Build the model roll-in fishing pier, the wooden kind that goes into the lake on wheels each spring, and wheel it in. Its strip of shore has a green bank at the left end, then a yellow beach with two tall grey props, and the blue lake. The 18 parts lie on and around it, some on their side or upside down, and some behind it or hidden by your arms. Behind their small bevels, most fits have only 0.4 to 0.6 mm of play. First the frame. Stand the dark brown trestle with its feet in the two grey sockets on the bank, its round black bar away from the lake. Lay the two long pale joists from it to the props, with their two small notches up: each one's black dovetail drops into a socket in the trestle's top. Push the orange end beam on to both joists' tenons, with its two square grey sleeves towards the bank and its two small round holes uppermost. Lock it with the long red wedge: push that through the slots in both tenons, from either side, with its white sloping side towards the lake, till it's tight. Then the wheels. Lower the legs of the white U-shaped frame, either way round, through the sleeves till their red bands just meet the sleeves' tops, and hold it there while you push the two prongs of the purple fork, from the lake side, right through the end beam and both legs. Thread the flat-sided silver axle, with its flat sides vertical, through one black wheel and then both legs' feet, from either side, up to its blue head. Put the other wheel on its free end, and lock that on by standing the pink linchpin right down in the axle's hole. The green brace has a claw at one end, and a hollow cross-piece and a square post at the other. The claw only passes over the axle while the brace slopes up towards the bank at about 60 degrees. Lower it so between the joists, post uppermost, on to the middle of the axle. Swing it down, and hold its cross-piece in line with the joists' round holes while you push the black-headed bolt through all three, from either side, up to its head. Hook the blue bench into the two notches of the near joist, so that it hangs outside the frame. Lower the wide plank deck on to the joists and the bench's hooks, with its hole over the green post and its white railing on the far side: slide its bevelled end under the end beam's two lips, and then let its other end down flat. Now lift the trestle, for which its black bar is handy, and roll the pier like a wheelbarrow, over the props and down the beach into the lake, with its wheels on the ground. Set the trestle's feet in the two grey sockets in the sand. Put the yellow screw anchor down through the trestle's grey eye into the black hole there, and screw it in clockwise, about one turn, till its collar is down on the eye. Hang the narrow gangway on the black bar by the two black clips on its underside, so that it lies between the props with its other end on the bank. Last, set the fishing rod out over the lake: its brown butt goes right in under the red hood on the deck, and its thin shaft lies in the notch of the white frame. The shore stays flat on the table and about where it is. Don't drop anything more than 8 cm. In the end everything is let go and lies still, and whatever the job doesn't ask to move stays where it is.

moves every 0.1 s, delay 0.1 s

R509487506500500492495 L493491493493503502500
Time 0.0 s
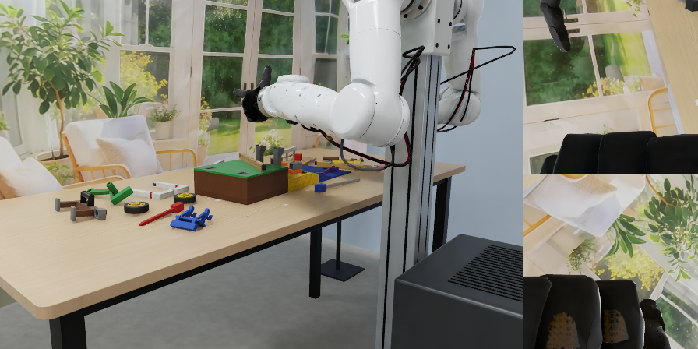C512 R510526618421499439561503421095e646517592 L502511591533463587430553548093e546517460

R519474513501499484495 L486483485486506504500
R523460516502499484495 L480472481485506507494
R522461515502499484500 L481472482485507507494
R522462514502498483500 L482472482485507507495
R521461516503499483500 L481473482484506507500
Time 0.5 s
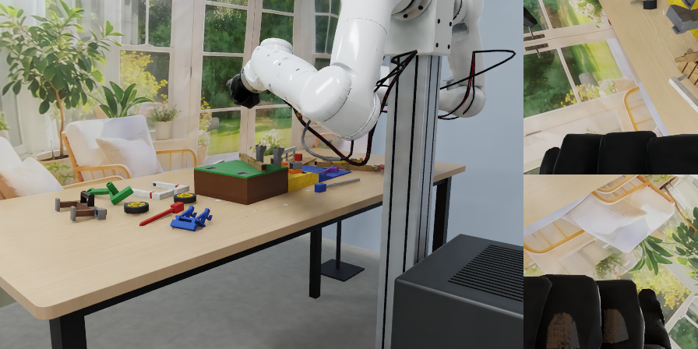C512 R522511625427528437560480422087e652508606 L494502582547496588432562539085e527507454

R521460517503499484493 L481473483484506507500
R521461516502499484493 L480473483485507507500
R520463516502499484495 L481475484486507507494
R518465515503499485500 L481477484486505507494
R512475512503499490500 L486484489490503505500
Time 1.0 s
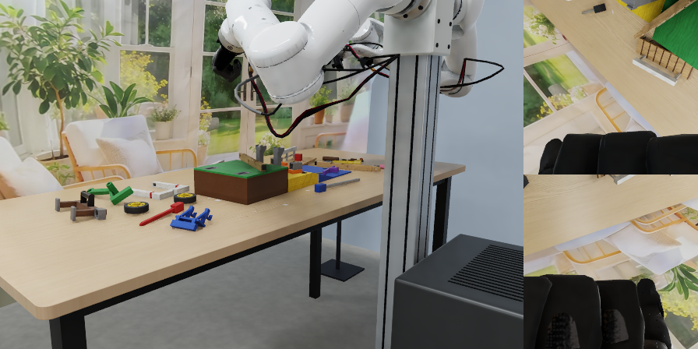C512 R533495633440549437553465423078e652492624 L486491573555524580429564530078e506488451

R513475511502499489500 L486484489489504504500e474455494
R519472513500499484500 L485482485485506504500e472443495
R520463519502500483493 L477476482484506507494
R520464519502500483493 L479477482484506507494
R520465519502500483495 L480476483484506507500
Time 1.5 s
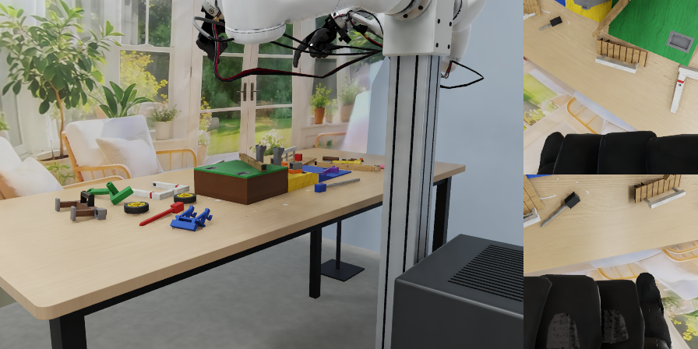C512 R542483638457563436543452424070e648474635 L479483566561546565427565522072e495468452

R520465519502499482500 L481476483484506506500
R520465518502499482500 L481475484484506505495
R519464517502500483500e495435508 L482476484484507505495
R521465518502500482493 L482476485484507505495
R525465522503501480493e503417492 L482476484484506505500
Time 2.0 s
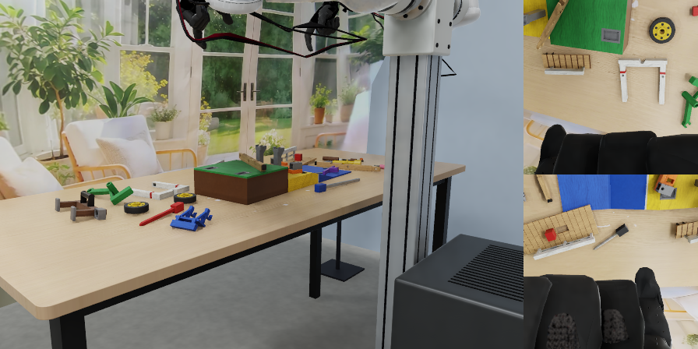C512 R552467645481574436529442424063e642451641 L470472556561569538423562511065e488455460

R518476517502501487500e503443491 L486481489489504504500e497467508
R510486511502502494500e504468493 L490488492493502503500
R503495506 L493493494495502502500
R500500501 L495494496496502501500
L496495496496501501500
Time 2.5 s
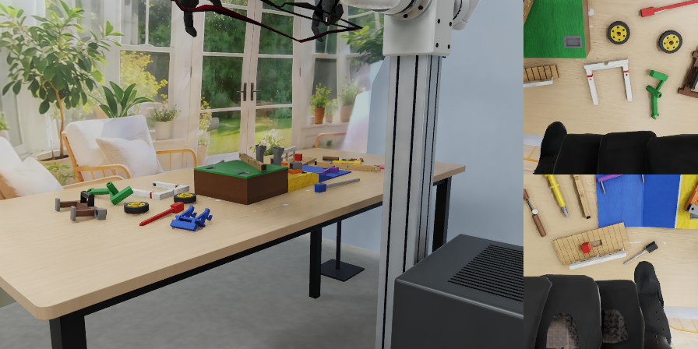C512 R557461649489577437521440423060e643433639 L465465552560576524420560507064e487444464

Re504490496 L496495496496501501500
Re505487495 L496495496496502502500
R502499502 L496496496496501501500
L498498498
hold
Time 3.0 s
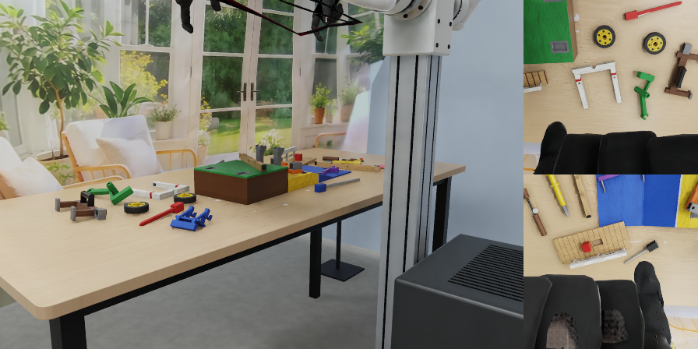C512 R557461649489577438521440423060e643431638 L463464550559578519420559505064e487439465

hold
hold
hold
hold
hold
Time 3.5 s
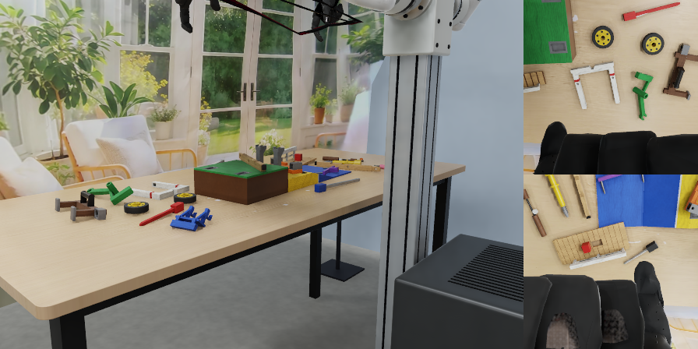C512 R557461649489577437521440423060e643430638 L463464550559578519420559505064e487438465

hold
R507509490495500494500 L509507498497500496500
R514516481490500488500 L517513495493501491500
R510512487492500491500 L511510496494500494500
R508510490494501493500 L507508496495499495500
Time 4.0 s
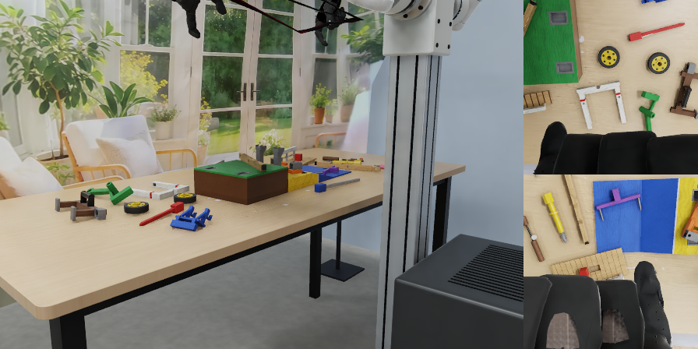C512 R561465643498571430514430430060e642429638 L469467549566574513426567502064e488435465

R510510488493500492500e499486495 L510509496495500494500
R510511489493500492500 L509509496495500494500
R508508494496501494500 L507507497496500496500
R504504496498500497500 L506506497497500497500
R501501499 L507506498497500496500
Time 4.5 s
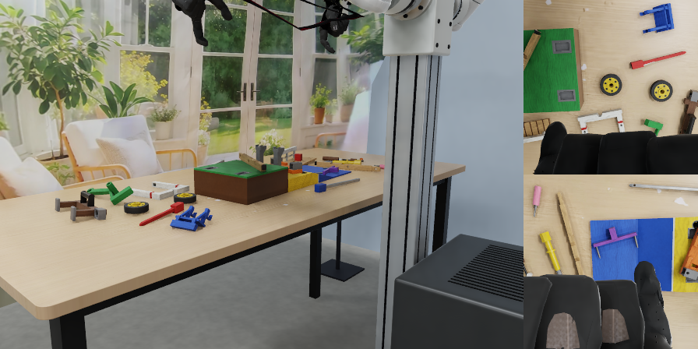C512 R564469639504565424507424435060e642425636 L473471548572569508431573497064e489431466

Re501487495 L506506498497500496500e503489502
Re501484493 L505505498497499497500e503489501
R502500502 L503504497497499498500
L504505498498500498500
L505505499498500497500
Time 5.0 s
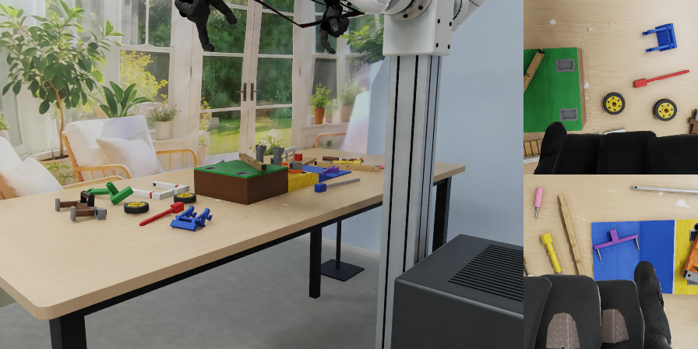C512 R564469639505565424507424436060e642421635 L476473547577564505436577493064e490428467

Re500488494 L504504499e503491502
Re500488494 Le503491501
R501499502 L497500499
hold
hold
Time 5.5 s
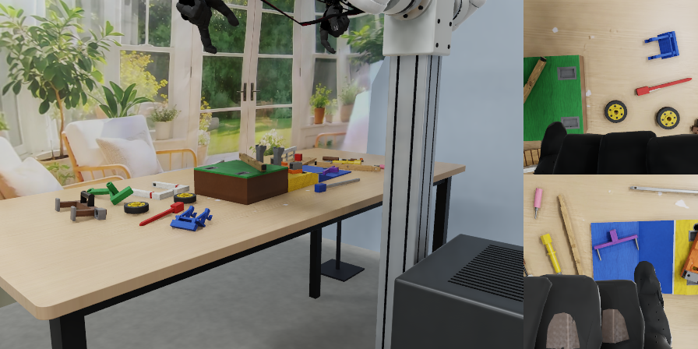C512 R564469639504565424507424435060e642420634 L477474547578563504438578492064e490426467

hold
hold
hold
hold
hold
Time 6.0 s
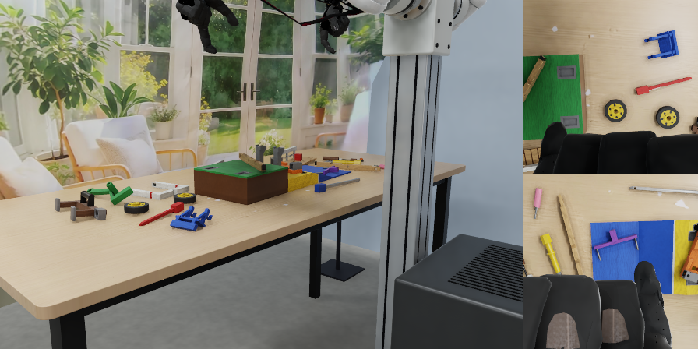C512 R564469639504565424507424436060e642419634 L477474547578563504437578493064e490427466

L490511496502496503494
L481522493504492506494
L479528490505490505500
L480528491505491505500
L479528491505490505500e505511482
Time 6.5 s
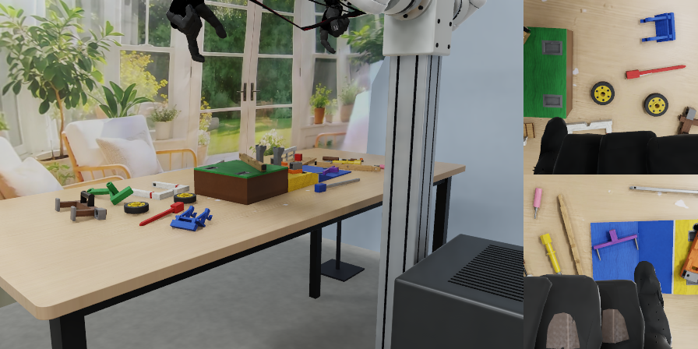C512 R564469639504565424507424436060e642419634 L467483544570569519431572490058e491432460

L480528491505490505500e505511483
L479527490504490506495
L480528491505491506495
L480529491505491505500
L480529490505490505500
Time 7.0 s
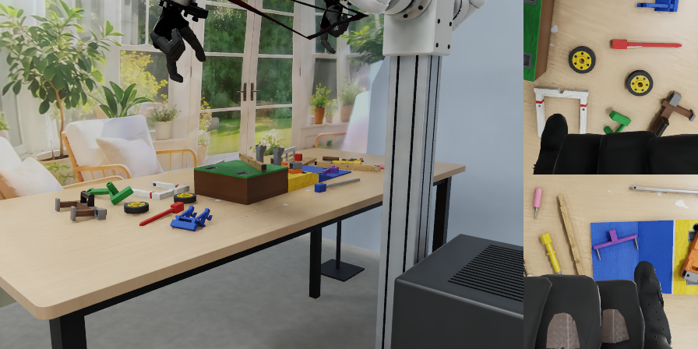C512 R564469639504565424507424436060e642419634 L454499540554574539425564483053e493439452

L480528491505490505500
L481529491504491505500
L490518494502495502500
L490518494503494502494
L481522493505491505494
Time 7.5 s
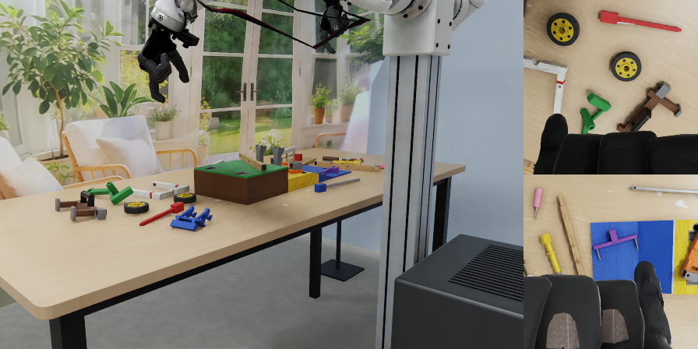C512 R564469639504565424507424436060e642419634 L444509537541575552422559478048e495445448

L479529489505490505500
L479529490505490505500
L479529489504490505500
L479529489504490506500
L478529490505490506495
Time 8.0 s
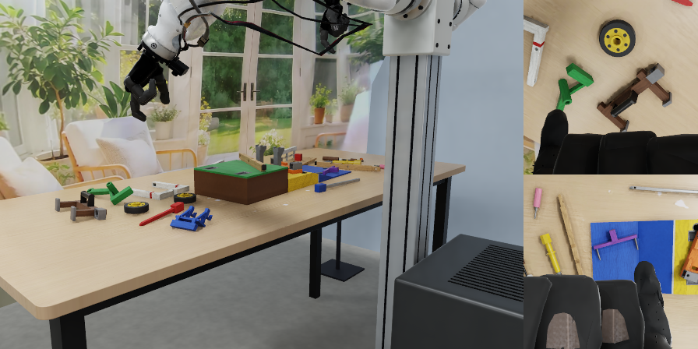C512 R564469639504565424507424436060e642419634 L434522533524573564421553470047e495449447

L479529489505490505495
L479529490504490505500
L478529490504491505500
L478530490504491506500
L478530489504490506500
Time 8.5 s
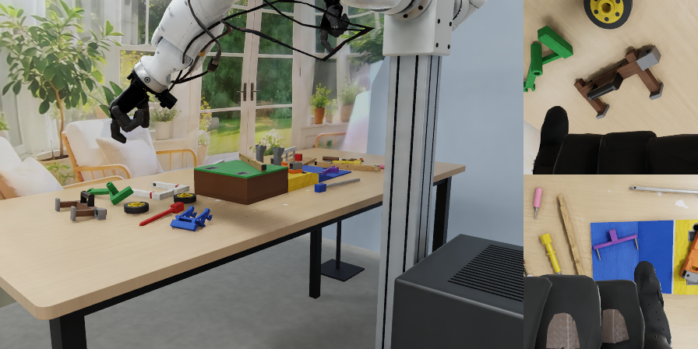C512 R564469639504565424507424436060e642419634 L420537529502567574421547460042e493454451

L479530490504490505495
L478529490504490506495
L478529489504490506500
L478530489505491505500
L477529489505491506500e495524518
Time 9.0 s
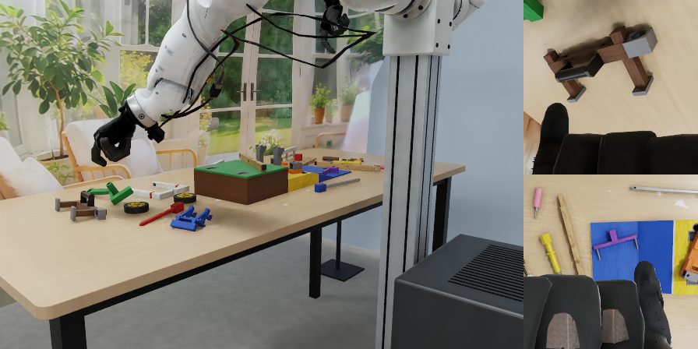C512 R564469639504565424507424436060e642419634 L409551525482558579424543451036e489460459

L479527489503491506500e497525517
L488519493502493503500
L490515495502495502494
L488513495503495503494
L489514494502495503500
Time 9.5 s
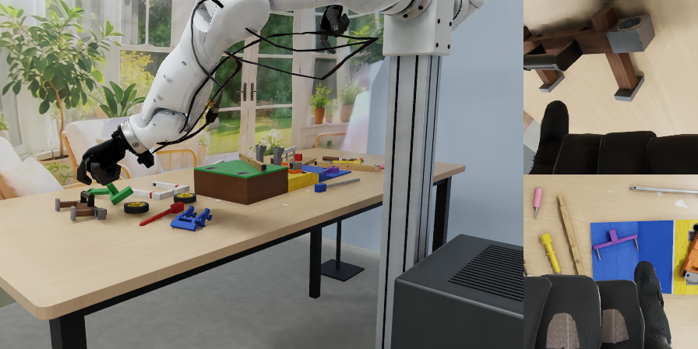C512 R564469639504565424507424436060e642419634 L402559522470553580427541446030e488468466

L491511495501496502500
L493509496501497501500
L494507496501497501500
L495506497501498501500
L496506498501498501500
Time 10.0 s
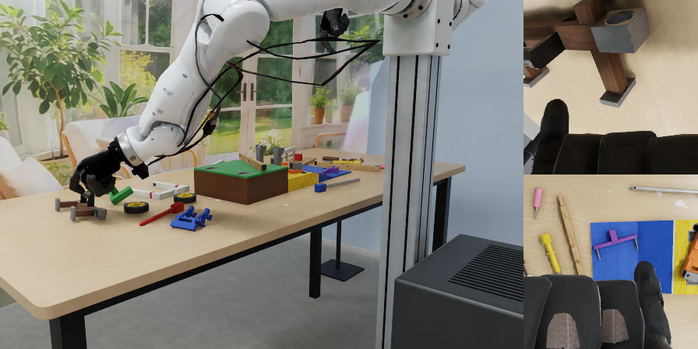C512 R564469639504565424507424436060e642419634 L398563521464550579428539443030e488473470

L496506497501498501500
L496506498501498501500
L497504498
L499502499
hold
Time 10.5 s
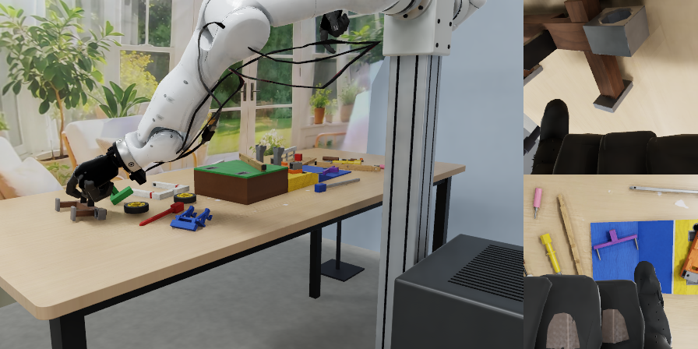C512 R564469639504565424507424436060e642419634 L397565520462549579429539441030e488476473

hold
hold
L498505507
L496508513
L496508514
L496506508
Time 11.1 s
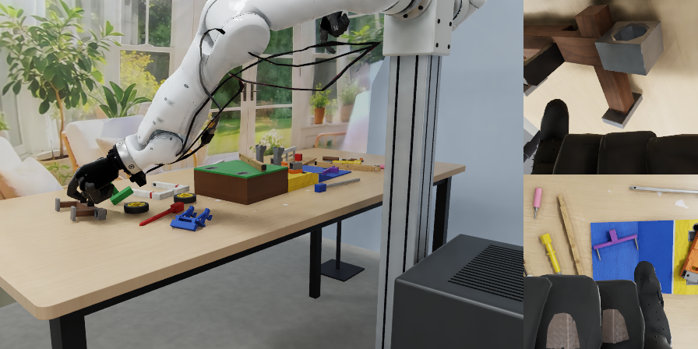C512 R564469639504565424507424436060e642419634 L396567524462548579429540442030e488478477

L496505506
L498503504
L498502504500499500494
L497503504500499500494
L497504506
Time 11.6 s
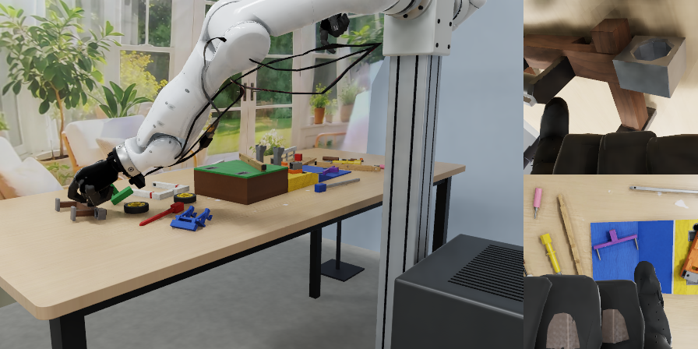C512 R564469639504565424507424436060e642419634 L394569528461548579430540441024e489481482

L497504504
L498503503
hold
hold
hold
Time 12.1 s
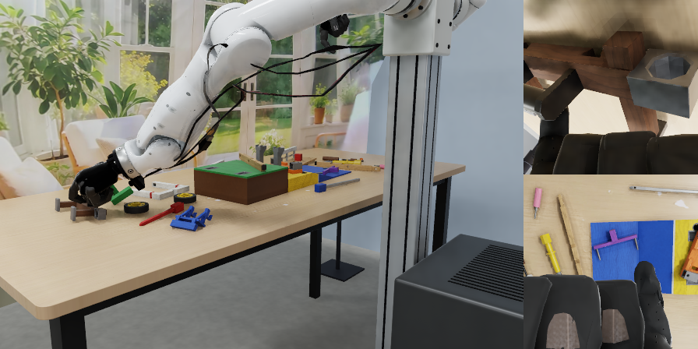C512 R564469639504565424507424436060e642419634 L394570529461548578430539441024e489482484

hold
hold
L500500499500500500477
L500500499500500500477
L500500499500500500491
L500500499500500500491
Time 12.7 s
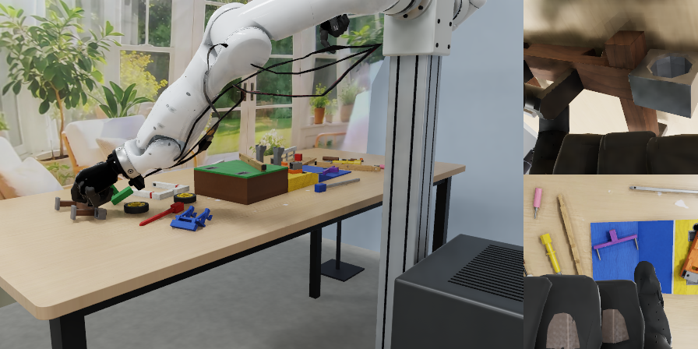C512 R564469639504565424507424436060e642419634 L394570529461548579430539441012e489482484

L500500499500500500491
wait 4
L500494500
L500487500
L499477502
L499472503
L499482503
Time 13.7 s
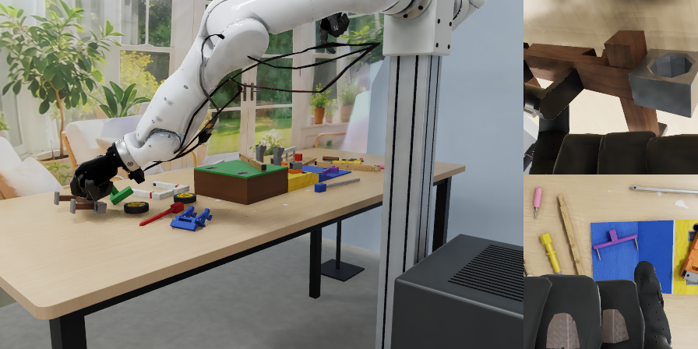C512 R564469639504565424507424436060e642419634 L394563528461549578430540441012e488478480

L499493503
L500498503
L499498502
L499498502
hold
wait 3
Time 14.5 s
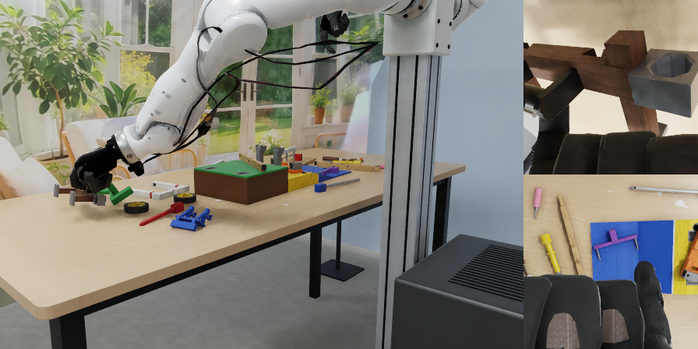C512 R563469638503564423508423437060e643421634 L394561529462548579430541441012e487474476

hold
R493505488495502504500 L509494503505500496491
R486511475491504508500 L519488507509499492491
R488511476491504506500 L518488507508499492491
R488511476491503506500 L520488511509500492491
R485512473490504509500e507511503 L523487510511499490491
R489511476492503507500e507509502 L519488508509499492491
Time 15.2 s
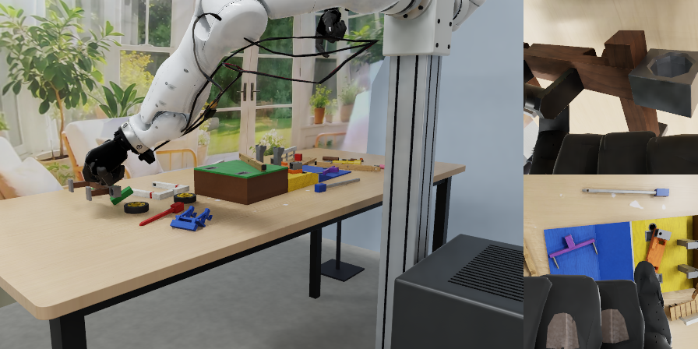C512 R556474626489549414515415449060e645426636 L404555532466540585439560448012e488469468

R490512478492504506500 L519487510509499492491
R485512473490505508500 L522486510510499490491
R488512476491503506500 L519487509509500492491
R485514479492504504500 L518488508508500493491
R480517479491507503500 L520488508509499492491
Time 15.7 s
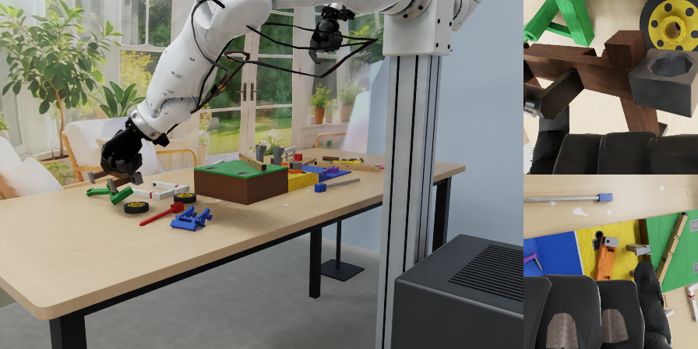C512 R548479615477535409521411460060e646432638 L413550536470533590449574456012e489465460

R479519478491507502500 L520487509509499492491
R478520480492508501500 L519487509509499492491
R477521482492509500500 L519487509509499492491
R476521482492508499500e481502504 L519487508509500492491
R486514488495504499500e486495501 L513491506506500495491
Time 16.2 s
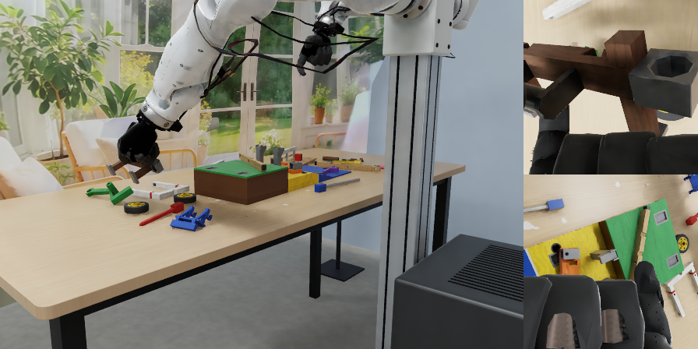C512 R535489605462519410518406472060e638438641 L423544540472522594462587468011e492461454

R486515491496505499500 L512491505505499495491
R478516488494509500500 L517490507507499492491
R476521483492509499500 L519487508509500492491
R485513490495505500500 L512491505506500495491
R485514490495505500500e484497500 L512491505506499495491
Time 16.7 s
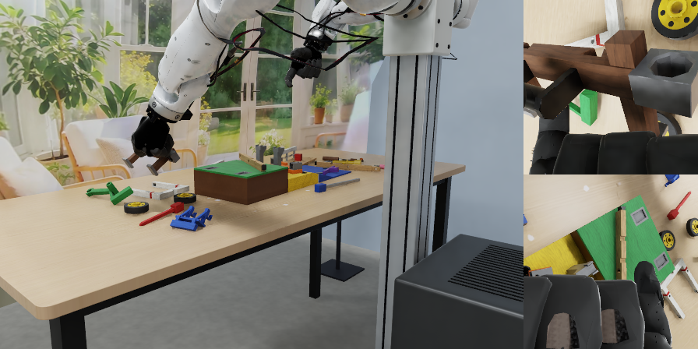C512 R525497599450510414515403480060e629439642 L430540542473515595473594478011e494459450

R477516487493508500500e478498500 L516489507508499493491
R477523485493508498500 L519487508509499492491
R486515491496505499500 L512491505506499495491
R485514490495505500500 L512491505506500496491
R477516487493508500500 L516489507508499493491
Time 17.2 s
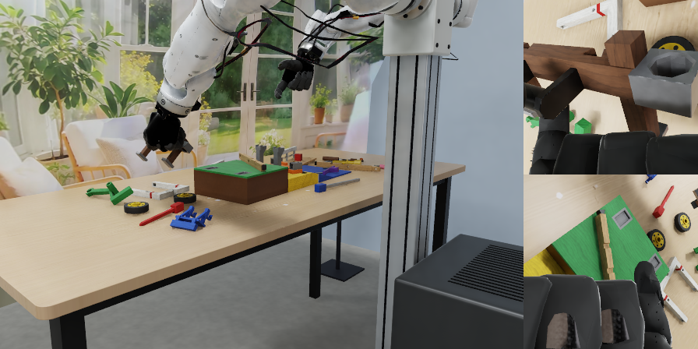C512 R515504593439501421513401489060e620442642 L438535545473506596484598489011e496458447

R476522483492509499500 L519488508509499492491
R485513489495506499500 L512491505506500495491
R484514492497506498500 L513493505506500495491
R475516493496510498500 L518493506508499492491
R474520491495510497500 L521492507509499492491
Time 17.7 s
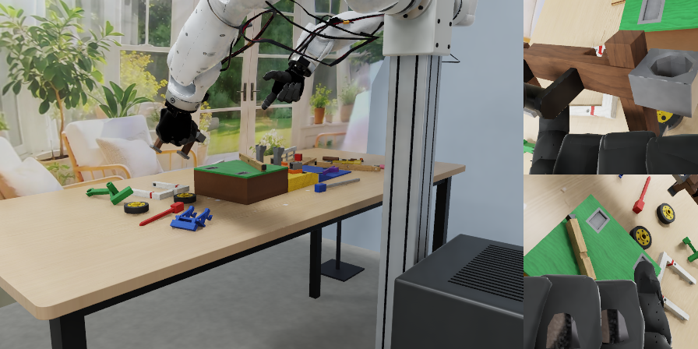C512 R503513588428496431509400497060e609448640 L446531548471497596497600503011e498457444

R473520495497511495500 L521500507509499492491
R471520498498513494500 L523508509510499490491
R476516498499511495500 L521511506508499491491
R477517499499510495500 L521514506508499491491
R472519499499512494500 L523517508509499490491
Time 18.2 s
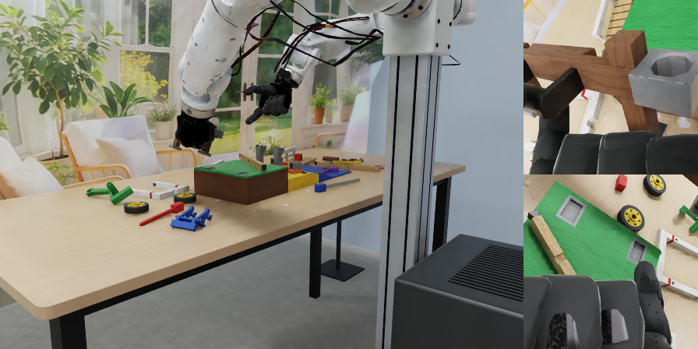C512 R490523587414502448498400499060e596454636 L456534553468485594512597520011e498458444

R476517499499511495500 L520518506507499492491
R477515499499510495500e480517487 L519517505507499492491
R476516500498510495500e480518486 L519516505508499492491
R478514497498509496500 L518516505507499492491e500514503
R485510500499507497500 L512512503504499494491e501511501
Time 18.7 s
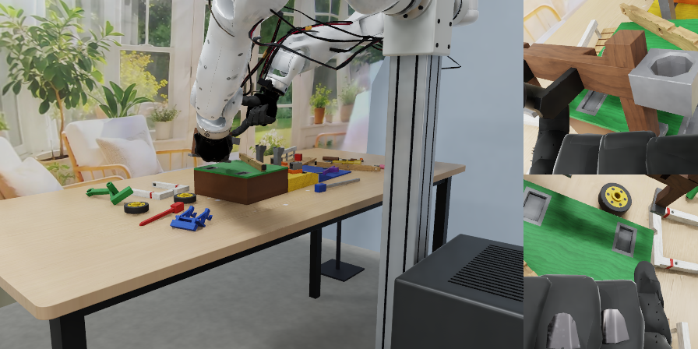C512 R479530586408509463490401502060e587459630 L465541556464478591524592531011e497462446

R493504500499503499500 L510509503504499495491
R498501501 L509507503505499496491
L509508502504499496491
L508508501503500497491
L507506502503500497491
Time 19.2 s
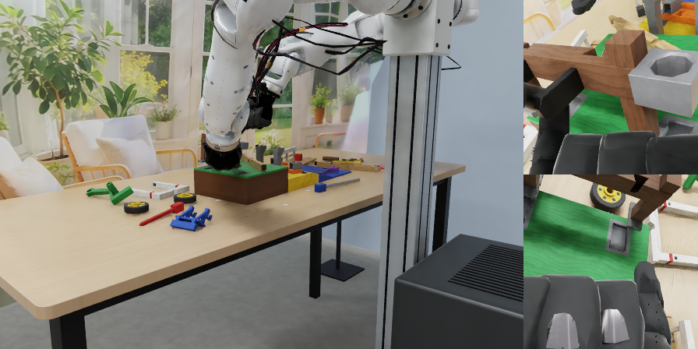C512 R478531586407510465489401503060e585461628 L469545557462474589530588538011e496466448

L506506502503499497491
L506505502503499497491
L506505501502500497491
L504504500
L502502500
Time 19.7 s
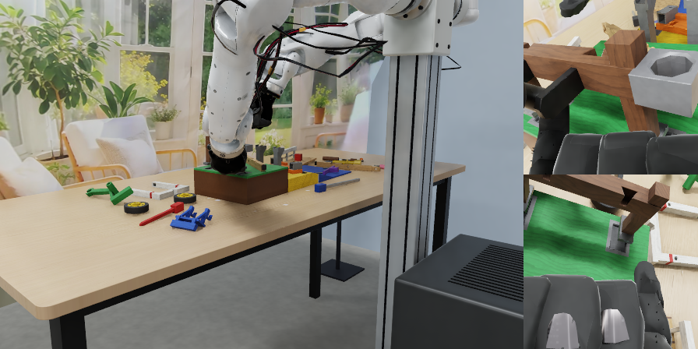C512 R478531586407510465489401503060e585461628 L472547558461473588533585541011e496468449

hold
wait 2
L502503500501499499492
L503506501
L503507501
L501504500
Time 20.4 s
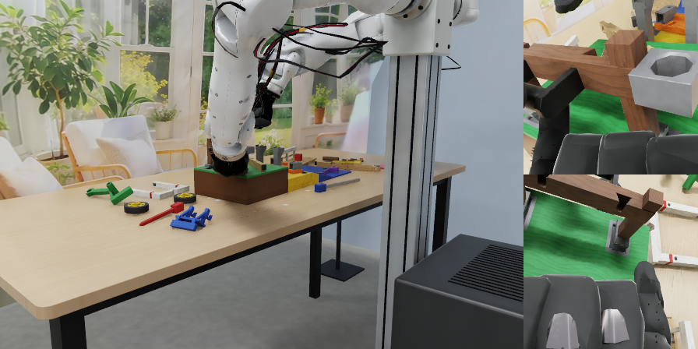C512 R478531586407509465489401503060e585461628 L473549559460472587533584542011e496469450

hold
hold
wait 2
L500502500
L500504500
L500505500
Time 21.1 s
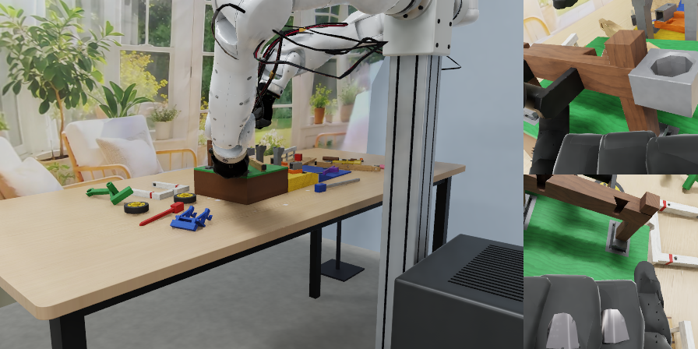C512 R478531586407509465489401503060e585461628 L473550559460472587533584542011e496469451

L500505500
L500503500
L500500500
hold
L500500499
L500499499
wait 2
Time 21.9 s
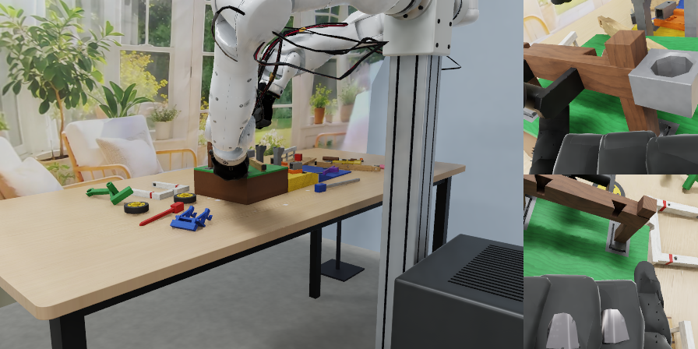C512 R478531586407509465489401503060e585461628 L473550559460472587533584542011e495470451

hold
L500499499500500500515
L500499499500500500515
L500500500500500500510
hold
hold
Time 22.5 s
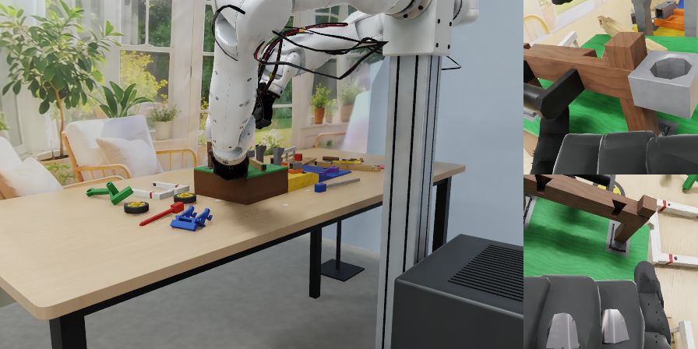C512 R478531586407509465489401503060e585460628 L473550558460472587533584542021e496469450

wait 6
R501502501505494503500 L504500496
R502504502509489507500 L509500492
R505506503511487507500 L516502485
R505506503511487507500 L521502481
R505505502511487507500 L515502488
R505506503510487507500 L506501496
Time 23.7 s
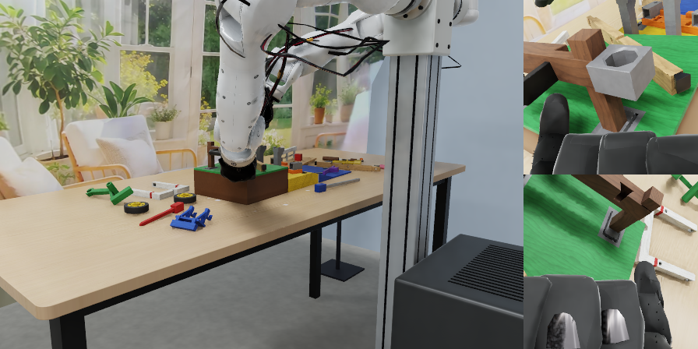C512 R478533587416505446505402483060e586459629 L479551553460472587533584542021e497468447

R505505502510486507494
R504506504511487507494
R503505504511487508500e503501502
R504506504511487508500e503501502
R504506504510488507500
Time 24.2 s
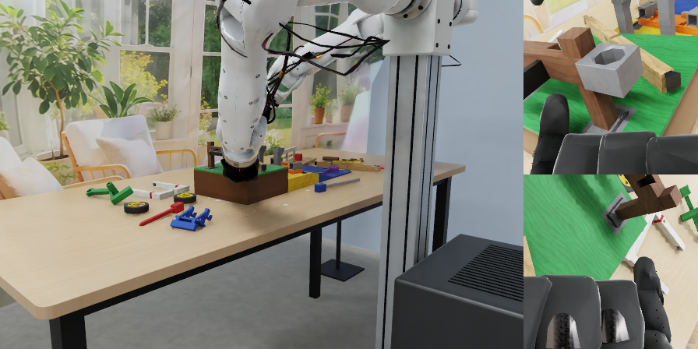C512 R480535589431506428526409468054e586458630 L479550553460472587533584542021e497467447

R504506503510487507500
R503505504511487507495
R504506504511487507495
R503505504511487508500
R503506504511487507500
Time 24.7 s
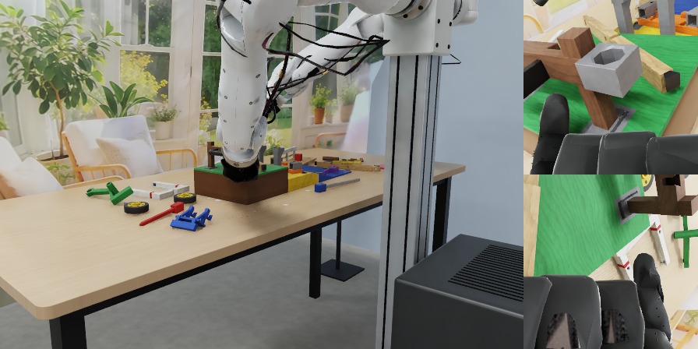C512 R482538590451514414549423460049e586457630 L479550552460472587533584542021e497467447

R503506503511487507500
R503505504511487508500e500502500
R504505504511487508500e501502500
R503505504510488507500
R503506504510488507494
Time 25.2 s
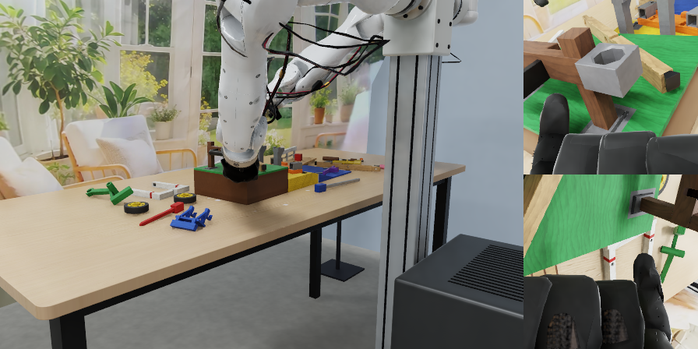C512 R484540592469525408568438460049e585456629 L479550552460472587533584542021e497467447

R503505504511487508494
R503506504511487508500
R502505504511487508500
R502504505511488507500
R502504505511488508500
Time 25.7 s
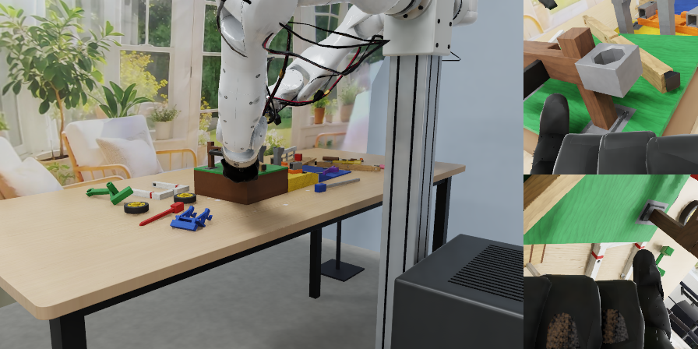C512 R485542593487540409584456469043e584456628 L479550552460472587533584542021e497467447

R502504504511487508495
R502505504511487508495
R501504505511487508500e498503498
R502505505511487508500e499504499
R501504503510488508500
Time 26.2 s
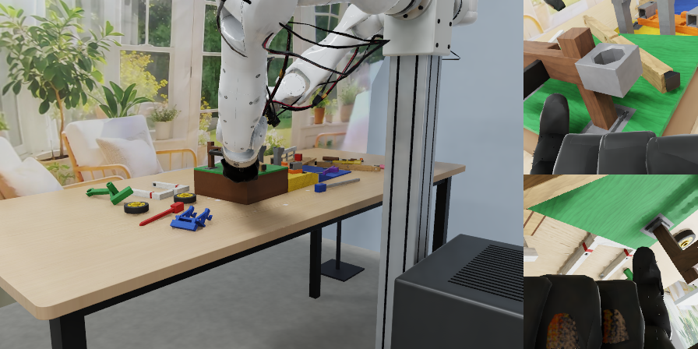C512 R487545595502557418596475485038e582456626 L479550552460472587533584542021e497467447

R502504503510488508500
R503504503510487508500
R502504505511487508500
R501504504511487508494
R501504504511487508494
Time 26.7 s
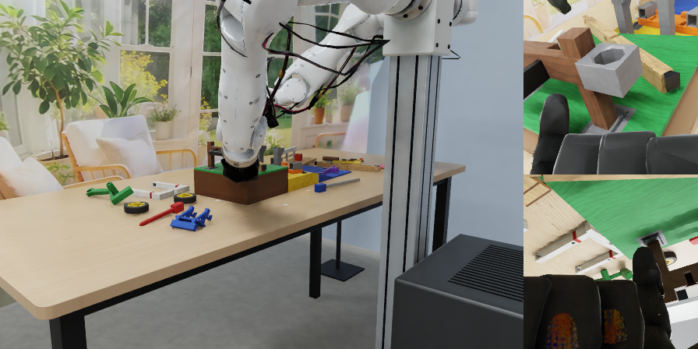C512 R488547596511574434599492508034e579457624 L479550552460472587533584542021e497467447

R502504504511487508500
R502504503510487508500
R502503503510487508500
R502504503511488508500
R501503503506493505500
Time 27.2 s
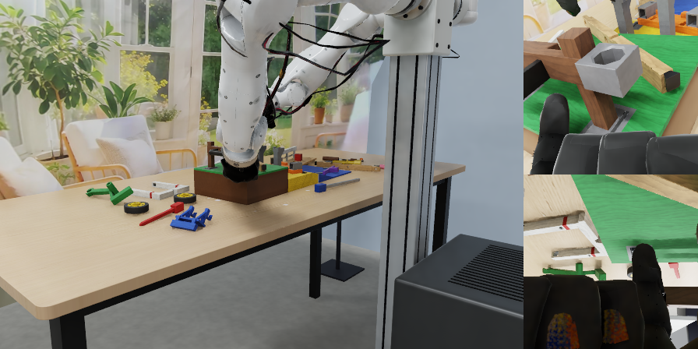C512 R490550597513586451596501529032e577457623 L479550552460472587533584542021e497467447

Re502502501
hold
hold
hold
hold
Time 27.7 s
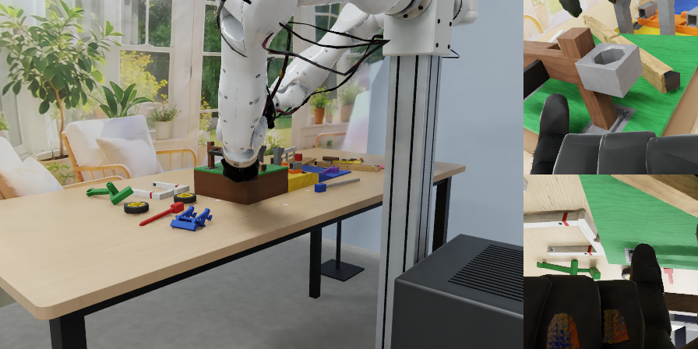C512 R490550598513587452595503531030e577458622 L479550552460472587533584542021e497467447

hold
R501507495500500500494
R502513492500500499494
R503514491
R502512494
R502509496
R502508496
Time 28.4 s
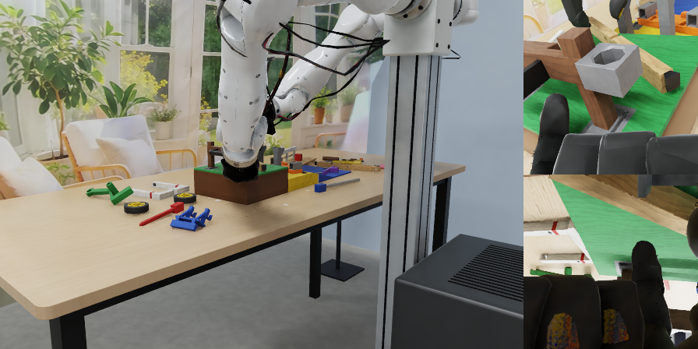C512 R491555595514587452595502531026e576461621 L479550552460472587533584542021e497467447

R501507496
R501507495
R500504497
R500504498501500500490
R500504498501500500490
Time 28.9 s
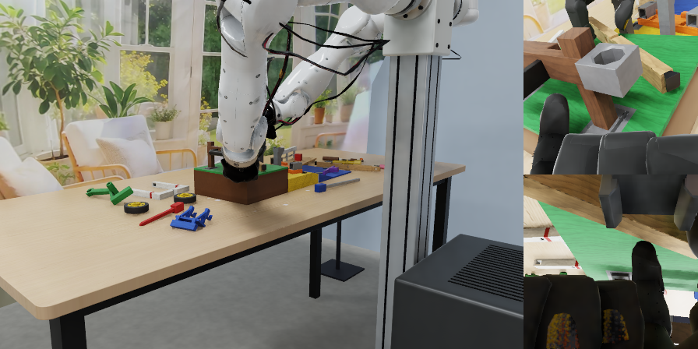C512 R491558593514587452595502530018e576463620 L479550552460472587533584542021e497467447

R501503498
R501502499
hold
hold
hold
R500501499
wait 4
R500500500500501500485
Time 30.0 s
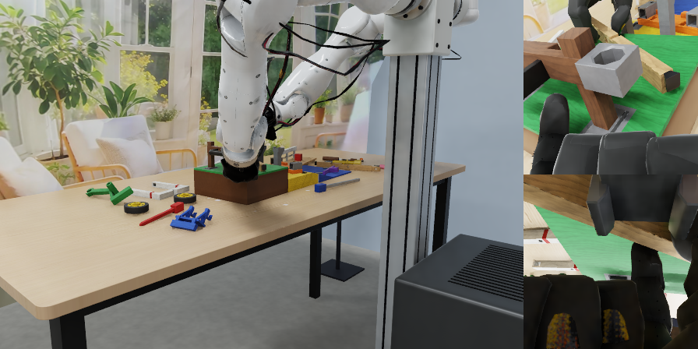C512 R491559593514587453595501531016e576463620 L479550552460472587533584542021e497467447

R500500500500501500485
R501500500499500500492
R500500500499500500492
R500500500500500500492
hold
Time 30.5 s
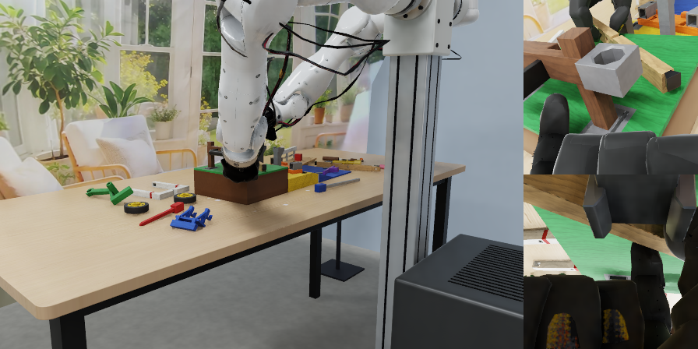C512 R491559593514587452595501530011e576463620 L479550552460472587533584542021e497467447

hold
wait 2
R500493500
R500487500
R498478501
R498473500
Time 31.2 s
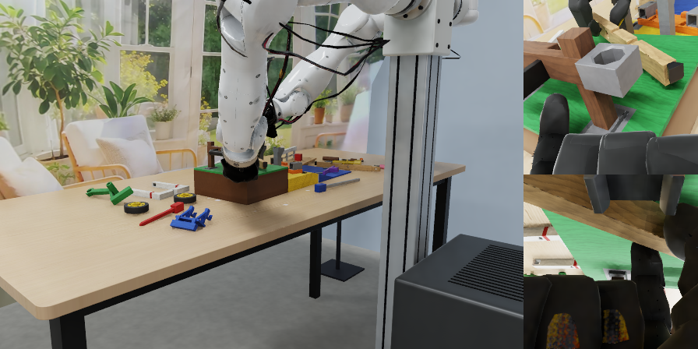C512 R492553593515587453595501530011e577459621 L479550552460472587533584542021e497467447

R498481500
R498492500
hold
hold
hold
R499486501500508500493 L500492497497493498512
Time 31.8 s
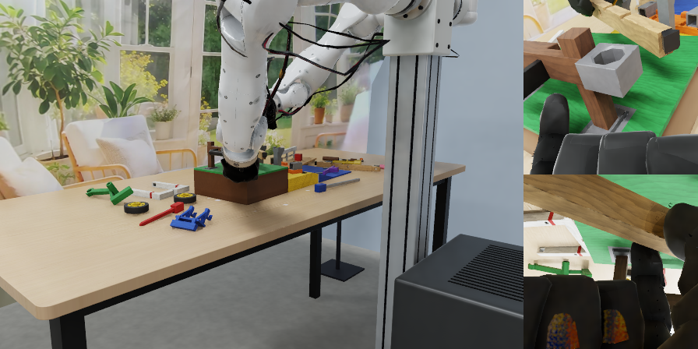C512 R491550593513587452596501528011e579452624 L479550552457474587533585542024e498466446

R499473503500516500493 L500483495493487496512
R500465501499518501493 L503477497493486495516
R501466499499518501493 L503475498494485495512
R502467499499518500493 L502476497493485495515
R501467499499517500493 L502475498493486495511
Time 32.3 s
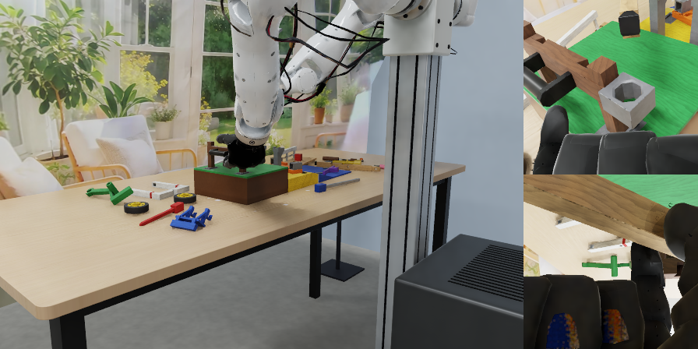C512 R491536596497587451600501496011e585443629 L478542548435489575529588538047e500461442

R501478499500517500493e514491508 L499470503491488495511
R500488499500518500493e510501507 L497467506489489494507
R501503498498517500493 L492461512490492493500
R501513498499516500493 L491461515489495493500
R501513499499511500493 L491471513494497497500
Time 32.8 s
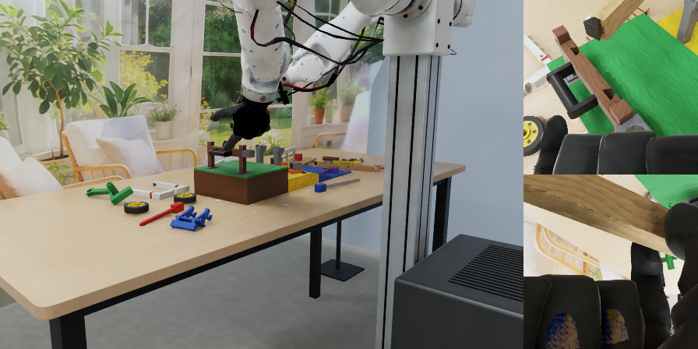C512 R491533598481587455593501463011e589442631 L476528550422515561536590523056e499458443

R500512496499510500493 L491471513494497496500
R499515501500515501493 L491470511489495493500
R500513497500510500493 L489471513494496497500
R500514497499511500493 L488476515492498496500
R498516502500517501493 L486477516486498493500e480510541
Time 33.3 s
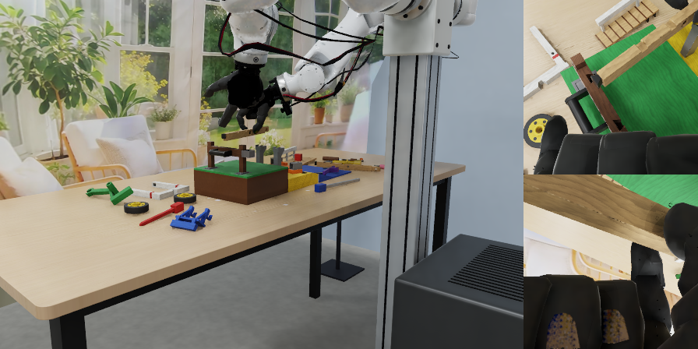C512 R491539599471587460583501444011e587450630 L473517554421532552544589511056e492459454

R500513499499510500493 L481483525488503496500e481511544
R500504496 L483499524492506497500
R498498501 L486507518492506497500
L489506514493505498500
L490504510495505499500
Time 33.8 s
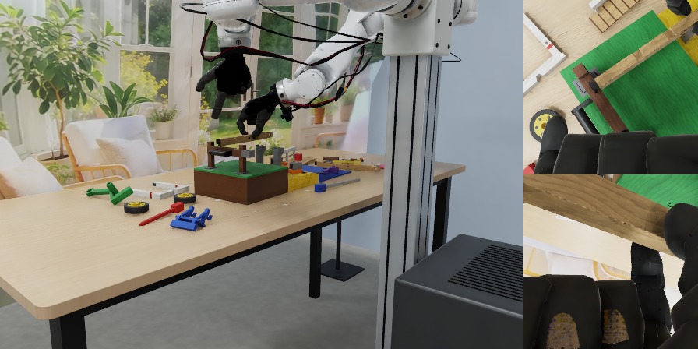C512 R491542598468587462577500437011e585455629 L466515565429546553549587490056e485459471

Re495494497 L493505508496504499500
Re495492496 L494504506497503500500
L496503506497503499500
L496503506497502499500
L495503506497502500500
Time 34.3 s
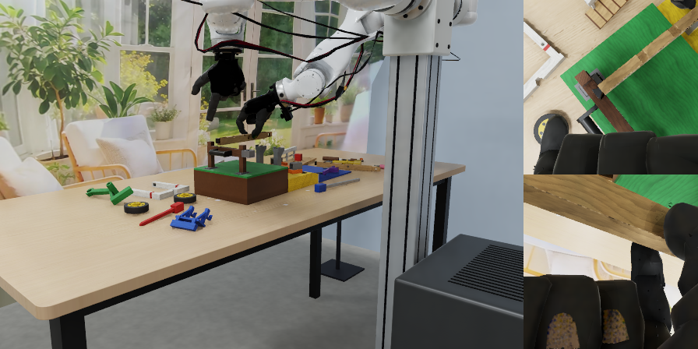C512 R491542599468587462578501437011e584454629 L463517568432550554549585483056e483456477

L497504505497503499500
L498502503
Re495494496 L498500501
Re496494497
hold
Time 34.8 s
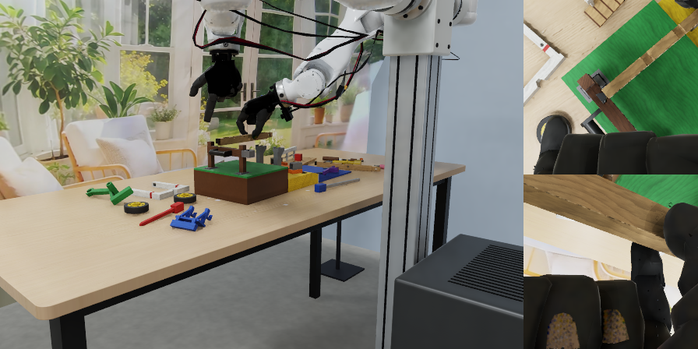C512 R491542599468587462578501437011e584453628 L462517569433551554550585481056e483455480

hold
hold
hold
hold
hold
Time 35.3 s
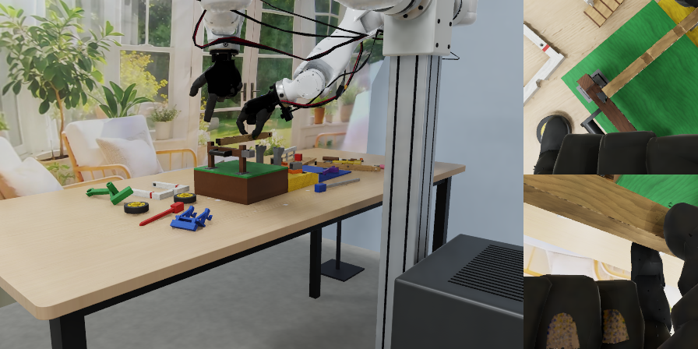C512 R491542599468587462577501437011e583453628 L462517569434552554550585480056e483455480

hold
R500503499501500501493
R500506500501500502493
R501506500
R501503500
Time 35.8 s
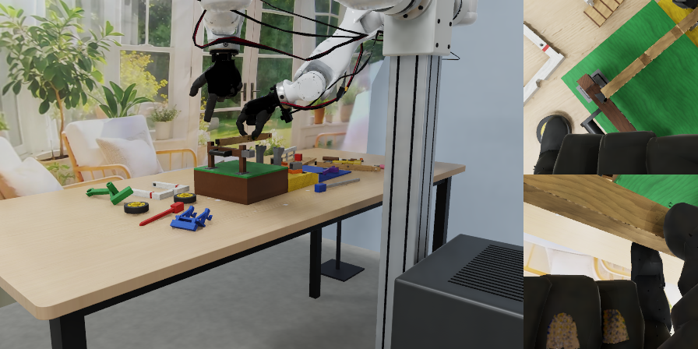C512 R491543598466586462577503437011e583454628 L462517569434552554550585480056e483454480

hold
hold
R501503500
R501505500
R501507500
R501507500
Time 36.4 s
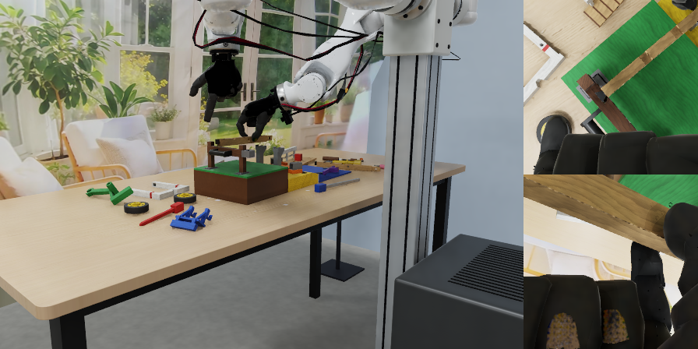C512 R491545599466586463577503437011e583455627 L462517569434552554550585480056e483454480

R500506500
R500505500e494498495
R500506499e493498495
R500506500
R500500500
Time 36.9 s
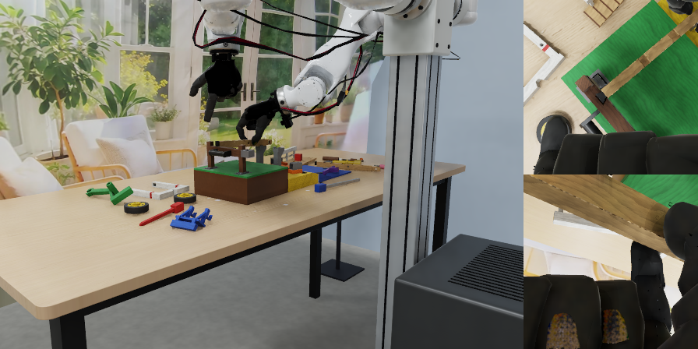C512 R490547598466586463578503437010e581455626 L462517569434552554550585480056e483454480

R500500500500500500493
hold
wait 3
R500498500502500499493
R500495499503500498493
R500493499504500498493
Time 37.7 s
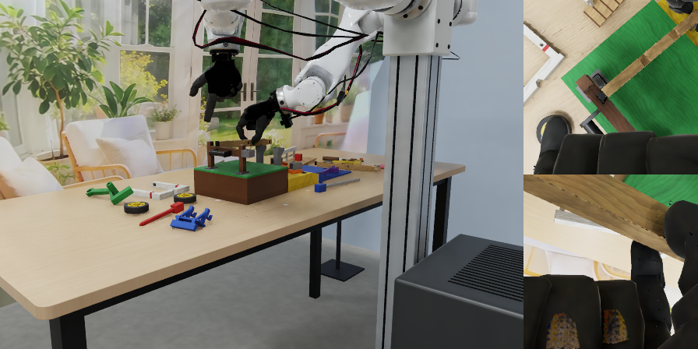C512 R490546598467587465578504437010e580454626 L462517569434552554550585480056e483454480

R501493499504499498493
R501496499502499498493e494489495
R500498500e495492496
hold
hold
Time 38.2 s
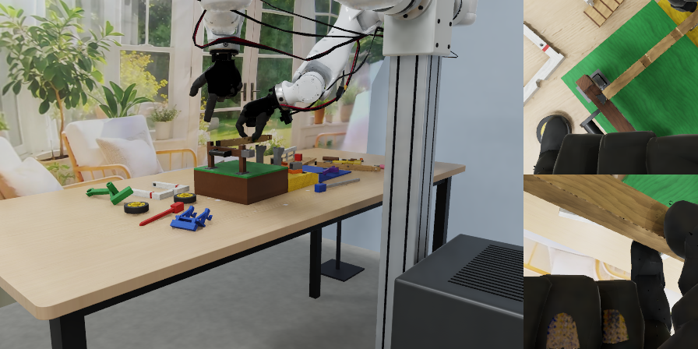C512 R491544598469589467578504438010e579450624 L462517569434552554550585480056e483454480

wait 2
R500502500
R500505500
R500507500
R500508500
R500508500
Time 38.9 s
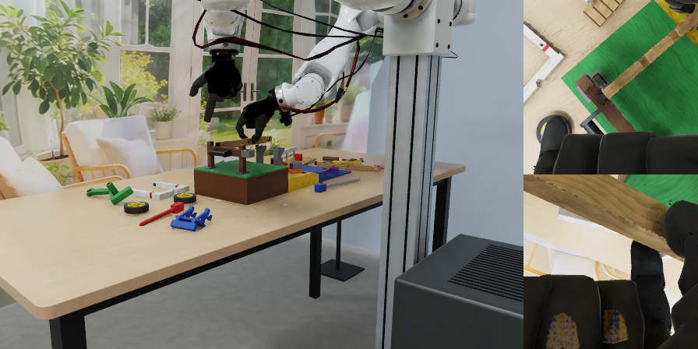C512 R490546598469589467578504438010e578451623 L462517569434552554550585480056e483454480

R500508500e493500493
R500504499e494497494
R500500500
hold
hold
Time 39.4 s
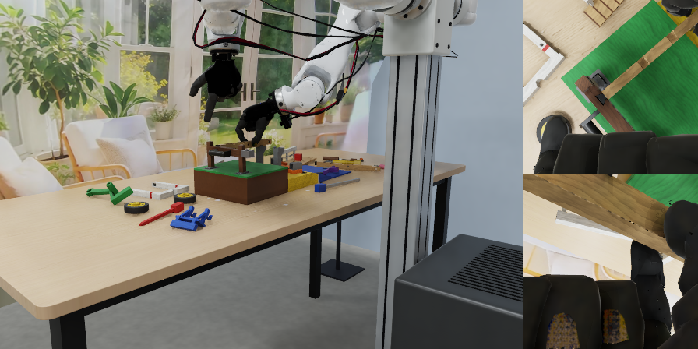C512 R490547598469589467578504438010e576451622 L462517569434552554550585480056e483454480

hold
R500498500
R500496499502500499493
R499497499
hold
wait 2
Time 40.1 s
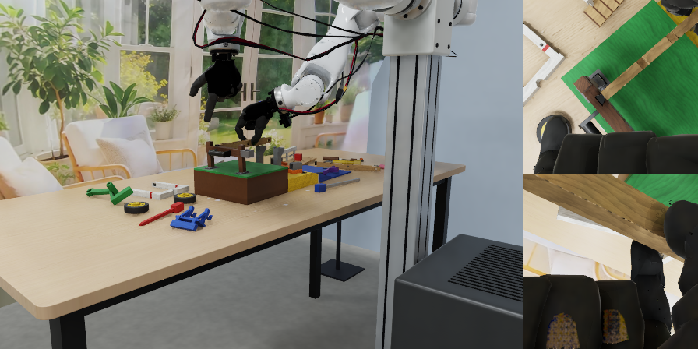C512 R490547598470590469578505438010e576450622 L462517569434552554550585480056e483454480

R501501500
R500502500
R500503500
R500504500
R500500500
hold
R501500500
hold
R501502500
R501503500
R501503500
R500500500
hold
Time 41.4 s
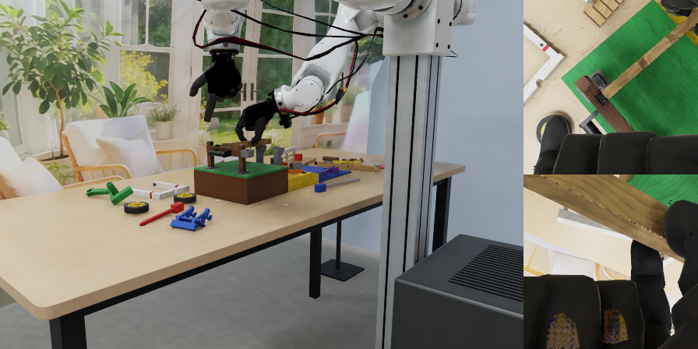C512 R490547598470590469578505438010e576451622 L462517569434552554550585480056e483454480

R501499500
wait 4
R501501500
R501503500
R500504500
R500504500
R500503500
R500502500
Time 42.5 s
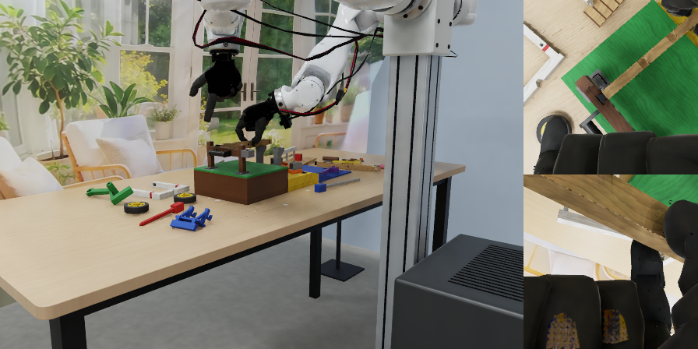C512 R490547598470590469578505438010e576451622 L462517569434552554550585480056e483454480

R501501500
R501500500
R500499500
R500500500
R500502500
R500504500
R500505500
R501504500
R501503500
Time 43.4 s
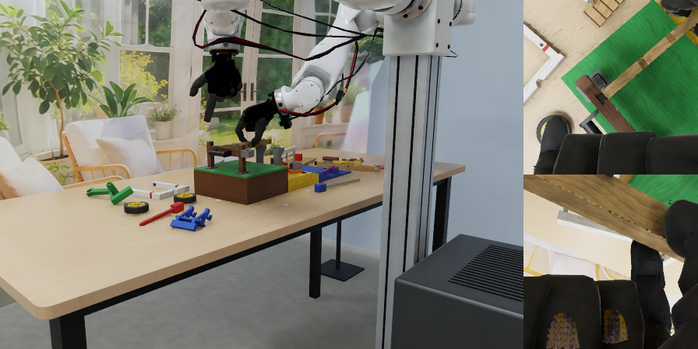C512 R490548598469590469578505438010e576451622 L462517569434552554550585480056e483454480

R501501500
R501499499
R501498499
R501500500
R500503500
R500505500
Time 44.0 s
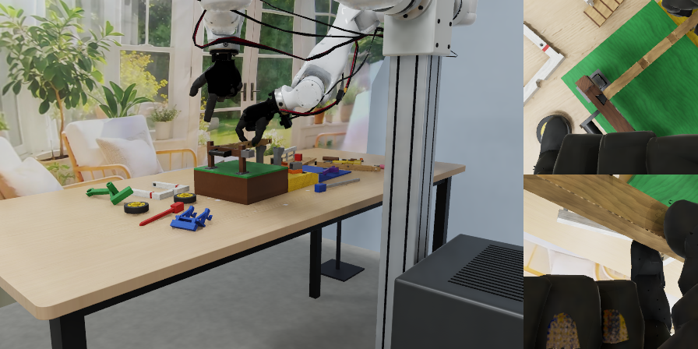C512 R490548598470590469578505438010e576451622 L462517569434552554550585480056e483454480

R500505499
R500504500
R500502500
R501500500
R501498501
R501499501
R501501501
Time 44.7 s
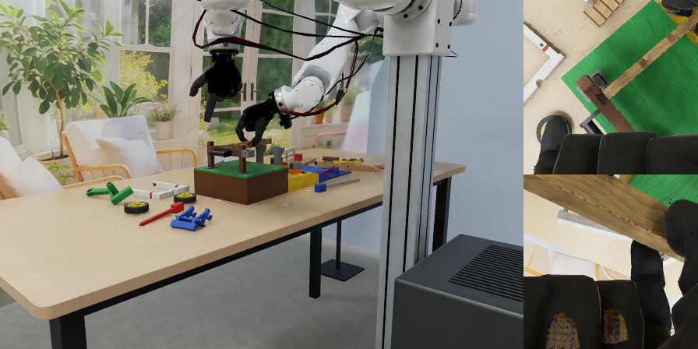C512 R490547598470590469578505438010e576451622 L462517569434552554550585480056e483454480

R502504500
R502505500
R501504499
R501504499
R502503499
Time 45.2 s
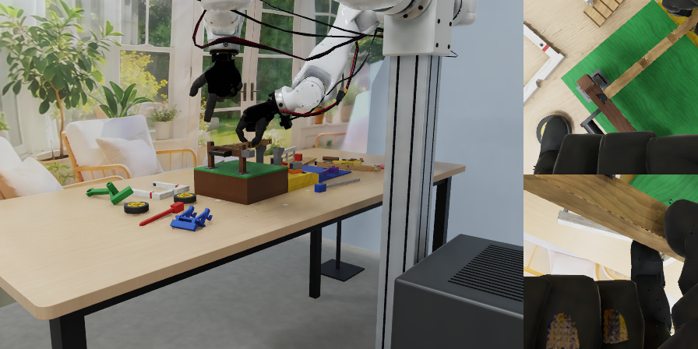C512 R490548598469590469578506438010e576451622 L462517569434552554550585480056e483454480

R502502498
R501501498
R501501498
R500502498
R500503498
R500503498
R500503499
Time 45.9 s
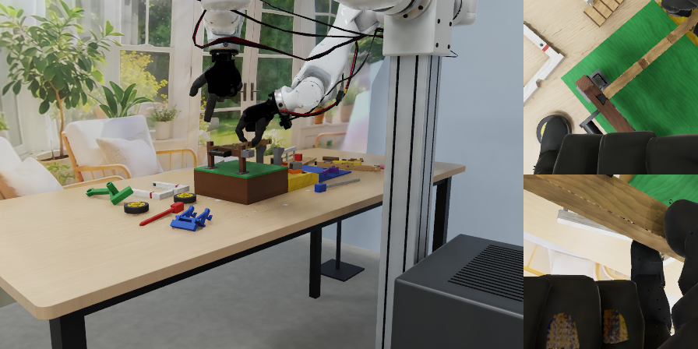C512 R490548598469590469578506438010e576451621 L462517569434552554550585480056e483454480

R500502499
R500500499
R500499500
R501499500
R501501501
R501503501
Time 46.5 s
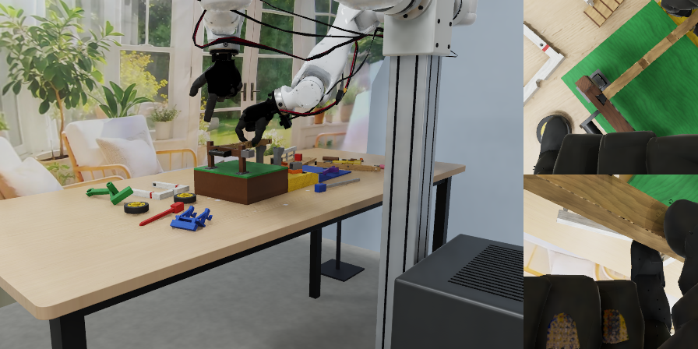C512 R490548598470590469578505438010e576451621 L462517569434552554550585480056e483454480

R501504501
R501504500
R502504500
R502502500
R503501499
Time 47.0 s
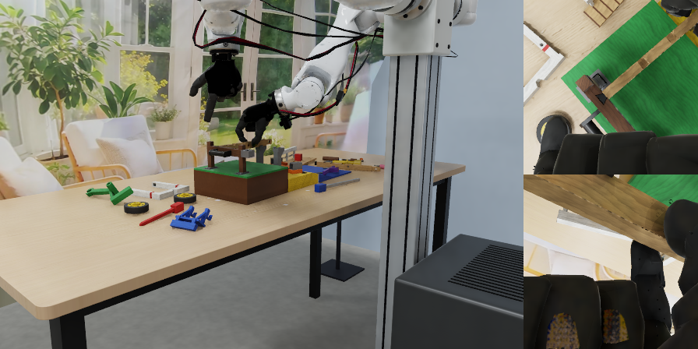C512 R490548598469590469578505438010e576451622 L462517569434552554550585480056e483454480

R503500499
R501501498
R501503498
R500505497
R500505497
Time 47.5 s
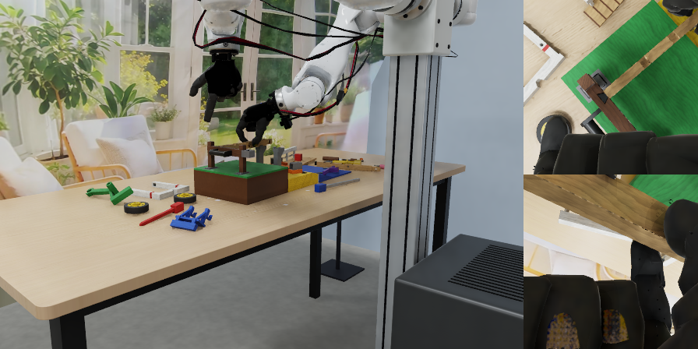C512 R490548598469590469578506438010e576451622 L462517569434552554550585480056e483454480

R501503497
R501501498
R500500498
hold
R500500499e502503502
R500501499
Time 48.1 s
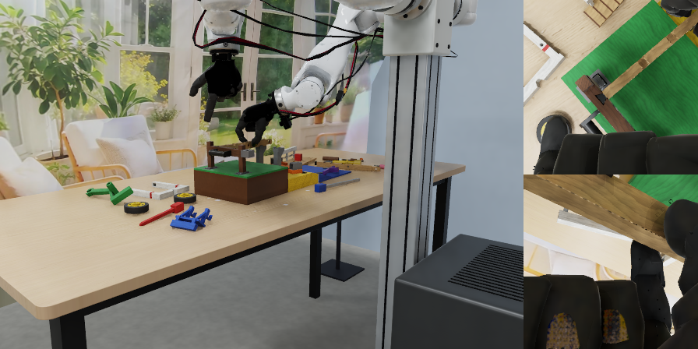C512 R490548598470590469578505438010e576452622 L462517569434552554550585480056e483454480

R500503500
R500504501
R501504501
R502502501
R502500501
R503499501
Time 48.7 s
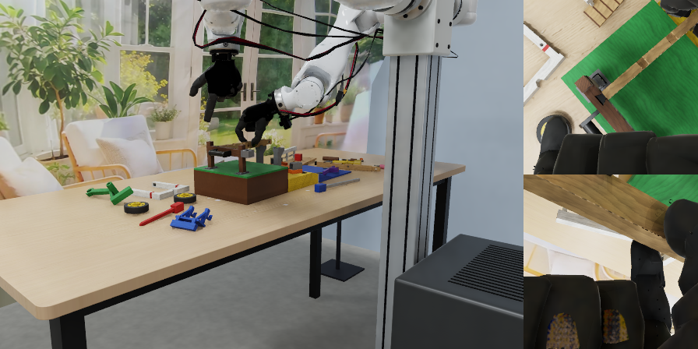C512 R490548598469590469578505438010e577452622 L462517569434552554550585480056e483454480

R502500500
R502503499
R501505498
R501506498
R501505498
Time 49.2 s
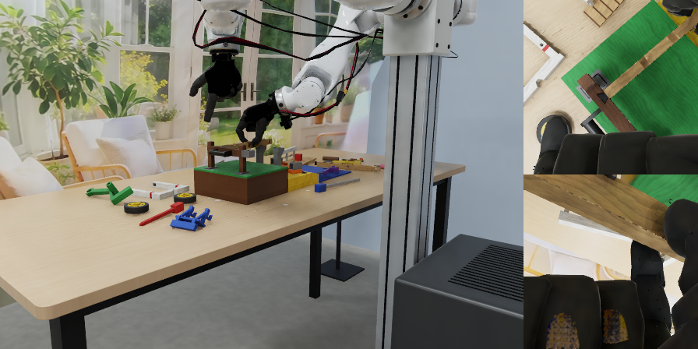C512 R490548598469590469578506438010e577452622 L462517569434552554550585480056e483454480

R502504497
R502502497
R501500497
R501500497
R500501498
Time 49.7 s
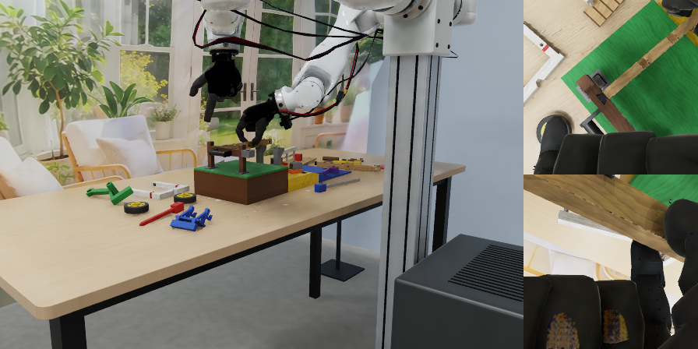C512 R490548598469590469578505438009e577452622 L462517569434552554550585480056e483454480

R500503498
R500505498
R500504499
R501503500
R501501500
R501499500
R502498500
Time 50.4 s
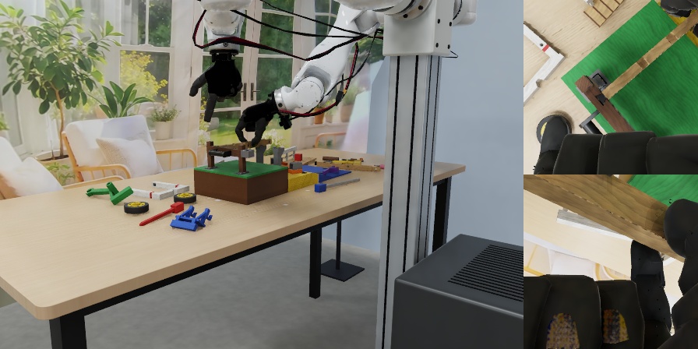C512 R490548598470590469578505438009e577452622 L462517569434552554550585480056e483454480

R502501500
R501504500
R501505500
R502506499
R502505499
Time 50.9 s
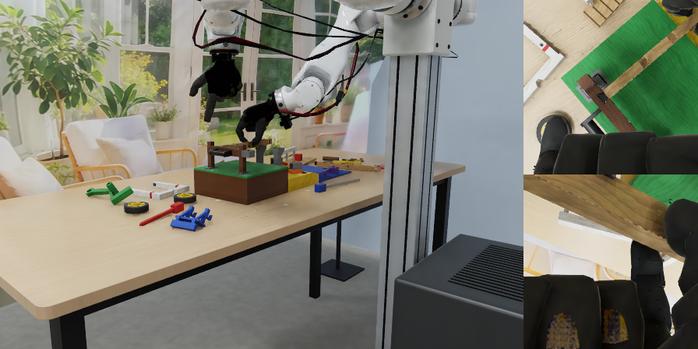C512 R490548598469590469578506438009e577452622 L462517569434552554550585480056e483454480

R502504498
R503502498
R502501498
R502501497
R501503497
R501505497
R500506498
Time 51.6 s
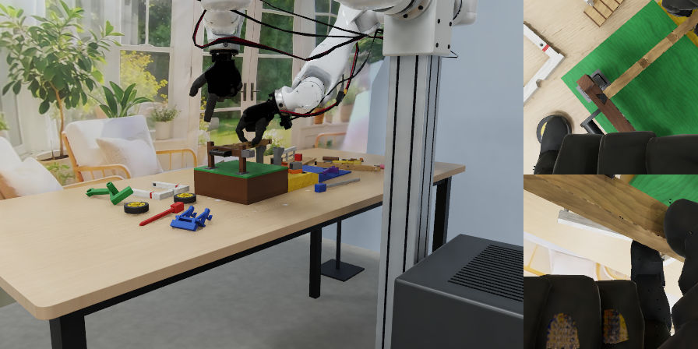C512 R490548598469590470578506438009e577452622 L462517569434552554550585480056e483454480

R501505498
R501503498
R501501499
R501499499
R501499500
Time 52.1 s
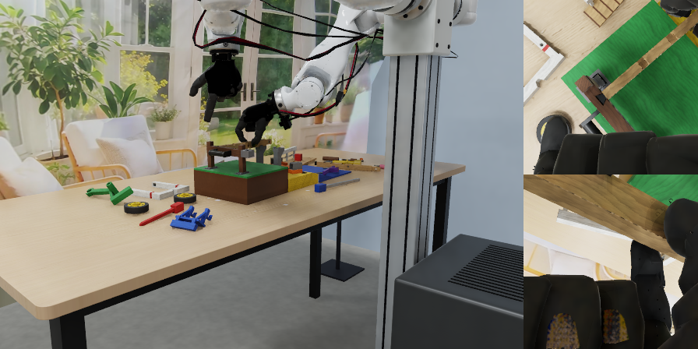C512 R490548598469590469578505438009e577452622 L462517569434552554550585480056e483454480

R501501500
R501503500
R502505501
R502506501
R502505500
R503503500
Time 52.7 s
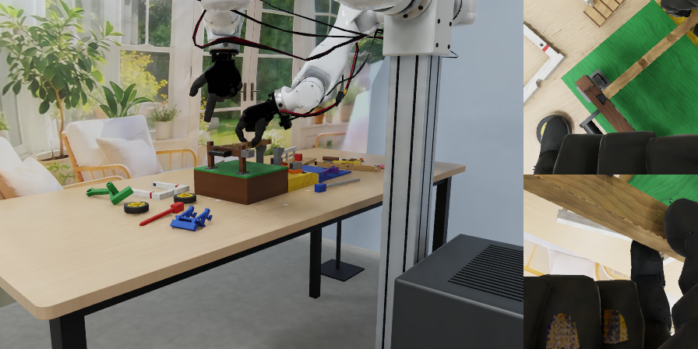C512 R490548598469590469578506438009e577452622 L462517569434552554550585480056e483454480

R504501500
R504501499
R502502498
R502504497
R502505497
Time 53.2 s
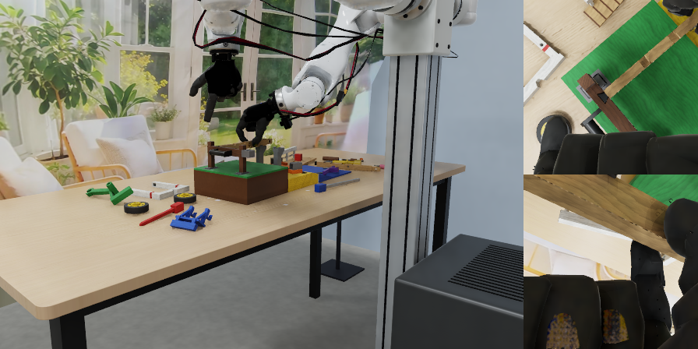C512 R491548599469590469578506438009e577452622 L462517569434552554550585480056e483454480

R501505497
R501505497
R501504497e501506501
R501503497
R501501498
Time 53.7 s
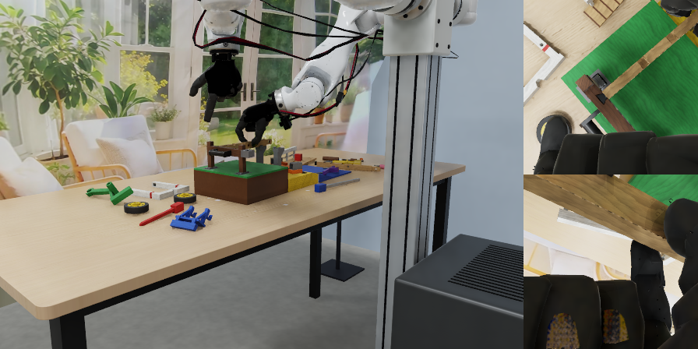C512 R490548598469590470578506438009e577453622 L462517569434552554550585480057e483454480

R501501498
R501501499
R501502499
R501502500
R502503500
R502503500
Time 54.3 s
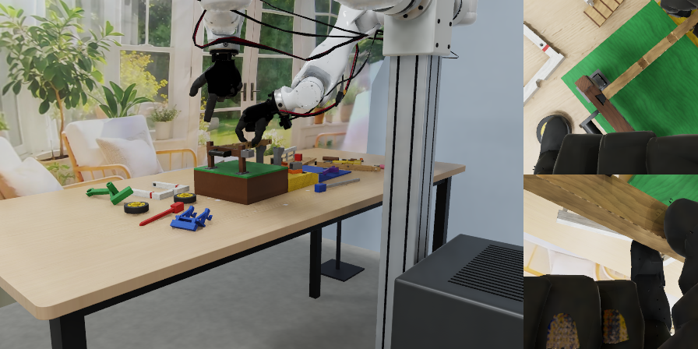C512 R490548598469590469578505438009e577453623 L462517569434552554550585480057e483454480

R502503501
R503503501
R503503500
R503503500
R503503499
R503503499
R503503499
R503503498
R502503498
R502503498
R501502497
R501502497
R501502498
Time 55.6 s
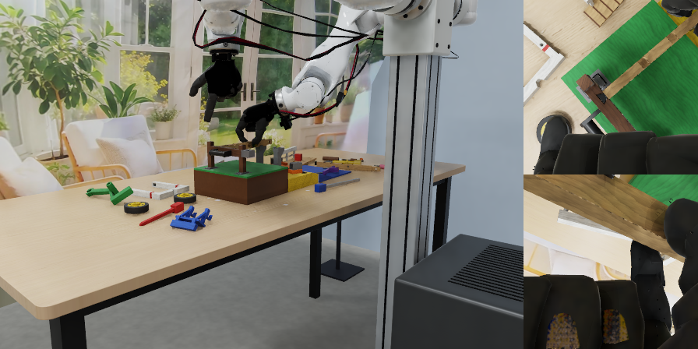C512 R490548598469590470578506438009e577453623 L462517569434552554550585480057e483454480

R500501498
R500500498
R500499499
hold
R500500499
R500502500
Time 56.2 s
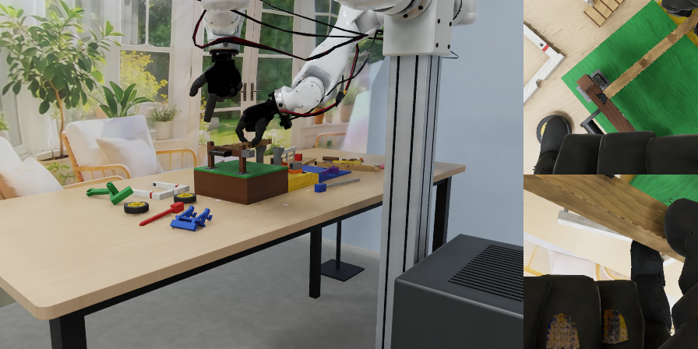C512 R490548598469590469578505438009e577453623 L462517569434552554550585480057e483454480

R501504500
R501503500
R502501500
R502499500
R502498499
R502500499
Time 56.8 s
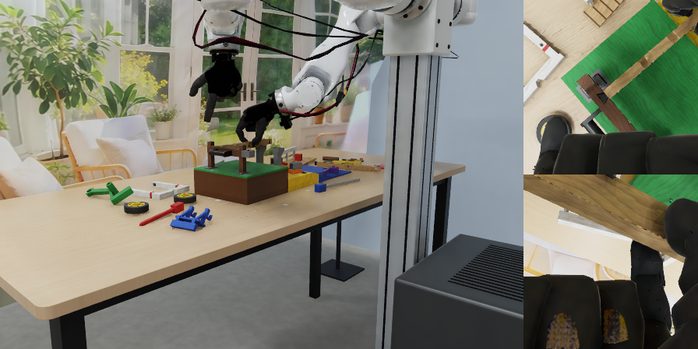C512 R491548599469590469578505438009e577453623 L462517569434552554550585480057e483454480

R501503498
R501505497
R501504497
R501502496
R500500496
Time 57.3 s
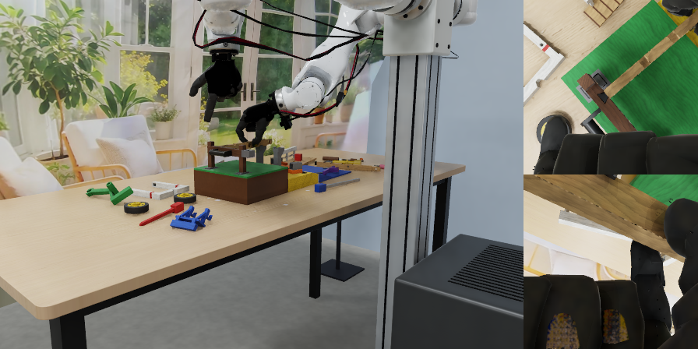C512 R490548599469590470578506438009e577453623 L462517569434552554550585480057e483454480

R500499496
R500500497
R499501497
R499503497
R499503498
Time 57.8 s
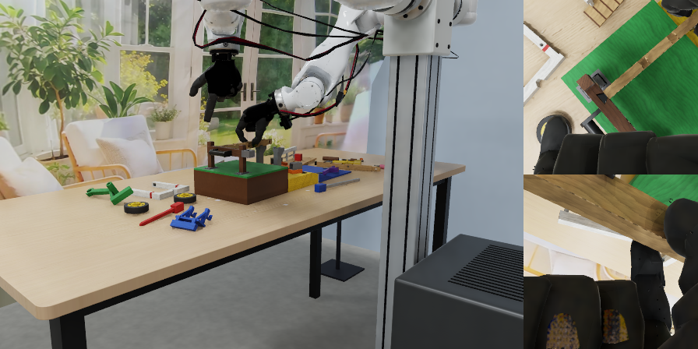C512 R490548598469590470578506438009e577453623 L462517569434552554550585480057e483454480

R500501498
R500499499
R501497499
R501497500
R500500500
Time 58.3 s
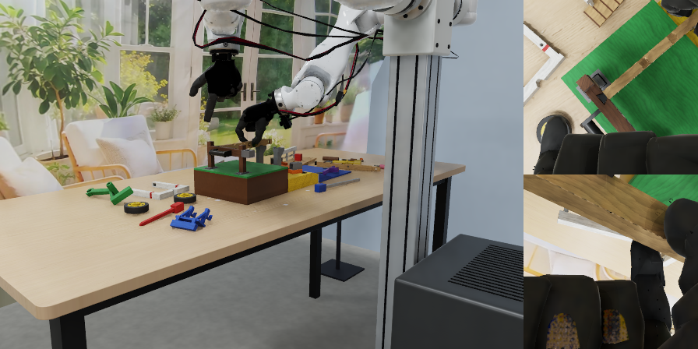C512 R490548598470590469578505438009e577453623 L462517569434552554550585480057e483454480

R500500500
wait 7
R499501499501500501494
R499503499
R500500500
R500500500
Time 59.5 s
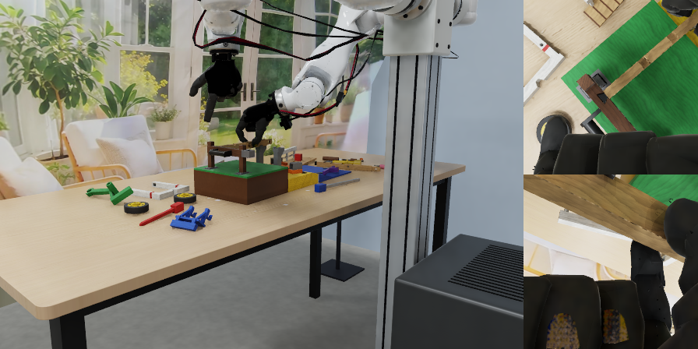C512 R490548598469590470578506438009e577453623 L462517569434552554550585480057e483454480

R499500500
hold
hold
R499500500500500500516
R499500500500500500516
R499500501500500500509
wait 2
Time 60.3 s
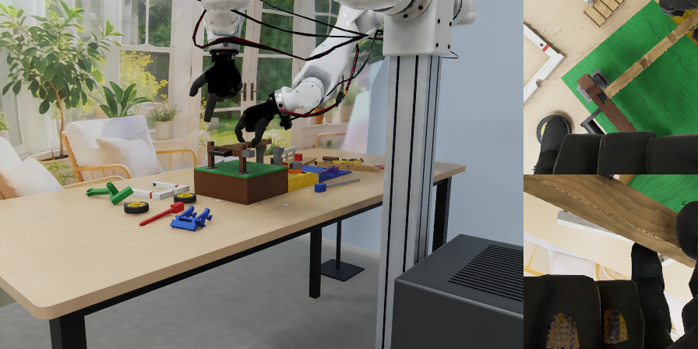C512 R490548598469590470578506438019e578452624 L462517569434552554550585480057e483454480

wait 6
R504487504
R509474509
R519475513499501501500
R528484514497501501500
R532490513497500500500
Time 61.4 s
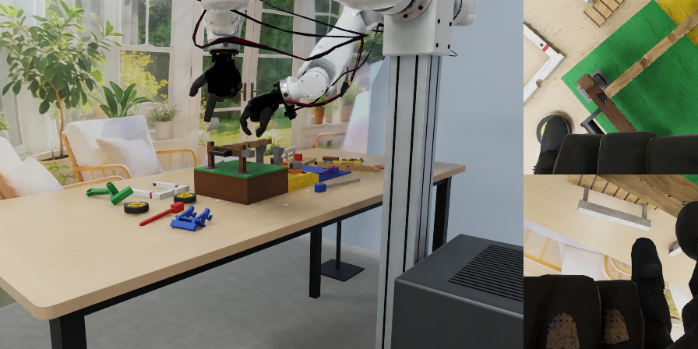C512 R497540603468589468578505437019e585445628 L462517569434552554550585480057e483454480

R532491514497500500500e524482513
R532492513497500500500e525483512
R534493515497501500500
R521495508
R521496508498500500506
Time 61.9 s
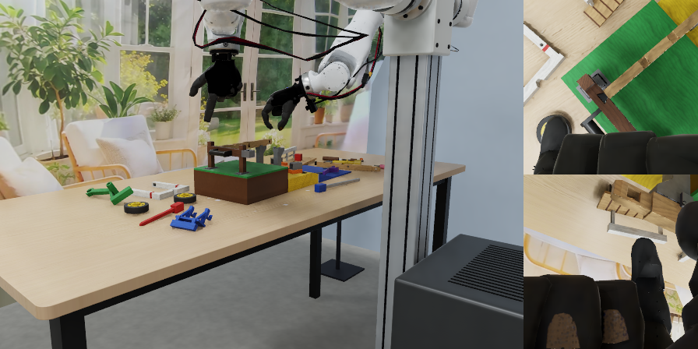C512 R513536610468587463577502437020e599438636 L462517569434552554550585480057e483454480

R527493511497500501506
R534494516497501501500
R521496509
R521497510498502500500
R527494512497502501500
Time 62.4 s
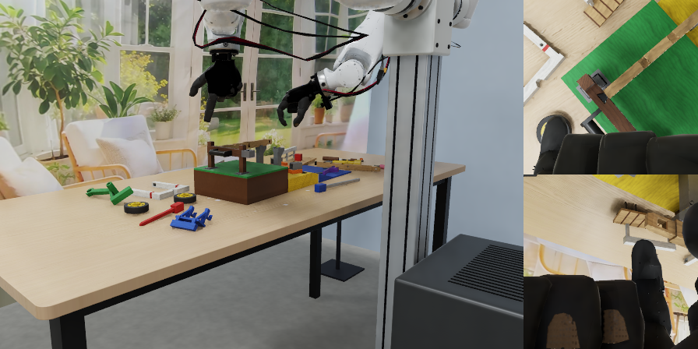C512 R524534615467586460577500436024e610435639 L462517569434552554550585480057e483454480

R534495516497503500500
R521497510
R520499511499505501500
R526501515498508502500
R532503519498510501500
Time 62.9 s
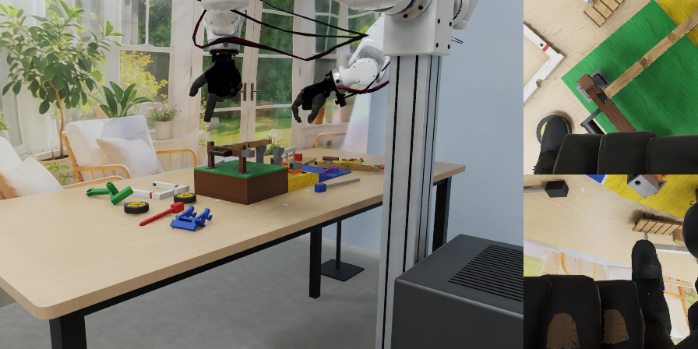C512 R540533624461583460570499429024e624433640 L462517569434552554550585480057e483454480

R520501511499506500500
R519502511499507501500
R525503516499510502500
R531506520499513501500
R519503512499508500500
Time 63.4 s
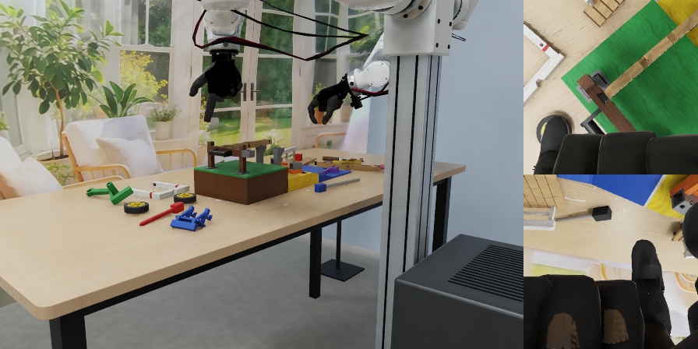C512 R552535632454582466558498418024e638436640 L462517569434552554550585480057e483454480

R519503511499508500500
R525503516499510501500e531509496
R531505520498512501500e536511494
R519503512499508501500
R518502512499508501500
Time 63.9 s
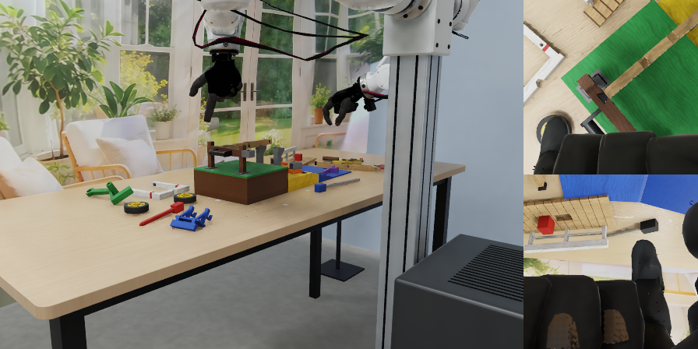C512 R562536638449581472545497411024e649439638 L462517569434552554550585480057e483454480

R524503516499511502500
R530505520499513502500
R519503513500508501500
R518503513500508501500
R524505518499511501500
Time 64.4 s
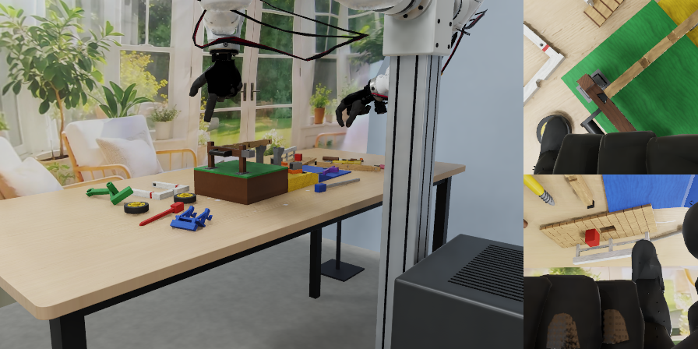C512 R574538647442579481528497404024e660444634 L462517569434552554550585480057e483454480

R528508519499513501500
R522513519501515502500
R518521519501518503500
R514528517501519503500e475523515
R508532515502519503500
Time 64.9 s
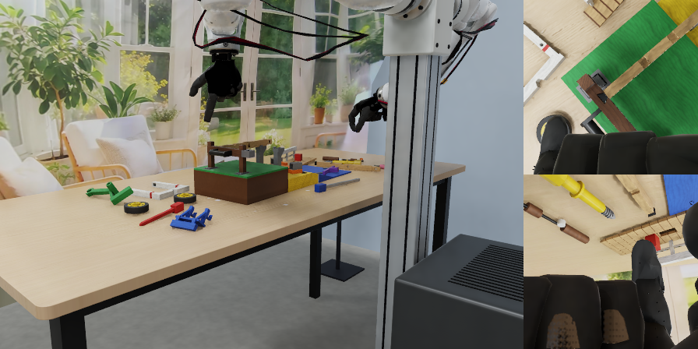C512 R584545656436577498502499400024e663453633 L462517569434552554550585480057e483454480

R506537511502519503500e454530519
R505536509502517502500
R504521505501510501500
R504517506501509501500
R504518509502512502500
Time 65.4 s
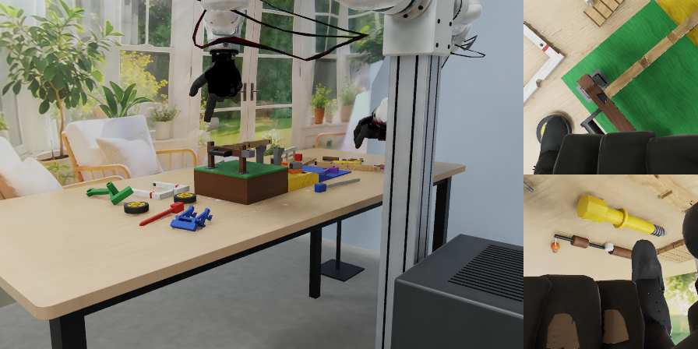C512 R585560661435574517476501403024e653468635 L462517569434552554550585480057e483454480

R508521511502514502500e525548473
R509515510501511501500e517533479
R511514509501510501500e513528481
R507512507501508501500
R505510505500507501500
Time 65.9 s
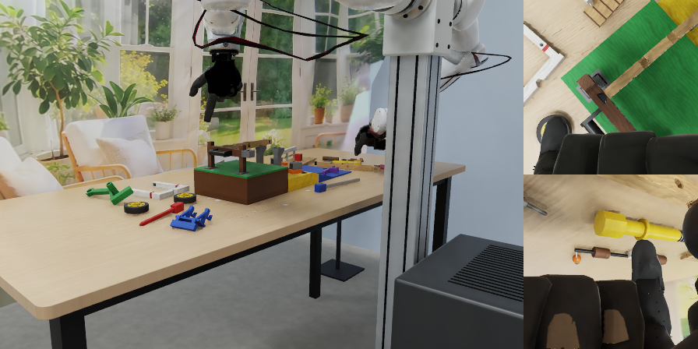C512 R587566664436572527463502407024e659482628 L462517569434552554550585480057e483454480

R504507505501505500500
R503506504501504500500
R503507503501505501500
R502506504501505501500
R503507503500504500500
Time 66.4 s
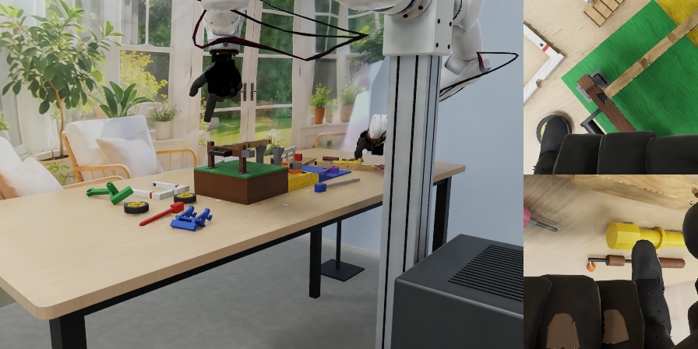C512 R588570666438571533455502411024e660489623 L462517569434552554550585480057e483454480

R502503503
R502500501
hold
hold
hold
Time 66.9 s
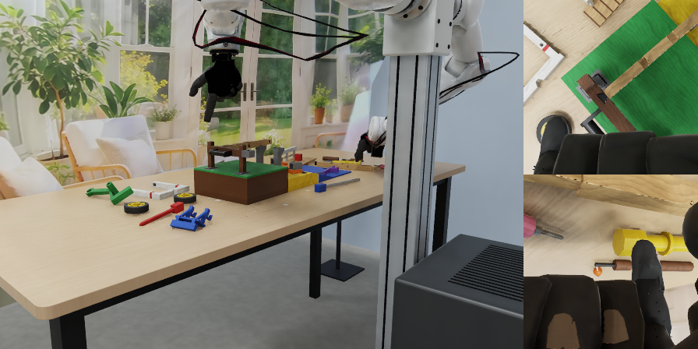C512 R589571666438571534454502411024e659492621 L462517569434552554550585480057e483454480

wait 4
R495506504
R491511507499500501500
R490512507
R493509506e495510494
R493508504e497510493
R496507503
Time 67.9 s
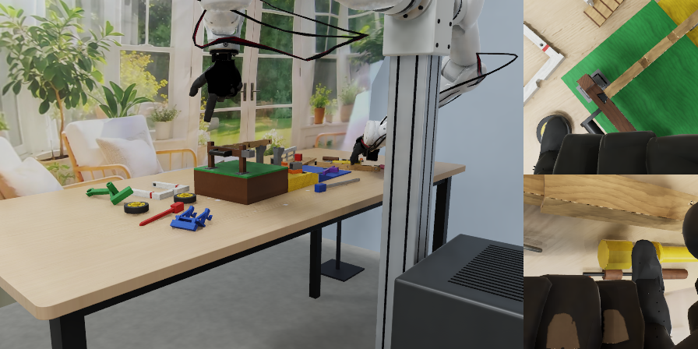C512 R585575669438571534454501411024e657495620 L462517569434552554550585480057e483454480

R496506503
R495505503
R496504502499500501500
R497504501499500501490
R497504502500500500490e499507494
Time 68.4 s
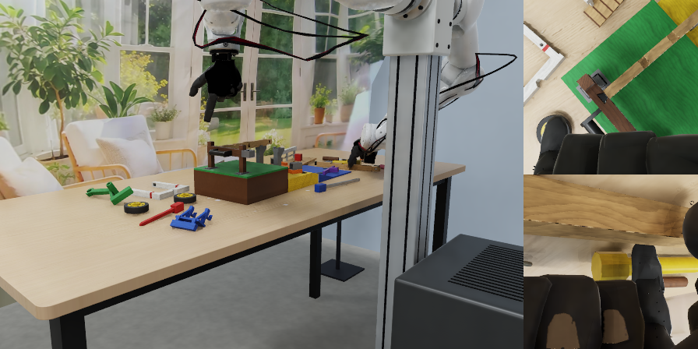C512 R583577670437570534453501412021e655497619 L462517569434552554550585480057e483454480

R497503501e500506494
R500503500
hold
hold
hold
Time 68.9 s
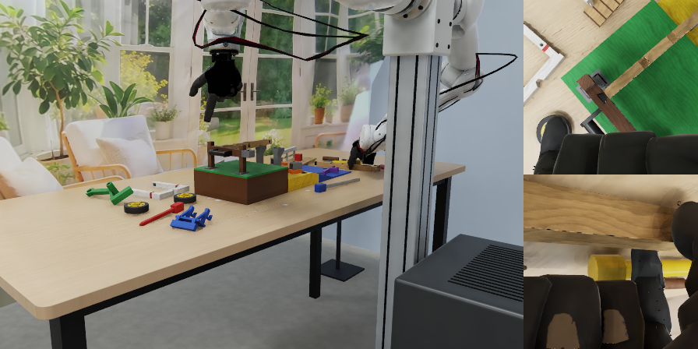C512 R583578671438571533453501412016e655498618 L462517569434552554550585480057e483454480

hold
hold
hold
R500501499
R500501500
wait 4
R500501499499500500485
R500500500499500500485
R500500500500500500493
R500500500500500500493
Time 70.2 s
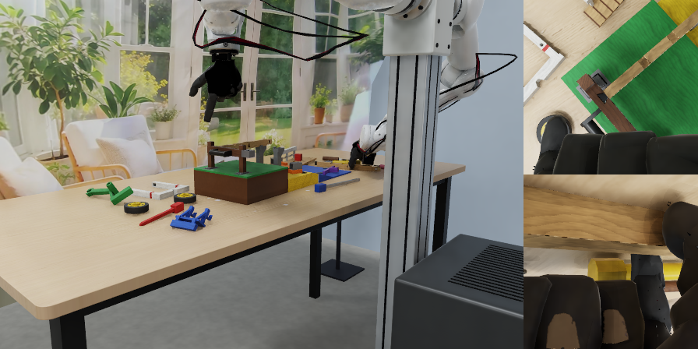C512 R583578670437571533454500411010e655498618 L462517569434552554550585480057e483454480

R500500500500500500493
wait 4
R500493500
R500487500
R499478501
R500474500
R499483500
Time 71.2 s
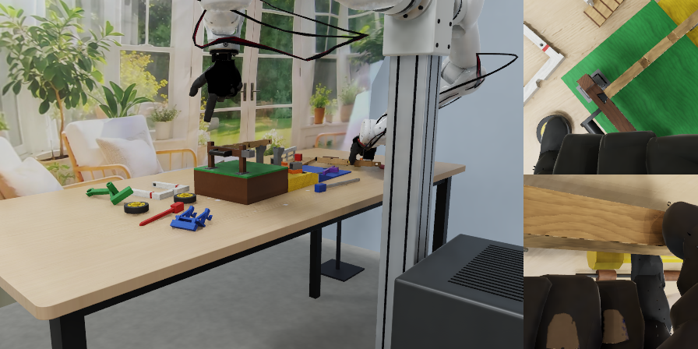C512 R583571670438571533453500412010e657496619 L462517569434552554550585480057e483454480

R499494500
hold
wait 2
R491493491500495500493 L511502496499497501500
R482486482500489500493 L523504491499494501500
R477484477500487501493 L528505490499494501500
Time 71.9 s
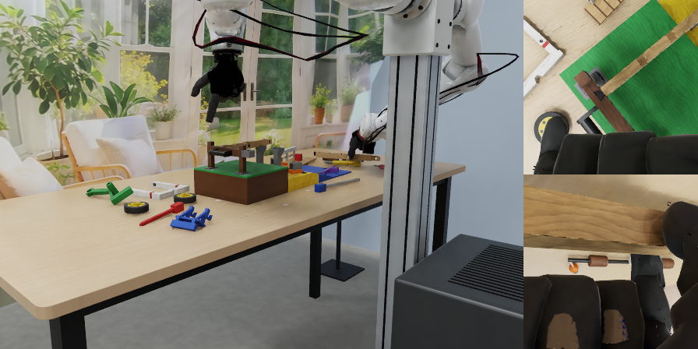C512 R579567667435571528460500408010e659493621 L467518568430551550550585482057e483455479

R477484477500488501493 L527506490499493501500
R476484477499488501493 L529507489499493501500
R477483478499488501493 L528506489499494501500
R477483478500487501493 L528506489499494501500
R476483477500487500493 L528506489499494501500
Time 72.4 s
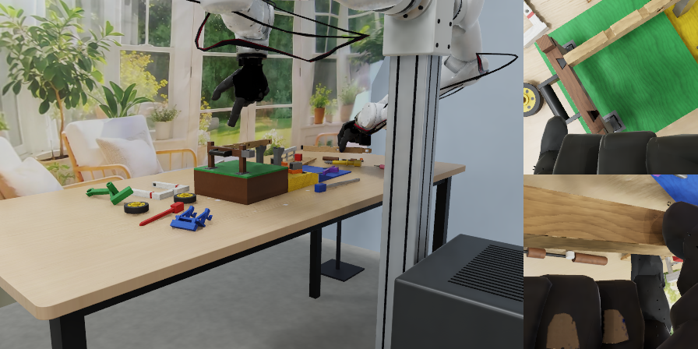C512 R567559656430570513481499402010e659489624 L480520562423550539550586488057e483456479

R478484478500488500493 L529506490499494500500
R477483478500488501493 L517504495499497500500
R477483477500487501493 L506502499
R477483478500487501493
R478483478500488500493
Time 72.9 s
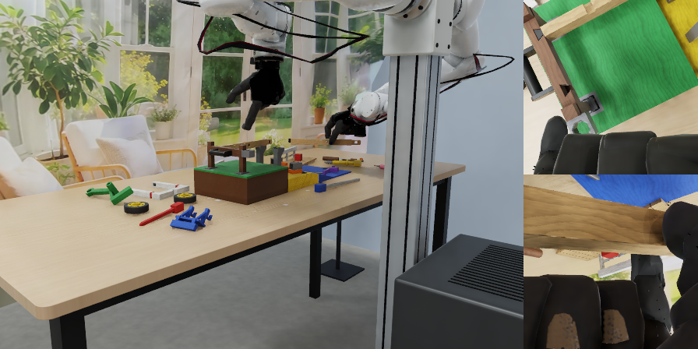C512 R555550643428570495506499400010e657484628 L487522560421550535550586490057e483456479

R477483478500488500493
R477482478500488501493
R478483479500488501493
R477484478500487501493
R476484478500487501493
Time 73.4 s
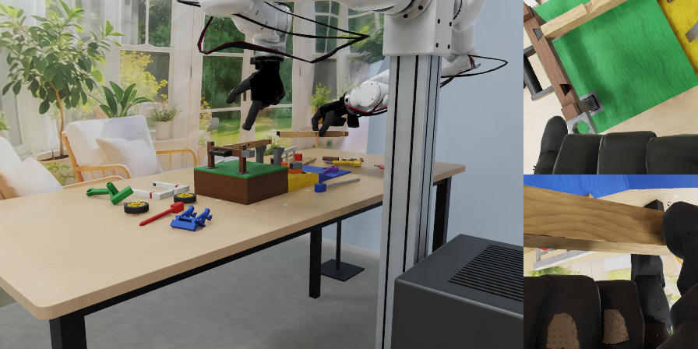C512 R543542632431569479528499404010e652482631 L487522560421550534550586490057e483456479

R476488476500488501493
R475492473501488501493
R475495472500488500493
R475499473500489500493
R475501475501490500493
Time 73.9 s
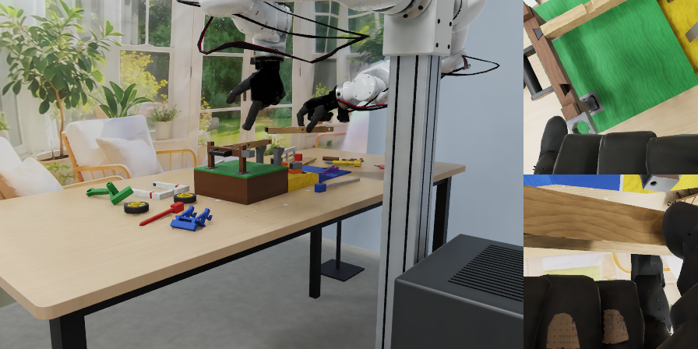C512 R531539618436569466547499412010e643482634 L487522560421550534550586490057e483456480

R476503474501490499493
R476502474501490500493
R476502473501490500493
R476503473501490500493
R476503474501489500493
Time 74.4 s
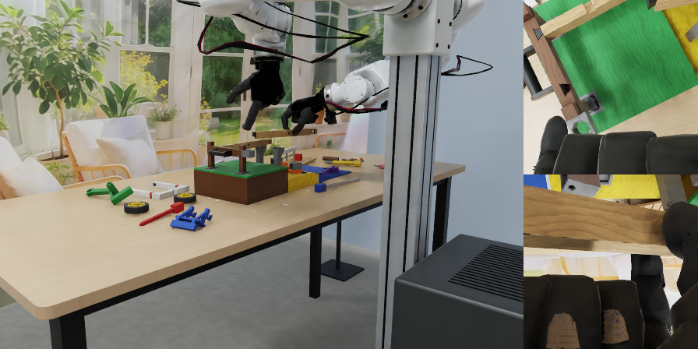C512 R519541604444570455562500422010e631484635 L487522560421550534550586490057e483456480

R476503474501489500493
R478503477501491500493
R486502485501494500493
R488502488501495500493
R488501488500495500493
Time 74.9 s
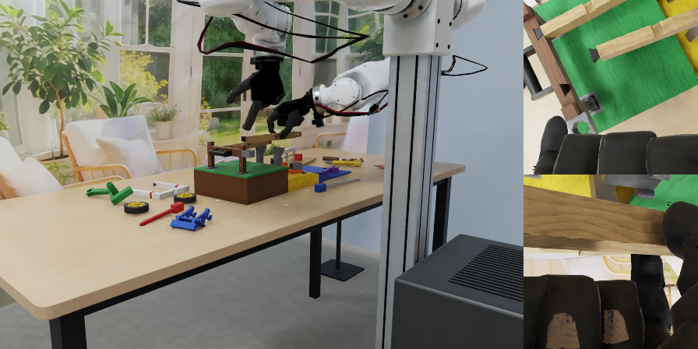C512 R511542595450570450571501430010e621485635 L487522560421550534550586490057e483456480

R488500488500495500493
R491501491501496500493
R492501492501497500493
R494501494501497500493
R494500495e497504497
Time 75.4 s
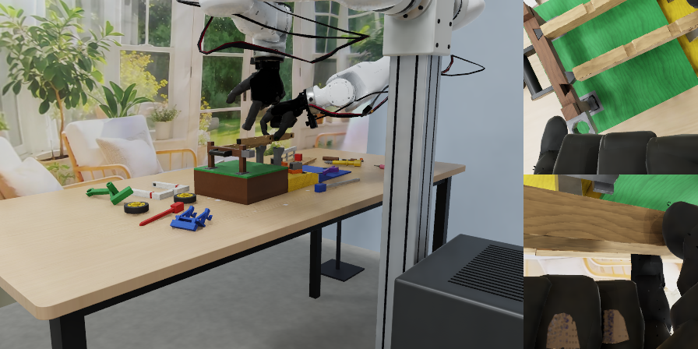C512 R506542590453570446576501435010e616485634 L487522560421550534550586490057e483456480

R495501495500498500493e498505497
R495501494499498499493
R495501495500498500493
R496499497
R498500499
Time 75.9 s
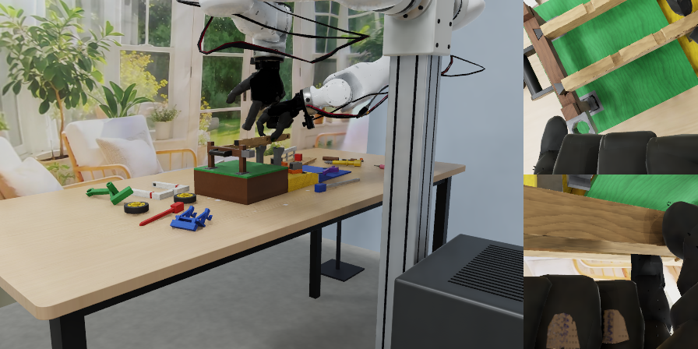C512 R504542588455570445578500437010e615486633 L487522560421550534550586490057e483456480

hold
hold
R500502500
R500505500502500501493
R500505500
R501503500
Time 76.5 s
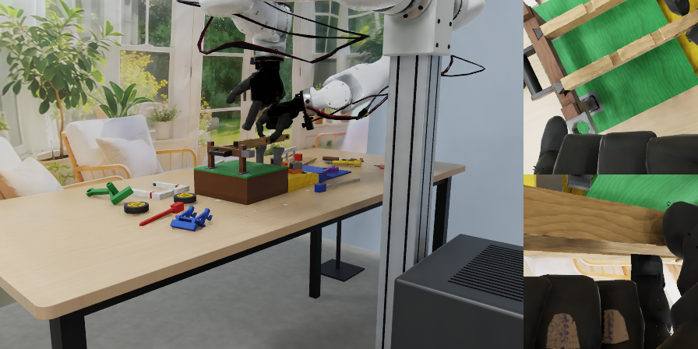C512 R504544588454571446578502437010e614487633 L487522560421550534550586490057e483456480

hold
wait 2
R500503500
R500505500
R500506500
R500506499
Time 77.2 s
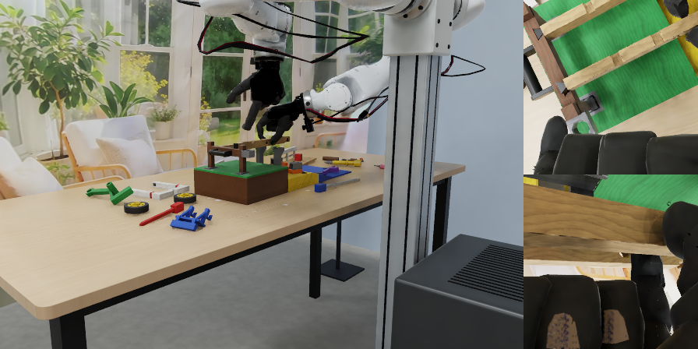C512 R504545588454571446577502437010e614487632 L487522560421550534550586490057e483456480

R500506499
R500506499
R500506499
R500507500
R500500500
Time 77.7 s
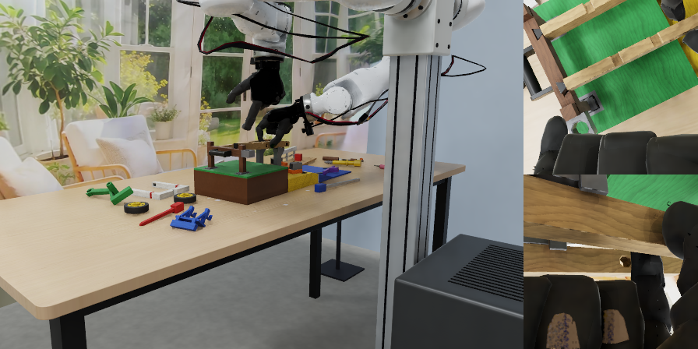C512 R504547588454570446578503437010e614488631 L487522560421550534550586490057e483456480

R500500500500500500494
hold
hold
hold
hold
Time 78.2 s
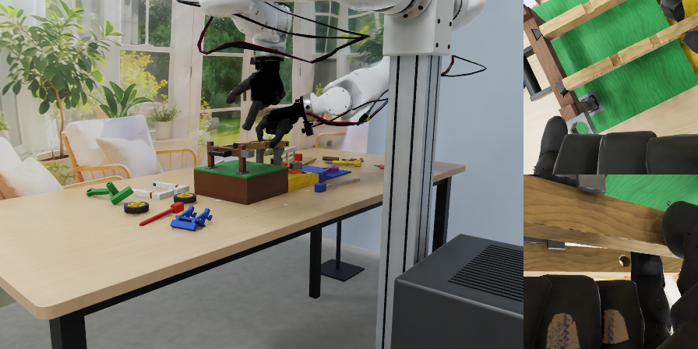C512 R504547588454571446578503437010e614488632 L487522560421550534550586490057e483456480

R500498500501500498494
R500495500503500497494
R500492499504499497494
R500491498504499497494
R499494498
R498496498
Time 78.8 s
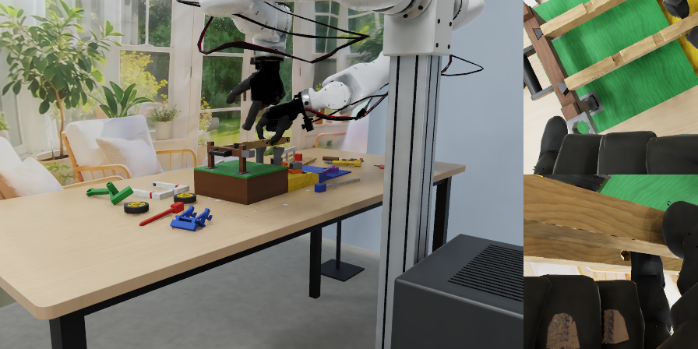C512 R504544588458576450578502437010e612485633 L487522560421550534550586490057e483456480

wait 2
R500501500
R500504500
R500505499
R500505499
R500506499
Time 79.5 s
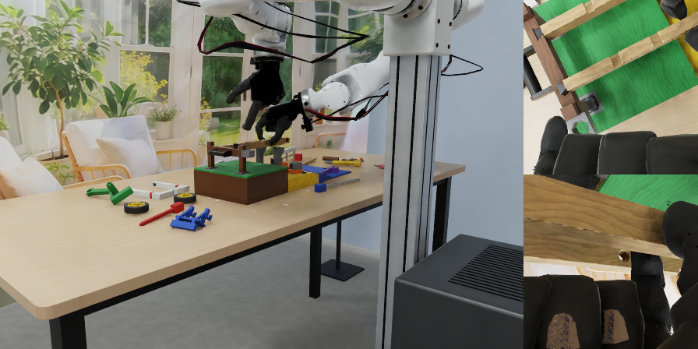C512 R504546588458576450578502437010e611486632 L487522560421550534550586490057e483456480

R500507499
R500506499
R500506499
R500500500
R500500500500500500494
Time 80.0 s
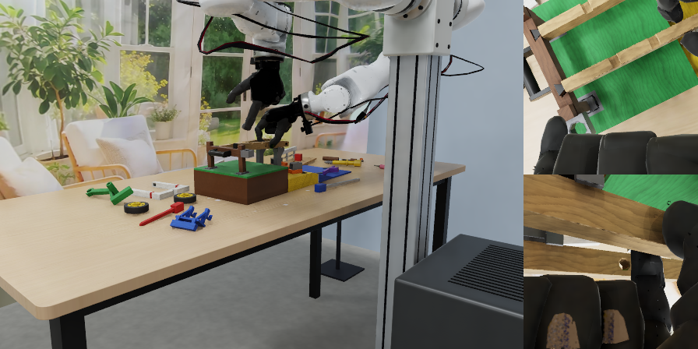C512 R503547587457575450578503438010e611487632 L487522560421550534550586490057e483456480

R500500500
hold
hold
R501497500501500499494
R501494500503500497494
R500492500503500497494
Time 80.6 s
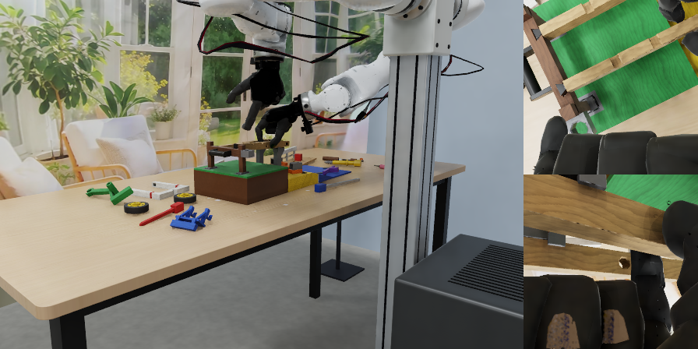C512 R504546588459578452578502437010e610485632 L487522560421550534550586490057e483456480

R498491499503499498494
R499495499
R499497499
hold
hold
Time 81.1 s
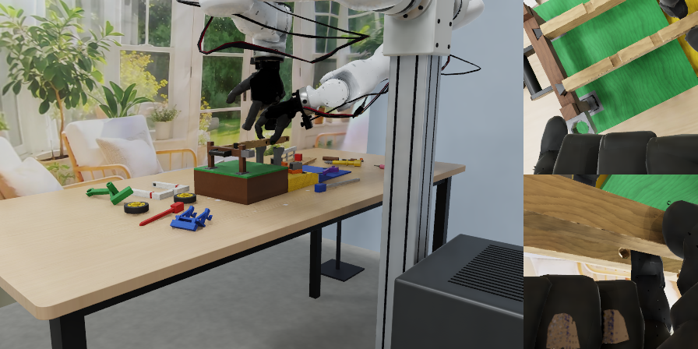C512 R504545588461579454578502438010e608483633 L487522560421550534550586490057e483456480

hold
R500501500
R500503500
R500505500
R500507500
R500507500
R500506500
R500506500
R500506500
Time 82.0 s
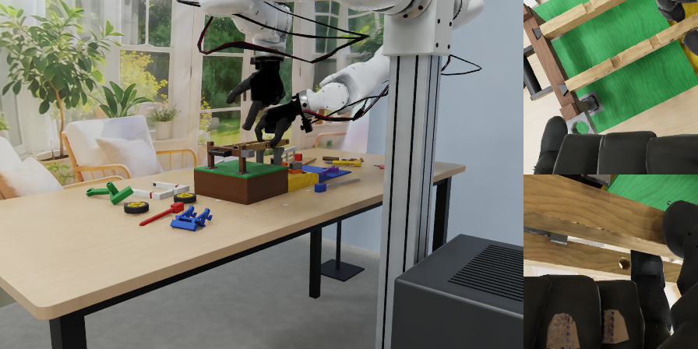C512 R504548588461579454578503438010e608484632 L487522560421550534550586490057e483456480

R500504500
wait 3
R500500500
hold
R501499500
hold
R501500500500500500516
R500500500500500500516
R500500500500500500509
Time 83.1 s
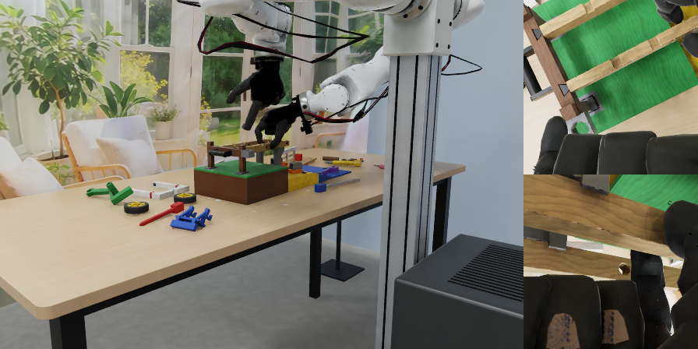C512 R504548588461579453579502438019e609484633 L487522560421550534550586490057e483456480

hold
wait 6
R506488507
R511477513
R519467510506496500521
R527463502510491500521
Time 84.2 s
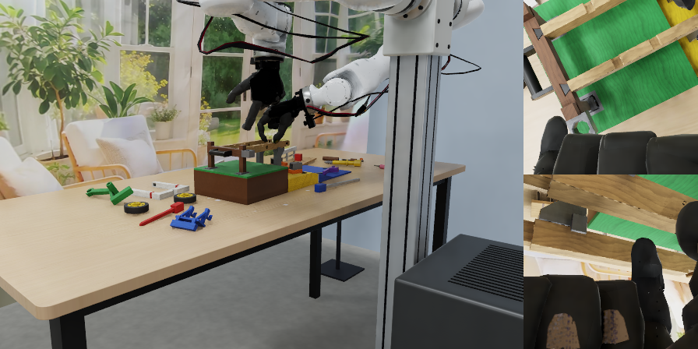C512 R510539591463582456581506442034e613477636 L487522560421550534550586490057e483456480

R526471497513489500523
R523482498514489500515
R519494499514488499507e508481506
R515501502515488499500e507486504
R514505503514489499500
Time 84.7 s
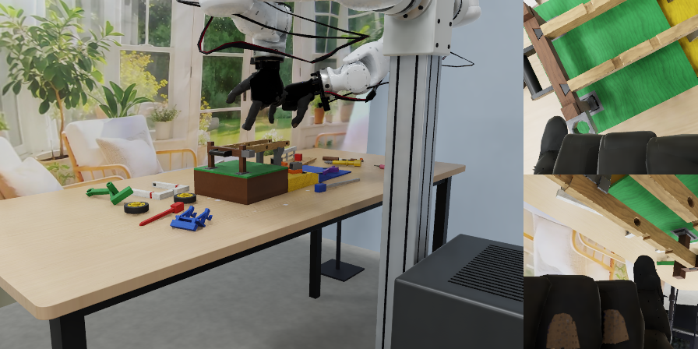C512 R520532591470591472591519463053e617464641 L487522560421550534550586490057e483456480

R514505503514489499500
R514505504514489498500
R513504503515489498500
R512504503515489499500e504491502
R513505503514488499500e508494502
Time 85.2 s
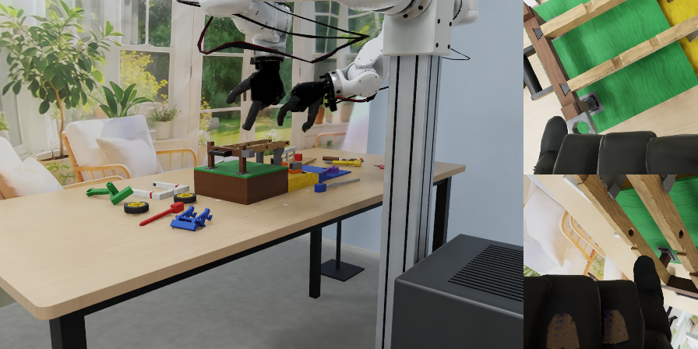C512 R526534592475596492596524490053e617457642 L487522560421550534550586490057e483456480

R512509505514490498500
R509510505515489498500
R507514506514489498500e498496500
R506516509514489498500e499500500
R506518509514490497500
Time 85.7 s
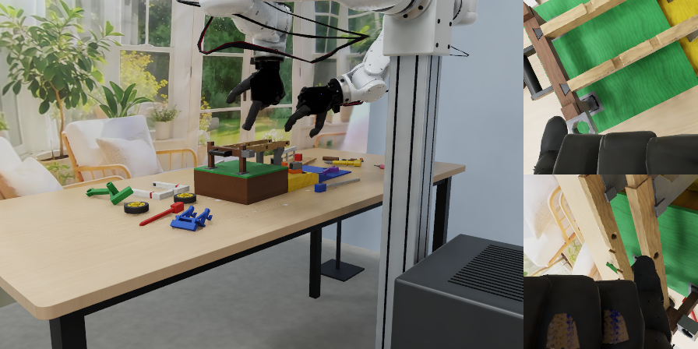C512 R530540594477597512596521516053e615454642 L487522560421550534550586490057e483456480

R505517508515490497500
R504517508515489498500
R505517509515489498500e491499498
R503519510515489498500e490501498
R501520509514489498500
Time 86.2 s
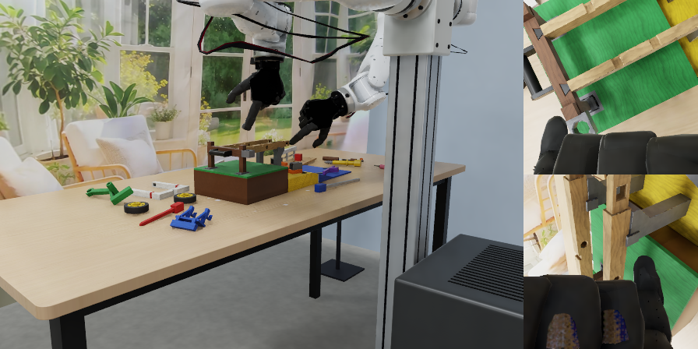C512 R531547597475592530592512538053e611452641 L487522560421550534550586490057e483456480

R498520509511492498500
R496516509507496498500
R495512507505497499500
R496510505504497499500
R497509503503498499500
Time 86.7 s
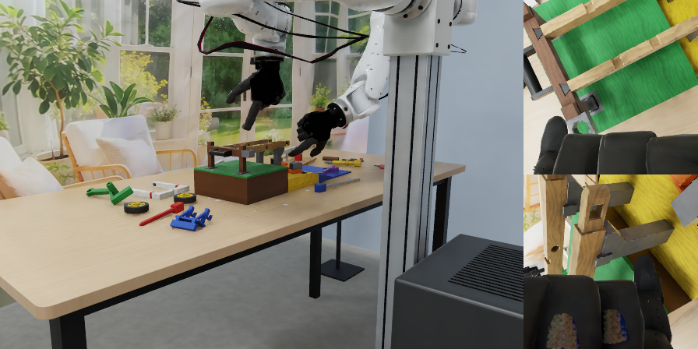C512 R530555600474588539587504548053e605454639 L487522560421550534550586490057e483456480

R497507503503498500500
R497507503503498500500
R497507503503498499500
R497506503503498499500
R498504502
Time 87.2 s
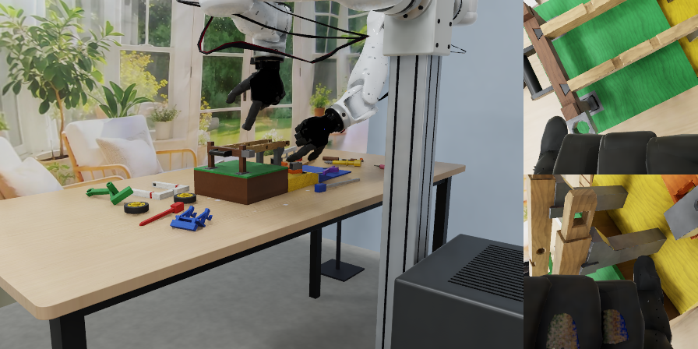C512 R528558602473586543586501552053e602455639 L487522560421550534550586490057e483456480

R500502501
hold
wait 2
R498506504
R496511507
R495512508
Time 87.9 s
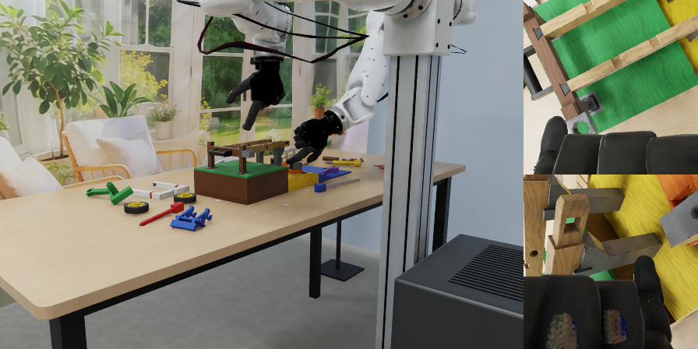C512 R528561603473586543585500552053e602456638 L487522560421550534550586490057e483456480

R495509506
R497505504
R497504503500501499495
R497505503500501499495
R496505503
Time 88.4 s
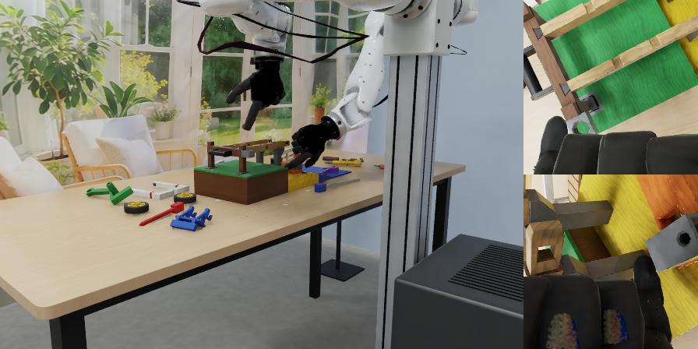C512 R526564605474586543586499552050e601459638 L487522560421550534550586490057e483456480

R498505503
R498504502499500500493
R498504502499500500493
R498502502
hold
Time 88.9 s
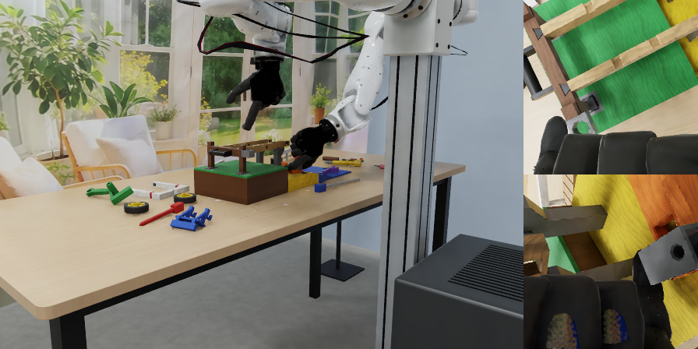C512 R526566606475587543585499552043e601460637 L487522560421550534550586490057e483456480

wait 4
R500501500
R500502500
R500503500
R500503500
R500502500
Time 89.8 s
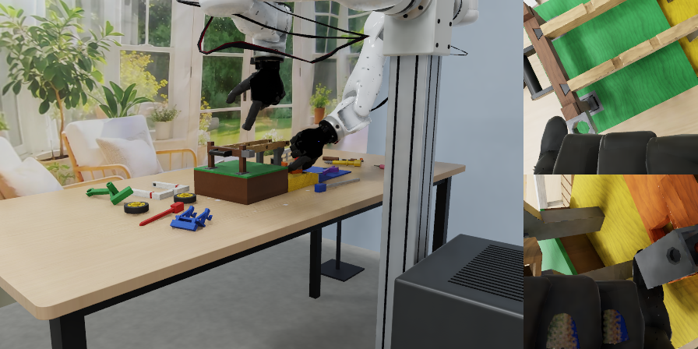C512 R526567606475587543586499552043e600461637 L487522560421550534550586490057e483456480

R499502500
R499503500
R500503500
hold
hold
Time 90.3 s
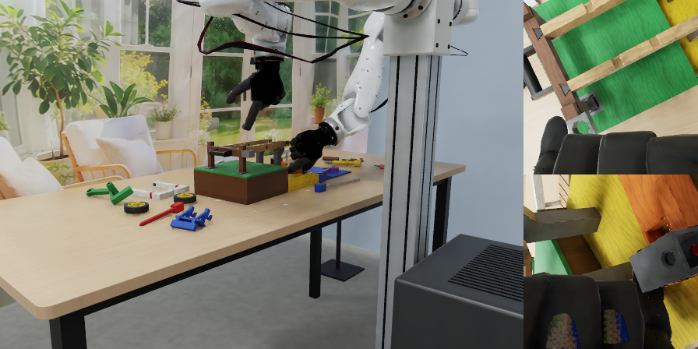C512 R525568606474587543586500552043e600462637 L487522560421550534550586490057e483456480

R500500500
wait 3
R500500500500500500475
R500500500500500500475
R500500500500500500484
R500500500500500500484
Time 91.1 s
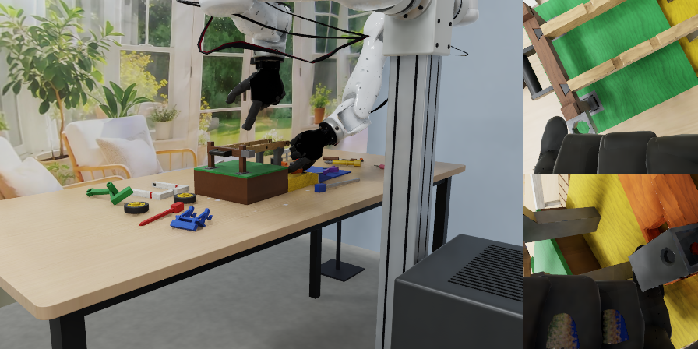C512 R525568606475587543586500552036e601460637 L487522560421550534550586490057e483456480

R500500500500500500484
hold
R500500500
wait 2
R500493500
R500486500
R499478502
R500475502
R499483501
R500494501
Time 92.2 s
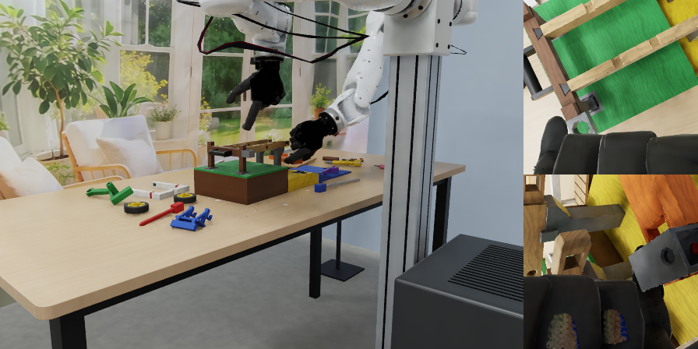C512 R525559606474587542585500552036e602455638 L487522560421550534550586490057e483456480

hold
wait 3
R507496501504499496490 L500494514502505502495
R513492501509497492490 L499488527504511505495
R511490500508495493490 L498487528505511505500
R511490499508495493490 L498488528504510505493
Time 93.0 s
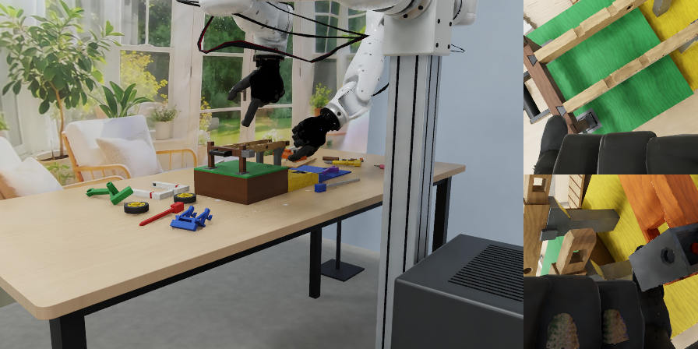C512 R529557607480585549583488554036e601449638 L487519568423545546545589488054e482456484

R514491501510495492490 L498486532505511505493
R512491499508496493490 L499487529504510504500
R512491500508496493490 L498487528504510505493
R513490501509495491490 L498486531505512506493
R511491500508495492490 L498488528504510505500
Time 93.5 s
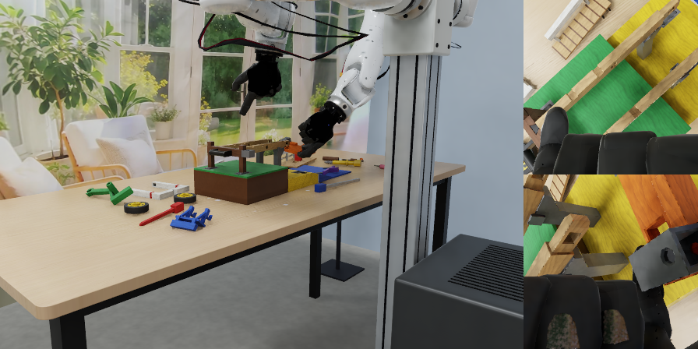C512 R537553608489578561575466557036e599440636 L487512583431534564534593486040e482454491

R507490500507494493490 L498487528504510505494
R507489500506492492490e500482495 L498486532505512505494
R504489501505492494490e501484496 L498487527504510504500
R501487500505490494490 L498489525504512505500
R500485500505486491490 L499489527504515507500
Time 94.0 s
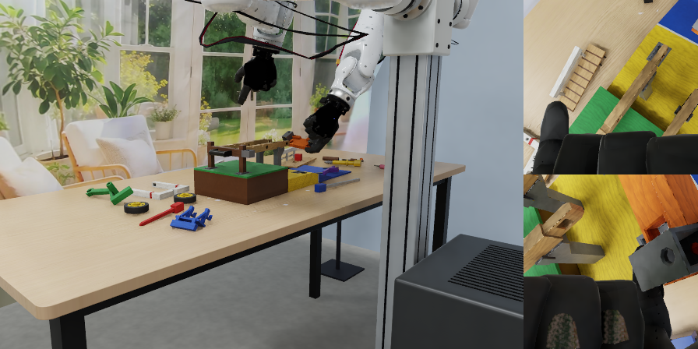C512 R540548608489572568558449563036e598429632 L487506599446522581521597487033e482452496

R499483501505485490490 L501493519503516508495e500491503
R498483503506485491490 L503497513501517508495e500490498
R498483503506485491490 L503499508500517508500
R498484503506485491490 L503499508501516507500
R497483503505485491490 L503499508501516507500
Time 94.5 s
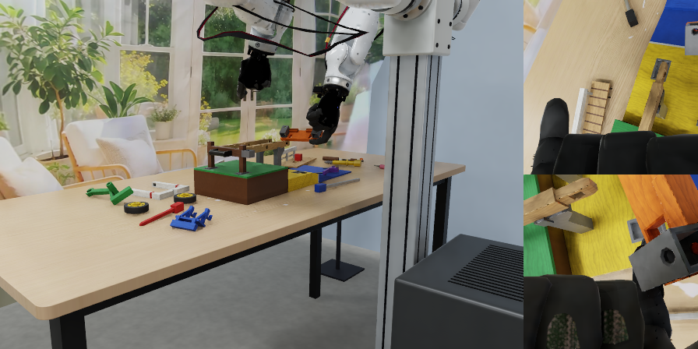C512 R541541608484569571532436570036e596418626 L488504605469514594505599486029e483450496

R497483503505485491490 L503499508501517508500
R493481503505484493490 L502500508501517508500
R491479501504484494490 L502500507500516507500
R485476501502483497490 L502499508500516507500
R480474501500482499490e506489494 L501499509501517508500
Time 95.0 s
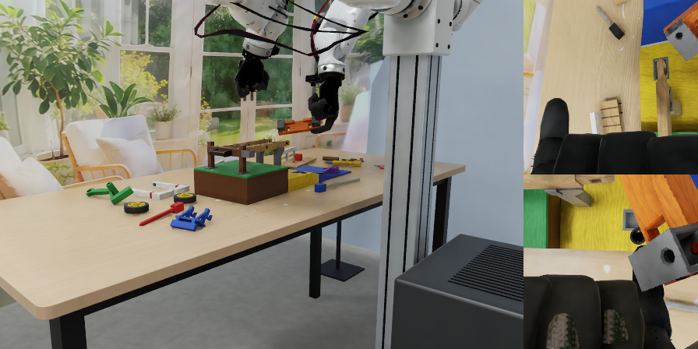C512 R538530608470568567498429570036e595408619 L491504611502510599485598490029e482448494

R478473502499482500490e506491496 L501500508501516508500
R478474501498483500490 L501500507500515507500
R485483501499490500490 L500499504500509504500
R487487501499492500490 L499499504500507503500
R489487499499490500490 L501500505500509504500
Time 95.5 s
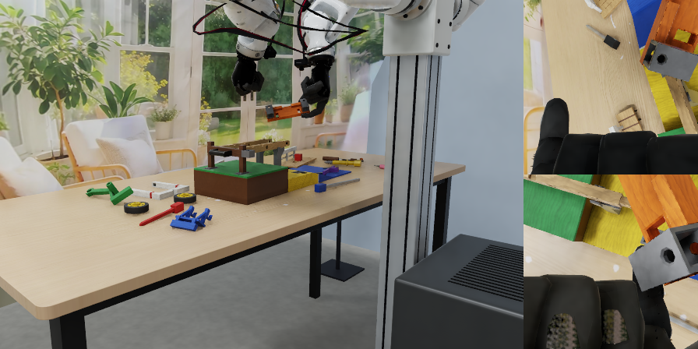C512 R530521608456570556480431570036e596405616 L492503614523511597473596496029e482447494

R487486501499491501490 L500499505501508504500
R490488500499492500490 L501500503500507503500
R494493501500495500490 L500500501500504502500
R497497500 L501499504500507503500
L502499506500511505500
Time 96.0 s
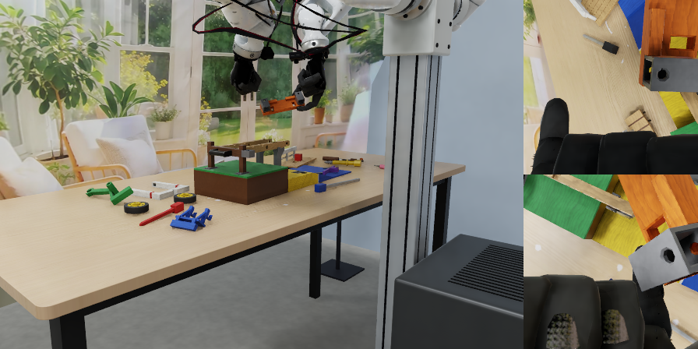C512 R527517609451570552475432569036e596404615 L494503616536512592467594501029e483447495

L500499506501510505500
L501500506501510504500
L502500506500511505500
L501499506500510505500
L499499503500505502500
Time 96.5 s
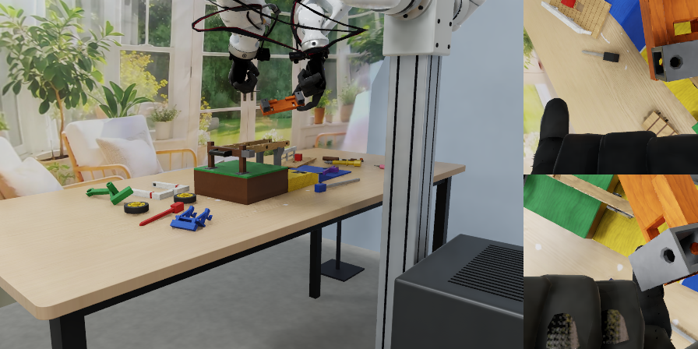C512 R527517608451570552474432569036e596404615 L495503619551514585460591509028e483446497

hold
hold
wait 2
L501500504500508504500
L503500508501515507500
L503499510501516507500
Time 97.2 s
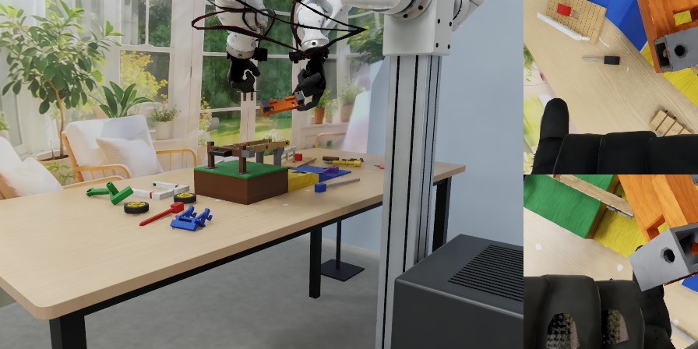C512 R527517608451570552474432569036e596404615 L496503621561517578457589514028e483445500

L502499510501516507500
L502498510501516508500
L501499509500516508500
L502499509500517508500
L501499510501516508500
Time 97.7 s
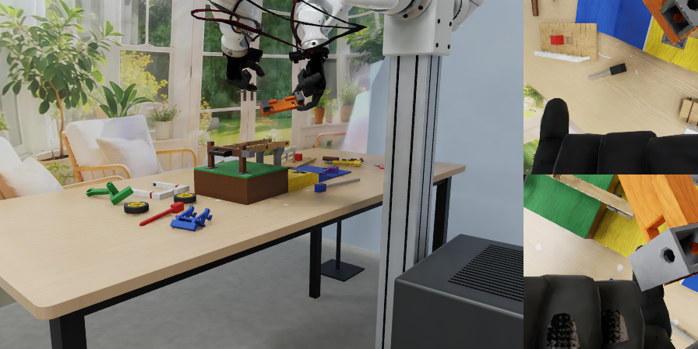C512 R527517608451570552474432568036e596404615 L498502625579526555452582530028e486441507

L502500506501516507500
L503502502500517506500
L503504498500517506500e504502511
L504505496500517506500e503503509
L506506494499517505500
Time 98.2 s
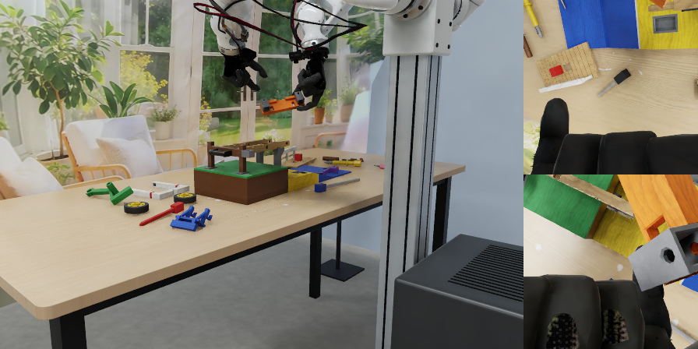C512 R527517608451570552474432568036e596404615 L500503625589536528455576546028e488438515

L506507494499518505500
L505506494499517506500
L505506494499517506500
L506506494499518505500
L505506495499517505500
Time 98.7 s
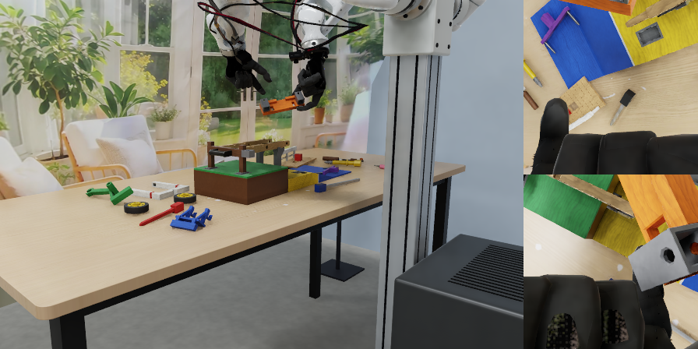C512 R527517608451570552474432568036e596404615 L504506622589545497465573559028e491439521

L505507494499517506500
L506507494500517506500
L506507494499517505500e506508512
L506507493499518505500e507509513
L508505495500518504500
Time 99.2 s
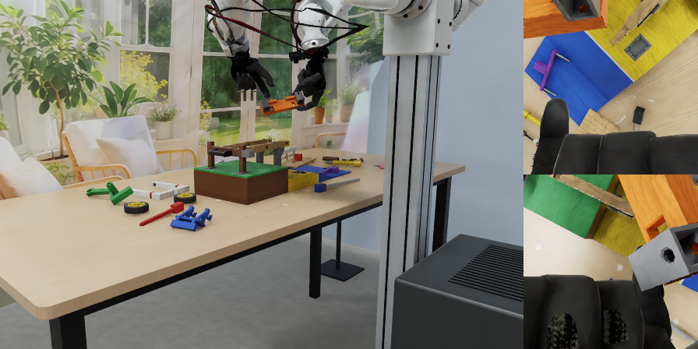C512 R527517608451570552474432568036e596404615 L507510618578554468478571567028e495440528

L507506495499517505500
L506506495499516505500
L505506495499514504500
L504505496500511503500
L505505496500510503500
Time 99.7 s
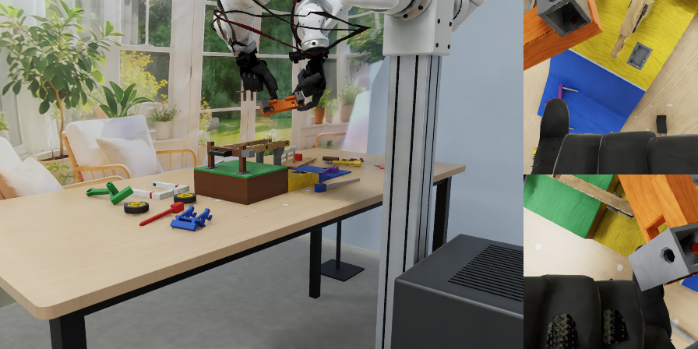C512 R527517608451570552474432568036e596404615 L510512615561560448491570571028e499442534

L505504496499511503500
L506504496499512503500
L503504498500507502500
L501502499
hold
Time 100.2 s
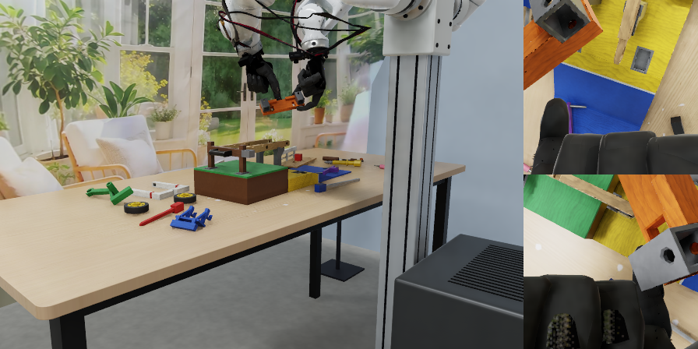C512 R527517608451570552474432568036e596404615 L511513614551562440498570571028e501442536

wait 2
L506506495
L510511491499501499500
L510511489
L508508492
L506506493
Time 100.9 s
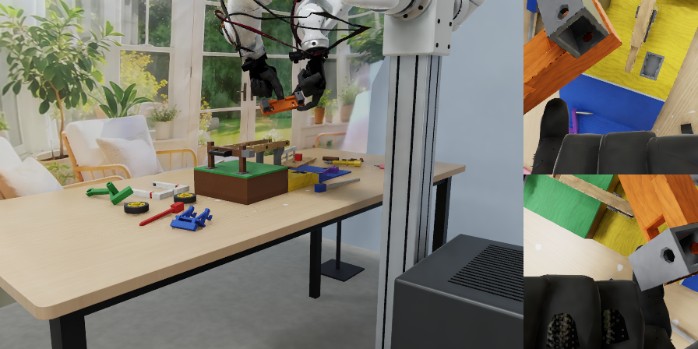C512 R527517608451570552474432568036e596404615 L515518610551561439499571570028e499442534

L505505495
L504505495
L504504495500500500494
L504504495500500500494
L503504496
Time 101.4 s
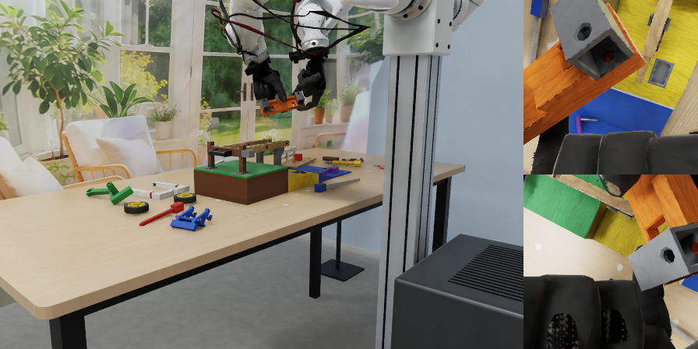C512 R527517608451570552474432568036e596404615 L518520608551561439500571570022e498441532

L502502497
hold
hold
hold
hold
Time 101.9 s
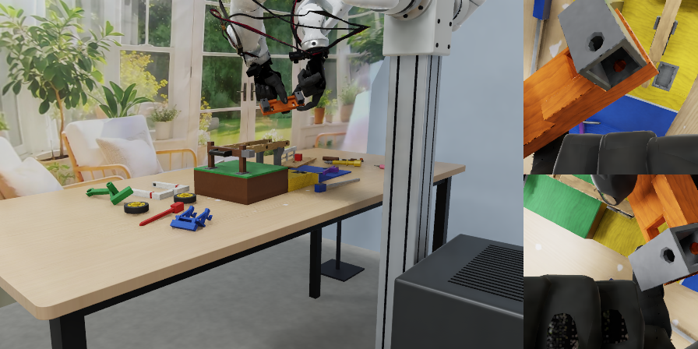C512 R527517608451570552474432568036e596404615 L518521607551561439500571570022e497441531

L499500500500500500479
L500500500500500500479
L500500500500500500493
L500500500500500500493
L500500500500500500493
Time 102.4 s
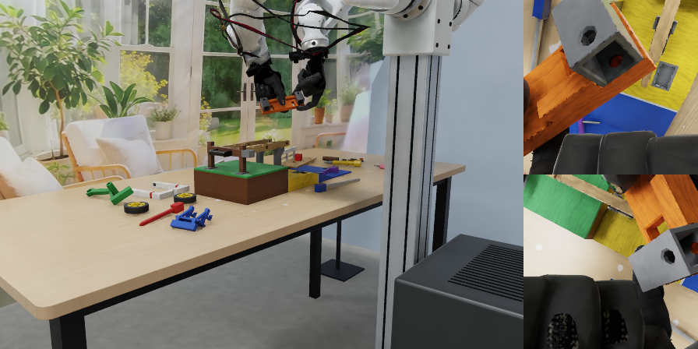C512 R527517608451570551474432569036e596404615 L518520607551561439500571570010e497441531

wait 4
R500500500500500500516
R500500500500500500516
R500500500500500500510
hold
hold
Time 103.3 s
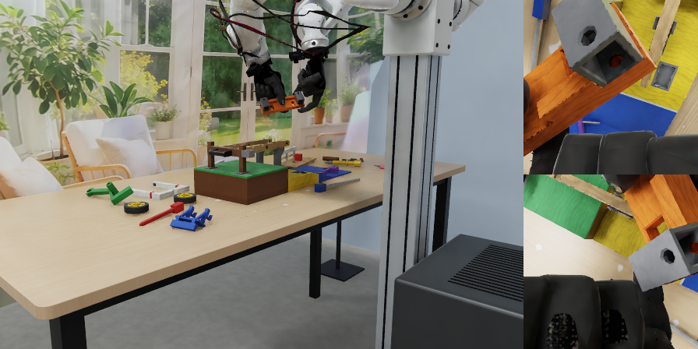C512 R527517608451570551474432569047e597404615 L518521607551561439500571570010e497441531

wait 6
R506496498
R512492497
R519487495
R523484494
R514490496
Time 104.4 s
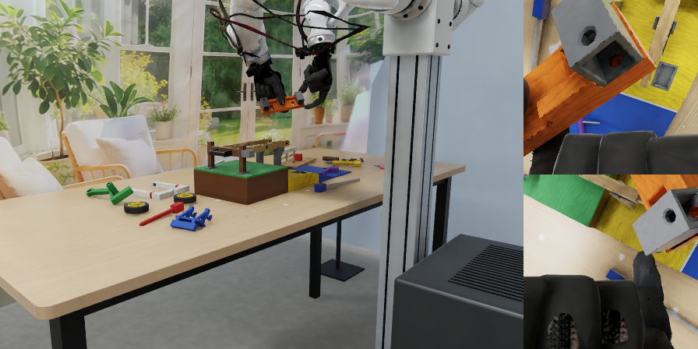C512 R535512606451570551474432568047e602401615 L518521607551561439500571570010e497441531

R504497498
hold
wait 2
R503511508499497507505
R507522516499493513505
R514529518498492514507
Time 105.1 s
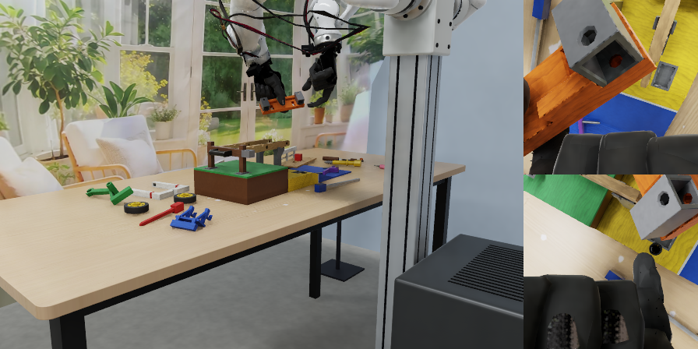C512 R535515610441564548478429567050e607402618 L518521607551561439500571570010e497441531

R514529517498491514506
R510528519498494514505
R505527521499496515500
R499525523499498516500
R494524525499500516500
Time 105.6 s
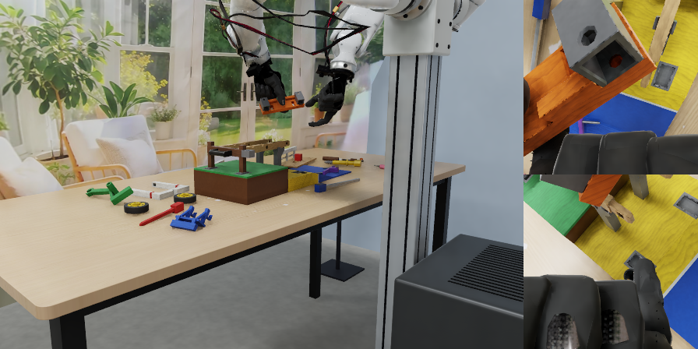C512 R536528621417540539494424565057e613414630 L518521607551561439500571570010e497441531

R493522524499500515500
R494519520499500513500
R495516516499501510500
R498510509499501505500
R498507507500500504500
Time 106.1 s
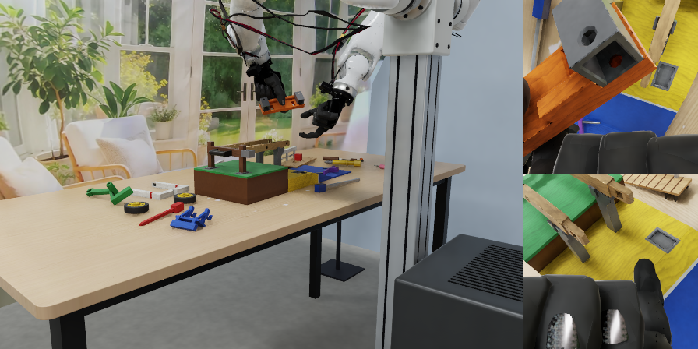C512 R534535629412525539508425566057e615425637 L518521607551561439500571570010e497441531

R495506508500499506500
R497507508499500505500
R498506506500500504500
R497505505500500504500e489505499
R497505505500500504500e486504498
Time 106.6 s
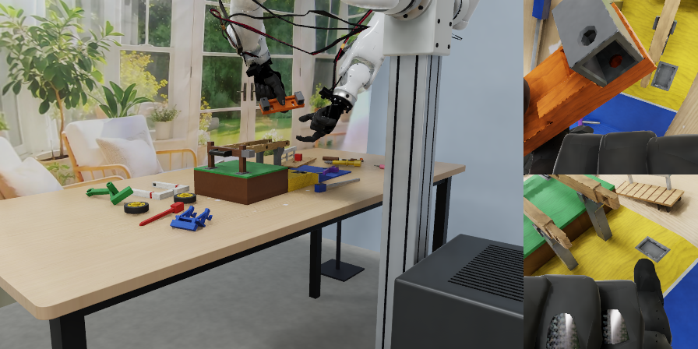C512 R531537633409516539515426566057e614431639 L518521607551561439500571570010e497441531

R499506506500500503500
R500507505500500503500
R500504503
Re494500498
Re494498498
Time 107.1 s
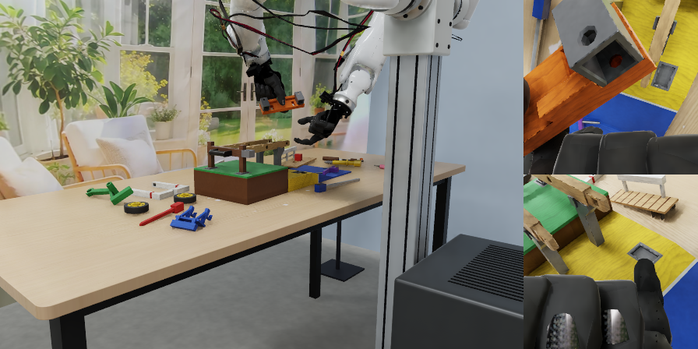C512 R531539634409512539518427565057e611433639 L518521607551561439500571570010e497441531

hold
hold
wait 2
L500501504506506500493
L500501509512511501493
L501501510514512500493
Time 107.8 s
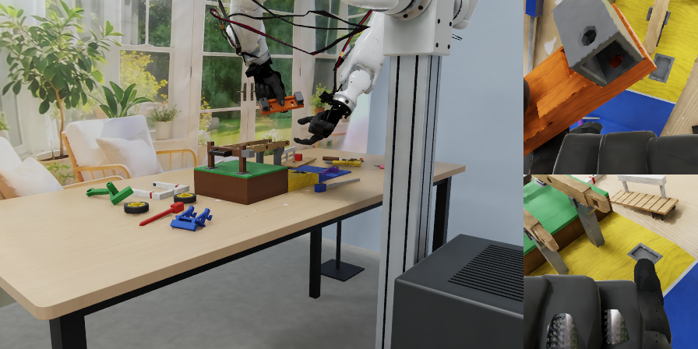C512 R531539634409513539518426565057e610432638 L517521609545567441505565576010e497442531

L502501510514513500493
L502501509514513500493
L503501509514513500493
L503501509513512500493
L503501510513512500493
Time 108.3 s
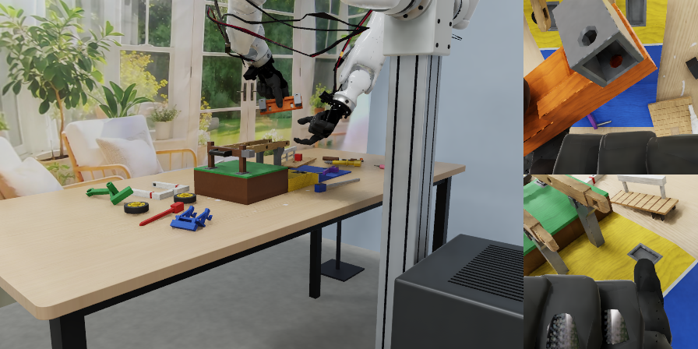C512 R531539634409513539518426565057e610432638 L518521615529583453526541588010e495445529

L502503509514513500493
L501505509514513499493
L502517505513512498493
L502528501513512498493
L501536497512511497493
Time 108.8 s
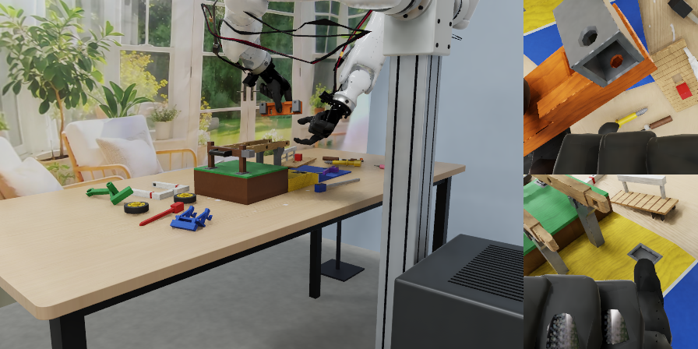C512 R531539634409513539518426565057e610432638 L518528618520592468545520587010e494452528

L501533497510509497493
L500529497507507498493
L501517498504504499493
L501514498503503499493
L500514499504505499493
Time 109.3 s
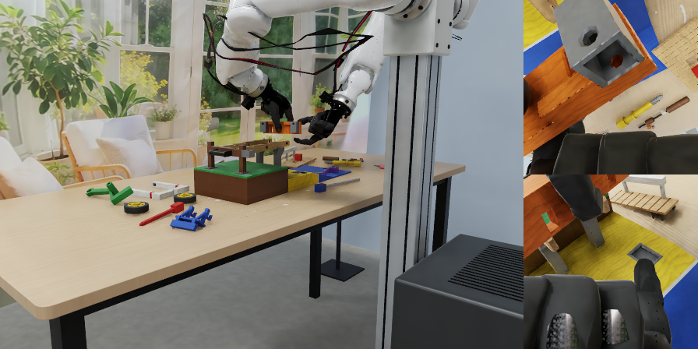C512 R531539634409513539518426565057e610432638 L518540617520596478557507582010e495462528

L500516498503504499493
L501513499503503499493
L500510499502502500493
L501509499502502500493
L501508500502502500493
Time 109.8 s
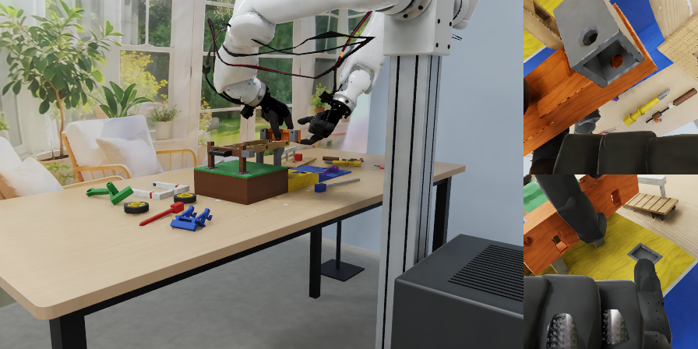C512 R531539634409513539518426565057e610432638 L518546616520596482561502579010e497466530

L501509499502502500493e505503506
L501508499502503499493
L499506499
L499503500
hold
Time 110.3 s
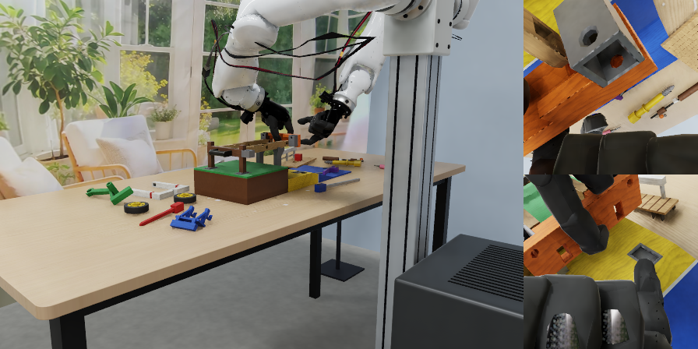C512 R531539634409513539518426565057e610432638 L518548616520597484563500577010e498467531

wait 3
L498500498
L497500496
L496500495
L496499495
L496499495500501501493
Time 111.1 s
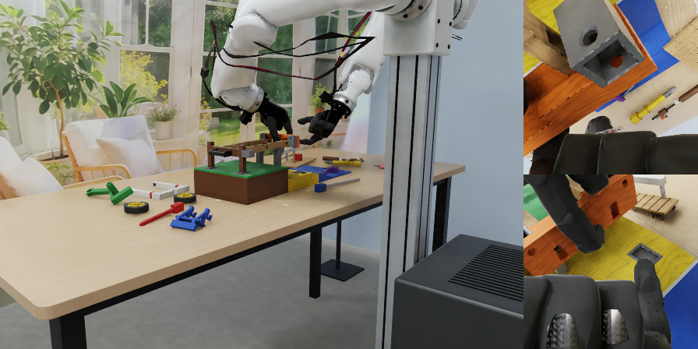C512 R531539634409513539518426565057e610432638 L517548614520597484564500577010e497467530

L495500495
L495500494
L495500494
L495500494
L496500494500501501493
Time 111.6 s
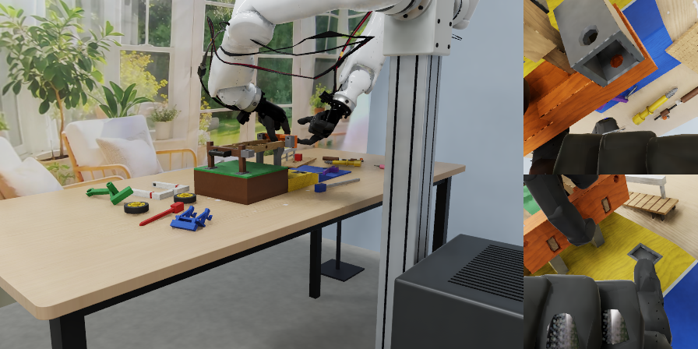C512 R531539634409513539518426565057e610432638 L515548612520597483564500577010e496466528

L495500494
L496500495
L496500495
L495500494499501500493
L495500494
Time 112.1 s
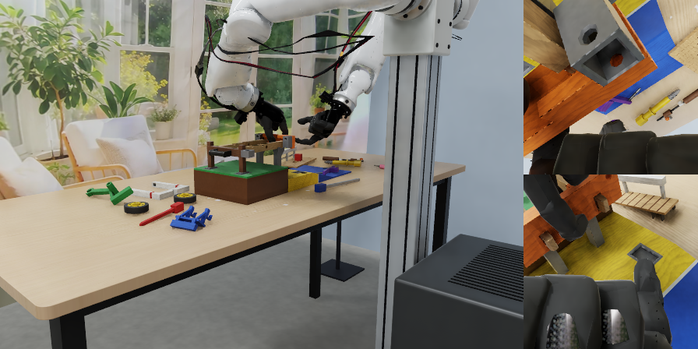C512 R531539634409513539518426565057e610432638 L513548609519597483565501576010e495465527

L495500495
L497500496
L498500498
L498501498
L498501498
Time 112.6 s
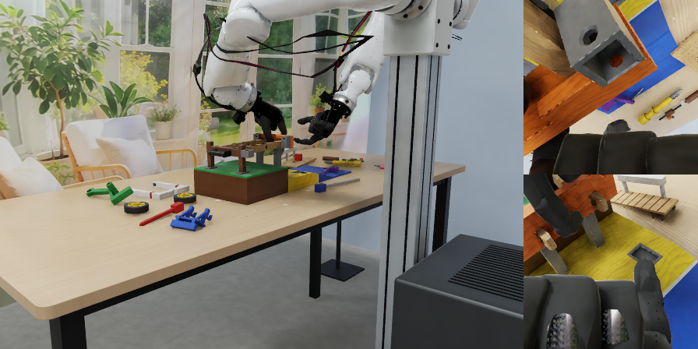C512 R531539634409513539518426565057e610432638 L512548608519597483565500576010e494465526

L498501498
L498501498
L498501498
L498501499
L498501499500501501515
L498502499500501501515
L499502499499500501510
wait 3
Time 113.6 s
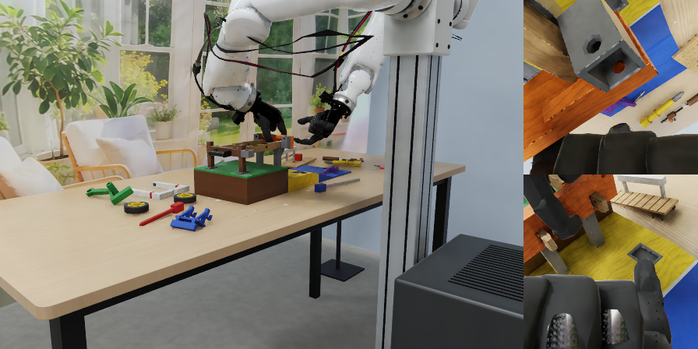C512 R531539634409513539518426565057e610432638 L512549608518597482565502576019e494465526

hold
hold
hold
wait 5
L497486502
L494472505
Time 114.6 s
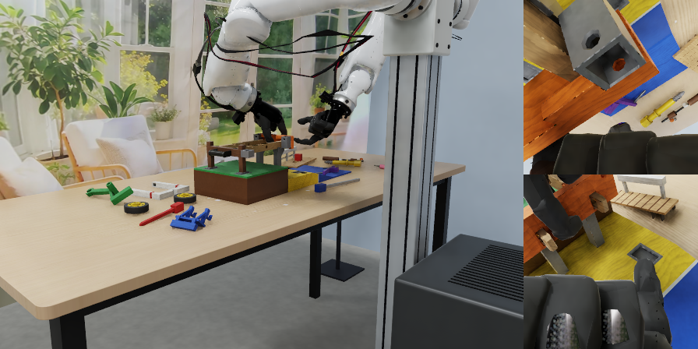C512 R531539634409513539518426565057e610432638 L512547608518597481566502575019e493462523

L485461496501493502505
L480458484500486504505
L480456475500484505508
L478460471500484507506
L477469468499483507505
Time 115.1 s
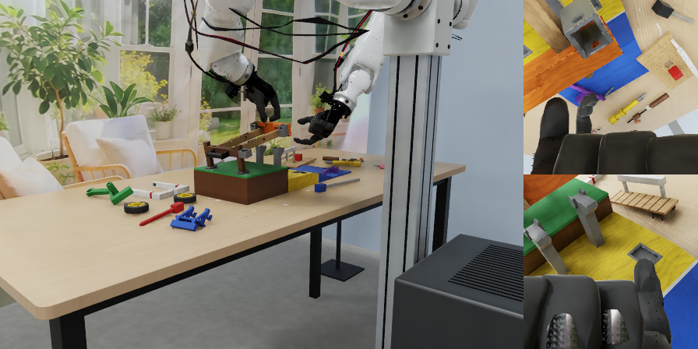C512 R531539634409513539518426565057e610432638 L503523600516598488544504590030e485448504

L476477468498483507500
L474494466497482507500
L472509465497481507500
L469521461495481508500
L465530456492480508500
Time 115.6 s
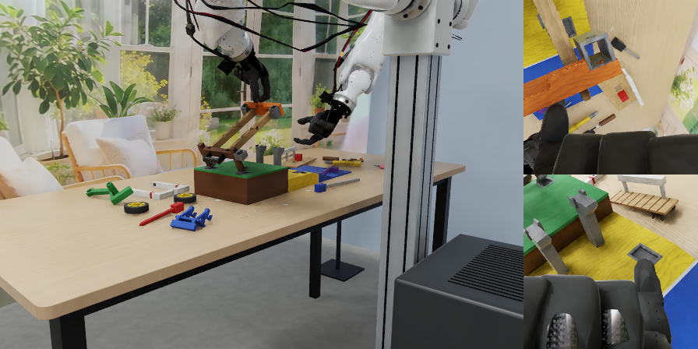C512 R531539634409513539518426565057e610432638 L493516589510599495514504599042e484443481

L463535453491479508500e505513461
L472527459495480506490e506514463
L483509474500483504500
L482510473499483504500
L481511472499482505500
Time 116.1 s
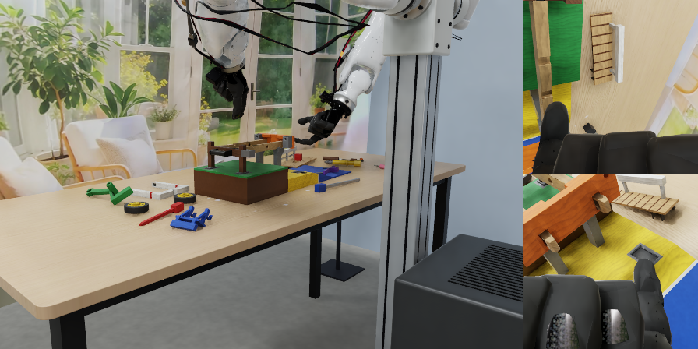C512 R531539634409513539518426565057e610432638 L479526572502599490481511598033e486446466

L481511472500482505500
L482512472500483505500
L481512471499483505500
L481512471499482504500
L481512472499482504500
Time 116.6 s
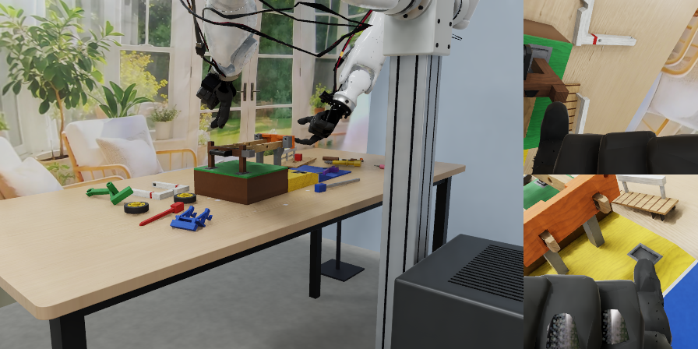C512 R531539634409513539518426565057e610432638 L467531557495599489447507584033e490449456

L482517474499483504500
L483521475499485504500e503511495
L489518480499489503500e502510496
L490522484499490502500
L489528485499490503500
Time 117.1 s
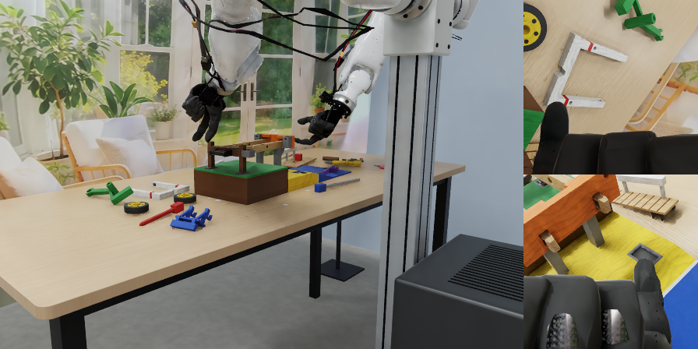C512 R531539634409513539518426565057e610432638 L459540548491599487428502570033e491453454

L489534482499490503500
L494523487499494501500
L493522488499494501500
L489527488500492502500
L490533484498492502500
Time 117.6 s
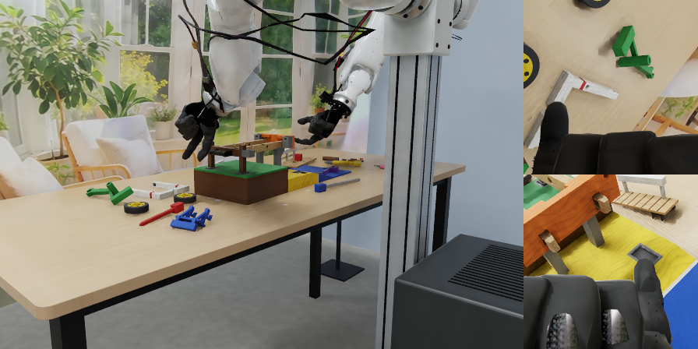C512 R531539634409513539518426565057e610432638 L454553542489598485419500559033e489457459

L493523487498494501500
L495518490499495501500
L494517492500495502500
L495517492500495501500e501513503
L495513492500496501500e502512500
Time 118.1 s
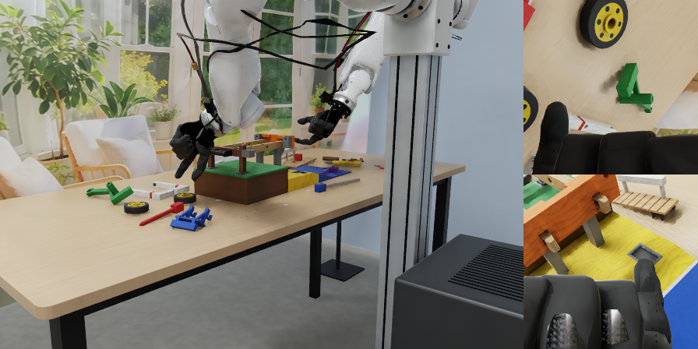C512 R531539634409513539518426565057e610432638 L452562538488598483415498552033e487461463

L495510493500497501500
L496509495499497501500
L497508496
L498507496500498500500
L497507495500497501500
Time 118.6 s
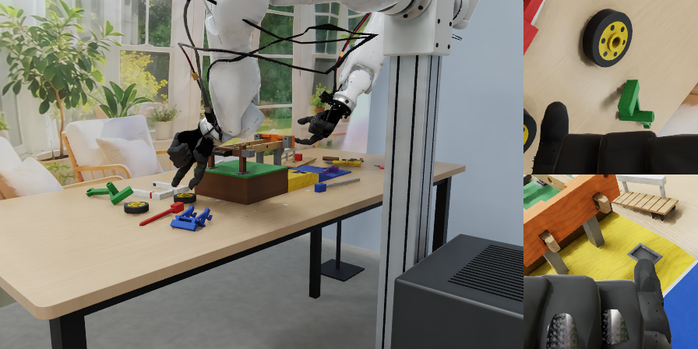C512 R531539634409513539518426565057e610432638 L450566536487598483413497549033e488465464

L497507496
L498505497e503508497
L499502498e503506495
L499501497
L499501498
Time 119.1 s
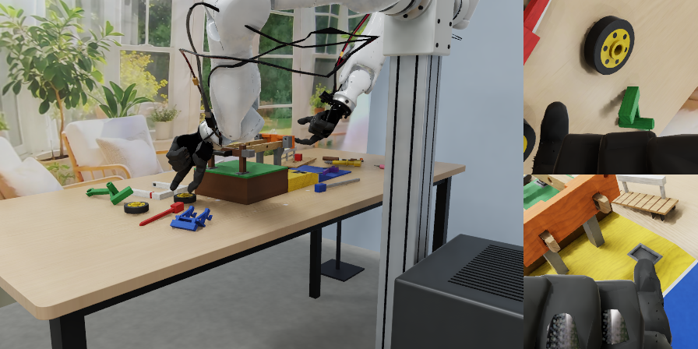C512 R531539634409513539518426565057e610432638 L450567535487598483412497548033e488467464

L499501498
L499501498
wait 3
L499508498500499499500
L499514497
L500516498499500499500
L500513499
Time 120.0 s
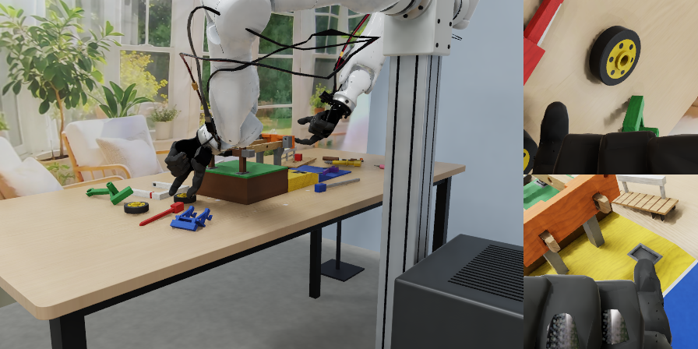C512 R531539634409513539518426565057e610432638 L449572534488598482412498547033e488469465

L500507500
L500505500500500499495
L499506500501500499495e503508497
L499507500e504509497
L500508498
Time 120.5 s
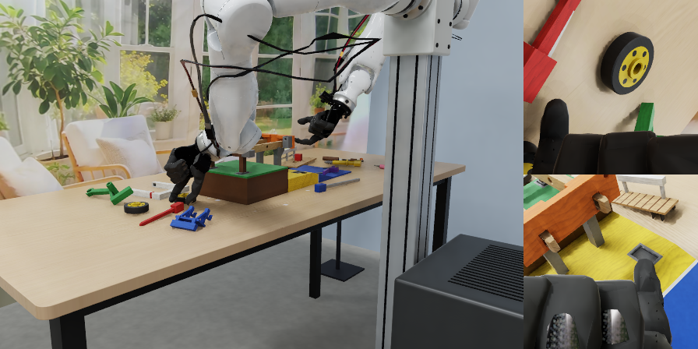C512 R531539634409513539518426565057e610432638 L449576533489598482412499547029e489471465

L500505500
L501504501500500500493
L500504501500500500493
L500503501
hold
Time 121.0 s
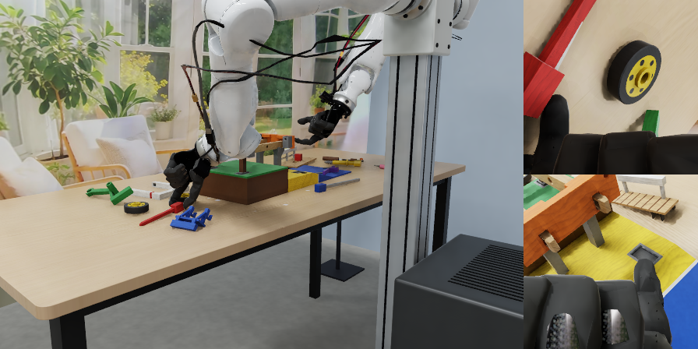C512 R531539634409513539518426565057e610432638 L448577533489598482412499547022e489473466

hold
hold
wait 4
L501501500
hold
hold
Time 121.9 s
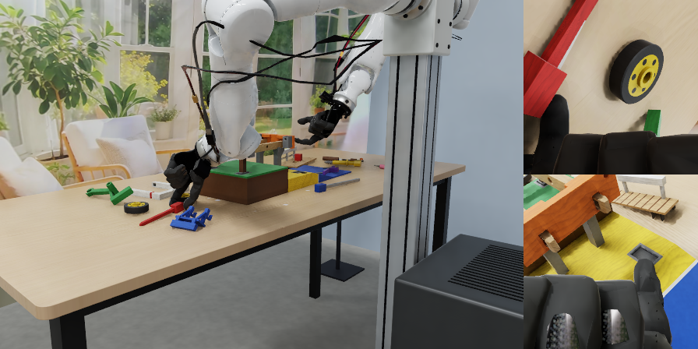C512 R531539634409513539518426565057e610432638 L449578533489598482412499547022e489473466

hold
hold
L500500500500500500479
L500500500500500500479
L500500500500500500487
L500500500500500500487
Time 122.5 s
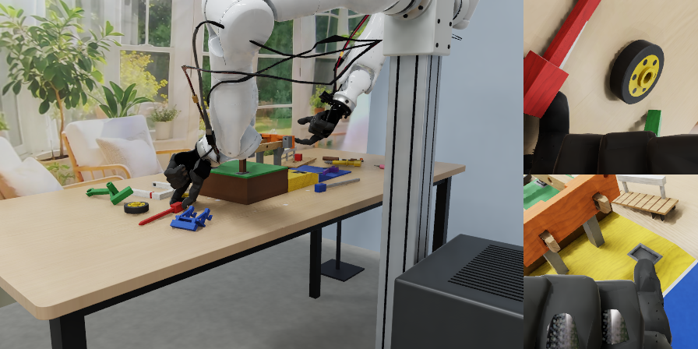C512 R531539634409513539518426565057e610432638 L449578533489598482412499547015e489472465

L500500500500500500488
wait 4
L500493500
L500487500
L499479500
L500475500
L500483501
L501494502
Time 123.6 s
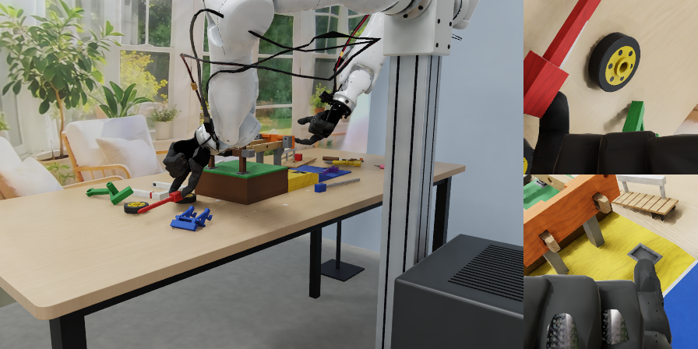C512 R531539634409513539518426565057e610432638 L449569533489598482412499547015e489468462

hold
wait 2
R491489484504501504496 L505488505502499492490
R482478467509502507500 L511477511505499485490
R477471454509501509493 L509468517507499484490
R478471454509501509494e479488489 L510469517507499483490
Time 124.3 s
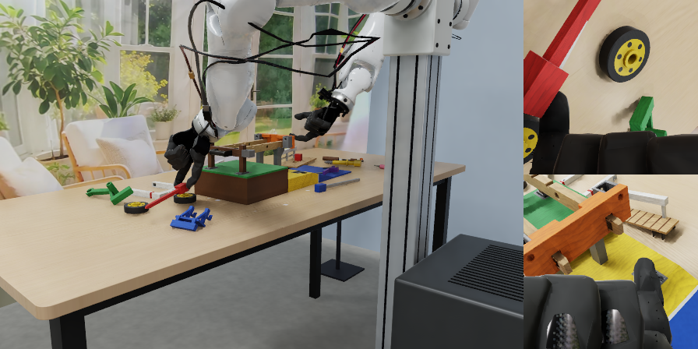C512 R524531623410498543528421554050e605429636 L454561537512599487413516546015e490464457

R479472455509501508493e476491488 L509468516507499483490
R479473455509501508495 L509469515507499484490
R482477460508500508494 L507473514506499487490
R485482463507499507500 L506477512505499488490
R486484469506500506500 L505479510504499489490
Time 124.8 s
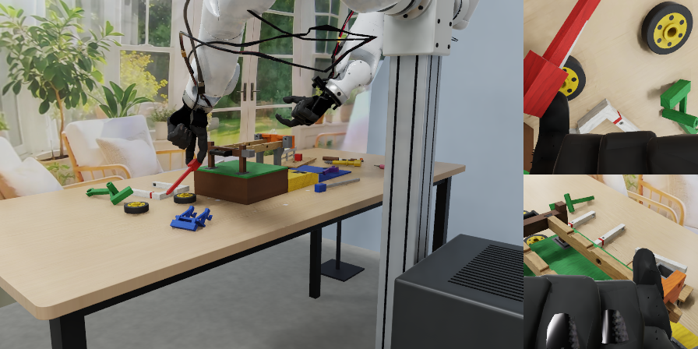C512 R514519605412478543540417540040e595430631 L460549544539592497419535547015e492459454

R487489468506497510500 L505476510505499487490
R488495467507494513500 L508473512506499484490
R492505471507492512500 L507471513506498484490
R493507476506491513500 L507471514506498484490
R494510479506492513500 L508471514506499484490
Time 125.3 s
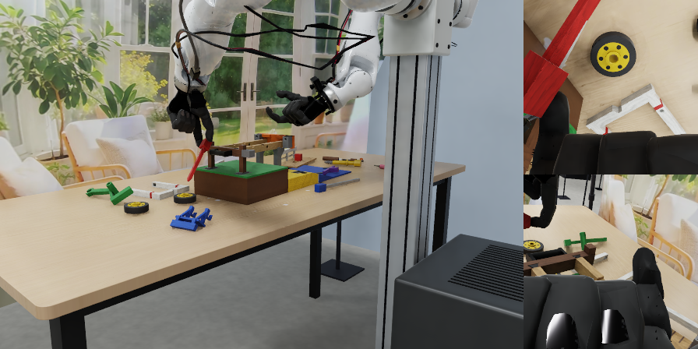C512 R509517591416455530553423536040e586439628 L466537549563578506431552550015e491457454

R494511479507492512500 L509471514506499484490
R494510479507491512500e477524483 L509472514506498483490
R494509480506491513500e476523480 L509472514506498483490
R493509479507491513500 L508473514506499484490
R493510479507492513500 L509473514506499484490
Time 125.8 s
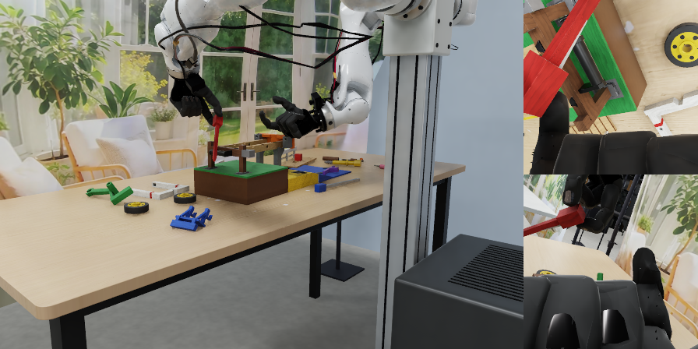C512 R505520579428431508566435537040e576452621 L473521557586549515451567555015e490457457

R496506488504495508500 L509473514506499483490e497507507
R499504498e490501488 L509473514506499483490e497508508
Re490494489 L510475514506498483490
L511477513506499483490
L511486513506499483490
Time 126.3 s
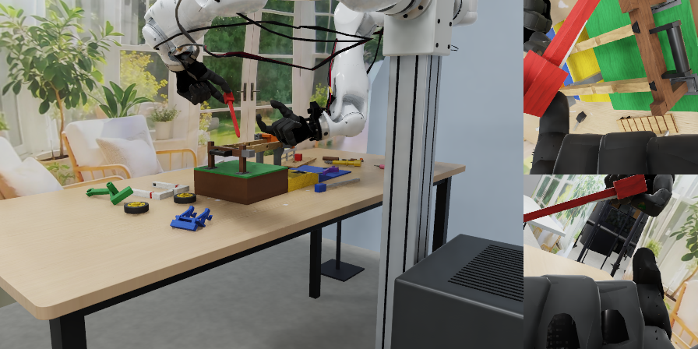C512 R505522577430428504568437538040e572456617 L478508564596521520471573562015e488460461

L511494513505499483490
L512503512505499482490
Re495497494 L512506513506499482490
Re494496493 L512509512505499482490
L512509513505499482490
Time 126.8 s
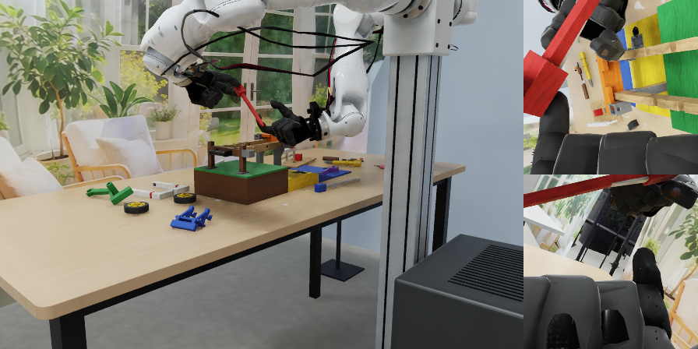C512 R505522577430428504568437538040e571455616 L485507571597486522494571570015e487466467

L511508512504499484490
L509507509503499487490
L507505507503499489490
L504504504502499494490
L503504504502500495490
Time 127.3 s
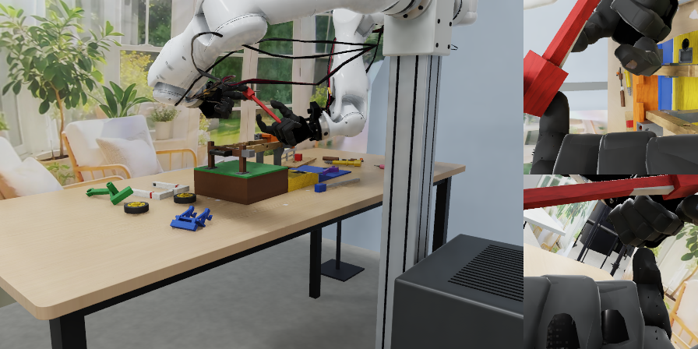C512 R505522577430428504568437537040e570455615 L490510576591464522509566574015e487473473

Re495497494 L503502505502499494490
Re495497493 L505503505502499493490
L505503505502499493490
L505503505502500493490
L503502503502500495490
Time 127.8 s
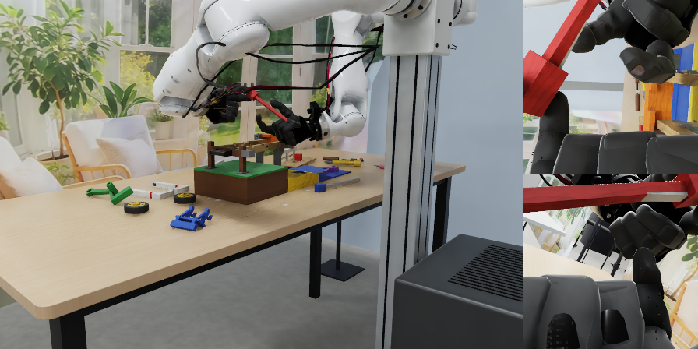C512 R505522577431428504568437538040e569454614 L492511578586453521515562577015e488476475

L501502502
hold
hold
hold
hold
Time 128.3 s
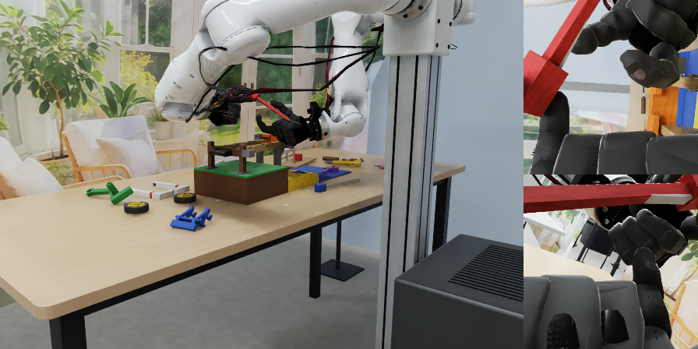C512 R505522577430428504568437537040e569453613 L492511578585452521516561577015e488477476

R493492500500502500495
R485485500501503500495
R483483499
R486485500
R489489500
R491491500
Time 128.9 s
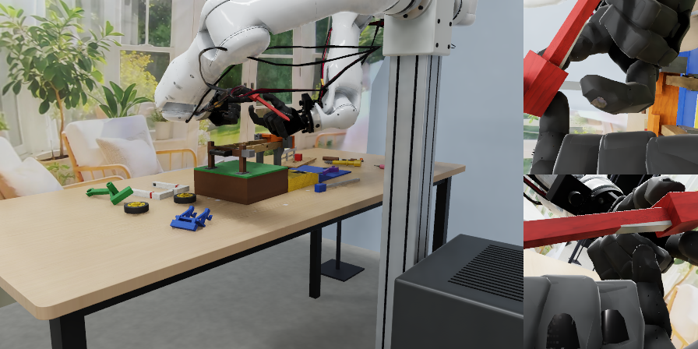C512 R498515577431428505569436535035e568448612 L492511578585451521516561577015e488477476

R495495500
R498498500e497497495
Re497498495
hold
hold
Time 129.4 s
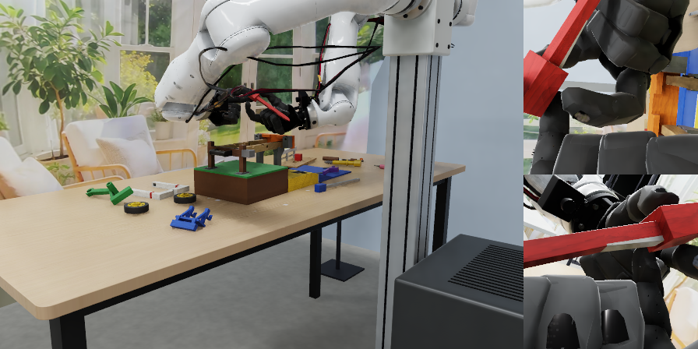C512 R496514577431428505569436535035e567446610 L492511578585451521516561577015e488477476

hold
hold
R501500500500501500467
R501500500500501500467
R500500499499500500486
R500500499500500500486
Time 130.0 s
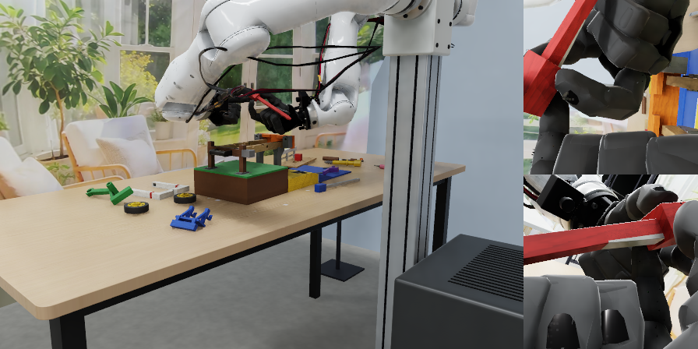C512 R497514578431428506569436535017e567446610 L492511578585451521516561577015e488477476

R500500499500500500486
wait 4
L500500500499500500516
L500500500499500500516
L500499499500500501511
L501499499
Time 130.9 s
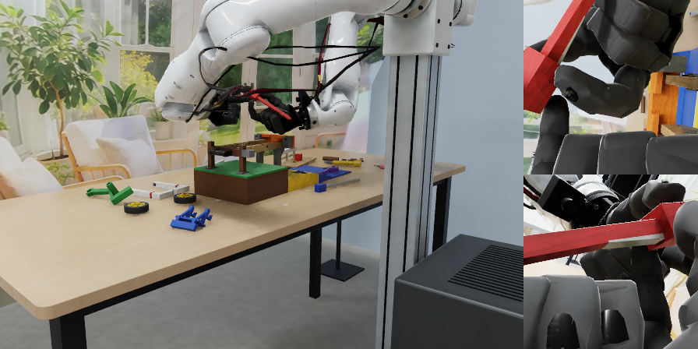C512 R496514577431428506569436535017e567446610 L492511578585452521516562577025e488477476

hold
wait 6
L493504498
L487507497
L489506499
L492505499
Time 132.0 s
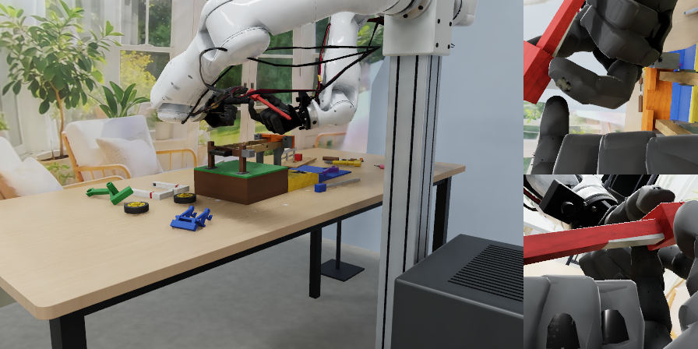C512 R497514577431428506569436535017e567446610 L489513578585452521516562577025e488478477

L493505498
L492505498
L493504499
L493504499
L494504499
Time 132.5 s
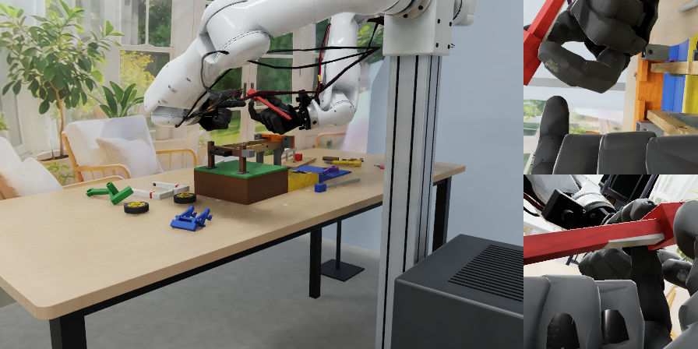C512 R497514577431428506569436535017e567446610 L485515577585452521516562577025e488479480

L494504499
L496502499
L498501500
hold
hold
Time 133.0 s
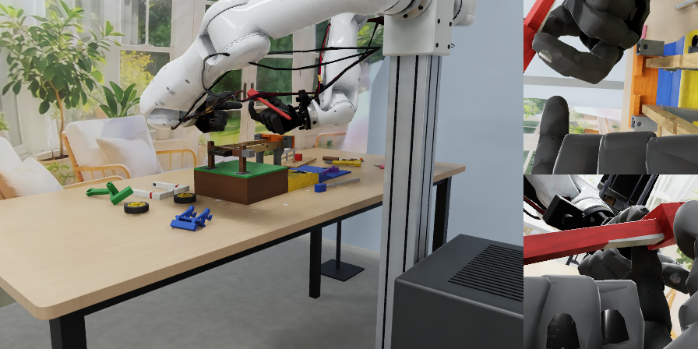C512 R497514577431428506569436535017e568444611 L483516576585452521516562577025e488480481

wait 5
R506490509502502497490 L499503513497496501507
R512479518504503495490 L499506525494492502507
R514474522504503494490 L501506529494492502500
R511484526505504492490 L501506530494492503508
R509493531506505490490 L501507533493491504508
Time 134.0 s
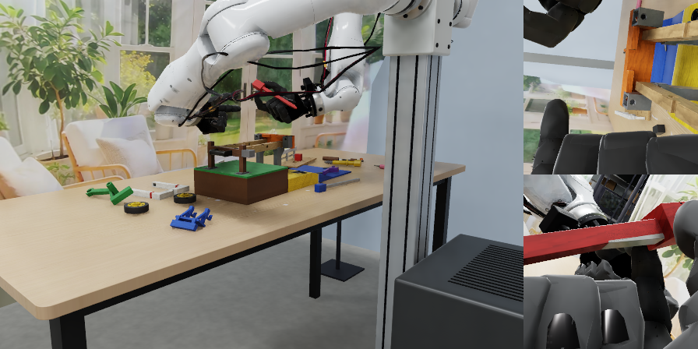C512 R501506585425435505564428528017e571433611 L482519588583458536504569572035e488479483

R506496528506504491490 L502505528494493503500
R502505527505504491490 L502505528494493502508
R500514528506505490490 L500507532493491503508
R499515525505504491490 L502505528495493503500
R498514526505504491490 L502505528495493503508
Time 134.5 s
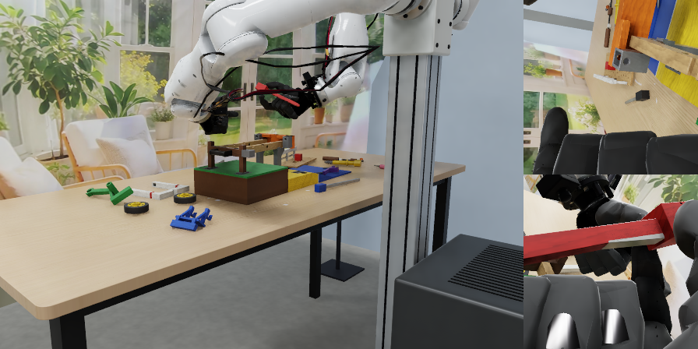C512 R503510600415448506552416516017e573423609 L482522603578466553489576564044e487478487

R498516529506505489490 L499507532493490503508
R498514526505504491490 L501505529494492503500
R494513526504503491490 L502504527494493503508
R492516529504504489490 L500506530493492503507
R491513529505504490490 L501505530494492503500e505507519
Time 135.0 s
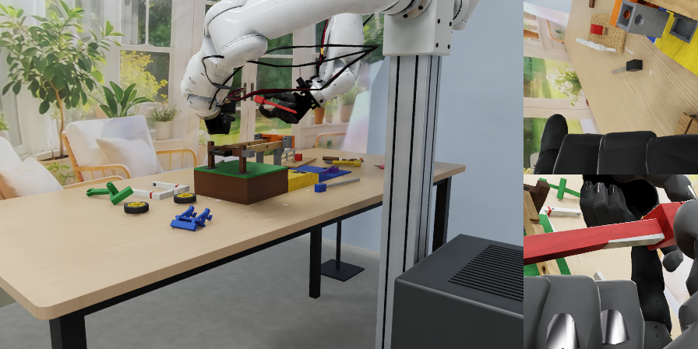C512 R501520616406467510534406504017e572422605 L482527620568480570474583549057e488479494

R488513528503503491490 L500502516497496502500e504506510
R485513528502502490490 L499500504
R484513529502502490490 L498501499
R483514527502502491490e499509507
R482516527501502491490e500513510
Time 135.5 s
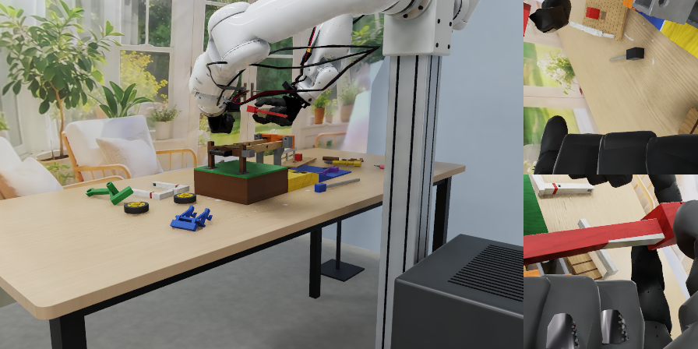C512 R494528630402485513515401500017e569425604 L482527623567481572473584548057e489480497

R482516525500503491490
R481520519501502493490
R481525513500500495490
R484527509499500495490
R490517506500500497490
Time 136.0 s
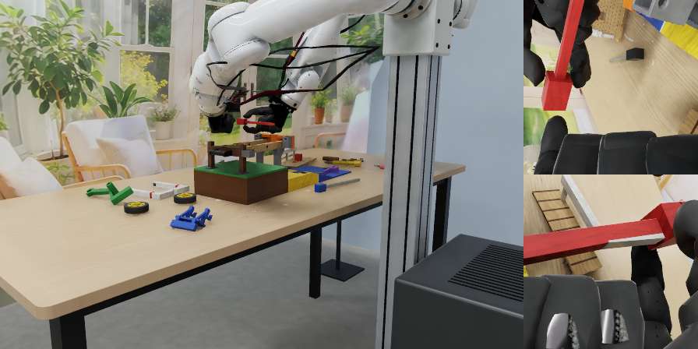C512 R486538638401496516504400500017e568434607 L482527623567481572473584548057e489480497

R491514502500500498490e501516508
R491516502e501517508
R491514500
R493512499499500499490
R494510499
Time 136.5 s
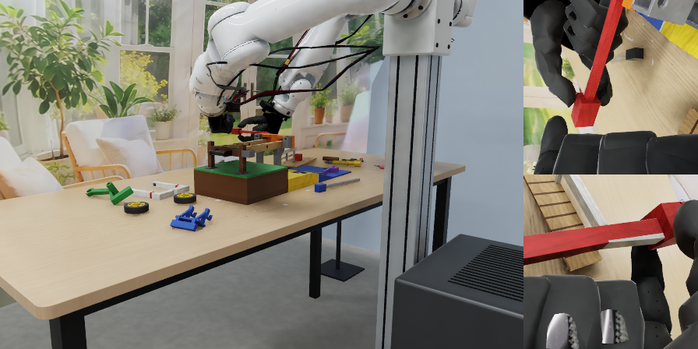C512 R482545640401498516502400500017e567442609 L482527623567481572473584548057e489480497

R495508499
R496508499500500499490
R497508500
R496507500499500499490e502508504
R497507500e502508504
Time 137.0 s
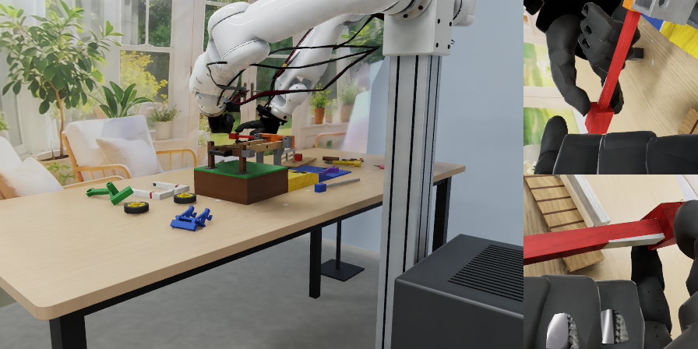C512 R480549640401500516500400500017e567446609 L482527623567481572473584548057e489480497

R497503499
R499501498
hold
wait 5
R503501498501500501490
R505501497502501502490
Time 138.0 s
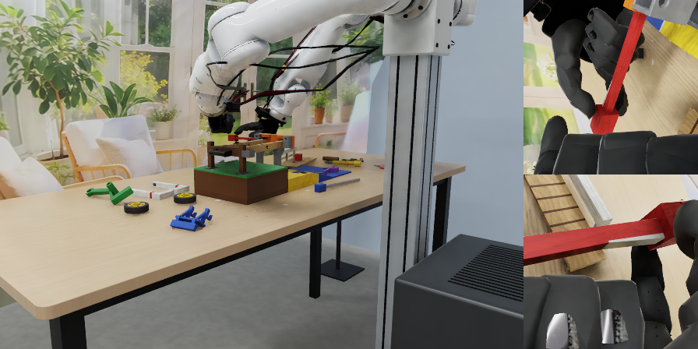C512 R480549640401499516501400500017e567448610 L482527623567481572473584548057e489480497

R506501496502501502490
R503500497
hold
hold
hold
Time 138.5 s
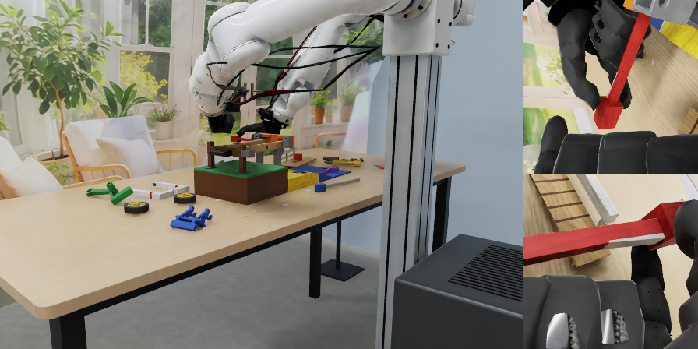C512 R482549639401497517503400498017e567446610 L482527623567481572473584548057e489480497

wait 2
R502500499
R505500497
R506500496
R506500495
R505500496
R505501495
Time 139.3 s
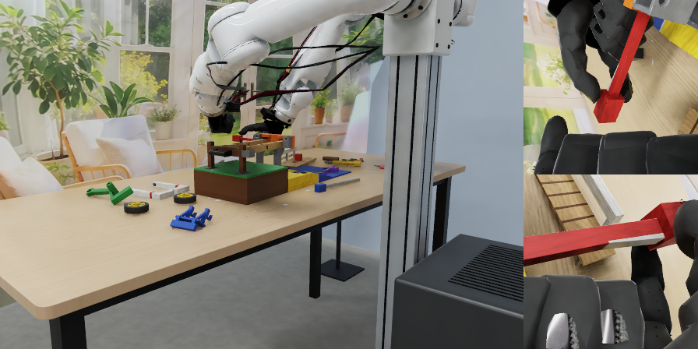C512 R484549637401497517503400498017e567445610 L482527623567481572473584548057e489480497

R505500495
R506500495
R506500496
R506501495
R500500500500500500490
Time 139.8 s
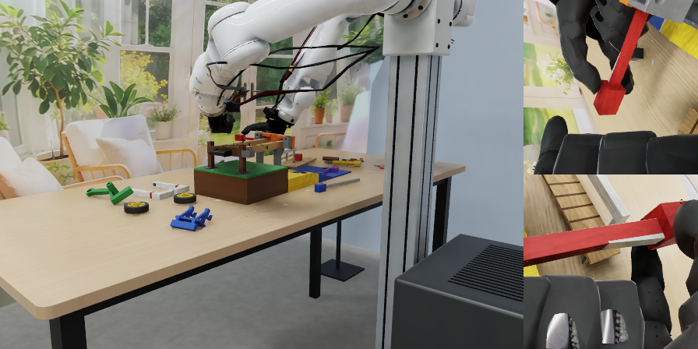C512 R486548636402496517504400497017e567443609 L482527623567481572473584548057e489480497

R500500500
hold
hold
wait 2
R500504500
R500507501
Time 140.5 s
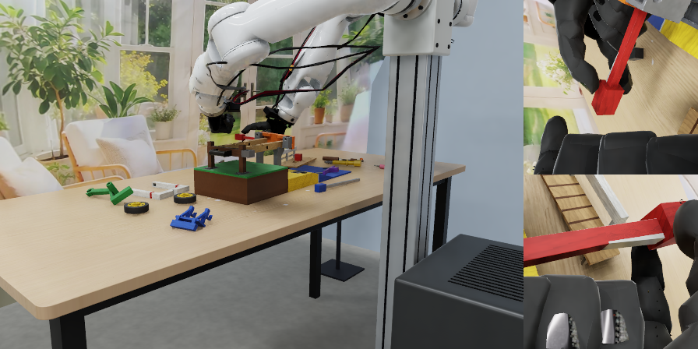C512 R486548636402496517504400497017e567443609 L482527623567481572473584548057e489480497

R500505501
R501502501
R501501502
R501501502
R501501501
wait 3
R502501499
R504501498
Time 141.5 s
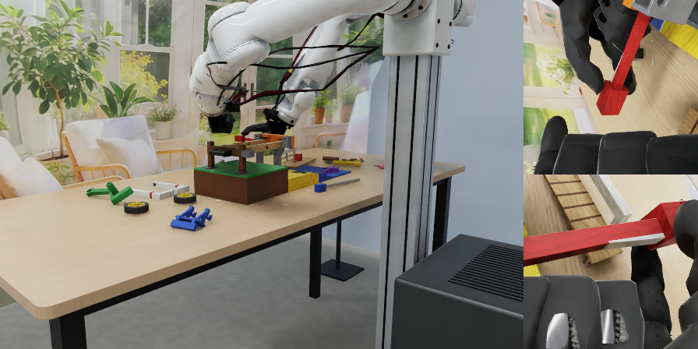C512 R486549636402496517504400497017e567444610 L482527623567481572473584548057e489480497

R506501496
R506500494499500499490
R505500494
R504499495
R504499495
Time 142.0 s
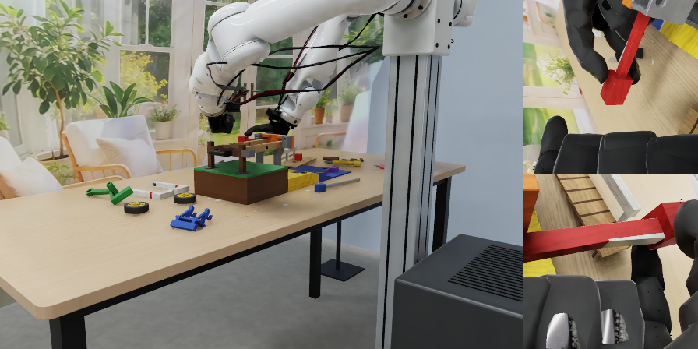C512 R489550634402497517502400497017e567442610 L482527623567481572473584548057e489480497

R505499494
R505499494e503497504
R500500500
R500500500500500500490
hold
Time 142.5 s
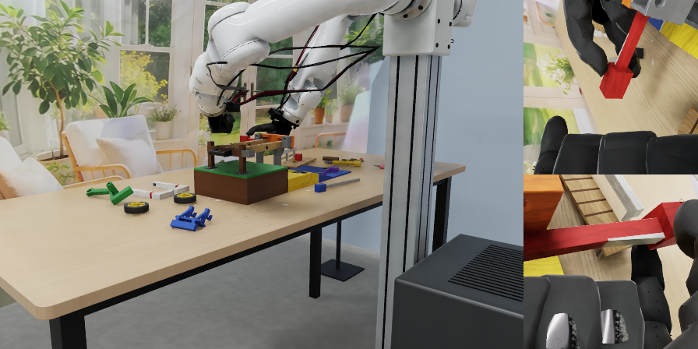C512 R490549634402496517503400497017e568441610 L482527623567481572473584548057e489480497

hold
hold
hold
R498500498500498500490
R496500496499496500490
R496500498
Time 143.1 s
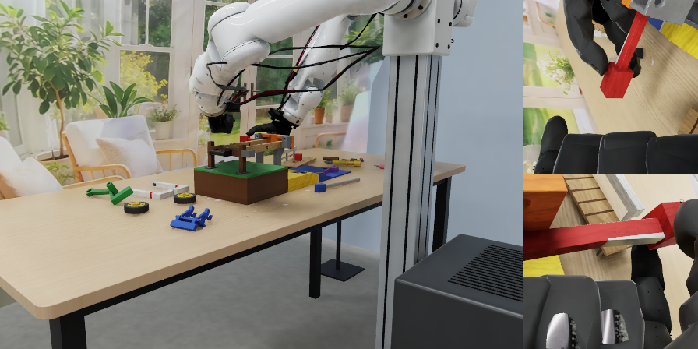C512 R489549633401497514503400497017e568441610 L482527623567481572473584548057e489480497

R497499500
hold
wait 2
R501499498
R503499497
R504500496
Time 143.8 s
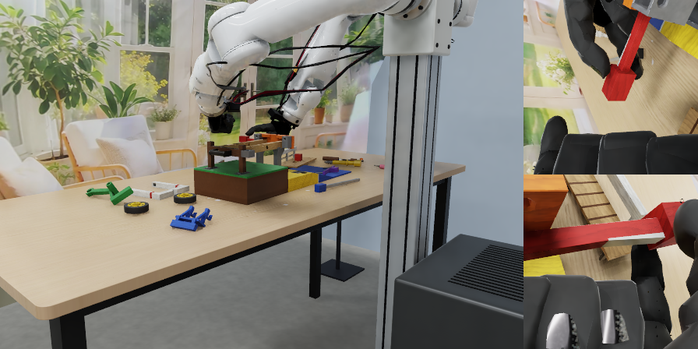C512 R490549633401497514503400497017e568441610 L482527623567481572473584548057e489480497

R504500496
R500500500
R500500500
hold
hold
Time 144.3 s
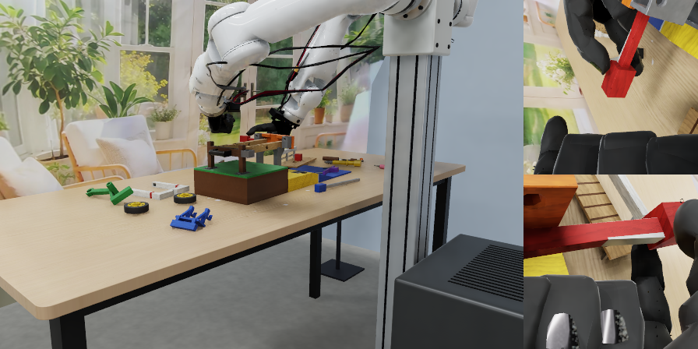C512 R490549632401496514503400497017e568441610 L482527623567481572473584548057e489480497

hold
R500500500501500500514
R500500500501500500511
R500500500500500500508
hold
hold
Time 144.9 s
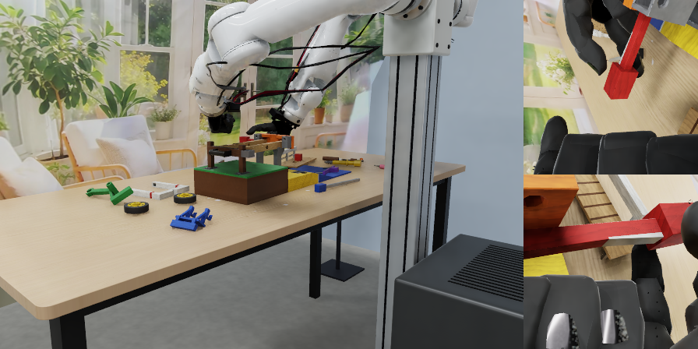C512 R490549632401496514503400497022e568441610 L482527623567481572473584548057e489480497

hold
R500500500500499500500
R499499500500497500500
R498499501500497500500
R498499502501497501500
R498500501501497501500
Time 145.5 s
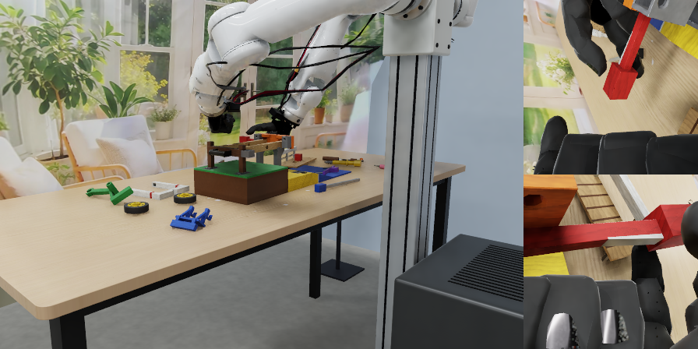C512 R489549632401496510504400497022e568441610 L482527623567481572473584548057e489480497

R499501501500497500500
R499500501500496500500
R499499501500496500500e496501494
R499500501500497500500e495501492
R498500501501497500500
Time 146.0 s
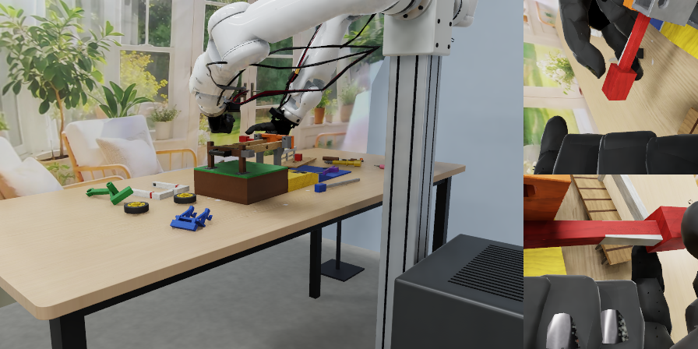C512 R489549632400496503504400497022e567442610 L482527623567481572473584548057e489480497

R498500501500497500500
R498500500500496500500
R498500500500496500500
R499500501500497500500
R499500501500497500500e496503494
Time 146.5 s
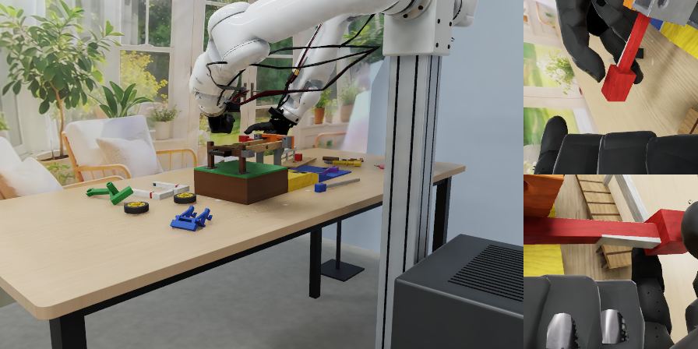C512 R488548632400496497504400497022e567443609 L482527623567481572473584548057e489480497

R499500501500497500500e496503493
R499500501501496500500
R499500501500496500500
R498500500500497500500
R498500501500497500500
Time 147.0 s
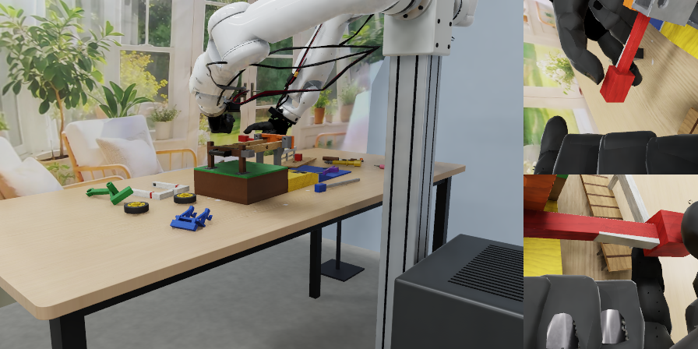C512 R488548633400496492504400497022e566444607 L482527623567481572473584548057e489480497

hold
Re497502496
Re497501495
hold
hold
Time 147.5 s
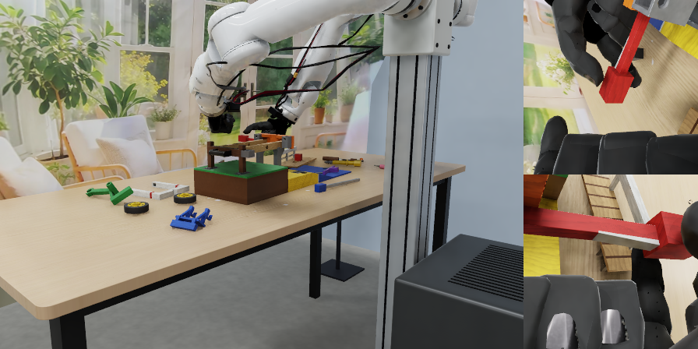C512 R487548633401497490504400497022e565445607 L482527623567481572473584548057e489480497

hold
R500500500500500500477
R500500500500500500477
R500500500500500500486
R500500500500500500486
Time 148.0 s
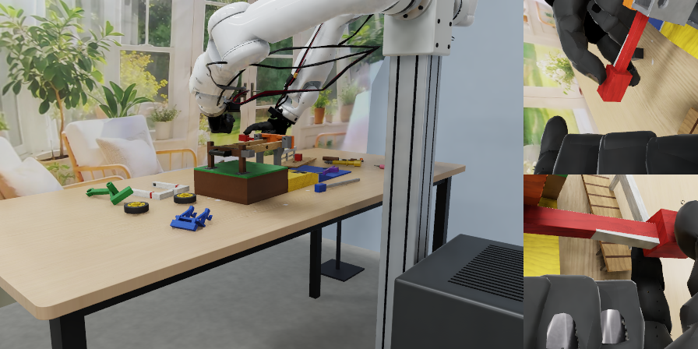C512 R487548633401496490504400498018e565444607 L482527623567481572472584548057e489480497

R500500500500500500486
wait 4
R501500498
R503500497
R505500496
R505500496499500500490
R504501496
R504500496499500499490
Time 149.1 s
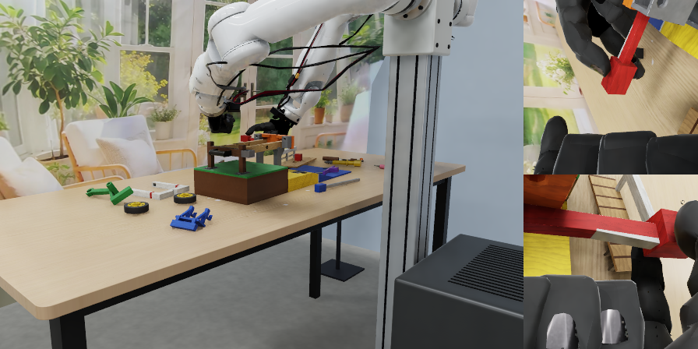C512 R490549631401497489503400499018e565444606 L482527623567481572473584548057e489480497

R505500496
R504500496499500500490
R504500496
R504500496499501500490
R504500497
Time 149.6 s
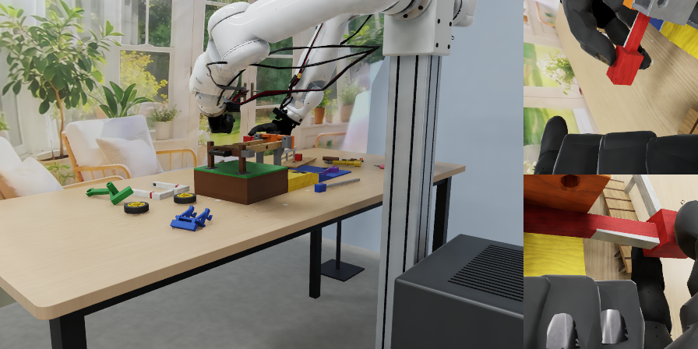C512 R492549629401497490503400500018e565443606 L482527623567481572473584548057e489480497

R504500497499500499490
R503500498
hold
hold
hold
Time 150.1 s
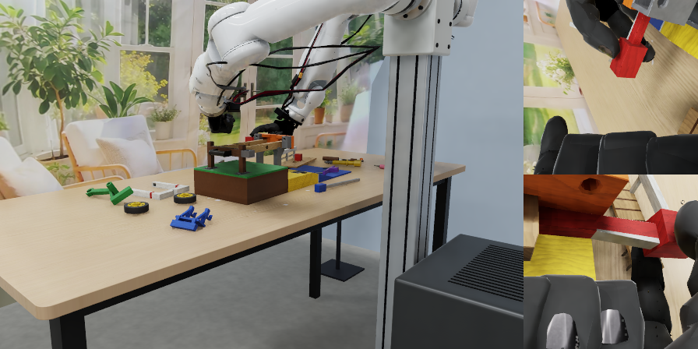C512 R493549628401498490502400501018e565442606 L482527623567481572473584548057e489480497

hold
R501499498
R503499497
R504499496
R505500495
R505500495
R504500495
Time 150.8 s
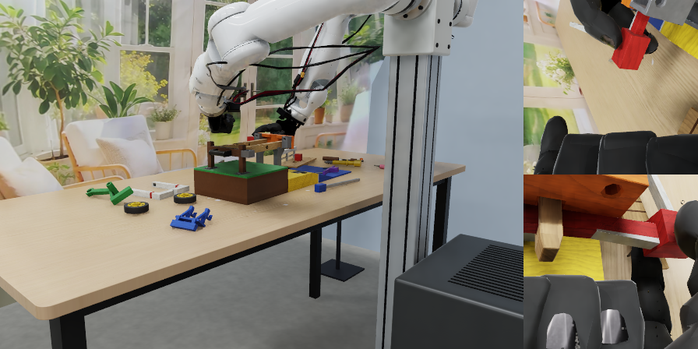C512 R495549626401498490502400501018e565440605 L482527623567481572472584548057e489480497

R504499496
R504499496
R505500495500500501490
R504500495
R504500495
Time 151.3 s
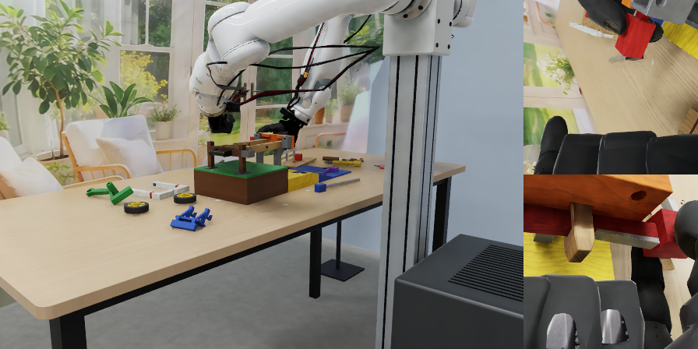C512 R497549625401497490503400500017e565439605 L482527623567481572472584548057e489480497

R504500495
R504500495
R505500495
R500500500
R500500500500500500490
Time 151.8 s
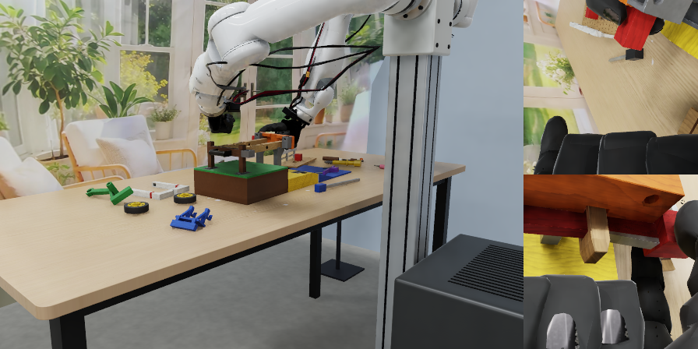C512 R498548624401497490503400500017e565438605 L482527623567481572472584548057e489480497

hold
hold
hold
hold
R500500499500500500515
R500500499500500500515
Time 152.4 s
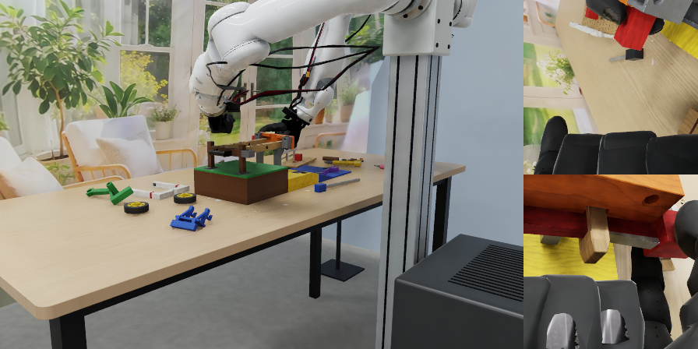C512 R498548624401496490504400500021e565438605 L482527623567481572472584548057e489480497

R500501500500500500512
hold
hold
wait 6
R505500503 L491507491499501508500
R511500506 L482513481497503516500
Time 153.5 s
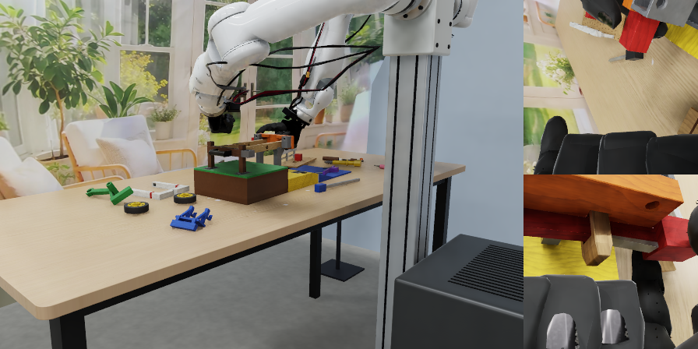C512 R499548624401496490504400500027e565438605 L481528621569485571469582548057e488480496

R509501505 L486509485497501510500
R513500508 L487508486498502510500
R519500511 L485513481497504516500
R515501510 L486509485497501511500
R505500503 L488508486498502510494
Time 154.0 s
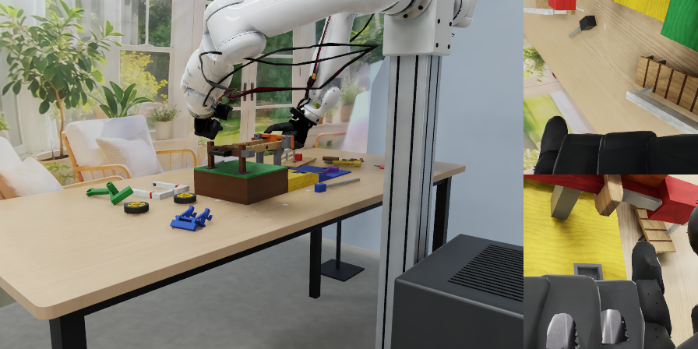C512 R506549629400496491504400499027e567438607 L472534612572505569452576544057e487477492

L484513481497504515494
Re496500494 L485510485497501510500
Re496501493 L487509486498501511500
L484512482497504516500
L487509485497502510500
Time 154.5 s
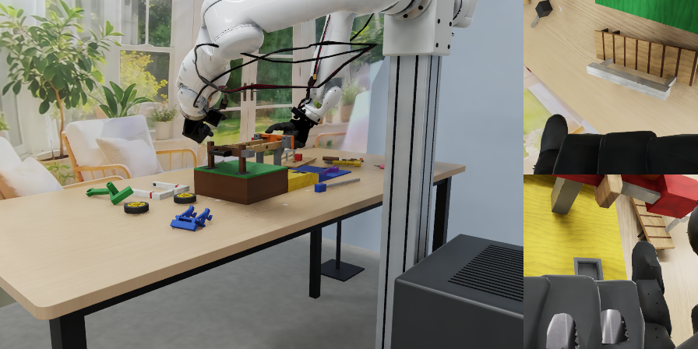C512 R506548629401496490504400499027e566438606 L465540604572526564437564544054e486475488

L487509486498502510495e501501492
L483513481497503516495e501501489
L487510485498501510500
L489510486498502510500
L485514481497503516500
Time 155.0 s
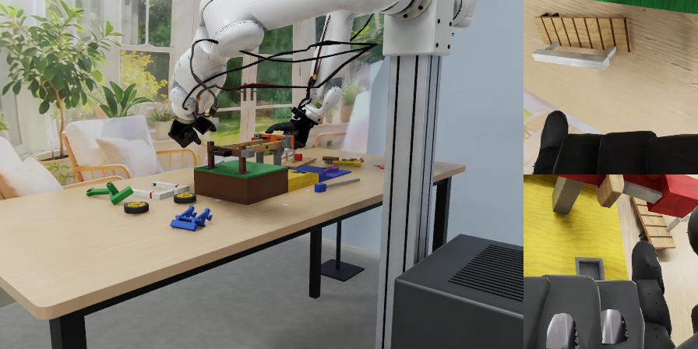C512 R506549629401496490504400499027e566438606 L458545597567543560427551545048e486474484

L488510484497501510500
L489509485497502510495
L483512482497504516495
L487510485497502510500
L488511485497502510500
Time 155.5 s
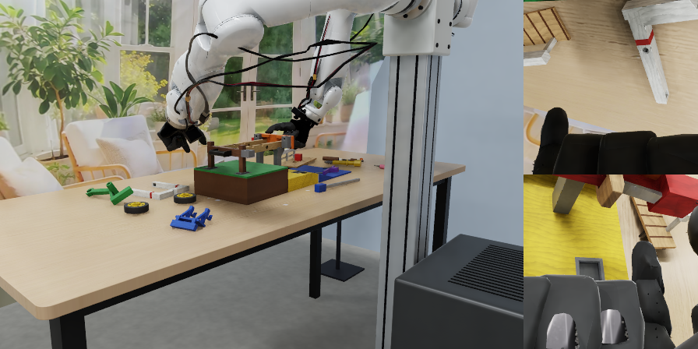C512 R506549629401496490504400499027e566438606 L450551587556562554418534546043e486473480

L482513480497503516500
L487510484498501510500
L488512484497501509500
L483515481496503515500
L487513483497502510500
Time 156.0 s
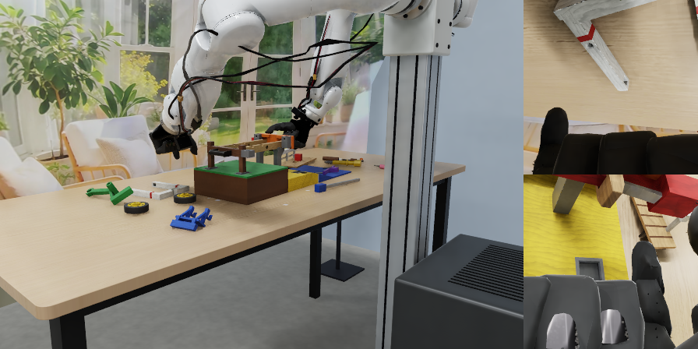C512 R506549629401496490504400499027e566438606 L442556580543576549414517548043e486473478

L489512484497501509493
L487510485497502512493
L487512483497502511500
L492514490498501507500e503510500
L497515496499500504500e504512503
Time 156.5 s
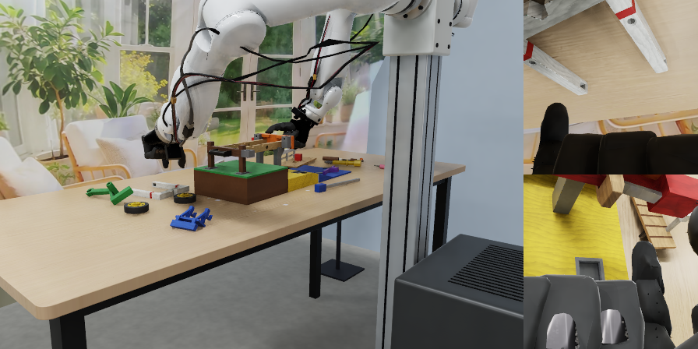C512 R506549629401496490504400499027e566438606 L436562573530584545414504550036e487475478

L500513501500500503500
L499510501
L499509500499500502500
L500509500499501502500
L501509500499501502500
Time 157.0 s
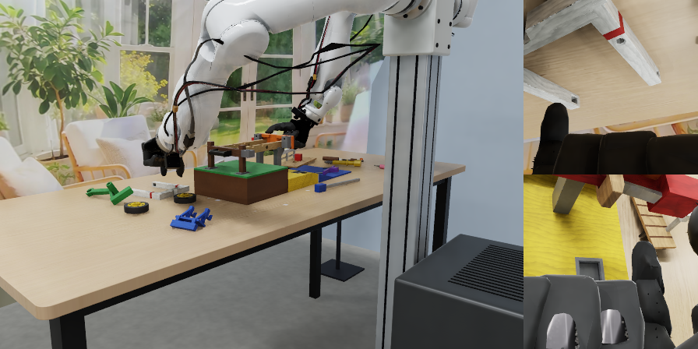C512 R506549629401496490504400499027e566438606 L436567573527586544414501551036e488478480

L500509500
L500507500499500501500
L501503500
hold
hold
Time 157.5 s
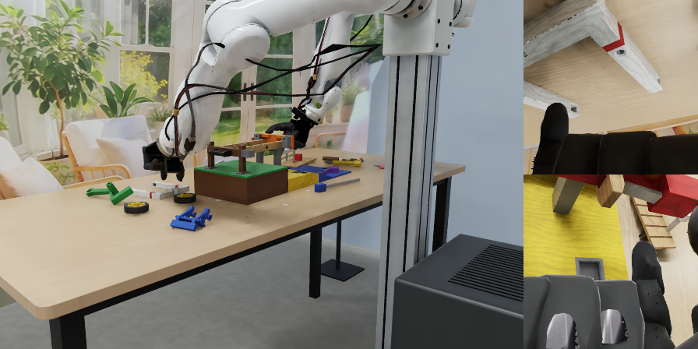C512 R506549629401496490504400499027e566438606 L436569573526586543414500551036e488480482

hold
hold
L503508504
L505513507
L506514508
L503511505
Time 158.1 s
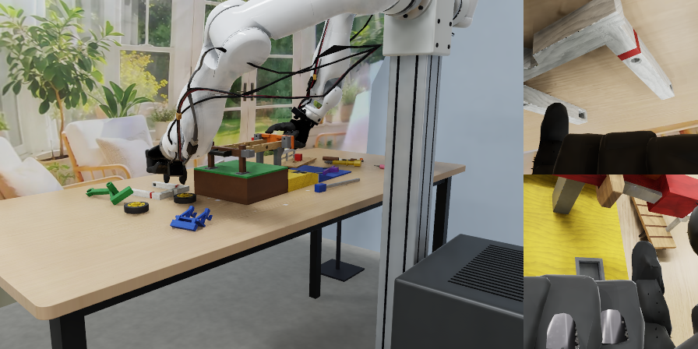C512 R506549629401496490504400499027e566438606 L438573576526586543414500551036e489482484

L503509504500500500494
L502507503500500500494
L502506503
L502506504
L502505503
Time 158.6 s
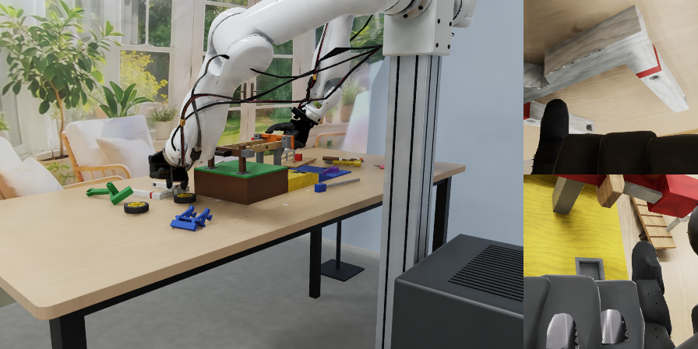C512 R506549629401496490504400499027e566438606 L439576577526587543414500551030e490485487

L501504502500500499492
L501504502500500499492
L501503502
hold
hold
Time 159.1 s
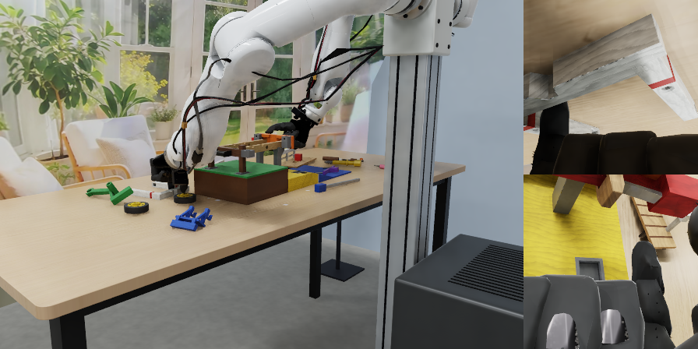C512 R506549629401496490504400499027e566438606 L439578578526587543414501552022e491486488

hold
hold
L500501500
L500502500
hold
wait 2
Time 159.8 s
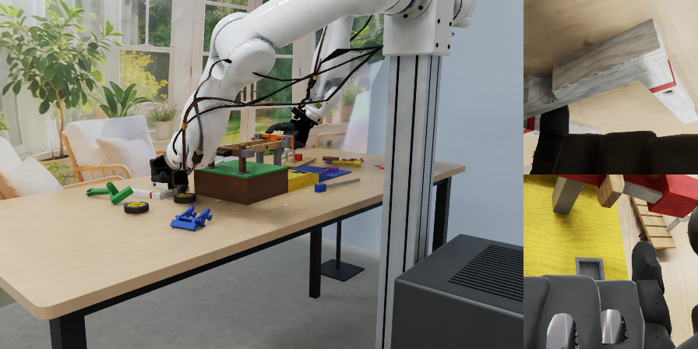C512 R506549629401496490504400499027e566438606 L439578578526586543414501551022e491486489

hold
L500500500501500500479
L500500500501500500479
L500500500500500500487
L500500500500500500487
L500500500500500500487
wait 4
L500494500
L500487500
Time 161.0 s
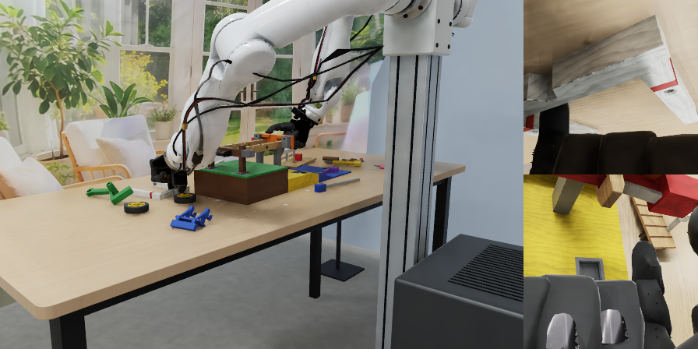C512 R506549629401496490504400499027e566438606 L440577578527586543414501551015e490485487

L498478500
L499473501
L500482502
L501493502
hold
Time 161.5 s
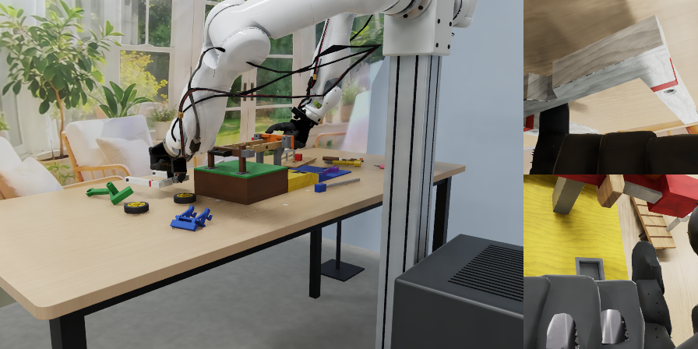C512 R506549629401496490504400499027e566437606 L440570578527586544414501551015e488481483

hold
hold
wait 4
R506480495499505503519 L494476496502496499490
R511460490497509506519 L488454492505492497490
R514453485496511507519 L485440493507491497490
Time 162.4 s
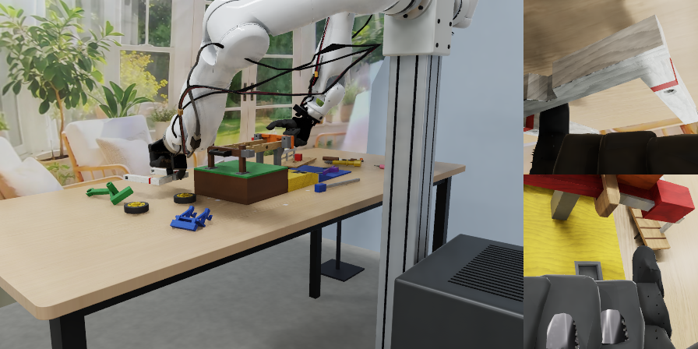C512 R509539626400491500509400501047e569430606 L436558575525584548410501544015e488476477

R516455485496513508512 L489441495507492496490
R517463482496513508508e521468508 L496445499508491493490
R517470481496513509500e521477512 L502449501510489491490
R510484487496508505500 L511459506511490489490
R503496492 L516467508510491487490
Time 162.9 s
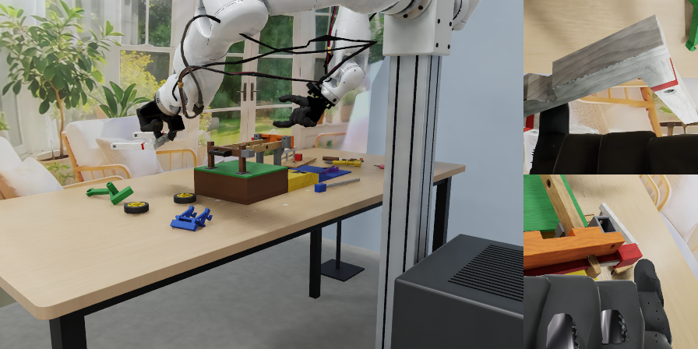C512 R516525619404480519522402504057e575418607 L436534574526571565404511527015e488467465

L518471509510491487490
L517471508510490487490e505502489
L517472508510490487490e505503490
L517472508510490487490
L517472508510490488490
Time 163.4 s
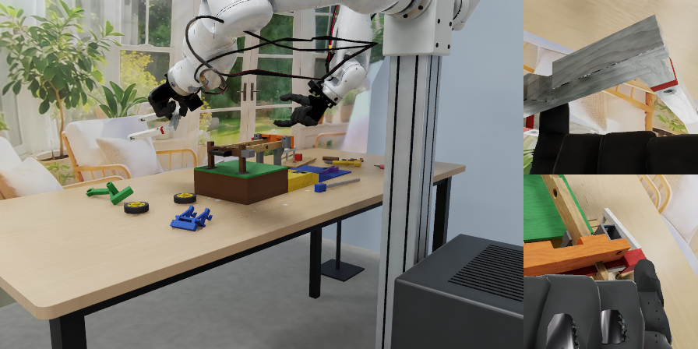C512 R515524619404479519522402504058e575417607 L443520578527551582406531511015e490467460

L517472508510490488490
L519474509509491486490
L521476510509492485490
L524480512507494485490
L526485513505496483490
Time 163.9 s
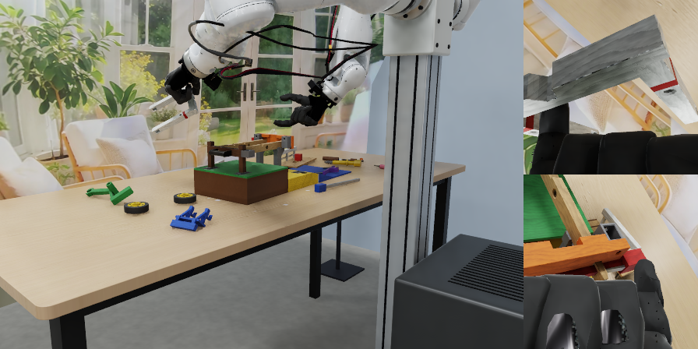C512 R515524619404479519522402504058e575417607 L454509582524532592417555503015e490468460

L528487515504496482490
L527487515504496483490
L528487516504496483490
L527488515504496482490
L528487516505496482490
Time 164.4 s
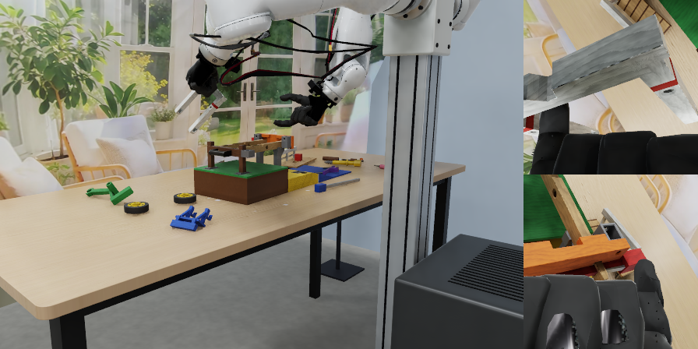C512 R515524619404479519522402504058e575417607 L468503589525517595440580501015e489470465

L526488515504496482490
L527488515504496482490e495497512
L526488514504496482490e494494512
L528491516503496483490
L531495518503496483490
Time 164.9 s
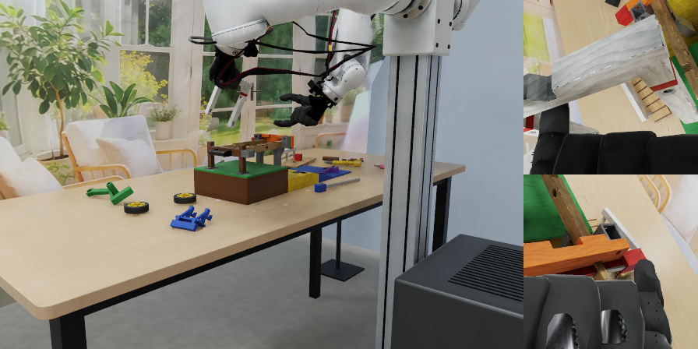C512 R515524619404479519522402504058e575417607 L483499596520504598470595502015e487472471

L520497511502498490490
L517505510501499493490
L523512514500498490490
L529516516499499488490e499507518
L518511510499499493490e499502512
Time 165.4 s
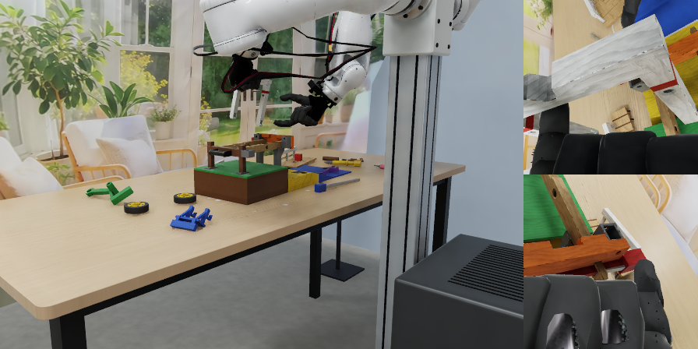C512 R515524619404479519522402504058e575417607 L494503603518500598487599502015e487475478

L513508508499499495490
L514508508500499494490
L515509508500499494490
L512509506499499495490
L509507505499499496490
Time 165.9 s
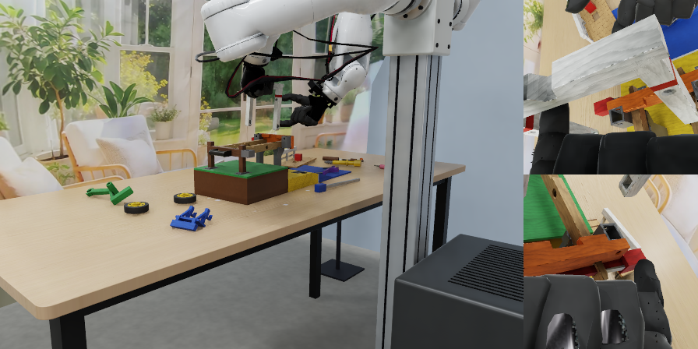C512 R515524619404479519522402504058e575417607 L500506606517499599495600501015e487477482

L507506504
L506505504500500498490
L506505504500500497490
L506504504500499497490
L507504504499499497490
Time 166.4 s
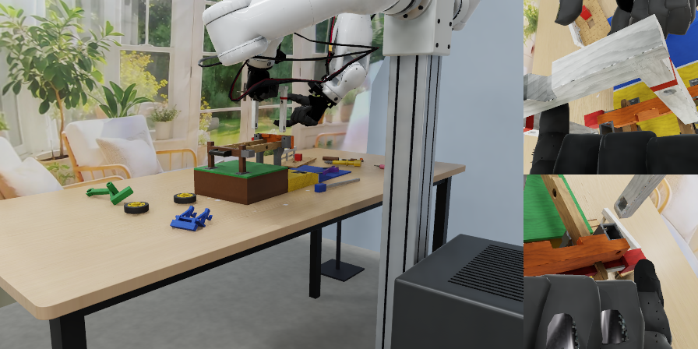C512 R515524619404479519522402504058e575417607 L504508608516499599499600501015e488479485

L505504502
L502502501
hold
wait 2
L501504501501500499490
L502507500
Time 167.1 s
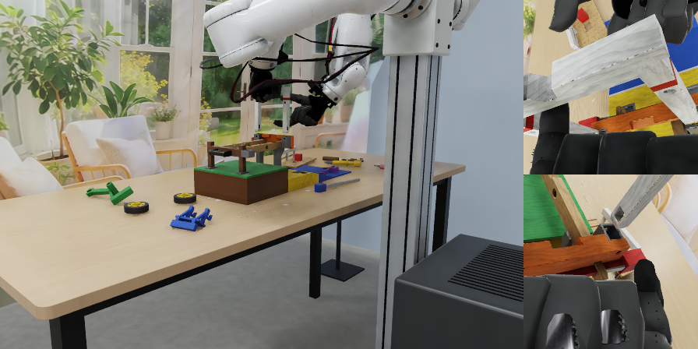C512 R515524619404479519522402504058e575417607 L505509608516499599500600501015e488479486

L502507500
L500503500
hold
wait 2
L500503500
L500506500
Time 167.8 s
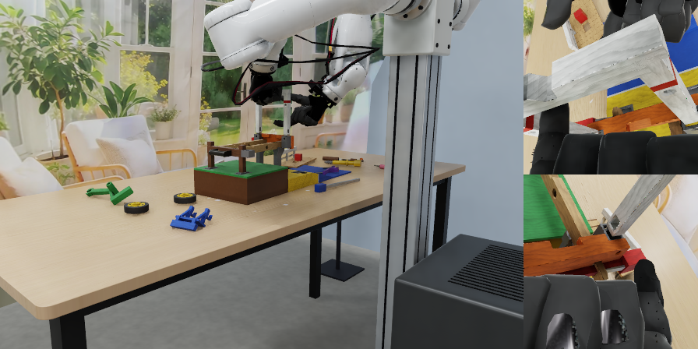C512 R515524619404479519522402504058e575417607 L505511608516499599501600501015e488480485

L500507500
L500507500
L501507500
L501507500
L501507500
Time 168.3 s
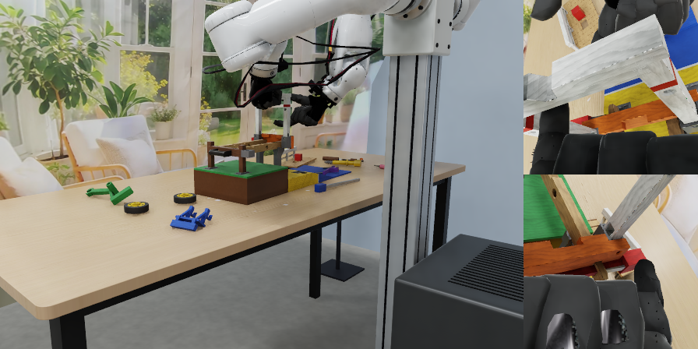C512 R515524619404479519522402504058e575417607 L505514608516499599501600501015e489481485

L500507500501500499490
L500506500
L500507499
L500508500
L500507500
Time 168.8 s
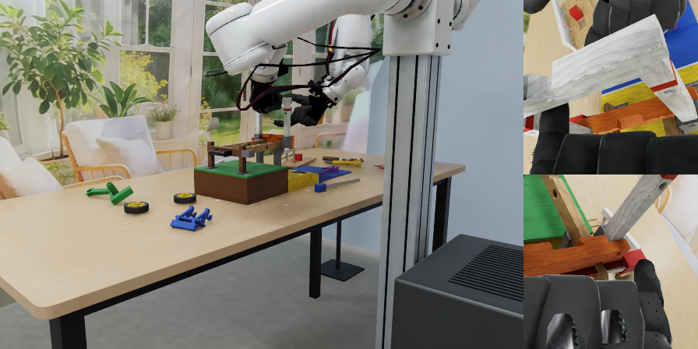C512 R515524619404479519522402504058e575417607 L505517608516498599501600502015e489483484

L500507500
L500507500
L500507500
L500506500
L500507500
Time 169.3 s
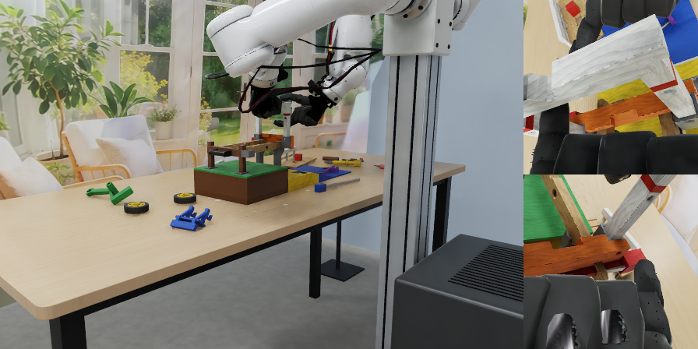C512 R515524619404479519522402504058e575417607 L505520608516498599501600502015e490484484

L501507500
L501507500
L501507500
L500506500
L500506500
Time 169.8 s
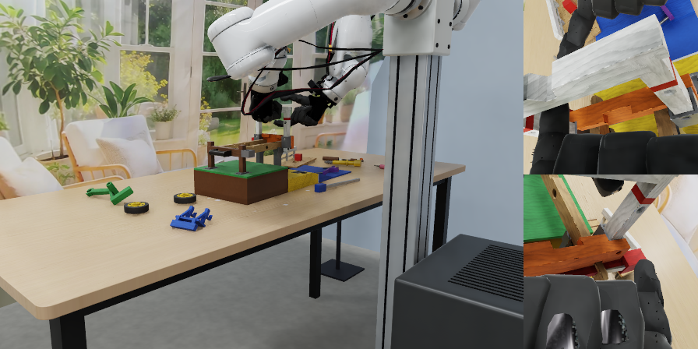C512 R515524619404479519522402504058e575417607 L505524608516498599502600502015e490485484

L500507500
L501507500
L501507500
L500507501
L500507500
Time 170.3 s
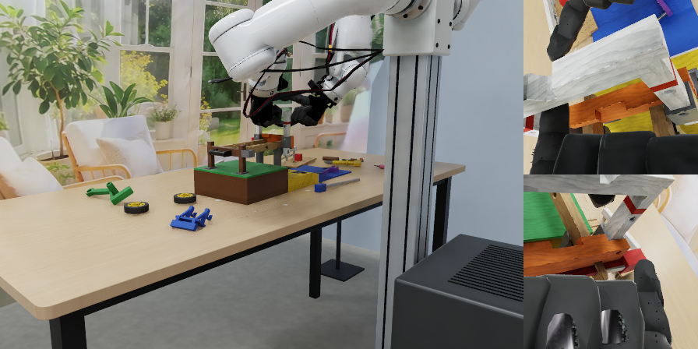C512 R515524619404479519522402504058e575417607 L505527608516498599501600502015e491486484

L500506500
L501507500
L501506500
L501507500
L500507501
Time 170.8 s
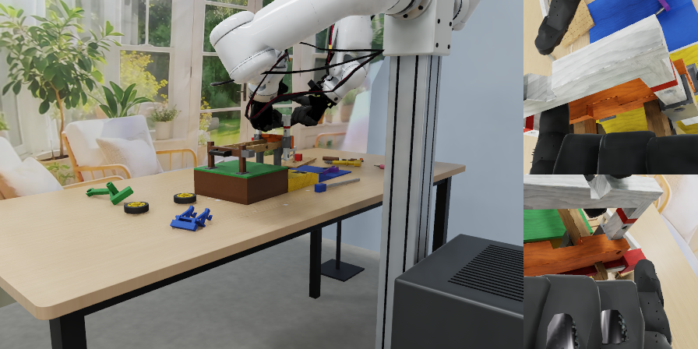C512 R515524619404479519522402504058e575417607 L505530608516498599501600502015e492487484

L500507500
L500507500
L501507500
L501506500
L501506500
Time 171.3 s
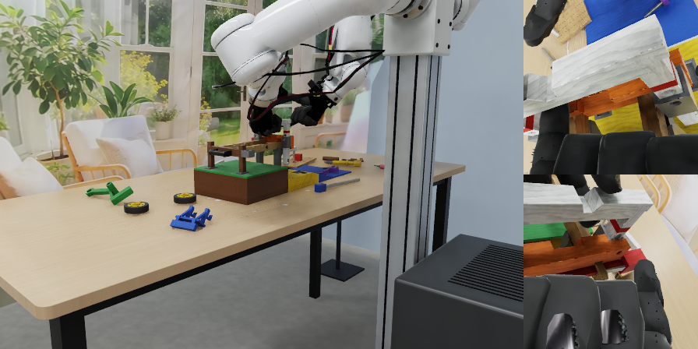C512 R515524619404479519522402504058e575417607 L505533608516498599502600502015e492488484

L500507500
L500507500e504507500
L500504500e503506500
hold
hold
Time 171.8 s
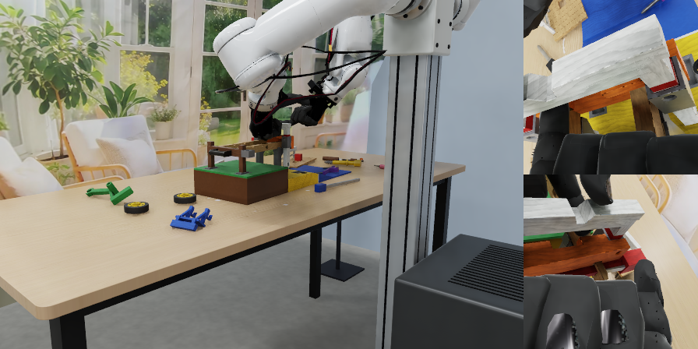C512 R515524619404479519522402504058e577417608 L505536608516498599502600502015e493489484

hold
R502492513496507502496
R504485526492513504500
R505481531491515506493
R504481530491516506494
R504481529491516506492
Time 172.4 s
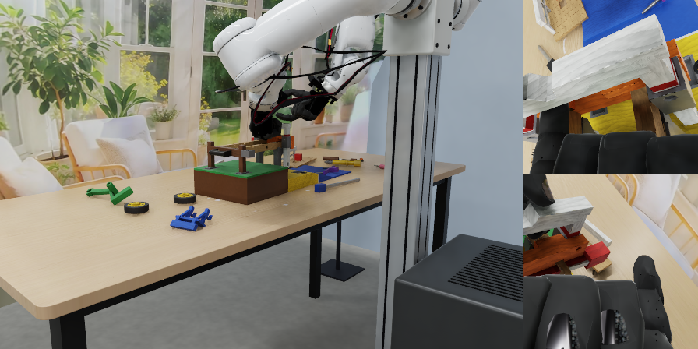C512 R518517633414477545531406511048e584413614 L505536608516498599502600502015e493489484

R503481529491515505495
R504482529490515505493
R503480530491515506495
R503481528491515506495
R503482526491515506500
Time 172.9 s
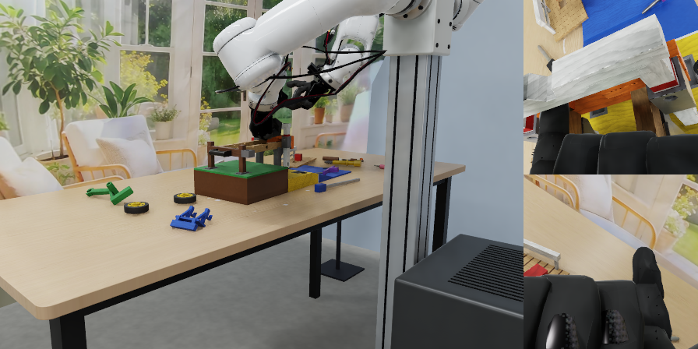C512 R520509647431479569542411516037e594410619 L505536608516498599502600502015e493489484

R503488517491516505500
R504492510491516505500
R504495502491515505500
R505497501492515505500
R504497499492515505500
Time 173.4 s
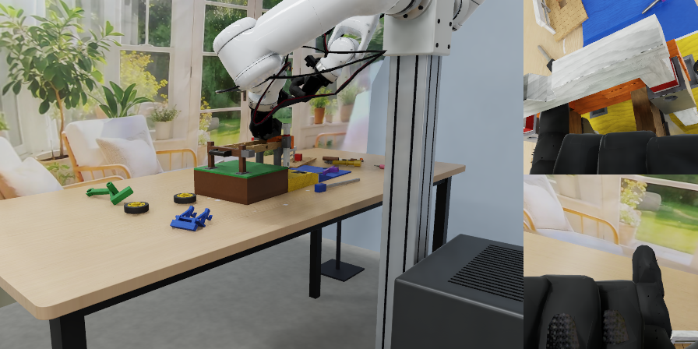C512 R524505653456487589555418515035e601409623 L505536608516498599502600502015e493489484

R506498500491515504500
R505497500491515505500
R505497501492516505500
R504498500491515505500
R504497501491515505500
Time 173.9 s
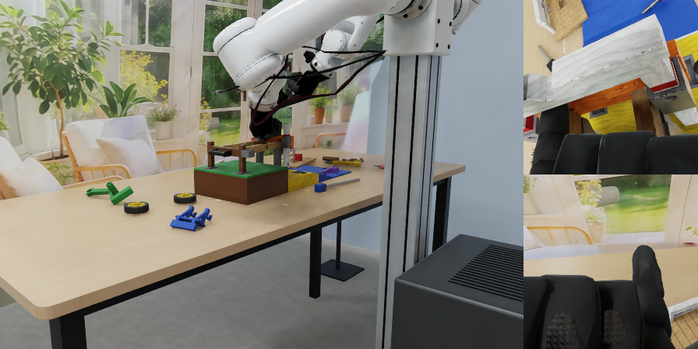C512 R528505654488502599565425509035e604411626 L505536608516498599502600502015e493489484

R505496503492516505500
R504496502492516505500
R504497502492516505500e505509508
R504497503492515505500e505508508
R505497503492515505500
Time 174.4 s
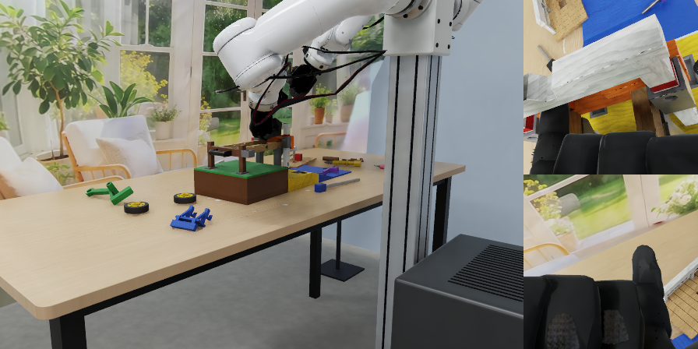C512 R532504655515516598572430501035e606414629 L505536608516498599502600502015e493489484

R505496503492516505500
R504497503492516505500
R504496504492516505500
R505496504492516505500
R505496504492516505500
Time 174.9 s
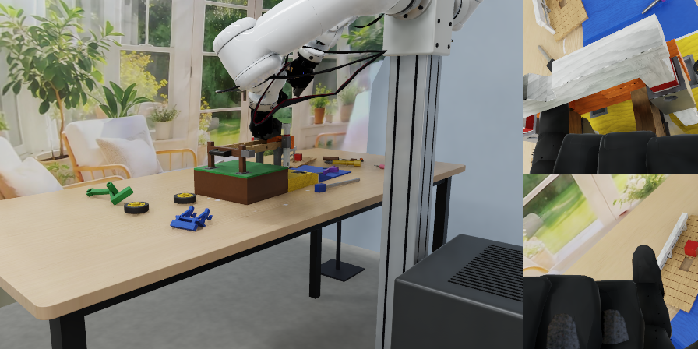C512 R535503656541533585575435489035e608415630 L505536608516498599502600502015e493489484

R505497504492516505500
R505497504492517505500
R505497504492517504500
R505496505492516504500
R505496506492516505500e506507506
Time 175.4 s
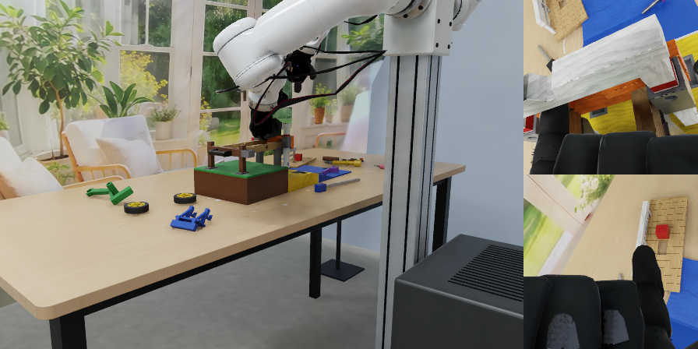C512 R539502658562550561575438475035e609417631 L505536608516498599502600502015e493489484

R506497505492517505500e506508506
R506498504492517505500
R506497505492516505500
R506497505492517505500
R506498505492517504500
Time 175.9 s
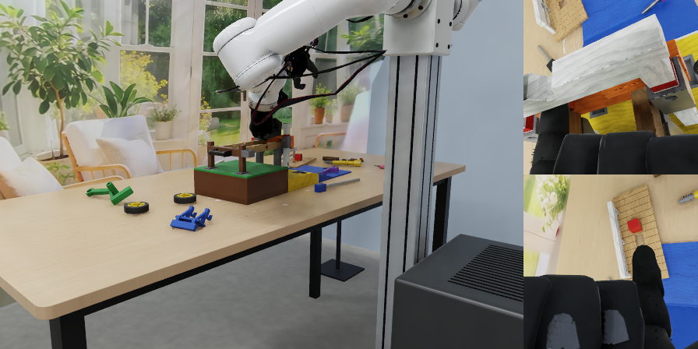C512 R543501659571563531570439463035e612419633 L505536608516498599502600502015e493489484

R507499502492516504500
R507500500493516504500
R504500500496510503500
R503501499497507502500
R505502496496508502500
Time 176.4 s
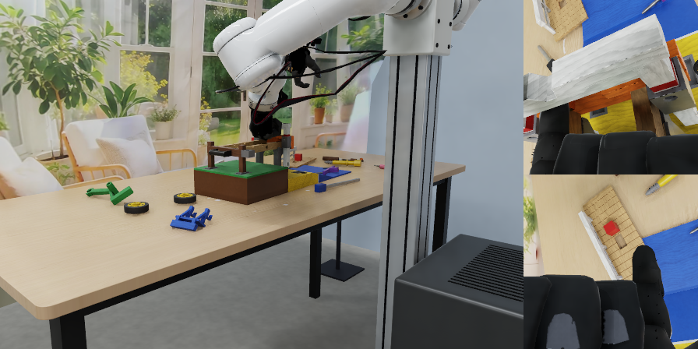C512 R545501658571569509565439455035e614420634 L505536608516498599502600502015e493489484

R505502496496509502500
R504502496497509502500
R502502499498505501500
R501501500
hold
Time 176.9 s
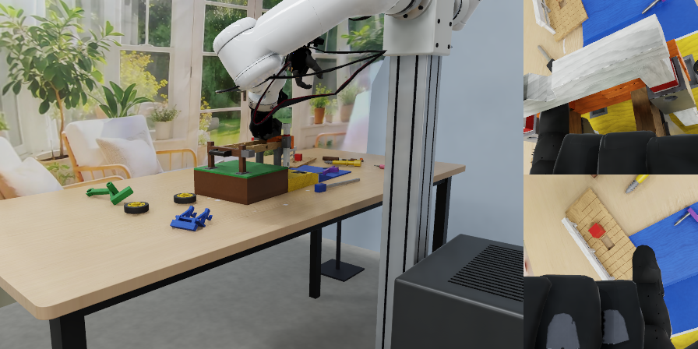C512 R547502657570571500562438452035e615421635 L505536608516498599502600502015e493489484

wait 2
R504502496497507501500
R508504492494514503500
R509505492493517504500
R509505491492517504500
R509505490492516504500
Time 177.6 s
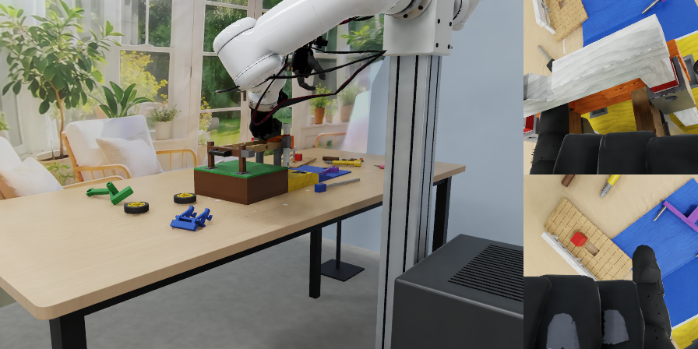C512 R550504652562574473553436445035e619423637 L505536608516498599502600502015e493489484

R509505490492516504500
R509505490492516504500
R510505490492516504500
R510505489492517504500
R509505489492517504500
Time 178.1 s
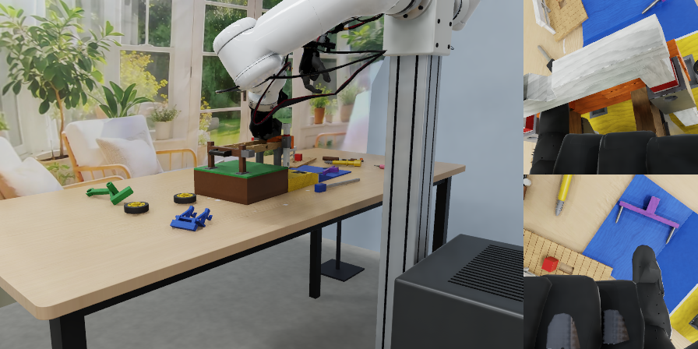C512 R555506647544572446540431440035e628427638 L505536608516498599502600502015e493489484

R509505490492516505500e521514504
R509505490492516505500e523515504
R509505488492516504500
R508505489492516504500
R508505489492516505500
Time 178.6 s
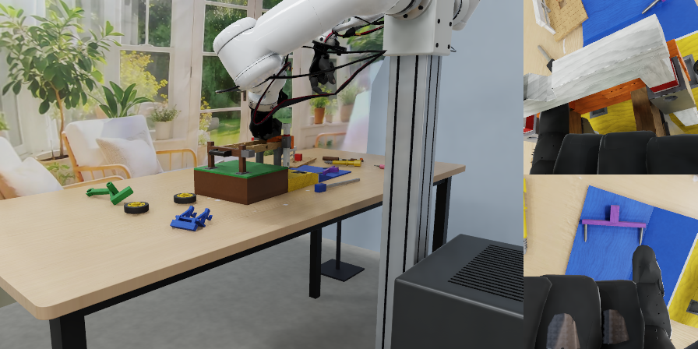C512 R559508642518565426528425440035e640433639 L505536608516498599502600502015e493489484

R509505490492516505500
R515503487493515505500
R520501486493514507500
R527495486498505508500
R532491488503498508500
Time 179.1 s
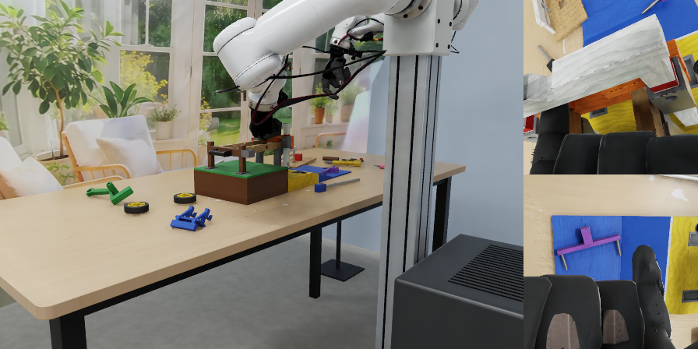C512 R568509637496558419524422442035e656441635 L505536608516498599502600502015e493489484

R532488487504495508500
R519493491502497505500
R519502494505499509500
R527509495509499513500
R526516492509500516500
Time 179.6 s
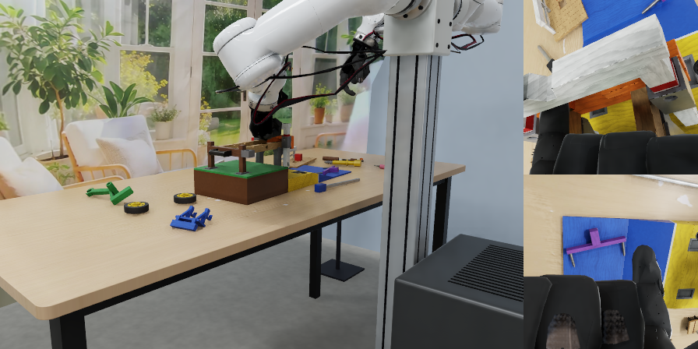C512 R582508633489565425538433436035e677457620 L505536608516498599502600502015e493489484

R521520494510501516500
R520523495509503516500e533525433
R520523496509504515500e528513430
R516528499509509510500
R507531499508513508500
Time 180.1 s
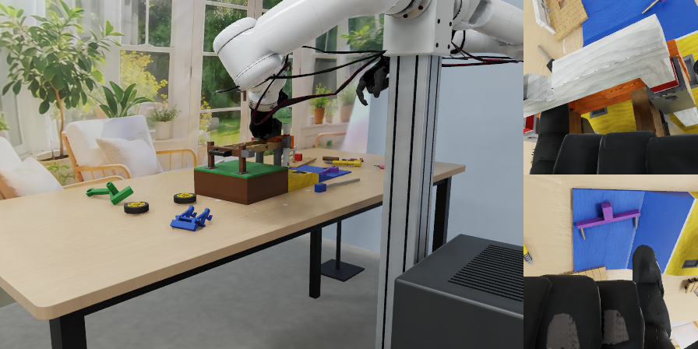C512 R592521634462574444546462420035e693473590 L505536608516498599502600502015e493489484

R500531498507514505500
R496531499505516502500
R492530499505517501500e499500504
R492530499505516502500e497504509
R492531498505515502500
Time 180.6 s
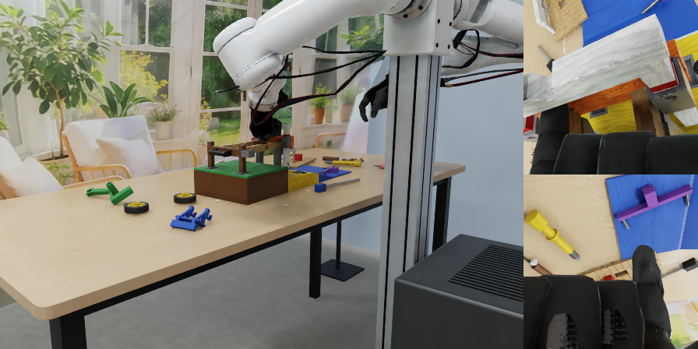C512 R590535636446577466522474406035e693477582 L505536608516498599502600502015e493489484

R493532500505517501500
R491531500505516501500
R490530501506516502500
R488531503506517502500
R484532503505517501500e465552475
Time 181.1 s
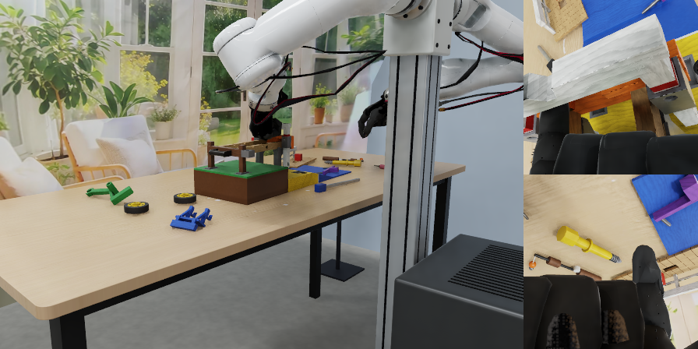C512 R587550639438578495491487401035e684492580 L505536608516498599502600502015e493489484

R477529505505515499500e453556465
R475526505503513499500
R477521506503511500500
R487512503501506500500e469520474
R490510502500505499500e474514481
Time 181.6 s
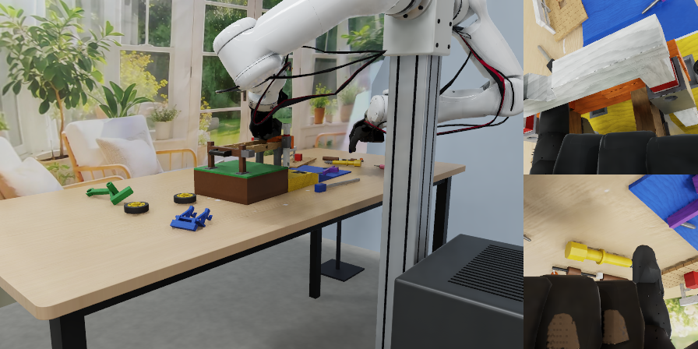C512 R577561642441579514470495405035e663513565 L505536608516498599502600502015e493489484

R491509506502506499500
R489510504502505499500
R491508503502504499500e474509484
R492506503501504500500e475507480
R494506503500504500500
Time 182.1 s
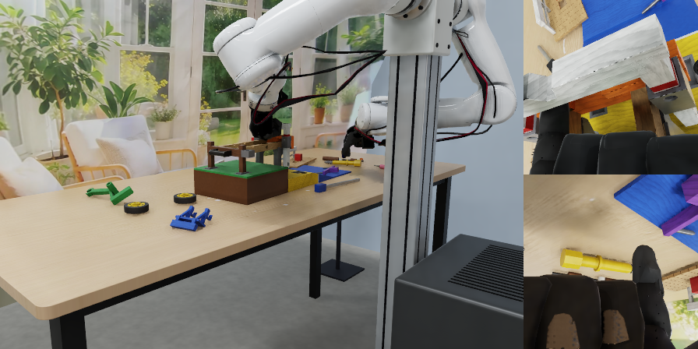C512 R573565643443579521463497407035e652517558 L505536608516498599502600502015e493489484

R495505503501503499500
R495504503502503499500e479503484
R494504502e475502479
R497504502500502500500
R500502503
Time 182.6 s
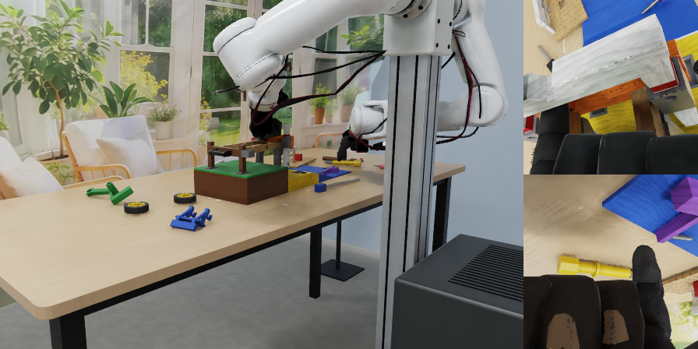C512 R571567644445580524459499409035e643519552 L505536608516498599502600502015e493489484

Re494500496
Re496500496
hold
hold
hold
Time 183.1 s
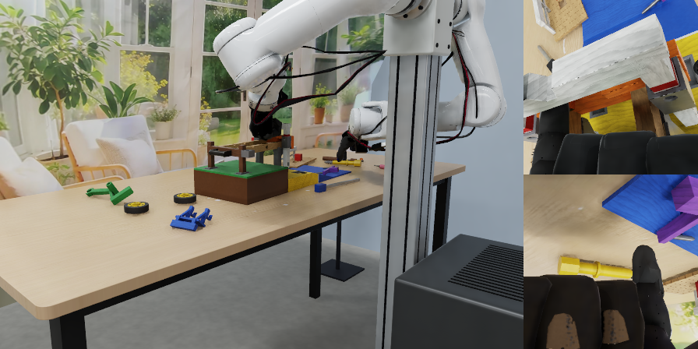C512 R571567645445580524459499409035e640519550 L505536608516498599502600502015e493489484

R496506502501501500494
R492511504501501500494
R491513504e476501490
R493510504e475499487
R496509503
R498506503
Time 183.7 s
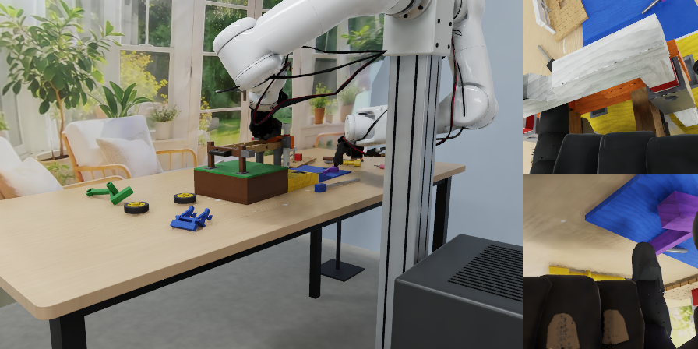C512 R568573647445580526458500409029e633519548 L505536608516498599502600502015e493489484

R496504502
R495505501e487499496
R495506502e486499495
R496506502
R498504502
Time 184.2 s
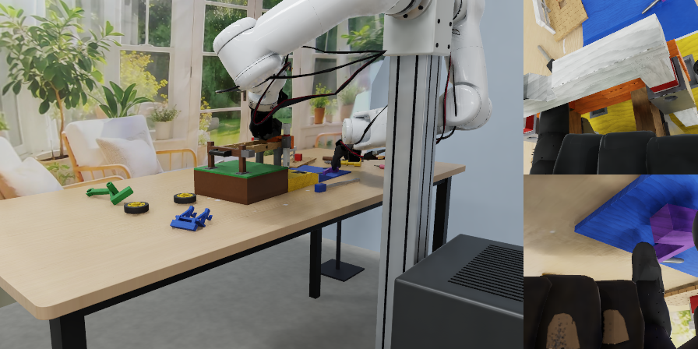C512 R566575648445580526458500409029e629519547 L505536608516498599502600502015e493489484

R498501500
hold
hold
hold
R499500500500501500472
R499500500500501500472
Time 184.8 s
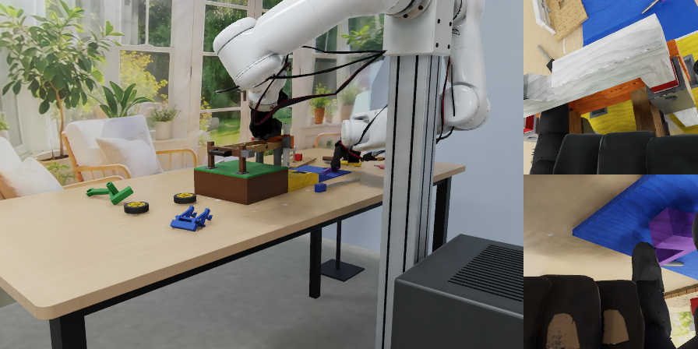C512 R565576648445579526457500410013e629519548 L505536608516498599502600502015e493489484

R500500500500500500490
R500500500500500500490
R500500500500500500490
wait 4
R500493500
R500486500
R499479500
R499475500
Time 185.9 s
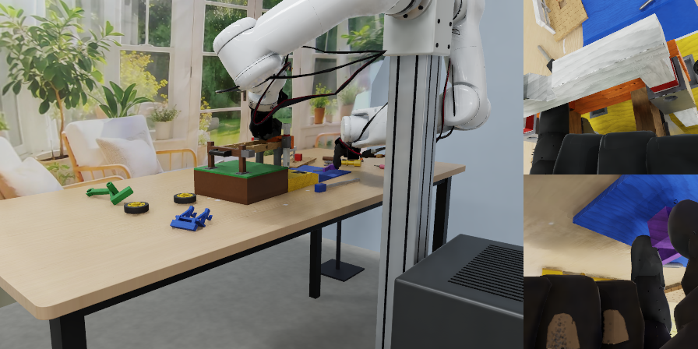C512 R566570648445580526457500410013e629519547 L505536608516498599502600502015e493489484

R499483500
R499494500
hold
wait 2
R491495494500493501490
R483491490500485501490
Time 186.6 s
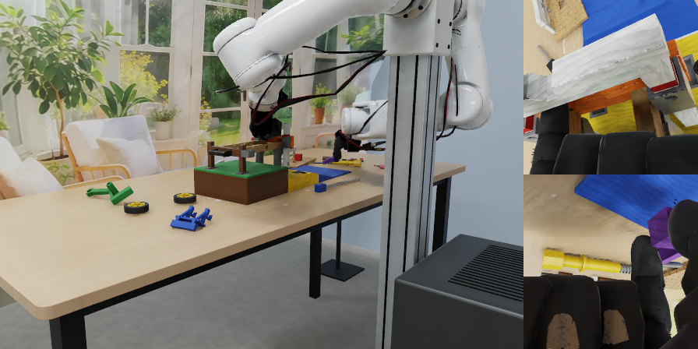C512 R563566647443579522464500407013e633519548 L505536608516498599502600502015e493489484

R480488489500482502490
R480487489499482502490
R480487489499483502490
R480486489500483502490
R480487489500482502490
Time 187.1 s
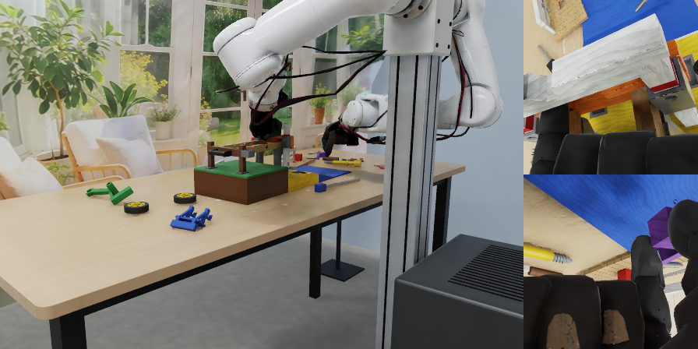C512 R554560641437578503492498400013e640519552 L505536608516498599502600502015e493489484

R480487489500482502490
R480487490500483502490
R479487490500483502490
R479486490501482502490
R479486490501482502490
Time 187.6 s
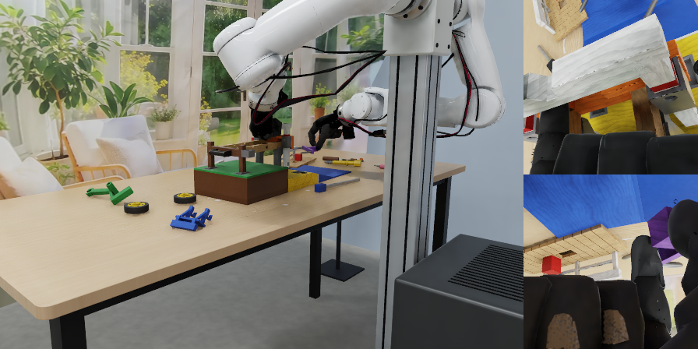C512 R542554635437575480528498404013e645520561 L505536608516498599502600502015e493489484

R480486491500483502490
R479485491500483502490
R479485491500482502490
R479486491500482502490
R488493496501490501490
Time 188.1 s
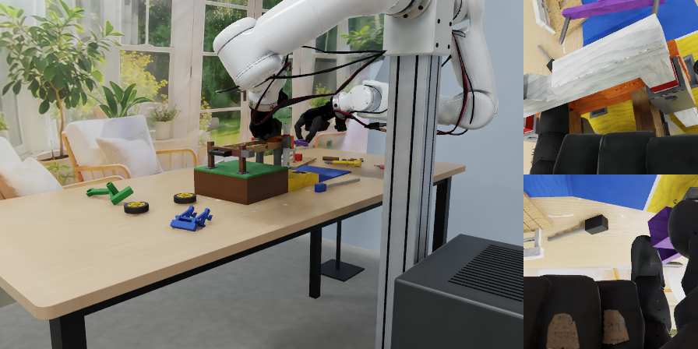C512 R532548630444573461556499417013e646521572 L505536608516498599502600502015e493489484

R489493497501492501490
R487493493500489501490
R487491495500489501490
R493496497500494500490
R494496498500496501490
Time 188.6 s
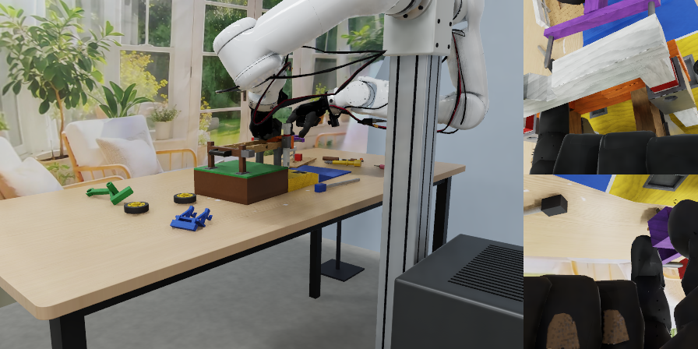C512 R528545628449573454566500425013e644521578 L505536608516498599502600502015e493489484

R493496496500494501490
R492496497500494501490e497499513
R493496497500495500490
R494496497500495500490
R493496497500495501490
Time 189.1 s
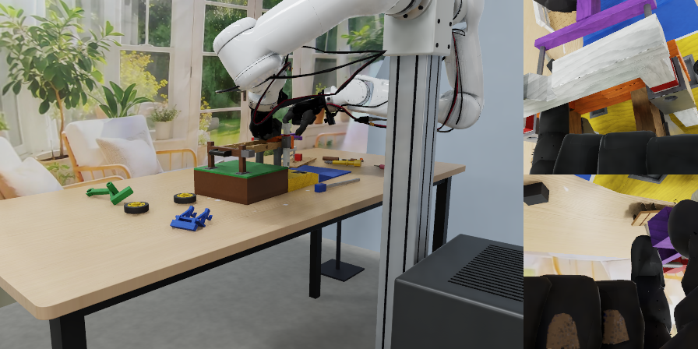C512 R524543626453572449574500433013e642521583 L505536608516498599502600502015e493489484

R494497498500496501490
R497498498
hold
hold
hold
hold
L500500501
L500500501
L500499500
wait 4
R498500498498497500490
R497500497496495500490
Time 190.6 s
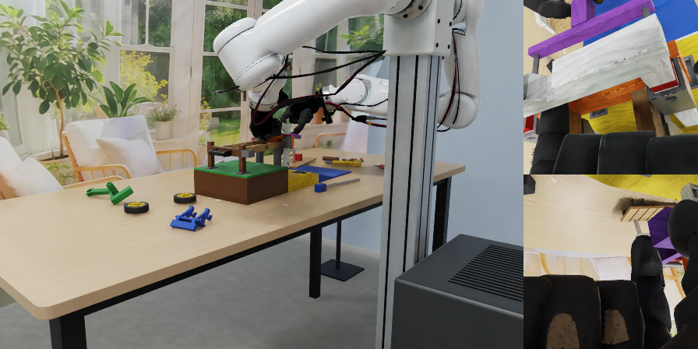C512 R523542624456570444578499437013e641521585 L505535609516498599502600502015e493489484

R498501500497497500490
R500501502
R501501502
hold
hold
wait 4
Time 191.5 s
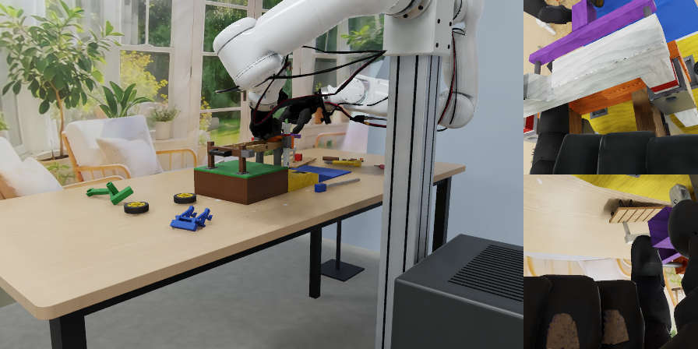C512 R523542624456569443579498438013e640521586 L505535608516498599502600502015e493489484

R498500498
R497500496
R495500494
R495500494
R495499494
R495499494
R495499494501500499490
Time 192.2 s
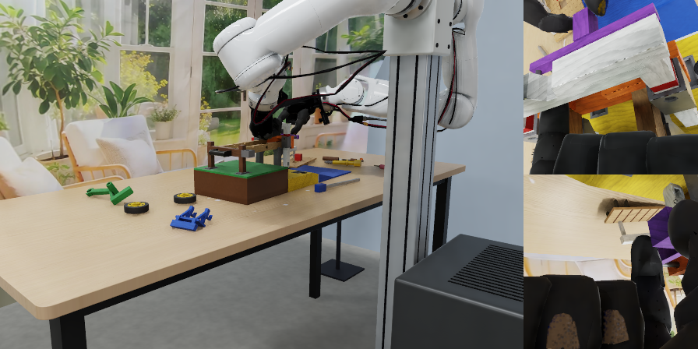C512 R520543622457570443579498438013e639521585 L505535608516498599502600502015e493489484

R495499494
R495499494
R496500494
R496500494
R495499494
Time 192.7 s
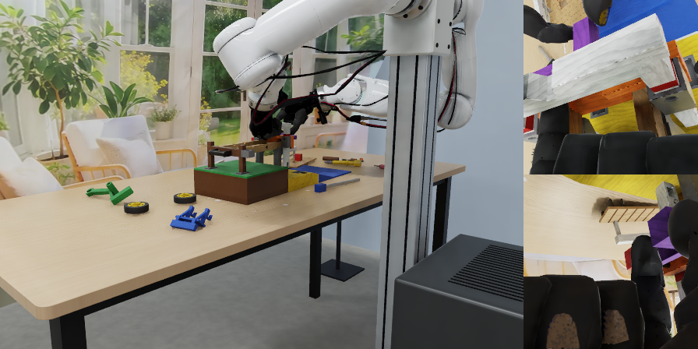C512 R518543619457570443579498438013e638521584 L505535608516498599502600502015e493489484

R495499494
R495499494
R495500494
R495500494
R497499496
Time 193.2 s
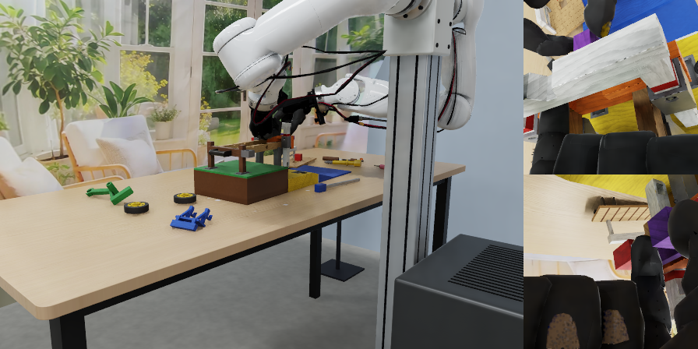C512 R516543617457570443579498438013e637522583 L505535608516498599502600502015e493489484

R498499498
hold
hold
R499500499500500500516 L500501500500500500514
R499500499500500500516 L500501500500500500511
R499500499500500501510 L500500500500500500508
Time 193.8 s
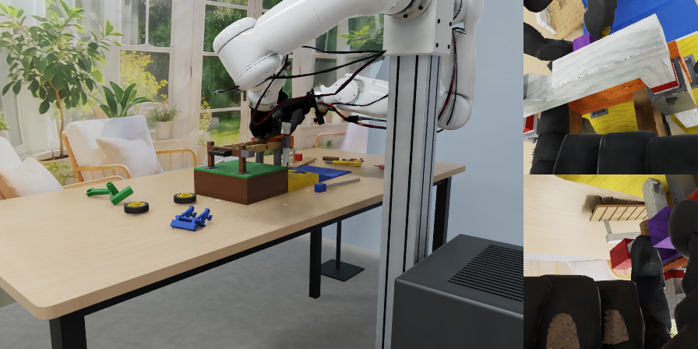C512 R516542616457570443579498438022e636522583 L505535609516498599502600502020e493489484

hold
hold
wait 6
R504487504 L498501486
R507475509 L496501472
R517467499501505501507 L489487468498502506519
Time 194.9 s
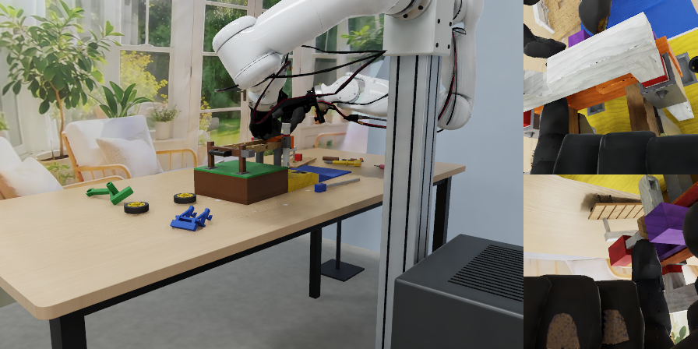C512 R518538617457570443579498438023e639521581 L504536603516498599501600502020e492487480

R526466486500510502507 L485472472496506512519
R527485472502507499506 L483466481496507513528
R523502471505504496500 L485469486497506512522
R520509469504503494500 L487472488497505510510
R519512470505502493500 L486477487497505510512
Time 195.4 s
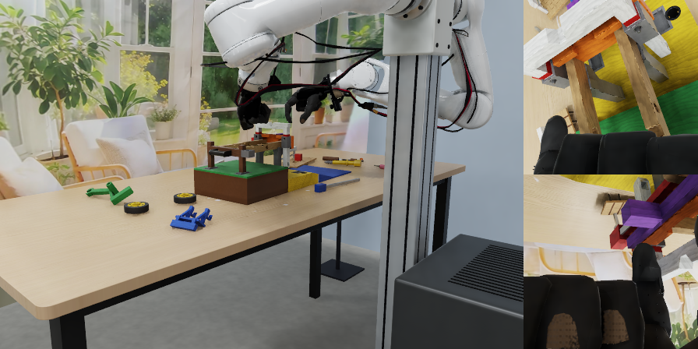C512 R530533607454576455570499428031e649520572 L496522591526511596479598494060e490477470

R518515469506501492500 L486481488497506511511
R518517469505501492500 L486484487497506511505
R514522472505500493500 L487492487497505510507
R512527476505499492500 L486500487496505511506
R511529478505499492500 L488505487496505510500e498485492
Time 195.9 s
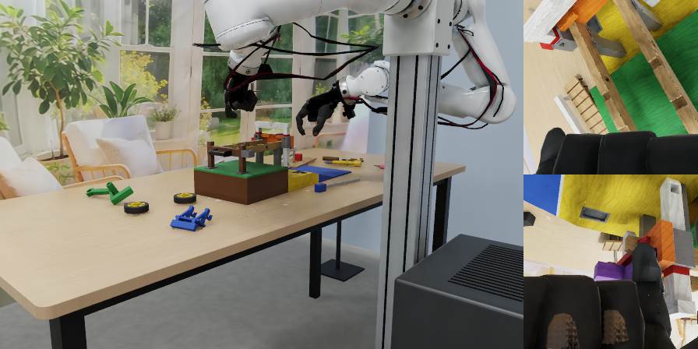C512 R537543596464586464568499427031e656517566 L489518585531522592461592491073e489471466

R509531480505498493500 L488506486496505510500e499484492
R507534481505498493500 L486508485496506510500
R507534483505498493500 L488509486496506510500
R506533483505498493500 L487509485495505510500
R506533484505498493500 L488509485495505510500
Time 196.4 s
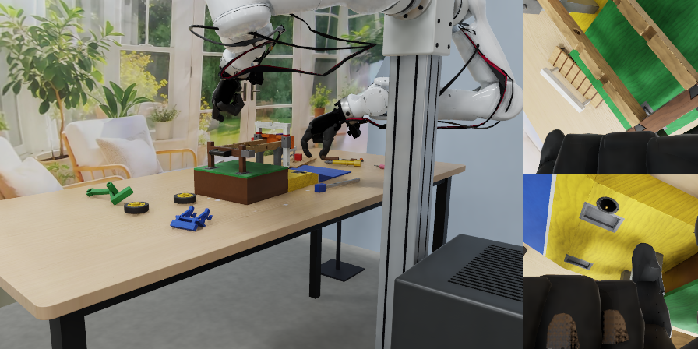C512 R541559588476593474570498428031e658516564 L482522578535535587443582490073e489466462

R506533483504498493500 L487508486496505509500e500487493
R504520490502499496500 L485511483495506511500e501486492
R501506496 L480512479494507515500
L481514478494507515500
L482514478494508514500
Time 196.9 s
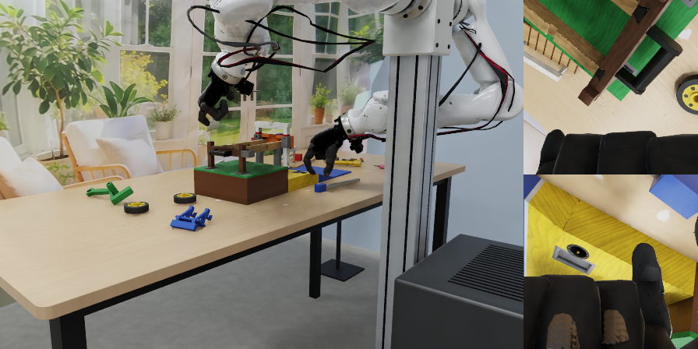C512 R543567584482596477571496430031e658516563 L472528568534553578422562492073e490462457

L482514478494508514500
L480514478494507515500
L481514478493507514500
L481515478493507514500
L480519479494507514500
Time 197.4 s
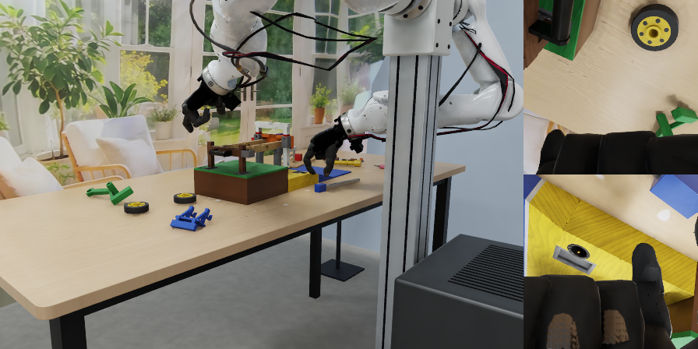C512 R543567584482596477571496429031e658516563 L462533559528568567408539499073e492460452

L482525479494507513500
L489520484496504508500
L491524486497503506500
L490529488497504508500
L490536485495503508500
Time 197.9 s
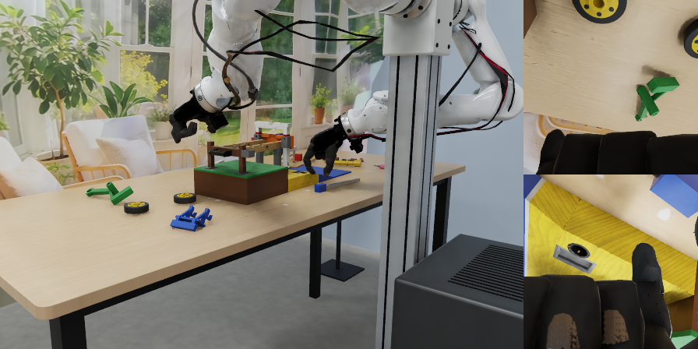C512 R543567584482596477571496429031e658516563 L455546551519578560402520506073e493462452

L495523491497502504500
L494523492497502504500
L490528491497504507500
L491534487496504507500
L494524490497502504500
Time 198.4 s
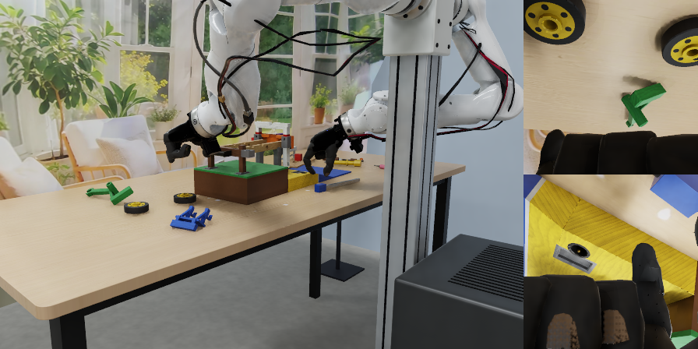C512 R543567584482596477571496429031e658516563 L451558547514582555401510511073e492466456

L496519493498502503500
L495517494498502504500
L495518492498502504500
L496514494499502503500
L497512495498501502500
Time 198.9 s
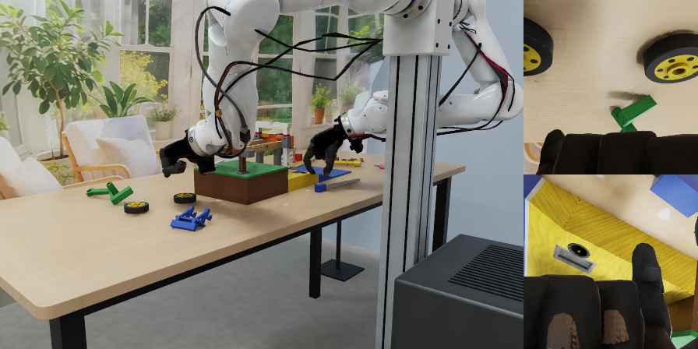C512 R543567584482596477571496429031e658516563 L448566544510585552401504514073e491470459

L498510497
L498508497499501502500
L498508497
L499508497499501501500
L498508497499501502500
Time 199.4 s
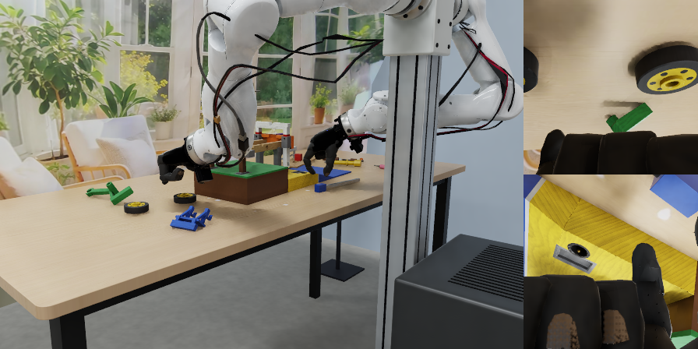C512 R543567584482596477571496429031e658516563 L447570543509585551401501515073e491472460

L499505498
L501503499
hold
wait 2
R499508498501500500496
R498515496502500501500
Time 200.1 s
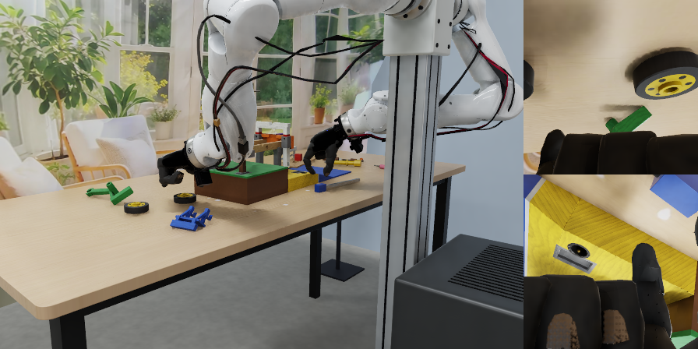C512 R543568584481596477571497429031e657516562 L447571543508586551401500516073e491473461

R498517496
R498514497
R498510498501501500500
R499507498
R499506498
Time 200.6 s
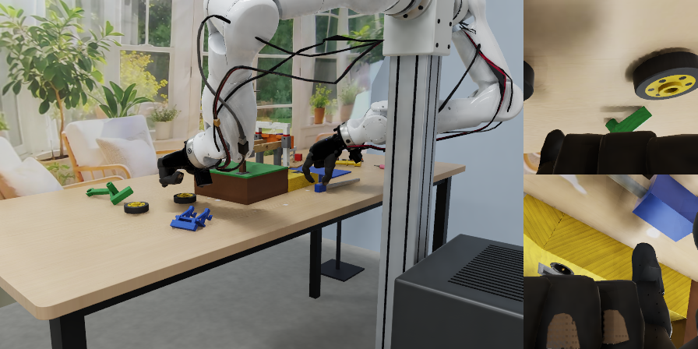C512 R542574582481596479570499429030e656517561 L447571543508586551401500516073e491473461

R498507498
R498507498
R498507498
R499505499
R499503499
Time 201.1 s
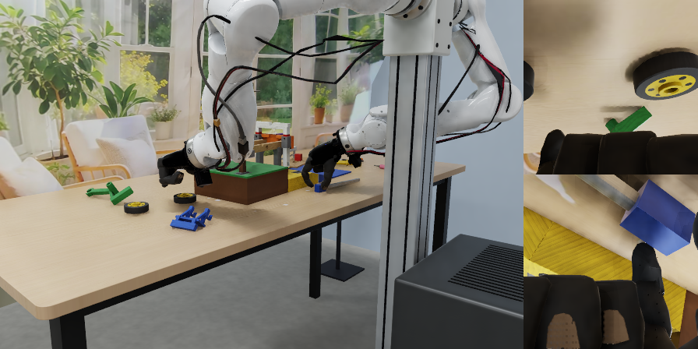C512 R541577582481596479570499429030e655517561 L447571543508586551401500516073e491473461

hold
hold
hold
R500500499500500501471
R500500500500500501471
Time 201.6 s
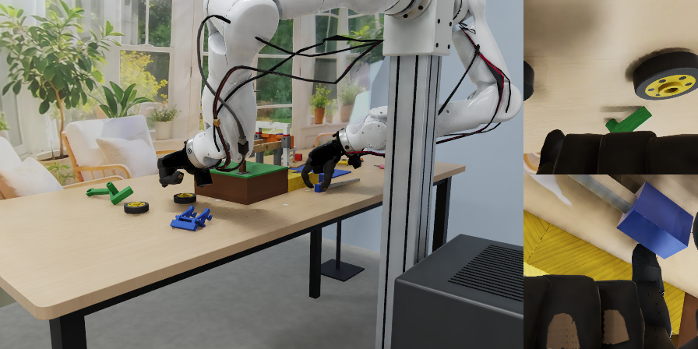C512 R541577582480596479570499429015e655517561 L447571543508586551401500516073e491473461

R501501499500499500488
R501501500500499500488
R501501500500500500488
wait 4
R500494500
R500487500
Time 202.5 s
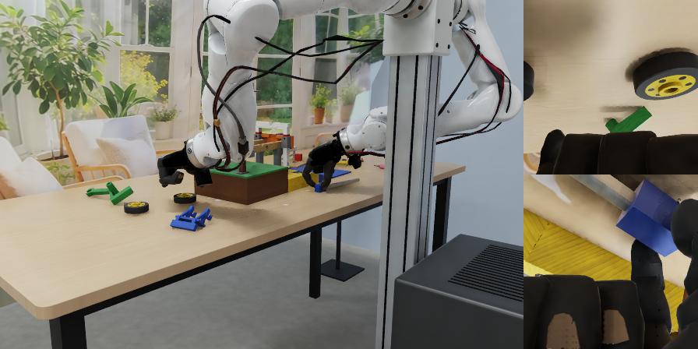C512 R542577581480596479570499429015e655517561 L447571543508586551401500516073e491473461

R499477500
R498472500
R497481500
R497492500
R499498500
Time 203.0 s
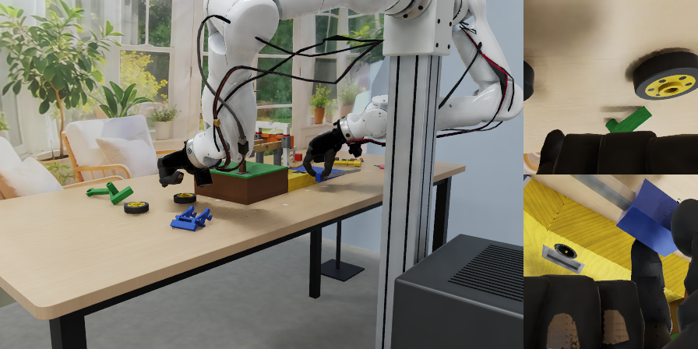C512 R541569581480596479570499429015e656516561 L447571543508586551401500516073e491473461

R499498500
R499498500
R499498500
R499498500
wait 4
L499500500
hold
hold
hold
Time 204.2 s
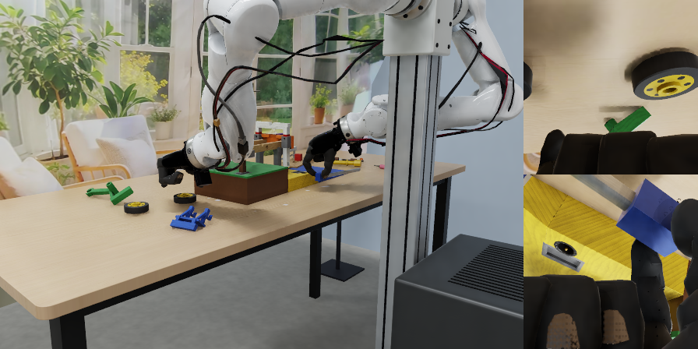C512 R541569581480596479570499429015e656516561 L447571543508586551401500516073e491474462

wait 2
L502506505
L503512508499500499500
L503513508
L500510505
L500508504
L500505503499500500500
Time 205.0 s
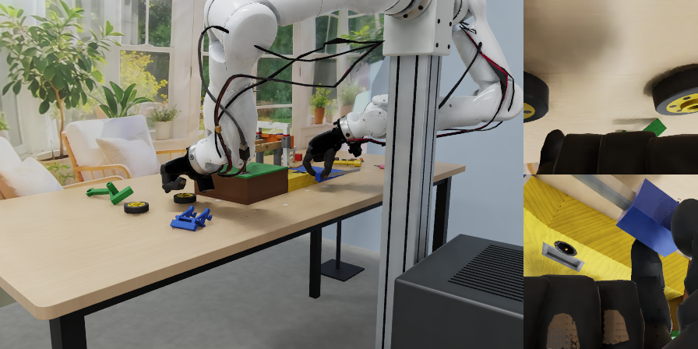C512 R541569581480596479570499429015e656516561 L448576546509586550401501516073e491477466

L500505502500501500495
L500506503500500500495
L500507503
L501506503
L499504501
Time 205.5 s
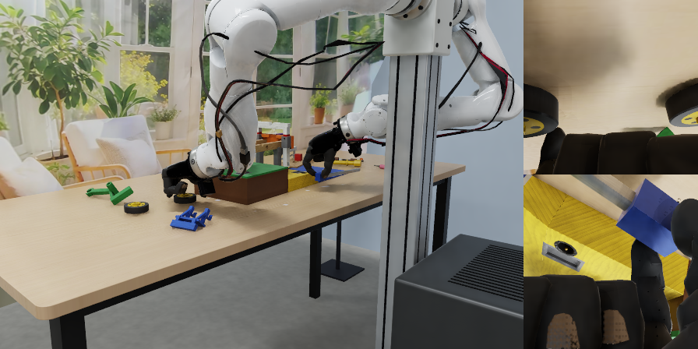C512 R541569581480596479570499429015e656516561 L449579548509586549401501517070e491479468

L500502500
hold
hold
hold
L500500500500500500468
L500500500500500500468
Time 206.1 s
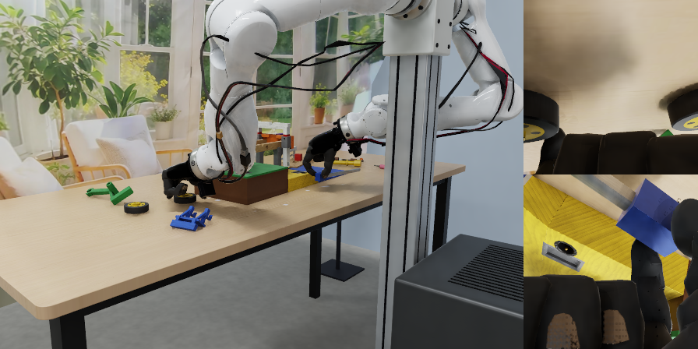C512 R541569581480596479570499429015e656516561 L449579548509586549401501517057e491479469

L500500500500500500484
L500500500500500500484
L500500500500500500484
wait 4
L500494500
L500487500
L498478500
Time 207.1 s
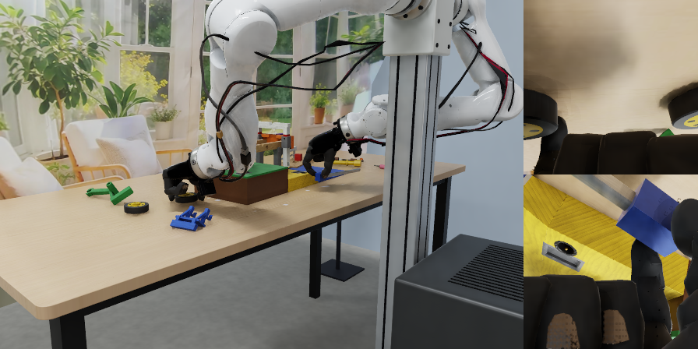C512 R541569581480596479570499429015e656516561 L449576548509587549401502516056e490477467

L499473501
L499482501
L500493502
hold
hold
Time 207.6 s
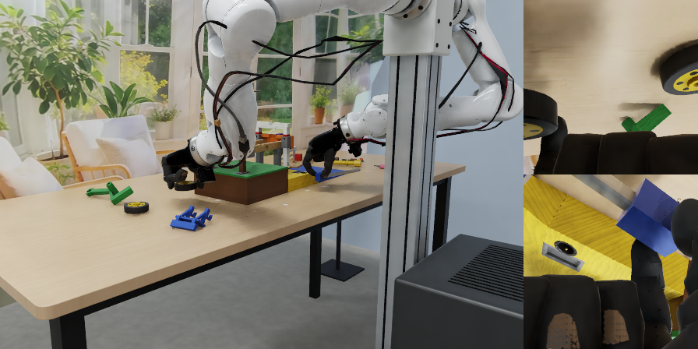C512 R541569581480596479570499429015e658516563 L449571548509586549401501517056e490471463

hold
R503488500501492500490 L498480505501504494490
R507476500501484501490 L497460511502507487490
R508469503502483502490 L491447516504508486490
R507469503502483503490 L494447518504508485490
R507470502501482503490 L494448516503508485490
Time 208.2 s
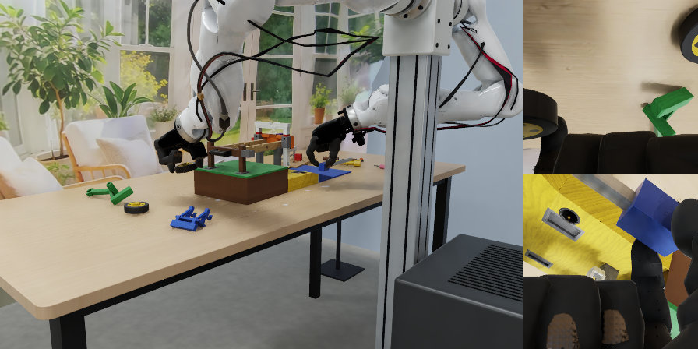C512 R545557581485596476588501452015e664512573 L449552554538579548408526530056e490462459

R508470503502482502490 L494447517504508486490
R506470503503483503490 L498451519501507486490
R505471502502483503490 L505455521498507486490
R504477500502484503490 L512462524497508488490e494496511
R501481500503486504490 L514469522496507490490e494498514
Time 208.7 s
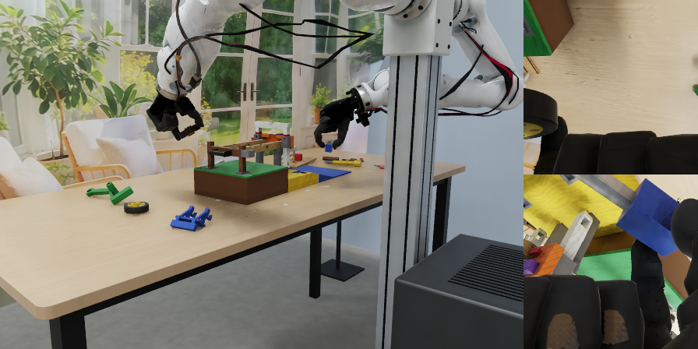C512 R548544580489596475598506482015e670507587 L453532563563567539423550540056e488456460

R501487499502489502490e502495511 L513478518497505492490
R501487498501489502490 L514478518496506492490
R500486497501487503490 L516476519495507490490
R500488499502489503490 L513477519497505492490
R500488498502489503490 L512478518496505492490
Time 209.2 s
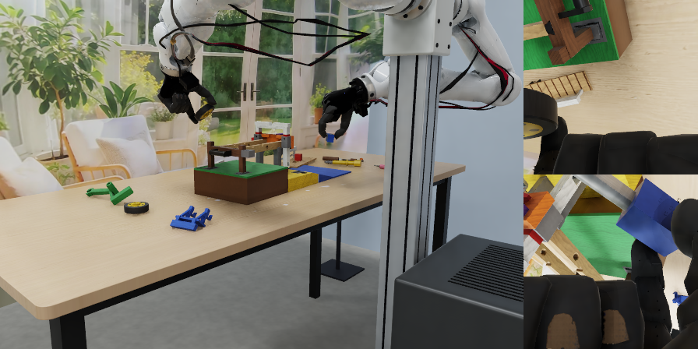C512 R549539578491596475599510504015e670504595 L462521571578557526437566542056e485454470

R501487495502487503490 L516477518494506490490
R500488498502489503490 L514478519496506492490
R500488498501489503490 L514480518496505492490
R501487496501487503490 L517479519494505491490
R500488498502489502490 L515480519495505492490
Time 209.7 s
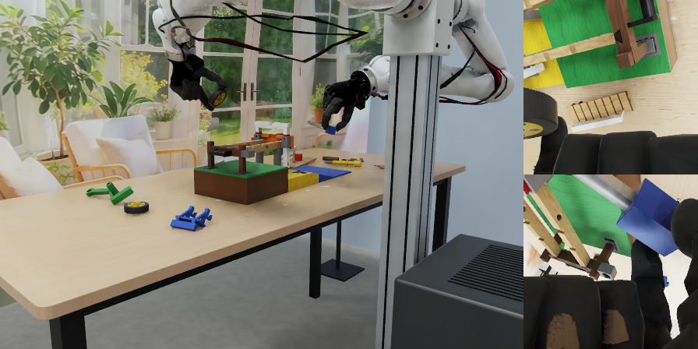C512 R550533575492597476596514525015e669501601 L471512579588546512453579540056e483452482

R500489498502490502490 L518488518494503493490
R500488497501489503490 L524496518491502494490e500502528
R500489497501489502490 L528497519491503494490e501503529
R500490498501489502490 L529500519491502494490
R500489496501488503490 L529504518490501495490
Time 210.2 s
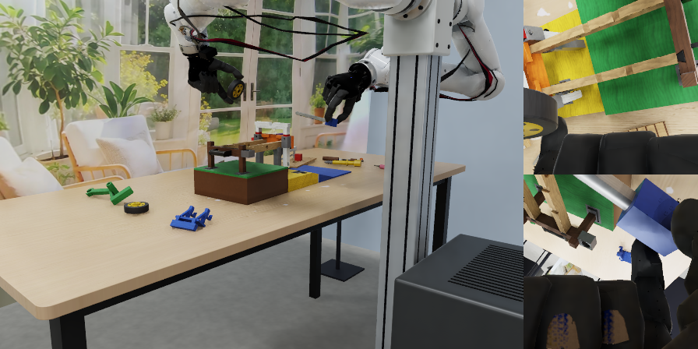C512 R551527573494597477587516546015e665499609 L485509589593536501465590528056e483451498

R500489496501488503490 L531507517489501496490
R499493498501494501490e494489519 L518504510494500498490
R498499497501494501490e493488520 L518503510494501497490
R499502493502490502490 L524504514491500496490
R499501493502489503490 L529505517491501496490
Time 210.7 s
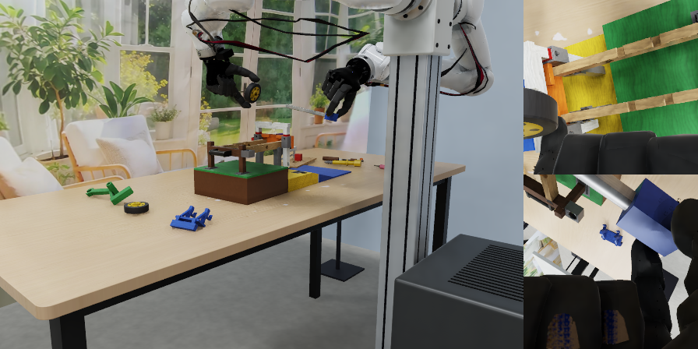C512 R550525571494598479579517559015e661497615 L496511595595530495471594515056e485451508

R498500495501493502490 L518505510494501497490
R496506492501492502490e488495513 L506503504497500499490
R495510488502489503490e484495515
R497511490503489502490
R498505493501494501490
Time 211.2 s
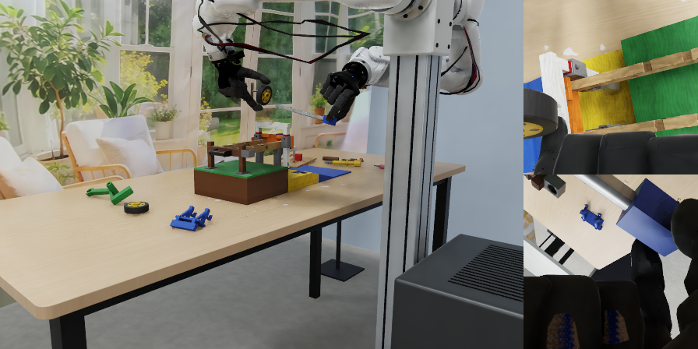C512 R549529566493598482566518573015e655496620 L501512598596528493473596510056e487451515

R497504495500496501490
R497505494500495502490e491494510
R498505494500494502490e490492512
R499506496502494501490
R498505495501495501490
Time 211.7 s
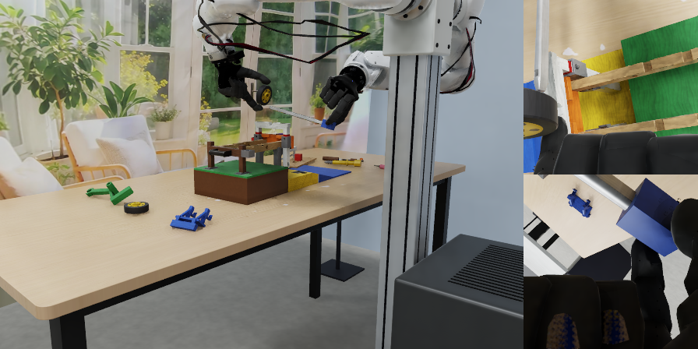C512 R548531564492598483559518579015e651495623 L501512598596528493473596510056e487451516

R497504493500495501490
R498504495500496501490e491495508
R499502498e495493508
hold
hold
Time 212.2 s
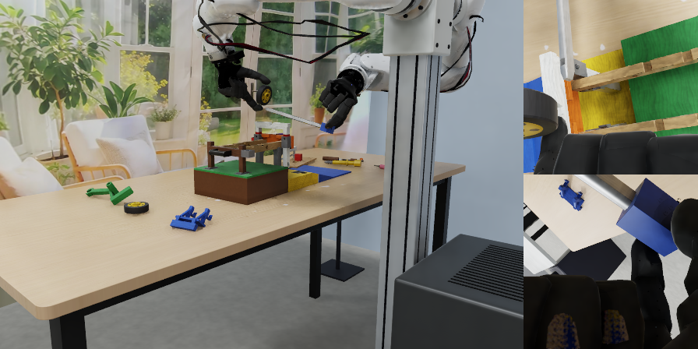C512 R548533562492598484554518582015e648495625 L501512598596528493473596510056e487452515

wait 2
L498507495
L497513491500499499490
L496515490
L499509494
L499507496
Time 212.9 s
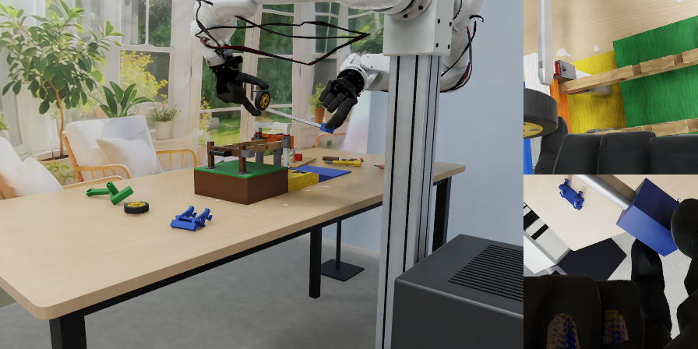C512 R547532562492598483554519582015e648494625 L499517595596527494474596509056e486453513

L499507495
L498508494499499500490
L498507495
L498507495
L499507495
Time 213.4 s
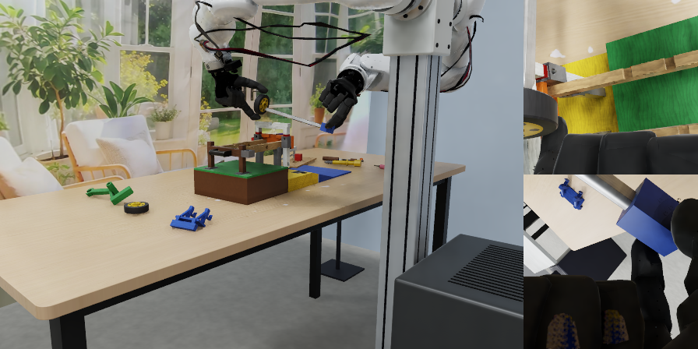C512 R547532562492598483554519582015e648494625 L499520593596527495474596508056e486454512

L499507496
L500504498
L500502499
hold
hold
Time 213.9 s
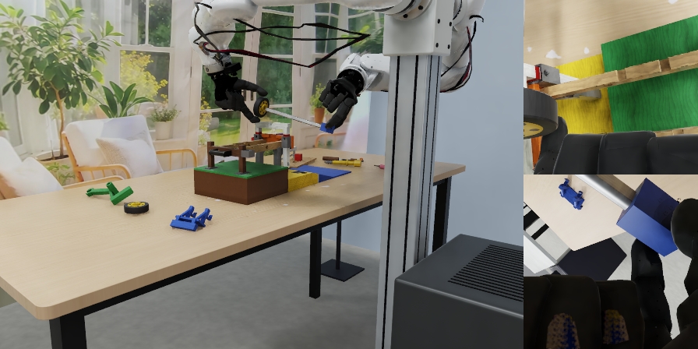C512 R547532562492598483554519582015e648494625 L499521592596527495474596508056e486455511

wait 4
L501501499499500499490
L501502499
L501502500
hold
hold
hold
L503500498
L506501496
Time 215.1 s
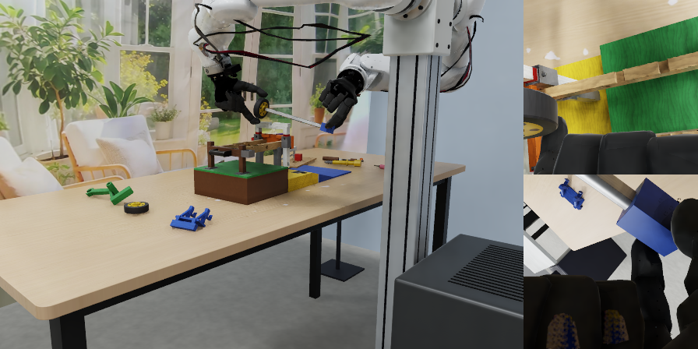C512 R547532562492598483554519582015e648494625 L499522591596526494474596508056e486455511

L505501496
L505501497
L505502496
L505502496
L505501496
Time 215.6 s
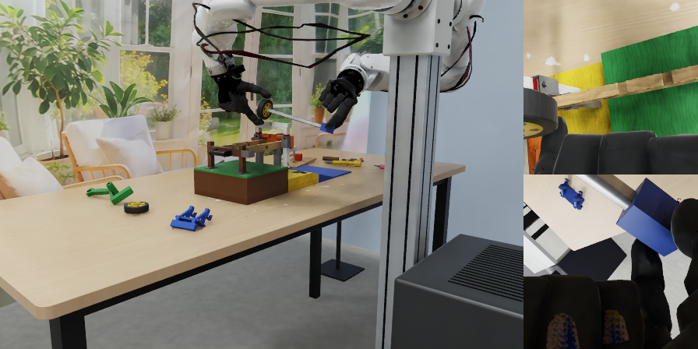C512 R547532562492598483554519582015e648494625 L502522590596526494474596508056e485456508

L506501496
L505501497499500500490
L505502497
L506502496
L505501496
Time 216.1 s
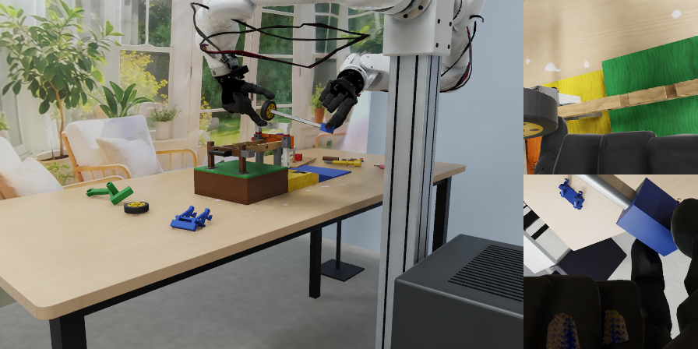C512 R547532562492598483554519582015e648494625 L505523588596526494474596507056e484456506

L505501496
L506502496
L505502496
L503501498
hold
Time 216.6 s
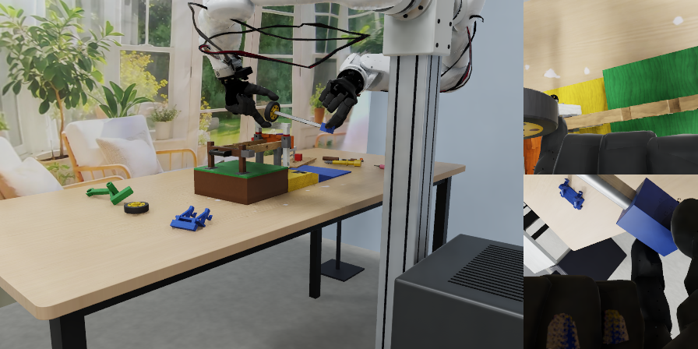C512 R547532562492598483554519582015e648494625 L507524586596526494474596507056e484456504

hold
hold
L509502494
L517504488
L522505484
L523505485
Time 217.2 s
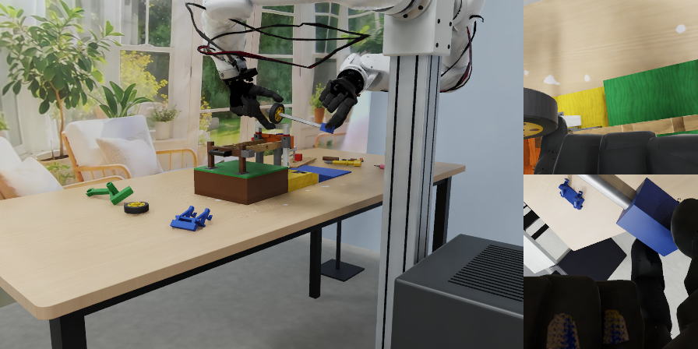C512 R547532562492598483554519582015e648494625 L512525582596526495474596507056e483457500

L523505485
L523505485500501499490
L522505484
L522505484
L521504486
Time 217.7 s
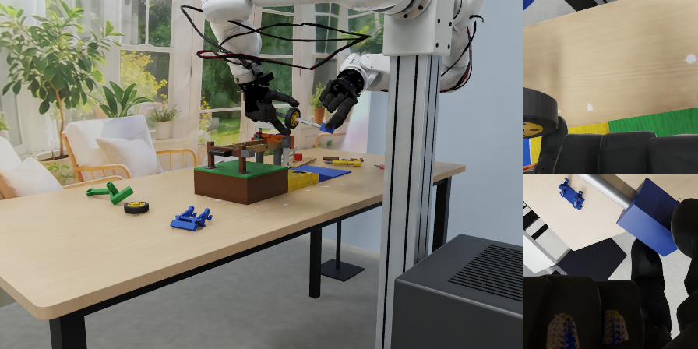C512 R547532562492598483554519582015e648494625 L524529574596526494475597507056e483458493

L518503488501501499490
L514502491
L508501495
L507501496
L507501496
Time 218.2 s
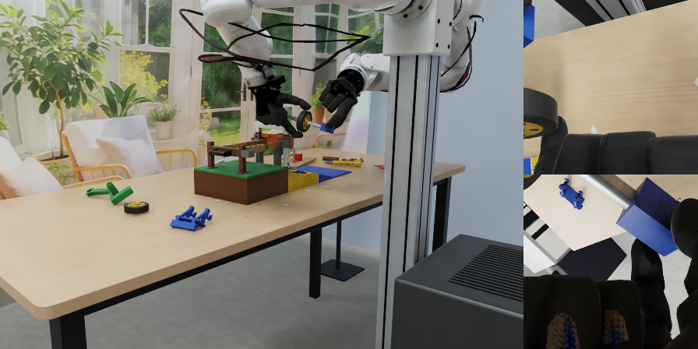C512 R547532562492598483554519582015e648494625 L529530570597525494475597508056e483460489

L507501495
L506501496
L506501496
L506501496
L506501496
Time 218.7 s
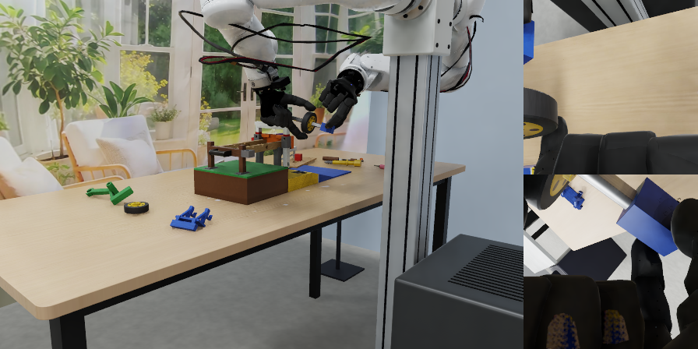C512 R547532562492598483554519582015e648494625 L532531568597525494475597508056e483460488

L503500498
hold
hold
hold
L500499500500500500516
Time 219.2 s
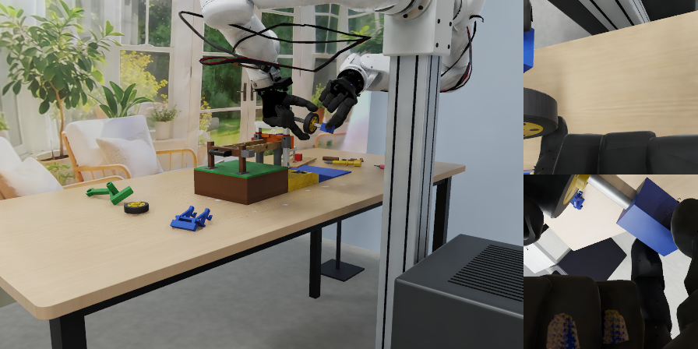C512 R547532562492598483554519582015e648494625 L533531568597525494475597508057e483461487

L500500500500500500516
L500500500500500500510
hold
hold
hold
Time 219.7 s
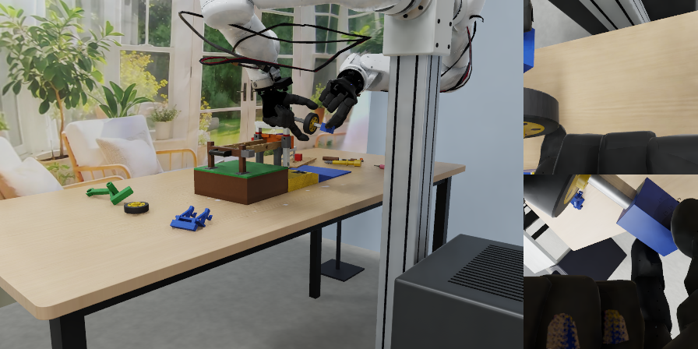C512 R547532562492598483554519582015e648494625 L533531568597525494475597508067e483460487

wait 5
L493498501
L488497501
L489498502
L491498501
L491498500
L490498501
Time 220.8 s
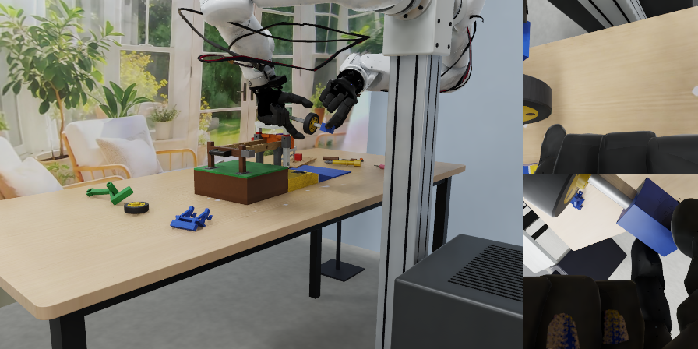C512 R547532562492598483554519582015e648494625 L528529568597525493476597508067e483459487

L491498501
L492498501
L492499501
L493499501
L495499501
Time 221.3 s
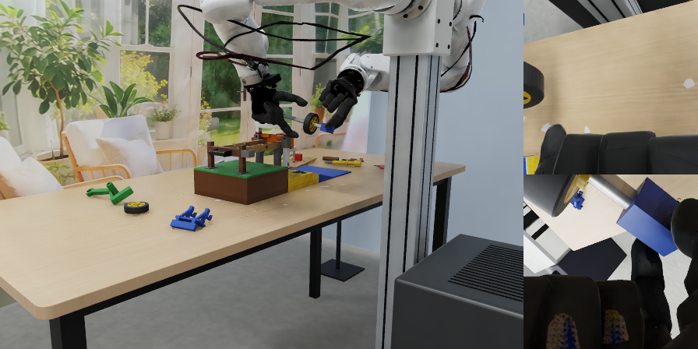C512 R547532562492598483554519582015e647495625 L525528568597525494476597507067e483459486

L498500500
hold
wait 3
R509499493505499495490 L501503499504493498500
R518498486510497491490 L502505497507486496500
R522501481509496490490 L504507493507484495500
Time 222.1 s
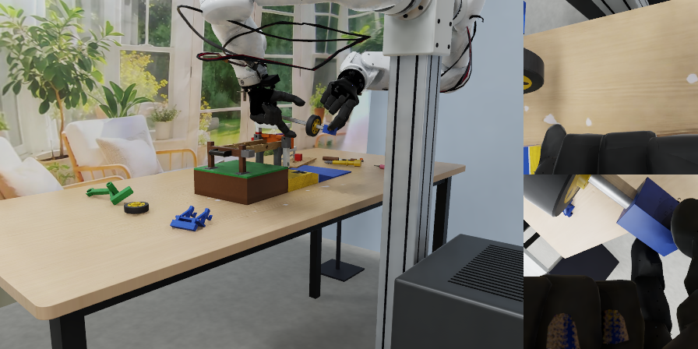C512 R552533559502600492554506584015e647495625 L524530568597522508477597511067e484461479

R524509482508497489490e490500503 L505507494508484495500
R523521487505500490490e497495505 L505506495507485495500
R520527493503501492490 L505505495507487495500
R517527497502502493490 L504504496506490496500
R513529500499504495490 L504505495505489496500
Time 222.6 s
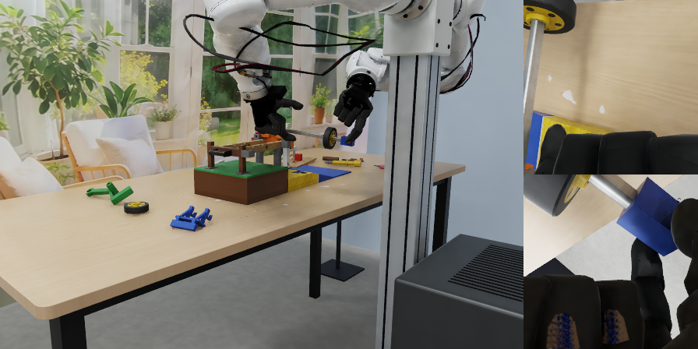C512 R562544555516599499555492583015e646495625 L525532566593512535481596519067e488465464

R511533503497505496490e511496499 L504505496506488496500
R510531504497504496490e509496500 L504505496504490497500
R507530506495505498490 L504505496504490497500
R504533509493507499490 L504504497506488496500
R505532510494506498490 L504505495505489496500
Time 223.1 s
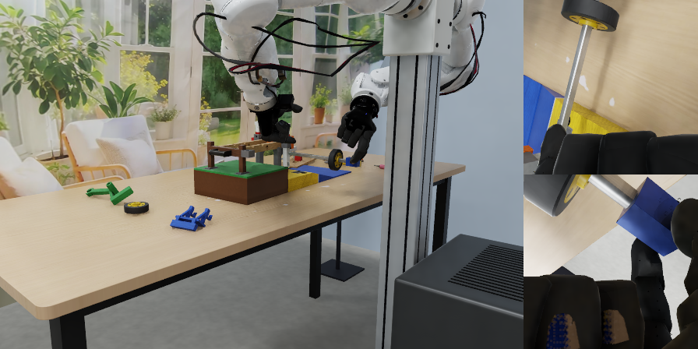C512 R564559558518598488563498578015e650495623 L526534565584502554482595525067e492466455

R503517505497503499490 L505506495505488496500
R502505502e504505494 L504507495507485495500
Re503505495 L506509493507484494496
L506509492507484494500
L507509493507484494500
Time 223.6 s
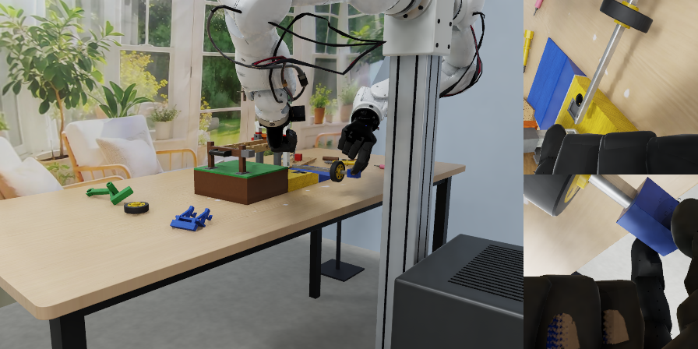C512 R565562559519597486564498577015e652495622 L527537564567488573481593533066e496467449

L506510493507483494500
L507510493507483494500
L508509494507484494500
L508509494507485494500
L506510494507484495500
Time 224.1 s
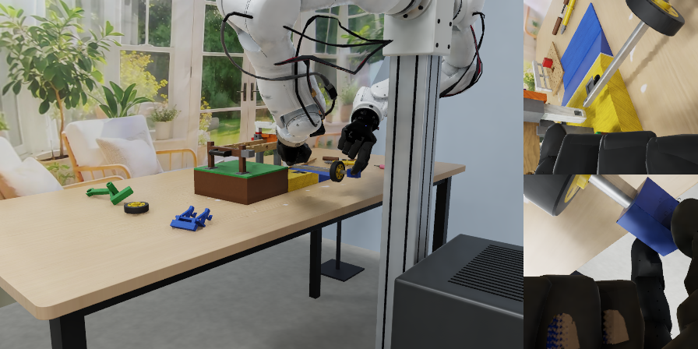C512 R565562559519597486564499577015e652495622 L528540562540471587478589540066e499473448

L506511494507484495500e510526502
L507511495508484494500e512529503
L505510495508483494500
L505510495507484494500
L504508496503491496500
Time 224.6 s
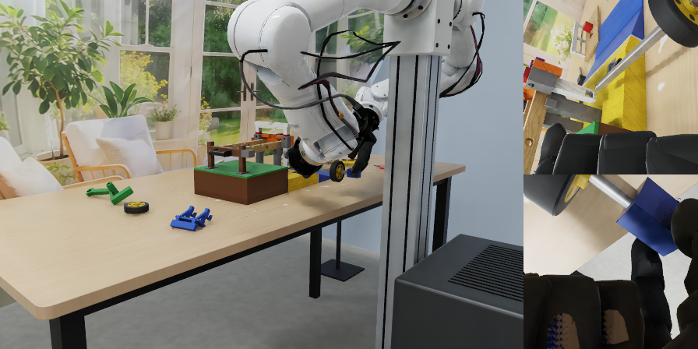C512 R565562559519597486564499577015e653495622 L530544559508454589473584546066e504487451

L504507497503491497500
L502506497507486497500
L505507498505491497500
L504508497504491497495
L501506497506486496495
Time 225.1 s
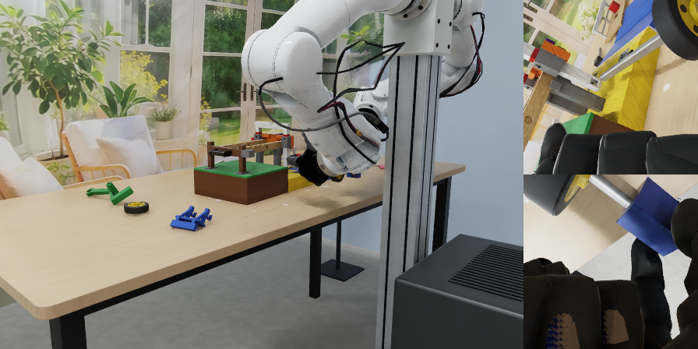C512 R565562559519597486564499577015e653495622 L531546558488446583467581548062e510496453

L504506498504490496500e522519499
L502504499501496498500e514508495
L499502499
hold
hold
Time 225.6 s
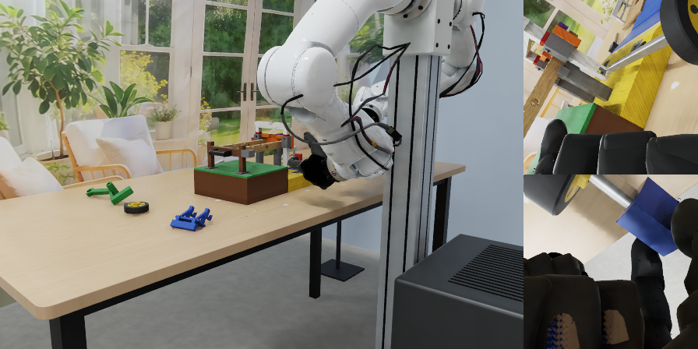C512 R565562559519597486564499577015e652496622 L531547557482444581466581548061e515501453

hold
R498500502501499500490
R496500504
R494500507502499501490
R494500507
R496500504
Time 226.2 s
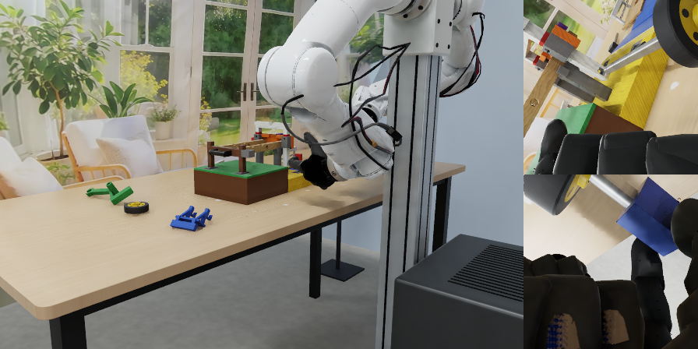C512 R564562561518598488563498578015e651496622 L531547557482444581466581548061e515501453

R498500502
hold
hold
R500500501501500500490
R500500502
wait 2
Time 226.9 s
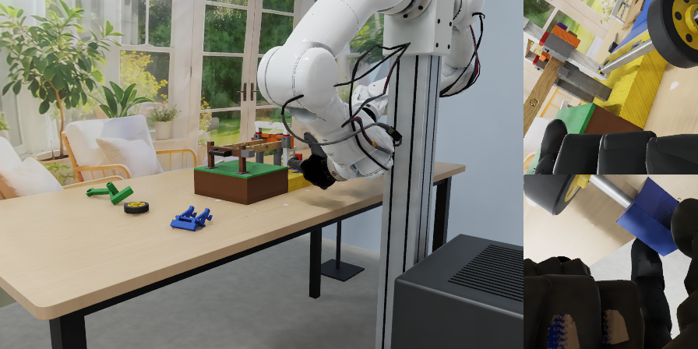C512 R563562561518598489563497578015e651496623 L531547557482444581466581548061e515501453

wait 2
R498500502
R495500504
R494500504
R494500504
R494500504
R495500503
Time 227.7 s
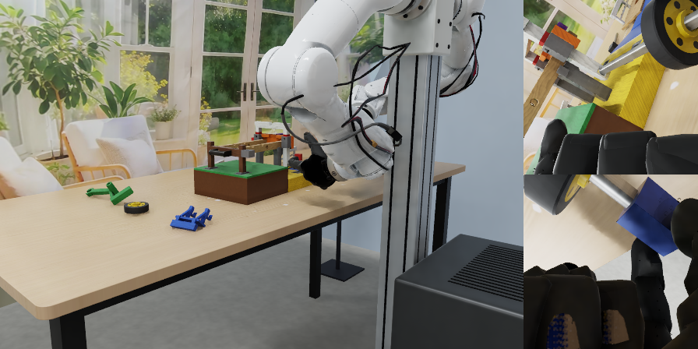C512 R561562564518598490563497578015e649496623 L531547557482444581466581548061e515501453

R495500503
R494499504
R494499504500500501490
R494500504
R494500504
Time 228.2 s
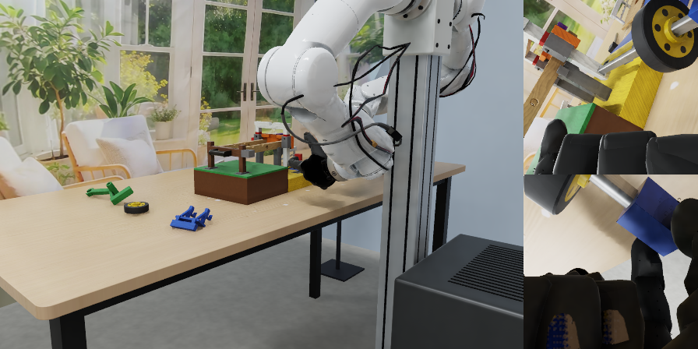C512 R559562565518598489563497578015e648497623 L531547557482444581466581548061e515501453

R494500504
R494500504
R494500504
R495500504
R495499504
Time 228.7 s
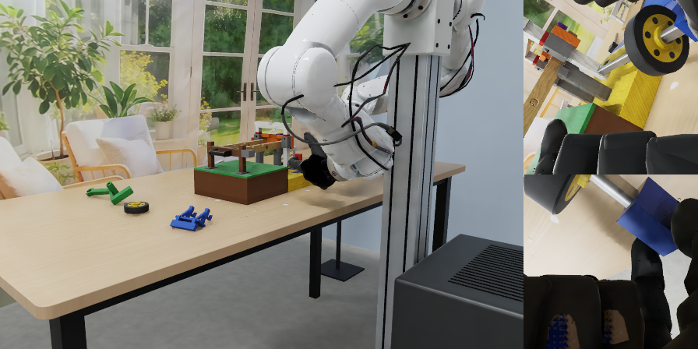C512 R556562567518598490563497578015e646497624 L531547557482444581466581548061e515501453

R494499504
R494500504e493498504
R494500504e493497505
R495500504
R495500503
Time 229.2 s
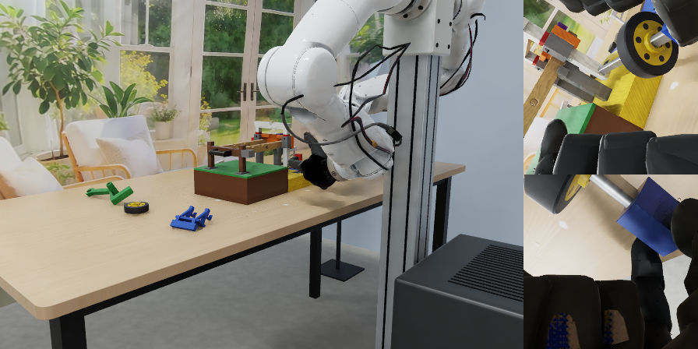C512 R554562570517598490563497578015e644496625 L531547557482444581466581548061e515501453

R495500502
R495500503
R495500503
R495500504
R494500504
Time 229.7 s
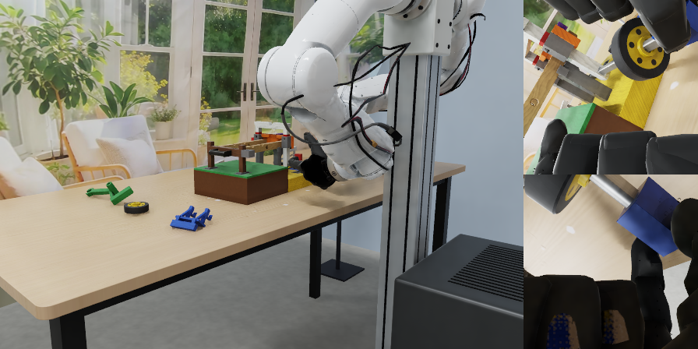C512 R551562571517598490562497578015e642497625 L531547557482444581466581548061e515501453

R495500504
R494500504
R494500504
R495500504
R495500504
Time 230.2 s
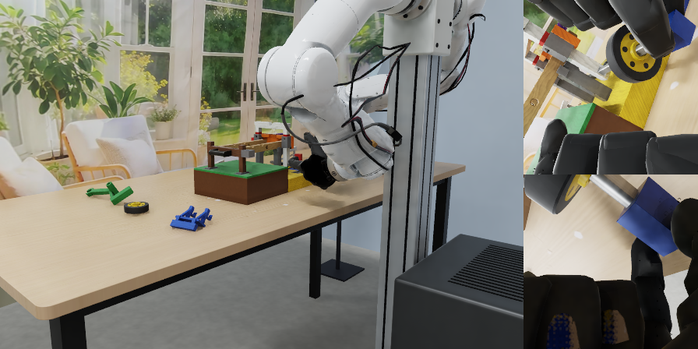C512 R549562573518598489563497578015e640497625 L531547557482444581466581548061e515501453

R494500505
R494500504
R494500504
R494500504
R495500505
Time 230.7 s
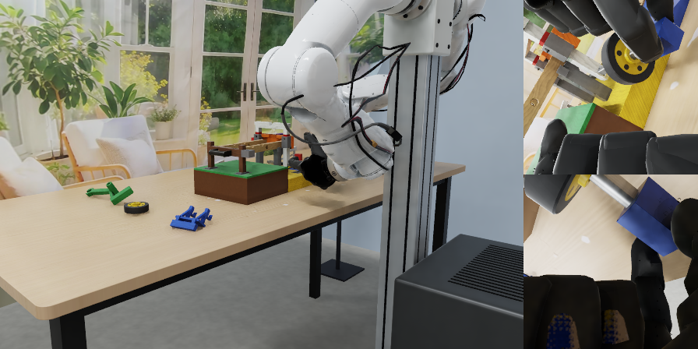C512 R547562575518598489563497578015e638497626 L531547557482444581466581548061e515501453

R495500505e493497504
R494500505e493497504
R495500503
R495500503
R494500503
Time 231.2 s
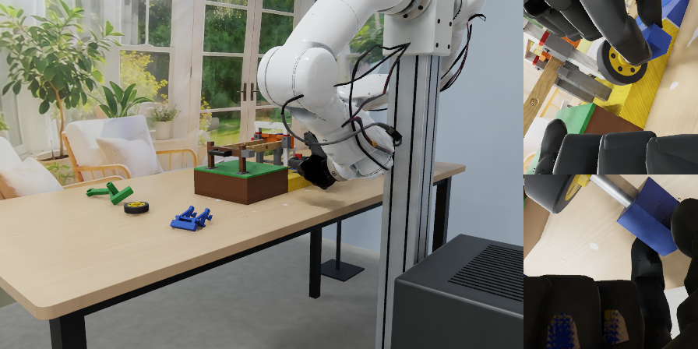C512 R544562577517598490563497578015e635496627 L531547557482444581466581548060e515501453

R495500503
R498500501
hold
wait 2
R497500502
R495500504501499500490
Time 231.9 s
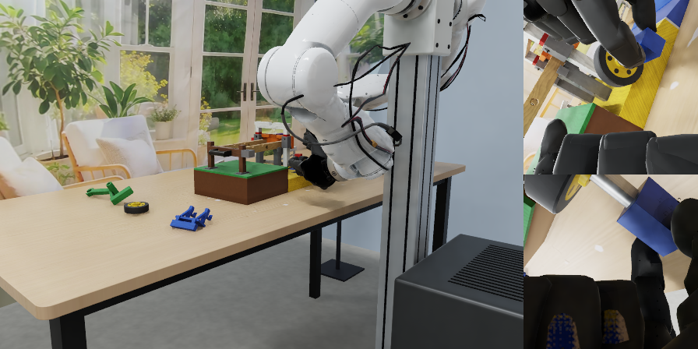C512 R542562578517598490562497578015e634496627 L531547557482444581466581548060e515501453

R495500504
R495500504
R495500505
R495500505
R494500504
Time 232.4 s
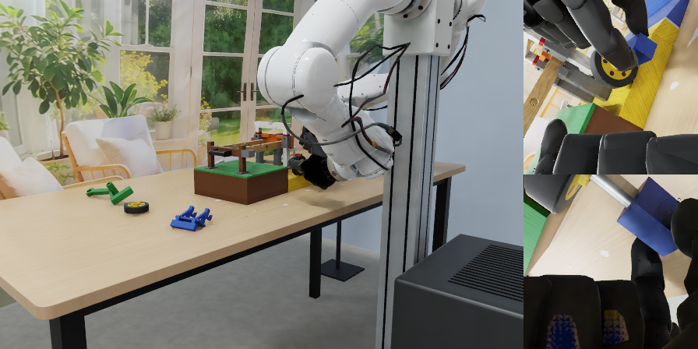C512 R540562580517598490562497578015e631496627 L531547557482444581466581548060e515501453

R494501505
R495501504
R495500504
R495500504
R495500505
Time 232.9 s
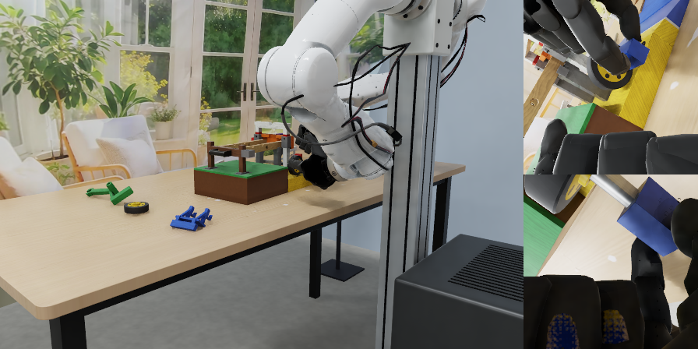C512 R537562583517598490562497578015e629496627 L531547557482444581466581548060e515501453

R495500505
R494500505
R495500504
R495501504
R495501505
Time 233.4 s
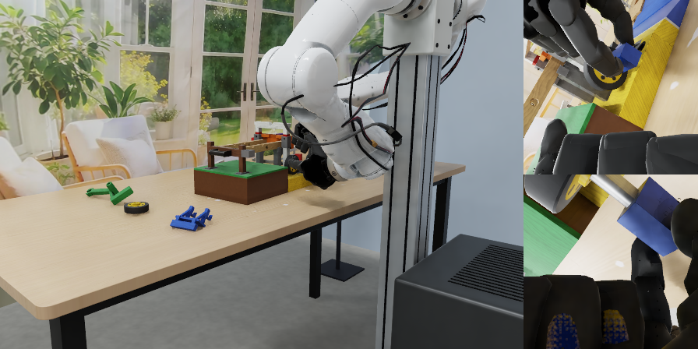C512 R535562584517598490562497578015e627496628 L531547557482444581466581548060e515501453

R495500505
R497500503
hold
hold
hold
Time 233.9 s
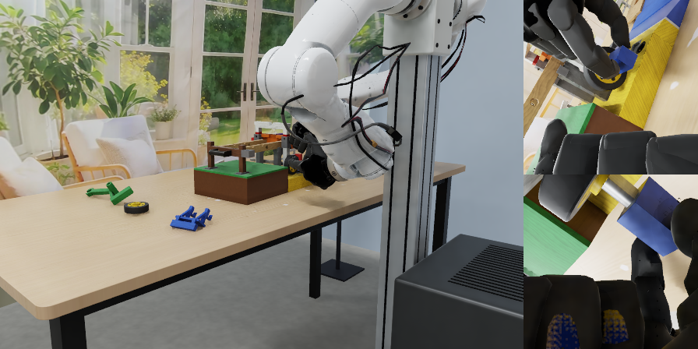C512 R534562586517598490562497578015e625496628 L531547557482444581466581548060e515501453

R500500500501500500516
R500500500501500500516
R500500500501500500510
hold
hold
hold
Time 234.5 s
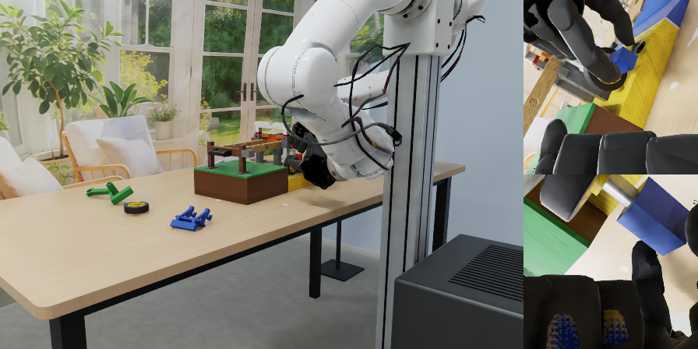C512 R534562586517598492562496578025e626496628 L531547557482444581466581548060e515501453

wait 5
R507500494
R512500490500500501500
R512501489
R508500493501500501500
R504501497506501506500
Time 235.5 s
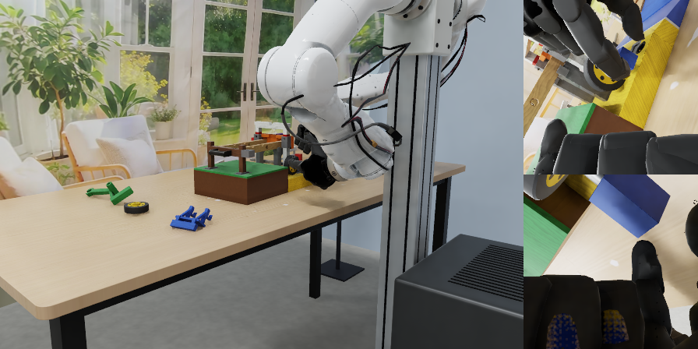C512 R538562582515599495562495578025e631496627 L531547557482444581466581548060e515501453

R501502500511502510500
R503503498512501511493
R502502496512501512493
R503503497512501511494
R504503496511501511500e520509488
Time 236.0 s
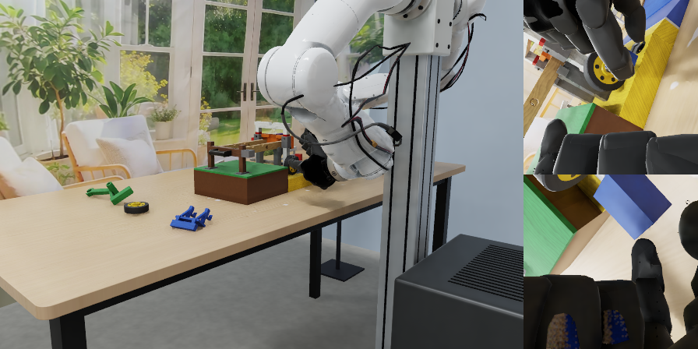C512 R537564583494598518566491574018e639497625 L531547557482444581466581548060e515501453

R503504497512501511500e521511486
R503503496511502511500
R502503497511502512493
R503504497512501511493
R504505496512501510500e515509485
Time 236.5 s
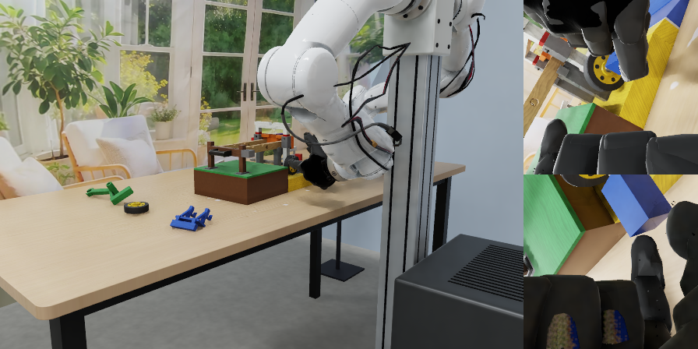C512 R537565584476589539571489570009e647499621 L531547557482444581466581548060e515501453

R503504496511501511500e516511482
R503505496510502511500
R503505498512502511500
R503505496506501506500
R503504496e504504493
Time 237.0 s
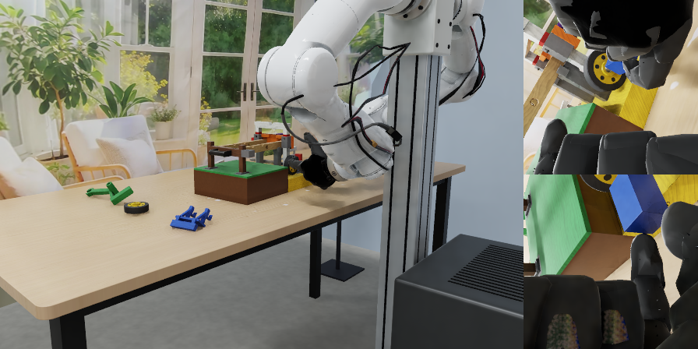C512 R538567583462574556574489566009e652502616 L531547557482444581466581548060e515501453

Re503503495
hold
hold
hold
R498501501
R496501503
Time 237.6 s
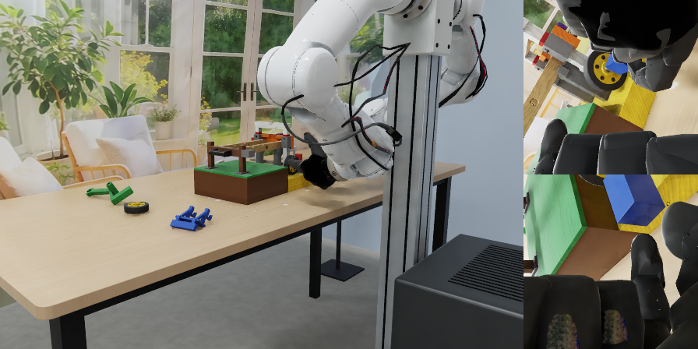C512 R538567583462574555574489566009e652503614 L531547557482444581466581548060e515501453

R494500505
R493499506
R493499506e499505495
R493499506e500505494
R495500506
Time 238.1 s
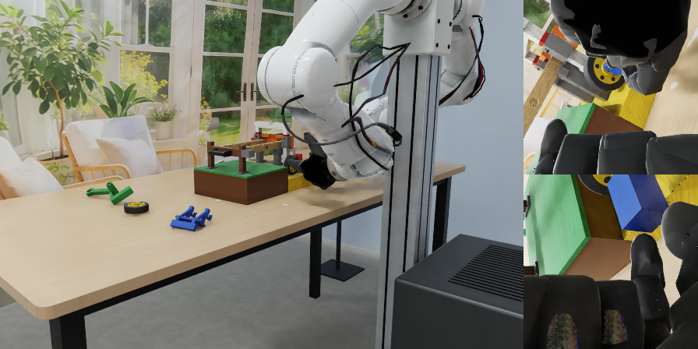C512 R535567585462574555574489566009e651504614 L531547557482444581466581548060e515501453

R495500506
R496500504
R498500503
hold
hold
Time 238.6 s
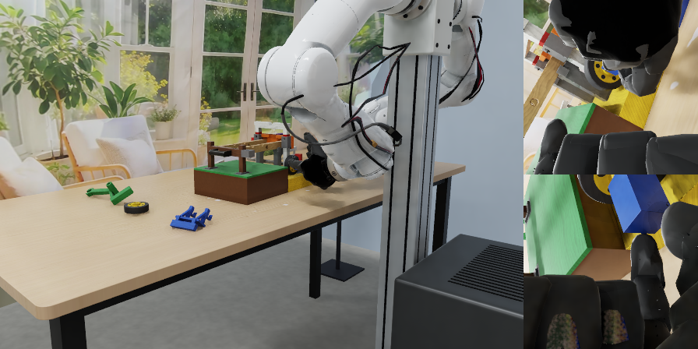C512 R534567586462574555574489566009e651505613 L531547557483445582466581547060e513497451

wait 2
R507499495 L489491496496502505500
R514499489 L478482492492504509500
R516500486 L475479492493503509500
R509501490 L476477493493503508507
R503500496 L474476492491503509507
L475477494493503509500
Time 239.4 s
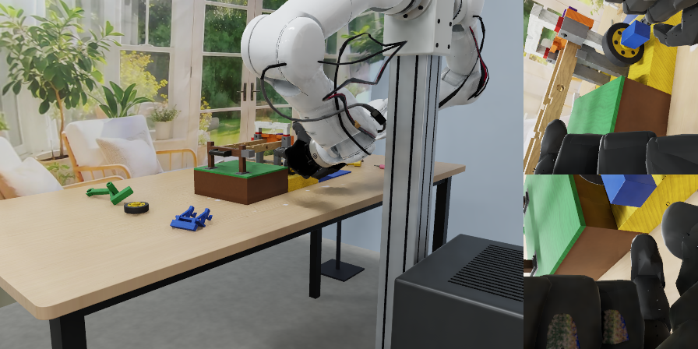C512 R538567583462574555575489566009e654504612 L520538553495456590456582537064e508485446

L476477494493503508505
L474477492491504509505
L476477493493503509500
L476477494493503509500
L474477493491504509500
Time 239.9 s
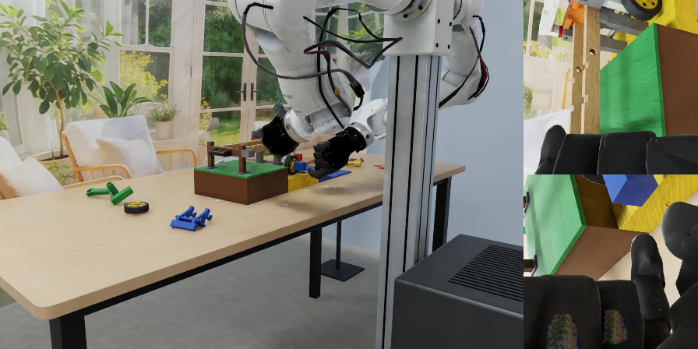C512 R538567583462574555574489566009e654504612 L506528549508473596445579527068e504465439

L476478493493503509500
L473485492492504510505
L469493490489505512505
L476495494493502509500
L478505494494502508500
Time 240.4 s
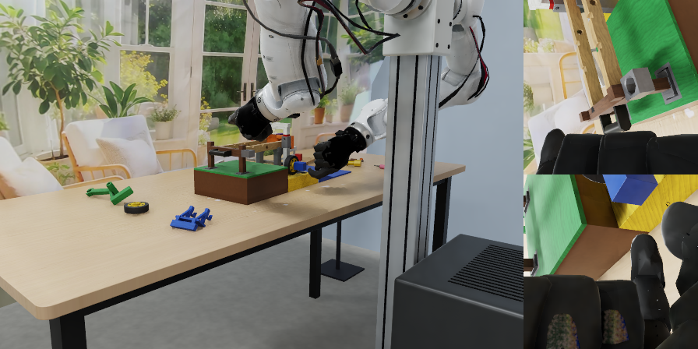C512 R538567582462574555574489566009e654504612 L494523545518489598434573520072e506452435

L474514492491504510500
L474513491492503509500
L475513492492503508500
L472516491491503510500
L474513492493502509500
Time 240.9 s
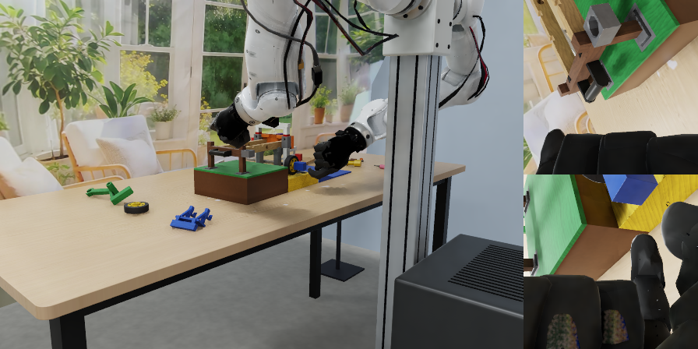C512 R538567582462574555574489566009e654504612 L482531540524508597424564514072e506451435

L475514492492503509500
L472517491490504510500
L475513492492503508500
L475513493492503509500
L472516492491504511500
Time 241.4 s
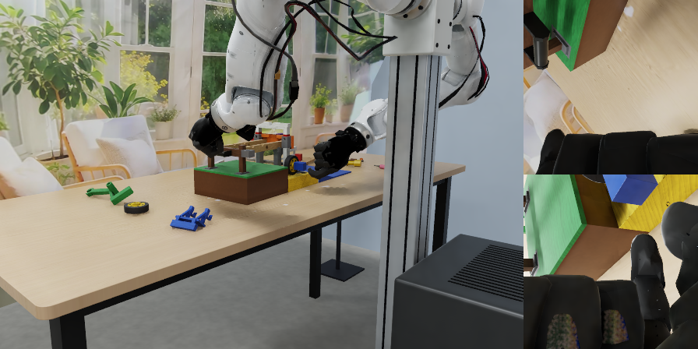C512 R538567582462574555574489566009e654504612 L469539536528527592415552510072e505454436

L475514492493502508500
L475514491492502508500
L472516491490504510500
L475513492492503509500
L475514492492502509500
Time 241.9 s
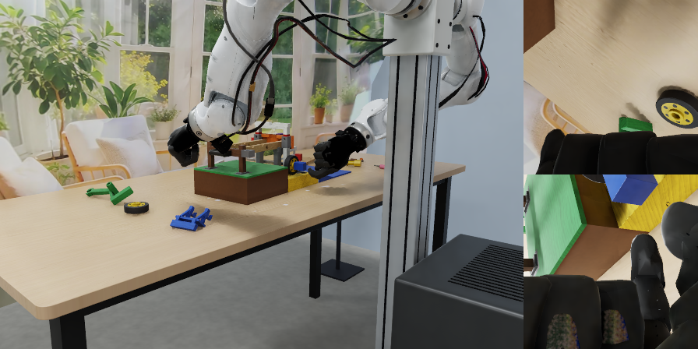C512 R538567582462574555574489566009e654504612 L457547532528545585409540508072e503458438

L472517492491503510500
L475514493493503508500
L475514492492503508500
L472516490490503510500
L475513492492502508500
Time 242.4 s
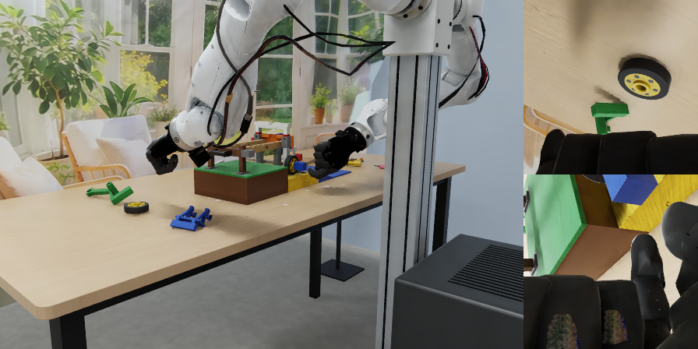C512 R538567582462574555574489566009e654504612 L445555528524562574404526509072e501464441

L475514492492503508500
L471516491491504510500
L475514491492502508500e500516506
L476514491492502508500e500517507
L475515491492503509500
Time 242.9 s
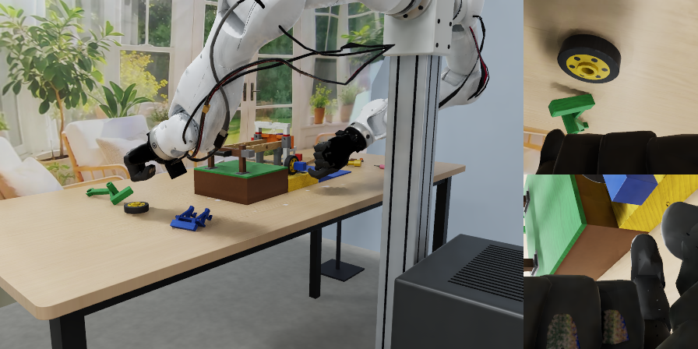C512 R538567582462574555574489566009e654504612 L432563524518576563402512513072e500471445

L476515490492502508500
L486508494496501504500
L489506496497501503500
L488507496496502504500
L489507496496501504500
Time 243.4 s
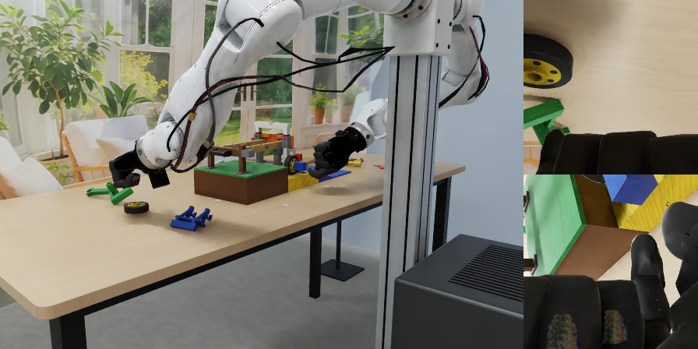C512 R538567582462574555574489566009e654504612 L426567522513582556401505515072e499475448

L491505496497501504500
L492504498497501503500
L493504498498501502500
L493503498498501502500
L493504498498501502500
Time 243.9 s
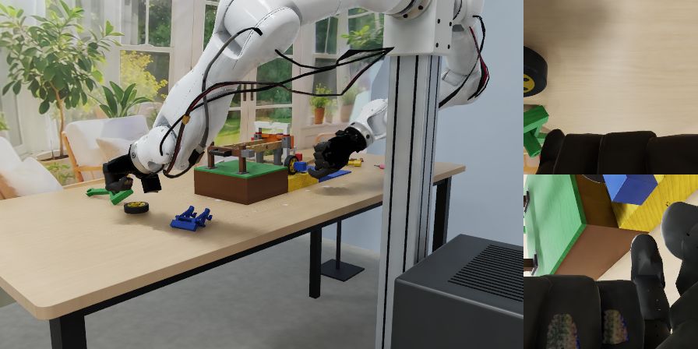C512 R538567582462574555574489566009e654504612 L422570520510585551401501517072e499478451

L494503499498501502500
L497502499
hold
hold
hold
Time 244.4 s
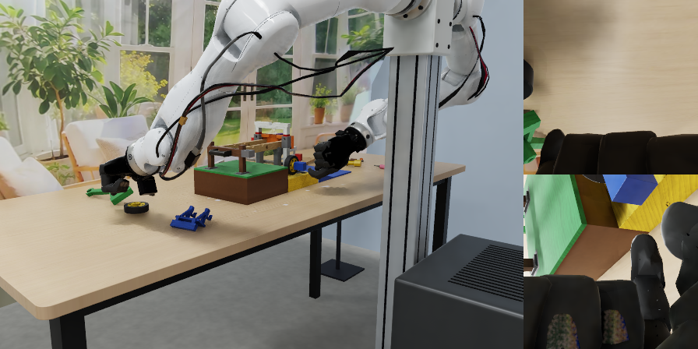C512 R538567582462574555574489566009e654504612 L420571520509586550402500518073e498479453

hold
L501507505
L502512509
L504513509
L501510505
L501509504499500500500
L501506502
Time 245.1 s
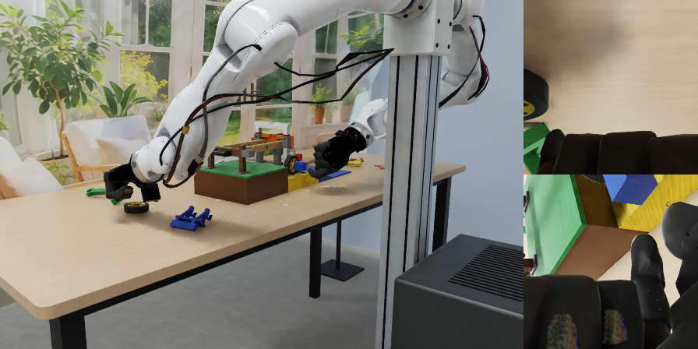C512 R538567582462574555574489566009e654504612 L422577524509586550402500518073e498483456

L500504502499500500496
L500505502
L501507504
L500507503
L500504502
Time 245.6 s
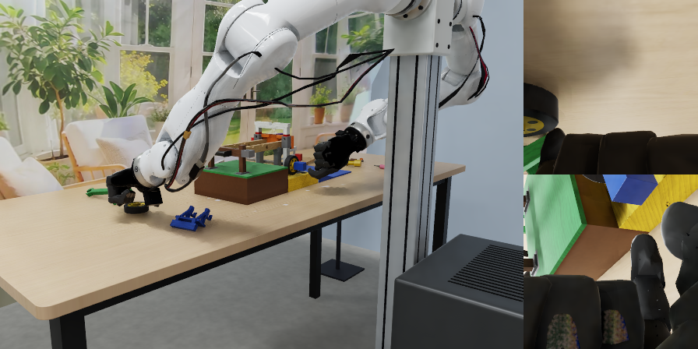C512 R538567582462574555574489566009e654504612 L422579525509587549402500518071e498485458

hold
hold
hold
hold
L499500500500500500468
L499500500500500500468
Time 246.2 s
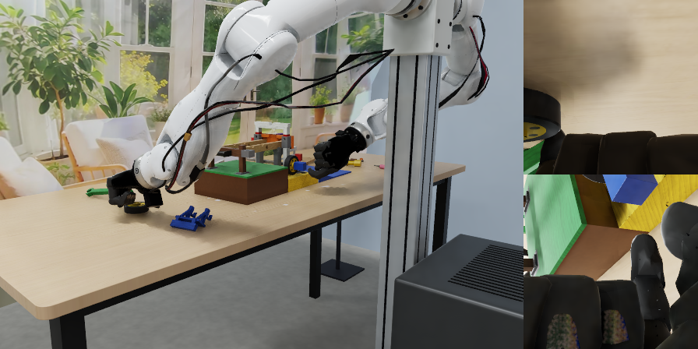C512 R538567582462574555574489566009e654504612 L422580526509587549402500518057e498486458

L500500500500500500483
L501500500500500500483
L501500500500500500483
hold
hold
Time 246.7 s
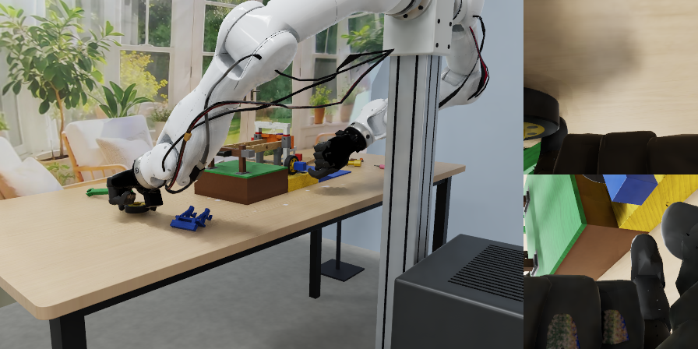C512 R538567582462574555574489566009e654504612 L422579526509587549402500518057e498484457

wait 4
L500494500
L499487500
L499479500
L499473502
L499482503
L500493504
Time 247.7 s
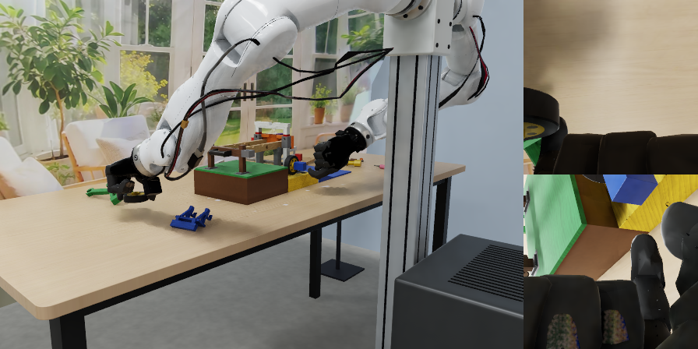C512 R538567582462574555574489566009e654504612 L422571525509587549402500518057e498480454

L501500502
hold
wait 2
L501503500501499500490
L501505498502498501490
L502508497501497502490
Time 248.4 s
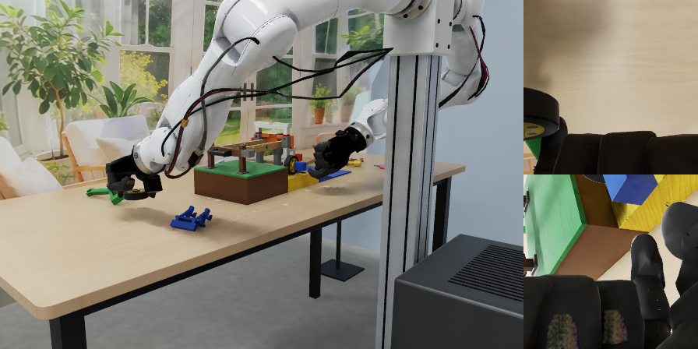C512 R538567582462574555574489566009e654504612 L422572525508586550401499517057e498480454

L502508496501497502490
L503507498501498501490
L502506497501498501490
L501503499
hold
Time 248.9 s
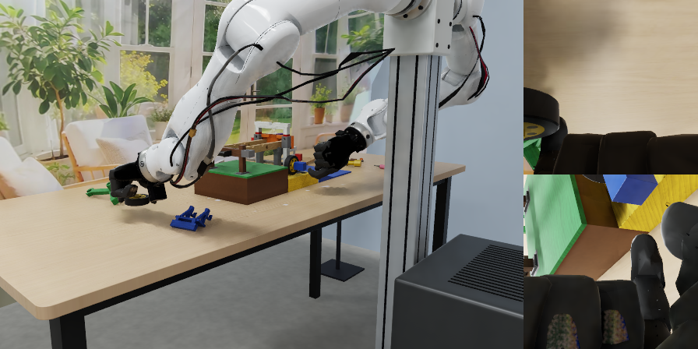C512 R538567582462574555574489566009e654504612 L423575524504585552401497513057e499483454

hold
hold
L500503500
L500506500
L500508500500499500490
L500508500
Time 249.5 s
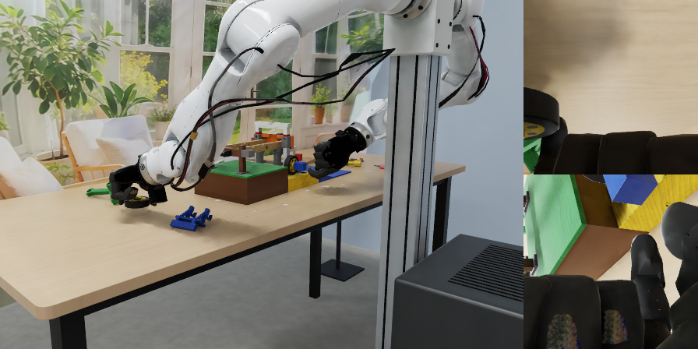C512 R539567582462574555574489566009e654504612 L423576524503585552401496512057e499484455

L501508499
L500506499
L501503500
L501501500
hold
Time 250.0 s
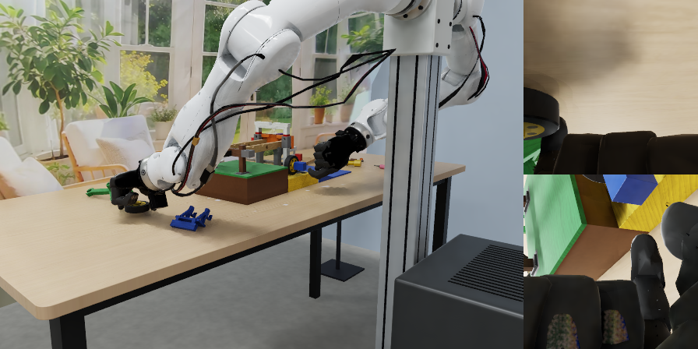C512 R539567582462574555574489566009e654504612 L423579524503585552401496512057e499486457

hold
L501502500
L500503500
L500504500
L500504500
L501502500
L500500500
hold
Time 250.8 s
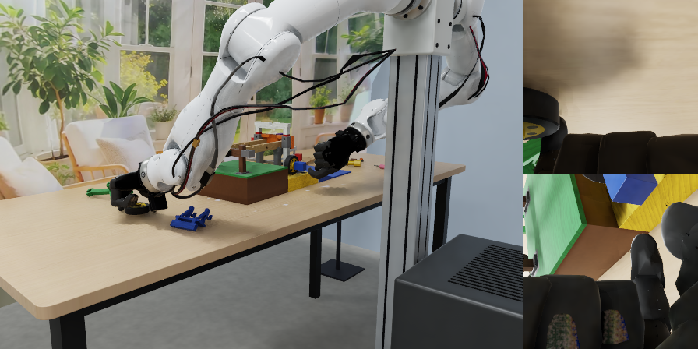C512 R539567582462574555574489566009e654504612 L423580524503585552401496512057e500487457

hold
hold
L500500500500500500515
L500500500500500500515
L500500500500500500511
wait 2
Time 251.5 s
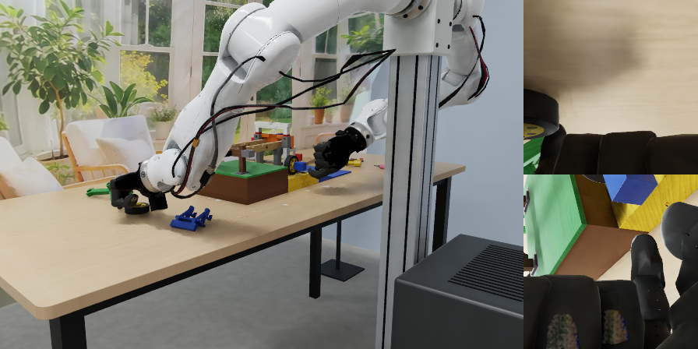C512 R539567582462574555574489566009e654504612 L423580524503585552401496512067e500486456

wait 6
L500492495
L500484490
L498478484499502498507
L499477483498504496507
L497484490498503498500
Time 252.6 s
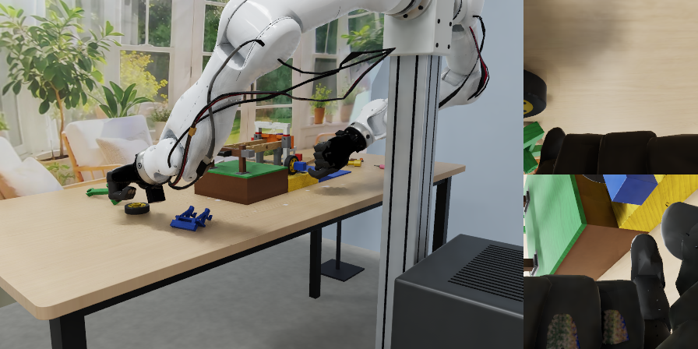C512 R539567582462574555574489566009e654504612 L422571517507586550401499515073e499480452

L499495499
L501500503
hold
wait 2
L501507505
L501513509
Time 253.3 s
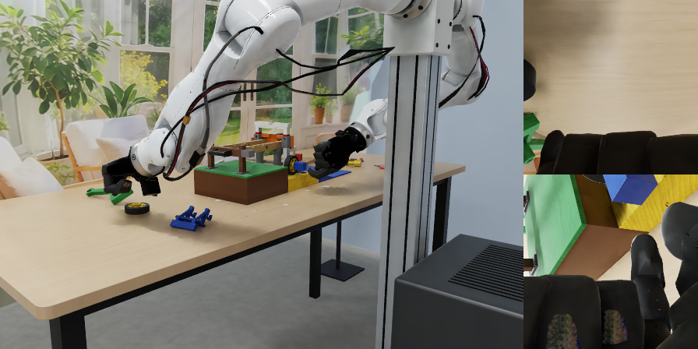C512 R539567582462574555574489566009e654504612 L422572518508586550401500516074e499478451

L501514509
L499507504
L499505502499499500496
L499505503
L500507504
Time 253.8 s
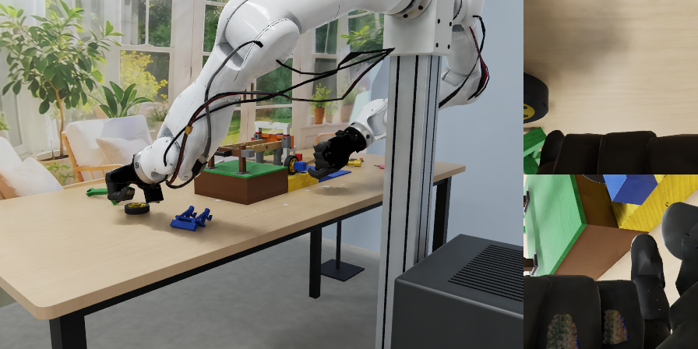C512 R539567582462574555574489566009e654504612 L423577522508587549401500516072e499483455

L500506503
L500506503
L499506503
L499505503
L499502501
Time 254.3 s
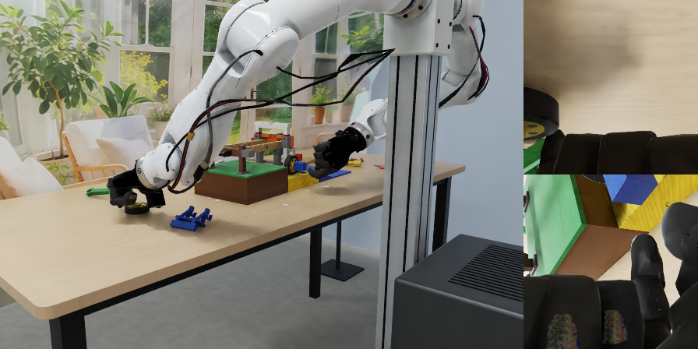C512 R539567582462574555574489566009e654504612 L423580523508587549401500516072e499485456

hold
hold
hold
hold
L500500500500500500467
L500500500500500500467
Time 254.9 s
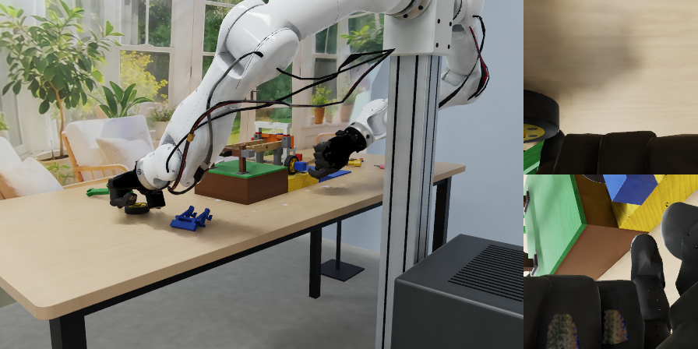C512 R539567582462574555574489566009e654504612 L423580524508587549401500515056e499485457

L500500500500500500485
L500500500500500500485
L500500500500500500485
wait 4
L500493500
L500487500
L499479500
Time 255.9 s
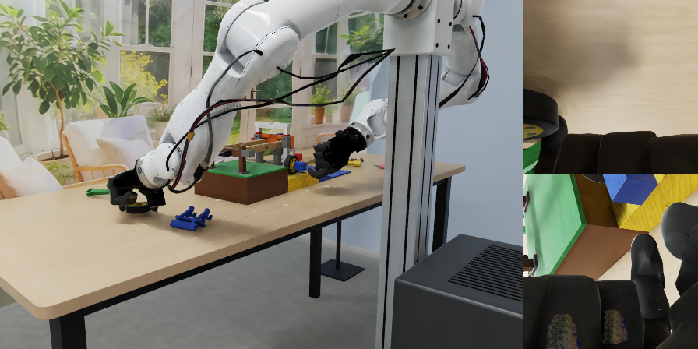C512 R539567582462574555574489566009e654504612 L423578523508587549401500516056e499483456

L499474501
L499482502
L500493502
hold
hold
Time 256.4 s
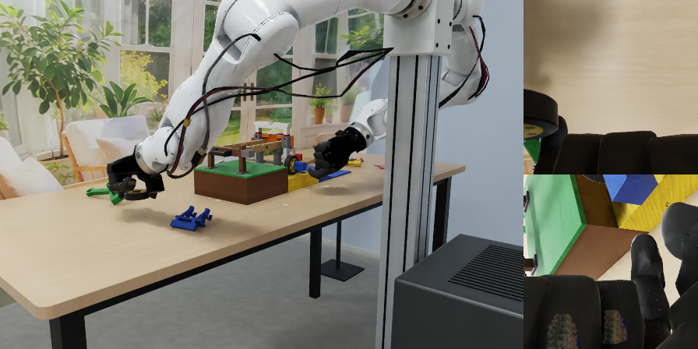C512 R539567582462574555574489566009e654504612 L423571524508587549401500516056e498479452

hold
L501503498501498501490
L502506497501497502490
L505508498501498501490
L504507498502498501490
L503507497502497502490
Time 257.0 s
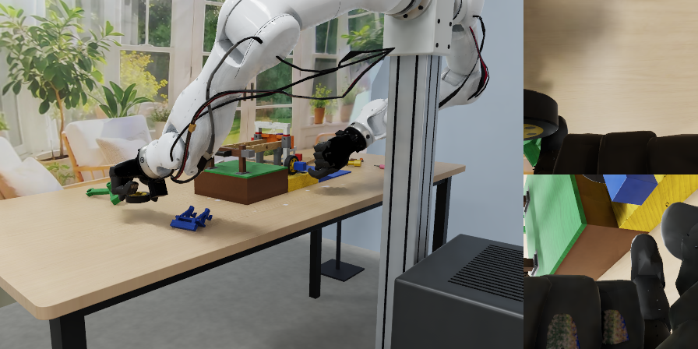C512 R539567582462574555574489566009e654504612 L424573522503585552401497511056e499481452

L503507497501497502490
L502505498
hold
hold
hold
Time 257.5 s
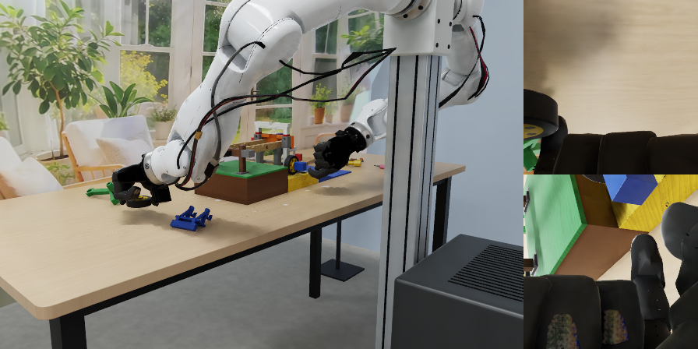C512 R539567582462574555574489566009e654504612 L425575522501585552401496510056e500482453

hold
L501503501
L500506501
L500508500
L500508499
L501508499
L501506500
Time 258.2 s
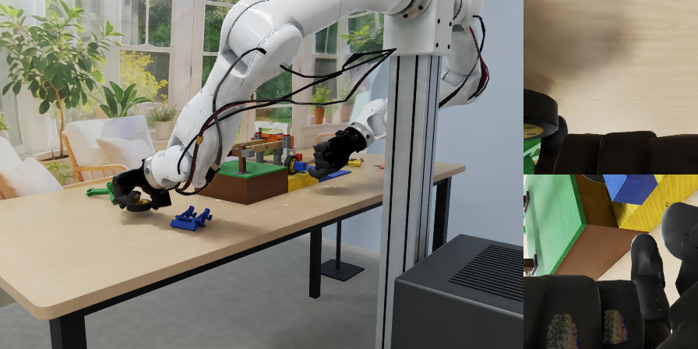C512 R539567582462574555574489566009e654504612 L424578522501585553401495509056e500484454

L501503500
hold
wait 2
L501502500
L500503500
L500504500
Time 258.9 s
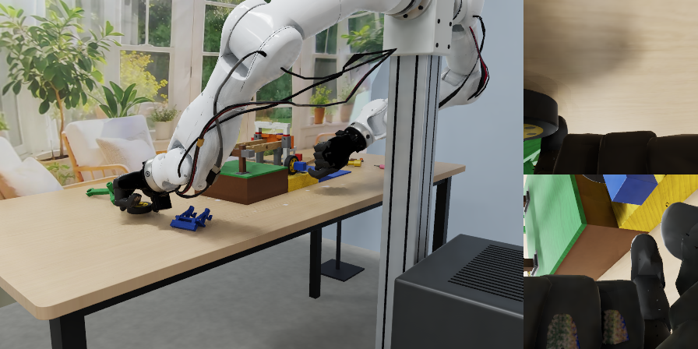C512 R539567582462574555574489566009e654504612 L425579522501585552401496509056e500485455

L500504500
L500502500
hold
L500500500
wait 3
L500500500500500500517
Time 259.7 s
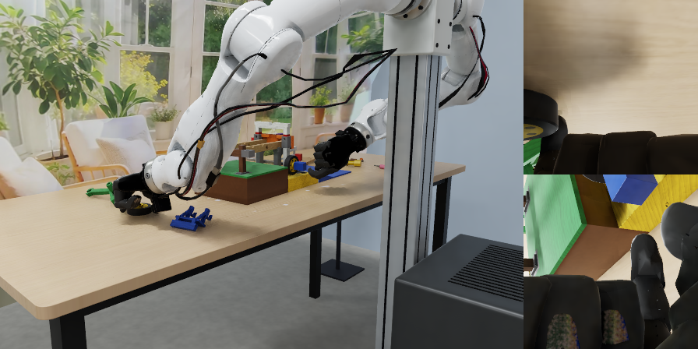C512 R539567582462574555574489566009e654504612 L424580522501585553401495509056e500486456

L500500500500500500517
L500500500500500500510
hold
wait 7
L500492495
L500483490
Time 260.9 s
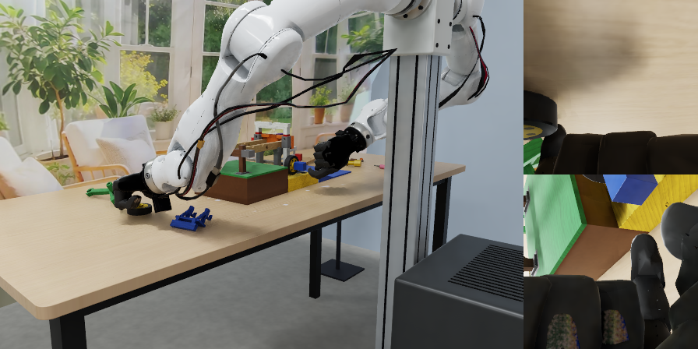C512 R539567582462574555574489566009e654504612 L425578521501585553401495510067e500483453

L498478484498502498507
L499477483497505496507
L498484491499503498500
L499494498
L502500502
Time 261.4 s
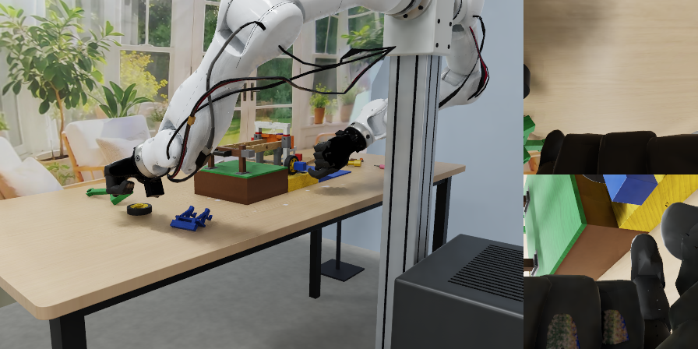C512 R539567582462574555574489566009e654504612 L424571516506586550401499514073e500477449

hold
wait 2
L501507505499500499500
L501513509
L501513510
L499507504
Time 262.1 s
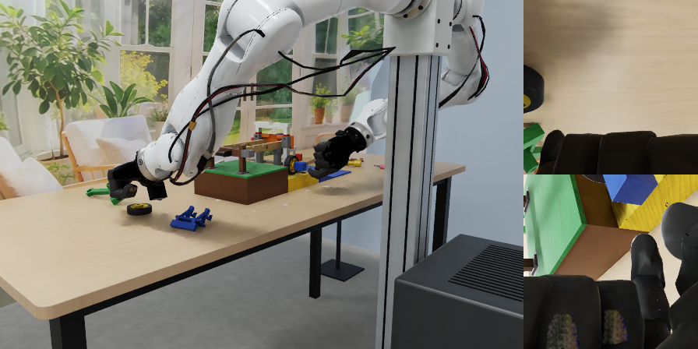C512 R539567582462574555574489566009e654504612 L425575519507586550401500514073e499480451

L499505503500500500496
L499506504
L500507505
L500506504
L499505504
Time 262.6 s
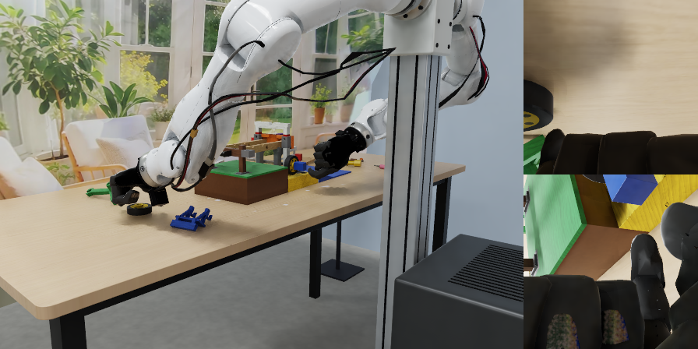C512 R539567582462574555574489566009e654504612 L425578521507586550401500514071e499483453

L499505504
L499505503
L500502501
L499500501
hold
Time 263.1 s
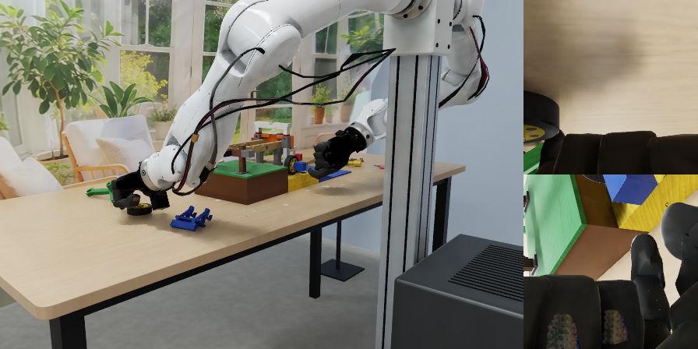C512 R539567582462574555574489566009e654504612 L425580522507586550401500514071e499484455

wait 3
L500500500499500500467
L500500500499500500467
L501500500500500500484
L500500499500500500484
L500500499500500500484
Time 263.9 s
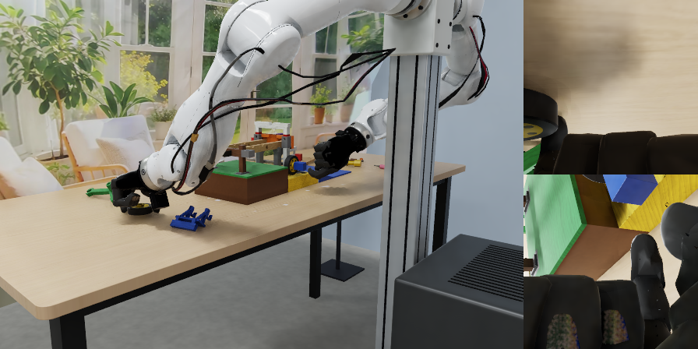C512 R539567582462574555574489566009e654504612 L425580522507587549401500514056e499483454

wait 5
L500494500
L500487500
L500479501
L499473503
L499482503
L499493503
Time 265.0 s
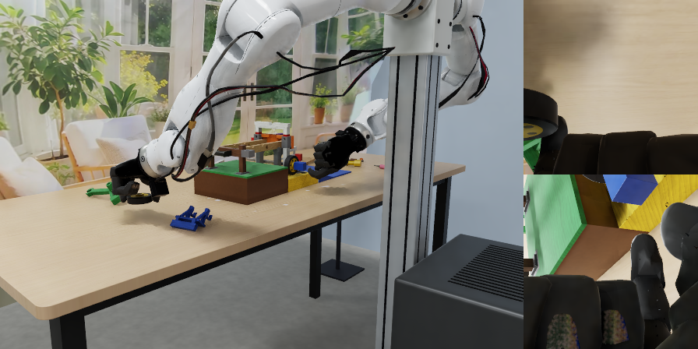C512 R539567582462574555574489566009e654504612 L425571521507587549401500514056e499478451

L500499502
hold
hold
L501502500501499501490
L502505498501498501490
L504508497501498501490
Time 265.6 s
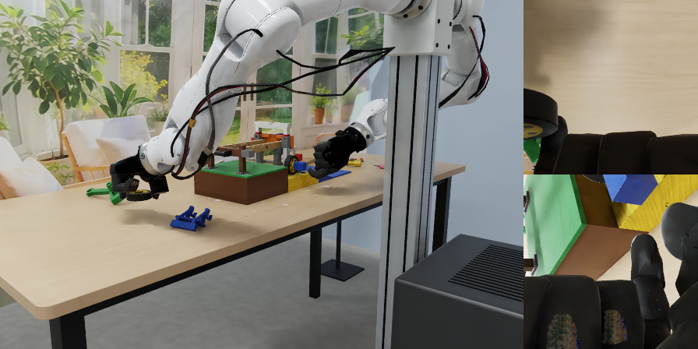C512 R539567582462574555574489566009e654504612 L425572521505586551401499512056e499479451

L503508497501498501490
L503508497501498501490
L502507497501497501490
L501504497
hold
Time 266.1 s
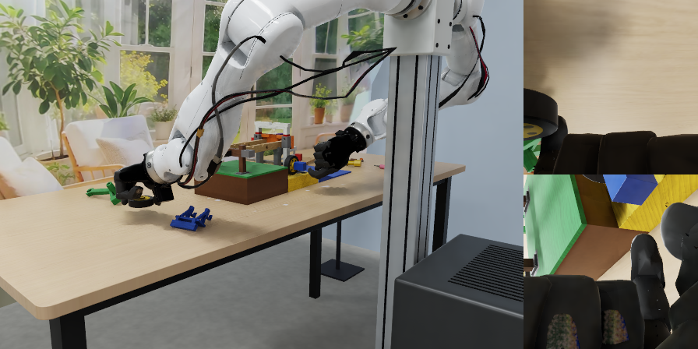C512 R539567582462574555574489566009e654504612 L427575520502585552400498509056e500481451

hold
hold
L500503500
L500506500
L501508500
L501508500
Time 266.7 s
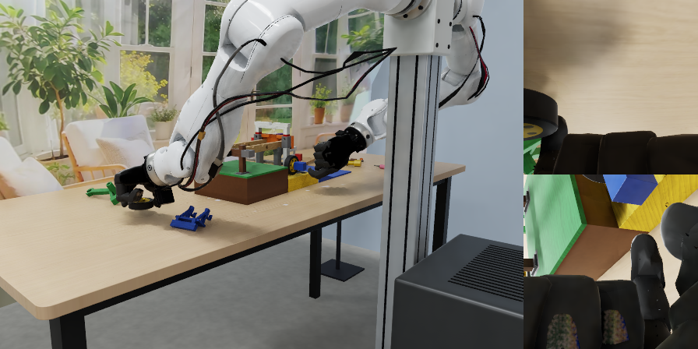C512 R539567582462574555574489566009e654504612 L426576520502585552400497508056e500482452

L501509500
L500507500
L500503500
hold
hold
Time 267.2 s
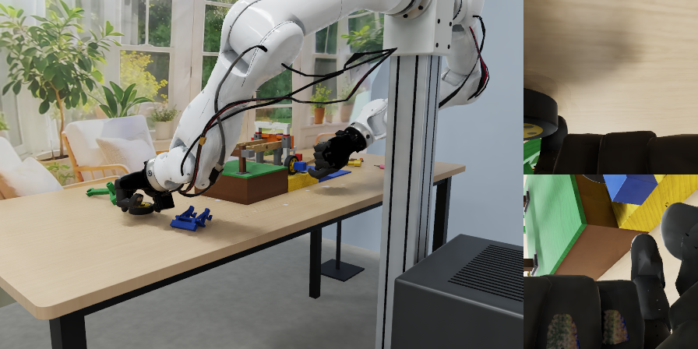C512 R539567582462574555574489566009e654504612 L426579520502585552400497508056e500484453

hold
L501502500
L501503500
L501504500
L501504500500500501490
L501503500
L501502500
hold
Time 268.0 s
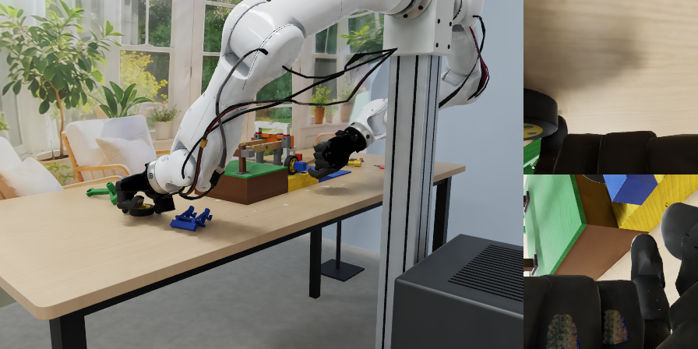C512 R539567582462574555574489566009e654504612 L426580520501585552400496508056e501485454

L500500500
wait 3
L500500500500500500516
L500500500500500500516
L500500500500500500510
hold
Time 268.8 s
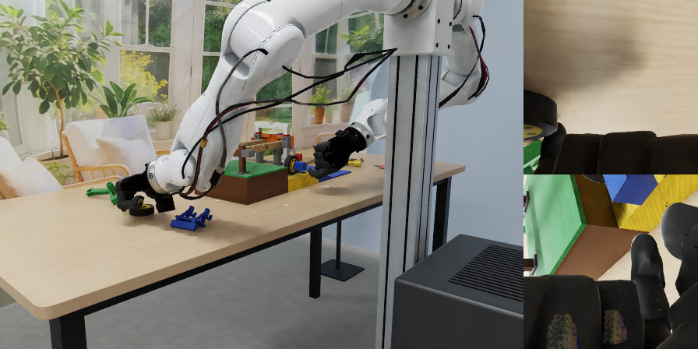C512 R539567582462574555574489566009e654504612 L426580520501585552400496508067e501485454

hold
hold
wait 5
L500500500500500500469
L500500500500500500469
L500500500500500500484
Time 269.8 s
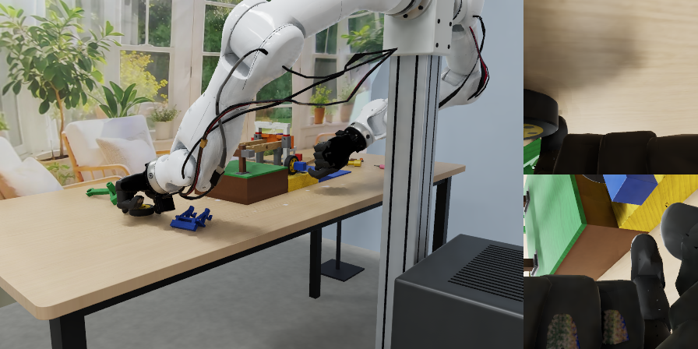C512 R539567582462574555574489566009e654504612 L426580520501585552400496508056e500484453

L500500500500500500484
L500500500500500500484
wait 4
L500494500
L500487500
L499479500
L499473501
L499482502
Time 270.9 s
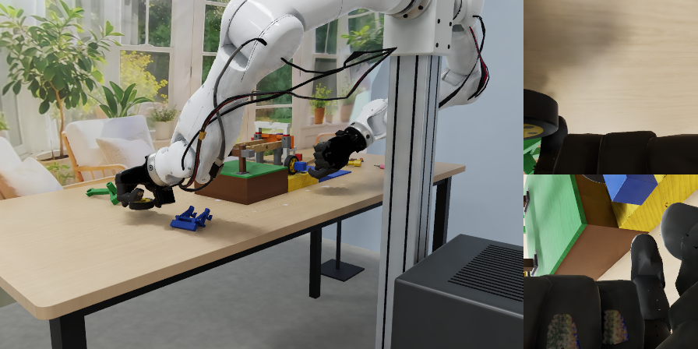C512 R539567582462574555574489566009e654504612 L427573519501586552400496508056e500481451

L500493503
hold
hold
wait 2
R492478497493503499506 L512487513501501492490
R485456493486506499506 L525474526502503484490
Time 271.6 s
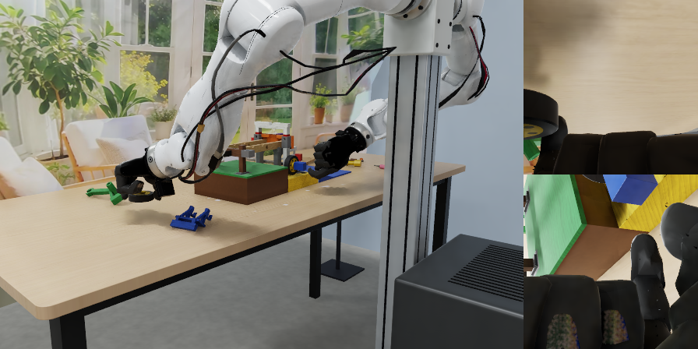C512 R539565582465578552575490565010e653505612 L429571521506585552400502508056e500476448

R477441493484507502513 L529464535503505483490
R477441494484506501512 L530464536503505483490
R476446497483506501512e489516485 L530465536504504483490
R474449499483506502508e485519480 L530465535504504483490
R475458502482506502505 L530465534503505482490
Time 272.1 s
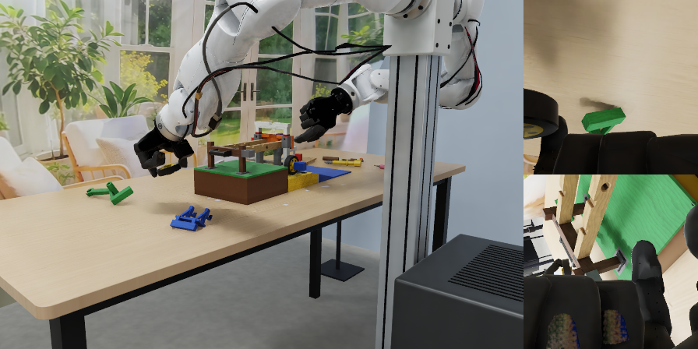C512 R527538578470591529582509556028e648509608 L445554537537576554407534515056e498468446

R474463505482506502500 L529465534503504483490
R473466507482506501500 L528465534503504483490
R473466507482506501500 L529466534503504483490
R474466508482506501500 L528465535503504483490
R474467507482505501500e471504498 L528466534503504483490
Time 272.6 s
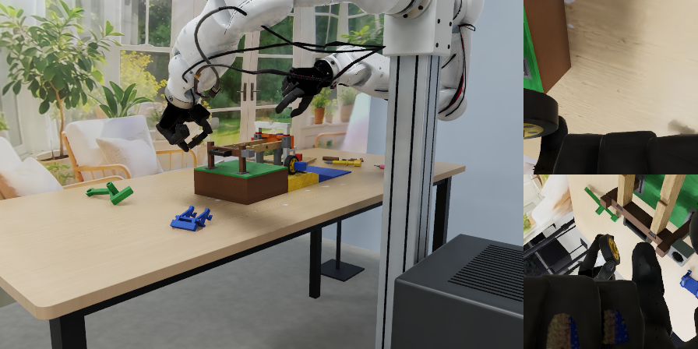C512 R515520579470596498587527542029e635516601 L461538554564556552426563523056e496467449

R474467507482505501500e471500503 L527466534503504483490
R473468507483506501500 L527467533503504483490
R477474506485505501500 L523471529503503485490e494513518
R480482506487504501500 L519476524502502488490e495512517
R482486506488503501500e485496505 L518480522502502488490
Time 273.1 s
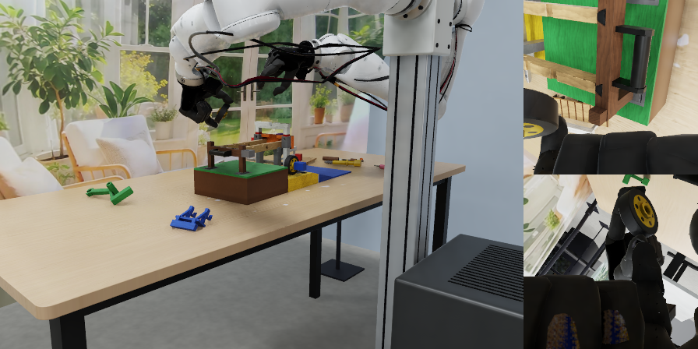C512 R502505581468590470589540523029e621517599 L477522570581531549451582530056e492471457

R478493508485503500500e485496505 L510488513501501493490
R474501511483503500500 L500495504
R474506511483503500500
R478507510485502500500
R482506508488502500500
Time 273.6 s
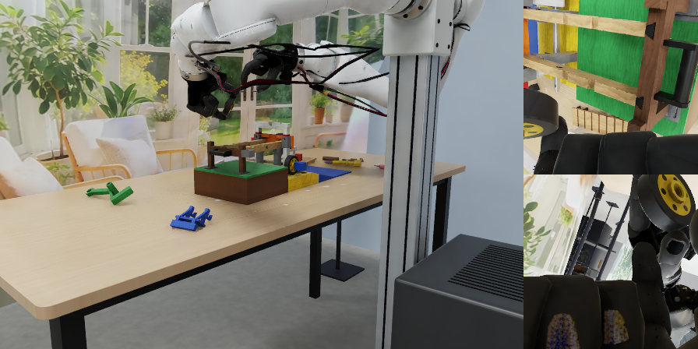C512 R491506585466578448589545508029e614517598 L478520572583528549454583531056e491472460

R490504506493501500500
R492502504494501500500
R491501504494501501500
R491502503494501501500
R492502504495501500500
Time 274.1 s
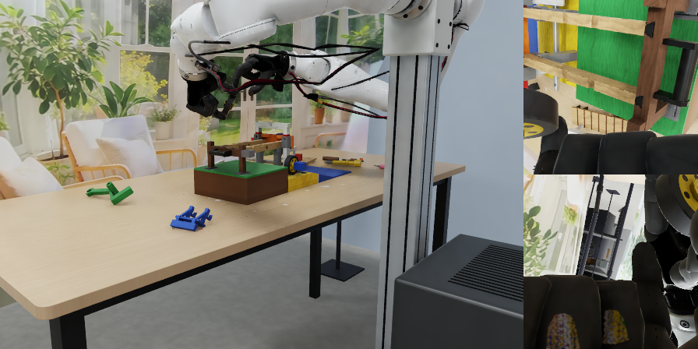C512 R487508587464573441589546503029e610517596 L478520572583528549454583531056e491472460

R492501503495501500500
R492501503495501500500
R493502503495501500500
R495501503496500501500
R497499502
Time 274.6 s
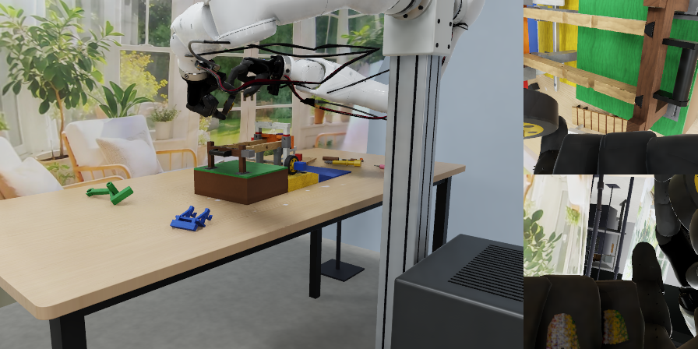C512 R483509588464568436589546498029e608516595 L478520572583528549454583531056e491472460

hold
hold
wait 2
R497505494
R494510489500501500500
R494513488
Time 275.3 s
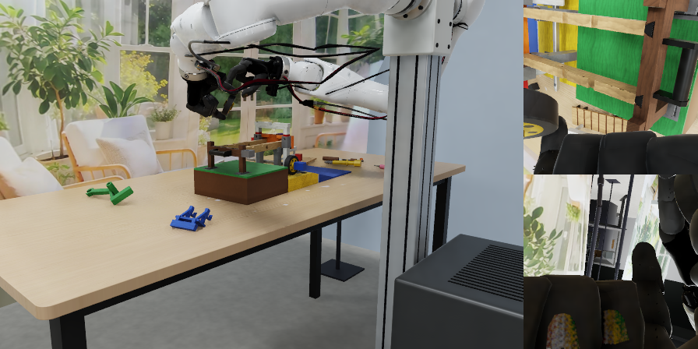C512 R482510586463567436588547497029e607516595 L478520572583528549454583531056e491472460

R495511490499501500496
R496509493
R498508493
R498507494
R497506494
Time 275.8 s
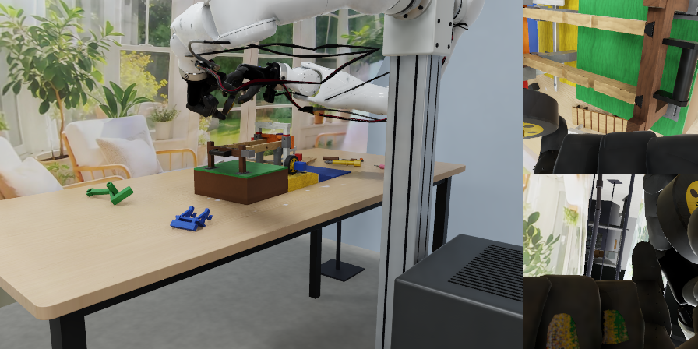C512 R480514583462566436588547496028e607517592 L478520572583528549454583531056e491472460

R497507494
R497507494
R499505496
R500502498
hold
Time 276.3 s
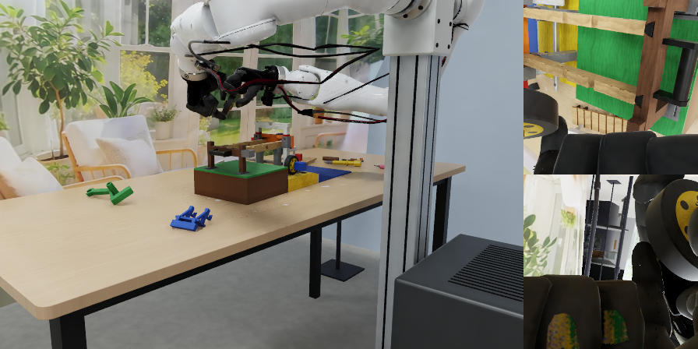C512 R479516581462566436588547496028e606517591 L478520572583528549454583531056e491472460

hold
hold
R500501500500500500474
R500501500500500500474
R500501500500500500489
R500501500500500500489
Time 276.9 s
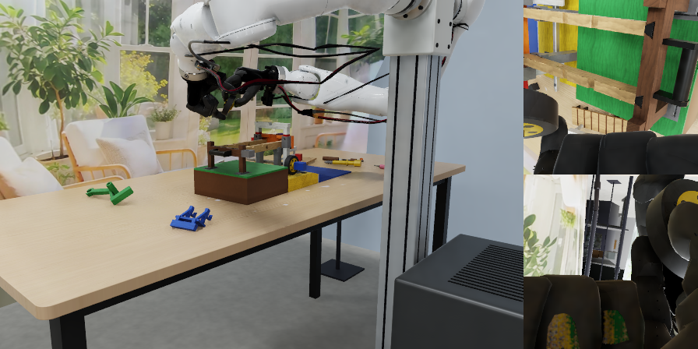C512 R479516581462566435588547496014e606517591 L478520572583528549454583531056e491472460

R500501500500500500489
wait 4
L500500500500500500516
L500500500500500500516
L500500500500500500510
L500501500
L500501500
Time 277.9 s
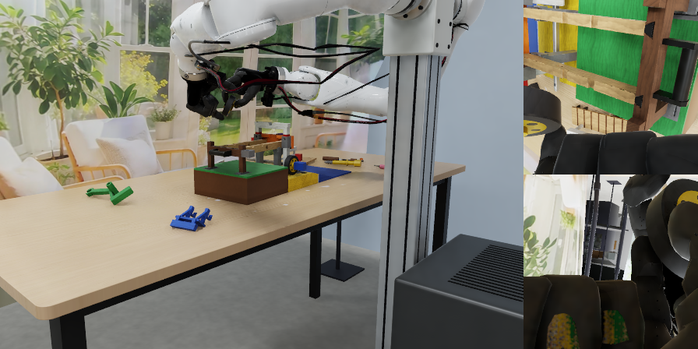C512 R479516581462566436588547496014e606517591 L478520572583528549454583531067e491472460

L500500500
L501500500
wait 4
L494498496
L488497493
L489497495
L491497496
L492496495
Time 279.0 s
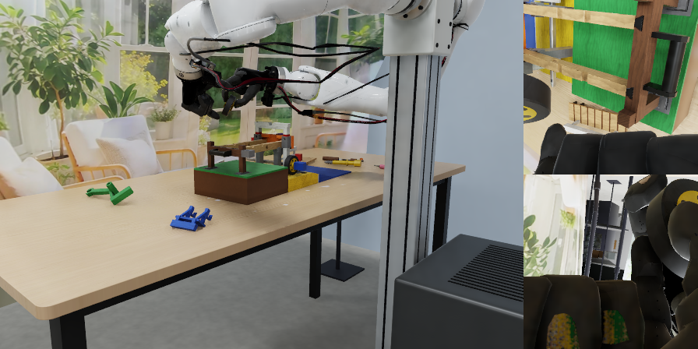C512 R479516581462566436588547496014e606517591 L474519570583527549454584531067e491471460

L490496495
L492497496
L493498497
L493498496
L492497496
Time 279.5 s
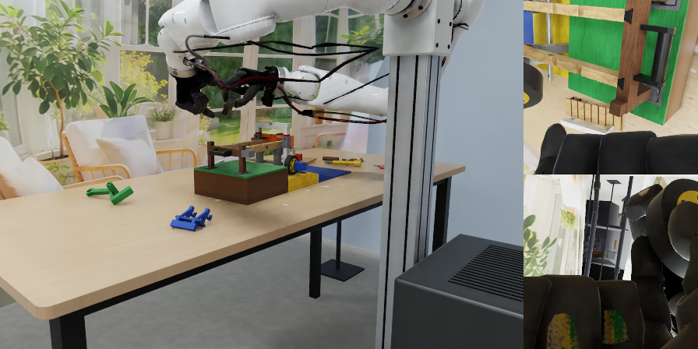C512 R479516581462566436588547496014e606517591 L471518568583527549454584531067e491471459

L494498497
L497498499
hold
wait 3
R503501515495500496490 L498495496501495498500
R506502529490500492490 L497490492502489495500
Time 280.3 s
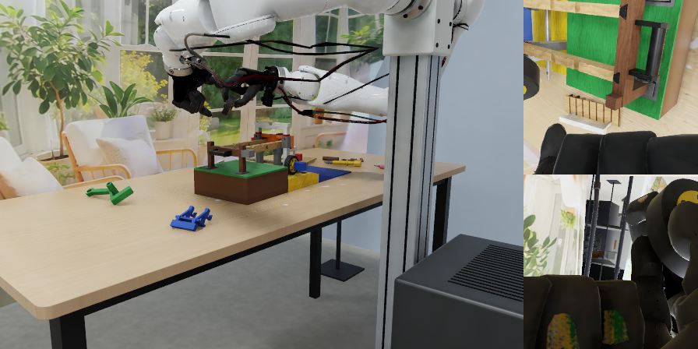C512 R480516582464565433589545496014e606517592 L469516567581526552454584530067e492470457

R505503532492502493490 L498492491502490495500
R505504531492502493490 L500492491502490495500
R507505533489501491490 L499490490502488494500
R505504531492501493490 L499492491501491495500
R504506529491502492490 L499491490501489494496
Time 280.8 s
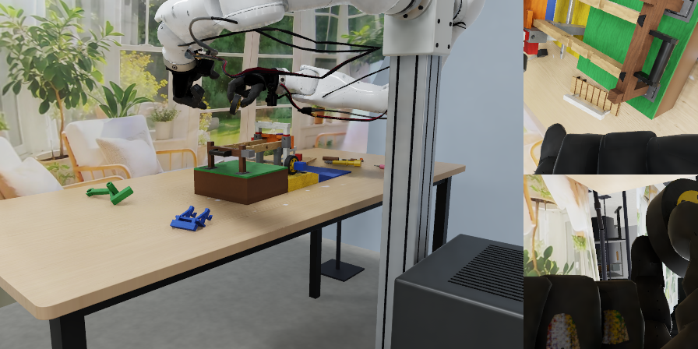C512 R483517599472556422595528487014e604514598 L468510562570515570458588524067e496464448

R506509531488502489490 L498488488502485492500
R506512535487504488490 L498487486502484493500
R505512532488505488490 L499488486501485493500
R504513530488504488490 L499488487501485492500
R504513530487504488490 L499488488502484492500
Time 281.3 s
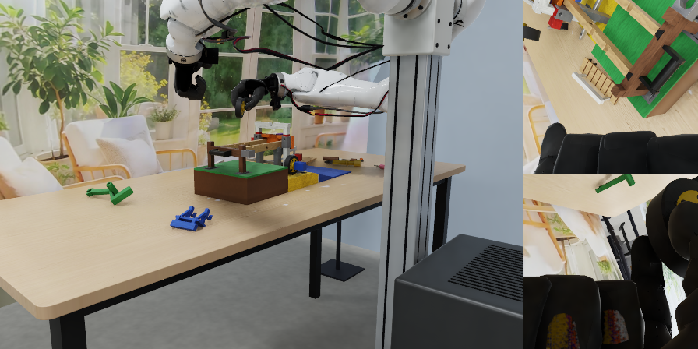C512 R486522613478543413597506478014e601510603 L466503556550503587465592517065e500458441

R505513531487504488490 L502496500499484493500
R505514530487504488490 L505503512497485494500
R504513528489504489490 L509508525496488495500
R504512524490504490490 L509510532495490496500
R503510521491504492490 L510509533496491496500
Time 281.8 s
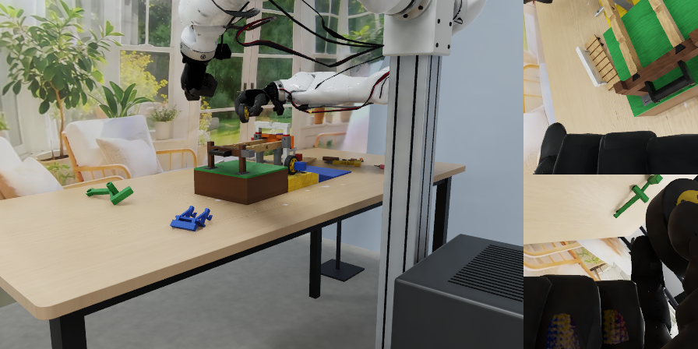C512 R488528627479528406595482473014e597505609 L466505562524505597472596502065e500459443

R503517520496507495490 L509510532496491497500
R503524520500510498490 L509512533495491497500
R504529518500510498490 L510512534495492497500
R504530515502510499490 L508513533495496500500
R503528513504511501490 L507515533495499501500
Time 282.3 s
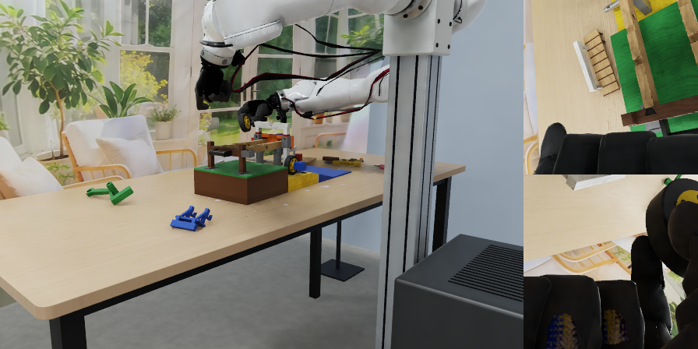C512 R489538637465527410588478459014e598504610 L470511579509513599476596489065e493474459

R503529510505510502490 L508517532495499501500e489509538
R502519504503506501490 L505511519497499501500e492498522
R501521496503505502490 L505512519497503503500
R498526493505507504490 L505517525495505505500
R499535488505507504490 L509521531495506505500
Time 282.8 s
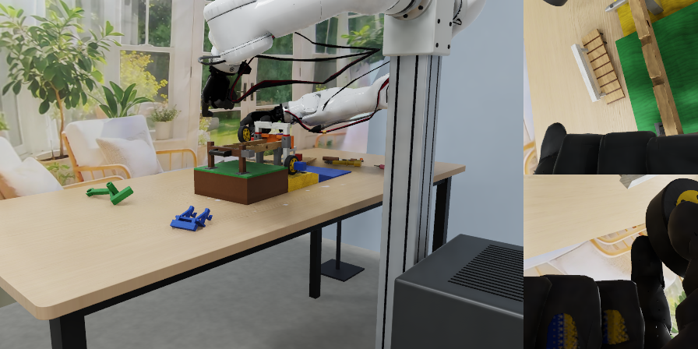C512 R489549640450532419582487445014e602509606 L473518592511521597471594483065e489478474

R500523491503504502490 L505513518497503503500e494494521
R499522486503503502490 L505513518497503503500e493490521
R495525483506505505490 L503516524495505506500
R496535474506504505490 L509521531494506505500
R500524482503502502490 L505513518497503503500
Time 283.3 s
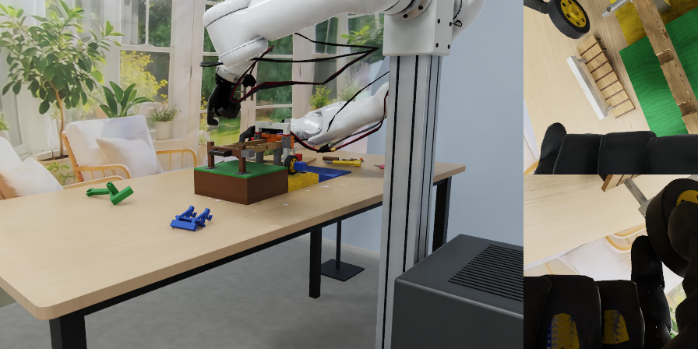C512 R487561633440535428577501436014e603512600 L476526605516529594461590479065e488478489

R501510492 L505512518497503503500e497490522
L505517525495505505500e498487532
L507518528495506505500
L503513517496503503500
L502511513497502503500
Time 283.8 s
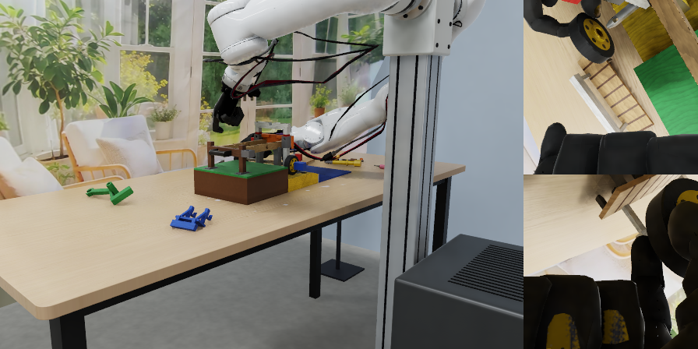C512 R487564631440535428577501436014e602513599 L478533615521536591454586477065e488476503

L503510515497503504500e500487521
L505511514497503502500e500484521
L500507511498502503500
L500507508498502502500
L503505507
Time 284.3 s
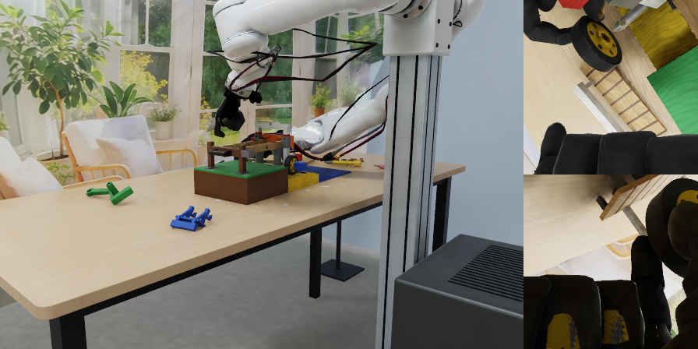C512 R487564631440535428577501436014e602513599 L479537622523540589450583476065e489472512

L502504506499501502500e501489511
L502505506e500486512
L501504506498502502500
L501505505498502502500
L501503504
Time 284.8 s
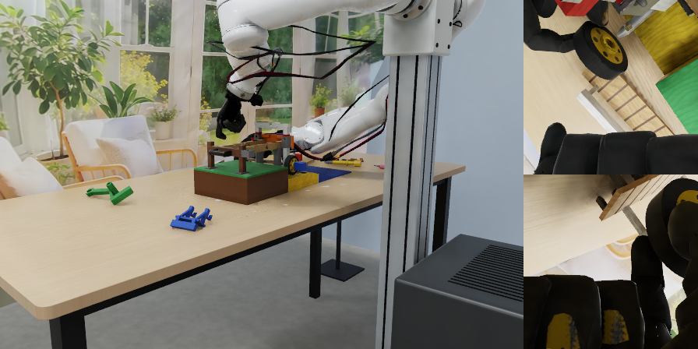C512 R487564631440535428577501436014e602513599 L480539625524542588447581476065e490470516

L501502501
hold
hold
R502500498
R505499496501500498490
R507500495502500497490
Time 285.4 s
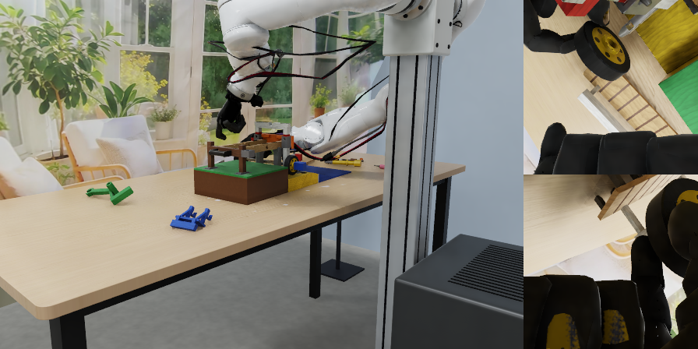C512 R488564630441537428577500437014e603513598 L480539625524542587447581475065e490470516

R504498498
hold
hold
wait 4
R502500499
R504500497
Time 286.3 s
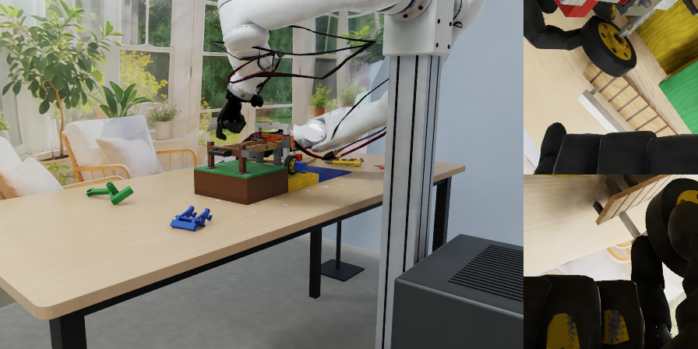C512 R489563630441538429577500436014e606515596 L480539625524542587446581476065e490470517

R505500496
R505500496
R505500497
R505500497
R504500496
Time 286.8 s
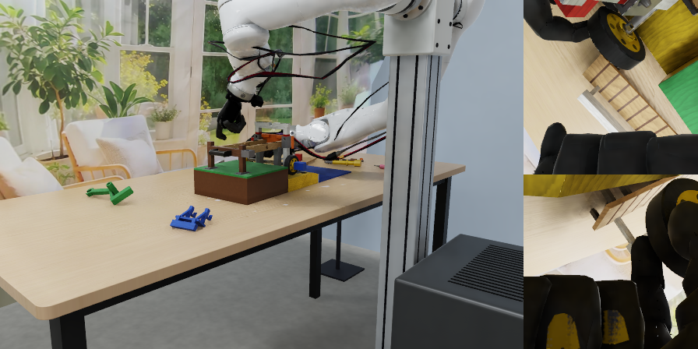C512 R492564628441538429577500436014e609517595 L480539625524542587446581476065e490470517

R504500496
R503500497
hold
hold
hold
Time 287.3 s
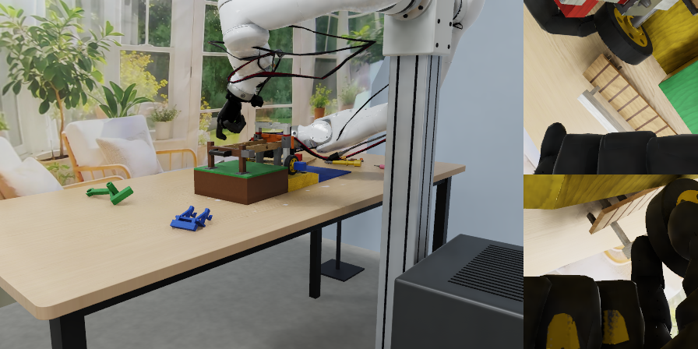C512 R493564627441538429577500436014e611518594 L480539625524542587446581476065e490470517

hold
R502500499
R504500497499500501490
R505500496
R505500496
R505500496
R505500496
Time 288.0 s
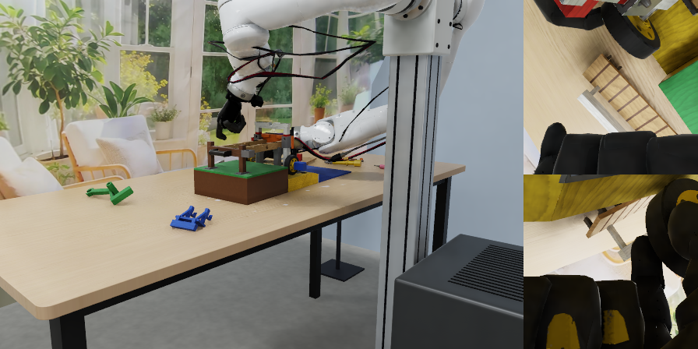C512 R495564625441537428577500436014e614519592 L480539625524542587446581476065e490470517

R505500496
R505500496
R505500496499500501490
R505500496
R503500497
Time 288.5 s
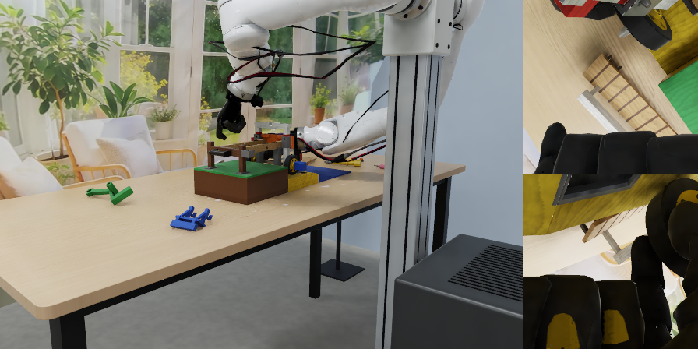C512 R498564623441536428577500436014e616520591 L480539625524542587446581476065e490470517

R501499499
R500499500
R500500500
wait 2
R500500500500500500514
R500500500500500500512
R500500500500500500509
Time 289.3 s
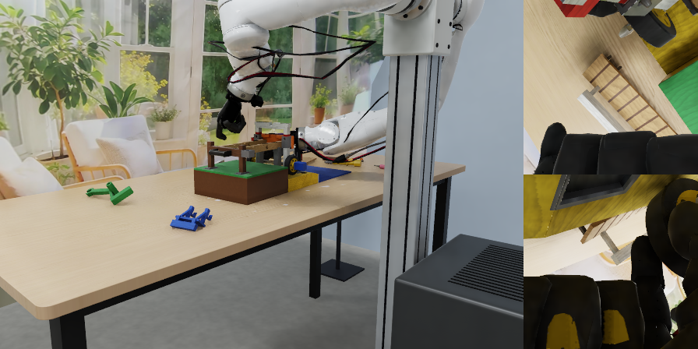C512 R498564623441536428577500436020e618520591 L480539625524542587446581476065e490470517

hold
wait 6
R509495510
R517490520
R527476515505501503500
R533465501510501506500
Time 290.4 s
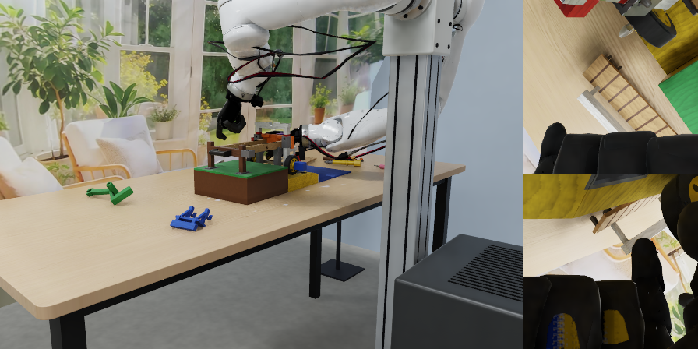C512 R506557628439537430577505436020e626520590 L480539625524542587446581476065e490470517

R537461490511501507493
R537459488512502508493
R536459487513502508493
R536459487513501507500
R537459488512501507500
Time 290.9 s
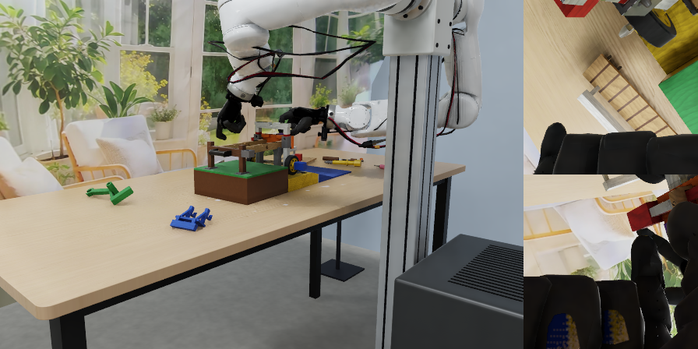C512 R523538623433543440573527437012e646519582 L480539625524542587446581476065e490470517

R537458488512502508500
R534466486514502507500
R532472484516502506500
R524488483517501503500
R516500482518501501500
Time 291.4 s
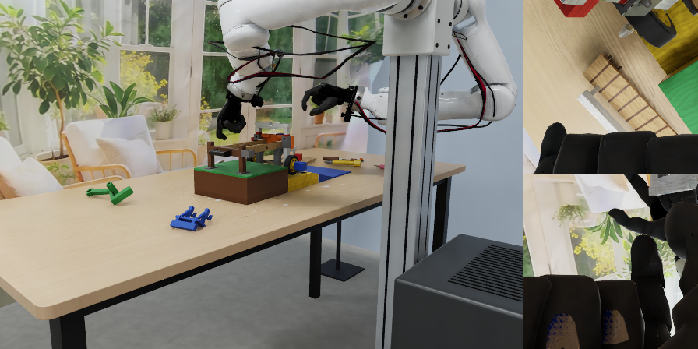C512 R539523616426549455567551446012e664513574 L480539625524542587446581476065e490470517

R513505482518501501500
R512506480517500501500
R512507481517500501500
R511507481518501501500
R511507481518501500500
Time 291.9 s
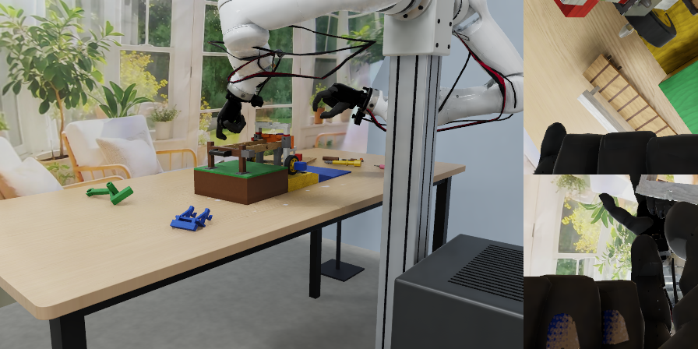C512 R545526607424560476565568466012e672508569 L480539625524542587446581476065e490470517

R512507480517500500500
R512506481517500501500
R512507481517501501500
R510510481517501500500
R508512481517500500500e507493498
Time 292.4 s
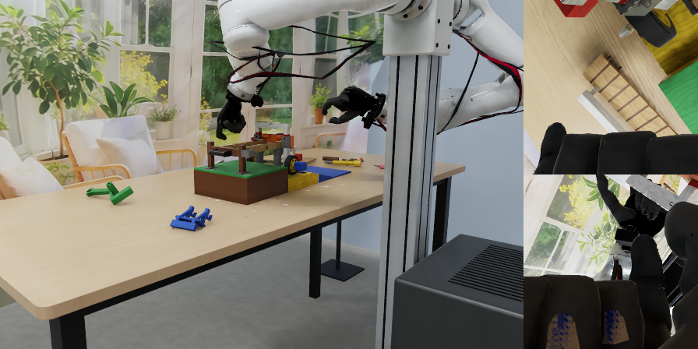C512 R551530597423564501564577492012e676504565 L480539625524542587446581476065e490470517

R499520483516499498500e499501503
R491529483515497496500
R491521490510498497500
R489521492508499497500
R485526491510498497500
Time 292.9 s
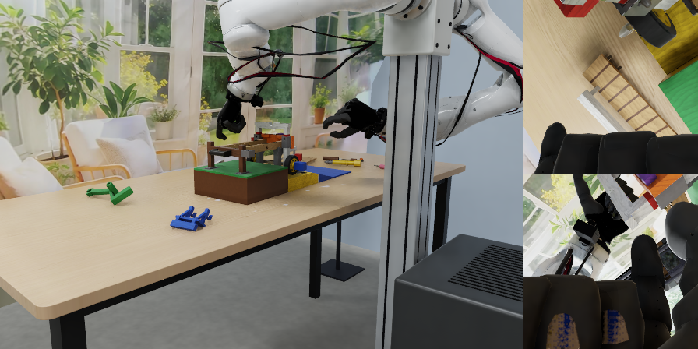C512 R548540592426567512568573510012e674505566 L480539625524542587446581476065e490470517

R484529490510497496500
R484530490511498496500
R483529490511498496500
R484527490510498496500
R490516495506499498500
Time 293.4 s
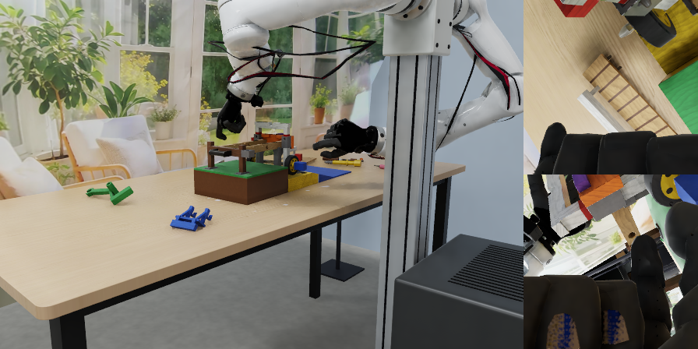C512 R540556586431569523572563528012e666512567 L480539625524542587446581476065e490470517

R492513495504499499500
R491514496506499498500
R491514495505499498500
R493510496504499499500
R495508497503499499500
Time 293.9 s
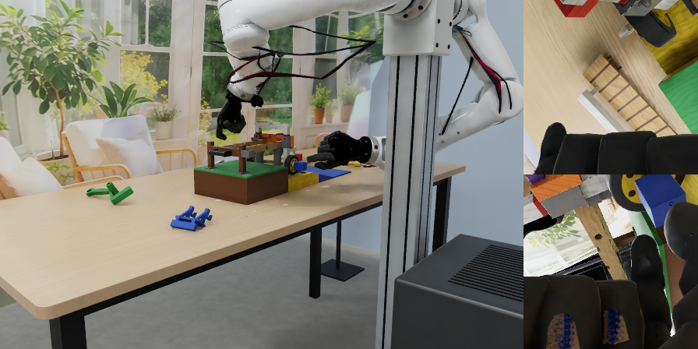C512 R537562584432568527573559534012e662514567 L480539625524542587446581476065e490470517

R495507498503499499500
R495506498
R495506498502500499500
R496506498503500499500
R496505498
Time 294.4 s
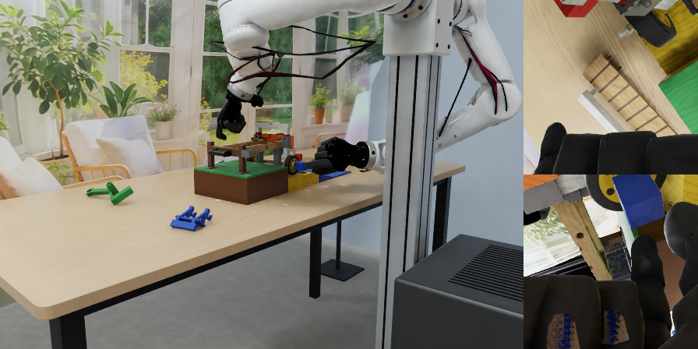C512 R535566583433568530574556537012e659516567 L480539625524542587446581476065e490470517

R497502499
hold
hold
hold
R497499501
R496499502
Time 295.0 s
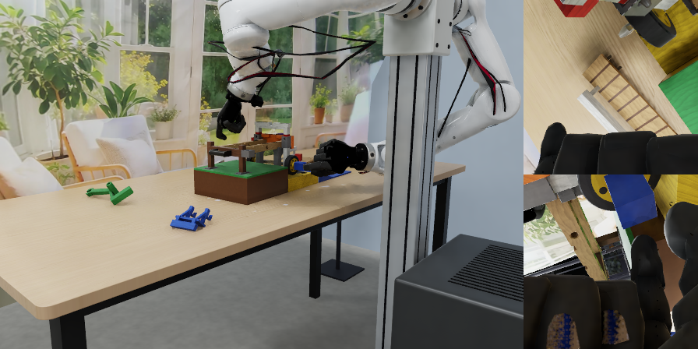C512 R534566583433568530574556538012e658516567 L480540625524542587446581476065e490470517

R495500503
R495501504
R495500504
R496500503
R497500502e499501507
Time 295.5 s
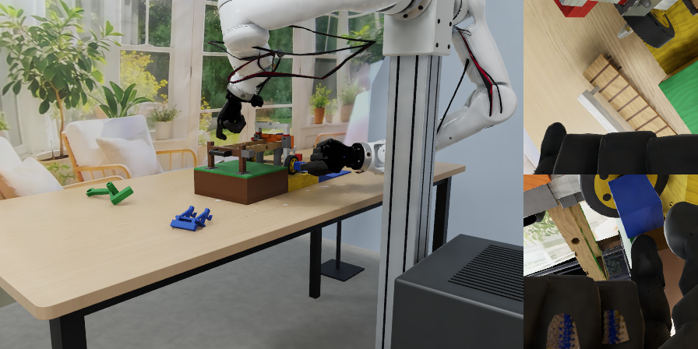C512 R532566585433568530574556538012e657517568 L480540625524542587446581476065e490470517

Re500500506
R500500500
hold
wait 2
R513500494499501500500
R527500488499502500500
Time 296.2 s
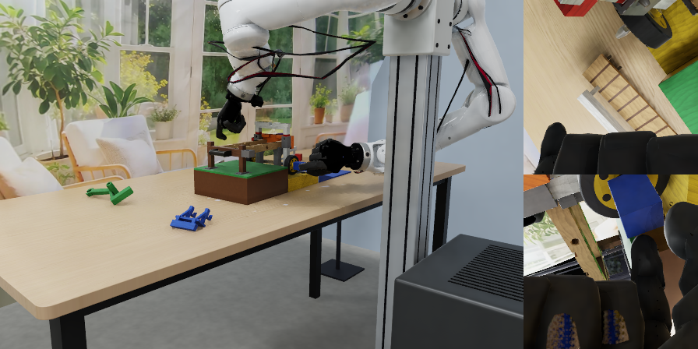C512 R535566583433568530574556537012e660515568 L480540625524542587446581476065e490470517

R535501495497506500507
R535499508495509501507
R534499514494510501500
R521500508497506500500
R521499507497506500510
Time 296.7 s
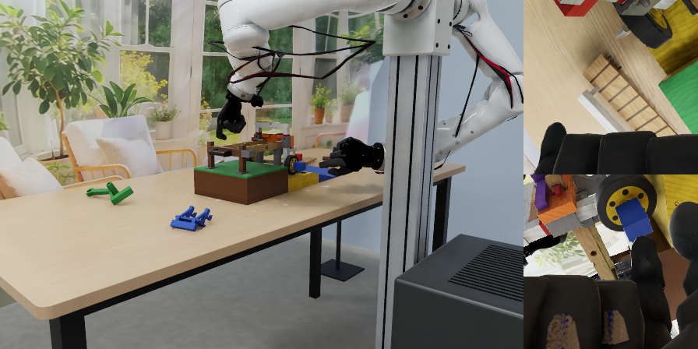C512 R550565586437569534577560522017e669509563 L480540625524542587446581476065e490470517

R528497513495510501510
R533499514495511500505
R531498516494512500507
R530497520492515500507
R519498513495510500500
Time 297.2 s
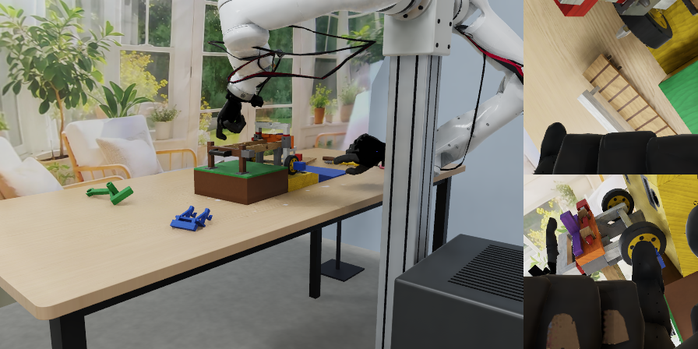C512 R564564595444573539579561498029e676503558 L480540625524542587446581476065e490470517

R516497512495510499500
R519495518493514499500
R523495520492516500500
R523495521492516500500
R523495521492517499500
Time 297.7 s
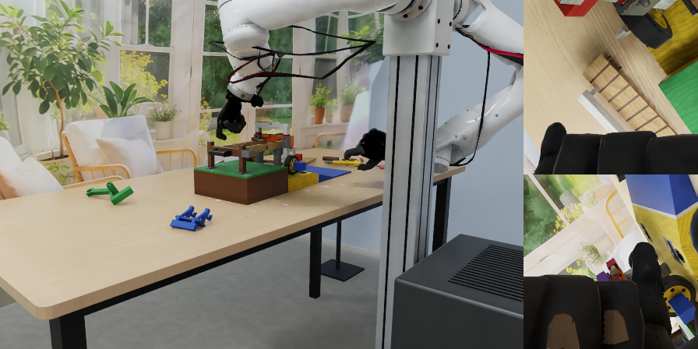C512 R574563603454578542576559473029e678498552 L480540625524542587446581476065e490470517

R523494521492517499500
R523494520492516500500
R523495521492516500500
R522495521492516500500
R522494521492517500500
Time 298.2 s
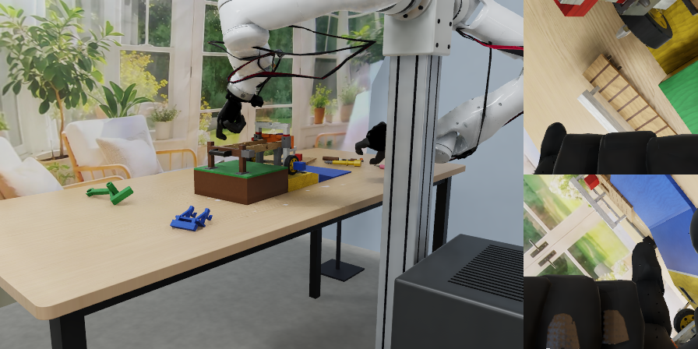C512 R587560616470586542561551440029e679493544 L480540625524542587446581476065e490470517

R522494522492517499500
R522494522492516500500
R522493522492516500500
R522493522492516499500
R520494522493517500500
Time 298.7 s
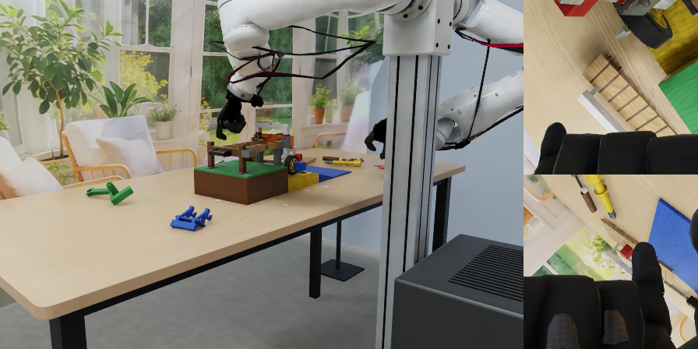C512 R599558627483592535539539417029e676493539 L480540625524542587446581476065e490470517

R518496522494517500500
R513499523494516499500e486515500
R510501524494517498500e482520503
R507502524494517498500
R507502524494516499500
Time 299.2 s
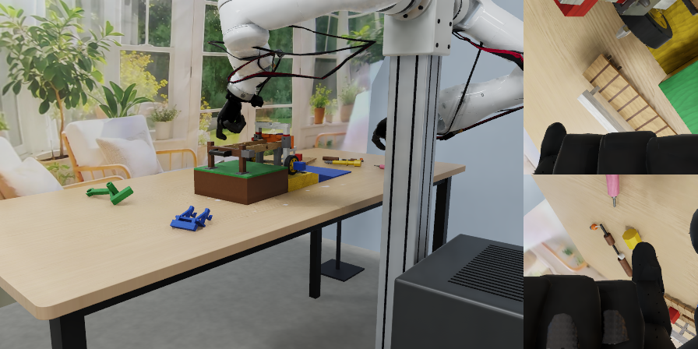C512 R606560637495596527515527405029e668500538 L480540625524542587446581476065e490470517

R508502524495517499500
R509504524495517498500
R507504524494517498500
R508504525494517498500
R508503525495517498500
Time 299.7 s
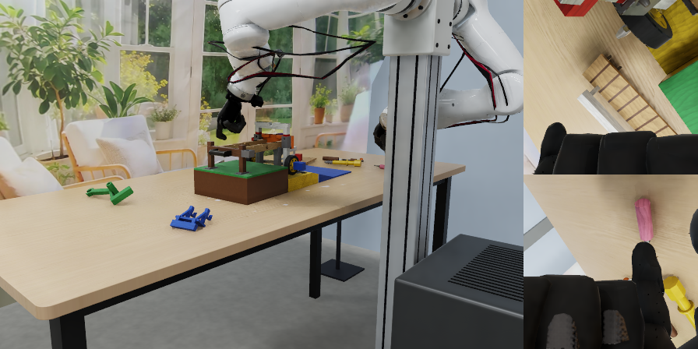C512 R612563649507599514482515403029e652513545 L480540625524542587446581476065e490470517

R509504525494517498500
R508505524494517498500
R509504525495517498500
R508505524494517498500
R509505525494517497500
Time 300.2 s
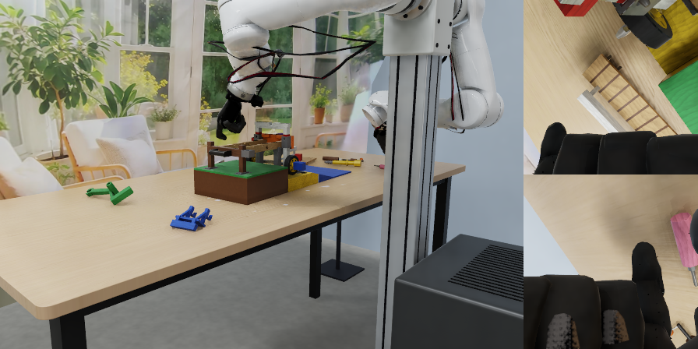C512 R616565659513599500455506411029e636521558 L480540625524542587446581476065e490470517

R506505525494517497500e472507542
R503505524494517498500e471503544
R494504523495516498500
R489504520496514498500
R487504515497510499500
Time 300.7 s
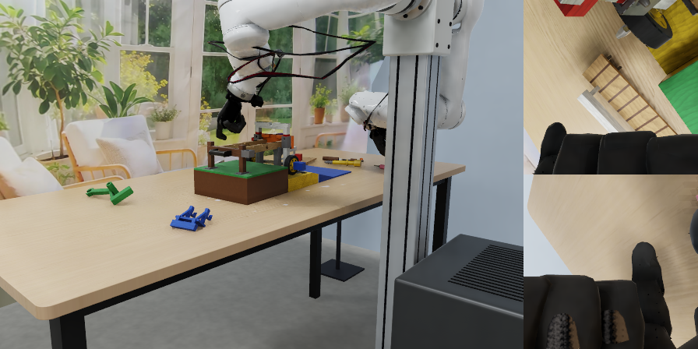C512 R616568670515598486431501428029e621522577 L480540625524542587446581476065e490470517

R490503511498508499500
R492502509498507498500e472493513
R493502508499506499500e472492510
R492503505498505500500
R495502505499504499500
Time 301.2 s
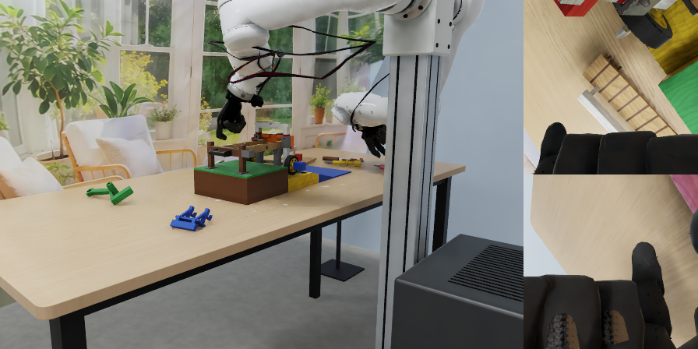C512 R612569674516597481423500437029e609519586 L480540625524542587446581476065e490470517

R494501505499504499500
R495502505499504499500e482492509
R496501505e482493505
R497502501
hold
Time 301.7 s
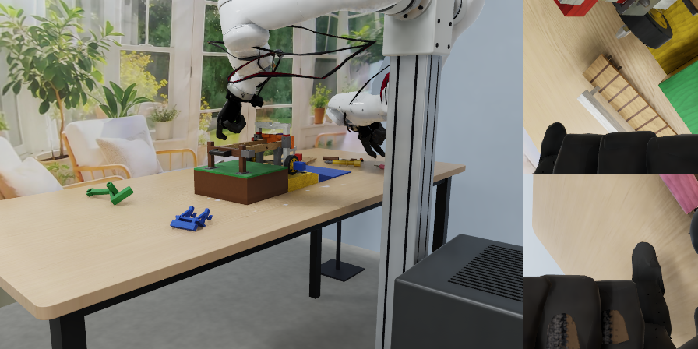C512 R610570676515597480419500441029e603516590 L480540625524542587446581476065e490470517

hold
hold
hold
R501506498
R502512497
R503514495
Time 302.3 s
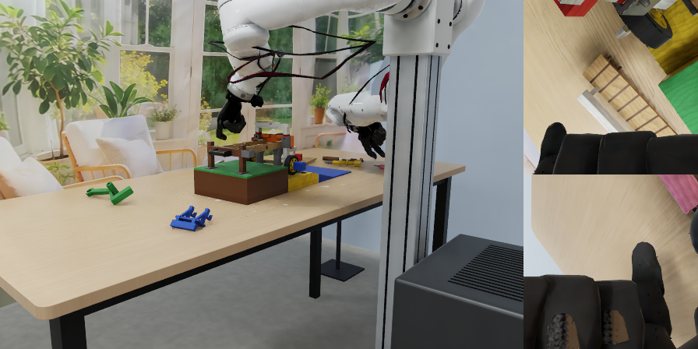C512 R610572676516597480420501440029e603516590 L480540625524542587446581476065e490470517

R503511496
R502507497
R501507498499499500495e495499496
R501508498500499500495e495499496
R501508497
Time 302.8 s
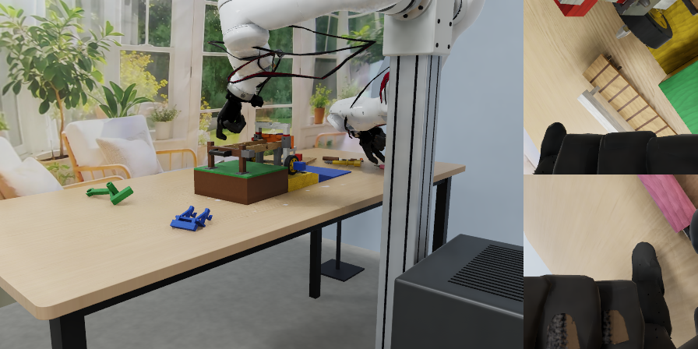C512 R611576675516597480420501440027e603517589 L480540625524542587446581476065e490470517

R502505498
R501505498499501501493
R501505499499501501493
R501502500
hold
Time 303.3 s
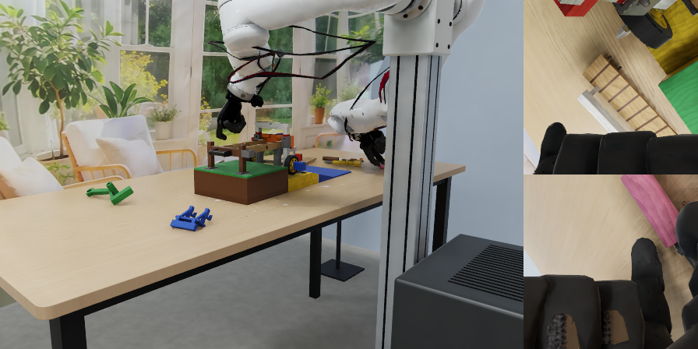C512 R612578674515597479420500440019e603517589 L480540625524542587446581476065e490470517

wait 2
R500501500
R500502500
R500503500
R500503500
R500503500
R500503501
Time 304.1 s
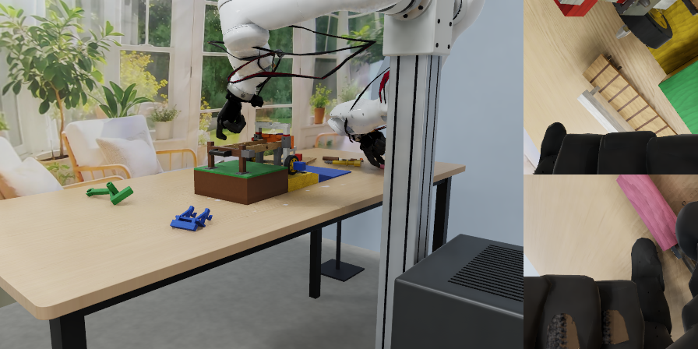C512 R612579674515597479420500440019e603517589 L480540625524542587446581476065e490470517

R500503500
R500502500
R500503500
R500503500
R500500500
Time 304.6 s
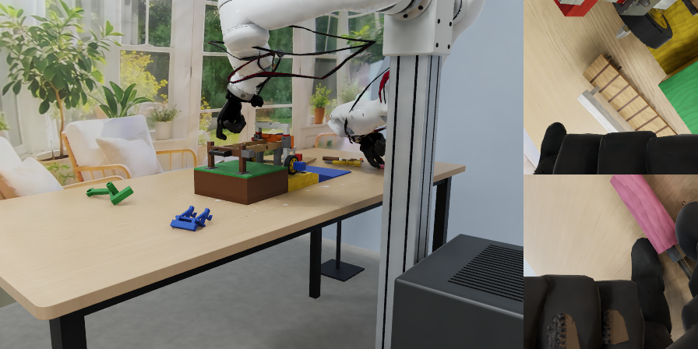C512 R612580674515597479420500440019e603516589 L480540625524542587446581476065e490470517

hold
hold
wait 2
R500501500500500500482
R500501500500500500482
R500500500500500500490
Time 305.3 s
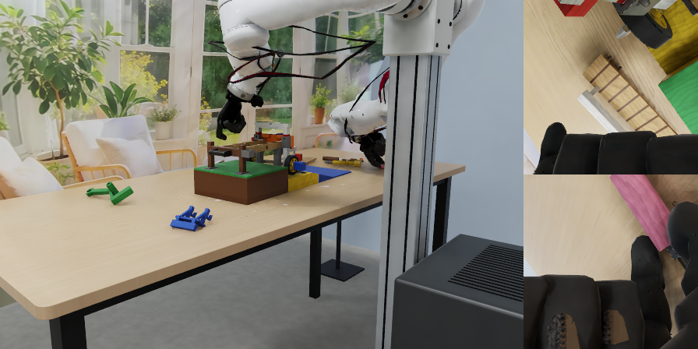C512 R612580674515597479420500440013e603516589 L480540625524542587446581476065e490470517

R500500500500500500490
R500500500500500500490
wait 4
R500494500
R500487500
R499479500
R499474500
R499483500
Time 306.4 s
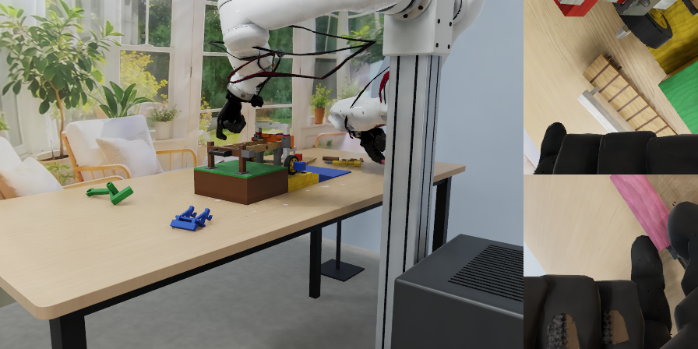C512 R612572674515597479420500440013e603517588 L480540625524542587446581476065e490470516

R499494500
hold
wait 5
R497496500500495498490 L510489499500500498486
R495492499500490496490 L520478497500500497486
R493491499500489495490 L525471498501500497500
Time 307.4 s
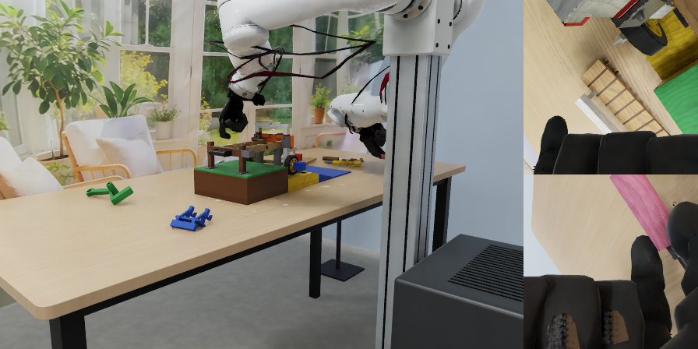C512 R610569674521596480425502433013e603518585 L485535624525542587449582475050e490468516

R496494499500493496490 L516480500
R495494500501492496490 L516481499501501498490e496482500
R494492499500490496490 L520477497500500497490e495477500
R493491498500489495490 L522471497500500498500
R496493500501493497490 L514481499
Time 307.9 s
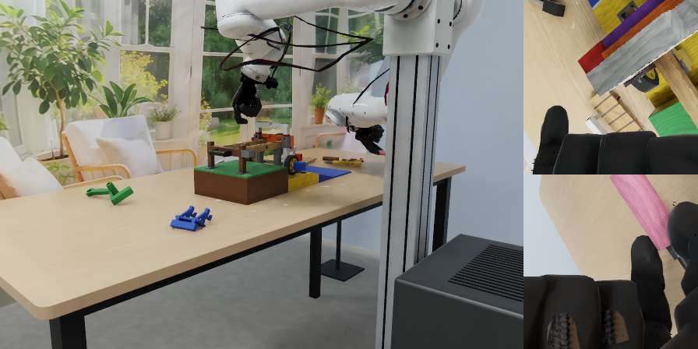C512 R608565673531594484437507423013e606519580 L496524623527540588454585475040e488461515

R495494499500492497490e512504496 L516483498502501497495
R494492500500489495490e515505495 L523481494502500495495
R493490499500488494490 L528476494503500495500e496481495
R496494500500493497490 L518484497502501498500e498481498
R496494500501493497490 L518490492503501497500
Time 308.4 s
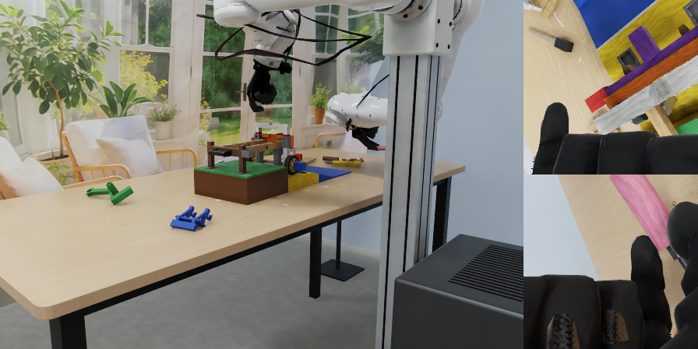C512 R605562672539591488449511414013e610521577 L505516621529536589459588478036e487457513

R494492499500490496490 L526492487505500493500
R492491498500488495490e518504496 L533490486505501492500
R495493500501492497490e516503501 L522494491503501495500
R496493499500492496490 L521495490504501494500
R495492499500490496490 L527494487505500492500
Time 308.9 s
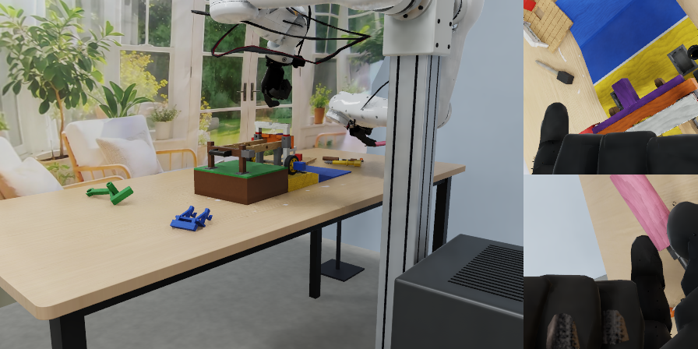C512 R603558672547588495465513407013e616522575 L517512615533525591469594485036e485457508

R493491499501489495490 L534493485506501491500
R496494500500493497490 L522496490504501494500
R495493500500492497490e515502502 L521496490503501494500
R495491500500490496490e519502502 L527493488505500493500e498503491
R494490498500488495490 L534493485506501491500
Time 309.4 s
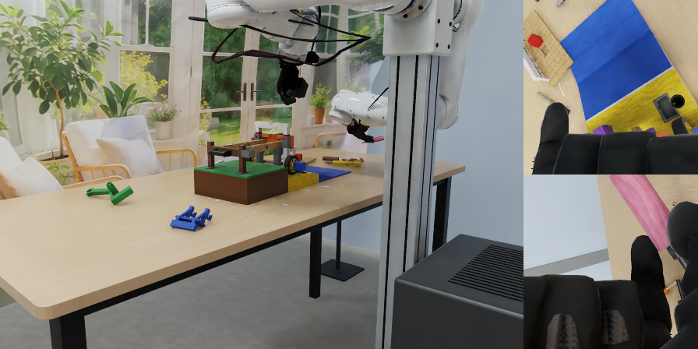C512 R600554671554584504484515402013e622523573 L532508609536511593484599495036e484460503

R495494499500492497490 L522497489503501494500
R494492499500490496490 L508500495
R491488499500485493490
R489485498500482492490
R489485497500482492490e529498504
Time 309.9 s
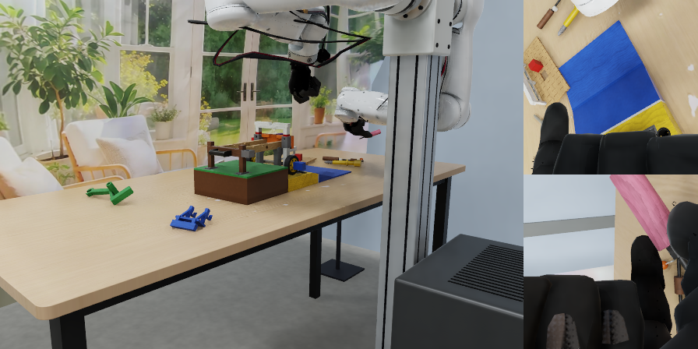C512 R596549670560578516507515401013e631523572 L536508607537508592487599496036e484461501

R489485497501482492490e530497506
R489485497501482492490
R489487495500482492490
R490488494500482492490
R490490492500482492490
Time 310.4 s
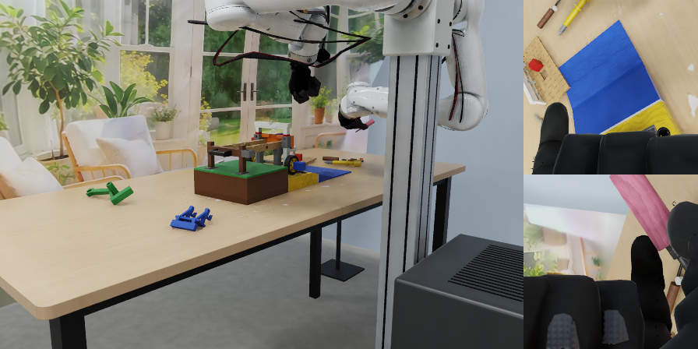C512 R590541668563568538543511410013e645521574 L536508607537508593487599496036e484461501

R489491491500482491490
R489491491500482491490
R489491491501483492490
R490491491501483492490
R490491491500482491490
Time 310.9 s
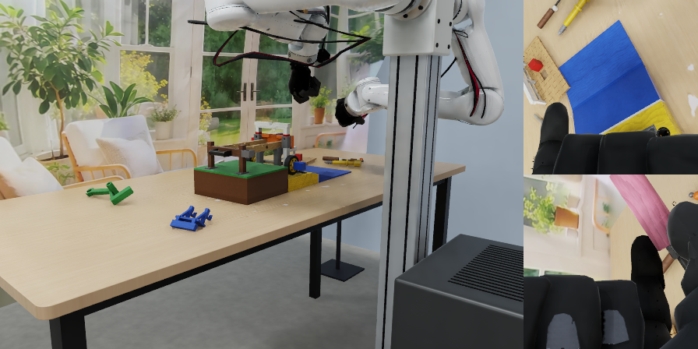C512 R585537664558557558570502428013e658516578 L536508607537508593487599496036e484461501

R494494494500490495490
R495495495500491496490
R493495494500489494490e516488514
R494495495501489494490
R495497497500493497490
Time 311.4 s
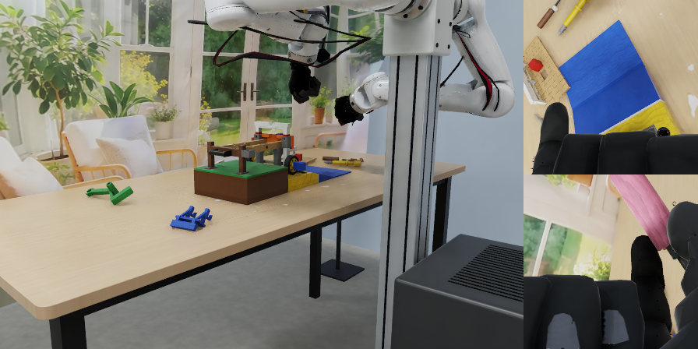C512 R582534661552552568581496441013e665511583 L536508607537508593487599496036e484461501

R497498497500495498490
R495496496500493497490
R495496496500492496490
R495496496500492496490
R496497497500494497490
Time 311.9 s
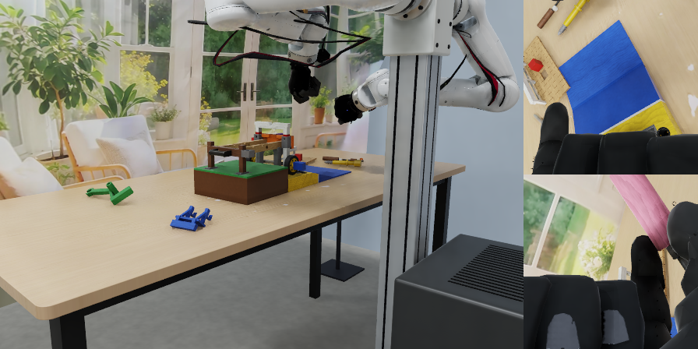C512 R580532659547549574587491451013e669508587 L536508607537508593487599496036e484461501

R498499499500497499490
hold
hold
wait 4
R496496496500492496490
R492492493500485492490
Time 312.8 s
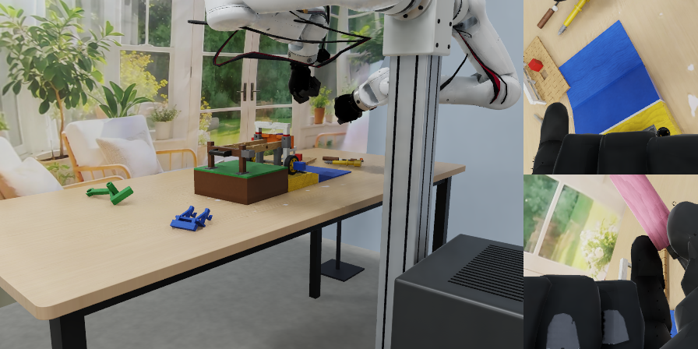C512 R578532658541547578591486460013e672503592 L536508607537508593487599496036e484461501

R491489492501483491490
R490489491501483491490
R491490491501483491490
R491489492501483491490
R491489492501483491490
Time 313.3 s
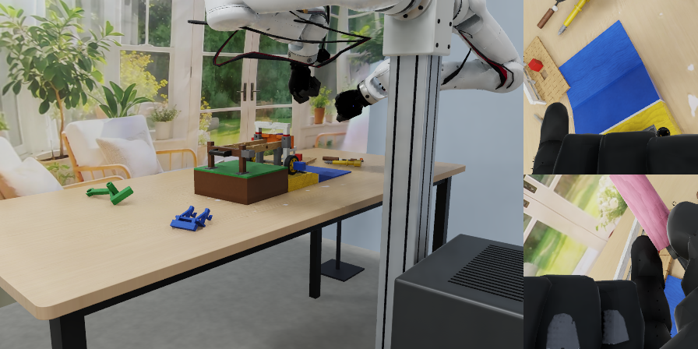C512 R574527654524541588595472487013e678491602 L536508607537508593487599496036e484461501

R490489492501483491490
R490490492501483491490
R491489492502483491490e500459529
R491489492502483491490e498457528
R490489492501483491490
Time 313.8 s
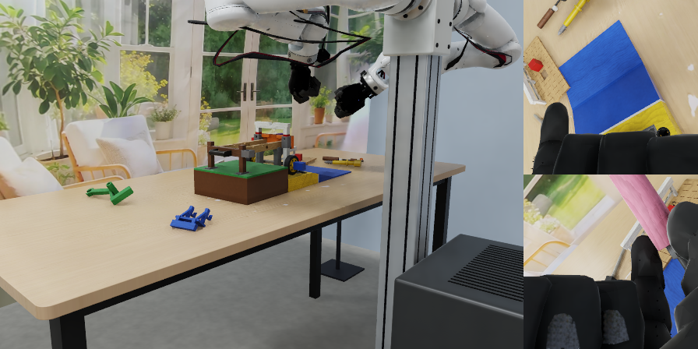C512 R569523649502538592589457516013e679474615 L536508607537508593487599496036e484461501

R490489492501483491490
R489488493502483492490
R489488493502483492490
R490489494501483491490
R490489494501483491490
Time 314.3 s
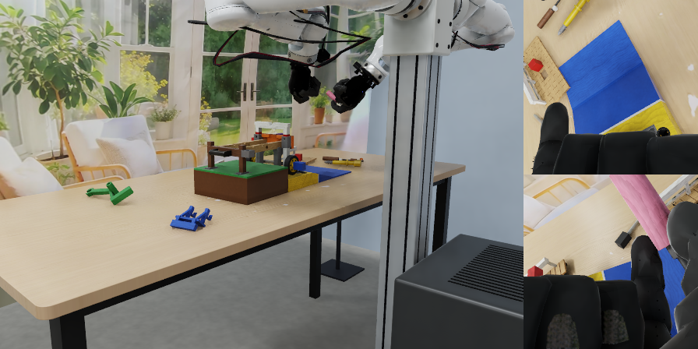C512 R563518644478540589570443543013e677460622 L536508607537508593487599496036e484461501

R490488495502484492490
R490490492502484492490
R489491490501484491490
R489493487501484490490
R489493486501484490490
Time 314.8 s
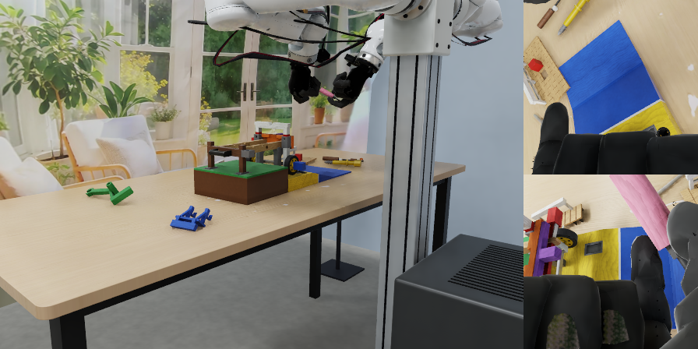C512 R558514638460545580544433560013e669450629 L536508607537508593487599496036e484461501

R490494484501484490490
R489494485501484490490e473476512
R489495484501484490490e471477511
R489496484500484490490
R490496485500485491490
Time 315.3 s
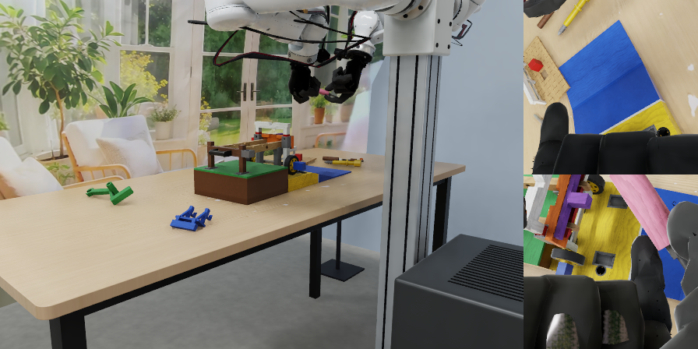C512 R553512628447555565510428569013e656436635 L536508607537508593487599496036e484461501

R491496489501488493490
R493497491501491494490
R496499495501495496490
R497499496500496497490
R497499495500495497490
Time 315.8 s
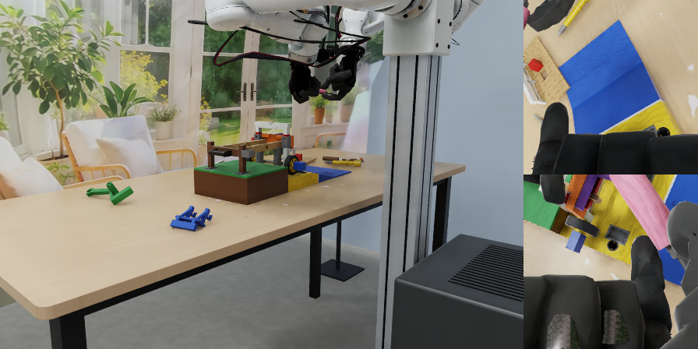C512 R550511623443560557492428568013e645428637 L536508607537508593487599496036e484461501

R496498495500495497490
R496499495500495496490
R496499495500494496490
R496498495500495497490
R498499498
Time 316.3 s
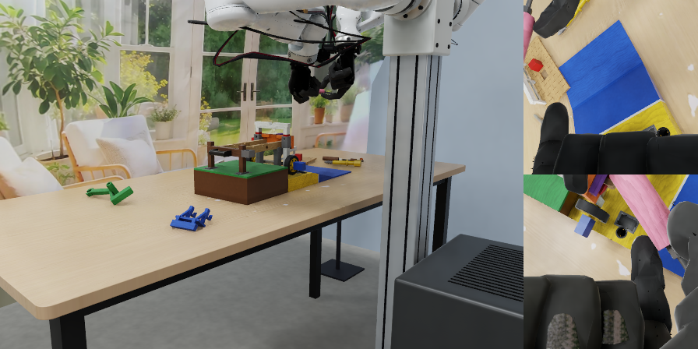C512 R549510620442564551481429567013e640425637 L536508607537508593487599496036e484461501

hold
hold
hold
L503500508500500500495
L506501515500500500495
L506500516
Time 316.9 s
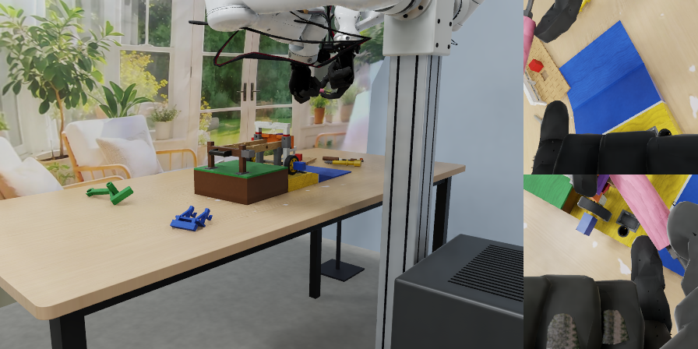C512 R548510620442564551480429567013e639425637 L538508610537508592487599496031e484461503

L504501513
L503501511
L503501509
L502501507
L503501507
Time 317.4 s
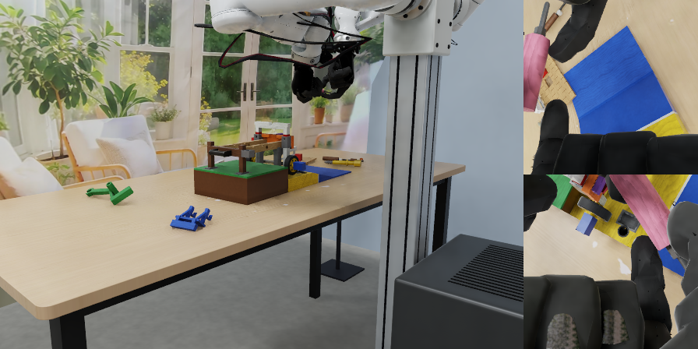C512 R548510620442564551480429567013e639425637 L539508615537508592487599496031e486461509

L503500507
L503500507
L501500505
L500500502
hold
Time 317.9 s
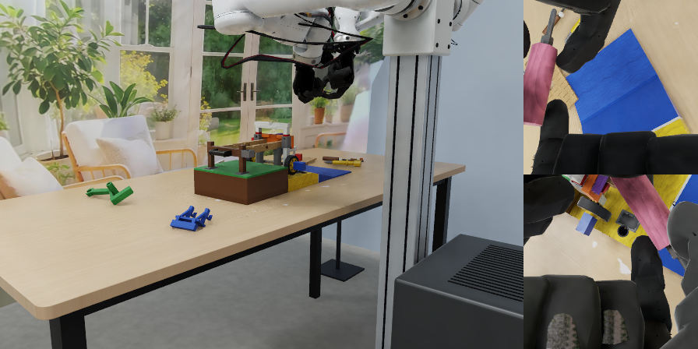C512 R548510620442564551480429567013e639425637 L540508617537508593487599496031e487462511

hold
hold
L501500500500500500471
L501500500500500500471
L501500500500500500491
L501500500500500500491
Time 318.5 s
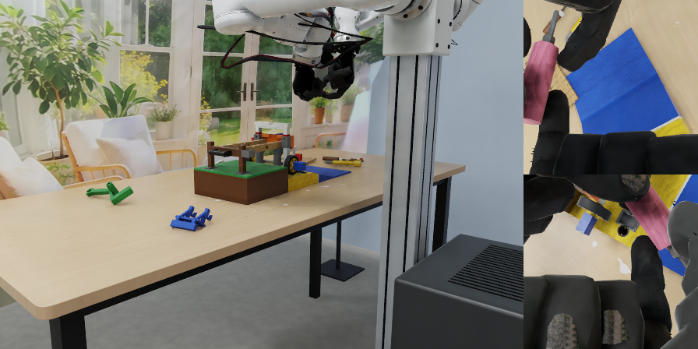C512 R548510620442564551480429567013e639425637 L540509617537508593487599496012e487462512

L501500500500500500491
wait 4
R500500500500500500516
R500500500500500500516
R500500500500500500509
hold
hold
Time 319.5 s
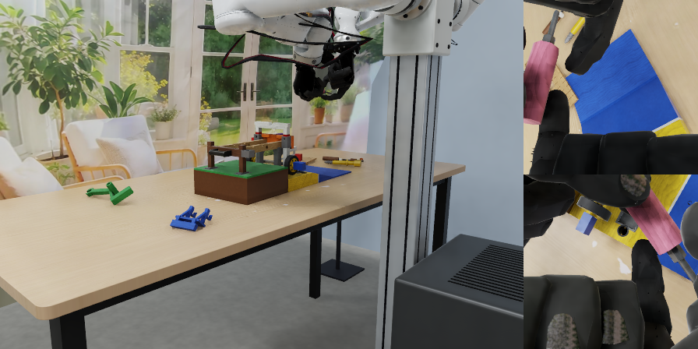C512 R548511620442564551480429567023e640425637 L540508617537508593487599496012e487462512

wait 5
R502493498
R505486496
R507478493
R508473491
R505482494
R501494498
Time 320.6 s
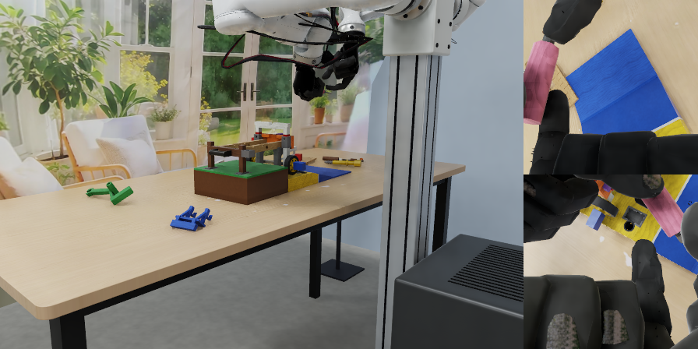C512 R551501618442563551481428567023e643423635 L540508617537508593487599496012e487462512

hold
hold
R500485503507496497521
R500469507513492495521
R493463509515491496520
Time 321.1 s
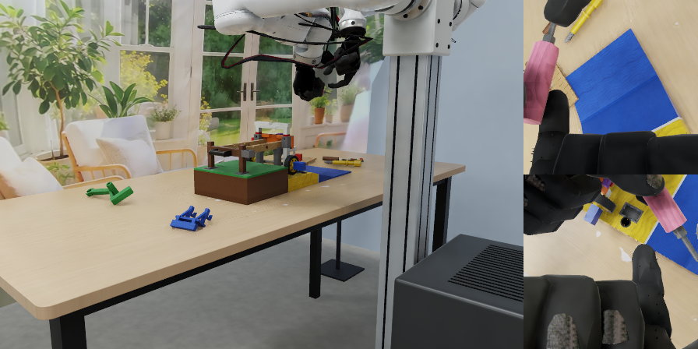C512 R552496619442562553473424559041e641419633 L540508617537508593487599496012e487462512

R491468509515490497513
R486476509515489497510
R481482509514489497506e475467480
R479486509514488497500e472466477
R480487511514489496500
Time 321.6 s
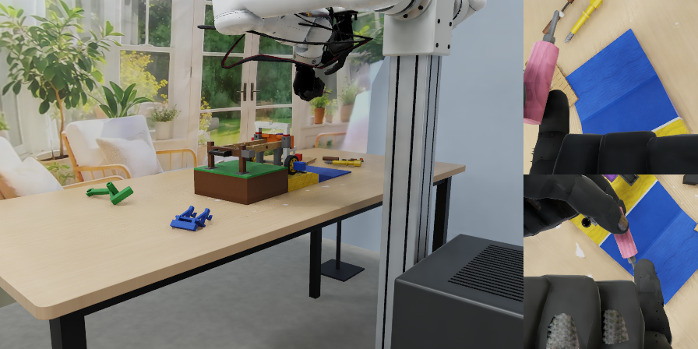C512 R545485623434551555459414531058e632406626 L540508617537508593487599496012e487462512

R480488510514489496500
R479488508513488497500
R474495508512487499500e474482478
R469501509511487500500e472484478
R471511511507490502500
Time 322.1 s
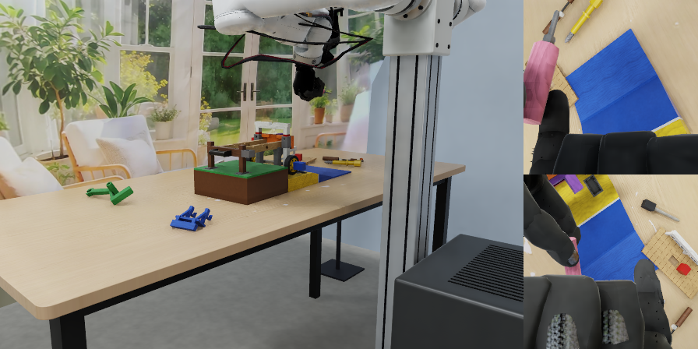C512 R532481628424541550452412500058e619398619 L540508617537508593487599496012e487462512

R472520508500492505500
R474525507498493506500
R474524507498494506500e481510505
R474525505498494505500e480509503
R475525507499494506500
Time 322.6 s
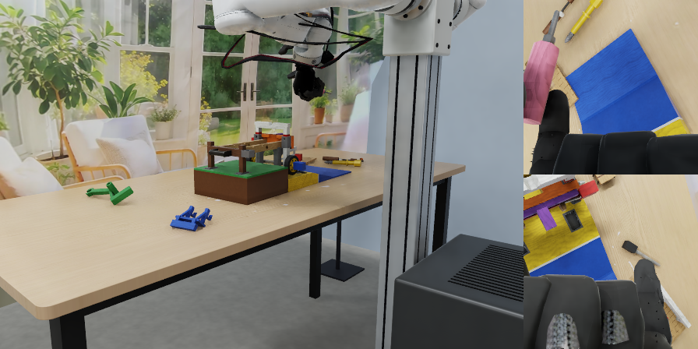C512 R517491631413532538463407495058e609402619 L540508617537508593487599496012e487462512

R477528505498495506500
R480531504497496504500
R480531503497496504500e475510497
R483533502497498504500e473509493
R488535503498499503500
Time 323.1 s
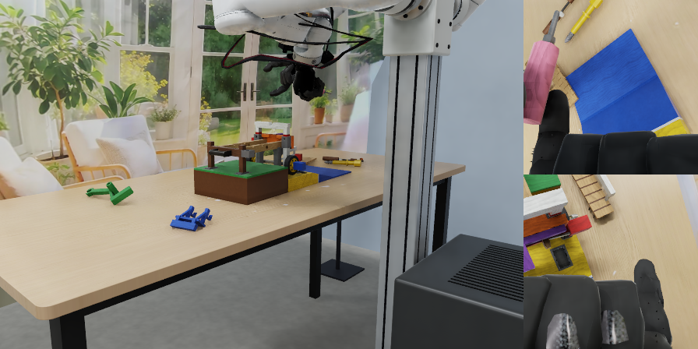C512 R505505633408524530473404497058e599408621 L540508617537508593487599496012e487462512

R490534502497500503500
R494522501e483507494
R494517500499500502500e482502489
R494516502500499502500
R496517502499500501500
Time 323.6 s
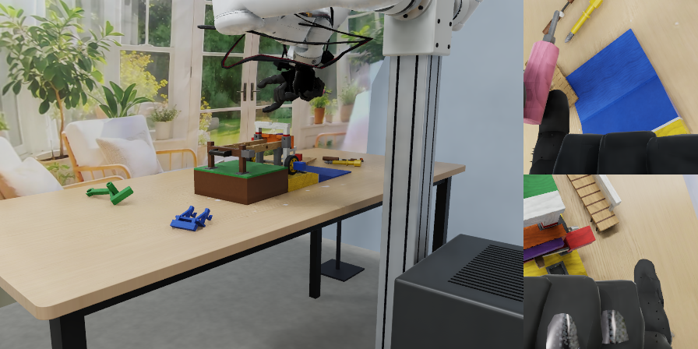C512 R501517633406521529478402500058e590413619 L540508617537508593487599496012e487462512

R496514501
R495511500499500501500e487502490
R496509500e486499488
R498507502500499501500
R498506501
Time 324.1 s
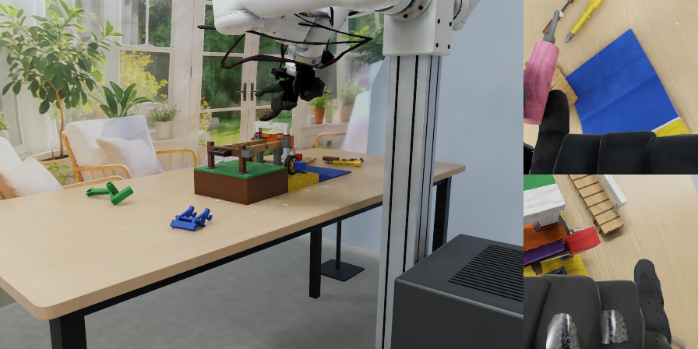C512 R499522633406520528480402501058e585416617 L540508617537508593487599496012e487462512

R498508500
R497507500e490502492
R498504500e492500492
hold
hold
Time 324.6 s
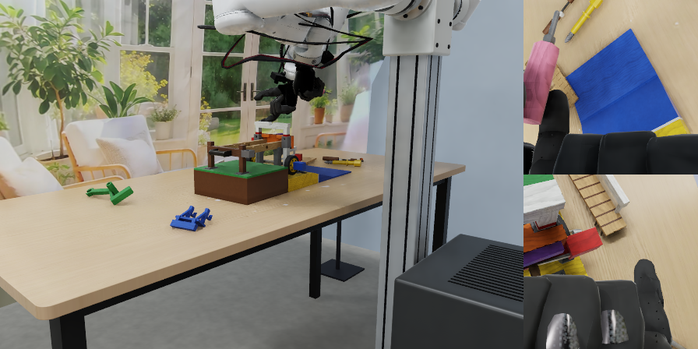C512 R498525633406520528480402502058e583417616 L540508617537508593487599496012e486460510

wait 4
L493489491502504507491
L487479482503507514491
L485473478504508516491
L487473477504508516491
L487473477504508517491
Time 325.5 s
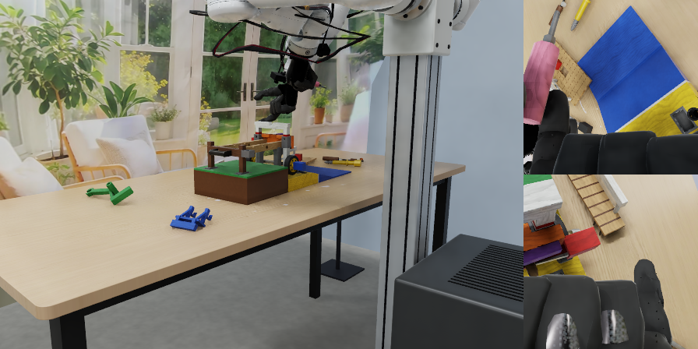C512 R498525633406520528480402502058e583417616 L534499609544512589466594503012e484455503

L488473477504509517491
L487474478504508517491
L487475479504508516491
L488483483503509516491
L488489487502509516491
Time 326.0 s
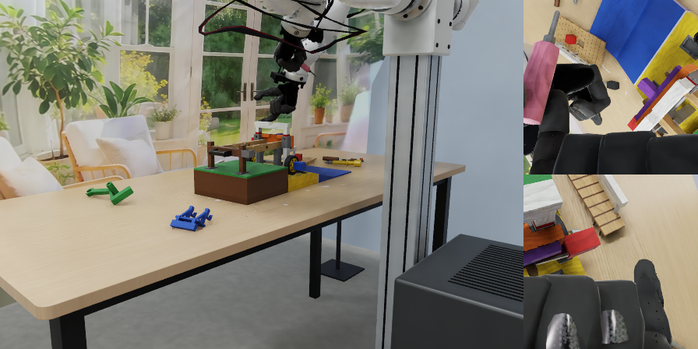C512 R498525633406520528480402502058e583417616 L525487598553522582439577518012e482446488

L490496490501509516491
L490500493501509516491e502489485
L491503493500510515491e502487486
L489503493500510516491
L489503493500509516491
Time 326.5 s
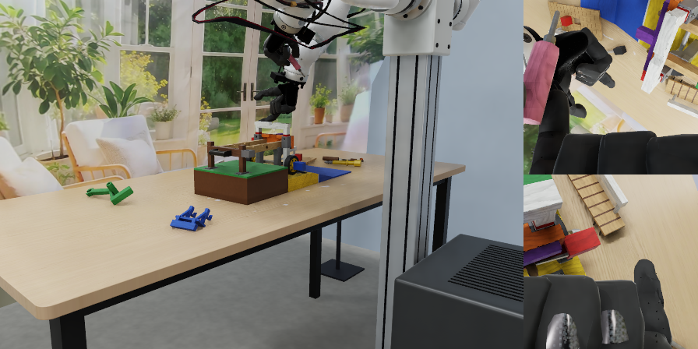C512 R498525633406520528480402502058e583417616 L520486595557537573423555533012e483442480

L490503493500509515491
L490502493500509515491e505483487
L489503493500508516491e505480488
L488502493501509516491
L489503493500509515491
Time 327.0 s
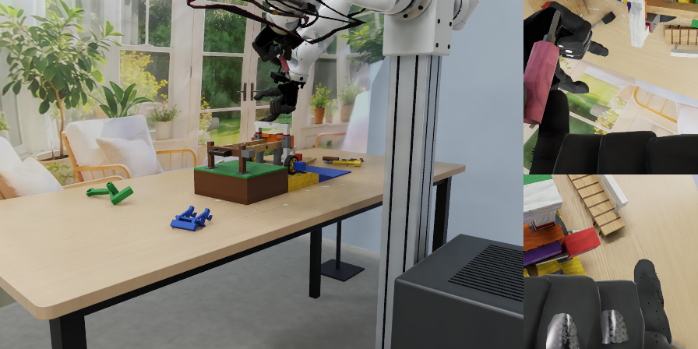C512 R498525633406520528480402502058e583417616 L515486593557551565418533546012e485437474

L488503493500509516491
L489502494500509516491
L488503493500508515491
L488502494501509515491
L488503493500509515491e506489491
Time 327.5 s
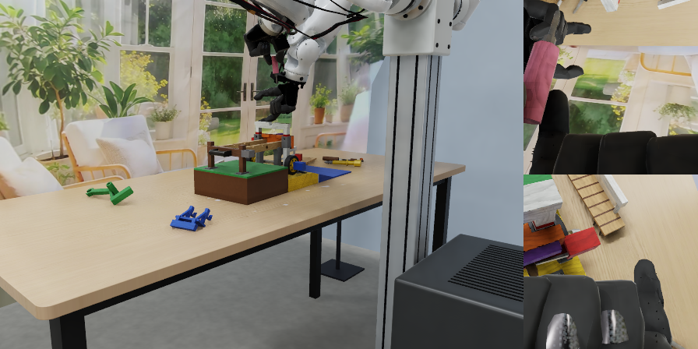C512 R498525633406520528480402502058e583417616 L509487590550566557421507561012e488433468

L487503493500508515491e506489492
L487502494501508516491
L486502494501508516491
L485507497499510514491
L483511500498511513491
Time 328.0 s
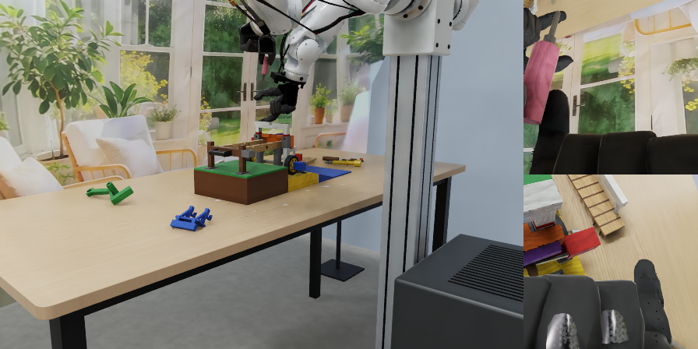C512 R498525633406520528480402502058e583417616 L503488588539577550435485574012e490429466

L480519507497511508491
L480525513495512502491
L482524513495510501491
L481523515495509500491
L482525517495511499491e491508530
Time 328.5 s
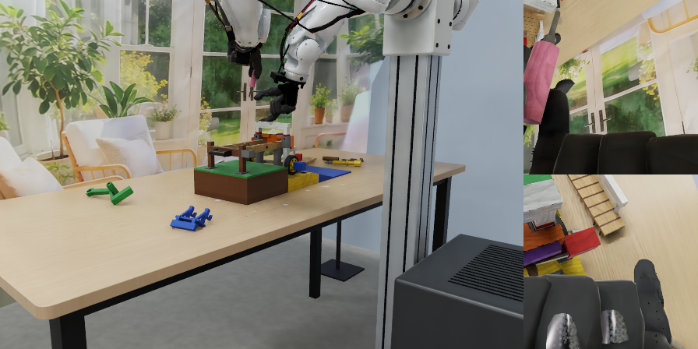C512 R498525633406520528480402502058e583417616 L496499593544583535453487588012e488429474

L481524516495510500491e492510528
L485526517496508499491
L488528519496508498491
L488530519496508498491
L492530520497505497491
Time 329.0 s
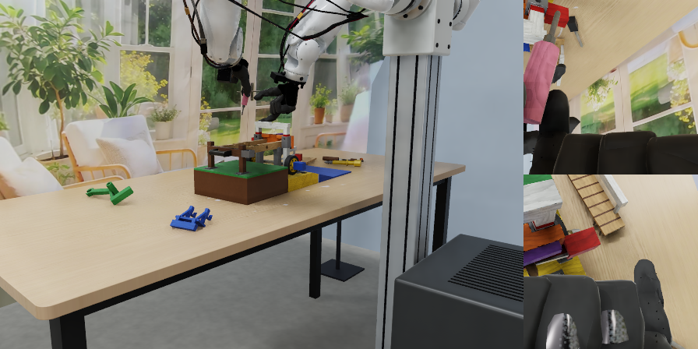C512 R498525633406520528480402502058e583417616 L489513602551584520469496595012e485434490

L497531521498502495491
L501531521499502494491
L500520513499501497491
L501520512499501496491
L503524518500501494491e502529520
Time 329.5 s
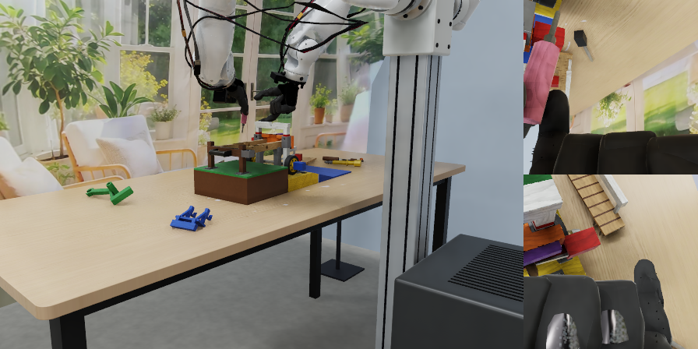C512 R498525633406520528480402502058e583417616 L489527611559579516473501596012e485446505

L504530519499501494491e504533522
L501520513499500496491
L500515511500500497491
L501514511500501497491
L503515510
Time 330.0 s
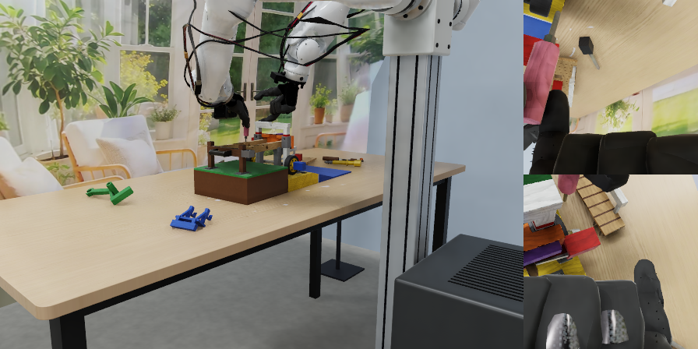C512 R498525633406520528480402502058e583417616 L490537617565575514475504597012e487456513

L501512509500500498491
L501509507
L501507506500500498491
L501505505
L501506505
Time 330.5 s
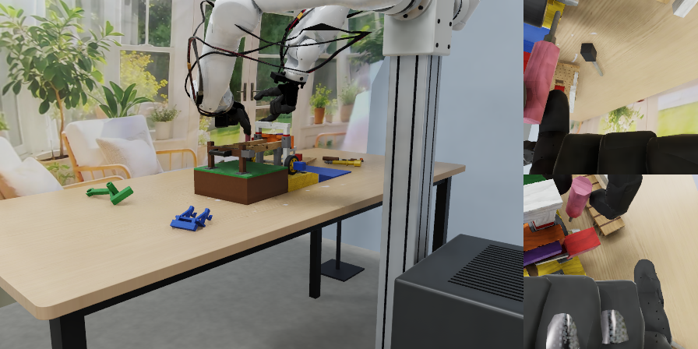C512 R498525633406520528480402502058e583417616 L490541620567573513475505597012e489461518

L501506505500500498491
L502505505
L501503503
L501501502
hold
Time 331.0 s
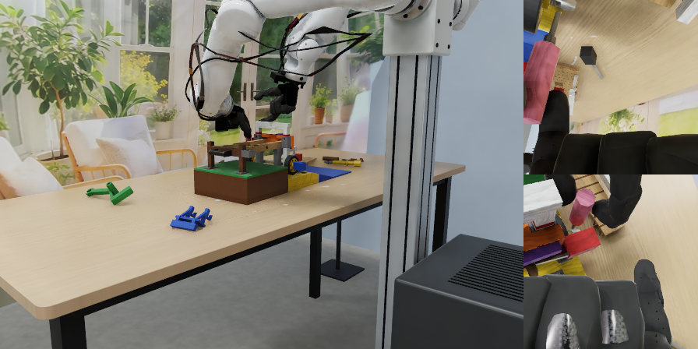C512 R498525633406520528480402502058e583417616 L491543621568572513475505597012e490464520

hold
hold
L502499501
hold
hold
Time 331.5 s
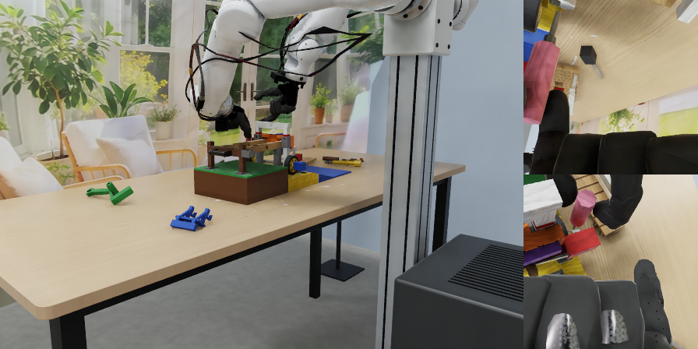C512 R498525633406520528480402502058e583417616 L491543622568572513476505597012e491464520

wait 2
L501502501499501500491
L502505501497501500491
L502504501
L501502500
hold
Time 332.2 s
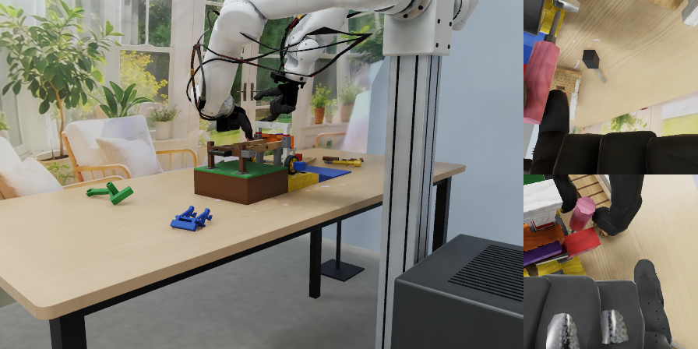C512 R498525633406520528480402502058e583417616 L492544622568572511476508597012e491464521

hold
hold
hold
L500501499
L499501498
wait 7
L500503500
L500505500
L501507501499501500491
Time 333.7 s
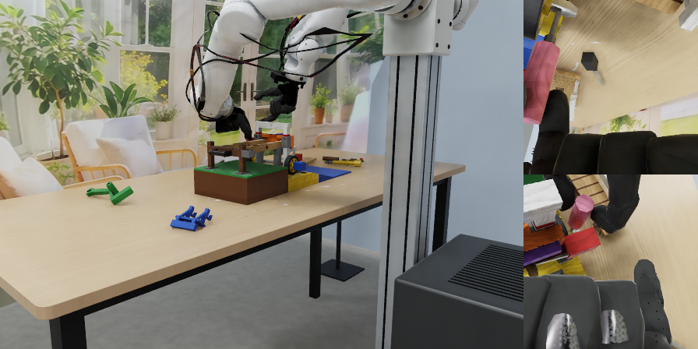C512 R498525633406520528480402502058e583417616 L491545622568572511476508597012e492465521

L501507501
L500508500
L500508500
L501507500
L501507501
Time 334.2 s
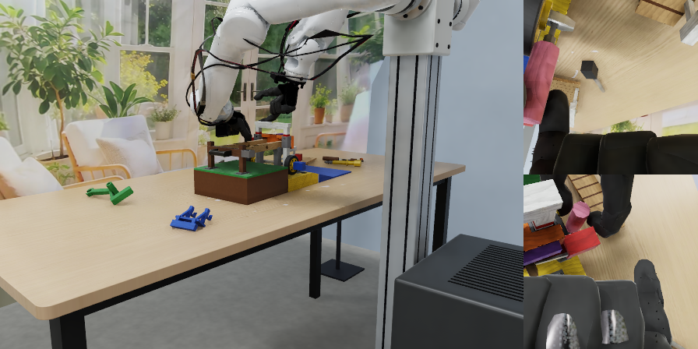C512 R498525633406520528480402502058e583417616 L491549622568572510477509597012e493468523

L501507500
L501507500
L500504500
hold
L500500500
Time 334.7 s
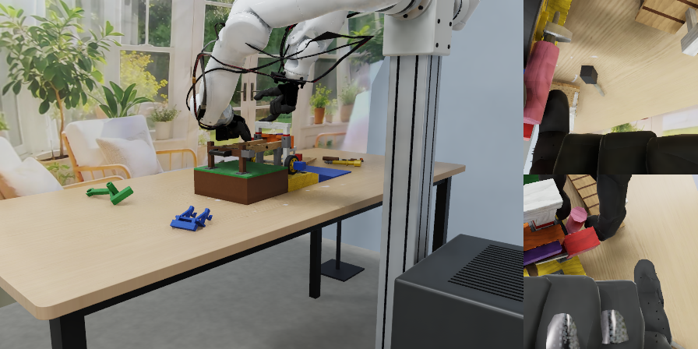C512 R498525633406520528480402502058e583417616 L491551622569572510477508597012e494470523

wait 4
L500500500500500500514
L500500500500500500513
L500500500500500500509
hold
hold
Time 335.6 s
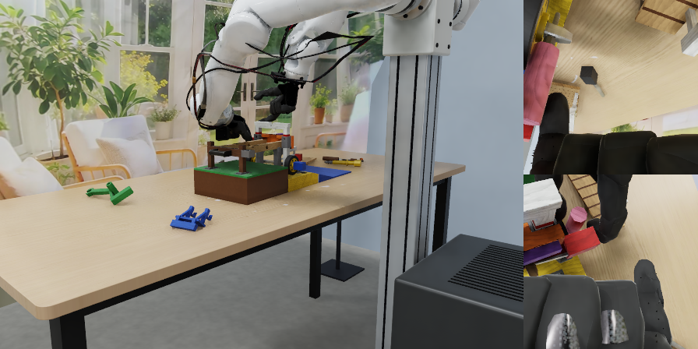C512 R498525633406520528480402502058e583417616 L491551622568572510477509597020e493469523

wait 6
L490489498
L479478497
L474471485498503506500
L476471473495507512500
L480472466494509515505
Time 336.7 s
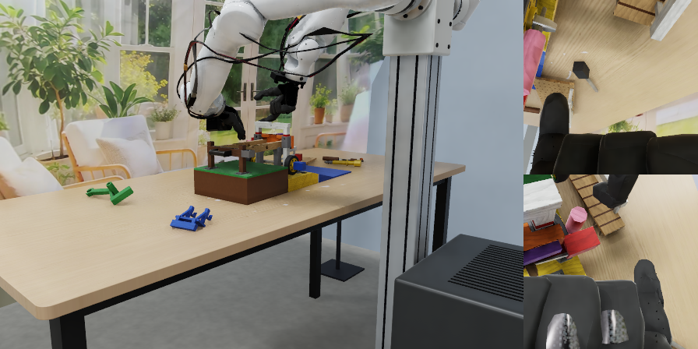C512 R498525633406520528480402502058e583417616 L482542615563578503481511598020e490461519

L484473465494510515505
L487476467494509513505
L487479472494508512500
L490483478495506509500e496480481
L490483477496506509500e497482479
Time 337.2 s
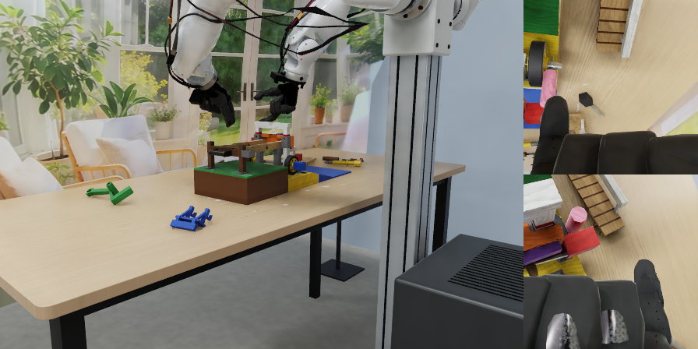C512 R498525633406520528480402502058e583417616 L474531598540590485494519598026e486442507

L489481475496507510500
L490481479496506510500
L488487477496505511505
L485490473497505514505
L487493479498503511500
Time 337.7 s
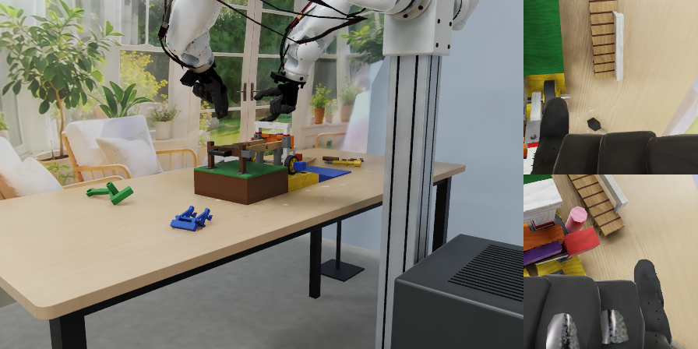C512 R498525633406520528480402502058e583417616 L468524586519595476498525597029e485434499

L487500482500502511500
L481508478501502516500
L488507483500501510500e499501481
L489507484501501510500e499503481
L482509481502501515500
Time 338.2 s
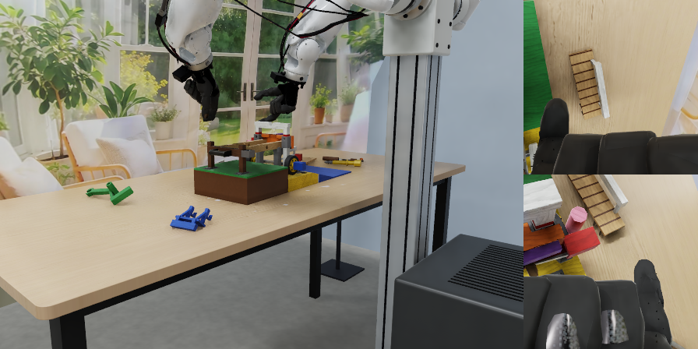C512 R498525633406520528480402502058e583417616 L459526577497597477496522597030e485431489

L488508484501500510500
L489507485501501510500
L481509480502501516500
L488508483501500510500
L489509483500500510500
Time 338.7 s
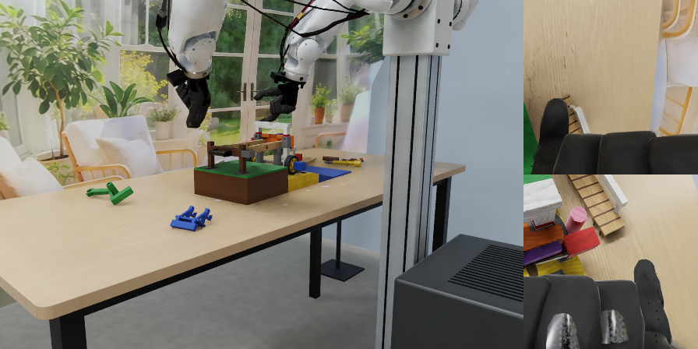C512 R498525633406520528480402502058e583417616 L451531568475595480492519598030e485432481

L480509481502501516500
L488509483501500510500
L488510483500500510500
L480510480501501516500
L488510482500500509500e500510487
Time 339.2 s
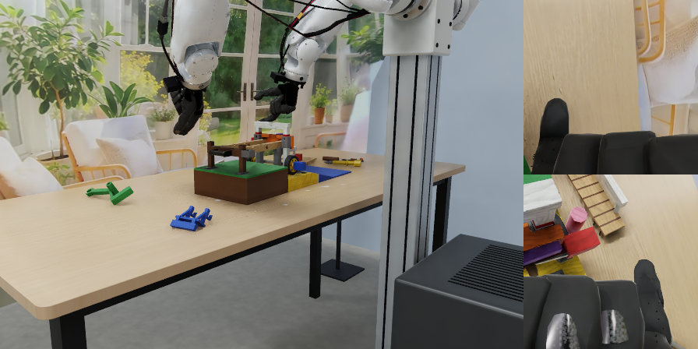C512 R498525633406520528480402502058e583417616 L441534560450585483489513599030e485434476

L489513483501499509500e499513490
L480514484503499516500
L489515485501499509500
L490521491501495507500
L483525497504492512500
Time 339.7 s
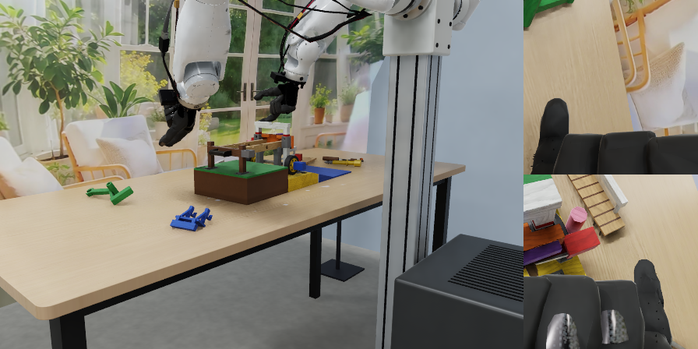C512 R498525633406520528480402502058e583417616 L433540553435574484483506598030e484440476

L490525496502495508500
L491526498502494507500
L484528502504490511500
L491527501502493508500
L491526500502493507500
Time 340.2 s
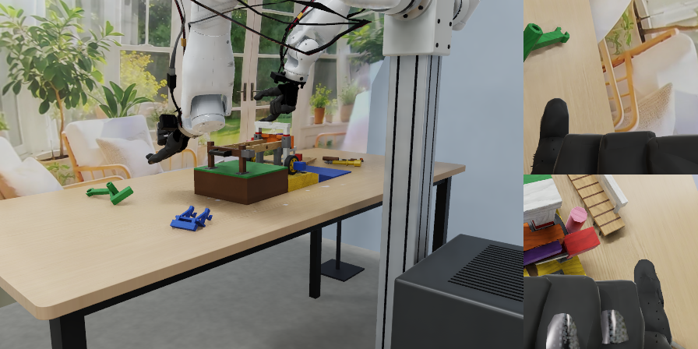C512 R498525633406520528480402502058e583417616 L428554553426564479470497595030e482453487

L486524500504492509500
L490525501503493508500
L494516499501496504500e504524505
L495512501501497503500e504521501
L492511499502495504500
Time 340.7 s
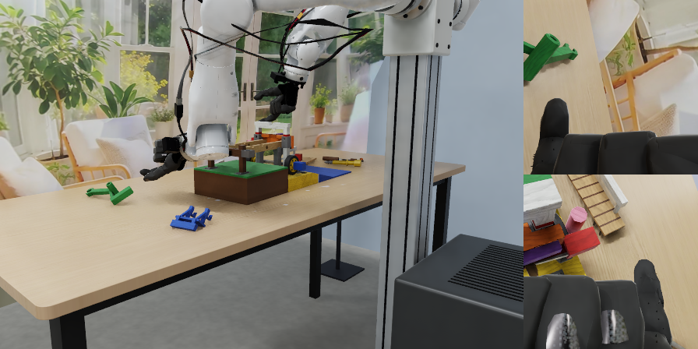C512 R498525633406520528480402502058e583417616 L422563553421556473460488591030e484467495

L494512501502496504500
L495510501502497504500
L496508500501497503500
L497508500501498502500e505515499
L496507501501498502500e505516498
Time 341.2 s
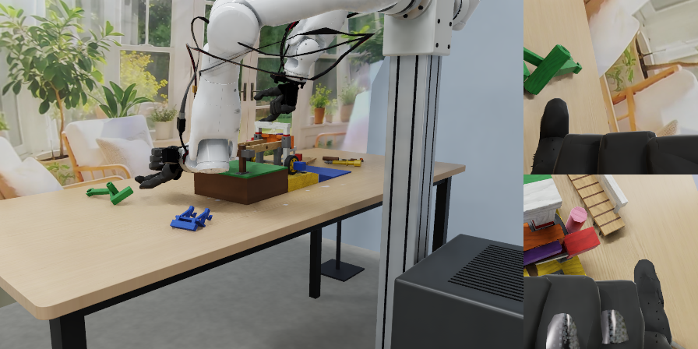C512 R498525633406520528480402502058e583417616 L420567554419552472458483589030e487475497

L495507498501496502500
L496506500501497502500
L499504501
hold
hold
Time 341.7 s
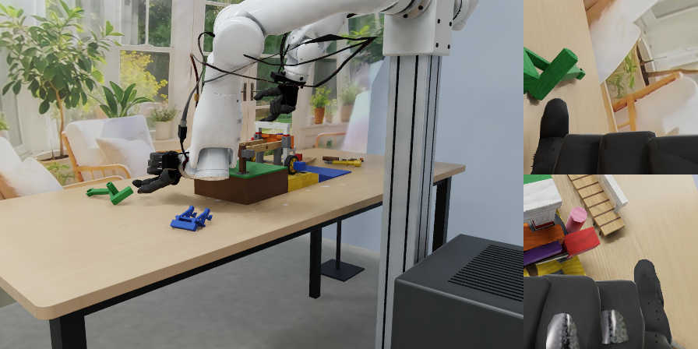C512 R498525633406520528480402502058e583417616 L419570553419551469455481587030e489480498

hold
L494504499
L489507497
L489508495
L491507496
L493506497
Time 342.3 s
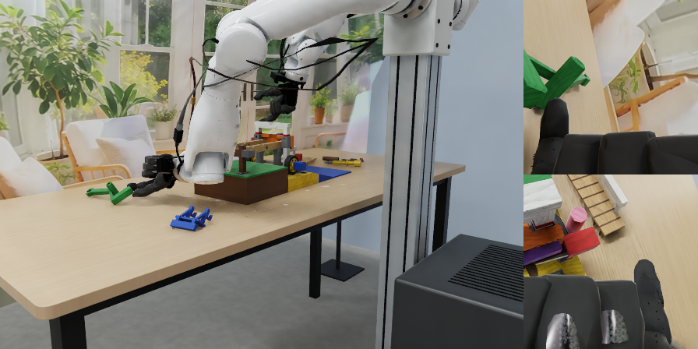C512 R498525633406520528480402502058e583417616 L414573552419551469455481587030e490483498

L495503498
L496503498499500500496e503507494
L495504499e503508494
L493504495
L493503496
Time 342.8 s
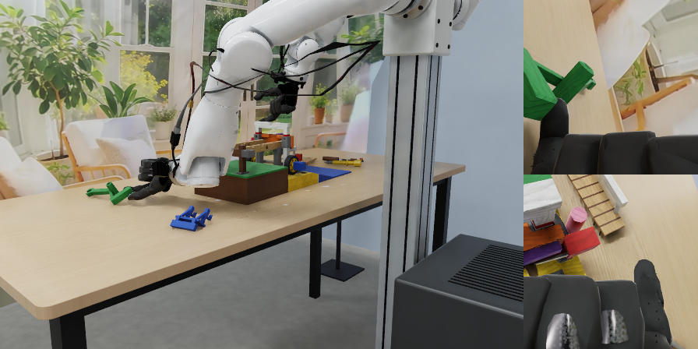C512 R498525633406520528480402502058e583417616 L412574551419550469455481587029e492486497

L497502499
hold
hold
hold
L500501500500500500473
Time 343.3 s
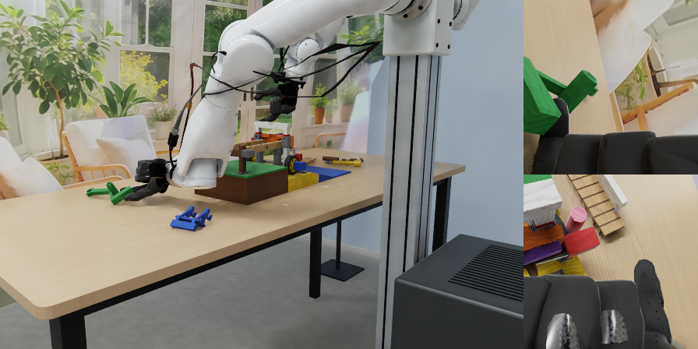C512 R498525633406520528480402502058e583417616 L411574551419550469455481587021e492487497

L500501500500500500473
L501500500500500499489
L500500500500500500489
L500500500500500500489
hold
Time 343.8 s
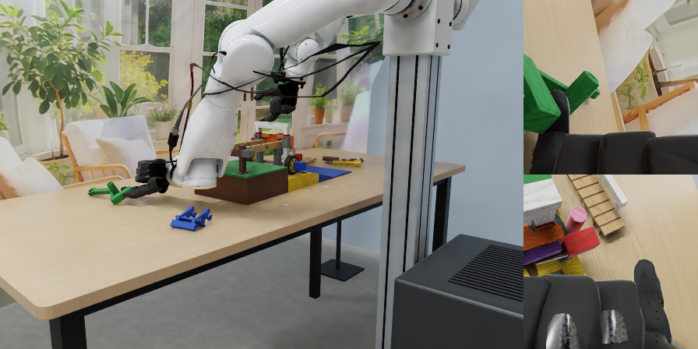C512 R498525633406520528480402502058e583417616 L411575551419550469455482587014e492487497

hold
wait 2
L500493500
L500486500
L498478500
L499475501
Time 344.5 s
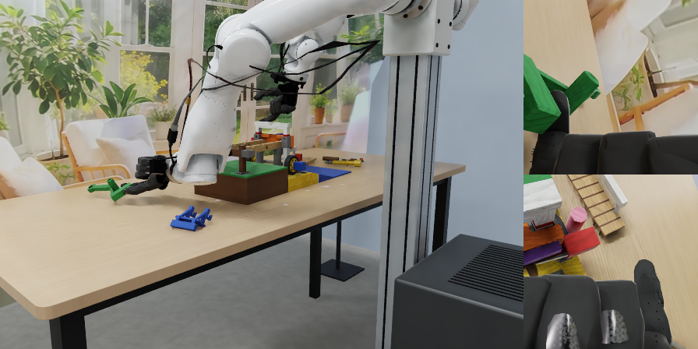C512 R498525633406520528480402502058e583417616 L411570550420551469455482587014e490483495

L500484501
L501495502
hold
hold
hold
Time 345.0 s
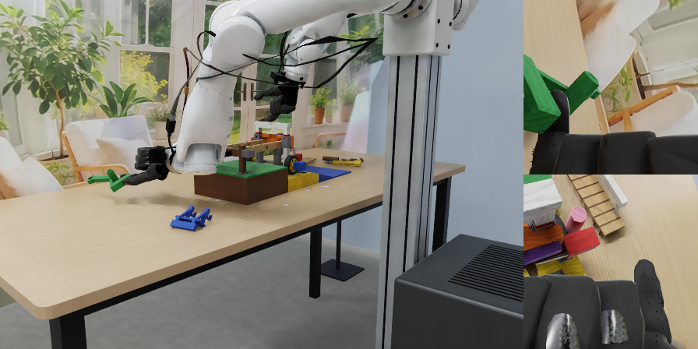C512 R498525633406520528480402502058e584416616 L411566551420551469455482587014e487476492

R507498493498499504500 L507487496501500500490
R515497487496499507500 L514474492
R520497484495498507500 L517469491502499500490
R520496484495498507500e510490501 L519470493
R520496484496499507500e508489498 L519470493502500499490
R521497485496498507500 L518469492e499479470
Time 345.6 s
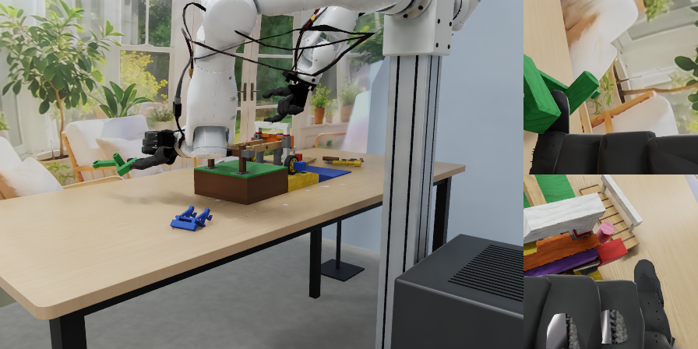C512 R506522626403508524494401509058e588413618 L419552546420551469454479586014e484466483

R513499491497499504500 L511482496e501490479
R513499492497500504500e502495497 L512482497502499499490
R515495487497499507500e502494497 L517474495
R521497485496498506500 L520470493502500498490
R513499491497499503500 L525474497501502497490
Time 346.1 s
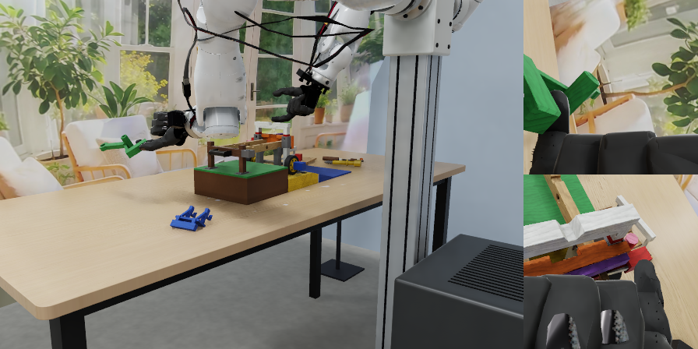C512 R514521619402498521505401515058e590411618 L427539542421553469453479586013e485458471

R505500498 L529478501500503496490
Re492496490 L532480503500503495490
Re490495488 L532481504500504495490
L533483506500505495490
L534484506499505495490
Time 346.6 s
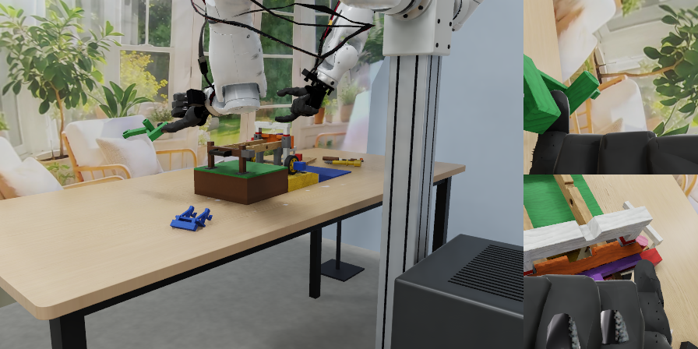C512 R515520618402498521506401516058e590410616 L444529543424559474457485589013e489452459

L534484506499505495490
L533484506500504495490
Re492498491 L533484506500504494490
Re492497491 L520490504500503497490e507503488
L520489506499504496490e507503489
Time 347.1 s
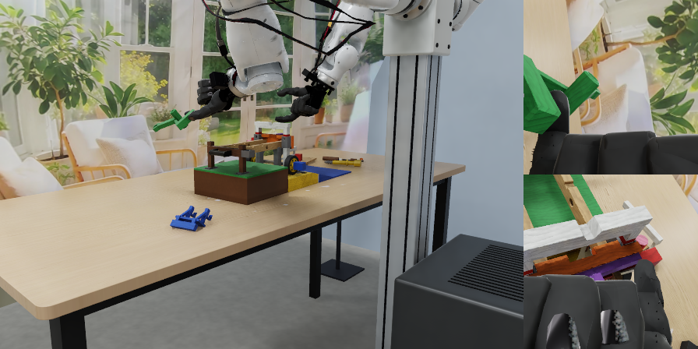C512 R515521618402498521506401516058e589409615 L459523545427565478463490592013e492450452

L527488507497505493490
L531483510498507494490
L526482513496509493490
L523483516494511490490
L518480519494512490490
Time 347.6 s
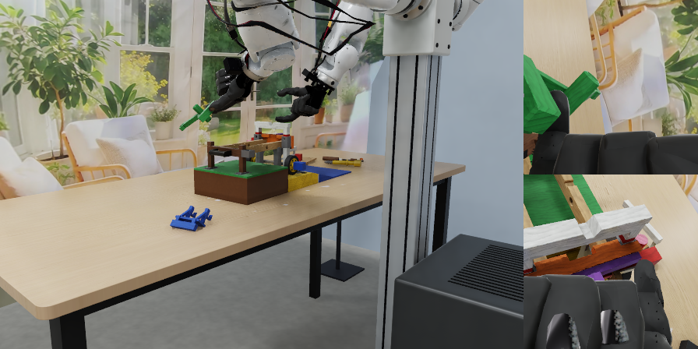C512 R515521618402498521506401516058e588409614 L472517550435573481475503597013e494449448

Re495499494 L516481518493512490490
Re495499494 L515481518493512491490
L514481518493511491490
L514482518492511491490
L513482518493512491490
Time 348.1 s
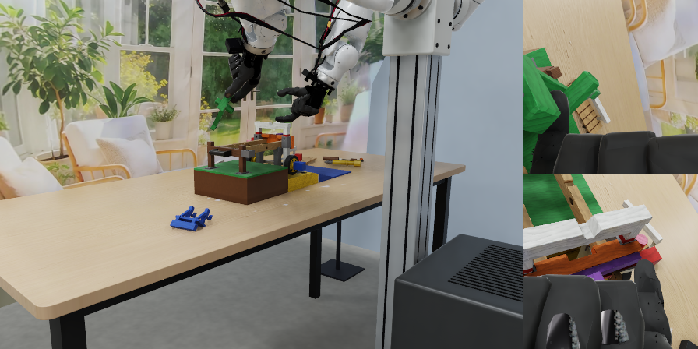C512 R515520618402498521506401516058e587409613 L482510558447582481499522598013e492443453

L513483518493512491490e491489520
L513484518492511491490
L515485519492511490490
L514485518492511490490
L510494521492511490490
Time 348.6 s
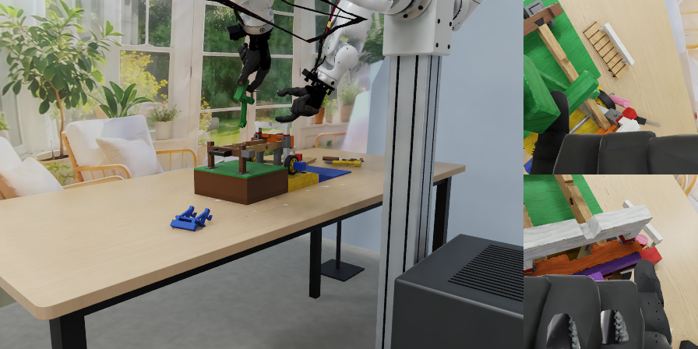C512 R515521618402498521506401516058e587409613 L491503566459588478526534590013e488437466

L506504525492511490490
L501517525492509491490
L497522524493507493490
L497522519494506493490
L498512511497503496490
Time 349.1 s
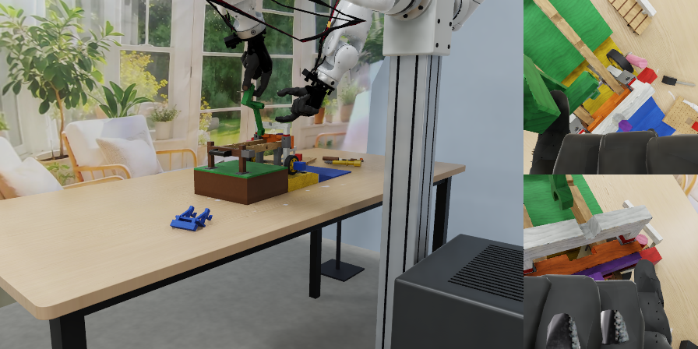C512 R515521618402498521506401516058e587408613 L493510578468591473546540579013e484434485

L497510509497502497490e502491520
L499511511497503496490e503489524
L495511509497503498490
Re496500496 L496509507498502498490
Re496500496 L499508506498502498490
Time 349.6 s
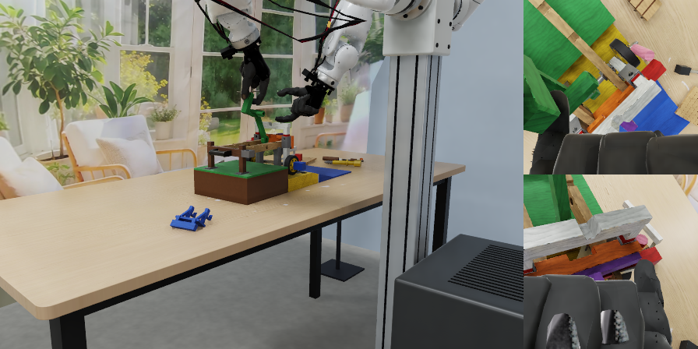C512 R515520618402498521506401516058e587408612 L492516582472591470553541574013e485432496

L499507506498501498490e505491517
L500506506498501498490e506488517
L496505504498501500490
L497506504499502499490
L499504504
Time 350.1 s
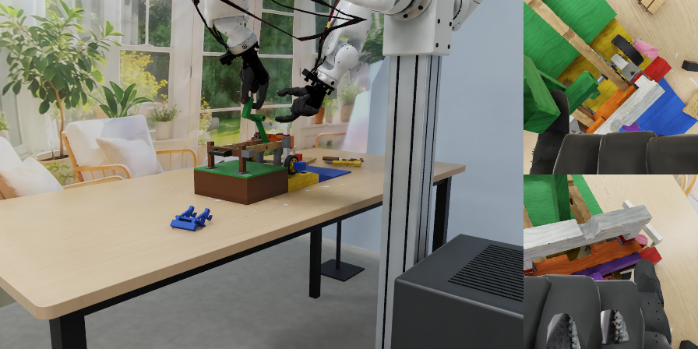C512 R515520618402498521506401516058e587408612 L492518585473591468556541572013e486431502

L500502502e504493508
Le504491506
hold
hold
hold
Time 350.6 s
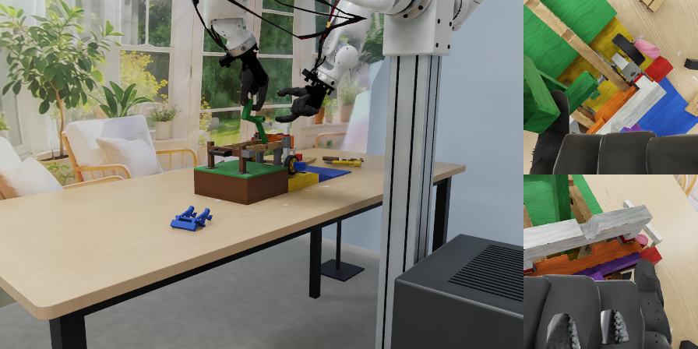C512 R515521618402498521506401516058e586408612 L492519585473591468556541571013e487430504

hold
hold
L502507502
L504514505
L504511502
L503510502e504497510
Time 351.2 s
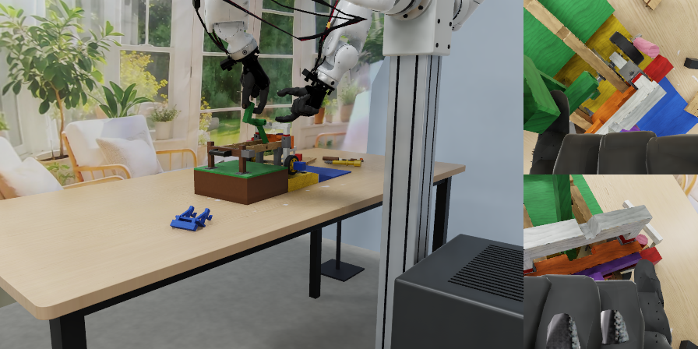C512 R515521618402498521506401516058e586408612 L493522586474591468556541571013e487431506

L503510504e504496511
L502510502
L501506502
L502505502
L503504504
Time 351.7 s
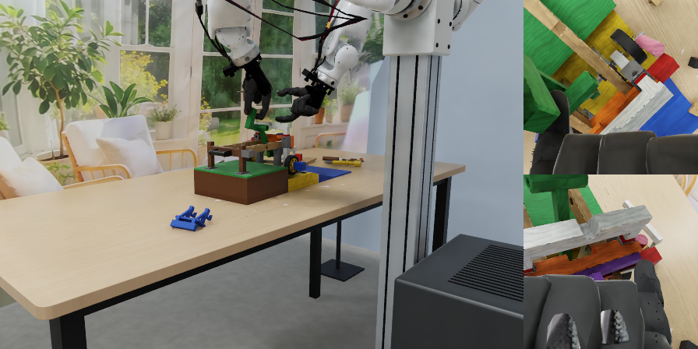C512 R515521618402498521506401516058e586408612 L495526588474591468556541571013e489431510

L504504505499499500490e504497509
L504504505e504496509
L502504504
L500503502
hold
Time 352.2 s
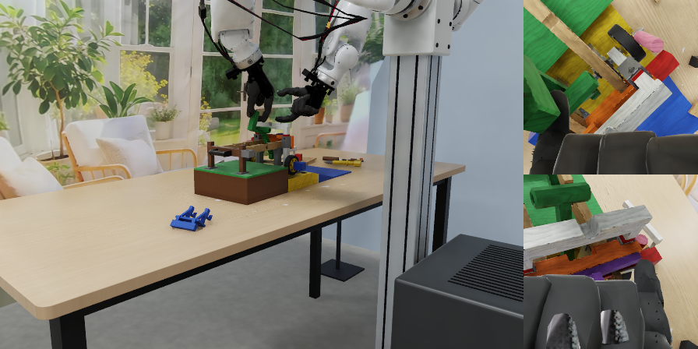C512 R515521618402498521506401516058e586408612 L497527590474591467556542572013e490431513

hold
hold
L500503500
L500506500
L500507500
L500507500
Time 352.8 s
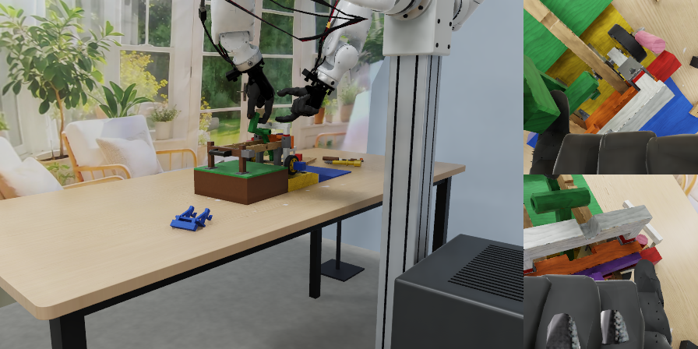C512 R515521618402498521506401516058e586408612 L497529590474591467556542572013e490432513

L499507500500500501490
L499507499
L500507499
L500507500
L500505500
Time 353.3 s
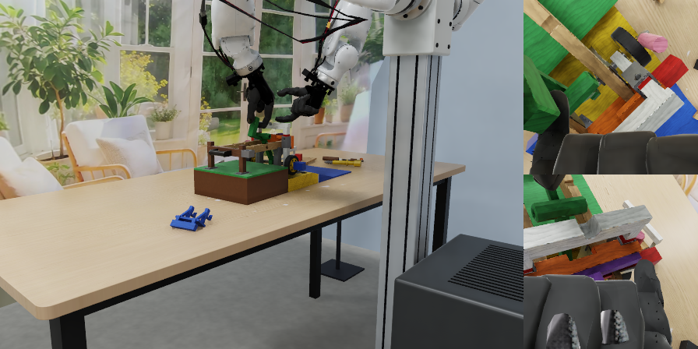C512 R515521618402498521506401516058e586408612 L496532590473591467556542572013e489433514

hold
hold
hold
L499502497502501499490
L497503496504501498490
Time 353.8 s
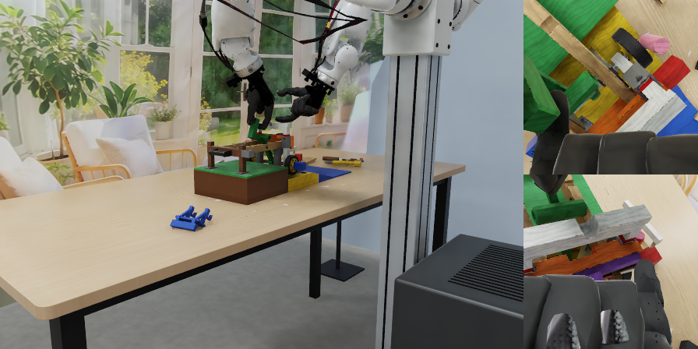C512 R515521618402498521506401516058e586408612 L496533590473591469556541572013e489434513

L497504494504500497490
L497504495504500497490
L498504495503500496490
L497504495503500496490
L498502497502499498490
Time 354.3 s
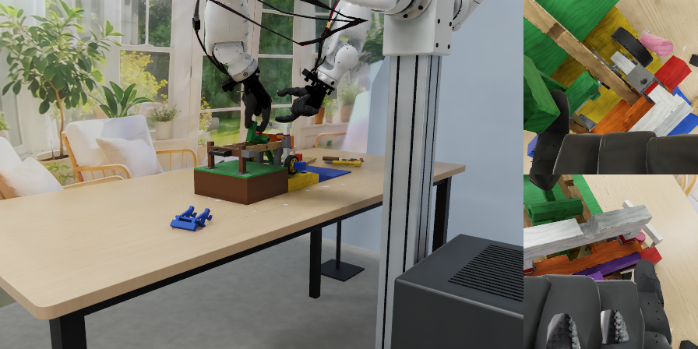C512 R515521618402498521506401516058e586408612 L495535588478595475559533574013e487436510

L499501498
hold
hold
hold
L499501498502500499490
L497503497504500498490
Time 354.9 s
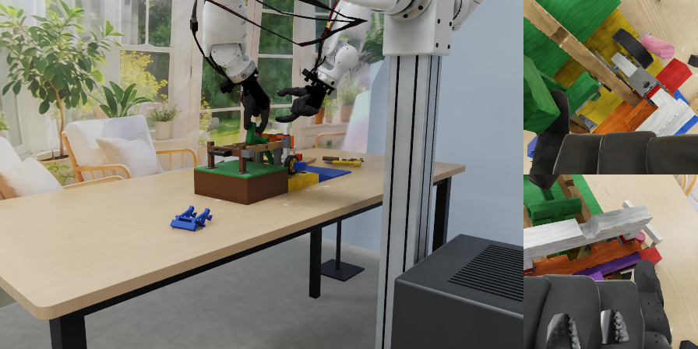C512 R515521618402498521506401516058e586408612 L494535587479595477558531575013e486437508

L497504496503500498490
L498505496503500497490
L497505496504500496490
L497504496502500497490
L497504496502500498490
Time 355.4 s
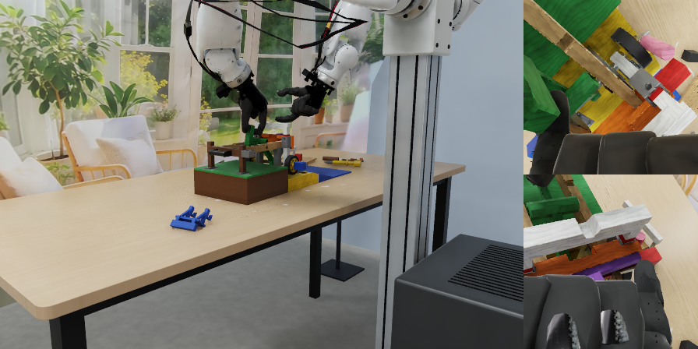C512 R515521618402498521506401516058e586408612 L493538585484597482560524577013e485439504

L497505497504500497490
L497505496503499497490
L497504496503499497490
L497504497504500497490
L497505497503500498490
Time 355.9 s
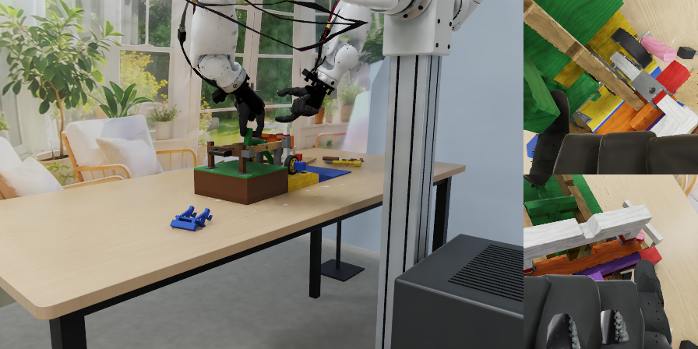C512 R515521618402498521506401516058e586408612 L492540584489599489561515578013e484442501

L497505497503500498490
L497505497503500497490
L497504496502500497490
L497504496503500497490
L496505496504500497490
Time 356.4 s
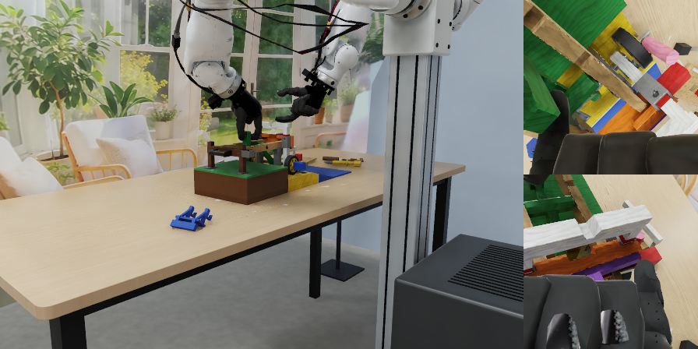C512 R515521618402498521506401516058e586408612 L491542583494600494562508578013e483445500

L497505496503500497490
L498502498
hold
hold
hold
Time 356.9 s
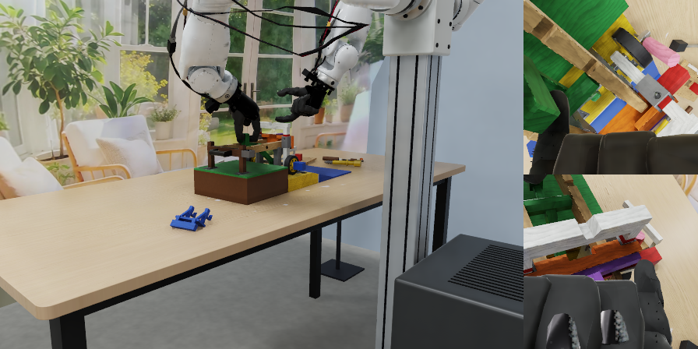C512 R515520619403498522506402517058e588409613 L490543582496600497562505578013e483446498

R498500504495505502500
R497499508490511503500
R497499509487513504500
R496498509487512504500
R496498509487512504495
R496498509487513504495
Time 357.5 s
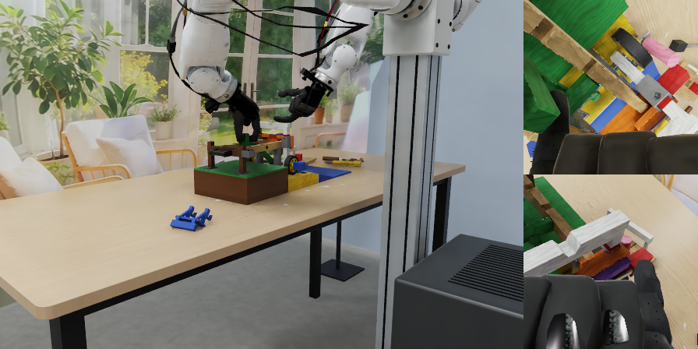C512 R513520624411499545519408536056e592412620 L490543582496600497562505578013e483446498

R496498509487513504500
R496498509487512505500
R496498509488512505500
R496499509487513504500
R495498508487513504494
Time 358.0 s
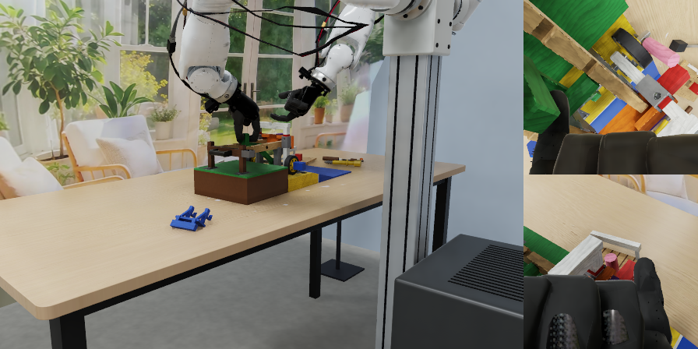C512 R512519629424505564536421549053e598416626 L490543582496600497562505578013e483446498

R496498509487512504494
R496498509487512504500
R497498510488513504500
R496498509488512504500
R496498509487512504500
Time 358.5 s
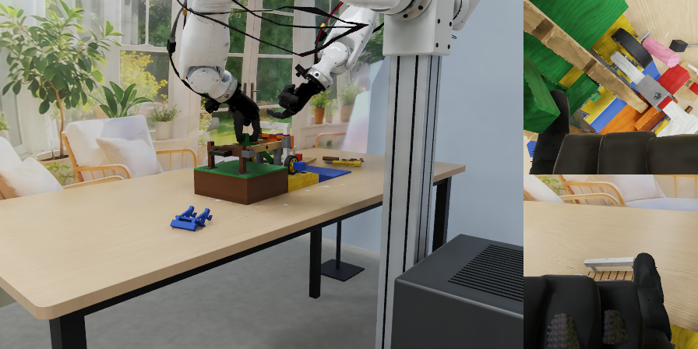C512 R510518634440517578553436555049e603421631 L490543582496600497562505578013e483446498

R496498510487513504495
R496498509487513504495
R496498509487512504500
R496498509487512504500
R496498509487513504500
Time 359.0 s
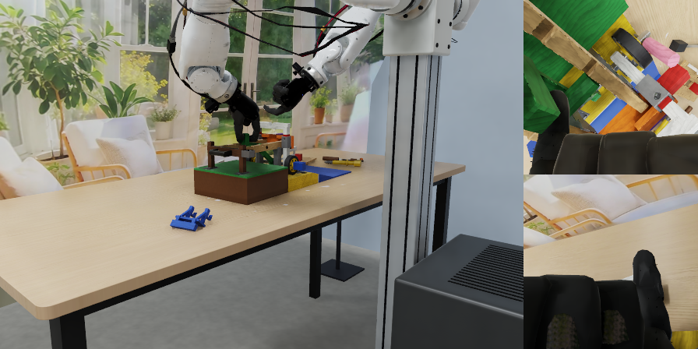C512 R509517639456531584569452554044e607425635 L490543582496600497562505578013e483446498

R495498509488513504500
R495497510488513505494e509514508
R496497510487512505494e510514508
R497500510487513504500
R496500510488513504500
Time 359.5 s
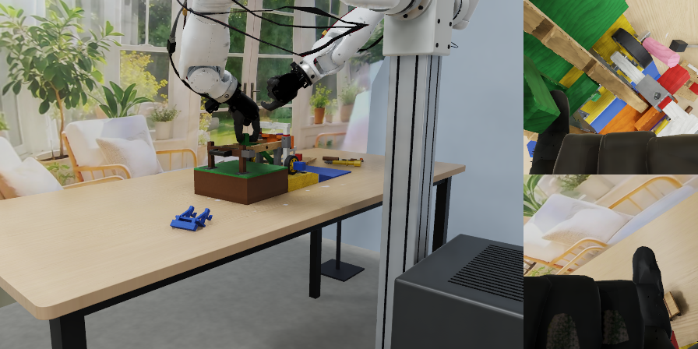C512 R507517644475550583585471544038e609432638 L490543582496600497562505578013e483446498

R495511510488512504500
R496522510487512504500
R498533510488512503500
R497535509490511503500
R498530506492508502500
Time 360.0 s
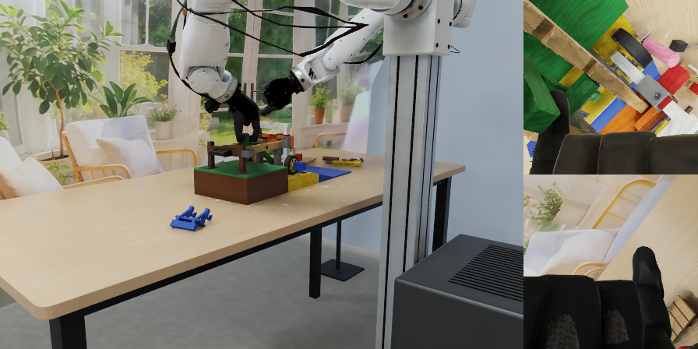C512 R506528648487564575594484531038e608441639 L490543582496600497562505578013e483446498

R498530506492508502500
R497532508491510503500
R498530506492508502500e497528500
R498530506492508502500e498529499
R498533507490510503500
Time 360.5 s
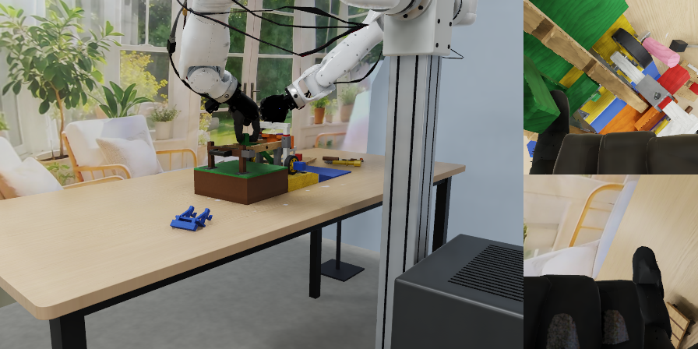C512 R504544652495576565598492516038e604455639 L490543582496600497562505578013e483446498

R499530506491508503500
R498530506492508503500
R497530507492509503500
R498529506492508502500
R500516504495504501500
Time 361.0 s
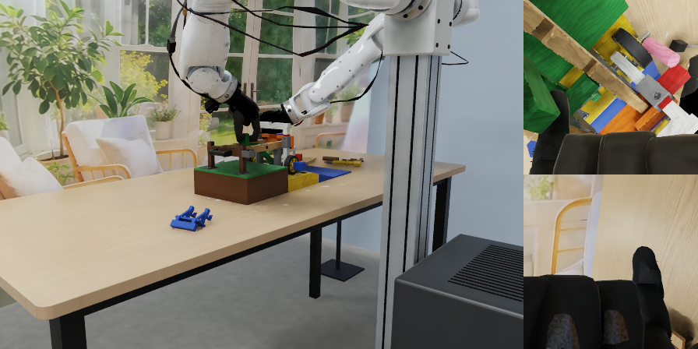C512 R503558655500584555600498503038e601465637 L490543582496600497562505578013e483446498

R499512504497503501500
R498514504496504501500
R499515503496504501500
R500512502497503501500
R499509502497503501500
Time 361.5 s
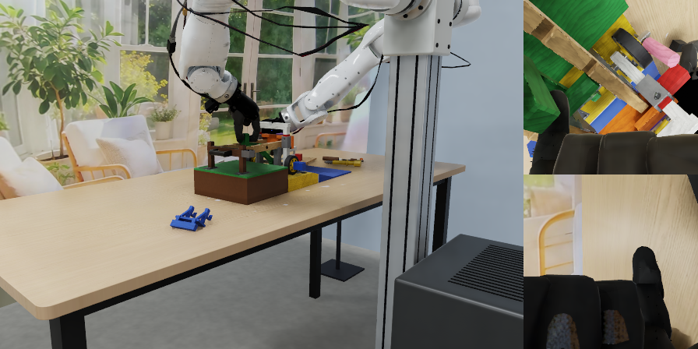C512 R503564657502587550600499497038e600471635 L490543582496600497562505578013e483446498

R499508502497503501500
R499507502498502501500
R500508501498502501500
R500508501498502501500
R499505501
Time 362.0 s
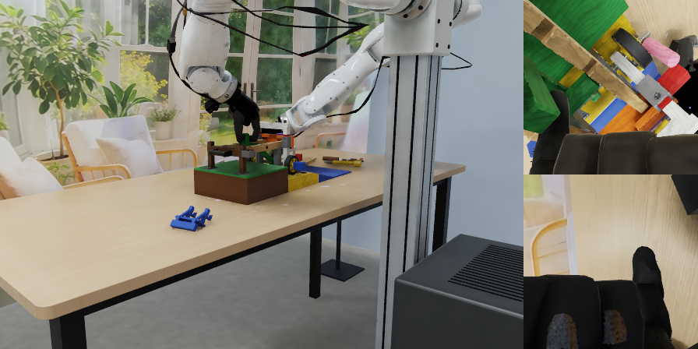C512 R503568657503589546600501493038e599474633 L490543582496600497562505578013e483446498

hold
hold
hold
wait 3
R501507503499500500494
R501513506499501500494
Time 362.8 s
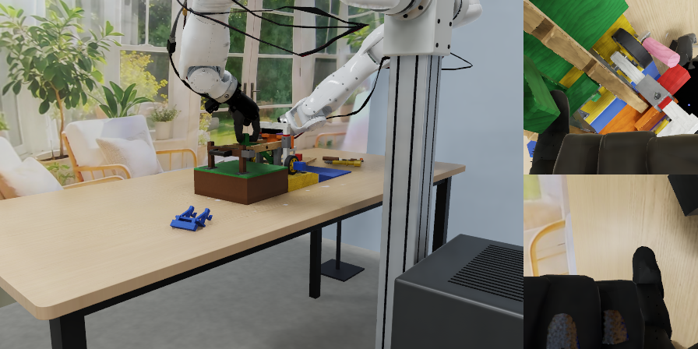C512 R503570658502589545600501492033e598476632 L490543582496600497562505578013e483446498

R502515508
R501512507
R502509506
R502506504
R501505503
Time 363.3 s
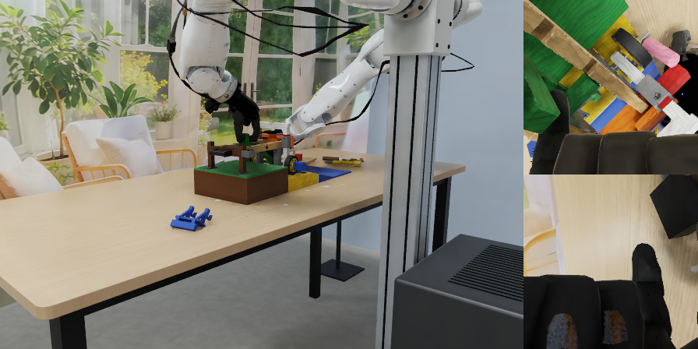C512 R503574661503589545600501491032e597480630 L490543582496600497562505578013e483446498

R500506503
R500507503
R501507503
R501504503
R501502502
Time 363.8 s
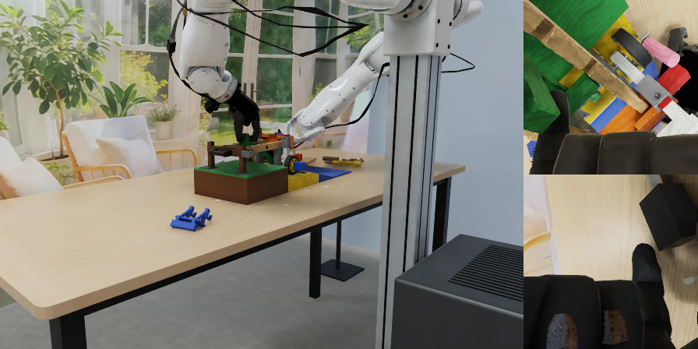C512 R503577662503589545600501491032e596482629 L490543582496600497562505578013e483446498

hold
hold
hold
R500500500500500500469
R500500500500500500469
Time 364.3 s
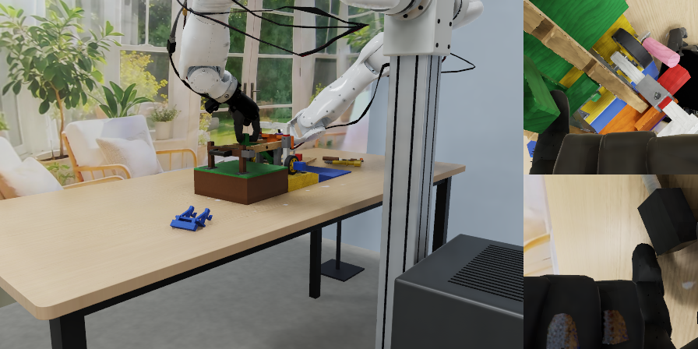C512 R503577662503589545600501491017e596481629 L490543582496600497562505578013e483446498

R500500500500500500486
R500500500500500500486
R500500500500500500487
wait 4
R500493500
R500487500
R499478501
R499474501
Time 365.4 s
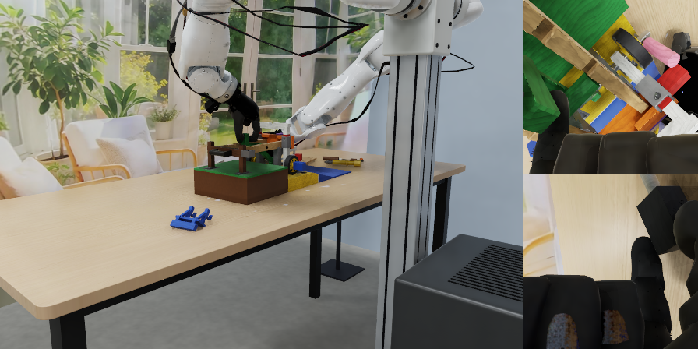C512 R503573662503589545600501491017e597479630 L490543582496600497562505578013e483446498

R499482501
R500493501
hold
hold
hold
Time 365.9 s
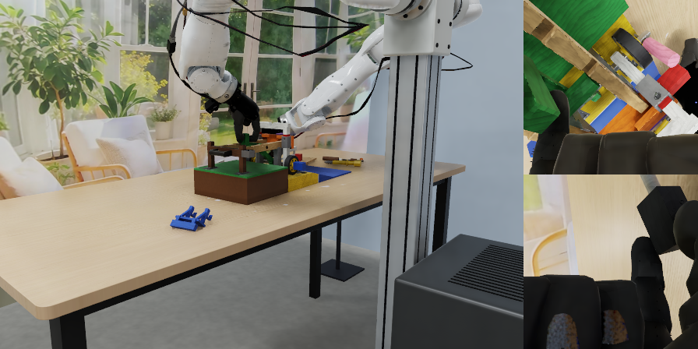C512 R503568662503589545600501491017e600474633 L490543582496600497562505578013e483446498

hold
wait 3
R500477500
R500453500
R496439500
R495440498
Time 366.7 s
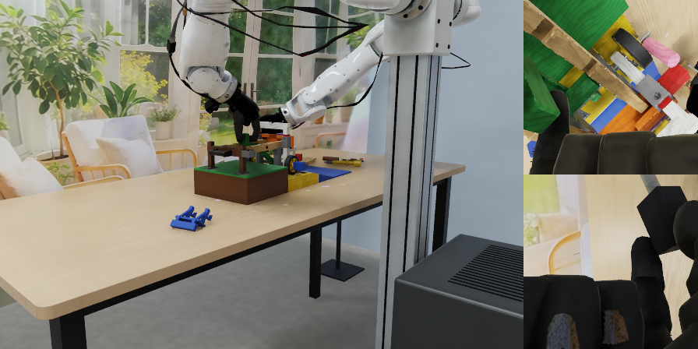C512 R504554663504589545600500491017e604466637 L490543582496600497562505578013e483446498

R497441496
R497440496
R501449479500494501490
R506459464500490501490e525483506
R509477459500489500490e522493504
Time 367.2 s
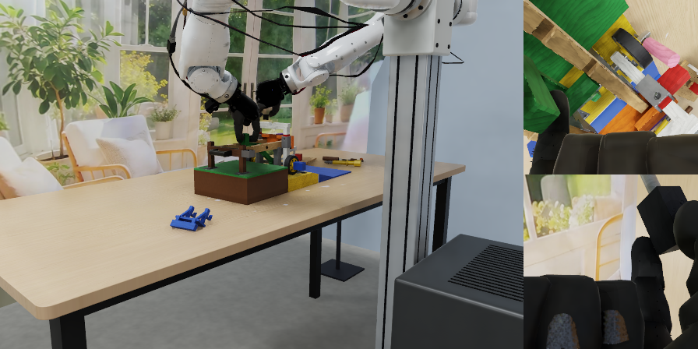C512 R505528656501589546600500498017e613452641 L490543582496600497562505578013e483446498

R507487461500490501490
R508492463500490500490
R506495477500493500490
R506495477500494500490
R507494470500492500490
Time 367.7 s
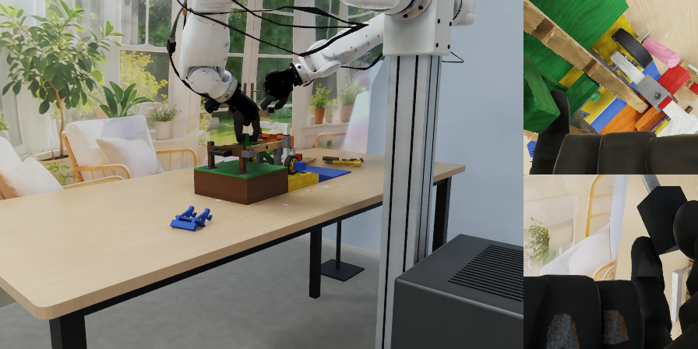C512 R509523639493589546599500514017e620449643 L490543582496600497562505578013e483446498

R508493463500490500490
R506495477500493500490
R506495477500493500490
R507493471501492500490
R508492463500490500490
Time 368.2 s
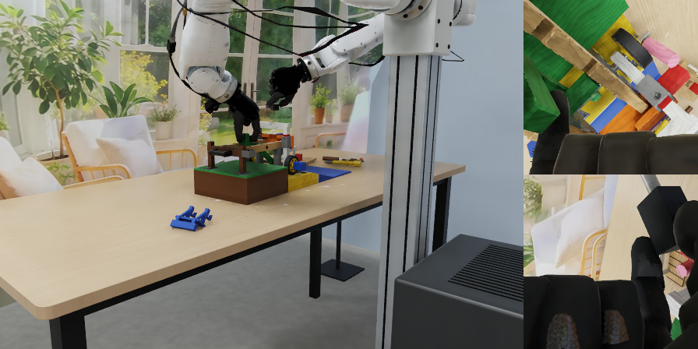C512 R513520624486588545596500529017e623448643 L490543582496600497562505578013e483446498

R506495476500494500490e505502500
R506495477500494500490e505503500
R507494470500492500490
R508492464500490500490
R505494477500493500490
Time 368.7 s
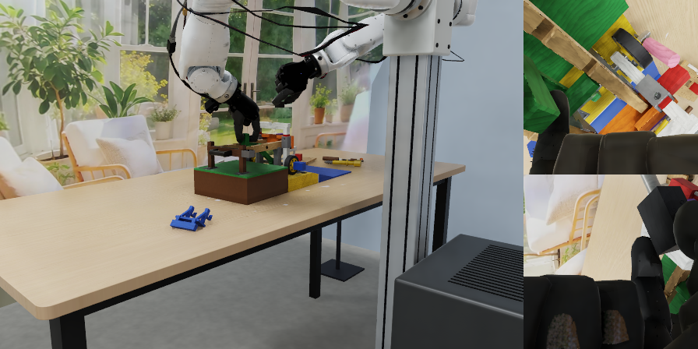C512 R516518611481588544592499540017e624447643 L490543582496600497562505578013e483446498

R506494477500494500490
R507493470501492500490
R509493464501490500490
R506495477500493501490
R506495477500493500490
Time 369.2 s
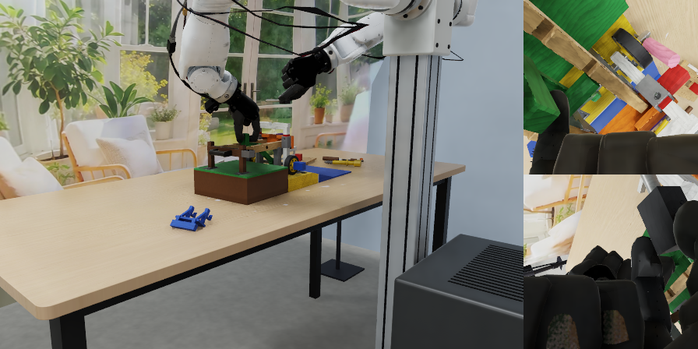C512 R520515598475587542586499552017e623446643 L490543582496600497562505578013e483446498

R507494470500492500490
R508492463500490500490e494503500
R505494476500493500490e497504500
R505494476500494500490
R507493469500492500490
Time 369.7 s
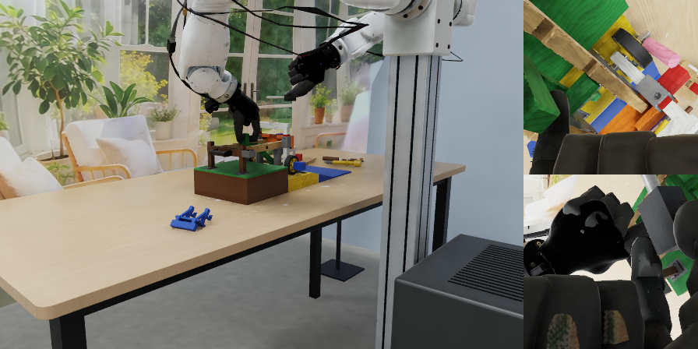C512 R523512585471587540578498562017e621446643 L490543582496600497562505578013e483446498

R509492463500490500490
R506494477500493500490
R506501477500493500490
R507506470500492500490
R509509466500491500490
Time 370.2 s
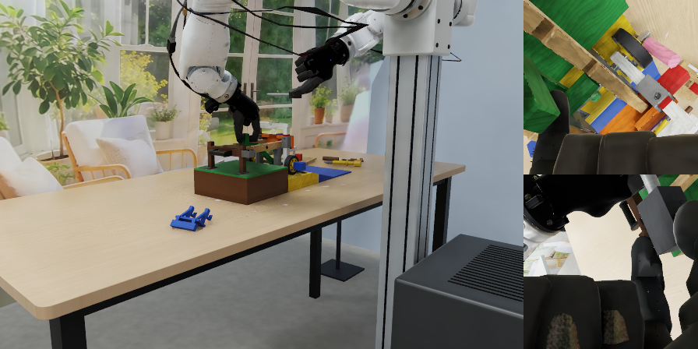C512 R526511570465587536568498573017e616447642 L490543582496600497562505578013e483446498

R506521480500495500490
R503533492
R502540498e493527499
R502526499e498520499
R502526499
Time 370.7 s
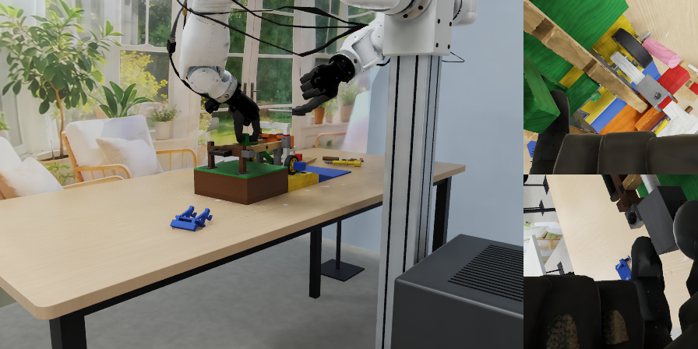C512 R528524565463586534565498576017e609455641 L490543582496600497562505578013e483446498

R499531499
R502537499
R502526499
R501522499
R500520499
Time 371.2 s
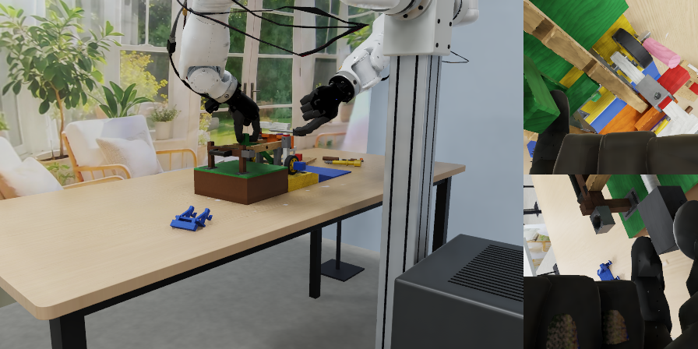C512 R528538565463586535565498576017e607462639 L490543582496600497562505578013e483446498

R501520499
R501516498
R500512498
R500510499
R500508499e503508499
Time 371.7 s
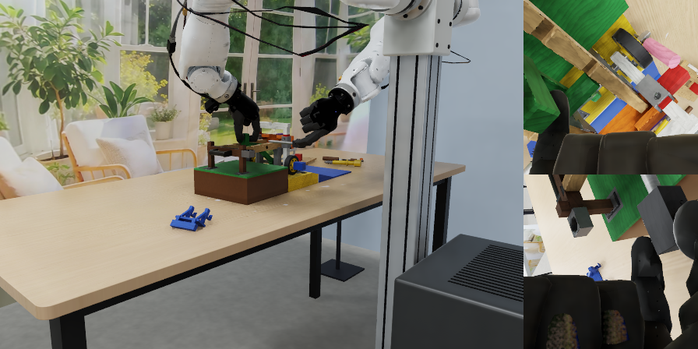C512 R528544565463586535565497576017e606465638 L490543582496600497562505578013e483446498

R501508499e503508499
R500508499
R500508499
R500506498
R500503498
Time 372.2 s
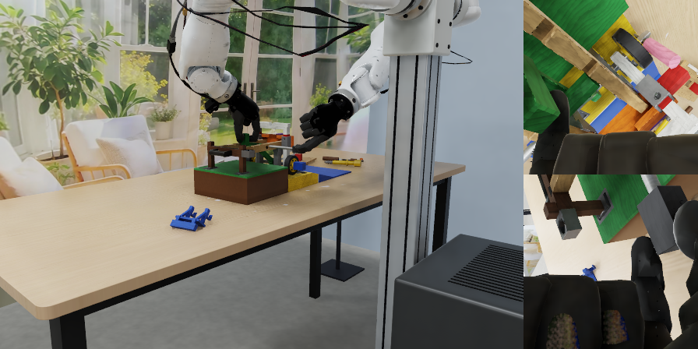C512 R528547565464586535565497576017e606468638 L490543582496600497562505578013e483446498

hold
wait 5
R499500501500499500490
R497500503
R497500504
R499500502
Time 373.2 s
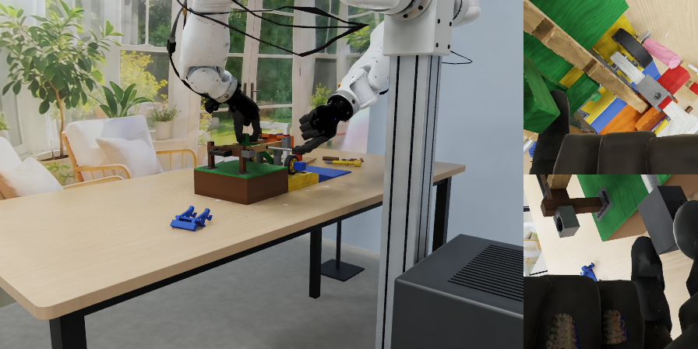C512 R527548565463587534565498576017e606468638 L490543582496600497562505578013e483446498

hold
hold
R497500503500499500490
R495500505
R495499506
R495499505
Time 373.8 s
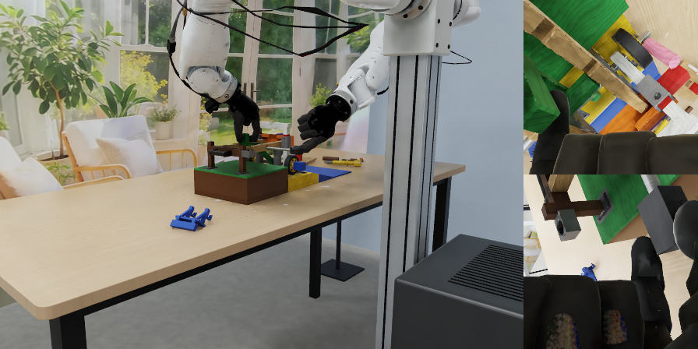C512 R526548566463587533564498577017e606467638 L490543582496600497562505578013e483446498

R493499507
R493499507
R495500505
R494500505
R494499505
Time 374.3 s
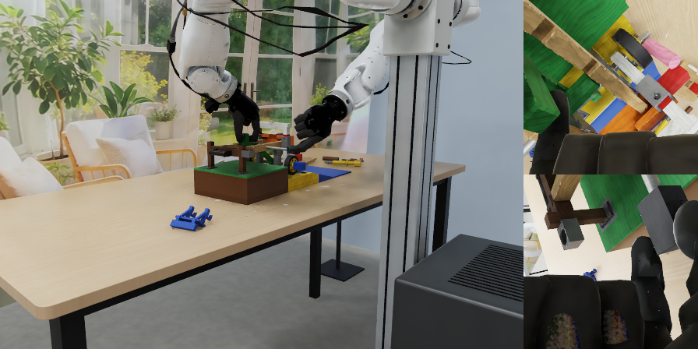C512 R524548568463587533564498577017e606467638 L490543582496600497562505578013e483446498

R495499504
R494500505
R494500505
R494499506
R494500505
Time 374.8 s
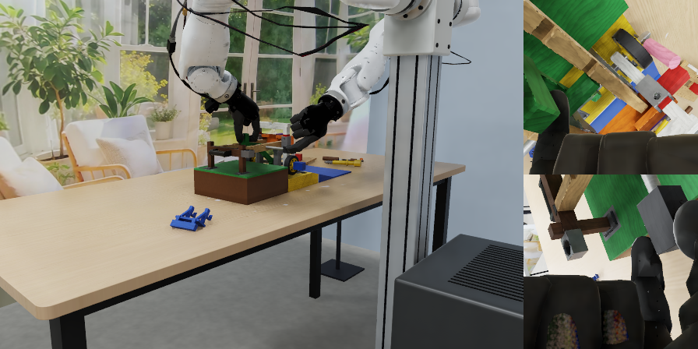C512 R521548570463587533564498577017e605466638 L490543582496600497562505578013e483446498

R495500505
R495500505
R494499505
R495499505
R495500505
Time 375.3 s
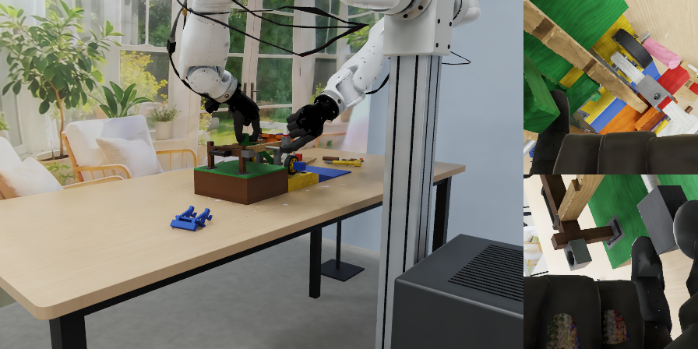C512 R519548572463587533564498577017e605466638 L490543582496600497562505578013e483446498

R494500505
R494500505
R494499505
R494499505501499500490
R495499504
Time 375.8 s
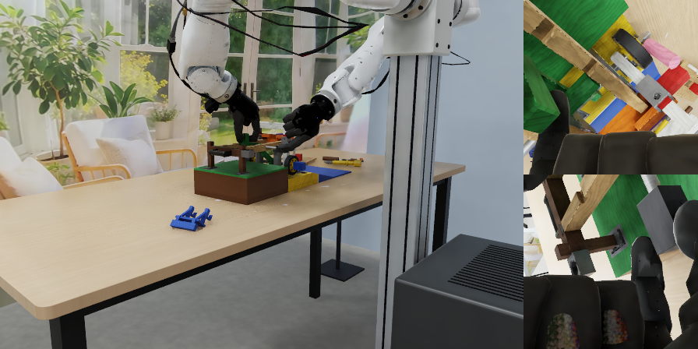C512 R516548575463586534563497577016e604465638 L490543582496600497562505578013e483446498

R495500504
R494500504
R495499504
R495499504
R494499505
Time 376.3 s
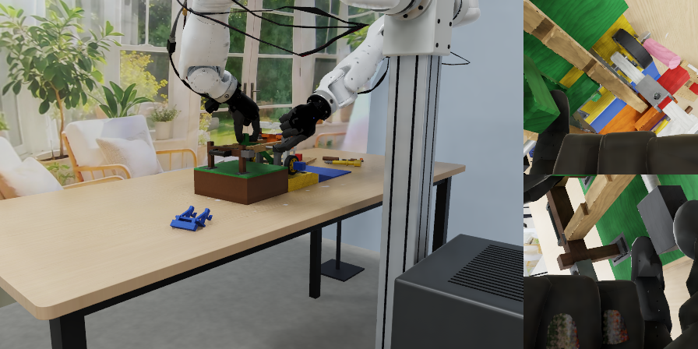C512 R514548576462586534563497577016e603465638 L490543582496600497562505578013e483446498

R495499504
R495499504
R494499505
R494499505
R494500504
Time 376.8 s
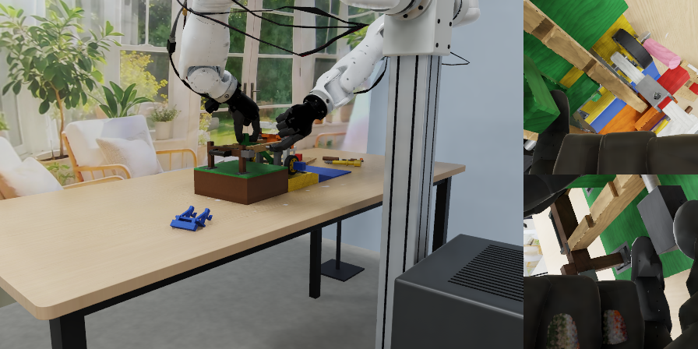C512 R512548578463586533563497578016e603465637 L490543582496600497562505578013e483446498

R493499505
R495499504
R495499504
R494500505
R495499504
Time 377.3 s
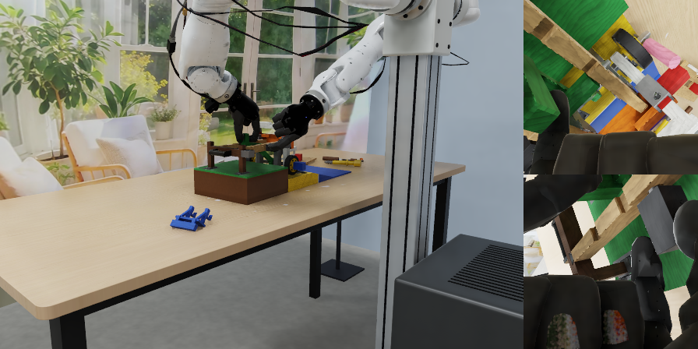C512 R509548580462586534563497577016e602464637 L490543582496600497562505578013e483446498

R497499502
R498499502
R500500500
hold
hold
hold
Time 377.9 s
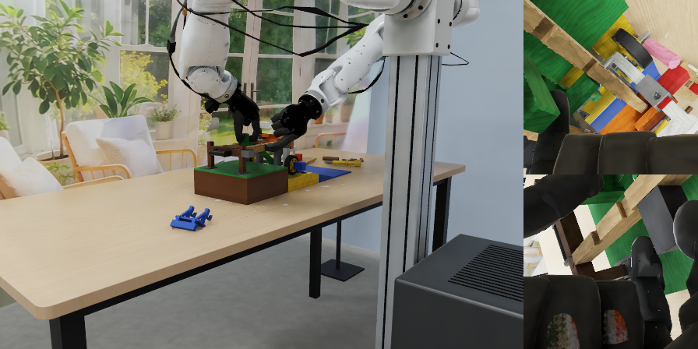C512 R509548580463586534563497578016e602464637 L490543582496600497562505578013e483446498

hold
R500500500500500500515 L500500500500500500517
R500500500500500500515 L500500500500500500517
R500500500500500500511 L500500500500500500512
hold
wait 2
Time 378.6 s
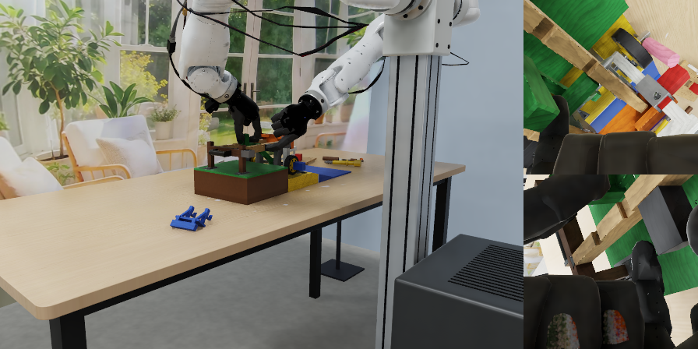C512 R509548580462586534563497577026e602464637 L490543582496600497562505578024e483445496

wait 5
R504497497 L500486500
R508493494 L500472500
R513489489 L494468492502494497500
R517486486 L491473481502488493500
R512491490 L488480473502485492500
R504497497 L489482474503484492500
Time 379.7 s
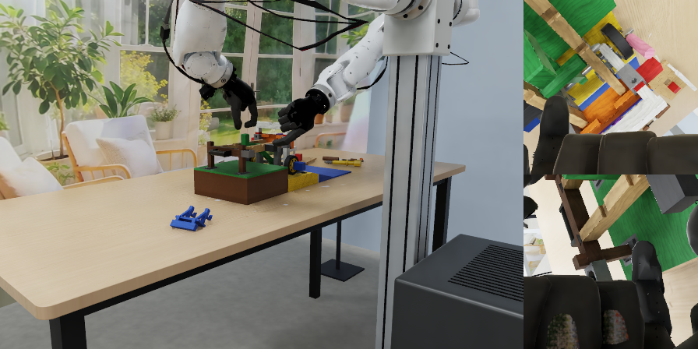C512 R515543575462586533563498578026e604463638 L486529574506600500547497588025e484442482

R500500502 L489484473502484491500
R500500502 L489484473502485491500
L489483474502484491500
L489483473502484491500e515510454
L489483473503484491500e518512455
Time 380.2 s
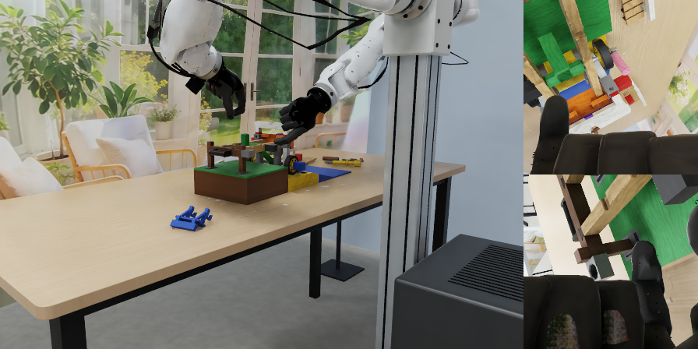C512 R515543575462586533563497578026e604462638 L480522561521598506522489597025e489443462

L489482475504484491500
L489483475503485492500
L489483474502484492500
L489486474502484491500
L489490475503485491500
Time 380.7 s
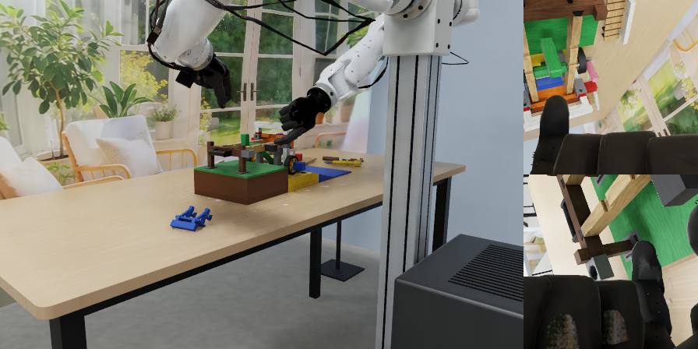C512 R515543575462586534563497578026e604462638 L474513546534592520487484598025e501451441

L489505476503485492500
L489518476503485492500
L494518483501490494500
L494521484500491495500
L492525482501489494500
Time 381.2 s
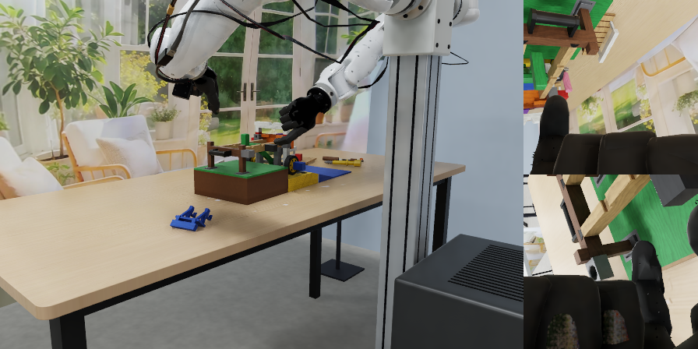C512 R515543575462586534563497578026e604462638 L470519537538587531467482593025e508456433

L492529480501489494500
L492528480501490494500
L492530479501489493500
L493529480500489493500
L494529480500490493500
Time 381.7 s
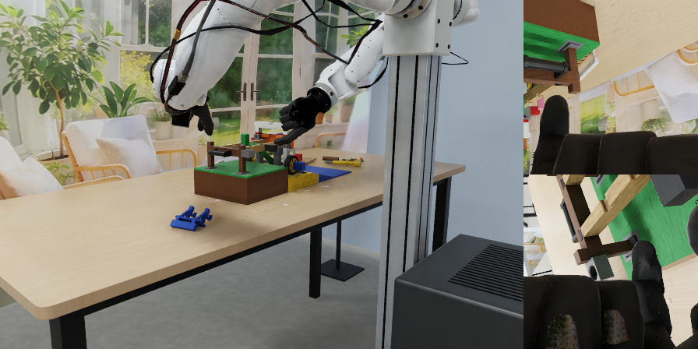C512 R515543575462586534563497578026e604462638 L465534527541580543445484582025e507456434

L492530480501489494500e487493511
L493530480500490494500
L495531479499490493500
L493531478500489493500
L495530479499491494500
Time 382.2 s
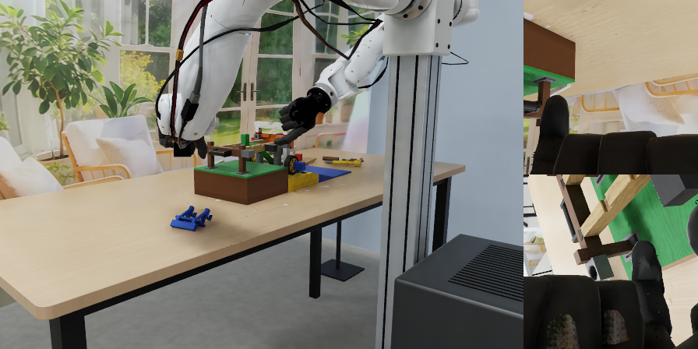C512 R515543575462586534563497578026e604462638 L461547518541574554428489569025e501455441

L495532479499491494500
L494530479500490494500
L497530479499491494500e491514515
L499519487499495497500e497510506
L498514491500496498500
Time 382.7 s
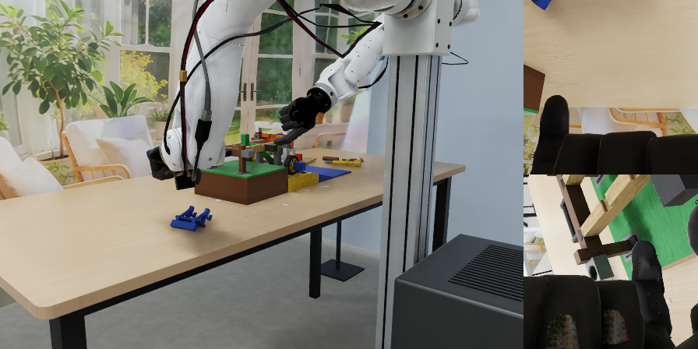C512 R515543575462586534563497578026e604462638 L458558510539570560419495558025e495458449

L495513492500495497500
L498514491499496497500
L498511493500497498500
L499509495500497498500
L499508495500498498500
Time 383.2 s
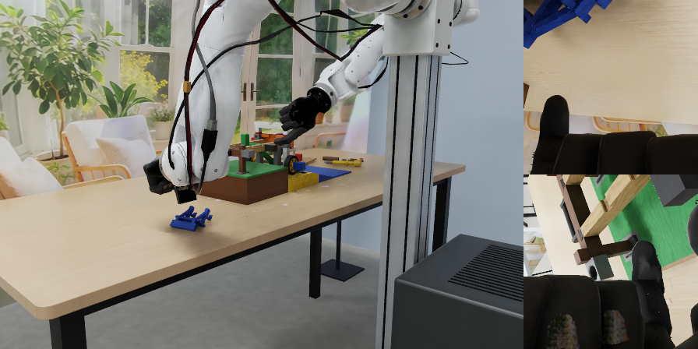C512 R515543575462586534563497578026e604462638 L457563506537568563414498552025e493462452

L498506496501498499500
L498507496500498499500
L499507496500498498500
L499505497
L499503498e503502497
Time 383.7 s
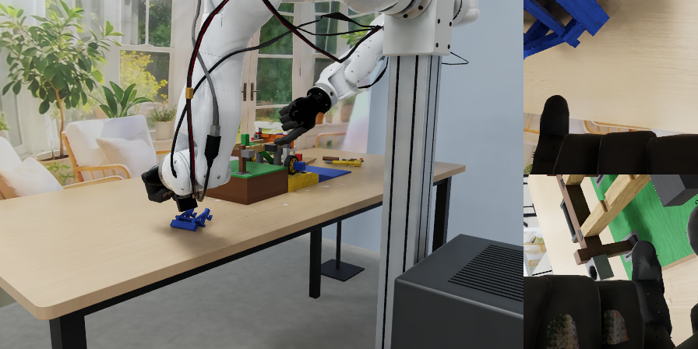C512 R515543575462586534563497578026e604462638 L456566504536567565413500549025e493465453

Le503501496
hold
hold
hold
hold
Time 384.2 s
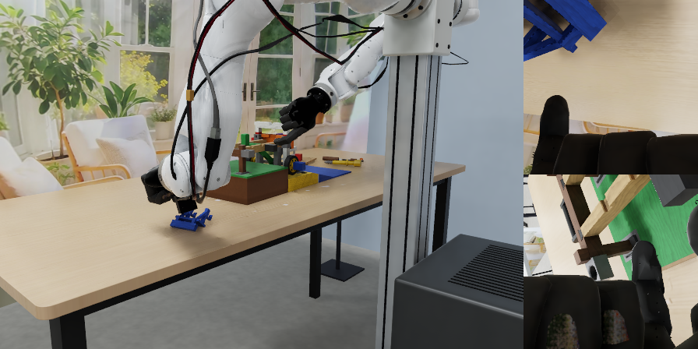C512 R515543575462586534563497578026e604462638 L456566504536567565413500549025e493466454

hold
L504505506500499500495
L507510510500499500495
L510511513
L505506507
L504505505
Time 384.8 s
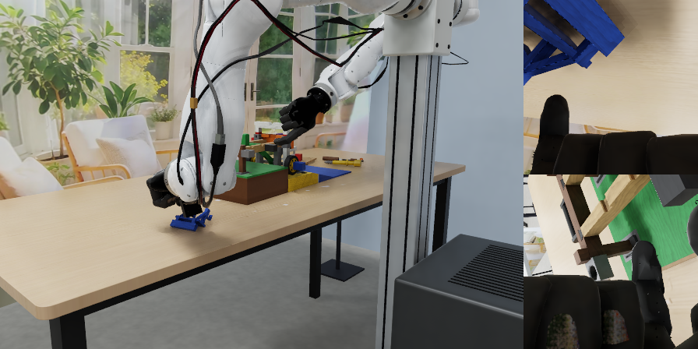C512 R515543575462586534563497578026e604462638 L458570508536567565412500548022e492468455

L504505505
L504506506
L503505506
L502503504e503504497
L502503503e503504496
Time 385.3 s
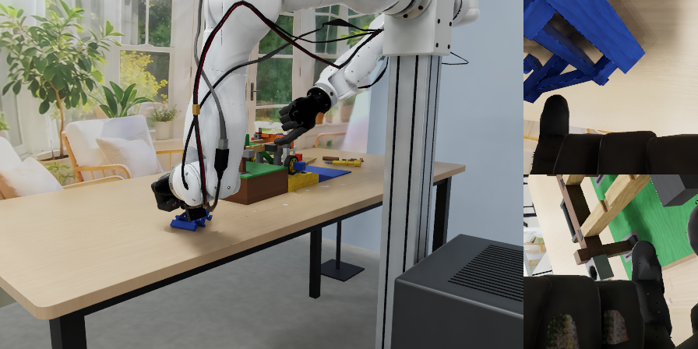C512 R515543575462586534563497578026e604462638 L460572511536567565413500549022e492470457

L501504503
L502504504
L501502503
hold
hold
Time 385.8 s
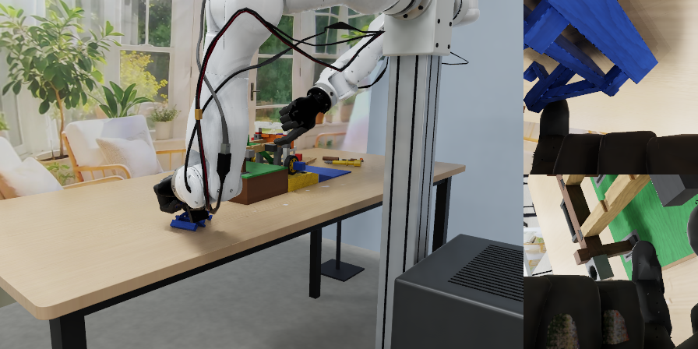C512 R515543575462586534563497578026e604462638 L460573511536567565412500548022e492471457

hold
L500500500501500500479
L500500500500500500479
hold
hold
hold
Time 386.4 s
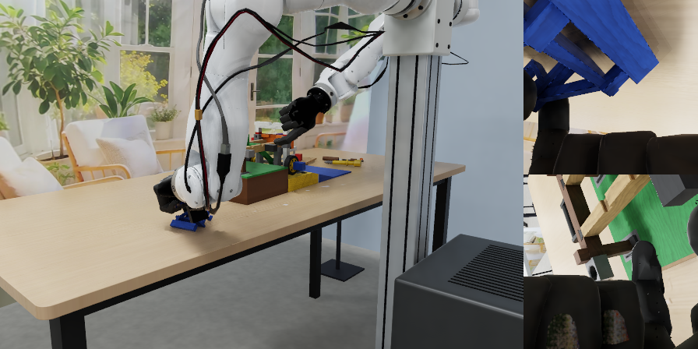C512 R515543575462586534563497578026e604462638 L460573512536567565412500548005e493470456

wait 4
L500493500
L500487500
L499479501
L500475502
L499483502
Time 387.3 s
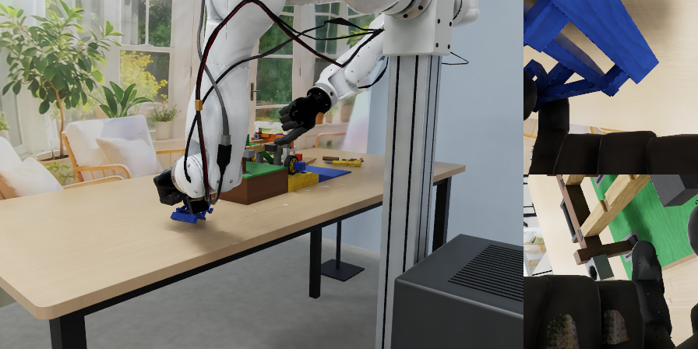C512 R515543575462586534563497578026e604462638 L460566511536567565413501548005e494466452

L499493502
hold
hold
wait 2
R497494502495506497500
R493488505491512495500
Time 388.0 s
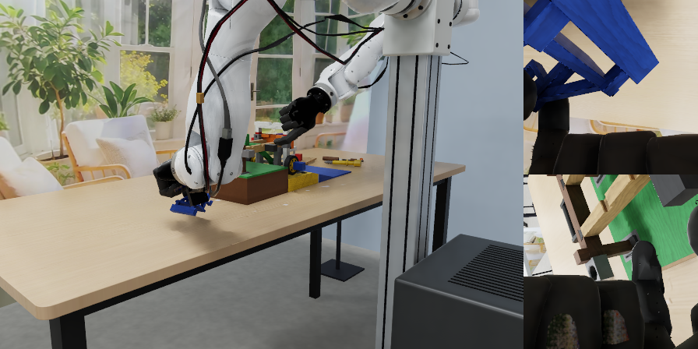C512 R514542576468589532568498573026e605462639 L460565511536567565412500548005e495463450

R489482505490514496500
R490483504490514496500
R491483504490514495500
R491483504490514495500
R490482504490514496500
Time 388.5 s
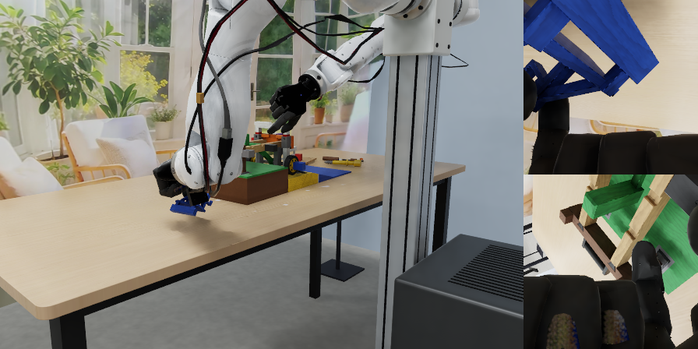C512 R510535579483596522584502555026e606463639 L460565511536567565412500548005e495463450

R490482505490514496500
R490482505490514495500
R489483505490515495500
R488483505490515496500
R489483505490514496500
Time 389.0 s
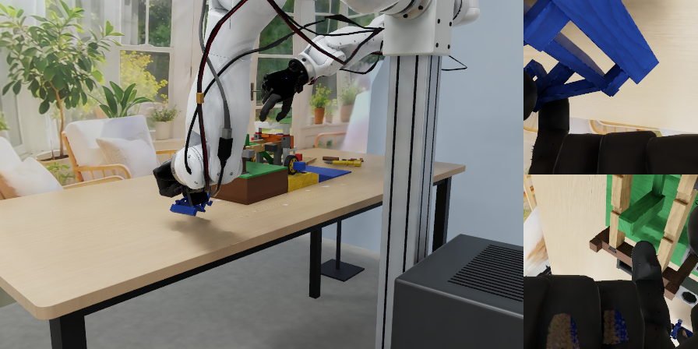C512 R506527582497600507596501530026e605463638 L460565511536567565412500548005e495463450

R489483506490514496500
R489482505490515496500e496506497
R489483505490515495500e495506497
R489483504489514495500
R489482506490514496500
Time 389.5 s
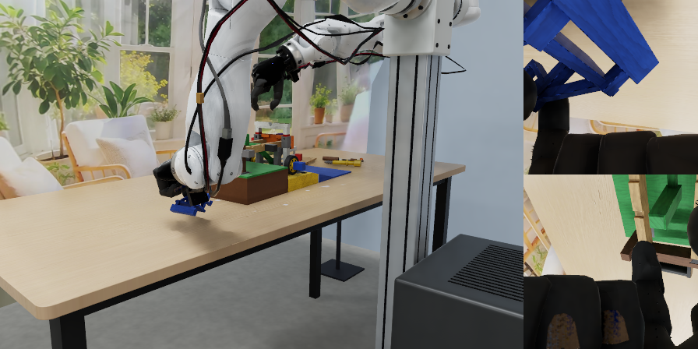C512 R501519585507599487600494504026e602464637 L460565511536567565412500548005e495463450

R489483506490515496500
R489483506490515495500
R489483506490515495500
R489482506490515496500
R489482506490514496500
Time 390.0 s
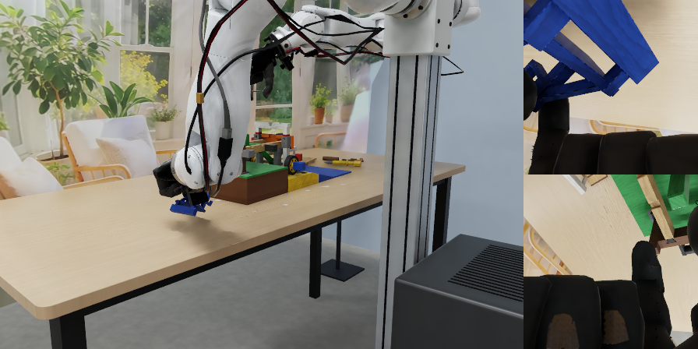C512 R497510588510593465595481477026e597464635 L460565511536567565412500548005e495463450

R489482506490514495500
R489482507490515495500
R489482507490515495500
R489483506490515495500
R489483506490515496500
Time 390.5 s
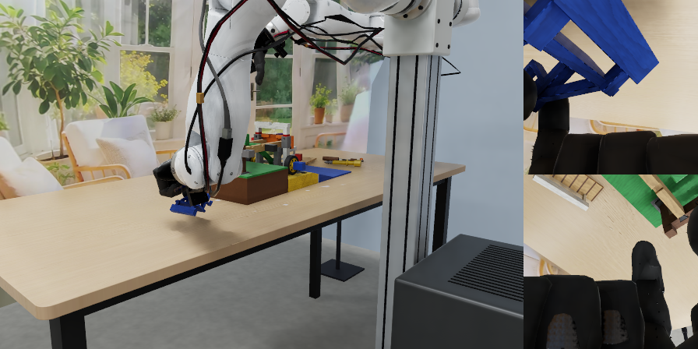C512 R492503591508585448585467459026e593462633 L460565511536567565412500548005e495463450

R489483506490515496500
R489482507490515495500
R489482506490515495500
R490482507490515495500
R490483506490514495500
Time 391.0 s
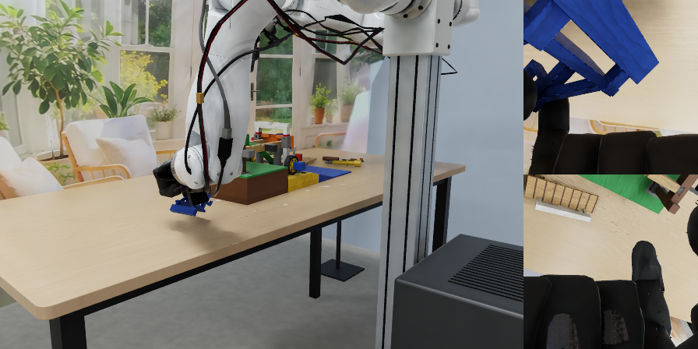C512 R487494594498572431565449445026e588460630 L460565511536567565412500548005e495463450

R493489504494508498500
R497496502498503500500
hold
hold
hold
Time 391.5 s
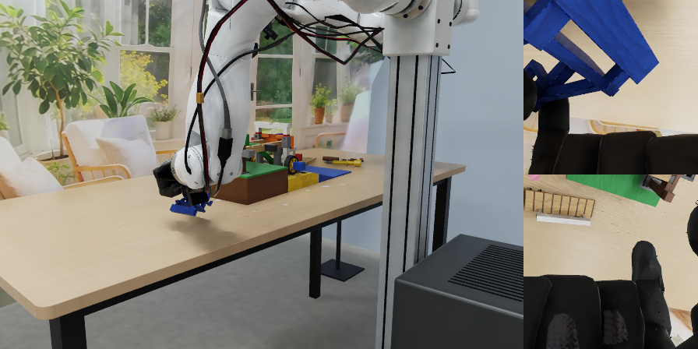C512 R486492595495570428562446443026e586459629 L461564512535568564413499549005e495462448

L505489512499504507498
L509477524498507515498
L511470532500507517498
L512469533500507517498
L512470532499507517498
L511469532499506516498
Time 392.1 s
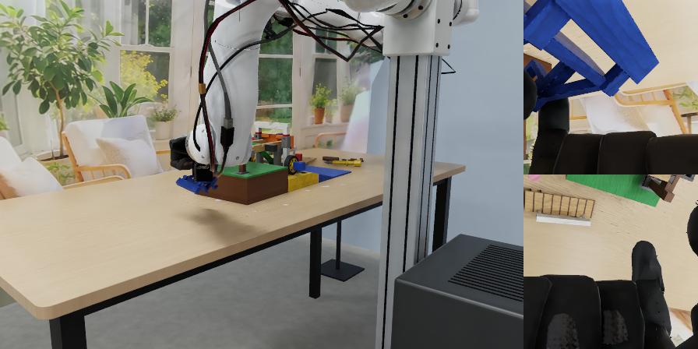C512 R486492595495570428562446443026e586459629 L466551526520580557425475561005e499458443

L512469532499507516498
L512469532500507517498
L512470531500507517498
L512470531499507517498
L512470531499507517498
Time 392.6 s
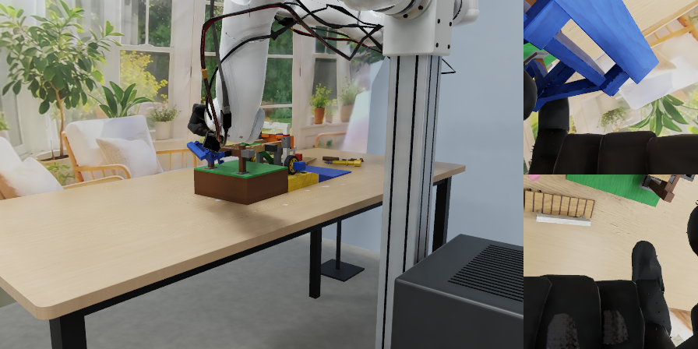C512 R486492595495570428562446443026e586459629 L472536542500585553445456571005e501455440

L512469531499507517498
L512470530498507517498
L512469531499507517498
L512469531499508516498
L513470531498508516498
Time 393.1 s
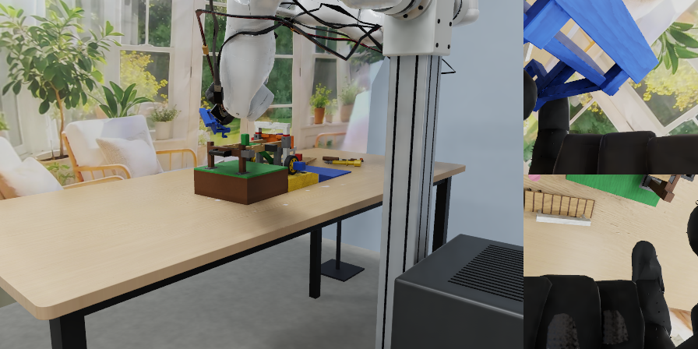C512 R486492595495570428562446443026e586459629 L478523555482584551468446578005e500454441

L513470531498507517498
L514470531499508517498
L513474531499508517498
L513479531498508517498e488503515
L509488518499505510498e494504508
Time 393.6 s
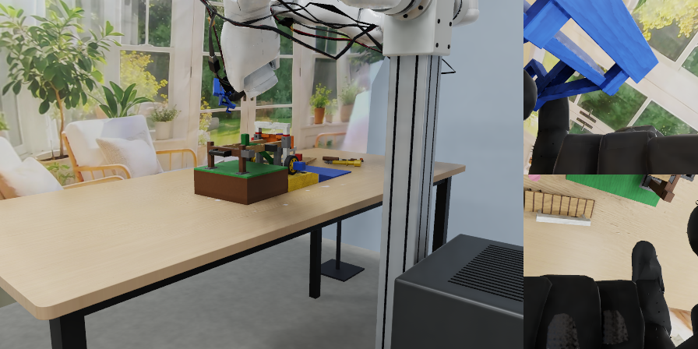C512 R486492595495570428562446443027e586459629 L484509572462577551499444583005e495453448

L508498518499504509498
L510504525498506514498
L514505530498508517498
L512508528497507517498
L511508526497507515498
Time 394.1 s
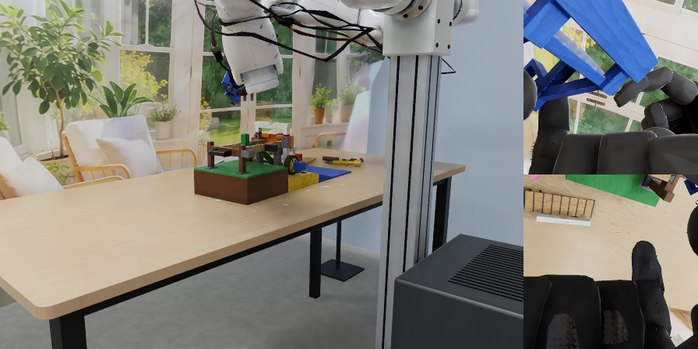C512 R486492595495570428562446443027e586459629 L489510583449567554521449583005e489454458

L509507522497506512498
L507507517498504510498
L504504509499502506498e497506509
L503505508499502504498e498506507
L503504509499502505498
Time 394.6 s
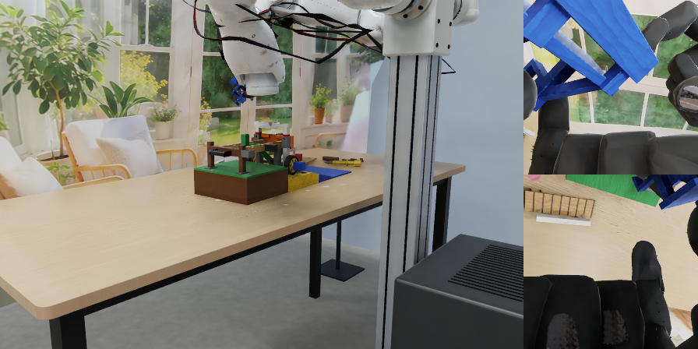C512 R486492595495570428562446443027e586459629 L492512591442559556534455582005e485455469

L504503509499502506498
L503503507499502505498
L503504507499502504498
L503503507499502503498
L503503506499502503498
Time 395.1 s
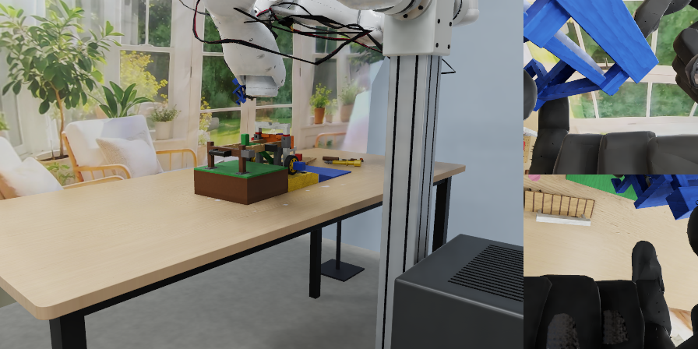C512 R486492595495570428562446443027e586459629 L494512595440555558541459582005e484456473

L502503505499501504498
L501502503
L501502501
hold
hold
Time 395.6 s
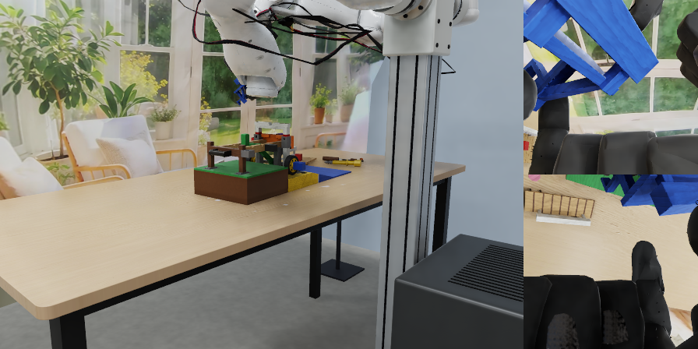C512 R486493595495569428562446443027e586459629 L495513596438553558543461581005e484456475

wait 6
R499506493
R499511488501501501500
R501513486
R501510489501500500495
R500508492500500500495
R500507493
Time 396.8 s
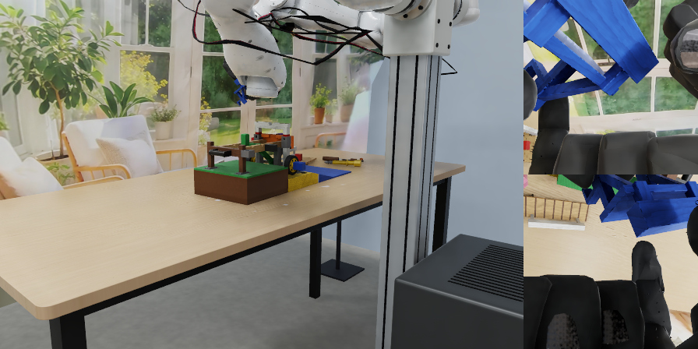C512 R486497590493570429562447442024e585461628 L495513596438553558543461581005e484456475

R500506494
R500505494
R500506495
R500507494
R500504496
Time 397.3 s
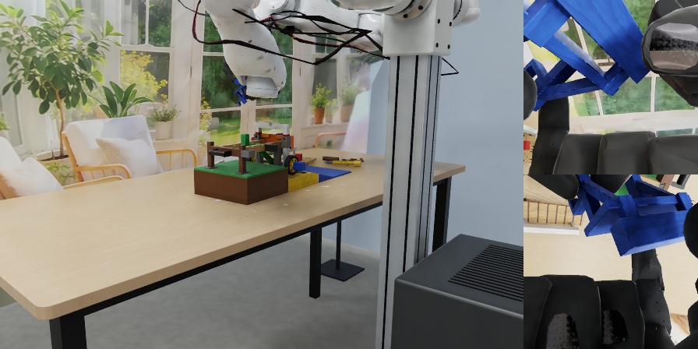C512 R486499587493569428562447442024e584463628 L495513596438553558543461581005e484456475

R500502498
hold
hold
hold
R500500500501501500477
R500500500501501500477
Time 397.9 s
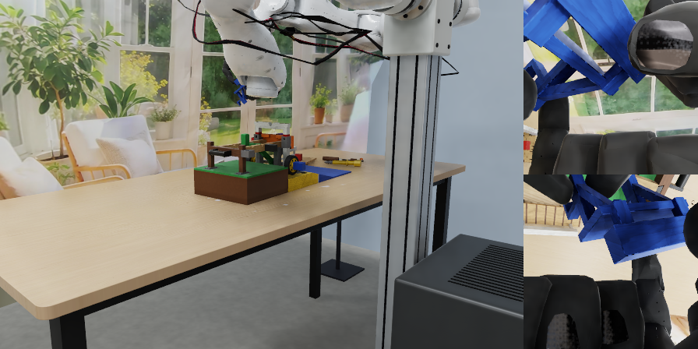C512 R486500587493570429561447442009e584464627 L495513596438553558543461581005e484456475

R500500500500500500495
R500500500500500500495
R500500500500500500495
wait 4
L499500500500500500516
L499500500500500500516
L500500500500500500509
hold
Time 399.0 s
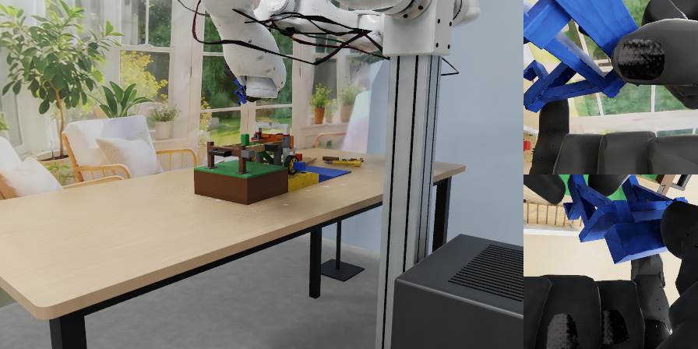C512 R486500587493570429561447442009e584463627 L495513596438553558543461581015e484456474

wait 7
L504495496
L509491491
L514487487
L518485484
L512490490
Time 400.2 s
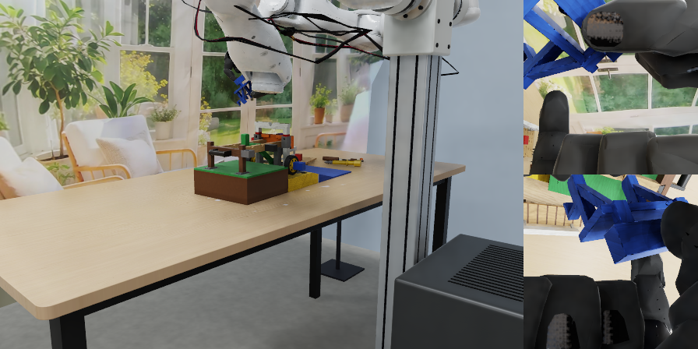C512 R486500587493570429561447442009e584463627 L500508591438553558543461581015e485455470

L504496497
hold
hold
R506488495500500506495 L500493486493503500513
R511477490501501513495 L500486473487506499513
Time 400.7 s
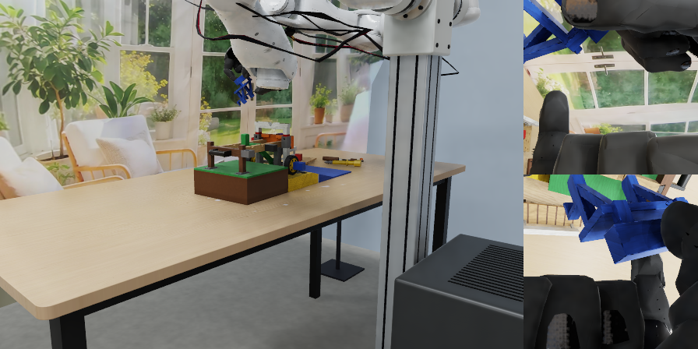C512 R486499587490570429562449441009e586465628 L501508588440557556545466583022e487453464

R510480490501500511495 L499482479492504500506
R511491488500499510495 L500482480491504500514
R512496489500500513495 L502483473486506500514
R512499490500500509495 L499482481492505501507
R511513489500500509495 L499483482493505500512
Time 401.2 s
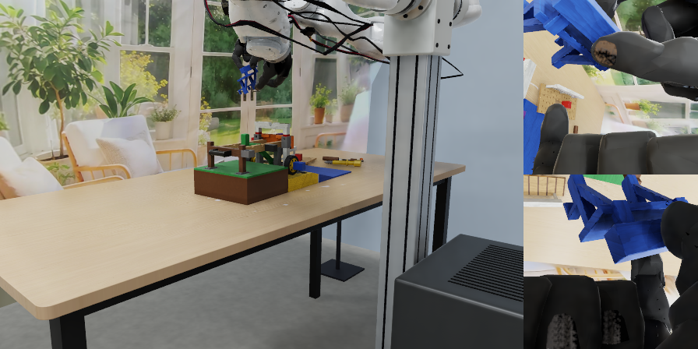C512 R492493581476567430571463440009e594473631 L501501576445568549552482583039e495449448

R511526490501500512495e524545493 L500485475488505500512
R513530488500500508495e523544491 L498483479491504501506
R512529488499500508495 L497498482493504500509
R511530490499500510495 L495514479491504499509
R513533489499500508495 L493518480492503499505
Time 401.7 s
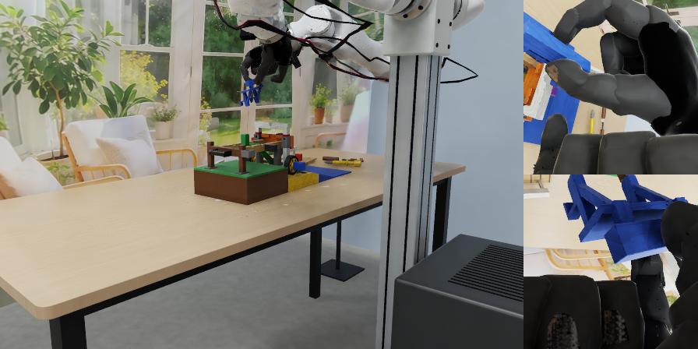C512 R496505578461562431576479438009e606490627 L501500564450577540560497580057e501451440

R512531489500500508495 L493523485495502499500
R511531489500500508495e531534478 L493531488495502498500
R512533489499500508495e533533475 L493536488495501497500
R509522492498500505495 L495524492497501498500
R509522494500500505495 L496524492497501498500
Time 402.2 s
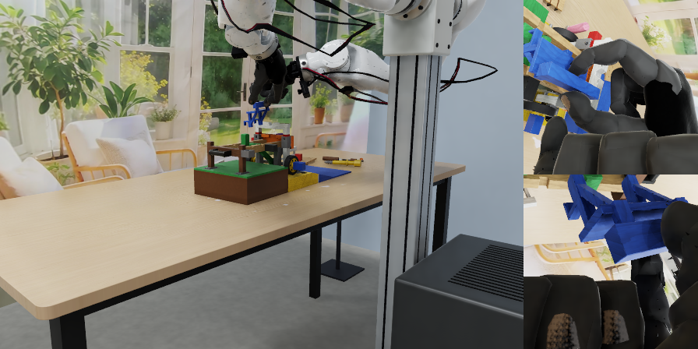C512 R501519573451554432578492438009e621506617 L498514558454582535563502578057e501452440

R508524494501501508495 L495529491497502499500
R511533491500501507495 L494534488496501498500
R508524493500500504495e520513482 L496524491497501498500
R505513497e511508488 L497520493497501499500
R501502500 L497519494
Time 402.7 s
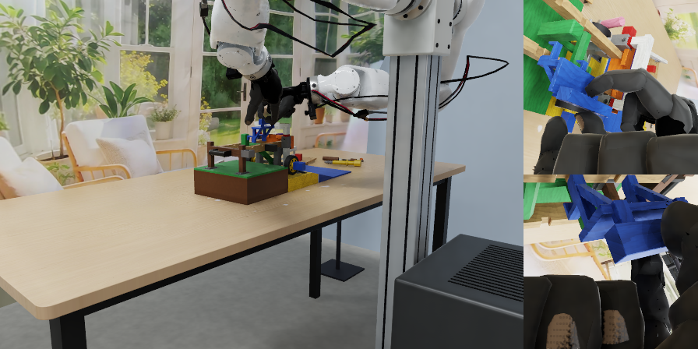C512 R504529570446551433578499437008e629511611 L496525554456584533565504576057e500452441

L497518494498501499500
L497515494
L497511496498501500500
L499510496
L499508497
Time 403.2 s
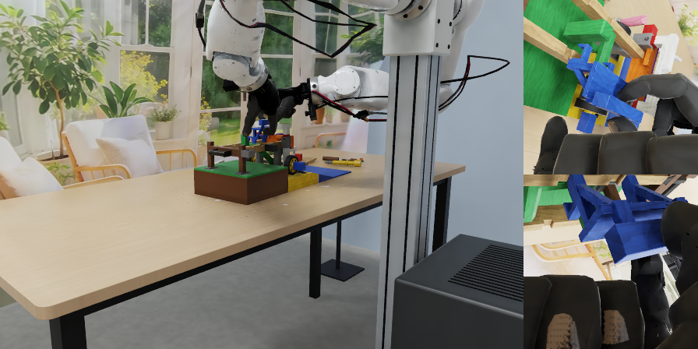C512 R504529571446551433578499437008e629511611 L495532552457585531566506575057e498452443

L499508497499500499500
L498508498
L498508498499500499500
L499506498
Re502503495 L500502499
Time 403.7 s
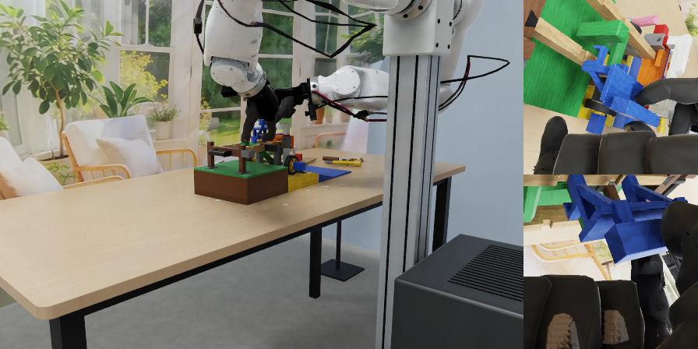C512 R504529571446551433578499437008e629512610 L494535551458586530566506575057e497452444

Re502503495
hold
hold
hold
R500503501
R500506501500499499495
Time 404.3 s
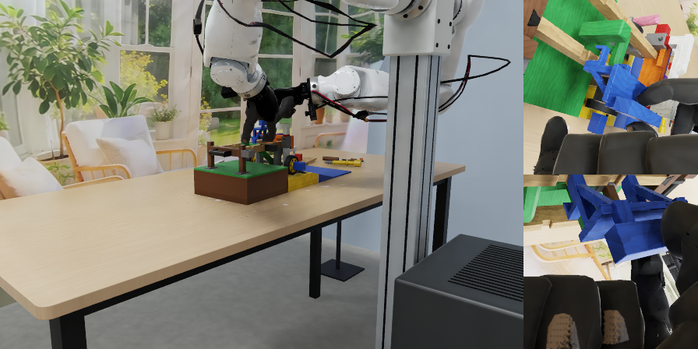C512 R504529570447550432578499438008e630512609 L494535551458586530566506575057e497452444

R500506501
R500503501
hold
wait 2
R500502501
R500504501
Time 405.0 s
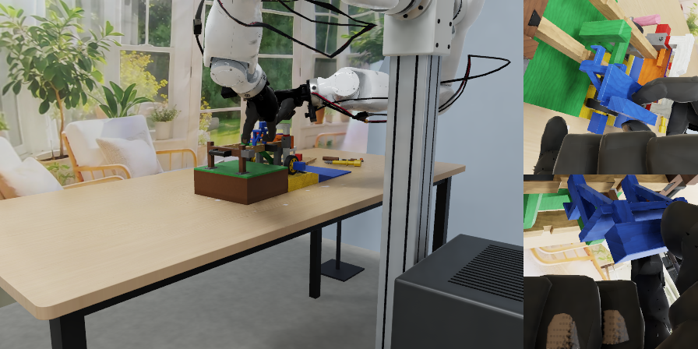C512 R504530571447551432579499438008e630512609 L494535550458586530566506575057e497452444

R500504501
R500504500
R500502500
hold
hold
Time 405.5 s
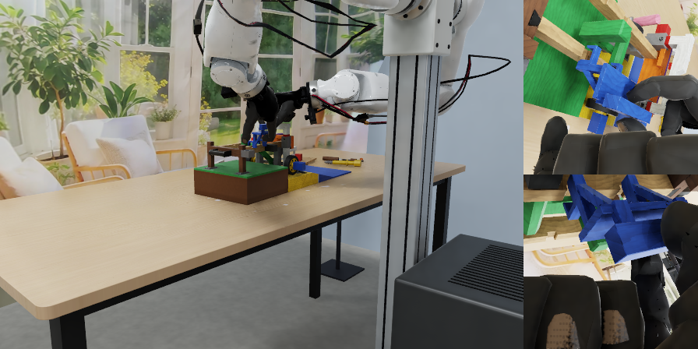C512 R504532571447551432579498438008e630512609 L494535550458586530566506575057e497452444

hold
R499500500
R499500501
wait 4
R499503500
R499506500
R500508500
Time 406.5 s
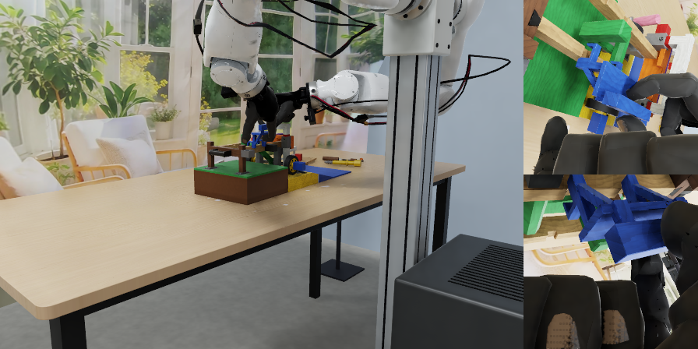C512 R503532571447551432579499438008e630513609 L494535550458586530566506575057e497452444

R501509500
R500500500500500500495
hold
hold
hold
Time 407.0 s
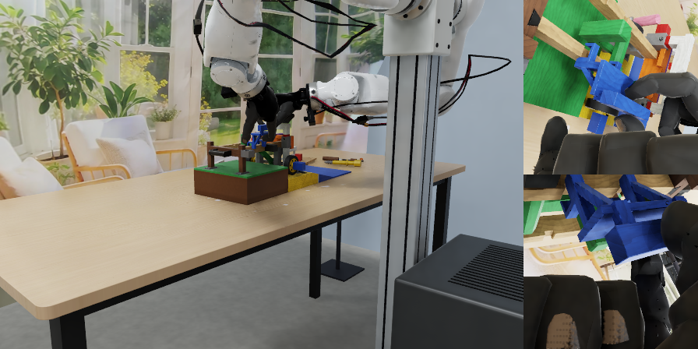C512 R503532571447550432579500438008e630513608 L494535550458586530566506575057e497452444

hold
hold
hold
R501499500500500502495
R501499500499499503495
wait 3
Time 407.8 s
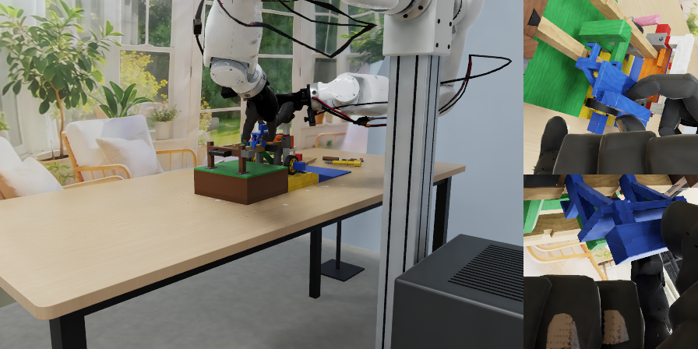C512 R503532571446549431579501439008e631513608 L494535550458586530566506575057e497452444

hold
R501502500
R501505500
R500507500
R500508500
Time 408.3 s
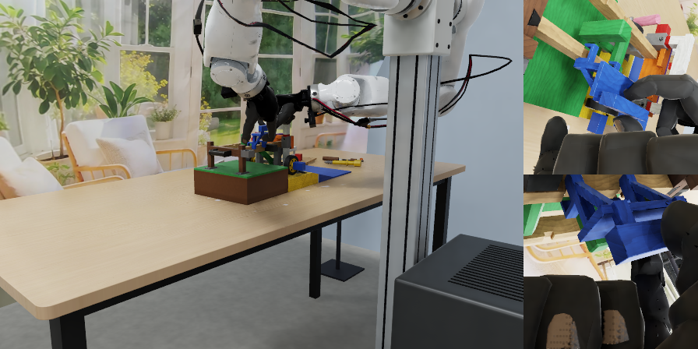C512 R503533571446548431579502439008e632513608 L494535550458586530566506575057e497452444

R500509500
R500507499
R500505500
R500502500
hold
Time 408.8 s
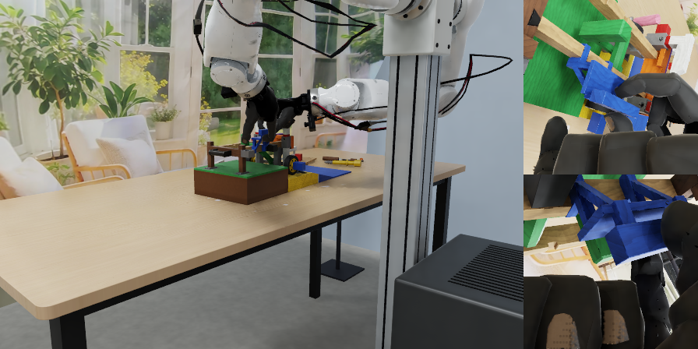C512 R503535571446548431579502439008e632513607 L494535550458586530566506575057e497452444

hold
R500502500
R500500500
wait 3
R500500500500500500516
R500500500500500500516
R500500500500500500509
hold
hold
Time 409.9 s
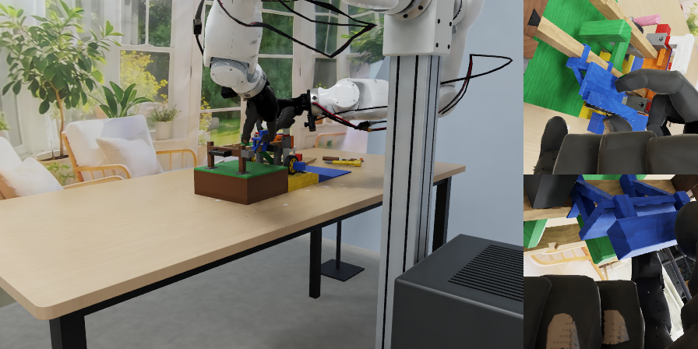C512 R504535571446548431579501439018e633512609 L494535550458586530566506575058e497452444

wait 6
R505487506
R509474513
R508475525504500499500
R506484532508499497500
R506490537509499495500
R503492523506500498500
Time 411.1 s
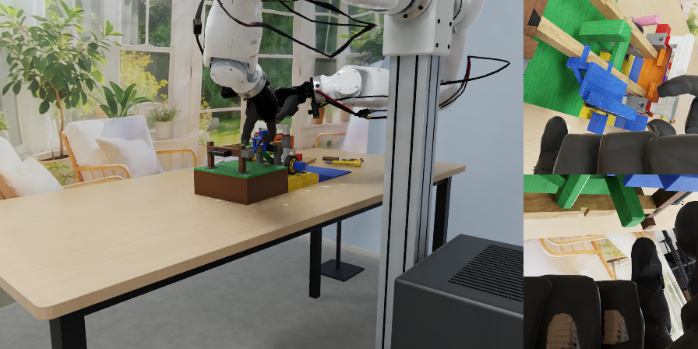C512 R508527584450557435580502440018e636506617 L494535550458586530566506575058e497452444

R502493523506500498505
R504494529508499495505
R504492538510499495500
R502493525507499498500
R503495525507499497500
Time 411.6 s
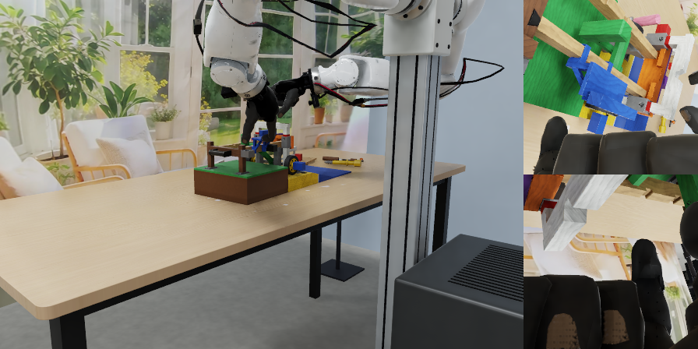C512 R510525597456568442582504442022e637498625 L494535550458586530566506575058e497452444

R505497531508499495500
R504495540510500495500
R502496527507500497500
R502501526507499497500
R504507530508499495500
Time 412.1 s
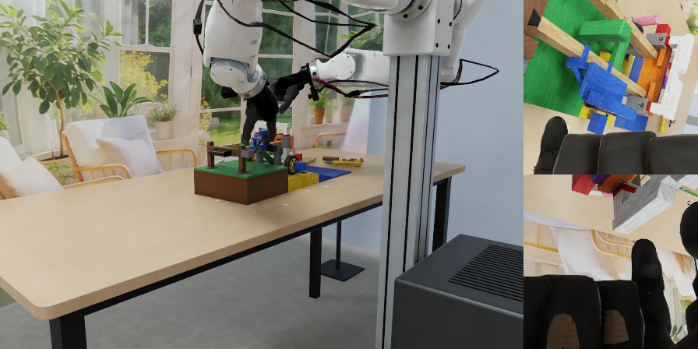C512 R511524610462577450583505445022e638493629 L494535550458586530566506575058e497452444

R505509538510500494500
R504505525507499496500
R504508525506500497500
R504512529508499496500
R505514535509499494500
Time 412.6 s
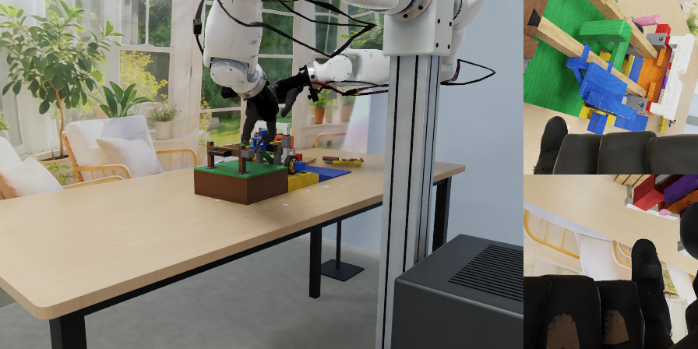C512 R514530627470587462585506447022e639488632 L494535550458586530566506575058e497452444

R503509524506500496500
R504510525506500497500
R505513529508499495500
R506514536509500494500
R503509524506500497500
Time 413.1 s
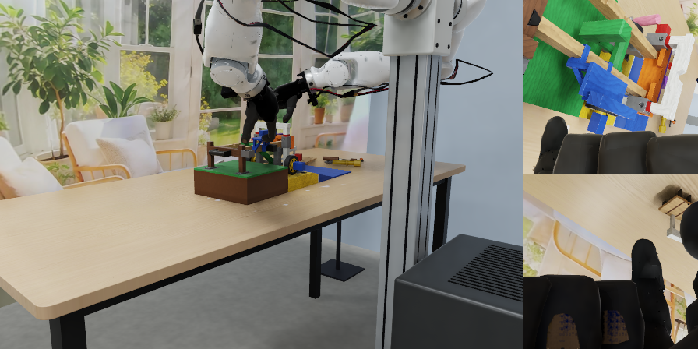C512 R516535641477594473585506448022e638486633 L494535550458586530566506575058e497452444

R504510524506500497500
R505512529508499495500
R505513535509499494500
R502509523506499497500
R503509523506500497500e496503499
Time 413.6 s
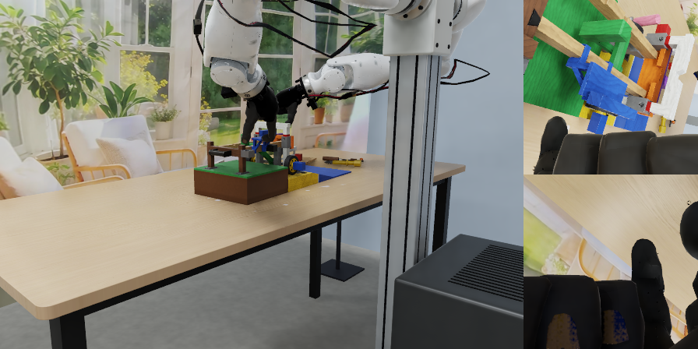C512 R518540653484597483587506450022e636485634 L494535550458586530566506575058e497452444

R504512528507499495500
R505514534508499495500
R503509524506500497500
R504510522506500496500
R504512528508499495500
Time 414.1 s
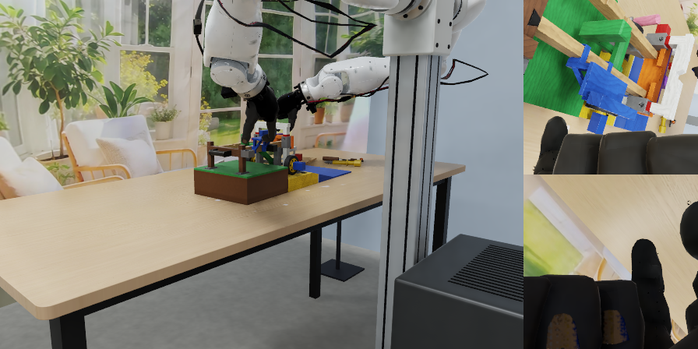C512 R520546666492600495588505453022e633485634 L494535550458586530566506575058e497452444

R505514534508499495500
R503510523506499497500
R503510523506500497500
R503512528508499495500
R506513532508499495500
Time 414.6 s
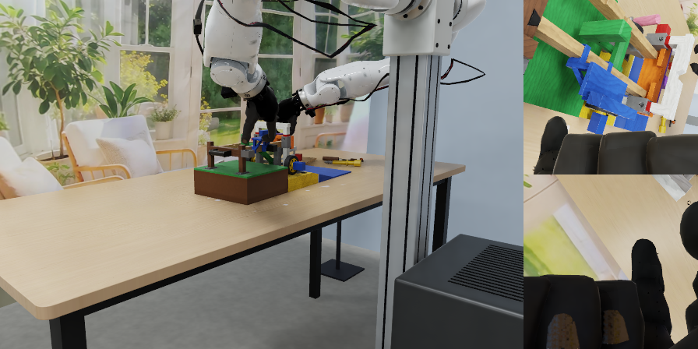C512 R522552680499600509589505455022e629485635 L494535550458586530566506575058e497452444

R504509523505499497500
R504508520505500497500
R502507518505500497500
R502507516504500497500
R502506514504499498500
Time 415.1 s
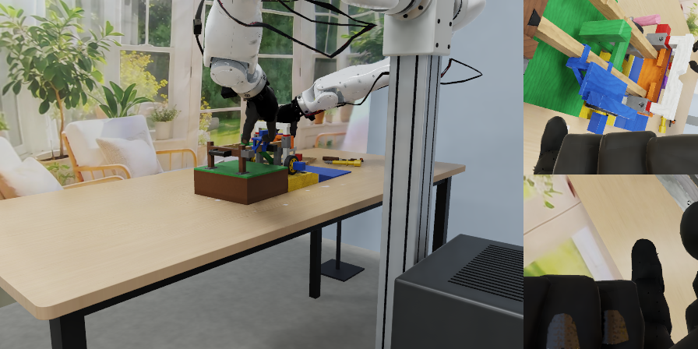C512 R523556691505598518590504456022e624485634 L494535550458586530566506575058e497452444

R502504511503499498500
R502504509
R500502507502500499500
R501503507503500499500
R500503507502499499500
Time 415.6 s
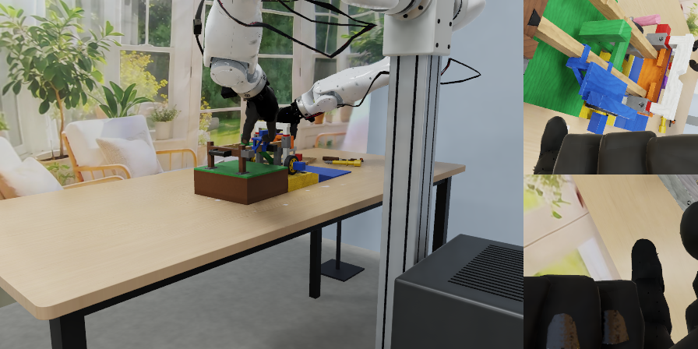C512 R524558696507597522590503457022e621485634 L494535550458586530566506575058e497452444

R500503507502499499500
R501501505
hold
hold
hold
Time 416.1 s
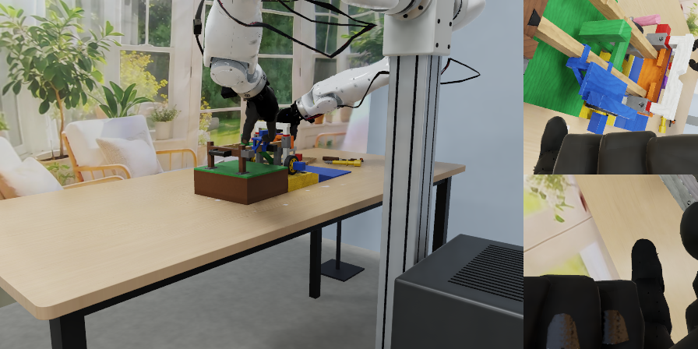C512 R524559697508597524590503457022e619486634 L494535550458586530566506575058e497452444

hold
R501508503501500499500
R502515504
R502516503500501498500
R503514503
R502511502
R502508501
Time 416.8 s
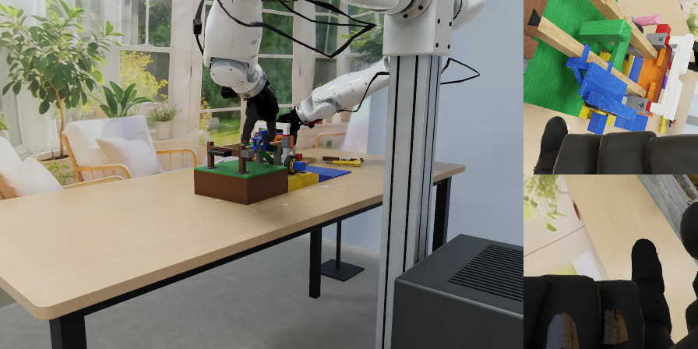C512 R525564699509597524590502457022e616487632 L494535550458586530566506575058e497452444

R502507501
R501508501
R501509501
R501509501
R501506501
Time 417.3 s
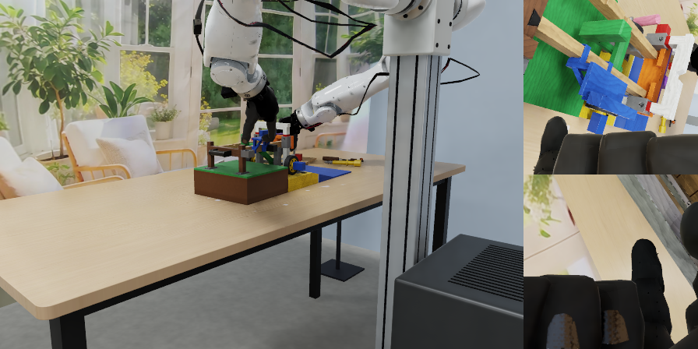C512 R525568700509597524590502457022e614488631 L494535550458586530566506575058e497452444

R502504500
R501502499
R500502499
hold
hold
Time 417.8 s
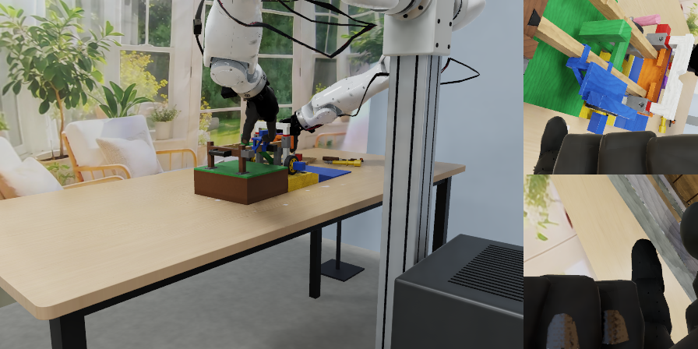C512 R526568700510597524590502456022e613489631 L494535550458586530566506575058e497452444

hold
R500500499500500500477
R500500499500500500477
R500500500500500500494
R501500501500500500494
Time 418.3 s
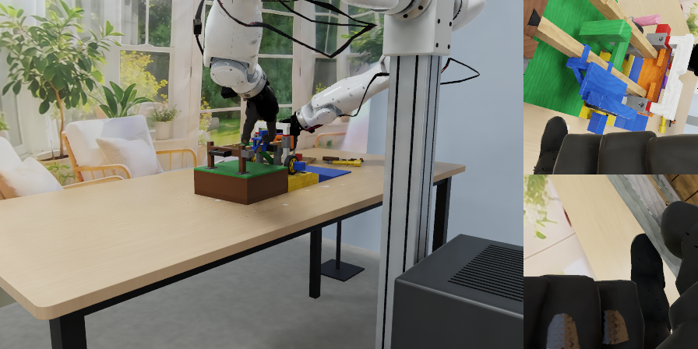C512 R525568700509597524590502457009e614488631 L494535550458586530566506575058e497452444

R501500501500500500494
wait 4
R500493500
R500487500
R498478500
R496472499
R495480499
R496492498
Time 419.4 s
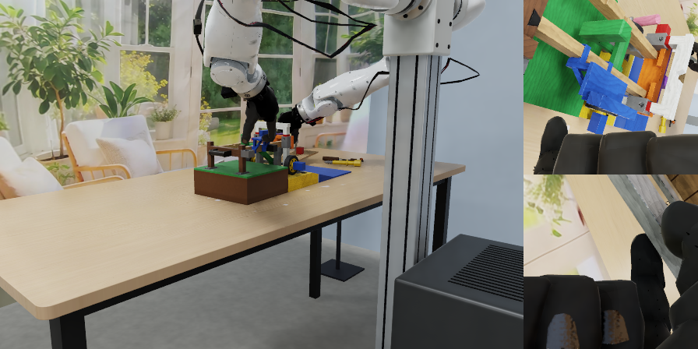C512 R526560700510597524590502457009e618486634 L494535550458586530566506575058e498452444

R498499498
hold
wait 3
R494480489496502501494 L487486488496503500500
R488461479492504502494 L473471476492506499500
R481447475492504504494 L461461475492506500500
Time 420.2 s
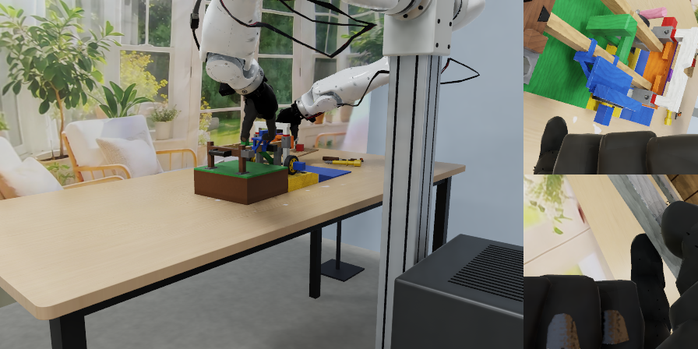C512 R524551695510598516588499452009e620483635 L489529543462589525571511569058e499451443

R481447474492504504494 L461461475492506500500
R483449474492503504494 L462461475492505500500
R483449475492503504494 L462462474492505500500
R485457477493503503494 L476477486496503501500
R486464479494503503494 L489492498
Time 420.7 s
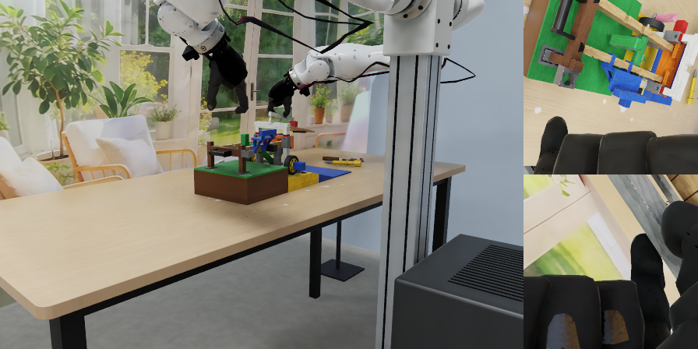C512 R517530683506600501584495447009e623479637 L474513533465592517577518561058e500450441

R488470479494504503494
R486472476493504504494
R485475473492504504494
R485477472492504503494
R485478471493504503494
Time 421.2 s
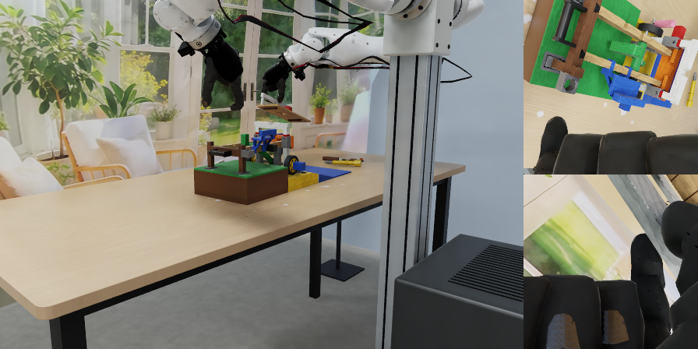C512 R511517669501599485579490440009e619477638 L474513533465592517577518561058e500449441

R485478471493504503494
R486478471492504503494
R491486483495502503494
R491486483496502503494
R489484477493504502494
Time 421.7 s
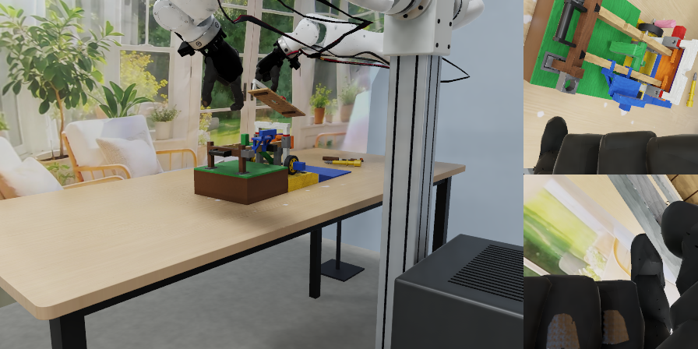C512 R507510659496597475576486436009e614477637 L474513533465592517577518561058e500449441

R485479469492504503494
R490485483496502502494e490503496
R491486483496502502494e490503496
R490484477493504503494
R486480470491504503494
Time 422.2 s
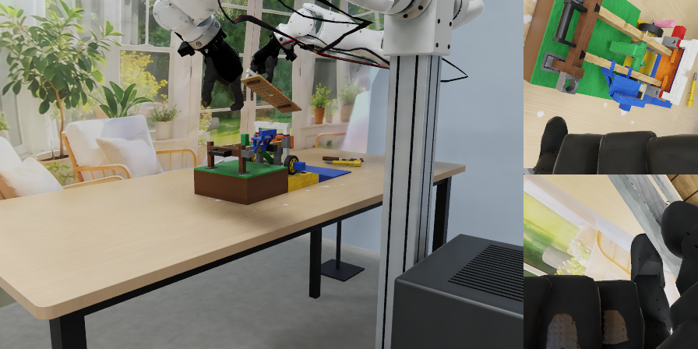C512 R501502645491592462572480433009e608477635 L474513533465592517577518561058e500449442

R486479470492504503494
R486480471493504503494
R487481470493504503494
R486486468497502502494
R486491466
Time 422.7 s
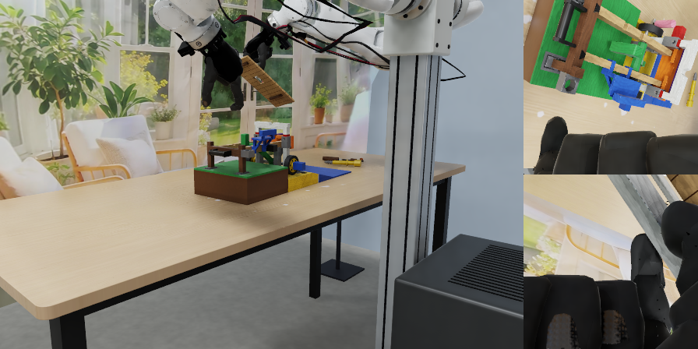C512 R494494630484587454568476431009e599477632 L474513533465592517577518561058e500449442

R487495465502499500494
R487499466504499500494
R487502465506498499494
R488504464507497499494
R492502478504498500494
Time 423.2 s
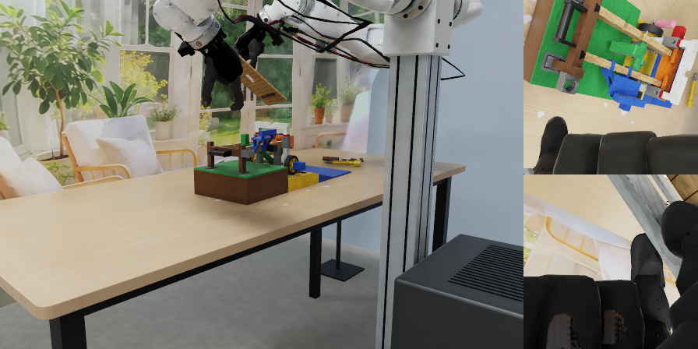C512 R488494613486591460569480431009e590475628 L474513533465592517577518561058e500449442

R493503479504499499494
R490503473506499499494
R487504463507497499494
R488509467507497499494
R490514469508497498494
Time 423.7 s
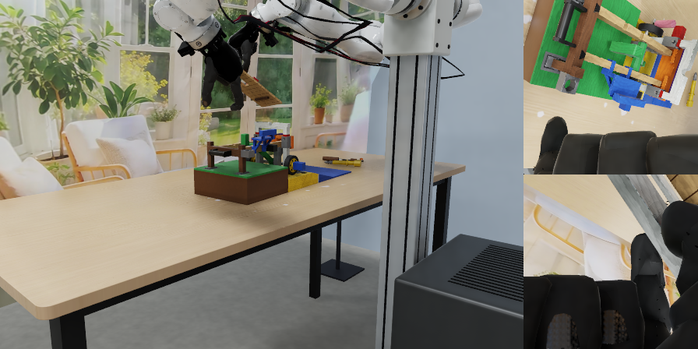C512 R482497598489595470571486431009e582474622 L474513533465592517577518561058e500449442

R491516471508498498494
R495524480508497499494
R499532490508497499494
R501535494507497498494
R500522494505498498494
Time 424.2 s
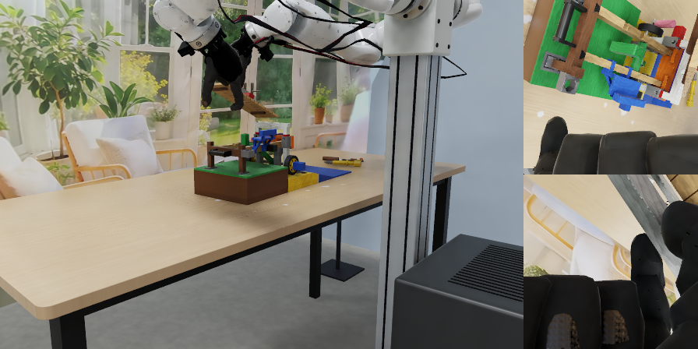C512 R481510591493598482574493433009e578476617 L474513533465592517577518561058e500449442

R500518497504499499494
R500517498504498500494
R501518498503498499494
R500514498503499500494
R500511499503499500494
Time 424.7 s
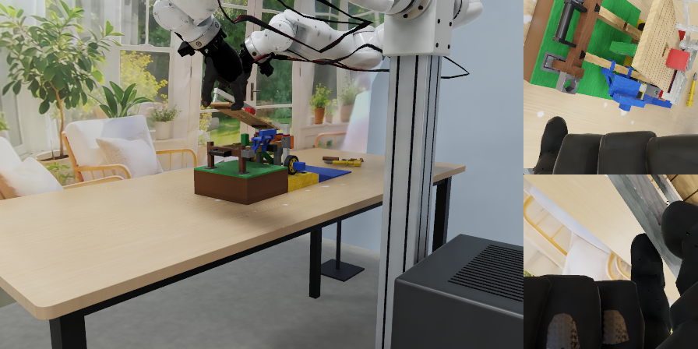C512 R481518590495599487576496435009e578478616 L474513533465592517577518561058e500449442

R500510498
R499507499502499500494
R499507499
R500507499502499500494
R500507499e501509495
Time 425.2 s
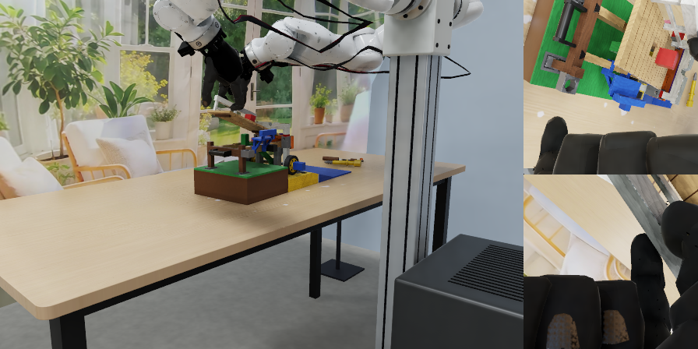C512 R481521589495599490577497436009e578480615 L474513533465592517577518561058e500449442

R499504499e501508496
R500503499
hold
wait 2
R500502501501499500494
R501505501501498501494
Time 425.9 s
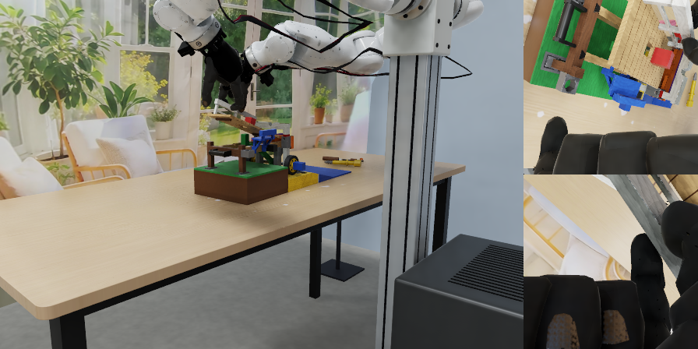C512 R481523589496599490577497436009e578482614 L474513533465592517577518561058e500449442

R502507502501498501494
R502506501
R501502500
hold
hold
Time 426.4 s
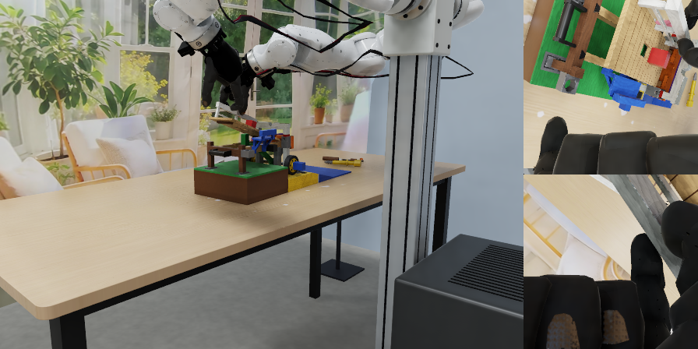C512 R482525590495599491578498437009e580483615 L474513533465592517577518561058e500449442

hold
R501502502501499499494
R503503504
R504503505502500499494
R503504503503500498494
R502505502504500497494
R499505500505500496494
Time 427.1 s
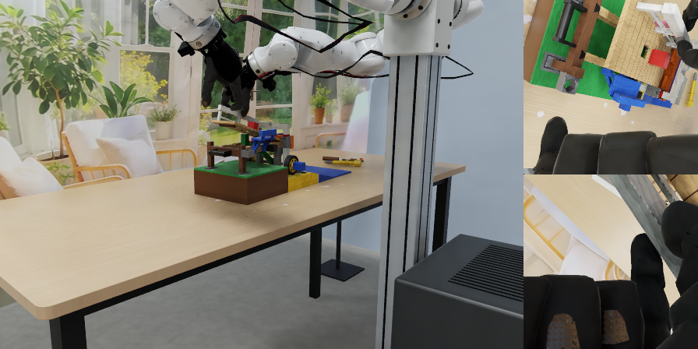C512 R483527591499600496578498438009e579483614 L474513533465592517577518561058e500449442

R498506498505500496494
R498504499503500497494
R499504500503500497494
R498505499505500496494
R499504498504500497494
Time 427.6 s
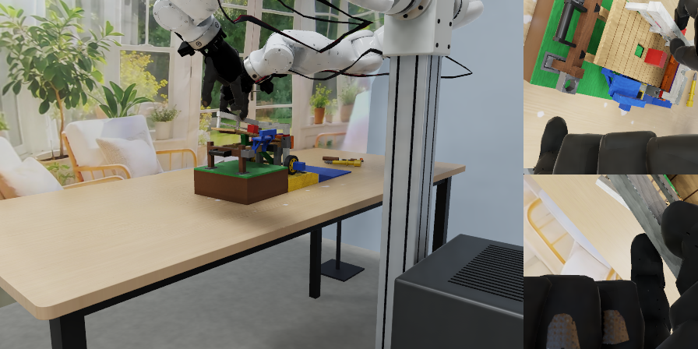C512 R482529590505600503579498438009e576481611 L474513533465592517577518561058e500449442

R499504499503500498494
R498505500504501497494
R499504499503501497494
R499504500504500497494
R499506500505500496494
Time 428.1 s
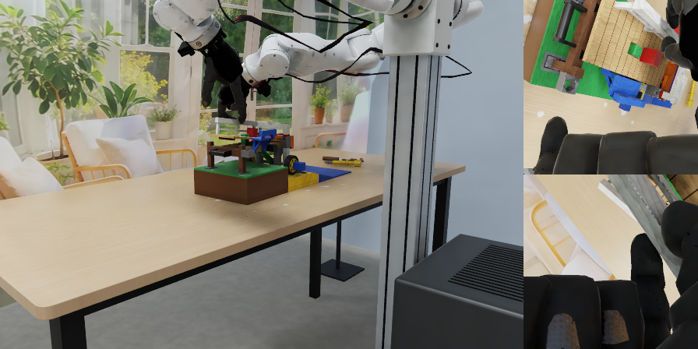C512 R482532590509599508578498438009e573481608 L474513533465592517577518561058e500449442

R501506501505500496494
R503505504504500497494
R502503504503501498494
hold
hold
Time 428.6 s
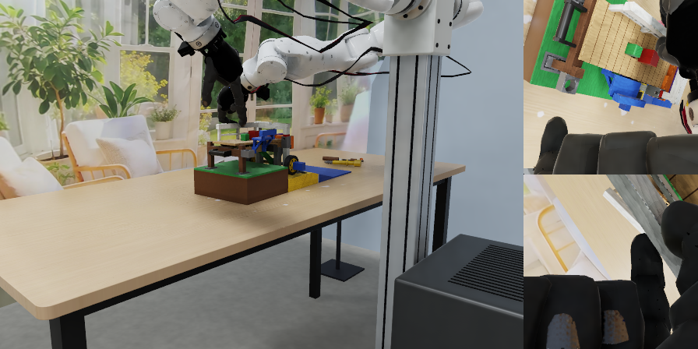C512 R482534590514598514578498437009e571480605 L474513533465592517577518561058e500449442

hold
hold
R499501500
R499503499501499499494
R499505498502499498494
R498506498503499497494
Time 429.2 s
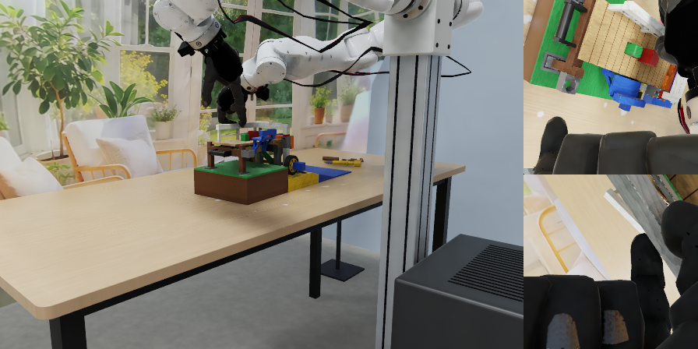C512 R482535590516597516578498438009e570480604 L474513533465592517577518561058e500449442

R500500500500500500494
R500500500500500500494
hold
hold
hold
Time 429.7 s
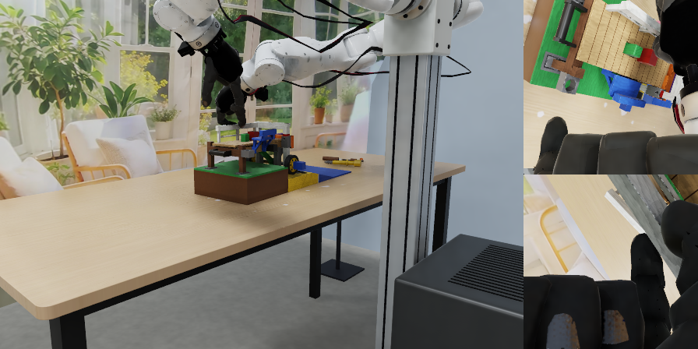C512 R482535590516597517578498438009e570480604 L474513533465592517577518561058e500449442

hold
R501499501499500502494
R502497501497500504494
R501497501498500503495
hold
hold
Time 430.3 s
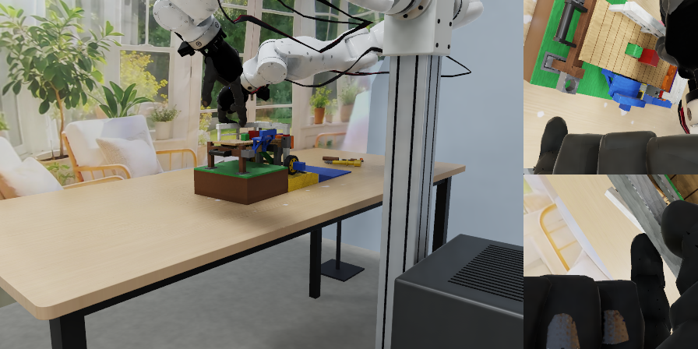C512 R482534590513598515578499438009e571480605 L474513533465592517577518561058e500449442

hold
R500502499501500500495
R500504499501499499495
R499505499502499498495
R499506499503500497495
R500500500500500500495
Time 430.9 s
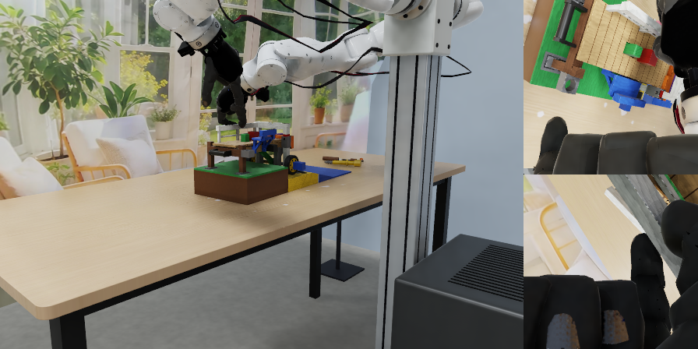C512 R482535590515597518579499438009e570480604 L474513533465592517577518561058e500449442

R500500500500500500495
hold
hold
hold
hold
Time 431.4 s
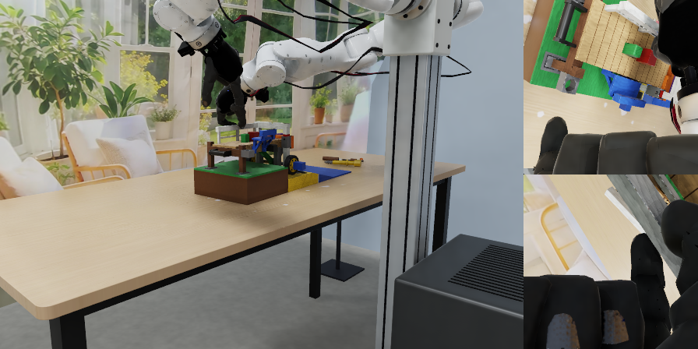C512 R482535590515597518579499438009e570480603 L474513533465592517577518561058e500449442

R500500500500500500516
R500500500500500500516
R500500500500500500509
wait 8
R498486497 L505489498502492498500
R496472495 L510478496504485496500
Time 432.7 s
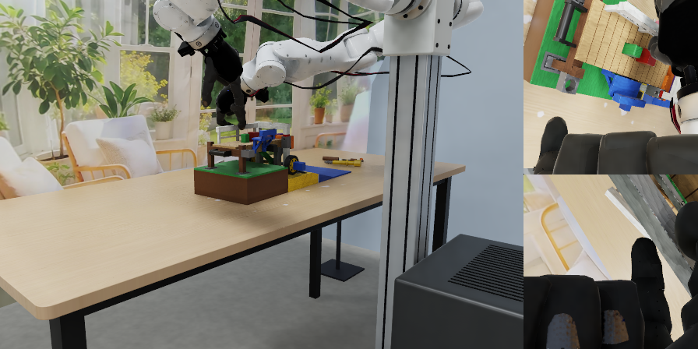C512 R482532589515597518579499438019e571479606 L475511532465593516572516567058e503451439

R509472499500498499509 L511476496505486497500
R525481506499497497509 L510479497505488498500
R532487510499497496505 L509482498504489497500
R532487508499497496511 L508482498504489497500
R533488508499497496510e516484527 L508482497504489498500
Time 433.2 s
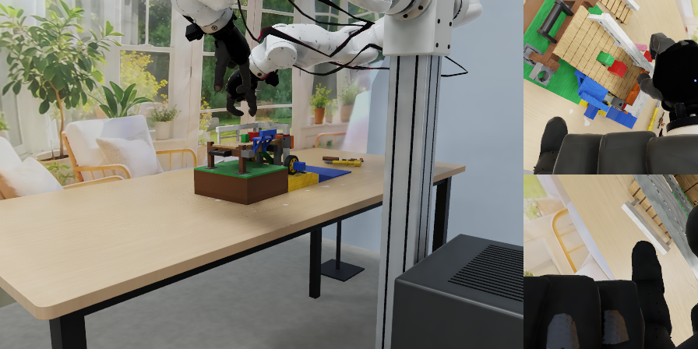C512 R495523592520596517581493442033e575474615 L480501530468593514556507583058e512458431

R533489509499497496505e517482527 L508483497504490498500
R521492507 L506489499503494499500
R522493506500498498510 L504492499502493499500
R529492509499497497510 L504492499503490497500e513501493
R534491511499497496505e520479523 L505491500503489497500e514500492
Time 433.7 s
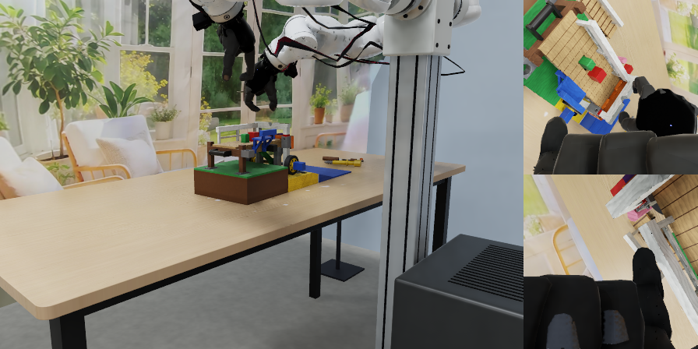C512 R509520597525595516583487445044e583468625 L482495530469594515541499591058e519462427

R521493506500498498500e510477514 L503496499501493498500
R520491507501497498509 L502501501501494497500
R529492509500497496509 L500505503502491496500
R534491511500497496505 L500506503502490495500
R521493506e514478511 L501504502501494497500e505494497
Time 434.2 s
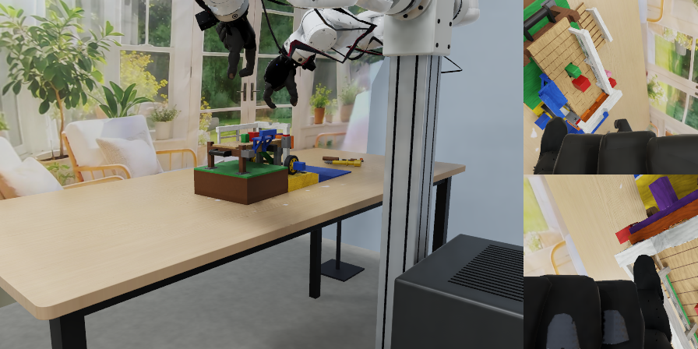C512 R522516601530594518584483449052e592461633 L483496531473595513528495596058e522462425

R522502504498496501506e519480512 L500505503501493497500e504492497
R528507507499493503506 L499508504502490496500
R537513506498492501500 L499509504502489495500
R531520501497491504500 L500509504502489494500
R527527499497490506500 L500509504502489494500
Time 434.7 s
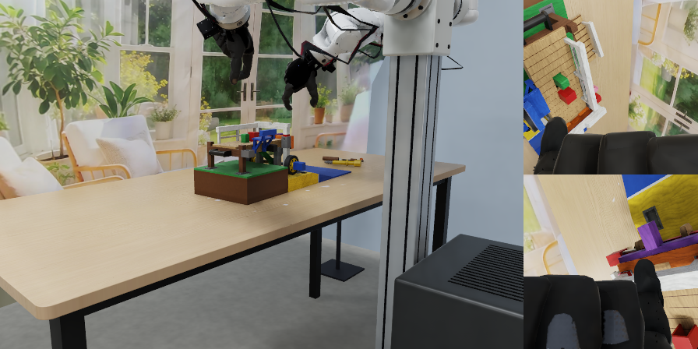C512 R534520603522596518591486460057e609458640 L481499533478597513510490599058e525461423

R527530497496490505500e543510507 L500509504502490495500e503495498
R527530498496490505500 L501509505502490495500e502494498
R527530499496490506500 L501510504501489494500
R528530498496491504500 L501509504501490494500
R528530498496491504500 L500509504502490495500
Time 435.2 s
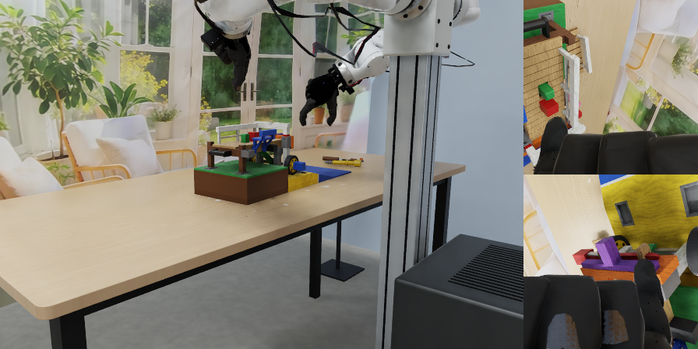C512 R546534602507599514598496479057e632462641 L481503535485598512489486598058e526460423

R527531499497490506500 L500509505502489495500
R528532500497491505500 L501509505502489494500
R528532500496492504500 L501509505502490494500
R527531501496491505500 L500510505502490494500
R527531502497491505500 L501510505502490495500
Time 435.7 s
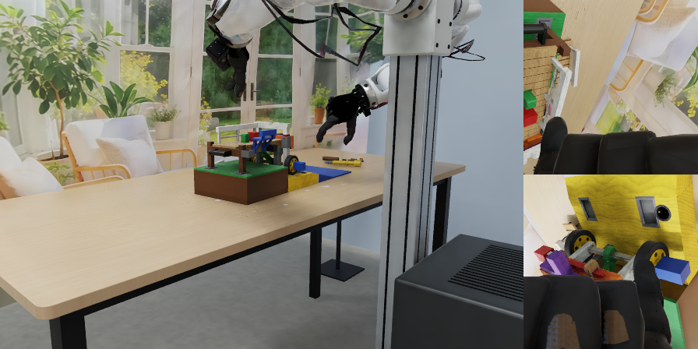C512 R558549601490599507599510499057e652464638 L479507538492599515466483592058e524460424

R527532502498491505500 L499513506501489494500
R526532502497491505500 L498517508501489493500
R526531503497492505500 L497518509501490494500
R517519504499496502500 L493524511500490494500e473488514
R508509502 L490530513499489493500e465486520
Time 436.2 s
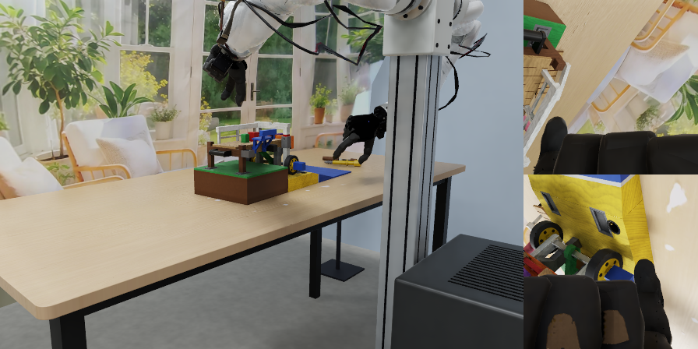C512 R568561602481598501598519511057e657464635 L477514543498599517448485584058e517458428

L490531511498490493500
L490531511498491493500
L489532512499490493500
L490529511499491494500
L494520505498495496500
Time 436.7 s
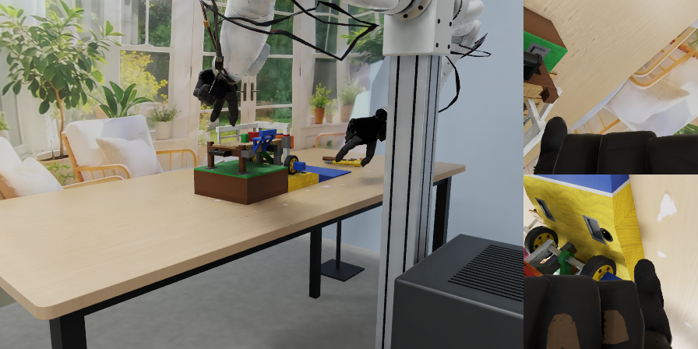C512 R568561601481598501598518512057e658465635 L471529550508598517432493573058e502453439

L494515505499496497500
L494515506500495497500
L495515505499495497500
L496513504499496497500
L496510504500497498500
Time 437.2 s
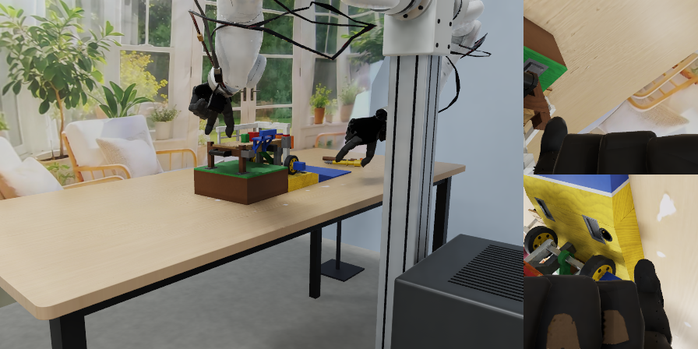C512 R568561601481598501598518512058e658465635 L468536553512598517426498567058e495452448

L497508503500498498500
L497507502499498498500
L497506502499497499500
L497506503
L498507502500498499500
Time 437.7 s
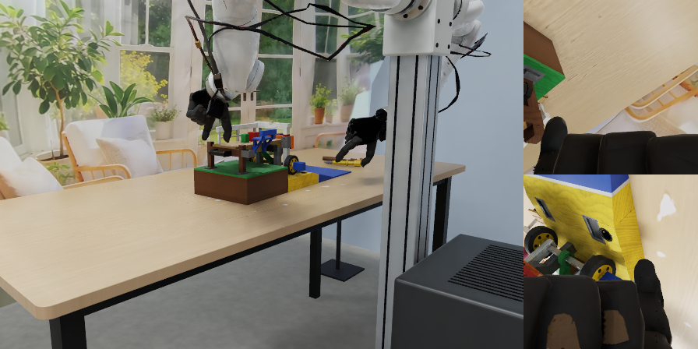C512 R568561601481598501598518512058e658465635 L467539554513598516423500564058e492452452

L499504501
hold
hold
hold
L502507502
L503512503
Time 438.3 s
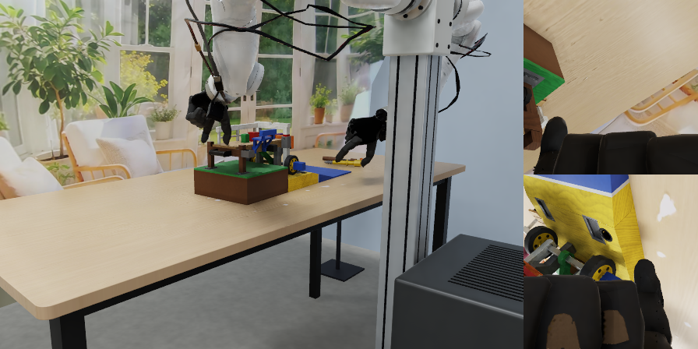C512 R568561601481598501598518512058e658465635 L467542555513598517422500563058e491453454

L503514502
L501509500
L501508500500500499500
L501508500
L501508501
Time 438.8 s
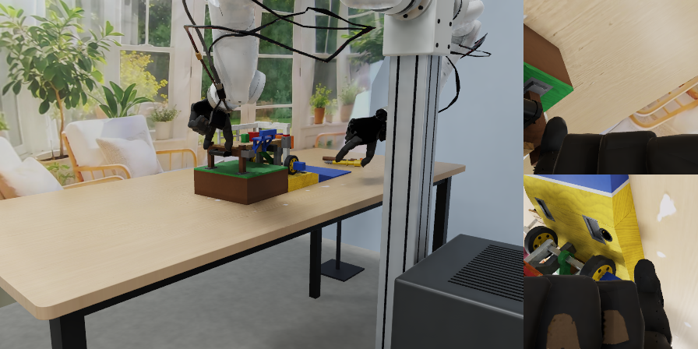C512 R568561601481598501598518512058e658465635 L468546556514597517423500563058e489454457

L501505501
L501505501
L500507500
L500506500
L500503500
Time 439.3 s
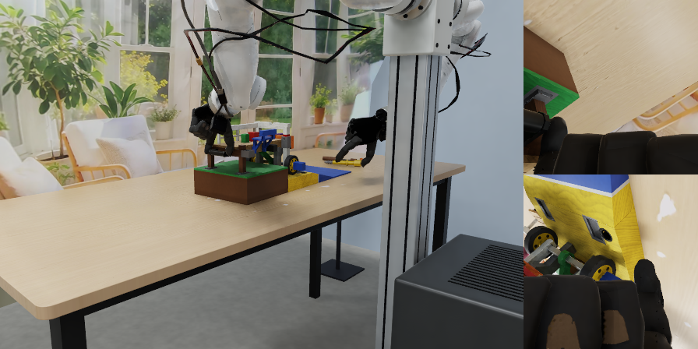C512 R568561601481598501598518512058e658465635 L468549557514597517423500563058e489455459

hold
hold
hold
L500500500500500500474
L500500500500500500474
L500500499500500500482
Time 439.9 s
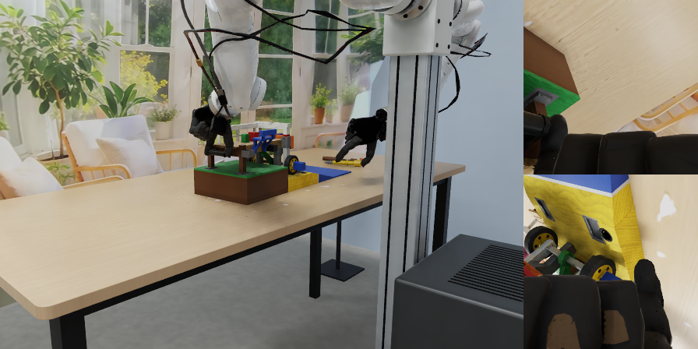C512 R568561601481598501598518512058e658465635 L468549557514597517423500563054e488455459

L500500499500500500482
L500500500500500500482
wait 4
L500494500498500501490
L500487500497500503490
L500483501494500506490
L501483503490500509490
L506484510491500508490
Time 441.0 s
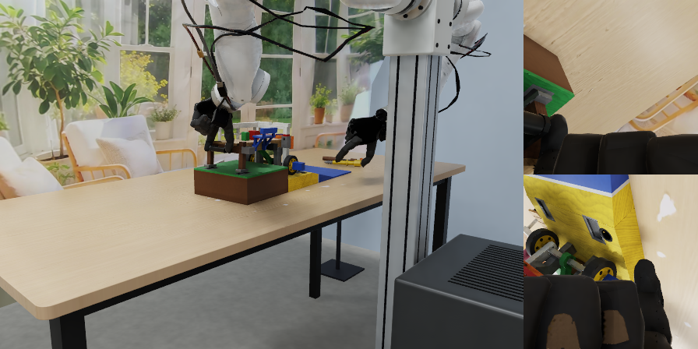C512 R568561601481598501598518512058e658465635 L469543556505600505422501563054e487452462

L511485516494501505490
L515487520496502504490
L515488520497501504490
L515490520498501503490
L515491520498501502490e495502521
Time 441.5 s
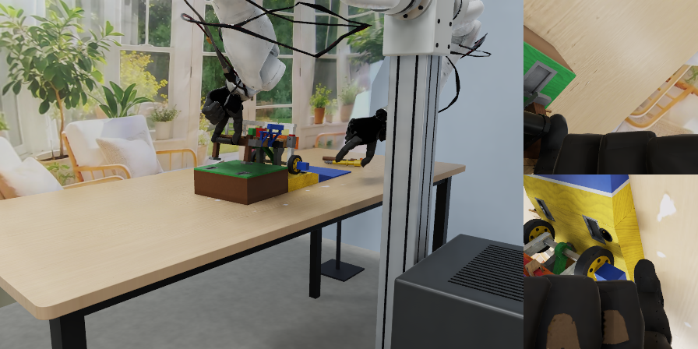C512 R568561601481598501598518512058e658465635 L474539564499600497422501563053e484449472

L515494520e496506519
L516497521
L516498520
L515499519
L514501519
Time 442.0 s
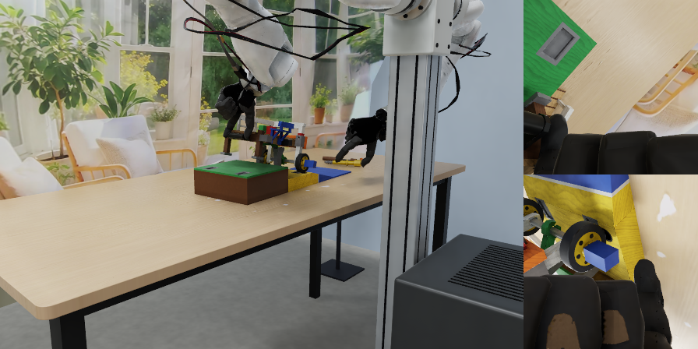C512 R568561601481598501598518512058e658465635 L483538574498600496422501563053e482452485

L514502519e499513519
L515502519499501501490e500515519
L515502519
L515502520
L514503519500500501490
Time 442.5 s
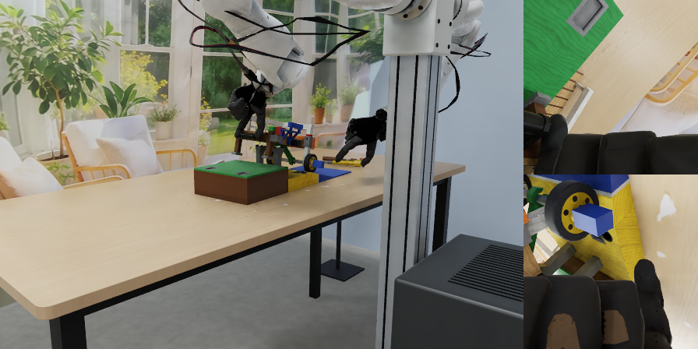C512 R568561601481598501598518512058e658465635 L489539582497600495423501564053e483456494

L514503518
L514502518499500501490e504515519
L513501519e505518518
L515502519499500500490
L515501519
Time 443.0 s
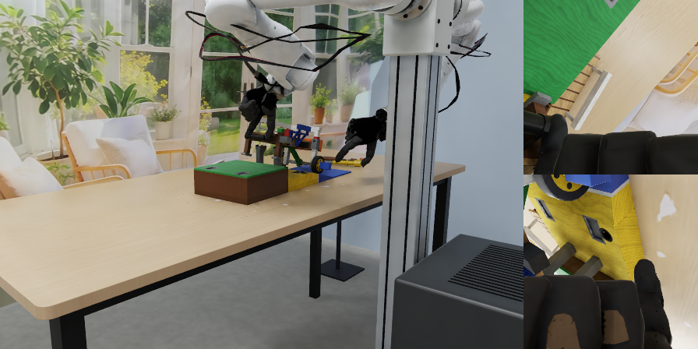C512 R568561601481598501598518512058e658465635 L497541591496600493423501563053e485461506

L514502519499500502490e508514520
L514502519e509519518
L516504518
L515503519
L514503519
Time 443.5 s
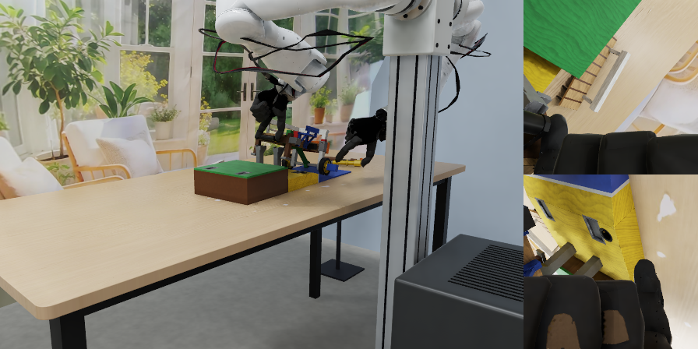C512 R568561601481598501598518512058e658465635 L504542600494599492423501563053e489467515

L513504518502500499490e510523508
L513504518503500498490e510529504
L515507516502499497490
L516504519
L509502512e509518503
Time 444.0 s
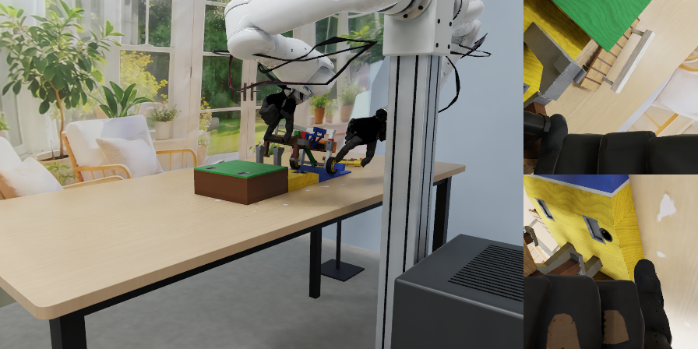C512 R568561601481598501598518512058e658465635 L511544609495600495423500564053e494476519

L502507503503500497490e505527486
L500515497505499494490
L499514498505499495490
L501507500503500497490
L500505500502500498490e506520487
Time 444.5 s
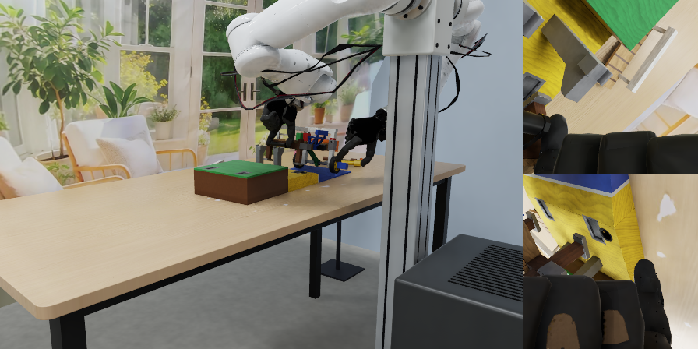C512 R568561601481598501598518512058e658465635 L511549609501600501423500564053e496485514

L499506500503500498490e508524484
L500509497502499497490
L499507499502499498490
L500506500503500498490
L499506499503500497490e508518485
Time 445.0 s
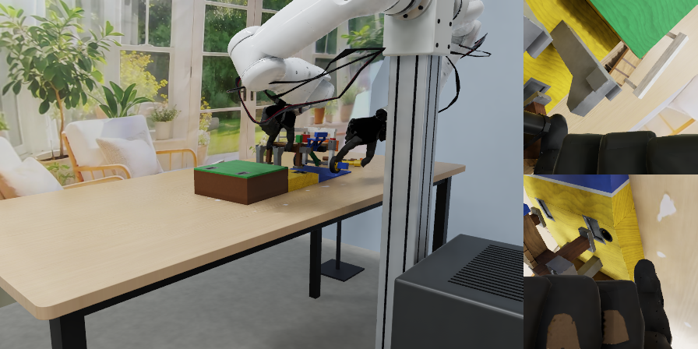C512 R568561601481598501598518512058e658465635 L511553609504600505423500564053e498491510

L499504499e507515489
hold
L500498501
L500498501
L501498501
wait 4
L500501502
L501503503
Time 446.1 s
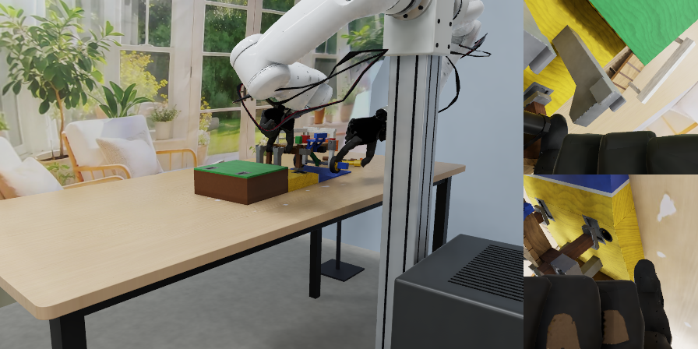C512 R568561601481598501598518512058e658465635 L511554609506600507423501563053e500495506

L501502503
L501502501e504505499
Le503505498
L501502499
hold
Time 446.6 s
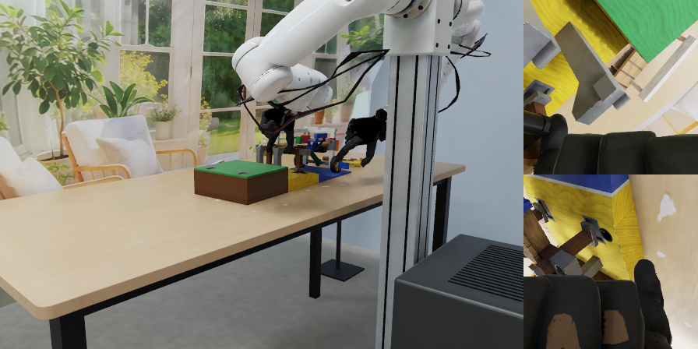C512 R568561601481598501598518512058e658465635 L511554609506600507423501563053e501496506

hold
L500503499
L500505499
L499506499501500499490
L499506499503500498490e507512488
L498506497503500497490e508514484
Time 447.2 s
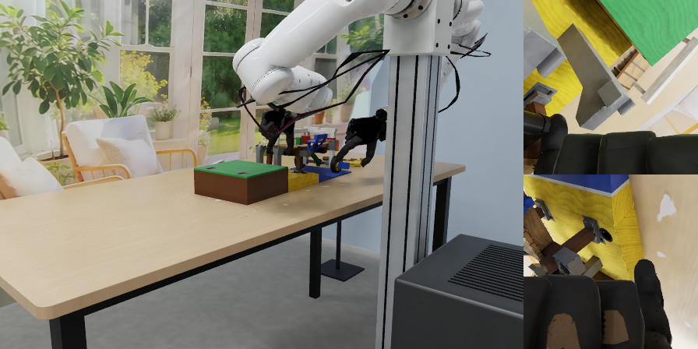C512 R568561601481598501598518512058e658465635 L511556609507599509423500564053e502498505

L498507495503500495490
L500500500500500500490
L500500500500500500490
L500499502
hold
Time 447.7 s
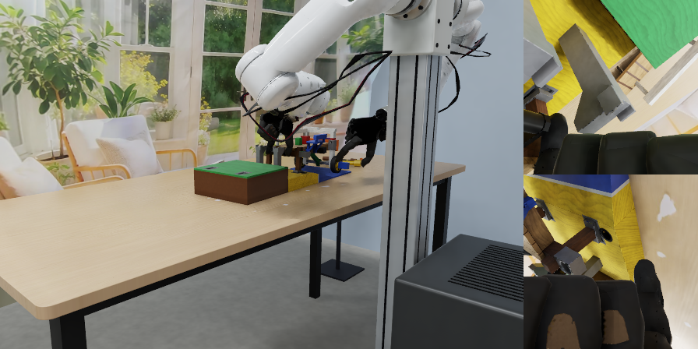C512 R568561601481598501598518512058e658465635 L511556609510599512423500564053e503501502

hold
hold
L499502498501500499490
L498503498502500498490
L498504497503500497490
L498505497503500497490
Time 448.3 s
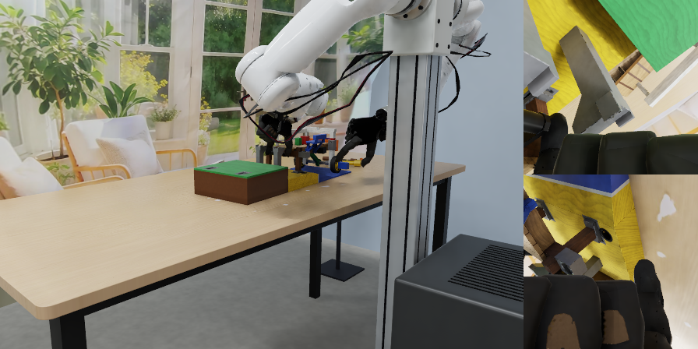C512 R568561601481598501598518512058e658465635 L510557609514598516423500564053e503501499

L498505497503499497490
L500500500500500500490
L500500500500500500490
hold
hold
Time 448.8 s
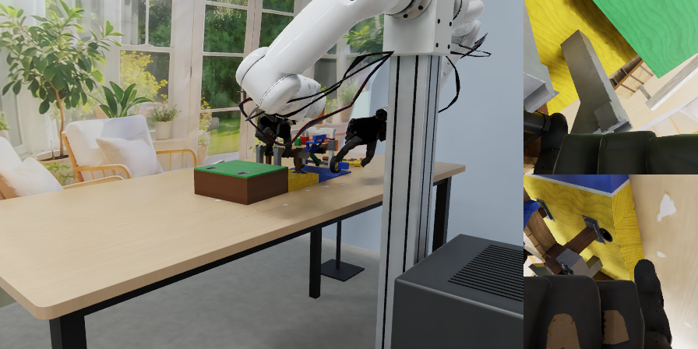C512 R568561601481598501598518512058e658465635 L510558608515597517423501564053e504502497

hold
hold
L500500500500500500514
L500500500500500500511
L500500500500500500506
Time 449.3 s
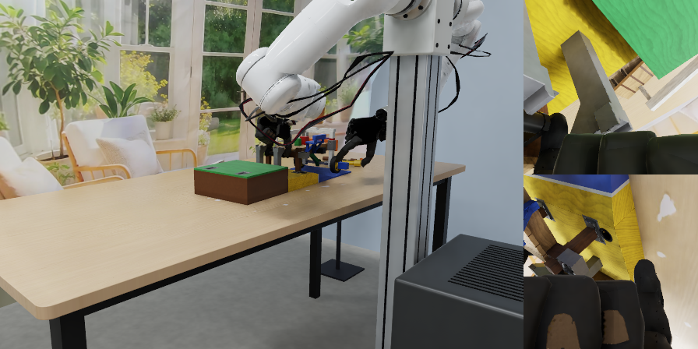C512 R568561601481598501598518512058e659464635 L510558608515597518423501564058e504502497

hold
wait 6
R501487508498505502495 L500497499
R503475517496510504495 L499494499
R502470519496511505500 L498493499
R501470518496511505494 L497488499
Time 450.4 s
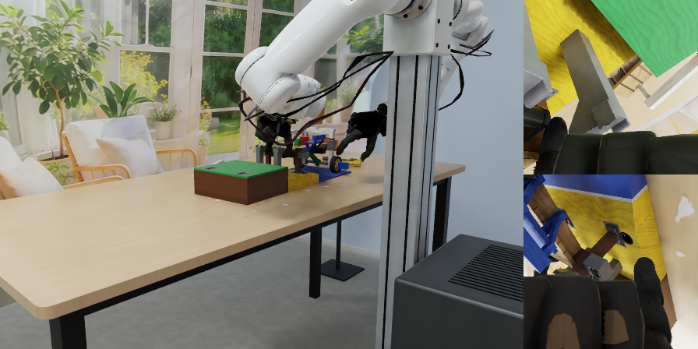C512 R569554607478598499598522500055e665460631 L510556608515597517423501564058e503502497

R501469518495512505493 L497483497
R501470518495511504500 L497481498e498499494
R501469518496511504494 L498489499e502503496
R501467519496511505494 L500497499
R501469517496511505500
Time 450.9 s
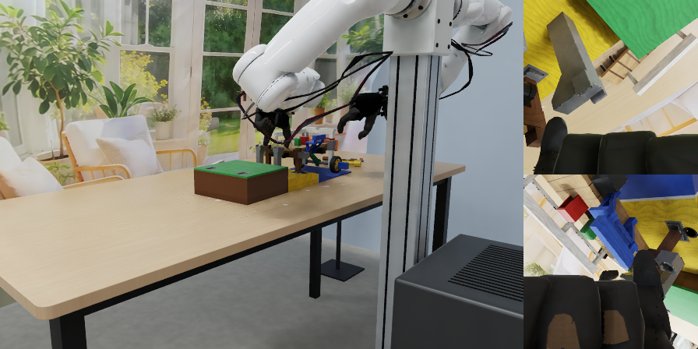C512 R571539616471596496593528477042e677454623 L509550607515597518423500564058e502501495

R501470518496511505495
R501469519495511505495
R501470518496511505500
R501478521496513505500
R502486525494515506500e502496497
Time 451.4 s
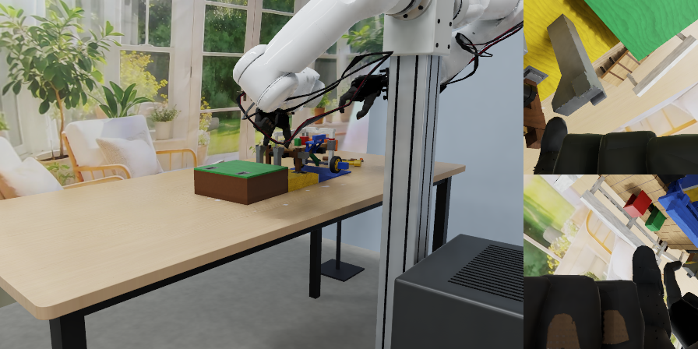C512 R572526626462592495583532455036e684450616 L509550607515597518423500564058e503501495

R503501528494516506500e493501509 Le505505498
R504515527495516505500 Le505505498
R505524526494516505500
R505525526493516505500
R503515516496509503500
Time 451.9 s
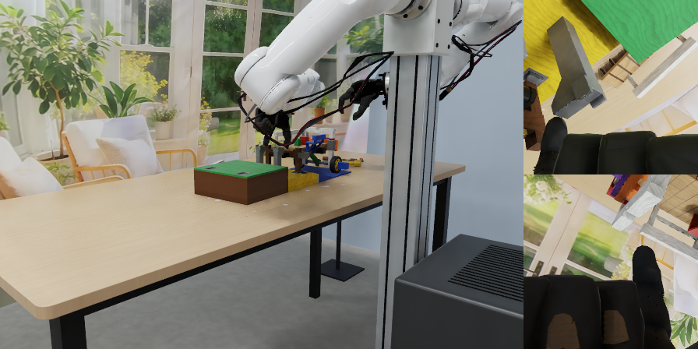C512 R574532641451587498560533427036e678453622 L509550607515597517423501564058e503502495

R502514516497509503500
R503519523495515505500
R503514515497509502500
R502513515497508502500
R503518524495514505500
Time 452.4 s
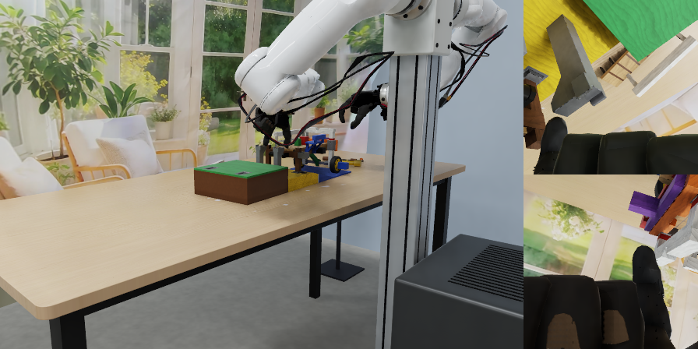C512 R576539650445584501544530415036e670457628 L509550607515597518423501564058e503502495

R502514516497508503500
R502514516497508503500
R504519523495514505500
R501512516497509503500
R501513516497509503500
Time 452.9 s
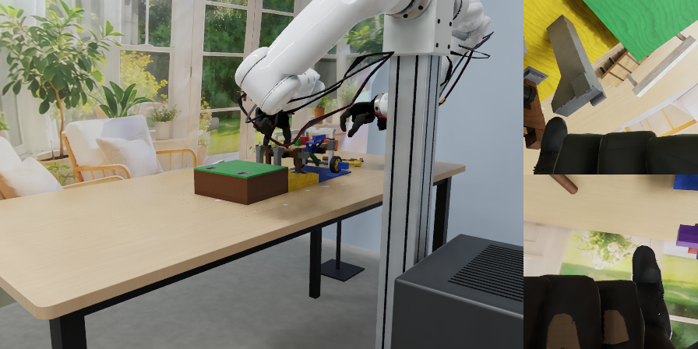C512 R577547659441580507524526406036e662461633 L509550607515597517423501564058e504502495

R504519523495515505500
R502513516497509503500 Le504504499
R501512517497509504500 Le504504499
R503518524494514505500
R501512517497509503500
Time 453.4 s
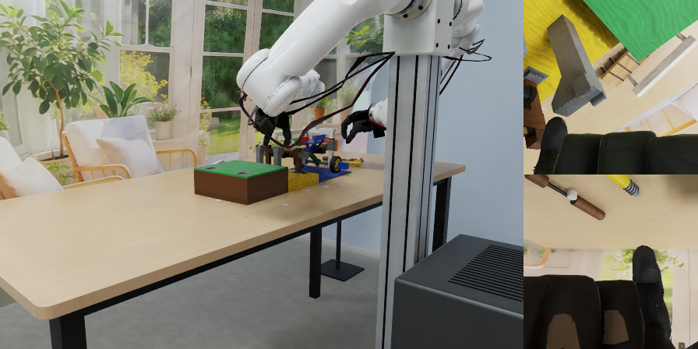C512 R579556670437576514499517401036e655467635 L509550607515597517423501564058e504503494

R501512518498509504500
R504519523495514505500
R502512517497510503500
R501509516498509503500e497512497
R503513517496510504500e496514497
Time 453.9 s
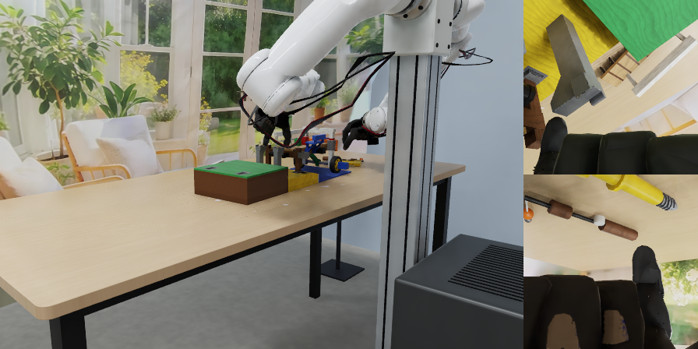C512 R580562678436574520482511402036e651471636 L509550607515597518423500564058e504503494

R503514518496510504500
R502508511498506502500
R501506508498505502500
R502507509498506502500
R501507509498505502500
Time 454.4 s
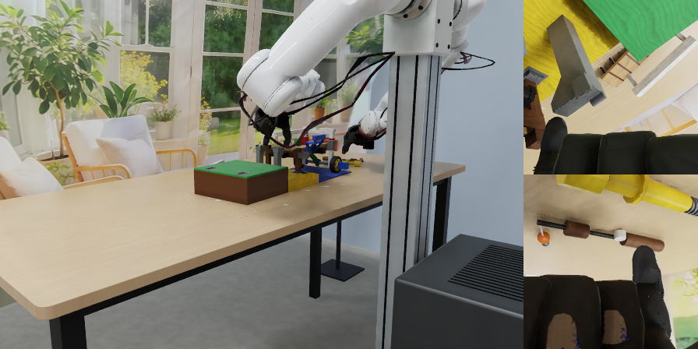C512 R581567685435572525468504405036e648476636 L509550607515597517423501564058e504503494

R501505507499504502500
R502505506499504501500
R501505506499504501500
R500504507499504501500e501507497
R501504506498503501500e502507496
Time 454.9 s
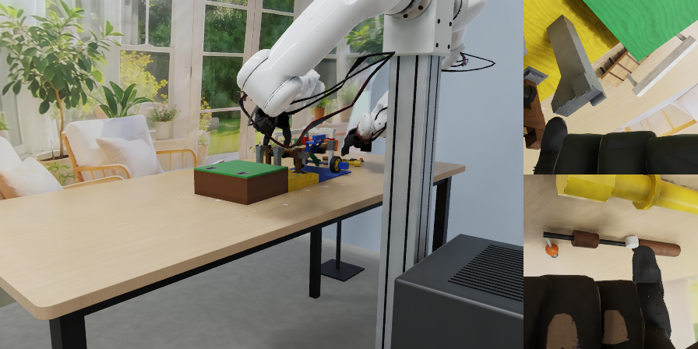C512 R581570688435571528462502407036e646478635 L509550607515597517423501564058e504503494

R501503504
R501501502
hold
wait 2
R495506503500501500492
R491510505500501499492
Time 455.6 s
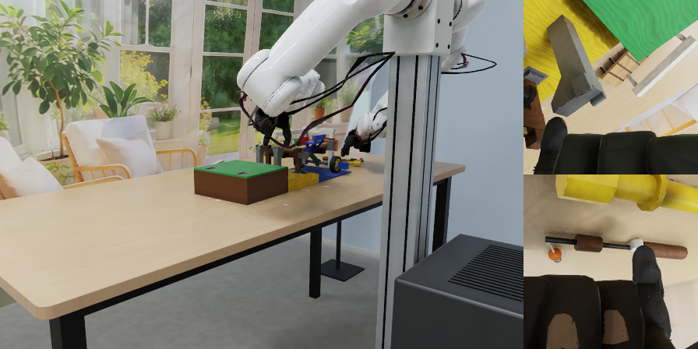C512 R581571689436571528460500408032e646480635 L509550607515597517423501564058e504503494

R490510505
R494508505
R497504503
R497504503499501499500
R496505503
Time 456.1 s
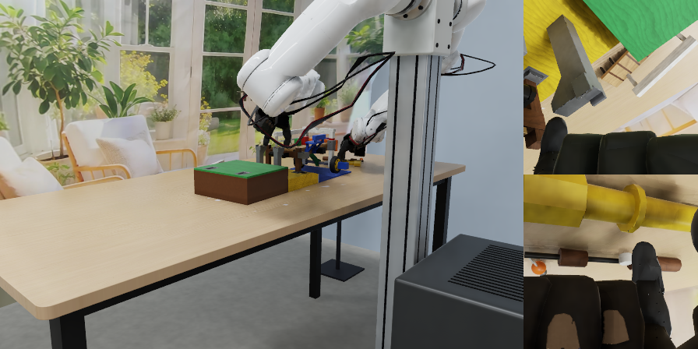C512 R578575690437572528460500408028e641483634 L509550607515597517423501564059e504503494

R494504503
R495504503
R497502502
R498501502500500500491
R498502502500500500491
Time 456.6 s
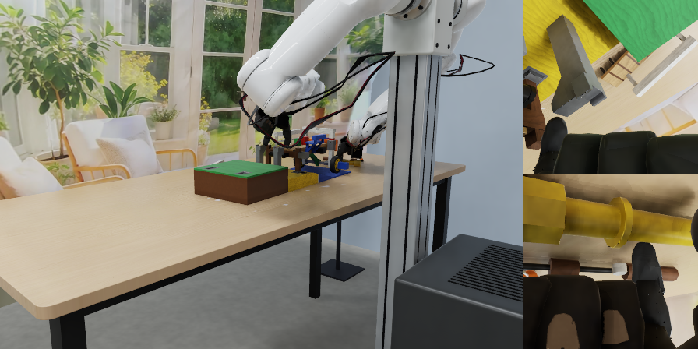C512 R576577691437573528459500409023e639485634 L509550607515597517423501564059e504503494

R498501501e501505497
Re503504498
R502501500
hold
hold
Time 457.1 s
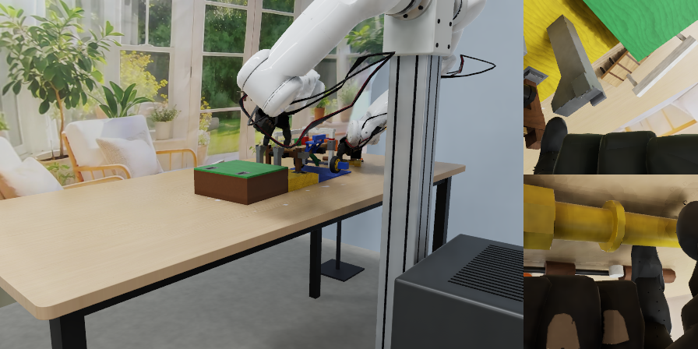C512 R575577692437572528460500409019e639486633 L509550607515597517423501564059e504503494

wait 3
R500501501
R500502501
R499502500
R499503499
R499503499
R499503498
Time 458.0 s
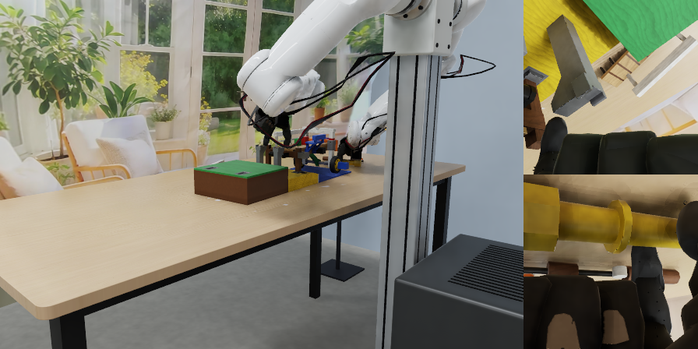C512 R575578692437573528459500409019e638486633 L509550607515597517423501564059e504503494

R499502499
hold
hold
hold
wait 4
R500500499500500500482
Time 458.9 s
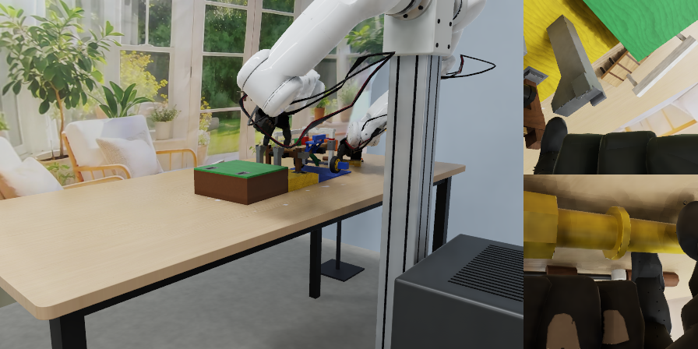C512 R575579692437572528459500409016e638486633 L509550607515597517423501564059e504503494

R500500499500500500482
R500500500500500500490
R500500500500500500490
R500500500500500500490
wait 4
R500494500
R500487500
R500477501
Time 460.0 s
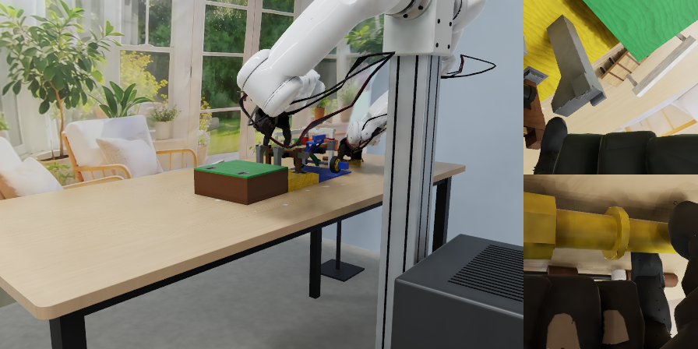C512 R576576691437573527460500408013e640485634 L509550607515597517423501564059e504503494

R499472502
R498482502
R498493502
R499498501
hold
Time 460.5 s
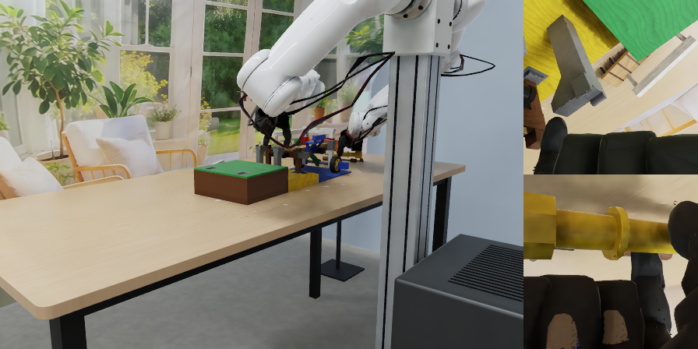C512 R575570692437573528460500409013e644480635 L509550607515597517423501564059e504503494

hold
R500498501
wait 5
R495483493495503506490 L504480499503504506500
R490466487490506511490 L509460498506508512500
R485454485489506513490 L512450498508510514494
R484454484488506514490 L513450497508511514494
R485455484489506514490 L512451496507511514494
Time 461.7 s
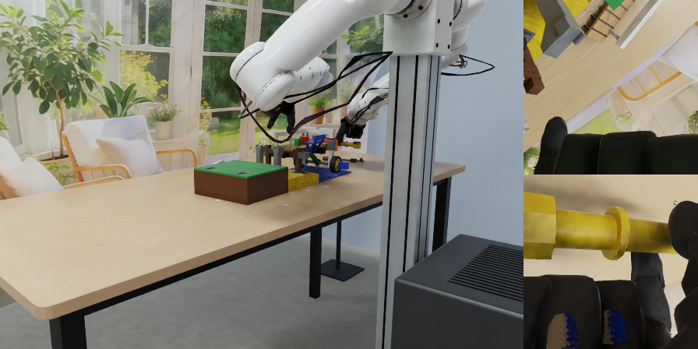C512 R572555686428566523452477415013e650474635 L512532606499597526434480572055e500499491

R485455484489506513490 L512451496507510514500
R485456484488506513490 L512451497508510515500
R485454485489507514490 L512451497508510515500
R486454485490507513490 L512451496507510514493
R486455485489506513490 L512451496507510514493
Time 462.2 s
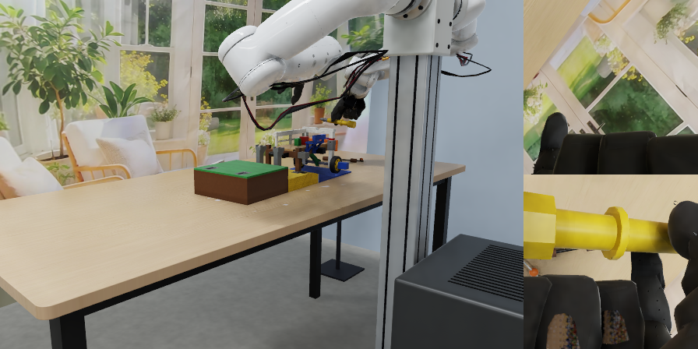C512 R566534677417553521450449430013e657465635 L518507604480589540456455578046e494492488

R486458486489506514490 L511455497508510514500e494490492
R487461487490507514490 L511461497508510514500e495492490
R487475485489507513490 L510480496507510514500
R487486485489507513490 L510496496507510515500
R488496485489507513490 L510512495506509514500
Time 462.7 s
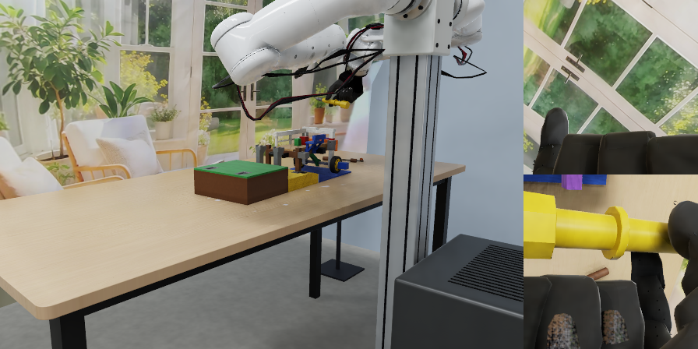C512 R559519669410536522457424451013e661460634 L524491603467574558486435575044e492487483

R488499485488507513490 L510519495506509513500
R489503484488507512490 L510523496505509514500
R489502484488507512490 L509522496505509514500
R489503483488506512490 L509521496505509514500
R489502484488506512490 L508521496506509514500
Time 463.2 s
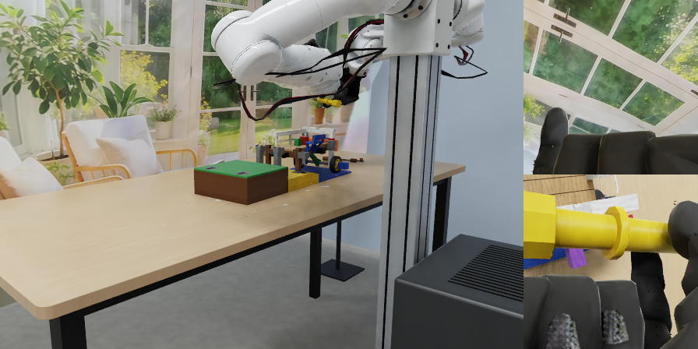C512 R553519661406520529472408474013e662460634 L530499601461556573517426565044e493487477

R489503484488507512490 L508521496506509514500
R489503484488507513490 L508522496506509514500
R489504483488507513490 L508521496506509514500
R490504484488507512490 L508520496506509514500
R490504483487506512490 L504513498503505508500
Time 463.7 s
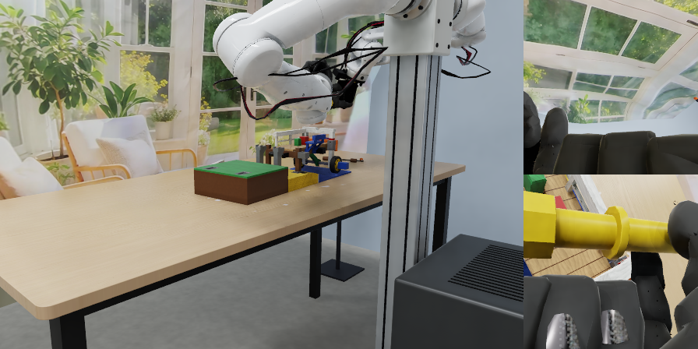C512 R547519653408505538494400498013e663461633 L535507599463534586547427549044e494488475

R490504482487507512490 L500506500e504505497
R490504483488507512490 Le504505496
R489505482488506512490
R489505482488507512490
R489505482487507512490
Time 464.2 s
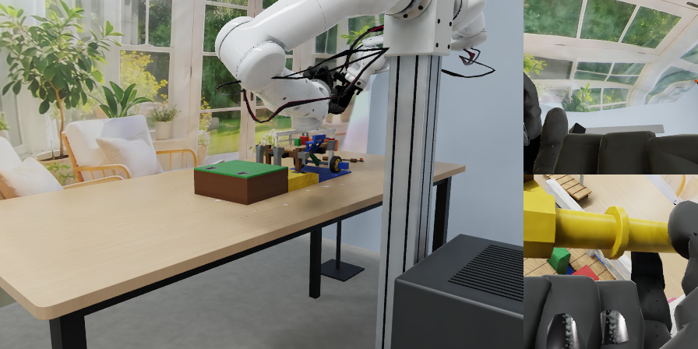C512 R540520644415493552521404521013e662464633 L535509599463534586549428549044e495490475

R489505481487506512490
R490505482488506512490
R490505482488507512490
R490505482487507512490
R490505481487506512490
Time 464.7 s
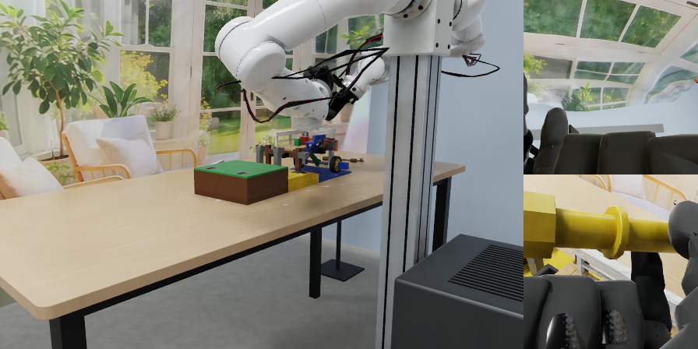C512 R535521636424487564545419537013e660470632 L535509600463534587549428549044e495490475

R490505482488507512490
R494505490493504506490e497516496
R495505491494503505490e499516495
R494501492493505508490
R494503489492505508490
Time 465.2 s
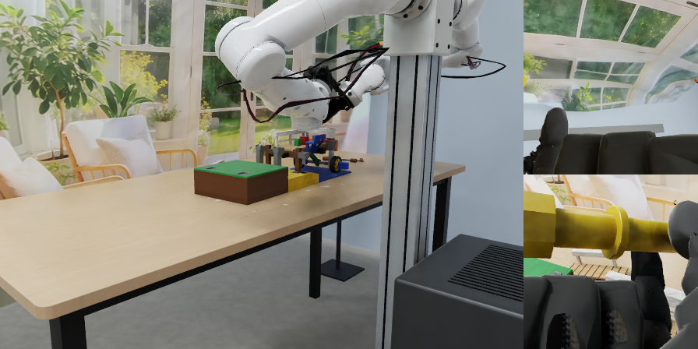C512 R531522630432486572560433544013e658477631 L535509599463534587549428549044e495490475

R497503495495503504490
R497502496496502503490
R496501496496503504490 Le503504497
R496502494496503505490 Le503504497
R496502494496503505490e500516491
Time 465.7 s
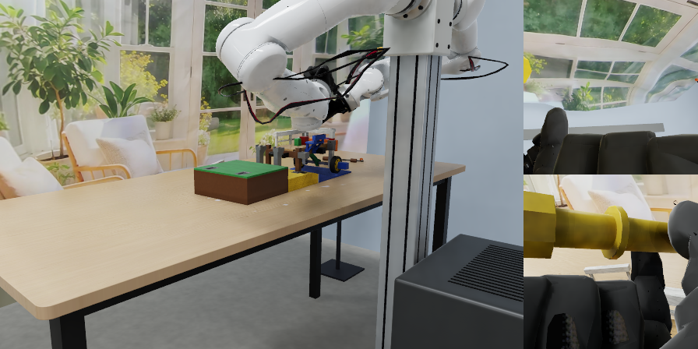C512 R529522627436487576566441546013e657481629 L535509599463534587549428549044e495490474

R496503494495503504490e501518490
R498502497496502503490
hold
hold
hold
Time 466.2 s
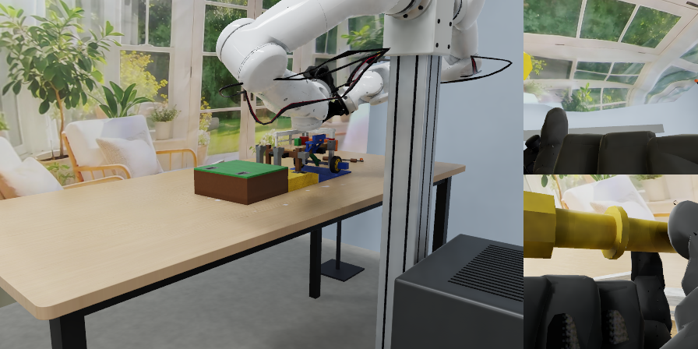C512 R528523626438488578570446547013e657486627 L535509599463534587549428549044e495491475

hold
L497504508500500500495
L494506514500500500495
L493504515
L494503513
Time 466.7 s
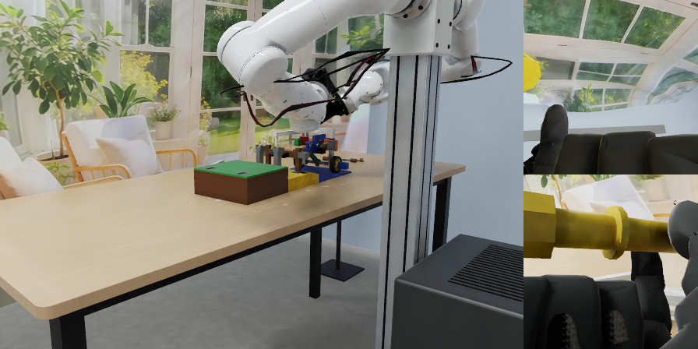C512 R528523626439488578570446547013e657486627 L534511603463534586549428549039e496492477

L495503511
L496502509
L496501507
L497501507
L496501507
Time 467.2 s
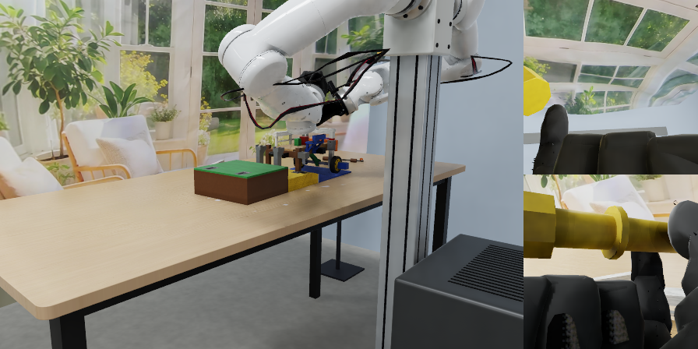C512 R528523626439488578570446547013e657486627 L532513608463534586549428549039e496493481

L497501507
L497501505e503505501
L499500503e503504499
hold
hold
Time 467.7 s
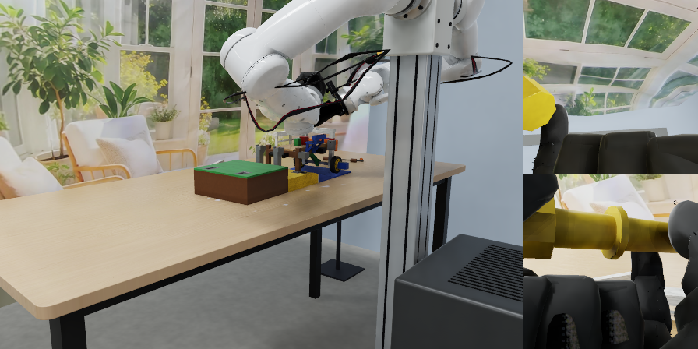C512 R528523626439488578570446547013e656486627 L531513609463534587549428549039e497494482

hold
hold
L500500500499500500468
L500500500500500500468
L500499500500500500488
L500499500500500500488
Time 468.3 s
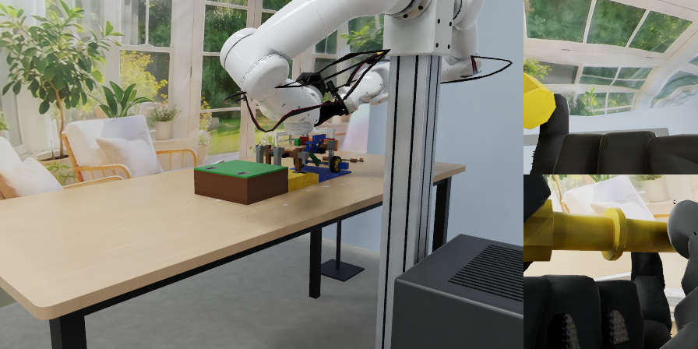C512 R528523626439488578570446547013e656486627 L531513609463534586549428549020e497494482

L500499500500500500488
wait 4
R500501500500500500515
R500501500500500500515
R500501500500500500509
hold
hold
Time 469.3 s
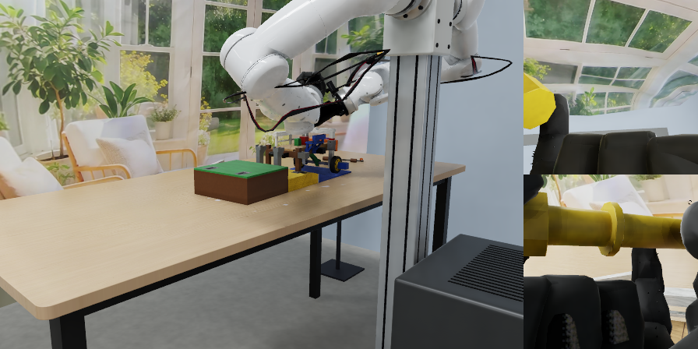C512 R528523626439488578570446547022e657486627 L531513609463534586549428549020e496494482

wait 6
R505501494
R509501489
R508502490
R506501492
R506501493
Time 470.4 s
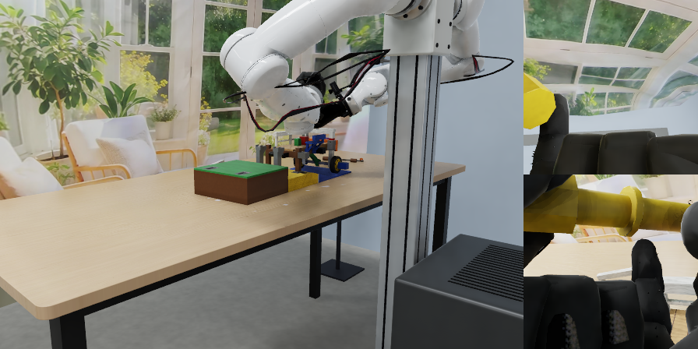C512 R530524622439488578570446547022e658486626 L531513609463534586549428549020e496494482

R506501493e506504493
R506501494e507505493
R505501494
R504500494
R504499495
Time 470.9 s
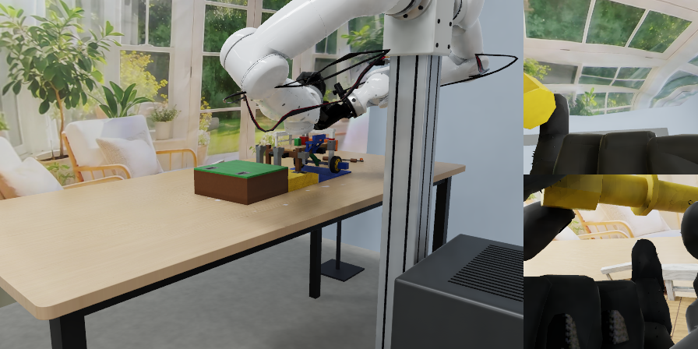C512 R533524619439488578570446547022e661487624 L531513609463534586549428549020e496494482

R504500496
R502500498
hold
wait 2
R508502498495504496510 L500497499494497497490
R516505495490507493510 L501493498488494494490
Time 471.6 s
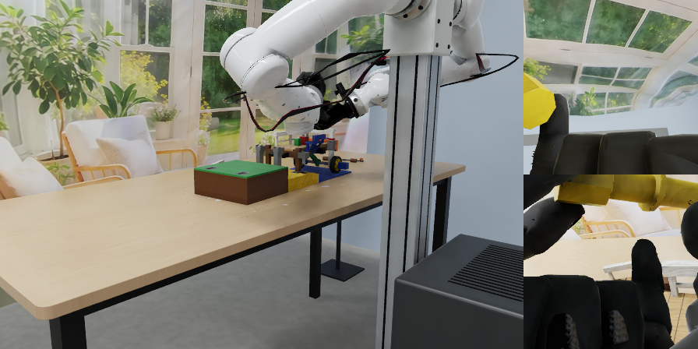C512 R536525618442494581570446546029e662486623 L531513609461542582545431556020e496493481

R518504492488507493514 L504486497487493493490
R518504492487508493511 L504485497487494493490
R518504492487508493515e513505487 L504485497487494493490
R518504492488507493511e514508484 L503485498487494494490
R519513495486506494510 L504485498487494493490
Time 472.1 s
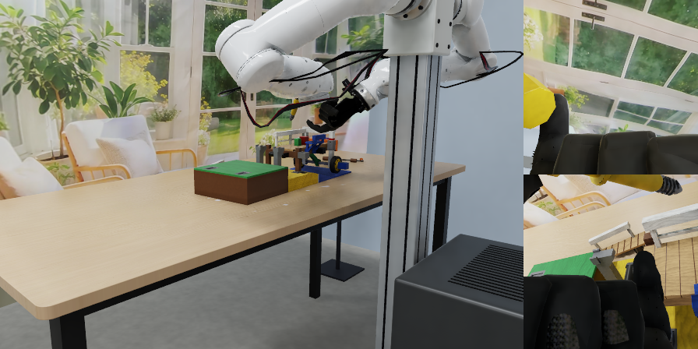C512 R545528614453518587569447549050e667486620 L531510608458564564529443577020e494490481

R518520496485504496507 L504485498488494493490
R514528500488499498506 L504485499490495495490
R511535502490496500500 L504487499490495495490
R510534506492496500500 L503489500492496496490
R509535505492496501500e510506484 L503490500493497496490
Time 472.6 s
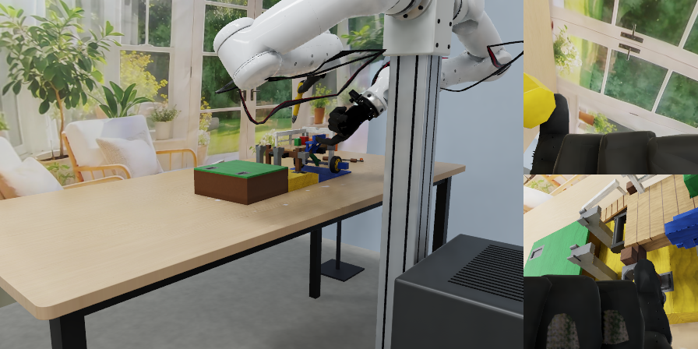C512 R551542613451537579566457561058e673487614 L532505607460580544515458590020e493489487

R508536505491495502500e507509483 L502492499491496496490
R509535505492495500500 L502492500492496496490
R506519506496498499500 L502500500490495495490
R502506504e503510485 L502510499487494494490
Re504513480 L501517499488494495490e509510518
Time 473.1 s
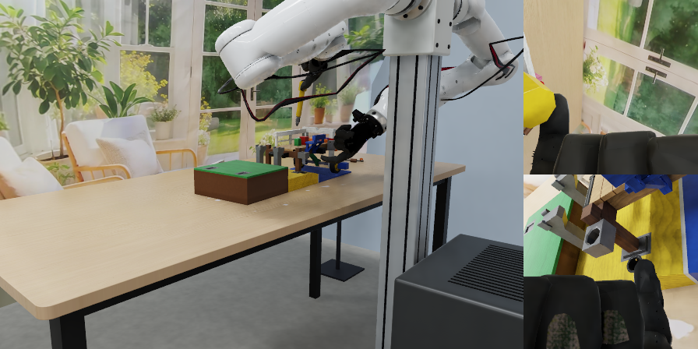C512 R553553614445544571562465570058e676490607 L533507605466592521501478598020e494490496

L500519500490495496490e509510513
L502520499491496495490
Re502509485 L501511500495498497490
Re503513478 L500509500496498498490
L501510499495498498490
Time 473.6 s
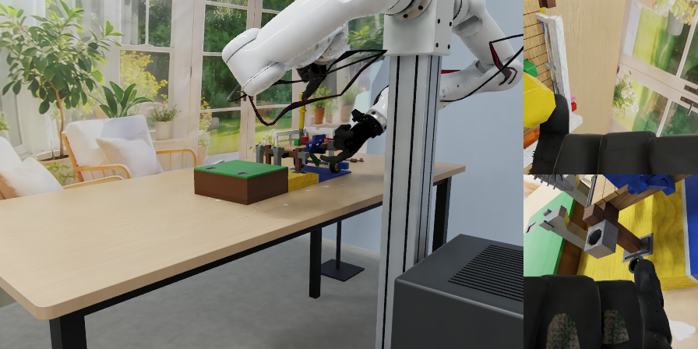C512 R553553614445544571563465570058e676494601 L533514605470595508494490599020e497493501

L501510499495498498490
Re501512477 L501508500496498499490
Re501515472 L501507500497499499490
L502508499497499498490
L501508499497499498490
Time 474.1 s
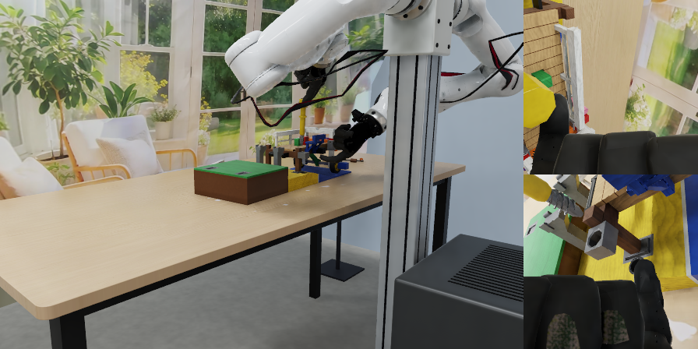C512 R553553614445544571563465570058e677498595 L533518605473596501491497600020e498494503

Re499511479 L501507500497499499490
Re499511479 L501503500
hold
hold
hold
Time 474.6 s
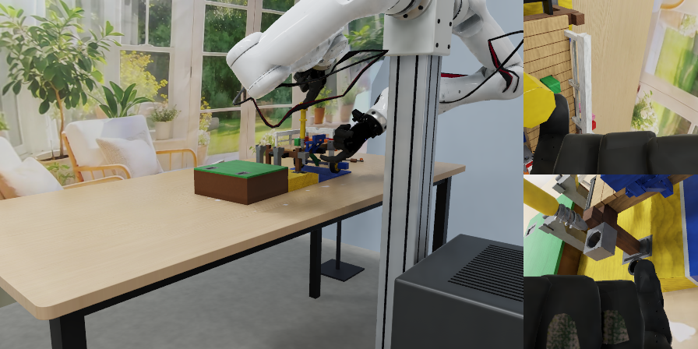C512 R554553614445544571563465569058e677500591 L533520605474597498489499599020e498494504

hold
hold
hold
hold
hold
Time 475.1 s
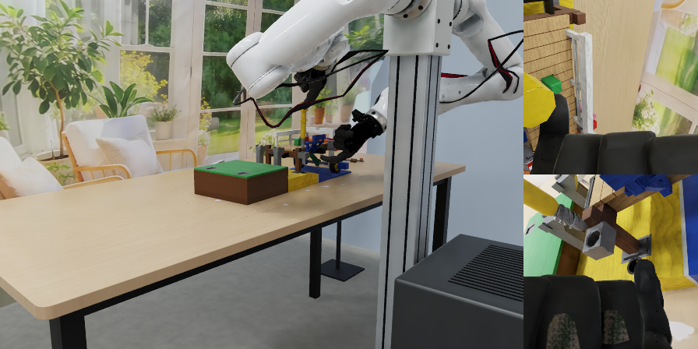C512 R554553614445544571563465569058e677500591 L533520605474597498490500599020e499494504

hold
L501503501499500499490
L503505501497501499490
L503506502496501499490
L501503502
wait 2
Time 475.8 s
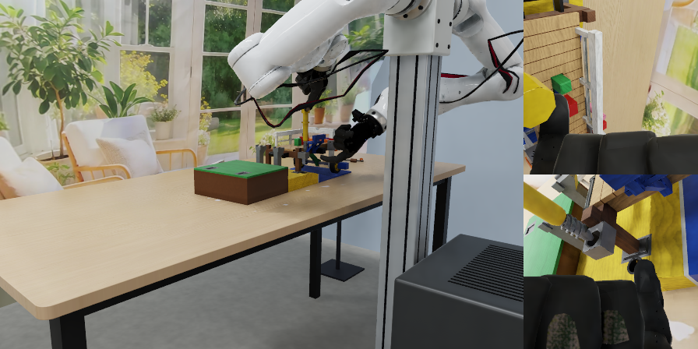C512 R554553614445544571563465570058e677500590 L534522605475597494491504600020e499494506

hold
L499503500
L499506500
L500507500
L500508499
L500508499
L499508499
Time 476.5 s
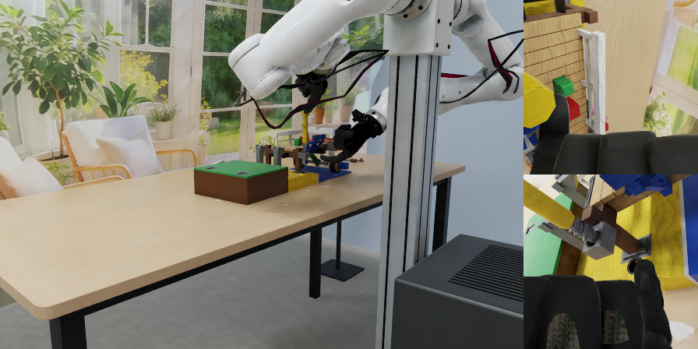C512 R554553614445544571563465570058e677500590 L534525605475597494491503600020e499495505

L499507500
L499508500
L500508499
L500508499500499500490
L500508499
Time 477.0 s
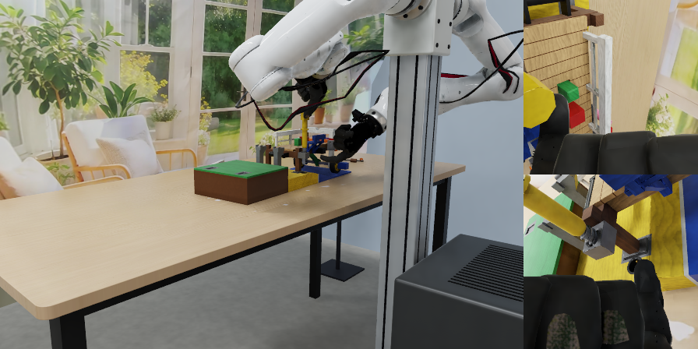C512 R554553614445544571563465570058e677500590 L534528605475597494491503599020e500496504

L501508499
L500508500
L500508500
L500507499
L500508499
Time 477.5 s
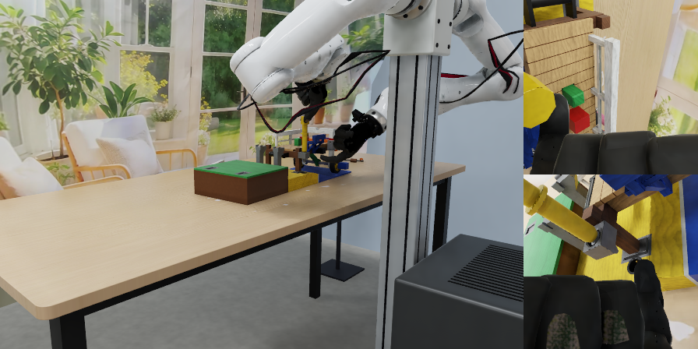C512 R554553614445544571563465570058e677500590 L534531605475597494491503599020e500497504

L499509499
L500508499
L500507499
L500508500
L500508500
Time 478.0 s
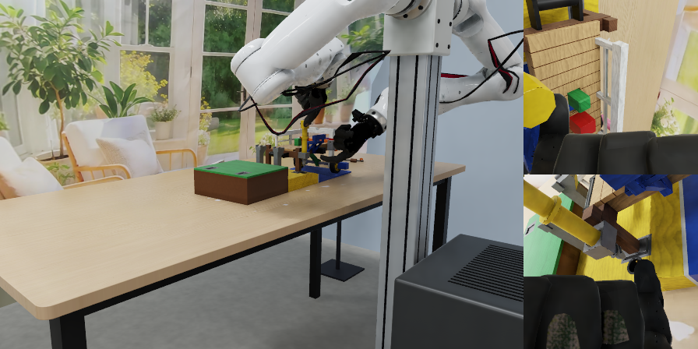C512 R554553614445544571563465570058e677500590 L534534605475597494490503599020e501498503

L500508499
L500508499
L500507499
L500504499
L500502500
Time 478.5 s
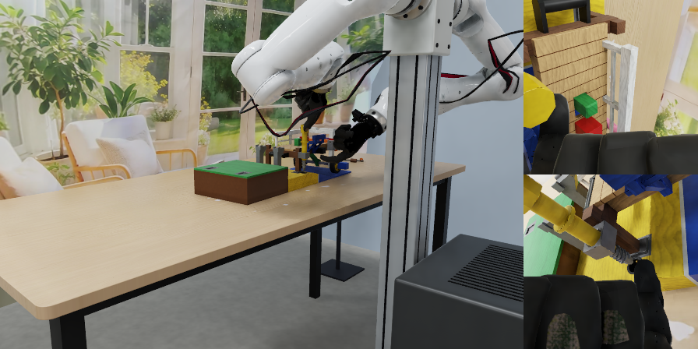C512 R554553614445544571563465570058e677500590 L534537605475597494490503599020e501498502

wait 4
L500504500
L500507500
L500505499
L500505499500499500490
L500506500
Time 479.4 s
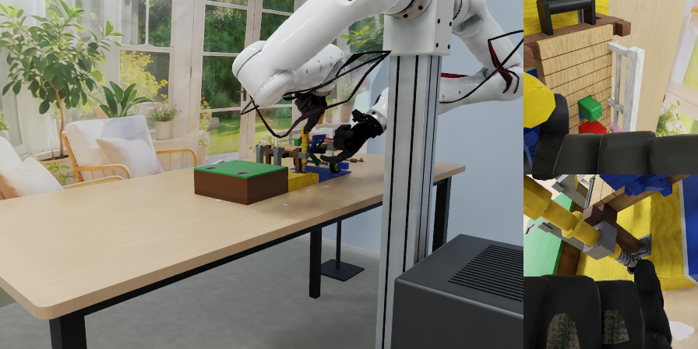C512 R554553614445544571563465570058e677500590 L534539605475597494490503599020e502499502

L500506500
L500505500
L500506500
L500505500
L500500500
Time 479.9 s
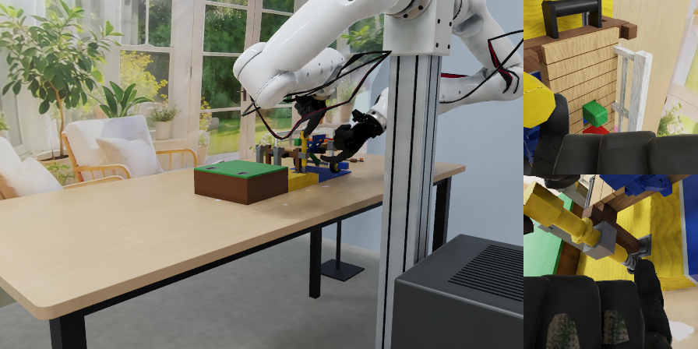C512 R554553614445544571563465570058e677500590 L534541605475597495489503599020e501499501

hold
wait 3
L500500500500508500490
L500501500500516500490
L498500499500519500490
L498500499501519500490
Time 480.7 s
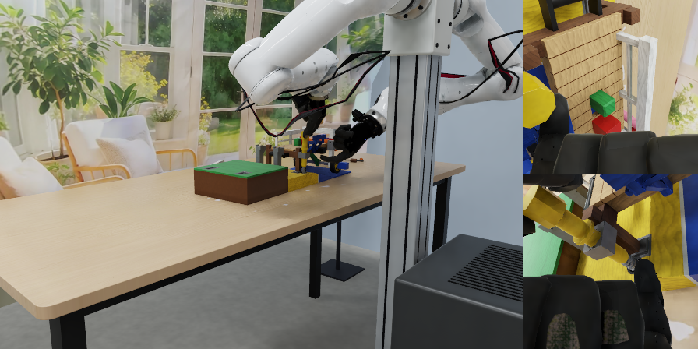C512 R554553614445544571563465570058e677500590 L535542605475597499509503600020e499496499

L498500500501518501490
L498500500500518501490
L498500500500519501490
L498500500500519500490
L497500500500518500490
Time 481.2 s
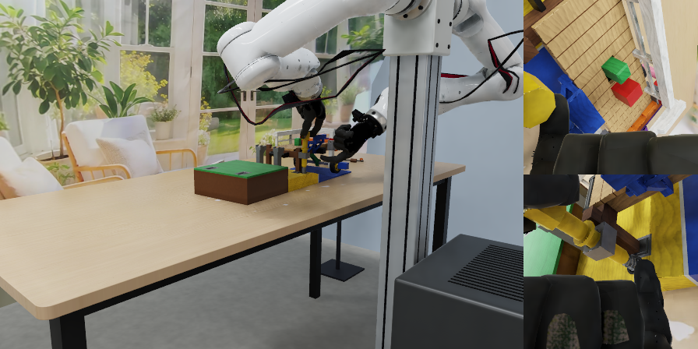C512 R554553614445544571563465570058e677500590 L535542605477597509546503589020e493488497

L497500500500518501490
L497500500500518501490
L497500500500518500490
L497500500500519500490
L498500500500519501490
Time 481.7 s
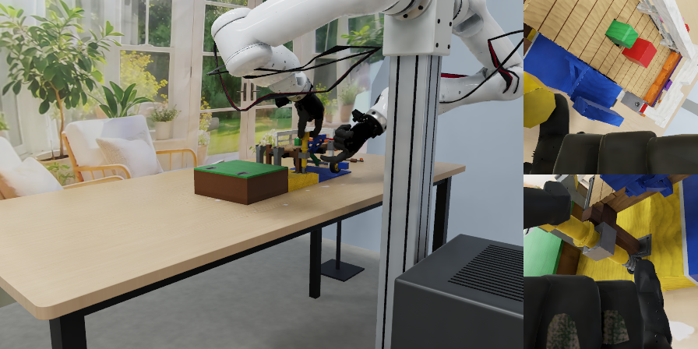C512 R554553614445544571563465570058e677500590 L535542604481597516572502570020e490481500

L498500501500518501490
L497500501500518500490
L497501500500519500490
L498501500500519501490
L498501500500518501490
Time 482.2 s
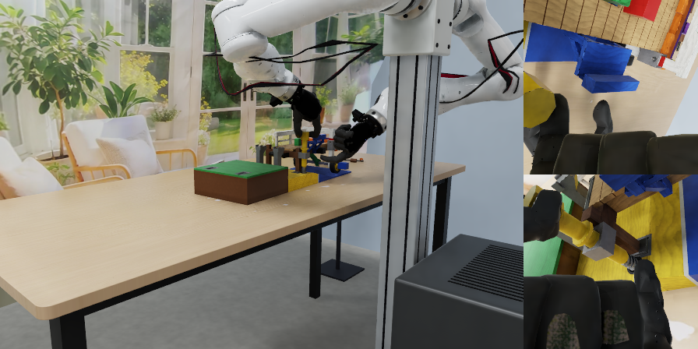C512 R554553614445544571563465570058e677500590 L534542604488597523591502541020e489475509

L498501500499518501490
L498501500499519501490
L497502501500519500490
L497502501500518500490
L497502500500518501490
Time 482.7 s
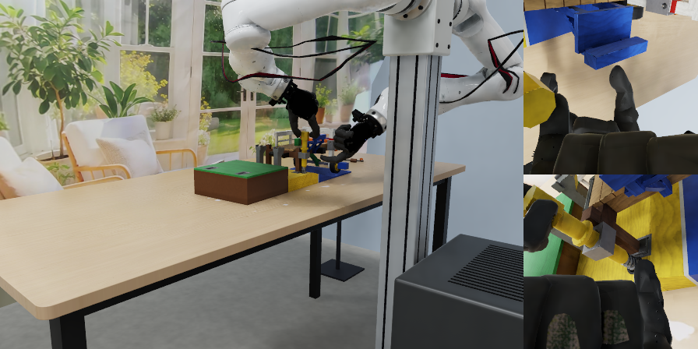C512 R554553614445544571563465570058e677500590 L534542604497597526600502503020e493470521

L498502500500511501490
L498502500
L498502500
L498501499
L498501499
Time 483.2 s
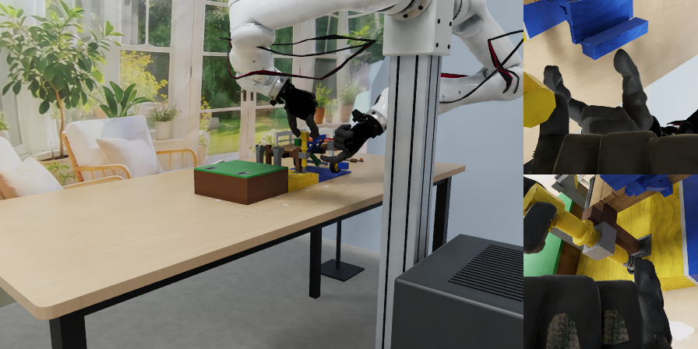C512 R554553614445544571563465570058e677500590 L534542604498597526600502497020e495469526

L499502499
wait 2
L499501500499500501518
L499501500499500501518
L499501499500500500512
hold
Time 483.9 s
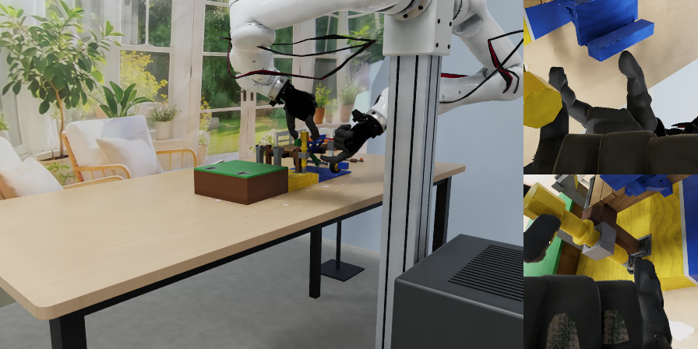C512 R554553614445544571563465570058e677500590 L533542604497597526600503497033e494469525

hold
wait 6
L500500500499492500500
L500500501498484500500
L500500499498482499500
L502500499499482499500
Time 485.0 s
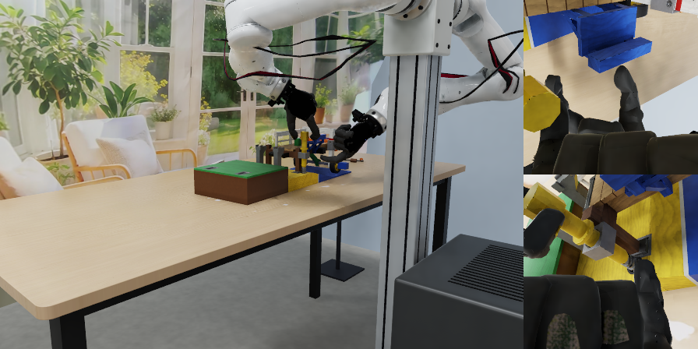C512 R554553614445544571563465570058e677500590 L533542605493597523598503520033e492471519

L502500498498482499500
L503499498498483499500
L502499499499483499500
L502500499499482499500
L502500499498482499500
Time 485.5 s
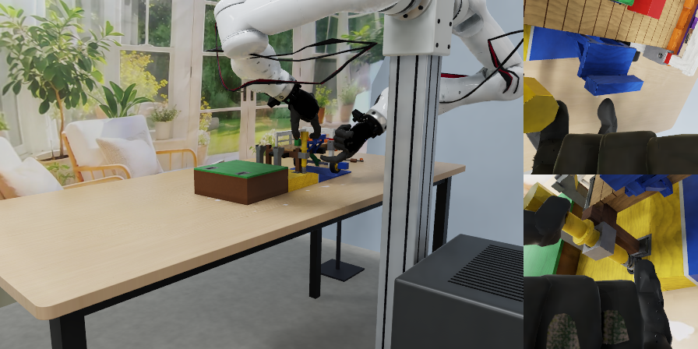C512 R554553614445544571563465570058e677500590 L533542605487598516586503552033e489476508

L502499498498482498500
L502499499499482498500
L501500499499483499500
L502500499499483498500
L502500499499482498500
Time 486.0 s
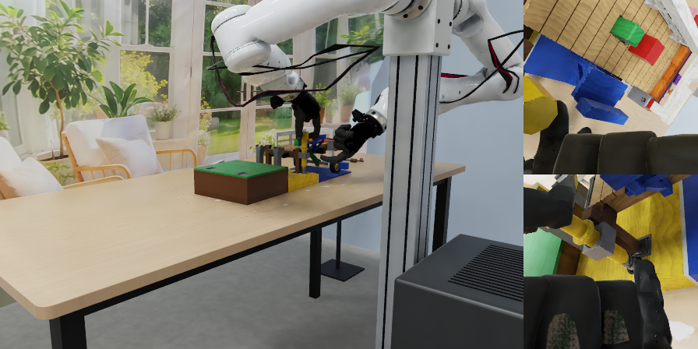C512 R554553614445544571563465570058e677500590 L533542605486599509563502577033e491483500

L502500499499482498500
L502499499500482498500
L501500499500482498500
L502500499499483498500
L502500499500482498500
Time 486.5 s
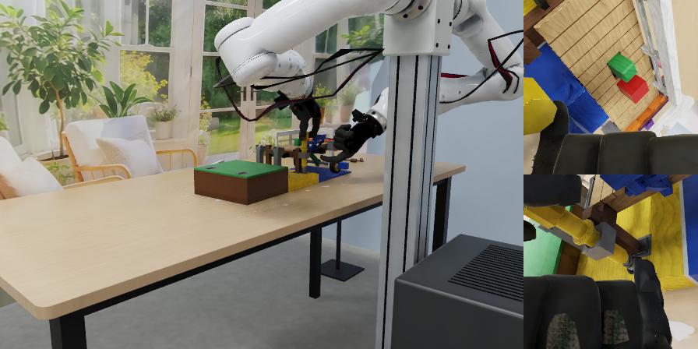C512 R554553614445544571563465570058e677500590 L533543605486599503537502593033e493489495

L502499500500482498500
L504500499500483498500
L503499500500483498500
L503500499500482498500
L502500500500482498500
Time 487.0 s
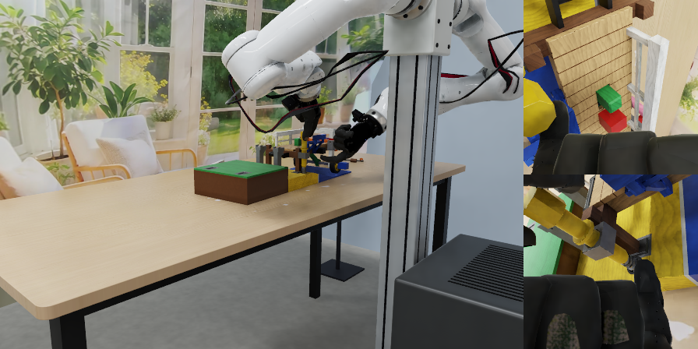C512 R554553614445544571563465570058e677500590 L533542605489599499503501600033e498496495

L503500500500483498500
L502500500501482498500
L503500500501482498500
L503501500501483498500
L503500500501483498500
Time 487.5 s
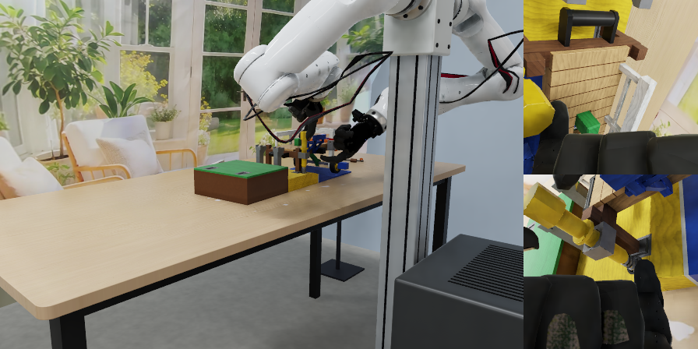C512 R554553614445544571563465570058e677500590 L533542605493600498470500595033e504502498

L502501500501482498500
L502501500501482498500
L502502500501482498500
L502502500501482498500
L502502500500482498500
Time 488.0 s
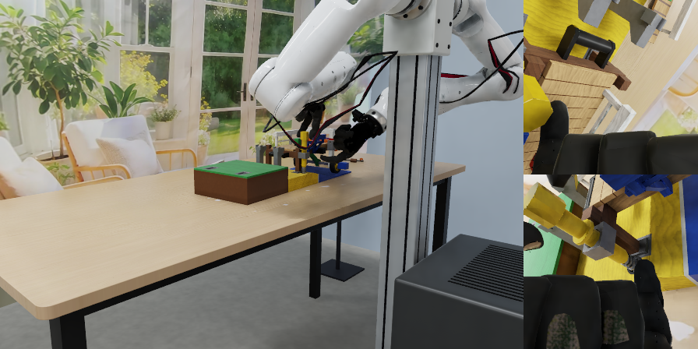C512 R554553614445544571563465570058e677500590 L533542605497600499439499579033e512507504

L502502500501482499500
L501501500501482499500
L502503499501482498500
L501502500501482499500e533515509
L501502500500490499500e526512503
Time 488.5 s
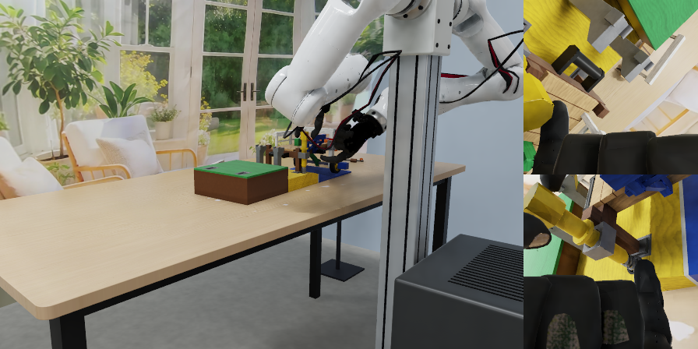C512 R554553614445544571563465570058e677500590 L533542605499600501416498554033e521511511

L503504498499497498500
L499501499
hold
hold
L499501500500500500471
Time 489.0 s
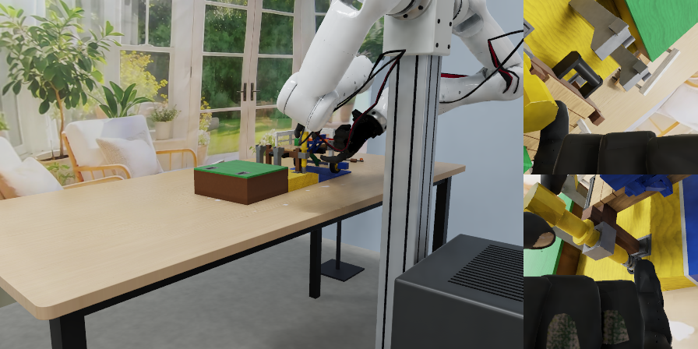C512 R554553614445544571563465570058e677500590 L534542605500600500415500552033e526513512

L499500500500500500471
L500500500500500500486
L500500500500500500487
L499500500500500500487
hold
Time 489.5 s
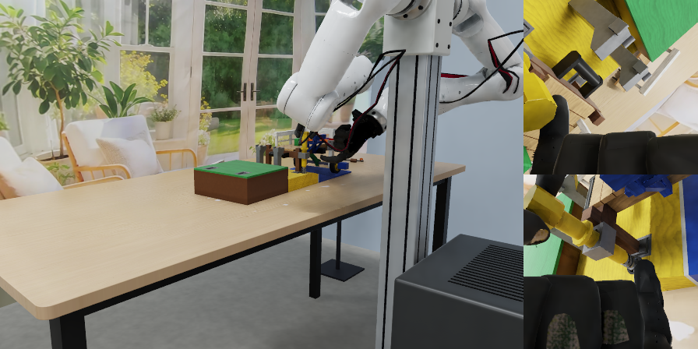C512 R554553614445544571563465570058e677500590 L534542605500600500415500552022e524513510

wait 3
L500501500500508501490
L500501500500516501490
L499501498500518500490
L499501498499518500490e488500478
L499501498499518500490e489499479
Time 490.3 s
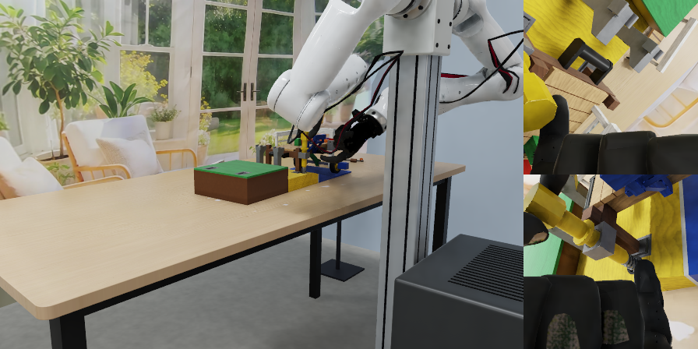C512 R554553614445544571563465570058e677500590 L534542605499600500434499575022e518512503

L500501498500518499490
L499501498500518500490
L499501498500518500490
L499501498499518500490
L499501498499518500490
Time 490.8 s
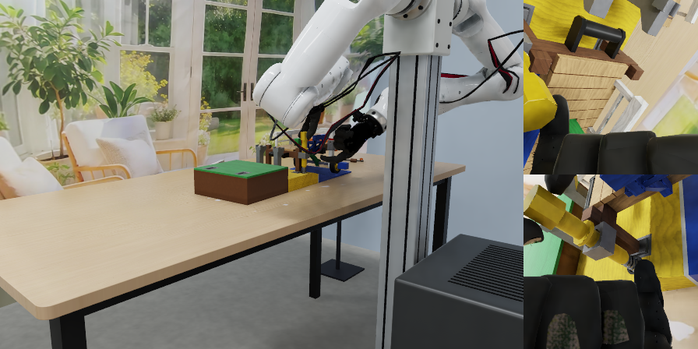C512 R554553614445544571563465570058e677500590 L534543605500600501460499592022e511508496

L499501499500518501490
L498501499500518501490
L498501499499518500490
L498501499499518500490
L498501499500518500490
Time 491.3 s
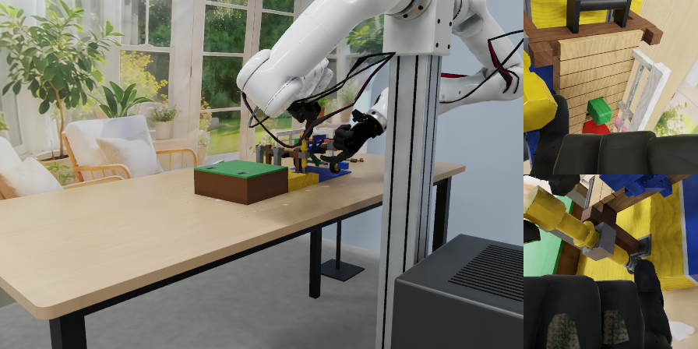C512 R554553614445544571563465570058e677500590 L534543605500600501497499600022e503502491

L497501499500518500490
L497501500499518501490
L498501500499517501490
L498501500500517500490
L497502500500518500490
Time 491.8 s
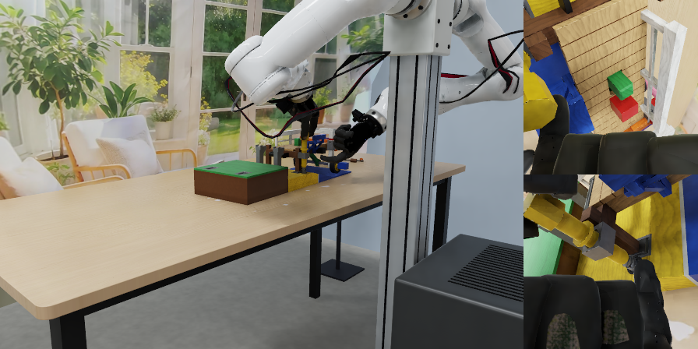C512 R554553614445544571563465570058e677500590 L534543604501600501531499595022e497495493

L497502500499518501490
L497502500499518501490
L498501501500518501490
L498501501500518501490
L498502501499518500490
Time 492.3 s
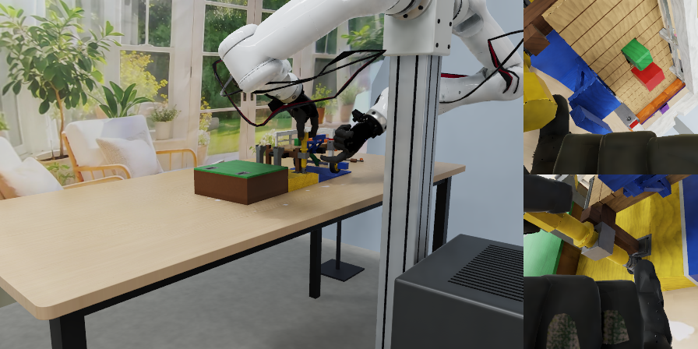C512 R554553614445544571563465570058e677500590 L534543604500600501559499581022e494489499

L498502501499518500490
L498501501500518501490
L498501501500518501490e494474527
L498501501499518501490e496473530
L497502501499519501490
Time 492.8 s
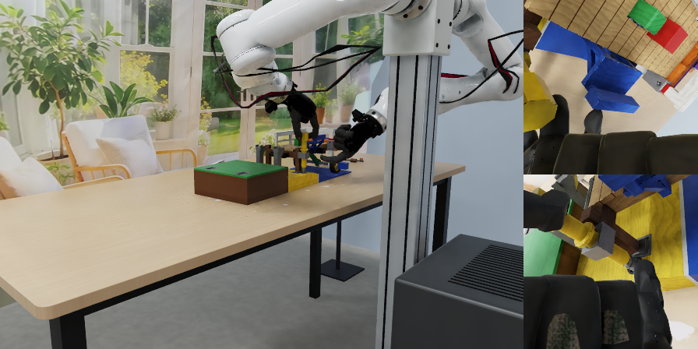C512 R554553614445544571563465570058e677500590 L534543604501600500583499556022e493480511

L497502502500518501490
L497502502500518501490
L497501501500518501490
L497501502500518501490
L497501502500510501490
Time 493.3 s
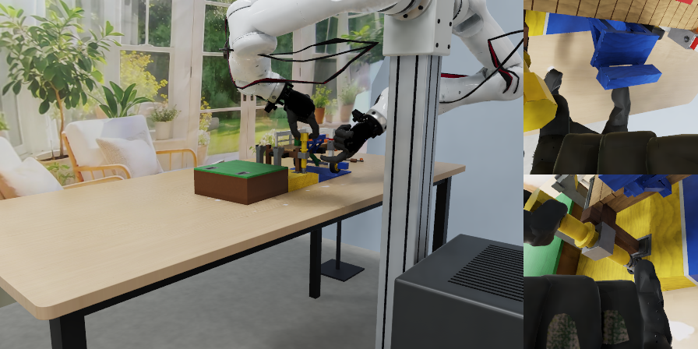C512 R554553614445544571563465570058e677500590 L534543604501600500597499524022e496473524

L498501502
hold
hold
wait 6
L499501500500500501517
L499501500500500501517
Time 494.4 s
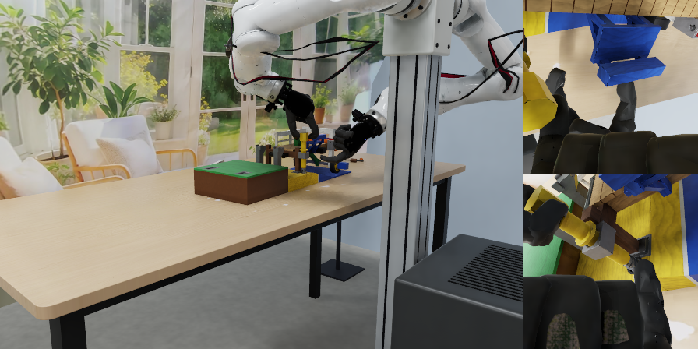C512 R554553614445544571563465570058e677500590 L533543604500600500597500523023e497472528

L499501500499500500510
L502499500
L502499500
L502499500
hold
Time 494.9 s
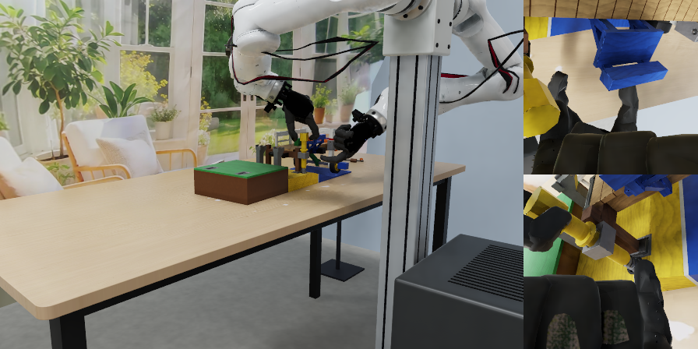C512 R554553614445544571563465570058e677500590 L533544605500600499596500528033e496475522

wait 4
L500500500500484500500
L500500500500469500500
L502499495501466499500
L506497496501466499500
L506497496501466499500
L506498497501465499500e504524460
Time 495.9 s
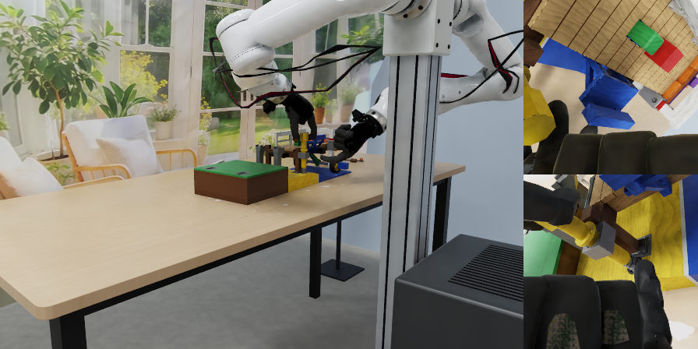C512 R554553614445544571563465570058e677500590 L532544605499600499565501576033e493484504

L506498497501464499500e507520467
L505499496500466500500
L506499497500466499500
L506498498501465499500
L507499498501466499500
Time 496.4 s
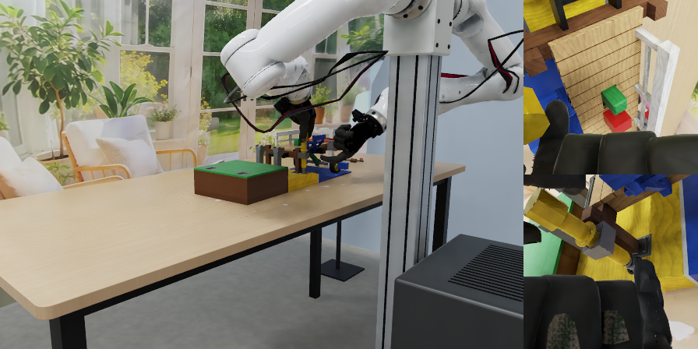C512 R554553614445544571563465570058e677500590 L531544605499600500502500600033e498496494

L508499498500466499500
L506499499500465499500
L507500499501466498500
L507502499500466498500
L506503499499465499500
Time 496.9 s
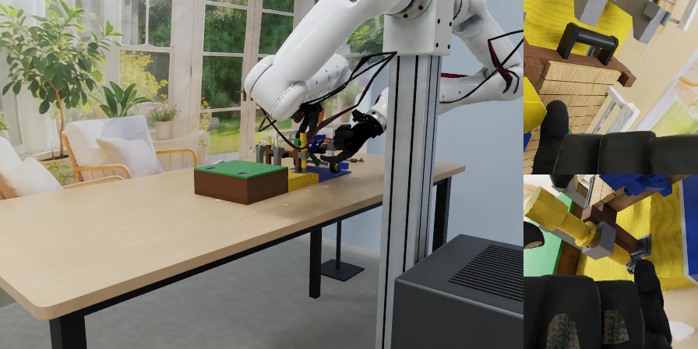C512 R554553614445544571563465570058e677500590 L532543604499600500440499580033e512508501

L505502500500465499500
L504503500500465499500
L504504500499480499500e545518511
L505506499499495498500e528513497
L499503498
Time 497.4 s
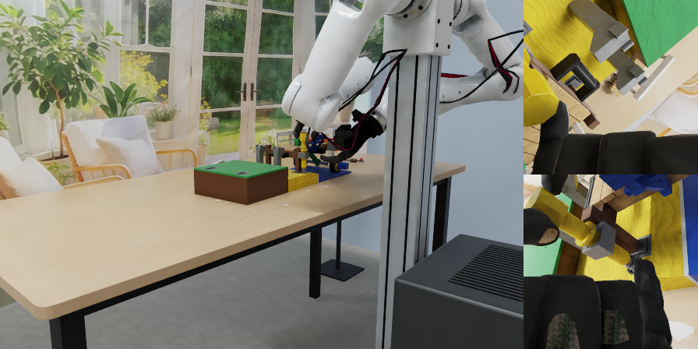C512 R554553614445544571563465570058e677500590 L533543605499600500412499547033e529514513

hold
hold
hold
L500500500500500500471
L500500500500500500471
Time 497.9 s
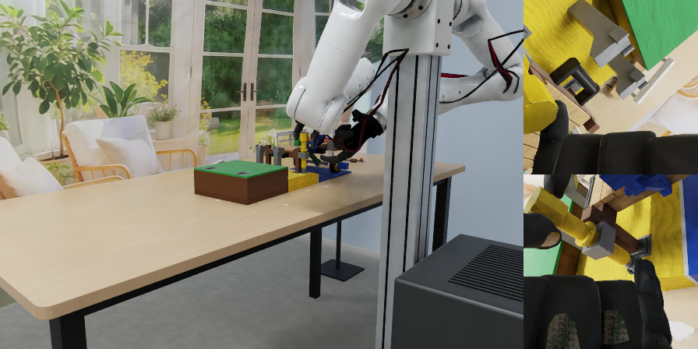C512 R554553614445544571563465570058e677500590 L533543605499600500412499547023e531516512

L500500500500500500486
L500500500500500500486
L500500500500500500486
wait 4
L500501500500508500490
L500501500500516500490
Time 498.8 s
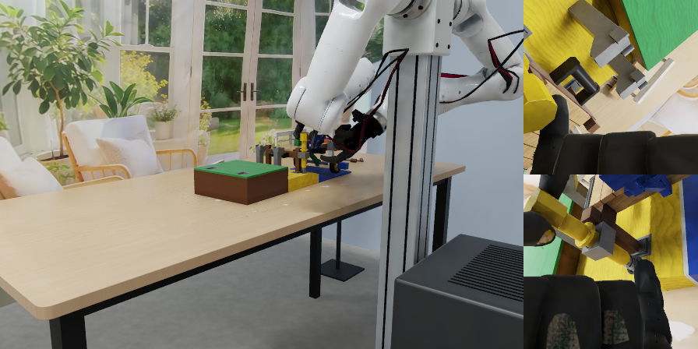C512 R554553614445544571563465570058e677500590 L533543605500600500414500551022e530516510

L499500499500518500490e490503478
L499500498500518500490e492502478
L499501498500517500490
L498501498500517500490
L498500499500518500490
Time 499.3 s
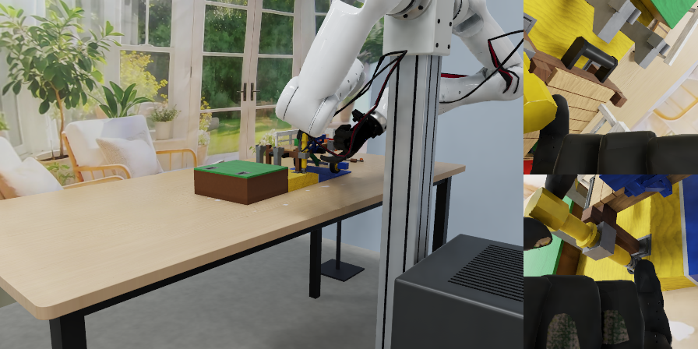C512 R554553614445544571563465570058e677500590 L534544605500600501439499579022e522514499

L498500499500518500490
L498501499500518501490
L498501498500518501490
L497501498499518500490
L497501499499518500490
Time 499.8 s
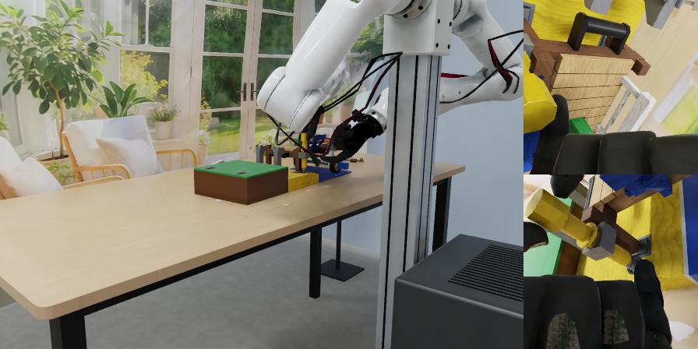C512 R554553614445544571563465570058e677500590 L534544605500600501467499594022e513510493

L497500499500518501490
L497501499500517501490
L496501499499517500490
L496501500499518500490
L496501500500518501490
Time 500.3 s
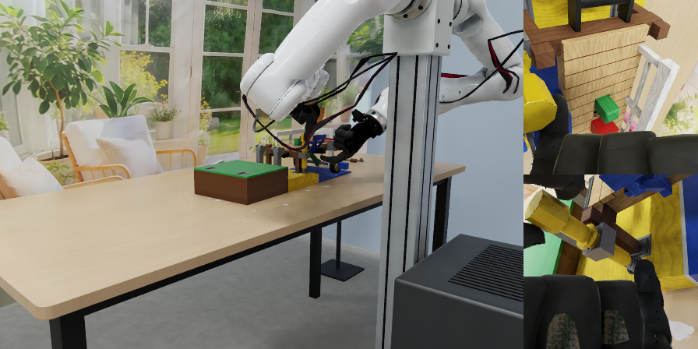C512 R554553614445544571563465570058e677500590 L534544605500600501501499600022e505504490

L496501500500518501490
L496501500499517500490
L496501500499517500490
L496501500500518501490
L496501500500518501490
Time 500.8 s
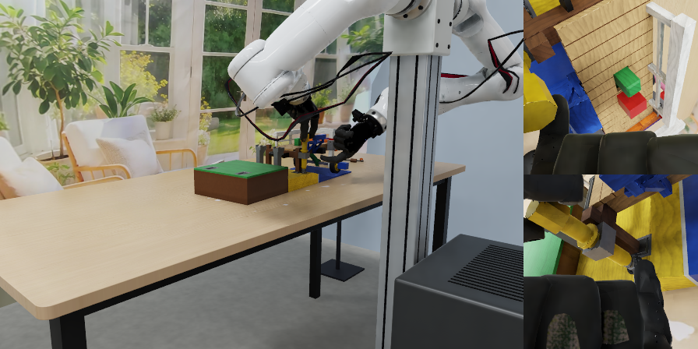C512 R554553614445544571563465570058e677500590 L534544604500600501535499594022e499498493

L496501500500517501490
L496501501499517501490
L496501501499518500490
L496501501500518500490
L497501501500518501490
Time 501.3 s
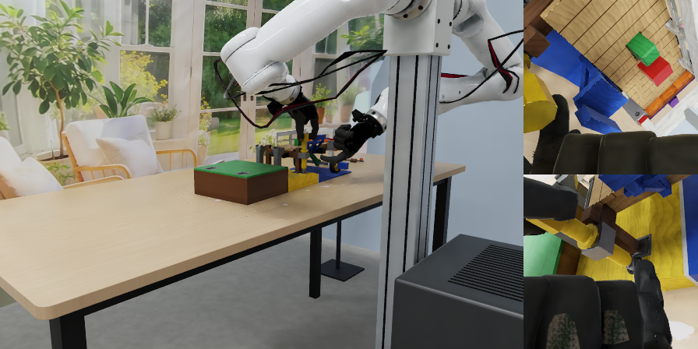C512 R554553614445544571563465570058e677500590 L534544604501600501564499577022e495490501

L497501501499518501490e490473525
L497501501499517501490e492471527
L496501501500518501490
L496501501500518501490
L496501501499517501490
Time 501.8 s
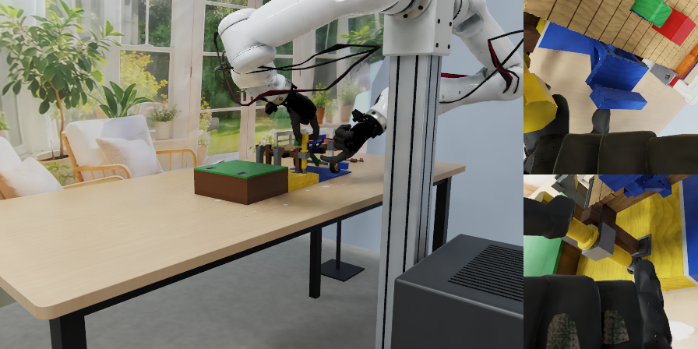C512 R554553614445544571563465570058e677500590 L534544604501600501586499550022e493480514

L496501501499518501490
L496501502500518501490
L496501502500517501490
L496501501500517501490
L496501501500510501490
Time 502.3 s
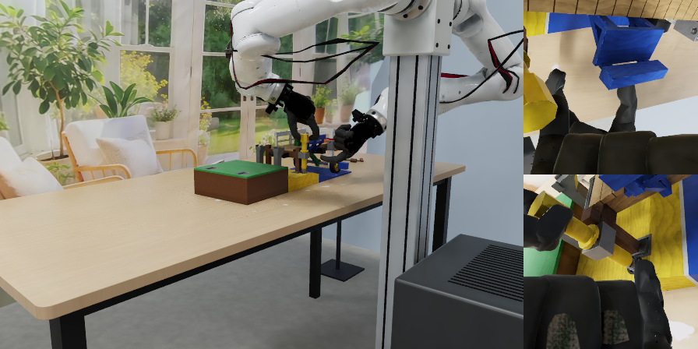C512 R554553614445544571563465570058e677500590 L534544604501600500598499517022e498473528

L496501502e504493508
L497501501
L497501501
L497500501
L497500501
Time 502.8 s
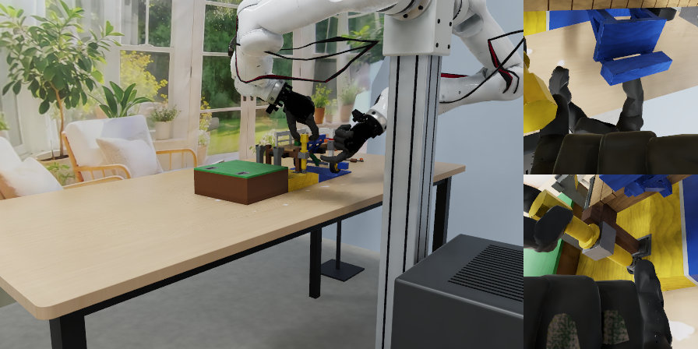C512 R554553614445544571563465570058e677500590 L534544604501600500599499516022e500471531

L498500500
L498500500
hold
hold
L499500500500500500516
L499500500500500500516
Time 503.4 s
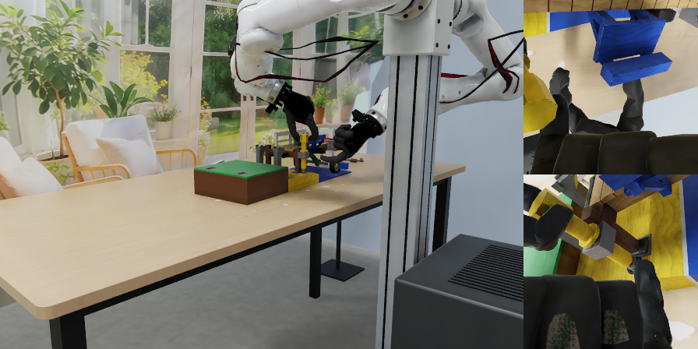C512 R554553614445544571563465570058e677500590 L533544604500600500599500516027e500471531

L499501500500500500511
L502500500
L502500500
L502500500
L502500500
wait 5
L500500500500484500500
L500500500500468500500
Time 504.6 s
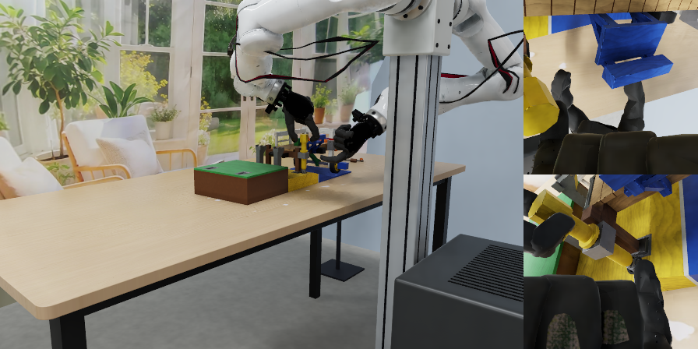C512 R554553614445544571563465570058e677500590 L532545606499600500594501534033e497475523

L502498495500465499500
L507496496500466498500
L506496497501466498500
L505497497501465499500
L506497497501465499500e506521464
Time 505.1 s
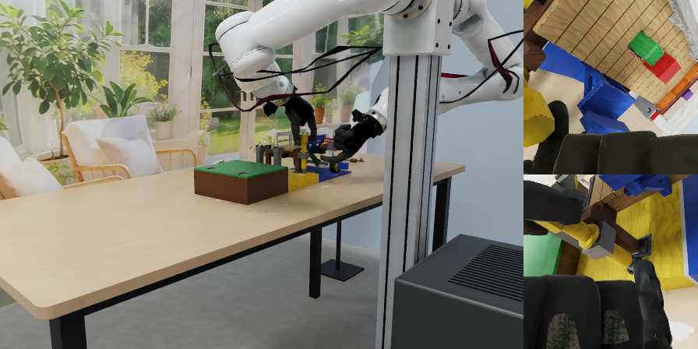C512 R554553614445544571563465570058e677500590 L532545605500600500552500585033e493487501

L507497497501466499500e508518473
L505498496500466500500
L506498497500465499500
L506498498500465499500
L507499498500466499500
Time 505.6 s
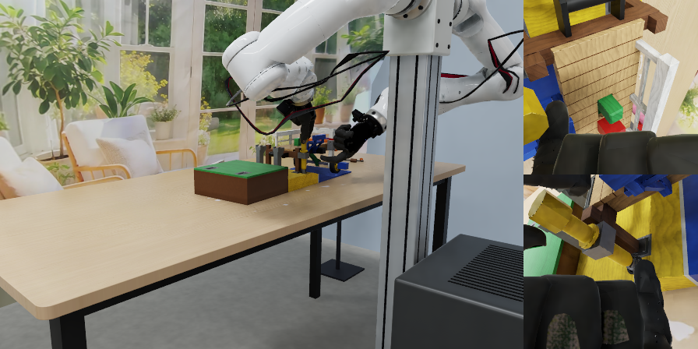C512 R554553614445544571563465570058e677500590 L531545605499600500493500600033e500497494

L507499498500466498500
L507500499500465498500
L507500500500465499500
L506502499500465499500
L505502499500481499500
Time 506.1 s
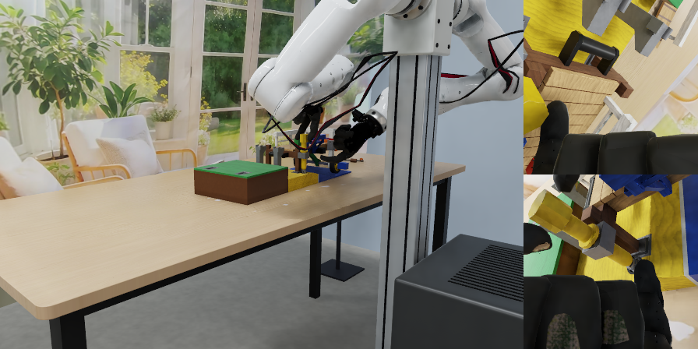C512 R554553614445544571563465570058e677500590 L532544605499600501432499574033e511508502

L505502500499496499500
Le504503499
Le504503498
hold
hold
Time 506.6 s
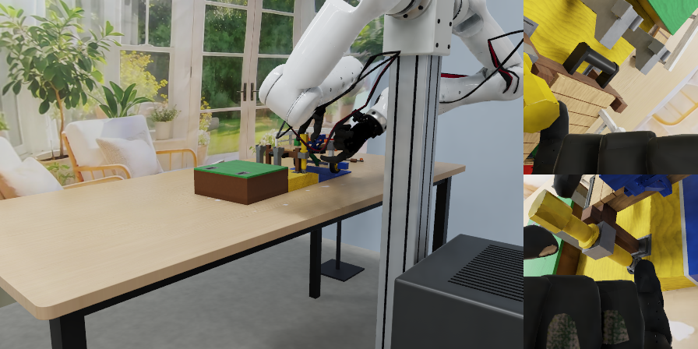C512 R554553614445544571563465570058e677500590 L533544604500600500430500571033e516510506

hold
L499500500500501501471
L499500500500501501471
L499500500500500500488
L499500500500500500488
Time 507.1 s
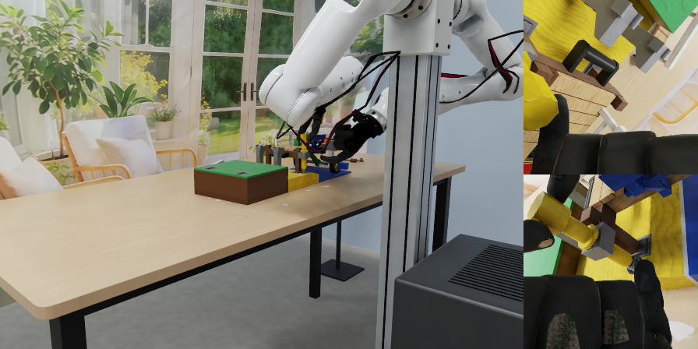C512 R554553614445544571563465570058e677500590 L533544605500600500432500573021e514509504

L499500500500500500488
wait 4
L500500500500508500490
L500501500500516500490
L499500499500518500490
L499500499500518500490
L499500499500518500490
L499500499500518501490
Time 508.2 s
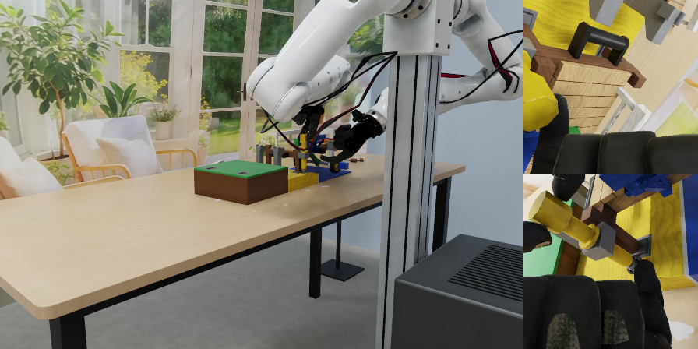C512 R554553614445544571563465570058e677500590 L534545605500600500460500592021e507505497

L499500499500518501490
L499500499500518500490
L498501499500518500490
L498501500500518500490
L498501500500517500490
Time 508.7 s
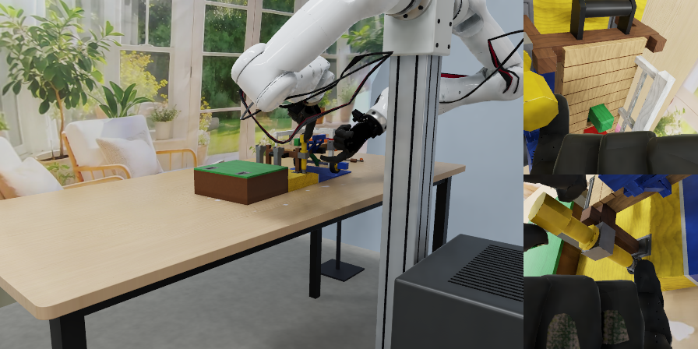C512 R554553614445544571563465570058e677500590 L534545605500600501491499600021e501499493

L498501500500517500490
L498501500499518501490
L498501500499518501490
L498501500500518500490
L498501500500518500490
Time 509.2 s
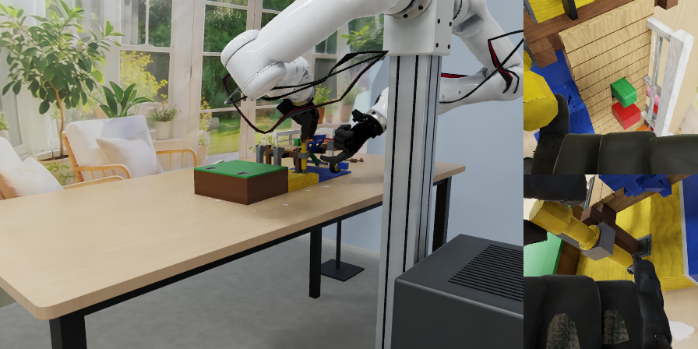C512 R554553614445544571563465570058e677500590 L534545604500600500528500596021e495492494

L498501500500518500490
L498501501500518501490
L498501501499518501490
L498501502499518500490
L498501502500518500490
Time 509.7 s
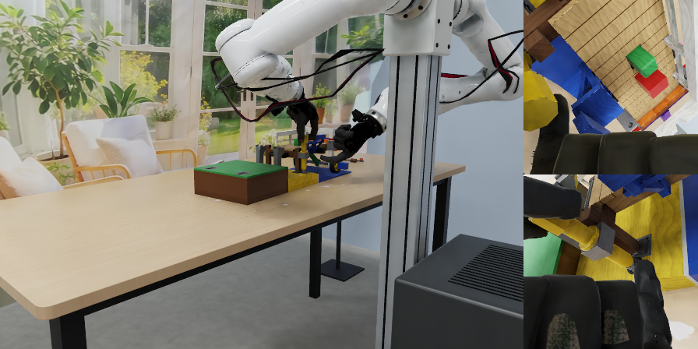C512 R554553614445544571563465570058e677500590 L534545604500600500557500582021e493487498

L498501502500518501490
L498501502500517501490
L500500500500500500490
L500500500500500500490
L501500499501505500490
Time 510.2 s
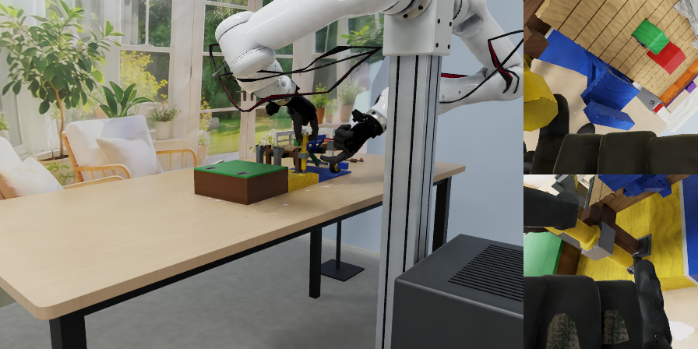C512 R554553614445544571563465570058e677500590 L534545604500600501572499570021e492484504

hold
hold
hold
L500500501500500500516
L500500501500500500516
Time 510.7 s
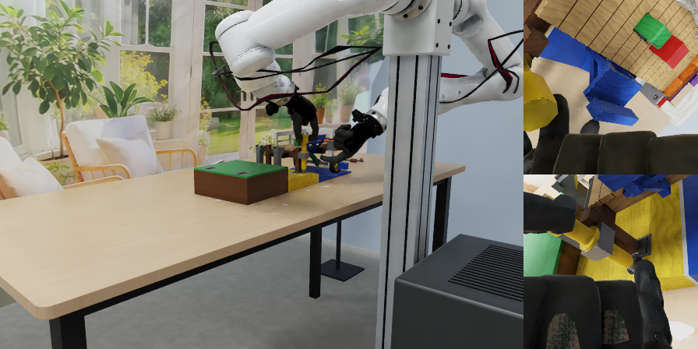C512 R554553614445544571563465570058e677500590 L534545604500600500572499569021e492483505

L500500501500500500509
hold
hold
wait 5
L505487495
L509474490
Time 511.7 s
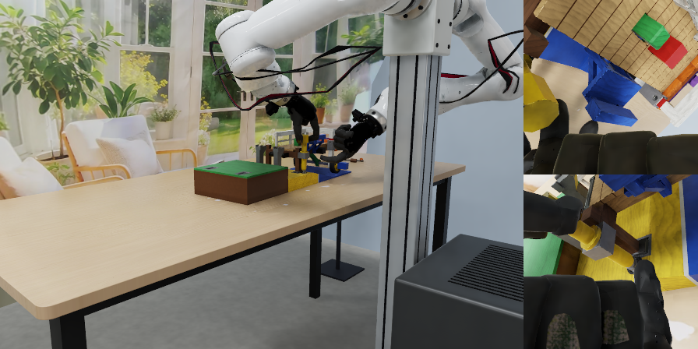C512 R554553614445544571563465570058e677500590 L535542603501600500572500569031e491483503

L497473497501493498500
L483479505501485497500
L475487508501482496500e495495484
L475489509501482495500e496495487
L472491508500482497500
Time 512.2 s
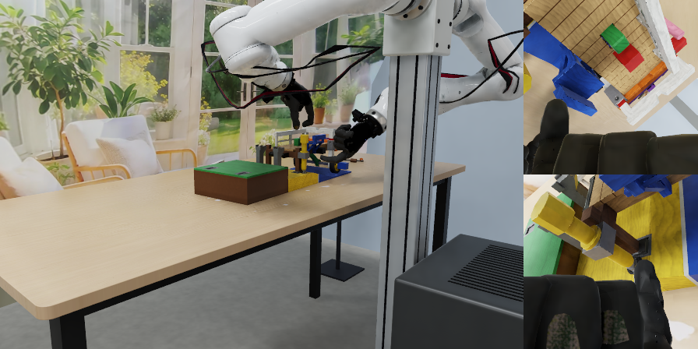C512 R554553614445544571563465570058e677500590 L527533605507600502553495584031e489482497

L474490509501482496500
L475490509501482495500
L474491509501482496500
L474491509501482496500
L475491509500482495500
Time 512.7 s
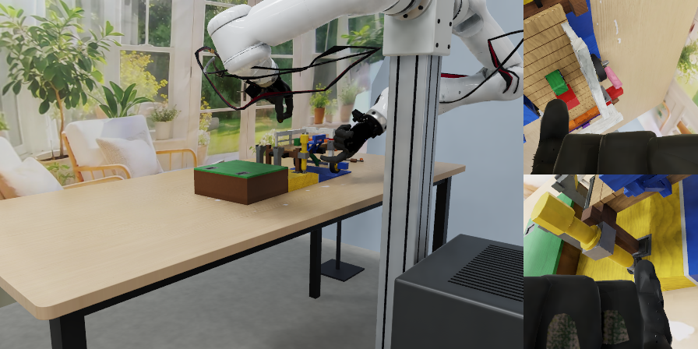C512 R554553614445544571563465570058e677500590 L512528611514599507519491598031e489482493

L474490509500482495500
L473490509501482496500
L473491509501481496496
L474491509500481495500
L476490510500482495500
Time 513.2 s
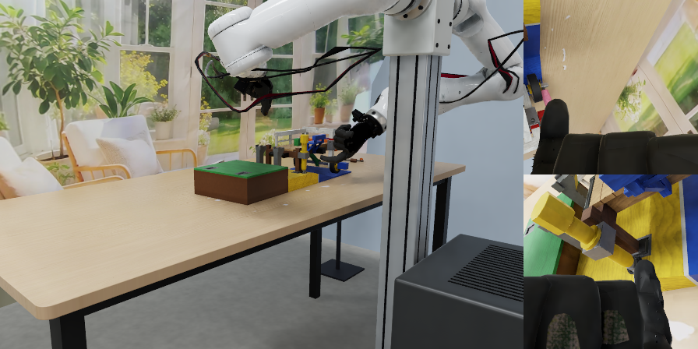C512 R554553614445544571563465570058e677500590 L500523616518597513487490599030e490484492

L475490510501482496500
L475494510501482495500
L475498509501482495500
L476512509500484496500
L478524508500485496500
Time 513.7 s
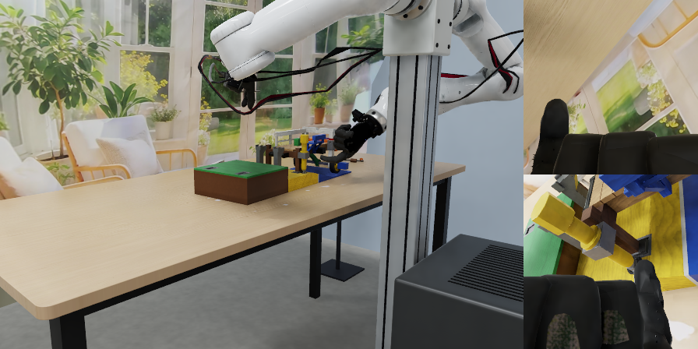C512 R554553614445544571563465570058e677500590 L485522622521595522453490588030e492486496

L484524505500488496500
L487526504500490497500
L485529505500489497500
L484535505499488496500
L490523503499493498500
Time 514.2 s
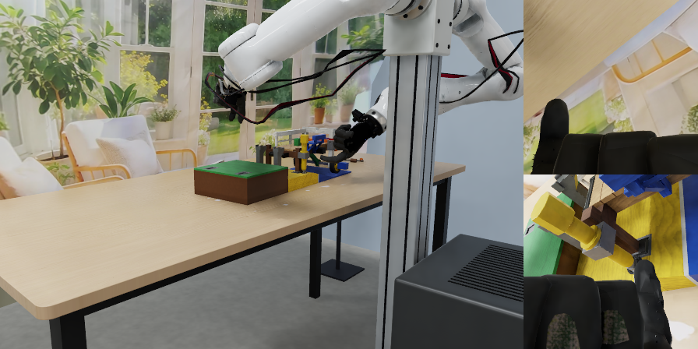C512 R554553614445544571563465570058e677500590 L478535625521594526437493577029e495491501

L489523502499493498500
L485527505500489498500
L485533504500488497500
L490523502500493498500
L490519501500494498500
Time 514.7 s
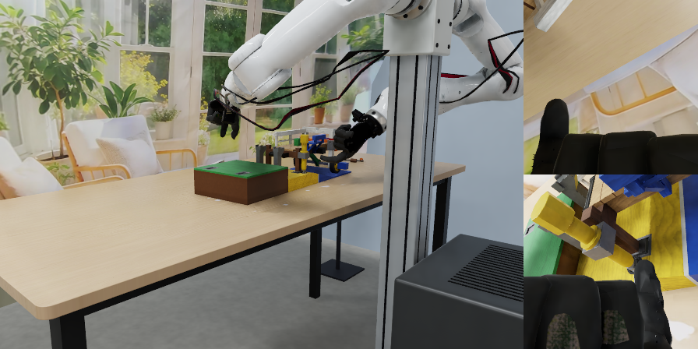C512 R554553614445544571563465570058e677500590 L472547627520593529426495567029e500495507

L490517503500493498500
L492517502499494498500
L493514501500495498500
L494511501500496499500
L496510500500497499500
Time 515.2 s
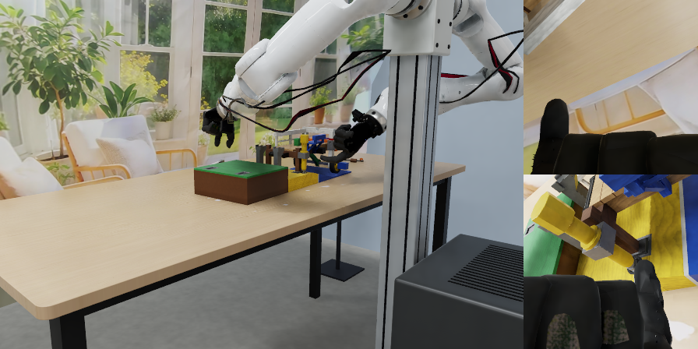C512 R554553614445544571563465570058e677500590 L468553629520593531420497560029e503497511

L496508500500497499500
L496508500500497499500
L497507501500497499500
L497508500
L498505500
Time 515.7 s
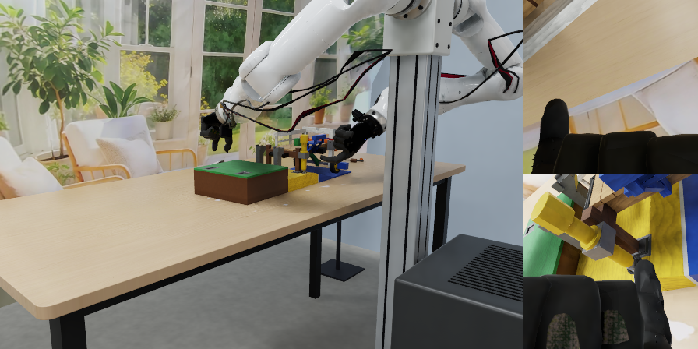C512 R554553614445544571563465570058e677500590 L466557629519593533418497557029e505498514

L499503499
hold
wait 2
L503509503500499499500
L504515505
L505517504499500498500
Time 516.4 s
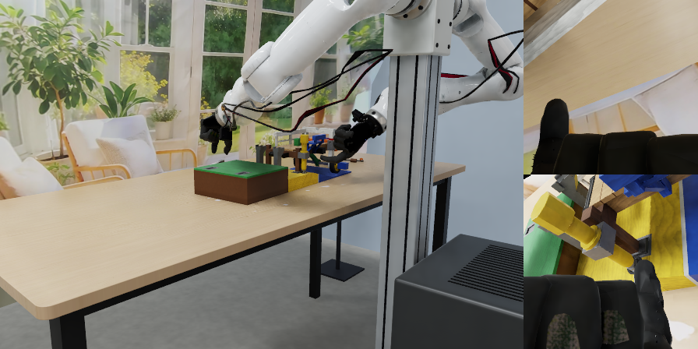C512 R554553614445544571563465570058e677500590 L467560631520592533417498556029e507498516

L501510501
L500507501499499500494
L501506503500500500494
L502507503
L500507502
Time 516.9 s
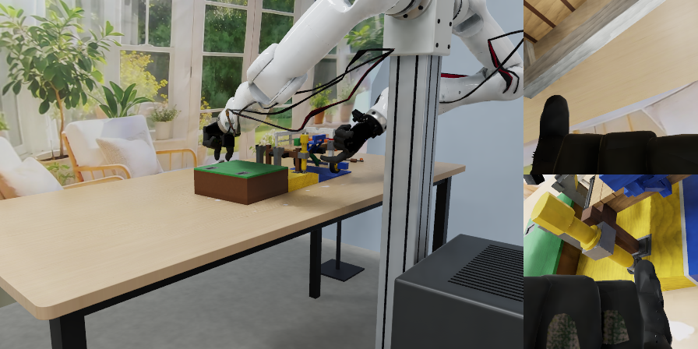C512 R554553614445544571563465570058e677500590 L468564632521592532417500556023e510499519

L500507502
L501506502
L501505502
L500503501
hold
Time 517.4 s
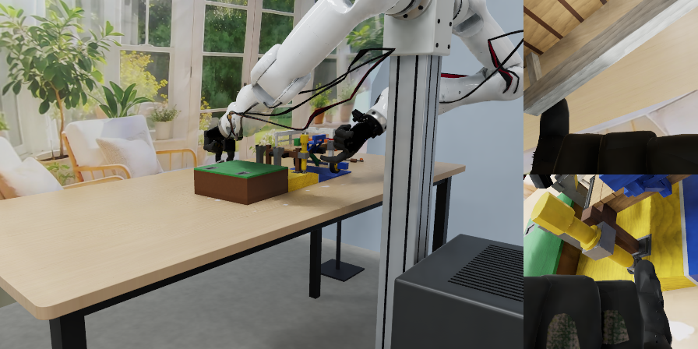C512 R554553614445544571563465570059e677500590 L469567633522592532417500556023e511499522

hold
hold
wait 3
L500500500500500500478
L500500500500500500478
L500500500500500500495
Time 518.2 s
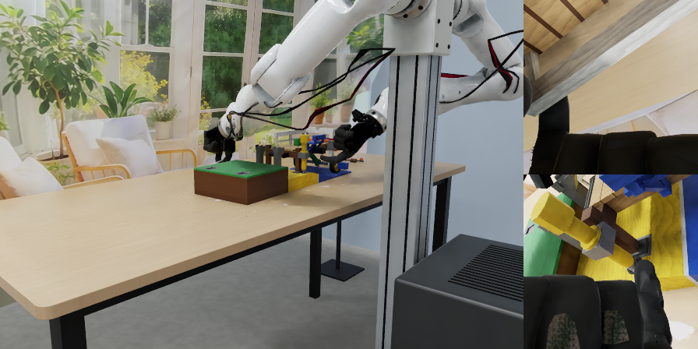C512 R554553614445544571563465570059e677500590 L469567633521592532417500556008e511499522

L500500500500500500495
L500500500500500500495
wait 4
L500493500
L500487500
L500478501
L500473501
L500481502
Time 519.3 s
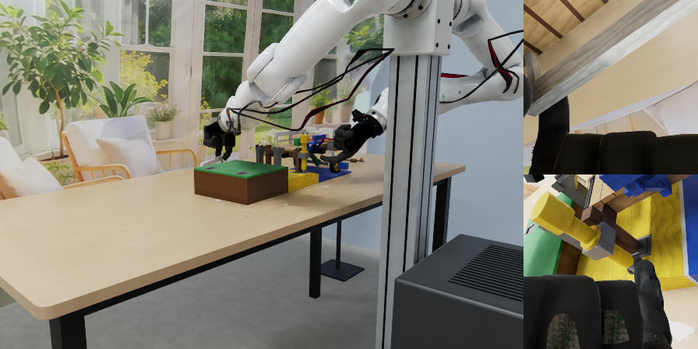C512 R554553614445544571563465570059e677500591 L469560632522592532417500556008e509498519

L500493502
hold
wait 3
R503480504500500493500 L513481494501501502495
R506461509500499485500 L526462489503503504495
R496444514500498485500e483507519 L536453490504506504495
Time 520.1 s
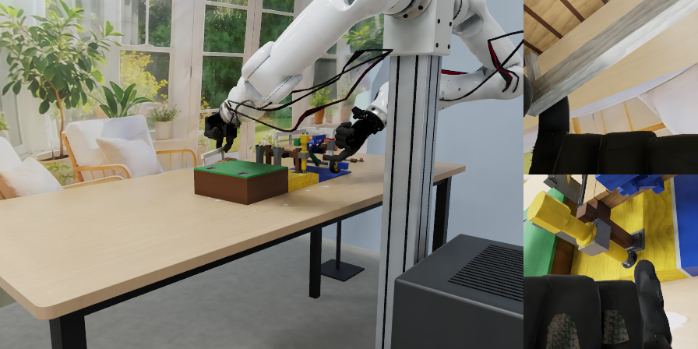C512 R556545616453554570556457571059e672500598 L474549629519592533418496557008e504498511

R490443515499498486500e468517524 L538453489504506504495
R483441517499498488500 L538455487504506504495
R481442519499498488500 L539457486504506503495
R475461518498497491500e448494549 L537476483502504499495
R469480517498497493500e450494537 L534494480499501496495
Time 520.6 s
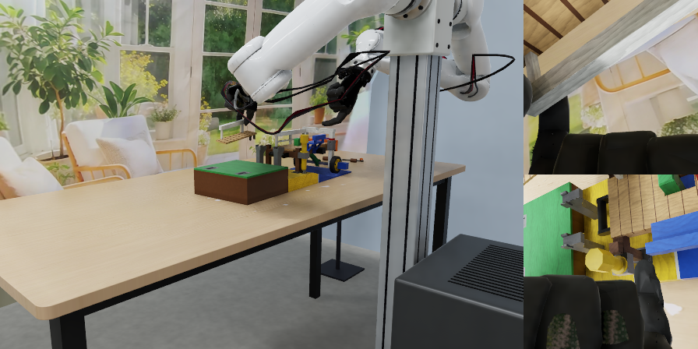C512 R549523623463566566543449575059e657500614 L490531623517591537423489563008e499497500

R471491514496498493500 L530504479498500495495
R481493510498499495500 L520501488499501497495
R492497504 L515504490499500497495
L514506489499500497495
L514507488498500497495
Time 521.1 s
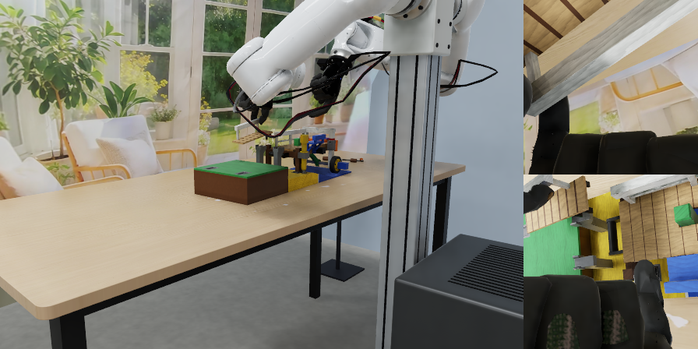C512 R541520626467571563538449577059e644497624 L500533615523591534422496563008e499498494

L511505491499500497495
L510504493499500498495
L507504494
L507503495500500498495
L506503495
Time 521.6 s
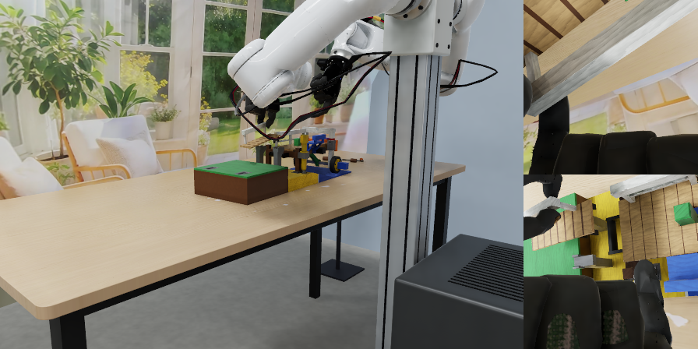C512 R542520626468571563538449577059e644497624 L505535612526591533422500562008e500499492

L506503495499499498495
L506503495
L504502497
L502501498
Le503504498
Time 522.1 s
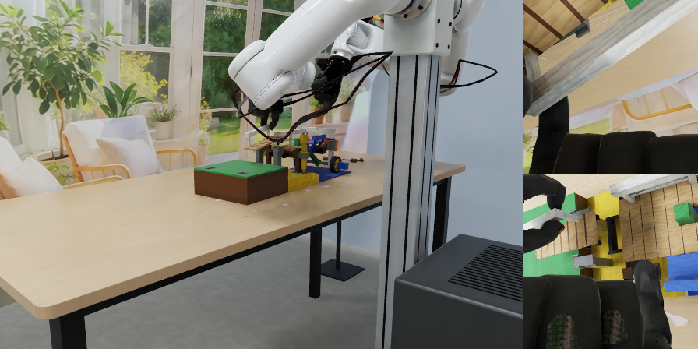C512 R542520626468571563538449577059e644497624 L506536610527591532421502562008e501499491

Le503504499
hold
hold
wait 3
L501501502
L503502503
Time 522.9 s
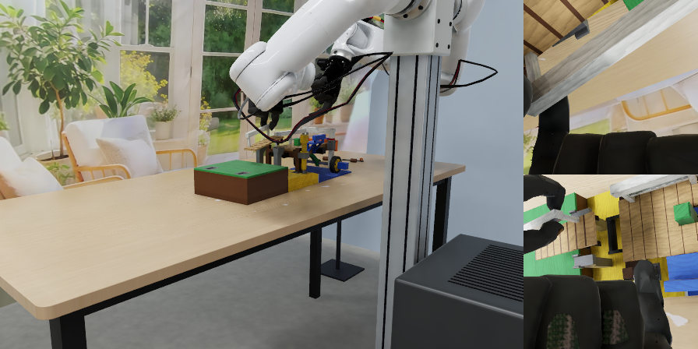C512 R542520626468571563538449577059e644497624 L507536610528590533421502562008e501500491

L502503501
L500502500
L499502499
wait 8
L500504500
L500507501
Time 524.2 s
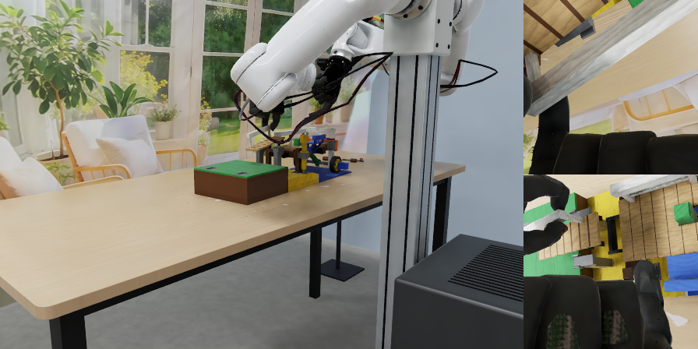C512 R542520626468571563538449577059e644497624 L507537611527590533421502562008e502501491

L501505501
L502504501
L502506501
L502505501
L502505501
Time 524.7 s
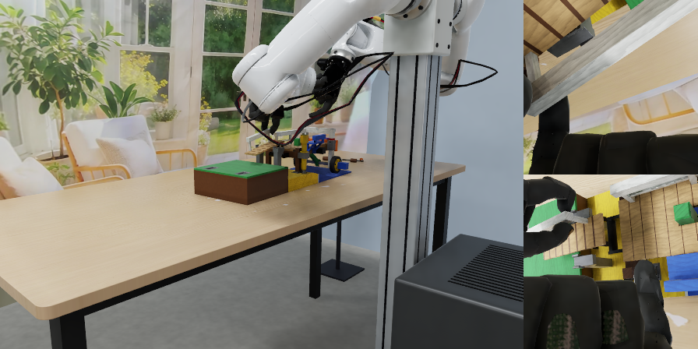C512 R542520626468571563538449577059e644497624 L507540611527591532421502561008e503502491

L502505502
L502505501
L502505501500501499495
L502506502
L501504501
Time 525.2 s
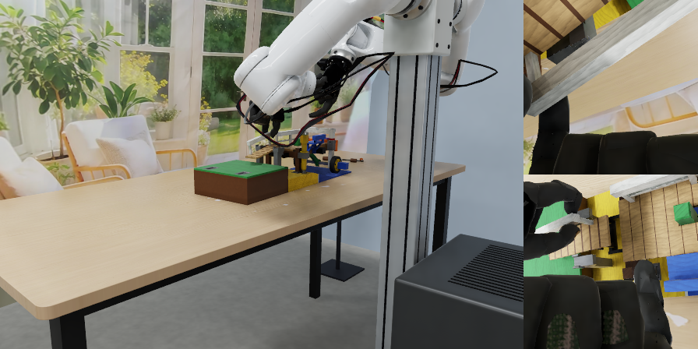C512 R542520626468571563538449577059e644497624 L507543611528590532421502562008e503502491

hold
hold
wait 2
L501503501
L502506502
L502505501
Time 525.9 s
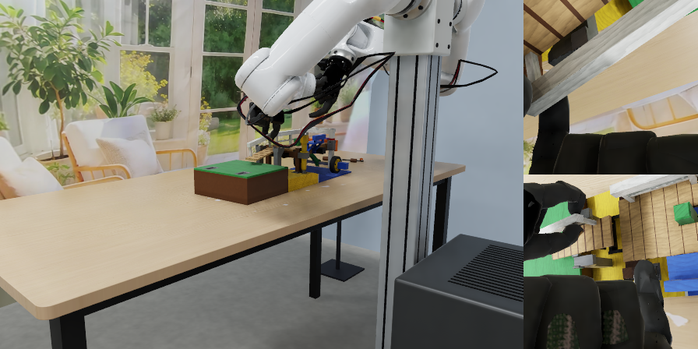C512 R542520626468571563538449577059e644497624 L508544612528590533422502562008e504503492

L502505501
L501506501
L501505500
L502505501
L502506502
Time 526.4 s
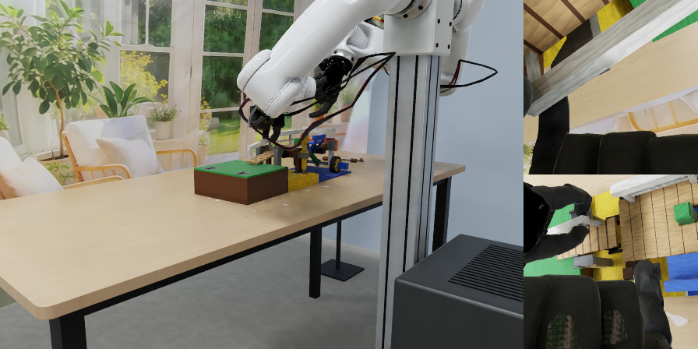C512 R542520626468571563538449577059e644497624 L508546612528590533421502562008e505504492

L502505501
L502503500
L500500500
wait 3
L500500500500500500516
L500500500500500500516
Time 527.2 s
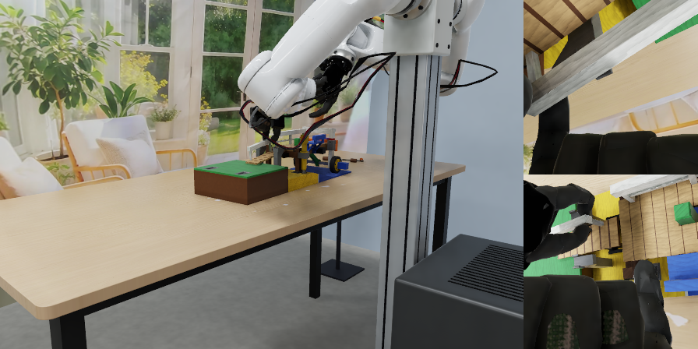C512 R542520626468571563538449577059e644497624 L508547613528590533422502562013e505504492

L500500500500500500510
hold
hold
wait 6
R510502498503493502494 L498495498
R521503495506485504494 L497489496
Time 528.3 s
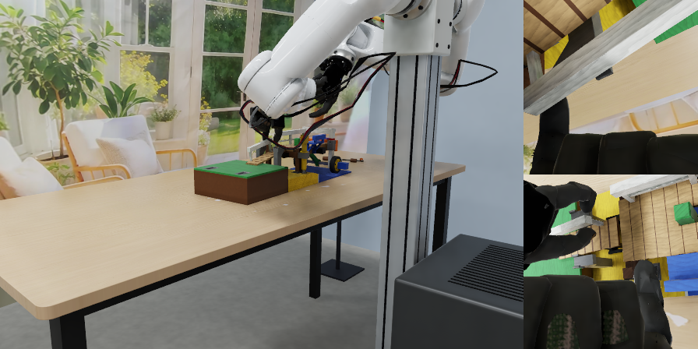C512 R543521626464569562535448578057e647496623 L508547612528590532422502562018e505503492

R526504494508483504491 L494481494
R526505494508484504493 L492475492
R526505493507484505491 L495483495
R527505493507483504494 L499493499
R527505495508483503493
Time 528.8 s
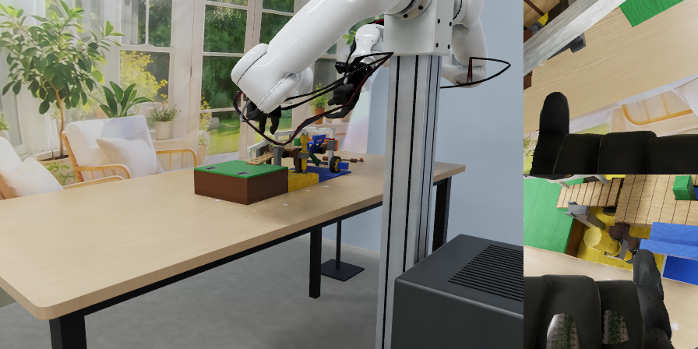C512 R556523623439557555514439578041e664489620 L505539610528590533422502562018e502501489

R525506497509484503495
R521509504510486500500
R517512512512487498500
R512513518514488496500
R510514521515489495500
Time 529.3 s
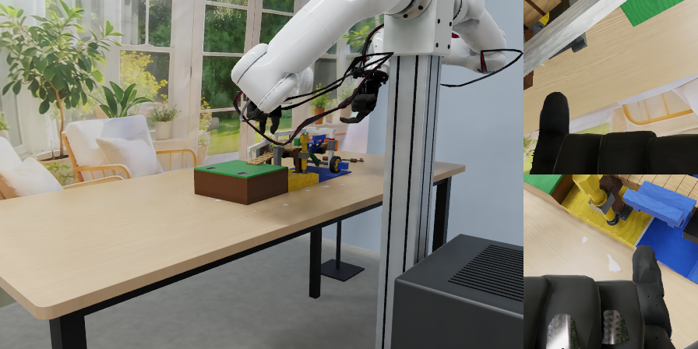C512 R566528626426547548494424565035e674478619 L506539610528590533422502562018e502501489

R508514521515489495500e499471514
R508514521514489495500e498469515
R510515521515489495500
R509515521515489495500
R509515520514489495500
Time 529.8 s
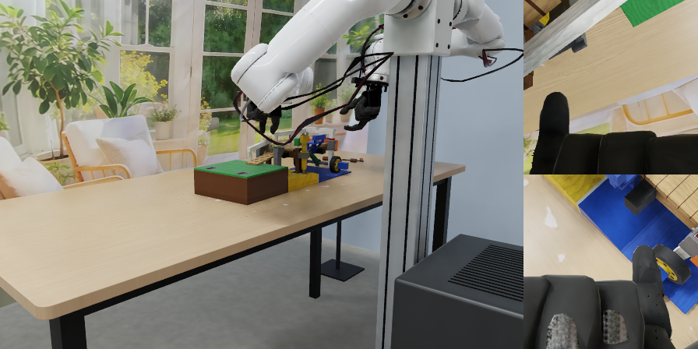C512 R571536639420540544474410535035e673468624 L506539610528590533422502562018e502501489

R509515520514489495500e498490505
R509515520514489495500e498491504
R509515520514489495500
R509515520514489495500
R509515519514489495500 Le504504500
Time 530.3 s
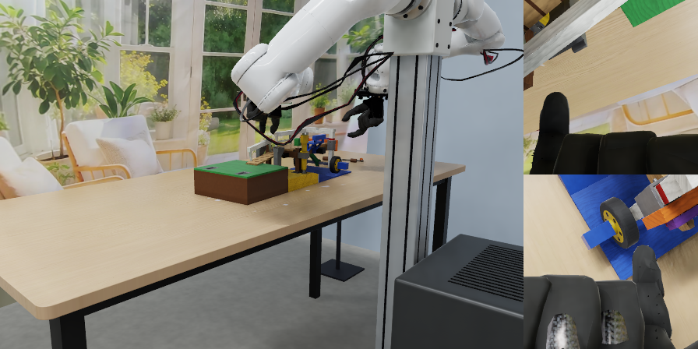C512 R575542649415537538462408505035e673466625 L506539610528590533422502562018e502501489

R508515519513490495500 Le504504500
R509516518513490495500
R509516519514489495500
R510517518513489495500
R509517519513489494500
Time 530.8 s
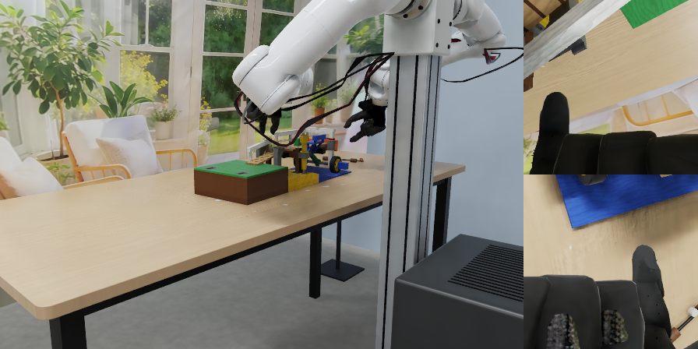C512 R579549661412535531456414472035e673469624 L506539609529590532422503562018e503502489

R508517521513490493500
R503516525512491492500
R500515529512491490500
R498513532512492489500
R497513533512493489500
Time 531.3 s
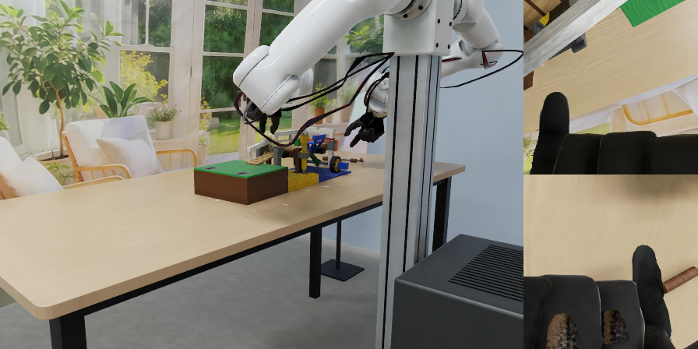C512 R581556675414544524450433445035e670477623 L505539610528590533422502562018e503502489

R497508519507496494500
R498509519506496494500
R497511527510493490500
R498509519507496493500
R498509519507495494500
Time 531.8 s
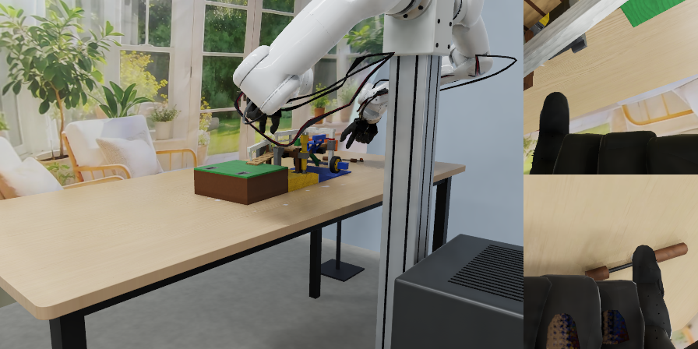C512 R580561688418553524448452429035e662485624 L506539610528590533422502562018e503502489

R497512527510492490500
R499509518506496493500
R498509519506496493500
R497511528511493490500
R499509519507496493500
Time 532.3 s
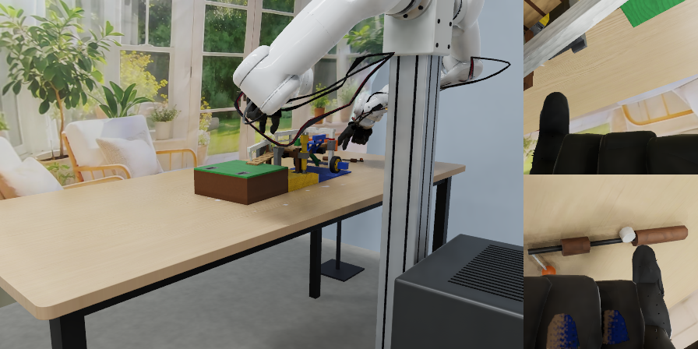C512 R579565700424560525451472418035e656488626 L506539610528590533422502562019e503502489

R499509516505497494500
R497508520507495493500
R498509520507495493500
R500505511504497496500
R499505508503498497500
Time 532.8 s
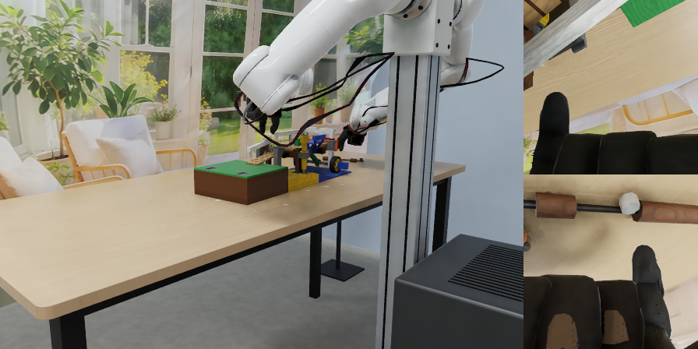C512 R579569708429565526454485412035e649491627 L506539610528590533422502562019e503502489

R498505510504497496500
R498505510504498496500
R499504508503498497500
R499503506502498498500
R499503506502498497500
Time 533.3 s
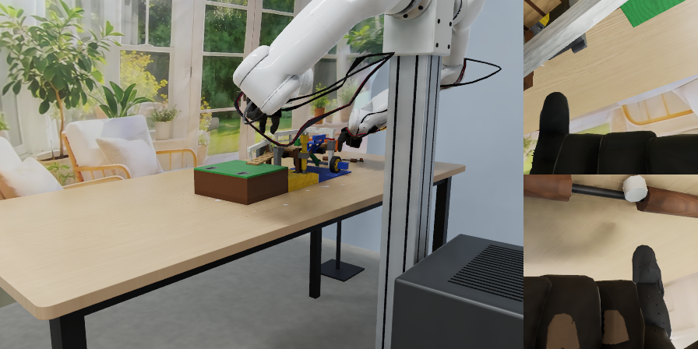C512 R578570713432568528457495410035e645492628 L506539610528590533422502562019e503502489

R498503506502498497500
R498504506502498498500
R499503504
hold
hold
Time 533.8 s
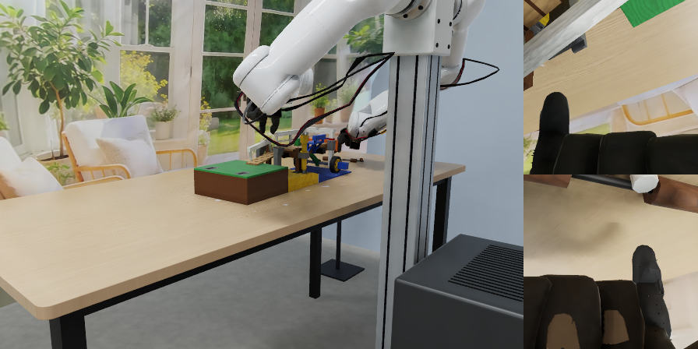C512 R578571715433569528459498409035e642493628 L506539610528590533422502562019e503502489

hold
hold
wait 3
R495505503500501499494
R490508505500501499494
R489508505
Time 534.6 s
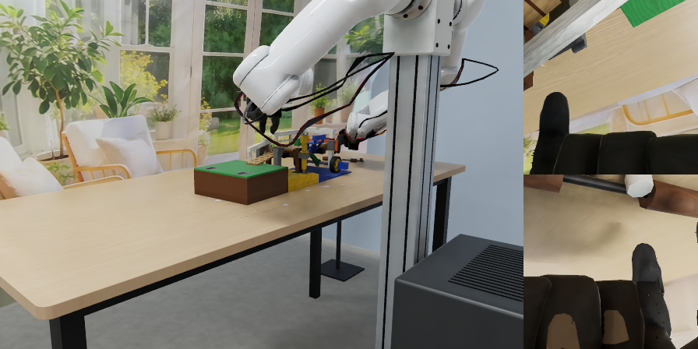C512 R575574716434569528459498409029e639494628 L506539610528590533422502562019e503502489

R494506506500501499500
R497504504
R497503503
R497504503
R496505502
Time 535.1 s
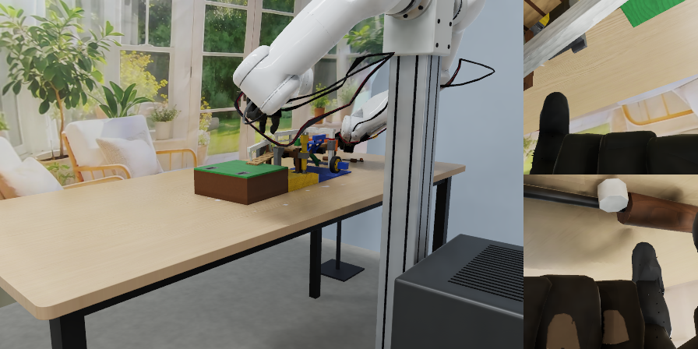C512 R573576718435570529458498409029e633496627 L506539610528590533422502562019e503502489

R496505502499500499500
R497504502499500499490
R498502503500500500490
R499502501
hold
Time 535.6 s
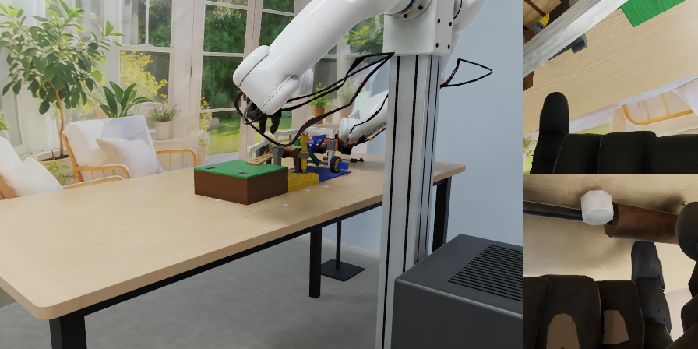C512 R571578718435571528458497409019e629497627 L506539610528590533422502562019e503502489

hold
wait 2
R500501500
R500502500
R500502500
R500502501
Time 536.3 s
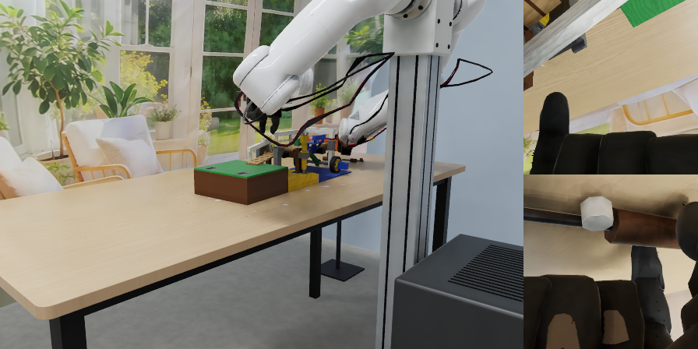C512 R571578718435571528458497409019e629497626 L506539610528590533422502562019e503502489

R500503501
R500503500
R501503500
R500500500
hold
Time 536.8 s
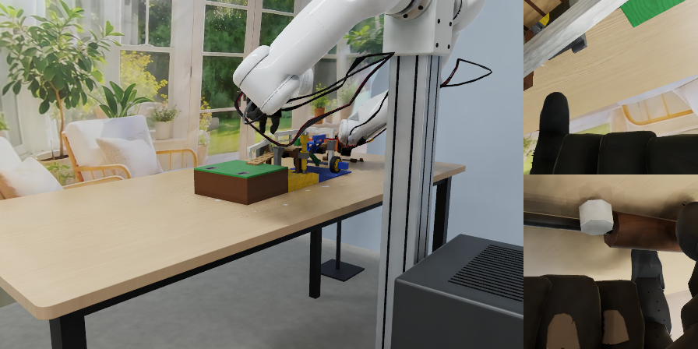C512 R571579719435570528458498409019e627498626 L506539610528590533422502562019e503502489

hold
hold
hold
hold
R500501500500500500482
R500501500500500500482
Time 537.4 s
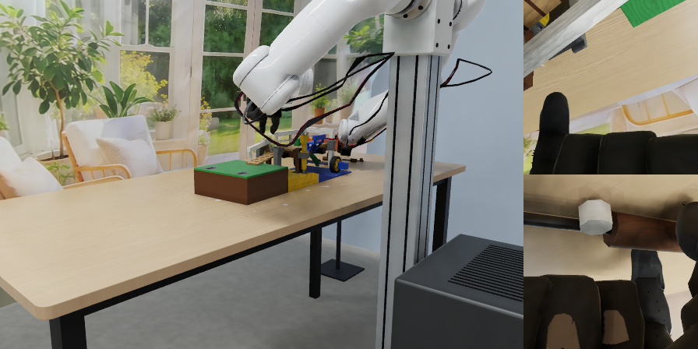C512 R571579719435571528458498409014e628497626 L506539610528590533422502562019e503502489

R500500500500500500489
R500500500500500500489
R500500500500500500489
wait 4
R500494500
R500487500
R500479500
R499474500
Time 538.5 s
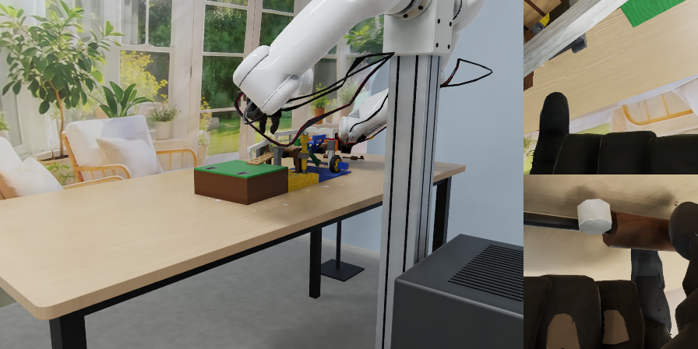C512 R571574719435571528458498409014e631496628 L506539610528590533422502562019e503502489

R498483500
R497494500
hold
hold
hold
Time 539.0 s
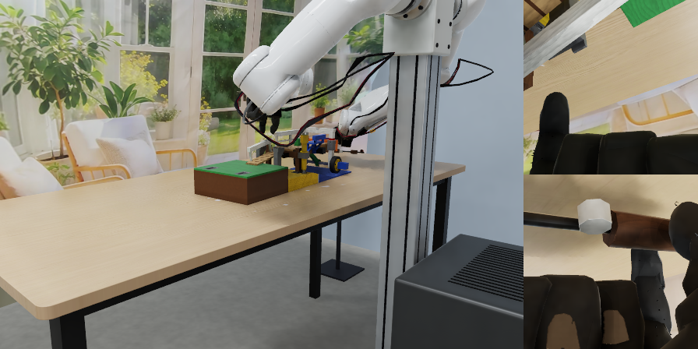C512 R571570717435571526458495409014e638491630 L506538610528590533422501563019e502501488

hold
R495487485493498503490 L511486500503506504500
R490475469486496506490 L522471499506512508500
R486467463485495508490 L527464498508514510500
R484468460485495508490 L527464498508515510500
R485468460484495508490 L528465497507515509505
R486468462484494508490 L526464497507514509505
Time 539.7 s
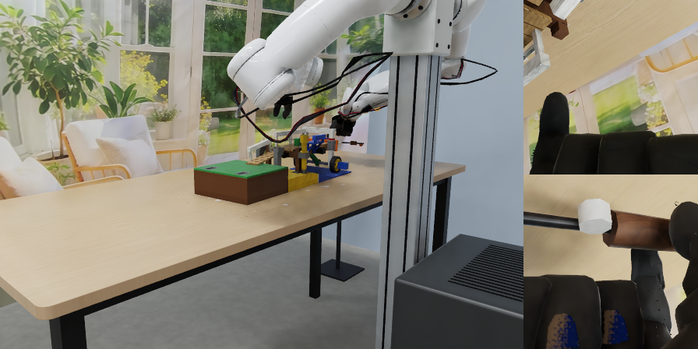C512 R566557701425567504466467412014e650482632 L518523609522590537440483578021e499498485

R487468463485494507490 L527464498508514509500
R487468463485495507490 L526464498508515510500
R485466463485495508490 L526465497507515510500
R486467464485495508490 L526464498507514510500
R487467464485495507490 L527464498508514509505
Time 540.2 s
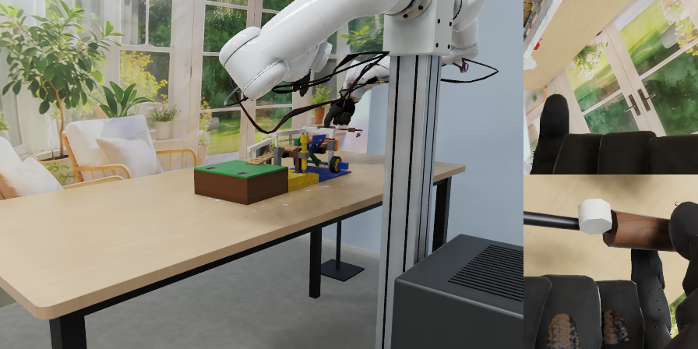C512 R559540679418552476481436426014e659471633 L533503608517588545469462587023e495493483

R488468464485496507490 L526464498508514509505
R489470469486496507490 L522473498507513509500
R490474473488496506490 L520481498506511508500
R492479478491497504490 L516488498504509506500
R492479476490497504490 L517502498505509506500
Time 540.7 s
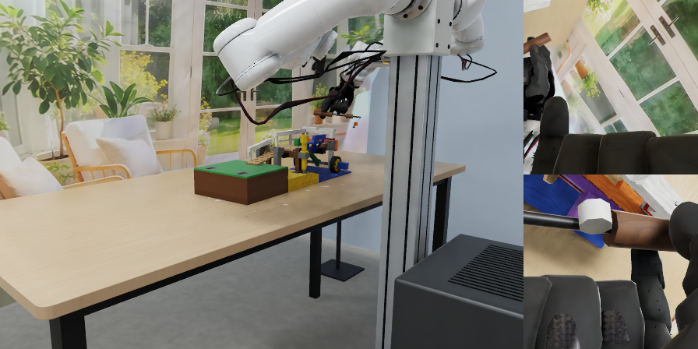C512 R554528665415537462492420440014e662466632 L544493607516585550492451587026e493490484

R492477474489497505490 L517515498505510507500
R492479477491497505490 L517524497503509506500
R492481478491497505490 L515527498503509506500
R492482476489497505490 L517532498503510506500
R492483477490497505490e501492501 L516533498503509505500e508511497
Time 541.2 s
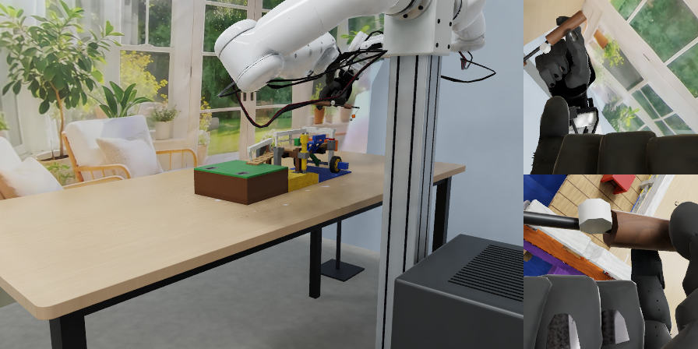C512 R550519652415520451502409458014e663464632 L552502606515582556514442581026e495491483

R492489476490497505490e500494501 L517534498503509505500e508512499
R493496475489497504490 L517534498504509506500
R493499475489497504490 L516533498504509506500
R492503471488496505490 L509520499501504503500
R491506466486496506490 L502508500
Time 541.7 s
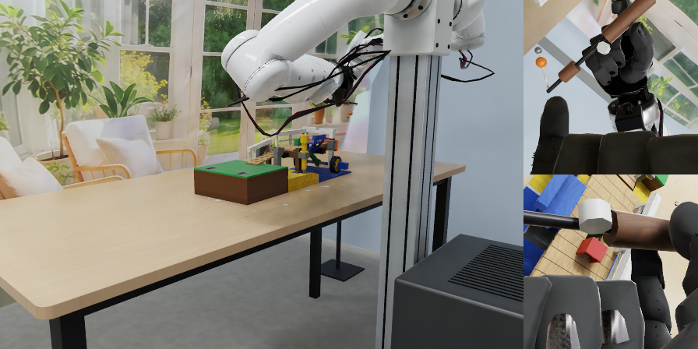C512 R545515639417502445513404477014e662465632 L560517605515580559531440574026e497495483

R494506476490497504490
R494506478491497503490
R492505477489497505490
R494506476489497504490
R498505488494499501490
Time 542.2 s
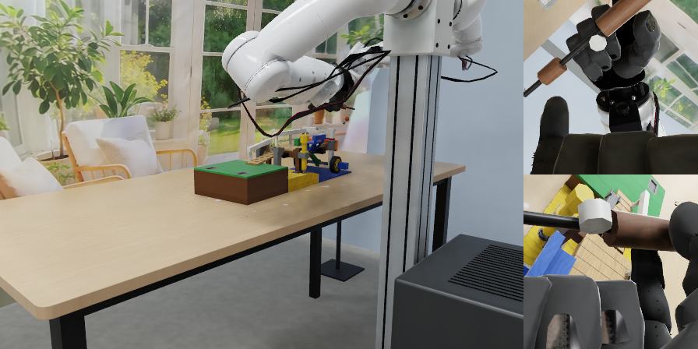C512 R541518626421484441522402497014e660469633 L560517605515580559531440574026e497496483

R497503490496499502490
R496502488495499503490
R497503487494499502490
R498503490496499501490
R498503492497499501490
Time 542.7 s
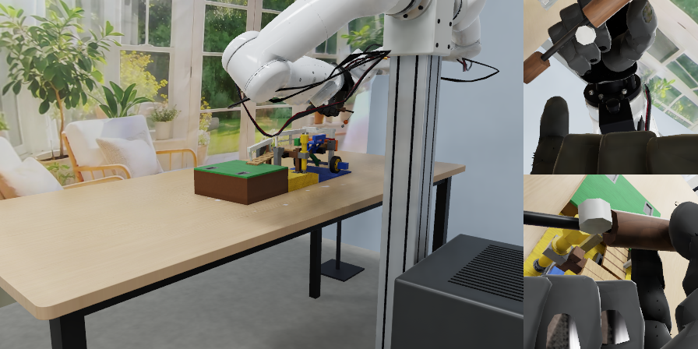C512 R540519621422477442525403505014e659471632 L560517605515580559530440574026e497496483

R498502492496499501490
R498502493496499501490
R498502493497499502490
R499502494
R500502497
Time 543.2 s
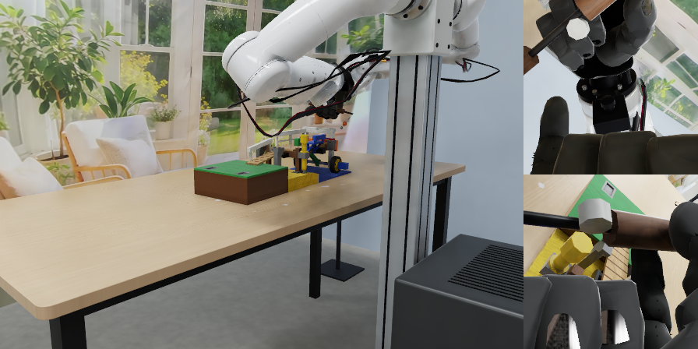C512 R539519617424472442527404510014e658473632 L560517605515580559530440574026e498496484

hold
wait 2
L502506506
L504511510499499499500
L504513510
L502512508
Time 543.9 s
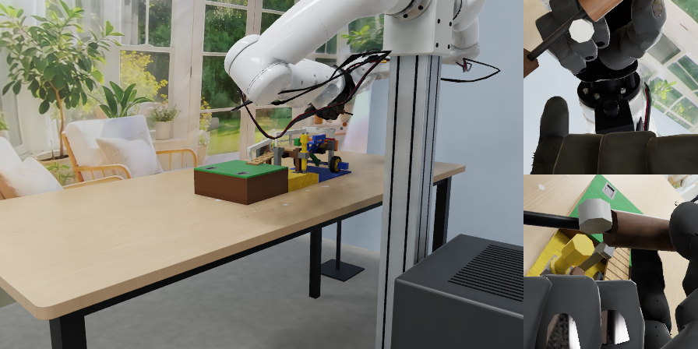C512 R539519617424472442527404510014e658473632 L562519608515580558529440574026e499497486

L501510507
L501508506
L501506505
L500507504
L500507504
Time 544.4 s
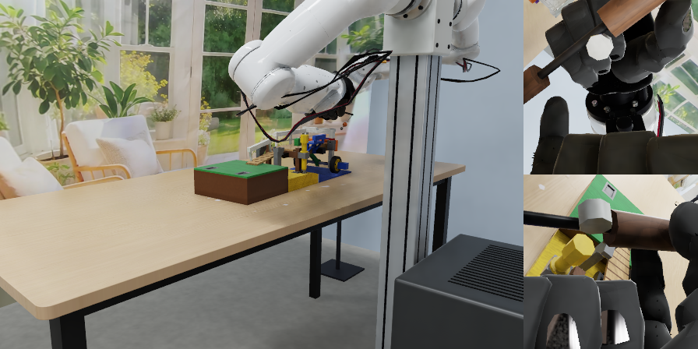C512 R539519617424472442527404510014e658473632 L563523611515580558529440574026e501499489

L500507504
L500504503
L500502501
hold
hold
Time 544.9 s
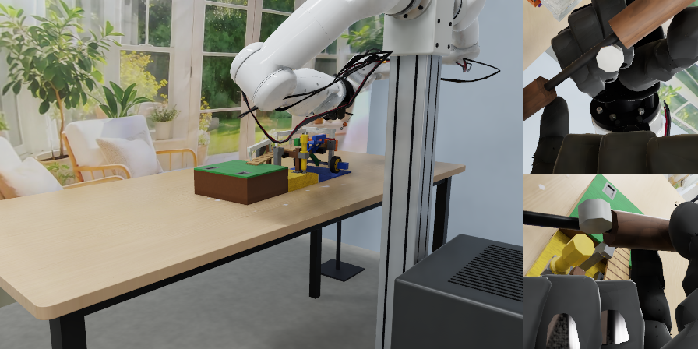C512 R539519617424472442527404510014e658473632 L563525612515580558529440575026e501500490

hold
L499501501500499499472
L499501500500499499472
L499501500499500500491
L499500500499500500491
L499500500500500500491
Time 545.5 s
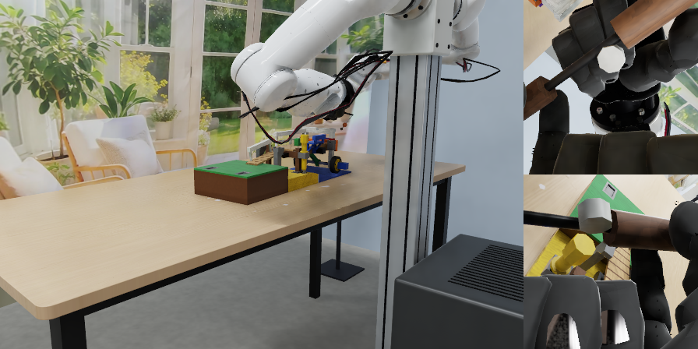C512 R539520617424472442527404510014e658473632 L563525612516580558529440575012e501500490

hold
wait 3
R500500500499500500515
R500500500499500500515
R500500500499500500509
hold
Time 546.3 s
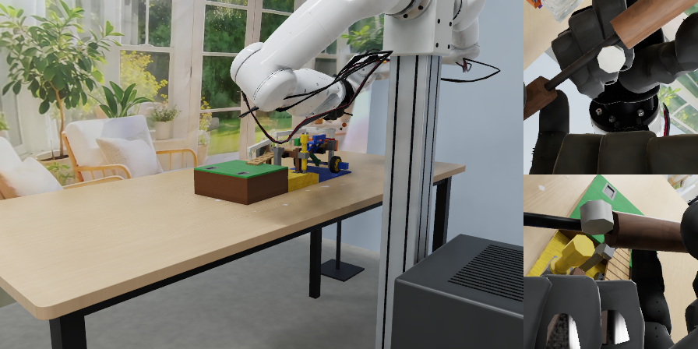C512 R539519617424472442527404511023e658473632 L563525612515580558529440575012e501500490

hold
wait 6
R506502504
R511504508
R509505509
R507504507
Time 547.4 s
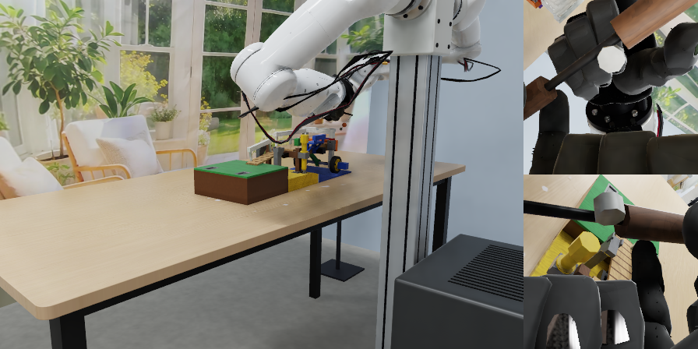C512 R542520619424471442527404512023e660472632 L563525612515580558529440575012e501500490

R507503506
R508503507
R507503506
R506503505
R506503505
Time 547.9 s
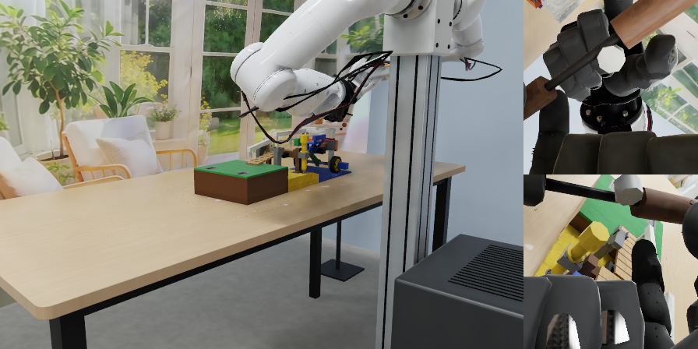C512 R545522622424471442527404512023e661470632 L563525612516580558529440575012e501500490

R506503505
R504502504
R502501502
hold
hold
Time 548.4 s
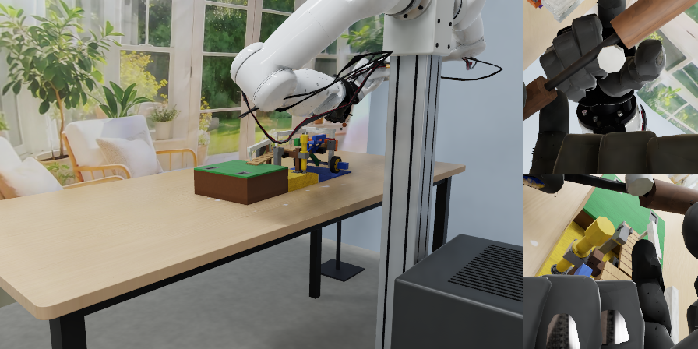C512 R547522623425473440526404510023e661469632 L563525612516580558529440575012e501500490

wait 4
R504498503506495498500
R508495507511489496500
R507490510513488497500
R505490510513489497500
R506491508513489496500
R506491509513488497500
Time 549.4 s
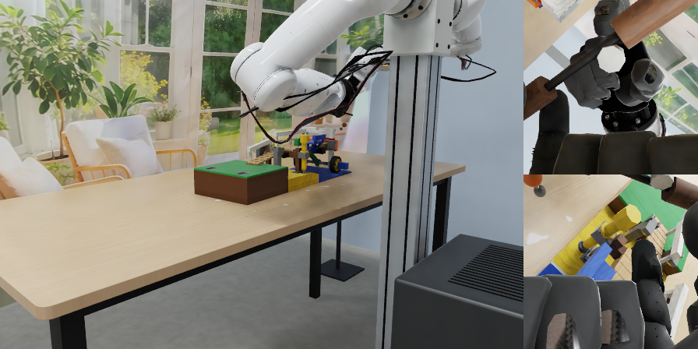C512 R551520626437493423518402494023e660467633 L563525612516580558529440575012e501500490

R506491508513488497500
R506491508513489496500
R506490507512488496500
R506490506512488497500
R506491508513488497500
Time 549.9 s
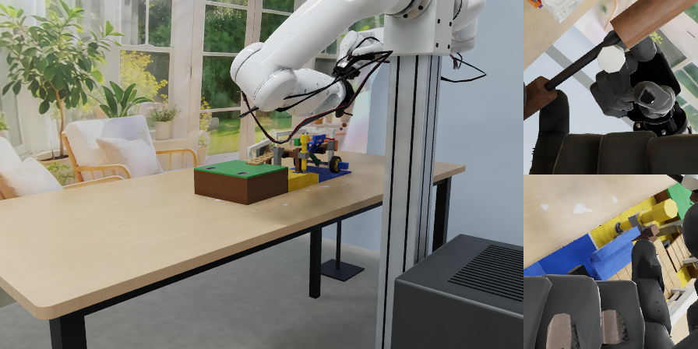C512 R556517631456517412514404474023e656465636 L563525612516580558529440575012e501500490

R506491507513488497500
R506490506513488497500
R506491505513487496500
R502494502507492498500
R501494502506494499500
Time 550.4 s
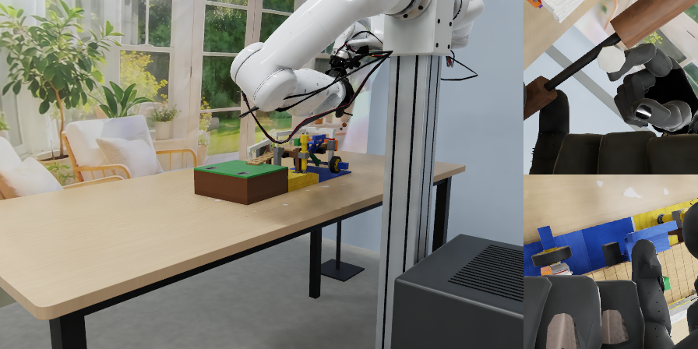C512 R559514634476538411515411457023e653462637 L563525612516580558529440575012e501500490

R505495504508493498500
R503494503508492498500
R501496501504495499500
R501496500504495499500
R503496502506494498500
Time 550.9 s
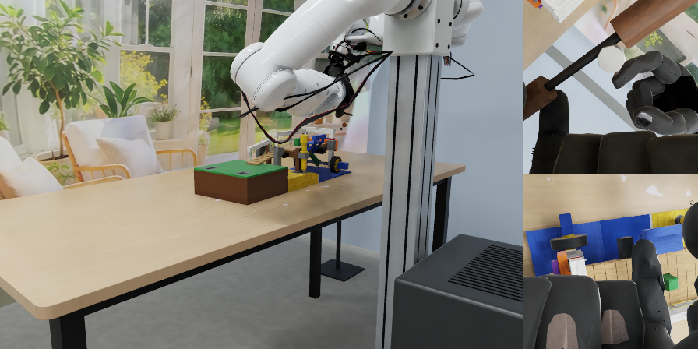C512 R562512636487549414516415449023e652461638 L563525612516580558529440575012e501500490

R503495502507493499500
R503496502506494499500
R501497501503497499500
R499498500
hold
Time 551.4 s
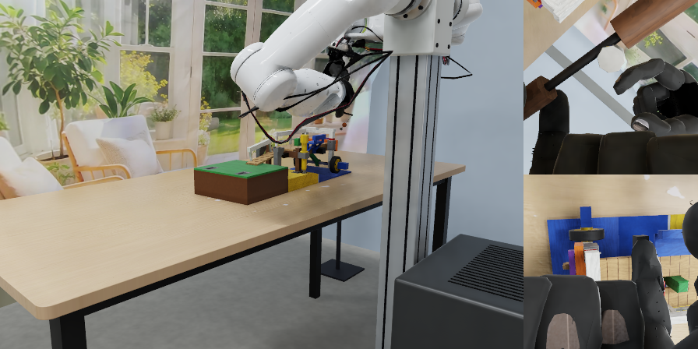C512 R563511637495556417519419444023e653459638 L563525612516580558529440575012e501500491

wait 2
R503501501502499505505 L498486506495500497491
R507503502504497510505 L495473512491500494491
R510504501504497511500 L493461516493500494491
R511505501505496513506 L492465518491498493491
R513505502506496515506 L492467521490496491491
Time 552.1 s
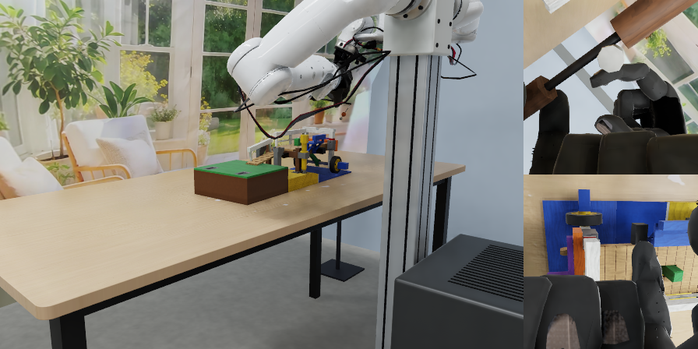C512 R567512639487561421538430440030e663456633 L561513618526586543520451585012e500498497

R511504500503498509500 L494477516494497494491
R511505499503497509506 L494492518495494494491
R511505501506496514505 L495503522492490491491
R516508502506496515507 L496506525492487490491
R516508500505495516506 L495509525492487490491
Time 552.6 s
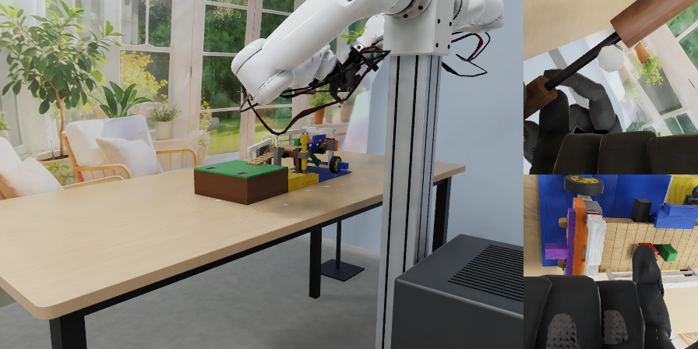C512 R572514640477564427558448437039e676448623 L559510629533587537500461592012e504499507

R517509501505496516508 L496511525491487489491
R517509502506496515506 L495510525491487490491
R517509501506496515507 L496510525492487490491
R516509501505496515505 L496510525492487489491
R517510502505497515507 L496512524492487489491
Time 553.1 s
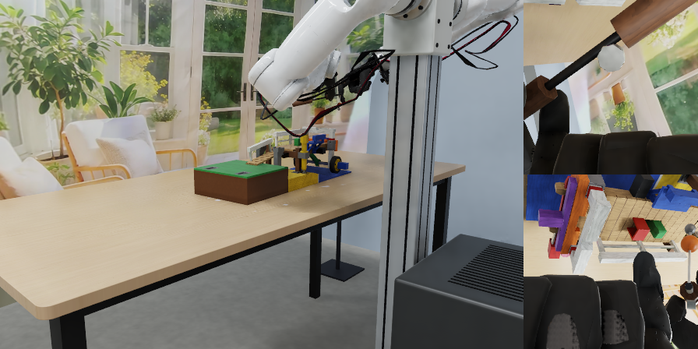C512 R578517641465564431574474438048e683441615 L558515641541585532475477594012e512502517

R517509504505497516506 L496512524492486490491
R517509503505496515508 L497514523494485490491
R517510504506497515506 L499515523496485490491
R510507503503499509500 L499518522496485490491
R505505501 L499517521496485490491
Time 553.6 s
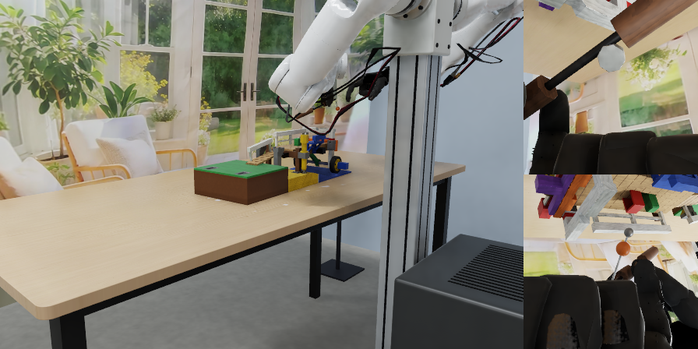C512 R585520642453560435581500442058e684440614 L557522654548580537445494584012e525504528

L498511512498491494491
L498509511498492495491
L497510513498490494491
L501510513498491494491
L499508507498494496491
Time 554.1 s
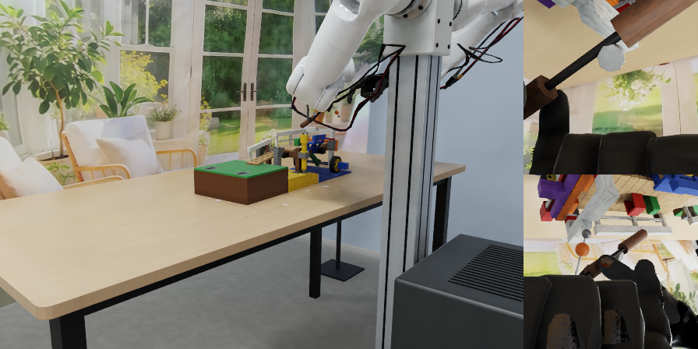C512 R585520642453560435581501442058e684440614 L557526660550576542433503574012e534504534

L499506506499495497491
L498505507499495497491
L500506506499495496491
L499506506499495497491
L499506505498495497491e502494507
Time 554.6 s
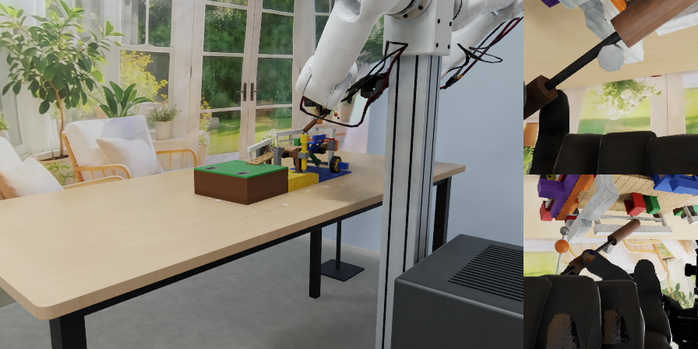C512 R585520642453560435581501442058e684440614 L557529664551573545427508568012e538502537

L499505505499496497491e501493507
L498503506500497499491
L499503503
hold
hold
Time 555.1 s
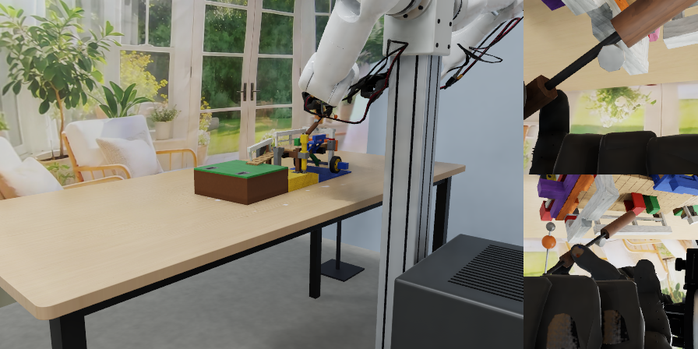C512 R585520642453560435581501442058e684440614 L557530665551573547425510566012e540501538

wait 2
L499503500
L500507500501500500491
L501509500502500499491
L502509499
L501509499501501499491
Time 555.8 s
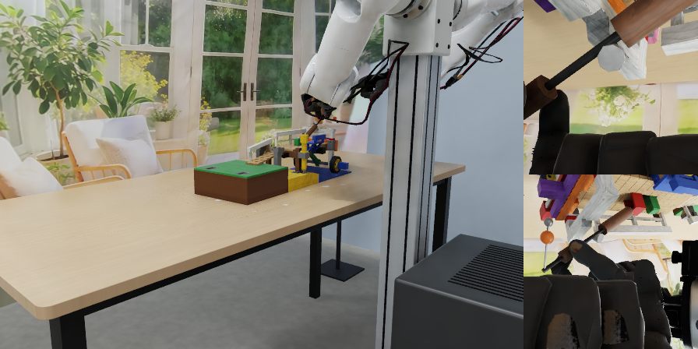C512 R585520642453560435581501442058e684440614 L556532665551571548425509565012e541502538

L502508500
L500508499
L500504499
Le495498500
Le495498500
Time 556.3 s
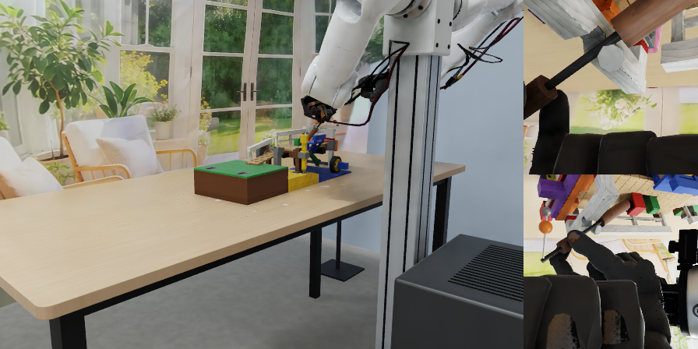C512 R585520642453560435581501442058e684440614 L557535665552570548425510566012e541503537

hold
hold
hold
hold
hold
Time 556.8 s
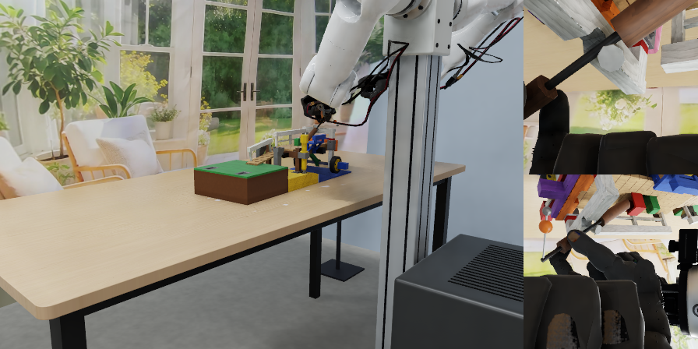C512 R585520642453560435581501442058e684440614 L557535665552571548426509566012e540502537

hold
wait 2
L500502500500500501491
L500505499499500502491
L499506498497500503491
L498506498496500503491
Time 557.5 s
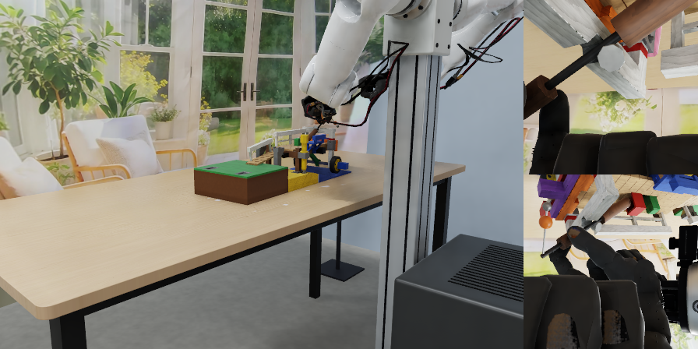C512 R585520642453560435581501442058e684440614 L557536665550573547425509566012e540502538

L498505498496500503491
L498505497497500503491
L498504497497500503491
L498504497497500503491
L497504497498500503491
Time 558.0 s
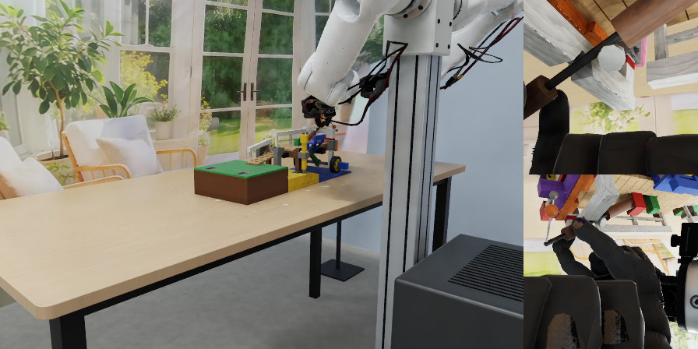C512 R585520642453560435581501442058e684440614 L556538663546578543425509566012e539501539

L496505497498500502491
L497503498e494496502
Le496496502
hold
hold
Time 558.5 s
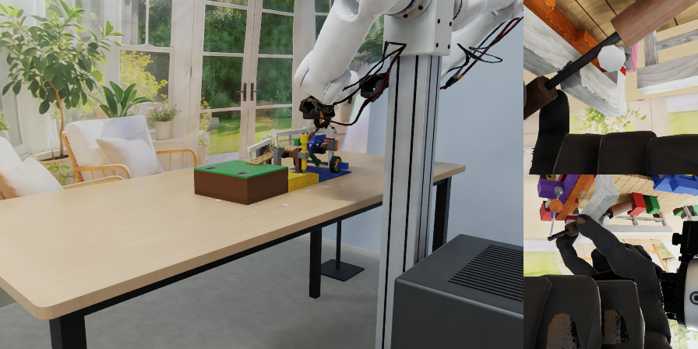C512 R585520642453560435581501442058e684440614 L555540663545579541425509565012e537500539

hold
L500500500500500500516
L500500500500500500516
L500500500500500500511
hold
hold
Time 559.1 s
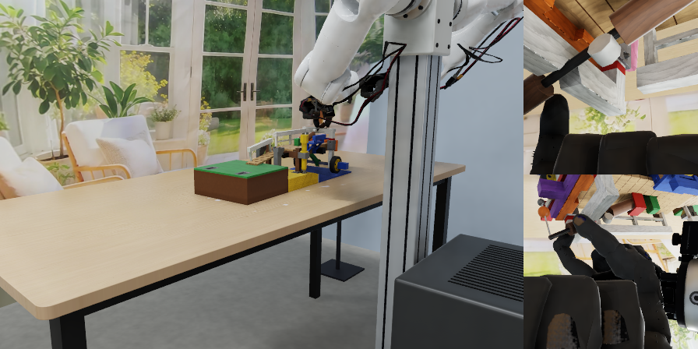C512 R585520642453560435581501442058e684440614 L555540663545579541425508565022e537500539

hold
hold
hold
hold
hold
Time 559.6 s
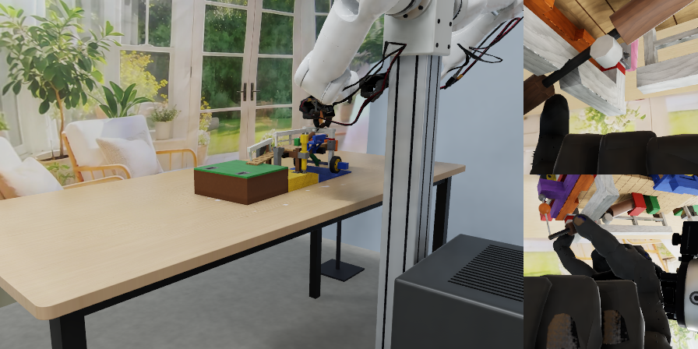C512 R585520642453560435581501442058e684440614 L555540663545579541425508565022e537500539

hold
hold
hold
hold
hold
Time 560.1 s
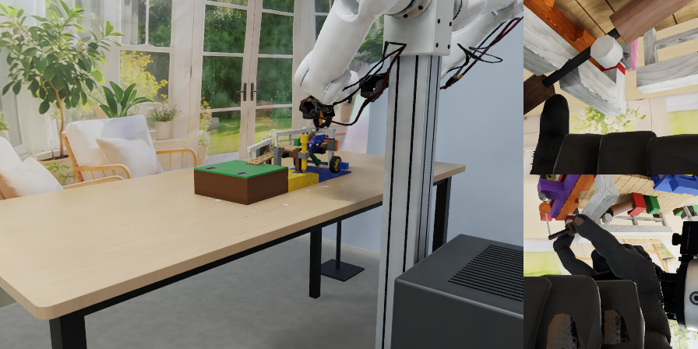C512 R585520642453560435581501442058e684440614 L554540663545579541425508565022e536500538

L497486496
L493473493
L486473485499499499500
L483483476497498497500
L481488472496497496500
L490491484498499498500
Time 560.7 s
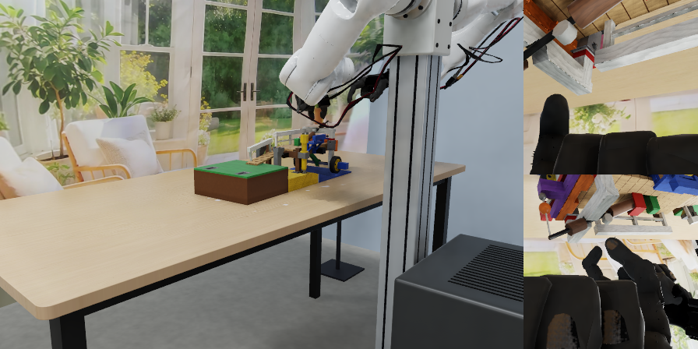C512 R585520642453560435581501442058e684440614 L547531652547580538423516562022e526500533

L490492484498499498507
L485494475496498496507e489508482
L479493471496497496500e488510478
L490495482498498496500
L489495482497498497500
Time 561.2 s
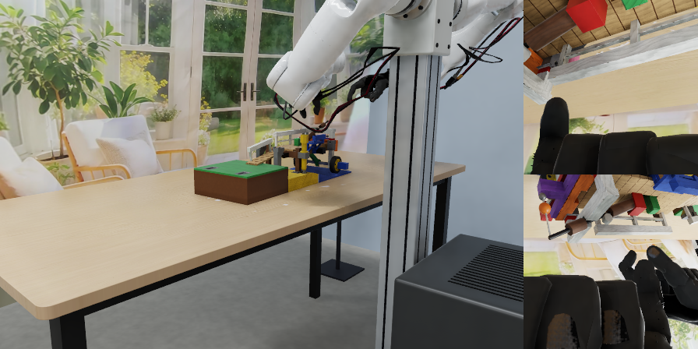C512 R585520642453560435581501442058e684440614 L540528642550579536422523558028e519502525

L485495474495498496500
L478493471496497496500e489506479
L487493482498498497500e500509485
L490496481497498496507
L485495474496498495507
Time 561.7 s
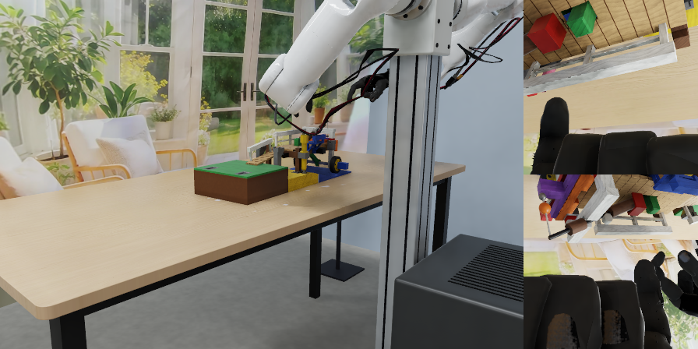C512 R585520642453560435581501442058e684440614 L533526630554578531422532553031e515504518

L479494471496497495500
L487495482498498497500e500506487
L488495481497498497500e503508488
L487496474495498495500
L479493471496497496500
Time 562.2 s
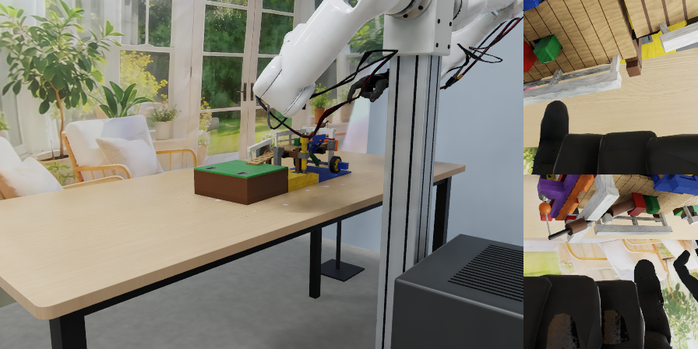C512 R585520642453560435581501442058e684440614 L524524616559576527423543546034e511505509

L487495482498498497500
L487496481497498497507
L485496474495498496507
L479494471495497496500e491497480
L487495482498498497500e495499488
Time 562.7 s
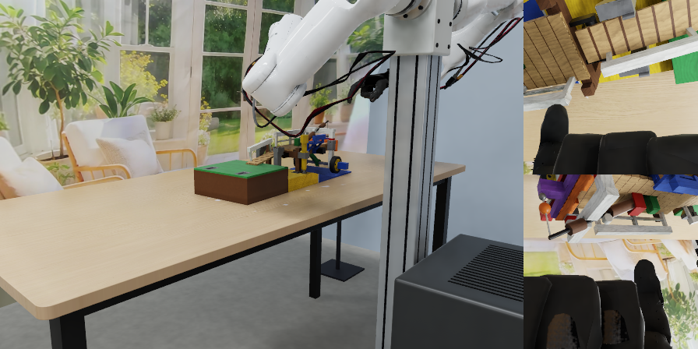C512 R585520642453560435581501442058e684440614 L516522604562574524424551540039e506503501

L487495481498497497505
L484495474496497496505
L479494471495497496500
L487496481497498497500
L487496481497498497500e487487483
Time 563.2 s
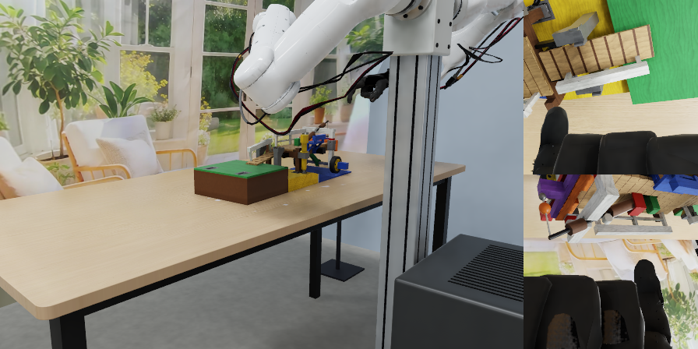C512 R585520642453560435581501442058e684440614 L509520593566572523425557534043e502501493

L485496474496498496500e484483478
L476493471495497497500
L486495482497498498500
L485495482497497498507
L484495474496497496507e487479476
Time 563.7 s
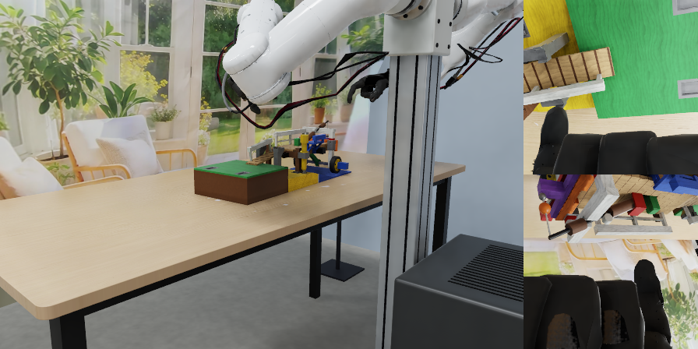C512 R585520642453560435581501442058e684440614 L501518580571568519429566526048e497494483

L479494470495497496500e485473471
L484496481497498499500
L485497482497498498500
L483496475496497496500
L478495470495496496500e492474474
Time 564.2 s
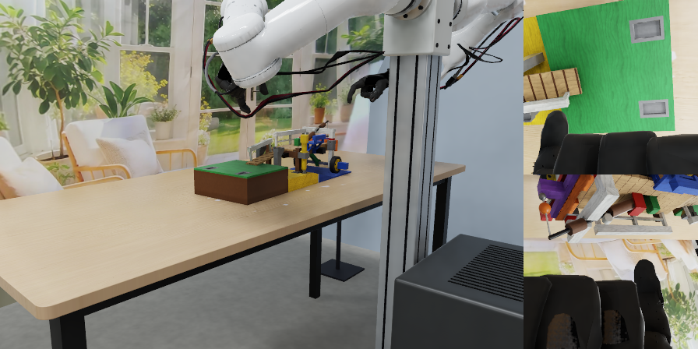C512 R585520642453560435581501442058e684440614 L494515569573566518432571519049e493486474

L486497481497498497500e492474481
L483497480496497498507
L484496475495497496507
L480494474496497497500
L485495481497498497500e497479485
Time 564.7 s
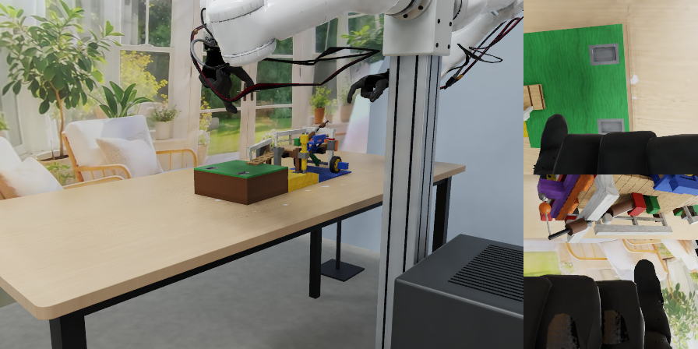C512 R585520642453560435581501442058e684440614 L486513556577562516436576511055e491477465

L491496483497496497500e498477485
L493495483497495498500
L497495487499496497500
L498496490499497497500
L498497491499498498500e500485491
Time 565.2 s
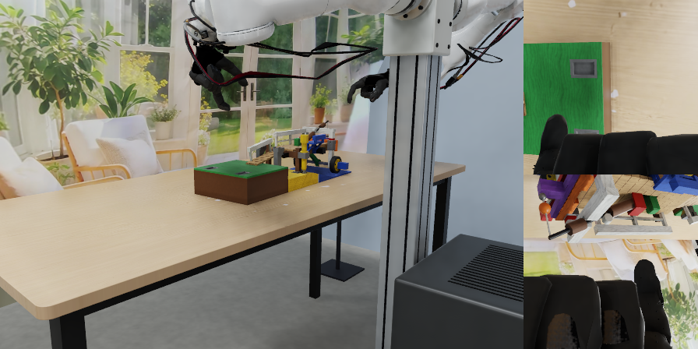C512 R585520642453560435581501442058e684440614 L483511549579558519440580504055e491470459

L498497492499498498500e500484492
L496498492499498499500
L498498494499498498500
L498498493499498498500
L499497495e500490495
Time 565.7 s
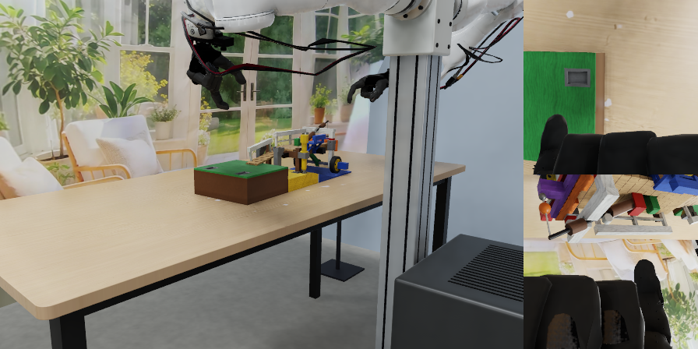C512 R585520642453560435581501442058e684440614 L483510545581555520444583501055e492466456

L499499498e500491497
L498500499
hold
hold
hold
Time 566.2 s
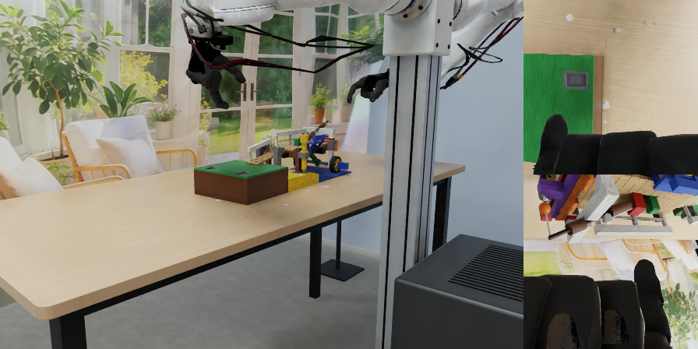C512 R585520642453560435581501442058e684440614 L483509544581554522445583500055e494462451

hold
L508491490500492496500
L517483480500486491500
L520480476499485490500
L521480476499485490500
L522480476500485490500
L521481476499485490500
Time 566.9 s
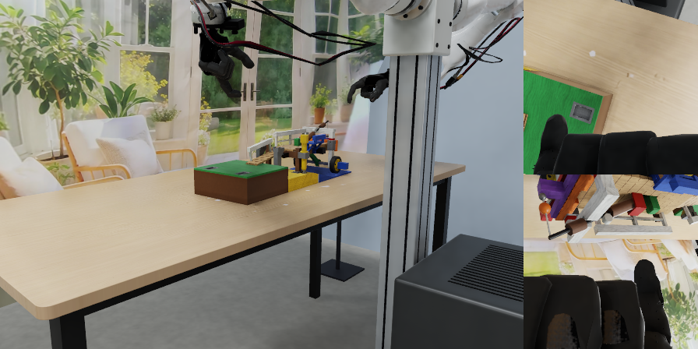C512 R585520642453560435581501442058e684440614 L493499534581539544463592488055e501453441

L521482476499485491500
L521482477499485491500
L525491493499485493500
L529499510500485494500
L523504508498491496500
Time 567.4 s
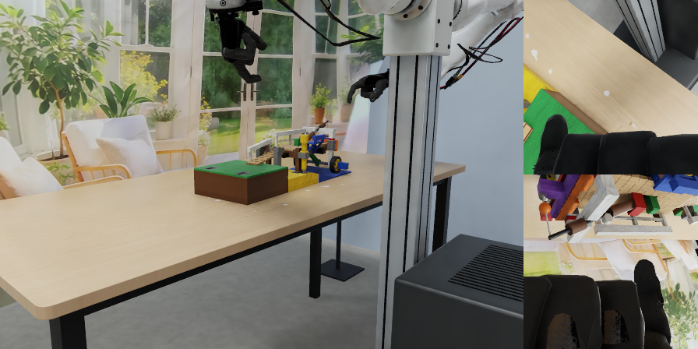C512 R585520642453560435581501442058e684440614 L504491529571525566483597482055e514436431

L520508513497493499500e502470510
L521510523499493500500e494475515
L524513525499494500500
L517508515499497499500
L517507516499497499500e488493513
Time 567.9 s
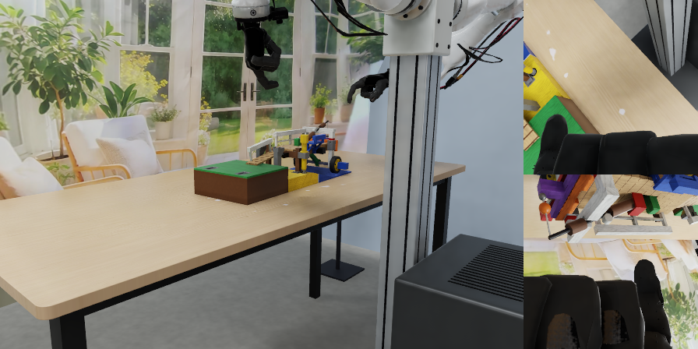C512 R585520642453560435581501442058e684440614 L514495538562525574487597478055e512425436

L517509525500494500500e484488520
L522512527500495500500
L516508516
L510510518499501502500e489473533
L507512528500501504500e485466548
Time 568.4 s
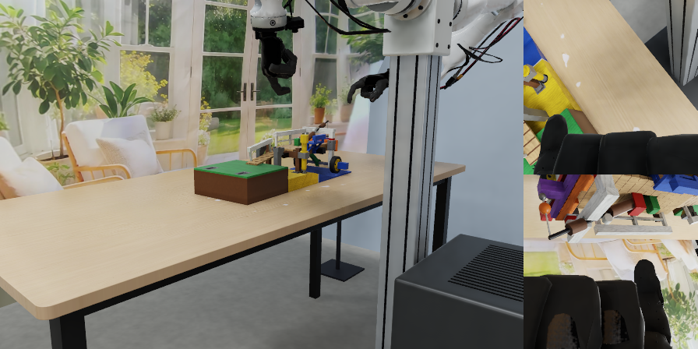C512 R585520642453560435581501442058e684440614 L520499550555525580489597478055e505420447

L508516531500503505500
L506510519500503503500
L503510520500504503500
L500513529501504505500
L500516533501505506500
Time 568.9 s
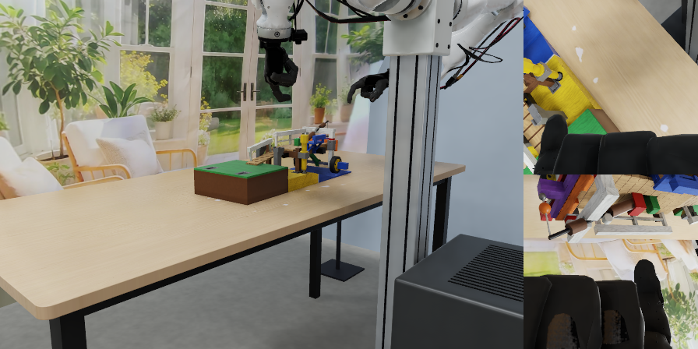C512 R585520642453560435581501442058e684440614 L521506566557529577478595480055e499410470

L501510521500504504500
L500510521500504504500
L499513529501505506500
L499515533501506506500
L500510521501504503500
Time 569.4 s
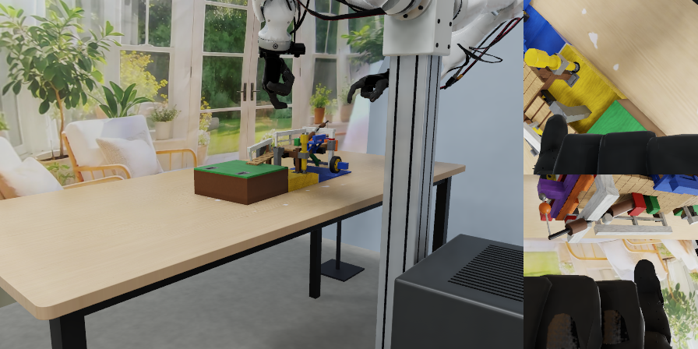C512 R585520642453560435581501442058e684440614 L521511578560534572468593483055e496409489

L500510522501504504500
L500513529501505506500
L500514532501505506500
L499510522501503504500
L499508518501503503500
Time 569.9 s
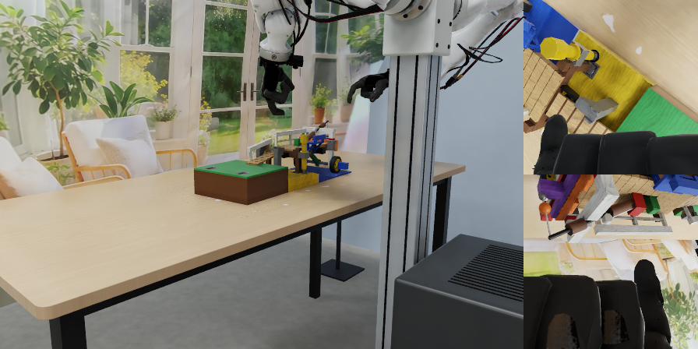C512 R585520642453560435581501442058e684440614 L520517590562538569459590487055e496412504

L500507517501503503500
L501507516501503503500
L500506514501502502500
L500505511500502502500
L500504509
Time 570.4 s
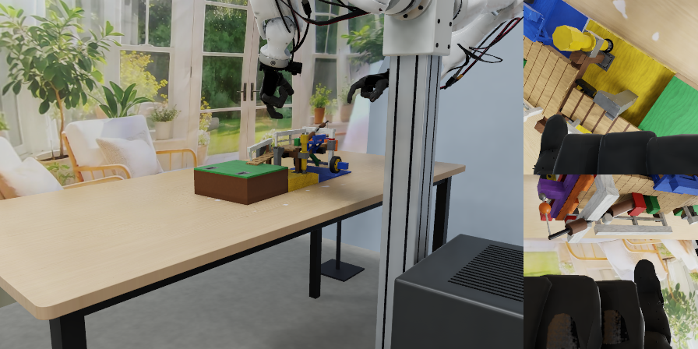C512 R585520642453560435581501442058e684440614 L520520598563541566454588490055e497414512

L501503507500501501500
L501503507501501501500
L501503507501502501500
L500504507
L500503504
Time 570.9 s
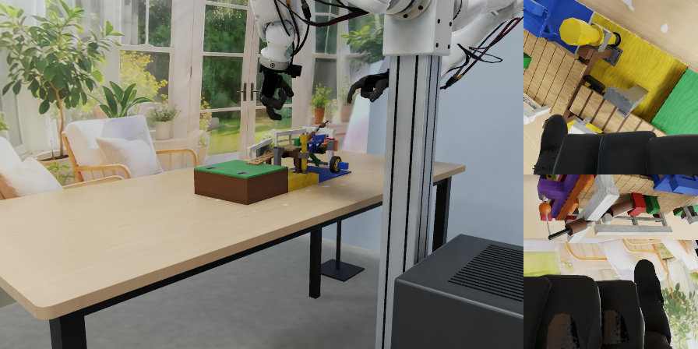C512 R585520642453560435581501442058e684440614 L520521601564541565452587491055e498415515

L501501501
hold
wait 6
R494500500494504495500
R488500500489508490500
R484498498488508489500
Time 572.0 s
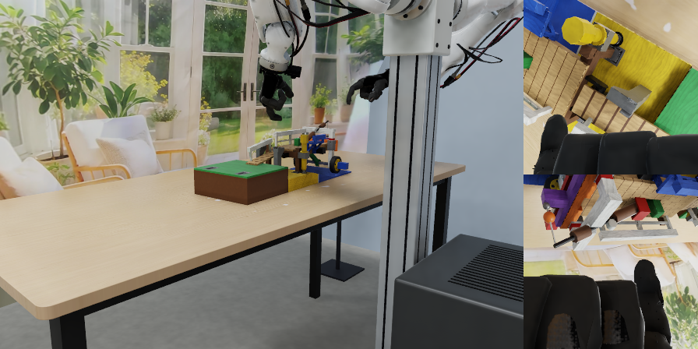C512 R583521643453557433577489437058e684441614 L520522601564541565452587492055e498416516

R484498498488507490500
R483498498489507490500
R483498499489508490500
R483497499488508490500
R483497499488508490500
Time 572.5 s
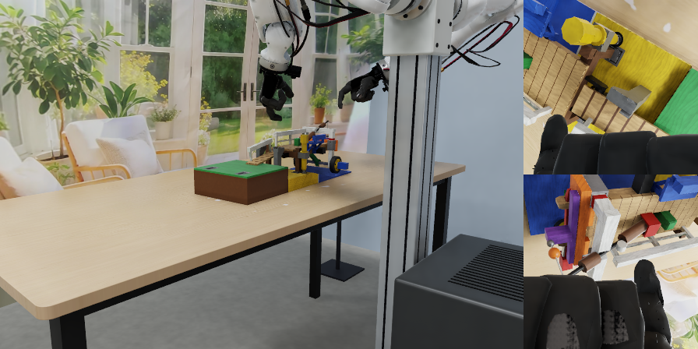C512 R576521643453551428560459432058e681443618 L520522601564541565452587492055e498416516

R483497500489508490500
R483497499489508490500
R483497500488509490500
R484498501488509490500
R484498502488508490500
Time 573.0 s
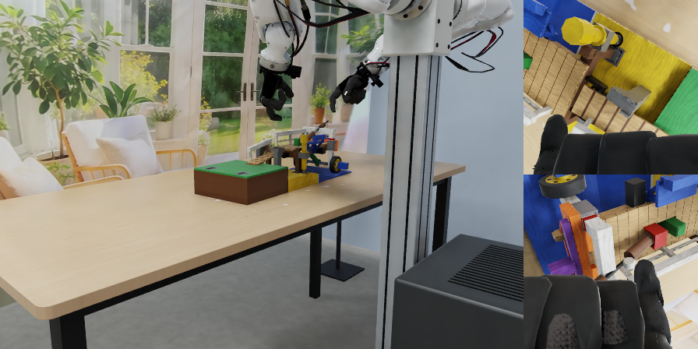C512 R568521642450544425538434436058e676449624 L520522601564541565452587492055e498416516

R483497502488508490500
R489497502494505495500
R490497501495504496500
R491500501492506493500
R489498500493505494500
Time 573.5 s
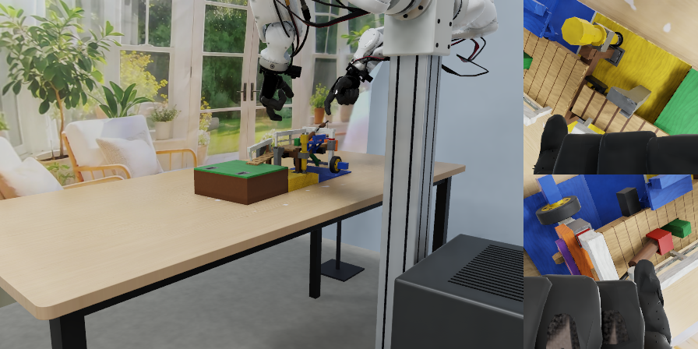C512 R562521642447539424519419445058e668455630 L520522601564541565452587492055e498416516

R494498502496503497500
R494498501496503497500
R494499501495505495500
R491498500494505495500
R491499501494504495500
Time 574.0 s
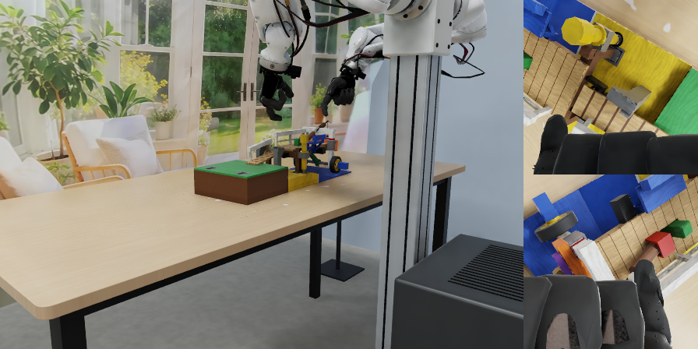C512 R560521643445537425509414451058e663458633 L520522601564541565452587492055e498416516

R494499501496502498500
R498499501
hold
hold
hold
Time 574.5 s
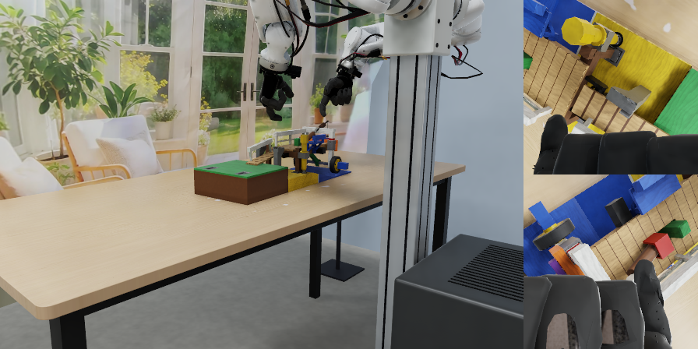C512 R558521643444535425507412453058e660459634 L520522601564541565452587492055e498416516

hold
hold
hold
hold
hold
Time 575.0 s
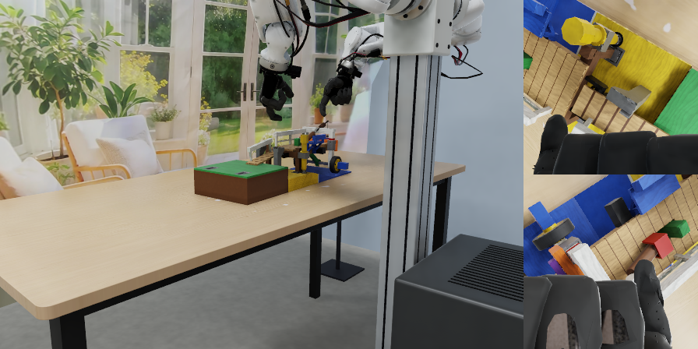C512 R558521643444535425507412453058e661459634 L520522601564541565452587492055e498416516

hold
hold
hold
hold
hold
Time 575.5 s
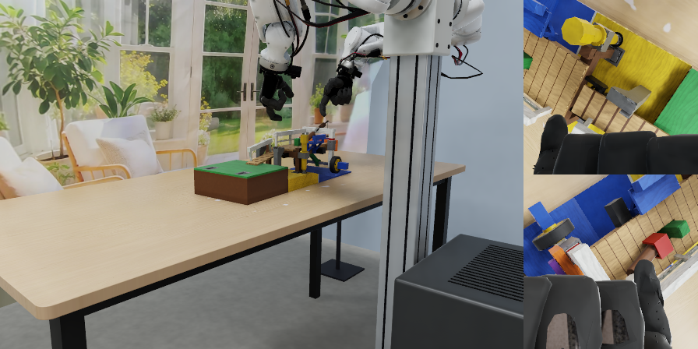C512 R558521643444535425507412453058e661459634 L520522601564541565452587492055e498416516

done
